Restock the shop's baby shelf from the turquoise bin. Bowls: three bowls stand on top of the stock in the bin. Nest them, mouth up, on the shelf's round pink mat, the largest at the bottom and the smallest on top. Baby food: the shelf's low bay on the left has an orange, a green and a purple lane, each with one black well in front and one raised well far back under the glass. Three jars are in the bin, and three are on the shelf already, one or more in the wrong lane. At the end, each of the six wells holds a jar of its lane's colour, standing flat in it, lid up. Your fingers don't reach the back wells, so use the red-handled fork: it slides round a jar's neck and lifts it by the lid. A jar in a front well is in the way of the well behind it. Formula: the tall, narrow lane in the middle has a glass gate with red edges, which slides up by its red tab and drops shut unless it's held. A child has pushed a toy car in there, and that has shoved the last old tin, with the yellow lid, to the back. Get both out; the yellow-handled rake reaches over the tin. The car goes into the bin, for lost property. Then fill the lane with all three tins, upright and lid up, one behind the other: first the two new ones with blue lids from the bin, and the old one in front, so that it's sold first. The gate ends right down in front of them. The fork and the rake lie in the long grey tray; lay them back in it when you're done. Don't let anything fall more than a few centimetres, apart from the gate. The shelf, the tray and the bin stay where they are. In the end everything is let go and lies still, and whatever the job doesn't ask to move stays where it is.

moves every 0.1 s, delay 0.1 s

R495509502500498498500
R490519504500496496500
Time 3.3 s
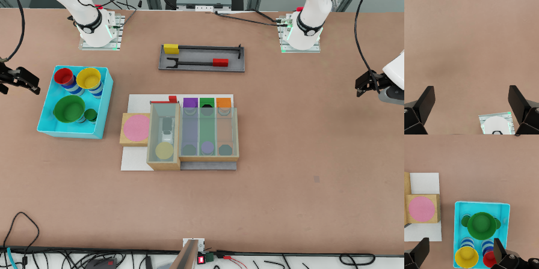C571 R371656335500600501400500501087e362597452 L622662334508600504403507524088e622596452

R484531506500493493488
R481539509500492491488
R479541513499491490488
R480541516499491490490
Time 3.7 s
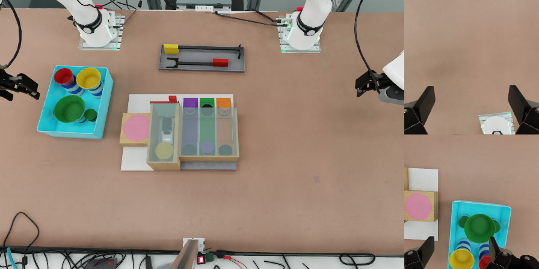C571 R366667335505600503400505494075e361596452 L622662334508600504403507524088e622596452

R482539518499491489491
R483538518499491489491
R489526515499493491500
R489526514499493491491
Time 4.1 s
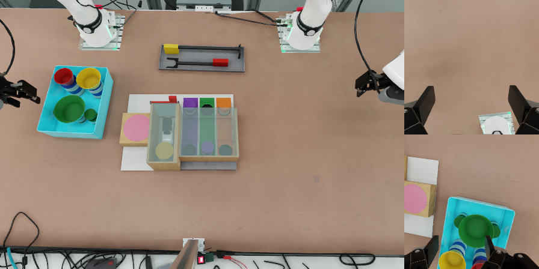C571 R358681338514599505402515485067e359596453 L622662334508600504403507524088e622596452

R489527513499493491491
R486533513499492490491
R489527510499494492500
R487530508500493492491
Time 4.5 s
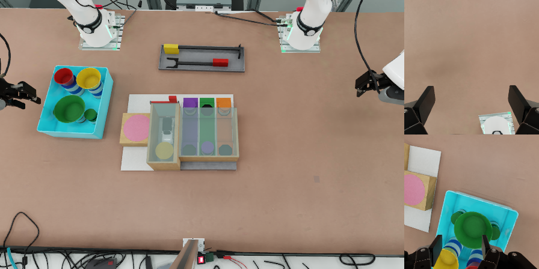C571 R353689342521598508405522477058e358597452 L622662334508600504403507524088e622596452

R487532506500492491491
R485537506500491490492
R488531504500494492500
R487533504501494492491
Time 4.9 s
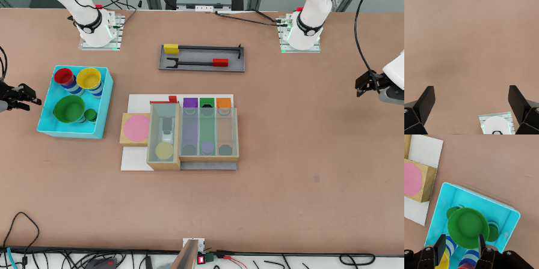C571 R349698345526596511409528471049e356598449 L622662334508600504403507524088e622596452

R487533504501493491491
R485537505501492490491
R488529503501494492500
R486531504501494492493
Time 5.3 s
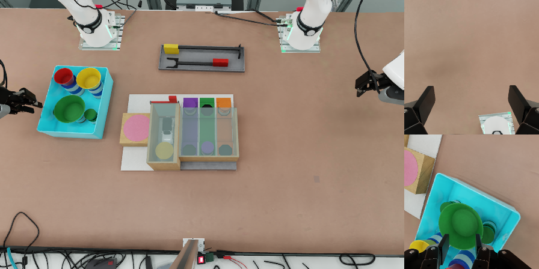C571 R343710347532593516414536464040e354600442 L622662334508600504403507524088e622596452

R486532504501493492493
R487530502501493492493
R490530501501494493500
R494527500501496494500
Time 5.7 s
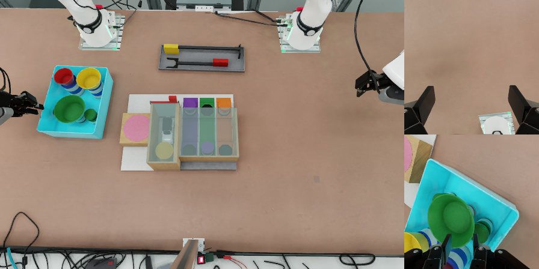C571 R339720351536591521419542459033e352603437 L622662334508600504403507524088e622596452

R498522498501497495500
R502518497500498496500
R503514496499499496500
R504511496498499497500
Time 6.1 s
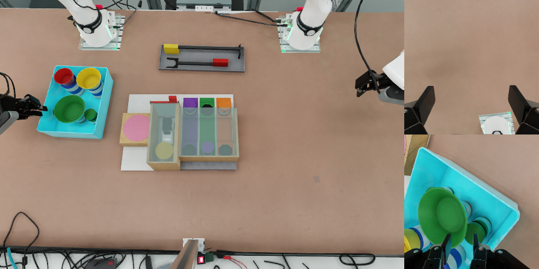C571 R338726352538589524421545458033e351605433 L622662334508600504403507524088e622596452

R504507495498500497500
R505506496498500498500
R506506497
R506506498
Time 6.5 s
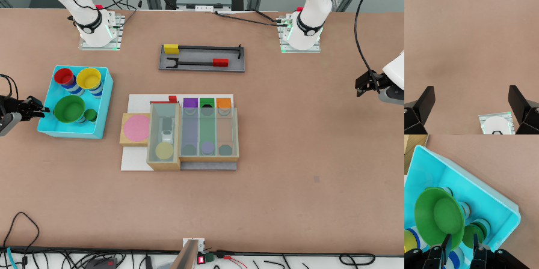C571 R338728352538589524421545458033e350606431 L622662334508600504403507524088e622596452

R507507498
R508507499
R508506499
R508504498
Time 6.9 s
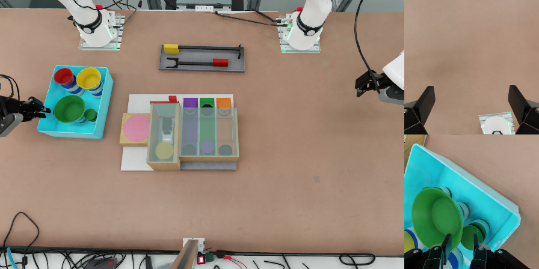C571 R339730352538589524421545458033e350606431 L622662334508600504403507524088e622596452

R507502498
R506501497
R506500497
R506500497
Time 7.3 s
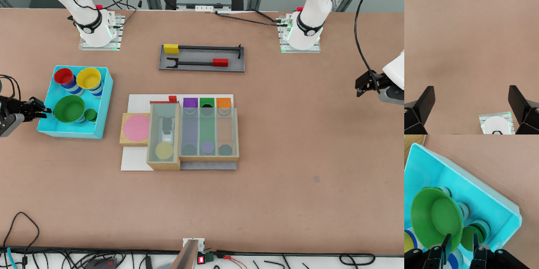C571 R339730352539589524422545458033e350607431 L622662334508600504403507524088e622596452

R505500499
R503500500
R502500501
hold
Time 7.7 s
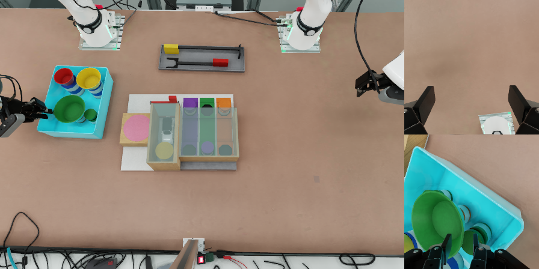C571 R340731351540589523422546457033e350607431 L622662334508600504403507524088e622596452

hold
R500498500
R500498500
R500498500
R500498500
R500498500
R500498500
R500498500
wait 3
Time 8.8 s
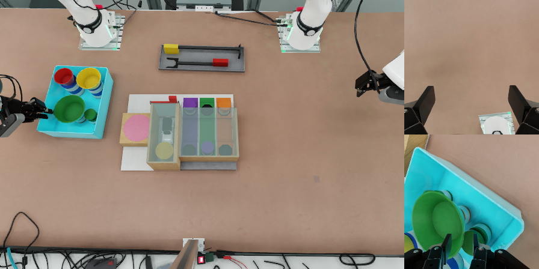C571 R341730351540589522422546457033e350606431 L622662334508600504403507524088e622596452

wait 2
R505508503
R509515504
R511521505
R511524505
R509523504
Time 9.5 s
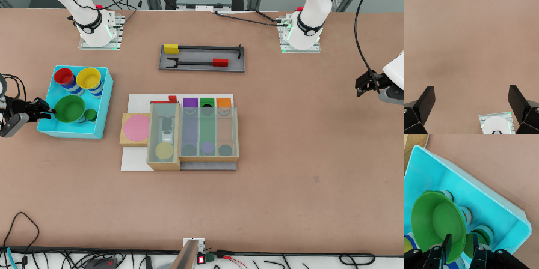C571 R344735353540589522422546457033e351606431 L622662334508600504403507524088e622596452

R507521502
R504515500
R501511498
R500508496
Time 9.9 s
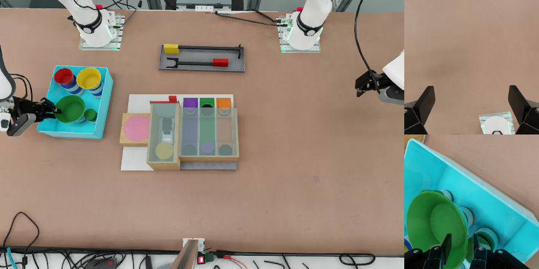C571 R345737354540589522422546458033e351606431 L622662334508600504403507524088e622596452

R499507495
R499507496
R499507496
R499505497500500500466
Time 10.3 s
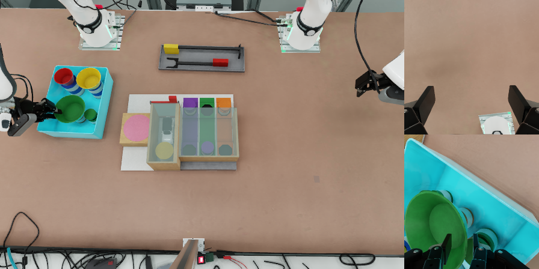C571 R345738354540589522422546457033e351607430 L622662334508600504403507524088e622596452

R499503497500500500466
R498500497500500500466
R498498497500500500481
R498498498
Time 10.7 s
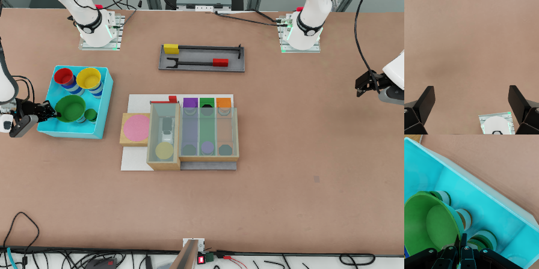C571 R345739353540589522422545457004e351607429 L622662334508600504403507524088e622596452

hold
hold
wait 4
R500486501
R500471501
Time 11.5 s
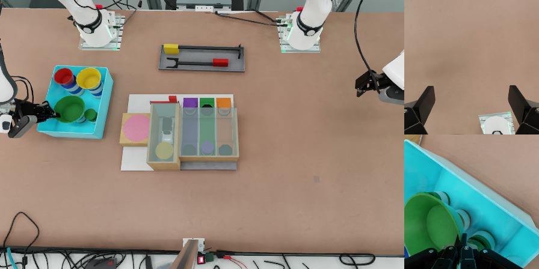C571 R345739353540589522422546457004e351607430 L622662334508600504403507524088e622596452

R501452501
R501437502
R509435503
R516440503
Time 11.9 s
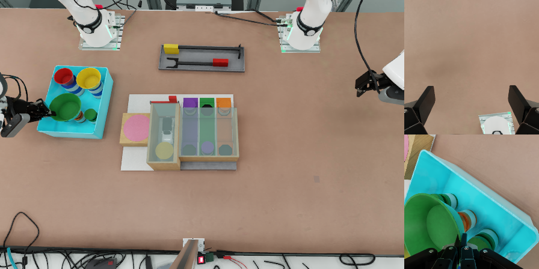C571 R346727351543588522424548457004e352605432 L622662334508600504403507524088e622596452

R528459503501501503496
R538477501502500504496
R543491500502500504496
R547498498502500504496
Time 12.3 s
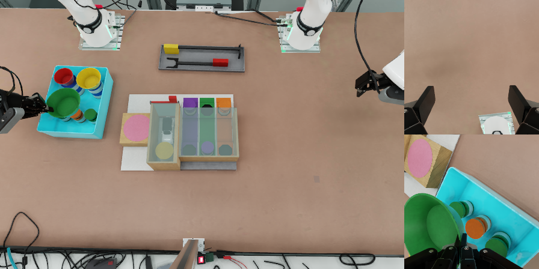C571 R357717349542588522424548456004e355602437 L622662334508600504403507524088e622596452

R547499496501501503496
R546500494500502503496
R535500495499502502496
R535500493499503502496
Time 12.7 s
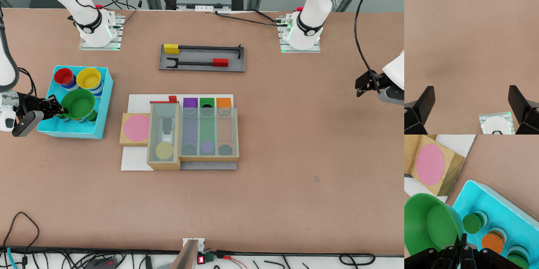C571 R371717347540588524424547455004e358602437 L622662334508600504403507524088e622596452

R538501492499503501496
R543501490499503501496
R536502492499503502496
R538502490500503502496
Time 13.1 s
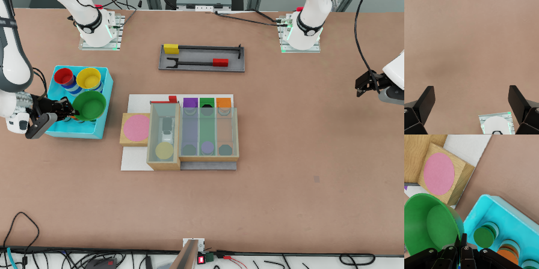C571 R381717346541588524424547456004e360603436 L622662334508600504403507524088e622596452

R540501488500503501496
R544501486499503501496
R536501487499503501496
R538501487499503501496
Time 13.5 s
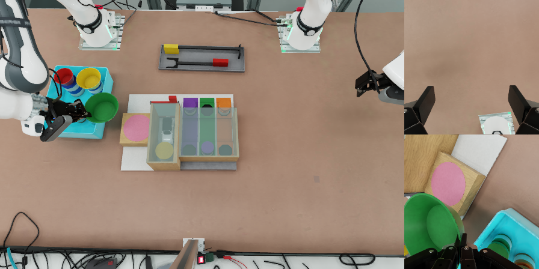C571 R392717343540588524424547456004e362603435 L622662334508600504403507524088e622596452

R540501486499503501496
R544500485499503501496
R537500486
R537508487
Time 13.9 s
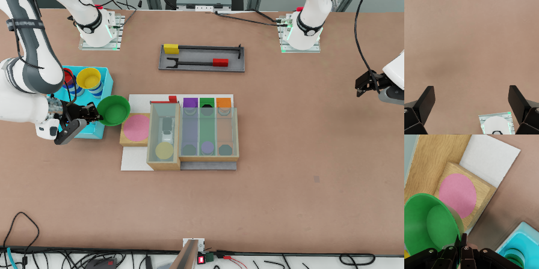C571 R405718341540589523423546456004e366605431 L622662334508600504403507524088e622596452

R537515486
R531516488500503501496
R523523490
R515526492
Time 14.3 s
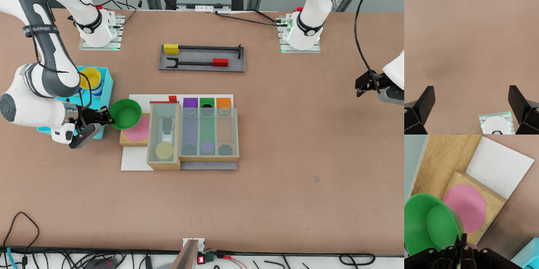C571 R413722339540589524423546456004e368608428 L622662334508600504403507524088e622596452

R509526493499503500496
R506518494499503500496
R505514495
R505510496
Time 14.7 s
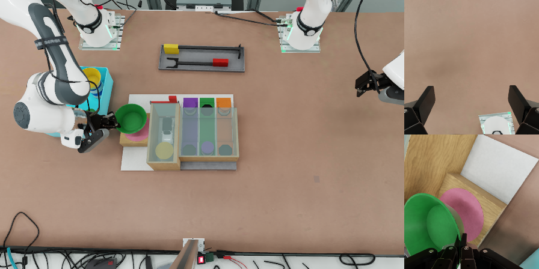C571 R414731338539589524422546457004e369611424 L622662334508600504403507524088e622596452

R505509496
R505507496
R505507497
R504507497
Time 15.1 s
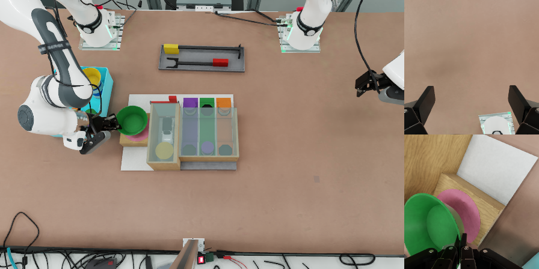C571 R414734338539589524422546458004e369612423 L622662334508600504403507524088e622596452

R504506497
R504506498
R504506498
R505503498
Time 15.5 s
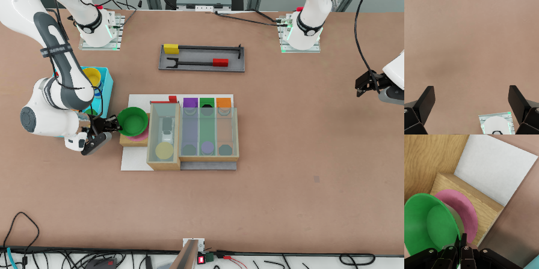C571 R414736338539589524422546458004e369613422 L622662334508600504403507524088e622596452

R505501498
R505499498
R505498498
R504498498
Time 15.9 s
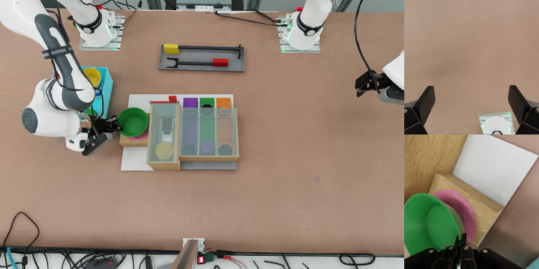C571 R415737337539589523422546458004e369613421 L622662334508600504403507524088e622596452

R503498499
R501498501
R499498502
R498499502
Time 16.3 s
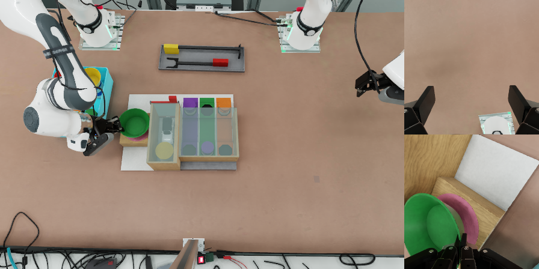C571 R416737336540589522422546457004e369613421 L622662334508600504403507524088e622596452

R497499503
R498499503
R499498503
R500498502
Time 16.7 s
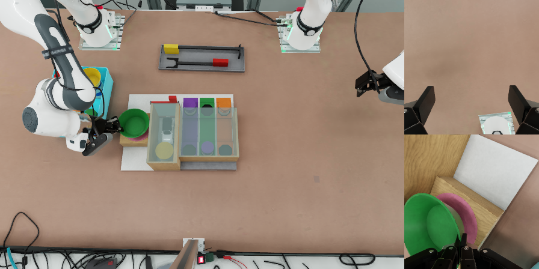C571 R415737337540589522422546458004e369613421 L622662334508600504403507524088e622596452

R501497502
R500497501
R500498501
hold
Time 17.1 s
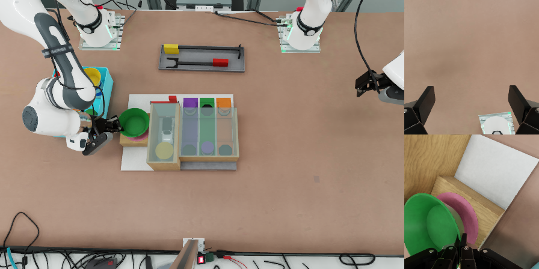C571 R415736337540589522422546457004e369613422 L622662334508600504403507524088e622596452

hold
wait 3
R500506499
R499511498
R499514498
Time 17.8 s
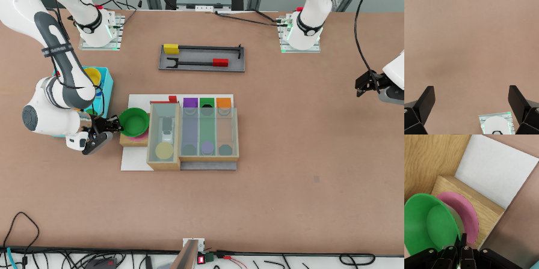C571 R415737337540589522422546457004e369612422 L622662334508600504403507524088e622596452

R500517497
R500514497
R501512496
R501509496
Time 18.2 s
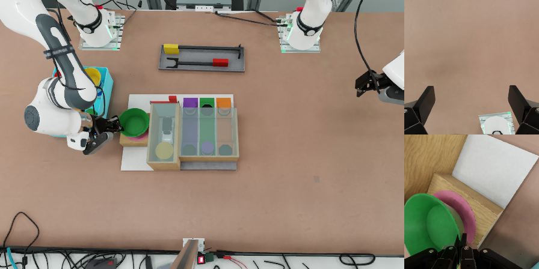C571 R415739338540589522422545457004e369613421 L622662334508600504403507524088e622596452

R501506495
R502505495
R502505495
R502505495500500500524
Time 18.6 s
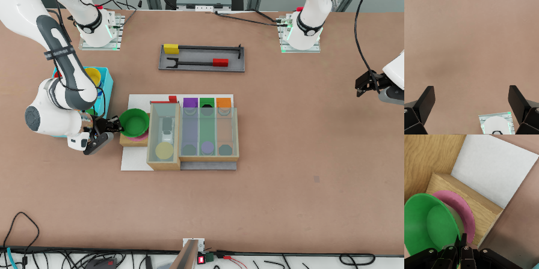C571 R415740338540589522422545457004e369613421 L622662334508600504403507524088e622596452

R502504495500500500524
R502503496500500500524
R502501497500500500514
R501500498
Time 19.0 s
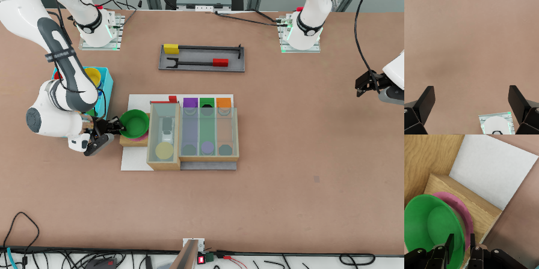C571 R415741337540589522422545457028e369614420 L622662334508600504403507524088e622596452

hold
hold
hold
R500500502
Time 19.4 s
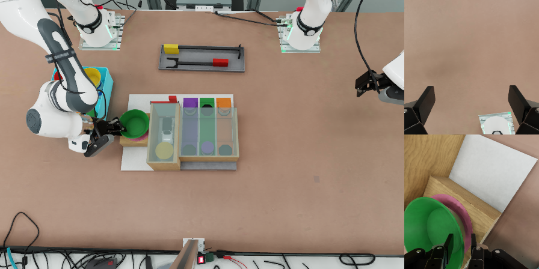C571 R415741336540589522422545457028e369614420 L622662334508600504403507524088e622596452

R500500502
R499500502
R499500502
R497489501
R494478499
R492458499
R489441500
R480440509501499501500
R472447517501498502500
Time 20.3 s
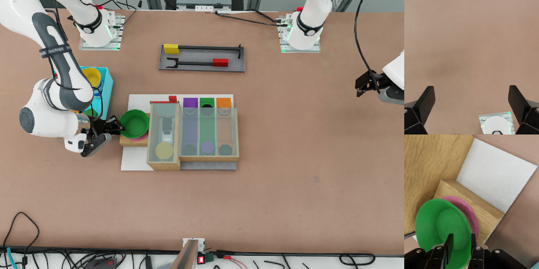C571 R414727335542588522424547456028e368611424 L622662334508600504403507524088e622596452

R462466528500497503500
R456483536500496504500
R452494543500494504500
R452497547500493504500
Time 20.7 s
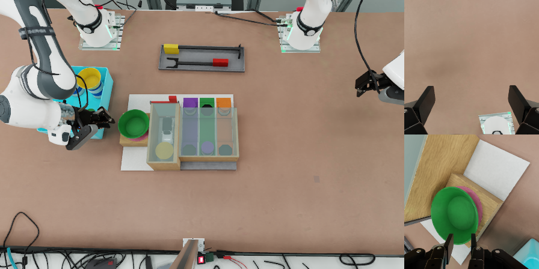C571 R405721341541588523425547454028e365606431 L622662334508600504403507524088e622596452

R452496547500493504500
R452493547499493504500
R463493538499495504500
R463492538499495503500
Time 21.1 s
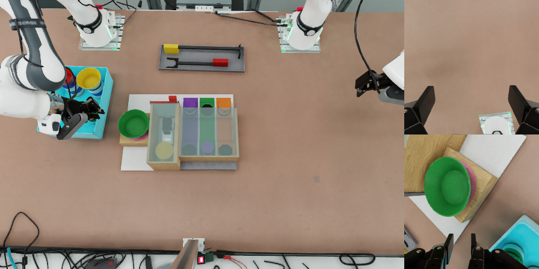C571 R395721349539589525426546451028e363602437 L622662334508600504403507524088e622596452

R462492539499494503500
R457493543499493504500
R464494536499495504500
R463493537499495503500
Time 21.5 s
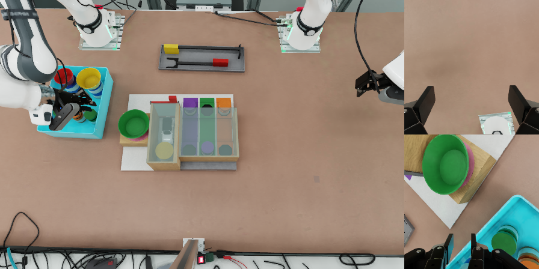C571 R386720357537589526428545447028e361600443 L622662334508600504403507524088e622596452

R462492539499494503500
R458492543499493503500
R465493536499494503500
R464493537499495503500
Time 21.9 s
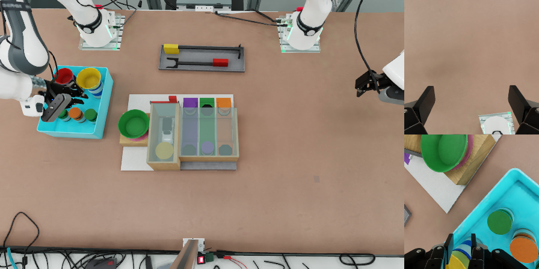C571 R377720365535589527430545444028e360597449 L622662334508600504403507524088e622596452

R463493539499494503500
R461493541499494503500
R470493534499495503500
R474496532499496503500
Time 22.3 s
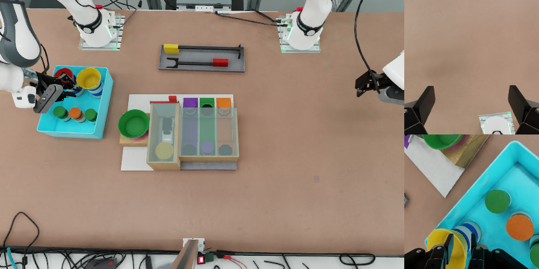C571 R368719373534590528432544441028e359596455 L622662334508600504403507524088e622596452

R478500531499495503500
R479502530499495503500
R483506527499496503500
R486508523499497503500
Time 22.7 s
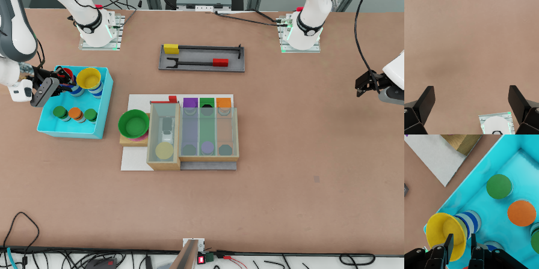C571 R365720378533590530434544439028e358595458 L622662334508600504403507524088e622596452

R489508518498498503500
R491507514498498503500
R492506512498498503500
R492506511498498503500
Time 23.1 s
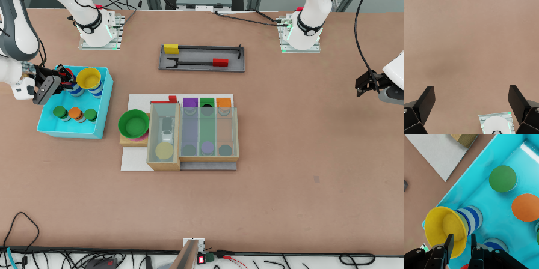C571 R365723381533589530434545439028e358595459 L622662334508600504403507524088e622596452

R493506510497498503500
R494506510497498503500
R494506509498499503500
R495503508498499503500
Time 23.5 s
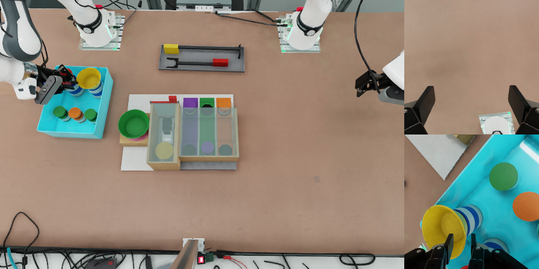C571 R364725382532590530434544439028e358595459 L622662334508600504403507524088e622596452

R495501507498499503500
R495500506498499503500
R495499506498498503500
R495499506498498503500
R495499506498498503500
R495499506498499503500
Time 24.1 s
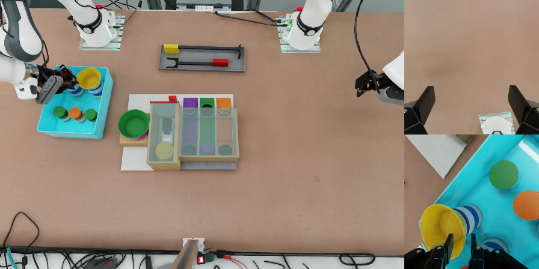C571 R364725383531590530434543438028e358595460 L622662334508600504403507524088e622596452

R497498505
R499498503
R499498502
R500500500
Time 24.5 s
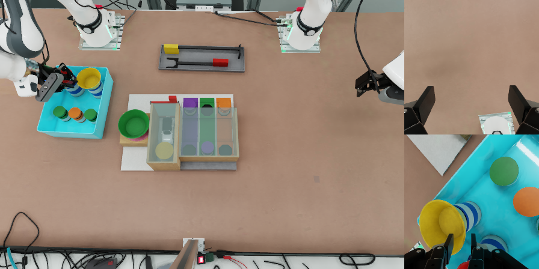C571 R363725384530591528434541437028e359594462 L622662334508600504403507524088e622596452

hold
R499502498
R499502498
R499501498
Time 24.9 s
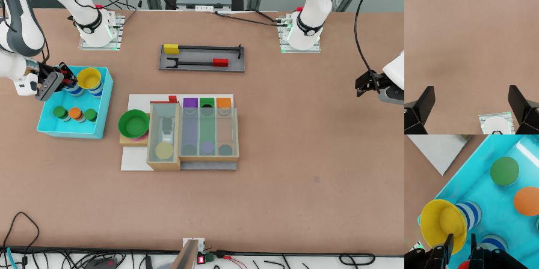C571 R363725384529591528434541437028e359594463 L622662334508600504403507524088e622596452

R499501498
R499501498
R499501498
R499501498
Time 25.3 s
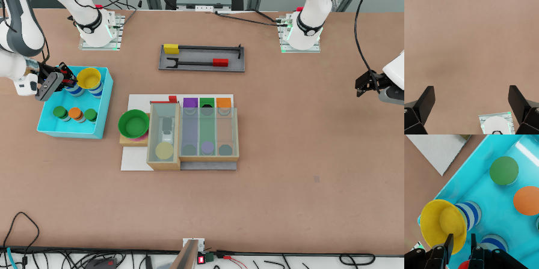C571 R363725384529591528434541437028e359594463 L622662334508600504403507524088e622596452

R499501498
R500501498
R500501498
R500501498
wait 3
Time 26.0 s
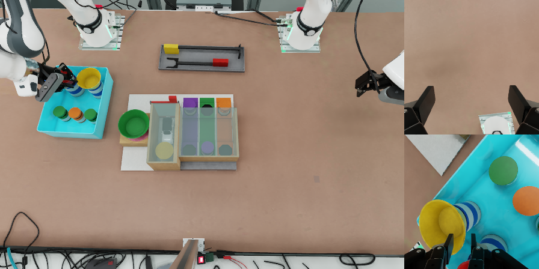C571 R363725384529591529434541437028e359594462 L622662334508600504403507524088e622596452

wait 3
R503507503
R505515505
R507521507
R508526509
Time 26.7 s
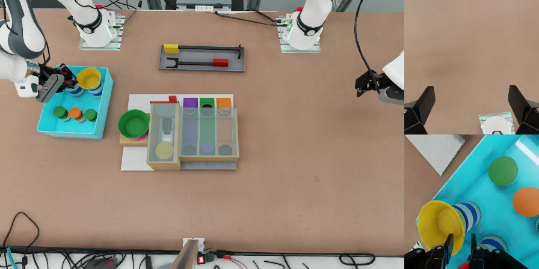C571 R363727384529591529434541437028e359595460 L622662334508600504403507524088e622596452

R509524509
R510520508
R509513505
R508507503498500498500
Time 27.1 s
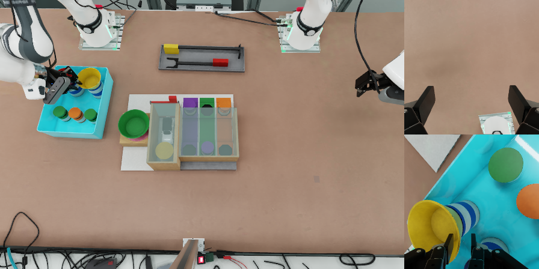C571 R364733386527591530433541438028e359595458 L622662334508600504403507524088e622596452

R508503502498501497500
R508502502498501497500
R508501502498501497500
R508501502498501497500
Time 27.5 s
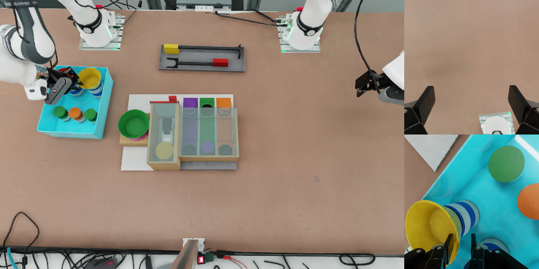C571 R364734386528591530433541438028e359595457 L622662334508600504403507524088e622596452

R507501502498500498472
R505500502498500498472
R503499502499500499472
R500498501499500499486
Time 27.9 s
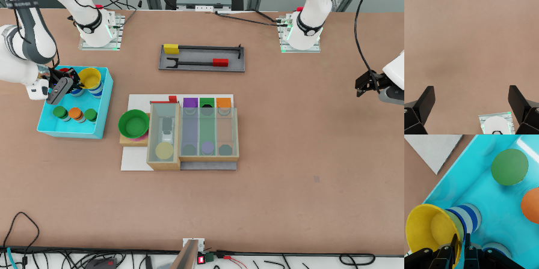C571 R366735386530591529434542437004e359595457 L622662334508600504403507524088e622596452

R498498501499500500495
R498498501500500500495
R499498501500500500495
R500498501
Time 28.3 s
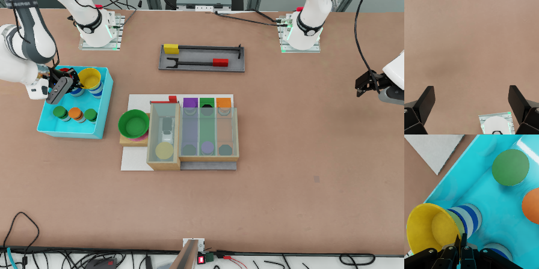C571 R366735386530591529434542437004e359595458 L622662334508600504403507524088e622596452

R500498501
R500498500
hold
R500486501
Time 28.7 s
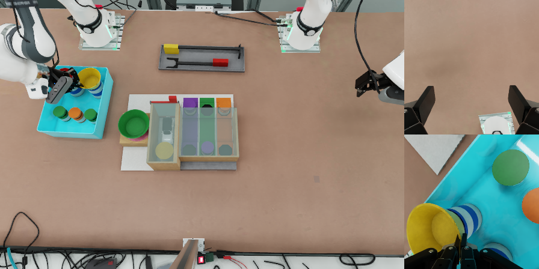C571 R366734386530591528434541437004e359595459 L622662334508600504403507524088e622596452

R500474501
R501457500
R501445498
R508449489
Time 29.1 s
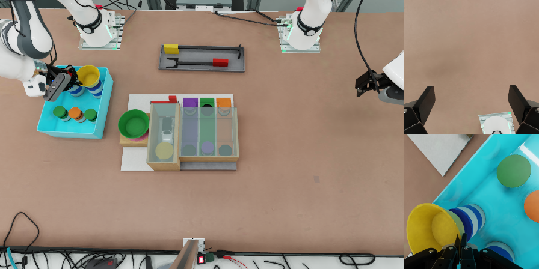C571 R368724386532591528435542436004e359594464 L622662334508600504403507524088e622596452

R515459481501501503495
R523477473502500503495
R529492468503500503495
R533501464504500503495
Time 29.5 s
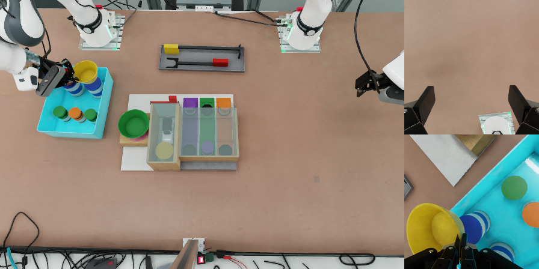C571 R373715381531592525435539435004e360594468 L622662334508600504403507524088e622596452

R536506461505501502495
R537508457505502501495
R537510455505502500495
R527510463504502500495
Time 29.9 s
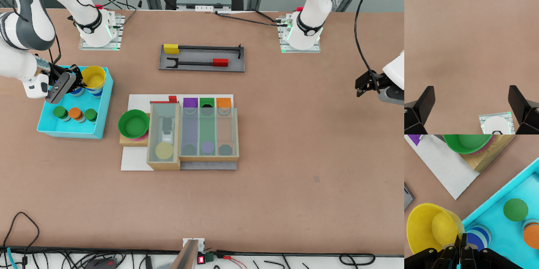C571 R383714373529592526435539435004e361595461 L622662334508600504403507524088e622596452

R527510463504502500495
R529509462504502500495
R535507458503502500495
R529507466503502500495
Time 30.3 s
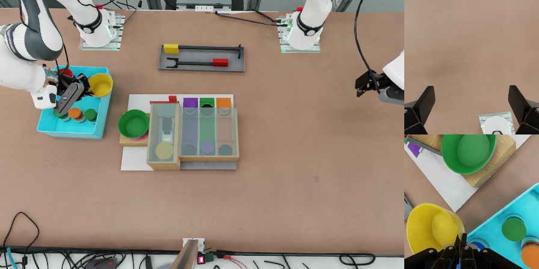C571 R392715363530592526435539435004e363597452 L622662334508600504403507524088e622596452

R531508465504502500495
R532509463504502500495
R536509459504502500495
R529510467504502500495
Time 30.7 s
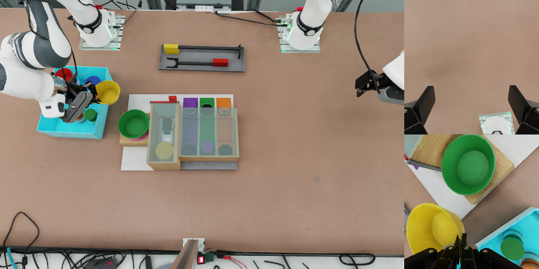C571 R399715356529592526435539435004e365599446 L622662334508600504403507524088e622596452

R531510466504502500495
R532511465505502500495
R536509461505502500495
R529509469505502500495
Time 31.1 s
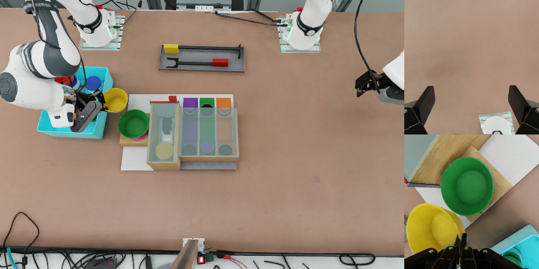C571 R407715348529592525435539435004e367602438 L622662334508600504403507524088e622596452

R529516468505501500496
R528522469505501500496
R524523472505502500496
R520529476505502500496
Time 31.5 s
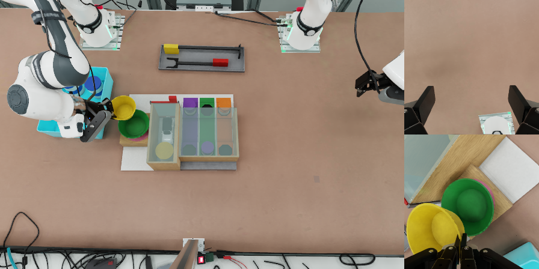C571 R416717340530592526435539435004e369607430 L622662334508600504403507524088e622596452

R514533481504502501496
R510534485504502501496
R507527487503502501496
R505525489503502501496
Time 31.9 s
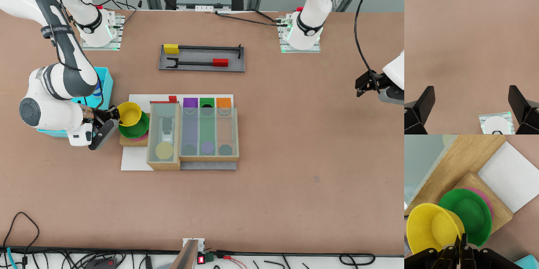C571 R418724338530591528435541435004e371610425 L622662334508600504403507524088e622596452

R504523490
R504522491
R504521491
R504521492
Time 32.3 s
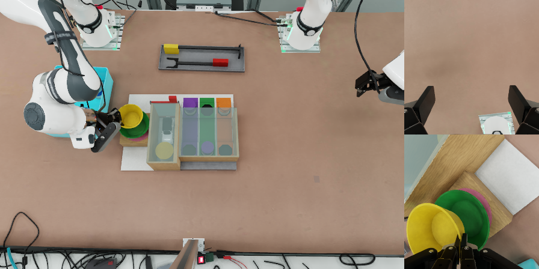C571 R418726338530591528435541436004e371612423 L622662334508600504403507524088e622596452

R504522492
R503521492
R503521492
R503521493
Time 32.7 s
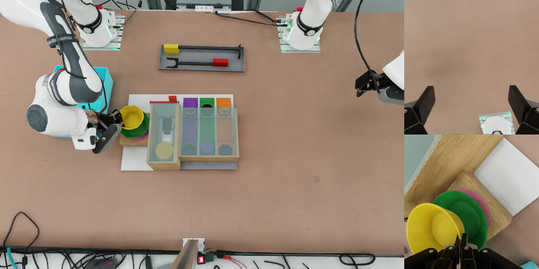C571 R418728338530591528435541436004e371612423 L622662334508600504403507524088e622596452

R503518493
R503516493
R503515493
R503514493
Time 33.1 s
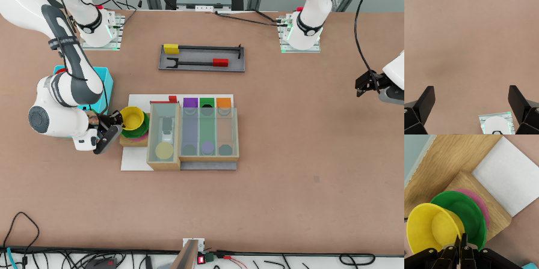C571 R419729337529591528435541436004e371613421 L622662334508600504403507524088e622596452

R503514493
R503513494
R501509494
R499505496
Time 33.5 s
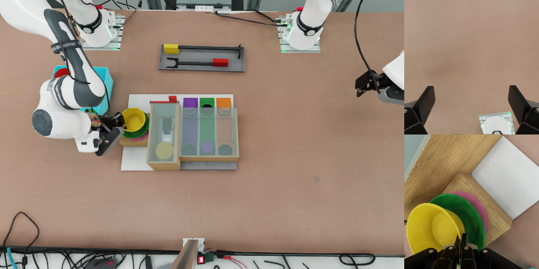C571 R420733337530591529434541437004e372615420 L622662334508600504403507524088e622596452

R497500497
R497497500
R497496502
R499496504
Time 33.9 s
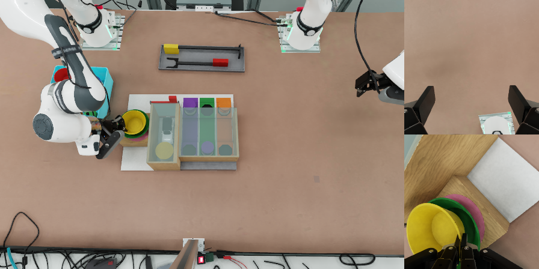C571 R419733335530591529434541438004e371616418 L622662334508600504403507524088e622596452

R499497505
R499497505
R499497504
R498497504
R498497504
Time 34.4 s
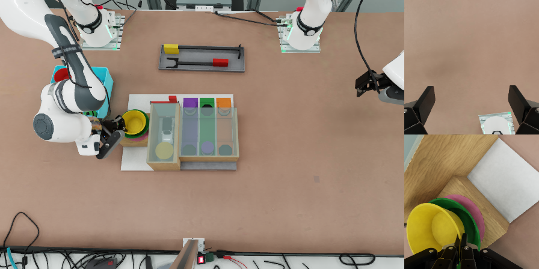C571 R420733335530591529434541437004e371616418 L622662334508600504403507524088e622596452

R498498504
R498500503
R498501503
R499501502
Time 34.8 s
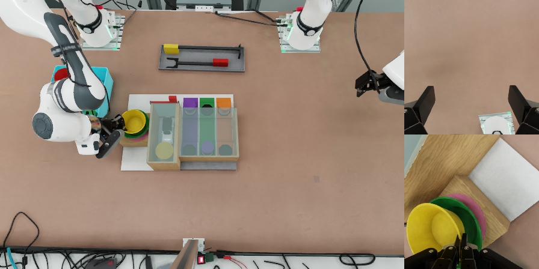C571 R420732336530591529434541437004e371616419 L622662334508600504403507524088e622596452

R499501501
hold
hold
hold
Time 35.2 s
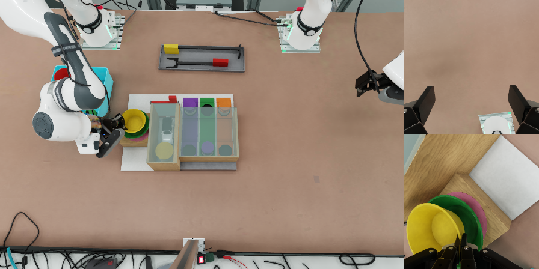C571 R419733336529591529434542438004e371615419 L622662334508600504403507524088e622596452

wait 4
R501506500
R501511500
R502515500
R503518500
R503519499
R504520498
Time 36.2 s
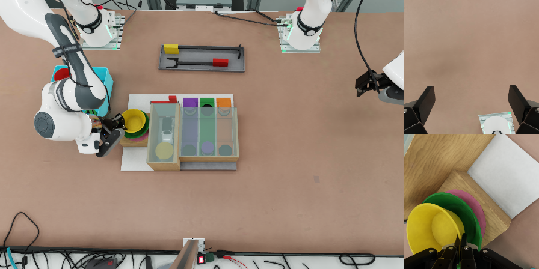C571 R418736338529591529433541438004e371616419 L622662334508600504403507524088e622596452

R505516496
R506513495
R506509495
R506508495
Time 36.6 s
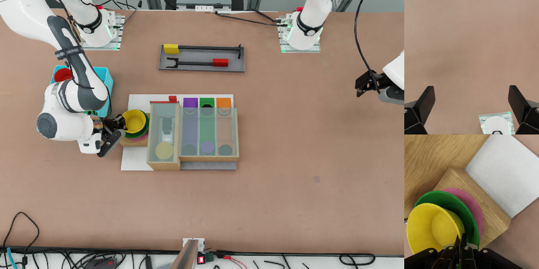C571 R418738338529591529433541438004e372616418 L622662334508600504403507524088e622596452

R506507494
R506507495
R505505496499499498514
R503502496500499498508
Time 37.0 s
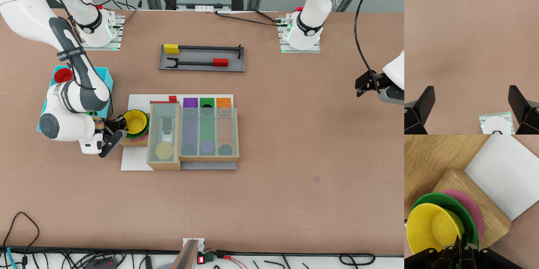C571 R419740338529591529433541437004e372617418 L622662334508600504403507524088e622596452

R502499496500500499508
R502498497
R501498499
hold
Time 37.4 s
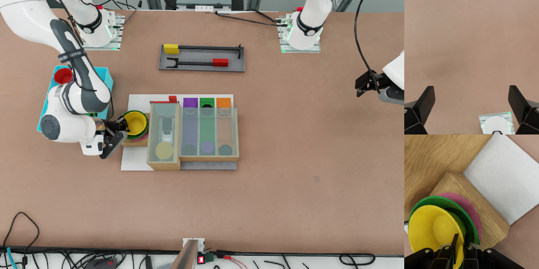C571 R420740336529592528434540437012e372617417 L622662334508600504403507524088e622596452

R501499502
R501499502
R501499502
R500499502
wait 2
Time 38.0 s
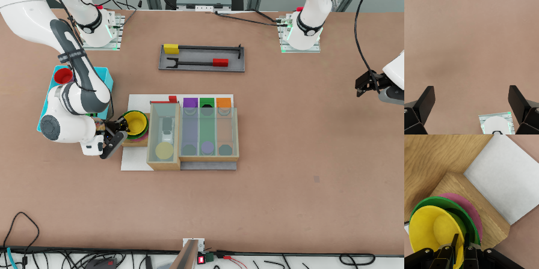C571 R420740336529591529434541437012e372617417 L622662334508600504403507524088e622596452

R498488499
R496477497
R494457496
R492442497
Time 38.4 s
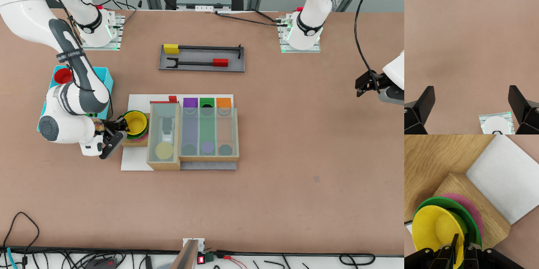C571 R420734335530591530435542437012e371616418 L622662334508600504403507524088e622596452

R482443506
R472451514
R462469524
R455486531
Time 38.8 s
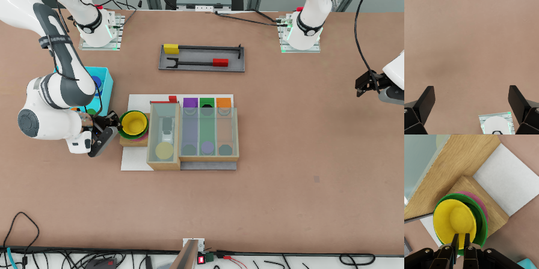C571 R414720336531590529434543438012e369611423 L622662334508600504403507524088e622596452

R451496536498500502500
R461500532498499502500
R462499532497499502505
R462498531497499502505
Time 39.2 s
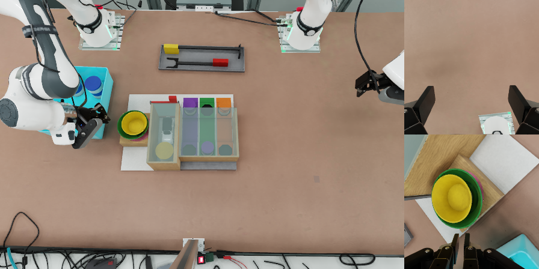C571 R404720342531590531434543439012e366607429 L622662334508600504403507524088e622596452

R457498532496499502505
R463498527496499502500
R461498528495499503500
R459498529495499503500
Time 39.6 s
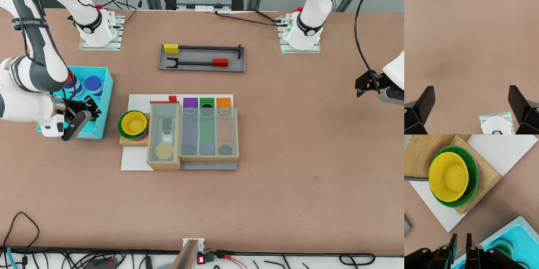C571 R394719349531590531434544439017e363604435 L622662334508600504403507524088e622596452

R455498532495499503500
R461498527496499503500
R459498528496499504505
R458499529496498504505
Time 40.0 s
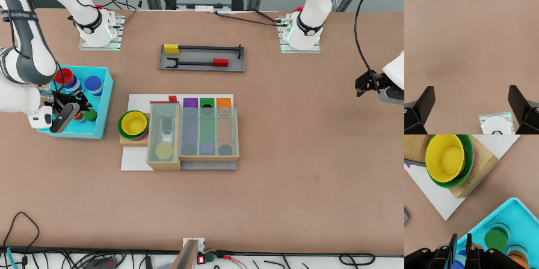C571 R384718355532590530434544439017e361601440 L622662334508600504403507524088e622596452

R454499532496498504505
R461499528496498504500
R459499529496498504500
R458498530496498505500
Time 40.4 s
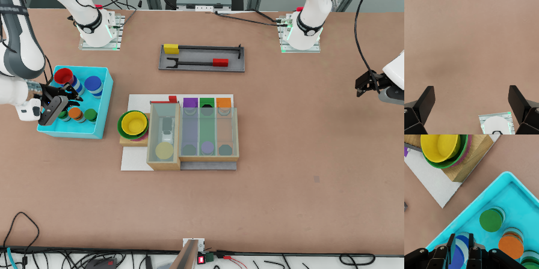C571 R373718362531590529433543439022e359598446 L622662334508600504403507524088e622596452

R454499533496498505500
R462499529496498504500
R461498530496498504500
R460498531496498504500
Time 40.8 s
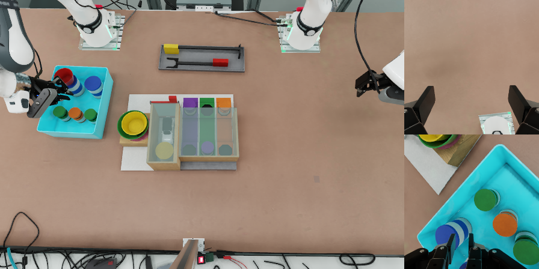C571 R362718368531591529433542439022e358597452 L622662334508600504403507524088e622596452

R456498533496498504500
R463498529496498504500
R462498530496498504506
R461498531496497504506
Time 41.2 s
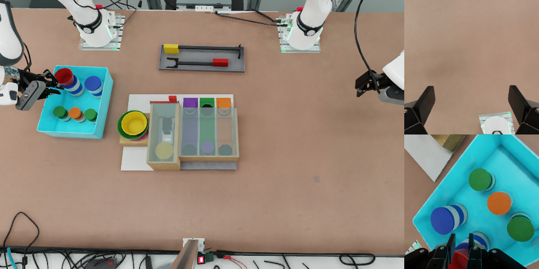C571 R353717373530591528432541439022e357596456 L622662334508600504403507524088e622596452

R458498533497497504506
R467499528497497503500
R470501528497498503500
R474504527497497503500
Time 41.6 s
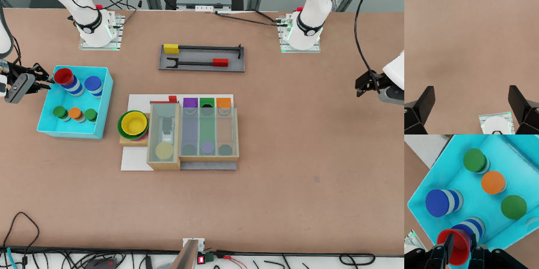C571 R343717379530592527432540438028e356595460 L622662334508600504403507524088e622596452

R476505527497497504500
R482504521497497504500
R487508518497497504500
R492510515497497504500
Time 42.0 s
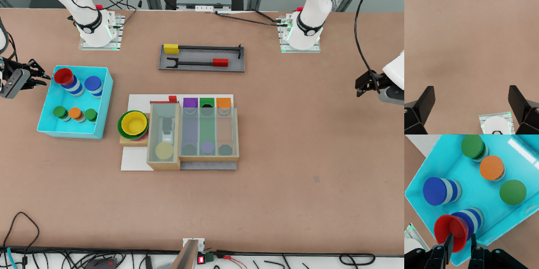C571 R338719384530592527432540438028e355595461 L622662334508600504403507524088e622596452

R493512515497497504500
R493510514497497504500
R494510513497497504500
R494509512497498503500
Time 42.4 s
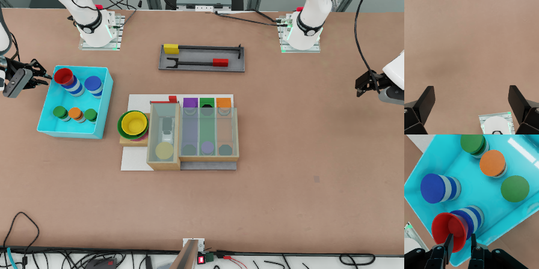C571 R338722385529592527432540438028e355595462 L622662334508600504403507524088e622596452

R495509511497498503500
R495509510497497503500
R496509509497497503500
R495507508497497503500
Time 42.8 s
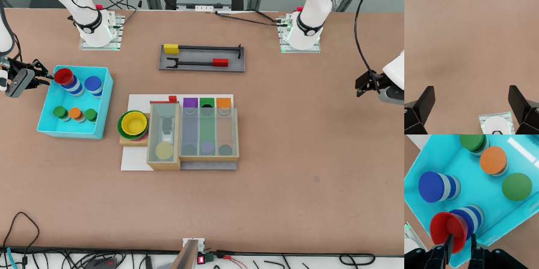C571 R338724387529592527432540438028e355595462 L622662334508600504403507524088e622596452

R495505507497498503500
R495503506497498503500
R495503506497498503500
R495502506498498503500
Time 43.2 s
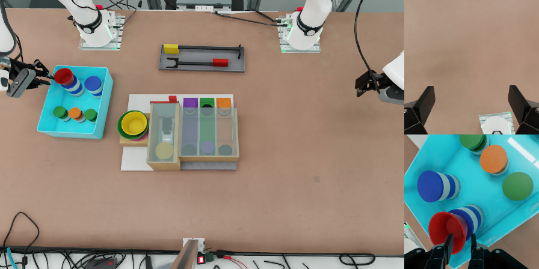C571 R338724387529592527432539438028e355595462 L622662334508600504403507524088e622596452

R495502506498498503500
R496501507498498503500
R497500506498498502500
R499498504
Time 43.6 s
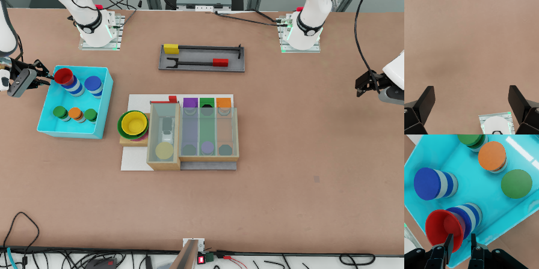C571 R337726388527593526432537437028e355595463 L622662334508600504403507524088e622596452

R500497502
R501498500
hold
hold
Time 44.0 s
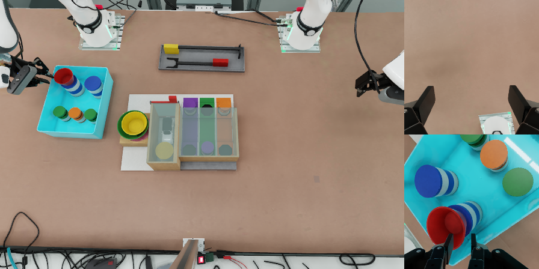C571 R337724389526593525433536435028e356594465 L622662334508600504403507524088e622596452

R500502499
R500502499
R500502499
R500502499
R500502499
R499502499
R499502499
R499502499
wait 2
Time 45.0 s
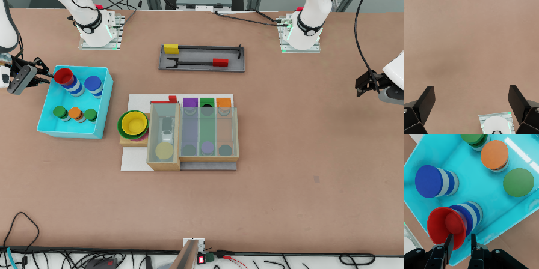C571 R337725389526593525433536436028e356594465 L622662334508600504403507524088e622596452

hold
R499499498
R500499498
R500498498
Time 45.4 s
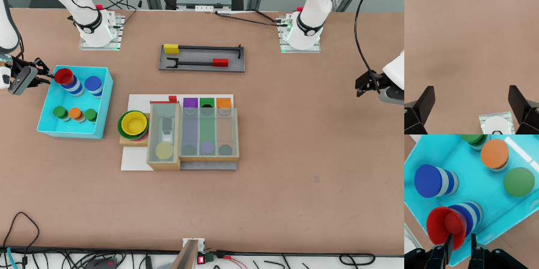C571 R337725389526593525433536435028e356594464 L622662334508600504403507524088e622596452

R500498498
hold
hold
hold
hold
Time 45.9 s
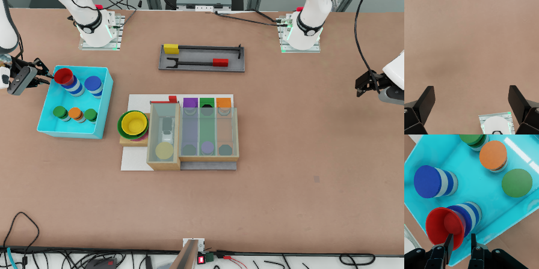C571 R337725388526593525433536435028e355594463 L622662334508600504403507524088e622596452

hold
R503508503
R505516505
R507522506
R508526507
R508524507
R509520506
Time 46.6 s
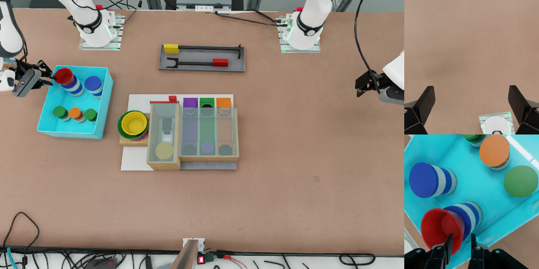C571 R338731390525593527433537436028e355595461 L622662334508600504403507524088e622596452

R507513504
R507507503
R506503501
R506502501
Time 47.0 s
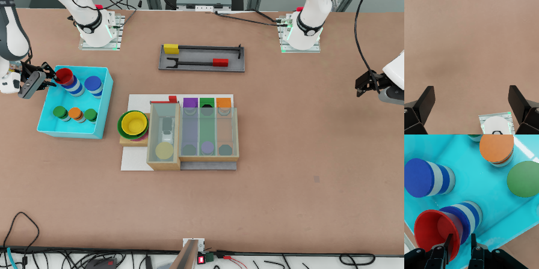C571 R338734391525593527433537436028e355595459 L622662334508600504403507524088e622596452

R506502501
R506502501
R506501501498501499472
R505500501498501499472
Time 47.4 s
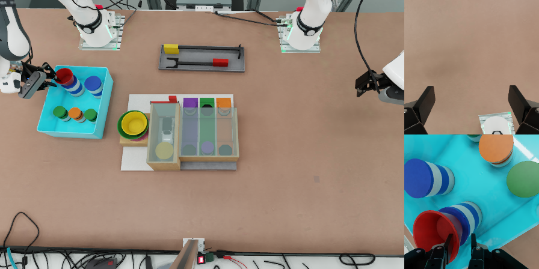C571 R339735391525593527432537436028e355595459 L622662334508600504403507524088e622596452

R504498501499500499472
R503497501499500499486
R501496501499500499495
R500497501499500500495
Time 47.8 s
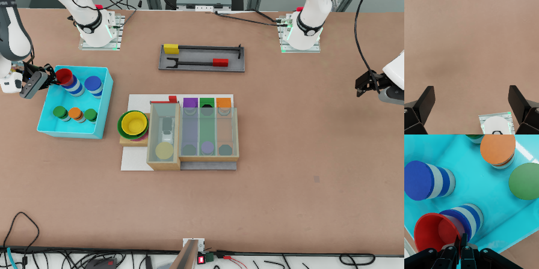C571 R340735391526593526433537436005e355595460 L622662334508600504403507524088e622596452

R500497501499500500495
R499498501
hold
hold
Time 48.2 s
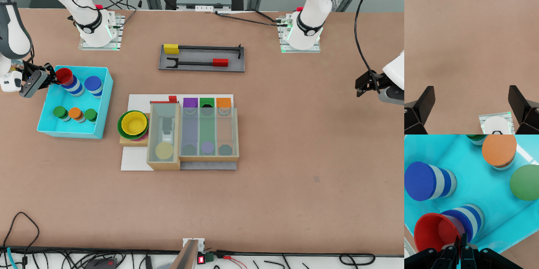C571 R340734391526593525433536436005e355595461 L622662334508600504403507524088e622596452

hold
R498488500
R499475500
R504462496
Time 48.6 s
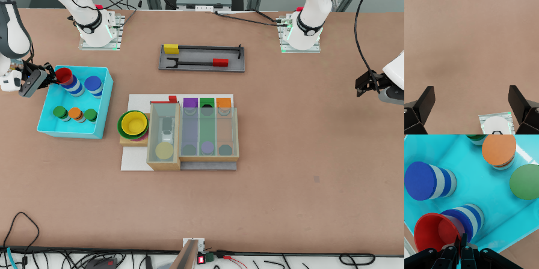C571 R340733391526593524432536435005e356595463 L622662334508600504403507524088e622596452

R509452494
R520460486
R530472480
R532485480503501501495
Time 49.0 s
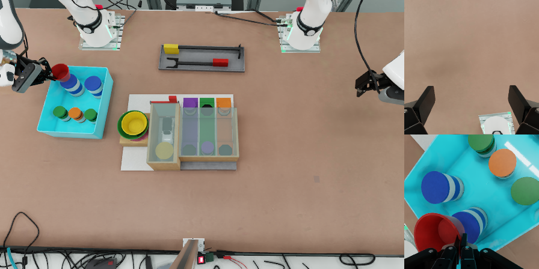C571 R345721387526594522433534434005e358594469 L622662334508600504403507524088e622596452

R537495477504501501495
R539499475505501500495
R540501471505502500495
R529502475505502500495
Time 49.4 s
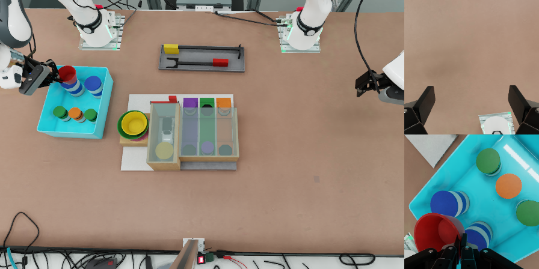C571 R355719382526594522434534433005e359594468 L622662334508600504403507524088e622596452

R530504473505501500495
R532505471504501500495
R538505468504502500495
R530506473504502501495
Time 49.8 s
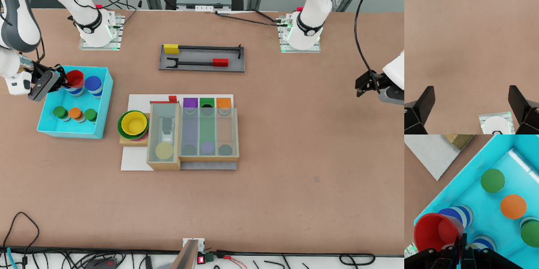C571 R364719377527594523434535434005e360594464 L622662334508600504403507524088e622596452

R532506471504502501495
R534507469503502501495
R539507465503502500495
R531507471503502500495
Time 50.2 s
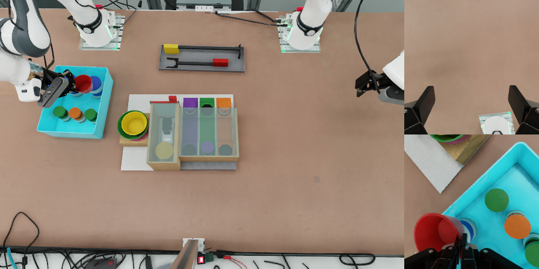C571 R374719371526594523434535434005e361595459 L622662334508600504403507524088e622596452

R532508470503501501495
R534508468503502501495
R540508465503502501495
R533508471503502500495
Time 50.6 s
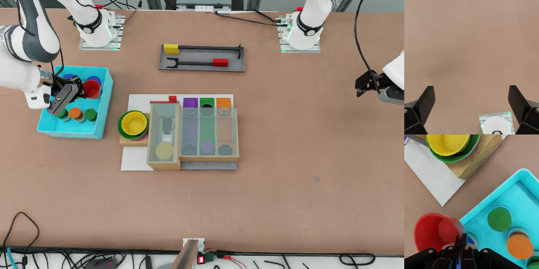C571 R383719364526594523434535434005e362596453 L622662334508600504403507524088e622596452

R535509470503502500495
R536510469503502500495
R540509466503502501495
R533509471503502501495
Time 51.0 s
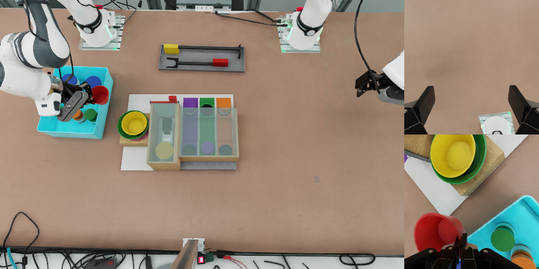C571 R392719358526594523434535434005e363598448 L622662334508600504403507524088e622596452

R536510470503502501495
R537510469503502501495
R541510466503502501495
R534510472504502501495
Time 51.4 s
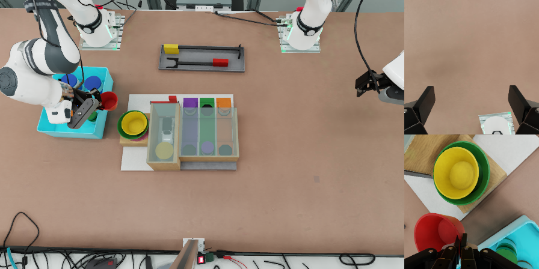C571 R402719352526594523434535434005e365600441 L622662334508600504403507524088e622596452

R535511471504501501495
R536512471504501501495
R538512470504501501495
R536517473504501501495
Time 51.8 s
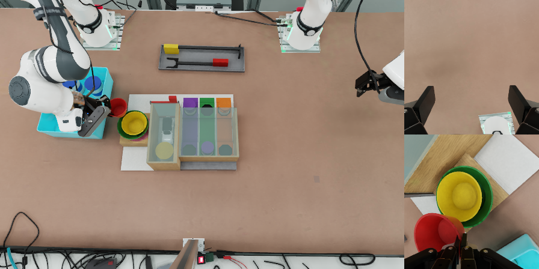C571 R412719344527594522434535433005e368604435 L622662334508600504403507524088e622596452

R530522477505501501495
R523525482505501502495
R516527486505502502495
R511526489504502502495
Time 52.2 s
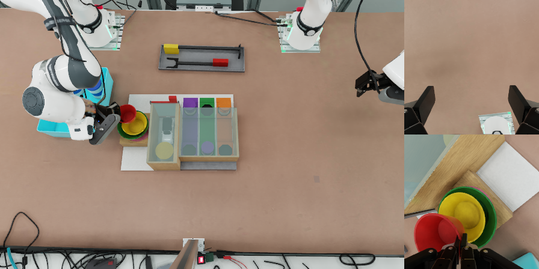C571 R419723340528593523434536434005e370607429 L622662334508600504403507524088e622596452

R508524491503501502495
R507520492503501502495
R506519492502501502495
R506519493502501502495
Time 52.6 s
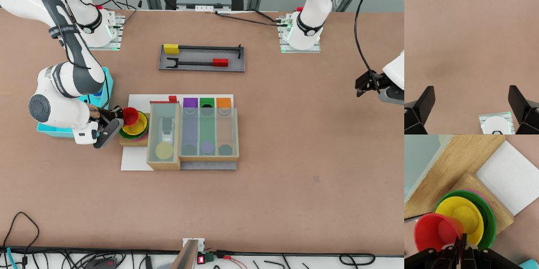C571 R420726339528593524434537434005e370609426 L622662334508600504403507524088e622596452

R505519493502501502495
R505520494502501502495
R505520494502501502495
R505518494502501502495
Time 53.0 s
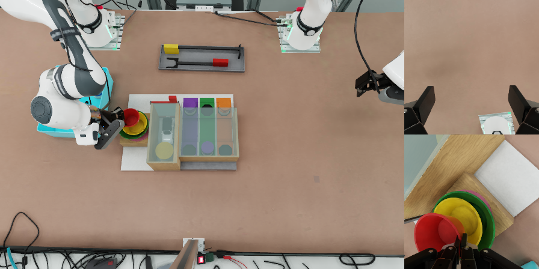C571 R420728339528593524434537435004e371610425 L622662334508600504403507524088e622596452

R505516495502501502495
R505515495502501502495
R505514495502501502495
R505513495502501502495
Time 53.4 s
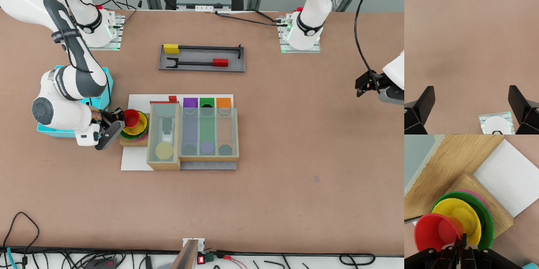C571 R420729339528593524434537435004e371611424 L622662334508600504403507524088e622596452

R505513495502501502495
R504512495
R502510495
R499506496
R496501497
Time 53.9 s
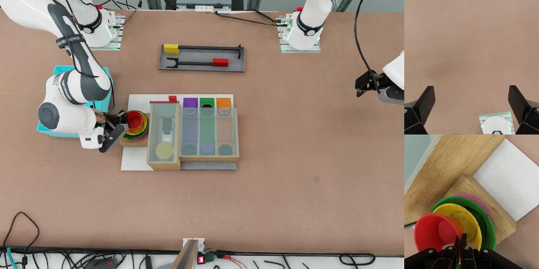C571 R422733338528593526433538436004e372613422 L622662334508600504403507524088e622596452

R495498499
R496496501
R497496503
R498497505
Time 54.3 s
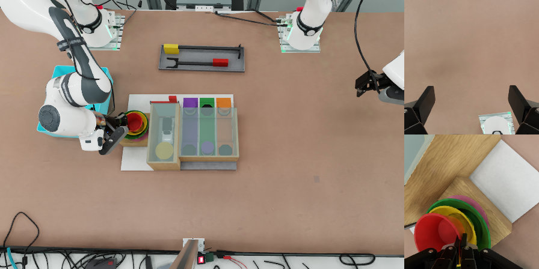C571 R422733336527593525432537436004e372614421 L622662334508600504403507524088e622596452

R499497505
R499497505
R498497505
R498497504
R498498504
R499499503
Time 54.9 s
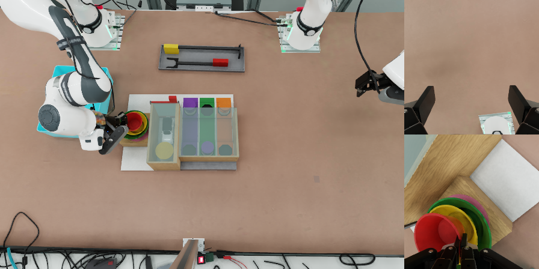C571 R421732337526593525433537436004e372613421 L622662334508600504403507524088e622596452

R499501503
R500501502
hold
hold
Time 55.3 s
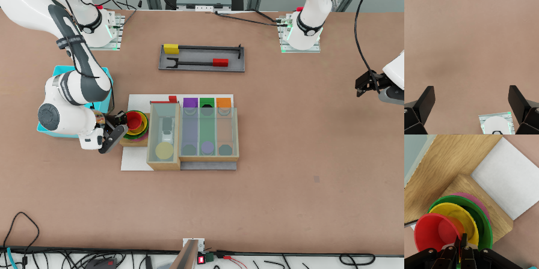C571 R421732338526593526433537436004e372613422 L622662334508600504403507524088e622596452

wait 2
R501505500 L495504505500504500500
R501510501 L490507509500508500500
R502515502 L481514519500516500500
R503518501 L473520527499521501500
R503515499 L478517525499517501500
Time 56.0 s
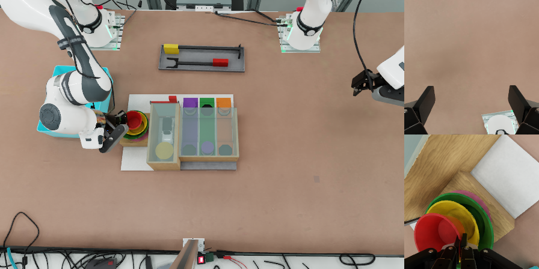C571 R421734339526593526432537436004e372613422 L618665336509600504406507535088e622595454

R504515498 L476518530498519501500
R504515497 L475519533498521501500
R504513495 L480515528498518502500
R505512495 L477518531498519502500
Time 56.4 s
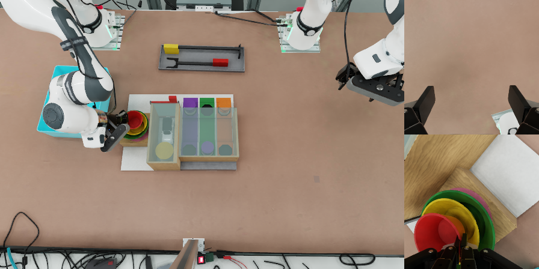C571 R421736341525593526432536436004e372613422 L611670343509600503416507553088e621594461

R505510494 L474519532498522502500
R505509493 L479516527498518502500
R505508493 L475518530499519502500
R505508493 L473520532499521503500
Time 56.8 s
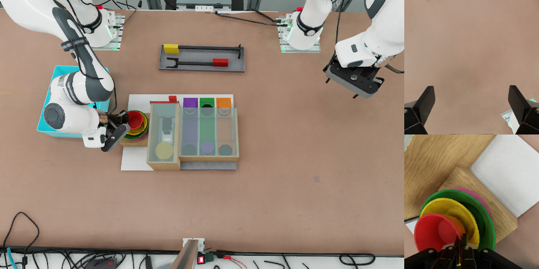C571 R421737340525593526432536436004e372613422 L605675349509600501426506566088e621594466

R504507494 L478516526498517503500
R504505495 L476518529498519503500
R504502496 L474519531498521503500
R503499496 L479515527499518502500
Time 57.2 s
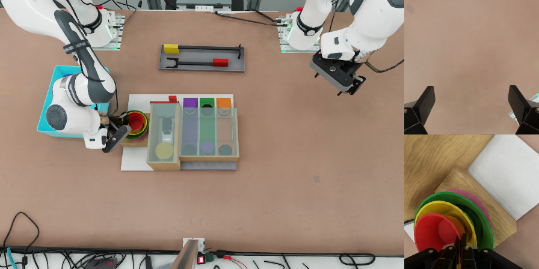C571 R421739340526593525432536436004e373614421 L598680355508600500440505580088e621594471

R502498497500499499514 L476517530499519502500
R501497499500500499508 L474518531498521503500
R501498501500500500508 L479515526498518503500
R499488501 L477517529498519503500
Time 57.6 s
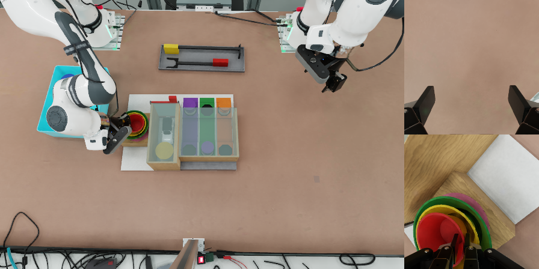C571 R422739338526593525433536435013e373615420 L591686363507600499458504591088e622594476

R497478500 L475518531499521503500
R496478500 L479514526499518503500
R495466502 L479514527499517502500
R493457505 L479514527498518502500
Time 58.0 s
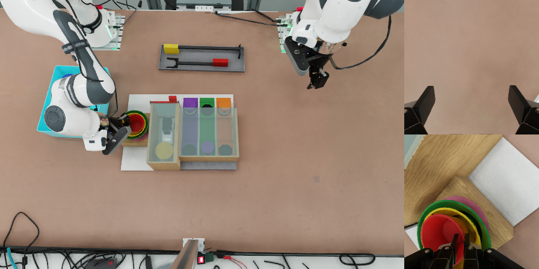C571 R423735337526593524433536435012e372614421 L585690368506600499473503596088e623594479

R492452506 L479514526498518503500
R491454514503504500500 L475517530499521503500
R490458522504506499500 L473520533499523503500
R492471523504506500500 L479515528499518503500
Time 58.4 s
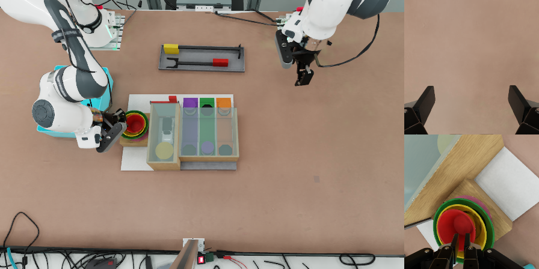C571 R421721337528593525433537436012e371610425 L577696376505600498495502600088e624594481

R492480535505510498512 L479515527499517503500
R492486547506513497512 L480514527499518503500
R491489552507514497512 L480513526499518503500
R489488557506515496511 L480514526499518502500
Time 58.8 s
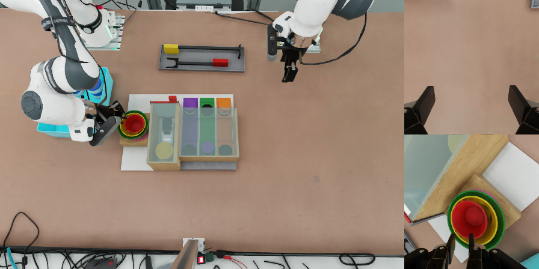C571 R421718346534590528430544444024e369605432 L571701382504600498513501599088e625594482

R489486559506516496510 L480514526499518502500
R489486560505517496510 L479514527499518503500
R490489548503514497500 L484511522499513503500
R490489548503515497510 L485511522499513503500
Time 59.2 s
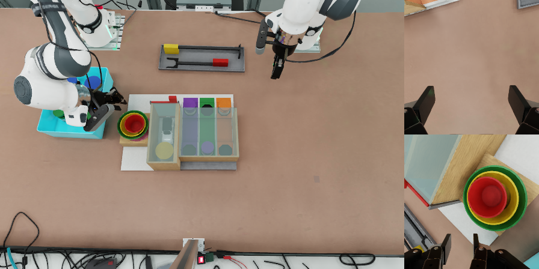C571 R420715359542586529426551455034e367600443 L565705387504600498528501596088e625595483

R491489550503516497510 L484511522499515502500
R490489554504517496510 L481513524499517502500
R490491545502514497500 L485510520499513502500
R489490546502515497508 L482513523499515503500
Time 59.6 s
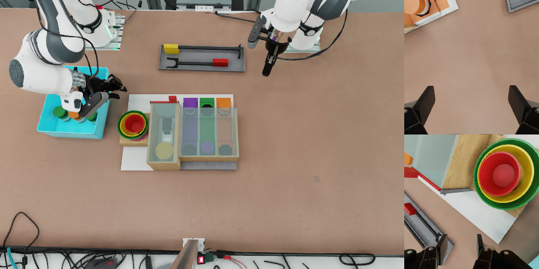C571 R419713370548583528425556465044e366597453 L561708392503600497541501591088e626595483

R489489548502516496507 L479516525500518503500
R490490544502515496507 L480516524500517503500
R489490542502514497505 L476519527501520502500
R490491539501514497500 L473522529501522502500
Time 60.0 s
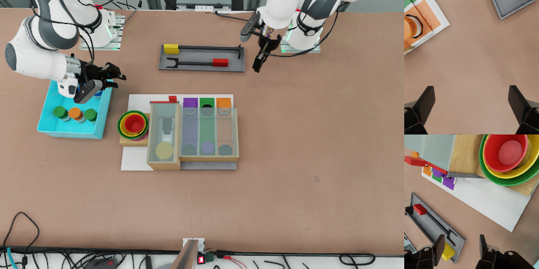C571 R418710380555580525424560475051e364594464 L555711398502600497555502583088e626595482

R492492530501512498500 L477519523501518502500
R493494527500510498500 L475522525501519501500
R493494523500509499500 L473524526501521501500
R494496518500508499500 L478520522501517501500
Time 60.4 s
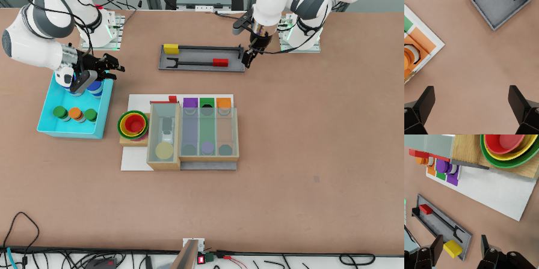C571 R416709387559578522425563481056e363594474 L547717405501600497573501568088e624594480

R495496516500508499500 L476522525502518501500
R495496515500508499500 L474523527502521501500
R495497512500507500500 L478519522502517502500
R495497511500506500500 L475522525502519502500
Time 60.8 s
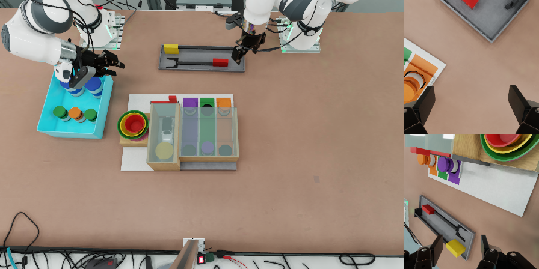C571 R416708390560577521425564483056e363594477 L541721411501600497583501555088e622594477

R496496511500506500500 L473523527502521501500
R496497510500506500500 L478519522502517501500
R496497509500506500500 L475521525502518501500
R496497508500505500500 L472522526502521501500
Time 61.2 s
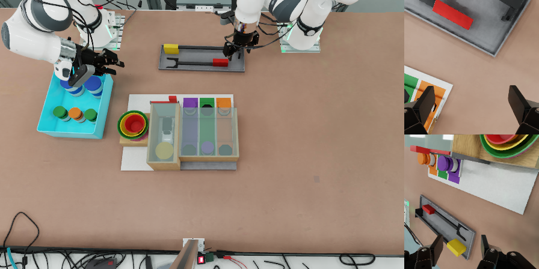C571 R416708391561577520425564484056e363594479 L535727419501600498593500537088e618594473

R496497507500505500500 L476518521501517501500
R496497506500505500500 L473519523501519500500
R496497506500505500500 L470521524501521500500
R497497506499504500500 L475517518501518500500
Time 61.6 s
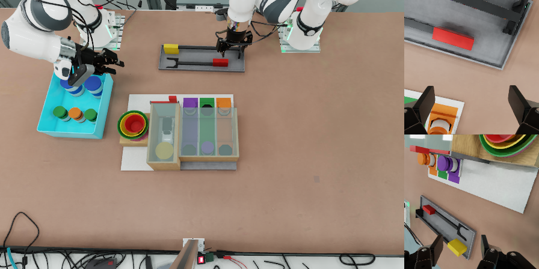C571 R416708391561577520424564486056e362594480 L529731425500600499598500521088e613594470

R498497505 L474522519501518500500
R499498503 L474525519501519500500
L480521514500515500500
L484525511500511500500
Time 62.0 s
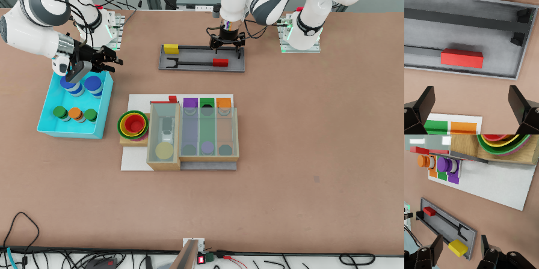C571 R415707393561577517424564487056e362594484 L522738431500600500600500503088e607596465

R502501498 L488527506500508500500
R502502498 L491527504500507500500
R502502498 L493526503500505500500
R502502498 L494523502
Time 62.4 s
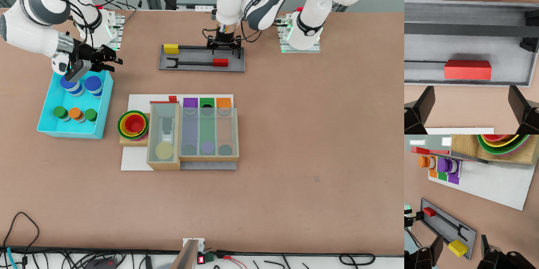C571 R415707393562577517424564487056e362594485 L521744432500600500600500498088e602597461

R502502498 L494519501
R502502498 L495515500
R502502498 L496512499
R502502498 L497512499
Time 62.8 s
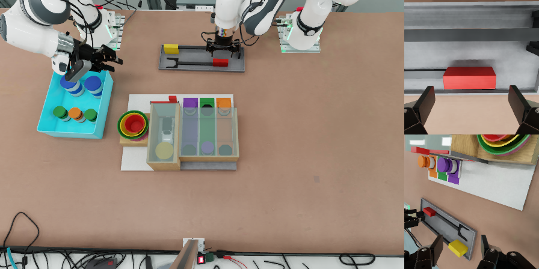C571 R415707393562577517424564487056e362594484 L520748433501600500600499496088e598599458

R501501498 L497511498
R501500497 L498511498
R501499497 L498511498
R500499498 L497509498
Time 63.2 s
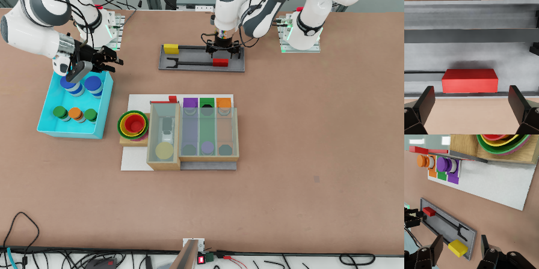C571 R415708392561577517424564487056e362594483 L520751433501600500600499496088e596599457

L497506499
L497504499
L497503499
L498503499
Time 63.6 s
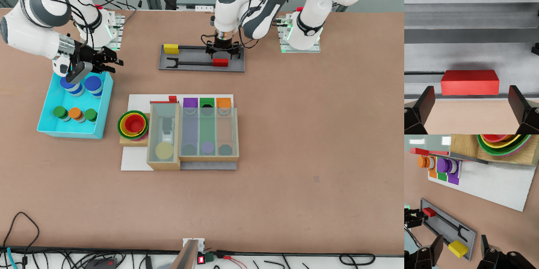C571 R415707392561577517424564487056e362594483 L520752433501600500600499496088e596600456

L498503499
L498503500
L499503500
L499502501
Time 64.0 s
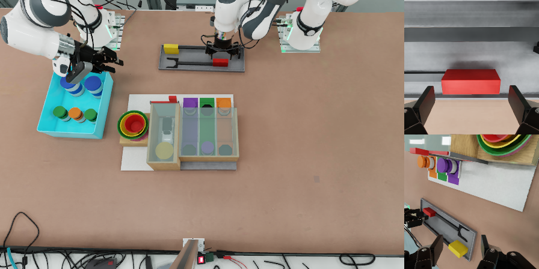C571 R415707392561577517424564487056e362594483 L519752433500600500600500496088e595600455

hold
hold
hold
hold
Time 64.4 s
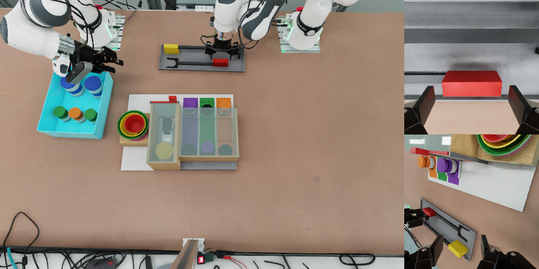C571 R415708392562577518424564487056e362594483 L519753433500600499600500496088e595600455

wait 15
L500502500
L500505500
L500509500
L500512501
L499513501
L499515502
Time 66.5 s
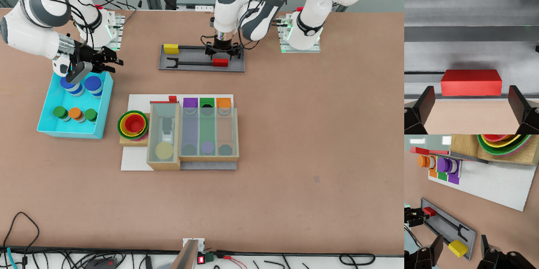C571 R415708392562577518424564487056e362594483 L519754432500600499600499496088e594601454

L498515502
L498516502
L498515502
L497512502
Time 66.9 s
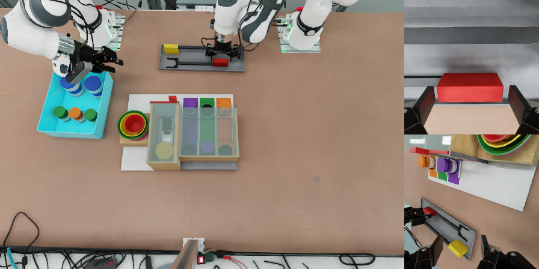C571 R415707392562577517424564487056e362594483 L520757432501600499600499496088e592602453

L497509502
L496506501
L496505501
L496504501
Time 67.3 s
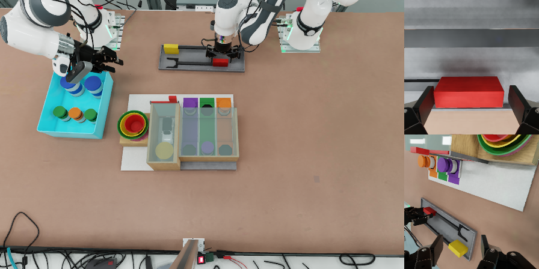C571 R415707392562577517424564487056e362594483 L520758433500600499600499496088e591603452

L496504501
L497504501
L497504500
L498503500
hold
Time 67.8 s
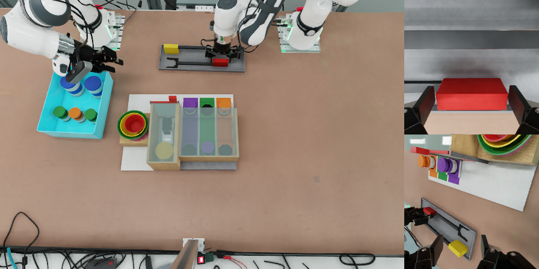C571 R415707392562577517424564487056e362594483 L519759433500600500600500496088e590603451

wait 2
L501498500
L501498500
L501498500
L501498500
L501498500
L501498500
L501498500
L501498500
L501498500
L501498500
L501498500
L501498500
L501498500
L501498500
hold
L502499500
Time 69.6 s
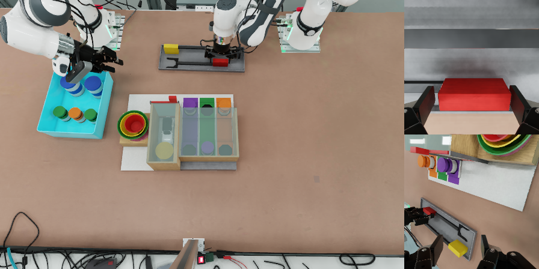C571 R415707392562577517424564487056e362594483 L518759433500600499600500496088e590603451

L502500501
L503501501500499499460
L503501501500499499460
L503501501500500499460
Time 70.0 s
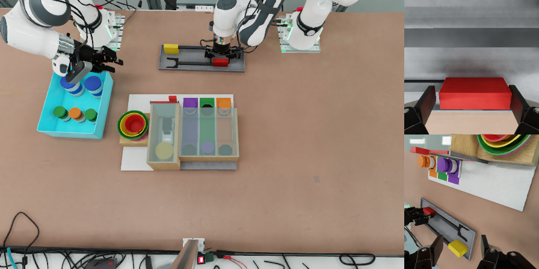C571 R415707392562577517424564487056e362594483 L519759433500600499600500497076e590603451

L502501501500500499460
L502500501500500500460
L502500501500500500460
L502500501
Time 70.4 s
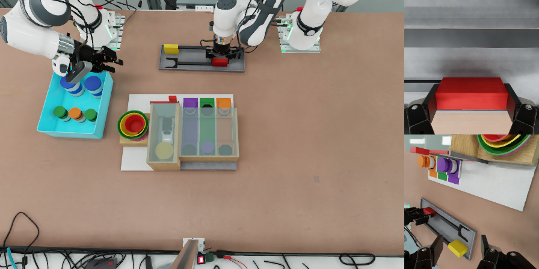C571 R415707392562577517424564487056e362594483 L519759433500600499600500497076e591603452

L502500501
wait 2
L501487500
L501474500
L500457500
L498444498
L497438497500499501490
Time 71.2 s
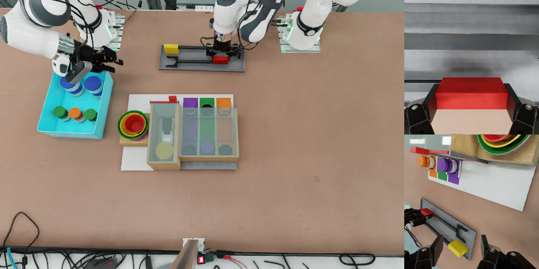C571 R415707392562577517424564487056e362594483 L519752434501600500600499498076e595600456

L497438497500497501490
L492453501500491501490
L486468504501486501490
L479484508502479501490
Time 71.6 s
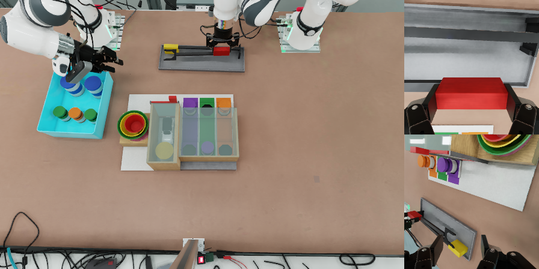C571 R415707392562577517424564487056e362594483 L519736435502600497600499508076e604596465

L473494511503475501490
L468498513503473501490
L465499513503473500490
L462501513504473500490
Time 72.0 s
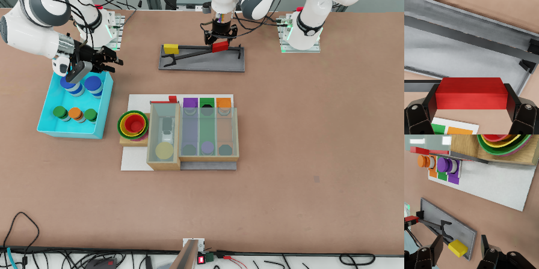C571 R415707392562577517424564487056e362594483 L516735438502600498595499532076e605596466

L461502512504473500490
L460503512503473500490
L460503512503473499490
L461503513503473499490
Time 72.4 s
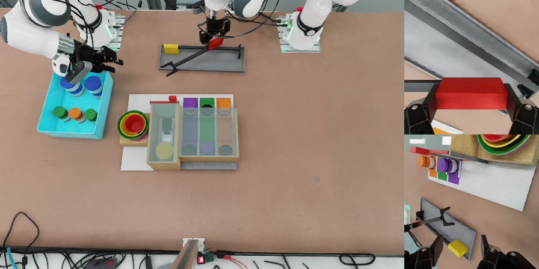C571 R415707392562577517424564487056e362594483 L509735443502600499579499561076e601597464

L460503513504473500490
L461503512503473500490
L461503512503473500490
L462503512503473499490
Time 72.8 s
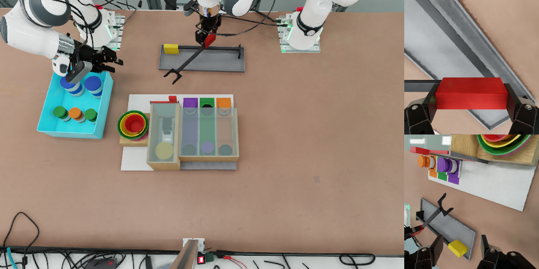C571 R415707392562577517424564487056e362594483 L503735447502600500562499579076e597599462

L461503512503473499490
L461503511503473500490
L461504510503473500490
L462504509503473500490
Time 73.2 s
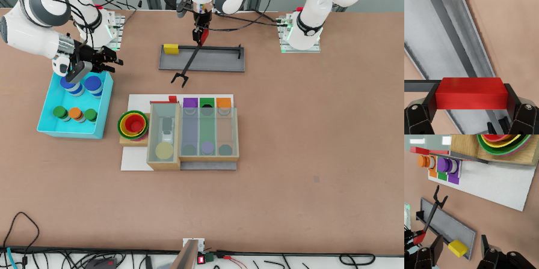C571 R415707392562577517424564487056e362594483 L496735451501600502537498593076e593600460

L463504509503473500490
L464505508503475500490
L465505507503476500490
L470511498503483499490
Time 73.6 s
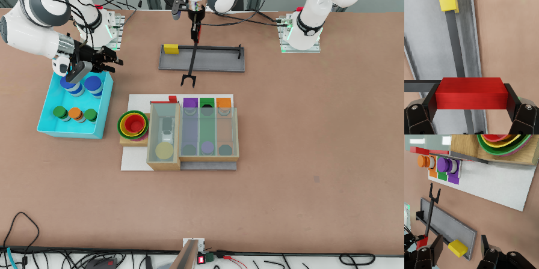C571 R415707392562577517424564487056e362594483 L490735455500600503510497599076e589602459

L475517489502488499490
L479517486502494499490
L482518484502497500490
L482516485
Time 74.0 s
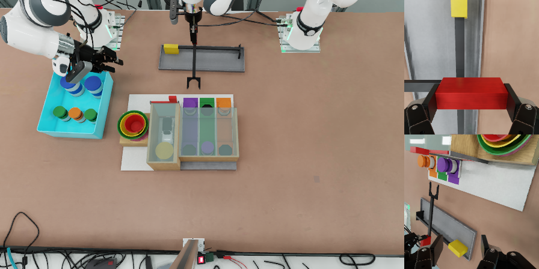C571 R415707392562577517424564487056e362594483 L488738453501600504500496600076e586604458

L482515486
L482512488
L481512488
L481512488
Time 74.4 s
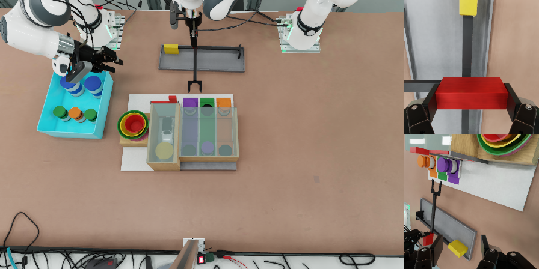C571 R415707392562577517424564487056e362594483 L488740451502600504499496600076e584605456

L481512487
L482512487
L482512488
L482510489
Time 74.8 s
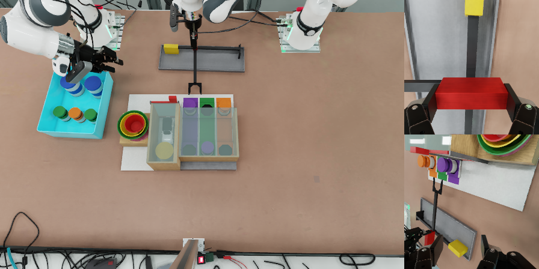C571 R415707392562577517424564487056e362594483 L488742449502600504499496600076e583606456

L482508491
L482507492
L482506492
L482506492
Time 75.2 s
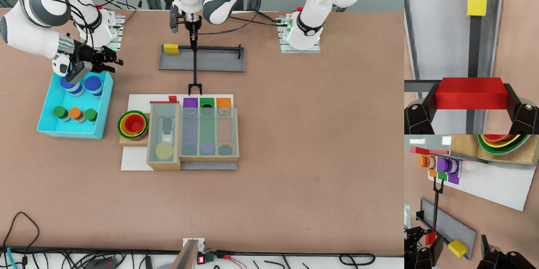C571 R415707392562577517424564487056e362594483 L487743449501600504499496600076e582607455

L485506493
L489506495
L494504498
L498501501
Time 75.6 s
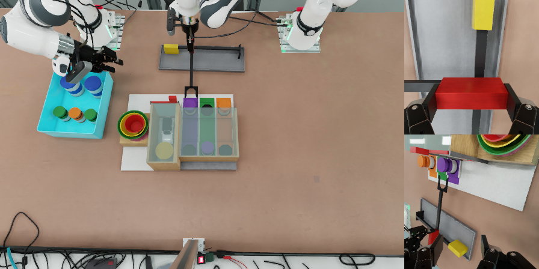C571 R415707392562577517424564487056e362594483 L483745447500600506500494600076e580608453

L501498503
L502496503
L503496502
L503496501
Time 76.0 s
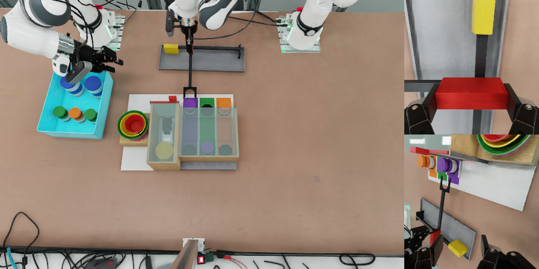C571 R415707392562577517424564487056e362594483 L483745447500600506500494600076e579609452

L503497500
L503497499
L503497499
L504497499
L504498500
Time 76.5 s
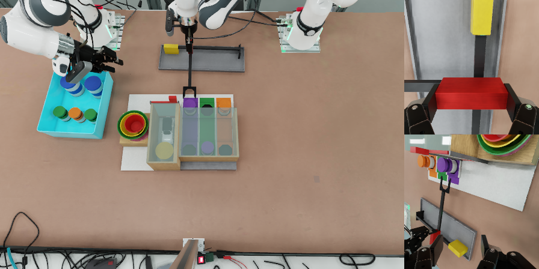C571 R415707392562577517424564487056e362594483 L482745447500600506500494600076e579609453

L504499500
L505500501
L504501501
L503501501
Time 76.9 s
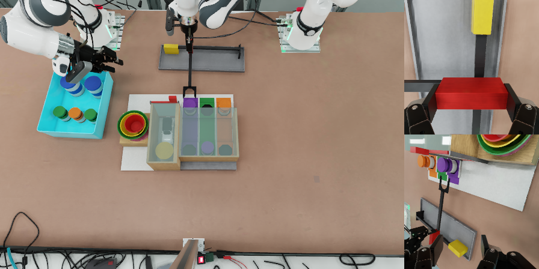C571 R415707392562577517424564487056e362594483 L483744447500600506500494600076e580609453

hold
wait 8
L499499497
L498499494499500499490
L497498492
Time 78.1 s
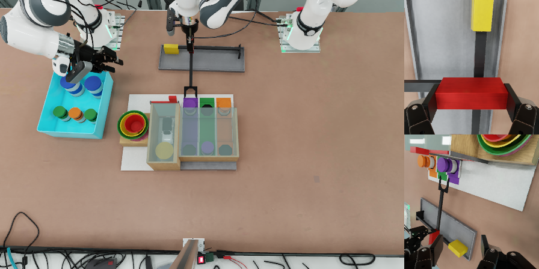C571 R415707392561577517424564487056e362594483 L484744447500600506500494600076e580609453

L497498493
L497499495
L497499496
L497499497
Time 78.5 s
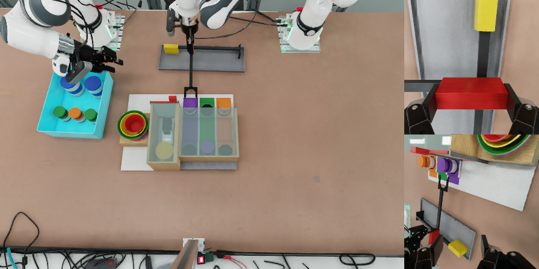C571 R415707392561577517424564487056e362594483 L484744446500600505500495600076e580608453

L497499497
L497499497
L497499497
L497501498
L498502499
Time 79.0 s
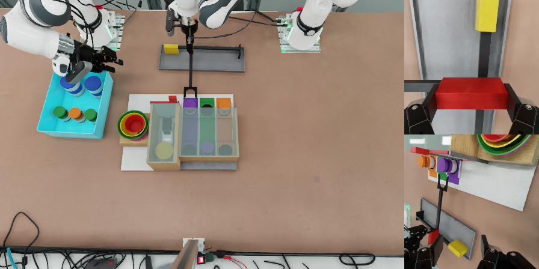C571 R415707392561577517424564487056e362594483 L483743445501600505500495600076e580608453

L499503499
L499504500
L499503501
L499503501
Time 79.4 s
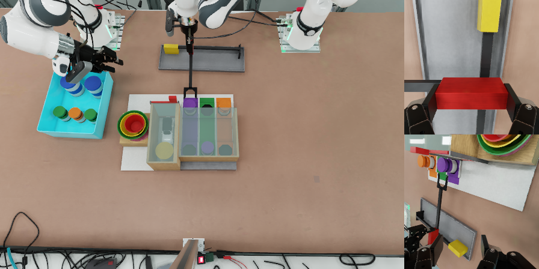C571 R415707392561577517424564487056e362594483 L483743445501600505500495600076e580609453

L499503502
L498503502
L498502501
L498501501
hold
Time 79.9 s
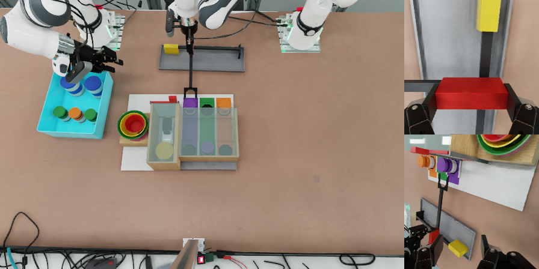C571 R415707392561577517424564487056e362594483 L483744445501600505500495600076e579609452

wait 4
L500499497
L499499494
L499499492
L500500494
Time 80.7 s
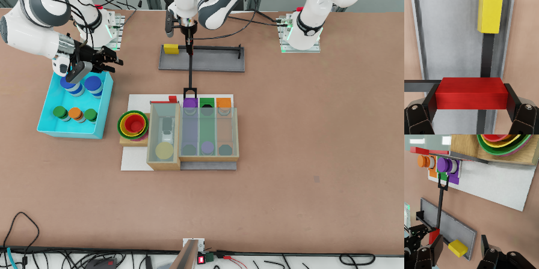C571 R415707392561577517424564487056e362594483 L483744444501600504499496600076e579609452

L500500496
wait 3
L500500492
L499500486
L499500479
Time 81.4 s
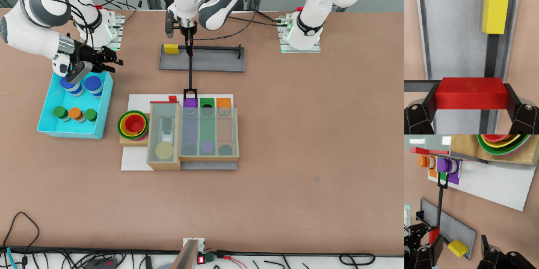C571 R415707392561577517424564487056e362594483 L483744442501600504499496600076e579609452

L500501475
L500501480
L501501482502500500490
L501500486
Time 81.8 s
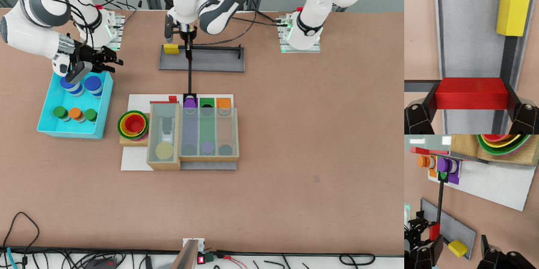C571 R415707392561577517424564487056e362594483 L482744435500600504499496600076e579610450

L501500487
L501499490
L502499491
L502500492
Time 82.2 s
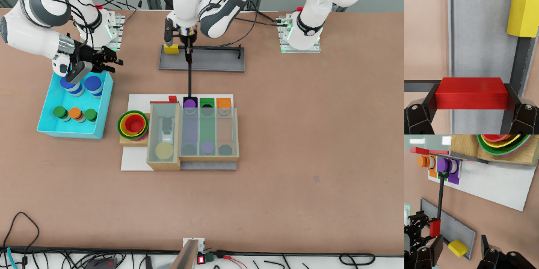C571 R415707392561577517424564487056e362594483 L482744432500600504498496600076e579610449

L503500491
L503500492
L503500494501501499490
L503500495
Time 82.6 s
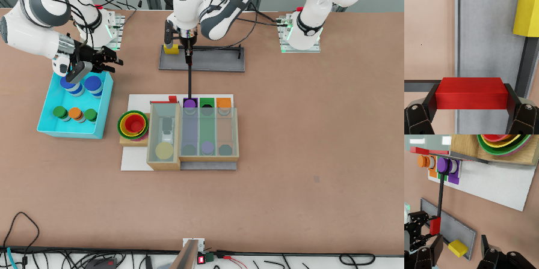C571 R415707392561577517424564487056e362594483 L482744430499600504498496600076e579611448

L503499498
L503499498
L503499499
L503499499
L503499499
L503499499
L502499499
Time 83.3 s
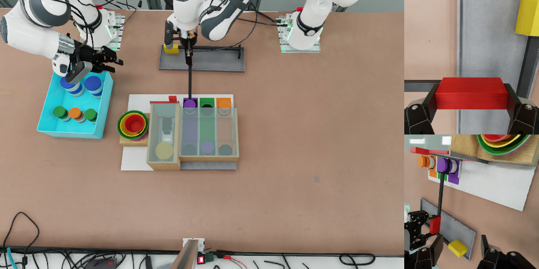C571 R415707392561577517424564487056e362594483 L483744429500600504499496600076e579611448

hold
hold
L500500502
L500500503
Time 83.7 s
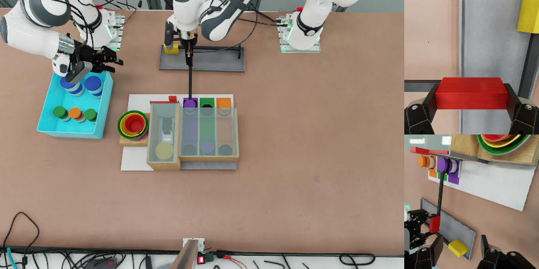C571 R415707392561577517424564487056e362594483 L483744429501600504500496600076e579611447

L500500502
hold
hold
hold
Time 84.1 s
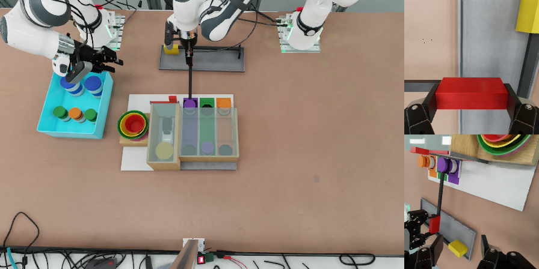C571 R415707392561577517424564487056e362594483 L483744429501600505500495600076e580610448

L506497503499499500490
L512493504498498500490
L513488504496498500490
L513482502495497500490
L512478501494498500490
L512476500493498500490
L511477499493498500490
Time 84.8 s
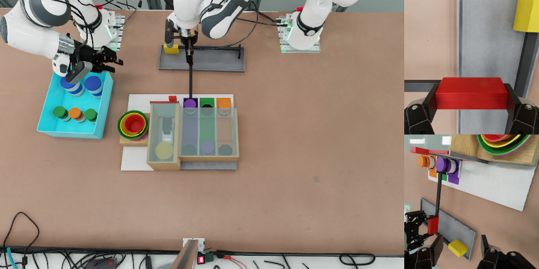C571 R415707392561577517424564487056e362594483 L483741430500600503499497600076e581609449

L510480499493499500490
L503488498495500500490
L496496497497502500490
L497501486497502500490
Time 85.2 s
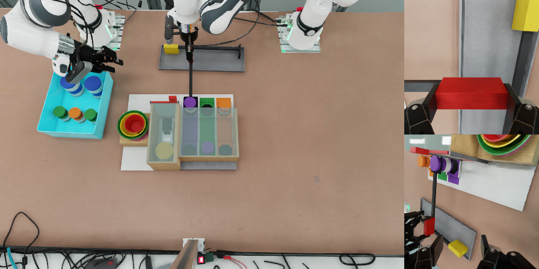C571 R415707392561577517424564487056e362594483 L483738430500600502499498600076e582608449

L498503474497502500490
L498503460498501500490
L498501449
L496498444
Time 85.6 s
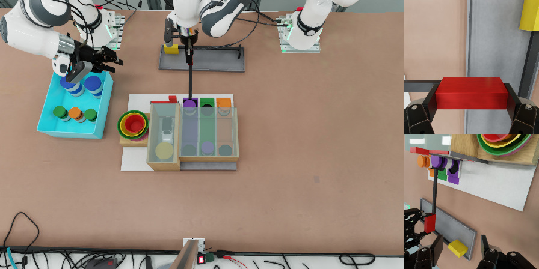C571 R415707392561577517424564487056e362594483 L484739423500600502499498600076e582609447

L495495444499500500490
L494494447
L493493449
L494495464
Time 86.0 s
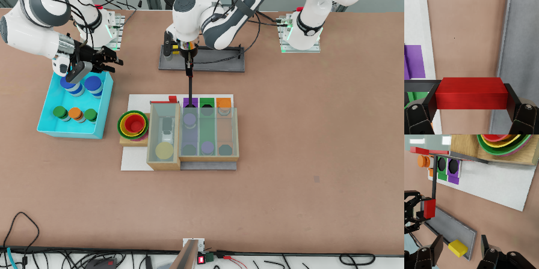C571 R415707392561577517424564487056e362594483 L483737406500600502499498600076e581611442

L494497467
L495499467
L496500475
L496500472
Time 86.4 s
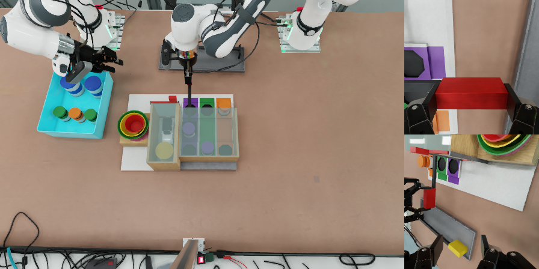C571 R415707392561577517424564487056e362594483 L483737397500600502499498600076e580614439

L497501472
L497500475
L497500476
L498500479
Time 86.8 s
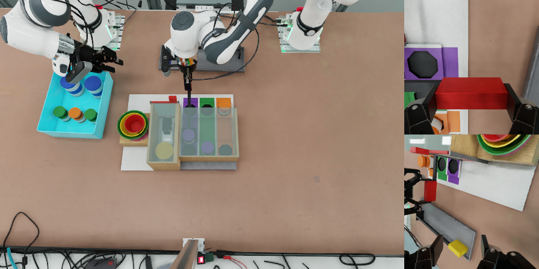C571 R415707392561577517424564487056e362594483 L483737391500600502499498600076e580616436

L498499482
L498499484
L498499485
L498499488
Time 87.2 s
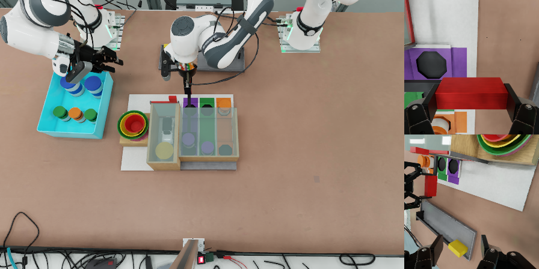C571 R415707392561577517424564487056e362594483 L483738387500600503498497600076e579617434

L499499488
L499499489
L501499489497501499490
L503500489496502499490
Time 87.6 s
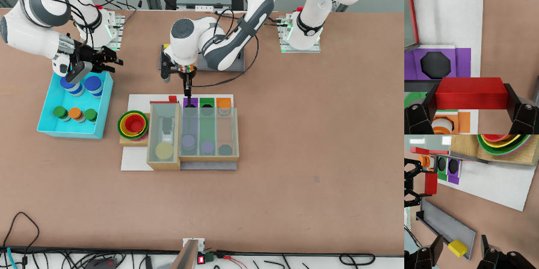C571 R415707392561577517424564487056e362594483 L483738385500600503498497600076e579618433

L502500490496502499490
L502499492496502499490
L501499493496501499490
L501499493497501499490
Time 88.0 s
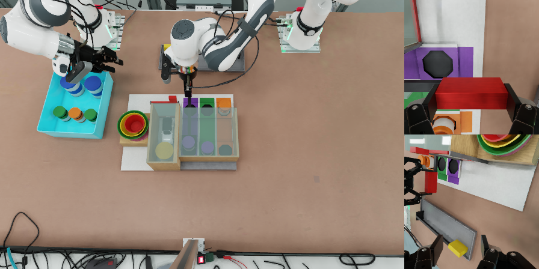C571 R415707392561577517424564487056e362594483 L483738385500600502499498600076e579618433

L501499493497501499490
L501499493497501499490
L500499494497501499490
L499499497
L498499499
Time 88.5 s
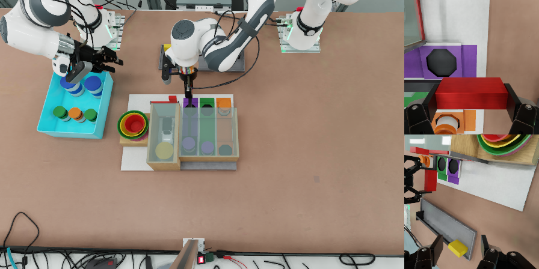C571 R415707392561577517424564487056e362594483 L484738383501600500500500600076e579618433

L497499501
L498500501
hold
hold
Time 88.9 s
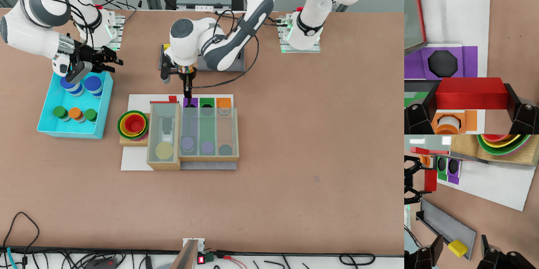C571 R415707392561577517424564487056e362594483 L483738383501600499501501600076e578618434

hold
hold
hold
hold
hold
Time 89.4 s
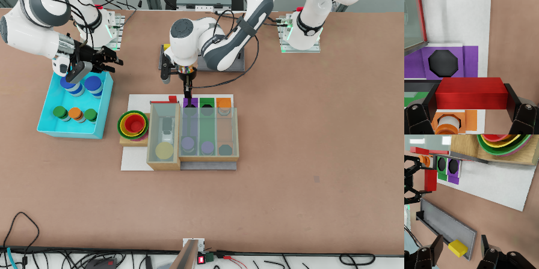C571 R415707392561577517424564487056e362594483 L483738383501600499500501600076e578618434

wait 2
L499501498
L498502495
L497504493500499501490
L497505491
L497504491
L497503493
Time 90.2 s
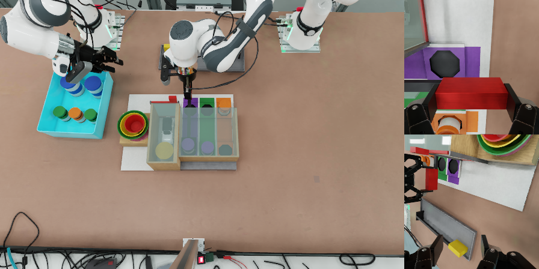C571 R415707392561577517424564487056e362594483 L483739381501600499499501600076e578619433

L498501495
L498500497
L499499497
L500499498
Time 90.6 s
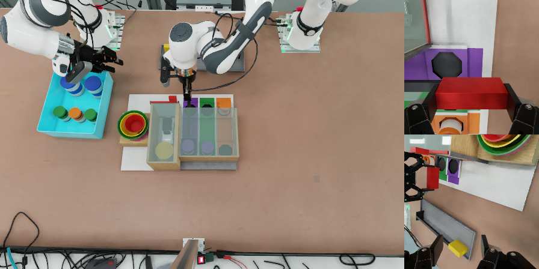C571 R415707392561577517424564487056e362594483 L482739381501600499499501600076e577620433

L500500498
hold
hold
hold
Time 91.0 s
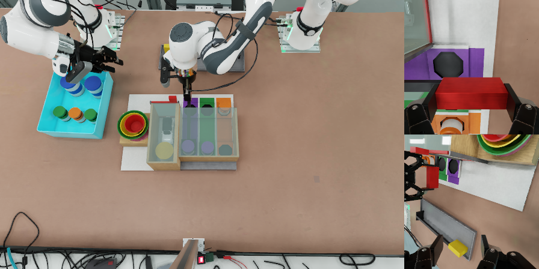C571 R415707392561577517424564487056e362594483 L483739380501600499498501600076e577620432

hold
hold
hold
hold
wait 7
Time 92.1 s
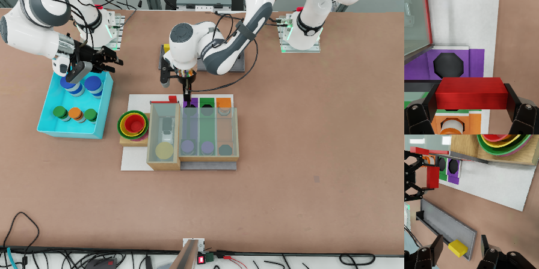C571 R415707392561577517424564487056e362594483 L482739380500600499499501600076e577620432

hold
L501503501
L501506500501499499490
L501506500
L500508500
L499509499
L498507499
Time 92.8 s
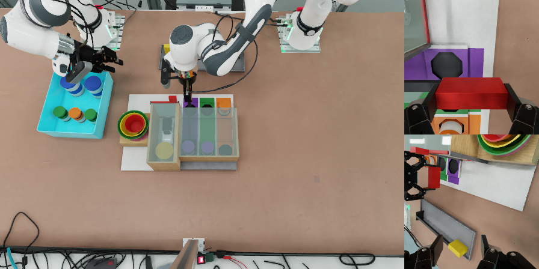C571 R415707392561577517424564487056e362594483 L483741381501600500499500600076e577620432

L498504498
L498502498
L498500498
L499500498
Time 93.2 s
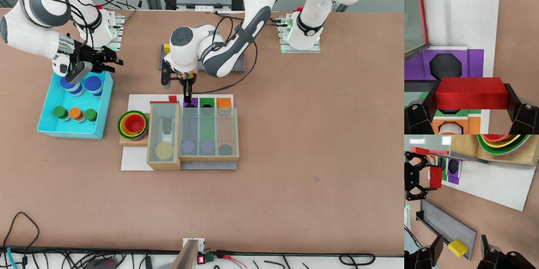C571 R415707392561577517424564487056e362594483 L483742381501600500499500600076e577621431

L499501498
hold
hold
hold
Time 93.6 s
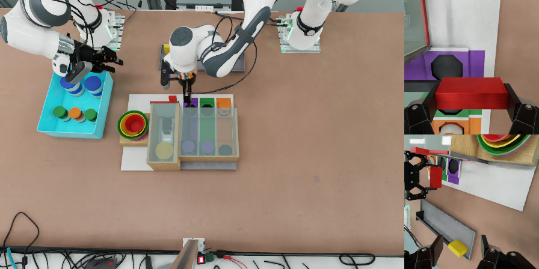C571 R415707392561577517424564487056e362594483 L482742380500600500499500600076e576621431

hold
hold
L502499501
L502499501
L502499501
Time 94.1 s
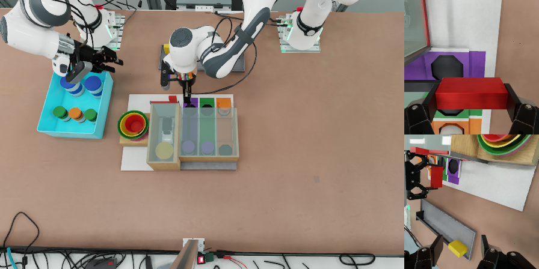C571 R415707392561577517424564487056e362594483 L482743380500600500498500600076e576622431

L502499501
L501499501
L501499501
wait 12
L501499503
L501498506501501500490
L502498509
L502499509
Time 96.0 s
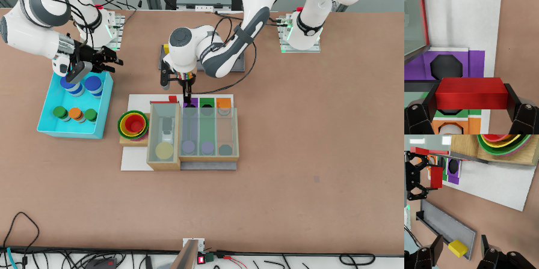C571 R415707392561577517424564487056e362594483 L482742381501600500499500600076e576622431

L502499507
L503500506
L503500505
L503500505
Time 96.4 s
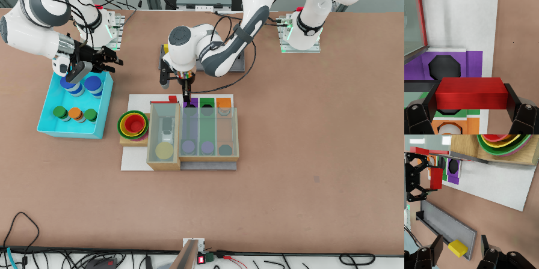C571 R415707392561577517424564487056e362594483 L482742381501600500499500600076e576621432

L503500505
L503500505
L503500505
L502500504
L501500502
L499500501
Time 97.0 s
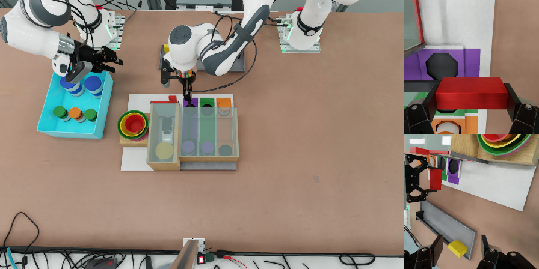C571 R415707392561577517424564487056e362594483 L483742383502600500499500600076e576621432

hold
L498500499
L498501499
L498501499
L498501499
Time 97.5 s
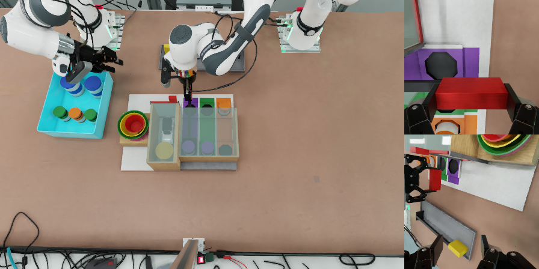C571 R415707392561577517424564487056e362594483 L483742383502600501499499600076e577620432

hold
hold
hold
L503500508500502499490
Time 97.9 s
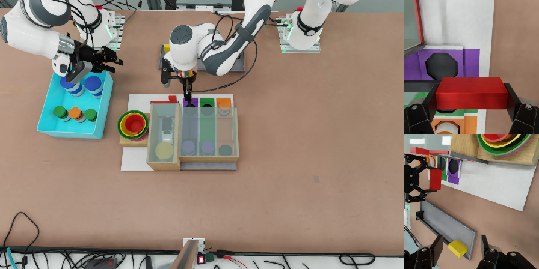C571 R415707392561577517424564487056e362594483 L483742382501600501499499600076e577620432

L506499515500503498490
L509498524500503498490
L511495529500503498490
L510491536499501499490
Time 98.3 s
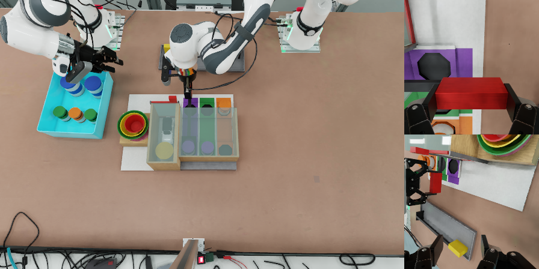C571 R415707392561577517424564487056e362594483 L484743387502600502501498600076e578619433

L508488542497499500490
L505487546497497502490
L504487549497497502490
L504488546498497502490
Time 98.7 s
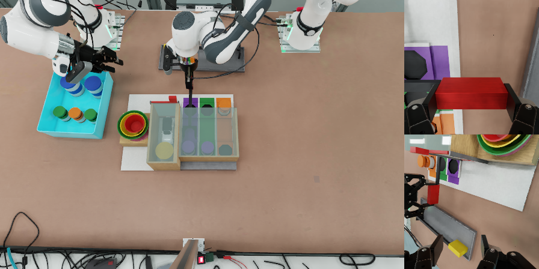C571 R415707392561577517424564487056e362594483 L484741400500600502500498600076e580614438

L504490546498497501490
L503492545
L502493547499499500490
L501494535
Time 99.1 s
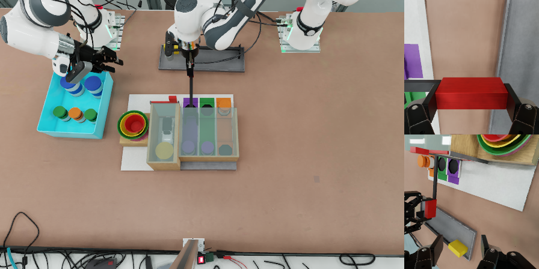C571 R415707392561577517424564487056e362594483 L484739416500600502499498600076e582610444

L501494536
L501494537
L501493543500499500490
L500493535
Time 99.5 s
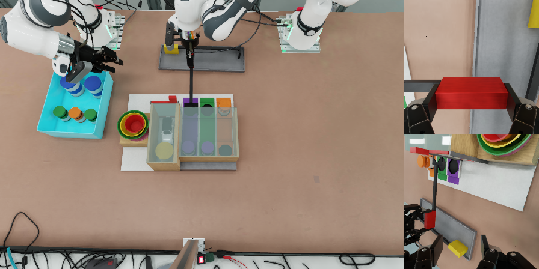C571 R415707392561577517424564487056e362594483 L484739426500600502499498600076e583608447

L500492536
L500492537
L500492543
L500493535
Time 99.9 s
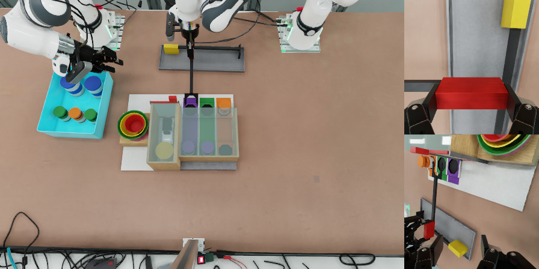C571 R415707392561577517424564487056e362594483 L484739439500600503499497600076e583607451

L503492537499499501490
L505491538
L507491537
L520490531499500501490
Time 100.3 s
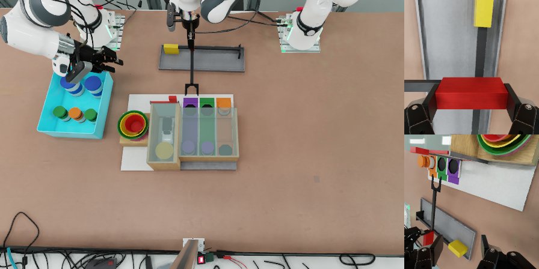C571 R415707392561577517424564487056e362594483 L485738449500600504499496600076e585605455

L532489523499502501490
L530489512
L537489504
L541488499
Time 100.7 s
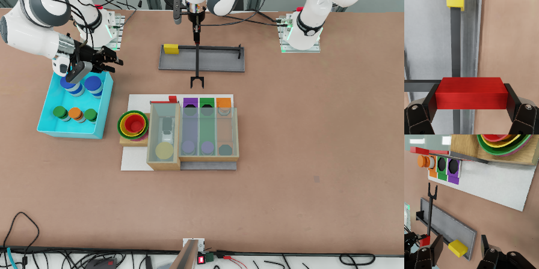C571 R415707392561577517424564487056e362594483 L493738456500600504500496600076e590602459

L540489497
L544489495
L546489495
L540489495498501502490
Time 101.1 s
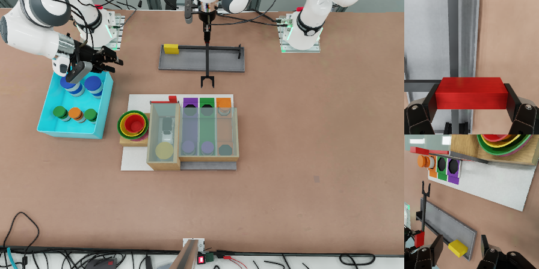C571 R415707392561577517424564487056e362594483 L506737456501600505499495600076e598598464

L541490496499501502490
L542491497
L530504490500503501490
L518513484499503500490
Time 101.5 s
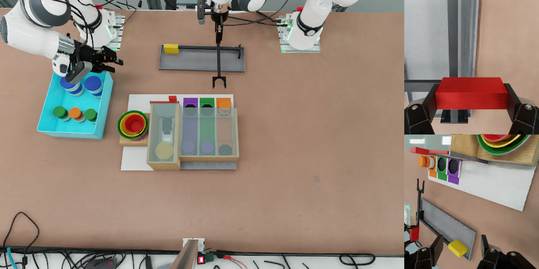C571 R415707392561577517424564487056e362594483 L520738455501600505500495600076e606596469

L505513484
L493513483
L486512482501503501490
L485510486501503501490
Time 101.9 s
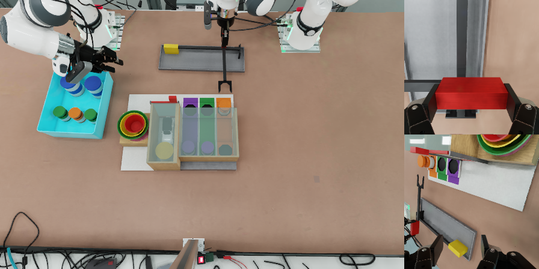C571 R415707392561577517424564487056e362594483 L522742451501600505499495600076e606596468

L485509486501503500490
L484507487500503500490
L484505488500503500490
L485505488500503501490
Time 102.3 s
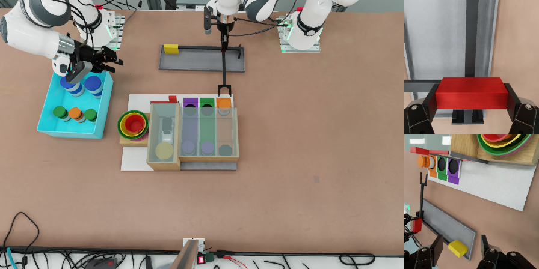C571 R415707392561577517424564487056e362594483 L522745448501600506499494600076e603596466

L489502491
L493500493499502500490
L496498496
L498497497
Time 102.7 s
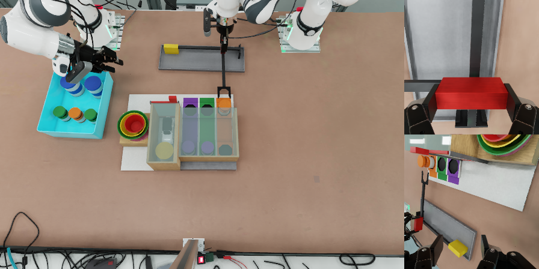C571 R415707392561577517424564487056e362594483 L522745448500600506499494600076e603597465

L501496498498501500490
L501496498
L500495498
L497494497
L496493497
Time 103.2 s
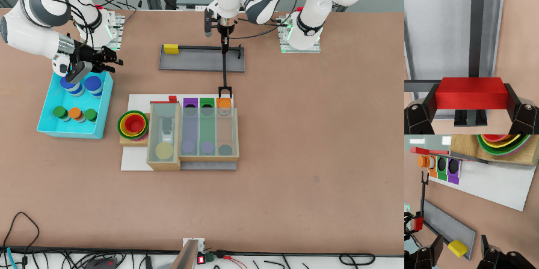C571 R415707392561577517424564487056e362594483 L523746448501600506499494600076e603596465

L495493497
L496493497
L496493497
L497494498
L498496499
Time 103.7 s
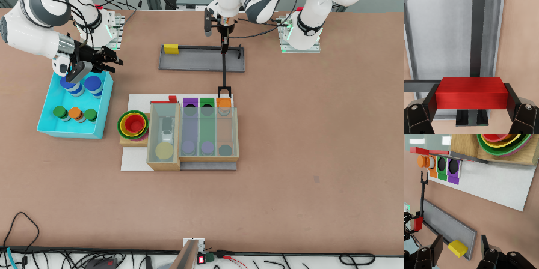C571 R415707392561577517424564487056e362594483 L522745447500600505500495600076e603596466

hold
hold
L501501502
hold
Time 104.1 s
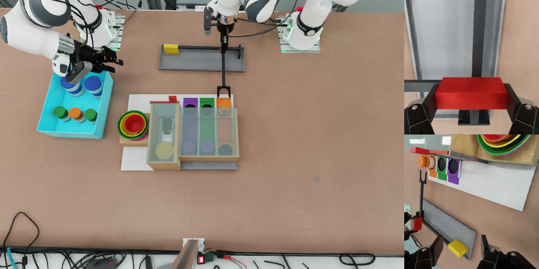C571 R415707392561577517424564487056e362594483 L522744447500600504500496600076e604596466

hold
hold
hold
hold
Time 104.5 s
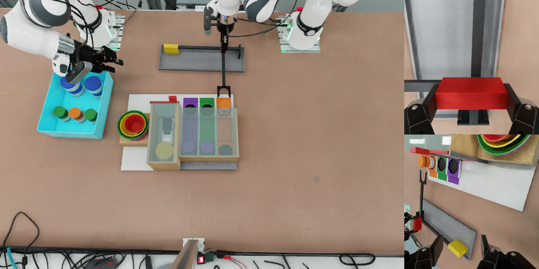C571 R415707392561577517424564487056e362594483 L522744447500600504500496600076e604596466

hold
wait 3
L498500497
L498499494
L497499492
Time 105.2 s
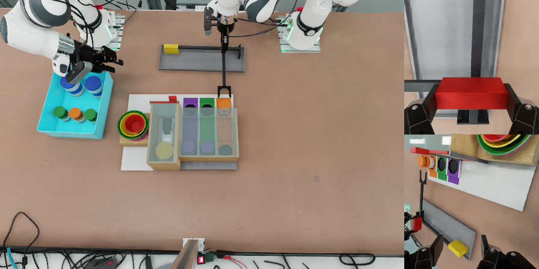C571 R415707392561577517424564487056e362594483 L522744447500600504500496600076e604596466

L497499493
L497499495
L497499497
L497500497
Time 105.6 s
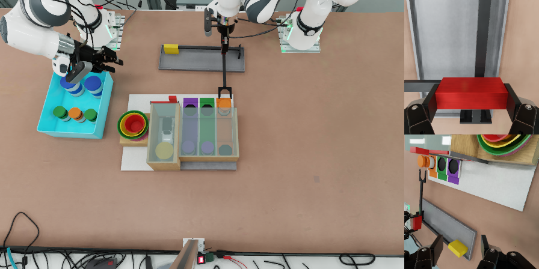C571 R415707392561577517424564487056e362594483 L522744446500600504499496600076e604596466

L497500497
L498500498
L499501498
L499502498
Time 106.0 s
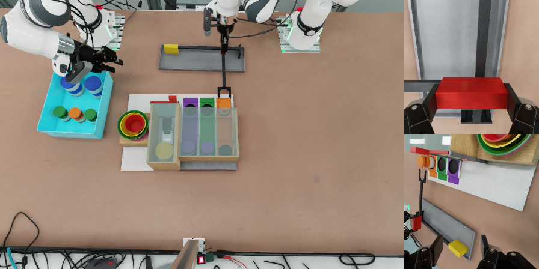C571 R415707392561577517424564487056e362594483 L522743445500600504500496600076e604596466

L500502499
L500502500
L499502501
L499502502
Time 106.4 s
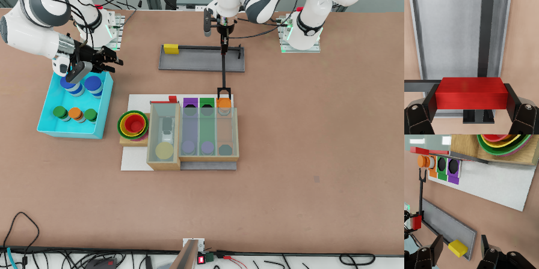C571 R415707392561577517424564487056e362594483 L522743445500600504500496600076e604596466

L499501502
L499501501
hold
hold
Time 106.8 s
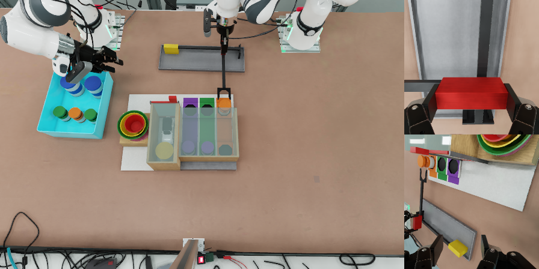C571 R415707392561577517424564487056e362594483 L522744445501600504500496600076e603596465

hold
L499500497
L499500494501499500490
L499500492
L500500494
L500500497
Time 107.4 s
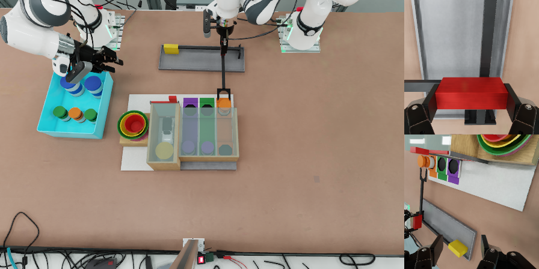C571 R415707392561577517424564487056e362594483 L521744443500600505500495600076e603596465

hold
hold
hold
L501500494
L500500487
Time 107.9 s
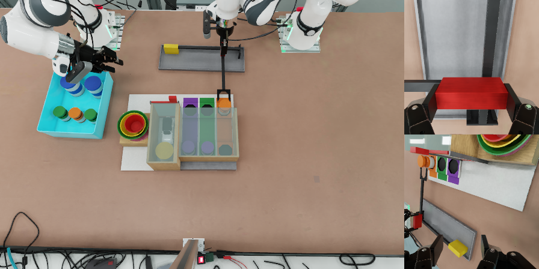C571 R415707392561577517424564487056e362594483 L521744442501600505500495600076e603597464

L500500480
L500501476
L500501481
L500501483
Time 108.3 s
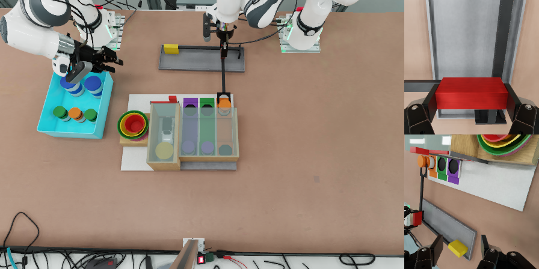C571 R415707392561577517424564487056e362594483 L521744437500600505499495600076e602597462

L500501486
L500501487
L501500487
L501500488
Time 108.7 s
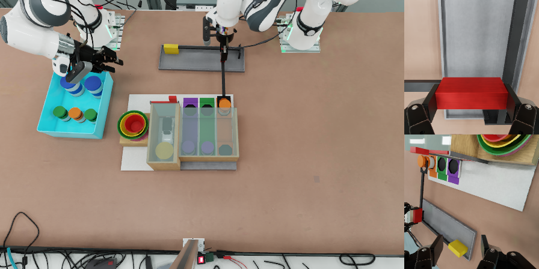C571 R415707392561577517424564487056e362594483 L521744433500600506499494600076e602597461

L502500488
L502501488
L503501489
L502501492
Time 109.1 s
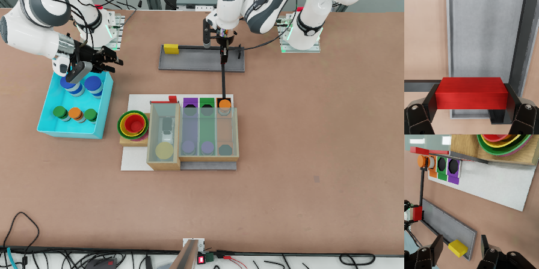C571 R415707392561577517424564487056e362594483 L521744431500600506499494600076e601597460

L502501494
L501500496
L501500497
L501500497
L502500497
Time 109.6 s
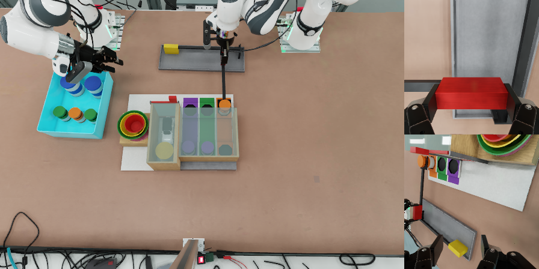C571 R415707392561577517424564487056e362594483 L521744430500600506499494600076e601597460

L501500498
hold
hold
hold
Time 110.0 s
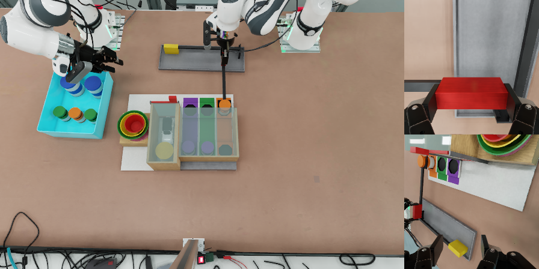C571 R415707392561577517424564487056e362594483 L522744429501600505500495600076e602597460

hold
L505496503498499501490
L510492505497497501490
L510487505495497501490
L510481505494498501490
L510477504493498501490
L510475504493498501490
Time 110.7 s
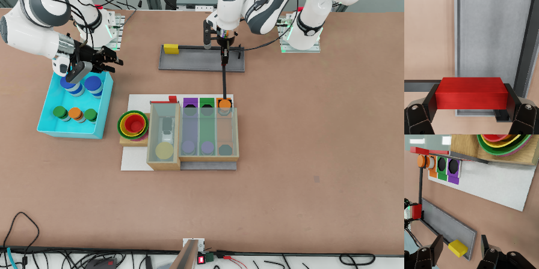C571 R415707392561577517424564487056e362594483 L522741429501600503499497600076e603597462

L510477504494498501490
L509480504494498501490
L503489502497500501490
L496497499499501501490
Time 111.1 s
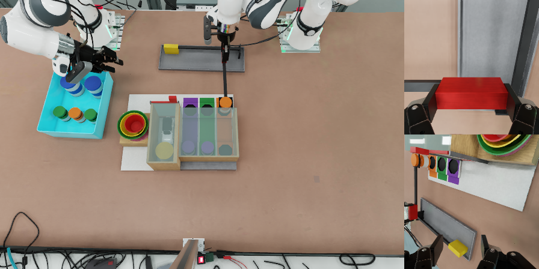C571 R415707392561577517424564487056e362594483 L522738429500600500499500600076e605596464

L495502489
L494504477
L494503463
L494502453
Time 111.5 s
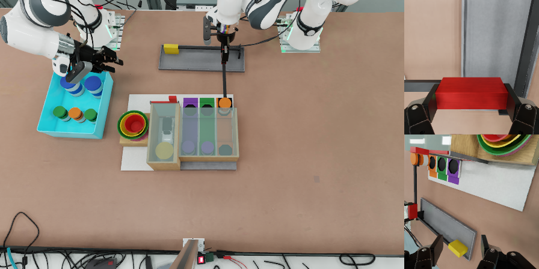C571 R415707392561577517424564487056e362594483 L521738423500600500499500600076e604597461

L495501463
L496498462
L497496462
L497495471
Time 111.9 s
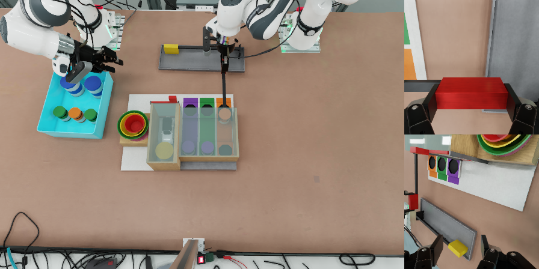C571 R415707392561577517424564487056e362594483 L521738412500600500499500600076e602598456

L497494466
L497493462
L497495470
L498497468
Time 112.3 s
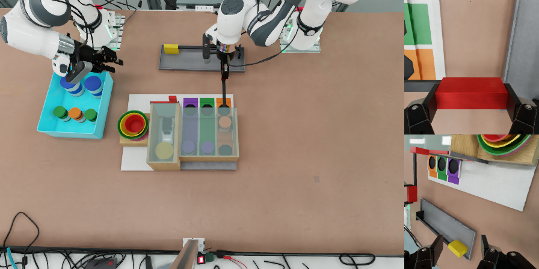C571 R415707392561577517424564487056e362594483 L521737403500600500499500600076e601599453

L498499468
L498500476
L498500475
L498500476
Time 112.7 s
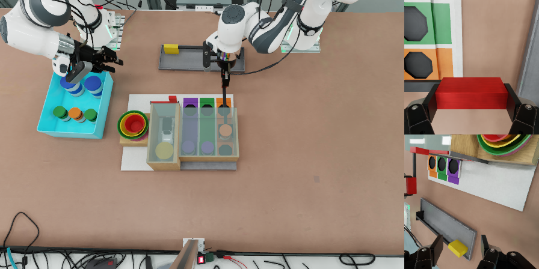C571 R415707392561577517424564487056e362594483 L521737395500600500499500600076e600600450

L498499479
L498499480
L498498482
L498498485
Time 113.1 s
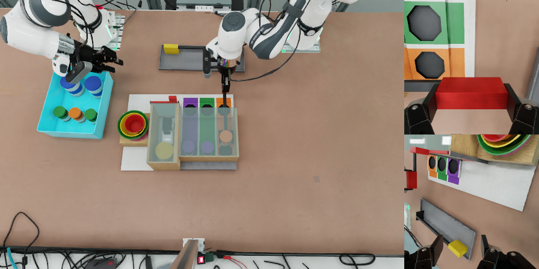C571 R415707392561577517424564487056e362594483 L521737388500600500499500600076e598601447

L498498487
L498498488
L498498491
L499498492
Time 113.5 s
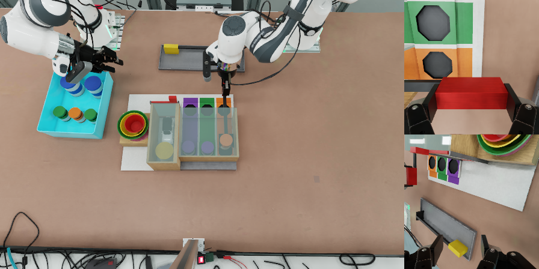C571 R415707392561577517424564487056e362594483 L521737385500600500499500600076e598602445

L499498493
L500499494
L502500495
L501500497
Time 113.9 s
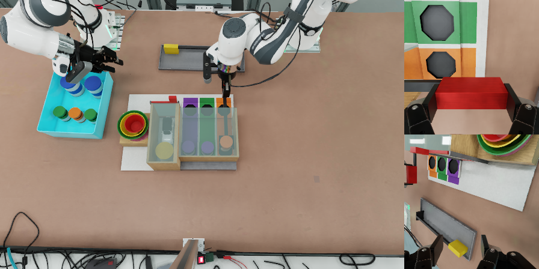C571 R415707392561577517424564487056e362594483 L522738384500600500499500600076e598602444

L500499498
L499499499
L499498499
L499498499
L499498499
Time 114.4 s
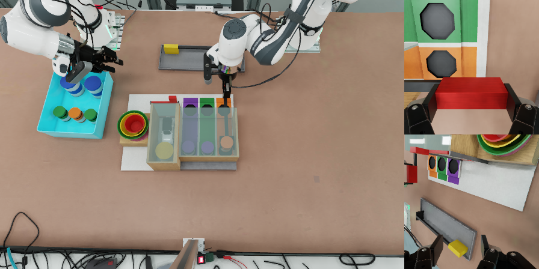C571 R415707392561577517424564487056e362594483 L522738384501600500499500600076e598602444

L499498499
L498498499
L498498500
L498498501
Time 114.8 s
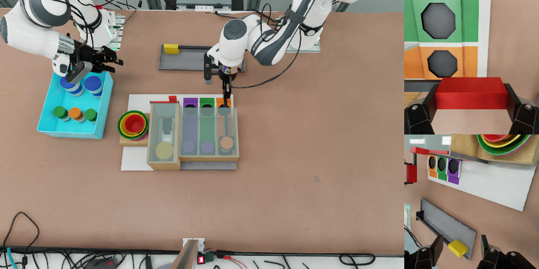C571 R415707392561577517424564487056e362594483 L522738383500600500500500600076e598602444

hold
hold
hold
hold
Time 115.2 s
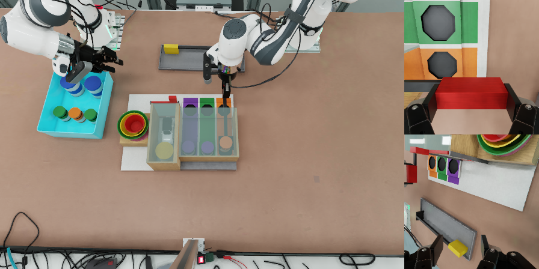C571 R415707392561577517424564487056e362594483 L522738383500600500500500600076e598602444

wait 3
L501501497
L500502494
L499502492500499500490
L498503490
L497504489501498500490
L496505489
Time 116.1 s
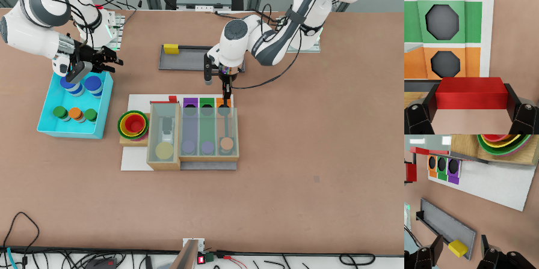C571 R415707392561577517424564487056e362594483 L522737382499600499499501600076e598602444

L496506491
L496507494
L496508496
L496507497
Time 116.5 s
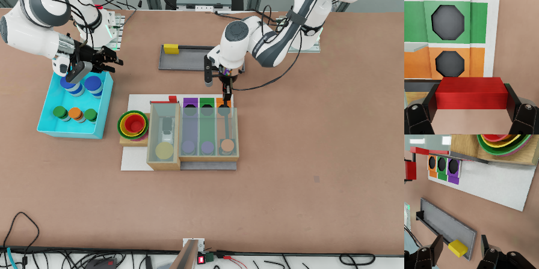C571 R415707392562577517424564487056e362594483 L522738380499600499498501600076e598603442

L497506497
L498504498
L499502499
hold
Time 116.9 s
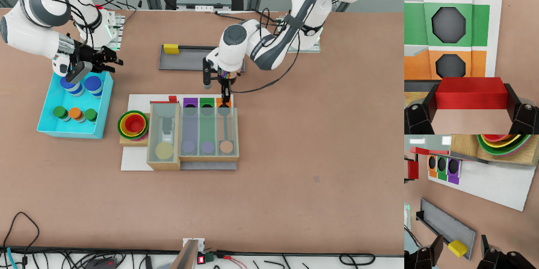C571 R415707392562577517424564487056e362594483 L521739379499600500497500600076e597604441

L501498502
L502497502
L501498502
L501498502
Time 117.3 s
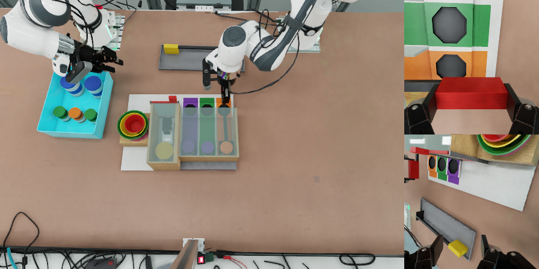C571 R415707392562577517424564487056e362594483 L521739379499600501497499600076e596604440

L501498502
L501498502
L502498501
L502498501
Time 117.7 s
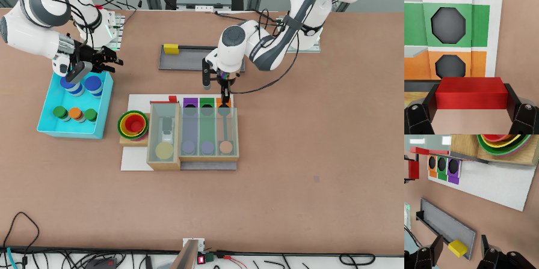C571 R415707392562577517424564487056e362594483 L520739379500600501498499600076e596604441

L502498501
L502498501
L502498501
L502498501
L502499501
L501500502
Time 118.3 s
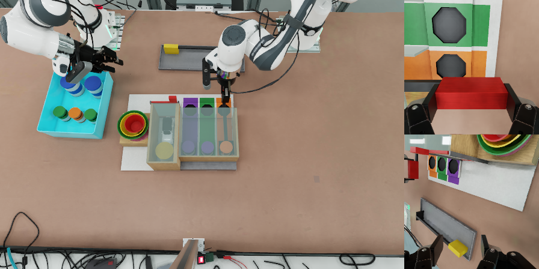C571 R415707392562577517424564487056e362594483 L521739379500600500497500600076e596604441

L501501502
L501501502
L501501501
hold
hold
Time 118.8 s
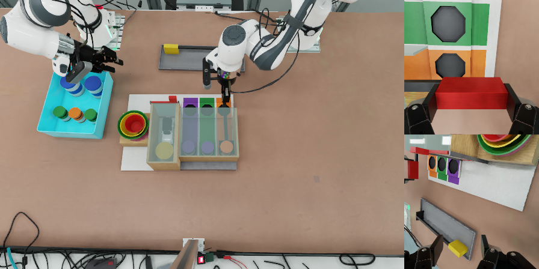C571 R415707392562577517424564487056e362594483 L521739380500600501498499600076e597604441

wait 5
L499503500
L499506499
L499509499501500500490
L498511498
L497510497
L496509496
L496509496
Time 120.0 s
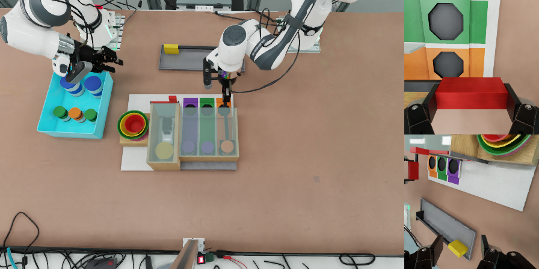C571 R415707392562577517424564487056e362594483 L522740380500600501497499600076e596604441

L495509496
L495509496
L495509496
L495508496
L496506496
L496503496
L497500497
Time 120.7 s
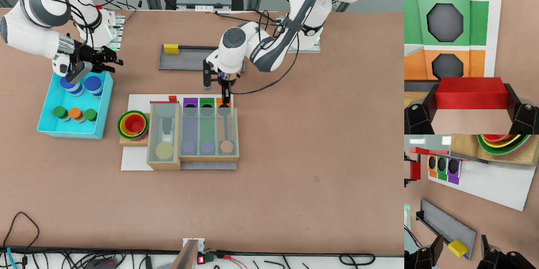C571 R415707392562577517424564487056e362594483 L521742379500600501497499600076e596605440

L498499497
hold
hold
hold
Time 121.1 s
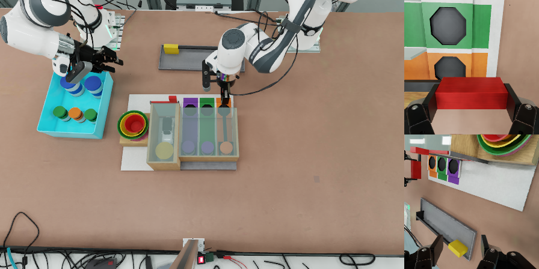C571 R415707392562577517424564487056e362594483 L520742379499600501497499600076e595605439

L502500501
L502500501
L502500501
L502500501
L502500501
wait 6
L500499504
L500499507
L500499509500501499490
L500499509
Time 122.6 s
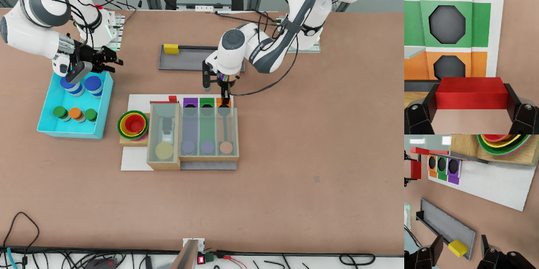C571 R415707392562577517424564487056e362594483 L521742379500600502498498600076e595605439

L500499508
L500498506
L501498505
L501498505
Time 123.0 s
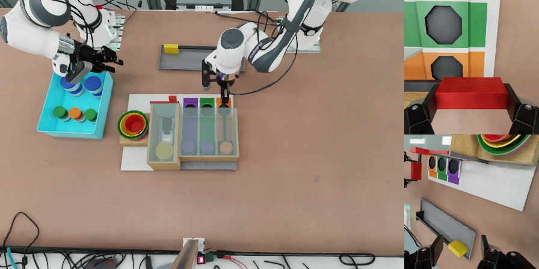C571 R415707392562577517424564487056e362594483 L520742380501600502499498600076e595605439

L501498504
L501498504
L502498503
L502498503
L502498502
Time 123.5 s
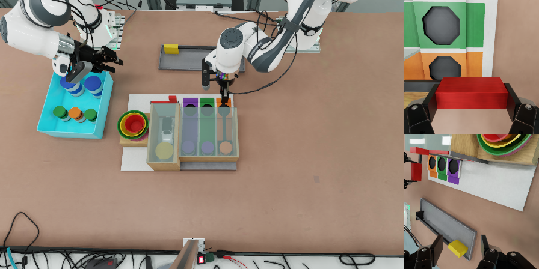C571 R415707392562577517424564487056e362594483 L520742381501600502499498600076e595605440

L501498500
hold
hold
hold
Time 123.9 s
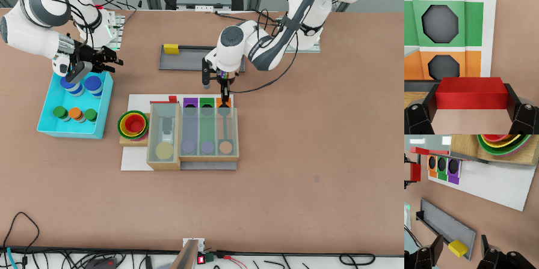C571 R415707392562577517424564487056e362594483 L521741382501600502498498600076e596605440

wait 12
L502500507501501500490
L505499514501502499490
L507499523
L508496530
L505492537500501501490
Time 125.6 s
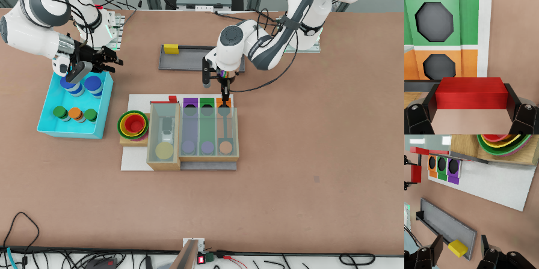C571 R415707392562577517424564487056e362594483 L521742385502600502500498600076e596604442

L503489543499499501490
L492491542
L482494538498498502490
L470496529
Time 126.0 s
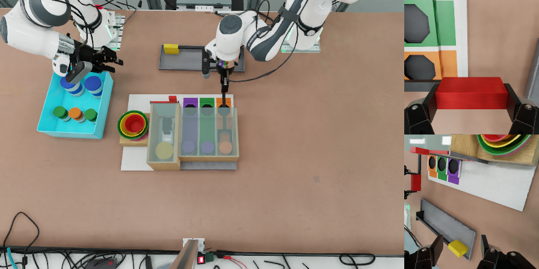C571 R415707392562577517424564487056e362594483 L519741396501600501500499600076e596602446

L462498522499499500490
L469499513
L462500508
L458502506
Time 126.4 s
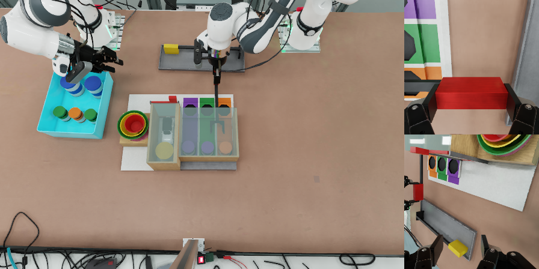C571 R415707392562577517424564487056e362594483 L510740402500600498499502600076e594603448

L464503504
L470507496502500498490
L478510489502501498490
L487511482502501498490
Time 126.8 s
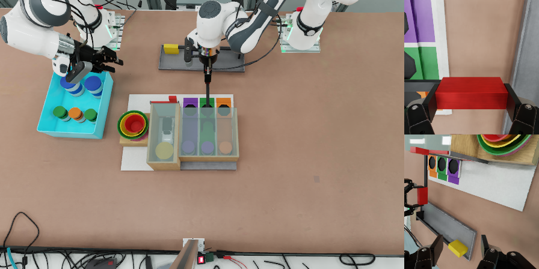C571 R415707392562577517424564487056e362594483 L501741402499600498500502600076e589606445

L493512478502501498490
L497508482
L498507484
L498505486
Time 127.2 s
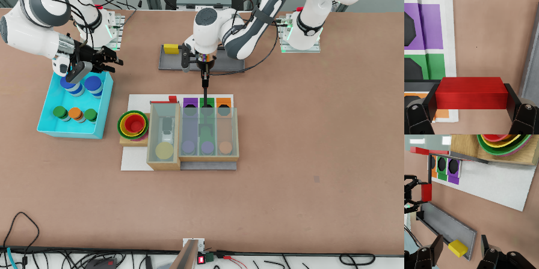C571 R415707392562577517424564487056e362594483 L500744398500600498499502600076e587608442

L498504487
L499504488502502499490
L501502492
L502499496
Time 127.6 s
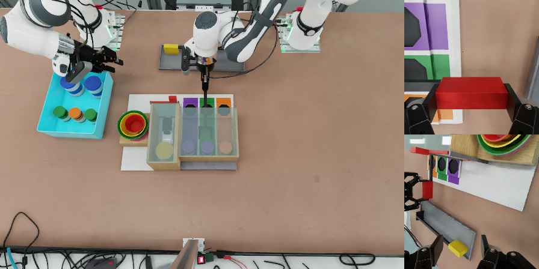C571 R415707392562577517424564487056e362594483 L501745396500600498499502600076e587609441

L503497500502501500490
L504496502
L506494504
L506494504
L506494504
L506494504
L506494504
L506494504
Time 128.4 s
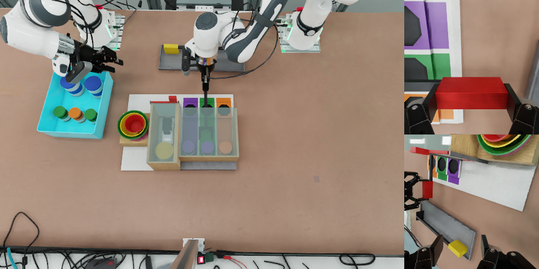C571 R415707392562577517424564487056e362594483 L501744396500600498500502600076e588608441

L505496503
L503497503
L501499502
hold
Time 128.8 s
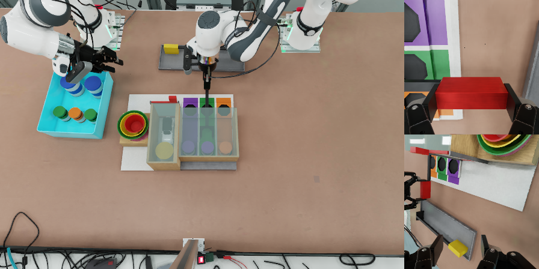C571 R415707392562577517424564487056e362594483 L503743397500600499500501600076e589607441

L499501501
L498501500
L498501500
L498501499
L498501499
L498501499
L498501499
L498501499
L498501499
L498501499
L498501499
L498501499
L498501499
L498501499
L499501499
L499502500
L499502500
L500501497
L501500494
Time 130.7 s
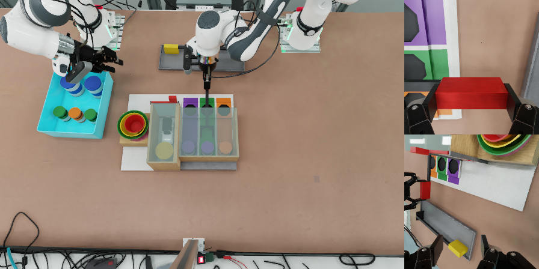C571 R415707392562577517424564487056e362594483 L502743397500600500500500600076e589607441

L501499492
L502499493
L502499495
L502500497
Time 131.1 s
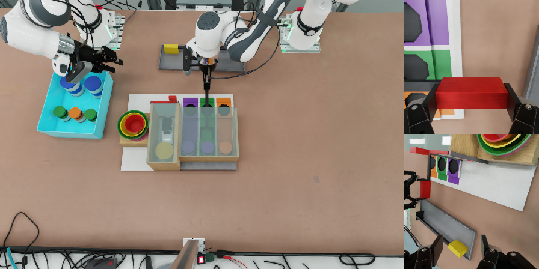C571 R415707392562577517424564487056e362594483 L502743396500600500500500600076e589608441

L502500498
L502500498
L502500498
L502500498
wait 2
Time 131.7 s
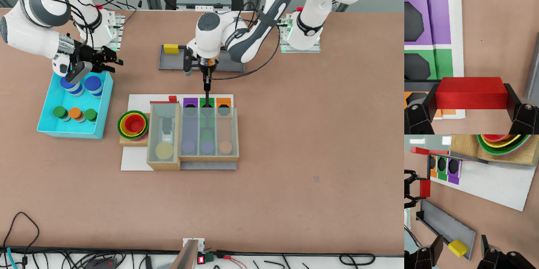C571 R415707392562577517424564487056e362594483 L503743395500600500500500600076e589608441

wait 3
L500500498
L500500495
L500500493
L499500494
L499500496
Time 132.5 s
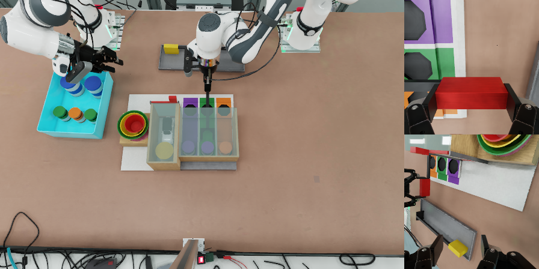C571 R415707392562577517424564487056e362594483 L503743394500600500500500600076e589608440

L498500498
L498500498
L498500499
L498500499
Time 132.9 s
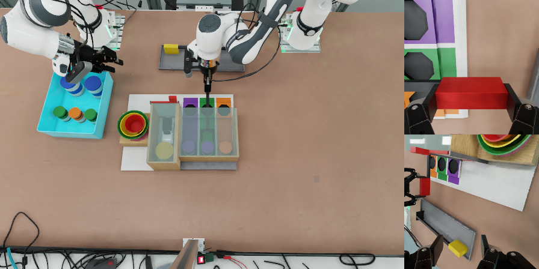C571 R415707392562577517424564487056e362594483 L503743393500600500500500600076e589608440

hold
hold
hold
hold
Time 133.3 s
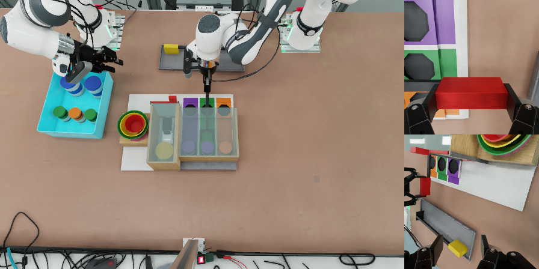C571 R415707392562577517424564487056e362594483 L503743393500600500500500600076e588608439

L500500492
L499501484499500499490
L499501477
L499501473
L500502478
L500502480
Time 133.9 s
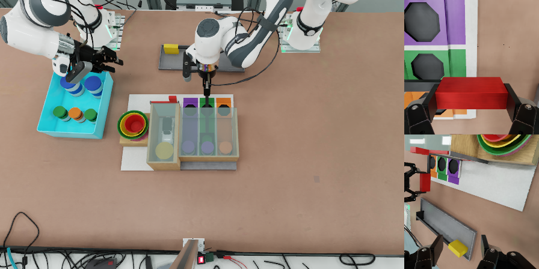C571 R415707392562577517424564487056e362594483 L502743387500600500500500600076e588610437

L501501483
L501500484
L501500486
L501500487
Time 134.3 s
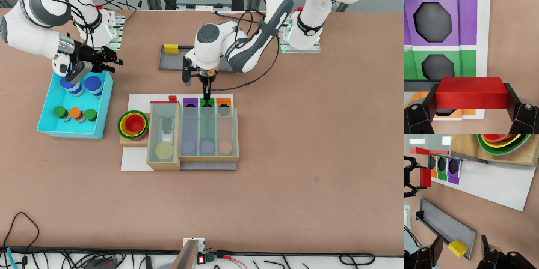C571 R415707392562577517424564487056e362594483 L502743383500600500500500600076e587611435

L502500487
L502500487
L502500489
L502501493
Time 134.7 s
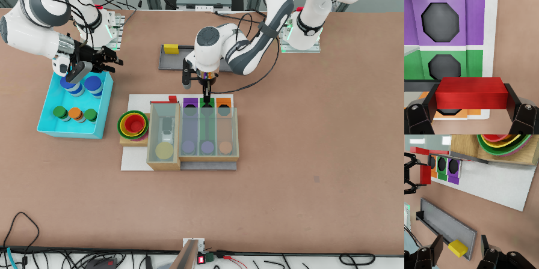C571 R415707392562577517424564487056e362594483 L502743380500600500500500600076e587612435

L502501497
L502501498
L502500498
L502500498
L502500498
L502500498
L502500498
L502500498
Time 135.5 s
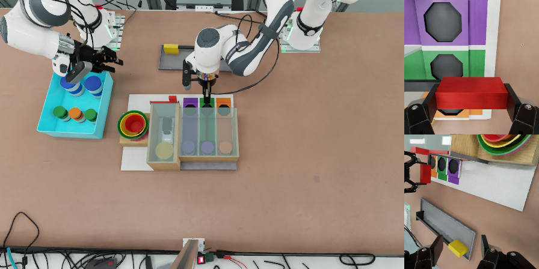C571 R415707392562577517424564487056e362594483 L502743380500600500500500600076e587612434

L502500498
hold
hold
hold
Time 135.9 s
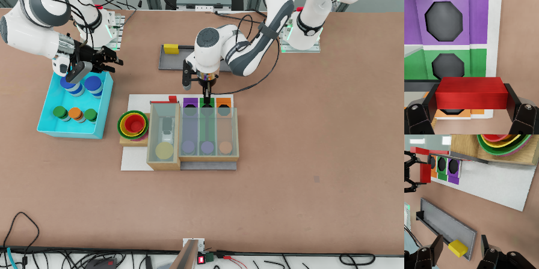C571 R415707392562577517424564487056e362594483 L503743380501600499501501600076e587612434

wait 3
L502496503501499501490
L503492506
L503487506
L503481506
L502477506
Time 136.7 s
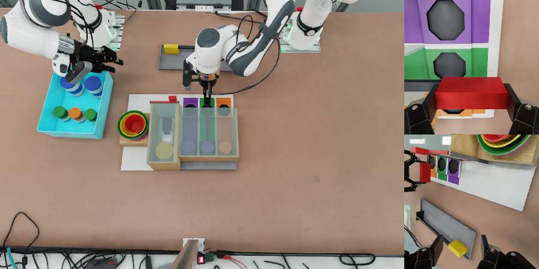C571 R415707392562577517424564487056e362594483 L503742379501600499500501600076e588611435

L503475506
L502476506
L501478506
L503484509501498502490
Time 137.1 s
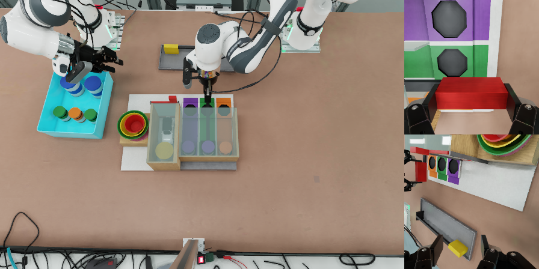C571 R415707392562577517424564487056e362594483 L504737378501600498500502600076e589610436

L504489512501497503490
L505492523501497502490
L506492532500497502490
L504492541500498503490
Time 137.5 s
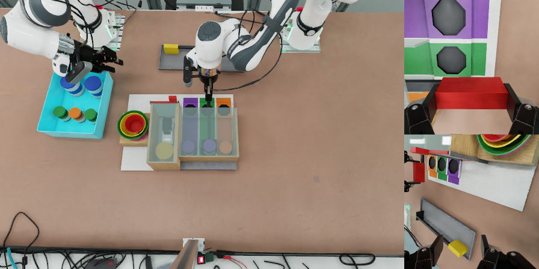C571 R415707392562577517424564487056e362594483 L504737381502600499498501600076e590609437

L503491545500499503490
L504491546500499503490
L504491546499499503490
L503492549499499503490
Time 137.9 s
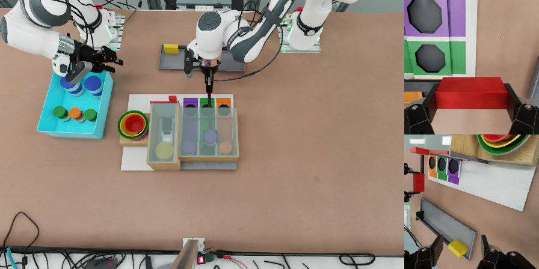C571 R415707392562577517424564487056e362594483 L505737394502600499498501600076e592606442

L503494552499499503490
L503496555500499503490
L503497556500499503490
L503495542500499503490
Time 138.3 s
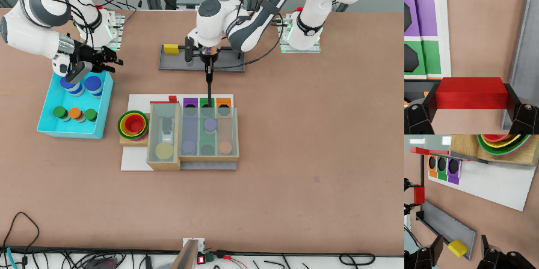C571 R415707392562577517424564487056e362594483 L505738407502600499498501600076e593603447

L504495541499498503490
L503495542499498503490
L503494534499498503490
L503494537498499503490
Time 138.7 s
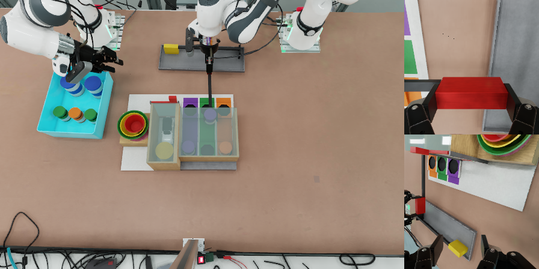C571 R415707392562577517424564487056e362594483 L505740419502600499498501600076e594602451

L503493539497500503490
L503492543496500503490
L503491546496501503490
L497494546497501502490
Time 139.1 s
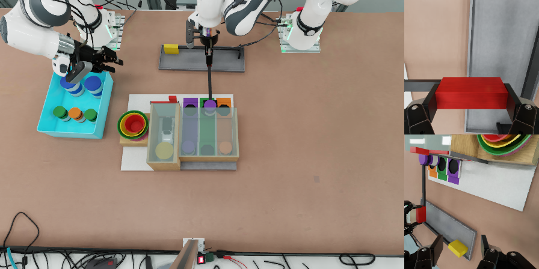C571 R415707392562577517424564487056e362594483 L505740429502600498498502600076e594601454

L490497544498500501490
L489498533
L478499524
L467501518
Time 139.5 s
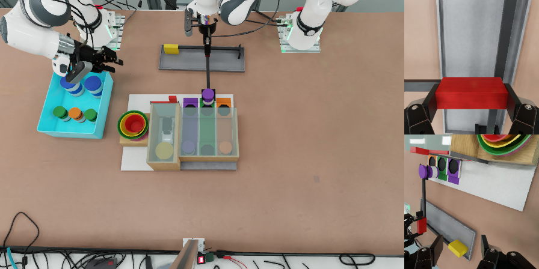C571 R415707392562577517424564487056e362594483 L502740440502600496498504600076e593601457

L468501511
L459502507501501500490
L456503504
L456503501501502499490
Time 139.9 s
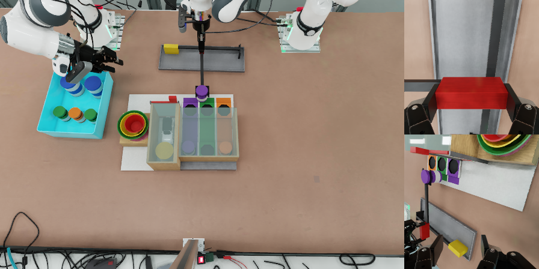C571 R415707392562577517424564487056e362594483 L492740442500600496499504600076e588604454

L461501495504501500490
L469500491506500500490
L479499490505500500490
L488498489505501500490
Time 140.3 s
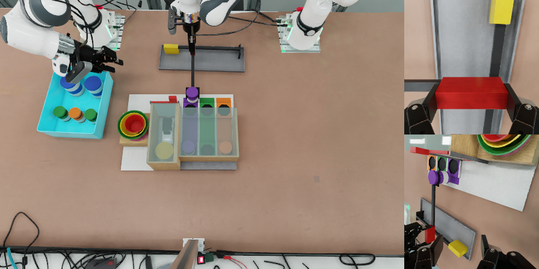C571 R415707392562577517424564487056e362594483 L484741439500600498499502600076e583607451

L494497490506501500490
L497496492505501500490
L498496493505501500490
L497496494505501500490
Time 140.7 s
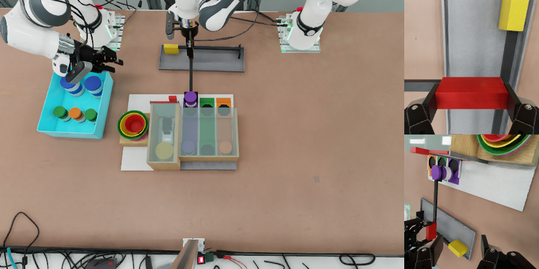C571 R415707392562577517424564487056e362594483 L484740436500600500498500600076e583608449

L496497498505502500490
L496497499505502500490
L495497500504501500490
L495497500503501500490
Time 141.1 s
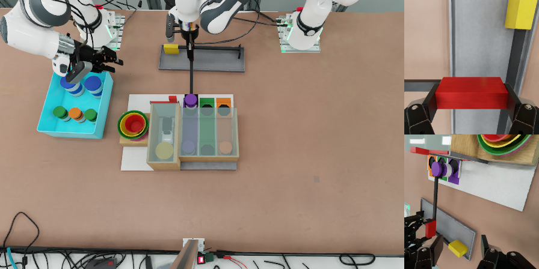C571 R415707392562577517424564487056e362594483 L484740433500600501498499600076e583608448

L495497500
L495497501
L496498501502502500490
L496498502502502500490
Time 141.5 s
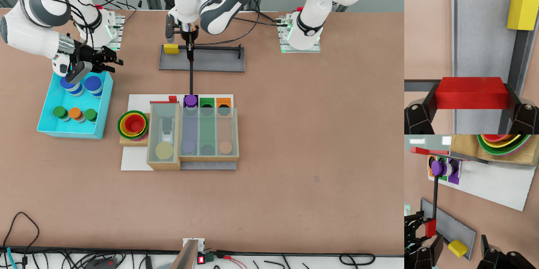C571 R415707392562577517424564487056e362594483 L484740433500600501499499600076e583608447

L496498502502502500490
L496498502502502500490
L496498502
L496498502
L497499503
L498500503
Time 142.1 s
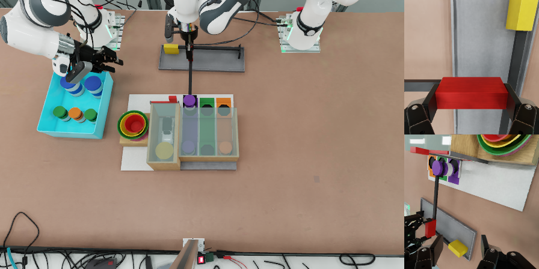C571 R415707392562577517424564487056e362594483 L483739433500600502500498600076e583609447

L499500502
hold
hold
hold
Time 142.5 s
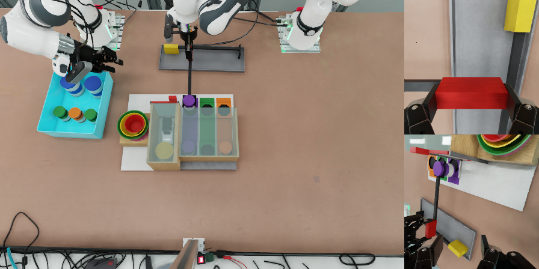C571 R415707392562577517424564487056e362594483 L483739433500600503500497600076e582609447

hold
L499500498
L499501495500499500490
L498502492
L497503489500498500490
L497504488501497500490
L497504487
L498503489
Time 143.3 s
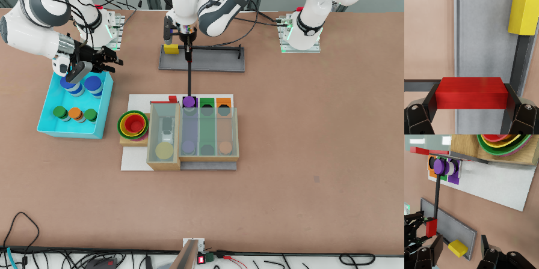C571 R415707392562577517424564487056e362594483 L482740430500600504498496600076e581610446

L499502492
L500501495
L500501496
L501501496
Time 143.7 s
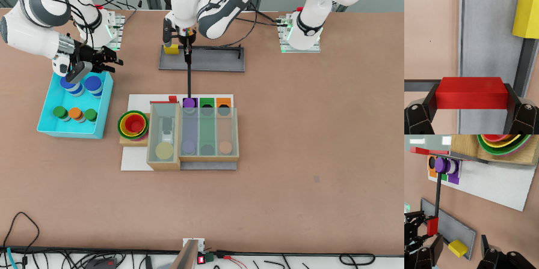C571 R415707392562577517424564487056e362594483 L481740429500600504497496600076e581610445

L501501497
L501501497
hold
hold
hold
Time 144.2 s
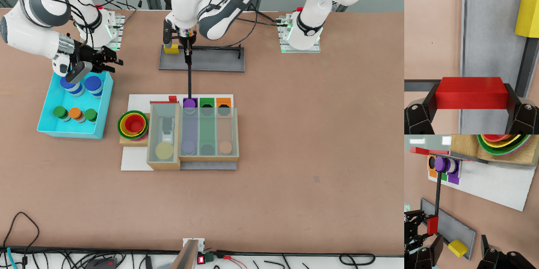C571 R415707392562577517424564487056e362594483 L482741428500600504497496600076e581610445

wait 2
L499502501
L499505500
L498508500501499500490
L497510499
L497508499
L497505498
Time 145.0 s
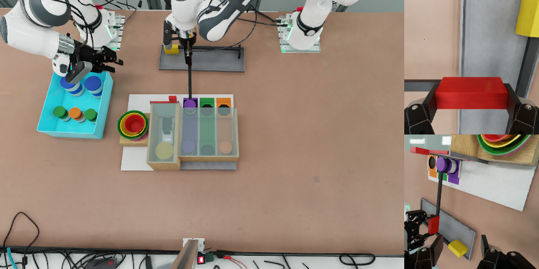C571 R415707392562577517424564487056e362594483 L482743429501600506497495600076e580611444

L497502498
L498501498
L499501498
L499502499
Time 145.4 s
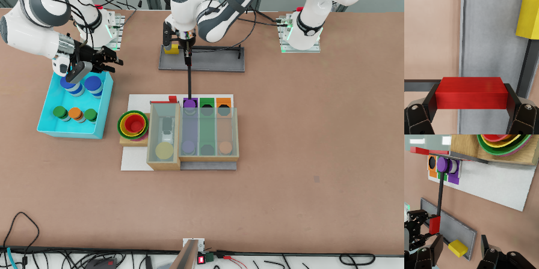C571 R415707392562577517424564487056e362594483 L481743428501600506497494600076e580612444

L499502499
L499502499
hold
hold
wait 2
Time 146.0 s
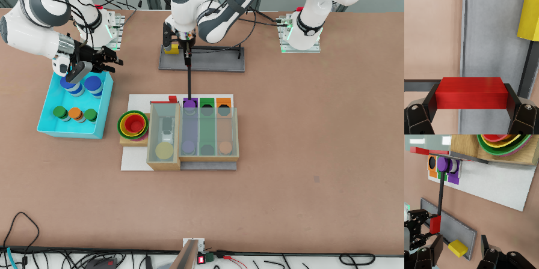C571 R415707392562577517424564487056e362594483 L481743428500600506496494600076e579612443

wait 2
L502499504
L502499506500501499490
L503499509
L503499510
L503499509
L504500507
L504500506
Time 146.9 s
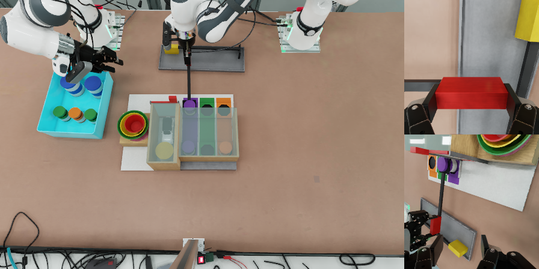C571 R415707392562577517424564487056e362594483 L481743429500600506497494600076e579612444

L504499505
L504499505
L503499503
L503498501
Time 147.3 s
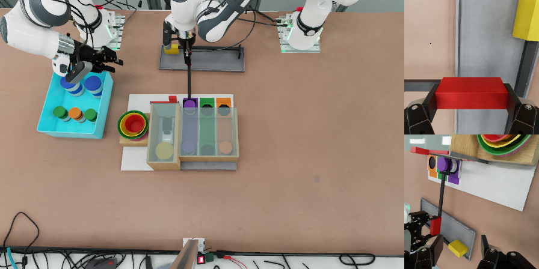C571 R415707392562577517424564487056e362594483 L481744431501600506497494600076e579612444

L503498500
L502497499
L502497499
L502497499
L502497499
L502498499
L502498499
hold
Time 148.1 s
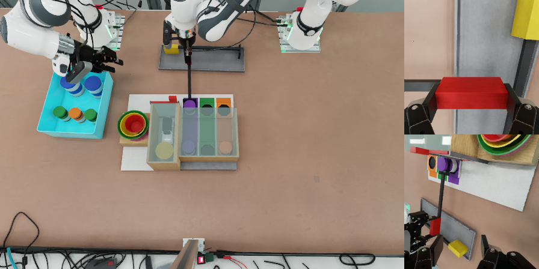C571 R415707392562577517424564487056e362594483 L482743431501600506497494600076e580612444

hold
hold
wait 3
R491499498499500503506 L502501506500502500490
R481498496498500506506 L504501512
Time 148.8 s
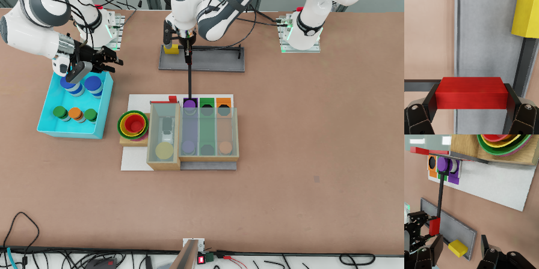C571 R414708392560578518423563486058e362594484 L482743431502600506498494600076e580611445

R467496492497500511509 L506501518500504499490
R457493488496500514500 L507500522500504499490
R456491486496500514500 L507499523500504499490
R455490485495501515500 L505494523
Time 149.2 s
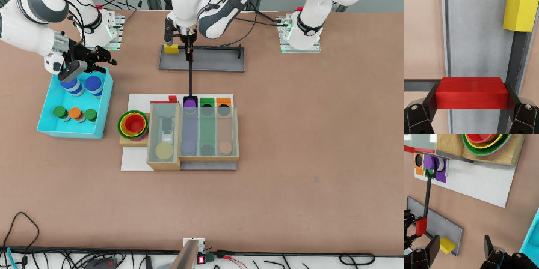C571 R404707391550585515416552484065e362595487 L484744436503600506501494600076e580610446

R455490486496500515500 L502490523
R454491487496500516500 L500487523
R466493489497500511500 L499489517
R466493489497500512508 L498487519500499501490
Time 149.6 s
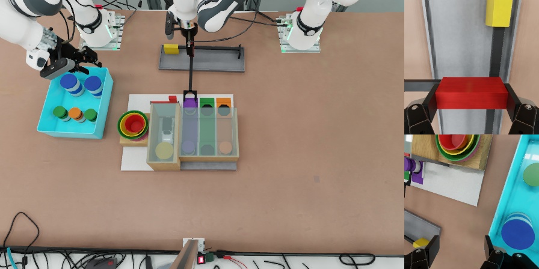C571 R390705387537592510409538482065e363595491 L484741442503600505502495600076e581609448

R463494489497500513508 L498486522500498502490
R457493487496500516508 L497483526500498502490
R467494488497500512500 L497486522
R466493487496500512500 L502487517
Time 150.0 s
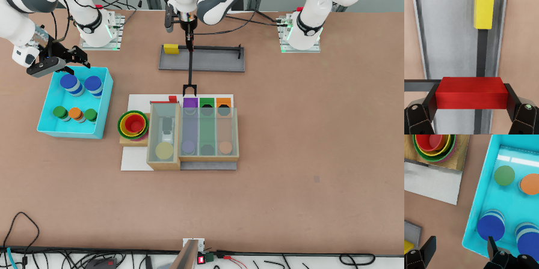C571 R377703385523597507405524480073e365596493 L483737448502600503501497600076e583607451

R463493486496499513500 L506488511500498501490
R465494487497499513500 L508491508
R469495488497500511505 L520490502
R473495489497500510505 L531488498501499501490
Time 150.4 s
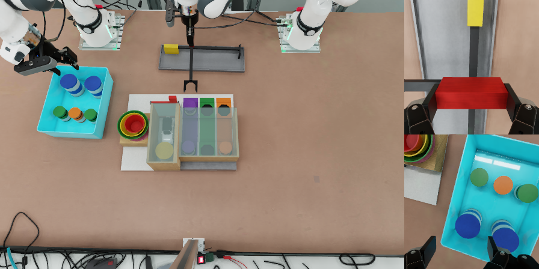C571 R367702383511599503403512479075e366596494 L487735449502600502500498600076e587604455

R479496490498500508505 L531489496
R483497492499500507500 L537487491
R487497492499500506500 L539486489
R488498492499499505500 L542486488501501503490
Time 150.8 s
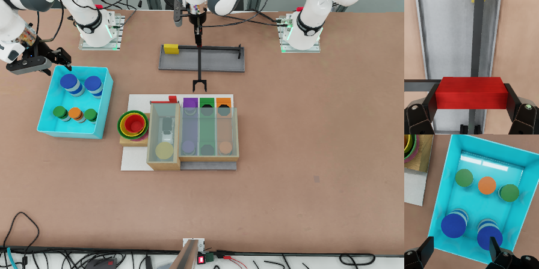C571 R362701381505600502402506480078e367597494 L496733447504600502499498600076e593601459

R491498493499499504500 L531489491500501503490
R492498494499499503500 L532488491500501504490
R493498494500500503500 L532488491500501504490
R493498494500500503500 L537487489500502504490
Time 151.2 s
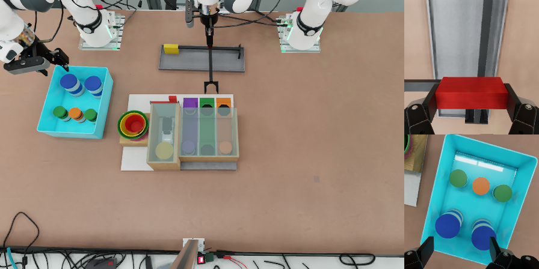C571 R360701381503600501402503479078e368597494 L510730444505600501498499600076e603597466

R494499494 L528488490500502504490
R495499494 L530487488500501505490
R495499494500499502500 L531486487500501505490
R495499494 L536485485500501505490
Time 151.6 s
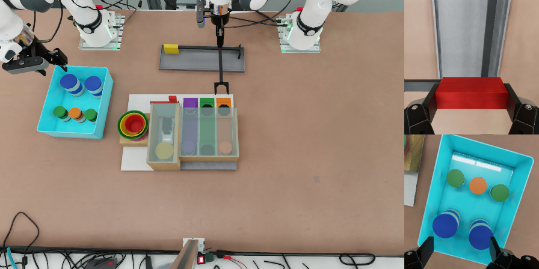C571 R359701381501600500402502479078e368597494 L521728441505600501498499600076e611595473

R496499494 L527487487500502504490
R497499494 L528487485499502504490
R497499494 L529487483500502504490
R498499494 L534487480500501504490
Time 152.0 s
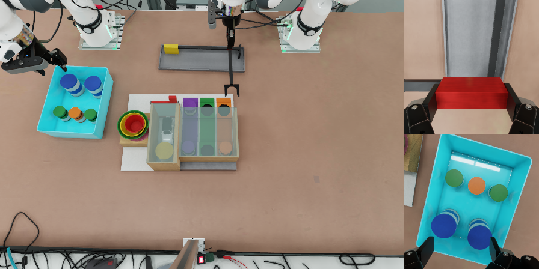C571 R359700380501600500402501479078e368597494 L530727437504600499499501600076e618594478

R498499495 L526488484501501503490
R499501496 L526488480501501503490
R500502497 L526488476501502503490
R500503498 L528489471501502503490
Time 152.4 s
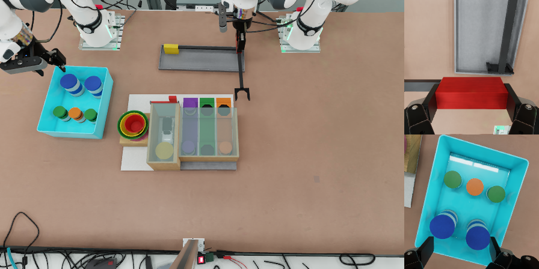C571 R358700380500600500402500479078e369597494 L539725431504600499498501600076e624595482

R500503498 L521490477501502503490
R500502498 L521491474501502503490
R500502499 L520491470500502503490
L523492464500502502490
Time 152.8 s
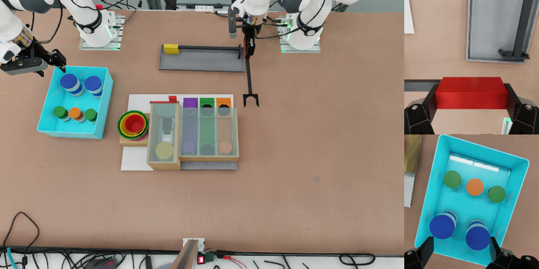C571 R358700379500600501402500479078e368596493 L548724422502600500498500600076e628595484

L518492470
L519492467
L521492466499503502490
L525492461499503502490
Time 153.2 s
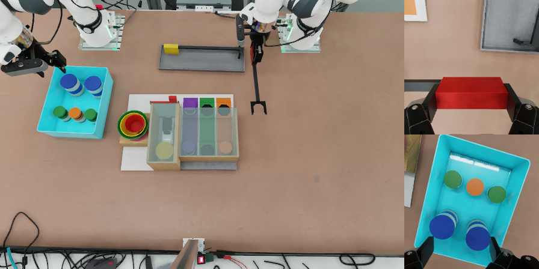C571 R358701379500600501402500479078e368596492 L554724415502600500498500600076e628595484

L519493468499503502490
L520493466
L521493464499503501490
L524493459
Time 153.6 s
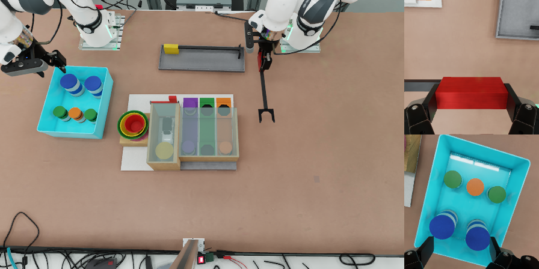C571 R358701379500600501402500479078e368596492 L562724406502600500498500600076e628595483

L517494465
L517494463
L517494459
L518494455
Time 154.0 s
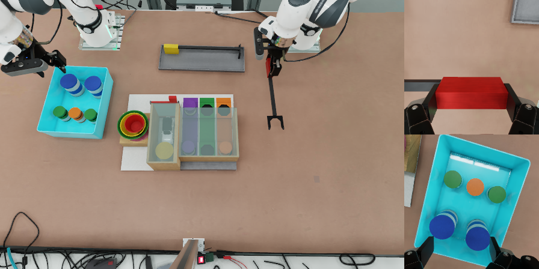C571 R358701379500600501402500479078e368596492 L570723399502600500498500600076e629595482

L512496461
L511498463
L509499465
L508500465
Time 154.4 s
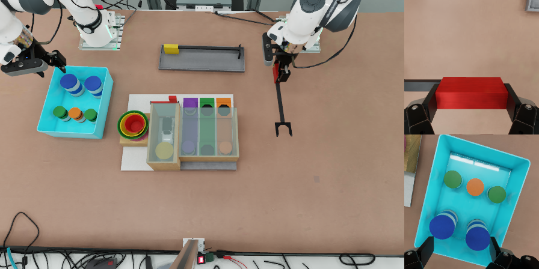C571 R358701379500600501402500479078e368596492 L576722391501600500498500600076e628594480

L505500470
L504500471
L503500473
L503499473
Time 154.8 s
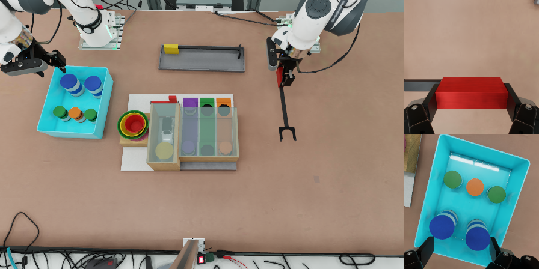C571 R358700379500600501402500479078e368596492 L579722387501600500498500600076e627594478

L502499475
L502499476
L502499476
L502500477
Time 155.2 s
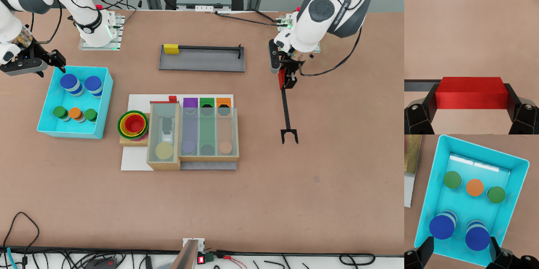C571 R358700379500600500402500479078e368596493 L580722385501600500498500600076e627594477

L502500477
L502500477
L500500479
L499500480
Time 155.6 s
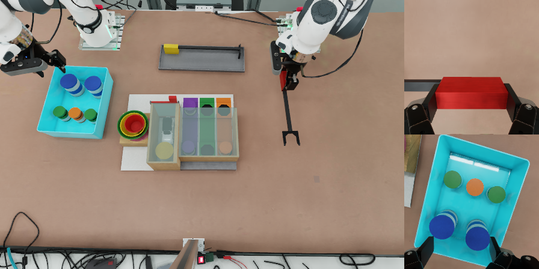C571 R358700379500600501402500479078e368596493 L582722383501600500498500600076e627594476

L498500482
L498500482
L498500483
L498500483
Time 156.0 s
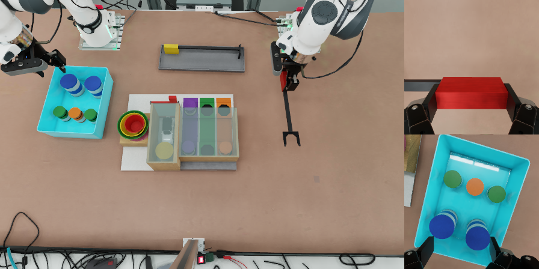C571 R358700379500600501402500479078e368596493 L582721382501600500499500600076e626594475

L498500484
L498501488
L498502493
L499501498
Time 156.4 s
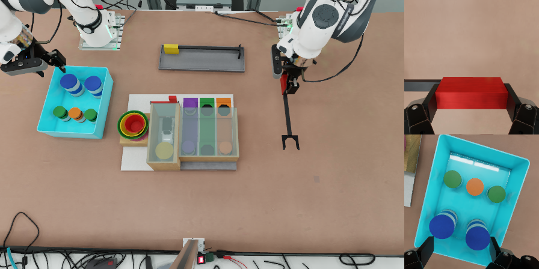C571 R358700379500600501402500479078e368596493 L581722378501600500500500600076e625594472

hold
L500498503
L500497503
L500497503
L500498503
L500498503
L500498503
L500498503
L500498503
L500498503
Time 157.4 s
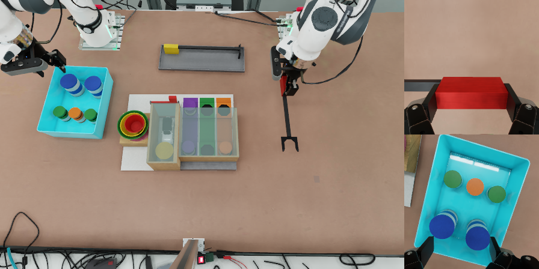C571 R358700379500600501402500479078e368596493 L581722378501600500500500600076e624594471

L501499504
L501500504
L500501503
L500501502
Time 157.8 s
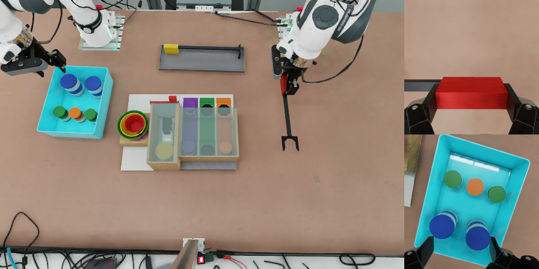C571 R358700379500600501402500478078e368596493 L581721379501600499500501600076e625594472

hold
hold
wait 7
R499503497498496500500
R498507495497492500500
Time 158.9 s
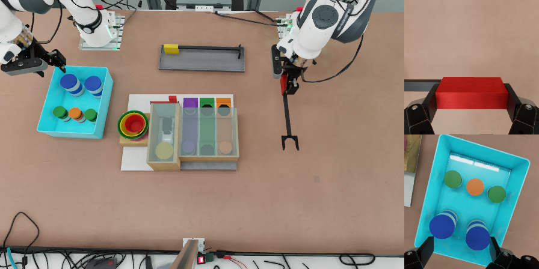C571 R358701379500600500403500477078e368596493 L581722379501600499500501600076e625594473

R497513490495486499500
R495519488494481499500
R494523485493478498500
R494525484493476497500
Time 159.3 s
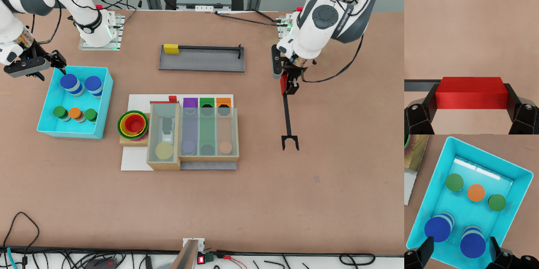C571 R357704377502600494408499462078e366596493 L581722379501600499500501600076e625594473

R495527482494476496500
R496528481494475495500
R496528480495476495500
R496528479495476495500
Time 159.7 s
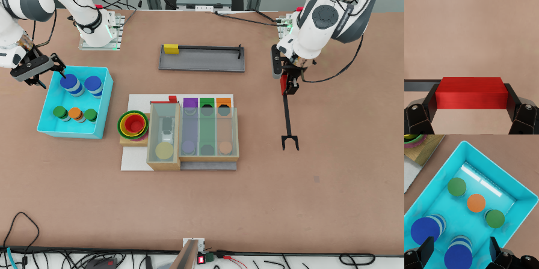C571 R355711373509599487423499437078e362595489 L581722379501600499500501600076e625594473

R496528479496476494500
R496528479496475494500
R495528479496475494500
R494528477496476494500
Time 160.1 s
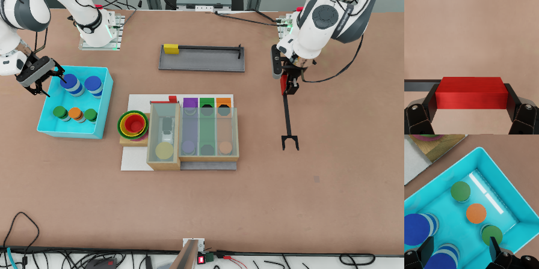C571 R354718370520597485442499419078e358594481 L581722379501600499500501600076e625594473

R494527475497476494500
R493527474497476494500
R494532474498479495500
R495537475499481496500
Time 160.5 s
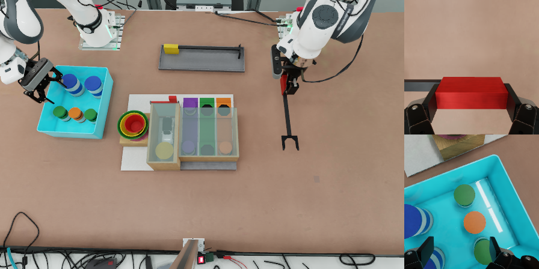C571 R353725366530594486463499407078e355594470 L581722379501600499500501600076e625594473

R497540479501487498500
R499539483501492500500
R500535485501496501500
R500529487
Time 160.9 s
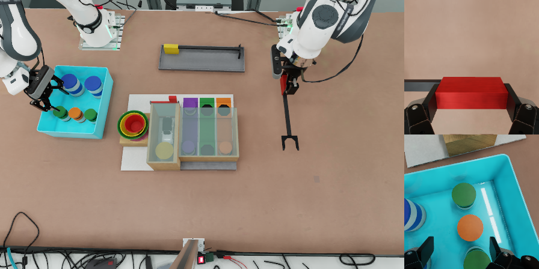C571 R354734363533594489471499404078e356595459 L581721379501600499500501600076e625594473

R500524489
R499519490
R499515490
R499514490
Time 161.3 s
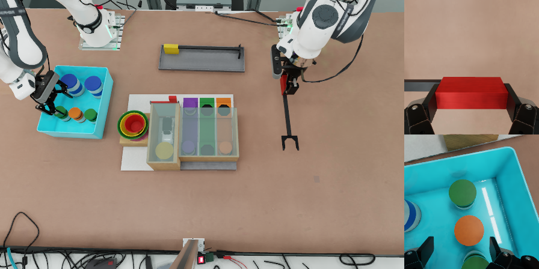C571 R354738363533594490472499404078e357596454 L581721379501600499500501600076e625594473

R499515490
R499515490
R499515491
R500515491
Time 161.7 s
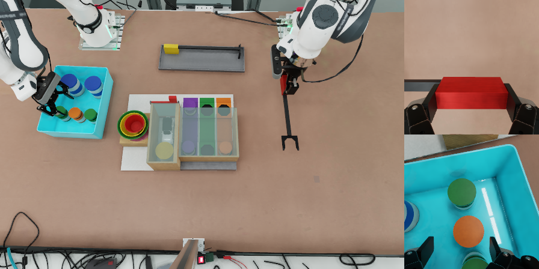C571 R355740363533594489472499404078e357596452 L581721379501600499500501600076e625594473

R500513491
R499511491
R499510491
R499509491
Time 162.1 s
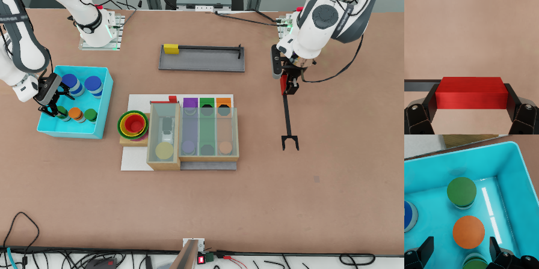C571 R355741362533594489472499404078e358597450 L581721379501600499500501600076e625594473

R499508492
R498506495
R498504497
R498501499
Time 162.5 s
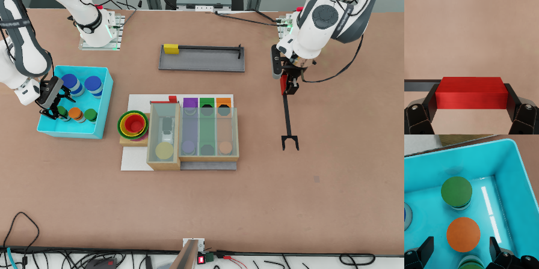C571 R355744360532594490472499404078e358598447 L581722379501600499500501600076e625594472

R498498501
R499497502
R500496502
R501496502
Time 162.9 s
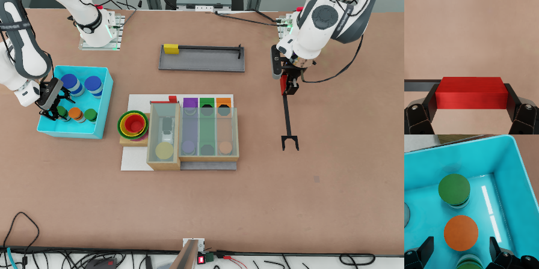C571 R354744360532594490472499404078e358598446 L581722379501600500500500600076e625594472

R502496502
R502496502
R502496502
R502497502
R501497502
R501498503
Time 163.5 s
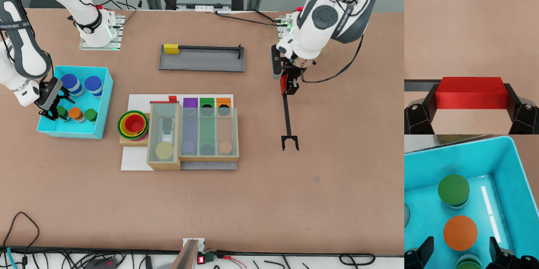C571 R354743359532594489472499404078e358598447 L581722379501600500500500600076e625594472

R501499504
R501500504
R501501504
R500501502
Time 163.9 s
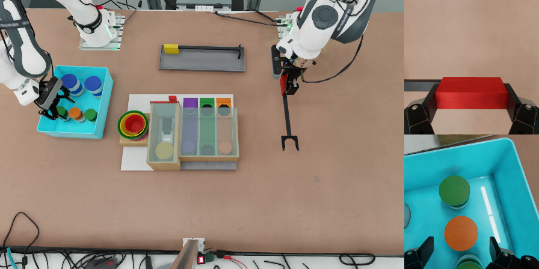C571 R355743360532594489472499404078e358598448 L581722379501600500500500600076e625594472

hold
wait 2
R502506499
R504513498
R506520498
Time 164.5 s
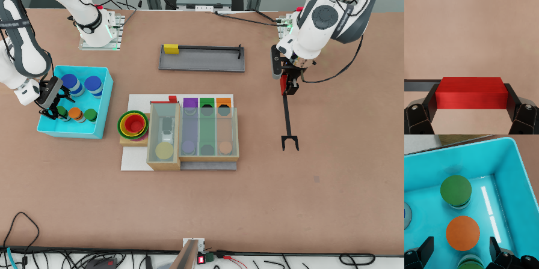C571 R355743360533594489471499404078e358598447 L581722379501600500500500600076e625594472

R507527496
R505530495
R502531494
R499525493
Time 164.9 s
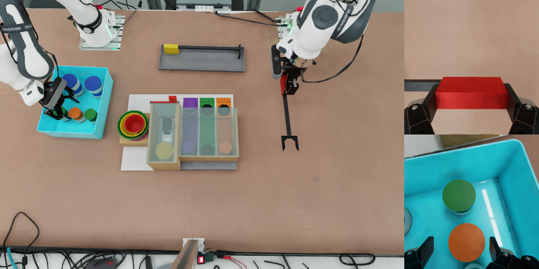C571 R358748362534593490472500404078e359599444 L581722379501600500500500600076e625594472

R497519492
R496513490
R495509489
R496509489
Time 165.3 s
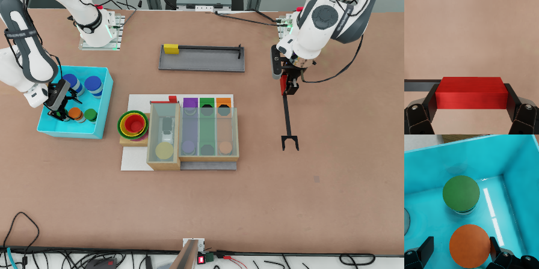C571 R359750362534594490472500404078e360600442 L581722379501600500500500600076e625594472

R496509490
R496509492500500502460
R498508494501500501460
R499506496501500501460
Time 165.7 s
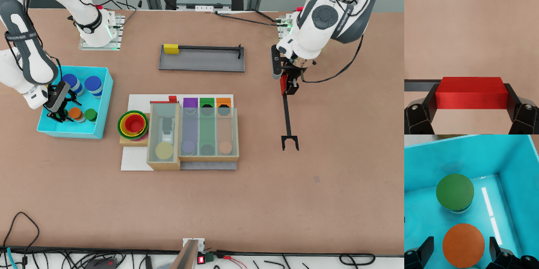C571 R358752360533594490472500404058e360601440 L581722379501600500500500600076e625594472

R500502498500500500460
R500498501500500500460
R501497503500500500460
R501497503500500500460
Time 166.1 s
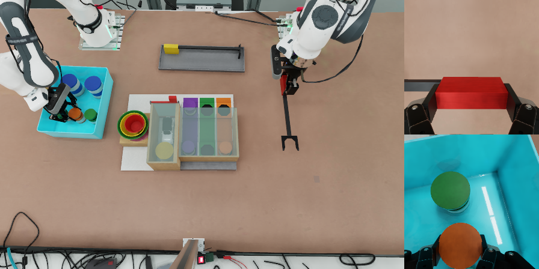C571 R357752359532594490472499404052e360601439 L581722379501600500500500600076e625594472

R501497503
R501497503
R501497503
R501497503
R501484503
R501470503
R501449503
R501430504
R503417506
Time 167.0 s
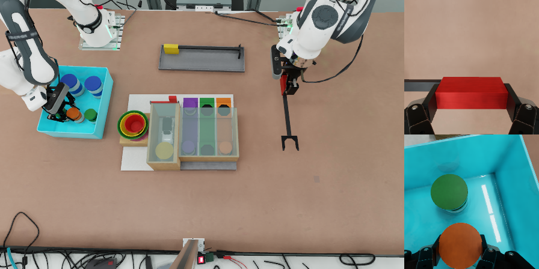C571 R357746357530595490473499404052e359599445 L581722379501600500500500600076e625594472

R503412510500501497490
R508422515500503497490
R511434520501505498490
R522458526501508499490
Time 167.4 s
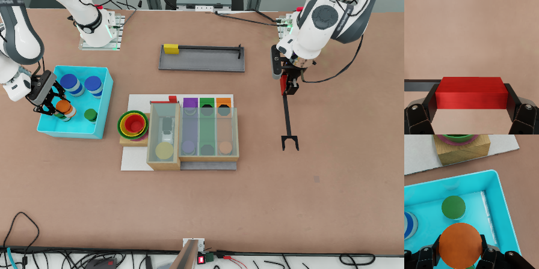C571 R359723356533594488471498404052e357595461 L581722379501600500500500600076e625594472

R532477532502511500490
R532490533502510501490
R534496533502511502490
R535498531501512502490
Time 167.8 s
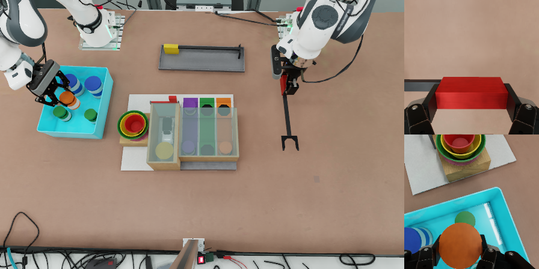C571 R369718362533594487462500408052e357594472 L581722379501600500500500600076e625594472

R538497531500514502490
R529496526499511501490
R531495527499511501490
R533494527499512500490
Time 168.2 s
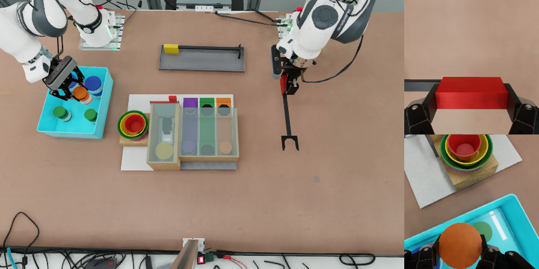C571 R380719368529594484452500412052e358594479 L581722379501600500500500600076e625594472

R538494528499514500490
R532494524499512500490
R534494525498512499490
R534494525498513499490
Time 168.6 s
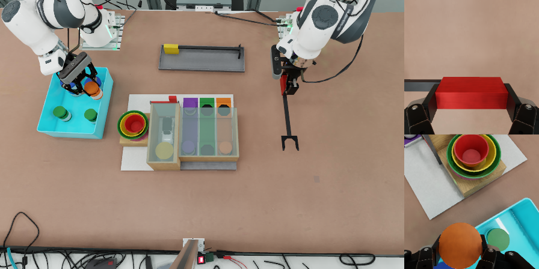C571 R390719374526595482443500418052e360594485 L581722379501600500500500600076e625594472

R539494527498515498490
R531494523498512499490
R532494523498511499490
R533494522498512499490
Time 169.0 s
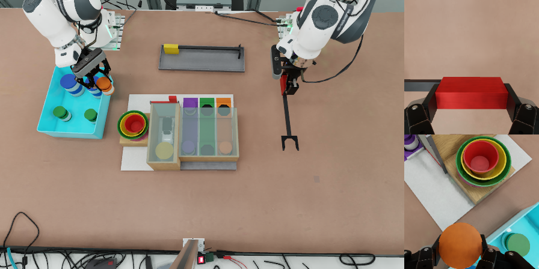C571 R402720380524595478433500426052e362595490 L581722379501600500500500600076e625594472

R539495522499513499490
R531495518499511499490
R533495516499510499490
R534496513498510499490
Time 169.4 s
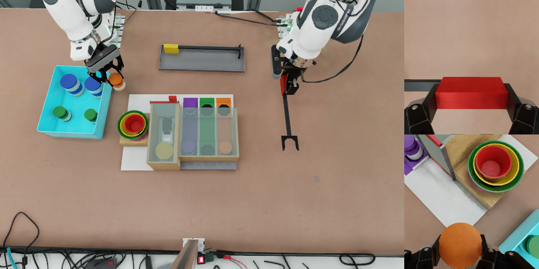C571 R412720384522595476427500432052e364596492 L581722379501600500500500600076e625594472

R540496512498511499490
R533497510499508499490
R537498507500507498490
R539499502500507498490e517500492
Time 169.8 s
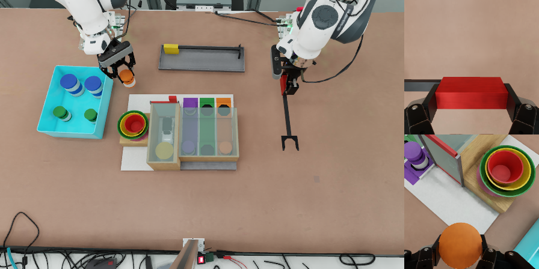C571 R422720388520594473422498438052e367596493 L581722379501600500500500600076e625594472

R546500499500508498490e521499486
R538501498501507499490
R539502496501506499490
R540502493501506499490
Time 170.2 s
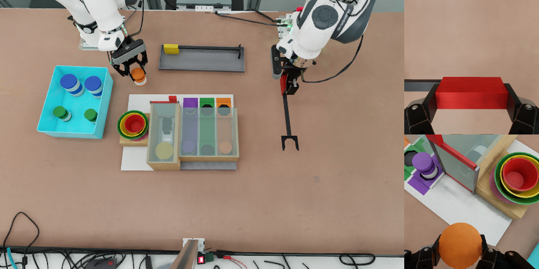C571 R436720389519594471418499443052e372596491 L581722379501600500500500600076e625594472

R545502491501506500490
R536502492501505500490
R539502492501505500490
R540502491500505500490
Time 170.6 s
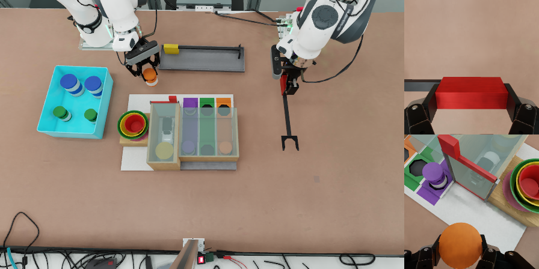C571 R446721389518594471416499446052e377596486 L581722379501600500500500600076e625594472

R545502491500506500490
R537501493500505499490
R538501493501505499490
R540501491501505499490
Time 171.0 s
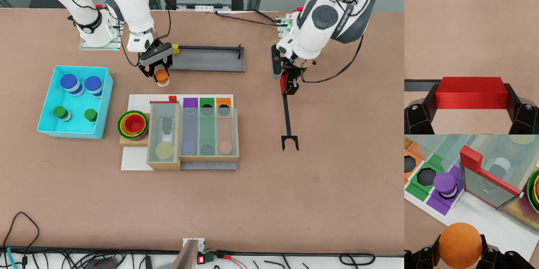C571 R459723388516594470414499449052e382596477 L581722379501600500500500600076e625594472

R539502491501505500490
R534500492501504499490
R523497492501504499490
R522495491501504499490
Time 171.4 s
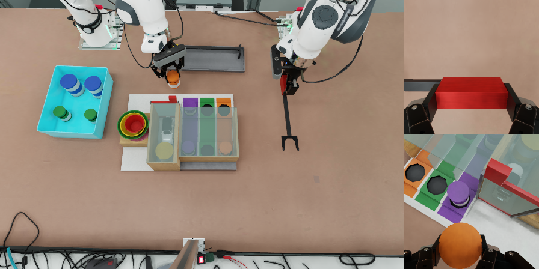C571 R470724388518594470412501452052e385597470 L581722379501600500500500600076e625594472

R517497493500504501490e514505496
R526500494500505502490
R533502493500506503490
R527503491499506504490
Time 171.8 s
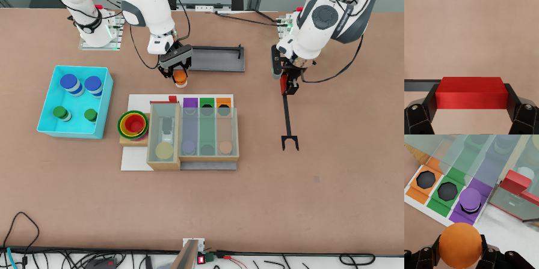C571 R479722389520594473411506454052e389599468 L581722379501600500500500600076e625594472

R530506487497505506490
R534510485496505507490
R541510484496506506490
R534509484496505506490
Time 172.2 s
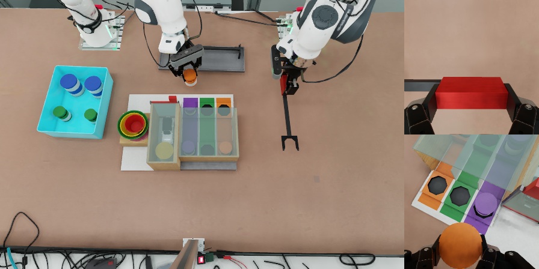C571 R488723389519594473410506458052e396602471 L581722379501600500500500600076e625594472

R536510483496505506490
R538510483497505505490
R544508483497506504490
R536507484497506504490e541531509
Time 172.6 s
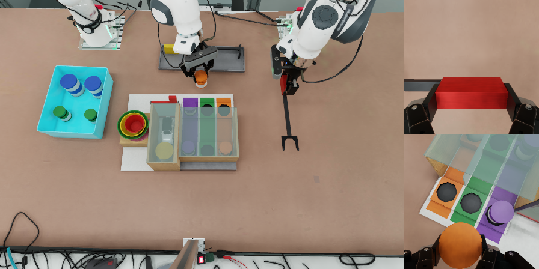C571 R499724389516594471409503460052e407608474 L581722379501600500500500600076e625594472

R536510479497506503490
R537514474498506503490
R539516470498506503490
R537519462498505503490
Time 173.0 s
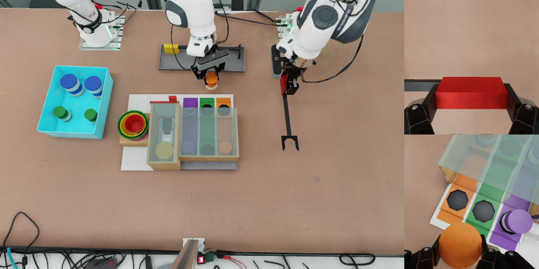C571 R511727385515594470407503463052e418617473 L581722379501600500500500600076e625594472

R535522457498504503490
R530522458498503503490
R525524462498502503490
R521523467498502503490
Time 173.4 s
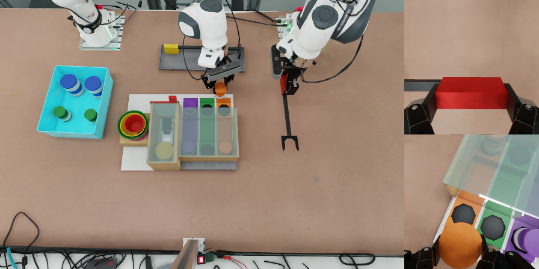C571 R518733377513594469406502465052e425625468 L581722379501600500500500600076e625594472

R518521473
R514514480
R510512485
R507511488
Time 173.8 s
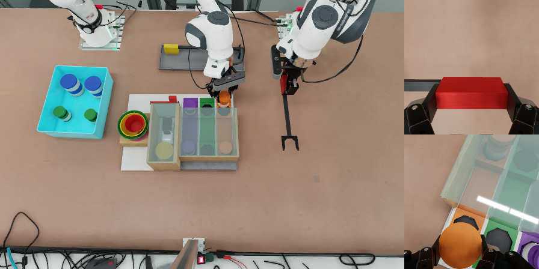C571 R521738372512594468406501466052e430632465 L581722379501600500500500600076e625594472

R504511489
R503509490
R503509489
R503508489
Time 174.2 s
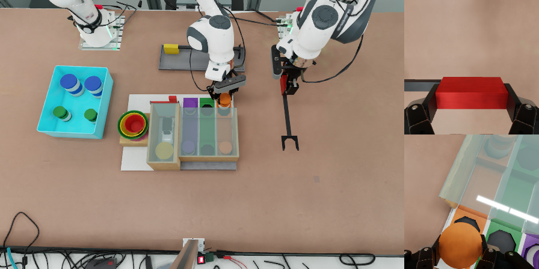C571 R522742372511594469406500466052e431634464 L581722379501600500500500600076e625594472

R504508489
R504508489
R504508489
R504505488
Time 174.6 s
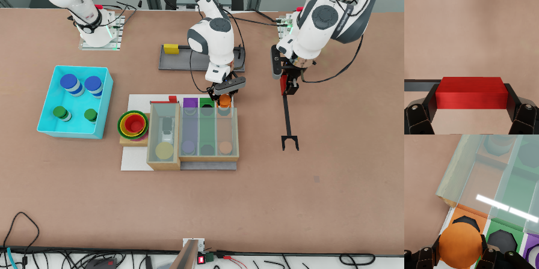C571 R522744372511595469406500466052e432635464 L581722379501600500500500600076e625594472

R504503488
R504501488
R504500489
R504499489
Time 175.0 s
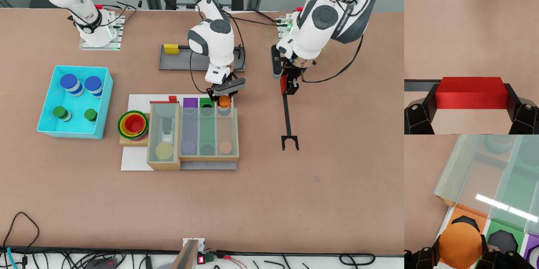C571 R522745371511595469406500466052e432636463 L581722379501600500500500600076e625594472

R504500490
R502500492
R501500495
R500500498
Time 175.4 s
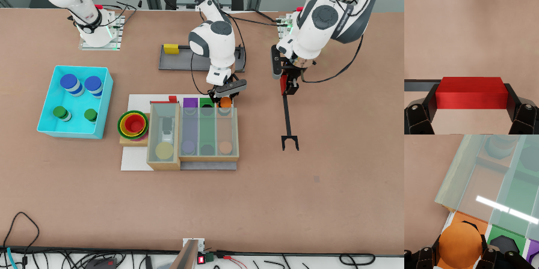C571 R523745369511594468406499466052e433638462 L581722379501600500500500600076e625594472

R499499500
R498498501
R498498502
R498498502
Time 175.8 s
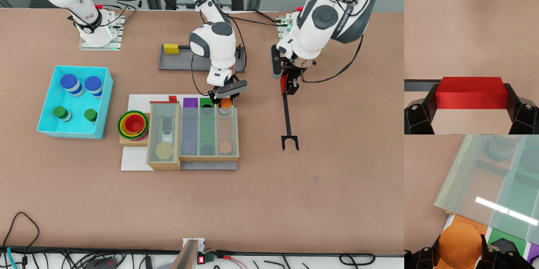C571 R523745368511594467406499466052e433638462 L581722379501600500500500600076e625594472

R498499503
R498499503
R498500503
R497500502
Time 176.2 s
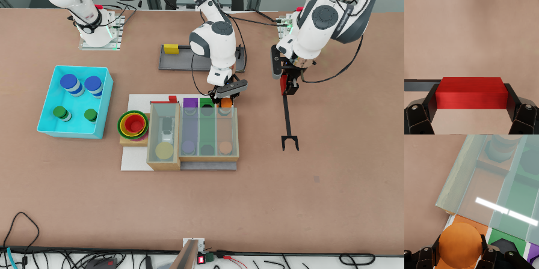C571 R523745368511594467406499466052e433638463 L581722379501600500500500600076e625594472

R497500502
R497500501
R498500501
R498500501
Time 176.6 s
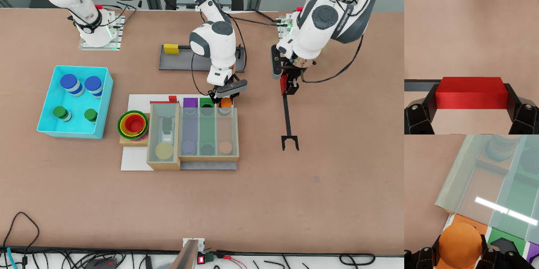C571 R523745368510594468406499466052e433638463 L581722379501600500500500600076e625594472

R498500501
R499500501
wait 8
R499502502
R500505503
R500508504
R501508503
R502507502
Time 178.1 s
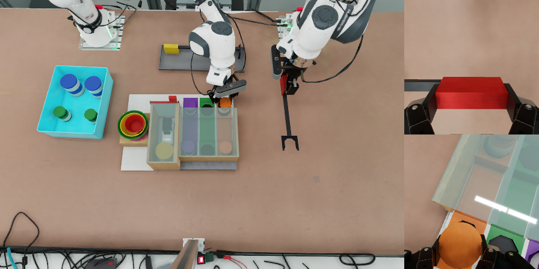C571 R522746370510594468406498466052e433638463 L581722379501600500500500600076e625594472

R503505500
R504504499
R504503498
R504503498
R504503498
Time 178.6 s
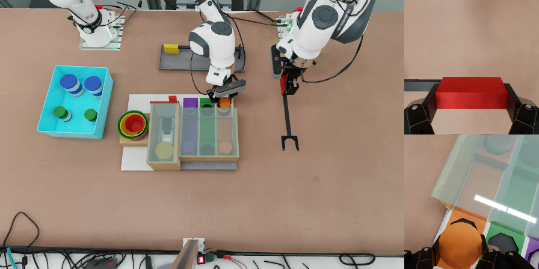C571 R522746370510594468406499466052e433638464 L581722379501600500500500600076e625594472

R503503498
R502503498
R501503497
R501502497
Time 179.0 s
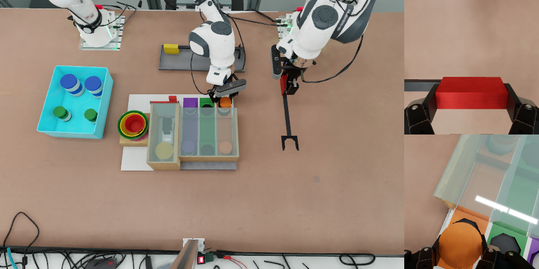C571 R522747370511594468406499466052e433638464 L581722379501600500500500600076e625594472

R501502497
R501501498
R502501498
R502500499
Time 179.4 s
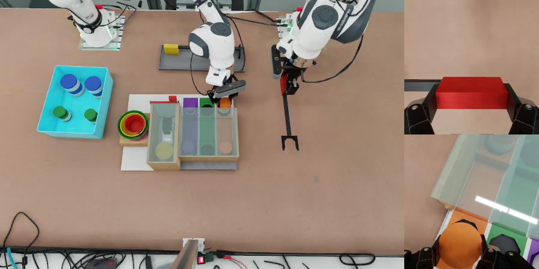C571 R522747370511594468406499466052e433638463 L581722379501600500500500600076e625594472

R502500499
R502499499
R502499499
R502499499
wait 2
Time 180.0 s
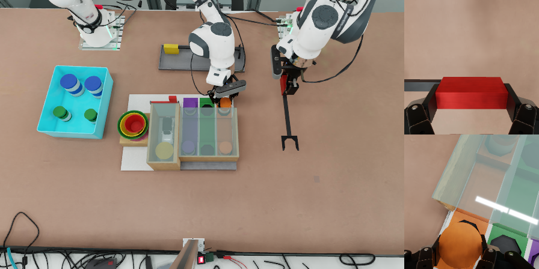C571 R523747370511594467406499466052e433639463 L581722379501600500500500600076e625594472

hold
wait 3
R499503501
R499506502
R499510502
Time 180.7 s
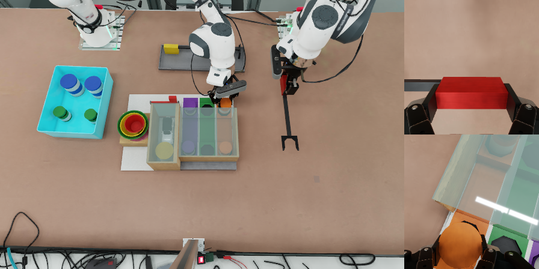C571 R523748370511594467406499466052e434639463 L581722379501600500500500600076e625594472

R499513501
R500510500
R501506499
R502502499
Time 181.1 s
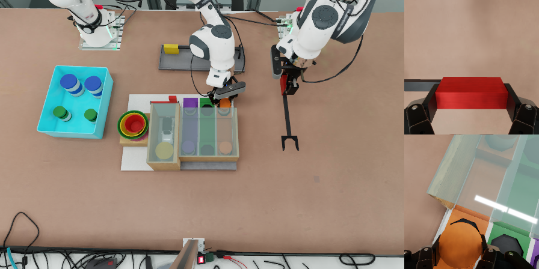C571 R522751370510594468406498466052e434640463 L581722379501600500500500600076e625594472

R502500500
R502499500500499498515
R501499500500499499515
R500500500500499499515
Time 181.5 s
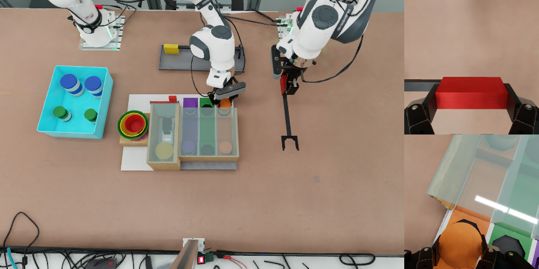C571 R523751370511594468406499466060e434641463 L581722379501600500500500600076e625594472

R499500500500499500513
hold
R498501502
R498500502
R498500501
R498500501
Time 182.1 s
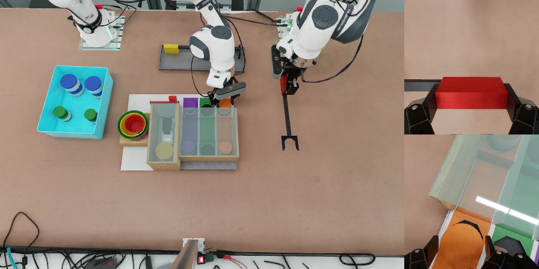C571 R523751370511594468406499466067e434641463 L581722379501600500500500600076e625594472

R498500501
R498500501
R497490504
R496480508
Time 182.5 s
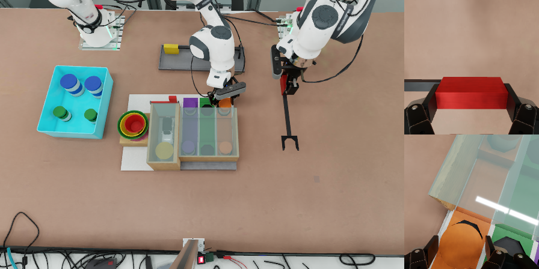C571 R523750370511594468406499465067e434639463 L581722379501600500500500600076e625594472

R495462512
R492447516
R486435519501501501500
R479429521501502503500
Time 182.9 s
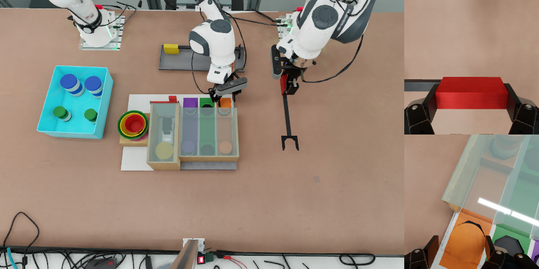C571 R525740371514593467406502465067e431634465 L581722379501600500500500600076e625594472

R465441519502506503500
R454455517502509504500
R457475513501509504500e478471521
R451487511501511504500e480476521
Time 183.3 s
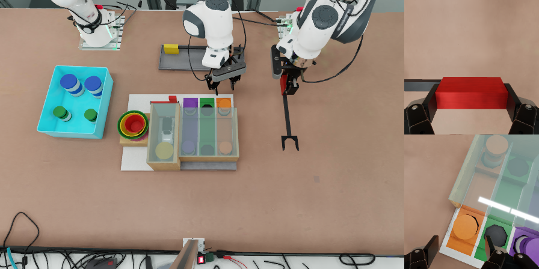C571 R516723375512594469405502470067e424623471 L581722379501600500500500600076e625594472

R449493510501513504500
R444494511501515503500
R455494510501512503500
R454491511501512502500
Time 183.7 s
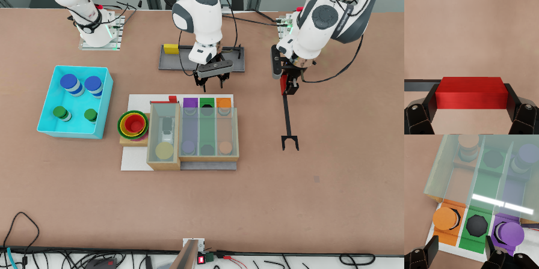C571 R505722376508595468402501479067e420618475 L581722379501600500500500600076e625594472

R452490511501513502500
R446489510501515502500
R455491510501512502500
R454491512501512502500
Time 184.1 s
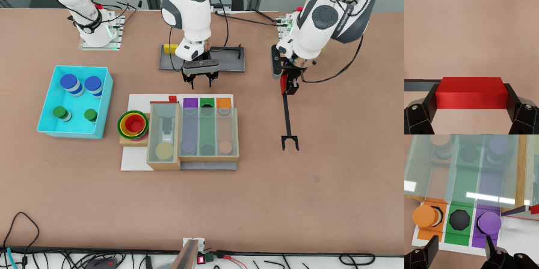C571 R493720377504595469400501491067e414613478 L581722379501600500500500600076e625594472

R452492512501512502500
R447491512501514502500
R456493511501511501500
R455494512502512501500e474484511
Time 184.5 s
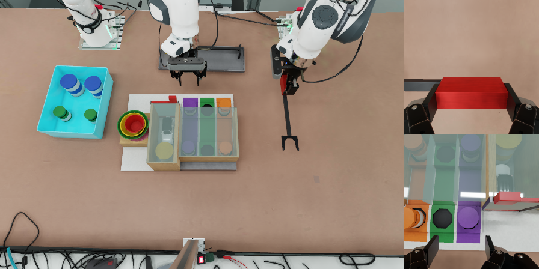C571 R481717379500595469400501502067e408609481 L581722379501600500500500600076e625594472

R454494512502512501500e474485512
R448493511502514502500
R458495512502512502500
R457496513502512502500
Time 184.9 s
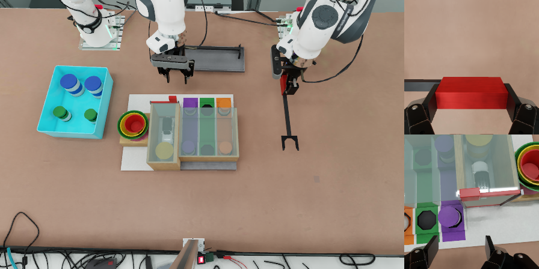C571 R468715380498596471401502514067e400605485 L581722379501600500500500600076e625594472

R454496513502513502500
R448495512502514503500
R457496511502512503500
R456496511502512502500
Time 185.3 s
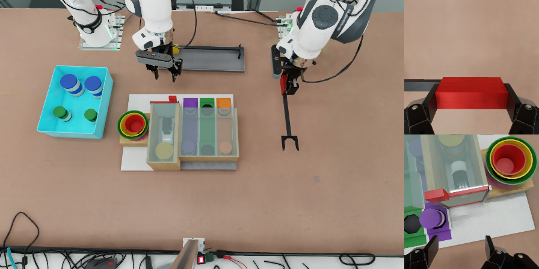C571 R458713382495596473403502523067e396603488 L581722379501600500500500600076e625594472

R454495511501513502500
R448494511501515502500
R456494510500513503500
R454494508499514504500
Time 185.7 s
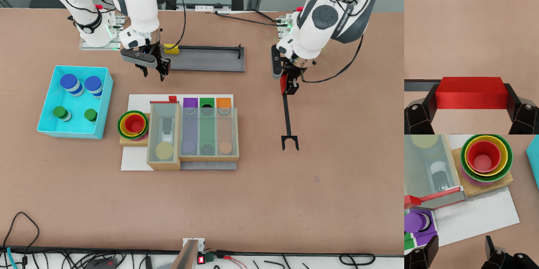C571 R446713383494597477405502532067e391601491 L581722379501600500500500600076e625594472

R450494506498515504500
R444493506498516504500
R452493506498514504500
R451495504499514504500
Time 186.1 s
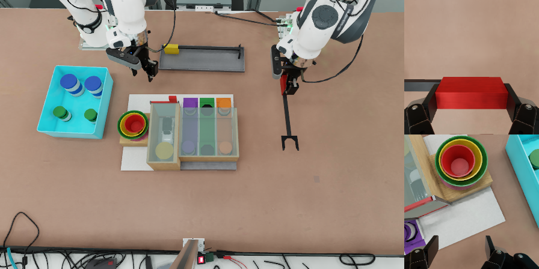C571 R435713382492597479410502543067e390602495 L581722379501600500500500600076e625594472

R450497503499514503500
R445499502500516503500
R454499503500513503500
R454501502500513503500
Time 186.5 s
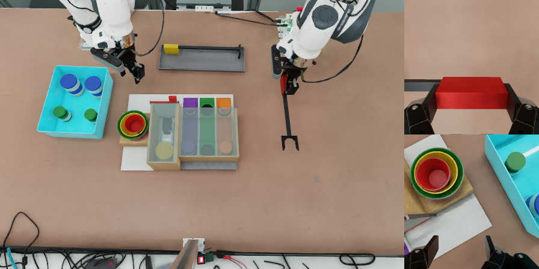C571 R423713381489597480415501553067e390602497 L581722379501600500500500600076e625594472

R453502500500514503500
R447504497500516503500
R455502497499513503500
R454503496499513502505e503502503
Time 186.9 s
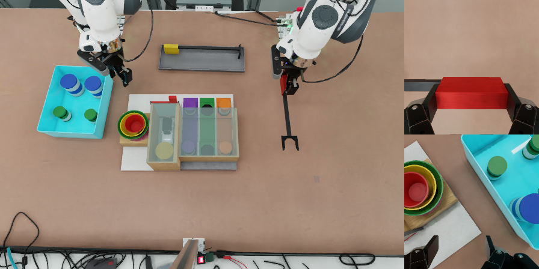C571 R411715379487598483421500562067e390602496 L581722379501600500500500600076e625594472

R453503495499514502505e503501500
R449505494499515502505
R457505496500512503500
R456506495500512503500
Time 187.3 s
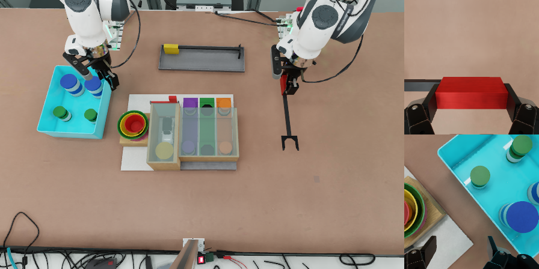C571 R399717376486598485429501570072e391602494 L581722379501600500500500600076e625594472

R455507494500513502500
R451508492501514502500
R459508495501512502500
R459509494502512502500
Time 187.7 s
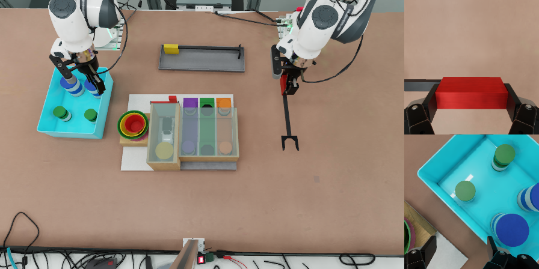C571 R387718373485598486437502578072e392602491 L581722379501600500500500600076e625594472

R458511493502512501500
R453512492502513501500
R462511494502511501500
R461511494502511501505
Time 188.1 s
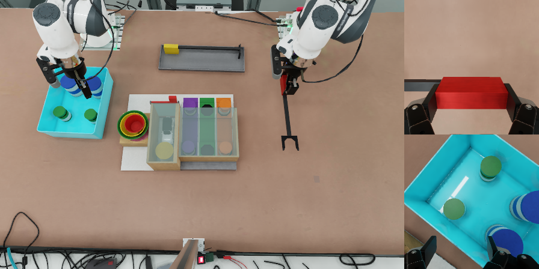C571 R374720370484598488447502585072e391600484 L581722379501600500500500600076e625594472

R460511494502512501505
R456511492502513501505
R464509494502511501500
R464509492503511500500
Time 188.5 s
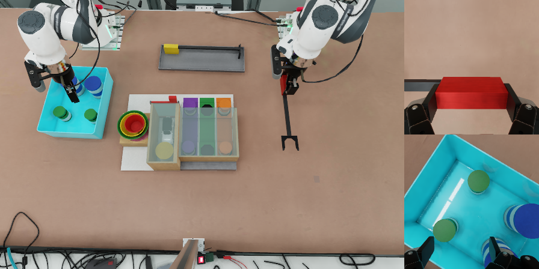C571 R362723368483598490456501590077e389599476 L581722379501600500500500600076e625594472

R463509490503512500500
R459510488502513500500
R468509489502511500500
R469515490502511499500
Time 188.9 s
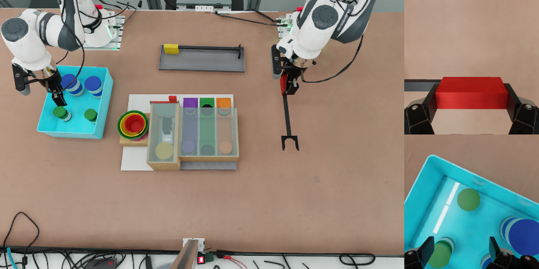C571 R352725365483598493465501594077e385597469 L581722379501600500500500600076e625594472

R469519489502511499500
R474517491502509500500
R481523492502507499500
R489526494502505499500
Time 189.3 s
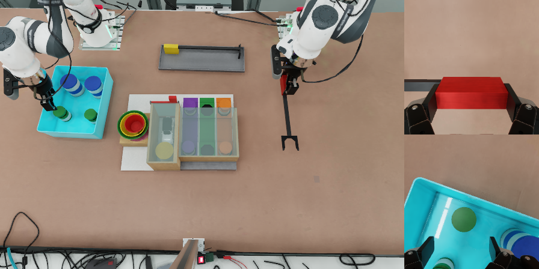C571 R342729363483598495473501596077e377596461 L581722379501600500500500600076e625594472

R494527495501503500500
R499521497
R501518497
R500515498
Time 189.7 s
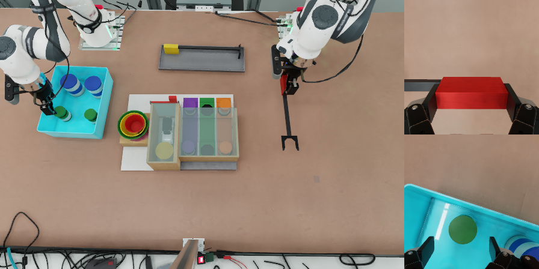C571 R341736362484599495475501597077e368596455 L581722379501600500500500600076e625594472

R500514498
R501511499
R501511498
R501510498
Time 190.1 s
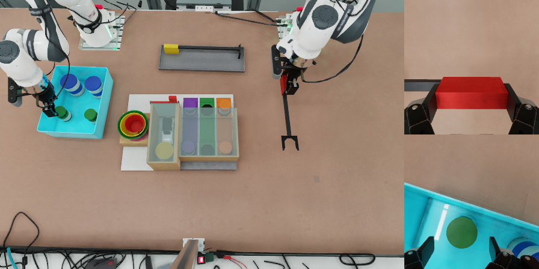C571 R340740362483599496475500597077e361596453 L581722379501600500500500600076e625594472

R501509498
R501509498
R500508498
R499506499
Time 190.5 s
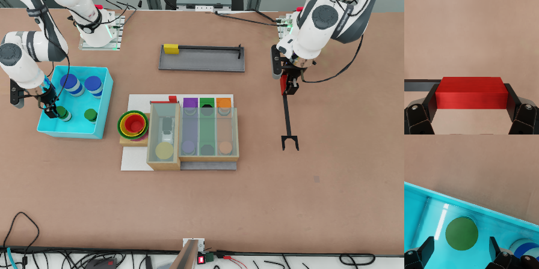C571 R341742362484599496475500597077e355597451 L581722379501600500500500600076e625594472

R499504499
R498502499
R498501499
R497501500
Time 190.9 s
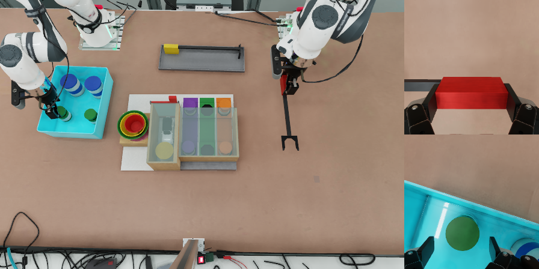C571 R341743362485599496475500597077e353597451 L581722379501600500500500600076e625594472

R497501500
R498501501
hold
hold
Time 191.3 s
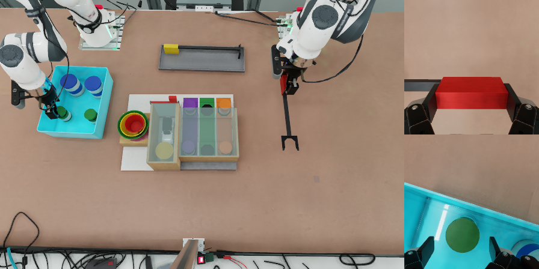C571 R340743362483598495476500597077e352597450 L581722379501600500500500600076e625594472

hold
hold
hold
hold
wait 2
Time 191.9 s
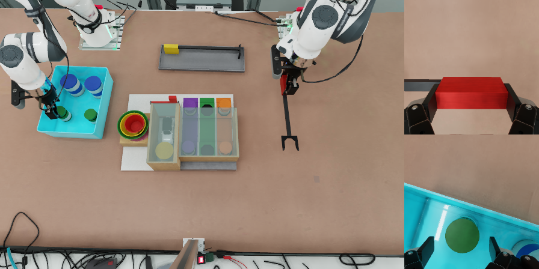C571 R340743362483598496476500597077e352597450 L581722379501600500500500600076e625594472

hold
hold
R499505499
R498510498
R498515498
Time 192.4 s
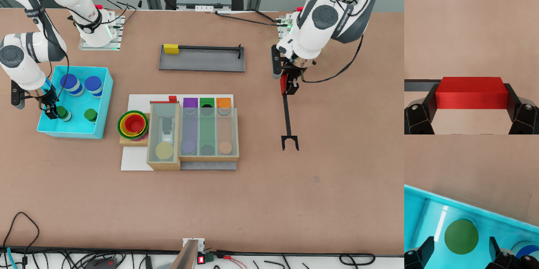C571 R339744362481598496476500597077e349598449 L581722379501600500500500600076e625594472

R501520498
R502520498501501497500
R503518498501501497500
R504512498
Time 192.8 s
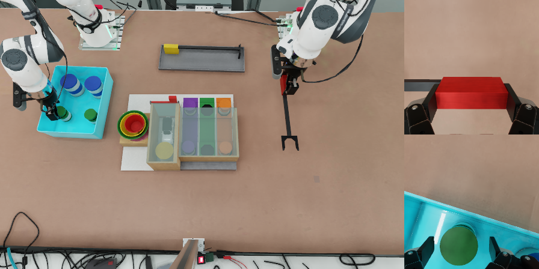C571 R338749362482598496477499597077e343600447 L581722379501600500500500600076e625594472

R504506498
R504502498
R503500498
R502499499
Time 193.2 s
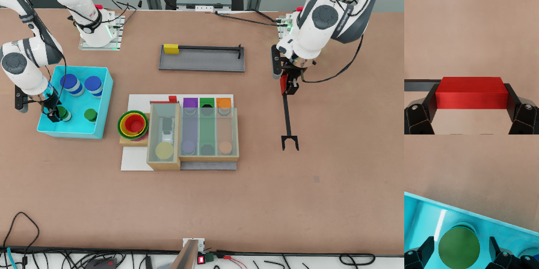C571 R338750361483599497477499597077e340602445 L581722379501600500500500600076e625594472

R502499500
R501499500500500500460
R500499500500500500460
R500499500500500500460
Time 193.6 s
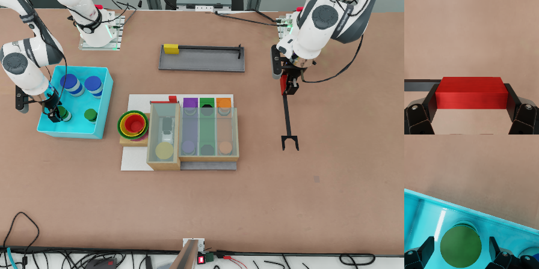C571 R339750361483599497477499597057e340602445 L581722379501600500500500600076e625594472

R500500501500500500460
R500500501500500500460
R500500501500500500460
R500500501500500500460
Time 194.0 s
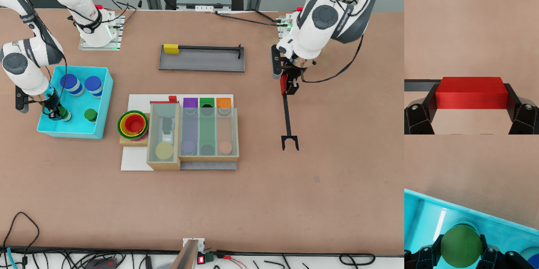C571 R339750361483599497477499597053e340601446 L581722379501600500500500600076e625594472

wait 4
R500485501
R500471501
R498455500
R493454503499498504490
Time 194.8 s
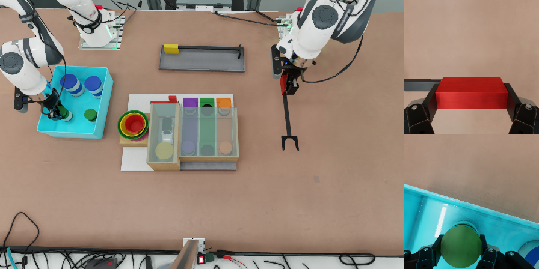C571 R342744359491600497478501598053e349599449 L581722379501600500500500600076e625594472

R487446508500498508490
R486460512500498510490
R487450511500498510490
R489441509500499508490
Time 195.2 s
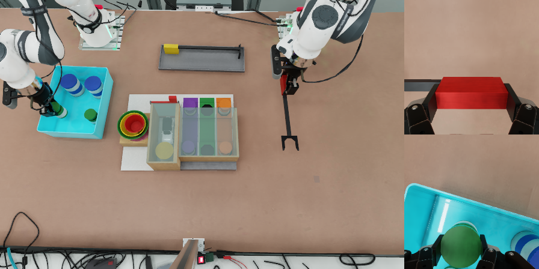C571 R341731360487599497477500597053e369596457 L581722379501600500500500600076e625594472

R499441510500497505490
R507443509499495504490
R522461512499492503490
R533478517500489502490
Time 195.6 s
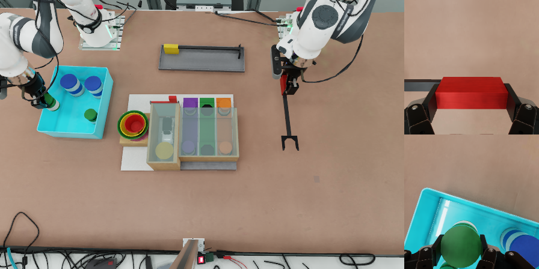C571 R345717362485599496473500596053e384597467 L581722379501600500500500600076e625594472

R536491520500489502490
R537498523500488501490
R535500525500488501490e519508536
R535500525500488501490
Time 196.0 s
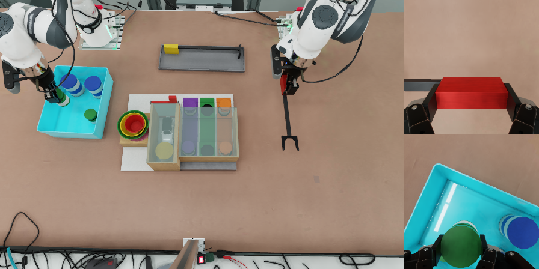C571 R359716366485599494462500592053e390599476 L581722379501600500500500600076e625594472

R526499521500491501490
R527499520500491501490
R528499520500490501490
R533499521500488501490
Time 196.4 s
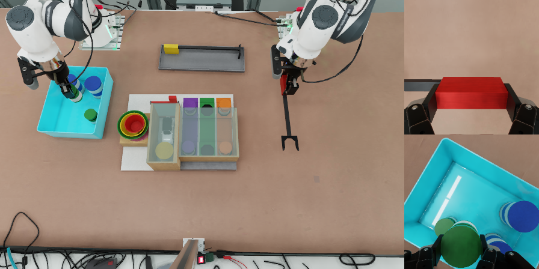C571 R370716371486599493453500588053e391600484 L581722379501600500500500600076e625594472

R526499519500490501490
R528499519500490502490
R529499520500490502490
R534500521500489501490
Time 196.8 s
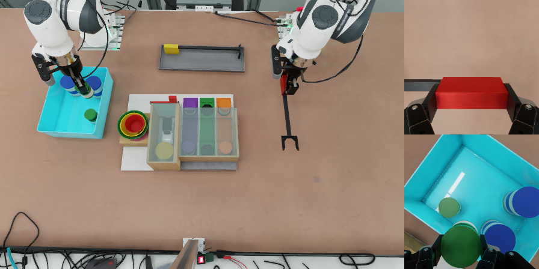C571 R380716374486599491446500584053e392601489 L581722379501600500500500600076e625594472

R527500518500490501490
R527501518499490502490
R528501518499489502490
R533502520499488502490
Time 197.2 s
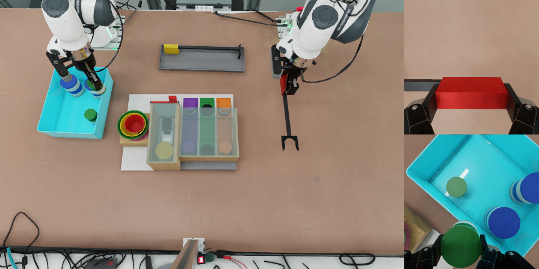C571 R393717379488599490437500577053e391603496 L581722379501600500500500600076e625594472

R526501517500490501490
R528501516500491501490
R529501514500491501490
R535502514500490501490
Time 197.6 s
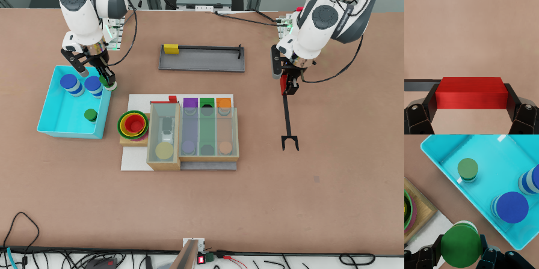C571 R404717384489599489429500571053e391604499 L581722379501600500500500600076e625594472

R530501511500491501490
R534500508499492501490
R537500506499492501490
R542501505500492500490e502499494
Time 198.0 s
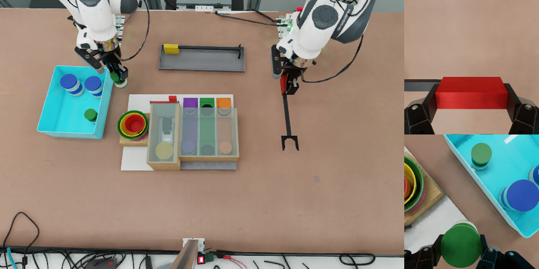C571 R413718387489599487423499564053e390604501 L581722379501600500500500600076e625594472

R536502503500494500490e501498492
R539503501501495499490
R542506499501495499490
R547507497502494499490
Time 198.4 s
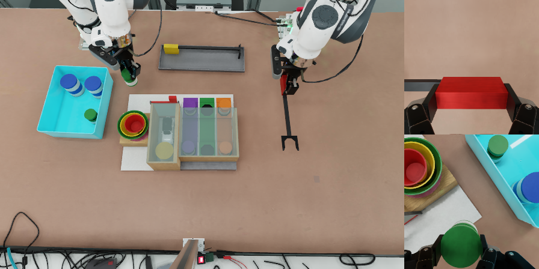C571 R425718389489598485419500559053e391605501 L581722379501600500500500600076e625594472

R539507495502495499490
R539507491502495499490
R541506489501495499490
R546506488501495499490
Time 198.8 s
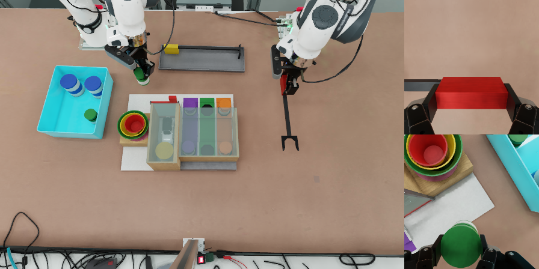C571 R437719390489598485416499554053e393604497 L581722379501600500500500600076e625594472

R540505489501496499490
R542504489501496498490
R543504488501495498490
R548504488501494498490
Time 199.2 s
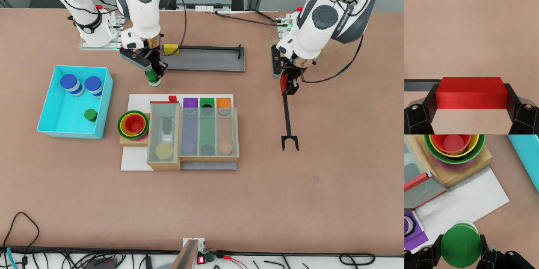C571 R449721390489598485414499550053e397604490 L581722379501600500500500600076e625594472

R540502489501496498490
R542500488501496498490
R544499488500495498490
R548499489500494499490
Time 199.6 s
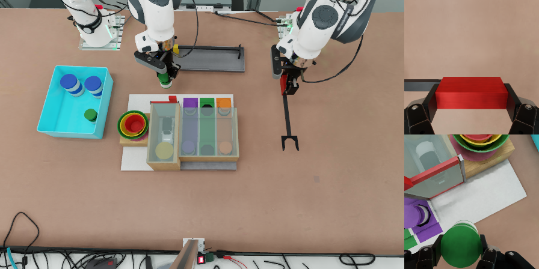C571 R463723389491598485411499545053e402605484 L581722379501600500500500600076e625594472

R540498490500496499490
R540499489500496500490
R541499487500496500490
R546501485499495501490
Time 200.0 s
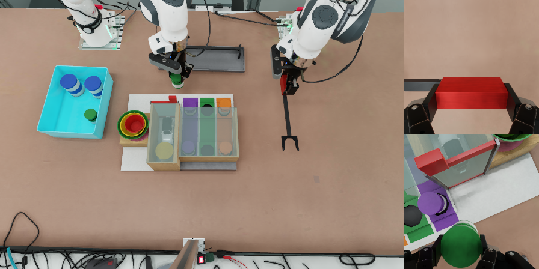C571 R475724389494599486408500540053e407608481 L581722379501600500500500600076e625594472

R539502485499496501490
R540506480499496502490
R541510475499496501490
R545511470499495501490
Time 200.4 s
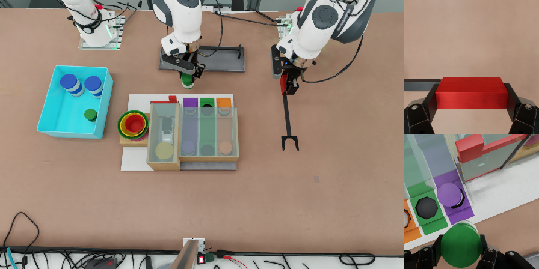C571 R484725389494599485407500538053e413613479 L581722379501600500500500600076e625594472

R544515462499496501490
R541517457499497501490
R536517456
R531519457
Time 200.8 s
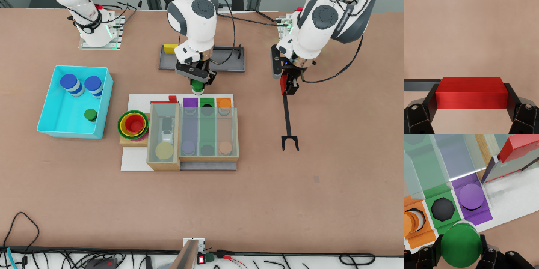C571 R495731380492599485407498536053e424623474 L581722379501600500500500600076e625594472

R527518461
R524515466
R520508474
R516506480
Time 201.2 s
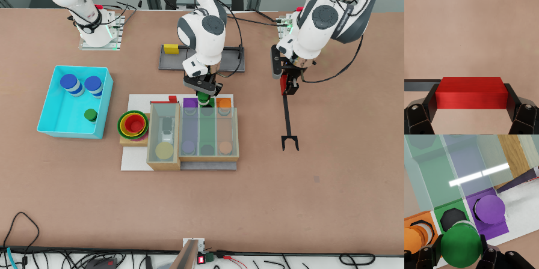C571 R499738373491598484407497536053e429631469 L581722379501600500500500600076e625594472

R513505484500498497490
R511505486500498497490
R510503486500498497490
R510502485500499497490
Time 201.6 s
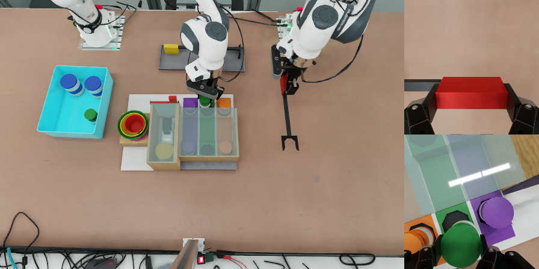C571 R500741373490598484406496535053e431634468 L581722379501600500500500600076e625594472

R510502484500499496490
R510502484500499496490
R510502484499498496490
R510502483499498496490
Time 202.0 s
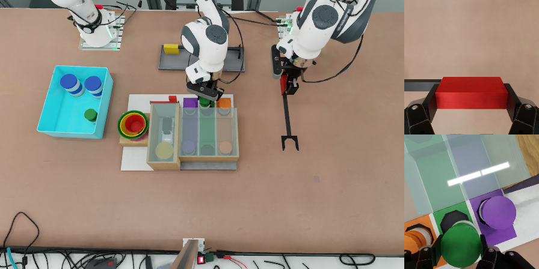C571 R500743373490598485407496535053e432635467 L581722379501600500500500600076e625594472

R511499484499498496490
R511497484499498496490
R511495484499499496490
R511494484499499496490
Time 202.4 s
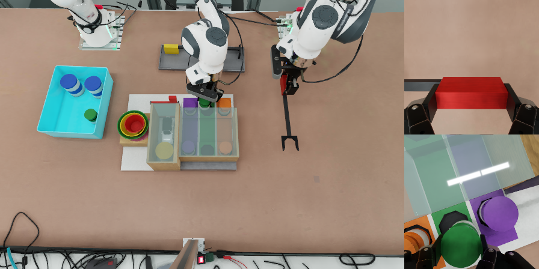C571 R500745373490598485406496535053e432636467 L581722379501600500500500600076e625594472

R511494485499499496490
R511494485499499496490
R509495486499499497490
R505497490
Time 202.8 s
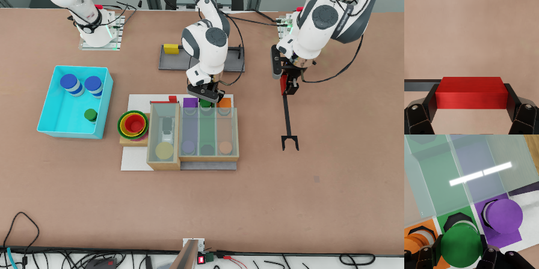C571 R502743370493599484406499535053e433636466 L581722379501600500500500600076e625594472

R503499495
hold
R501500502
R500500503
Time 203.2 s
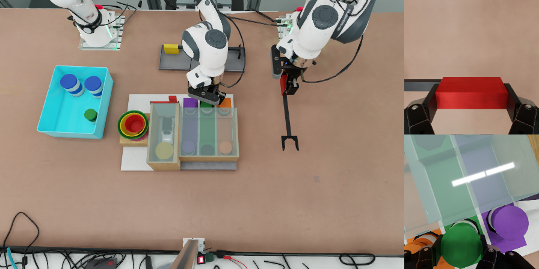C571 R503744369493599484406499534053e433637465 L581722379501600500500500600076e625594472

R499499502
R499499501
R499499501
R499499501
R499499501
R498499501
R498499500
R498499500
R498499500
R498499500
R498499500
R498500501
R498500501
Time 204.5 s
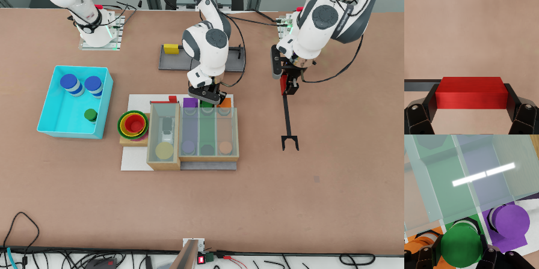C571 R503743369493598484406499534053e433637465 L581722379501600500500500600076e625594472

R498501501
hold
hold
hold
hold
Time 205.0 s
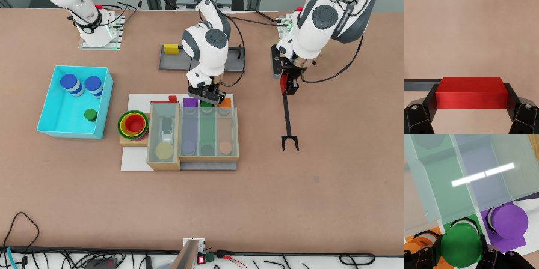C571 R502744369493599484406499534053e433637465 L581722379501600500500500600076e625594472

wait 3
R501502501
R501505501
R501508501
R501507501
R501507500
R501506500
R502505499
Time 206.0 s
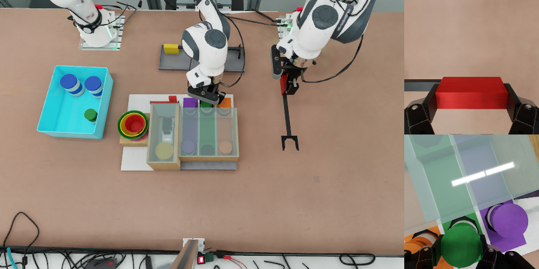C571 R502744369493599484406499535053e433637465 L581722379501600500500500600076e625594472

R502505499
R502505499
R502504499
R502503499
R502502499
R502500499
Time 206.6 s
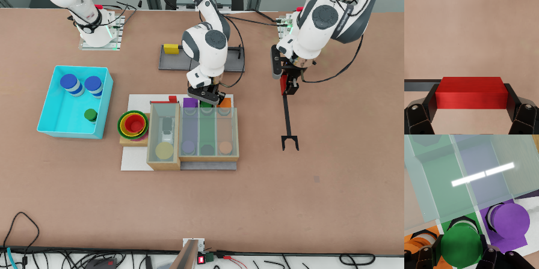C571 R502746370493598484406499534053e433638465 L581722379501600500500500600076e625594472

R502499499
R502499499
R502499499
R501499499
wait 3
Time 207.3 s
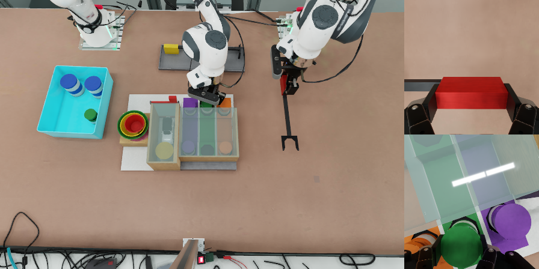C571 R503745369493598484406499534053e433638465 L581722379501600500500500600076e625594472

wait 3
R500502500
R500505500
R500508500
R500511499
R500509498
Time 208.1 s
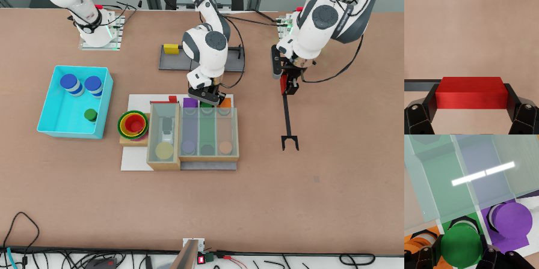C571 R503747370493599485406499535053e433638465 L581722379501600500500500600076e625594472

R501506498
R501503497
R502501498
R502500498499499499515
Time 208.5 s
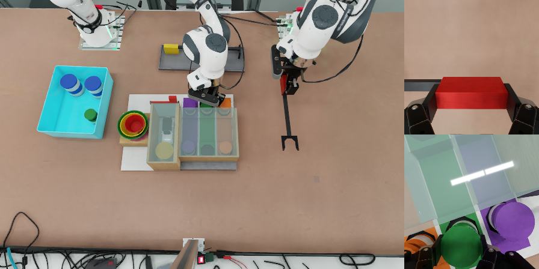C571 R502749370493599485406498535053e434639465 L581722379501600500500500600076e625594472

R501500498499499499515
R501500498499499499515
R499501499500499500513
R499501500
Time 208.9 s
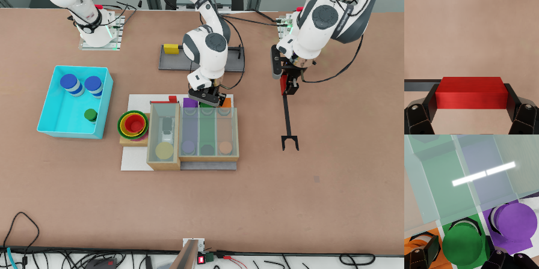C571 R503748369494599484406500534067e434639465 L581722379501600500500500600076e625594472

R498502500
R498501500
R499501501
hold
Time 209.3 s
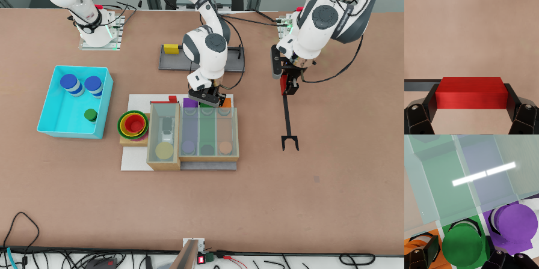C571 R503749369494599484406499534067e434639465 L581722379501600500500500600076e625594472

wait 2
R500489503
R501478504
R501457507
R501438510
R492428514
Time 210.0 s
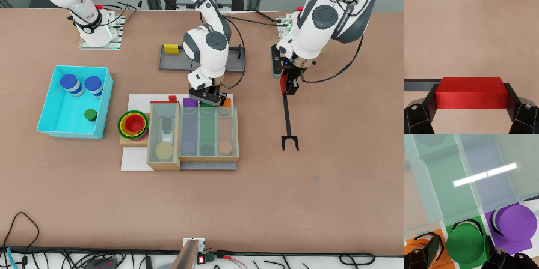C571 R505740369495598483406501533067e432636466 L581722379501600500500500600076e625594472

R483426516
R466442517
R452460518
R443477519501502503500
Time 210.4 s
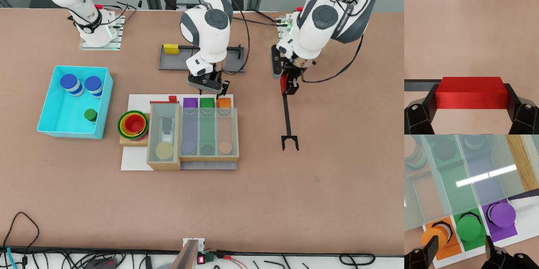C571 R502723370496598483406502533067e428628470 L581722379501600500500500600076e625594472

R439487521502501503500
R439491521
R439492521
R451494518e468469518
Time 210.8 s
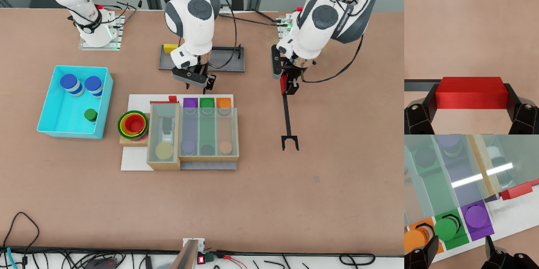C571 R488719373494598483406500535067e421619475 L581722379501600500500500600076e625594472

R451495519e465470516
R450495519
R445495519
R455498519
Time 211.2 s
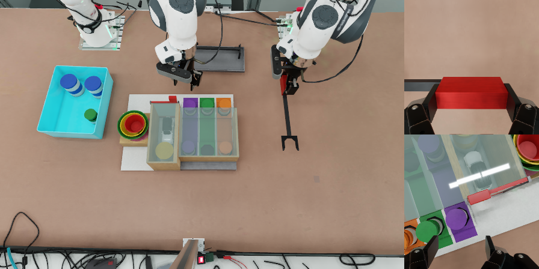C571 R475716375494598483406500535067e413613480 L581722379501600500500500600076e625594472

R454499521
R452500521
R446500521
R456503520
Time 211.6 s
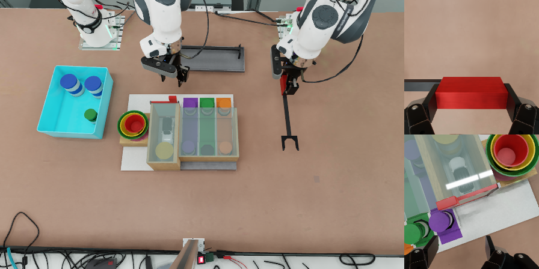C571 R462711378494598482407501536067e404607484 L581722379501600500500500600076e625594472

R455505521502498500500
R454506521502497501500
R447506520502497502500
R456508518502498502500
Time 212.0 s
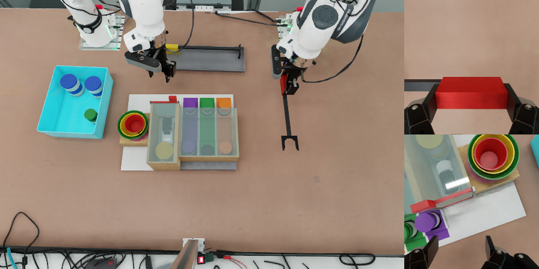C571 R451709381496598483406503535067e395603489 L581722379501600500500500600076e625594472

R455509518501496500500
R452508518501494498500
R451507518500493497500
R451506518500490493500
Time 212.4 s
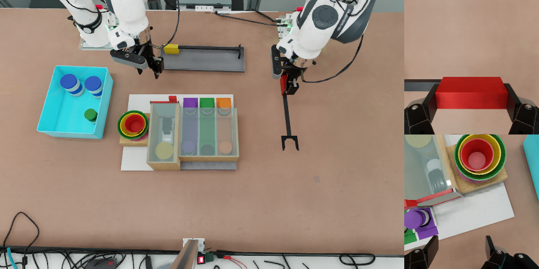C571 R441707383503599485405508529067e387601494 L581722379501600500500500600076e625594472

R455506518500487489500
R459508519500485486500
R462510519501484485500
R465512520503483484496
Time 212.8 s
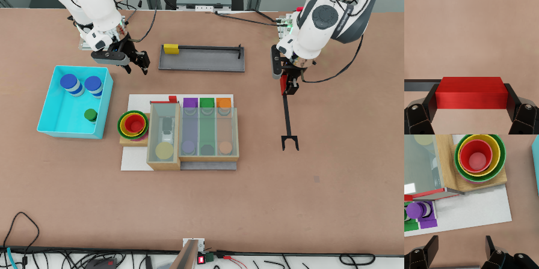C571 R433705384521597486404523516067e380600498 L581722379501600500500500600076e625594472

R467513521504483484500
R469514523506483484495
R472514526508483483500
R476514527510483484500
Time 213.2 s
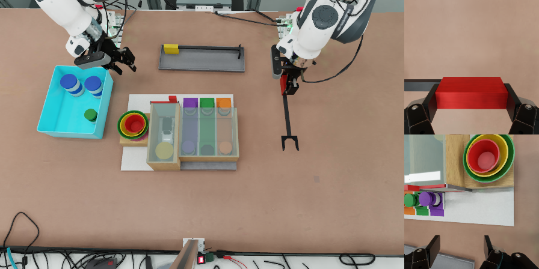C571 R423704385543590493410543498063e372598498 L581722379501600500500500600076e625594472

R481515526511485486500
R486517524511487489500
R491519522511489491500
R494519520510490492500
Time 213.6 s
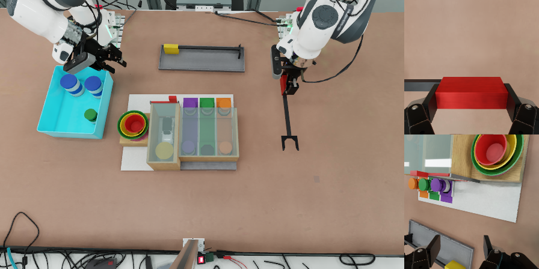C571 R418703388554584502417554489062e368597494 L581722379501600500500500600076e625594472

R496517518510491493500
R496516516510492494500
R496515515510493495500
R496515515510494496500
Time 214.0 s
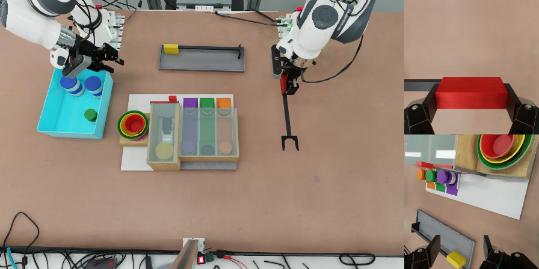C571 R416703389560580508421560486062e367596490 L581722379501600500500500600076e625594472

R495516515509495497500
R496516515509495498500
R496516515508495498500
R497516515508496499500
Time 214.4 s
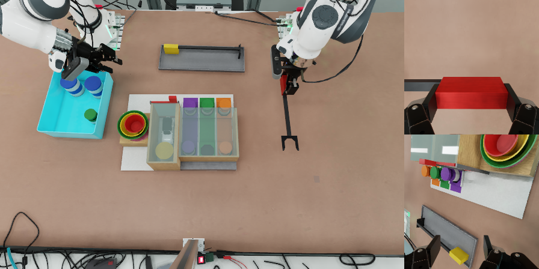C571 R416703389562578511424563485062e366595488 L581722379501600500500500600076e625594472

R498516515508497500500
R499516515507497501500
R499516516507497501500
R498515513506498501500
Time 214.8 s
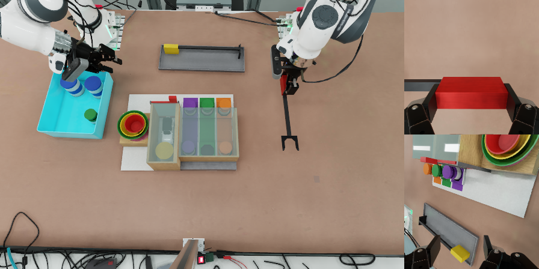C571 R416704390563576514425565486062e366595486 L581722379501600500500500600076e625594472

R497513510504498502500
R496509507502499502500
R497504504
R498501503
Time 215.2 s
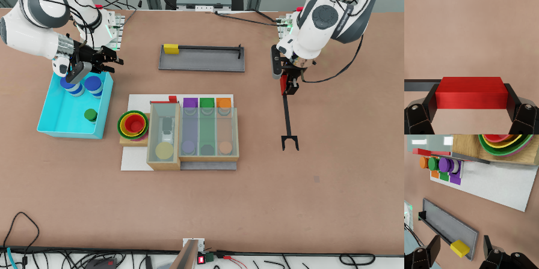C571 R415707392562576518425565488062e366594483 L581722379501600500500500600076e625594472

R499499502
R499499502
R499498501
R499498501
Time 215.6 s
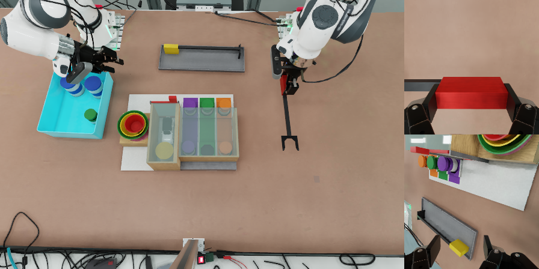C571 R415708392562576518424564488062e366594483 L581722379501600500500500600076e625594472

R499498501
R499498501
R499498501
hold
hold
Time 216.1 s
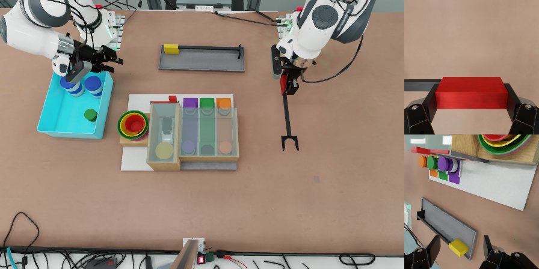C571 R415707393562577517424564487062e366594484 L581722379501600500500500600076e625594472

hold
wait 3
L492500511
L484500522
L475500533
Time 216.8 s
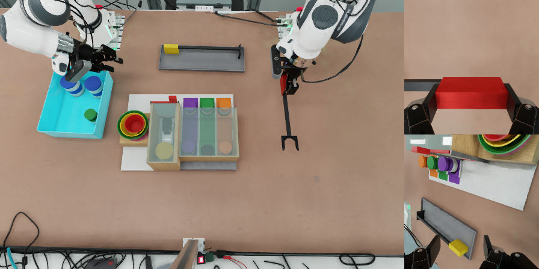C571 R415707393562577517424564487062e366595485 L580722381502600500500500600076e625594474

L468499542
L466498546
L474497536
L475497536
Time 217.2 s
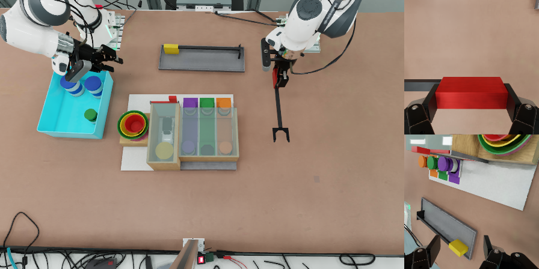C571 R415707393562577517424564487062e366595485 L571723391503600499501501600076e625594477

L475497537501499503490
L470498542501499503490
L475497536
L474497537
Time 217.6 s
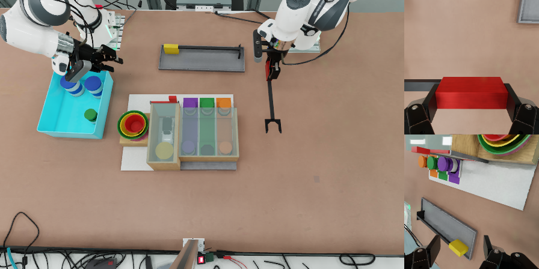C571 R415707393562577517424564487062e366595485 L564723400503600499501501600076e627594481

L473497539
L470497543
L476497536
L476497537
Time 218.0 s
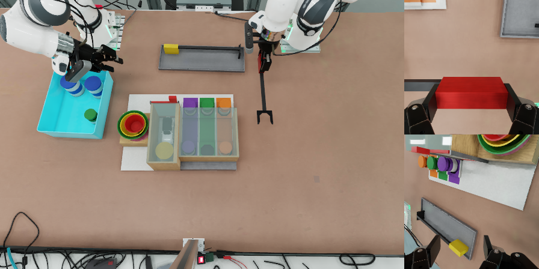C571 R415707393562577517424564487062e366595485 L557723409502600498501502600076e628595483

L475497539
L472497543
L477497537
L476497538
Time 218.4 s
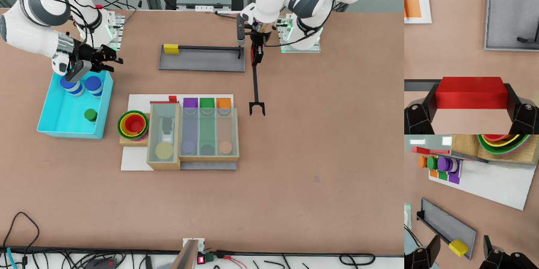C571 R415707393562577517424564487062e366595485 L550723419502600498501502600076e628595485

L475497539
L471497543
L476496535
L472497535
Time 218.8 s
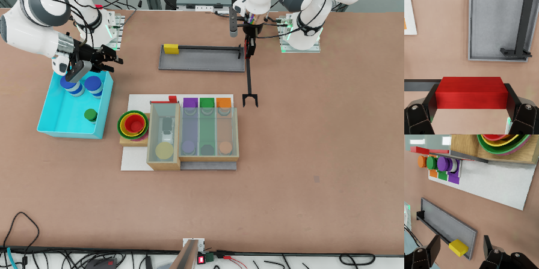C571 R415707393562577517424564487062e366595484 L544724428502600498501502600076e628595486

L467499534503499501490
L462500536503499501490
L455505537504499501490
L450510537505499501490
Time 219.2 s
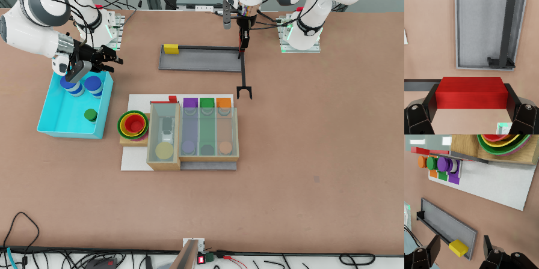C571 R415707393562577517424564487062e366594484 L538723435502600496501504600076e627595486

L451513533506499501490
L449517531507499501490
L448519530507500501490
L452518526506500500490
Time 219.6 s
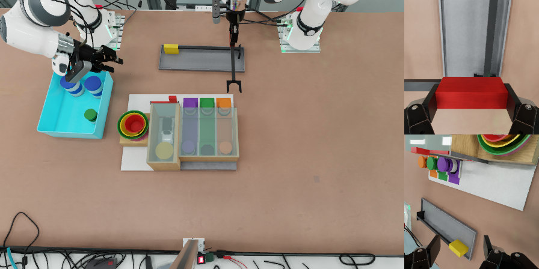C571 R415707393562577517424564487062e366594484 L527726443501600498500502600076e620595481

L451518526506500500490
L449518526506500500490
L453517523505500500490
L451519524505500500490
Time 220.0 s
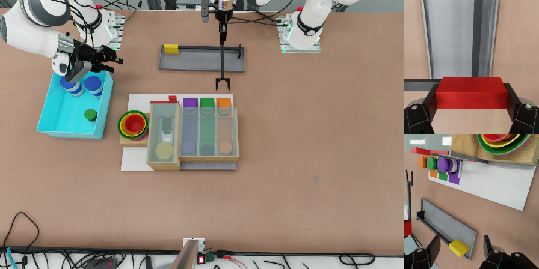C571 R415707393562577517424564487062e366594484 L516730448501600500500500600076e610595473

L452519523505500500490
L459517520505500500490
L467520511505499500490
L476522502504499500490
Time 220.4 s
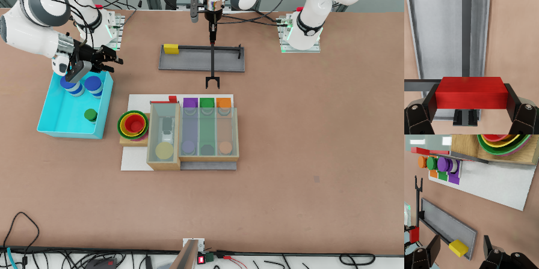C571 R415707393562577517424564487062e366594484 L507734452501600502500498600076e601597466

L482520499503499500490
L486518495503500500490
L489516494
L490514494
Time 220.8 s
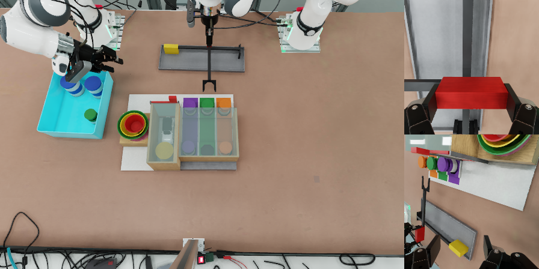C571 R415707393562577517424564487062e366594484 L505739450501600503500497600076e597599461

L490511496
L490511496
L490510496
L491510496
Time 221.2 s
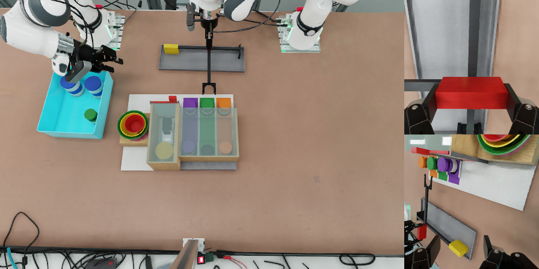C571 R415707393562577517424564487062e366594484 L505741448501600503500497600076e595599459

L491511497
L491511497
L491509498
L491508499
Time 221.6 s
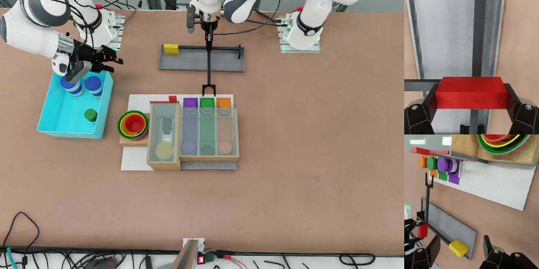C571 R415707393562577517424564487062e366594484 L505742447501600503500497600076e594600458

L491507500
L491506501
L491506501
L491505501
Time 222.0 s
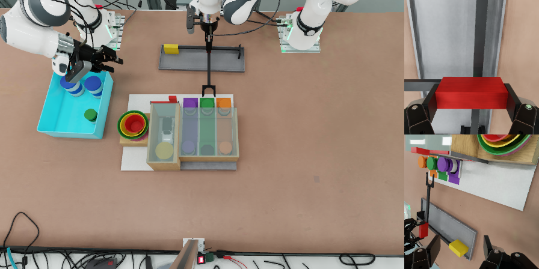C571 R415707393562577517424564487062e366594484 L504742447501600503500497600076e594600457

L492505501
L495505501
L497503501
hold
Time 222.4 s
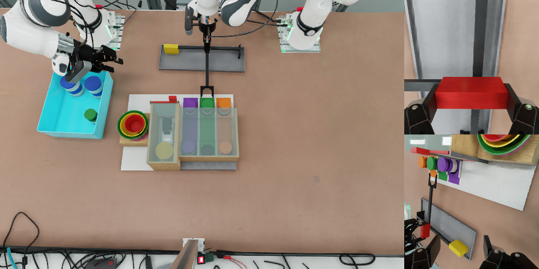C571 R415707393562577517424564487062e366594484 L502744447501600505500495600076e592601455

hold
L501497500
L502497500
L502498500
L502498500
L502498500
L502498500
L502498500
L502498500
L502498500
L502498500
L502498500
L503499500
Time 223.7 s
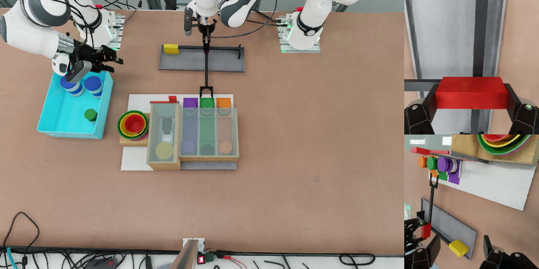C571 R415707393562577517424564487062e366594484 L502744447500600505500495600076e592602455

L503499500
L504500501
L503501501
L503501501
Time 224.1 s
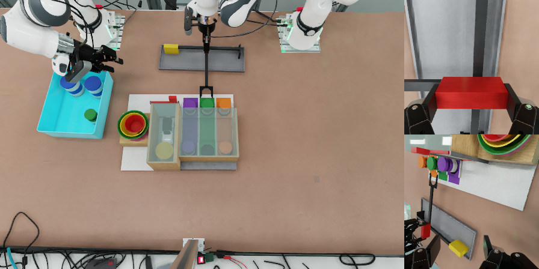C571 R415707393562577517424564487062e366594484 L502744447501600505500495600076e592601455

L501500500
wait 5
L500500497
L500500494
L500500492
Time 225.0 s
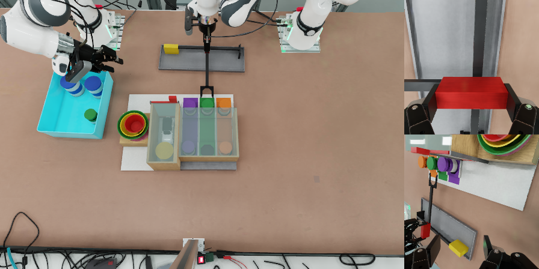C571 R415707393562577517424564487062e366594484 L503744447501600505500495600076e592601455

L500500493
L500500495
L499500498
hold
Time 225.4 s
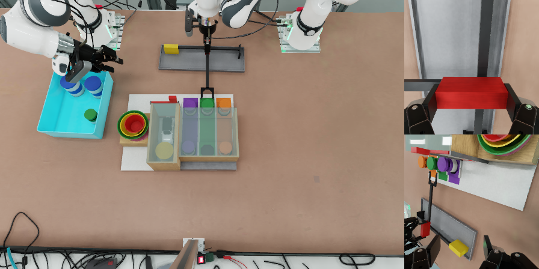C571 R415707393562577517424564487062e366594484 L503744445501600505500495600076e592601455

hold
L498500492
L498501484
L497500476
L497500472
L496501478
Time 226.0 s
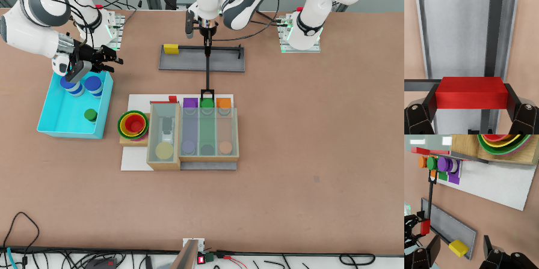C571 R415707393562577517424564487062e366594484 L503744440500600504500496600076e593601454

L496502481
L495502485
L495503486
L495504487
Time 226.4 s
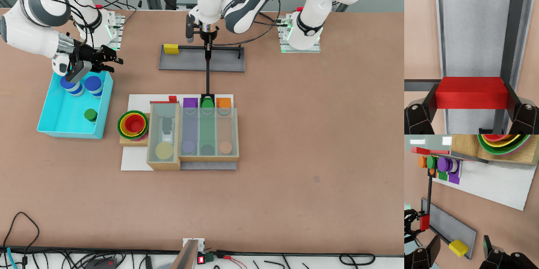C571 R415707393562577517424564487062e366594484 L504743435500600504500496600076e593601453

L495504487
L496505488
L496506488
L496506488
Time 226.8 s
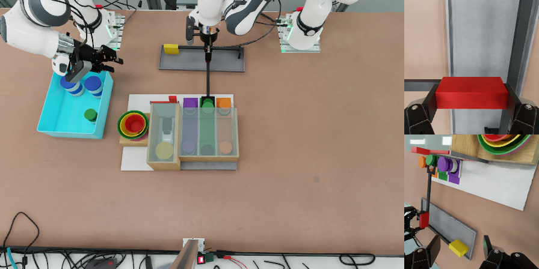C571 R415707393562577517424564487062e366594484 L504742432500600504500496600076e594601452

L495506491
L494506494
L494507496
L493507497
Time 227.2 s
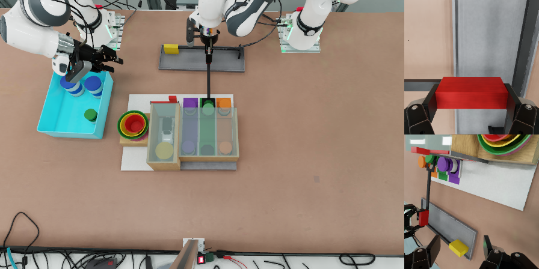C571 R415707393562577517424564487062e366594484 L504742430500600504500496600076e593602451

L494507498
L495506499
L497505500
L499502500
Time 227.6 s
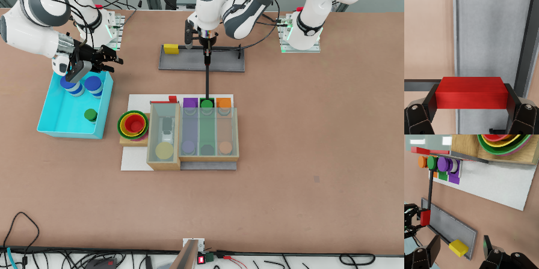C571 R415707393562577517424564487062e366594484 L503744430501600505500495600076e592603450

hold
L501498501
L502498501
L502498501
L502498501
L502498501
L502498501
L502498501
L502498501
L502498501
L502498501
L502498501
L502498501
L502499500
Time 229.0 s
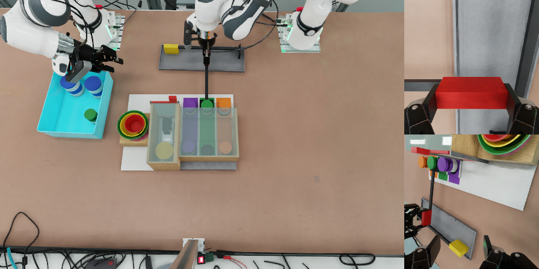C571 R415707393562577517424564487062e366594484 L502744430501600505501495600076e591603449

L502499500
hold
hold
hold
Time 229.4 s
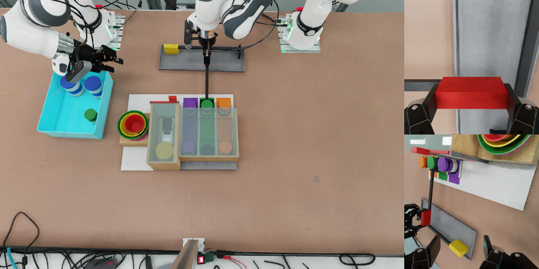C571 R415707393562577517424564487062e366594484 L503744430501600505501495600076e592603450

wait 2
L506497501498497500490
L511493502497496500490
L511488502496497500490
L509483501495498500490
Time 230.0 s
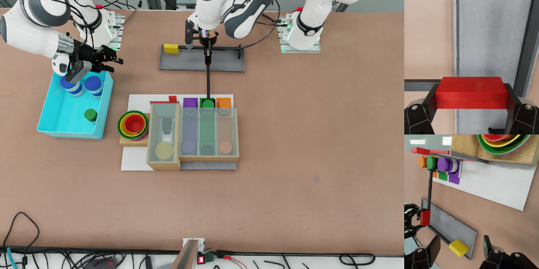C571 R415707393562577517424564487062e366594484 L504743430501600503499497600076e593602451

L505481500495498500490
L503481499495498500490
L501483499495499500490
L500487499496500500490
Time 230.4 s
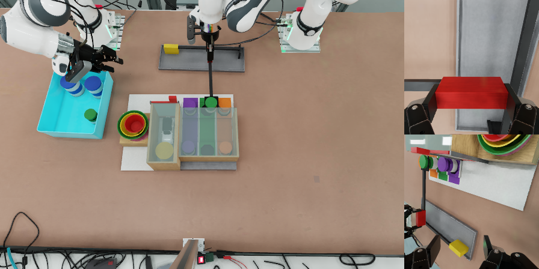C571 R415707393562577517424564487062e366594484 L506737430501600499497501600076e596600456

L493495498499502500490
L486503496501503500490
L486507485502503500490
L485510473502503500490
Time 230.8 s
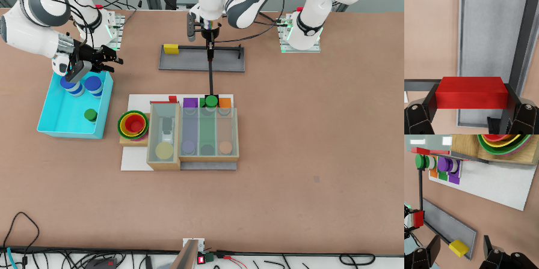C571 R415707393562577517424564487062e366594484 L505736430501600498497502600076e597599456

L485509459502503500490
L486509450502503500490
L487508458502502500490
L487505456
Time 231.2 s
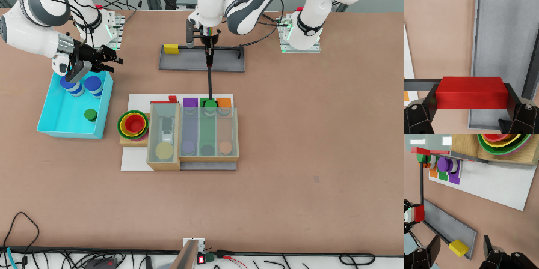C571 R415707393562577517424564487062e366594484 L505737420501600499497501600076e596601453

L488502455
L488502465501503500490
L488501460501503500490
L489502456501503500490
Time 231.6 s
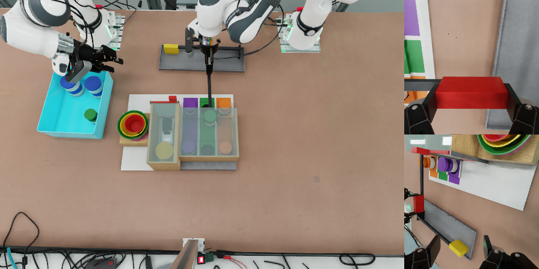C571 R415707393562577517424564487062e366594484 L504736409501600499497501600076e594602448

L489502463501503500490
L488503459
L488505457
L488505465
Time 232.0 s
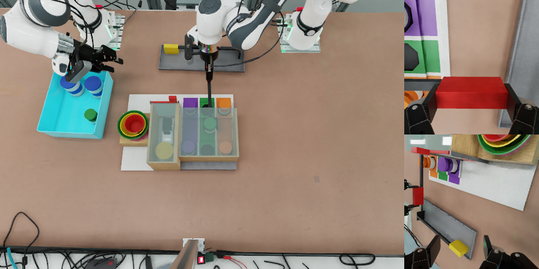C571 R415707393562577517424564487062e366594484 L504735401501600499497501600076e594604445

L489506464
L490506465
L491506468
L491507470
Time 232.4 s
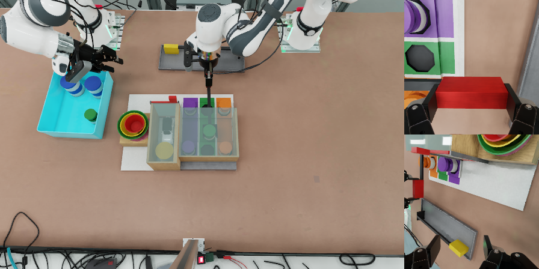C571 R415707393562577517424564487062e366594484 L504735393501600499497501600076e593605442

L492507472
L492507476
L492507478
L493507479
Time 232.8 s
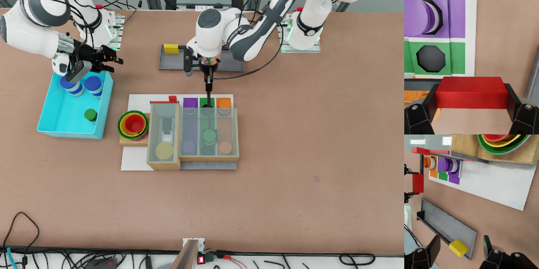C571 R415707393562577517424564487062e366594484 L504735389501600499497501600076e592606440

L493507481
L493507482
L493508482
L494509484
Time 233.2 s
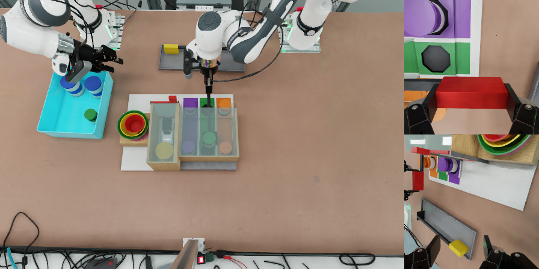C571 R415707393562577517424564487062e366594484 L504735387501600499497501600076e592607439

L496510485
L496510487
L495509489
L494509490
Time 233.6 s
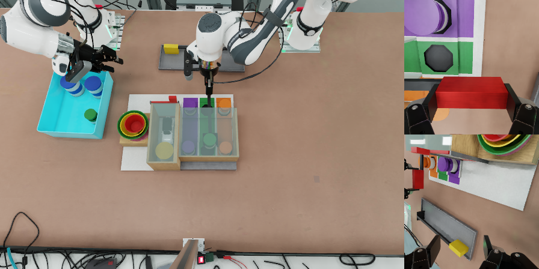C571 R415707393562577517424564487062e366594484 L504735386501600499497501600076e592607438

L494509490
L494509490
L494509490
L494508491
L494507494
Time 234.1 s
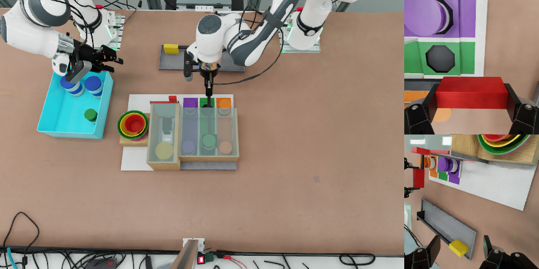C571 R415707393562577517424564487062e366594484 L504737384501600499499501600076e591608436

L495504497
L497500501
L499498502
L501496503
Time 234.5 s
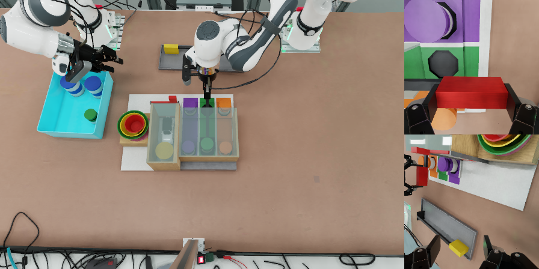C571 R415707393562577517424564487062e366594484 L502738383501600500500500600076e590610435

L502497502
L503497501
L504497501
L504497501
L504497501
L503497501
L503498501
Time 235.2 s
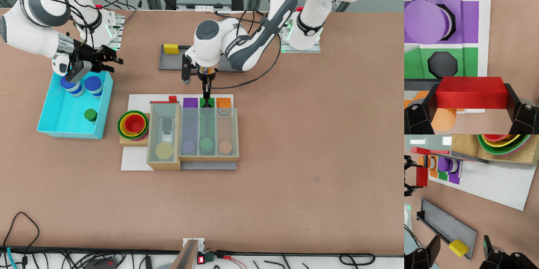C571 R415707393562577517424564487062e366594484 L502738383501600500500500600076e591610435

L503499501
L502500502
L502501502
L502501502
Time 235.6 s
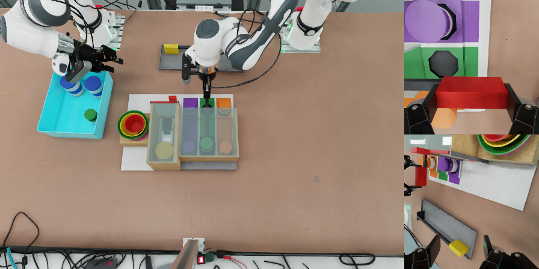C571 R415707393562577517424564487062e366594484 L503738383501600500500500600076e591609435

hold
hold
hold
hold
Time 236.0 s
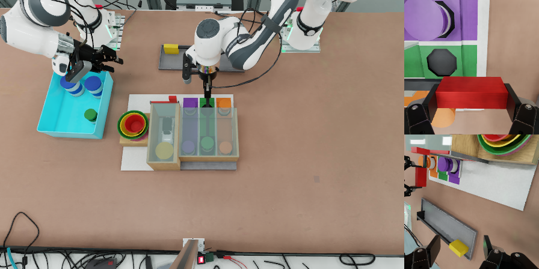C571 R415707393562577517424564487062e366594484 L503738383501600500499500600076e591609435

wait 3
L498502496
L497503494500498501490
L496503491
L495504489
L494505487500498501490
L493505489
L492505491
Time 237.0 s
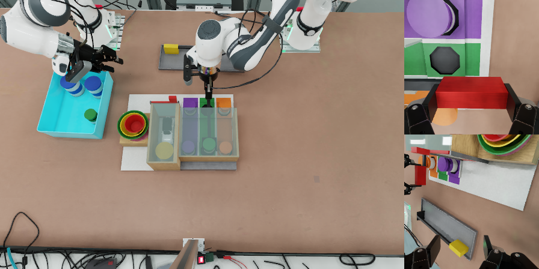C571 R415707393562577517424564487062e366594484 L504738382501600499498501600076e591609435

L491505493
L490505493
L491505494
L492506495
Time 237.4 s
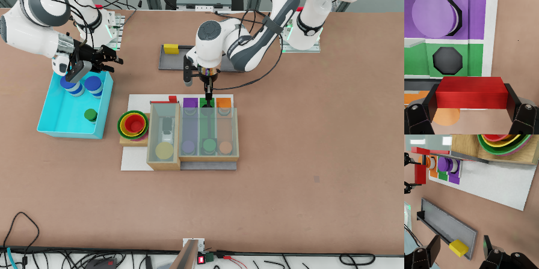C571 R415707393562577517424564487062e366594484 L503738380501600500497501600076e591610434

L495505497
L498503499
hold
L501498501
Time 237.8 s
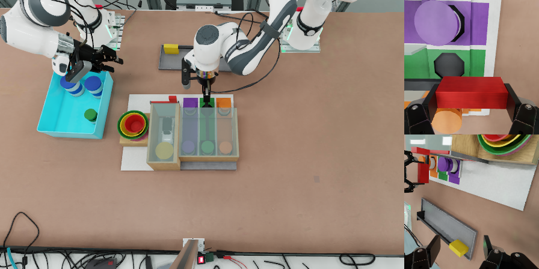C571 R415707393562577517424564487062e366594484 L502740380500600500497500600076e590611433

L502497501
L502497501
L502497502
L502497502
L502497502
L502497502
L502497502
L502498502
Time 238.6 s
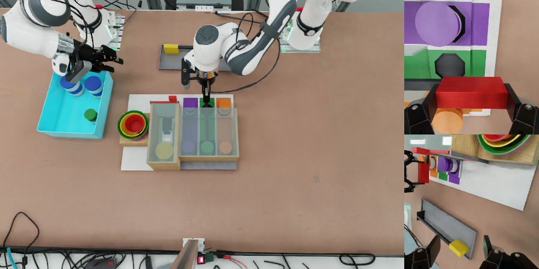C571 R415707393562577517424564487062e366594484 L501739379500600500497500600076e590611433

L502499502
L503500502
L504501501
L504501501
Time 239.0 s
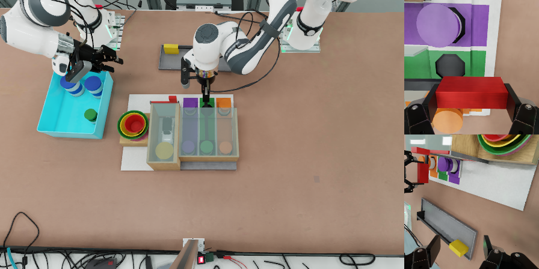C571 R415707393562577517424564487062e366594484 L501739380500600500498500600076e590611433

L503501501
L502500500
hold
hold
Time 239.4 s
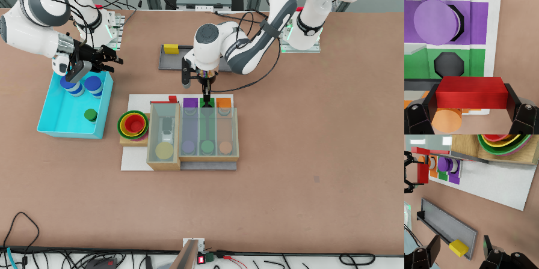C571 R415707393562577517424564487062e366594484 L502739380501600500497500600076e590611433

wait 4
L500503500
L499506499501500500490
L499506499
L498508499502499500490
L497511499
L496510499
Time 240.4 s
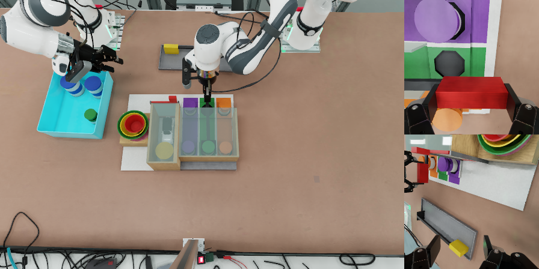C571 R415707393562577517424564487062e366594484 L503739380501600500497500600076e590611433

L496510499
L495509500
L495509499
L495509499
L495509499
L495508499
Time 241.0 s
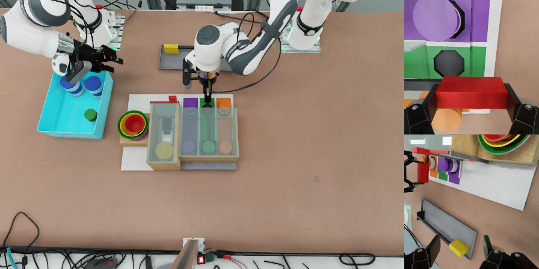C571 R415707393562577517424564487062e366594484 L503740380501600500497500600076e590611433

L494506498
L494503498
L495501498
L496500499
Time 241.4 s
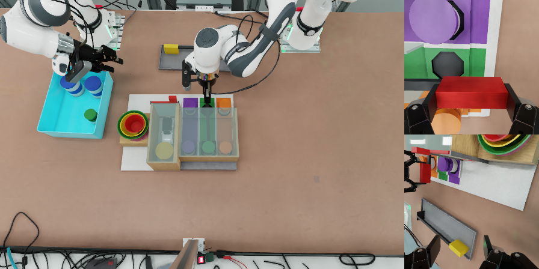C571 R415707393562577517424564487062e366594484 L502742379501600501496499600076e589612432

L498499500
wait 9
L501499504
L503499506501501500490
L504499509501502499490
L505499510
L505499509
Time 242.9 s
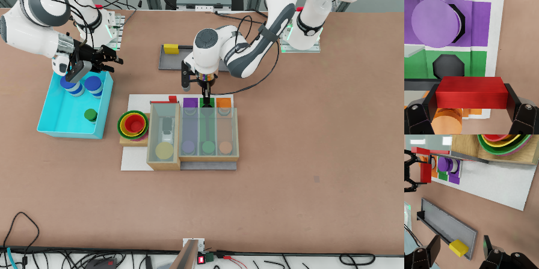C571 R415707393562577517424564487062e366594484 L501742380501600501496499600076e589613431

L506500508
L507500507
L508500507
L508500507
L508500507
L507500506
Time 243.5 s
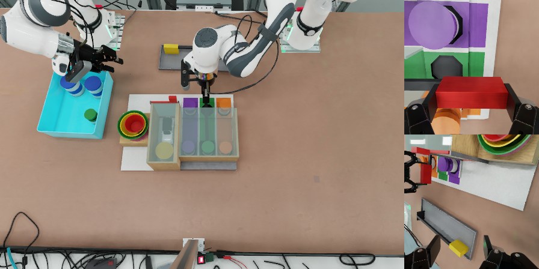C571 R415707393562577517424564487062e366594484 L501742381501600501498499600076e589612432

L506500505
L504500503
L503500502
hold
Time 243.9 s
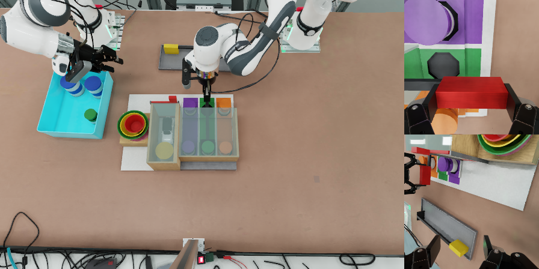C571 R415707393562577517424564487062e366594484 L503742382501600502499498600076e589612432

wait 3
L504500507500500499490
L508499514500501498490
L510498525
L511497533500502498490
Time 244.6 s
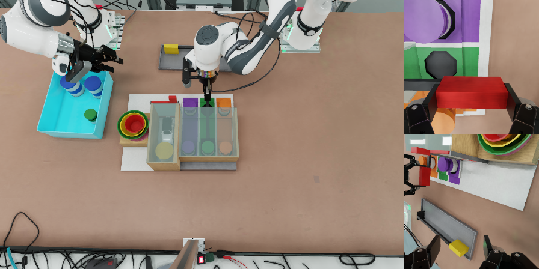C571 R415707393562577517424564487062e366594484 L504742386503600502500498600076e590610434

L506494540499500500490
L500491543498498502490
L495489545497496503490
L492488544495496504490
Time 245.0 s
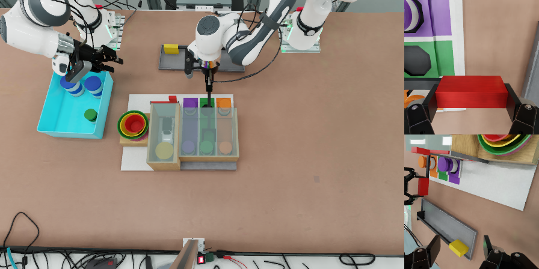C571 R415707393562577517424564487062e366594484 L505741400503600504500496600076e592607440

L492487538495496504490
L493487538495497504490
L493487538496498503490
L492487540496499503490
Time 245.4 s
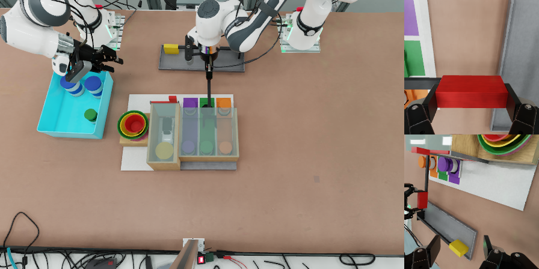C571 R415707393562577517424564487062e366594484 L505740412503600504498496600076e593604445

L491488530496499504490
L490487531497499504490
L490487532497499504490
L490487537497499504490
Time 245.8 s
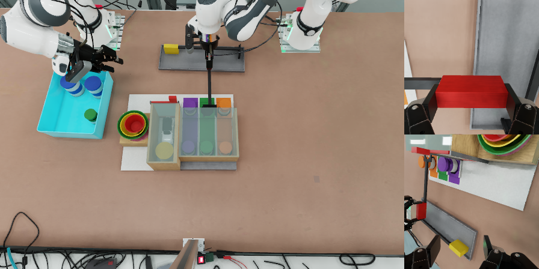C571 R415707393562577517424564487062e366594484 L505739424504600504498496600076e594602450

L489488530497499504490
L488487532497499505490
L488487534497500505490
L488487539497500505490
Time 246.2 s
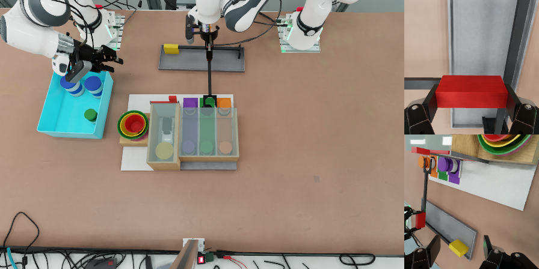C571 R415707393562577517424564487062e366594484 L505738437504600505498495600076e596600455

L488488529497500504490
L489488525497505505490
L489488521497510505490
L492489510497517505490
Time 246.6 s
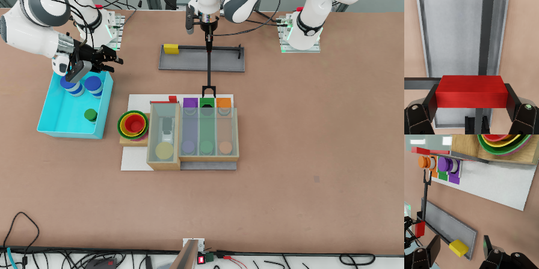C571 R415707393562577517424564487062e366594484 L506738446504600505502495600076e596599458

L494490502497523505490
L496490493497526506490
L497490489497528506490
L497490486497528506490
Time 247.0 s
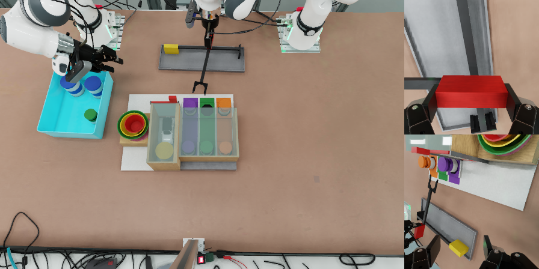C571 R415707393562577517424564487062e366594484 L508738447505600505526494596076e598599460

L498490485497528506490
L497490485497528506490
L497490486496528506490
L497490486496528506490
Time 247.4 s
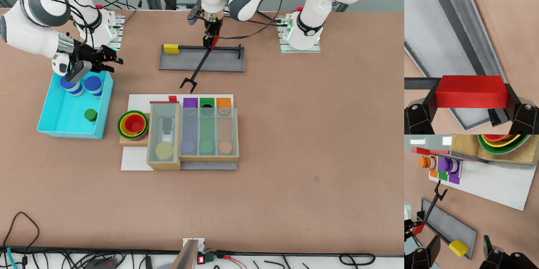C571 R415707393562577517424564487062e366594484 L511738444505600504555494583076e599598461

L497490486496528506490
L498490486496529506490
L498490486496529506490
L498490485496529506490
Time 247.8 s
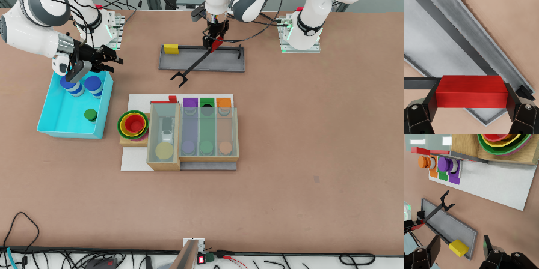C571 R415707393562577517424564487062e366594484 L514739442504600503577495564076e601597462

L497490485496528506490
L497489485496528506490
L497489485497528506490
L497489485497528506490
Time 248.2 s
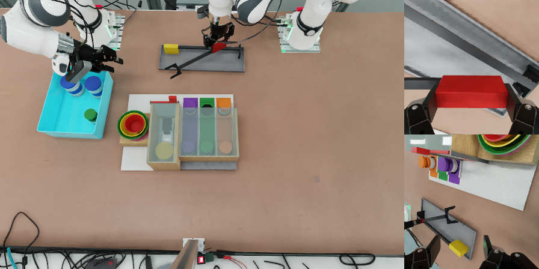C571 R415707393562577517424564487062e366594484 L517739440504600503590495543076e602597463

L497490485496529506490
L495495485497529506490
L493499485498529505490
L491506485498525505490
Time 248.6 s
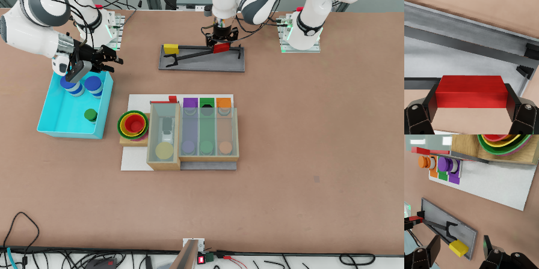C571 R415707393562577517424564487062e366594484 L520740438503600502599497512076e603596464

L490511485498522505490
L487524489498514505490
L485532492498507504490
L483530494499503504490
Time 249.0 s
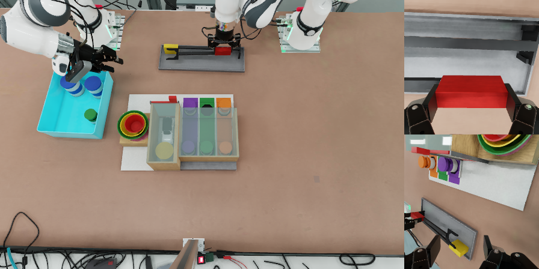C571 R415707393562577517424564487062e366594484 L522746436503600501600497498076e601598460

L479528495500501504490
L476524494500501504490
L475515493499500504490
L473511493498500504490
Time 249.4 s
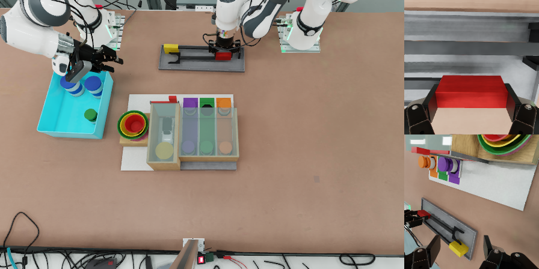C571 R415707393562577517424564487062e366594484 L522754436503600503600497498076e597600453

L472508493498501504490
L473507494497501505490
L475507495497501505490
L479504496497501504490
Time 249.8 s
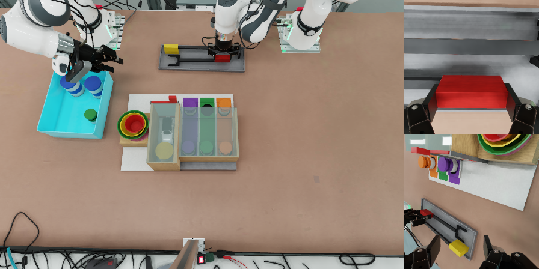C571 R415707393562577517424564487062e366594484 L521756435502600502600498498076e595601451

L483500497498501504490
L486497497498501504490
L488495496497501504490
L491494497497501503490
L490494497497501503490
L490494496497501503490
L490494496497501503490
L490494496497501503490
L490494496497501503490
L490494496497501503490
L490494496497501503490
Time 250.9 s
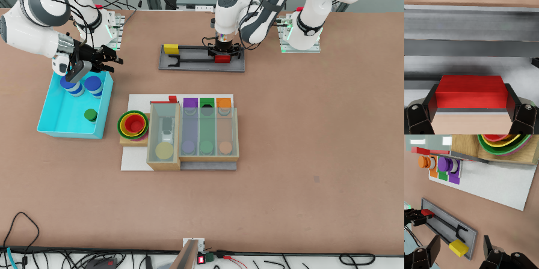C571 R415707393562577517424564487062e366594484 L521756435502600501600498498076e594602451

L492494497497501503490
L494495498498501502490
L497497499
hold
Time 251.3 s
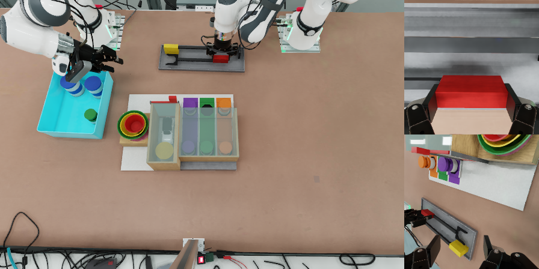C571 R415707393562577517424564487062e366594484 L519755435500600500600500497076e595601451

hold
hold
hold
hold
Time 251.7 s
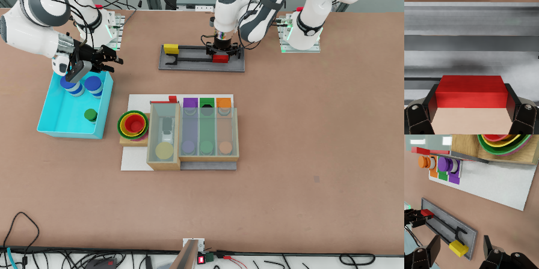C571 R415707393562577517424564487062e366594484 L519755434500600499600500497076e595601451

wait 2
R495503497499496502500 L500505501
R491505493498493504500 L500509501
R482509486496487508500 L499512501
R476512478494482510500 L498516502
R472515472493479510500 L497515503
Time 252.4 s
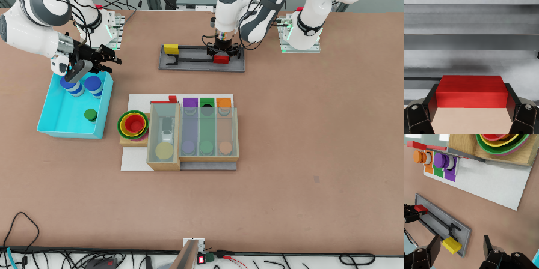C571 R411708392555581519422558477062e366594483 L520756434499600497600500497076e594601451

R471519468492478510500 L497513503
R470522466492477510500 L496510503
R471523466492477510500 L496508502
R472522466491476509506 L495506501
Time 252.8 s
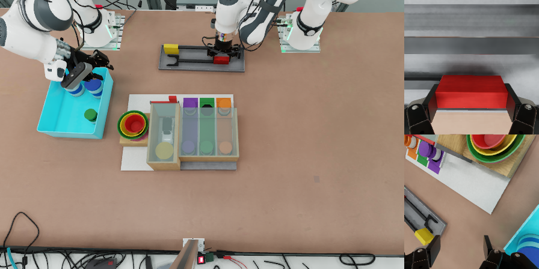C571 R401712385541589520423545455062e366594477 L520757434500600498600500497076e593602450

R472521466491476509506 L495506501
R471521467490476508509 L495506501501499500514
R470521467489477508500 L495505501501499500512
R470521468489477507505 L495497500501499500512
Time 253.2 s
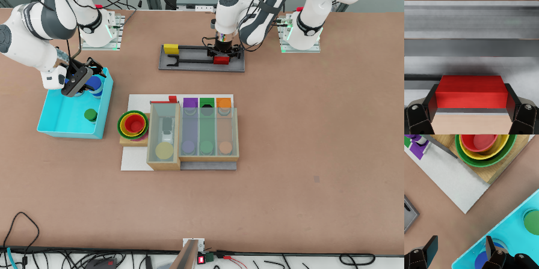C571 R391717376526595515434529431071e366594470 L520758435499600499600501497084e593603449

R469521469488477506500 L497489500501500500507
R469522469488477505500 L500489500
R469523469488477505500 L503491501
R468524471488477504505 L506478500
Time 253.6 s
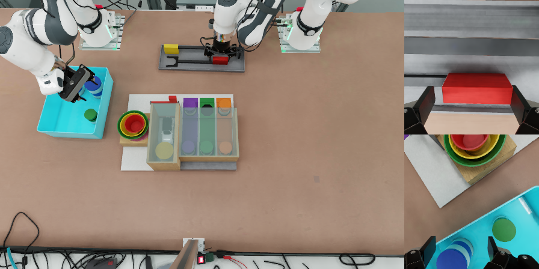C571 R383720368520598507448516416073e365594467 L517758435498600499600502498088e593603449

R468525472487477503505 L507465500
R472529477489481502505 L510451498500499498500
R476533481491484502500 L513442495498497498500
R484529488496489501500 L516451494497498498500
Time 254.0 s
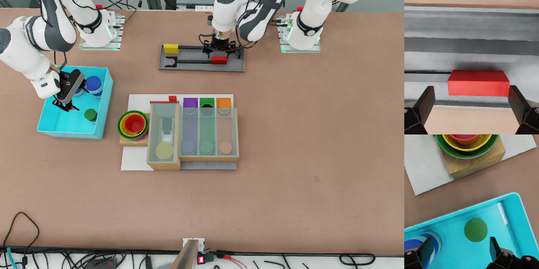C571 R375726361516599495466501406078e364594462 L515747435497600501600503501088e597600455

R491535491498492501500 L523459492497493497500
R496539493500495500500 L529469491499487497500
R499540494500496500500 L535476489500481497500
R501540496 L539478487500476498500
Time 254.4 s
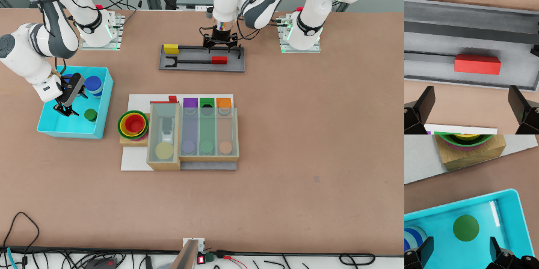C571 R373733359516599493470498405078e363595457 L517739432498600500599502511088e604596463

R502534497 L540478487500474498500
R503529497 L541476487499473498500
R503522498 L540475487499472497500
R503518498 L540475487499472498500
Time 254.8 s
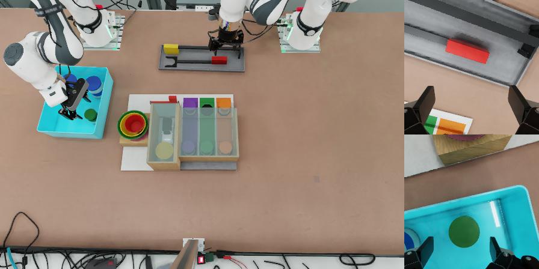C571 R373740359516599494471498404078e362597451 L525733427498600500592501539088e610595471

R502514498 L539475487499472498500
R502512498 L539476488500472498500
R502511498 L540476488500472498500
R502510498 L539476489500472499500
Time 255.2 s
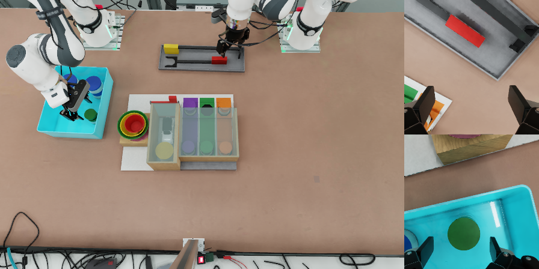C571 R373741359516599494471498404078e362597450 L532727423499600500578501563088e615594477

R502510498 L538477490500472499500
R501510498 L538477490500472499500
R501510498 L538477491500471499500
R500507497 L537477491500471499500
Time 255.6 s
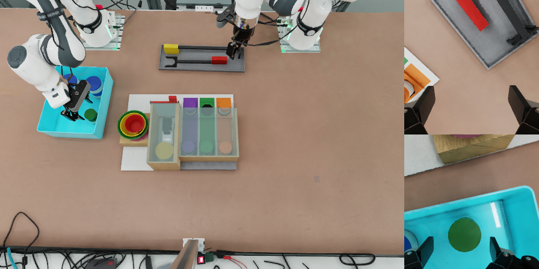C571 R374743359516599494472499404078e362597449 L538722418500600499560501580088e619595483

R500504497 L536478492500472499500
R500500496 L536478492501472500500
R500498497 L536478493501472500500
R500497499 L535479493501472500500
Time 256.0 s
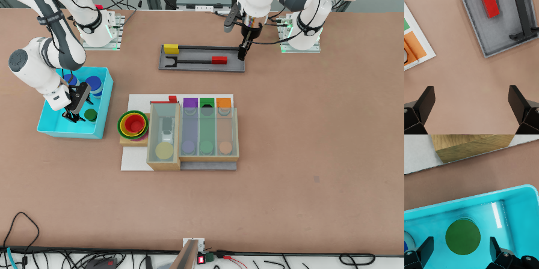C571 R374744358517598495472500404078e361598447 L544716414500600499535501594088e622596489

R500498501 L535479493501472500500
R500499503 L534479494501472500500
R500499503 L533479494501472500500
R500499503 L532478495501472500500
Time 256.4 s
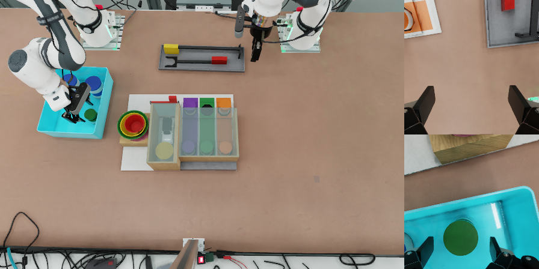C571 R374744358517598494472499404078e361598446 L552710409501600499508501600088e624597495

R500499503 L531478495501472501500
R500499503 L529477495501472501500
R500499503 L528476495501472501500
R500499503 L527476495501472501500
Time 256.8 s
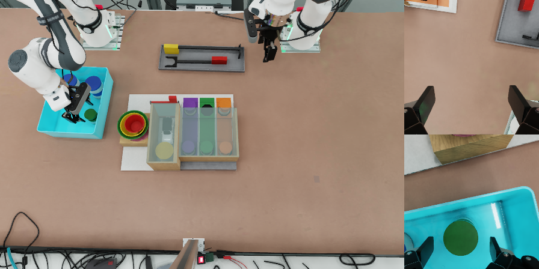C571 R374744358517598495472499404078e361598446 L560704405501600499476501597088e624599500

R500499503 L526476495501472501500
R500499503 L526476495502473501500
R500499502 L520482499502481501500
R499498502 L518483500502482501500
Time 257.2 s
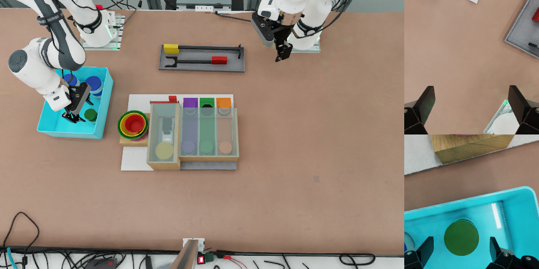C571 R374744358517598495473500404078e361598446 L566699401501600499455502589088e623600503

R499498502 L516485501502483501500
R499498502 L515486502501484501500
R499498501 L515486502501486501500
R499498501 L513487503501488501500
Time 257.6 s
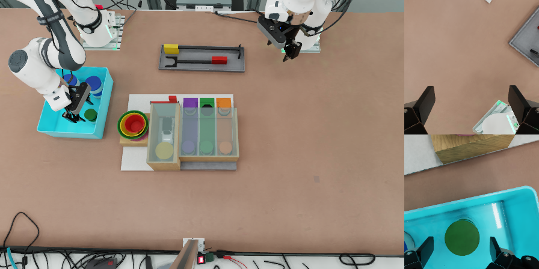C571 R374744358517598495473500404078e361598447 L569696399501600499442501581088e622601504

L512488504502489501500
L511489505502490501500
L511490505502491501500
L510491506501492501500
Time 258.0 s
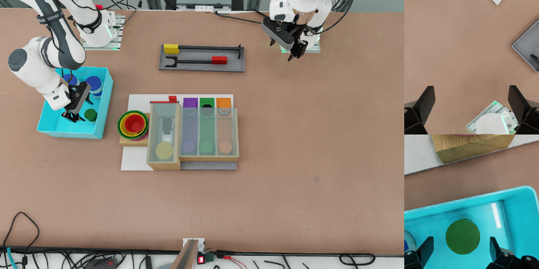C571 R374744358516599495473499404078e361598447 L571694397501600499434501575088e621601505

L509491506501494501500
L508492507501495501500
L507492508502496501500
L506494509502497501500
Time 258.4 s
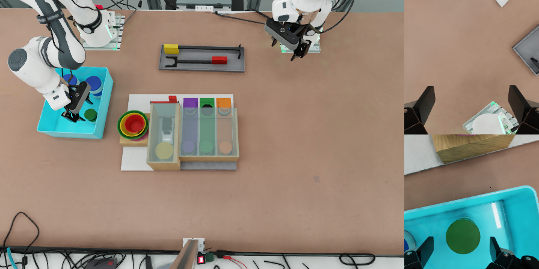C571 R374744358516599495472500404078e361598447 L573693396501600499430501572088e620602505

L505494509
L504495509
L504495509
L503496508
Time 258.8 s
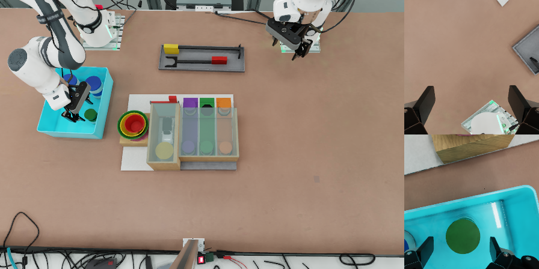C571 R374744358516599495472500404078e361598447 L573692397500600500429500571088e620602506

L502497506
L501499503
L500501502
L501503500
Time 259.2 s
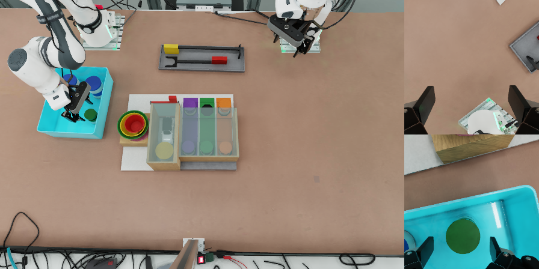C571 R374744358516599495472500404078e361598447 L574691399500600500429499570088e619603508

L501504500
L501504500
L500503500
L500502499
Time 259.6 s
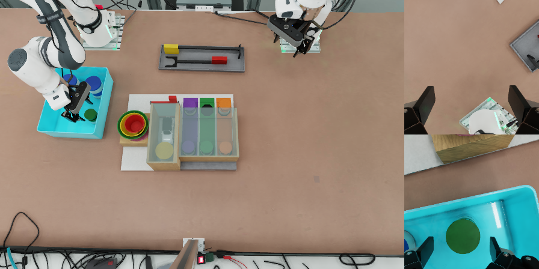C571 R374744358516599495472500404078e361598447 L574691399500600501429499570088e619603509

hold
L499501498
L499501498
L499501498
L499501498
L499501498
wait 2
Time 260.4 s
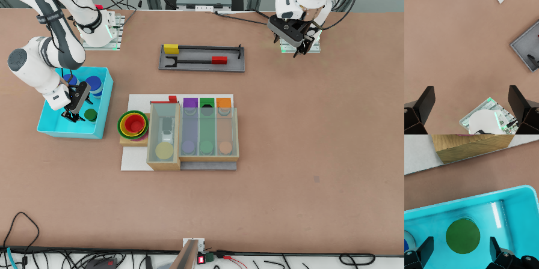C571 R374744358516599495472500404078e361598447 L574692399500600500429500570088e619603509

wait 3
R501506499
R502511499
R503516499
R503521498
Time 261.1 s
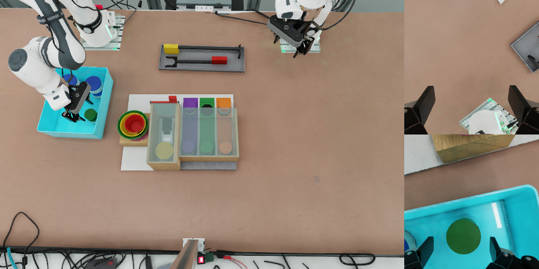C571 R374745359516599496472501404078e361598446 L574692399500600500429500570088e619603509

R504521496
R504520495
R504514495
R503509494
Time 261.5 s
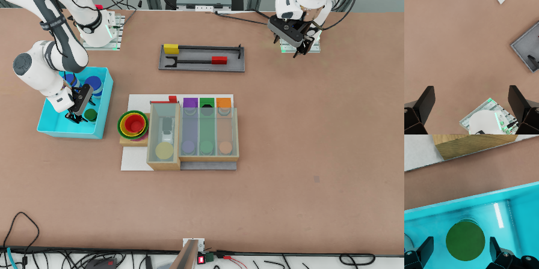C571 R374750360517599497472501404078e360600443 L574692399500600500429500570088e619603509

R503504493
R502502493
R502501493
R502501493
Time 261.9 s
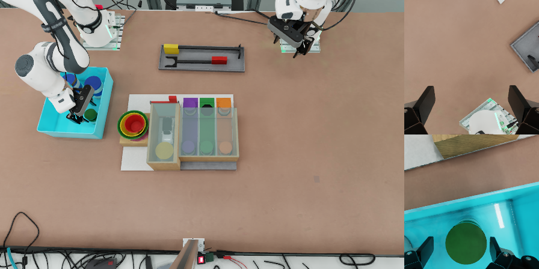C571 R374750359516599496472501404078e360600442 L574692399500600501429499570088e619603508

R502502494499501500460
R501502496499501500460
R501502497500500500460
R500502499500500500460
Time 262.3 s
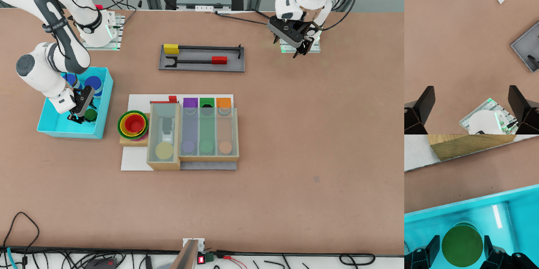C571 R375750358516599495472500404053e360600441 L574692399500600501429499570088e619603508

R500501500500500500460
R500501500500500500460
R500501500500500500460
hold
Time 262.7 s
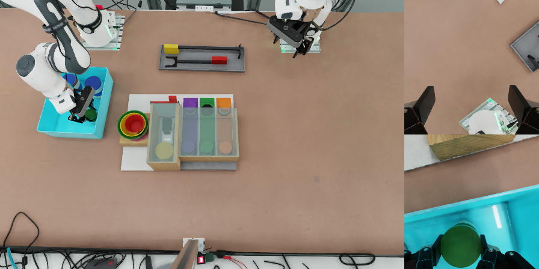C571 R375750358516599495472499404053e360600442 L574692399500600501429499571088e619603508

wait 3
R500487500
R500473500
R500452500
R499432503
R498416506
R498430509
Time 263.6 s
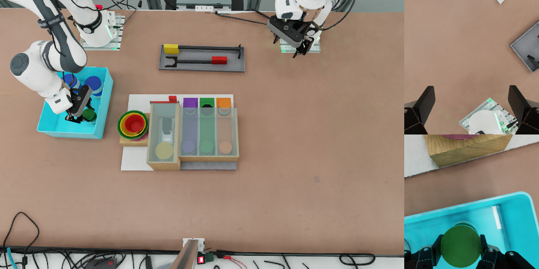C571 R375737355517598495472500404053e362598449 L574692399500600501429499571088e619603508

R499429512
R506440517500503500490
R512445520501505499490
R524458526501510499490
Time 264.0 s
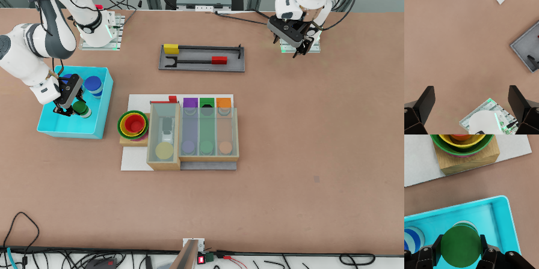C571 R375723356515599495470499405053e365595461 L574692399500600500429499571088e619603508

R534470532500513499490e512497553
R532481532500512498490e509498546
R535488538500513498490
R536491540499515498490
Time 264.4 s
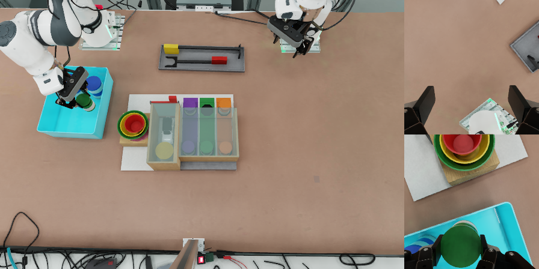C571 R384719362514599494459500409053e368594469 L574692399500600500429499571088e619603508

R538491540498517498490
R530490533497513498490
R531490534497513498490
R531490534497515498490
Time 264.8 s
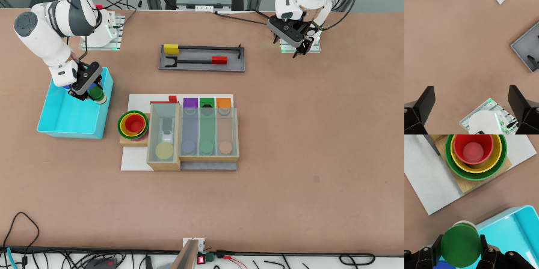C571 R394719370513599493446501416053e370594476 L574692399500600500429499571088e619603508

R535491536497517498490
R528491531497513499490
R530491530496512499490
R532491529496513499490
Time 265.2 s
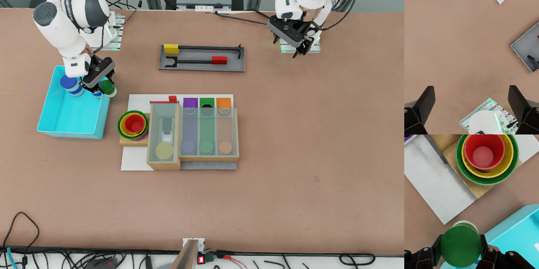C571 R405720378511599491434501425053e373595484 L574692399500600500429499571088e619603508

R538492529496515498490
R530492525497512498490
R532492521497511498490
R534493518497511498490
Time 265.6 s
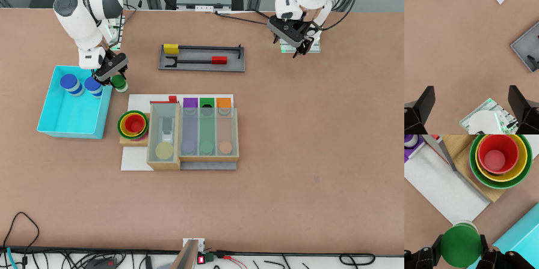C571 R415720384509599489425500434053e375596488 L574692399500600500429499571088e619603508

R540494516497511498490
R534493513497509498490
R538493509498508498490
R541493505499507497490
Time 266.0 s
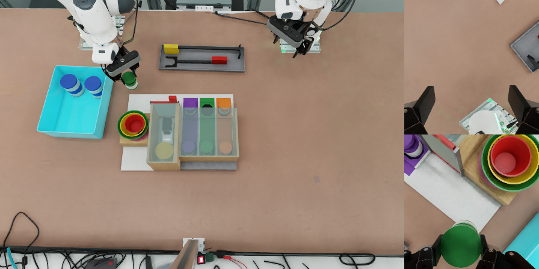C571 R424721387508599487420498440053e377597489 L574692399500600501429499571088e619603508

R547495502499507497490
R538496500500506498490
R539499498500505498490
R540500495501505499490
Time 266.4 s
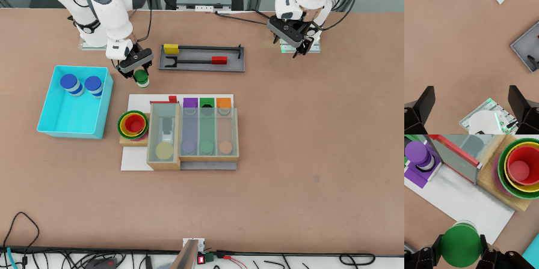C571 R437721389508599485416499445053e379597486 L574692399500600501429499571088e619603508

R545501494500506499490
R538500495501504498490
R539500496501504498490e499497463
R540501495501505499490
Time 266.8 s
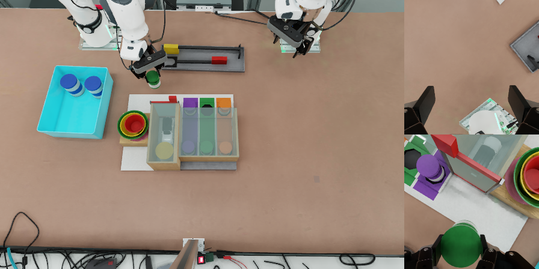C571 R449722388507598484414498449053e381596478 L574692399500600501429499571088e619603508

R545502495501506499490
R539502497502504498490
R540501498503504497490
R527500497503503497490
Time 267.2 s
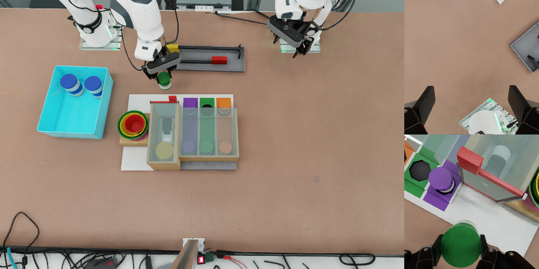C571 R462722386506598481411497454053e378597461 L574692399500600501429499571088e619603508

R531502499504504498490
R536504500504504499490
R531505502504504501490
R536507504505504502490
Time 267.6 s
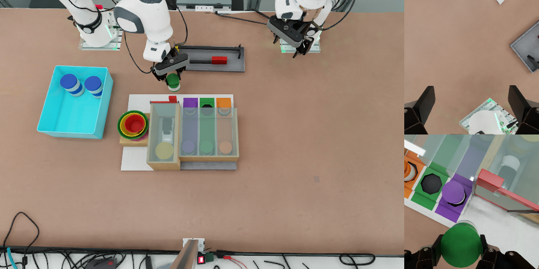C571 R471722385509598482409501458053e374599447 L574692399500600501429499571088e619603508

R538508503503504503490
R542506500502505503490
R533505500501504504490
R532507494501503504490
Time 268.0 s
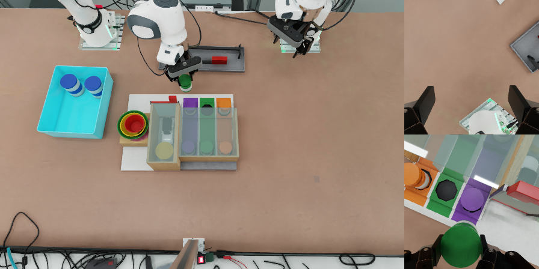C571 R483724385510598484407503463053e377606434 L574692399500600501429499571088e619603508

R532510487500503504490
R534512483500503504490
R534517478501502504490
R532521474501501504490
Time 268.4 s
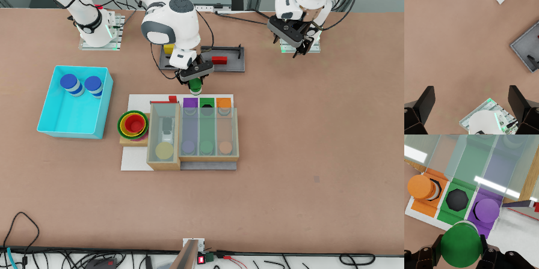C571 R494728380509598484406503466053e384614425 L574692399500600501429499571088e619603508

R527520473501500504490
R522522474500500504490
R518521478500499504490
R514518483499499504490
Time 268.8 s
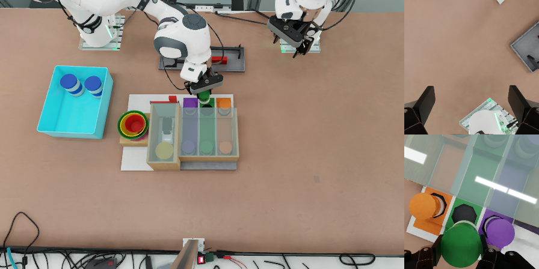C571 R501735372509598485406503467053e390623418 L574692399500600501429499571088e619603508

R509511490499498504490
R504509495499498504490
R501507498499498504490
R499507499498498505490
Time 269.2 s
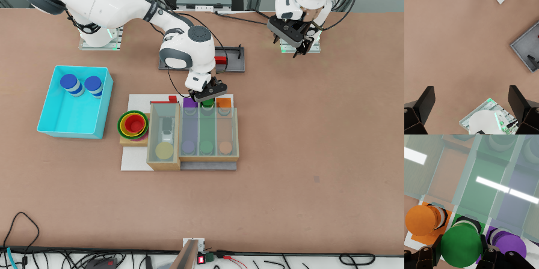C571 R503740369509599485405504468053e393628415 L574692399500600501429499571088e619603508

R498505500498497504490
R499505500498498504490
R499505501498498504490
R500505501498498503490
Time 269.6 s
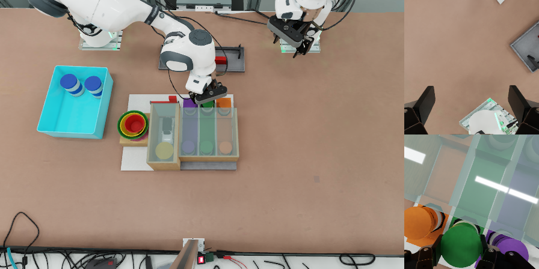C571 R503742369508599485405502467053e394630414 L574692399500600501429499571088e619603508

R500505501498498503490
R500505501499498503490
R501502501499498502490
R501500501498498502490
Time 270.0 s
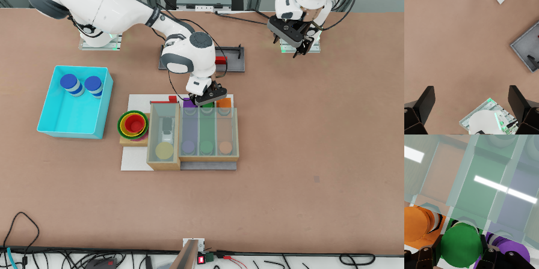C571 R502744369507599486405502467053e394630414 L574692399500600501429499571088e619603508

R502498501498498502490
R501497502498498502490
R501496502498498502490
R501496502498498502490
R501496502498498502490
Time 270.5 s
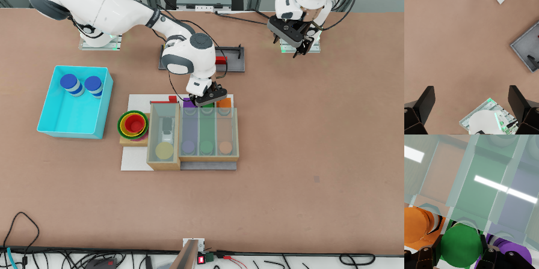C571 R503745369507599485406502467053e395631414 L574692399500600501429499571088e619603508

R499496501498499502490
R497496500
R495496499
R494496499
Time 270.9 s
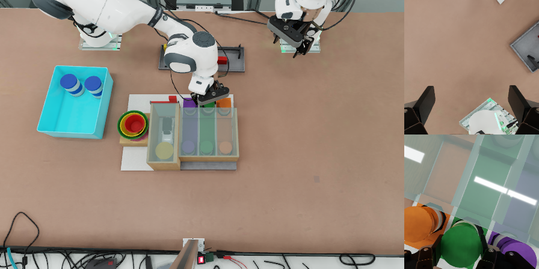C571 R504744369507598484406501466053e396631414 L574692399500600501429499571088e619603508

R494497499
R495499501
R496500503
R497501504
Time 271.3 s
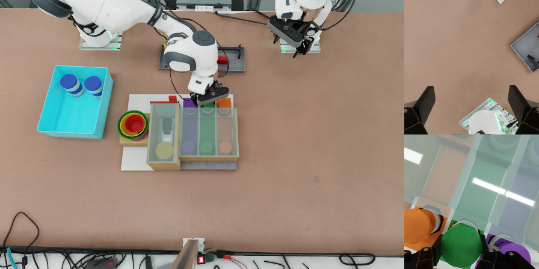C571 R503743368506598483406499466053e396630415 L574692399500600501429499571088e619603508

R498502504
R498501503
hold
hold
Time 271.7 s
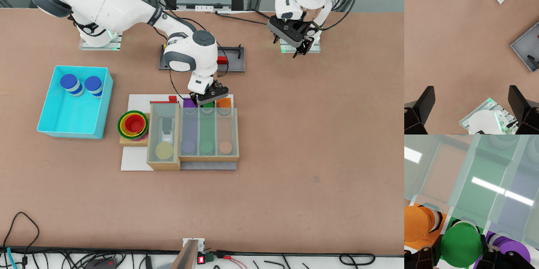C571 R503744369505598483406499466053e396630415 L574692399500600501429499571088e619603508

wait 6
R502500501
R502500501
R502500501
R502503502
R503506502
R503508502
R503507501
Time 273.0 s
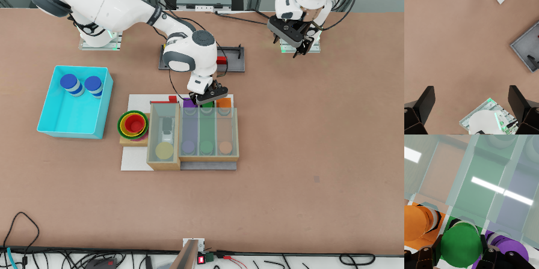C571 R502744369505599484406499466053e395630415 L574692399500600501429499571088e619603508

R504506500
R504505499
R504505499
R504505499
R504505499
R504505499
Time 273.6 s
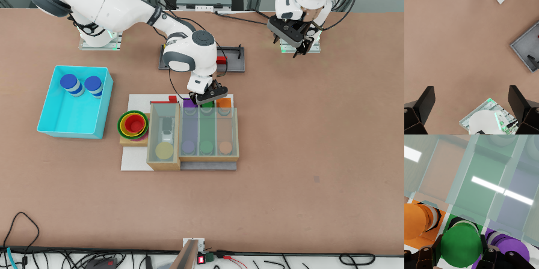C571 R502745369505599484406499466053e395630415 L574692399500600501429499571088e619603508

R504504499
R504504499
R504502499
R503501499
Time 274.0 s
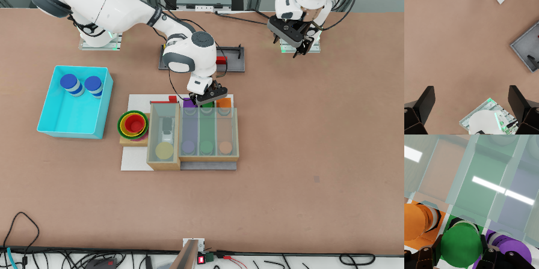C571 R502746370505599484406500466053e396630415 L574692399500600501429499571088e619603508

R503500498
R502499497
R502499497
R501499498
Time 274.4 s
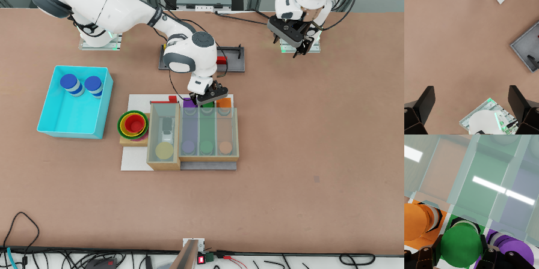C571 R503746369506599484406500466053e396630415 L574692399500600501429499571088e619603508

hold
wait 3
R499503499
R498506499
R498509499
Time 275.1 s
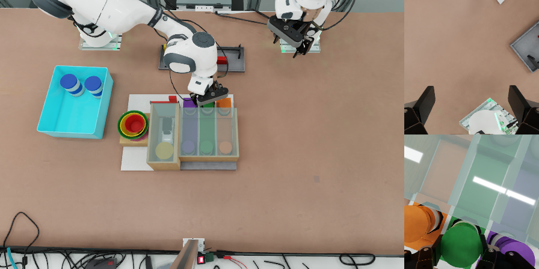C571 R503746369506599484406500466053e396631414 L574692399500600501429499571088e619603508

R499511499
R500508499
R502504498
R502501498
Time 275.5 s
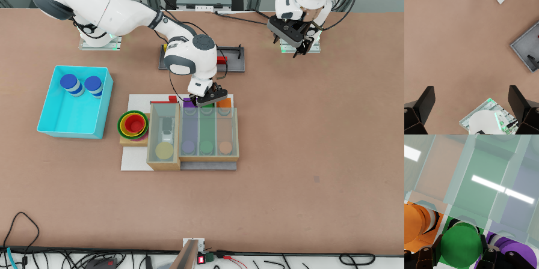C571 R502749369505599485406499467053e397632414 L574692399500600501429499571088e619603508

R502500498
R501499498499499499515
R501500498499499499515
R501500499499499499515
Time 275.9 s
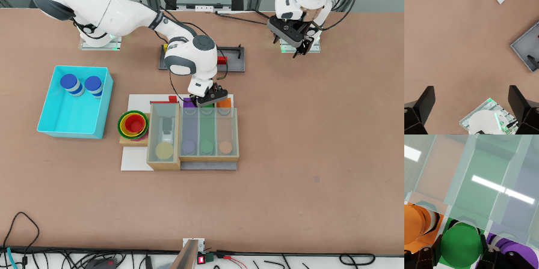C571 R503749369505599484406499466055e397632414 L574692399500600501429499571088e619603508

R500500499500499500512
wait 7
R499489502
R498478504
R497464506
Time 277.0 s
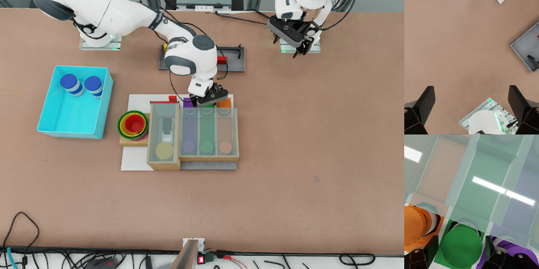C571 R504747369506598483406500465067e396631415 L574692399500600501429499571088e619603508

R495451508
R492444509
R486443514 L492500497499502500500
R480445519 L483501494498504501500
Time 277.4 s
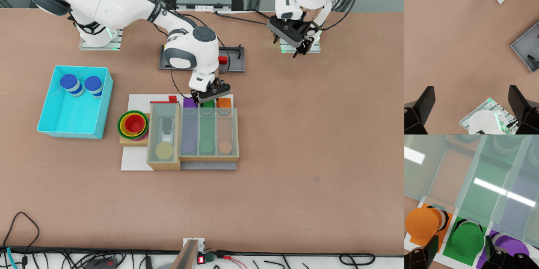C571 R505733369507598483406501465067e394626417 L573692399500600500429500571088e619603508

R477455521 L479502493498505502500
R468467529 L468504488496507504494
R460478535 L459506484496509506494
R454484541 L452507482495511507494
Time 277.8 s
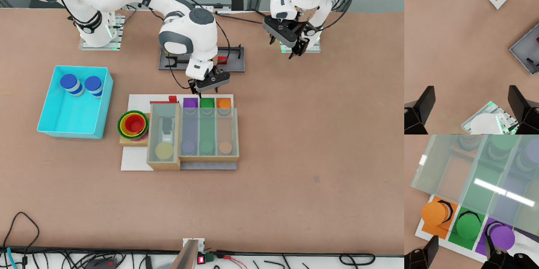C571 R502724374507598484406501465067e389619422 L568692396499600497433501574082e619601505

R451487543 L447508482496512508500
R449488543 L445508482496512508500
R448489542 L445507482497513509500
R456492532 L457505487498510508500
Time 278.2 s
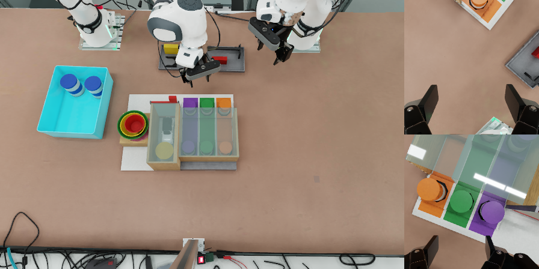C571 R491721386507599486407501465067e382609431 L552694390493600493442502581082e617598496

R456492530497501501500 L458505487498510508492
R456492531498502501500 L456504485497511508492
R453492534 L451504484497512509492
R458493526496502502500 L458504488498510508500
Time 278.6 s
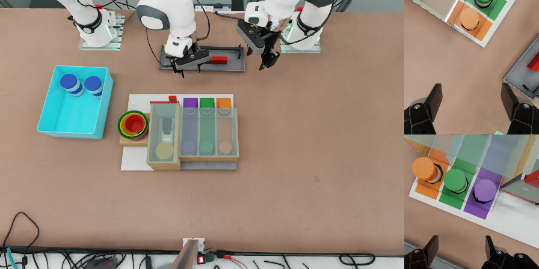C571 R483719397508599490407504464067e379601445 L541695386488599491449502586073e616596487

R456495524494500503500 L457505488498510508495
R456496525493498503500 L455505486498510509500
R454496527493497503500 L450505484497511509500
R460495516491499503500 L459504488498509508500
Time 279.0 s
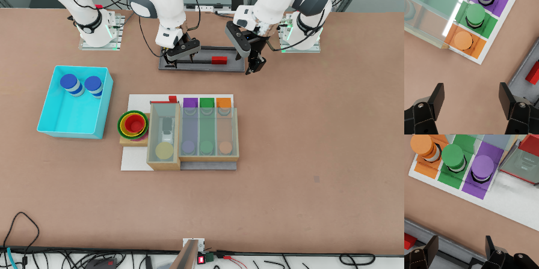C571 R474719407508599493408504460067e379597465 L530696382481598490457501590069e613595478

R465495513490496502500 L458504487498510508500
R473496514491493500500 L456504485498511508500
R476499518494489499500 L452504483497512509500
R480499513495492499500 L460503486498510507500
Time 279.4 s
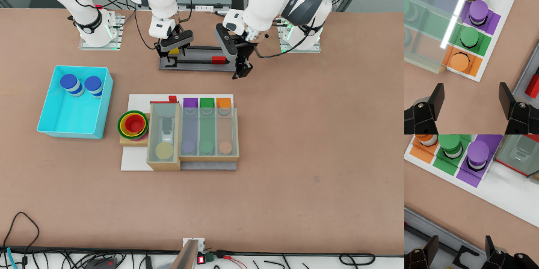C571 R469719413507599489412501453067e379596479 L520697378475596491464500593069e611595470

R483500512496491499494 L459504486498510507491
R485501512496489499494 L457504484497511507491
R486502514497487498494 L452504482496512508492
R488501511497490498500 L460504486497510507500
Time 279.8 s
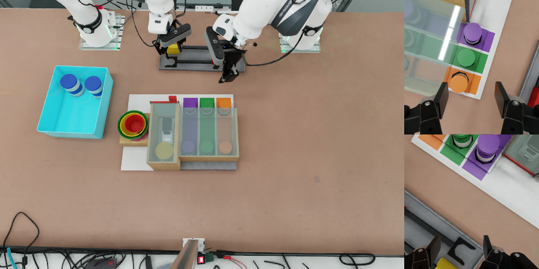C571 R466721419509599490420501440061e377596485 L507698374467594492474499597060e608596459

R487501512496490498500 L459504485497510507500
R487500513496489498500 L457504483497511507500
R487501516496486498500 L452503482497512508500
R487499511496490498500 L460503485497509507500
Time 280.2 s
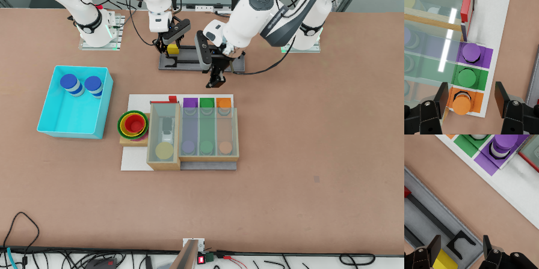C571 R465723424511599491429501429061e375596487 L497700370461592495483498598060e605599449

R487499512496489498494 L458504485498510507492
R487500513497488498494 L455504484497510507492
R486501516497486498494 L450503483497512508493
R488499510497491498500 L460502486497509507500
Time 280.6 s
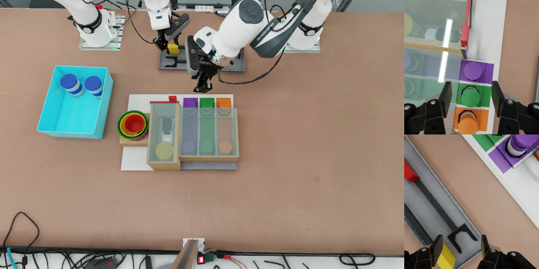C571 R464725429512599493439501421055e373596489 L487701366457590497490498599052e602603440

R487500513497488498500 L460510488498508507500
R486501517497485498500 L461517489498508506500
R487501515497486498500 L465517492498507505500
R486502519496484497494 L467523494498505504500
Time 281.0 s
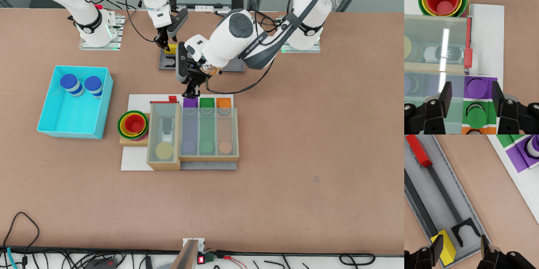C571 R462727435513599495453502412055e370596490 L478705363453588501497498600052e599608431

R485503523496481497494 L470528495497504504500
R484505527497478497491 L475528496497502503500
R483505529497476497500e474502514 L479526497497502502500
R484507527497477497495 L483519497497501502500
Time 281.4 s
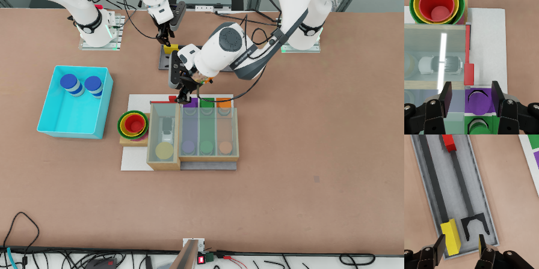C571 R460730444514599498475502403047e367596490 L472714363452587502499497600052e595614425

R484509525497478497500 L486512497497501502500
R487516517497485497500 L489506497497500501500
R489520509498490498500 L492503497
R492521503499495498500 L493501498
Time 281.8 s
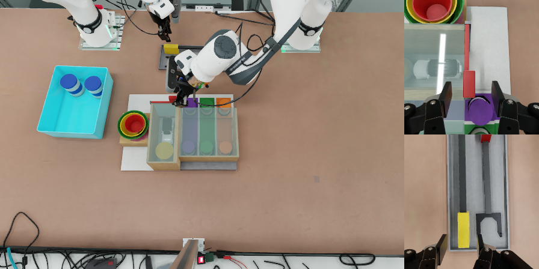C571 R457735451516599499496499400045e366595489 L469719363452587502500498600052e592617422

R495523501 L494499498
R497522501 L494498499
R498519501 L495497498
R497515499 L495497498
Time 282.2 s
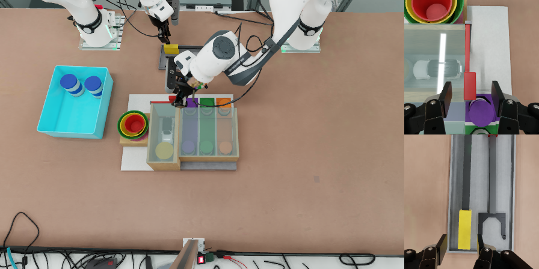C571 R457740452516599500498500400045e369595485 L469719363452588502500498600052e592617422

R497512497 L495498499
R496511495 L496498499
R496510494 L497499500
R496510494
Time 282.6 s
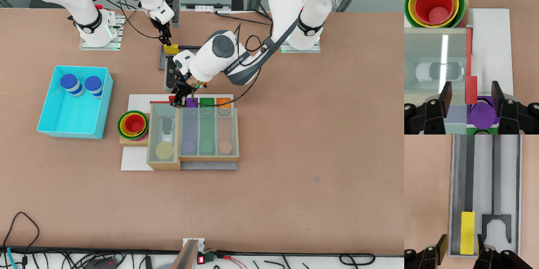C571 R457743453517599501498501400045e372595481 L467719362451587500499500600052e591618423

R495510494
R495508494
R495506494
R495503494
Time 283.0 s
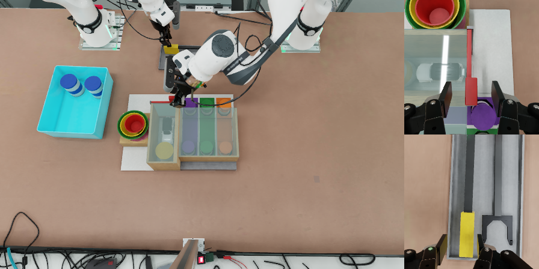C571 R457745453517599502499502400045e374595479 L468719362451587500499500600052e591618423

R495502494
R496501495
R496501495
R495501495
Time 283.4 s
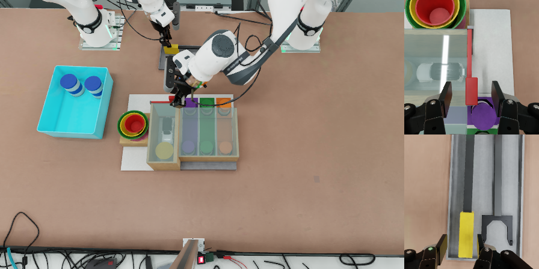C571 R457745452517599501498501400045e375595479 L468719362451587500499500600052e591618423

R496501497
R497500498
hold
hold
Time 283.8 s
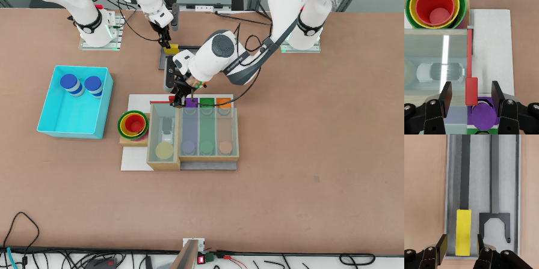C571 R456746451517599500497500400045e375595479 L468719362451587500499500600052e591618423

hold
hold
hold
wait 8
L501500501500500500460
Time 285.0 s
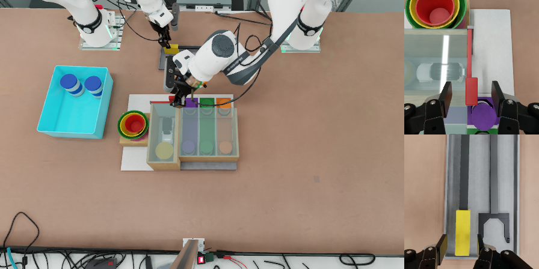C571 R456745451517598499497500400045e374595479 L468719362451587500499500600051e591618423

L501500501500500500460
L501500501500500500460
L501500501500500500466
L501500501500500500480
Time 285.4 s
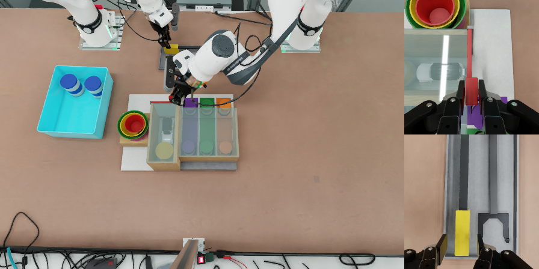C571 R456745451517598499497500400045e374595479 L468719362451587500499500600015e591618423

L501500501500500500485
L501500501500500500485
L501500501500500500485
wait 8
L501489501
L501479501
L501466501
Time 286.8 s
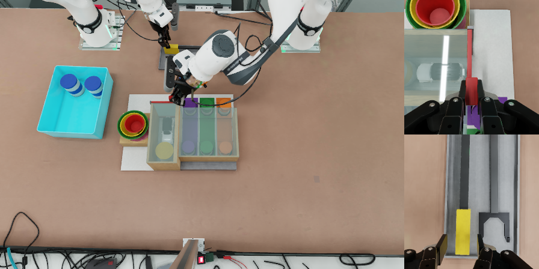C571 R456745451517599499497500400045e374595479 L468718362450587500499500600015e591617423

L501456501
L501449501
L501447501
L501448501503500500490
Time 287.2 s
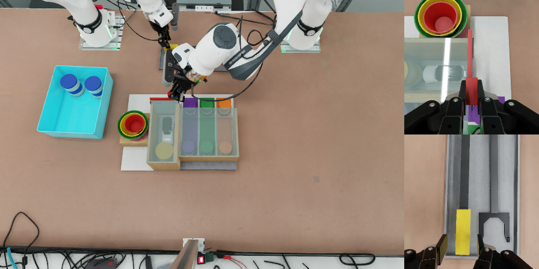C571 R456745451517599499497500400045e374595479 L467706362450587498499501600015e594613426

L501450501504500501490
L501451501504499502490
L501452501503499501490
L501455501
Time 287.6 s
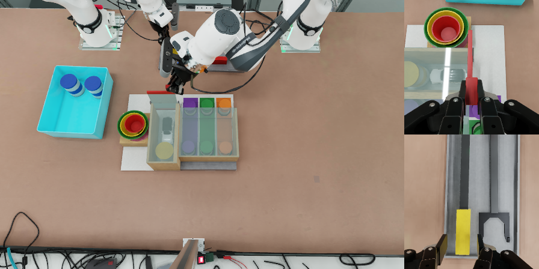C571 R456745451517599499497500400045e374595479 L467694362449586498498501600015e596610430

L501457501
L501463501503499501490
L501468501504500502490
L501476501504500502490
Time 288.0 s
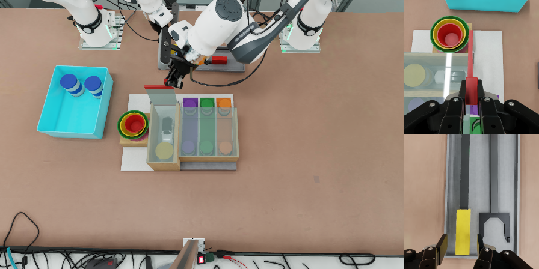C571 R456745451517599499497500400045e374595479 L467686362449586497498502600015e597608432

L501482501504500501490
L501487501504500501490
L501488501504500500490
L501488501504500500490
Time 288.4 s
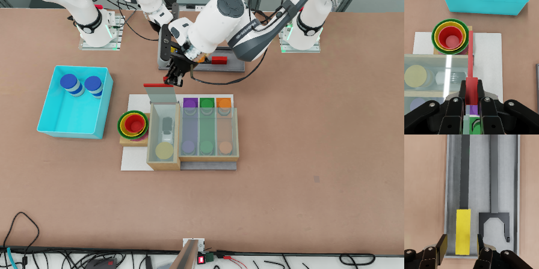C571 R456745451517599499497500400045e374595479 L467685362448586498498501600015e597608433

L501488501504500500490
L501490501503500500490
L501492501
L501494500
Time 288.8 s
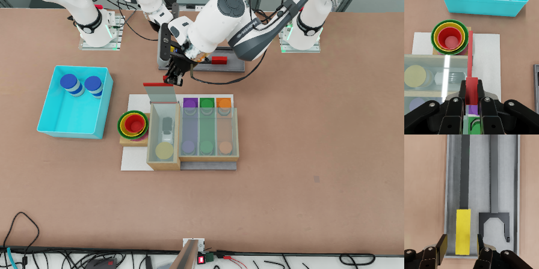C571 R456745451517599499497500400045e374595479 L467682362448586500497499600015e597608432

L501497500
hold
hold
hold
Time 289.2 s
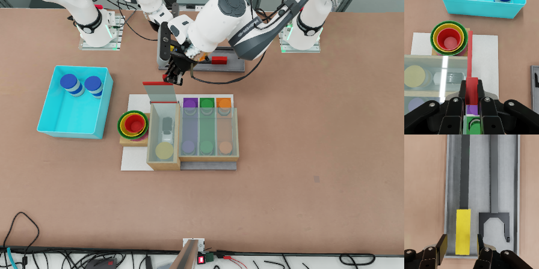C571 R456745451517599499497500400045e374595479 L467681362448585500497498600015e597608432

hold
R500510500
R500520500
R500529500
R501537501
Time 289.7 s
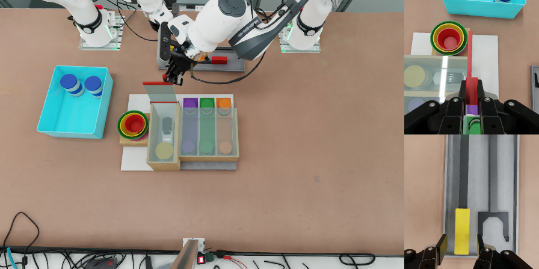C571 R455748450515599495498496400045e377595475 L467681362448585500497498600015e597608432

R503537505504501498500
R506534509506501497500e532514434
R507526509507501497500
R508519511506500497500
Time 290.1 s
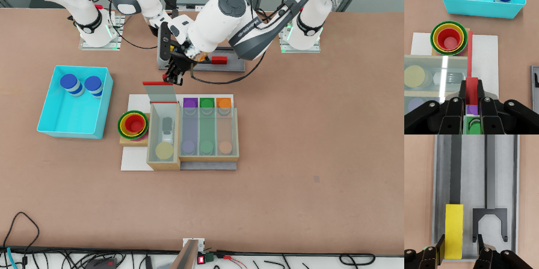C571 R453755449515599495496495400045e381596466 L467681362448585500497498600015e597608432

R511511511505499498500
R511506510504499498500
R510504509503499498460
R508505508503499498460
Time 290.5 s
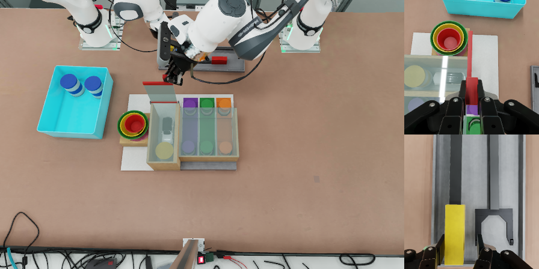C571 R455756450516599497497497400037e384598461 L467681362448585500497498600015e597608432

R506505508503500498460
R504505507503500499469
R502505505502500499476
R502505504502500500477
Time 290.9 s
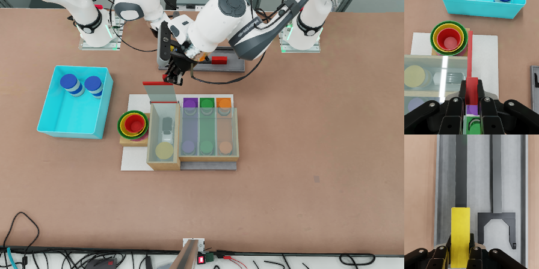C571 R456756450517599497497498400023e384598460 L467681362448585500497498600015e597608432

R502505504502500500477
R502505504
R502505504
R502505504
R501505504
R502497504502500497490
R502489504502500495490
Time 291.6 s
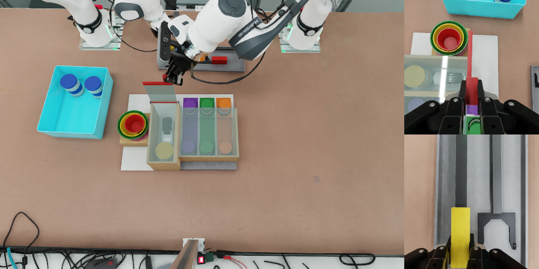C571 R456756451517598498496498400023e384598461 L467681362448585500497498600015e597608432

R503479504501499494490
R498481498500498495490
R496472493498498495490e477491561
R499457493496498495490e462490580
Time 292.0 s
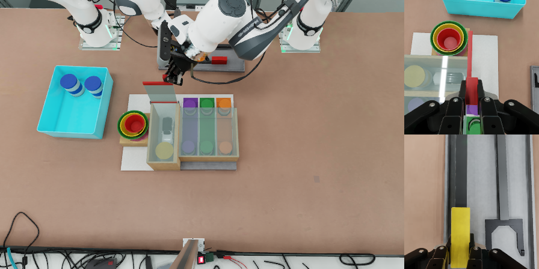C571 R458754452521598503495504400023e382597467 L467681362448585500497498600015e597608432

R504443495495499496490e449491593
R508439500495502497490e445494596
R511439502495505497490
R504456503494512498490
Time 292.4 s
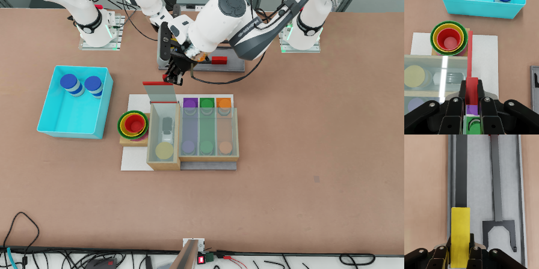C571 R462742453523597502493504400023e376596479 L467681362448585500497498600015e597608432

R497475505496520499490
R493490507497525500490
R490498507498526501490
R489500505498527501490
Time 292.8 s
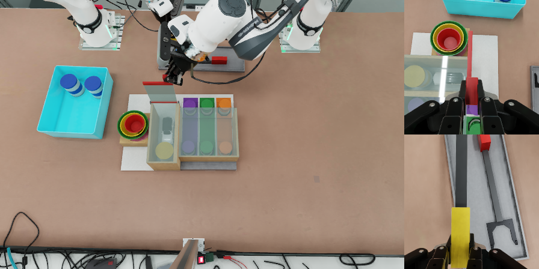C571 R463737458524597496473502404023e368596493 L467681362448585500497498600015e597608432

R490498502497528500490
R491497501497528500490
R491496500496528500490
R492496499495529500490
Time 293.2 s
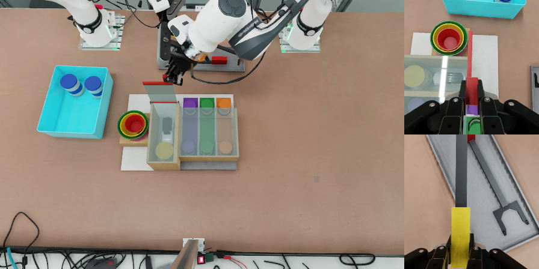C571 R461739463521597490445503417023e367599502 L467681362448585500497498600015e597608432

R493495499495529500490
R495494499495529500490
R497494500495528500490e485532560
R499493500495528500490e486534558
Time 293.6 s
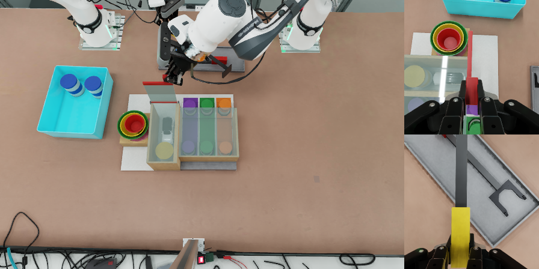C571 R460739467515598485424502435023e364603512 L467681362448585501497498600015e597608432

R499494500495528500490
R500494499495528500490
R500495500495528499490
R501495500495528499490
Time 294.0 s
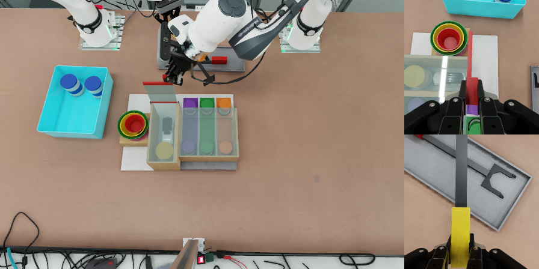C571 R459740471510598480410500456023e362609521 L467681362448585501497498600015e597608432

R501496501495528499490
R501496501495527500490
R502497501496527500490
R502498493496523499490
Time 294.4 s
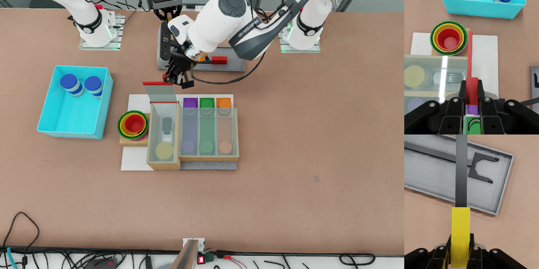C571 R458740475503597477402499482023e361614527 L467681362448585501497498600015e597608432

R503499485496519499490
R503500478496513499490
R502501476497508500490
R502500477498505500490
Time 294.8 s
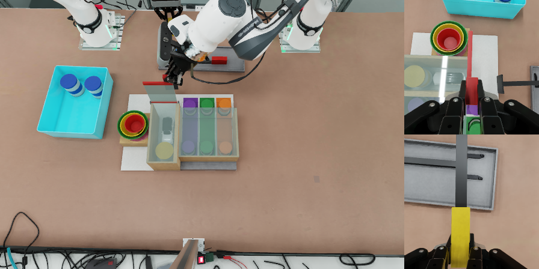C571 R458740472500597475400499497023e363617531 L467681362448585501497498600015e597608432

R502500482498504499490
R503499484
R503500485
R503500485
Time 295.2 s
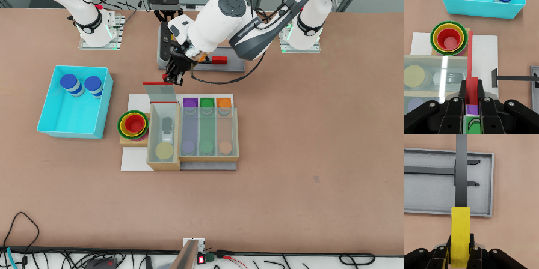C571 R458741469499597475400499500023e365618531 L467681362448585501497498600015e597608432

R503500484
R504499483
R505499485
R505498487
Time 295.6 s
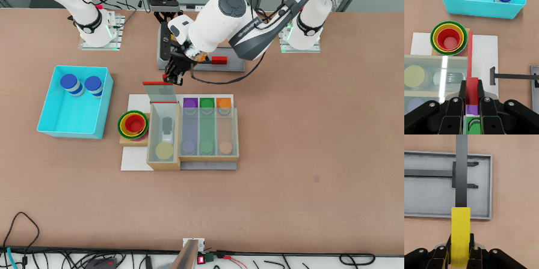C571 R457741468498597475400498501023e366618531 L467681362448585501497498600015e597608432

R505498489
R505498490
R505498491
R505498491
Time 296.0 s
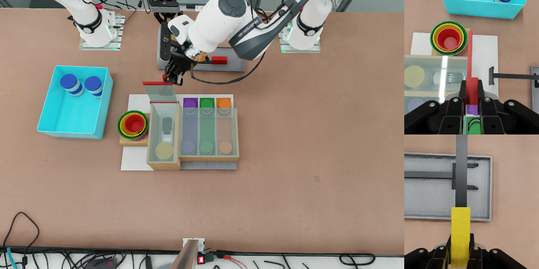C571 R458742467499597475400499501023e367618531 L467681362448585501497498600015e597608432

R504498490
R502498491
R501498494
R500499498
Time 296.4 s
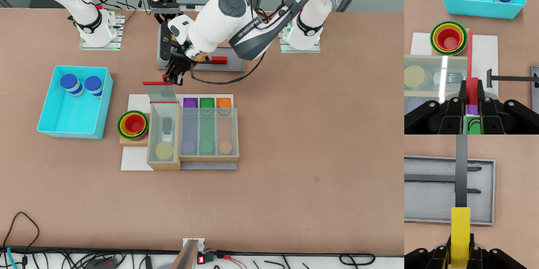C571 R459741465500597474400500500023e367619533 L467681362448585501497498600015e597608432

hold
R499500502
R499500503
R499500503 L501502500
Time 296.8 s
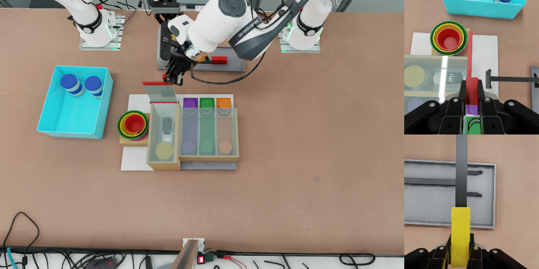C571 R459741464500596472400500500023e367621534 L467681362448585501497497600015e597608432

R499500503 L501502500
R499500503 L501502500
R498500503
R498500503
R499500502
R499500502 L501502500
R500499502 L501502500
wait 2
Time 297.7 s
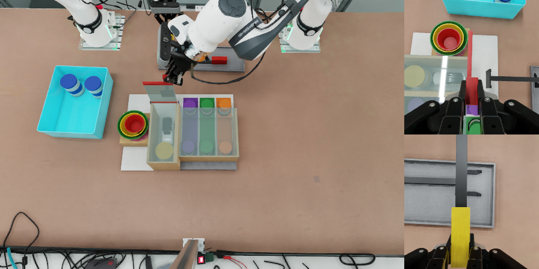C571 R459741464500596473400500500023e367621534 L467681362448585501497497600015e597608432

hold
L501502500
L501502500
L501502500
L501502500
L501502500
L501502500
L501502500
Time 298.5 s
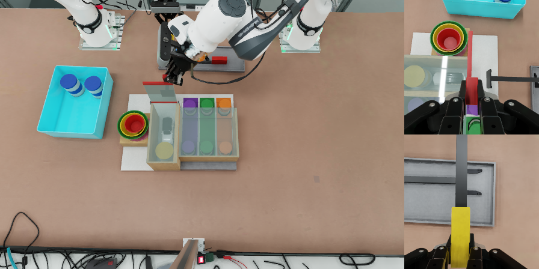C571 R459741465500596474400500500023e367620534 L467681362448585501497497600015e597608432

L501502500
L501502500
L501502500
hold
R499501495 L501502500
R499502493 L501502500
R499502490500501501490 L501502500
R500503487 L501502500
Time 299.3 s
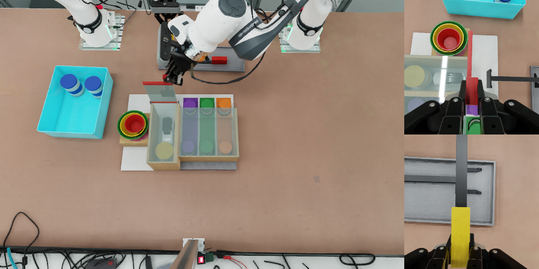C571 R459741465500597474400500501023e368620533 L467681362448585501497497600015e597608432

R500503485 L501502500
R500503488 L501502500
R501503492 L501502500
R501502495 L501502500
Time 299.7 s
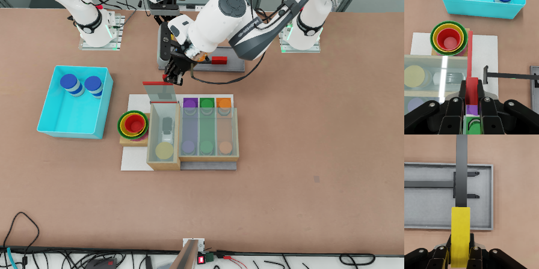C571 R458741462499597475400500503023e369620533 L467681362448585501497497600015e597608432

R502502496 L501502500
R502502496 L501502500
R502502496 L501502500
R502502496 L501502500
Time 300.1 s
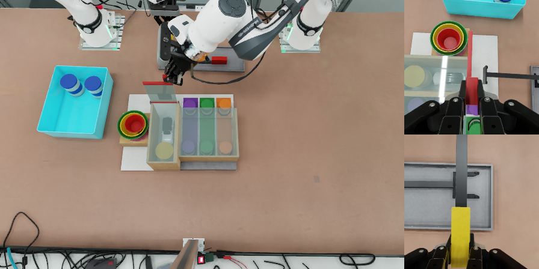C571 R458741462499597475400499502023e370620533 L467681362448585501497497600015e597608432

R502502496 L501502500
R501501498 L501502500
L501502500
L501502500
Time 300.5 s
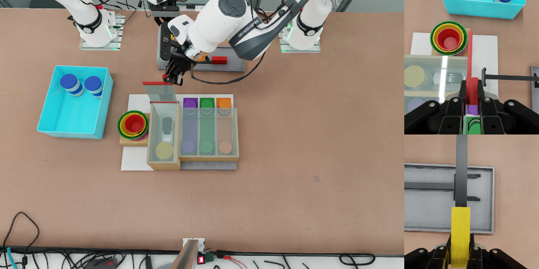C571 R458742461499597474400499501023e371620532 L467681362448585501497497600015e597608432

L501502500
L501502500
L501502500
L501502500
L501502500
R498500500 L501502500
R497501499 L501502500
R498500488 L501502500
R499500478 L501502500
R501500467 L501502500
R502500460501500501490 L501502500
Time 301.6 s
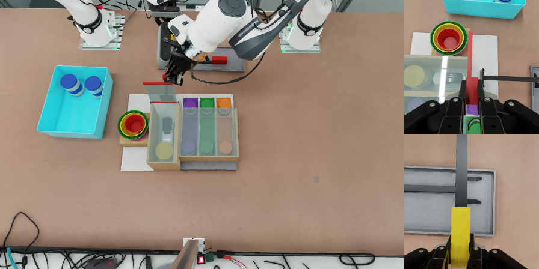C571 R459741457499596473400499501023e373619531 L467681362448585501497497600015e597608432

R501501457 L501502500
R502501457501500501490 L501502500
R501499456497499501490 L501502500
R500498455492499501490 L501502500
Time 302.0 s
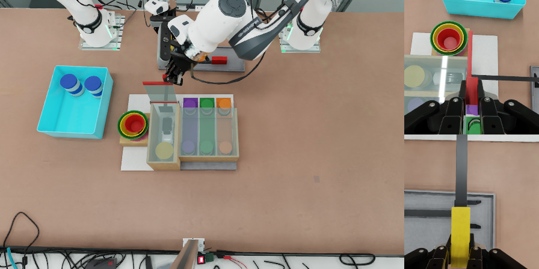C571 R459741441498596472400498501023e382618528 L467681362448585501497497600015e597608432

R499498463491499501490 L501502500
R499499465491499501490 L501502500
R499499463491499502490 L501502500
R499499458491500501490 L501502500
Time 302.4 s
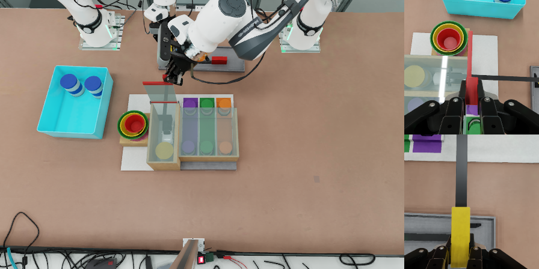C571 R459741433498594467400498501023e388618525 L467681362448585501497497600015e597608432

R500499453491500501490 L501502500
R501500454495500500490 L501502500
R502501458498500500490 L501502500
R502501458 L501502500
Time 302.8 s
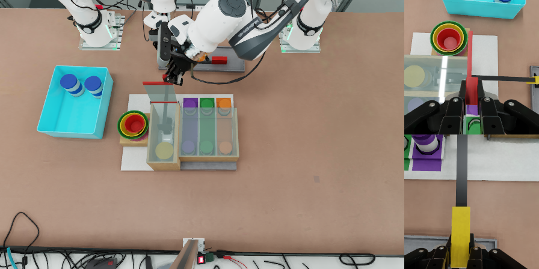C571 R459742419498593463400498501023e396619521 L467681362448585501497497600015e597608432

R503501459499500499490 L501502500
R503501459 L501502500
R503501460 L501502500
R503501462 L501502500
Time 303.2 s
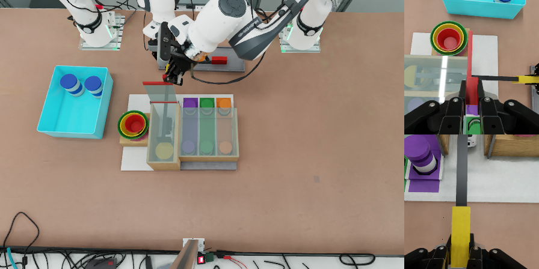C571 R459742407498592461400498501023e404619514 L467681362448585501497497600015e597608432

R503501466 L501502500
R503501473 L501502500
R502501478 L501502500
R502501483 L501502500
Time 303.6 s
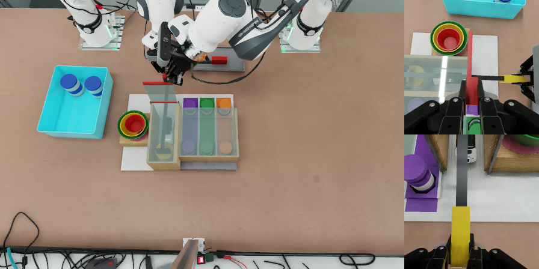C571 R459742397498592462400498501023e409619508 L467681362448585501497497600015e597608432

R502501486 L501502500
R502501490 L501502500
R501501491 L501502500
R501501492 L501502500
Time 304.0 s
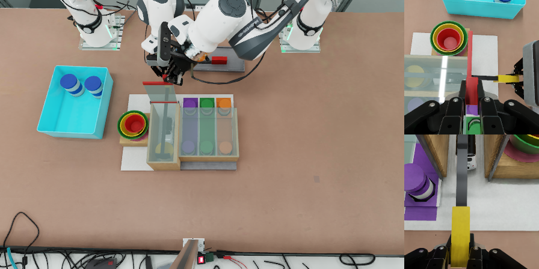C571 R459742394498592462400498501023e411619505 L467681362448585501497497600015e597608432

R501501491 L501502500
R501501491500499500490 L501502500
R501501491 L501502500
R500500493499500499490 L501502500
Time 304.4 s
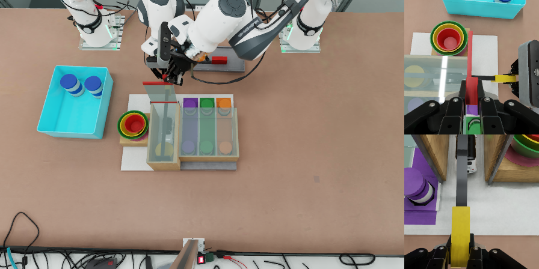C571 R459742392498592462400498500023e412619503 L467681362448585501497497600015e597608432

R500499495499501498490 L501502500
R500499498 L501502500
L501502500
L501502500
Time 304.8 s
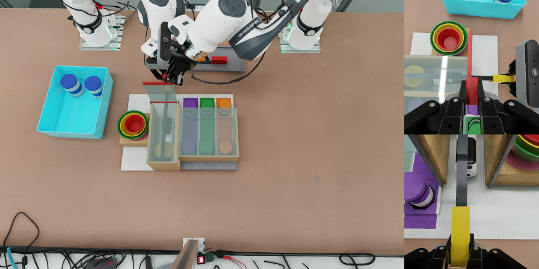C571 R459742391498592461400498501023e413619503 L467681362448585501497497600015e597608432

L501502500
L501502500
L501502500
L501502500
L501502500
R498501501 L501502500
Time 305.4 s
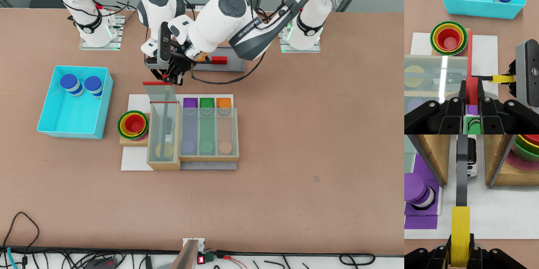C571 R459741391499592461400500502023e413619503 L467681362448585501497497600015e597608432

R498501501 L501502500
R498501501 L501502500
L501502500
L501502500
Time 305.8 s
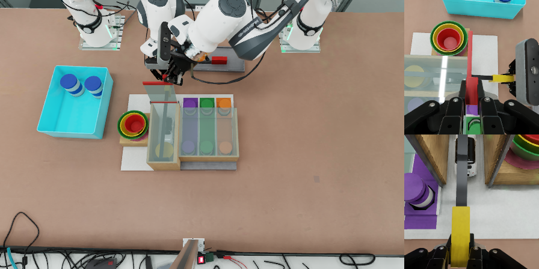C571 R459742391499592461400500502023e413619502 L467681362448585501497497600015e597608432

L501502500
L501502500
R502499501501500500490 L501502500
R503498501502500501490 L501502500
R503497503505499501490 L501502500
R503495504509499500490 L501502500
R503495503511500501490 L501502500
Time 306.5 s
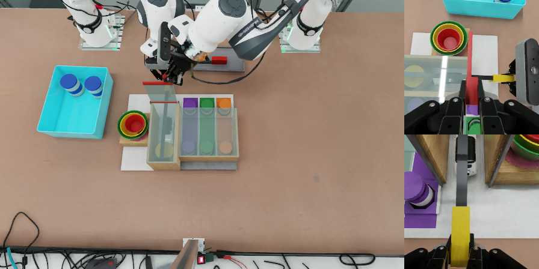C571 R459742392499593464400499501023e412618501 L467681362448585501497497600015e597608432

R503495501512500501490 L501502500
R502495498510500501490 L501502500
R501496497509500501490 L501502500
R500496497507500502490 L501502500
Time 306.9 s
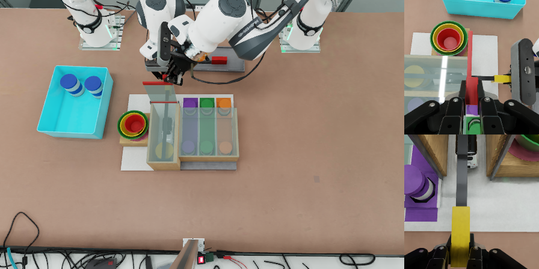C571 R459742393500596471400500501023e411616498 L467681362448585501497497600015e597608432

R500496498506500503490 L501502500
R500495499505500503490 L501502500
R500495498504500503490 L501502500
R499496497502500502490 L501502500
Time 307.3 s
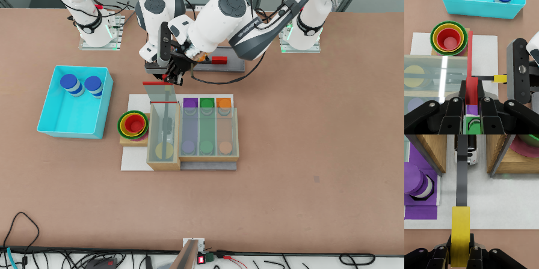C571 R459742393500597475400501501023e411615496 L467681362448585501497497600015e597608432

R499498496 L501502500
R499498496 L501502500
R499498497 L501502500
R500498497 L501502500
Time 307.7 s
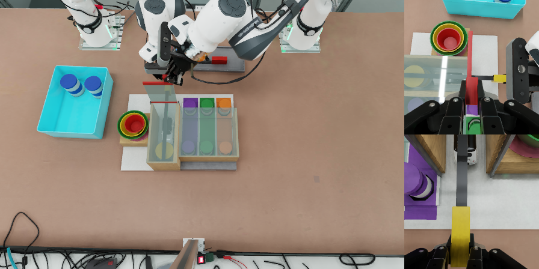C571 R459742393500597475400500501023e411614496 L467681362448585501497497600015e597608432

R501498498 L501502500
R501498498 L501502500
L501502500
L501502500
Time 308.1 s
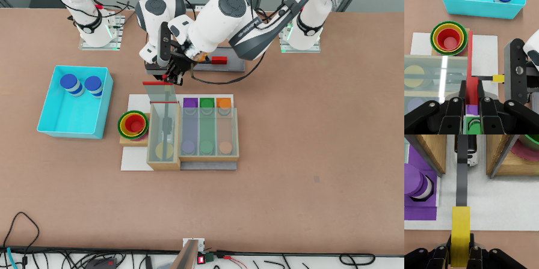C571 R459741392499597476400499500023e411614495 L467681362448585501497497600015e597608432

L501502500
R499501502 L501502500
R499501502 L501502500
R499501502 L501502500
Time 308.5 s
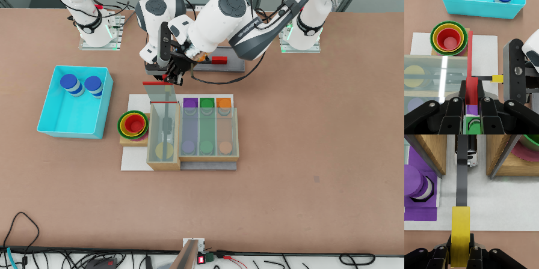C571 R459741392499597476400499501023e411614495 L467681362448585501497497600015e597608432

R499501502 L501502500
L501502500
L501502500
L501502500
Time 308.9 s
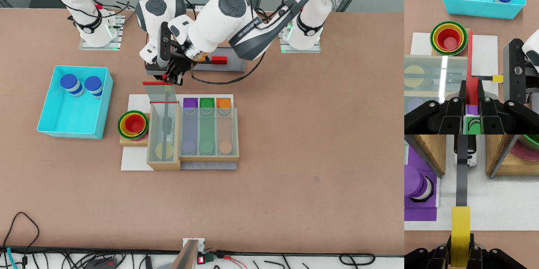C571 R459741392499597477400499501023e411614495 L467681362448585501497497600015e597608432

L501502500
L501502500
L501502500
R499501504 L501502500
R499502507502500499490 L501502500
R499502509503500499490 L501502500
R499502508503500499490 L501502500
R499501506 L501502500
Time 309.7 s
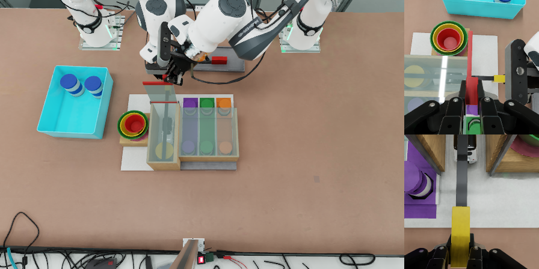C571 R459742394499598478400499501023e411614495 L467681362448585501497497600015e597608432

R499500504 L501502500
R499500502 L501502500
R499500502 L501502500
L501502500
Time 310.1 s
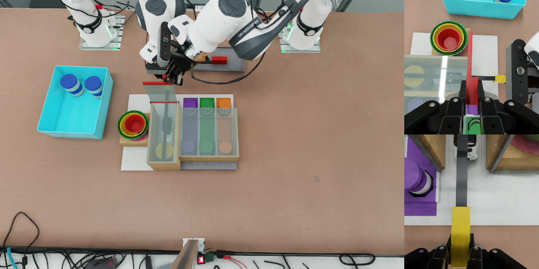C571 R459742395499598479400499502023e410613494 L467681362448585501497497600015e597608432

L501502500
L501502500
L501502500
L501502500
L501502500
L501502500
R500500503501499500490 L501502500
R500500506502499500490 L501502500
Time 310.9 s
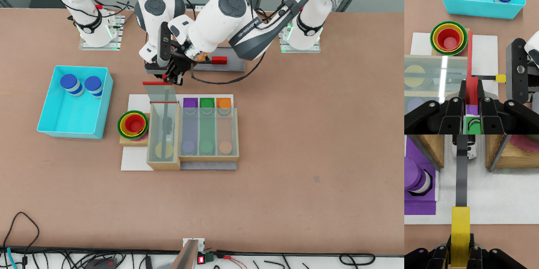C571 R459742395499598479400499502023e410613494 L467681362448585501497497600015e597608432

R500500507 L501502500
R501500506 L501502500
R501500504 L501502500
R501500502 L501502500
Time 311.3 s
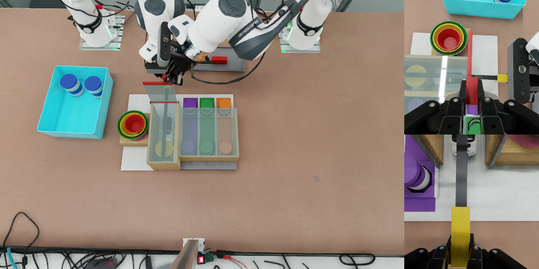C571 R458742396499598481400499502023e409613495 L467681362448585501497497600015e597608432

L501502500
L501502500
L501502500
L501502500
L501502500
L501502500
L501502500
L501502500
R501500503502500500490 L501502500
R501500506 L501502500
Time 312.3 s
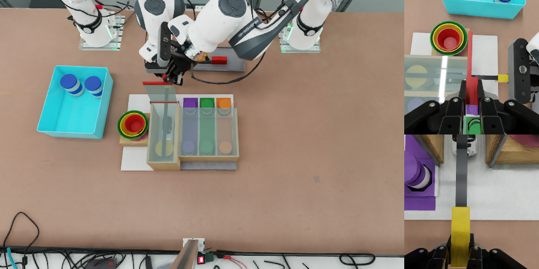C571 R458742397499598481400499501023e409612495 L467681362448585501497497600015e597608432

R501500508503500500490 L501502500
R502500506 L501502500
R501500504 L501502500
L501502500
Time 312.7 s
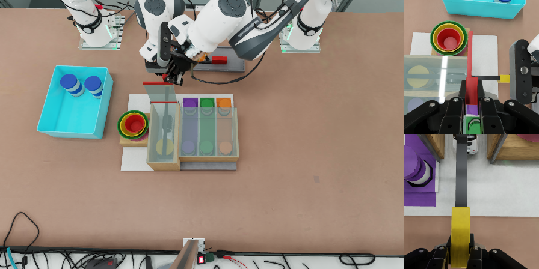C571 R459742399499599483400499500023e408612495 L467681362448585501497497600015e597608432

L501502500
L501502500
L501502500
L501502500
L501502500
L501502500
L501502500
L501502500
L501502500
R500499506 L501502500
R500499512 L501502500
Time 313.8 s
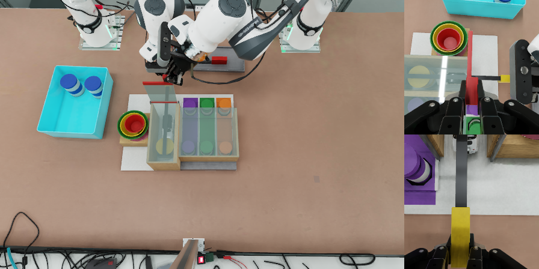C571 R459742399499599484400499500023e408612495 L467681362448585501497497600015e597608432

R501499519501501499490 L501502500
R500500523 L501502500
R500501526 L501502500
R500502527501502498490 L501502500
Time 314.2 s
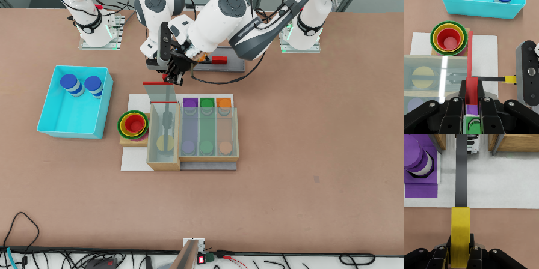C571 R460741405500599485400500500023e405611498 L467681362448585501497497600015e597608432

R498501525499502499490 L501502500
R497501523497503500490 L501502500
R497500523496502500490 L501502500
R497499522495502501490 L501502500
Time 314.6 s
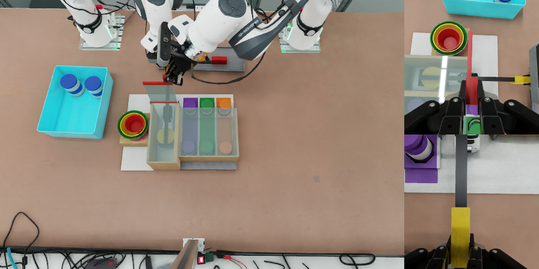C571 R459741414499599486400499501023e401610502 L467681362448585501497497600015e597608432

R497498522495502501490 L501502500
R497498522495502500490 L501502500
R497498522495502500490 L501502500
R497497522495502500490 L501502500
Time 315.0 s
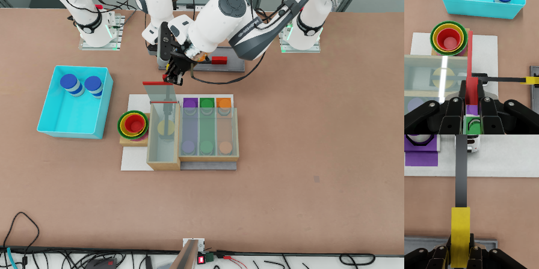C571 R459741422499599486400499501023e397609506 L467681362448585501497497600015e597608432

R498497522495502500490 L501502500
R499497521495502499490 L501502500
R499497521495502499490 L501502500
R498497521495502499490 L501502500
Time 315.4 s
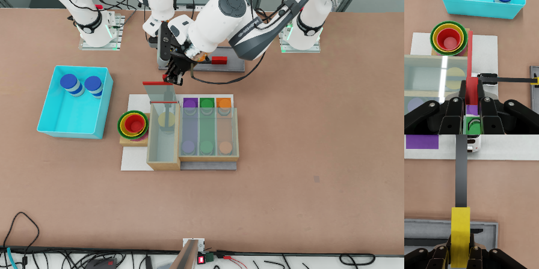C571 R460741431500599487400500501023e392609510 L467681362448585501497497600015e597608432

R498496521495502500490 L501502500
R498496521495502500490 L501502500
R499496520494502500490 L501502500
R499496520494502499490 L501502500
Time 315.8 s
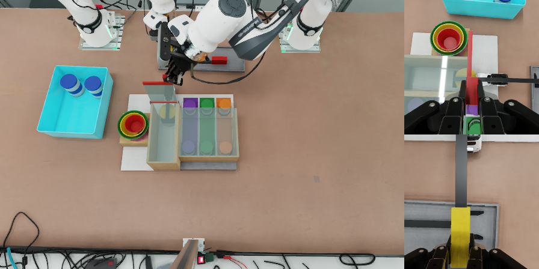C571 R460741441500599488400500501023e386609514 L467681362448585501497497600015e597608432

R499496519494502499490 L501502500
R499496520494502499490 L501502500
R500496518494502499490 L501502500
R500495515494502498490 L501502500
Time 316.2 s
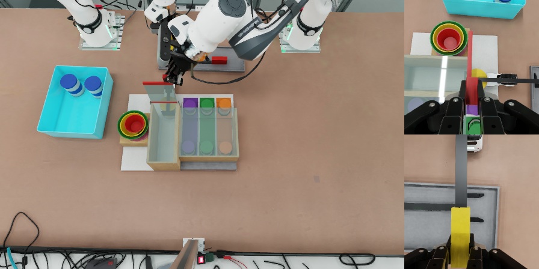C571 R460741450500599489400500501023e382610517 L467681362448585501497497600015e597608432

R500495507494502498490 L501502500
R500495503494502498490 L501502500
R500496501495502498490 L501502500
R501496498495502498490 L501502500
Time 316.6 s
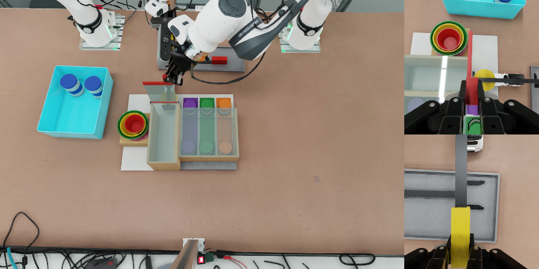C571 R460741454500599489400500500023e379610519 L467681362448585501497497600015e597608432

R501496498495502499490 L501502500
R501496498495502499490 L501502500
R499497499496501499490 L501502500
R498499500497501500490 L501502500
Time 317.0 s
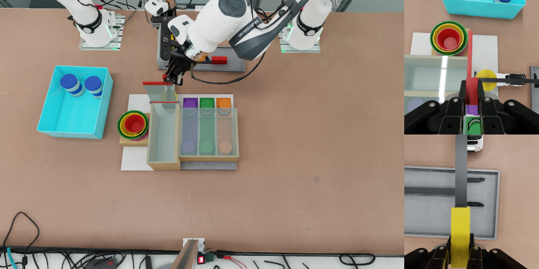C571 R460741456500599489400500500023e378610520 L467681362448585501497497600015e597608432

R497500501498501501490 L501502500
R497501501 L501502500
R498500499 L501502500
R499499498 L501502500
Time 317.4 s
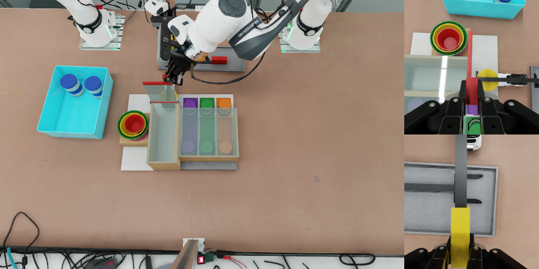C571 R459742457499600490400499500023e378610520 L467681362448585501497497600015e597608432

R500499497497501499490 L501502500
R500499497497501499490 L501502500
R500499497497501499490 L501502500
R500499497497501499490 L501502500
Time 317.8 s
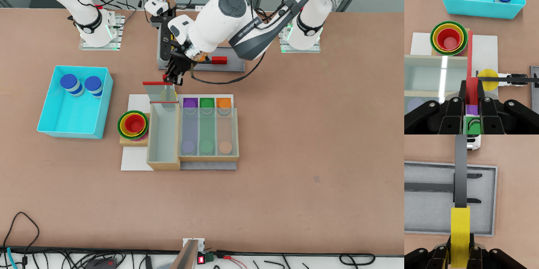C571 R459742457499600491400499500023e378610520 L467681362448585501497497600015e597608432

R500499497497501499490 L501502500
R500499496497500499490 L501502500
R500499496497500500490 L501502500
R500499495 L501502500
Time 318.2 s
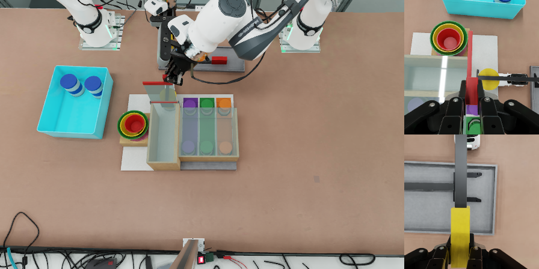C571 R458742457499599490400499501023e377611522 L467681362448585501497497600015e597608432

R501499495 L501502500
R501500496 L501502500
R501500497 L501502500
R501500498 L501502500
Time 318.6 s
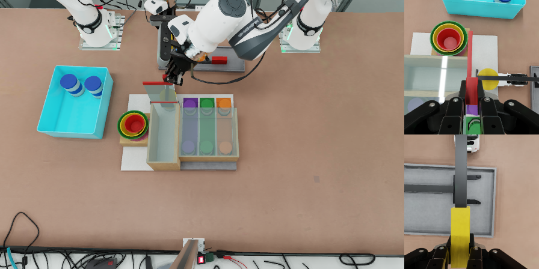C571 R458742457499599488400499501023e377612523 L467681362448585501497497600015e597608432

R501500498 L501502500
R501500498 L501502500
R501500498 L501502500
R501500498 L501502500
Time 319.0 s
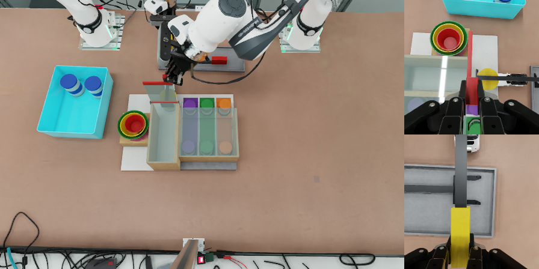C571 R458742456499599488400499501023e377613523 L467681362448585501497497600015e597608432

R501500499 L501502500
L501502500
L501502500
L501502500
L501502500
L501502500
L501502500
R502499498 L501502500
R502499495 L501502500
R502498493 L501502500
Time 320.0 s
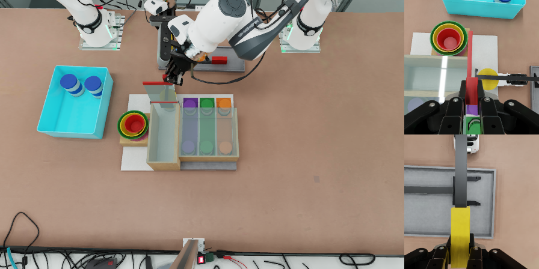C571 R458742456499599488400499502023e378613523 L467681362448585501497497600015e597608432

R501498493 L501502500
R501499496 L501502500
R500499498 L501502500
L501502500
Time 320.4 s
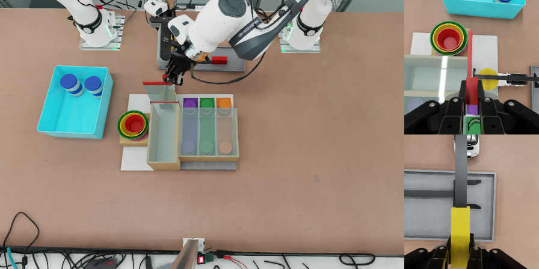C571 R459741454499599488400499502023e378613523 L467681362448585501497497600015e597608432

L501502500
L501502500
L501502500
L501502500
L501502500
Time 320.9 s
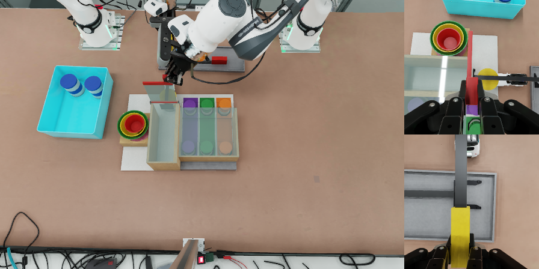C571 R459741454499599488400499501023e378613523 L467681362448585501497497600015e597608432

L501502500
R495499495497501501490 L501502500
R490498490493503501490 L501502500
R490489490491503500490 L501502500
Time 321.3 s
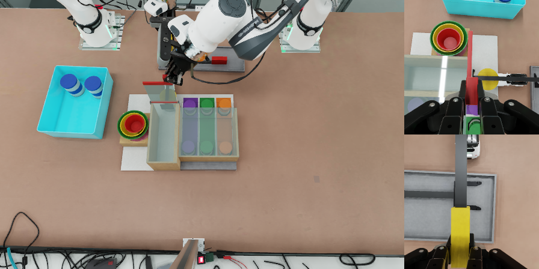C571 R458741453499599486400499501023e377613523 L467681362448585501497497600015e597608432

R489480492490504500490 L501502500
R493469496491503499490 L501502500
R497462500492503499490 L501502500
R497466510493503500490 L501502500
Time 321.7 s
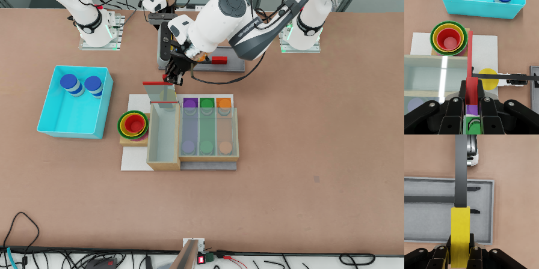C571 R459734453500598483400501501023e372613525 L467681362448585501497497600015e597608432

R497473518494503500490 L501502500
R494482528495500501490 L501502500
R490489533495498501490 L501502500
R491495530498493501490 L501502500
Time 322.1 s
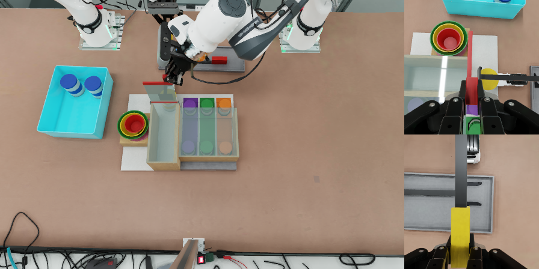C571 R459729462501598482400501498023e365615528 L467681362448585501497497600015e597608432

R493499524501489501490 L501502500
R493502509501483501490 L501502500
R493503498502479501490 L501502500
R495504491502476501490 L501502500
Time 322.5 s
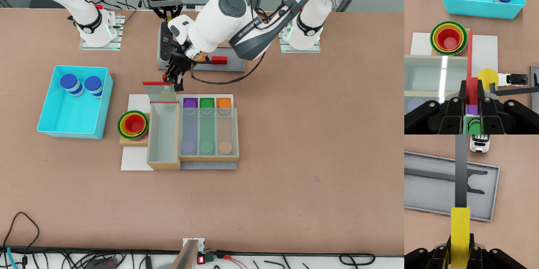C571 R459729465502598481401499483023e361615529 L467681362448585501497497600015e597608432

R496505491502475500490 L501502500
R497506493502474500490 L501502500
R497507494502474500490 L501502500
R497507495502474500490 L501502500
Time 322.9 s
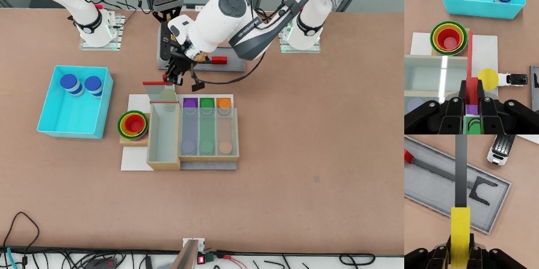C571 R460729461507598483410499457023e361612525 L467681362448585501497497600015e597608432

R497506495502474501490 L501502500
R497506495501474501490 L501502500
R498506495501474501490 L501502500
R498506494501474500490 L501502500
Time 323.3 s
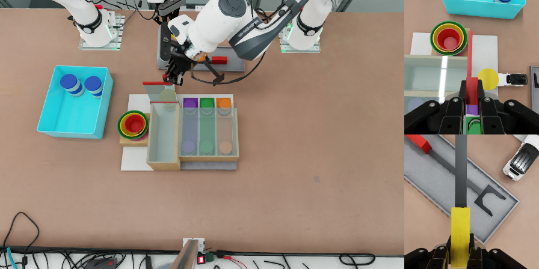C571 R460730458511598486425499434023e363607518 L467681362448585501497497600015e597608432

R498506494501474500490 L501502500
R498506494501474501490 L501502500
R499506495501473501490 L501502500
R499506495501473501490 L501502500
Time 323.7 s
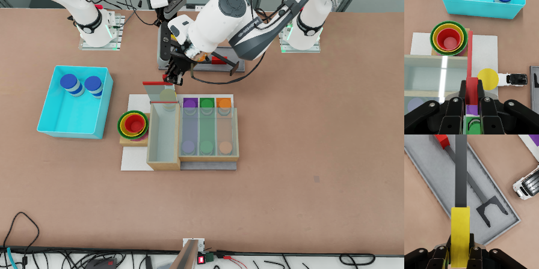C571 R460730455513599489446498416023e364603511 L467681362448585501497497600015e597608432

R500506496501474500490 L501502500
R501505496501474500490 L501502500
R503504497501474500490 L501502500
R501507495501475500490 L501502500
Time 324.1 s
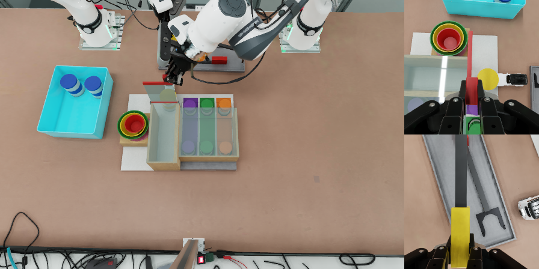C571 R461731451515599494474498403023e367599502 L467681362448585501497497600015e597608432

R499509494501476501490 L501502500
R495520497501481501490 L501502500
R491530500501485501490 L501502500
R488536503501493500490 L501502500
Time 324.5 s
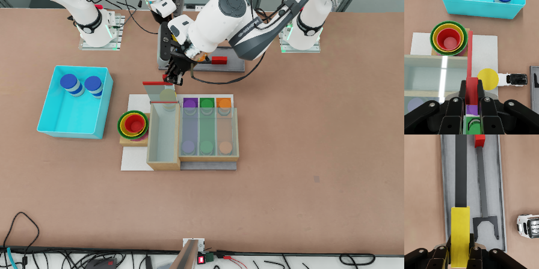C571 R461734449516599496493498400023e369597495 L467681362448585501497497600015e597608432

R486537504 L501502500
R487533504501501501490 L501502500
R490527504 L501502500
R492521503 L501502500
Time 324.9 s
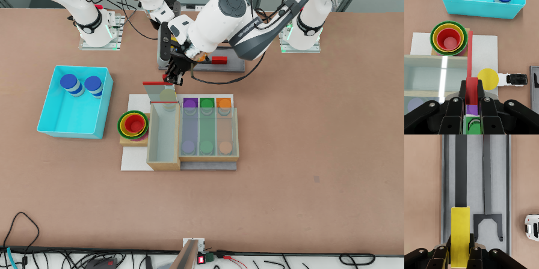C571 R457744449515599498496498400023e374596486 L467681362448585501497497600015e597608432

R494517503 L501502500
R494514502 L501502500
R494512503 L501502500
R495510503499503500490 L501502500
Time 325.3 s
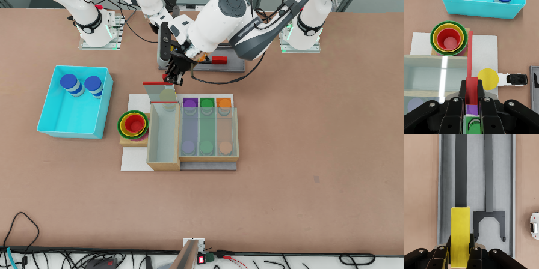C571 R456748449515599498496499400023e378596480 L467681362448585501497497600015e597608432

R495509503 L501502500
R495508503 L501502500
R497506504500501500490 L501502500
R500504505501499501490 L501502500
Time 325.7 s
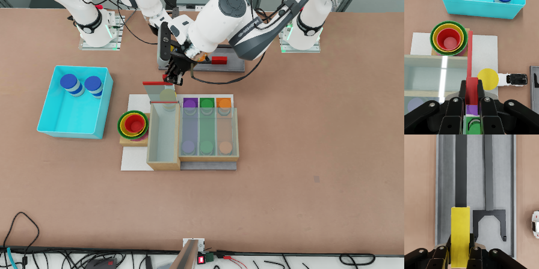C571 R455750449515599498495498400023e379596477 L467681362448585501497497600015e597608432

R500502505 L501502500
R501501505 L501502500
R501501505 L501502500
R501500504 L501502500
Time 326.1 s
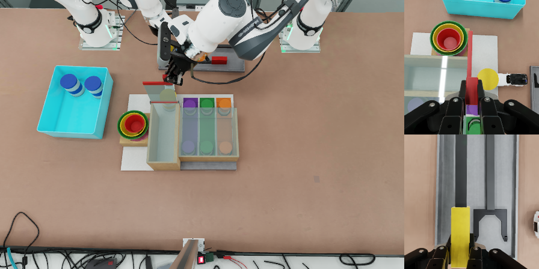C571 R455750449515599498497499400023e379596476 L467681362448585501497497600015e597608432

R501500504 L501502500
R501500504 L501502500
R501500504 L501502500
R501500503 L501502500
L501502500
L501502500
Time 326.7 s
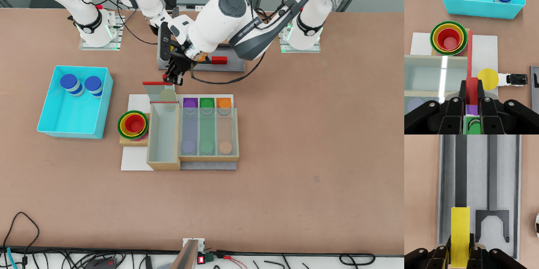C571 R455750450515599498497499400023e380596476 L467681362448585501497497600015e597608432

L501502500
L501502500
L501502500
L501502500
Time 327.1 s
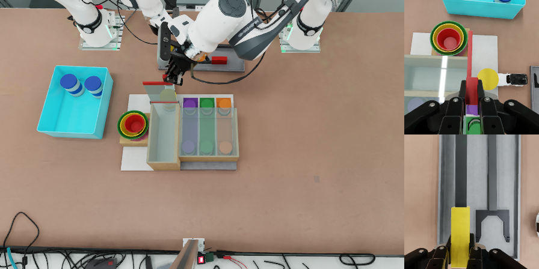C571 R455750450515599499496499400023e380596476 L467681362448585501497497600015e597608432

R500504500 L501502500
R500507500 L501502500
R501510500 L501502500
R502512500501501498490 L501502500
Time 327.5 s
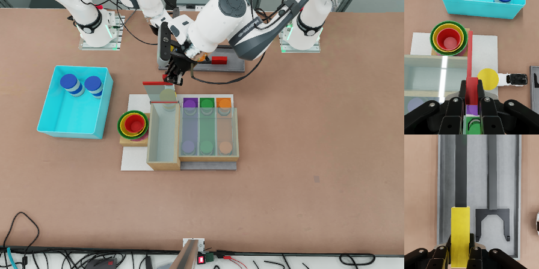C571 R454751449512599497496497400023e380596473 L467681362448585501497497600015e597608432

R503513502502501497490 L501502500
R503514506504501496490 L501502500
R503512509505500497490 L501502500
R504508511504499498490 L501502500
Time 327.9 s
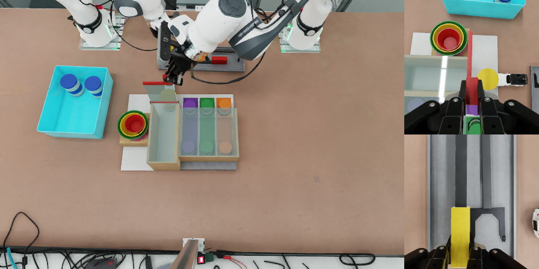C571 R454755448513599498494499400023e381597461 L467681362448585501497497600015e597608432

R506503510502498498490 L501502500
R504500507 L501502500
R502499506 L501502500
R501499504 L501502500
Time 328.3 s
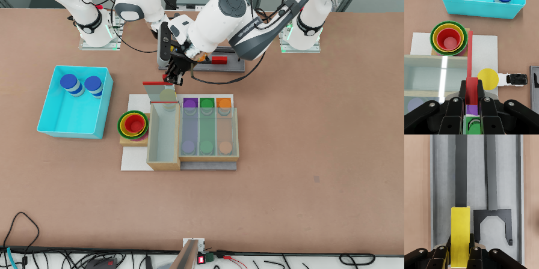C571 R455756449514599499494500400023e382598458 L467681362448585501497497600015e597608432

R501499503499499499521 L501502500
R500500502499499499521 L501502500
R499500500499500499521 L501502500
R498500500500500499515 L501502500
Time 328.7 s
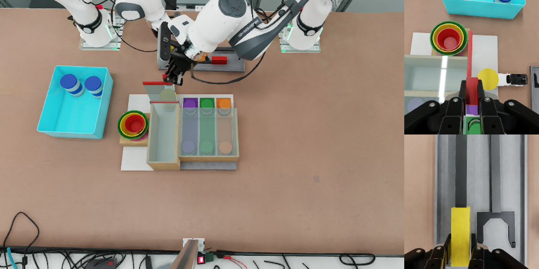C571 R456755450515599499495500400042e382598458 L467681362448585501497497600015e597608432

R497500499 L501502500
R496501499 L501502500
R496501499 L501502500
R496501499 L501502500
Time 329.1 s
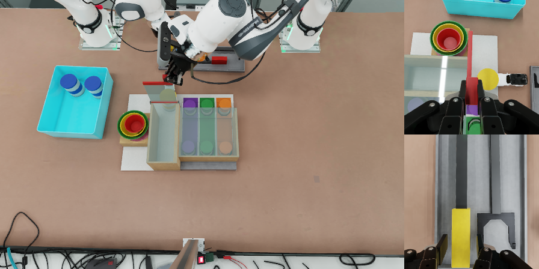C571 R456755450515599499495500400044e382598458 L467681362448585501497497600015e597608432

R498500499 L501502500
L501502500
L501502500
L501502500
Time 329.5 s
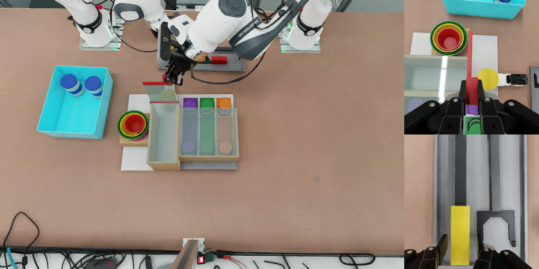C571 R455756450515599499495500400044e382598458 L467681362448585501497497600015e597608432

R500493500 L501502500
R500487500 L501502500
R499488498e496493547 L501502500
R496491495496499501500e498494543 L501502500
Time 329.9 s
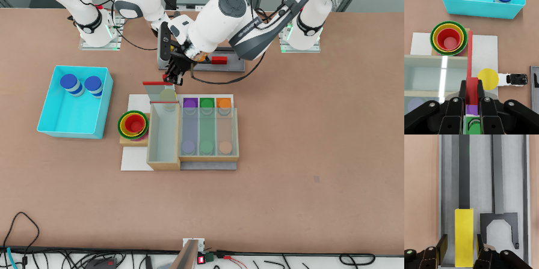C571 R457754451517599503494504400044e381597462 L467681362448585501497497600015e597608432

R494480495495499502500e489494573 L501502500
R495467496496499503500 L501502500
R499454496497501502500e464499597 L501502500
R508440497497503500500e454504600 L501502500
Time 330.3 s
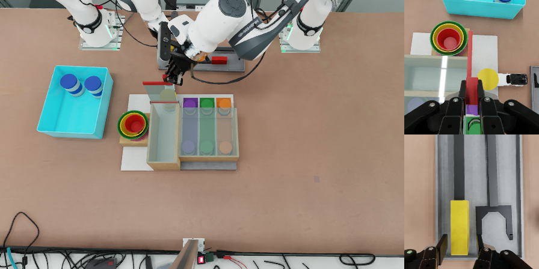C571 R452751449514599502493502400044e378596476 L467681362448585501497497600015e597608432

R514444493497509499500 L501502500
R512456489497515499500 L501502500
R507474485499521499508 L501502500
R505486484502526499508 L501502500
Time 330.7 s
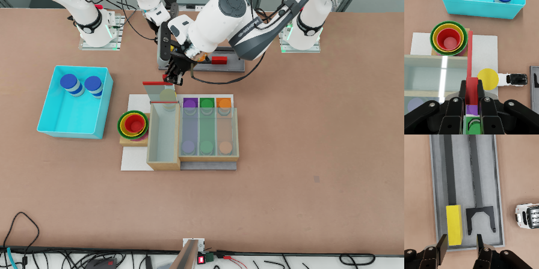C571 R455738444516598493482496402044e371597495 L467681362448585501497497600015e597608432

R505492483504528500511 L501502500
R505494483504529500500 L501502500
R508493482504529500507 L501502500
R509491483503528500500 L501502500
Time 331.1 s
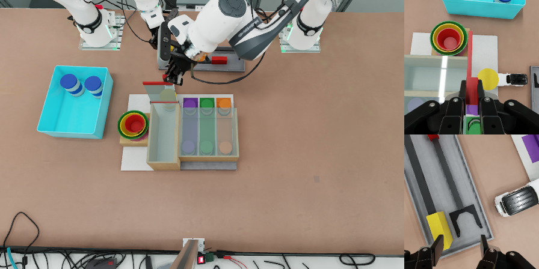C571 R454737437515598490454498411055e372598498 L467681362448585501497497600015e597608432

R509490483502528500507 L501502500
R509490482502528500500 L501502500
R508489481501528501507 L501502500
R507489480501528501500 L501502500
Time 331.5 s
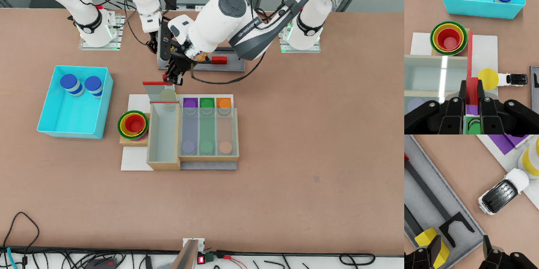C571 R455736431514598487431500428062e377599499 L467681362448585501497497600015e597608432

R507488479501528502508 L501502500
R507488478500528502500 L501502500
R508488478500528502507 L501502500
R508487478500528502500 L501502500
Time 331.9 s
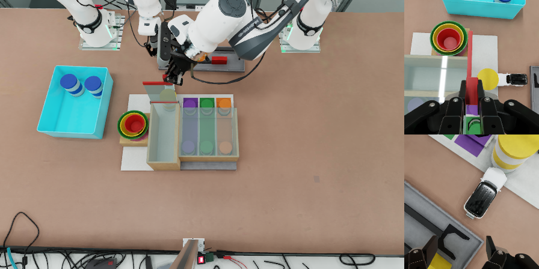C571 R455735424511598483413501451070e381601500 L467681362448585501497497600015e597608432

R508487477500528502507 L501502500
R508486477499528502500 L501502500
R508488476499528502507 L501502500
R508489476499527502500 L501502500
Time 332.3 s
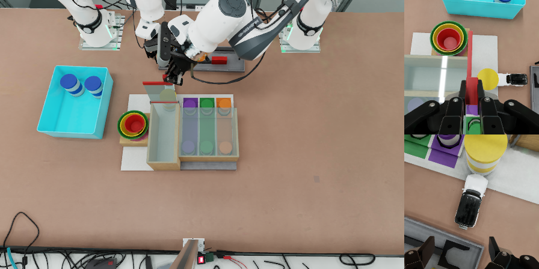C571 R456734416505598481402502481078e388604502 L467681362448585501497497600015e597608432

R508499479499522502505 L501502500
R508506482499516502500 L501502500
R508507488499510502500 L501502500
R510507491499506501500 L501502500
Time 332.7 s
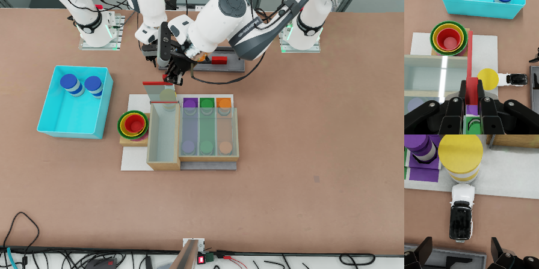C571 R454739411500598480400499496082e395606501 L467681362448585501497497600015e597608432

R513504492499504500500 L501502500
R515502494 L501502500
R516499495 L501502500
R517498496 L501502500
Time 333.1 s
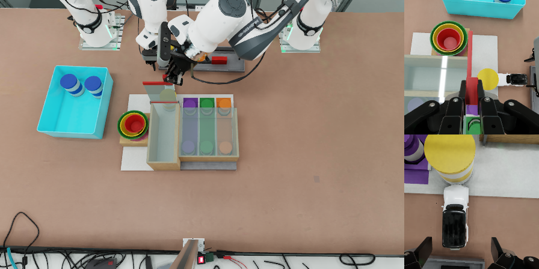C571 R453743410498598480400497498082e399607499 L467681362448585501497497600015e597608432

R518498496 L501502500
R518498497500501497500 L501502500
R519497497500501497500 L501502500
R519496497500501497500 L501502500
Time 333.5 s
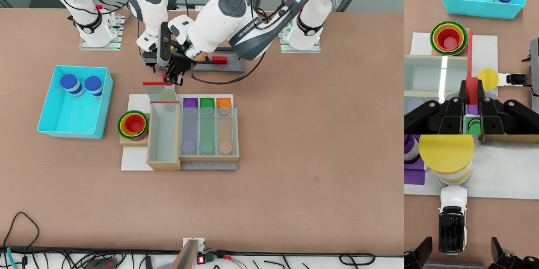C571 R453745409497598479400496498082e401608497 L467681362448585501497497600015e597608432

R520494498500501496500 L501502500
R520492498500501496500 L501502500
R520490499500500496500 L501502500
R520489499500500496500 L501502500
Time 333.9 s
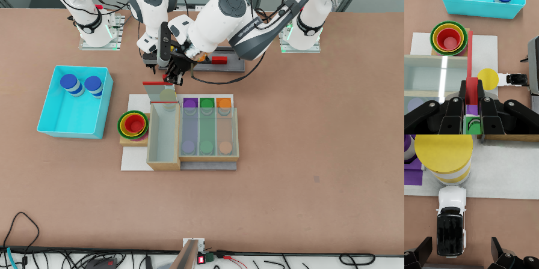C571 R453746409497598479400497499082e402608497 L467681362448585501497497600015e597608432

R520489499501500497500 L501502500
R520489499501500497500 L501502500
R517490500501500497500 L501502500
R511493501 L501502500
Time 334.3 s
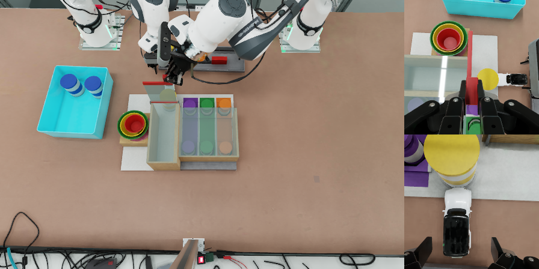C571 R457744408499598478400499498082e402608497 L467681362448585501497497600015e597608432

R504496502 L501502500
R500499502 L501502500
R499499502 L501502500
R499500502 L501502500
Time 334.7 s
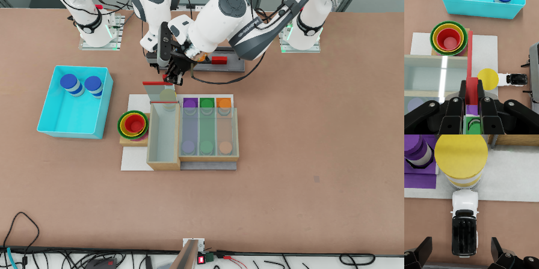C571 R458743408500598479400499499082e402608497 L467681362448585501497497600015e597608432

R500500502 L501502500
R500500503 L501502500
R500500502 L501502500
L501502500
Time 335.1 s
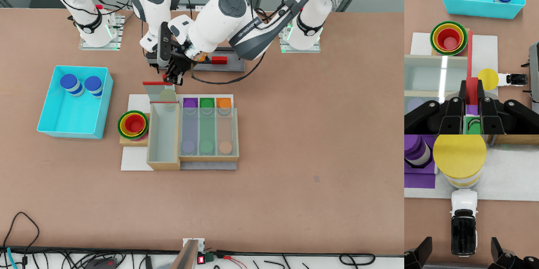C571 R458743408500598480400500499082e401608496 L467681362448585501497497600015e597608432

L501502500
L501502500
L501502500
L501502500
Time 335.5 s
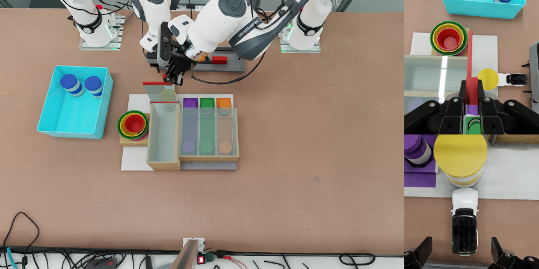C571 R458743409500598480400500499082e402608495 L467681362448585501497497600015e597608432

L501502500
L501502500
L501502500
R499505497 L501502500
R498510494499498501500 L501502500
R499518492 L501502500
R499524490 L501502500
R501526488 L501502500
R503525488 L501502500
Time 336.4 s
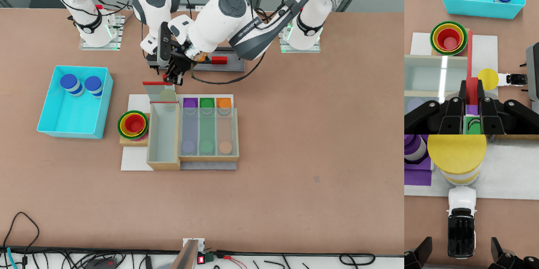C571 R456750408498598480400498498082e405609493 L467681362448585501497497600015e597608432

R505522488 L501502500
R506519489 L501502500
R506513490 L501502500
R506509490 L501502500
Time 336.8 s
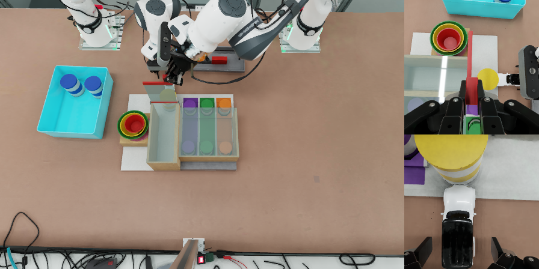C571 R456754408499598482400499498082e407610490 L467681362448585501497497600015e597608432

R505506491 L501502500
R505505491 L501502500
R505505491497499499460 L501502500
R504504490497499499460 L501502500
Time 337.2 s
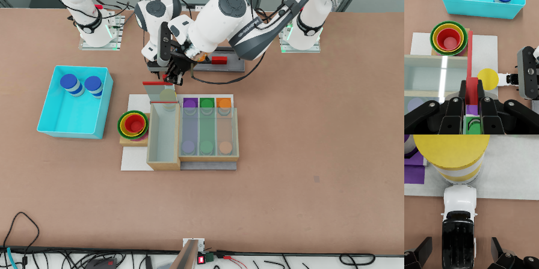C571 R457754407501598482400500498074e409611489 L467681362448585501497497600015e597608432

R503504491497499500460 L501502500
R501503492498500501460 L501502500
R501502495498500501460 L501502500
R500502498499500501460 L501502500
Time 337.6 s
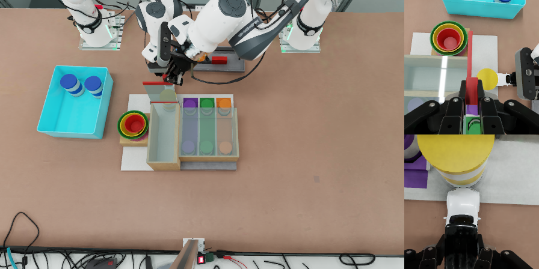C571 R458755405501598480400500497045e410611489 L467681362448585501497497600015e597608432

R500502500500500501460 L501502500
R500502501500500501460 L501502500
R500502501 L501502500
R500502501 L501502500
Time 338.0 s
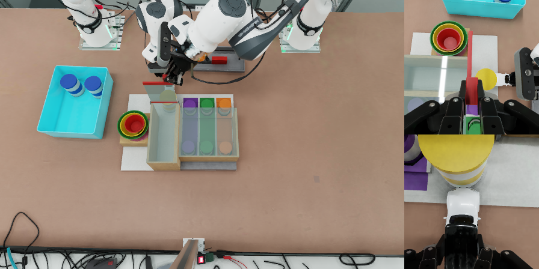C571 R458755405501598479400500497045e410612490 L467681362448585501497497600015e597608432

R500502502 L501502500
R500502502 L501502500
R500496509 L501502500
R500490517 L501502500
R497481523 L501502500
R492473527 L501502500
R478459523 L501502500
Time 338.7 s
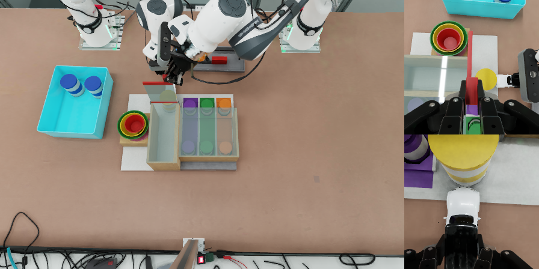C571 R460751408501598478400501496045e406610494 L467681362448585501497497600015e597608432

R467449518 L501502500
R456442514503501501490 L501502500
R450442514504501501490 L501502500
R442449508503497502490 L501502500
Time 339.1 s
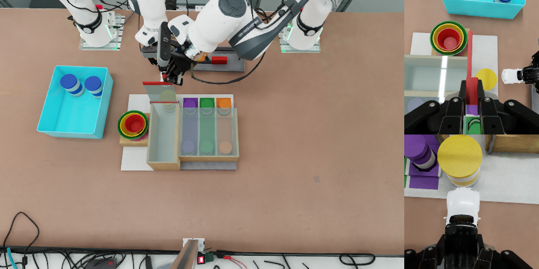C571 R453730410505598479400504496045e390606505 L467681362448585501497497600015e597608432

R436455501501493504490 L501502500
R432470492500488506490 L501502500
R431485487500485507490 L501502500
R437499489501486507490 L501502500
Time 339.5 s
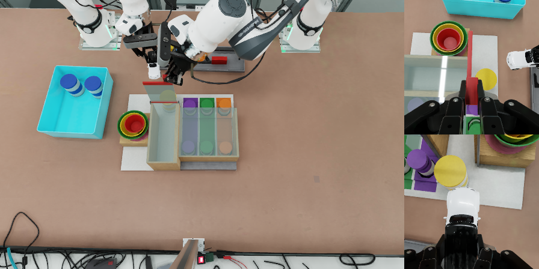C571 R442717406508597477401505485045e379606512 L467681362448585501497497600015e597608432

R439509490502484506490 L501502500
R440515490504482506490 L501502500
R446516492504484505490 L501502500
R447518490504483505490 L501502500
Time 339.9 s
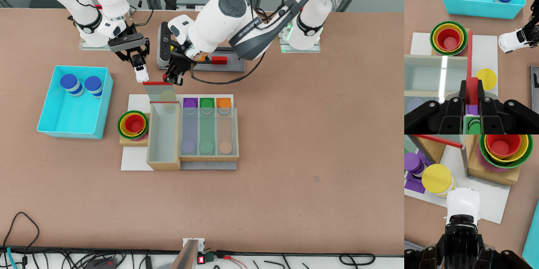C571 R429715398510597477405502468045e376605513 L467681362448585501497497600015e597608432

R448519490504482505490 L501502500
R453521493504483505490 L501502500
R452523492505482504490 L501502500
R452526491506481504490 L501502500
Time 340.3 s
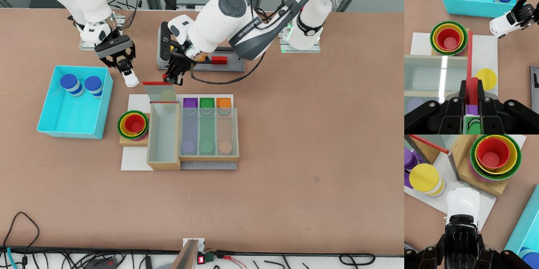C571 R418713392512596476412499452045e373604511 L467681362448585501497497600015e597608432

R456527493507483504490 L501502500
R454528491507482504490 L501502500
R453529490508481504490 L501502500
R457528492508483504490 L501502500
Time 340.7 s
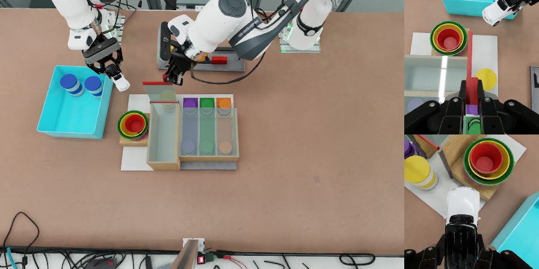C571 R405713385516596478425497434045e371601505 L467681362448585501497497600015e597608432

R456528490508483503490 L501502500
R457527488508481503490 L501502500
R461527490508483503490 L501502500
R459527489508482503490 L501502500
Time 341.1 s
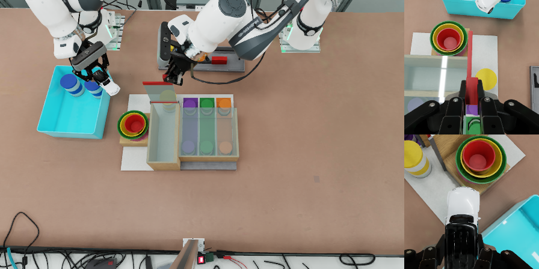C571 R394713378518596480437495422045e369598497 L467681362448585501497497600015e597608432

R458528488508481503490 L501502500
R462528492509482503490 L501502500
R460529491509481503490 L501502500
R459530492510480503490 L501502500
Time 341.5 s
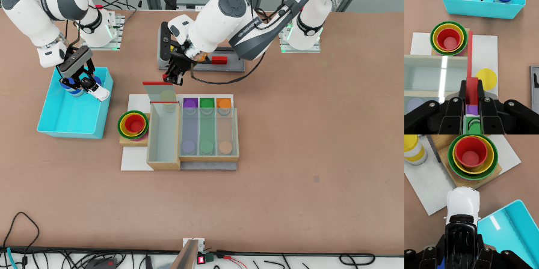C571 R385712371520596481450493414045e367596490 L467681362448585501497497600015e597608432

R463530495510482503490 L501502500
R461530494511481503490 L501502500
R460530493511480503490 L501502500
R463530496511482503490 L501502500
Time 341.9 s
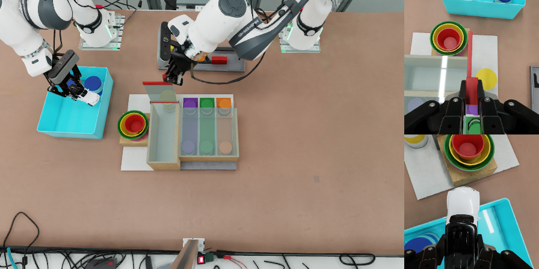C571 R375712364521596484468491406045e365594481 L467681362448585501497497600015e597608432

R461532495511481502490 L501502500
R459535494511480502490 L501502500
R467535499511484502490 L501502500
R471547502511487502490 L501502500
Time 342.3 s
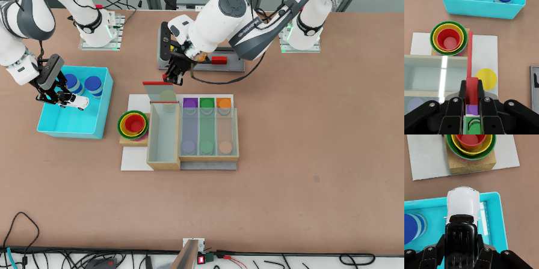C571 R365712357522597487485490402045e362594472 L467681362448585501497497600015e597608432

R476559506512488503490 L501502500
R482571511512491503490 L501502500
R486578513511494502490 L501502500
R490572515510496502490 L501502500
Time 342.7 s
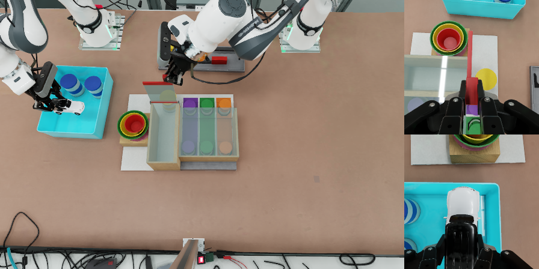C571 R360722354522597491494492401045e360595461 L467681362448585501497497600015e597608432

R493568517509497502490 L501502500
R496562518509498501490 L501502500
R498557519508499500490 L501502500
R500548520508499500490 L501502500
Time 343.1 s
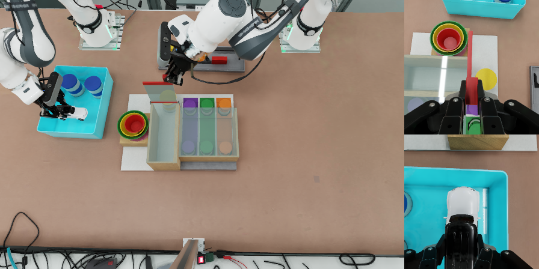C571 R358731353520598492495493400045e359596454 L467681362448585501497497600015e597608432

R501546521508499500490 L501502500
R502544521508499499490 L501502500
R503543522508499499490 L501502500
R503542522508499499490 L501502500
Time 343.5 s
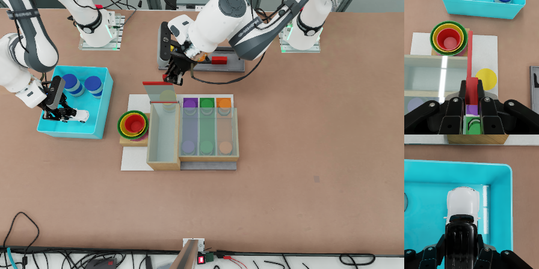C571 R358736353520598492495493400045e359597450 L467681362448585501497497600015e597608432

R503542522508499500490 L501502500
R503541522508499500490 L501502500
R504540522508499500490 L501502500
R504540523508499499490 L501502500
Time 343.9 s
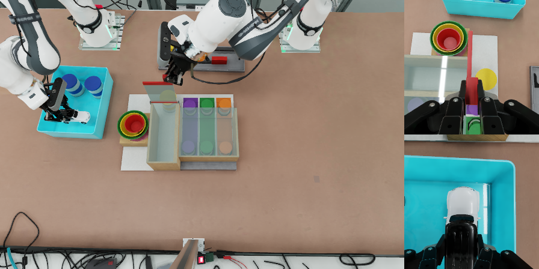C571 R357738353520598492495493400045e358598448 L467681362448585501497497600015e597608432

R504539523508499499490 L501502500
R503537523508499499490 L501502500
R503535523508499500490 L501502500
R503533522508500500490 L501502500
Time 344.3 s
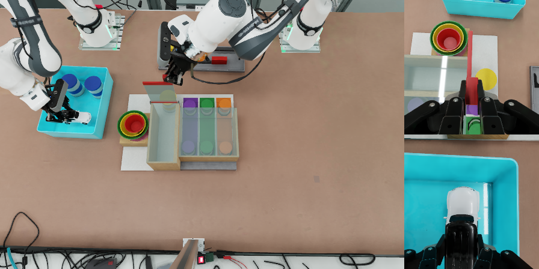C571 R358740353520598493495493400045e358598446 L467681362448585501497497600015e597608432

R503532522508500500490 L501502500
R503532523508499499490 L501502500
R503532523508499499490 L501502500
R503530522507499500490 L501502500
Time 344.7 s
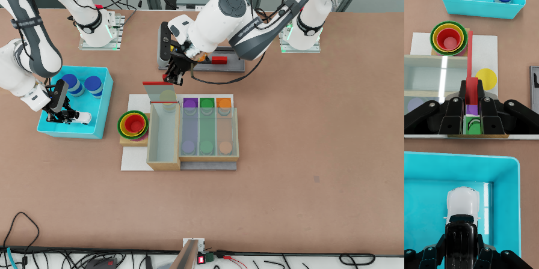C571 R358743354520598494495495400045e358599445 L467681362448585501497497600015e597608432

R503522517505499500490 L501502500
R502512511 L501502500
R500502505 L501502500
R500496501 L501502500
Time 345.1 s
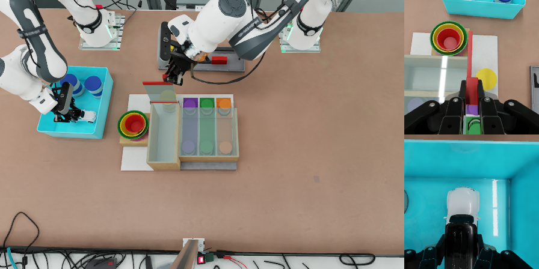C571 R359750358521598500496501400045e358601440 L467681362448585501497497600015e597608432

R499494500 L501502500
R499494501 L501502500
R499494502 L501502500
R500494502 L501502500
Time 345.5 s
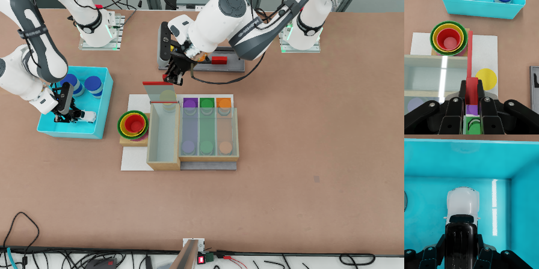C571 R358749358521598499496500400045e358600441 L467681362448585501497497600015e597608432

R500496503 L501502500
R500498503 L501502500
R500499502 L501502500
L501502500
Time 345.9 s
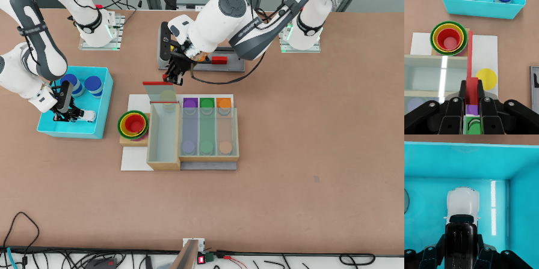C571 R358748358521598498496499400045e358600442 L467681362448585501497497600015e597608432

L501502500
L501502500
L501502500
R500506499 L501502500
R499512499 L501502500
R499517499 L501502500
R499521499 L501502500
R499523497 L501502500
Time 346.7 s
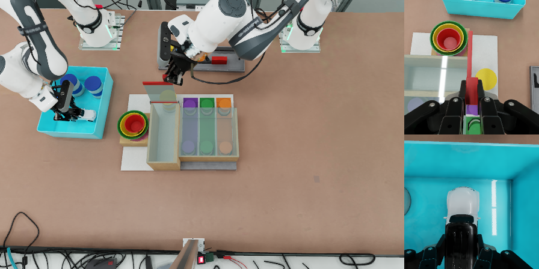C571 R358749359520598499496500400045e358600441 L467681362448585501497497600015e597608432

R500524496 L501502500
R501519495 L501502500
R502514494 L501502500
R502510494 L501502500
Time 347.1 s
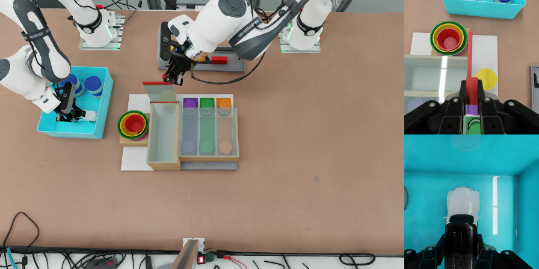C571 R358754360519598500497500400045e358601439 L467681362448585501497497600015e597608432

R502507493 L501502500
R502507493500502498521 L501502500
R501507493500501499521 L501502500
R500506493500501499521 L501502500
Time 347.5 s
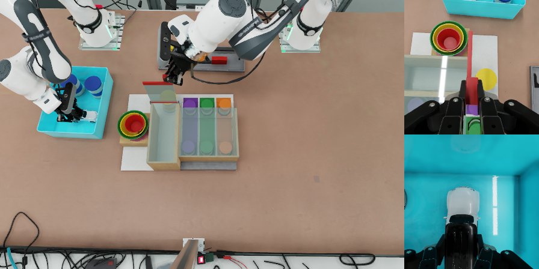C571 R358754360520598499496500400048e357602438 L467681362448585501497497600015e597608432

R500505494500500499517 L501502500
R500504497 L501502500
R499502500 L501502500
R499500502 L501502500
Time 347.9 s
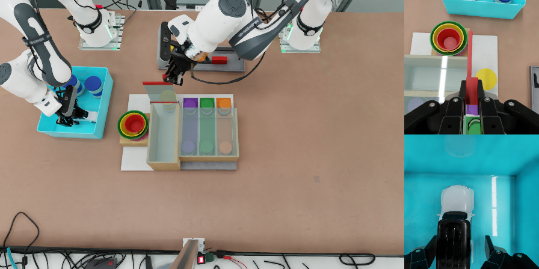C571 R359756358521598499496500400066e357603436 L467681362448585501497497600015e597608432

R499498502 L501502500
R500497502 L501502500
R500497502 L501502500
R501497502 L501502500
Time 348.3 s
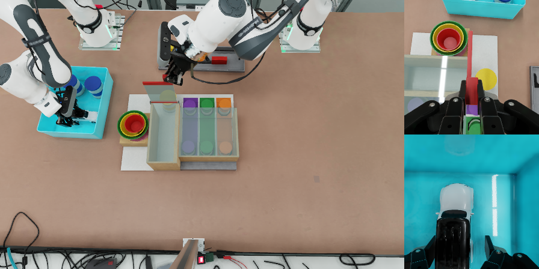C571 R358755358521598499496500400066e357602437 L467681362448585501497497600015e597608432

R501497502 L501502500
R498486502 L501502500
R496476503 L501502500
R494459503 L501502500
R492446504 L501502500
R492431505 L501502500
R493422506 L501502500
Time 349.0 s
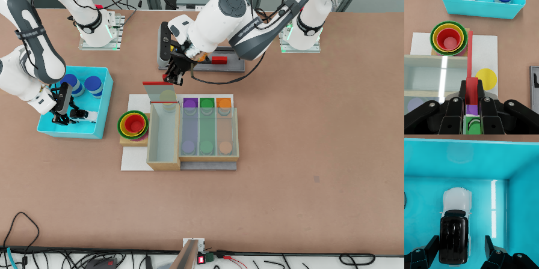C571 R358745357523597499497499400066e358600444 L467681362448585501497497600015e597608432

R500423510501504502500 L501502500
R506429514501506502500 L501502500
R517448522501511501500 L501502500
R526465528502514500500 L501502500
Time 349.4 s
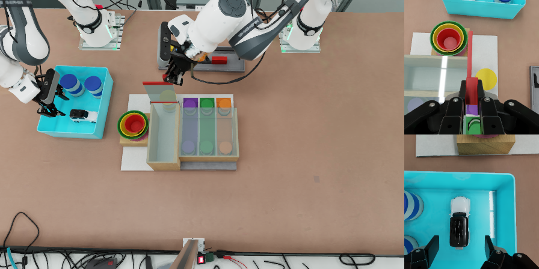C571 R360723357524597497493498400066e360595459 L467681362448585501497497600015e597608432

R525483529502512500500 L501502500
R531492532501514499500 L501502500
R535494532501516498500 L501502500
R539494532500518497500 L501502500
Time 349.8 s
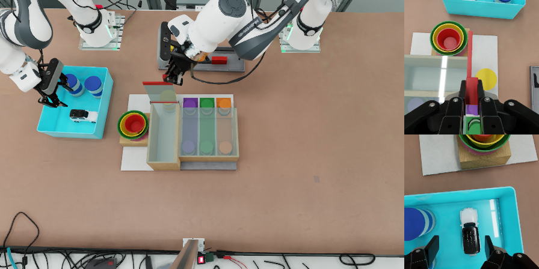C571 R368718364525597496481501402066e363594471 L467681362448585501497497600015e597608432

R530494525499514498500 L501502500
R530493525498514499500 L501502500
R531492526497516498500 L501502500
R537491528497519498500 L501502500
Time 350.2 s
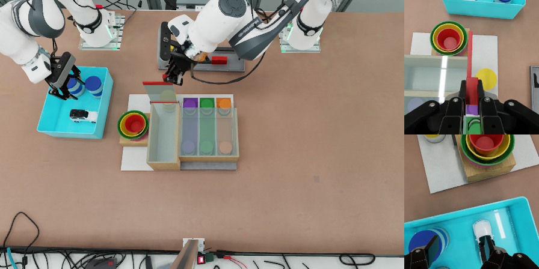C571 R380717372528596492466502406066e365594481 L467681362448585501497497600015e597608432

R528492523497515499500 L501502500
R529492525497515499500 L501502500
R531491525496516498500 L501502500
R536491528496518497500 L501502500
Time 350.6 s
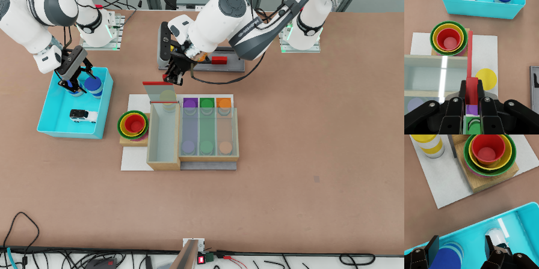C571 R388716377528595488455502411066e367596490 L467681362448585501497497600015e597608432

R528492523496514498500 L501502500
R528491524496515498500 L501502500
R530490525496516498500 L501502500
R535490527496518497500 L501502500
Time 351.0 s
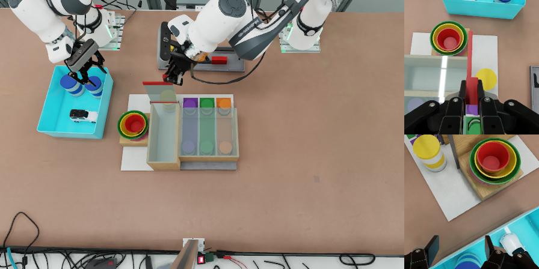C571 R397714383528594483443502418066e367599500 L467681362448585501497497600015e597608432

R527491522496514498500 L501502500
R529492521495515498500 L501502500
R531493519495517498500 L501502500
R538494520494518497500 L501502500
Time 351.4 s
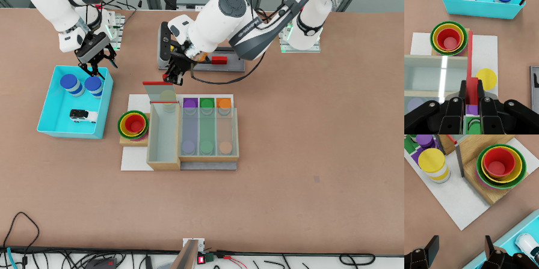C571 R409713390527593476431502428066e368603510 L467681362448585501497497600015e597608432

R543498516494519498505 L501502500
R545501512494519497505 L501502500
R545503508495519497505 L501502500
R532502504496513497500 L501502500
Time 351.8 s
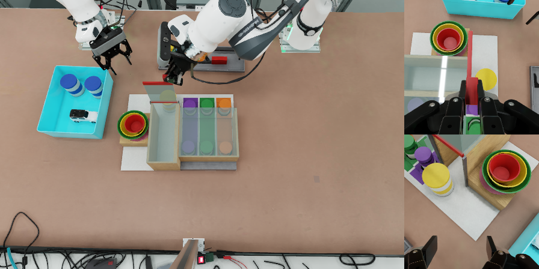C571 R420714393523592468420499440071e369605515 L467681362448585501497497600015e597608432

R534505499497512497505 L501502500
R540508493498513496505e522491477 L501502500
R548513489498515496505 L501502500
R541512490499511496500 L501502500
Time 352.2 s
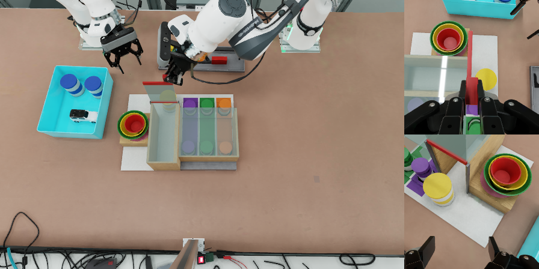C571 R430717393518590460413496451076e375605513 L467681362448585501497497600015e597608432

R543513488500511495506 L501502500
R545513486500512495506 L501502500
R550514484499514495505 L501502500
R543510487499511496500 L501502500
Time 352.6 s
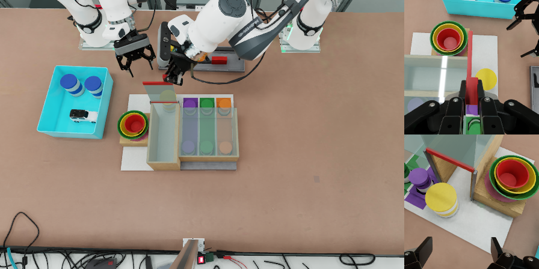C571 R439721391516589457408497460082e384604507 L467681362448585501497497600015e597608432

R543510487499510496504 L501502500
R544510485498511496505 L501502500
R542509486497510496505 L501502500
R538512485497508497500 L501502500
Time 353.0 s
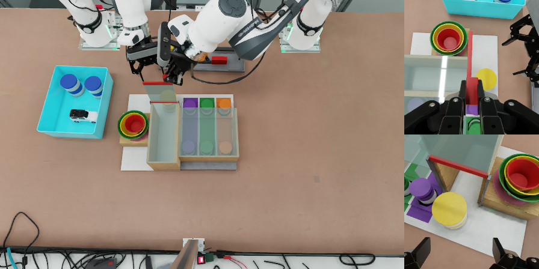C571 R450728388512588454404498471086e396607500 L467681362448585501497497600015e597608432

R531512485498506498500 L501502500
R524510485498505498500 L501502500
R519508485497504498500 L501502500
R516505486497503498500 L501502500
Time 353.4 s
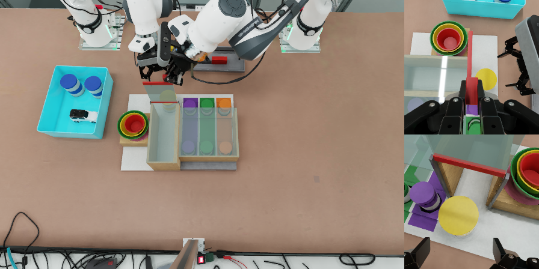C571 R455734385511588454403499475086e404609495 L467681362448585501497497600015e597608432

R515503489497502498500 L501502500
R514499491497501498500 L501502500
R514497492497501497500 L501502500
R514497492497501497500 L501502500
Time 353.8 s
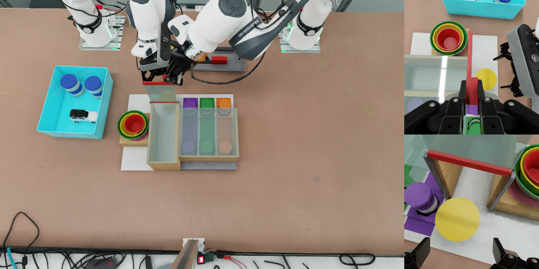C571 R455737383510588454403498476086e407610492 L467681362448585501497497600015e597608432

R513497492497501497500 L501502500
R513497493498501497500 L501502500
R513496493498501497500 L501502500
R514494494498501497500 L501502500
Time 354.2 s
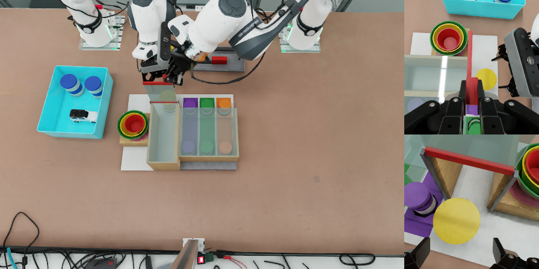C571 R455739383509588454403497476086e408611490 L467681362448585501497497600015e597608432

R514492494498501496500 L501502500
R514491495497501496500 L501502500
R513490495497501496500 L501502500
R513490496498501497500 L501502500
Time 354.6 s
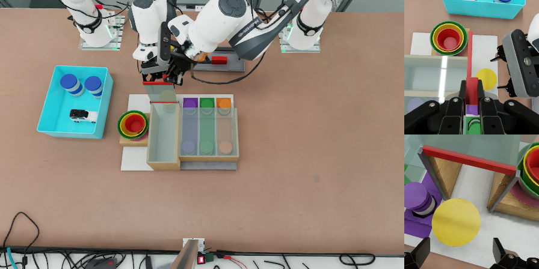C571 R456739382509588453403497476086e409611490 L467681362448585501497497600015e597608432

R513490497498501497500 L501502500
R511491497498500497500 L501502500
R507493498 L501502500
R502496500 L501502500
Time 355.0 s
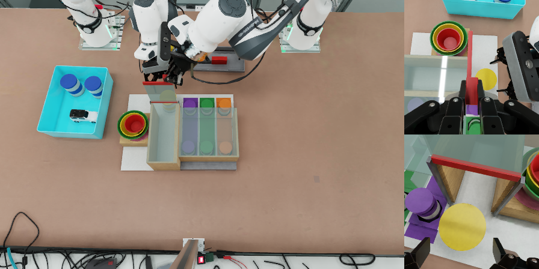C571 R459737381511587451403500477086e409611490 L467681362448585501497497600015e597608432

L501502500
R500499502 L501502500
R500499502 L501502500
L501502500
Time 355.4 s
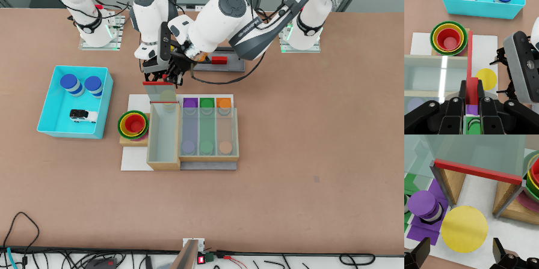C571 R459737381512586451403500476086e409611490 L467681362448585501497497600015e597608432

R498500501 L501502500
R498500501 L501502500
R497501501 L501502500
R497501501 L501502500
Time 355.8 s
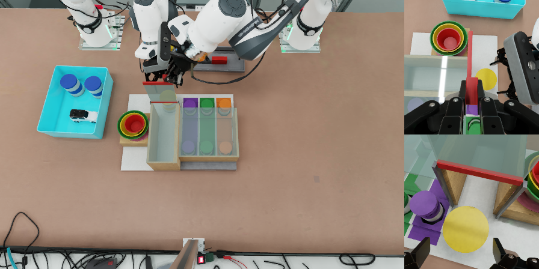C571 R459737381512586451403500476086e409611489 L467681362448585501497497600015e597608432

R497501501 L501502500
R498501501 L501502500
L501502500
L501502500
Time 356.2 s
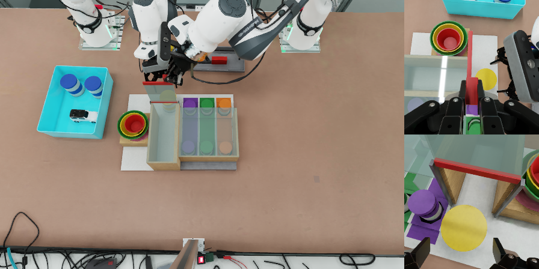C571 R459737381512587452403500476086e409611489 L467681362448585501497497600015e597608432

L501502500
L501502500
L501502500
L501502500
L501502500
L501502500
L501502500
R501503495 L501502500
R501506491 L501502500
R502512487 L501502500
R503517485 L501502500
R506520484 L501502500
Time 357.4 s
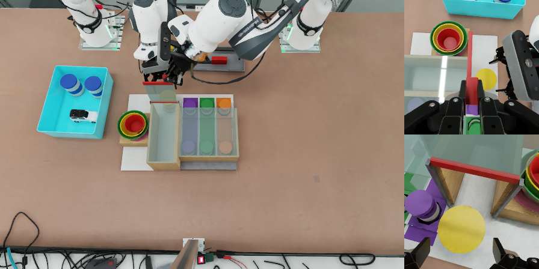C571 R458740379511586451403499477086e411611486 L467681362448585501497497600015e597608432

R508520484 L501502500
R509517485 L501502500
R509515487 L501502500
R509510491 L501502500
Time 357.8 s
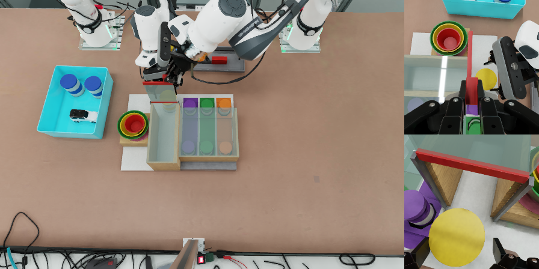C571 R458745376511586451403499476086e413613480 L467681362448585501497497600015e597608432

R508506494 L501502500
R507503496 L501502500
R506502497 L501502500
R506502497 L501502500
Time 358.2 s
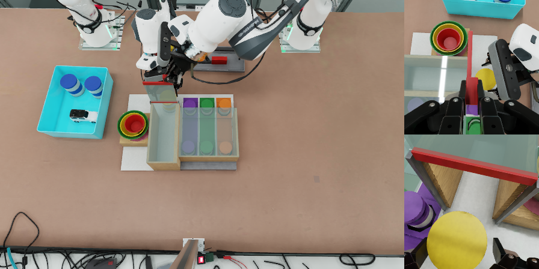C571 R459745375511587451403499476086e414613478 L467681362448585501497497600015e597608432

R505502497 L501502500
R504502497501501499460 L501502500
R502502496500501500460 L501502500
R501502497500501500460 L501502500
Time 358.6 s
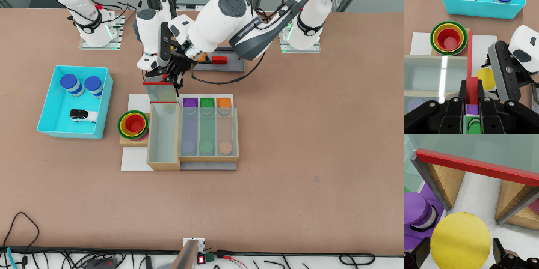C571 R460745375512587451403500476074e414613477 L467681362448585501497497600015e597608432

R500503499500500501460 L501502500
R500502499500500501460 L501502500
R500502499500500501460 L501502500
R500502499 L501502500
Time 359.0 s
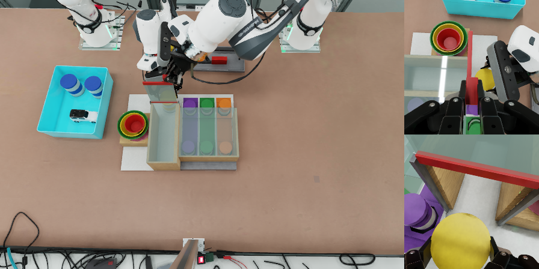C571 R460745375512587451403500476074e414613478 L467681362448585501497497600015e597608432

R500502499 L501502500
R500502499 L501502500
R500502499 L501502500
R499493506 L501502500
R498483513 L501502500
R487479516500503501490 L501502500
R477477515499505500490 L501502500
R461483512498508499490 L501502500
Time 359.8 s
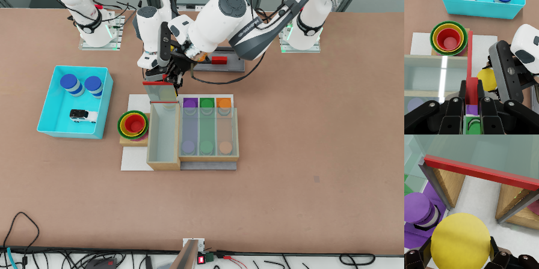C571 R459740377511587452403500477074e412613484 L467681362448585501497497600015e597608432

R448490507499511500490 L501502500
R446495505500511500490 L501502500
R444497504500511499490 L501502500
R444498505500511499490 L501502500
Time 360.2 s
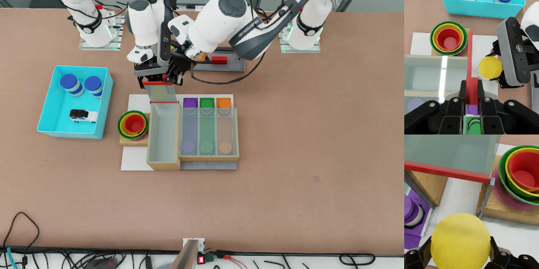C571 R446738377505587450401498486074e409611489 L467681362448585501497497600015e597608432

R449498507501510499490 L501502500
R453499509501509498490 L501502500
R459500510501508498490 L501502500
R464502511501507498490 L501502500
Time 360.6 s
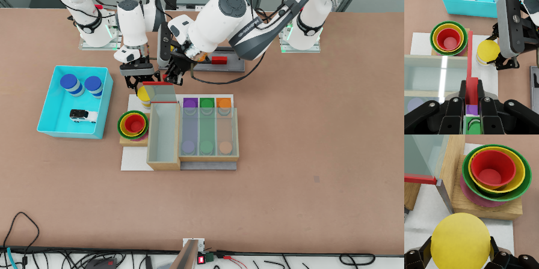C571 R434737376501586450400498495074e407610490 L467681362448585501497497600015e597608432

R470506510501506498490 L501502500
R476510509501504498490 L501502500
R480512508501504498490 L501502500
R484511508501503497490 L501502500
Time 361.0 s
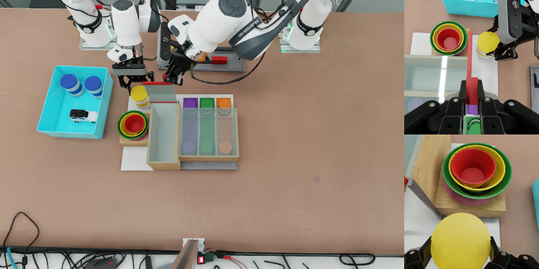C571 R429738376499586449400497498074e407609490 L467681362448585501497497600015e597608432

R488512507502502497490 L501502500
R490512507502502497490 L501502500
R492512507502501497490 L501502500
R494511506 L501502500
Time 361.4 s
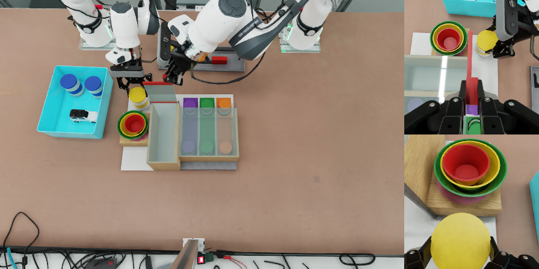C571 R427741375498586450400498500074e407609486 L467681362448585501497497600015e597608432

R495510505 L501502500
R497507506 L501502500
R498503506e490492487 L501502500
R500500506 L501502500
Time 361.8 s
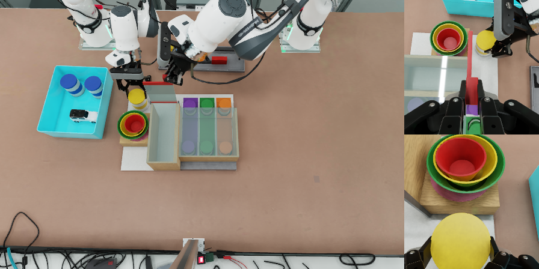C571 R425743375498587450400498501074e408609482 L467681362448585501497497600015e597608432

R501499506 L501502500
R501499505 L501502500
R499500506 L501502500
R498500505 L501502500
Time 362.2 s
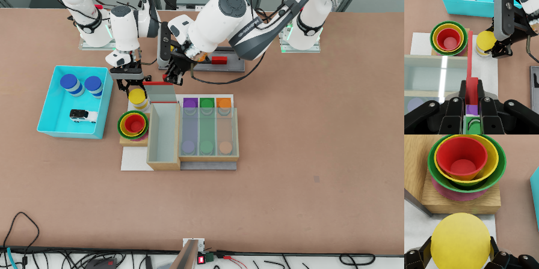C571 R426743375499586450400499500074e407608481 L467681362448585501497497600015e597608432

R497500505 L501502500
R496501505 L501502500
R497501504 L501502500
R498501502 L501502500
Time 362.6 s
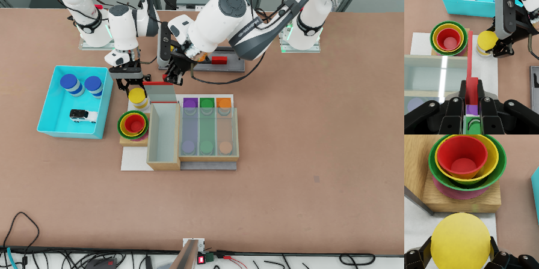C571 R426743377501587451400501500074e405607480 L467681362448585501497497600015e597608432

L501502500
L501502500
L501502500
R500500498 L501502500
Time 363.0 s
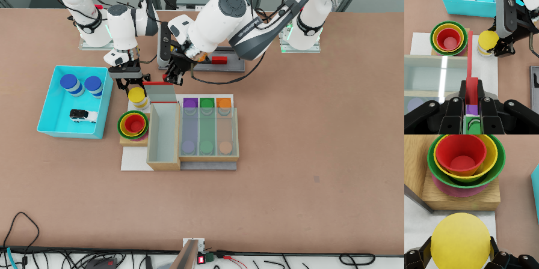C571 R426743377501587451400501499074e405606479 L467681362448585501497497600015e597608432

R500500498 L501502500
R500500498 L501502500
R500500498 L501502500
R500499498 L501502500
R500499497 L501502500
R500499497 L501502500
R500499497 L501502500
R500499497 L501502500
R500499498 L501502500
L501502500
L501502500
L501502500
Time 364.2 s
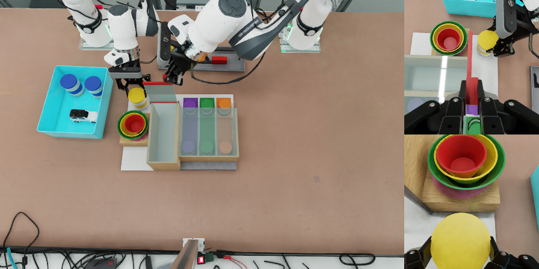C571 R425743376500587450400500499074e405607480 L467681362448585501497497600015e597608432

L501502500
R501501502 L501502500
R500501502 L501502500
R500501502 L501502500
L501502500
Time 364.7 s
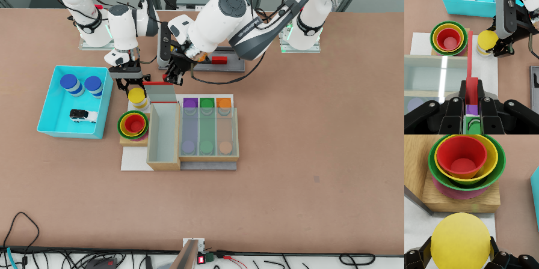C571 R426743376500587450400500499074e405607480 L467681362448585501497497600015e597608432

L501502500
L501502500
L501502500
R500504501 L501502500
R500508501 L501502500
R500508501 L501502500
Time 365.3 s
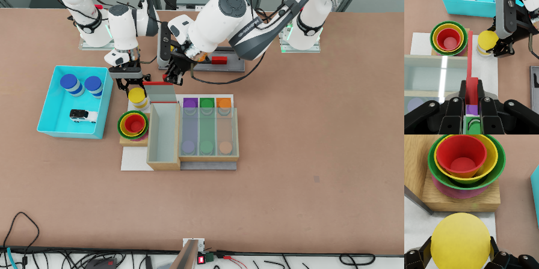C571 R426744377500587451400500500074e406607480 L467681362448585501497497600015e597608432

R500506499 L501502500
R501501497 L501502500
R502499497 L501502500
R502499497499500499514 L501502500
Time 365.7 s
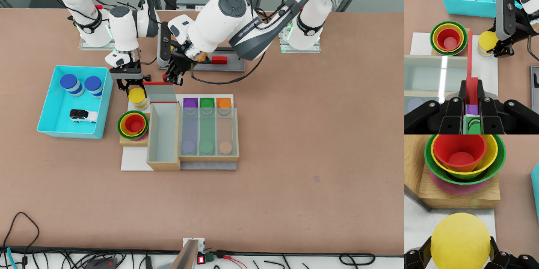C571 R425745377499587451400499500074e406607478 L467681362448585501497497600015e597608432

R502499498499500499514 L501502500
R502499498499500499514 L501502500
R502499499499500499511 L501502500
R501501501 L501502500
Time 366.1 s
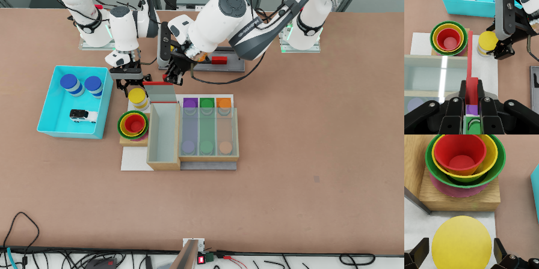C571 R426745376499586449400499500087e407608478 L467681362448585501497497600015e597608432

R501502503 L501502500
R501501503 L501502500
R501501503 L501502500
R501500503 L501502500
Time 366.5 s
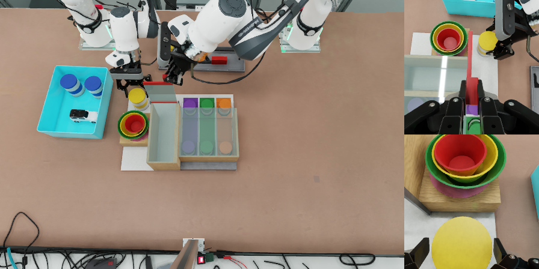C571 R426745376499586450400500500087e407608477 L467681362448585501497497600015e597608432

R501500503 L501502500
R500500502 L501502500
R499491507 L501502500
R499482512 L501502500
R498465518 L501502500
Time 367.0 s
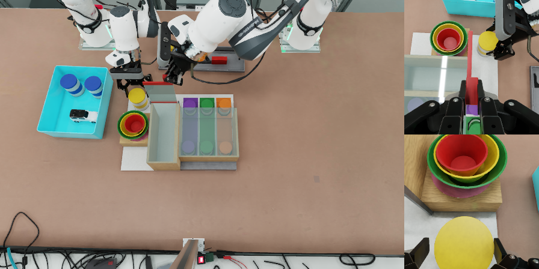C571 R426743376501587450400501501087e404607481 L467681362448585501497497600015e597608432

R498451522 L501502500
R496437519498499503500e478526615 L501502500
R495424513496498504500 L501502500
R492427506495494505500 L501502500
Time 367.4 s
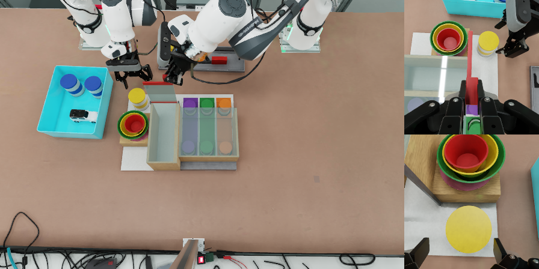C571 R428729384505590457400504497087e395607500 L467681362448585501497497600015e597608432

R487436503495490505500 L501502500
R482455502499484505500 L501502500
R479473502503478505500 L501502500
R479484502506475505500 L501502500
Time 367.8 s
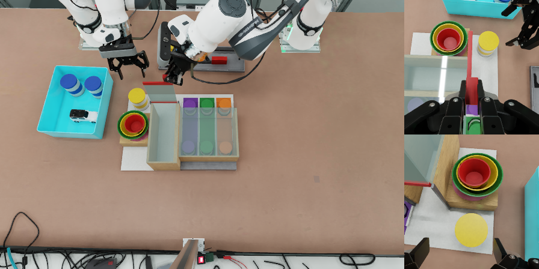C571 R425716384509590456402501482087e388609513 L467681362448585501497497600015e597608432

R482490503508473504500 L501502500
R487493505509473504500 L501502500
R490495506510472503500 L501502500
R493495506509471504500 L501502500
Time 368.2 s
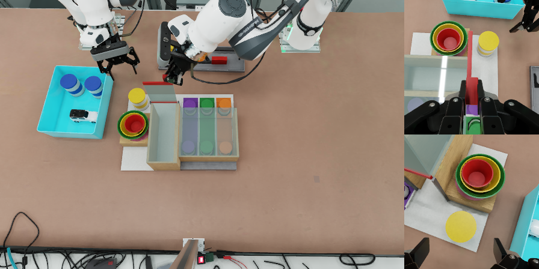C571 R419714384513593465408499462087e383606510 L467681362448585501497497600015e597608432

R495492505509471504500e487488484 L501502500
R497491504509471504500 L501502500
R497489503508471504500 L501502500
R494489502507471504500 L501502500
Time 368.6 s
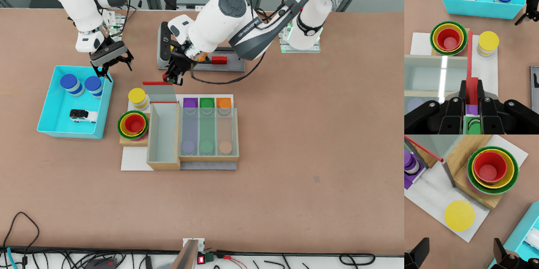C571 R416714385517596477422499438087e380603505 L467681362448585501497497600015e597608432

R491490501506471505500 L501502500
R486493501505471504500 L501502500
R483495501504470503500 L501502500
R477498502502470500500 L501502500
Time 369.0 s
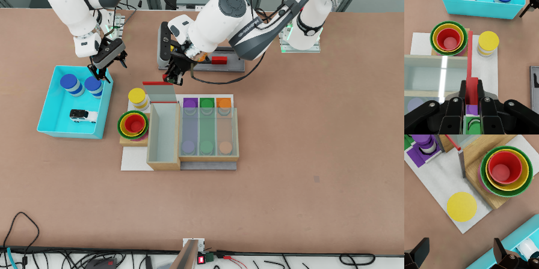C571 R412713385517597486442498419087e378600501 L467681362448585501497497600015e597608432

R474500503501470498500 L501502500
R469504505500470496500 L501502500
R466508508499471494500 L501502500
R465511510499471493500 L501502500
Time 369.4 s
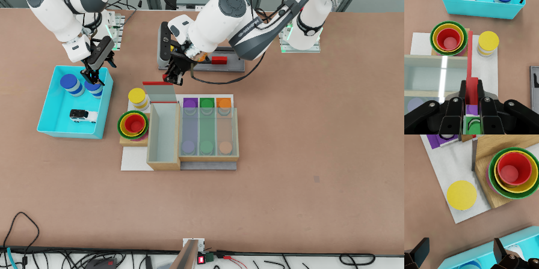C571 R402715384523597491466499406087e374598497 L467681362448585501497497600015e597608432

R465512511499471492500 L501502500
R466512511500471491500 L501502500
R467512510500471491500 L501502500
R467511509501471490500 L501502500
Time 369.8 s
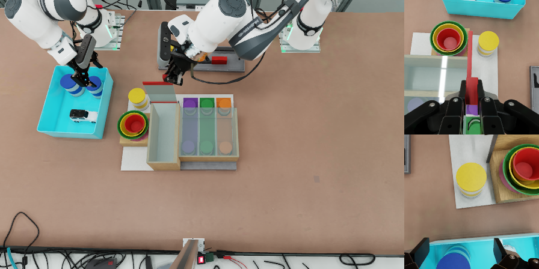C571 R390719386532595497493499400087e369596492 L467681362448585501497497600015e597608432

R466512508501471491500 L501502500
R465511506502471490500 L501502500
R464509503503471490500 L501502500
R463508501504472491500 L501502500
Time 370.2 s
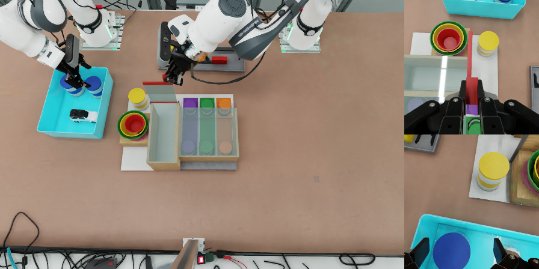C571 R379724390540591507520499402087e364594482 L467681362448585501497497600015e597608432

R464509500504473491500 L501502500
R475505498503480493500 L501502500
R485510500503484495500 L501502500
R492513502502487496500 L501502500
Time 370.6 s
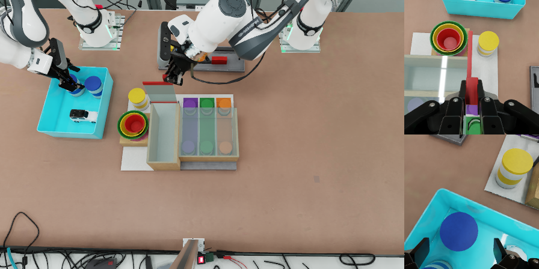C571 R370729390544588518539500408087e361594470 L467681362448585501497497600015e597608432

R496510504502489497500 L501502500
R498509504501492497500 L501502500
R499507503500494498500 L501502500
R500506501499495499500 L501502500
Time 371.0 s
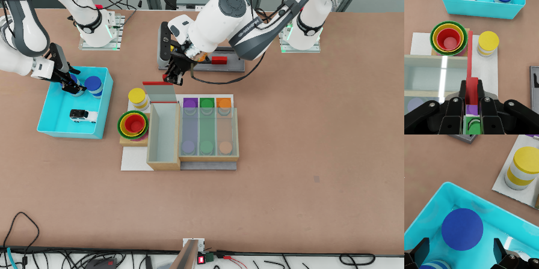C571 R369734392544587524545501411087e359594463 L467681362448585501497497600015e597608432

R500504500499496499500 L501502500
R502504499499497499500 L501502500
R503505500498497499500 L501502500
R504504499498497499500 L501502500
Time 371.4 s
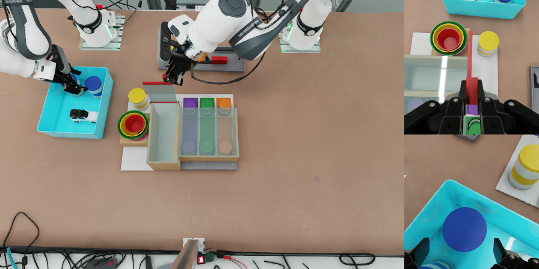C571 R369736392544587524546502411087e359595461 L467681362448585501497497600015e597608432

R505504499498497499500 L501502500
R507504500498498499500 L501502500
R507502500498498499500 L501502500
R507500500498498499500 L501502500
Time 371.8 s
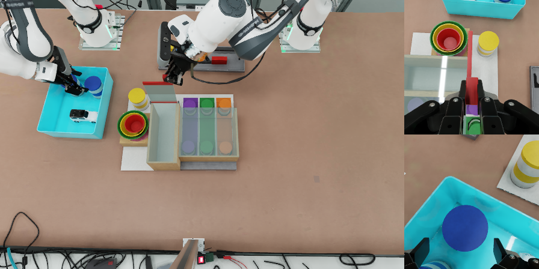C571 R369738392543587525546502411087e359595460 L467681362448585501497497600015e597608432

R506498499498498498500 L501502500
R506497499498498498500 L501502500
R506497499498498498500 L501502500
R506497499498498498500 L501502500
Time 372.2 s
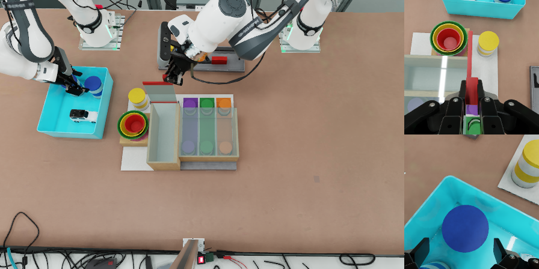C571 R369738392543587525547502412087e359595459 L467681362448585501497497600015e597608432

R506497499 L501502500
R504497499 L501502500
R502497500 L501502500
R501498500 L501502500
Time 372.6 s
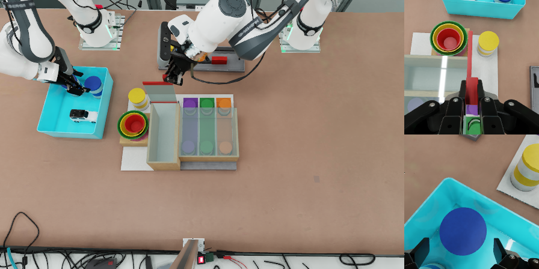C571 R371738392544586525548501412087e359595459 L467681362448585501497497600015e597608432

R500498500 L501502500
R500498500 L501502500
R500498500 L501502500
R499498500 L501502500
R499498500 L501502500
R499498500 L501502500
R499498500 L501502500
L501502500
L501502500
L501502500
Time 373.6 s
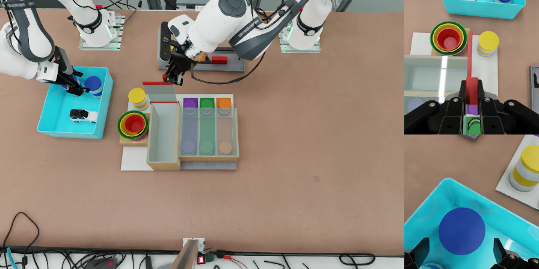C571 R371738392544586524548500412087e359595460 L467681362448585501497497600015e597608432

R501500502 L501502500
R501500502 L501502500
R501500502 L501502500
R501500502 L501502500
L501502500
L501502500
L501502500
L501502500
L501502500
L501502500
L501502500
L501502500
L501502500
R503506502 L501502500
R505513504 L501502500
R509520505 L501502500
R510526504 L501502500
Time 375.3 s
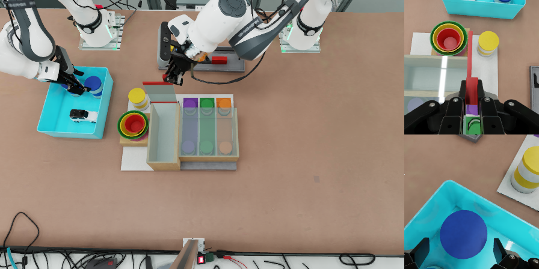C571 R372739394545586525548500412087e359595460 L467681362448585501497497600015e597608432

R509528503 L501502500
R508528501 L501502500
R505523499 L501502500
R503518496 L501502500
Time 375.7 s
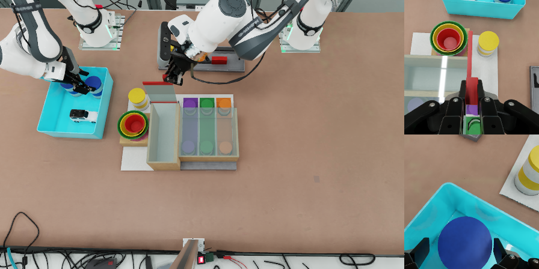C571 R375743396545586524547500412087e359595458 L467681362448585501497497600015e597608432

R501513495 L501502500
R500511494 L501502500
R500510494 L501502500
R500510494 L501502500
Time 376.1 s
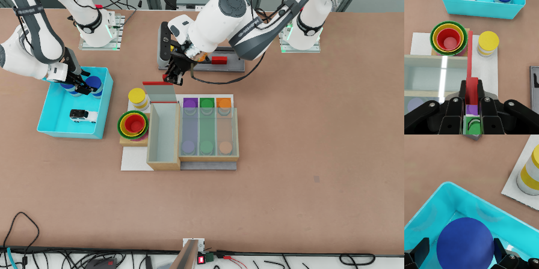C571 R375744396545586524547500412087e359595457 L467681362448585501497497600015e597608432

R500509495499500501460 L501502500
R500507496500500501460 L501502500
R499504497500500500460 L501502500
R499501498500500500460 L501502500
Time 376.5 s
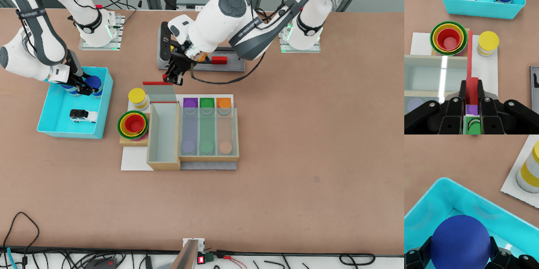C571 R375746395544587524548500412075e359596455 L467681362448585501497497600015e597608432

R499501498500500500460 L501502500
R499501498500500500460 L501502500
R499501498 L501502500
R499501498 L501502500
R499501498 L501502500
R499501498 L501502500
R499487498 L501502500
R499473498 L501502500
R499451498 L501502500
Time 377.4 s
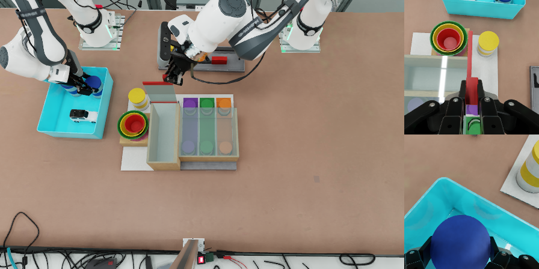C571 R375746395544587524548500412075e359595457 L467681362448585501497497600015e597608432

R498431500 L501502500
R496415502 L501502500
R495430504 L501502500
R494429507499501503490 L501502500
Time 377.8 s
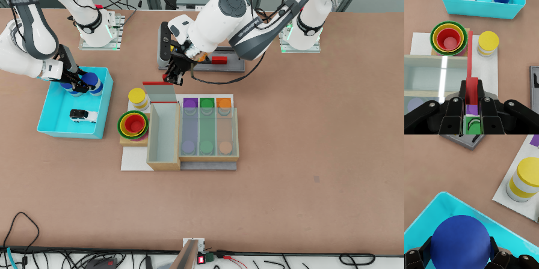C571 R377730392546585524548498413075e360594466 L467681362448585501497497600015e597608432

R497439509500504504490 L501502500
R500443508501506504490 L501502500
R508456503501513505490e505504550 L501502500
R515468501501518506490e505505546 L501502500
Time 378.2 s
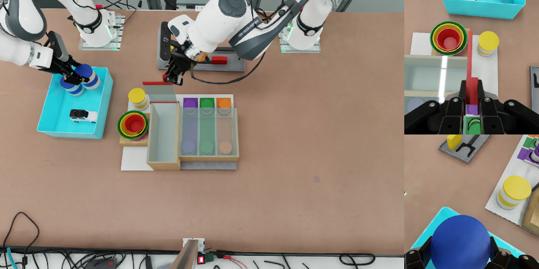C571 R378716391547586520544498410075e362594478 L467681362448585501497497600015e597608432

R524479499501523506490 L501502500
R532486497500526506490 L501502500
R535490496499528506490 L501502500
R535491496498529506490 L501502500
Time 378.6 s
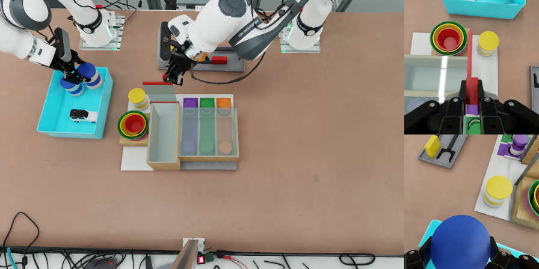C571 R388714387545589510519501402075e364595486 L467681362448585501497497600015e597608432

R534490495498529506490 L501502500
R533489495498529506490 L501502500
R533488494498529506490 L501502500
R532488493498530506490 L501502500
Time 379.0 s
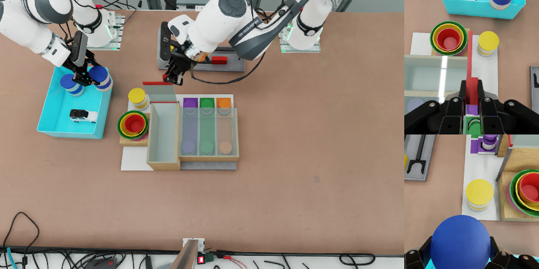C571 R399714384541591498491502400075e368596490 L467681362448585501497497600015e597608432

R532488492499530505490 L501502500
R532488492499530505490 L501502500
R531488493499529503490 L501502500
R532488493498529503490 L501502500
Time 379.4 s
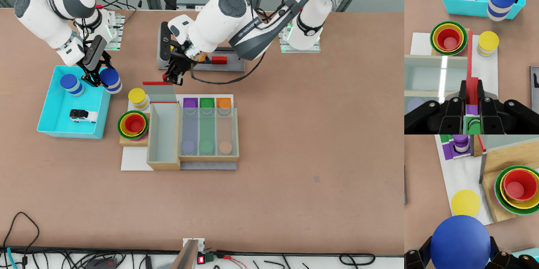C571 R409715382534593490467502406075e371596493 L467681362448585501497497600015e597608432

R532488494498530501490 L501502500
R533487495497530500490 L501502500
R533488496497530498490 L501502500
R533488497496529498490 L501502500
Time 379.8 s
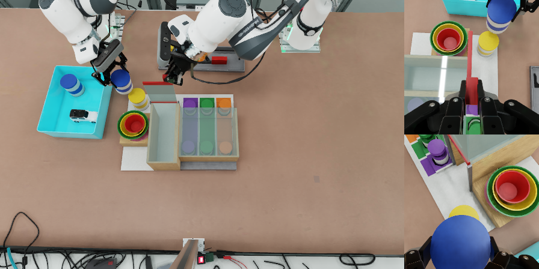C571 R422715381529594479439501421075e375598494 L467681362448585501497497600015e597608432

R532488498495529497490 L501502500
R532488497494530497490 L501502500
R532488497494530497490 L501502500
R531488496494530498490 L501502500
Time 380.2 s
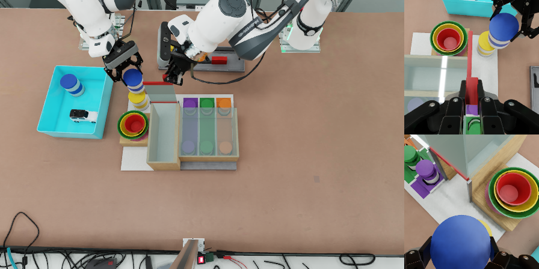C571 R432716383525592471421501438075e379599496 L467681362448585501497497600015e597608432

R531488495493530498490 L501502500
R530487493492530499490 L501502500
R528487492492530500490 L501502500
R527486491491529502490 L501502500
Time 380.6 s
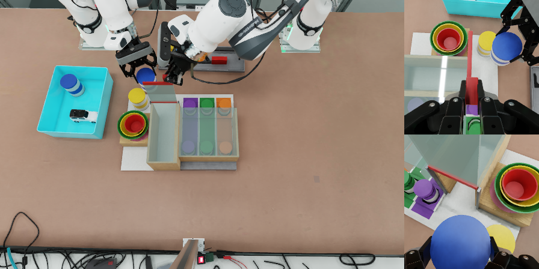C571 R444718385519591463407504463075e387603500 L467681362448585501497497600015e597608432

R525488490491529503490 L501502500
R523491490491529505490 L501502500
R518504488491525506490 L501502500
R513515485491520506490e549545522 L501502500
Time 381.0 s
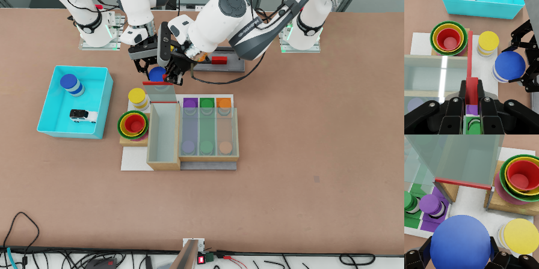C571 R456719386510590457401506488075e399611507 L467681362448585501497497600015e597608432

R503512484492514506490e537534514 L501502500
R498519482494509505490 L501502500
R499522480494506504490 L501502500
R501523480495505503490 L501502500
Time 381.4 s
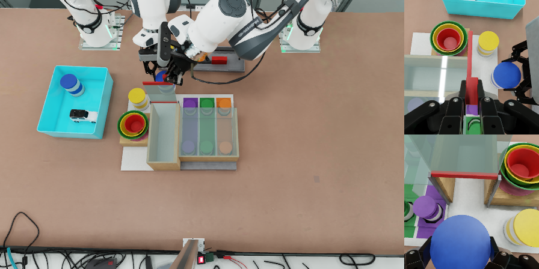C571 R458730385502589454400501497075e409618507 L467681362448585501497497600015e597608432

R502525478495504502490 L501502500
R503522476496503501490 L501502500
R502518475495503501490 L501502500
R501509478496502501490 L501502500
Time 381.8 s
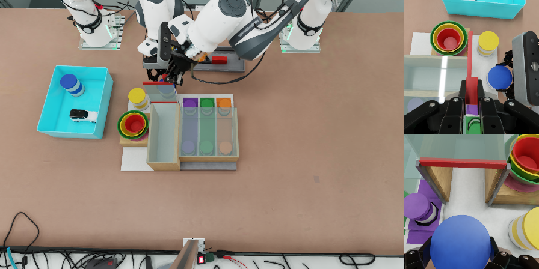C571 R459738383501588453400500499075e414620503 L467681362448585501497497600015e597608432

R500504477496502501490 L501502500
R500501477496501501490 L501502500
R500500476496501501490 L501502500
R500499478496500501490 L501502500
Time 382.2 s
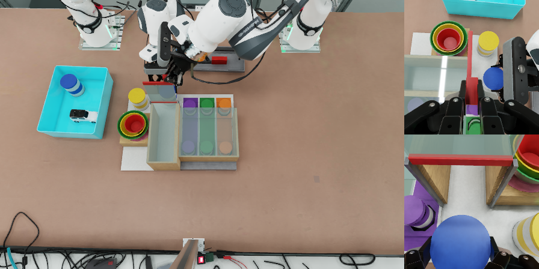C571 R459741380501589454400501500075e418622498 L467681362448585501497497600015e597608432

R499499478496500501490 L501502500
R499498479496500501490 L501502500
R499499479496500502490 L501502500
R499499479496500502490 L501502500
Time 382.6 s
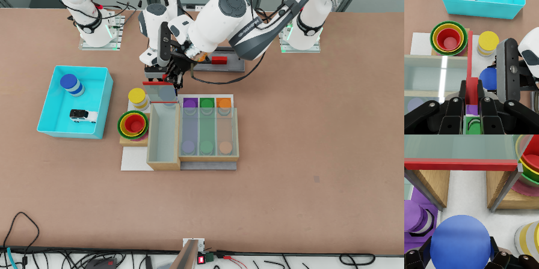C571 R459743378501588453400501500075e419622495 L467681362448585501497497600015e597608432

R499498480496500502490 L501502500
R498496482496500501490 L501502500
R498495484496501501490 L501502500
R498494486496501502490 L501502500
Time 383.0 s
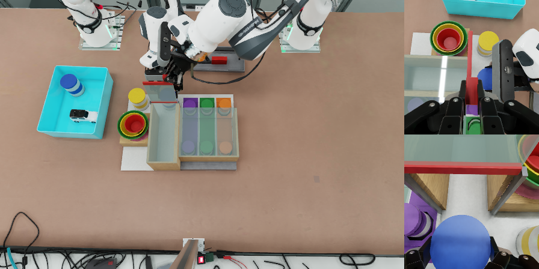C571 R459744376501588453400501500075e420623494 L467681362448585501497497600015e597608432

R499494487496500502490 L501502500
R499494488496500502490 L501502500
R498495488496500502490 L501502500
R497496489496501502490 L501502500
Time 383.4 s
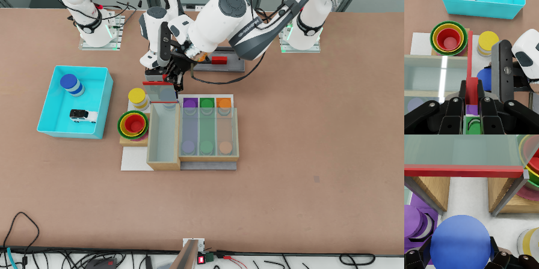C571 R460743375501588453400501500075e421623494 L467681362448585501497497600015e597608432

R496497491497501502490 L501502500
R497498495 L501502500
L501502500
L501502500
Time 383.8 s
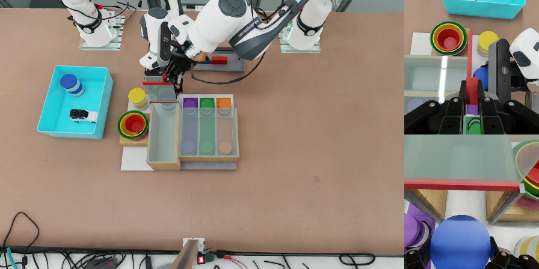C571 R459742372499586449400499500075e422625495 L467681362448585501497497600015e597608432

R501500504 L501502500
R501500504 L501502500
R501500505 L501502500
R500501504 L501502500
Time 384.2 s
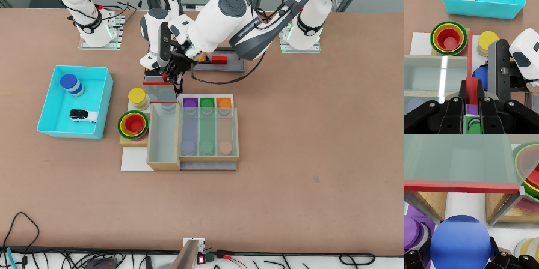C571 R459742372499586449400499500075e423626495 L467681362448585501497497600015e597608432

R500501504 L501502500
R500501503 L501502500
R499500502 L501502500
L501502500
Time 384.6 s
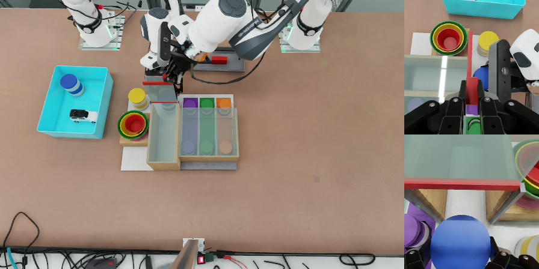C571 R459742372499587450400499501075e422626495 L467681362448585501497497600015e597608432

L501502500
L501502500
L501502500
L501502500
L501502500
L501502500
L501502500
L501502500
L501502500
L501502500
L501502500
L501502500
L501502500
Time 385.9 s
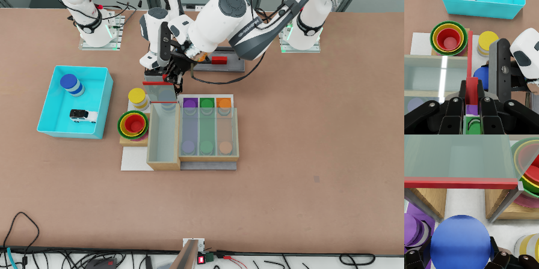C571 R459742373499587451400500501075e422625495 L467681362448585501497497600015e597608432

L501502500
L501502500
L501502500
R500503496 L501502500
R500505492 L501502500
R500508489 L501502500
R500510486 L501502500
R501509487 L501502500
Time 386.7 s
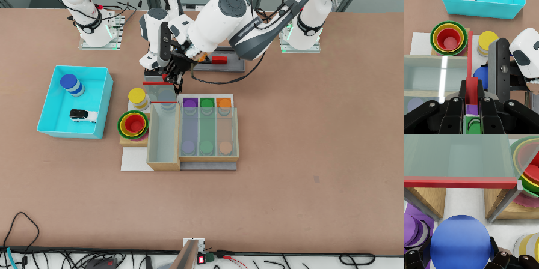C571 R458744372499587451400499501075e422625494 L467681362448585501497497600015e597608432

R504506488 L501502500
R507503491 L501502500
R508502493 L501502500
R508502494499498499514 L501502500
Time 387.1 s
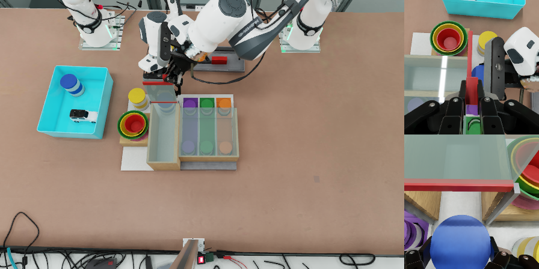C571 R457745371498587451400499501075e423626492 L467681362448585501497497600015e597608432

R507502494499498499513 L501502500
R506502494499499499513 L501502500
R504502495500500499511 L501502500
R501503499 L501502500
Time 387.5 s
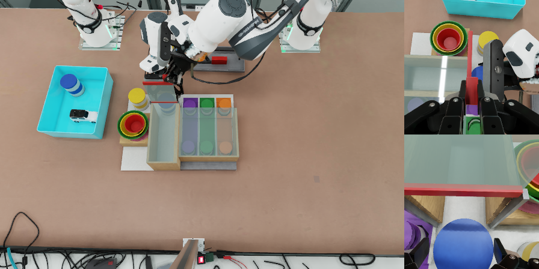C571 R459744369500586450400500500087e424626491 L467681362448585501497497600015e597608432

R499504501 L501502500
R499503503 L501502500
R499502503 L501502500
R499501502 L501502500
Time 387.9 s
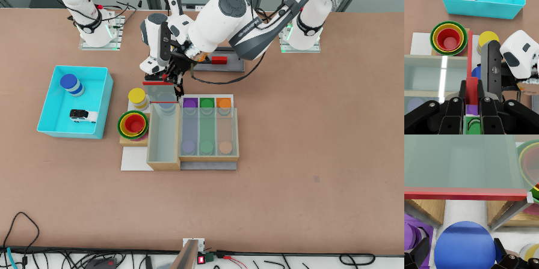C571 R459745369500587450400500500087e424626491 L467681362448585501497497600015e597608432

R499501502 L501502500
R499500501 L501502500
R499491507 L501502500
R499482512 L501502500
R498463517 L501502500
R497448521 L501502500
R493443521500502501500 L501502500
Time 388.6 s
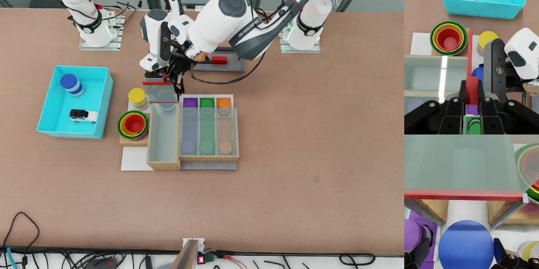C571 R460737371501587450400501499087e421624496 L467681362448585501497497600015e597608432

R488446520501505501500 L501502500
R475461516503512501500 L501502500
R463474512505518502500 L501502500
R453483507506523503500 L501502500
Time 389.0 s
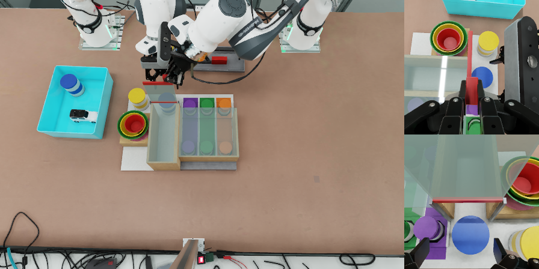C571 R459723377500589455400503506087e413621505 L467681362448585501497497600015e597608432

R448486505506526503500 L501502500
R446486504505528503500 L501503500
R445485504504528504500 L501502500
R445484506504529504500 L501502500
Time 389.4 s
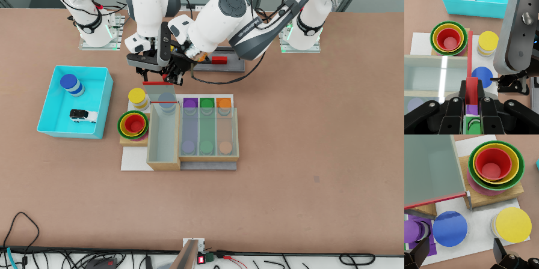C571 R446720379492594467406503533087e411620506 L467681362448585501497497600015e597608432

R445483507504529503500 L501502500
R444483507503529502500 L501502500
R444483507503529502500 L501503500
R443484509504529502500 L501502500
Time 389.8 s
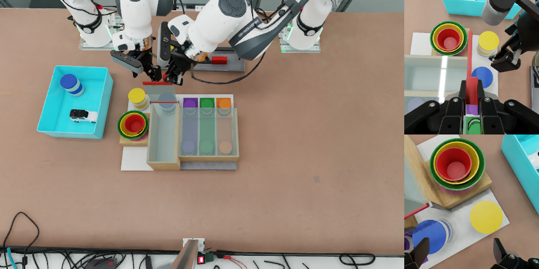C571 R436717381488596477416503555087e411620507 L467681362448585501497497600015e597608432

R443484510504529501500 L501502500
R443485509503529501500 L501502500
R442486509503530502500 L501502500
R439491509501530503500 L501502500
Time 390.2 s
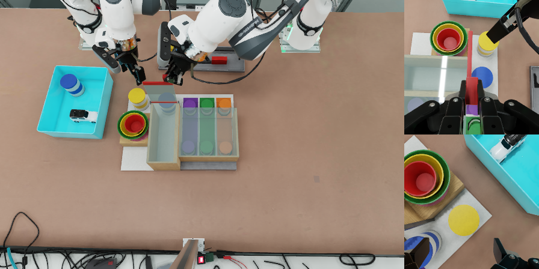C571 R423713384488599488437502577087e410619507 L467681362448585501497497600015e597608432

R437494509500531505500 L501502500
R434499509498531508500 L501502500
R432502509498531510500e515520510 L501502500
R446501508497523510500e513519510 L501502500
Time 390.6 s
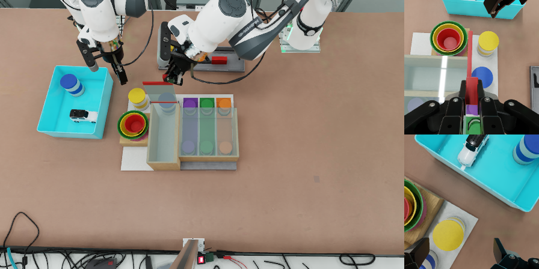C571 R409714385485599493460500592087e412620507 L467681362448585501497497600015e597608432

R445503508497522512500 L501502500
R444504509497523513500 L501502500
R450503508498519512500 L501502500
R446505508498521513500 L501502500
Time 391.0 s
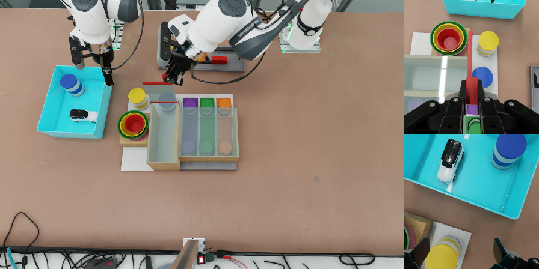C571 R400716386480598495475500597087e414623507 L467681362448585501497497600015e597608432

R442507508499523514500 L501502500
R449505507499520513500 L501502500
R446506508500521514500 L501502500
R443506509500523515500 L501503500
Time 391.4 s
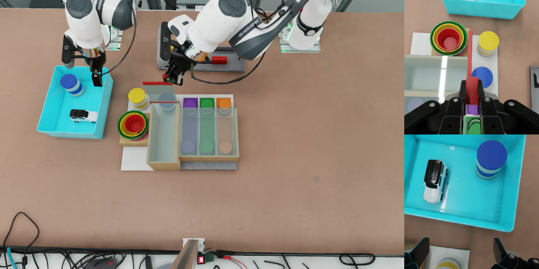C571 R390719387475597499493499600087e418625504 L467681362448585501497497600015e597608432

R451504509500519514500 L501503500
R447505510501521514500 L501503500
R443506511501523515500 L501502500
R451503511501519513500 L501503500
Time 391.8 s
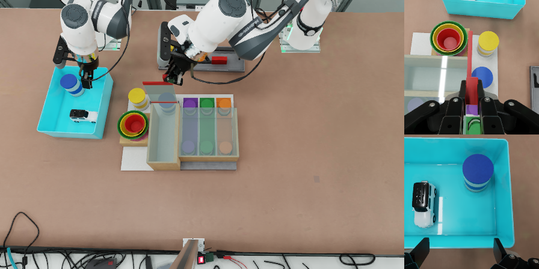C571 R380722388469595505512499599087e422628499 L467681362448585501497497600015e597608432

R447504511502521514500e519515478 L501502500
R445504512503523514500 L501502500
R453503511503519513500 L501502500
R451504511504520513500 L501502500
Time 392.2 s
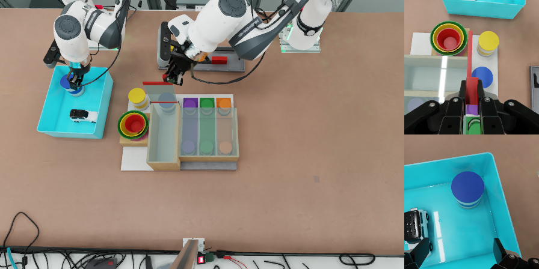C571 R367726390464592514532498595087e427629490 L467681362448585501497497600015e597608432

R451505511504521513500 L501502500
R460502509503517512500 L501502500
R464505509503513510500 L501502500
R469507510503510510500 L501502500
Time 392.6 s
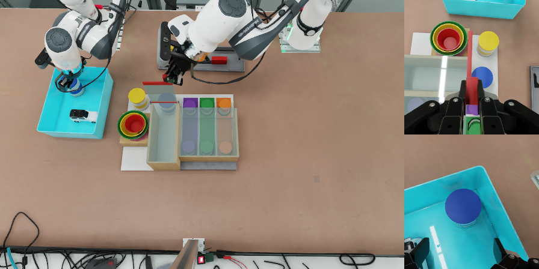C571 R358730391463590522546497589087e429631482 L467681362448585501497497600015e597608432

R473508510503508509500 L501502500
R476509508502506508500 L501503500
R479509506501505508500 L501503500
R481508505500504507500 L501502500
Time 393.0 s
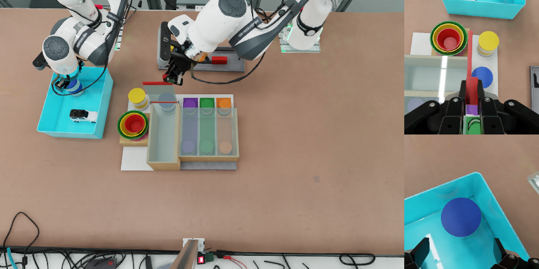C571 R355733393461589526550496587087e430632478 L467681362448585501497497600015e597608432

R483507504499503506500 L501502500
R485506504499503505500 L501503500
R485507505499503505500 L501503500
R485507506499503505500 L501503500
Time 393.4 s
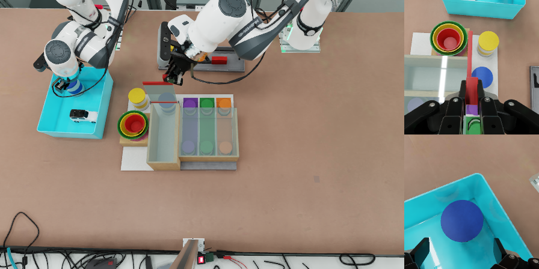C571 R353735393460588527550497586087e431632476 L467681362448585501497497600015e597608432

R485507506499502504500 L501502500
R485507506499502504500 L501503500
R486504505499502504500 L501503500
R488503505499502504500 L501502500
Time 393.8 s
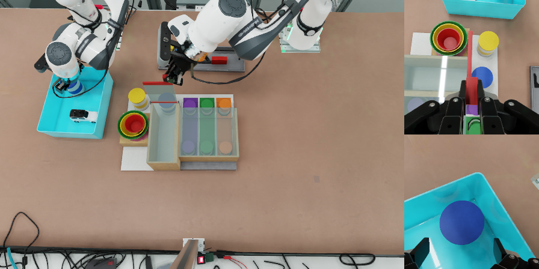C571 R352737394460588527551497586087e431633475 L467681362448585501497497600015e597608432

R489501504499502504500 L501502500
R489500504499502504500 L501502500
R489500504499502504500 L501503500
R489500504499502504500 L501503500
R489500504499502503500 L501502500
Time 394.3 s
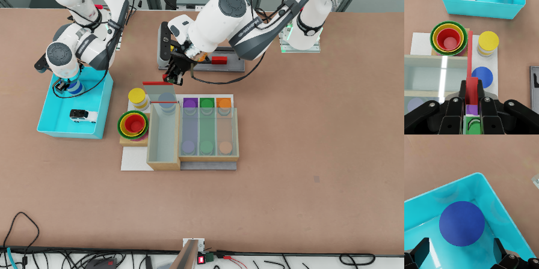C571 R351738394459587527551498586087e431633475 L467681362448585501497497600015e597608432

R491499503499501503500 L501502500
R494498502 L501503500
R497498500 L501503500
R499498500 L501502500
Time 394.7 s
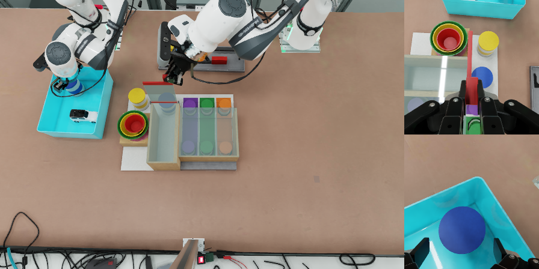C571 R350738395458587526552499585087e431633475 L467681362448585501497497600015e597608432

L501502500
L501503500
L501503500
R502500500 L501502500
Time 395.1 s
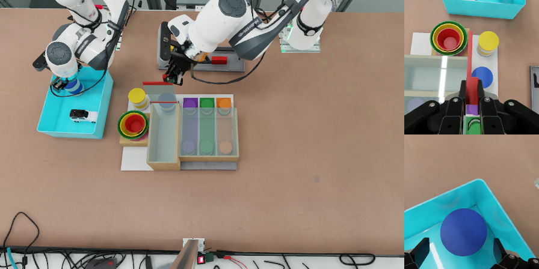C571 R349738395457586526552500585087e432634475 L467681362448585501497497600015e597608432

R503500500 L501502500
R502500500 L501503500
L501502500
L501503500
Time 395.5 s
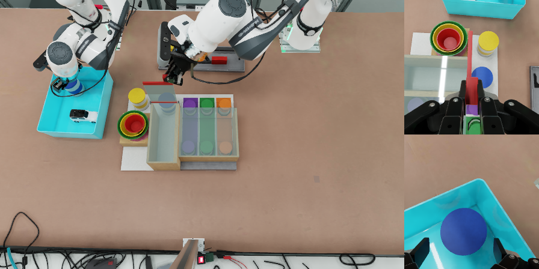C571 R349738395457586526552500586087e432635475 L467681362448585501497497600015e597608432

L501503500
L501503500
L501503500
L501502500
L501503500
L501503500
R498506503 L501502500
R495513505 L501502500
R491520507 L501503500
R487525508 L501503500
R485524506 L501503500
R486522505 L501502500
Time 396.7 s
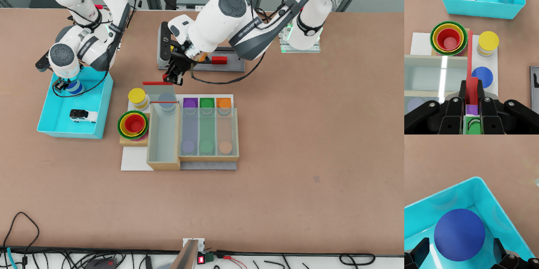C571 R347743397456586527553501585087e433636474 L467681362448585501497497600015e597608432

R491515502 L501503500
R495510500 L501502500
R499506498500498497500 L501503500
R500505498500498497500 L501503500
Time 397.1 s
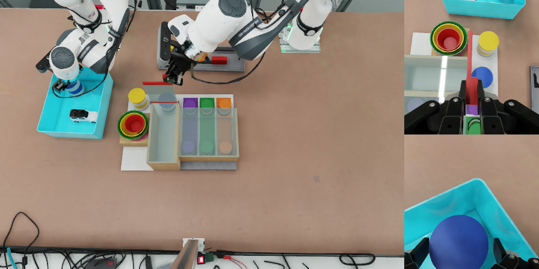C571 R345745398456585527554501584087e433636472 L467681362448585501497497600015e597608432

R500505498500498497500 L501502500
R500505498500498497500 L501503500
R500504499500498497460 L501503500
R501504500500499498460 L501503500
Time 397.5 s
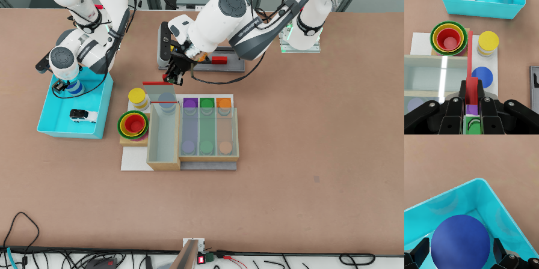C571 R344746397456586526552500585081e433636471 L467681362448585501497497600015e597608432

R502503501500500498460 L501503500
R503503501500500498460 L501502500
R503503501500500499460 L501503500
R503503501500500499460 L501503500
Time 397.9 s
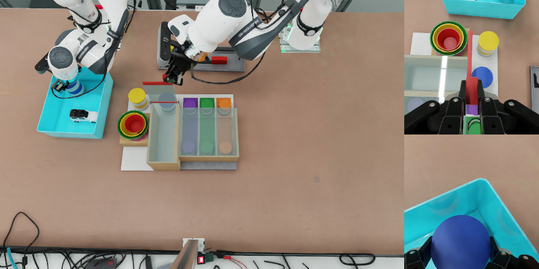C571 R344746397457586526552500585074e432635471 L467681362448585501497497600015e597608432

R503503501 L501502500
R503503501 L501503500
R503503501 L501503500
R503503501 L501503500
R503488501 L501503500
R503473501 L501502500
R503452501 L501503500
R503433503 L501503500
R503422504 L501503500
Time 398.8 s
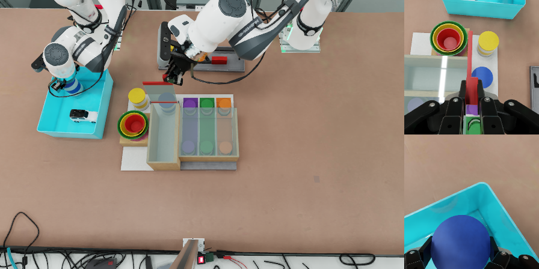C571 R344738396459587526552500585074e431633474 L467681362448585501497497600015e597608432

R503418504 L501503500
R507426502501496503490 L501502500
R511434499501494504490 L501503500
R523451495500487504490 L501503500
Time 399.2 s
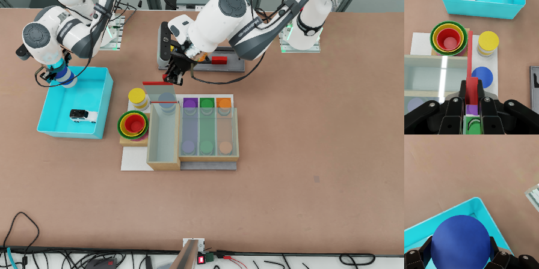C571 R347720396463590525550497586074e428629483 L467681362448585501497497600015e597608432

R532463493499482505490 L501503500
R525473497500486506490 L501503500
R529478498499484506490 L501503500
R531479496499483505490 L501503500
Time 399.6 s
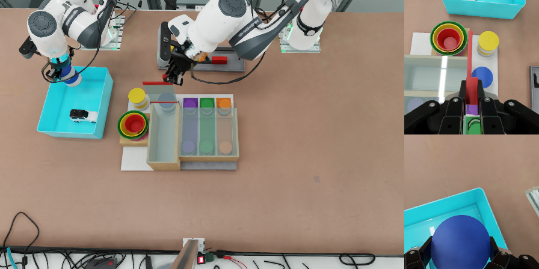C571 R357716393461590518536497593074e426629491 L467681362448585501497497600015e597608432

R527480495499484504490 L501502500
R532481492498482503490 L501502500
R537482489497480501490 L501503500
R532482489496483501490e493508529 L501503500
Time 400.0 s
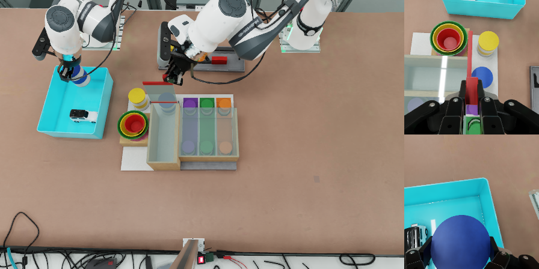C571 R368715391459591510516496599074e424630499 L467681362448585501497497600015e597608432

R536483487496482500490 L501503500
R540484487496480500490 L501503500
R536485488497483499490 L501503500
R540487487498482499490 L501503500
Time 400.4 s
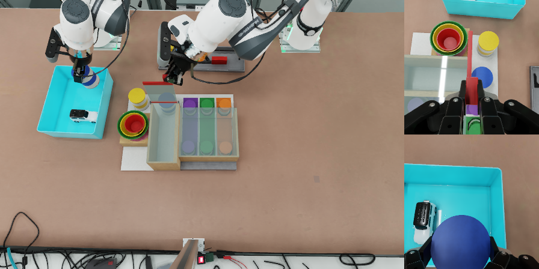C571 R377714389459591502499498600074e421629505 L467681362448585501497497600015e597608432

R543488486498480498490 L501503500
R538489487499483498490 L501503500
R542491487499482497490 L501503500
R546492486500480497490 L501502500
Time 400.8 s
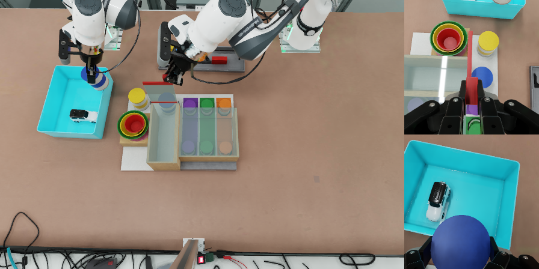C571 R388713386462592494481498598074e418628508 L467681362448585501497497600015e597608432

R542492487500482497490 L501503500
R545492490500481498490 L501503500
R549492492500479498490 L501502500
R540492494499482498490 L501503500
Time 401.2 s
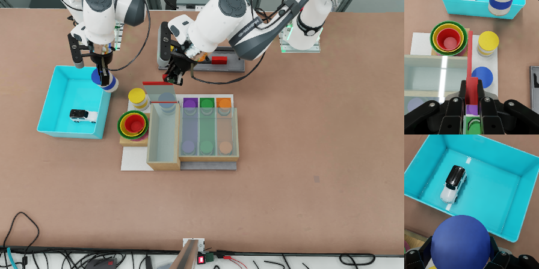C571 R399713383466593488461498592074e416626509 L467681362448585501497497600015e597608432

R543492499499480499490e484491511 L501503500
R545493503498478500490 L501503500
R549494509498475501490 L501502500
R551494514497473503490 L501503500
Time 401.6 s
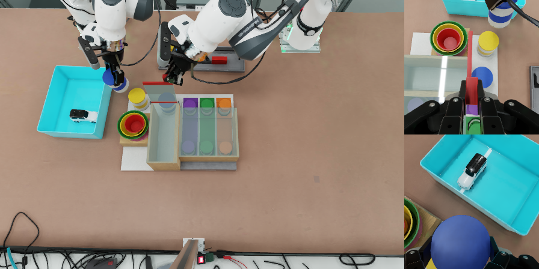C571 R411714383471594481442499582074e411624512 L467681362448585501497497600015e597608432

R550494518496472503490 L501503500
R547494519495472504490 L501503500
R544495520494472503490 L501503500
R542495520494472503490 L501503500
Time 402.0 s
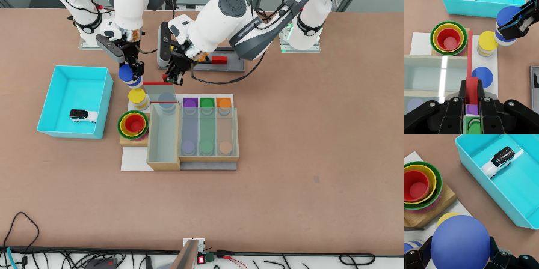C571 R426714389475592471421499562074e405623519 L467681362448585501497497600015e597608432

R541495520494472502490 L501503500
R542495520494472502490 L501503500
R542496520494473502490 L501503500
R543496520494473501490 L501503500
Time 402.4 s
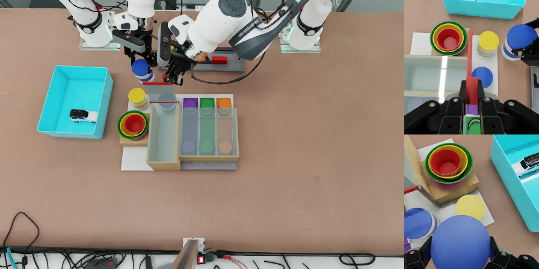C571 R440715395484590459406499534074e398623525 L467681362448585501497497600015e597608432

R544498520494473501490e476492508 L501503500
R544498520495473500490 L501503500
R539510517496477500490 L501503500
R534522513497481500490 L501503500
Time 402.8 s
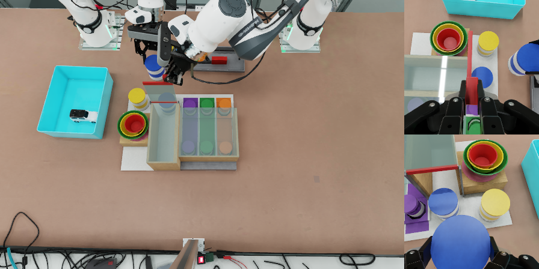C571 R451717400494588452401499511074e394622526 L467681362448585501497497600015e597608432

R525533506498488499490 L501503500
R519540500499493499490 L501503500
R514537495499497500490 L501503500
R512533489 L501503500
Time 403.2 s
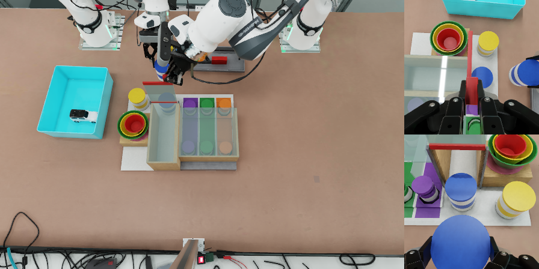C571 R456729403499587451400499500074e397620521 L467681362448585501497497600015e597608432

R513527486 L501503500
R515521486 L501503500
R516512490 L501503500
R515507489 L501503500
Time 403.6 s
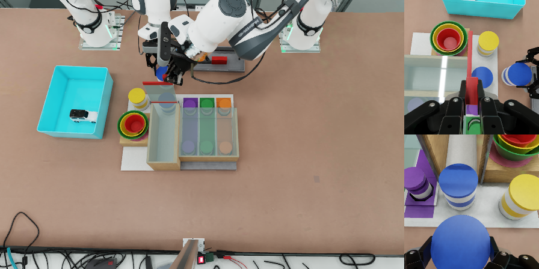C571 R455739399497587450400498501074e405620515 L467681362448585501497497600015e597608432

R515504489 L501503500
R514503489 L501503500
R513502490 L501503500
R513501491 L501503500
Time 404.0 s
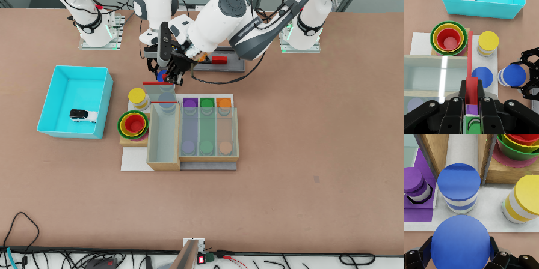C571 R456742396498587450400498501074e409620511 L467681362448585501497497600015e597608432

R513500491 L501503500
R513500491 L501503500
R512500491 L501503500
R512499492 L501503500
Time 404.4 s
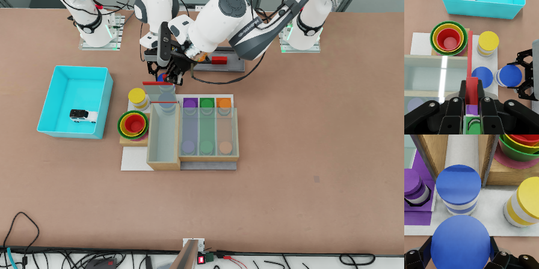C571 R456743394498587450400498501074e411621509 L467681362448585501497497600015e597608432

R512498494 L501503500
R513497497 L501503500
R513496498 L501503500
R513495499 L501503500
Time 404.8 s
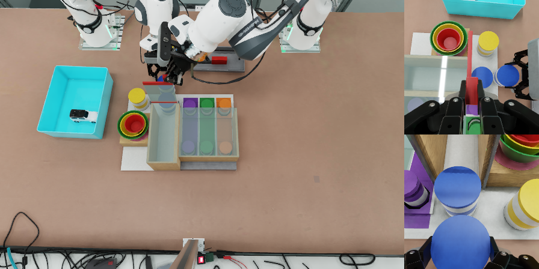C571 R456744393498587450400498501074e412621507 L467681362448585501497497600015e597608432

R512495499 L501503500
R512495499 L501503500
R510496499 L501502500
R507497499 L501503500
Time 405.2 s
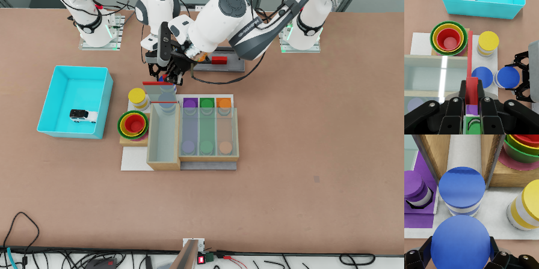C571 R458743393499587450400499500074e412621507 L467681362448585501497497600015e597608432

R503498498 L501503500
L501503500
R498500499 L501503500
R498500500 L501503500
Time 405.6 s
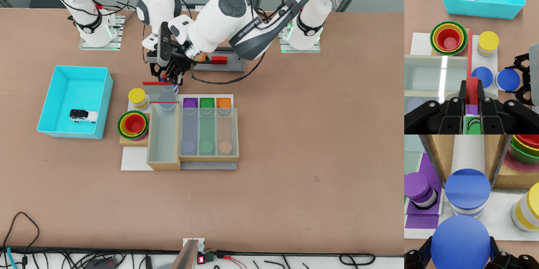C571 R459742393500587450400500500074e412621507 L467681362448585501497497600015e597608432

L501502500
L501503500
L501503500
L501503500
L501503500
L501503500
L501502500
R497500495 L501503500
R495499490 L501503500
R495499482 L501502500
R497500476 L501503500
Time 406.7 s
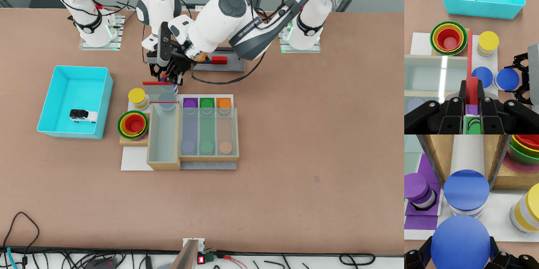C571 R458742391499587450400499500074e413621506 L467681362448585501497497600015e597608432

R500500472 L501503500
R505500471 L501503500
R507501470 L501503500
R508501470 L501503500
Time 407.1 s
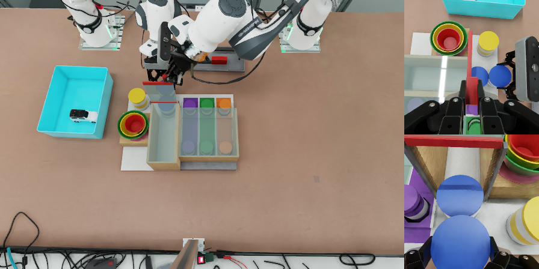C571 R457743383498587450400498501074e416621500 L467681362448585501497497600015e597608432

R508501470 L501503500
R508500471 L501503500
R508501473 L501503500
R508502475 L501503500
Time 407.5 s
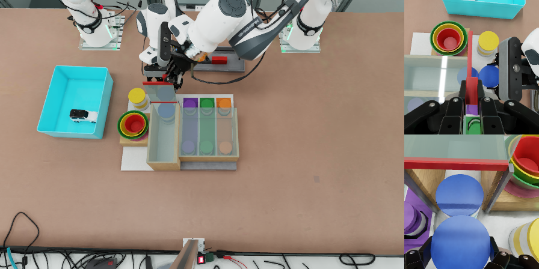C571 R457743376498587450400498501074e419622495 L467681362448585501497497600015e597608432

R508505479 L501503500
R507507482 L501503500
R506507489 L501503500
R505505493 L501503500
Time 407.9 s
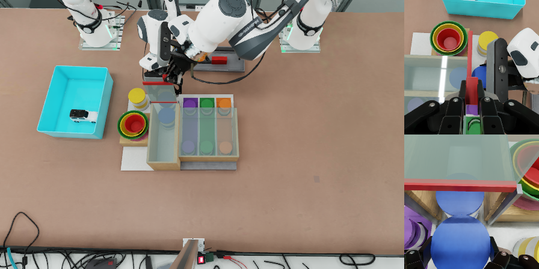C571 R458745371498587451400498501075e421623490 L467681362448585501497497600015e597608432

R505501495 L501503500
R506500497 L501503500
R506500497500499498514 L501503500
R506500497500499498513 L501503500
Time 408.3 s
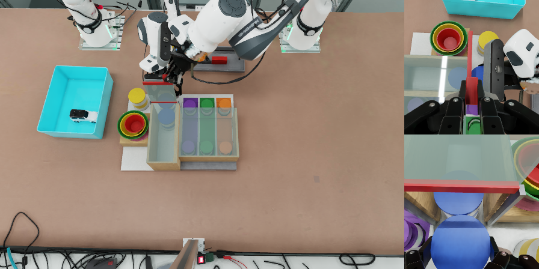C571 R458745370498587450400498500075e422623488 L467681362448585501497497600015e597608432

R505500497500499498513 L501503500
R504500498500500499511 L501503500
R502501501 L501503500
R500501503 L501503500
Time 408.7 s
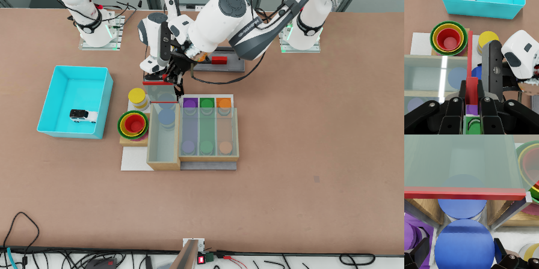C571 R459744369500586450400500500087e422622487 L467681362448585501497497600015e597608432

R499502504 L501503500
R498502504 L501503500
R498502504 L501503500
R498502504 L501503500
R498502503 L501503500
R498492508 L501503500
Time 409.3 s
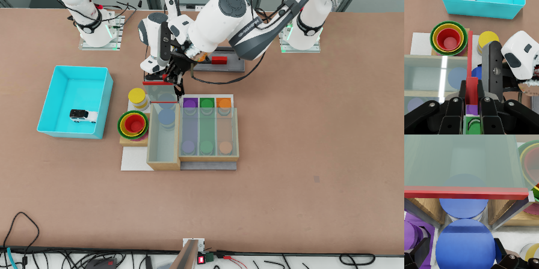C571 R460745369500587450400500500087e422622488 L467681362448585501497497600015e597608432

R498483512 L501503500
R498468516 L501503500
R497457520 L501502500
R493458519500503499500 L501503500
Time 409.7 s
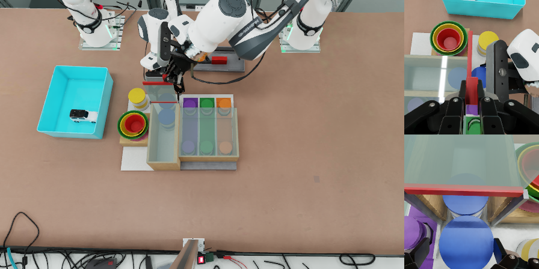C571 R461737373500587450400499499087e418620494 L467681362448585501497497600015e597608432

R488464518500505499500 L501503500
R476477514500511500500 L501503500
R465486511500516500500 L501503500
R455491509499521501500 L501503500
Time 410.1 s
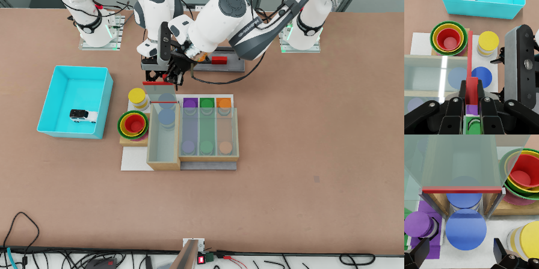C571 R457730379498588453400501506087e412618501 L467681362448585501497497600015e597608432

R449491507497524502500 L501503500
R446489506495526503500 L501503500
R445486506493527504500 L501503500
R448486504493525505500 L501502500
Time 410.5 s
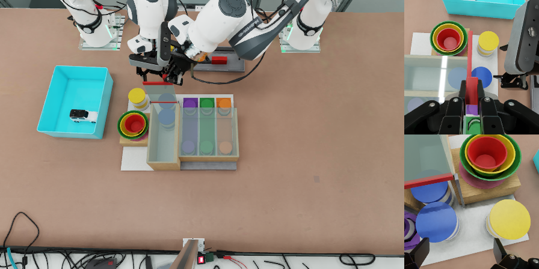C571 R444731384488590459405501530087e410619507 L467681362448585501497497600015e597608432

R451487502492523505500 L501503500
R464487498492516504500 L501503500
R471495493493512504500 L501503500
R477500491494509503500 L501503500
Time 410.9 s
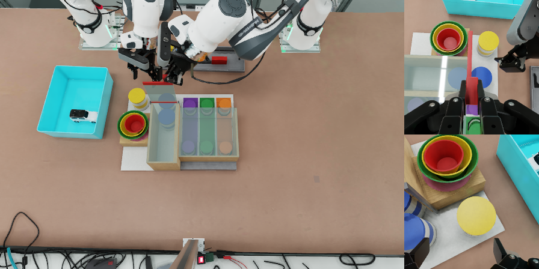C571 R433731386478589460412499547087e410623513 L467681362448585501497497600015e597608432

R481503491495507502500 L501503500
R484506490495506502500 L501503500
R487507488495504502500 L501503500
R490507487495503501500 L501503500
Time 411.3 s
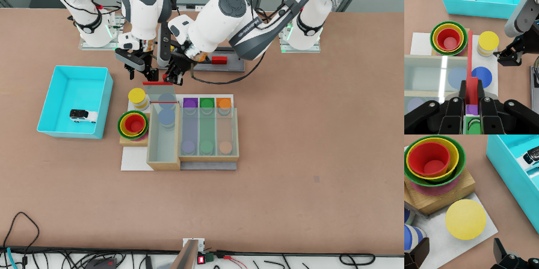C571 R430733386475589461414497550087e411624513 L467681362448585501497497600015e597608432

R492504486495503501500 L501503500
R494503487495502500500 L501503500
R495503487495502500500 L501503500
R497503488495501499500 L501502500
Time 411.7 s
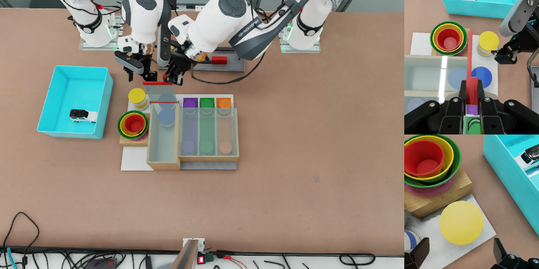C571 R428736385474588461414497551087e413625511 L467681362448585501497497600015e597608432

R497503488495501500500 L501503500
R497503488495501500500 L501503500
R497501489495501500500 L501503500
R498499489495501499500 L501503500
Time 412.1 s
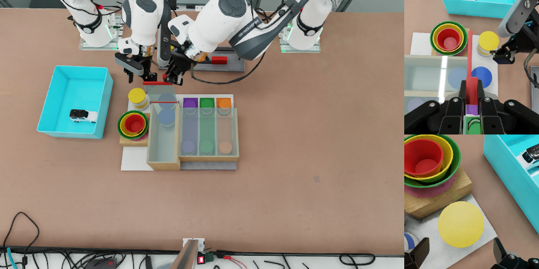C571 R428738384474588461414497551087e414625511 L467681362448585501497497600015e597608432

R498497490496501499500 L501503500
R498497490496501499500 L501503500
R498497491496501500500 L501503500
R498497491496501500500 L501503500
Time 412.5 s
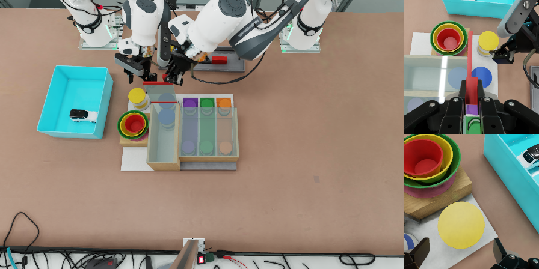C571 R428738383474588460415498552087e415626510 L467681362448585501497497600015e597608432

R498497491496500500500 L501503500
R497497493497500501500 L501502500
R497497495 L501503500
R498498497 L501503500
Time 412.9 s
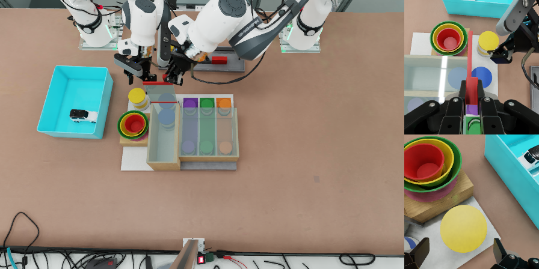C571 R427737382474587459415500553087e415627511 L467681362448585501497497600015e597608432

L501503500
L501503500
L501503500
R502500502 L501503500
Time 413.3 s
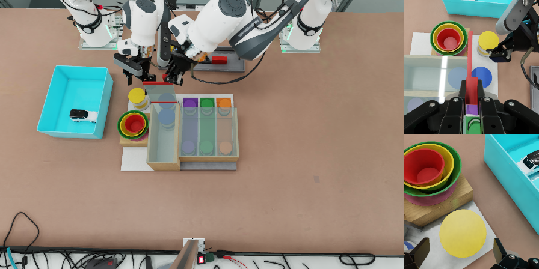C571 R427737381473586457415499552087e416628512 L467681362448585501497497600015e597608432

R502500502 L501503500
R502500502 L501503500
R502500502 L501503500
R502500502 L501503500
R501500502 L501503500
R501500502 L501503500
L501503500
L501503500
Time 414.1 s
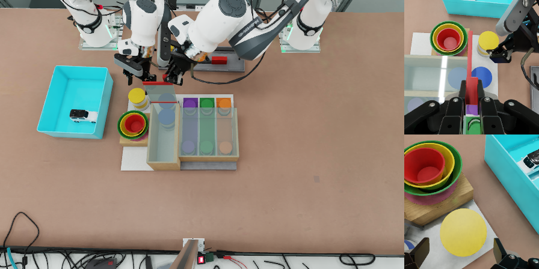C571 R427737381473586458415499552087e416628511 L467681362448585501497497600015e597608432

L501503500
L501503500
L501503500
L501503500
R501501502 L501502500
R501501502 L501503500
R499507498 L501503500
R496514495 L501503500
R494521492 L501503500
R492526487 L501503500
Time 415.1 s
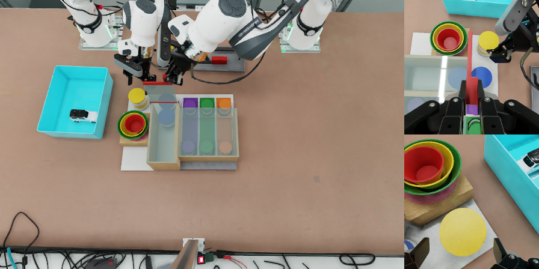C571 R426739381473587459415499552087e418628509 L467681362448585501497497600015e597608432

R493525485 L501503500
R495522485 L501503500
R499515489 L501503500
R502509493 L501503500
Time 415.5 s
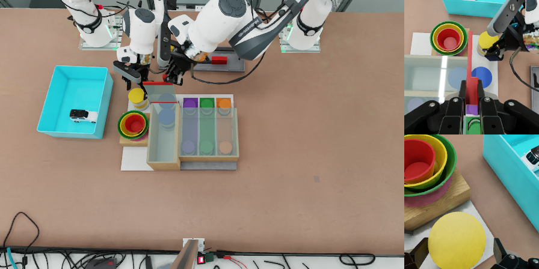C571 R423745378472587459415498553087e421629505 L467681362448585501497497600015e597608432

R504504496 L501503500
R504503497 L501502500
R503503497 L501503500
R502503497 L501503500
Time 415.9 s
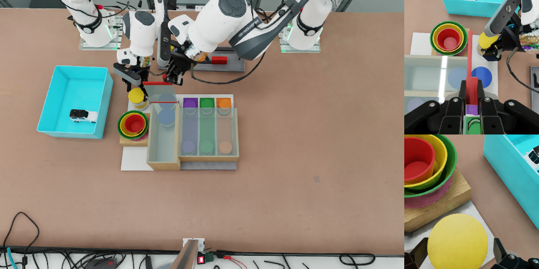C571 R424745378473587459415498553087e421629503 L467681362448585501497497600015e597608432

R501503498499499499460 L501503500
R499502498499500499460 L501503500
R499501499499500500460 L501503500
R498501500500500500460 L501503500
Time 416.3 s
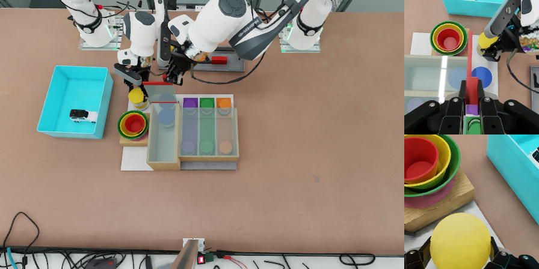C571 R425746377474587458415500552074e421628503 L467681362448585501497497600015e597608432

R498501500500500500460 L501503500
R498501500500500500460 L501503500
L501503500
L501503500
L501503500
L501503500
R499489501 L501503500
R499477502500499500490 L501503500
R501470508500495500490 L501503500
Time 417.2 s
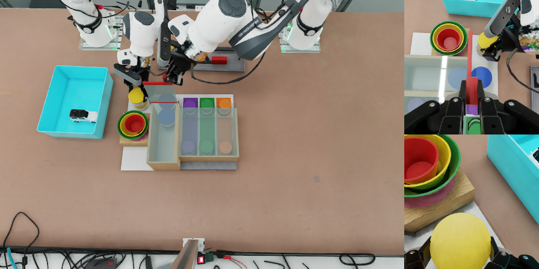C571 R425745377474587458414500552074e420627504 L467681362448585501497497600015e597608432

R502467515500490501490 L501503500
R505474527500484501490 L501503500
R505483536501479502490 L501503500
R506489540500476502490 L501503500
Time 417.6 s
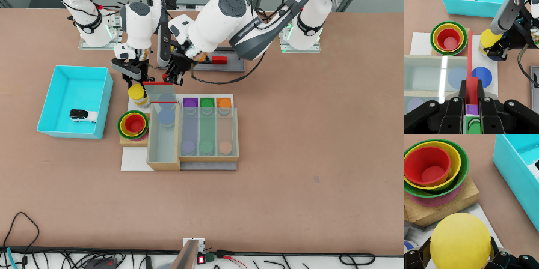C571 R428738382482587454407501538074e412622509 L467681362448585501497497600015e597608433

R506492540500474501490 L501502500
R507492538500474501490 L501503500
R508493537500474500490 L501503500
R518494531500479500490 L501503500
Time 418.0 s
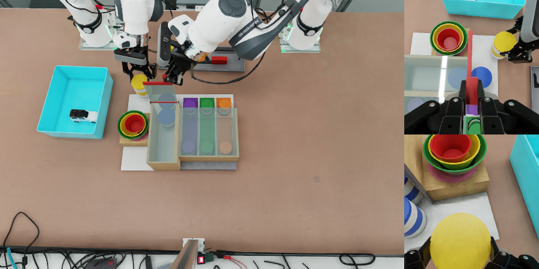C571 R430737392492587451401499515074e402617512 L467681362448585501497497600015e597608433

R527496526500483499490 L501502500
R538496516500489499490 L501503500
R545495507499494500490 L501503500
R543495502498497500490e514516512 L501503500
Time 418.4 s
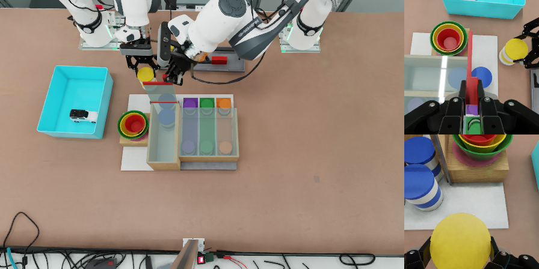C571 R438737399500588452400501501074e396613512 L467681362448585501497497600015e597608433

R547495499 L501502500
R546496497 L501503500
R540495494497502502490 L501503500
R534498487496502503490 L501503500
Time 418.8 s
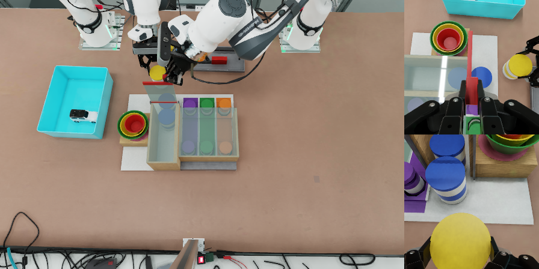C571 R452738402504589454400503498074e400614511 L467681362448585501497497600015e597608433

R526500482495502504490 L501503500
R518501481495502504490 L501503500
R511503479495503504490 L501503500
R506503480495503504490 L501503500
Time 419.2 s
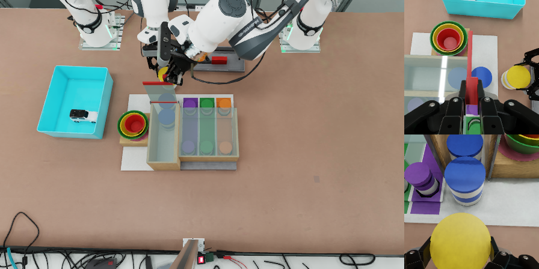C571 R458740399504589454400503498074e405616509 L467681362448585501497497600015e597608433

R504502481495502504490 L501503500
R503500483495501504490 L501502500
R503499483495501503490 L501502500
R504499483495500503490 L501503500
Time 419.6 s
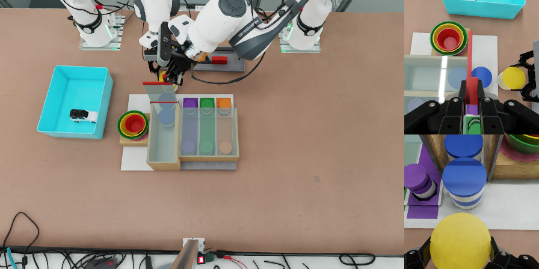C571 R458742397502589455400502500074e409618507 L467681362448585501497497600015e597608433

R504498483494500503490 L501503500
R504498483495500503490 L501503500
R504498484495499503490 L501503500
R504497486495499503490 L501502500
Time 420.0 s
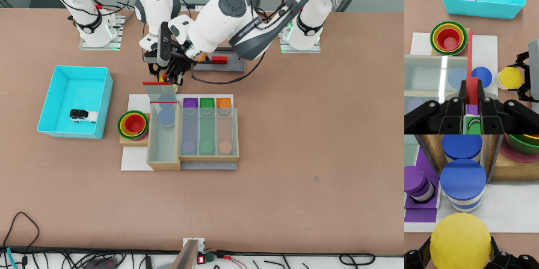C571 R458744395502589454400502501074e410618505 L467681362448585501497497600015e597608433

R504496488495499503490 L501502500
R504495490495499503490 L501503500
R505494490495499503490 L501502500
R505494490495499503490 L501503500
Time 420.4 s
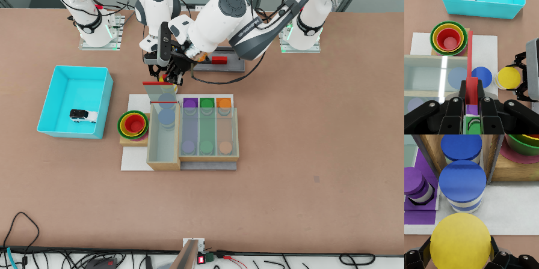C571 R458744394502589454400502501074e411619505 L467681362448585501497497600015e597608433

R504494490495499503490 L501503500
R503495491495499503490 L501502500
R500496492496500503490 L501502500
R498498495497500502490 L501503500
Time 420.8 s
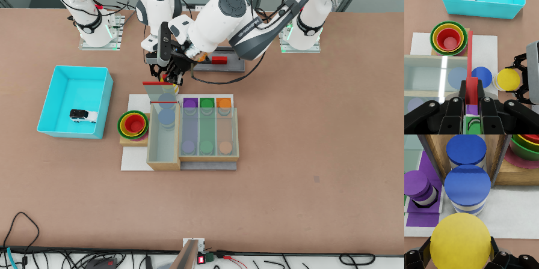C571 R460743392501587451400501499074e412620506 L467681362448585501497497600015e597608433

R497499498 L501503500
R498500501 L501502500
R499501503 L501502500
R500501504 L501502500
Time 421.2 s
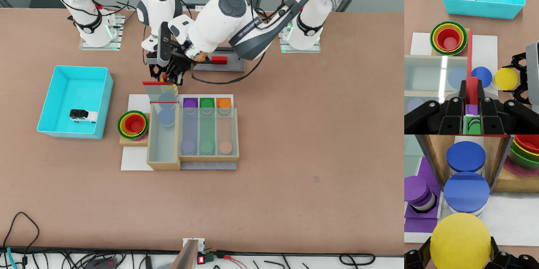C571 R459742391500586449400499499074e413622507 L467681362448585501497497600015e597608433

R500500504 L501503500
R501500504 L501503500
R501500504 L501502500
R500500503 L501502500
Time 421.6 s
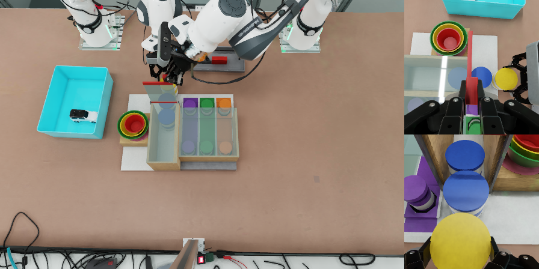C571 R459742391500586449400499500074e413622508 L467681362448585501497497600015e597608433

R500499502 L501503500
L501502500
L501502500
L501502500
R500501502 L501503500
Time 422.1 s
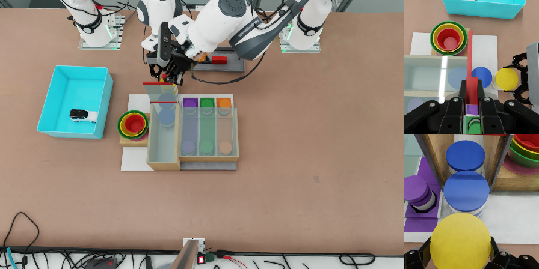C571 R459742391500586449400500500074e413622508 L467681362448585501497497600015e597608433

R500501502 L501502500
R499501502 L501502500
R499501501 L501502500
R498501500 L501502500
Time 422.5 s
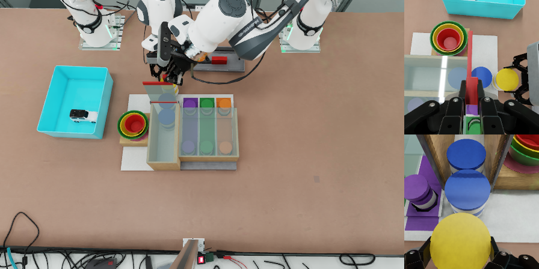C571 R460742392500587450400500500074e412621507 L467681362448585501497497600015e597608433

R498501500 L501502500
L501503500
L501503500
L501502500
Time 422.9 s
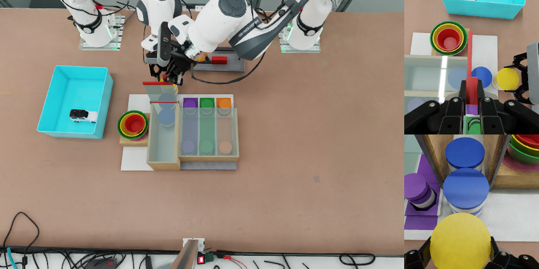C571 R459743392500587451400500500074e412621507 L467681362448585501497497600015e597608433

L501502500
L501503500
R499501493 L501503500
R497503487 L501502500
R497503479 L501502500
R499504472 L501503500
R503503468 L501502500
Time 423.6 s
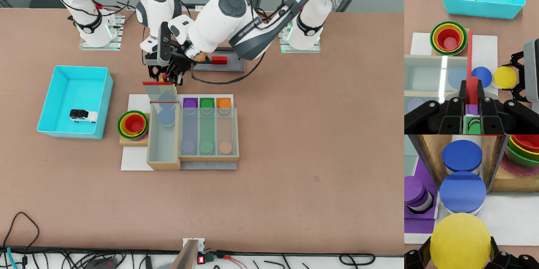C571 R457743388499587450400499500074e414621503 L467681362448585501497497600015e597608433

R508502467 L501502500
R510500465 L501503500
R510500464 L501502500
R510501465 L501502500
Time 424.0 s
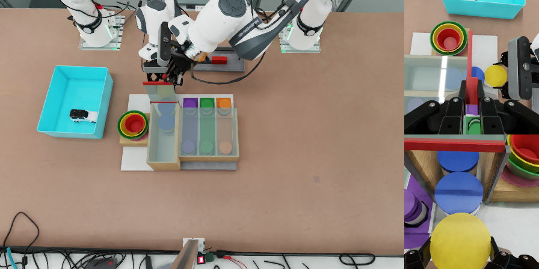C571 R457744380499587451400499500074e418621496 L467681362448585501497497600015e597608433

R510503466 L501502500
R509506471 L501503500
R508508476 L501502500
R507508484 L501502500
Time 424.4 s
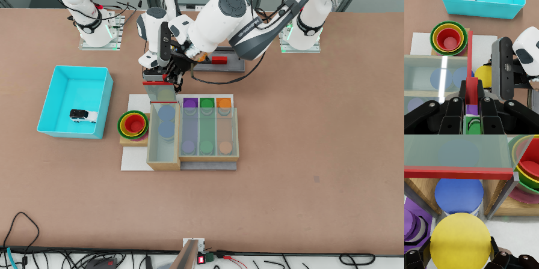C571 R458744373500587450400500500074e420622491 L467681362448585501497497600015e597608433

R505508490 L501502500
R504508494 L501502500
R504507496 L501502500
R505504495500500500514 L501502500
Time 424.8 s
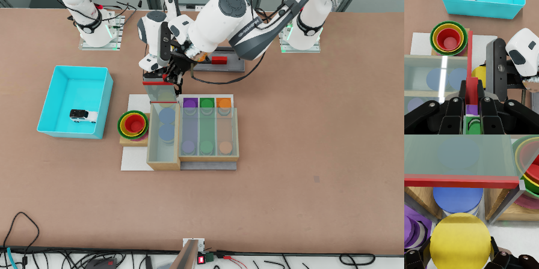C571 R458745372500587451400499500074e421622489 L467681362448585501497497600015e597608433

R506502494499500500513 L501502500
R505501495499500500513 L501503500
R503501495499500500511 L501503500
R500503498 L501502500
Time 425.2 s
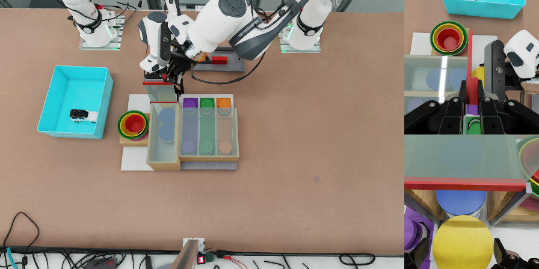C571 R460745370501587450400501499087e422622488 L467681362448585501497497600015e597608433

R498504500 L501503500
R498504501 L501503500
R498503500 L501502500
R498502500 L501502500
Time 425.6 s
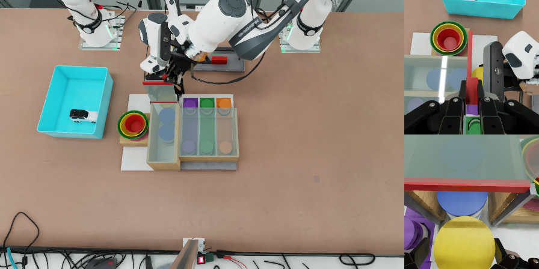C571 R460746371500587451400500499087e422623487 L467681362448585501497497600015e597608433

R498501499 L501503500
L501502500
R500491505 L501502500
R501482510 L501502500
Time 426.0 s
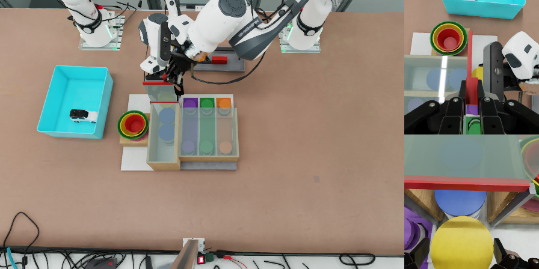C571 R459746370500587450400499499087e422623489 L467681362448585501497497600015e597608433

R501477520 L501503500
R498477531 L501503500
R495488544 L501502500
R493497552 L501502500
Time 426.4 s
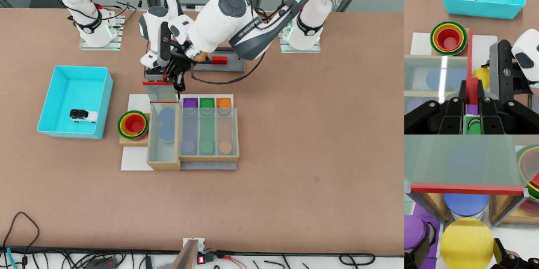C571 R462739375502586449400501498087e419622495 L467681362448585501497497600015e597608433

R490504543502502501500 L501502500
R487507536500502502494 L501502500
R486508528498503502494 L501502500
R486509517493503502479 L501502500
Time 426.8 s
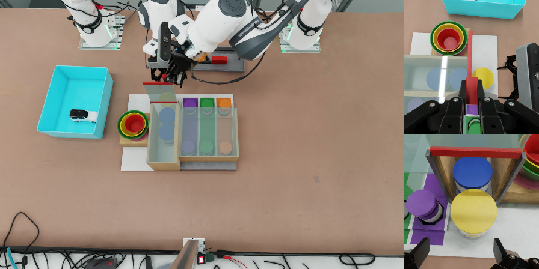C571 R462741387502586449400501498082e415622504 L467681362448585501497497600015e597608433

R487510510488503501485 L501503500
R488512505484502501470 L501503500
R487514502482502502483 L501502500
R487514500481502502469 L501502500
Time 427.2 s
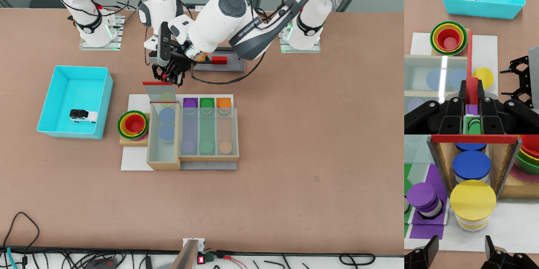C571 R462744390502578438400501498052e417631512 L467681362448585501497497600015e597608433

R488512499480502502482 L501502500
R489510497481502501473 L501503500
R490508497482502501486 L501502500
R492505493486502501486 L501502500
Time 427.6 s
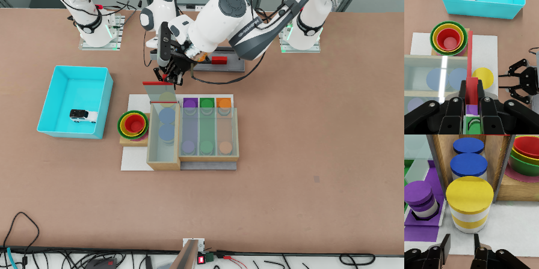C571 R460748389501568427400500499025e419643520 L467681362448585501497497600015e597608433

R494503490490501500500 L501502500
R497502489494501499500 L501503500
R498501492 L501502500
R499502493 L501502500
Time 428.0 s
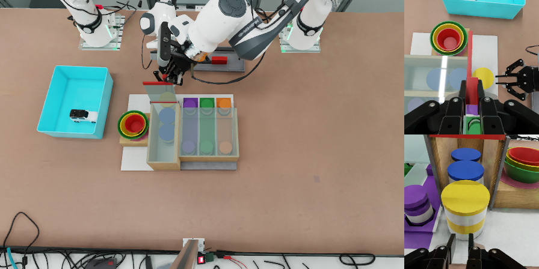C571 R459749386500561421400498499021e421653525 L467681362448585501497497600015e597608433

R499503494 L501502500
R499504495 L501502500
R498505496 L501502500
R498505497 L501502500
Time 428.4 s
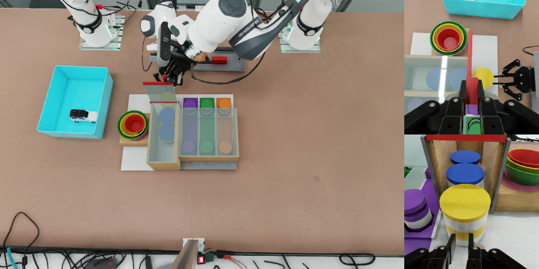C571 R459750384500561420400500500021e423654523 L467681362448585501497497600015e597608433

R498504499 L501502500
R498502501 L501503500
R498501503 L501503500
R499501503 L501502500
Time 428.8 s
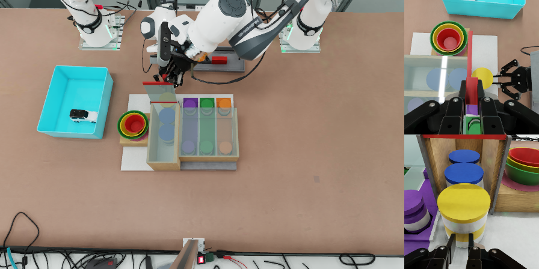C571 R459750383500561420400500500021e424654522 L467681362448585501497497600015e597608433

R499501503 L501502500
R499501503 L501503500
R498501503 L501503500
R498501503 L501502500
R498500503 L501502500
R498500503 L501503500
R499500503 L501503500
R498500503 L501502500
R498500502 L501502500
R497500501 L501502500
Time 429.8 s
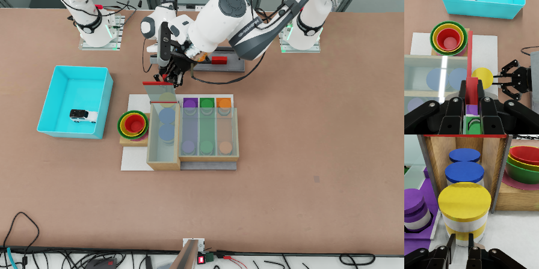C571 R460751383500562421400500500021e423653521 L467681362448585501497497600015e597608433

R498500501 L501502500
R498500500 L501503500
L501502500
L501502500
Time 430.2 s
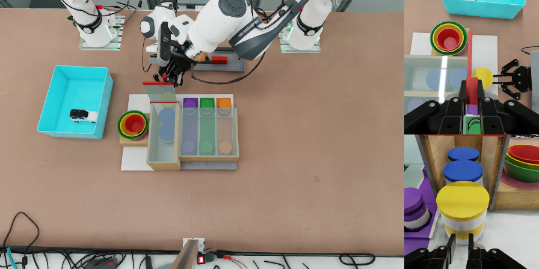C571 R459751384500562422400500500021e424652521 L467681362448585501497497600015e597608433

L501502500
L501502500
L501502500
R500499493 L501503500
R500499486 L501502500
R500500479 L501502500
R501501475 L501502500
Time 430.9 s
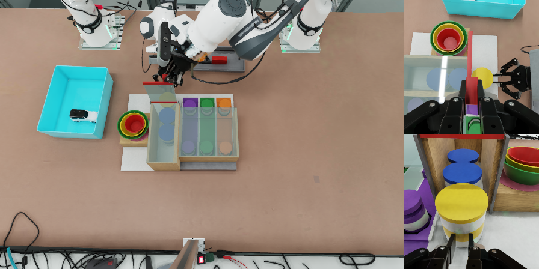C571 R458750382500561421400500500021e425651519 L467681362448585501497497600015e597608433

R502502472 L501502500
R504501470 L501502500
R505501469 L501503500
R507501470 L501502500
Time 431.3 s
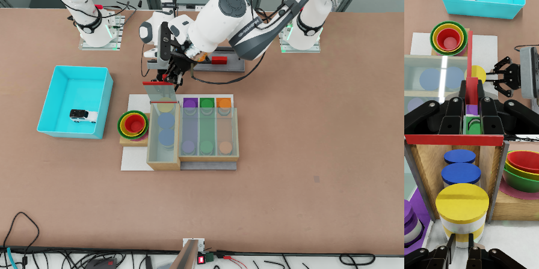C571 R457750374500561421400500501021e429650510 L467681362448585501497497600015e597608433

R507501470 L501502500
R508501472 L501502500
R508501478 L501502500
R508501480 L501502500
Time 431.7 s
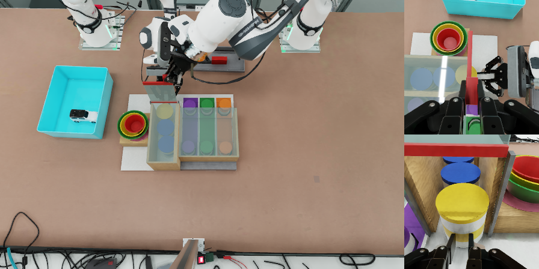C571 R457750367499561421400500501021e432648503 L467681362448585501497497600015e597608433

R508501483 L501502500
R508501484 L501502500
R508501486 L501502500
R508501486 L501503500
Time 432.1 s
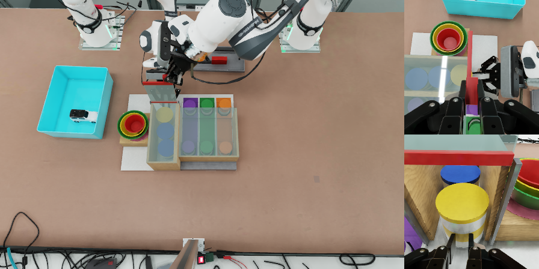C571 R457751364499561421400500501021e434648499 L467681362448585501497497600015e597608433

R507500485 L501502500
R507500486 L501502500
R507500486 L501502500
R507500486 L501502500
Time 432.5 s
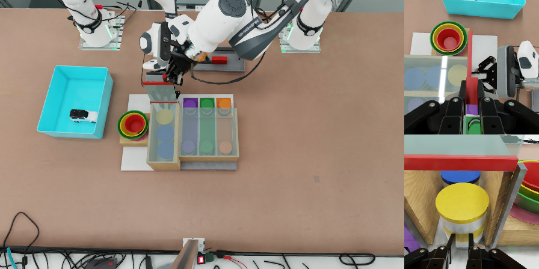C571 R457750362499561421400500501021e434648497 L467681362448585501497497600015e597608433

R507500488 L501502500
R507500490 L501503500
R507501492 L501503500
R507501493 L501502500
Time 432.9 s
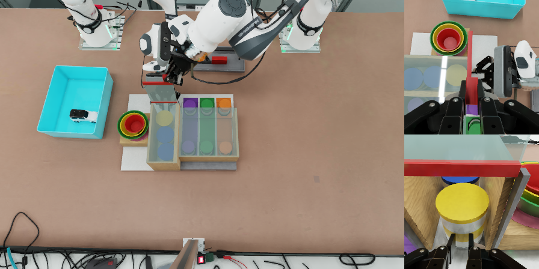C571 R457750361499562421400500501021e435647495 L467681362448585501497497600015e597608433

R507500494 L501502500
R506500496 L501502500
R505500498 L501502500
R503500500 L501502500
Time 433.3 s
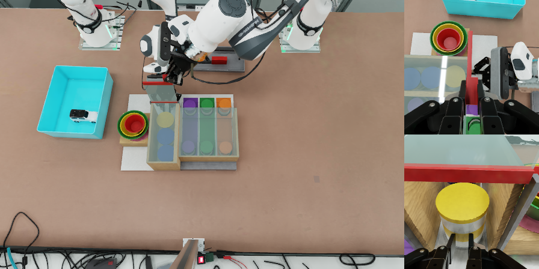C571 R459750359500562421400500500022e435647494 L467681362448585501497497600015e597608433

R502500501 L501502500
L501502500
L501502500
L501502500
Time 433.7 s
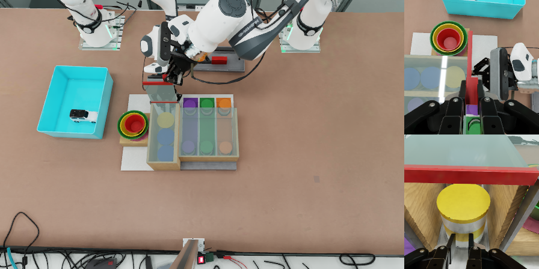C571 R459750359500562421400500500022e435647494 L467681362448585501497497600015e597608433

L501502500
R500497513 L501502500
R500494524 L501502500
R497488537501500501500 L501503500
R491483547503500501500 L501503500
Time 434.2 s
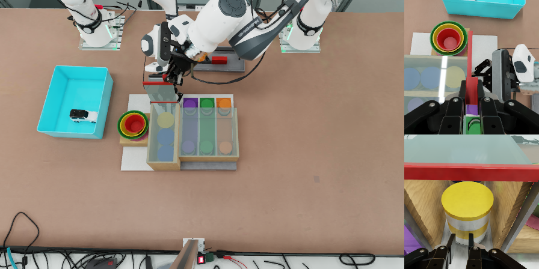C571 R462749364502562422400501498022e433646499 L467681362448585501497497600015e597608433

R487484539 L501502500
R478479537506500501508 L501502500
R471475533510499501508 L501502500
R469475528511499501508 L501502500
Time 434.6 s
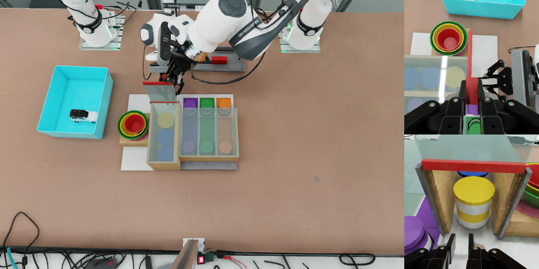C571 R461744372503563422400500496029e427641506 L467681362448585501497497600015e597608433

R468474532515497502508 L501502500
R468474538517495502508 L501503500
R468474543518494502508 L501502500
R473484538515495502500 L501502500
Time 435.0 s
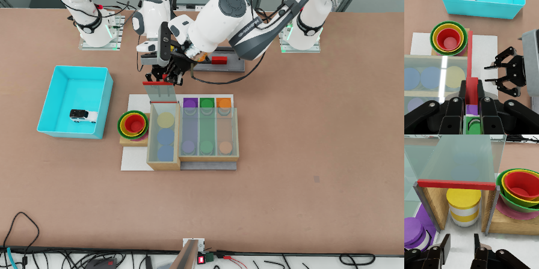C571 R455733377505570429400501494037e417626507 L467681362448585501497497600015e597608433

R473487541516494503506 L501512500
R473486540515493504506 L501522500
R476486533512494504506 L501525500
R478486531511494503500 L501537500500501500490
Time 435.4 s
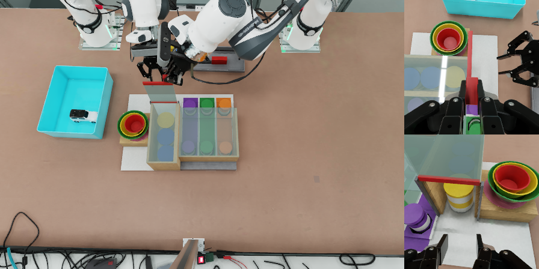C571 R449726386507579439401501490043e402614509 L467682362448585501497497600015e597608432

R480488529510494503500 L501547500
R481490525509495503505 L501554500
R483491522508495503505 L501558500
R486493517506496503506 L501558500499500500490
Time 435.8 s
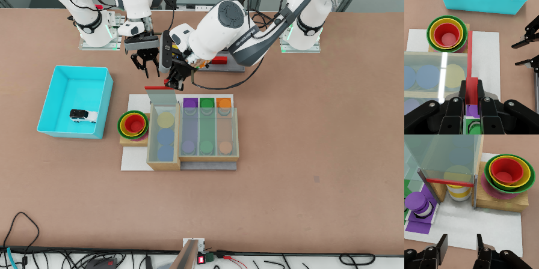C571 R445722392509584447401502486048e391610513 L467693362448585501497497600015e596610430

R488494514504497504500 L501557500
R489496511503497504500 L501554500498499499490
R489496508501497504500 L501549500
R490495506500498503500 L501542500498501499490
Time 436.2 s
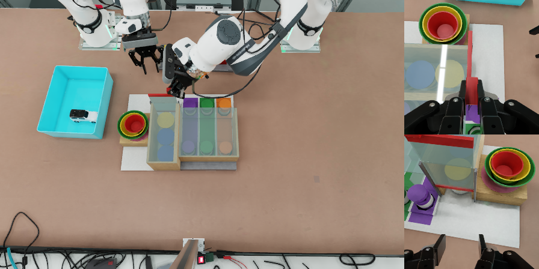C571 R445721395510587451401503484049e387609514 L467706362448585501497497600015e594613426

R490495505500498503500 L501536500498503499490
R491496504499498503500e499512519 L501532500498503499490
R492497503499498504500e501513519 L501529500497502499490
R493497502499498503500 L501527500497500499490
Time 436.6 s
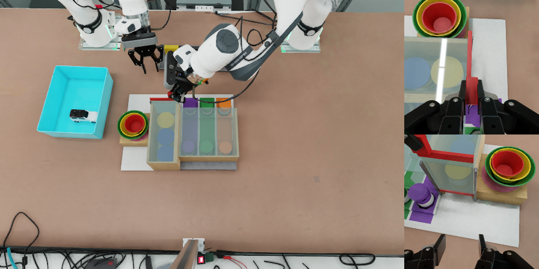C571 R444720395510587452401502484049e386609514 L467712362448585502498497600015e593615424

R493496501499499503500 L501524500496499499490
R494496501 L501523500497500500490
R494496501 L501523500499501500490
R494496500 L501523500
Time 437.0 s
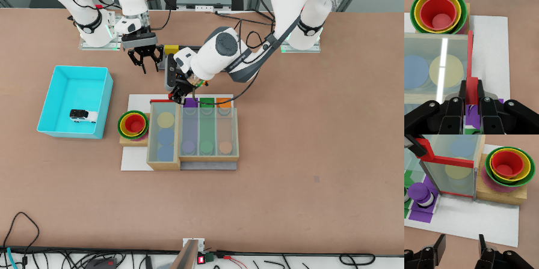C571 R444720395510587452401502483049e386609514 L467716362448586501497497600015e592616423

R494496500 L501522500
R494496500 L501520500
R495496500 L501518500
R497496499 L501515500
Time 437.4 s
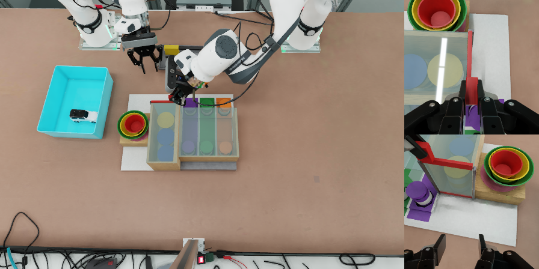C571 R443720395509587452401500483049e386610516 L467717362448586501497497600015e592617423

R499497499 L501514500
Re503506507 L501514500
R501501501e502503503 L501514500
R501502501 L501514500
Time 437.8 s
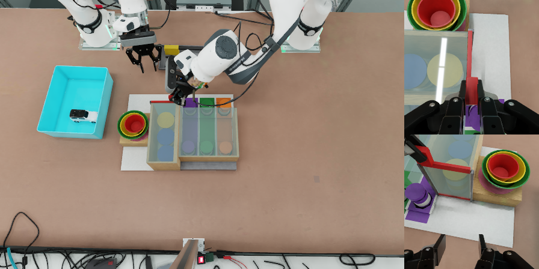C571 R443719395508587451402499483049e387612519 L468717362448586501497497600015e592617423

L501514500
L501514500
L501514500
L501514500
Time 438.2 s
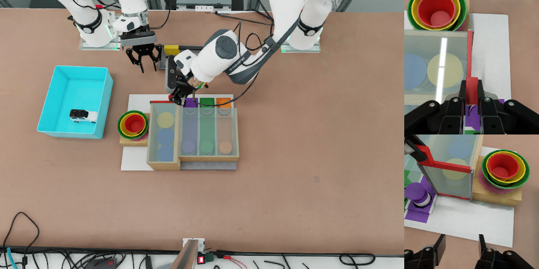C571 R442719395508587451401499483049e387613519 L468717362448586501497497600015e592617423

R502501501 L501514500
R502501501 L501514500499501500535
R502501501 L501514500499501500535
L501514500499501500535
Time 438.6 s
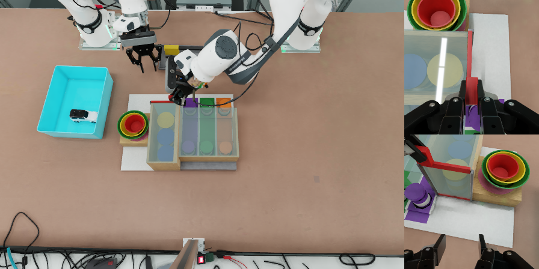C571 R443719395508587450401499483049e387613519 L468718362449586501497497600031e592617423

L499512500499501500525
L497508499499501501513
L494504498
L493501498
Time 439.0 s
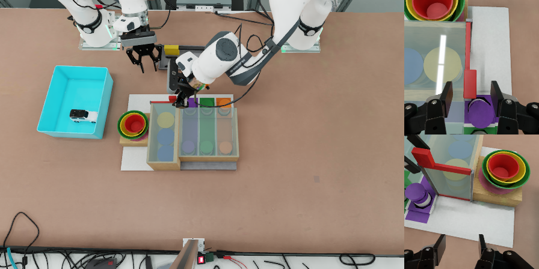C571 R443719395508587451401499483049e387613519 L469721362450586502498497600050e592618422

L494499498
L495498499
L497498499
L498498499
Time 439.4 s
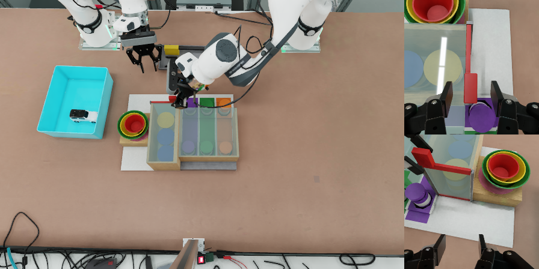C571 R443719395508587451401499483049e387613519 L468721362448586501498498600050e592618421

L499498498
L499499498
L505489499
L512480500
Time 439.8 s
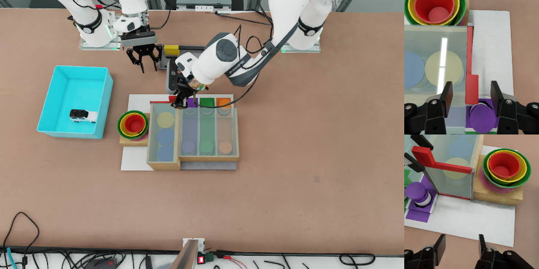C571 R443720395508587451401500483049e387612519 L468720362448585501498498600050e593618421

L526471505
L541464511
L553467521
L561473528501500496500
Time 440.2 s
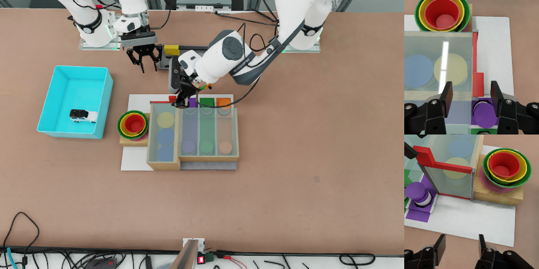C571 R443720395508587451401500483049e387612518 L472712360445583501499498600050e597614424

L564481533500500495500
L553490530500499495500
L552492529500499495500
L552491528501499496500
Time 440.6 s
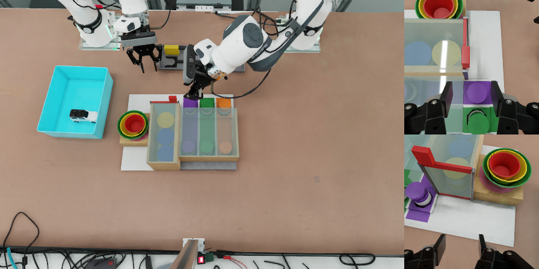C571 R443720395508587451401500483049e387612518 L485706367446584501500498600050e605605434

L554489528501499496500
L546491522500498496500
L545491520500498496500
L540491520500498497500
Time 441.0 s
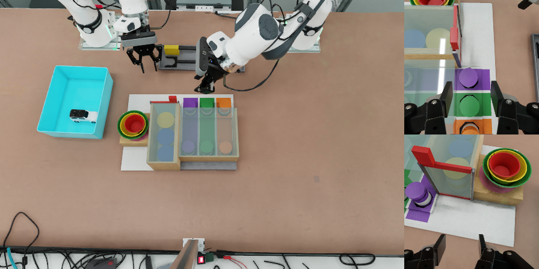C571 R443720395508587451401500483049e387612518 L494703371446584502500498600050e608600444

L538492519500498497500
L532494516500498497500
L529494514500498497500
L526494514500498498500
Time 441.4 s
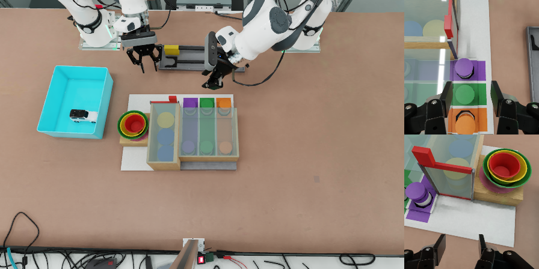C571 R443719395508587451402500483049e387612518 L500702373447585502501498600050e608598451

L525494513
L523494511
L522494510500498498500
L522493509500497498500
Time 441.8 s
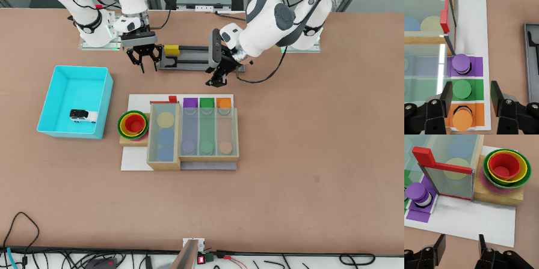C571 R443719395508587451402500483049e387612518 L503701375447585502501498600050e608596456

L521493509
L521493509
L521493509
L519494508
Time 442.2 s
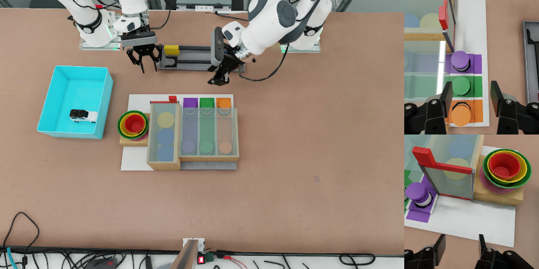C571 R443719395508587451402500483049e387612518 L505701376448585502500498600050e608596458

L517494507
L515495506
L513495506
L513495505
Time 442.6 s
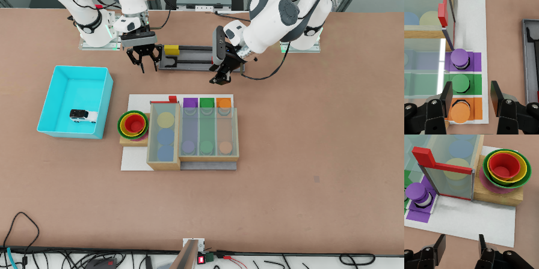C571 R443719395508587451402500483049e387612518 L506701377448586502500498600050e608596460

L513495505
L511494504
L508494504
L503495503
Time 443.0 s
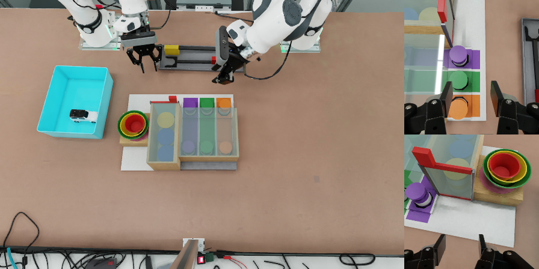C571 R443719395508587451402500483049e387612518 L509700377448586502498497600050e608595463

L500497502
L498499501
L497501500
L497502500
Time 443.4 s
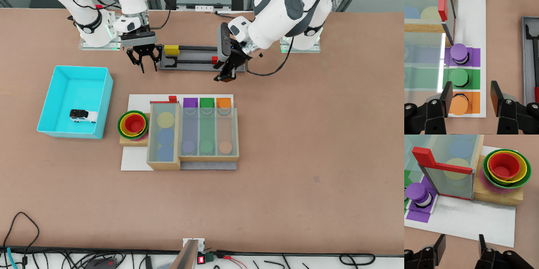C571 R443719395508587451402500483049e387612518 L510699378449586500498499600050e608595466

L497502499
L497502499
L497501499
L497501499
L497501499
L497501499
L497501498
L497501498
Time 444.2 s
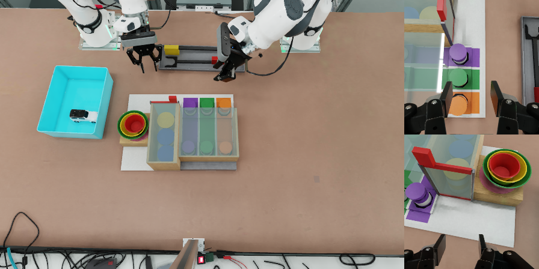C571 R443719395508587451402500483049e387612518 L509699378449586501498498600050e608595465

L497499498
L497498498
L498497497
L498498498
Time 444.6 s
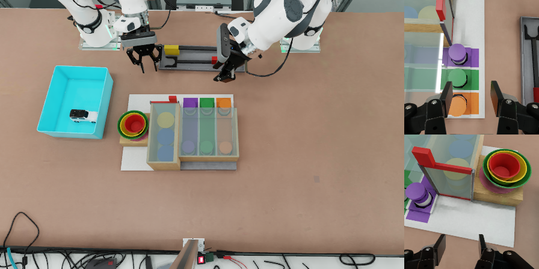C571 R443719395508587451401500483049e387612518 L509699378449586501498497600050e608595465

L499499498
hold
hold
hold
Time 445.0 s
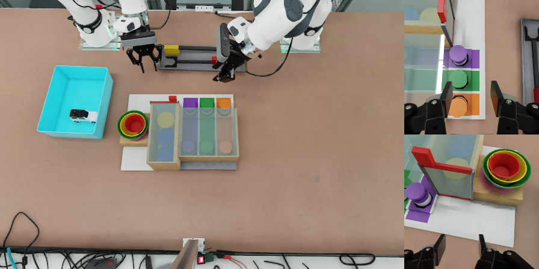C571 R443719395508587451401500483049e387612518 L509699378448586501498498600050e608595464

hold
hold
hold
hold
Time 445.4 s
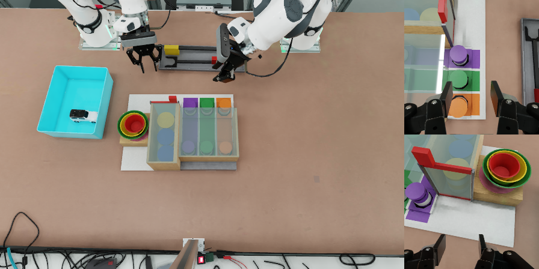C571 R443719395508587451401500483049e387612518 L509699378448586501498498600050e608595464

hold
hold
hold
hold
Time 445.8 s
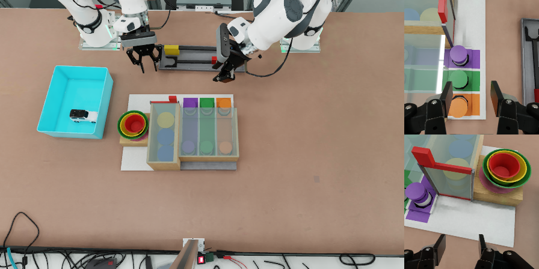C571 R443719395508587451401500483049e387612518 L509699378448586501498498600050e608595464

hold
hold
hold
hold
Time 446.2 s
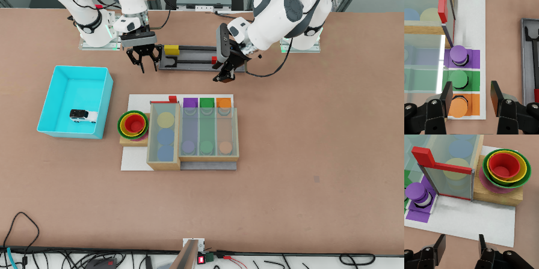C571 R443719395508587451401500483049e387612518 L509699378448586501498498600050e608595464

done
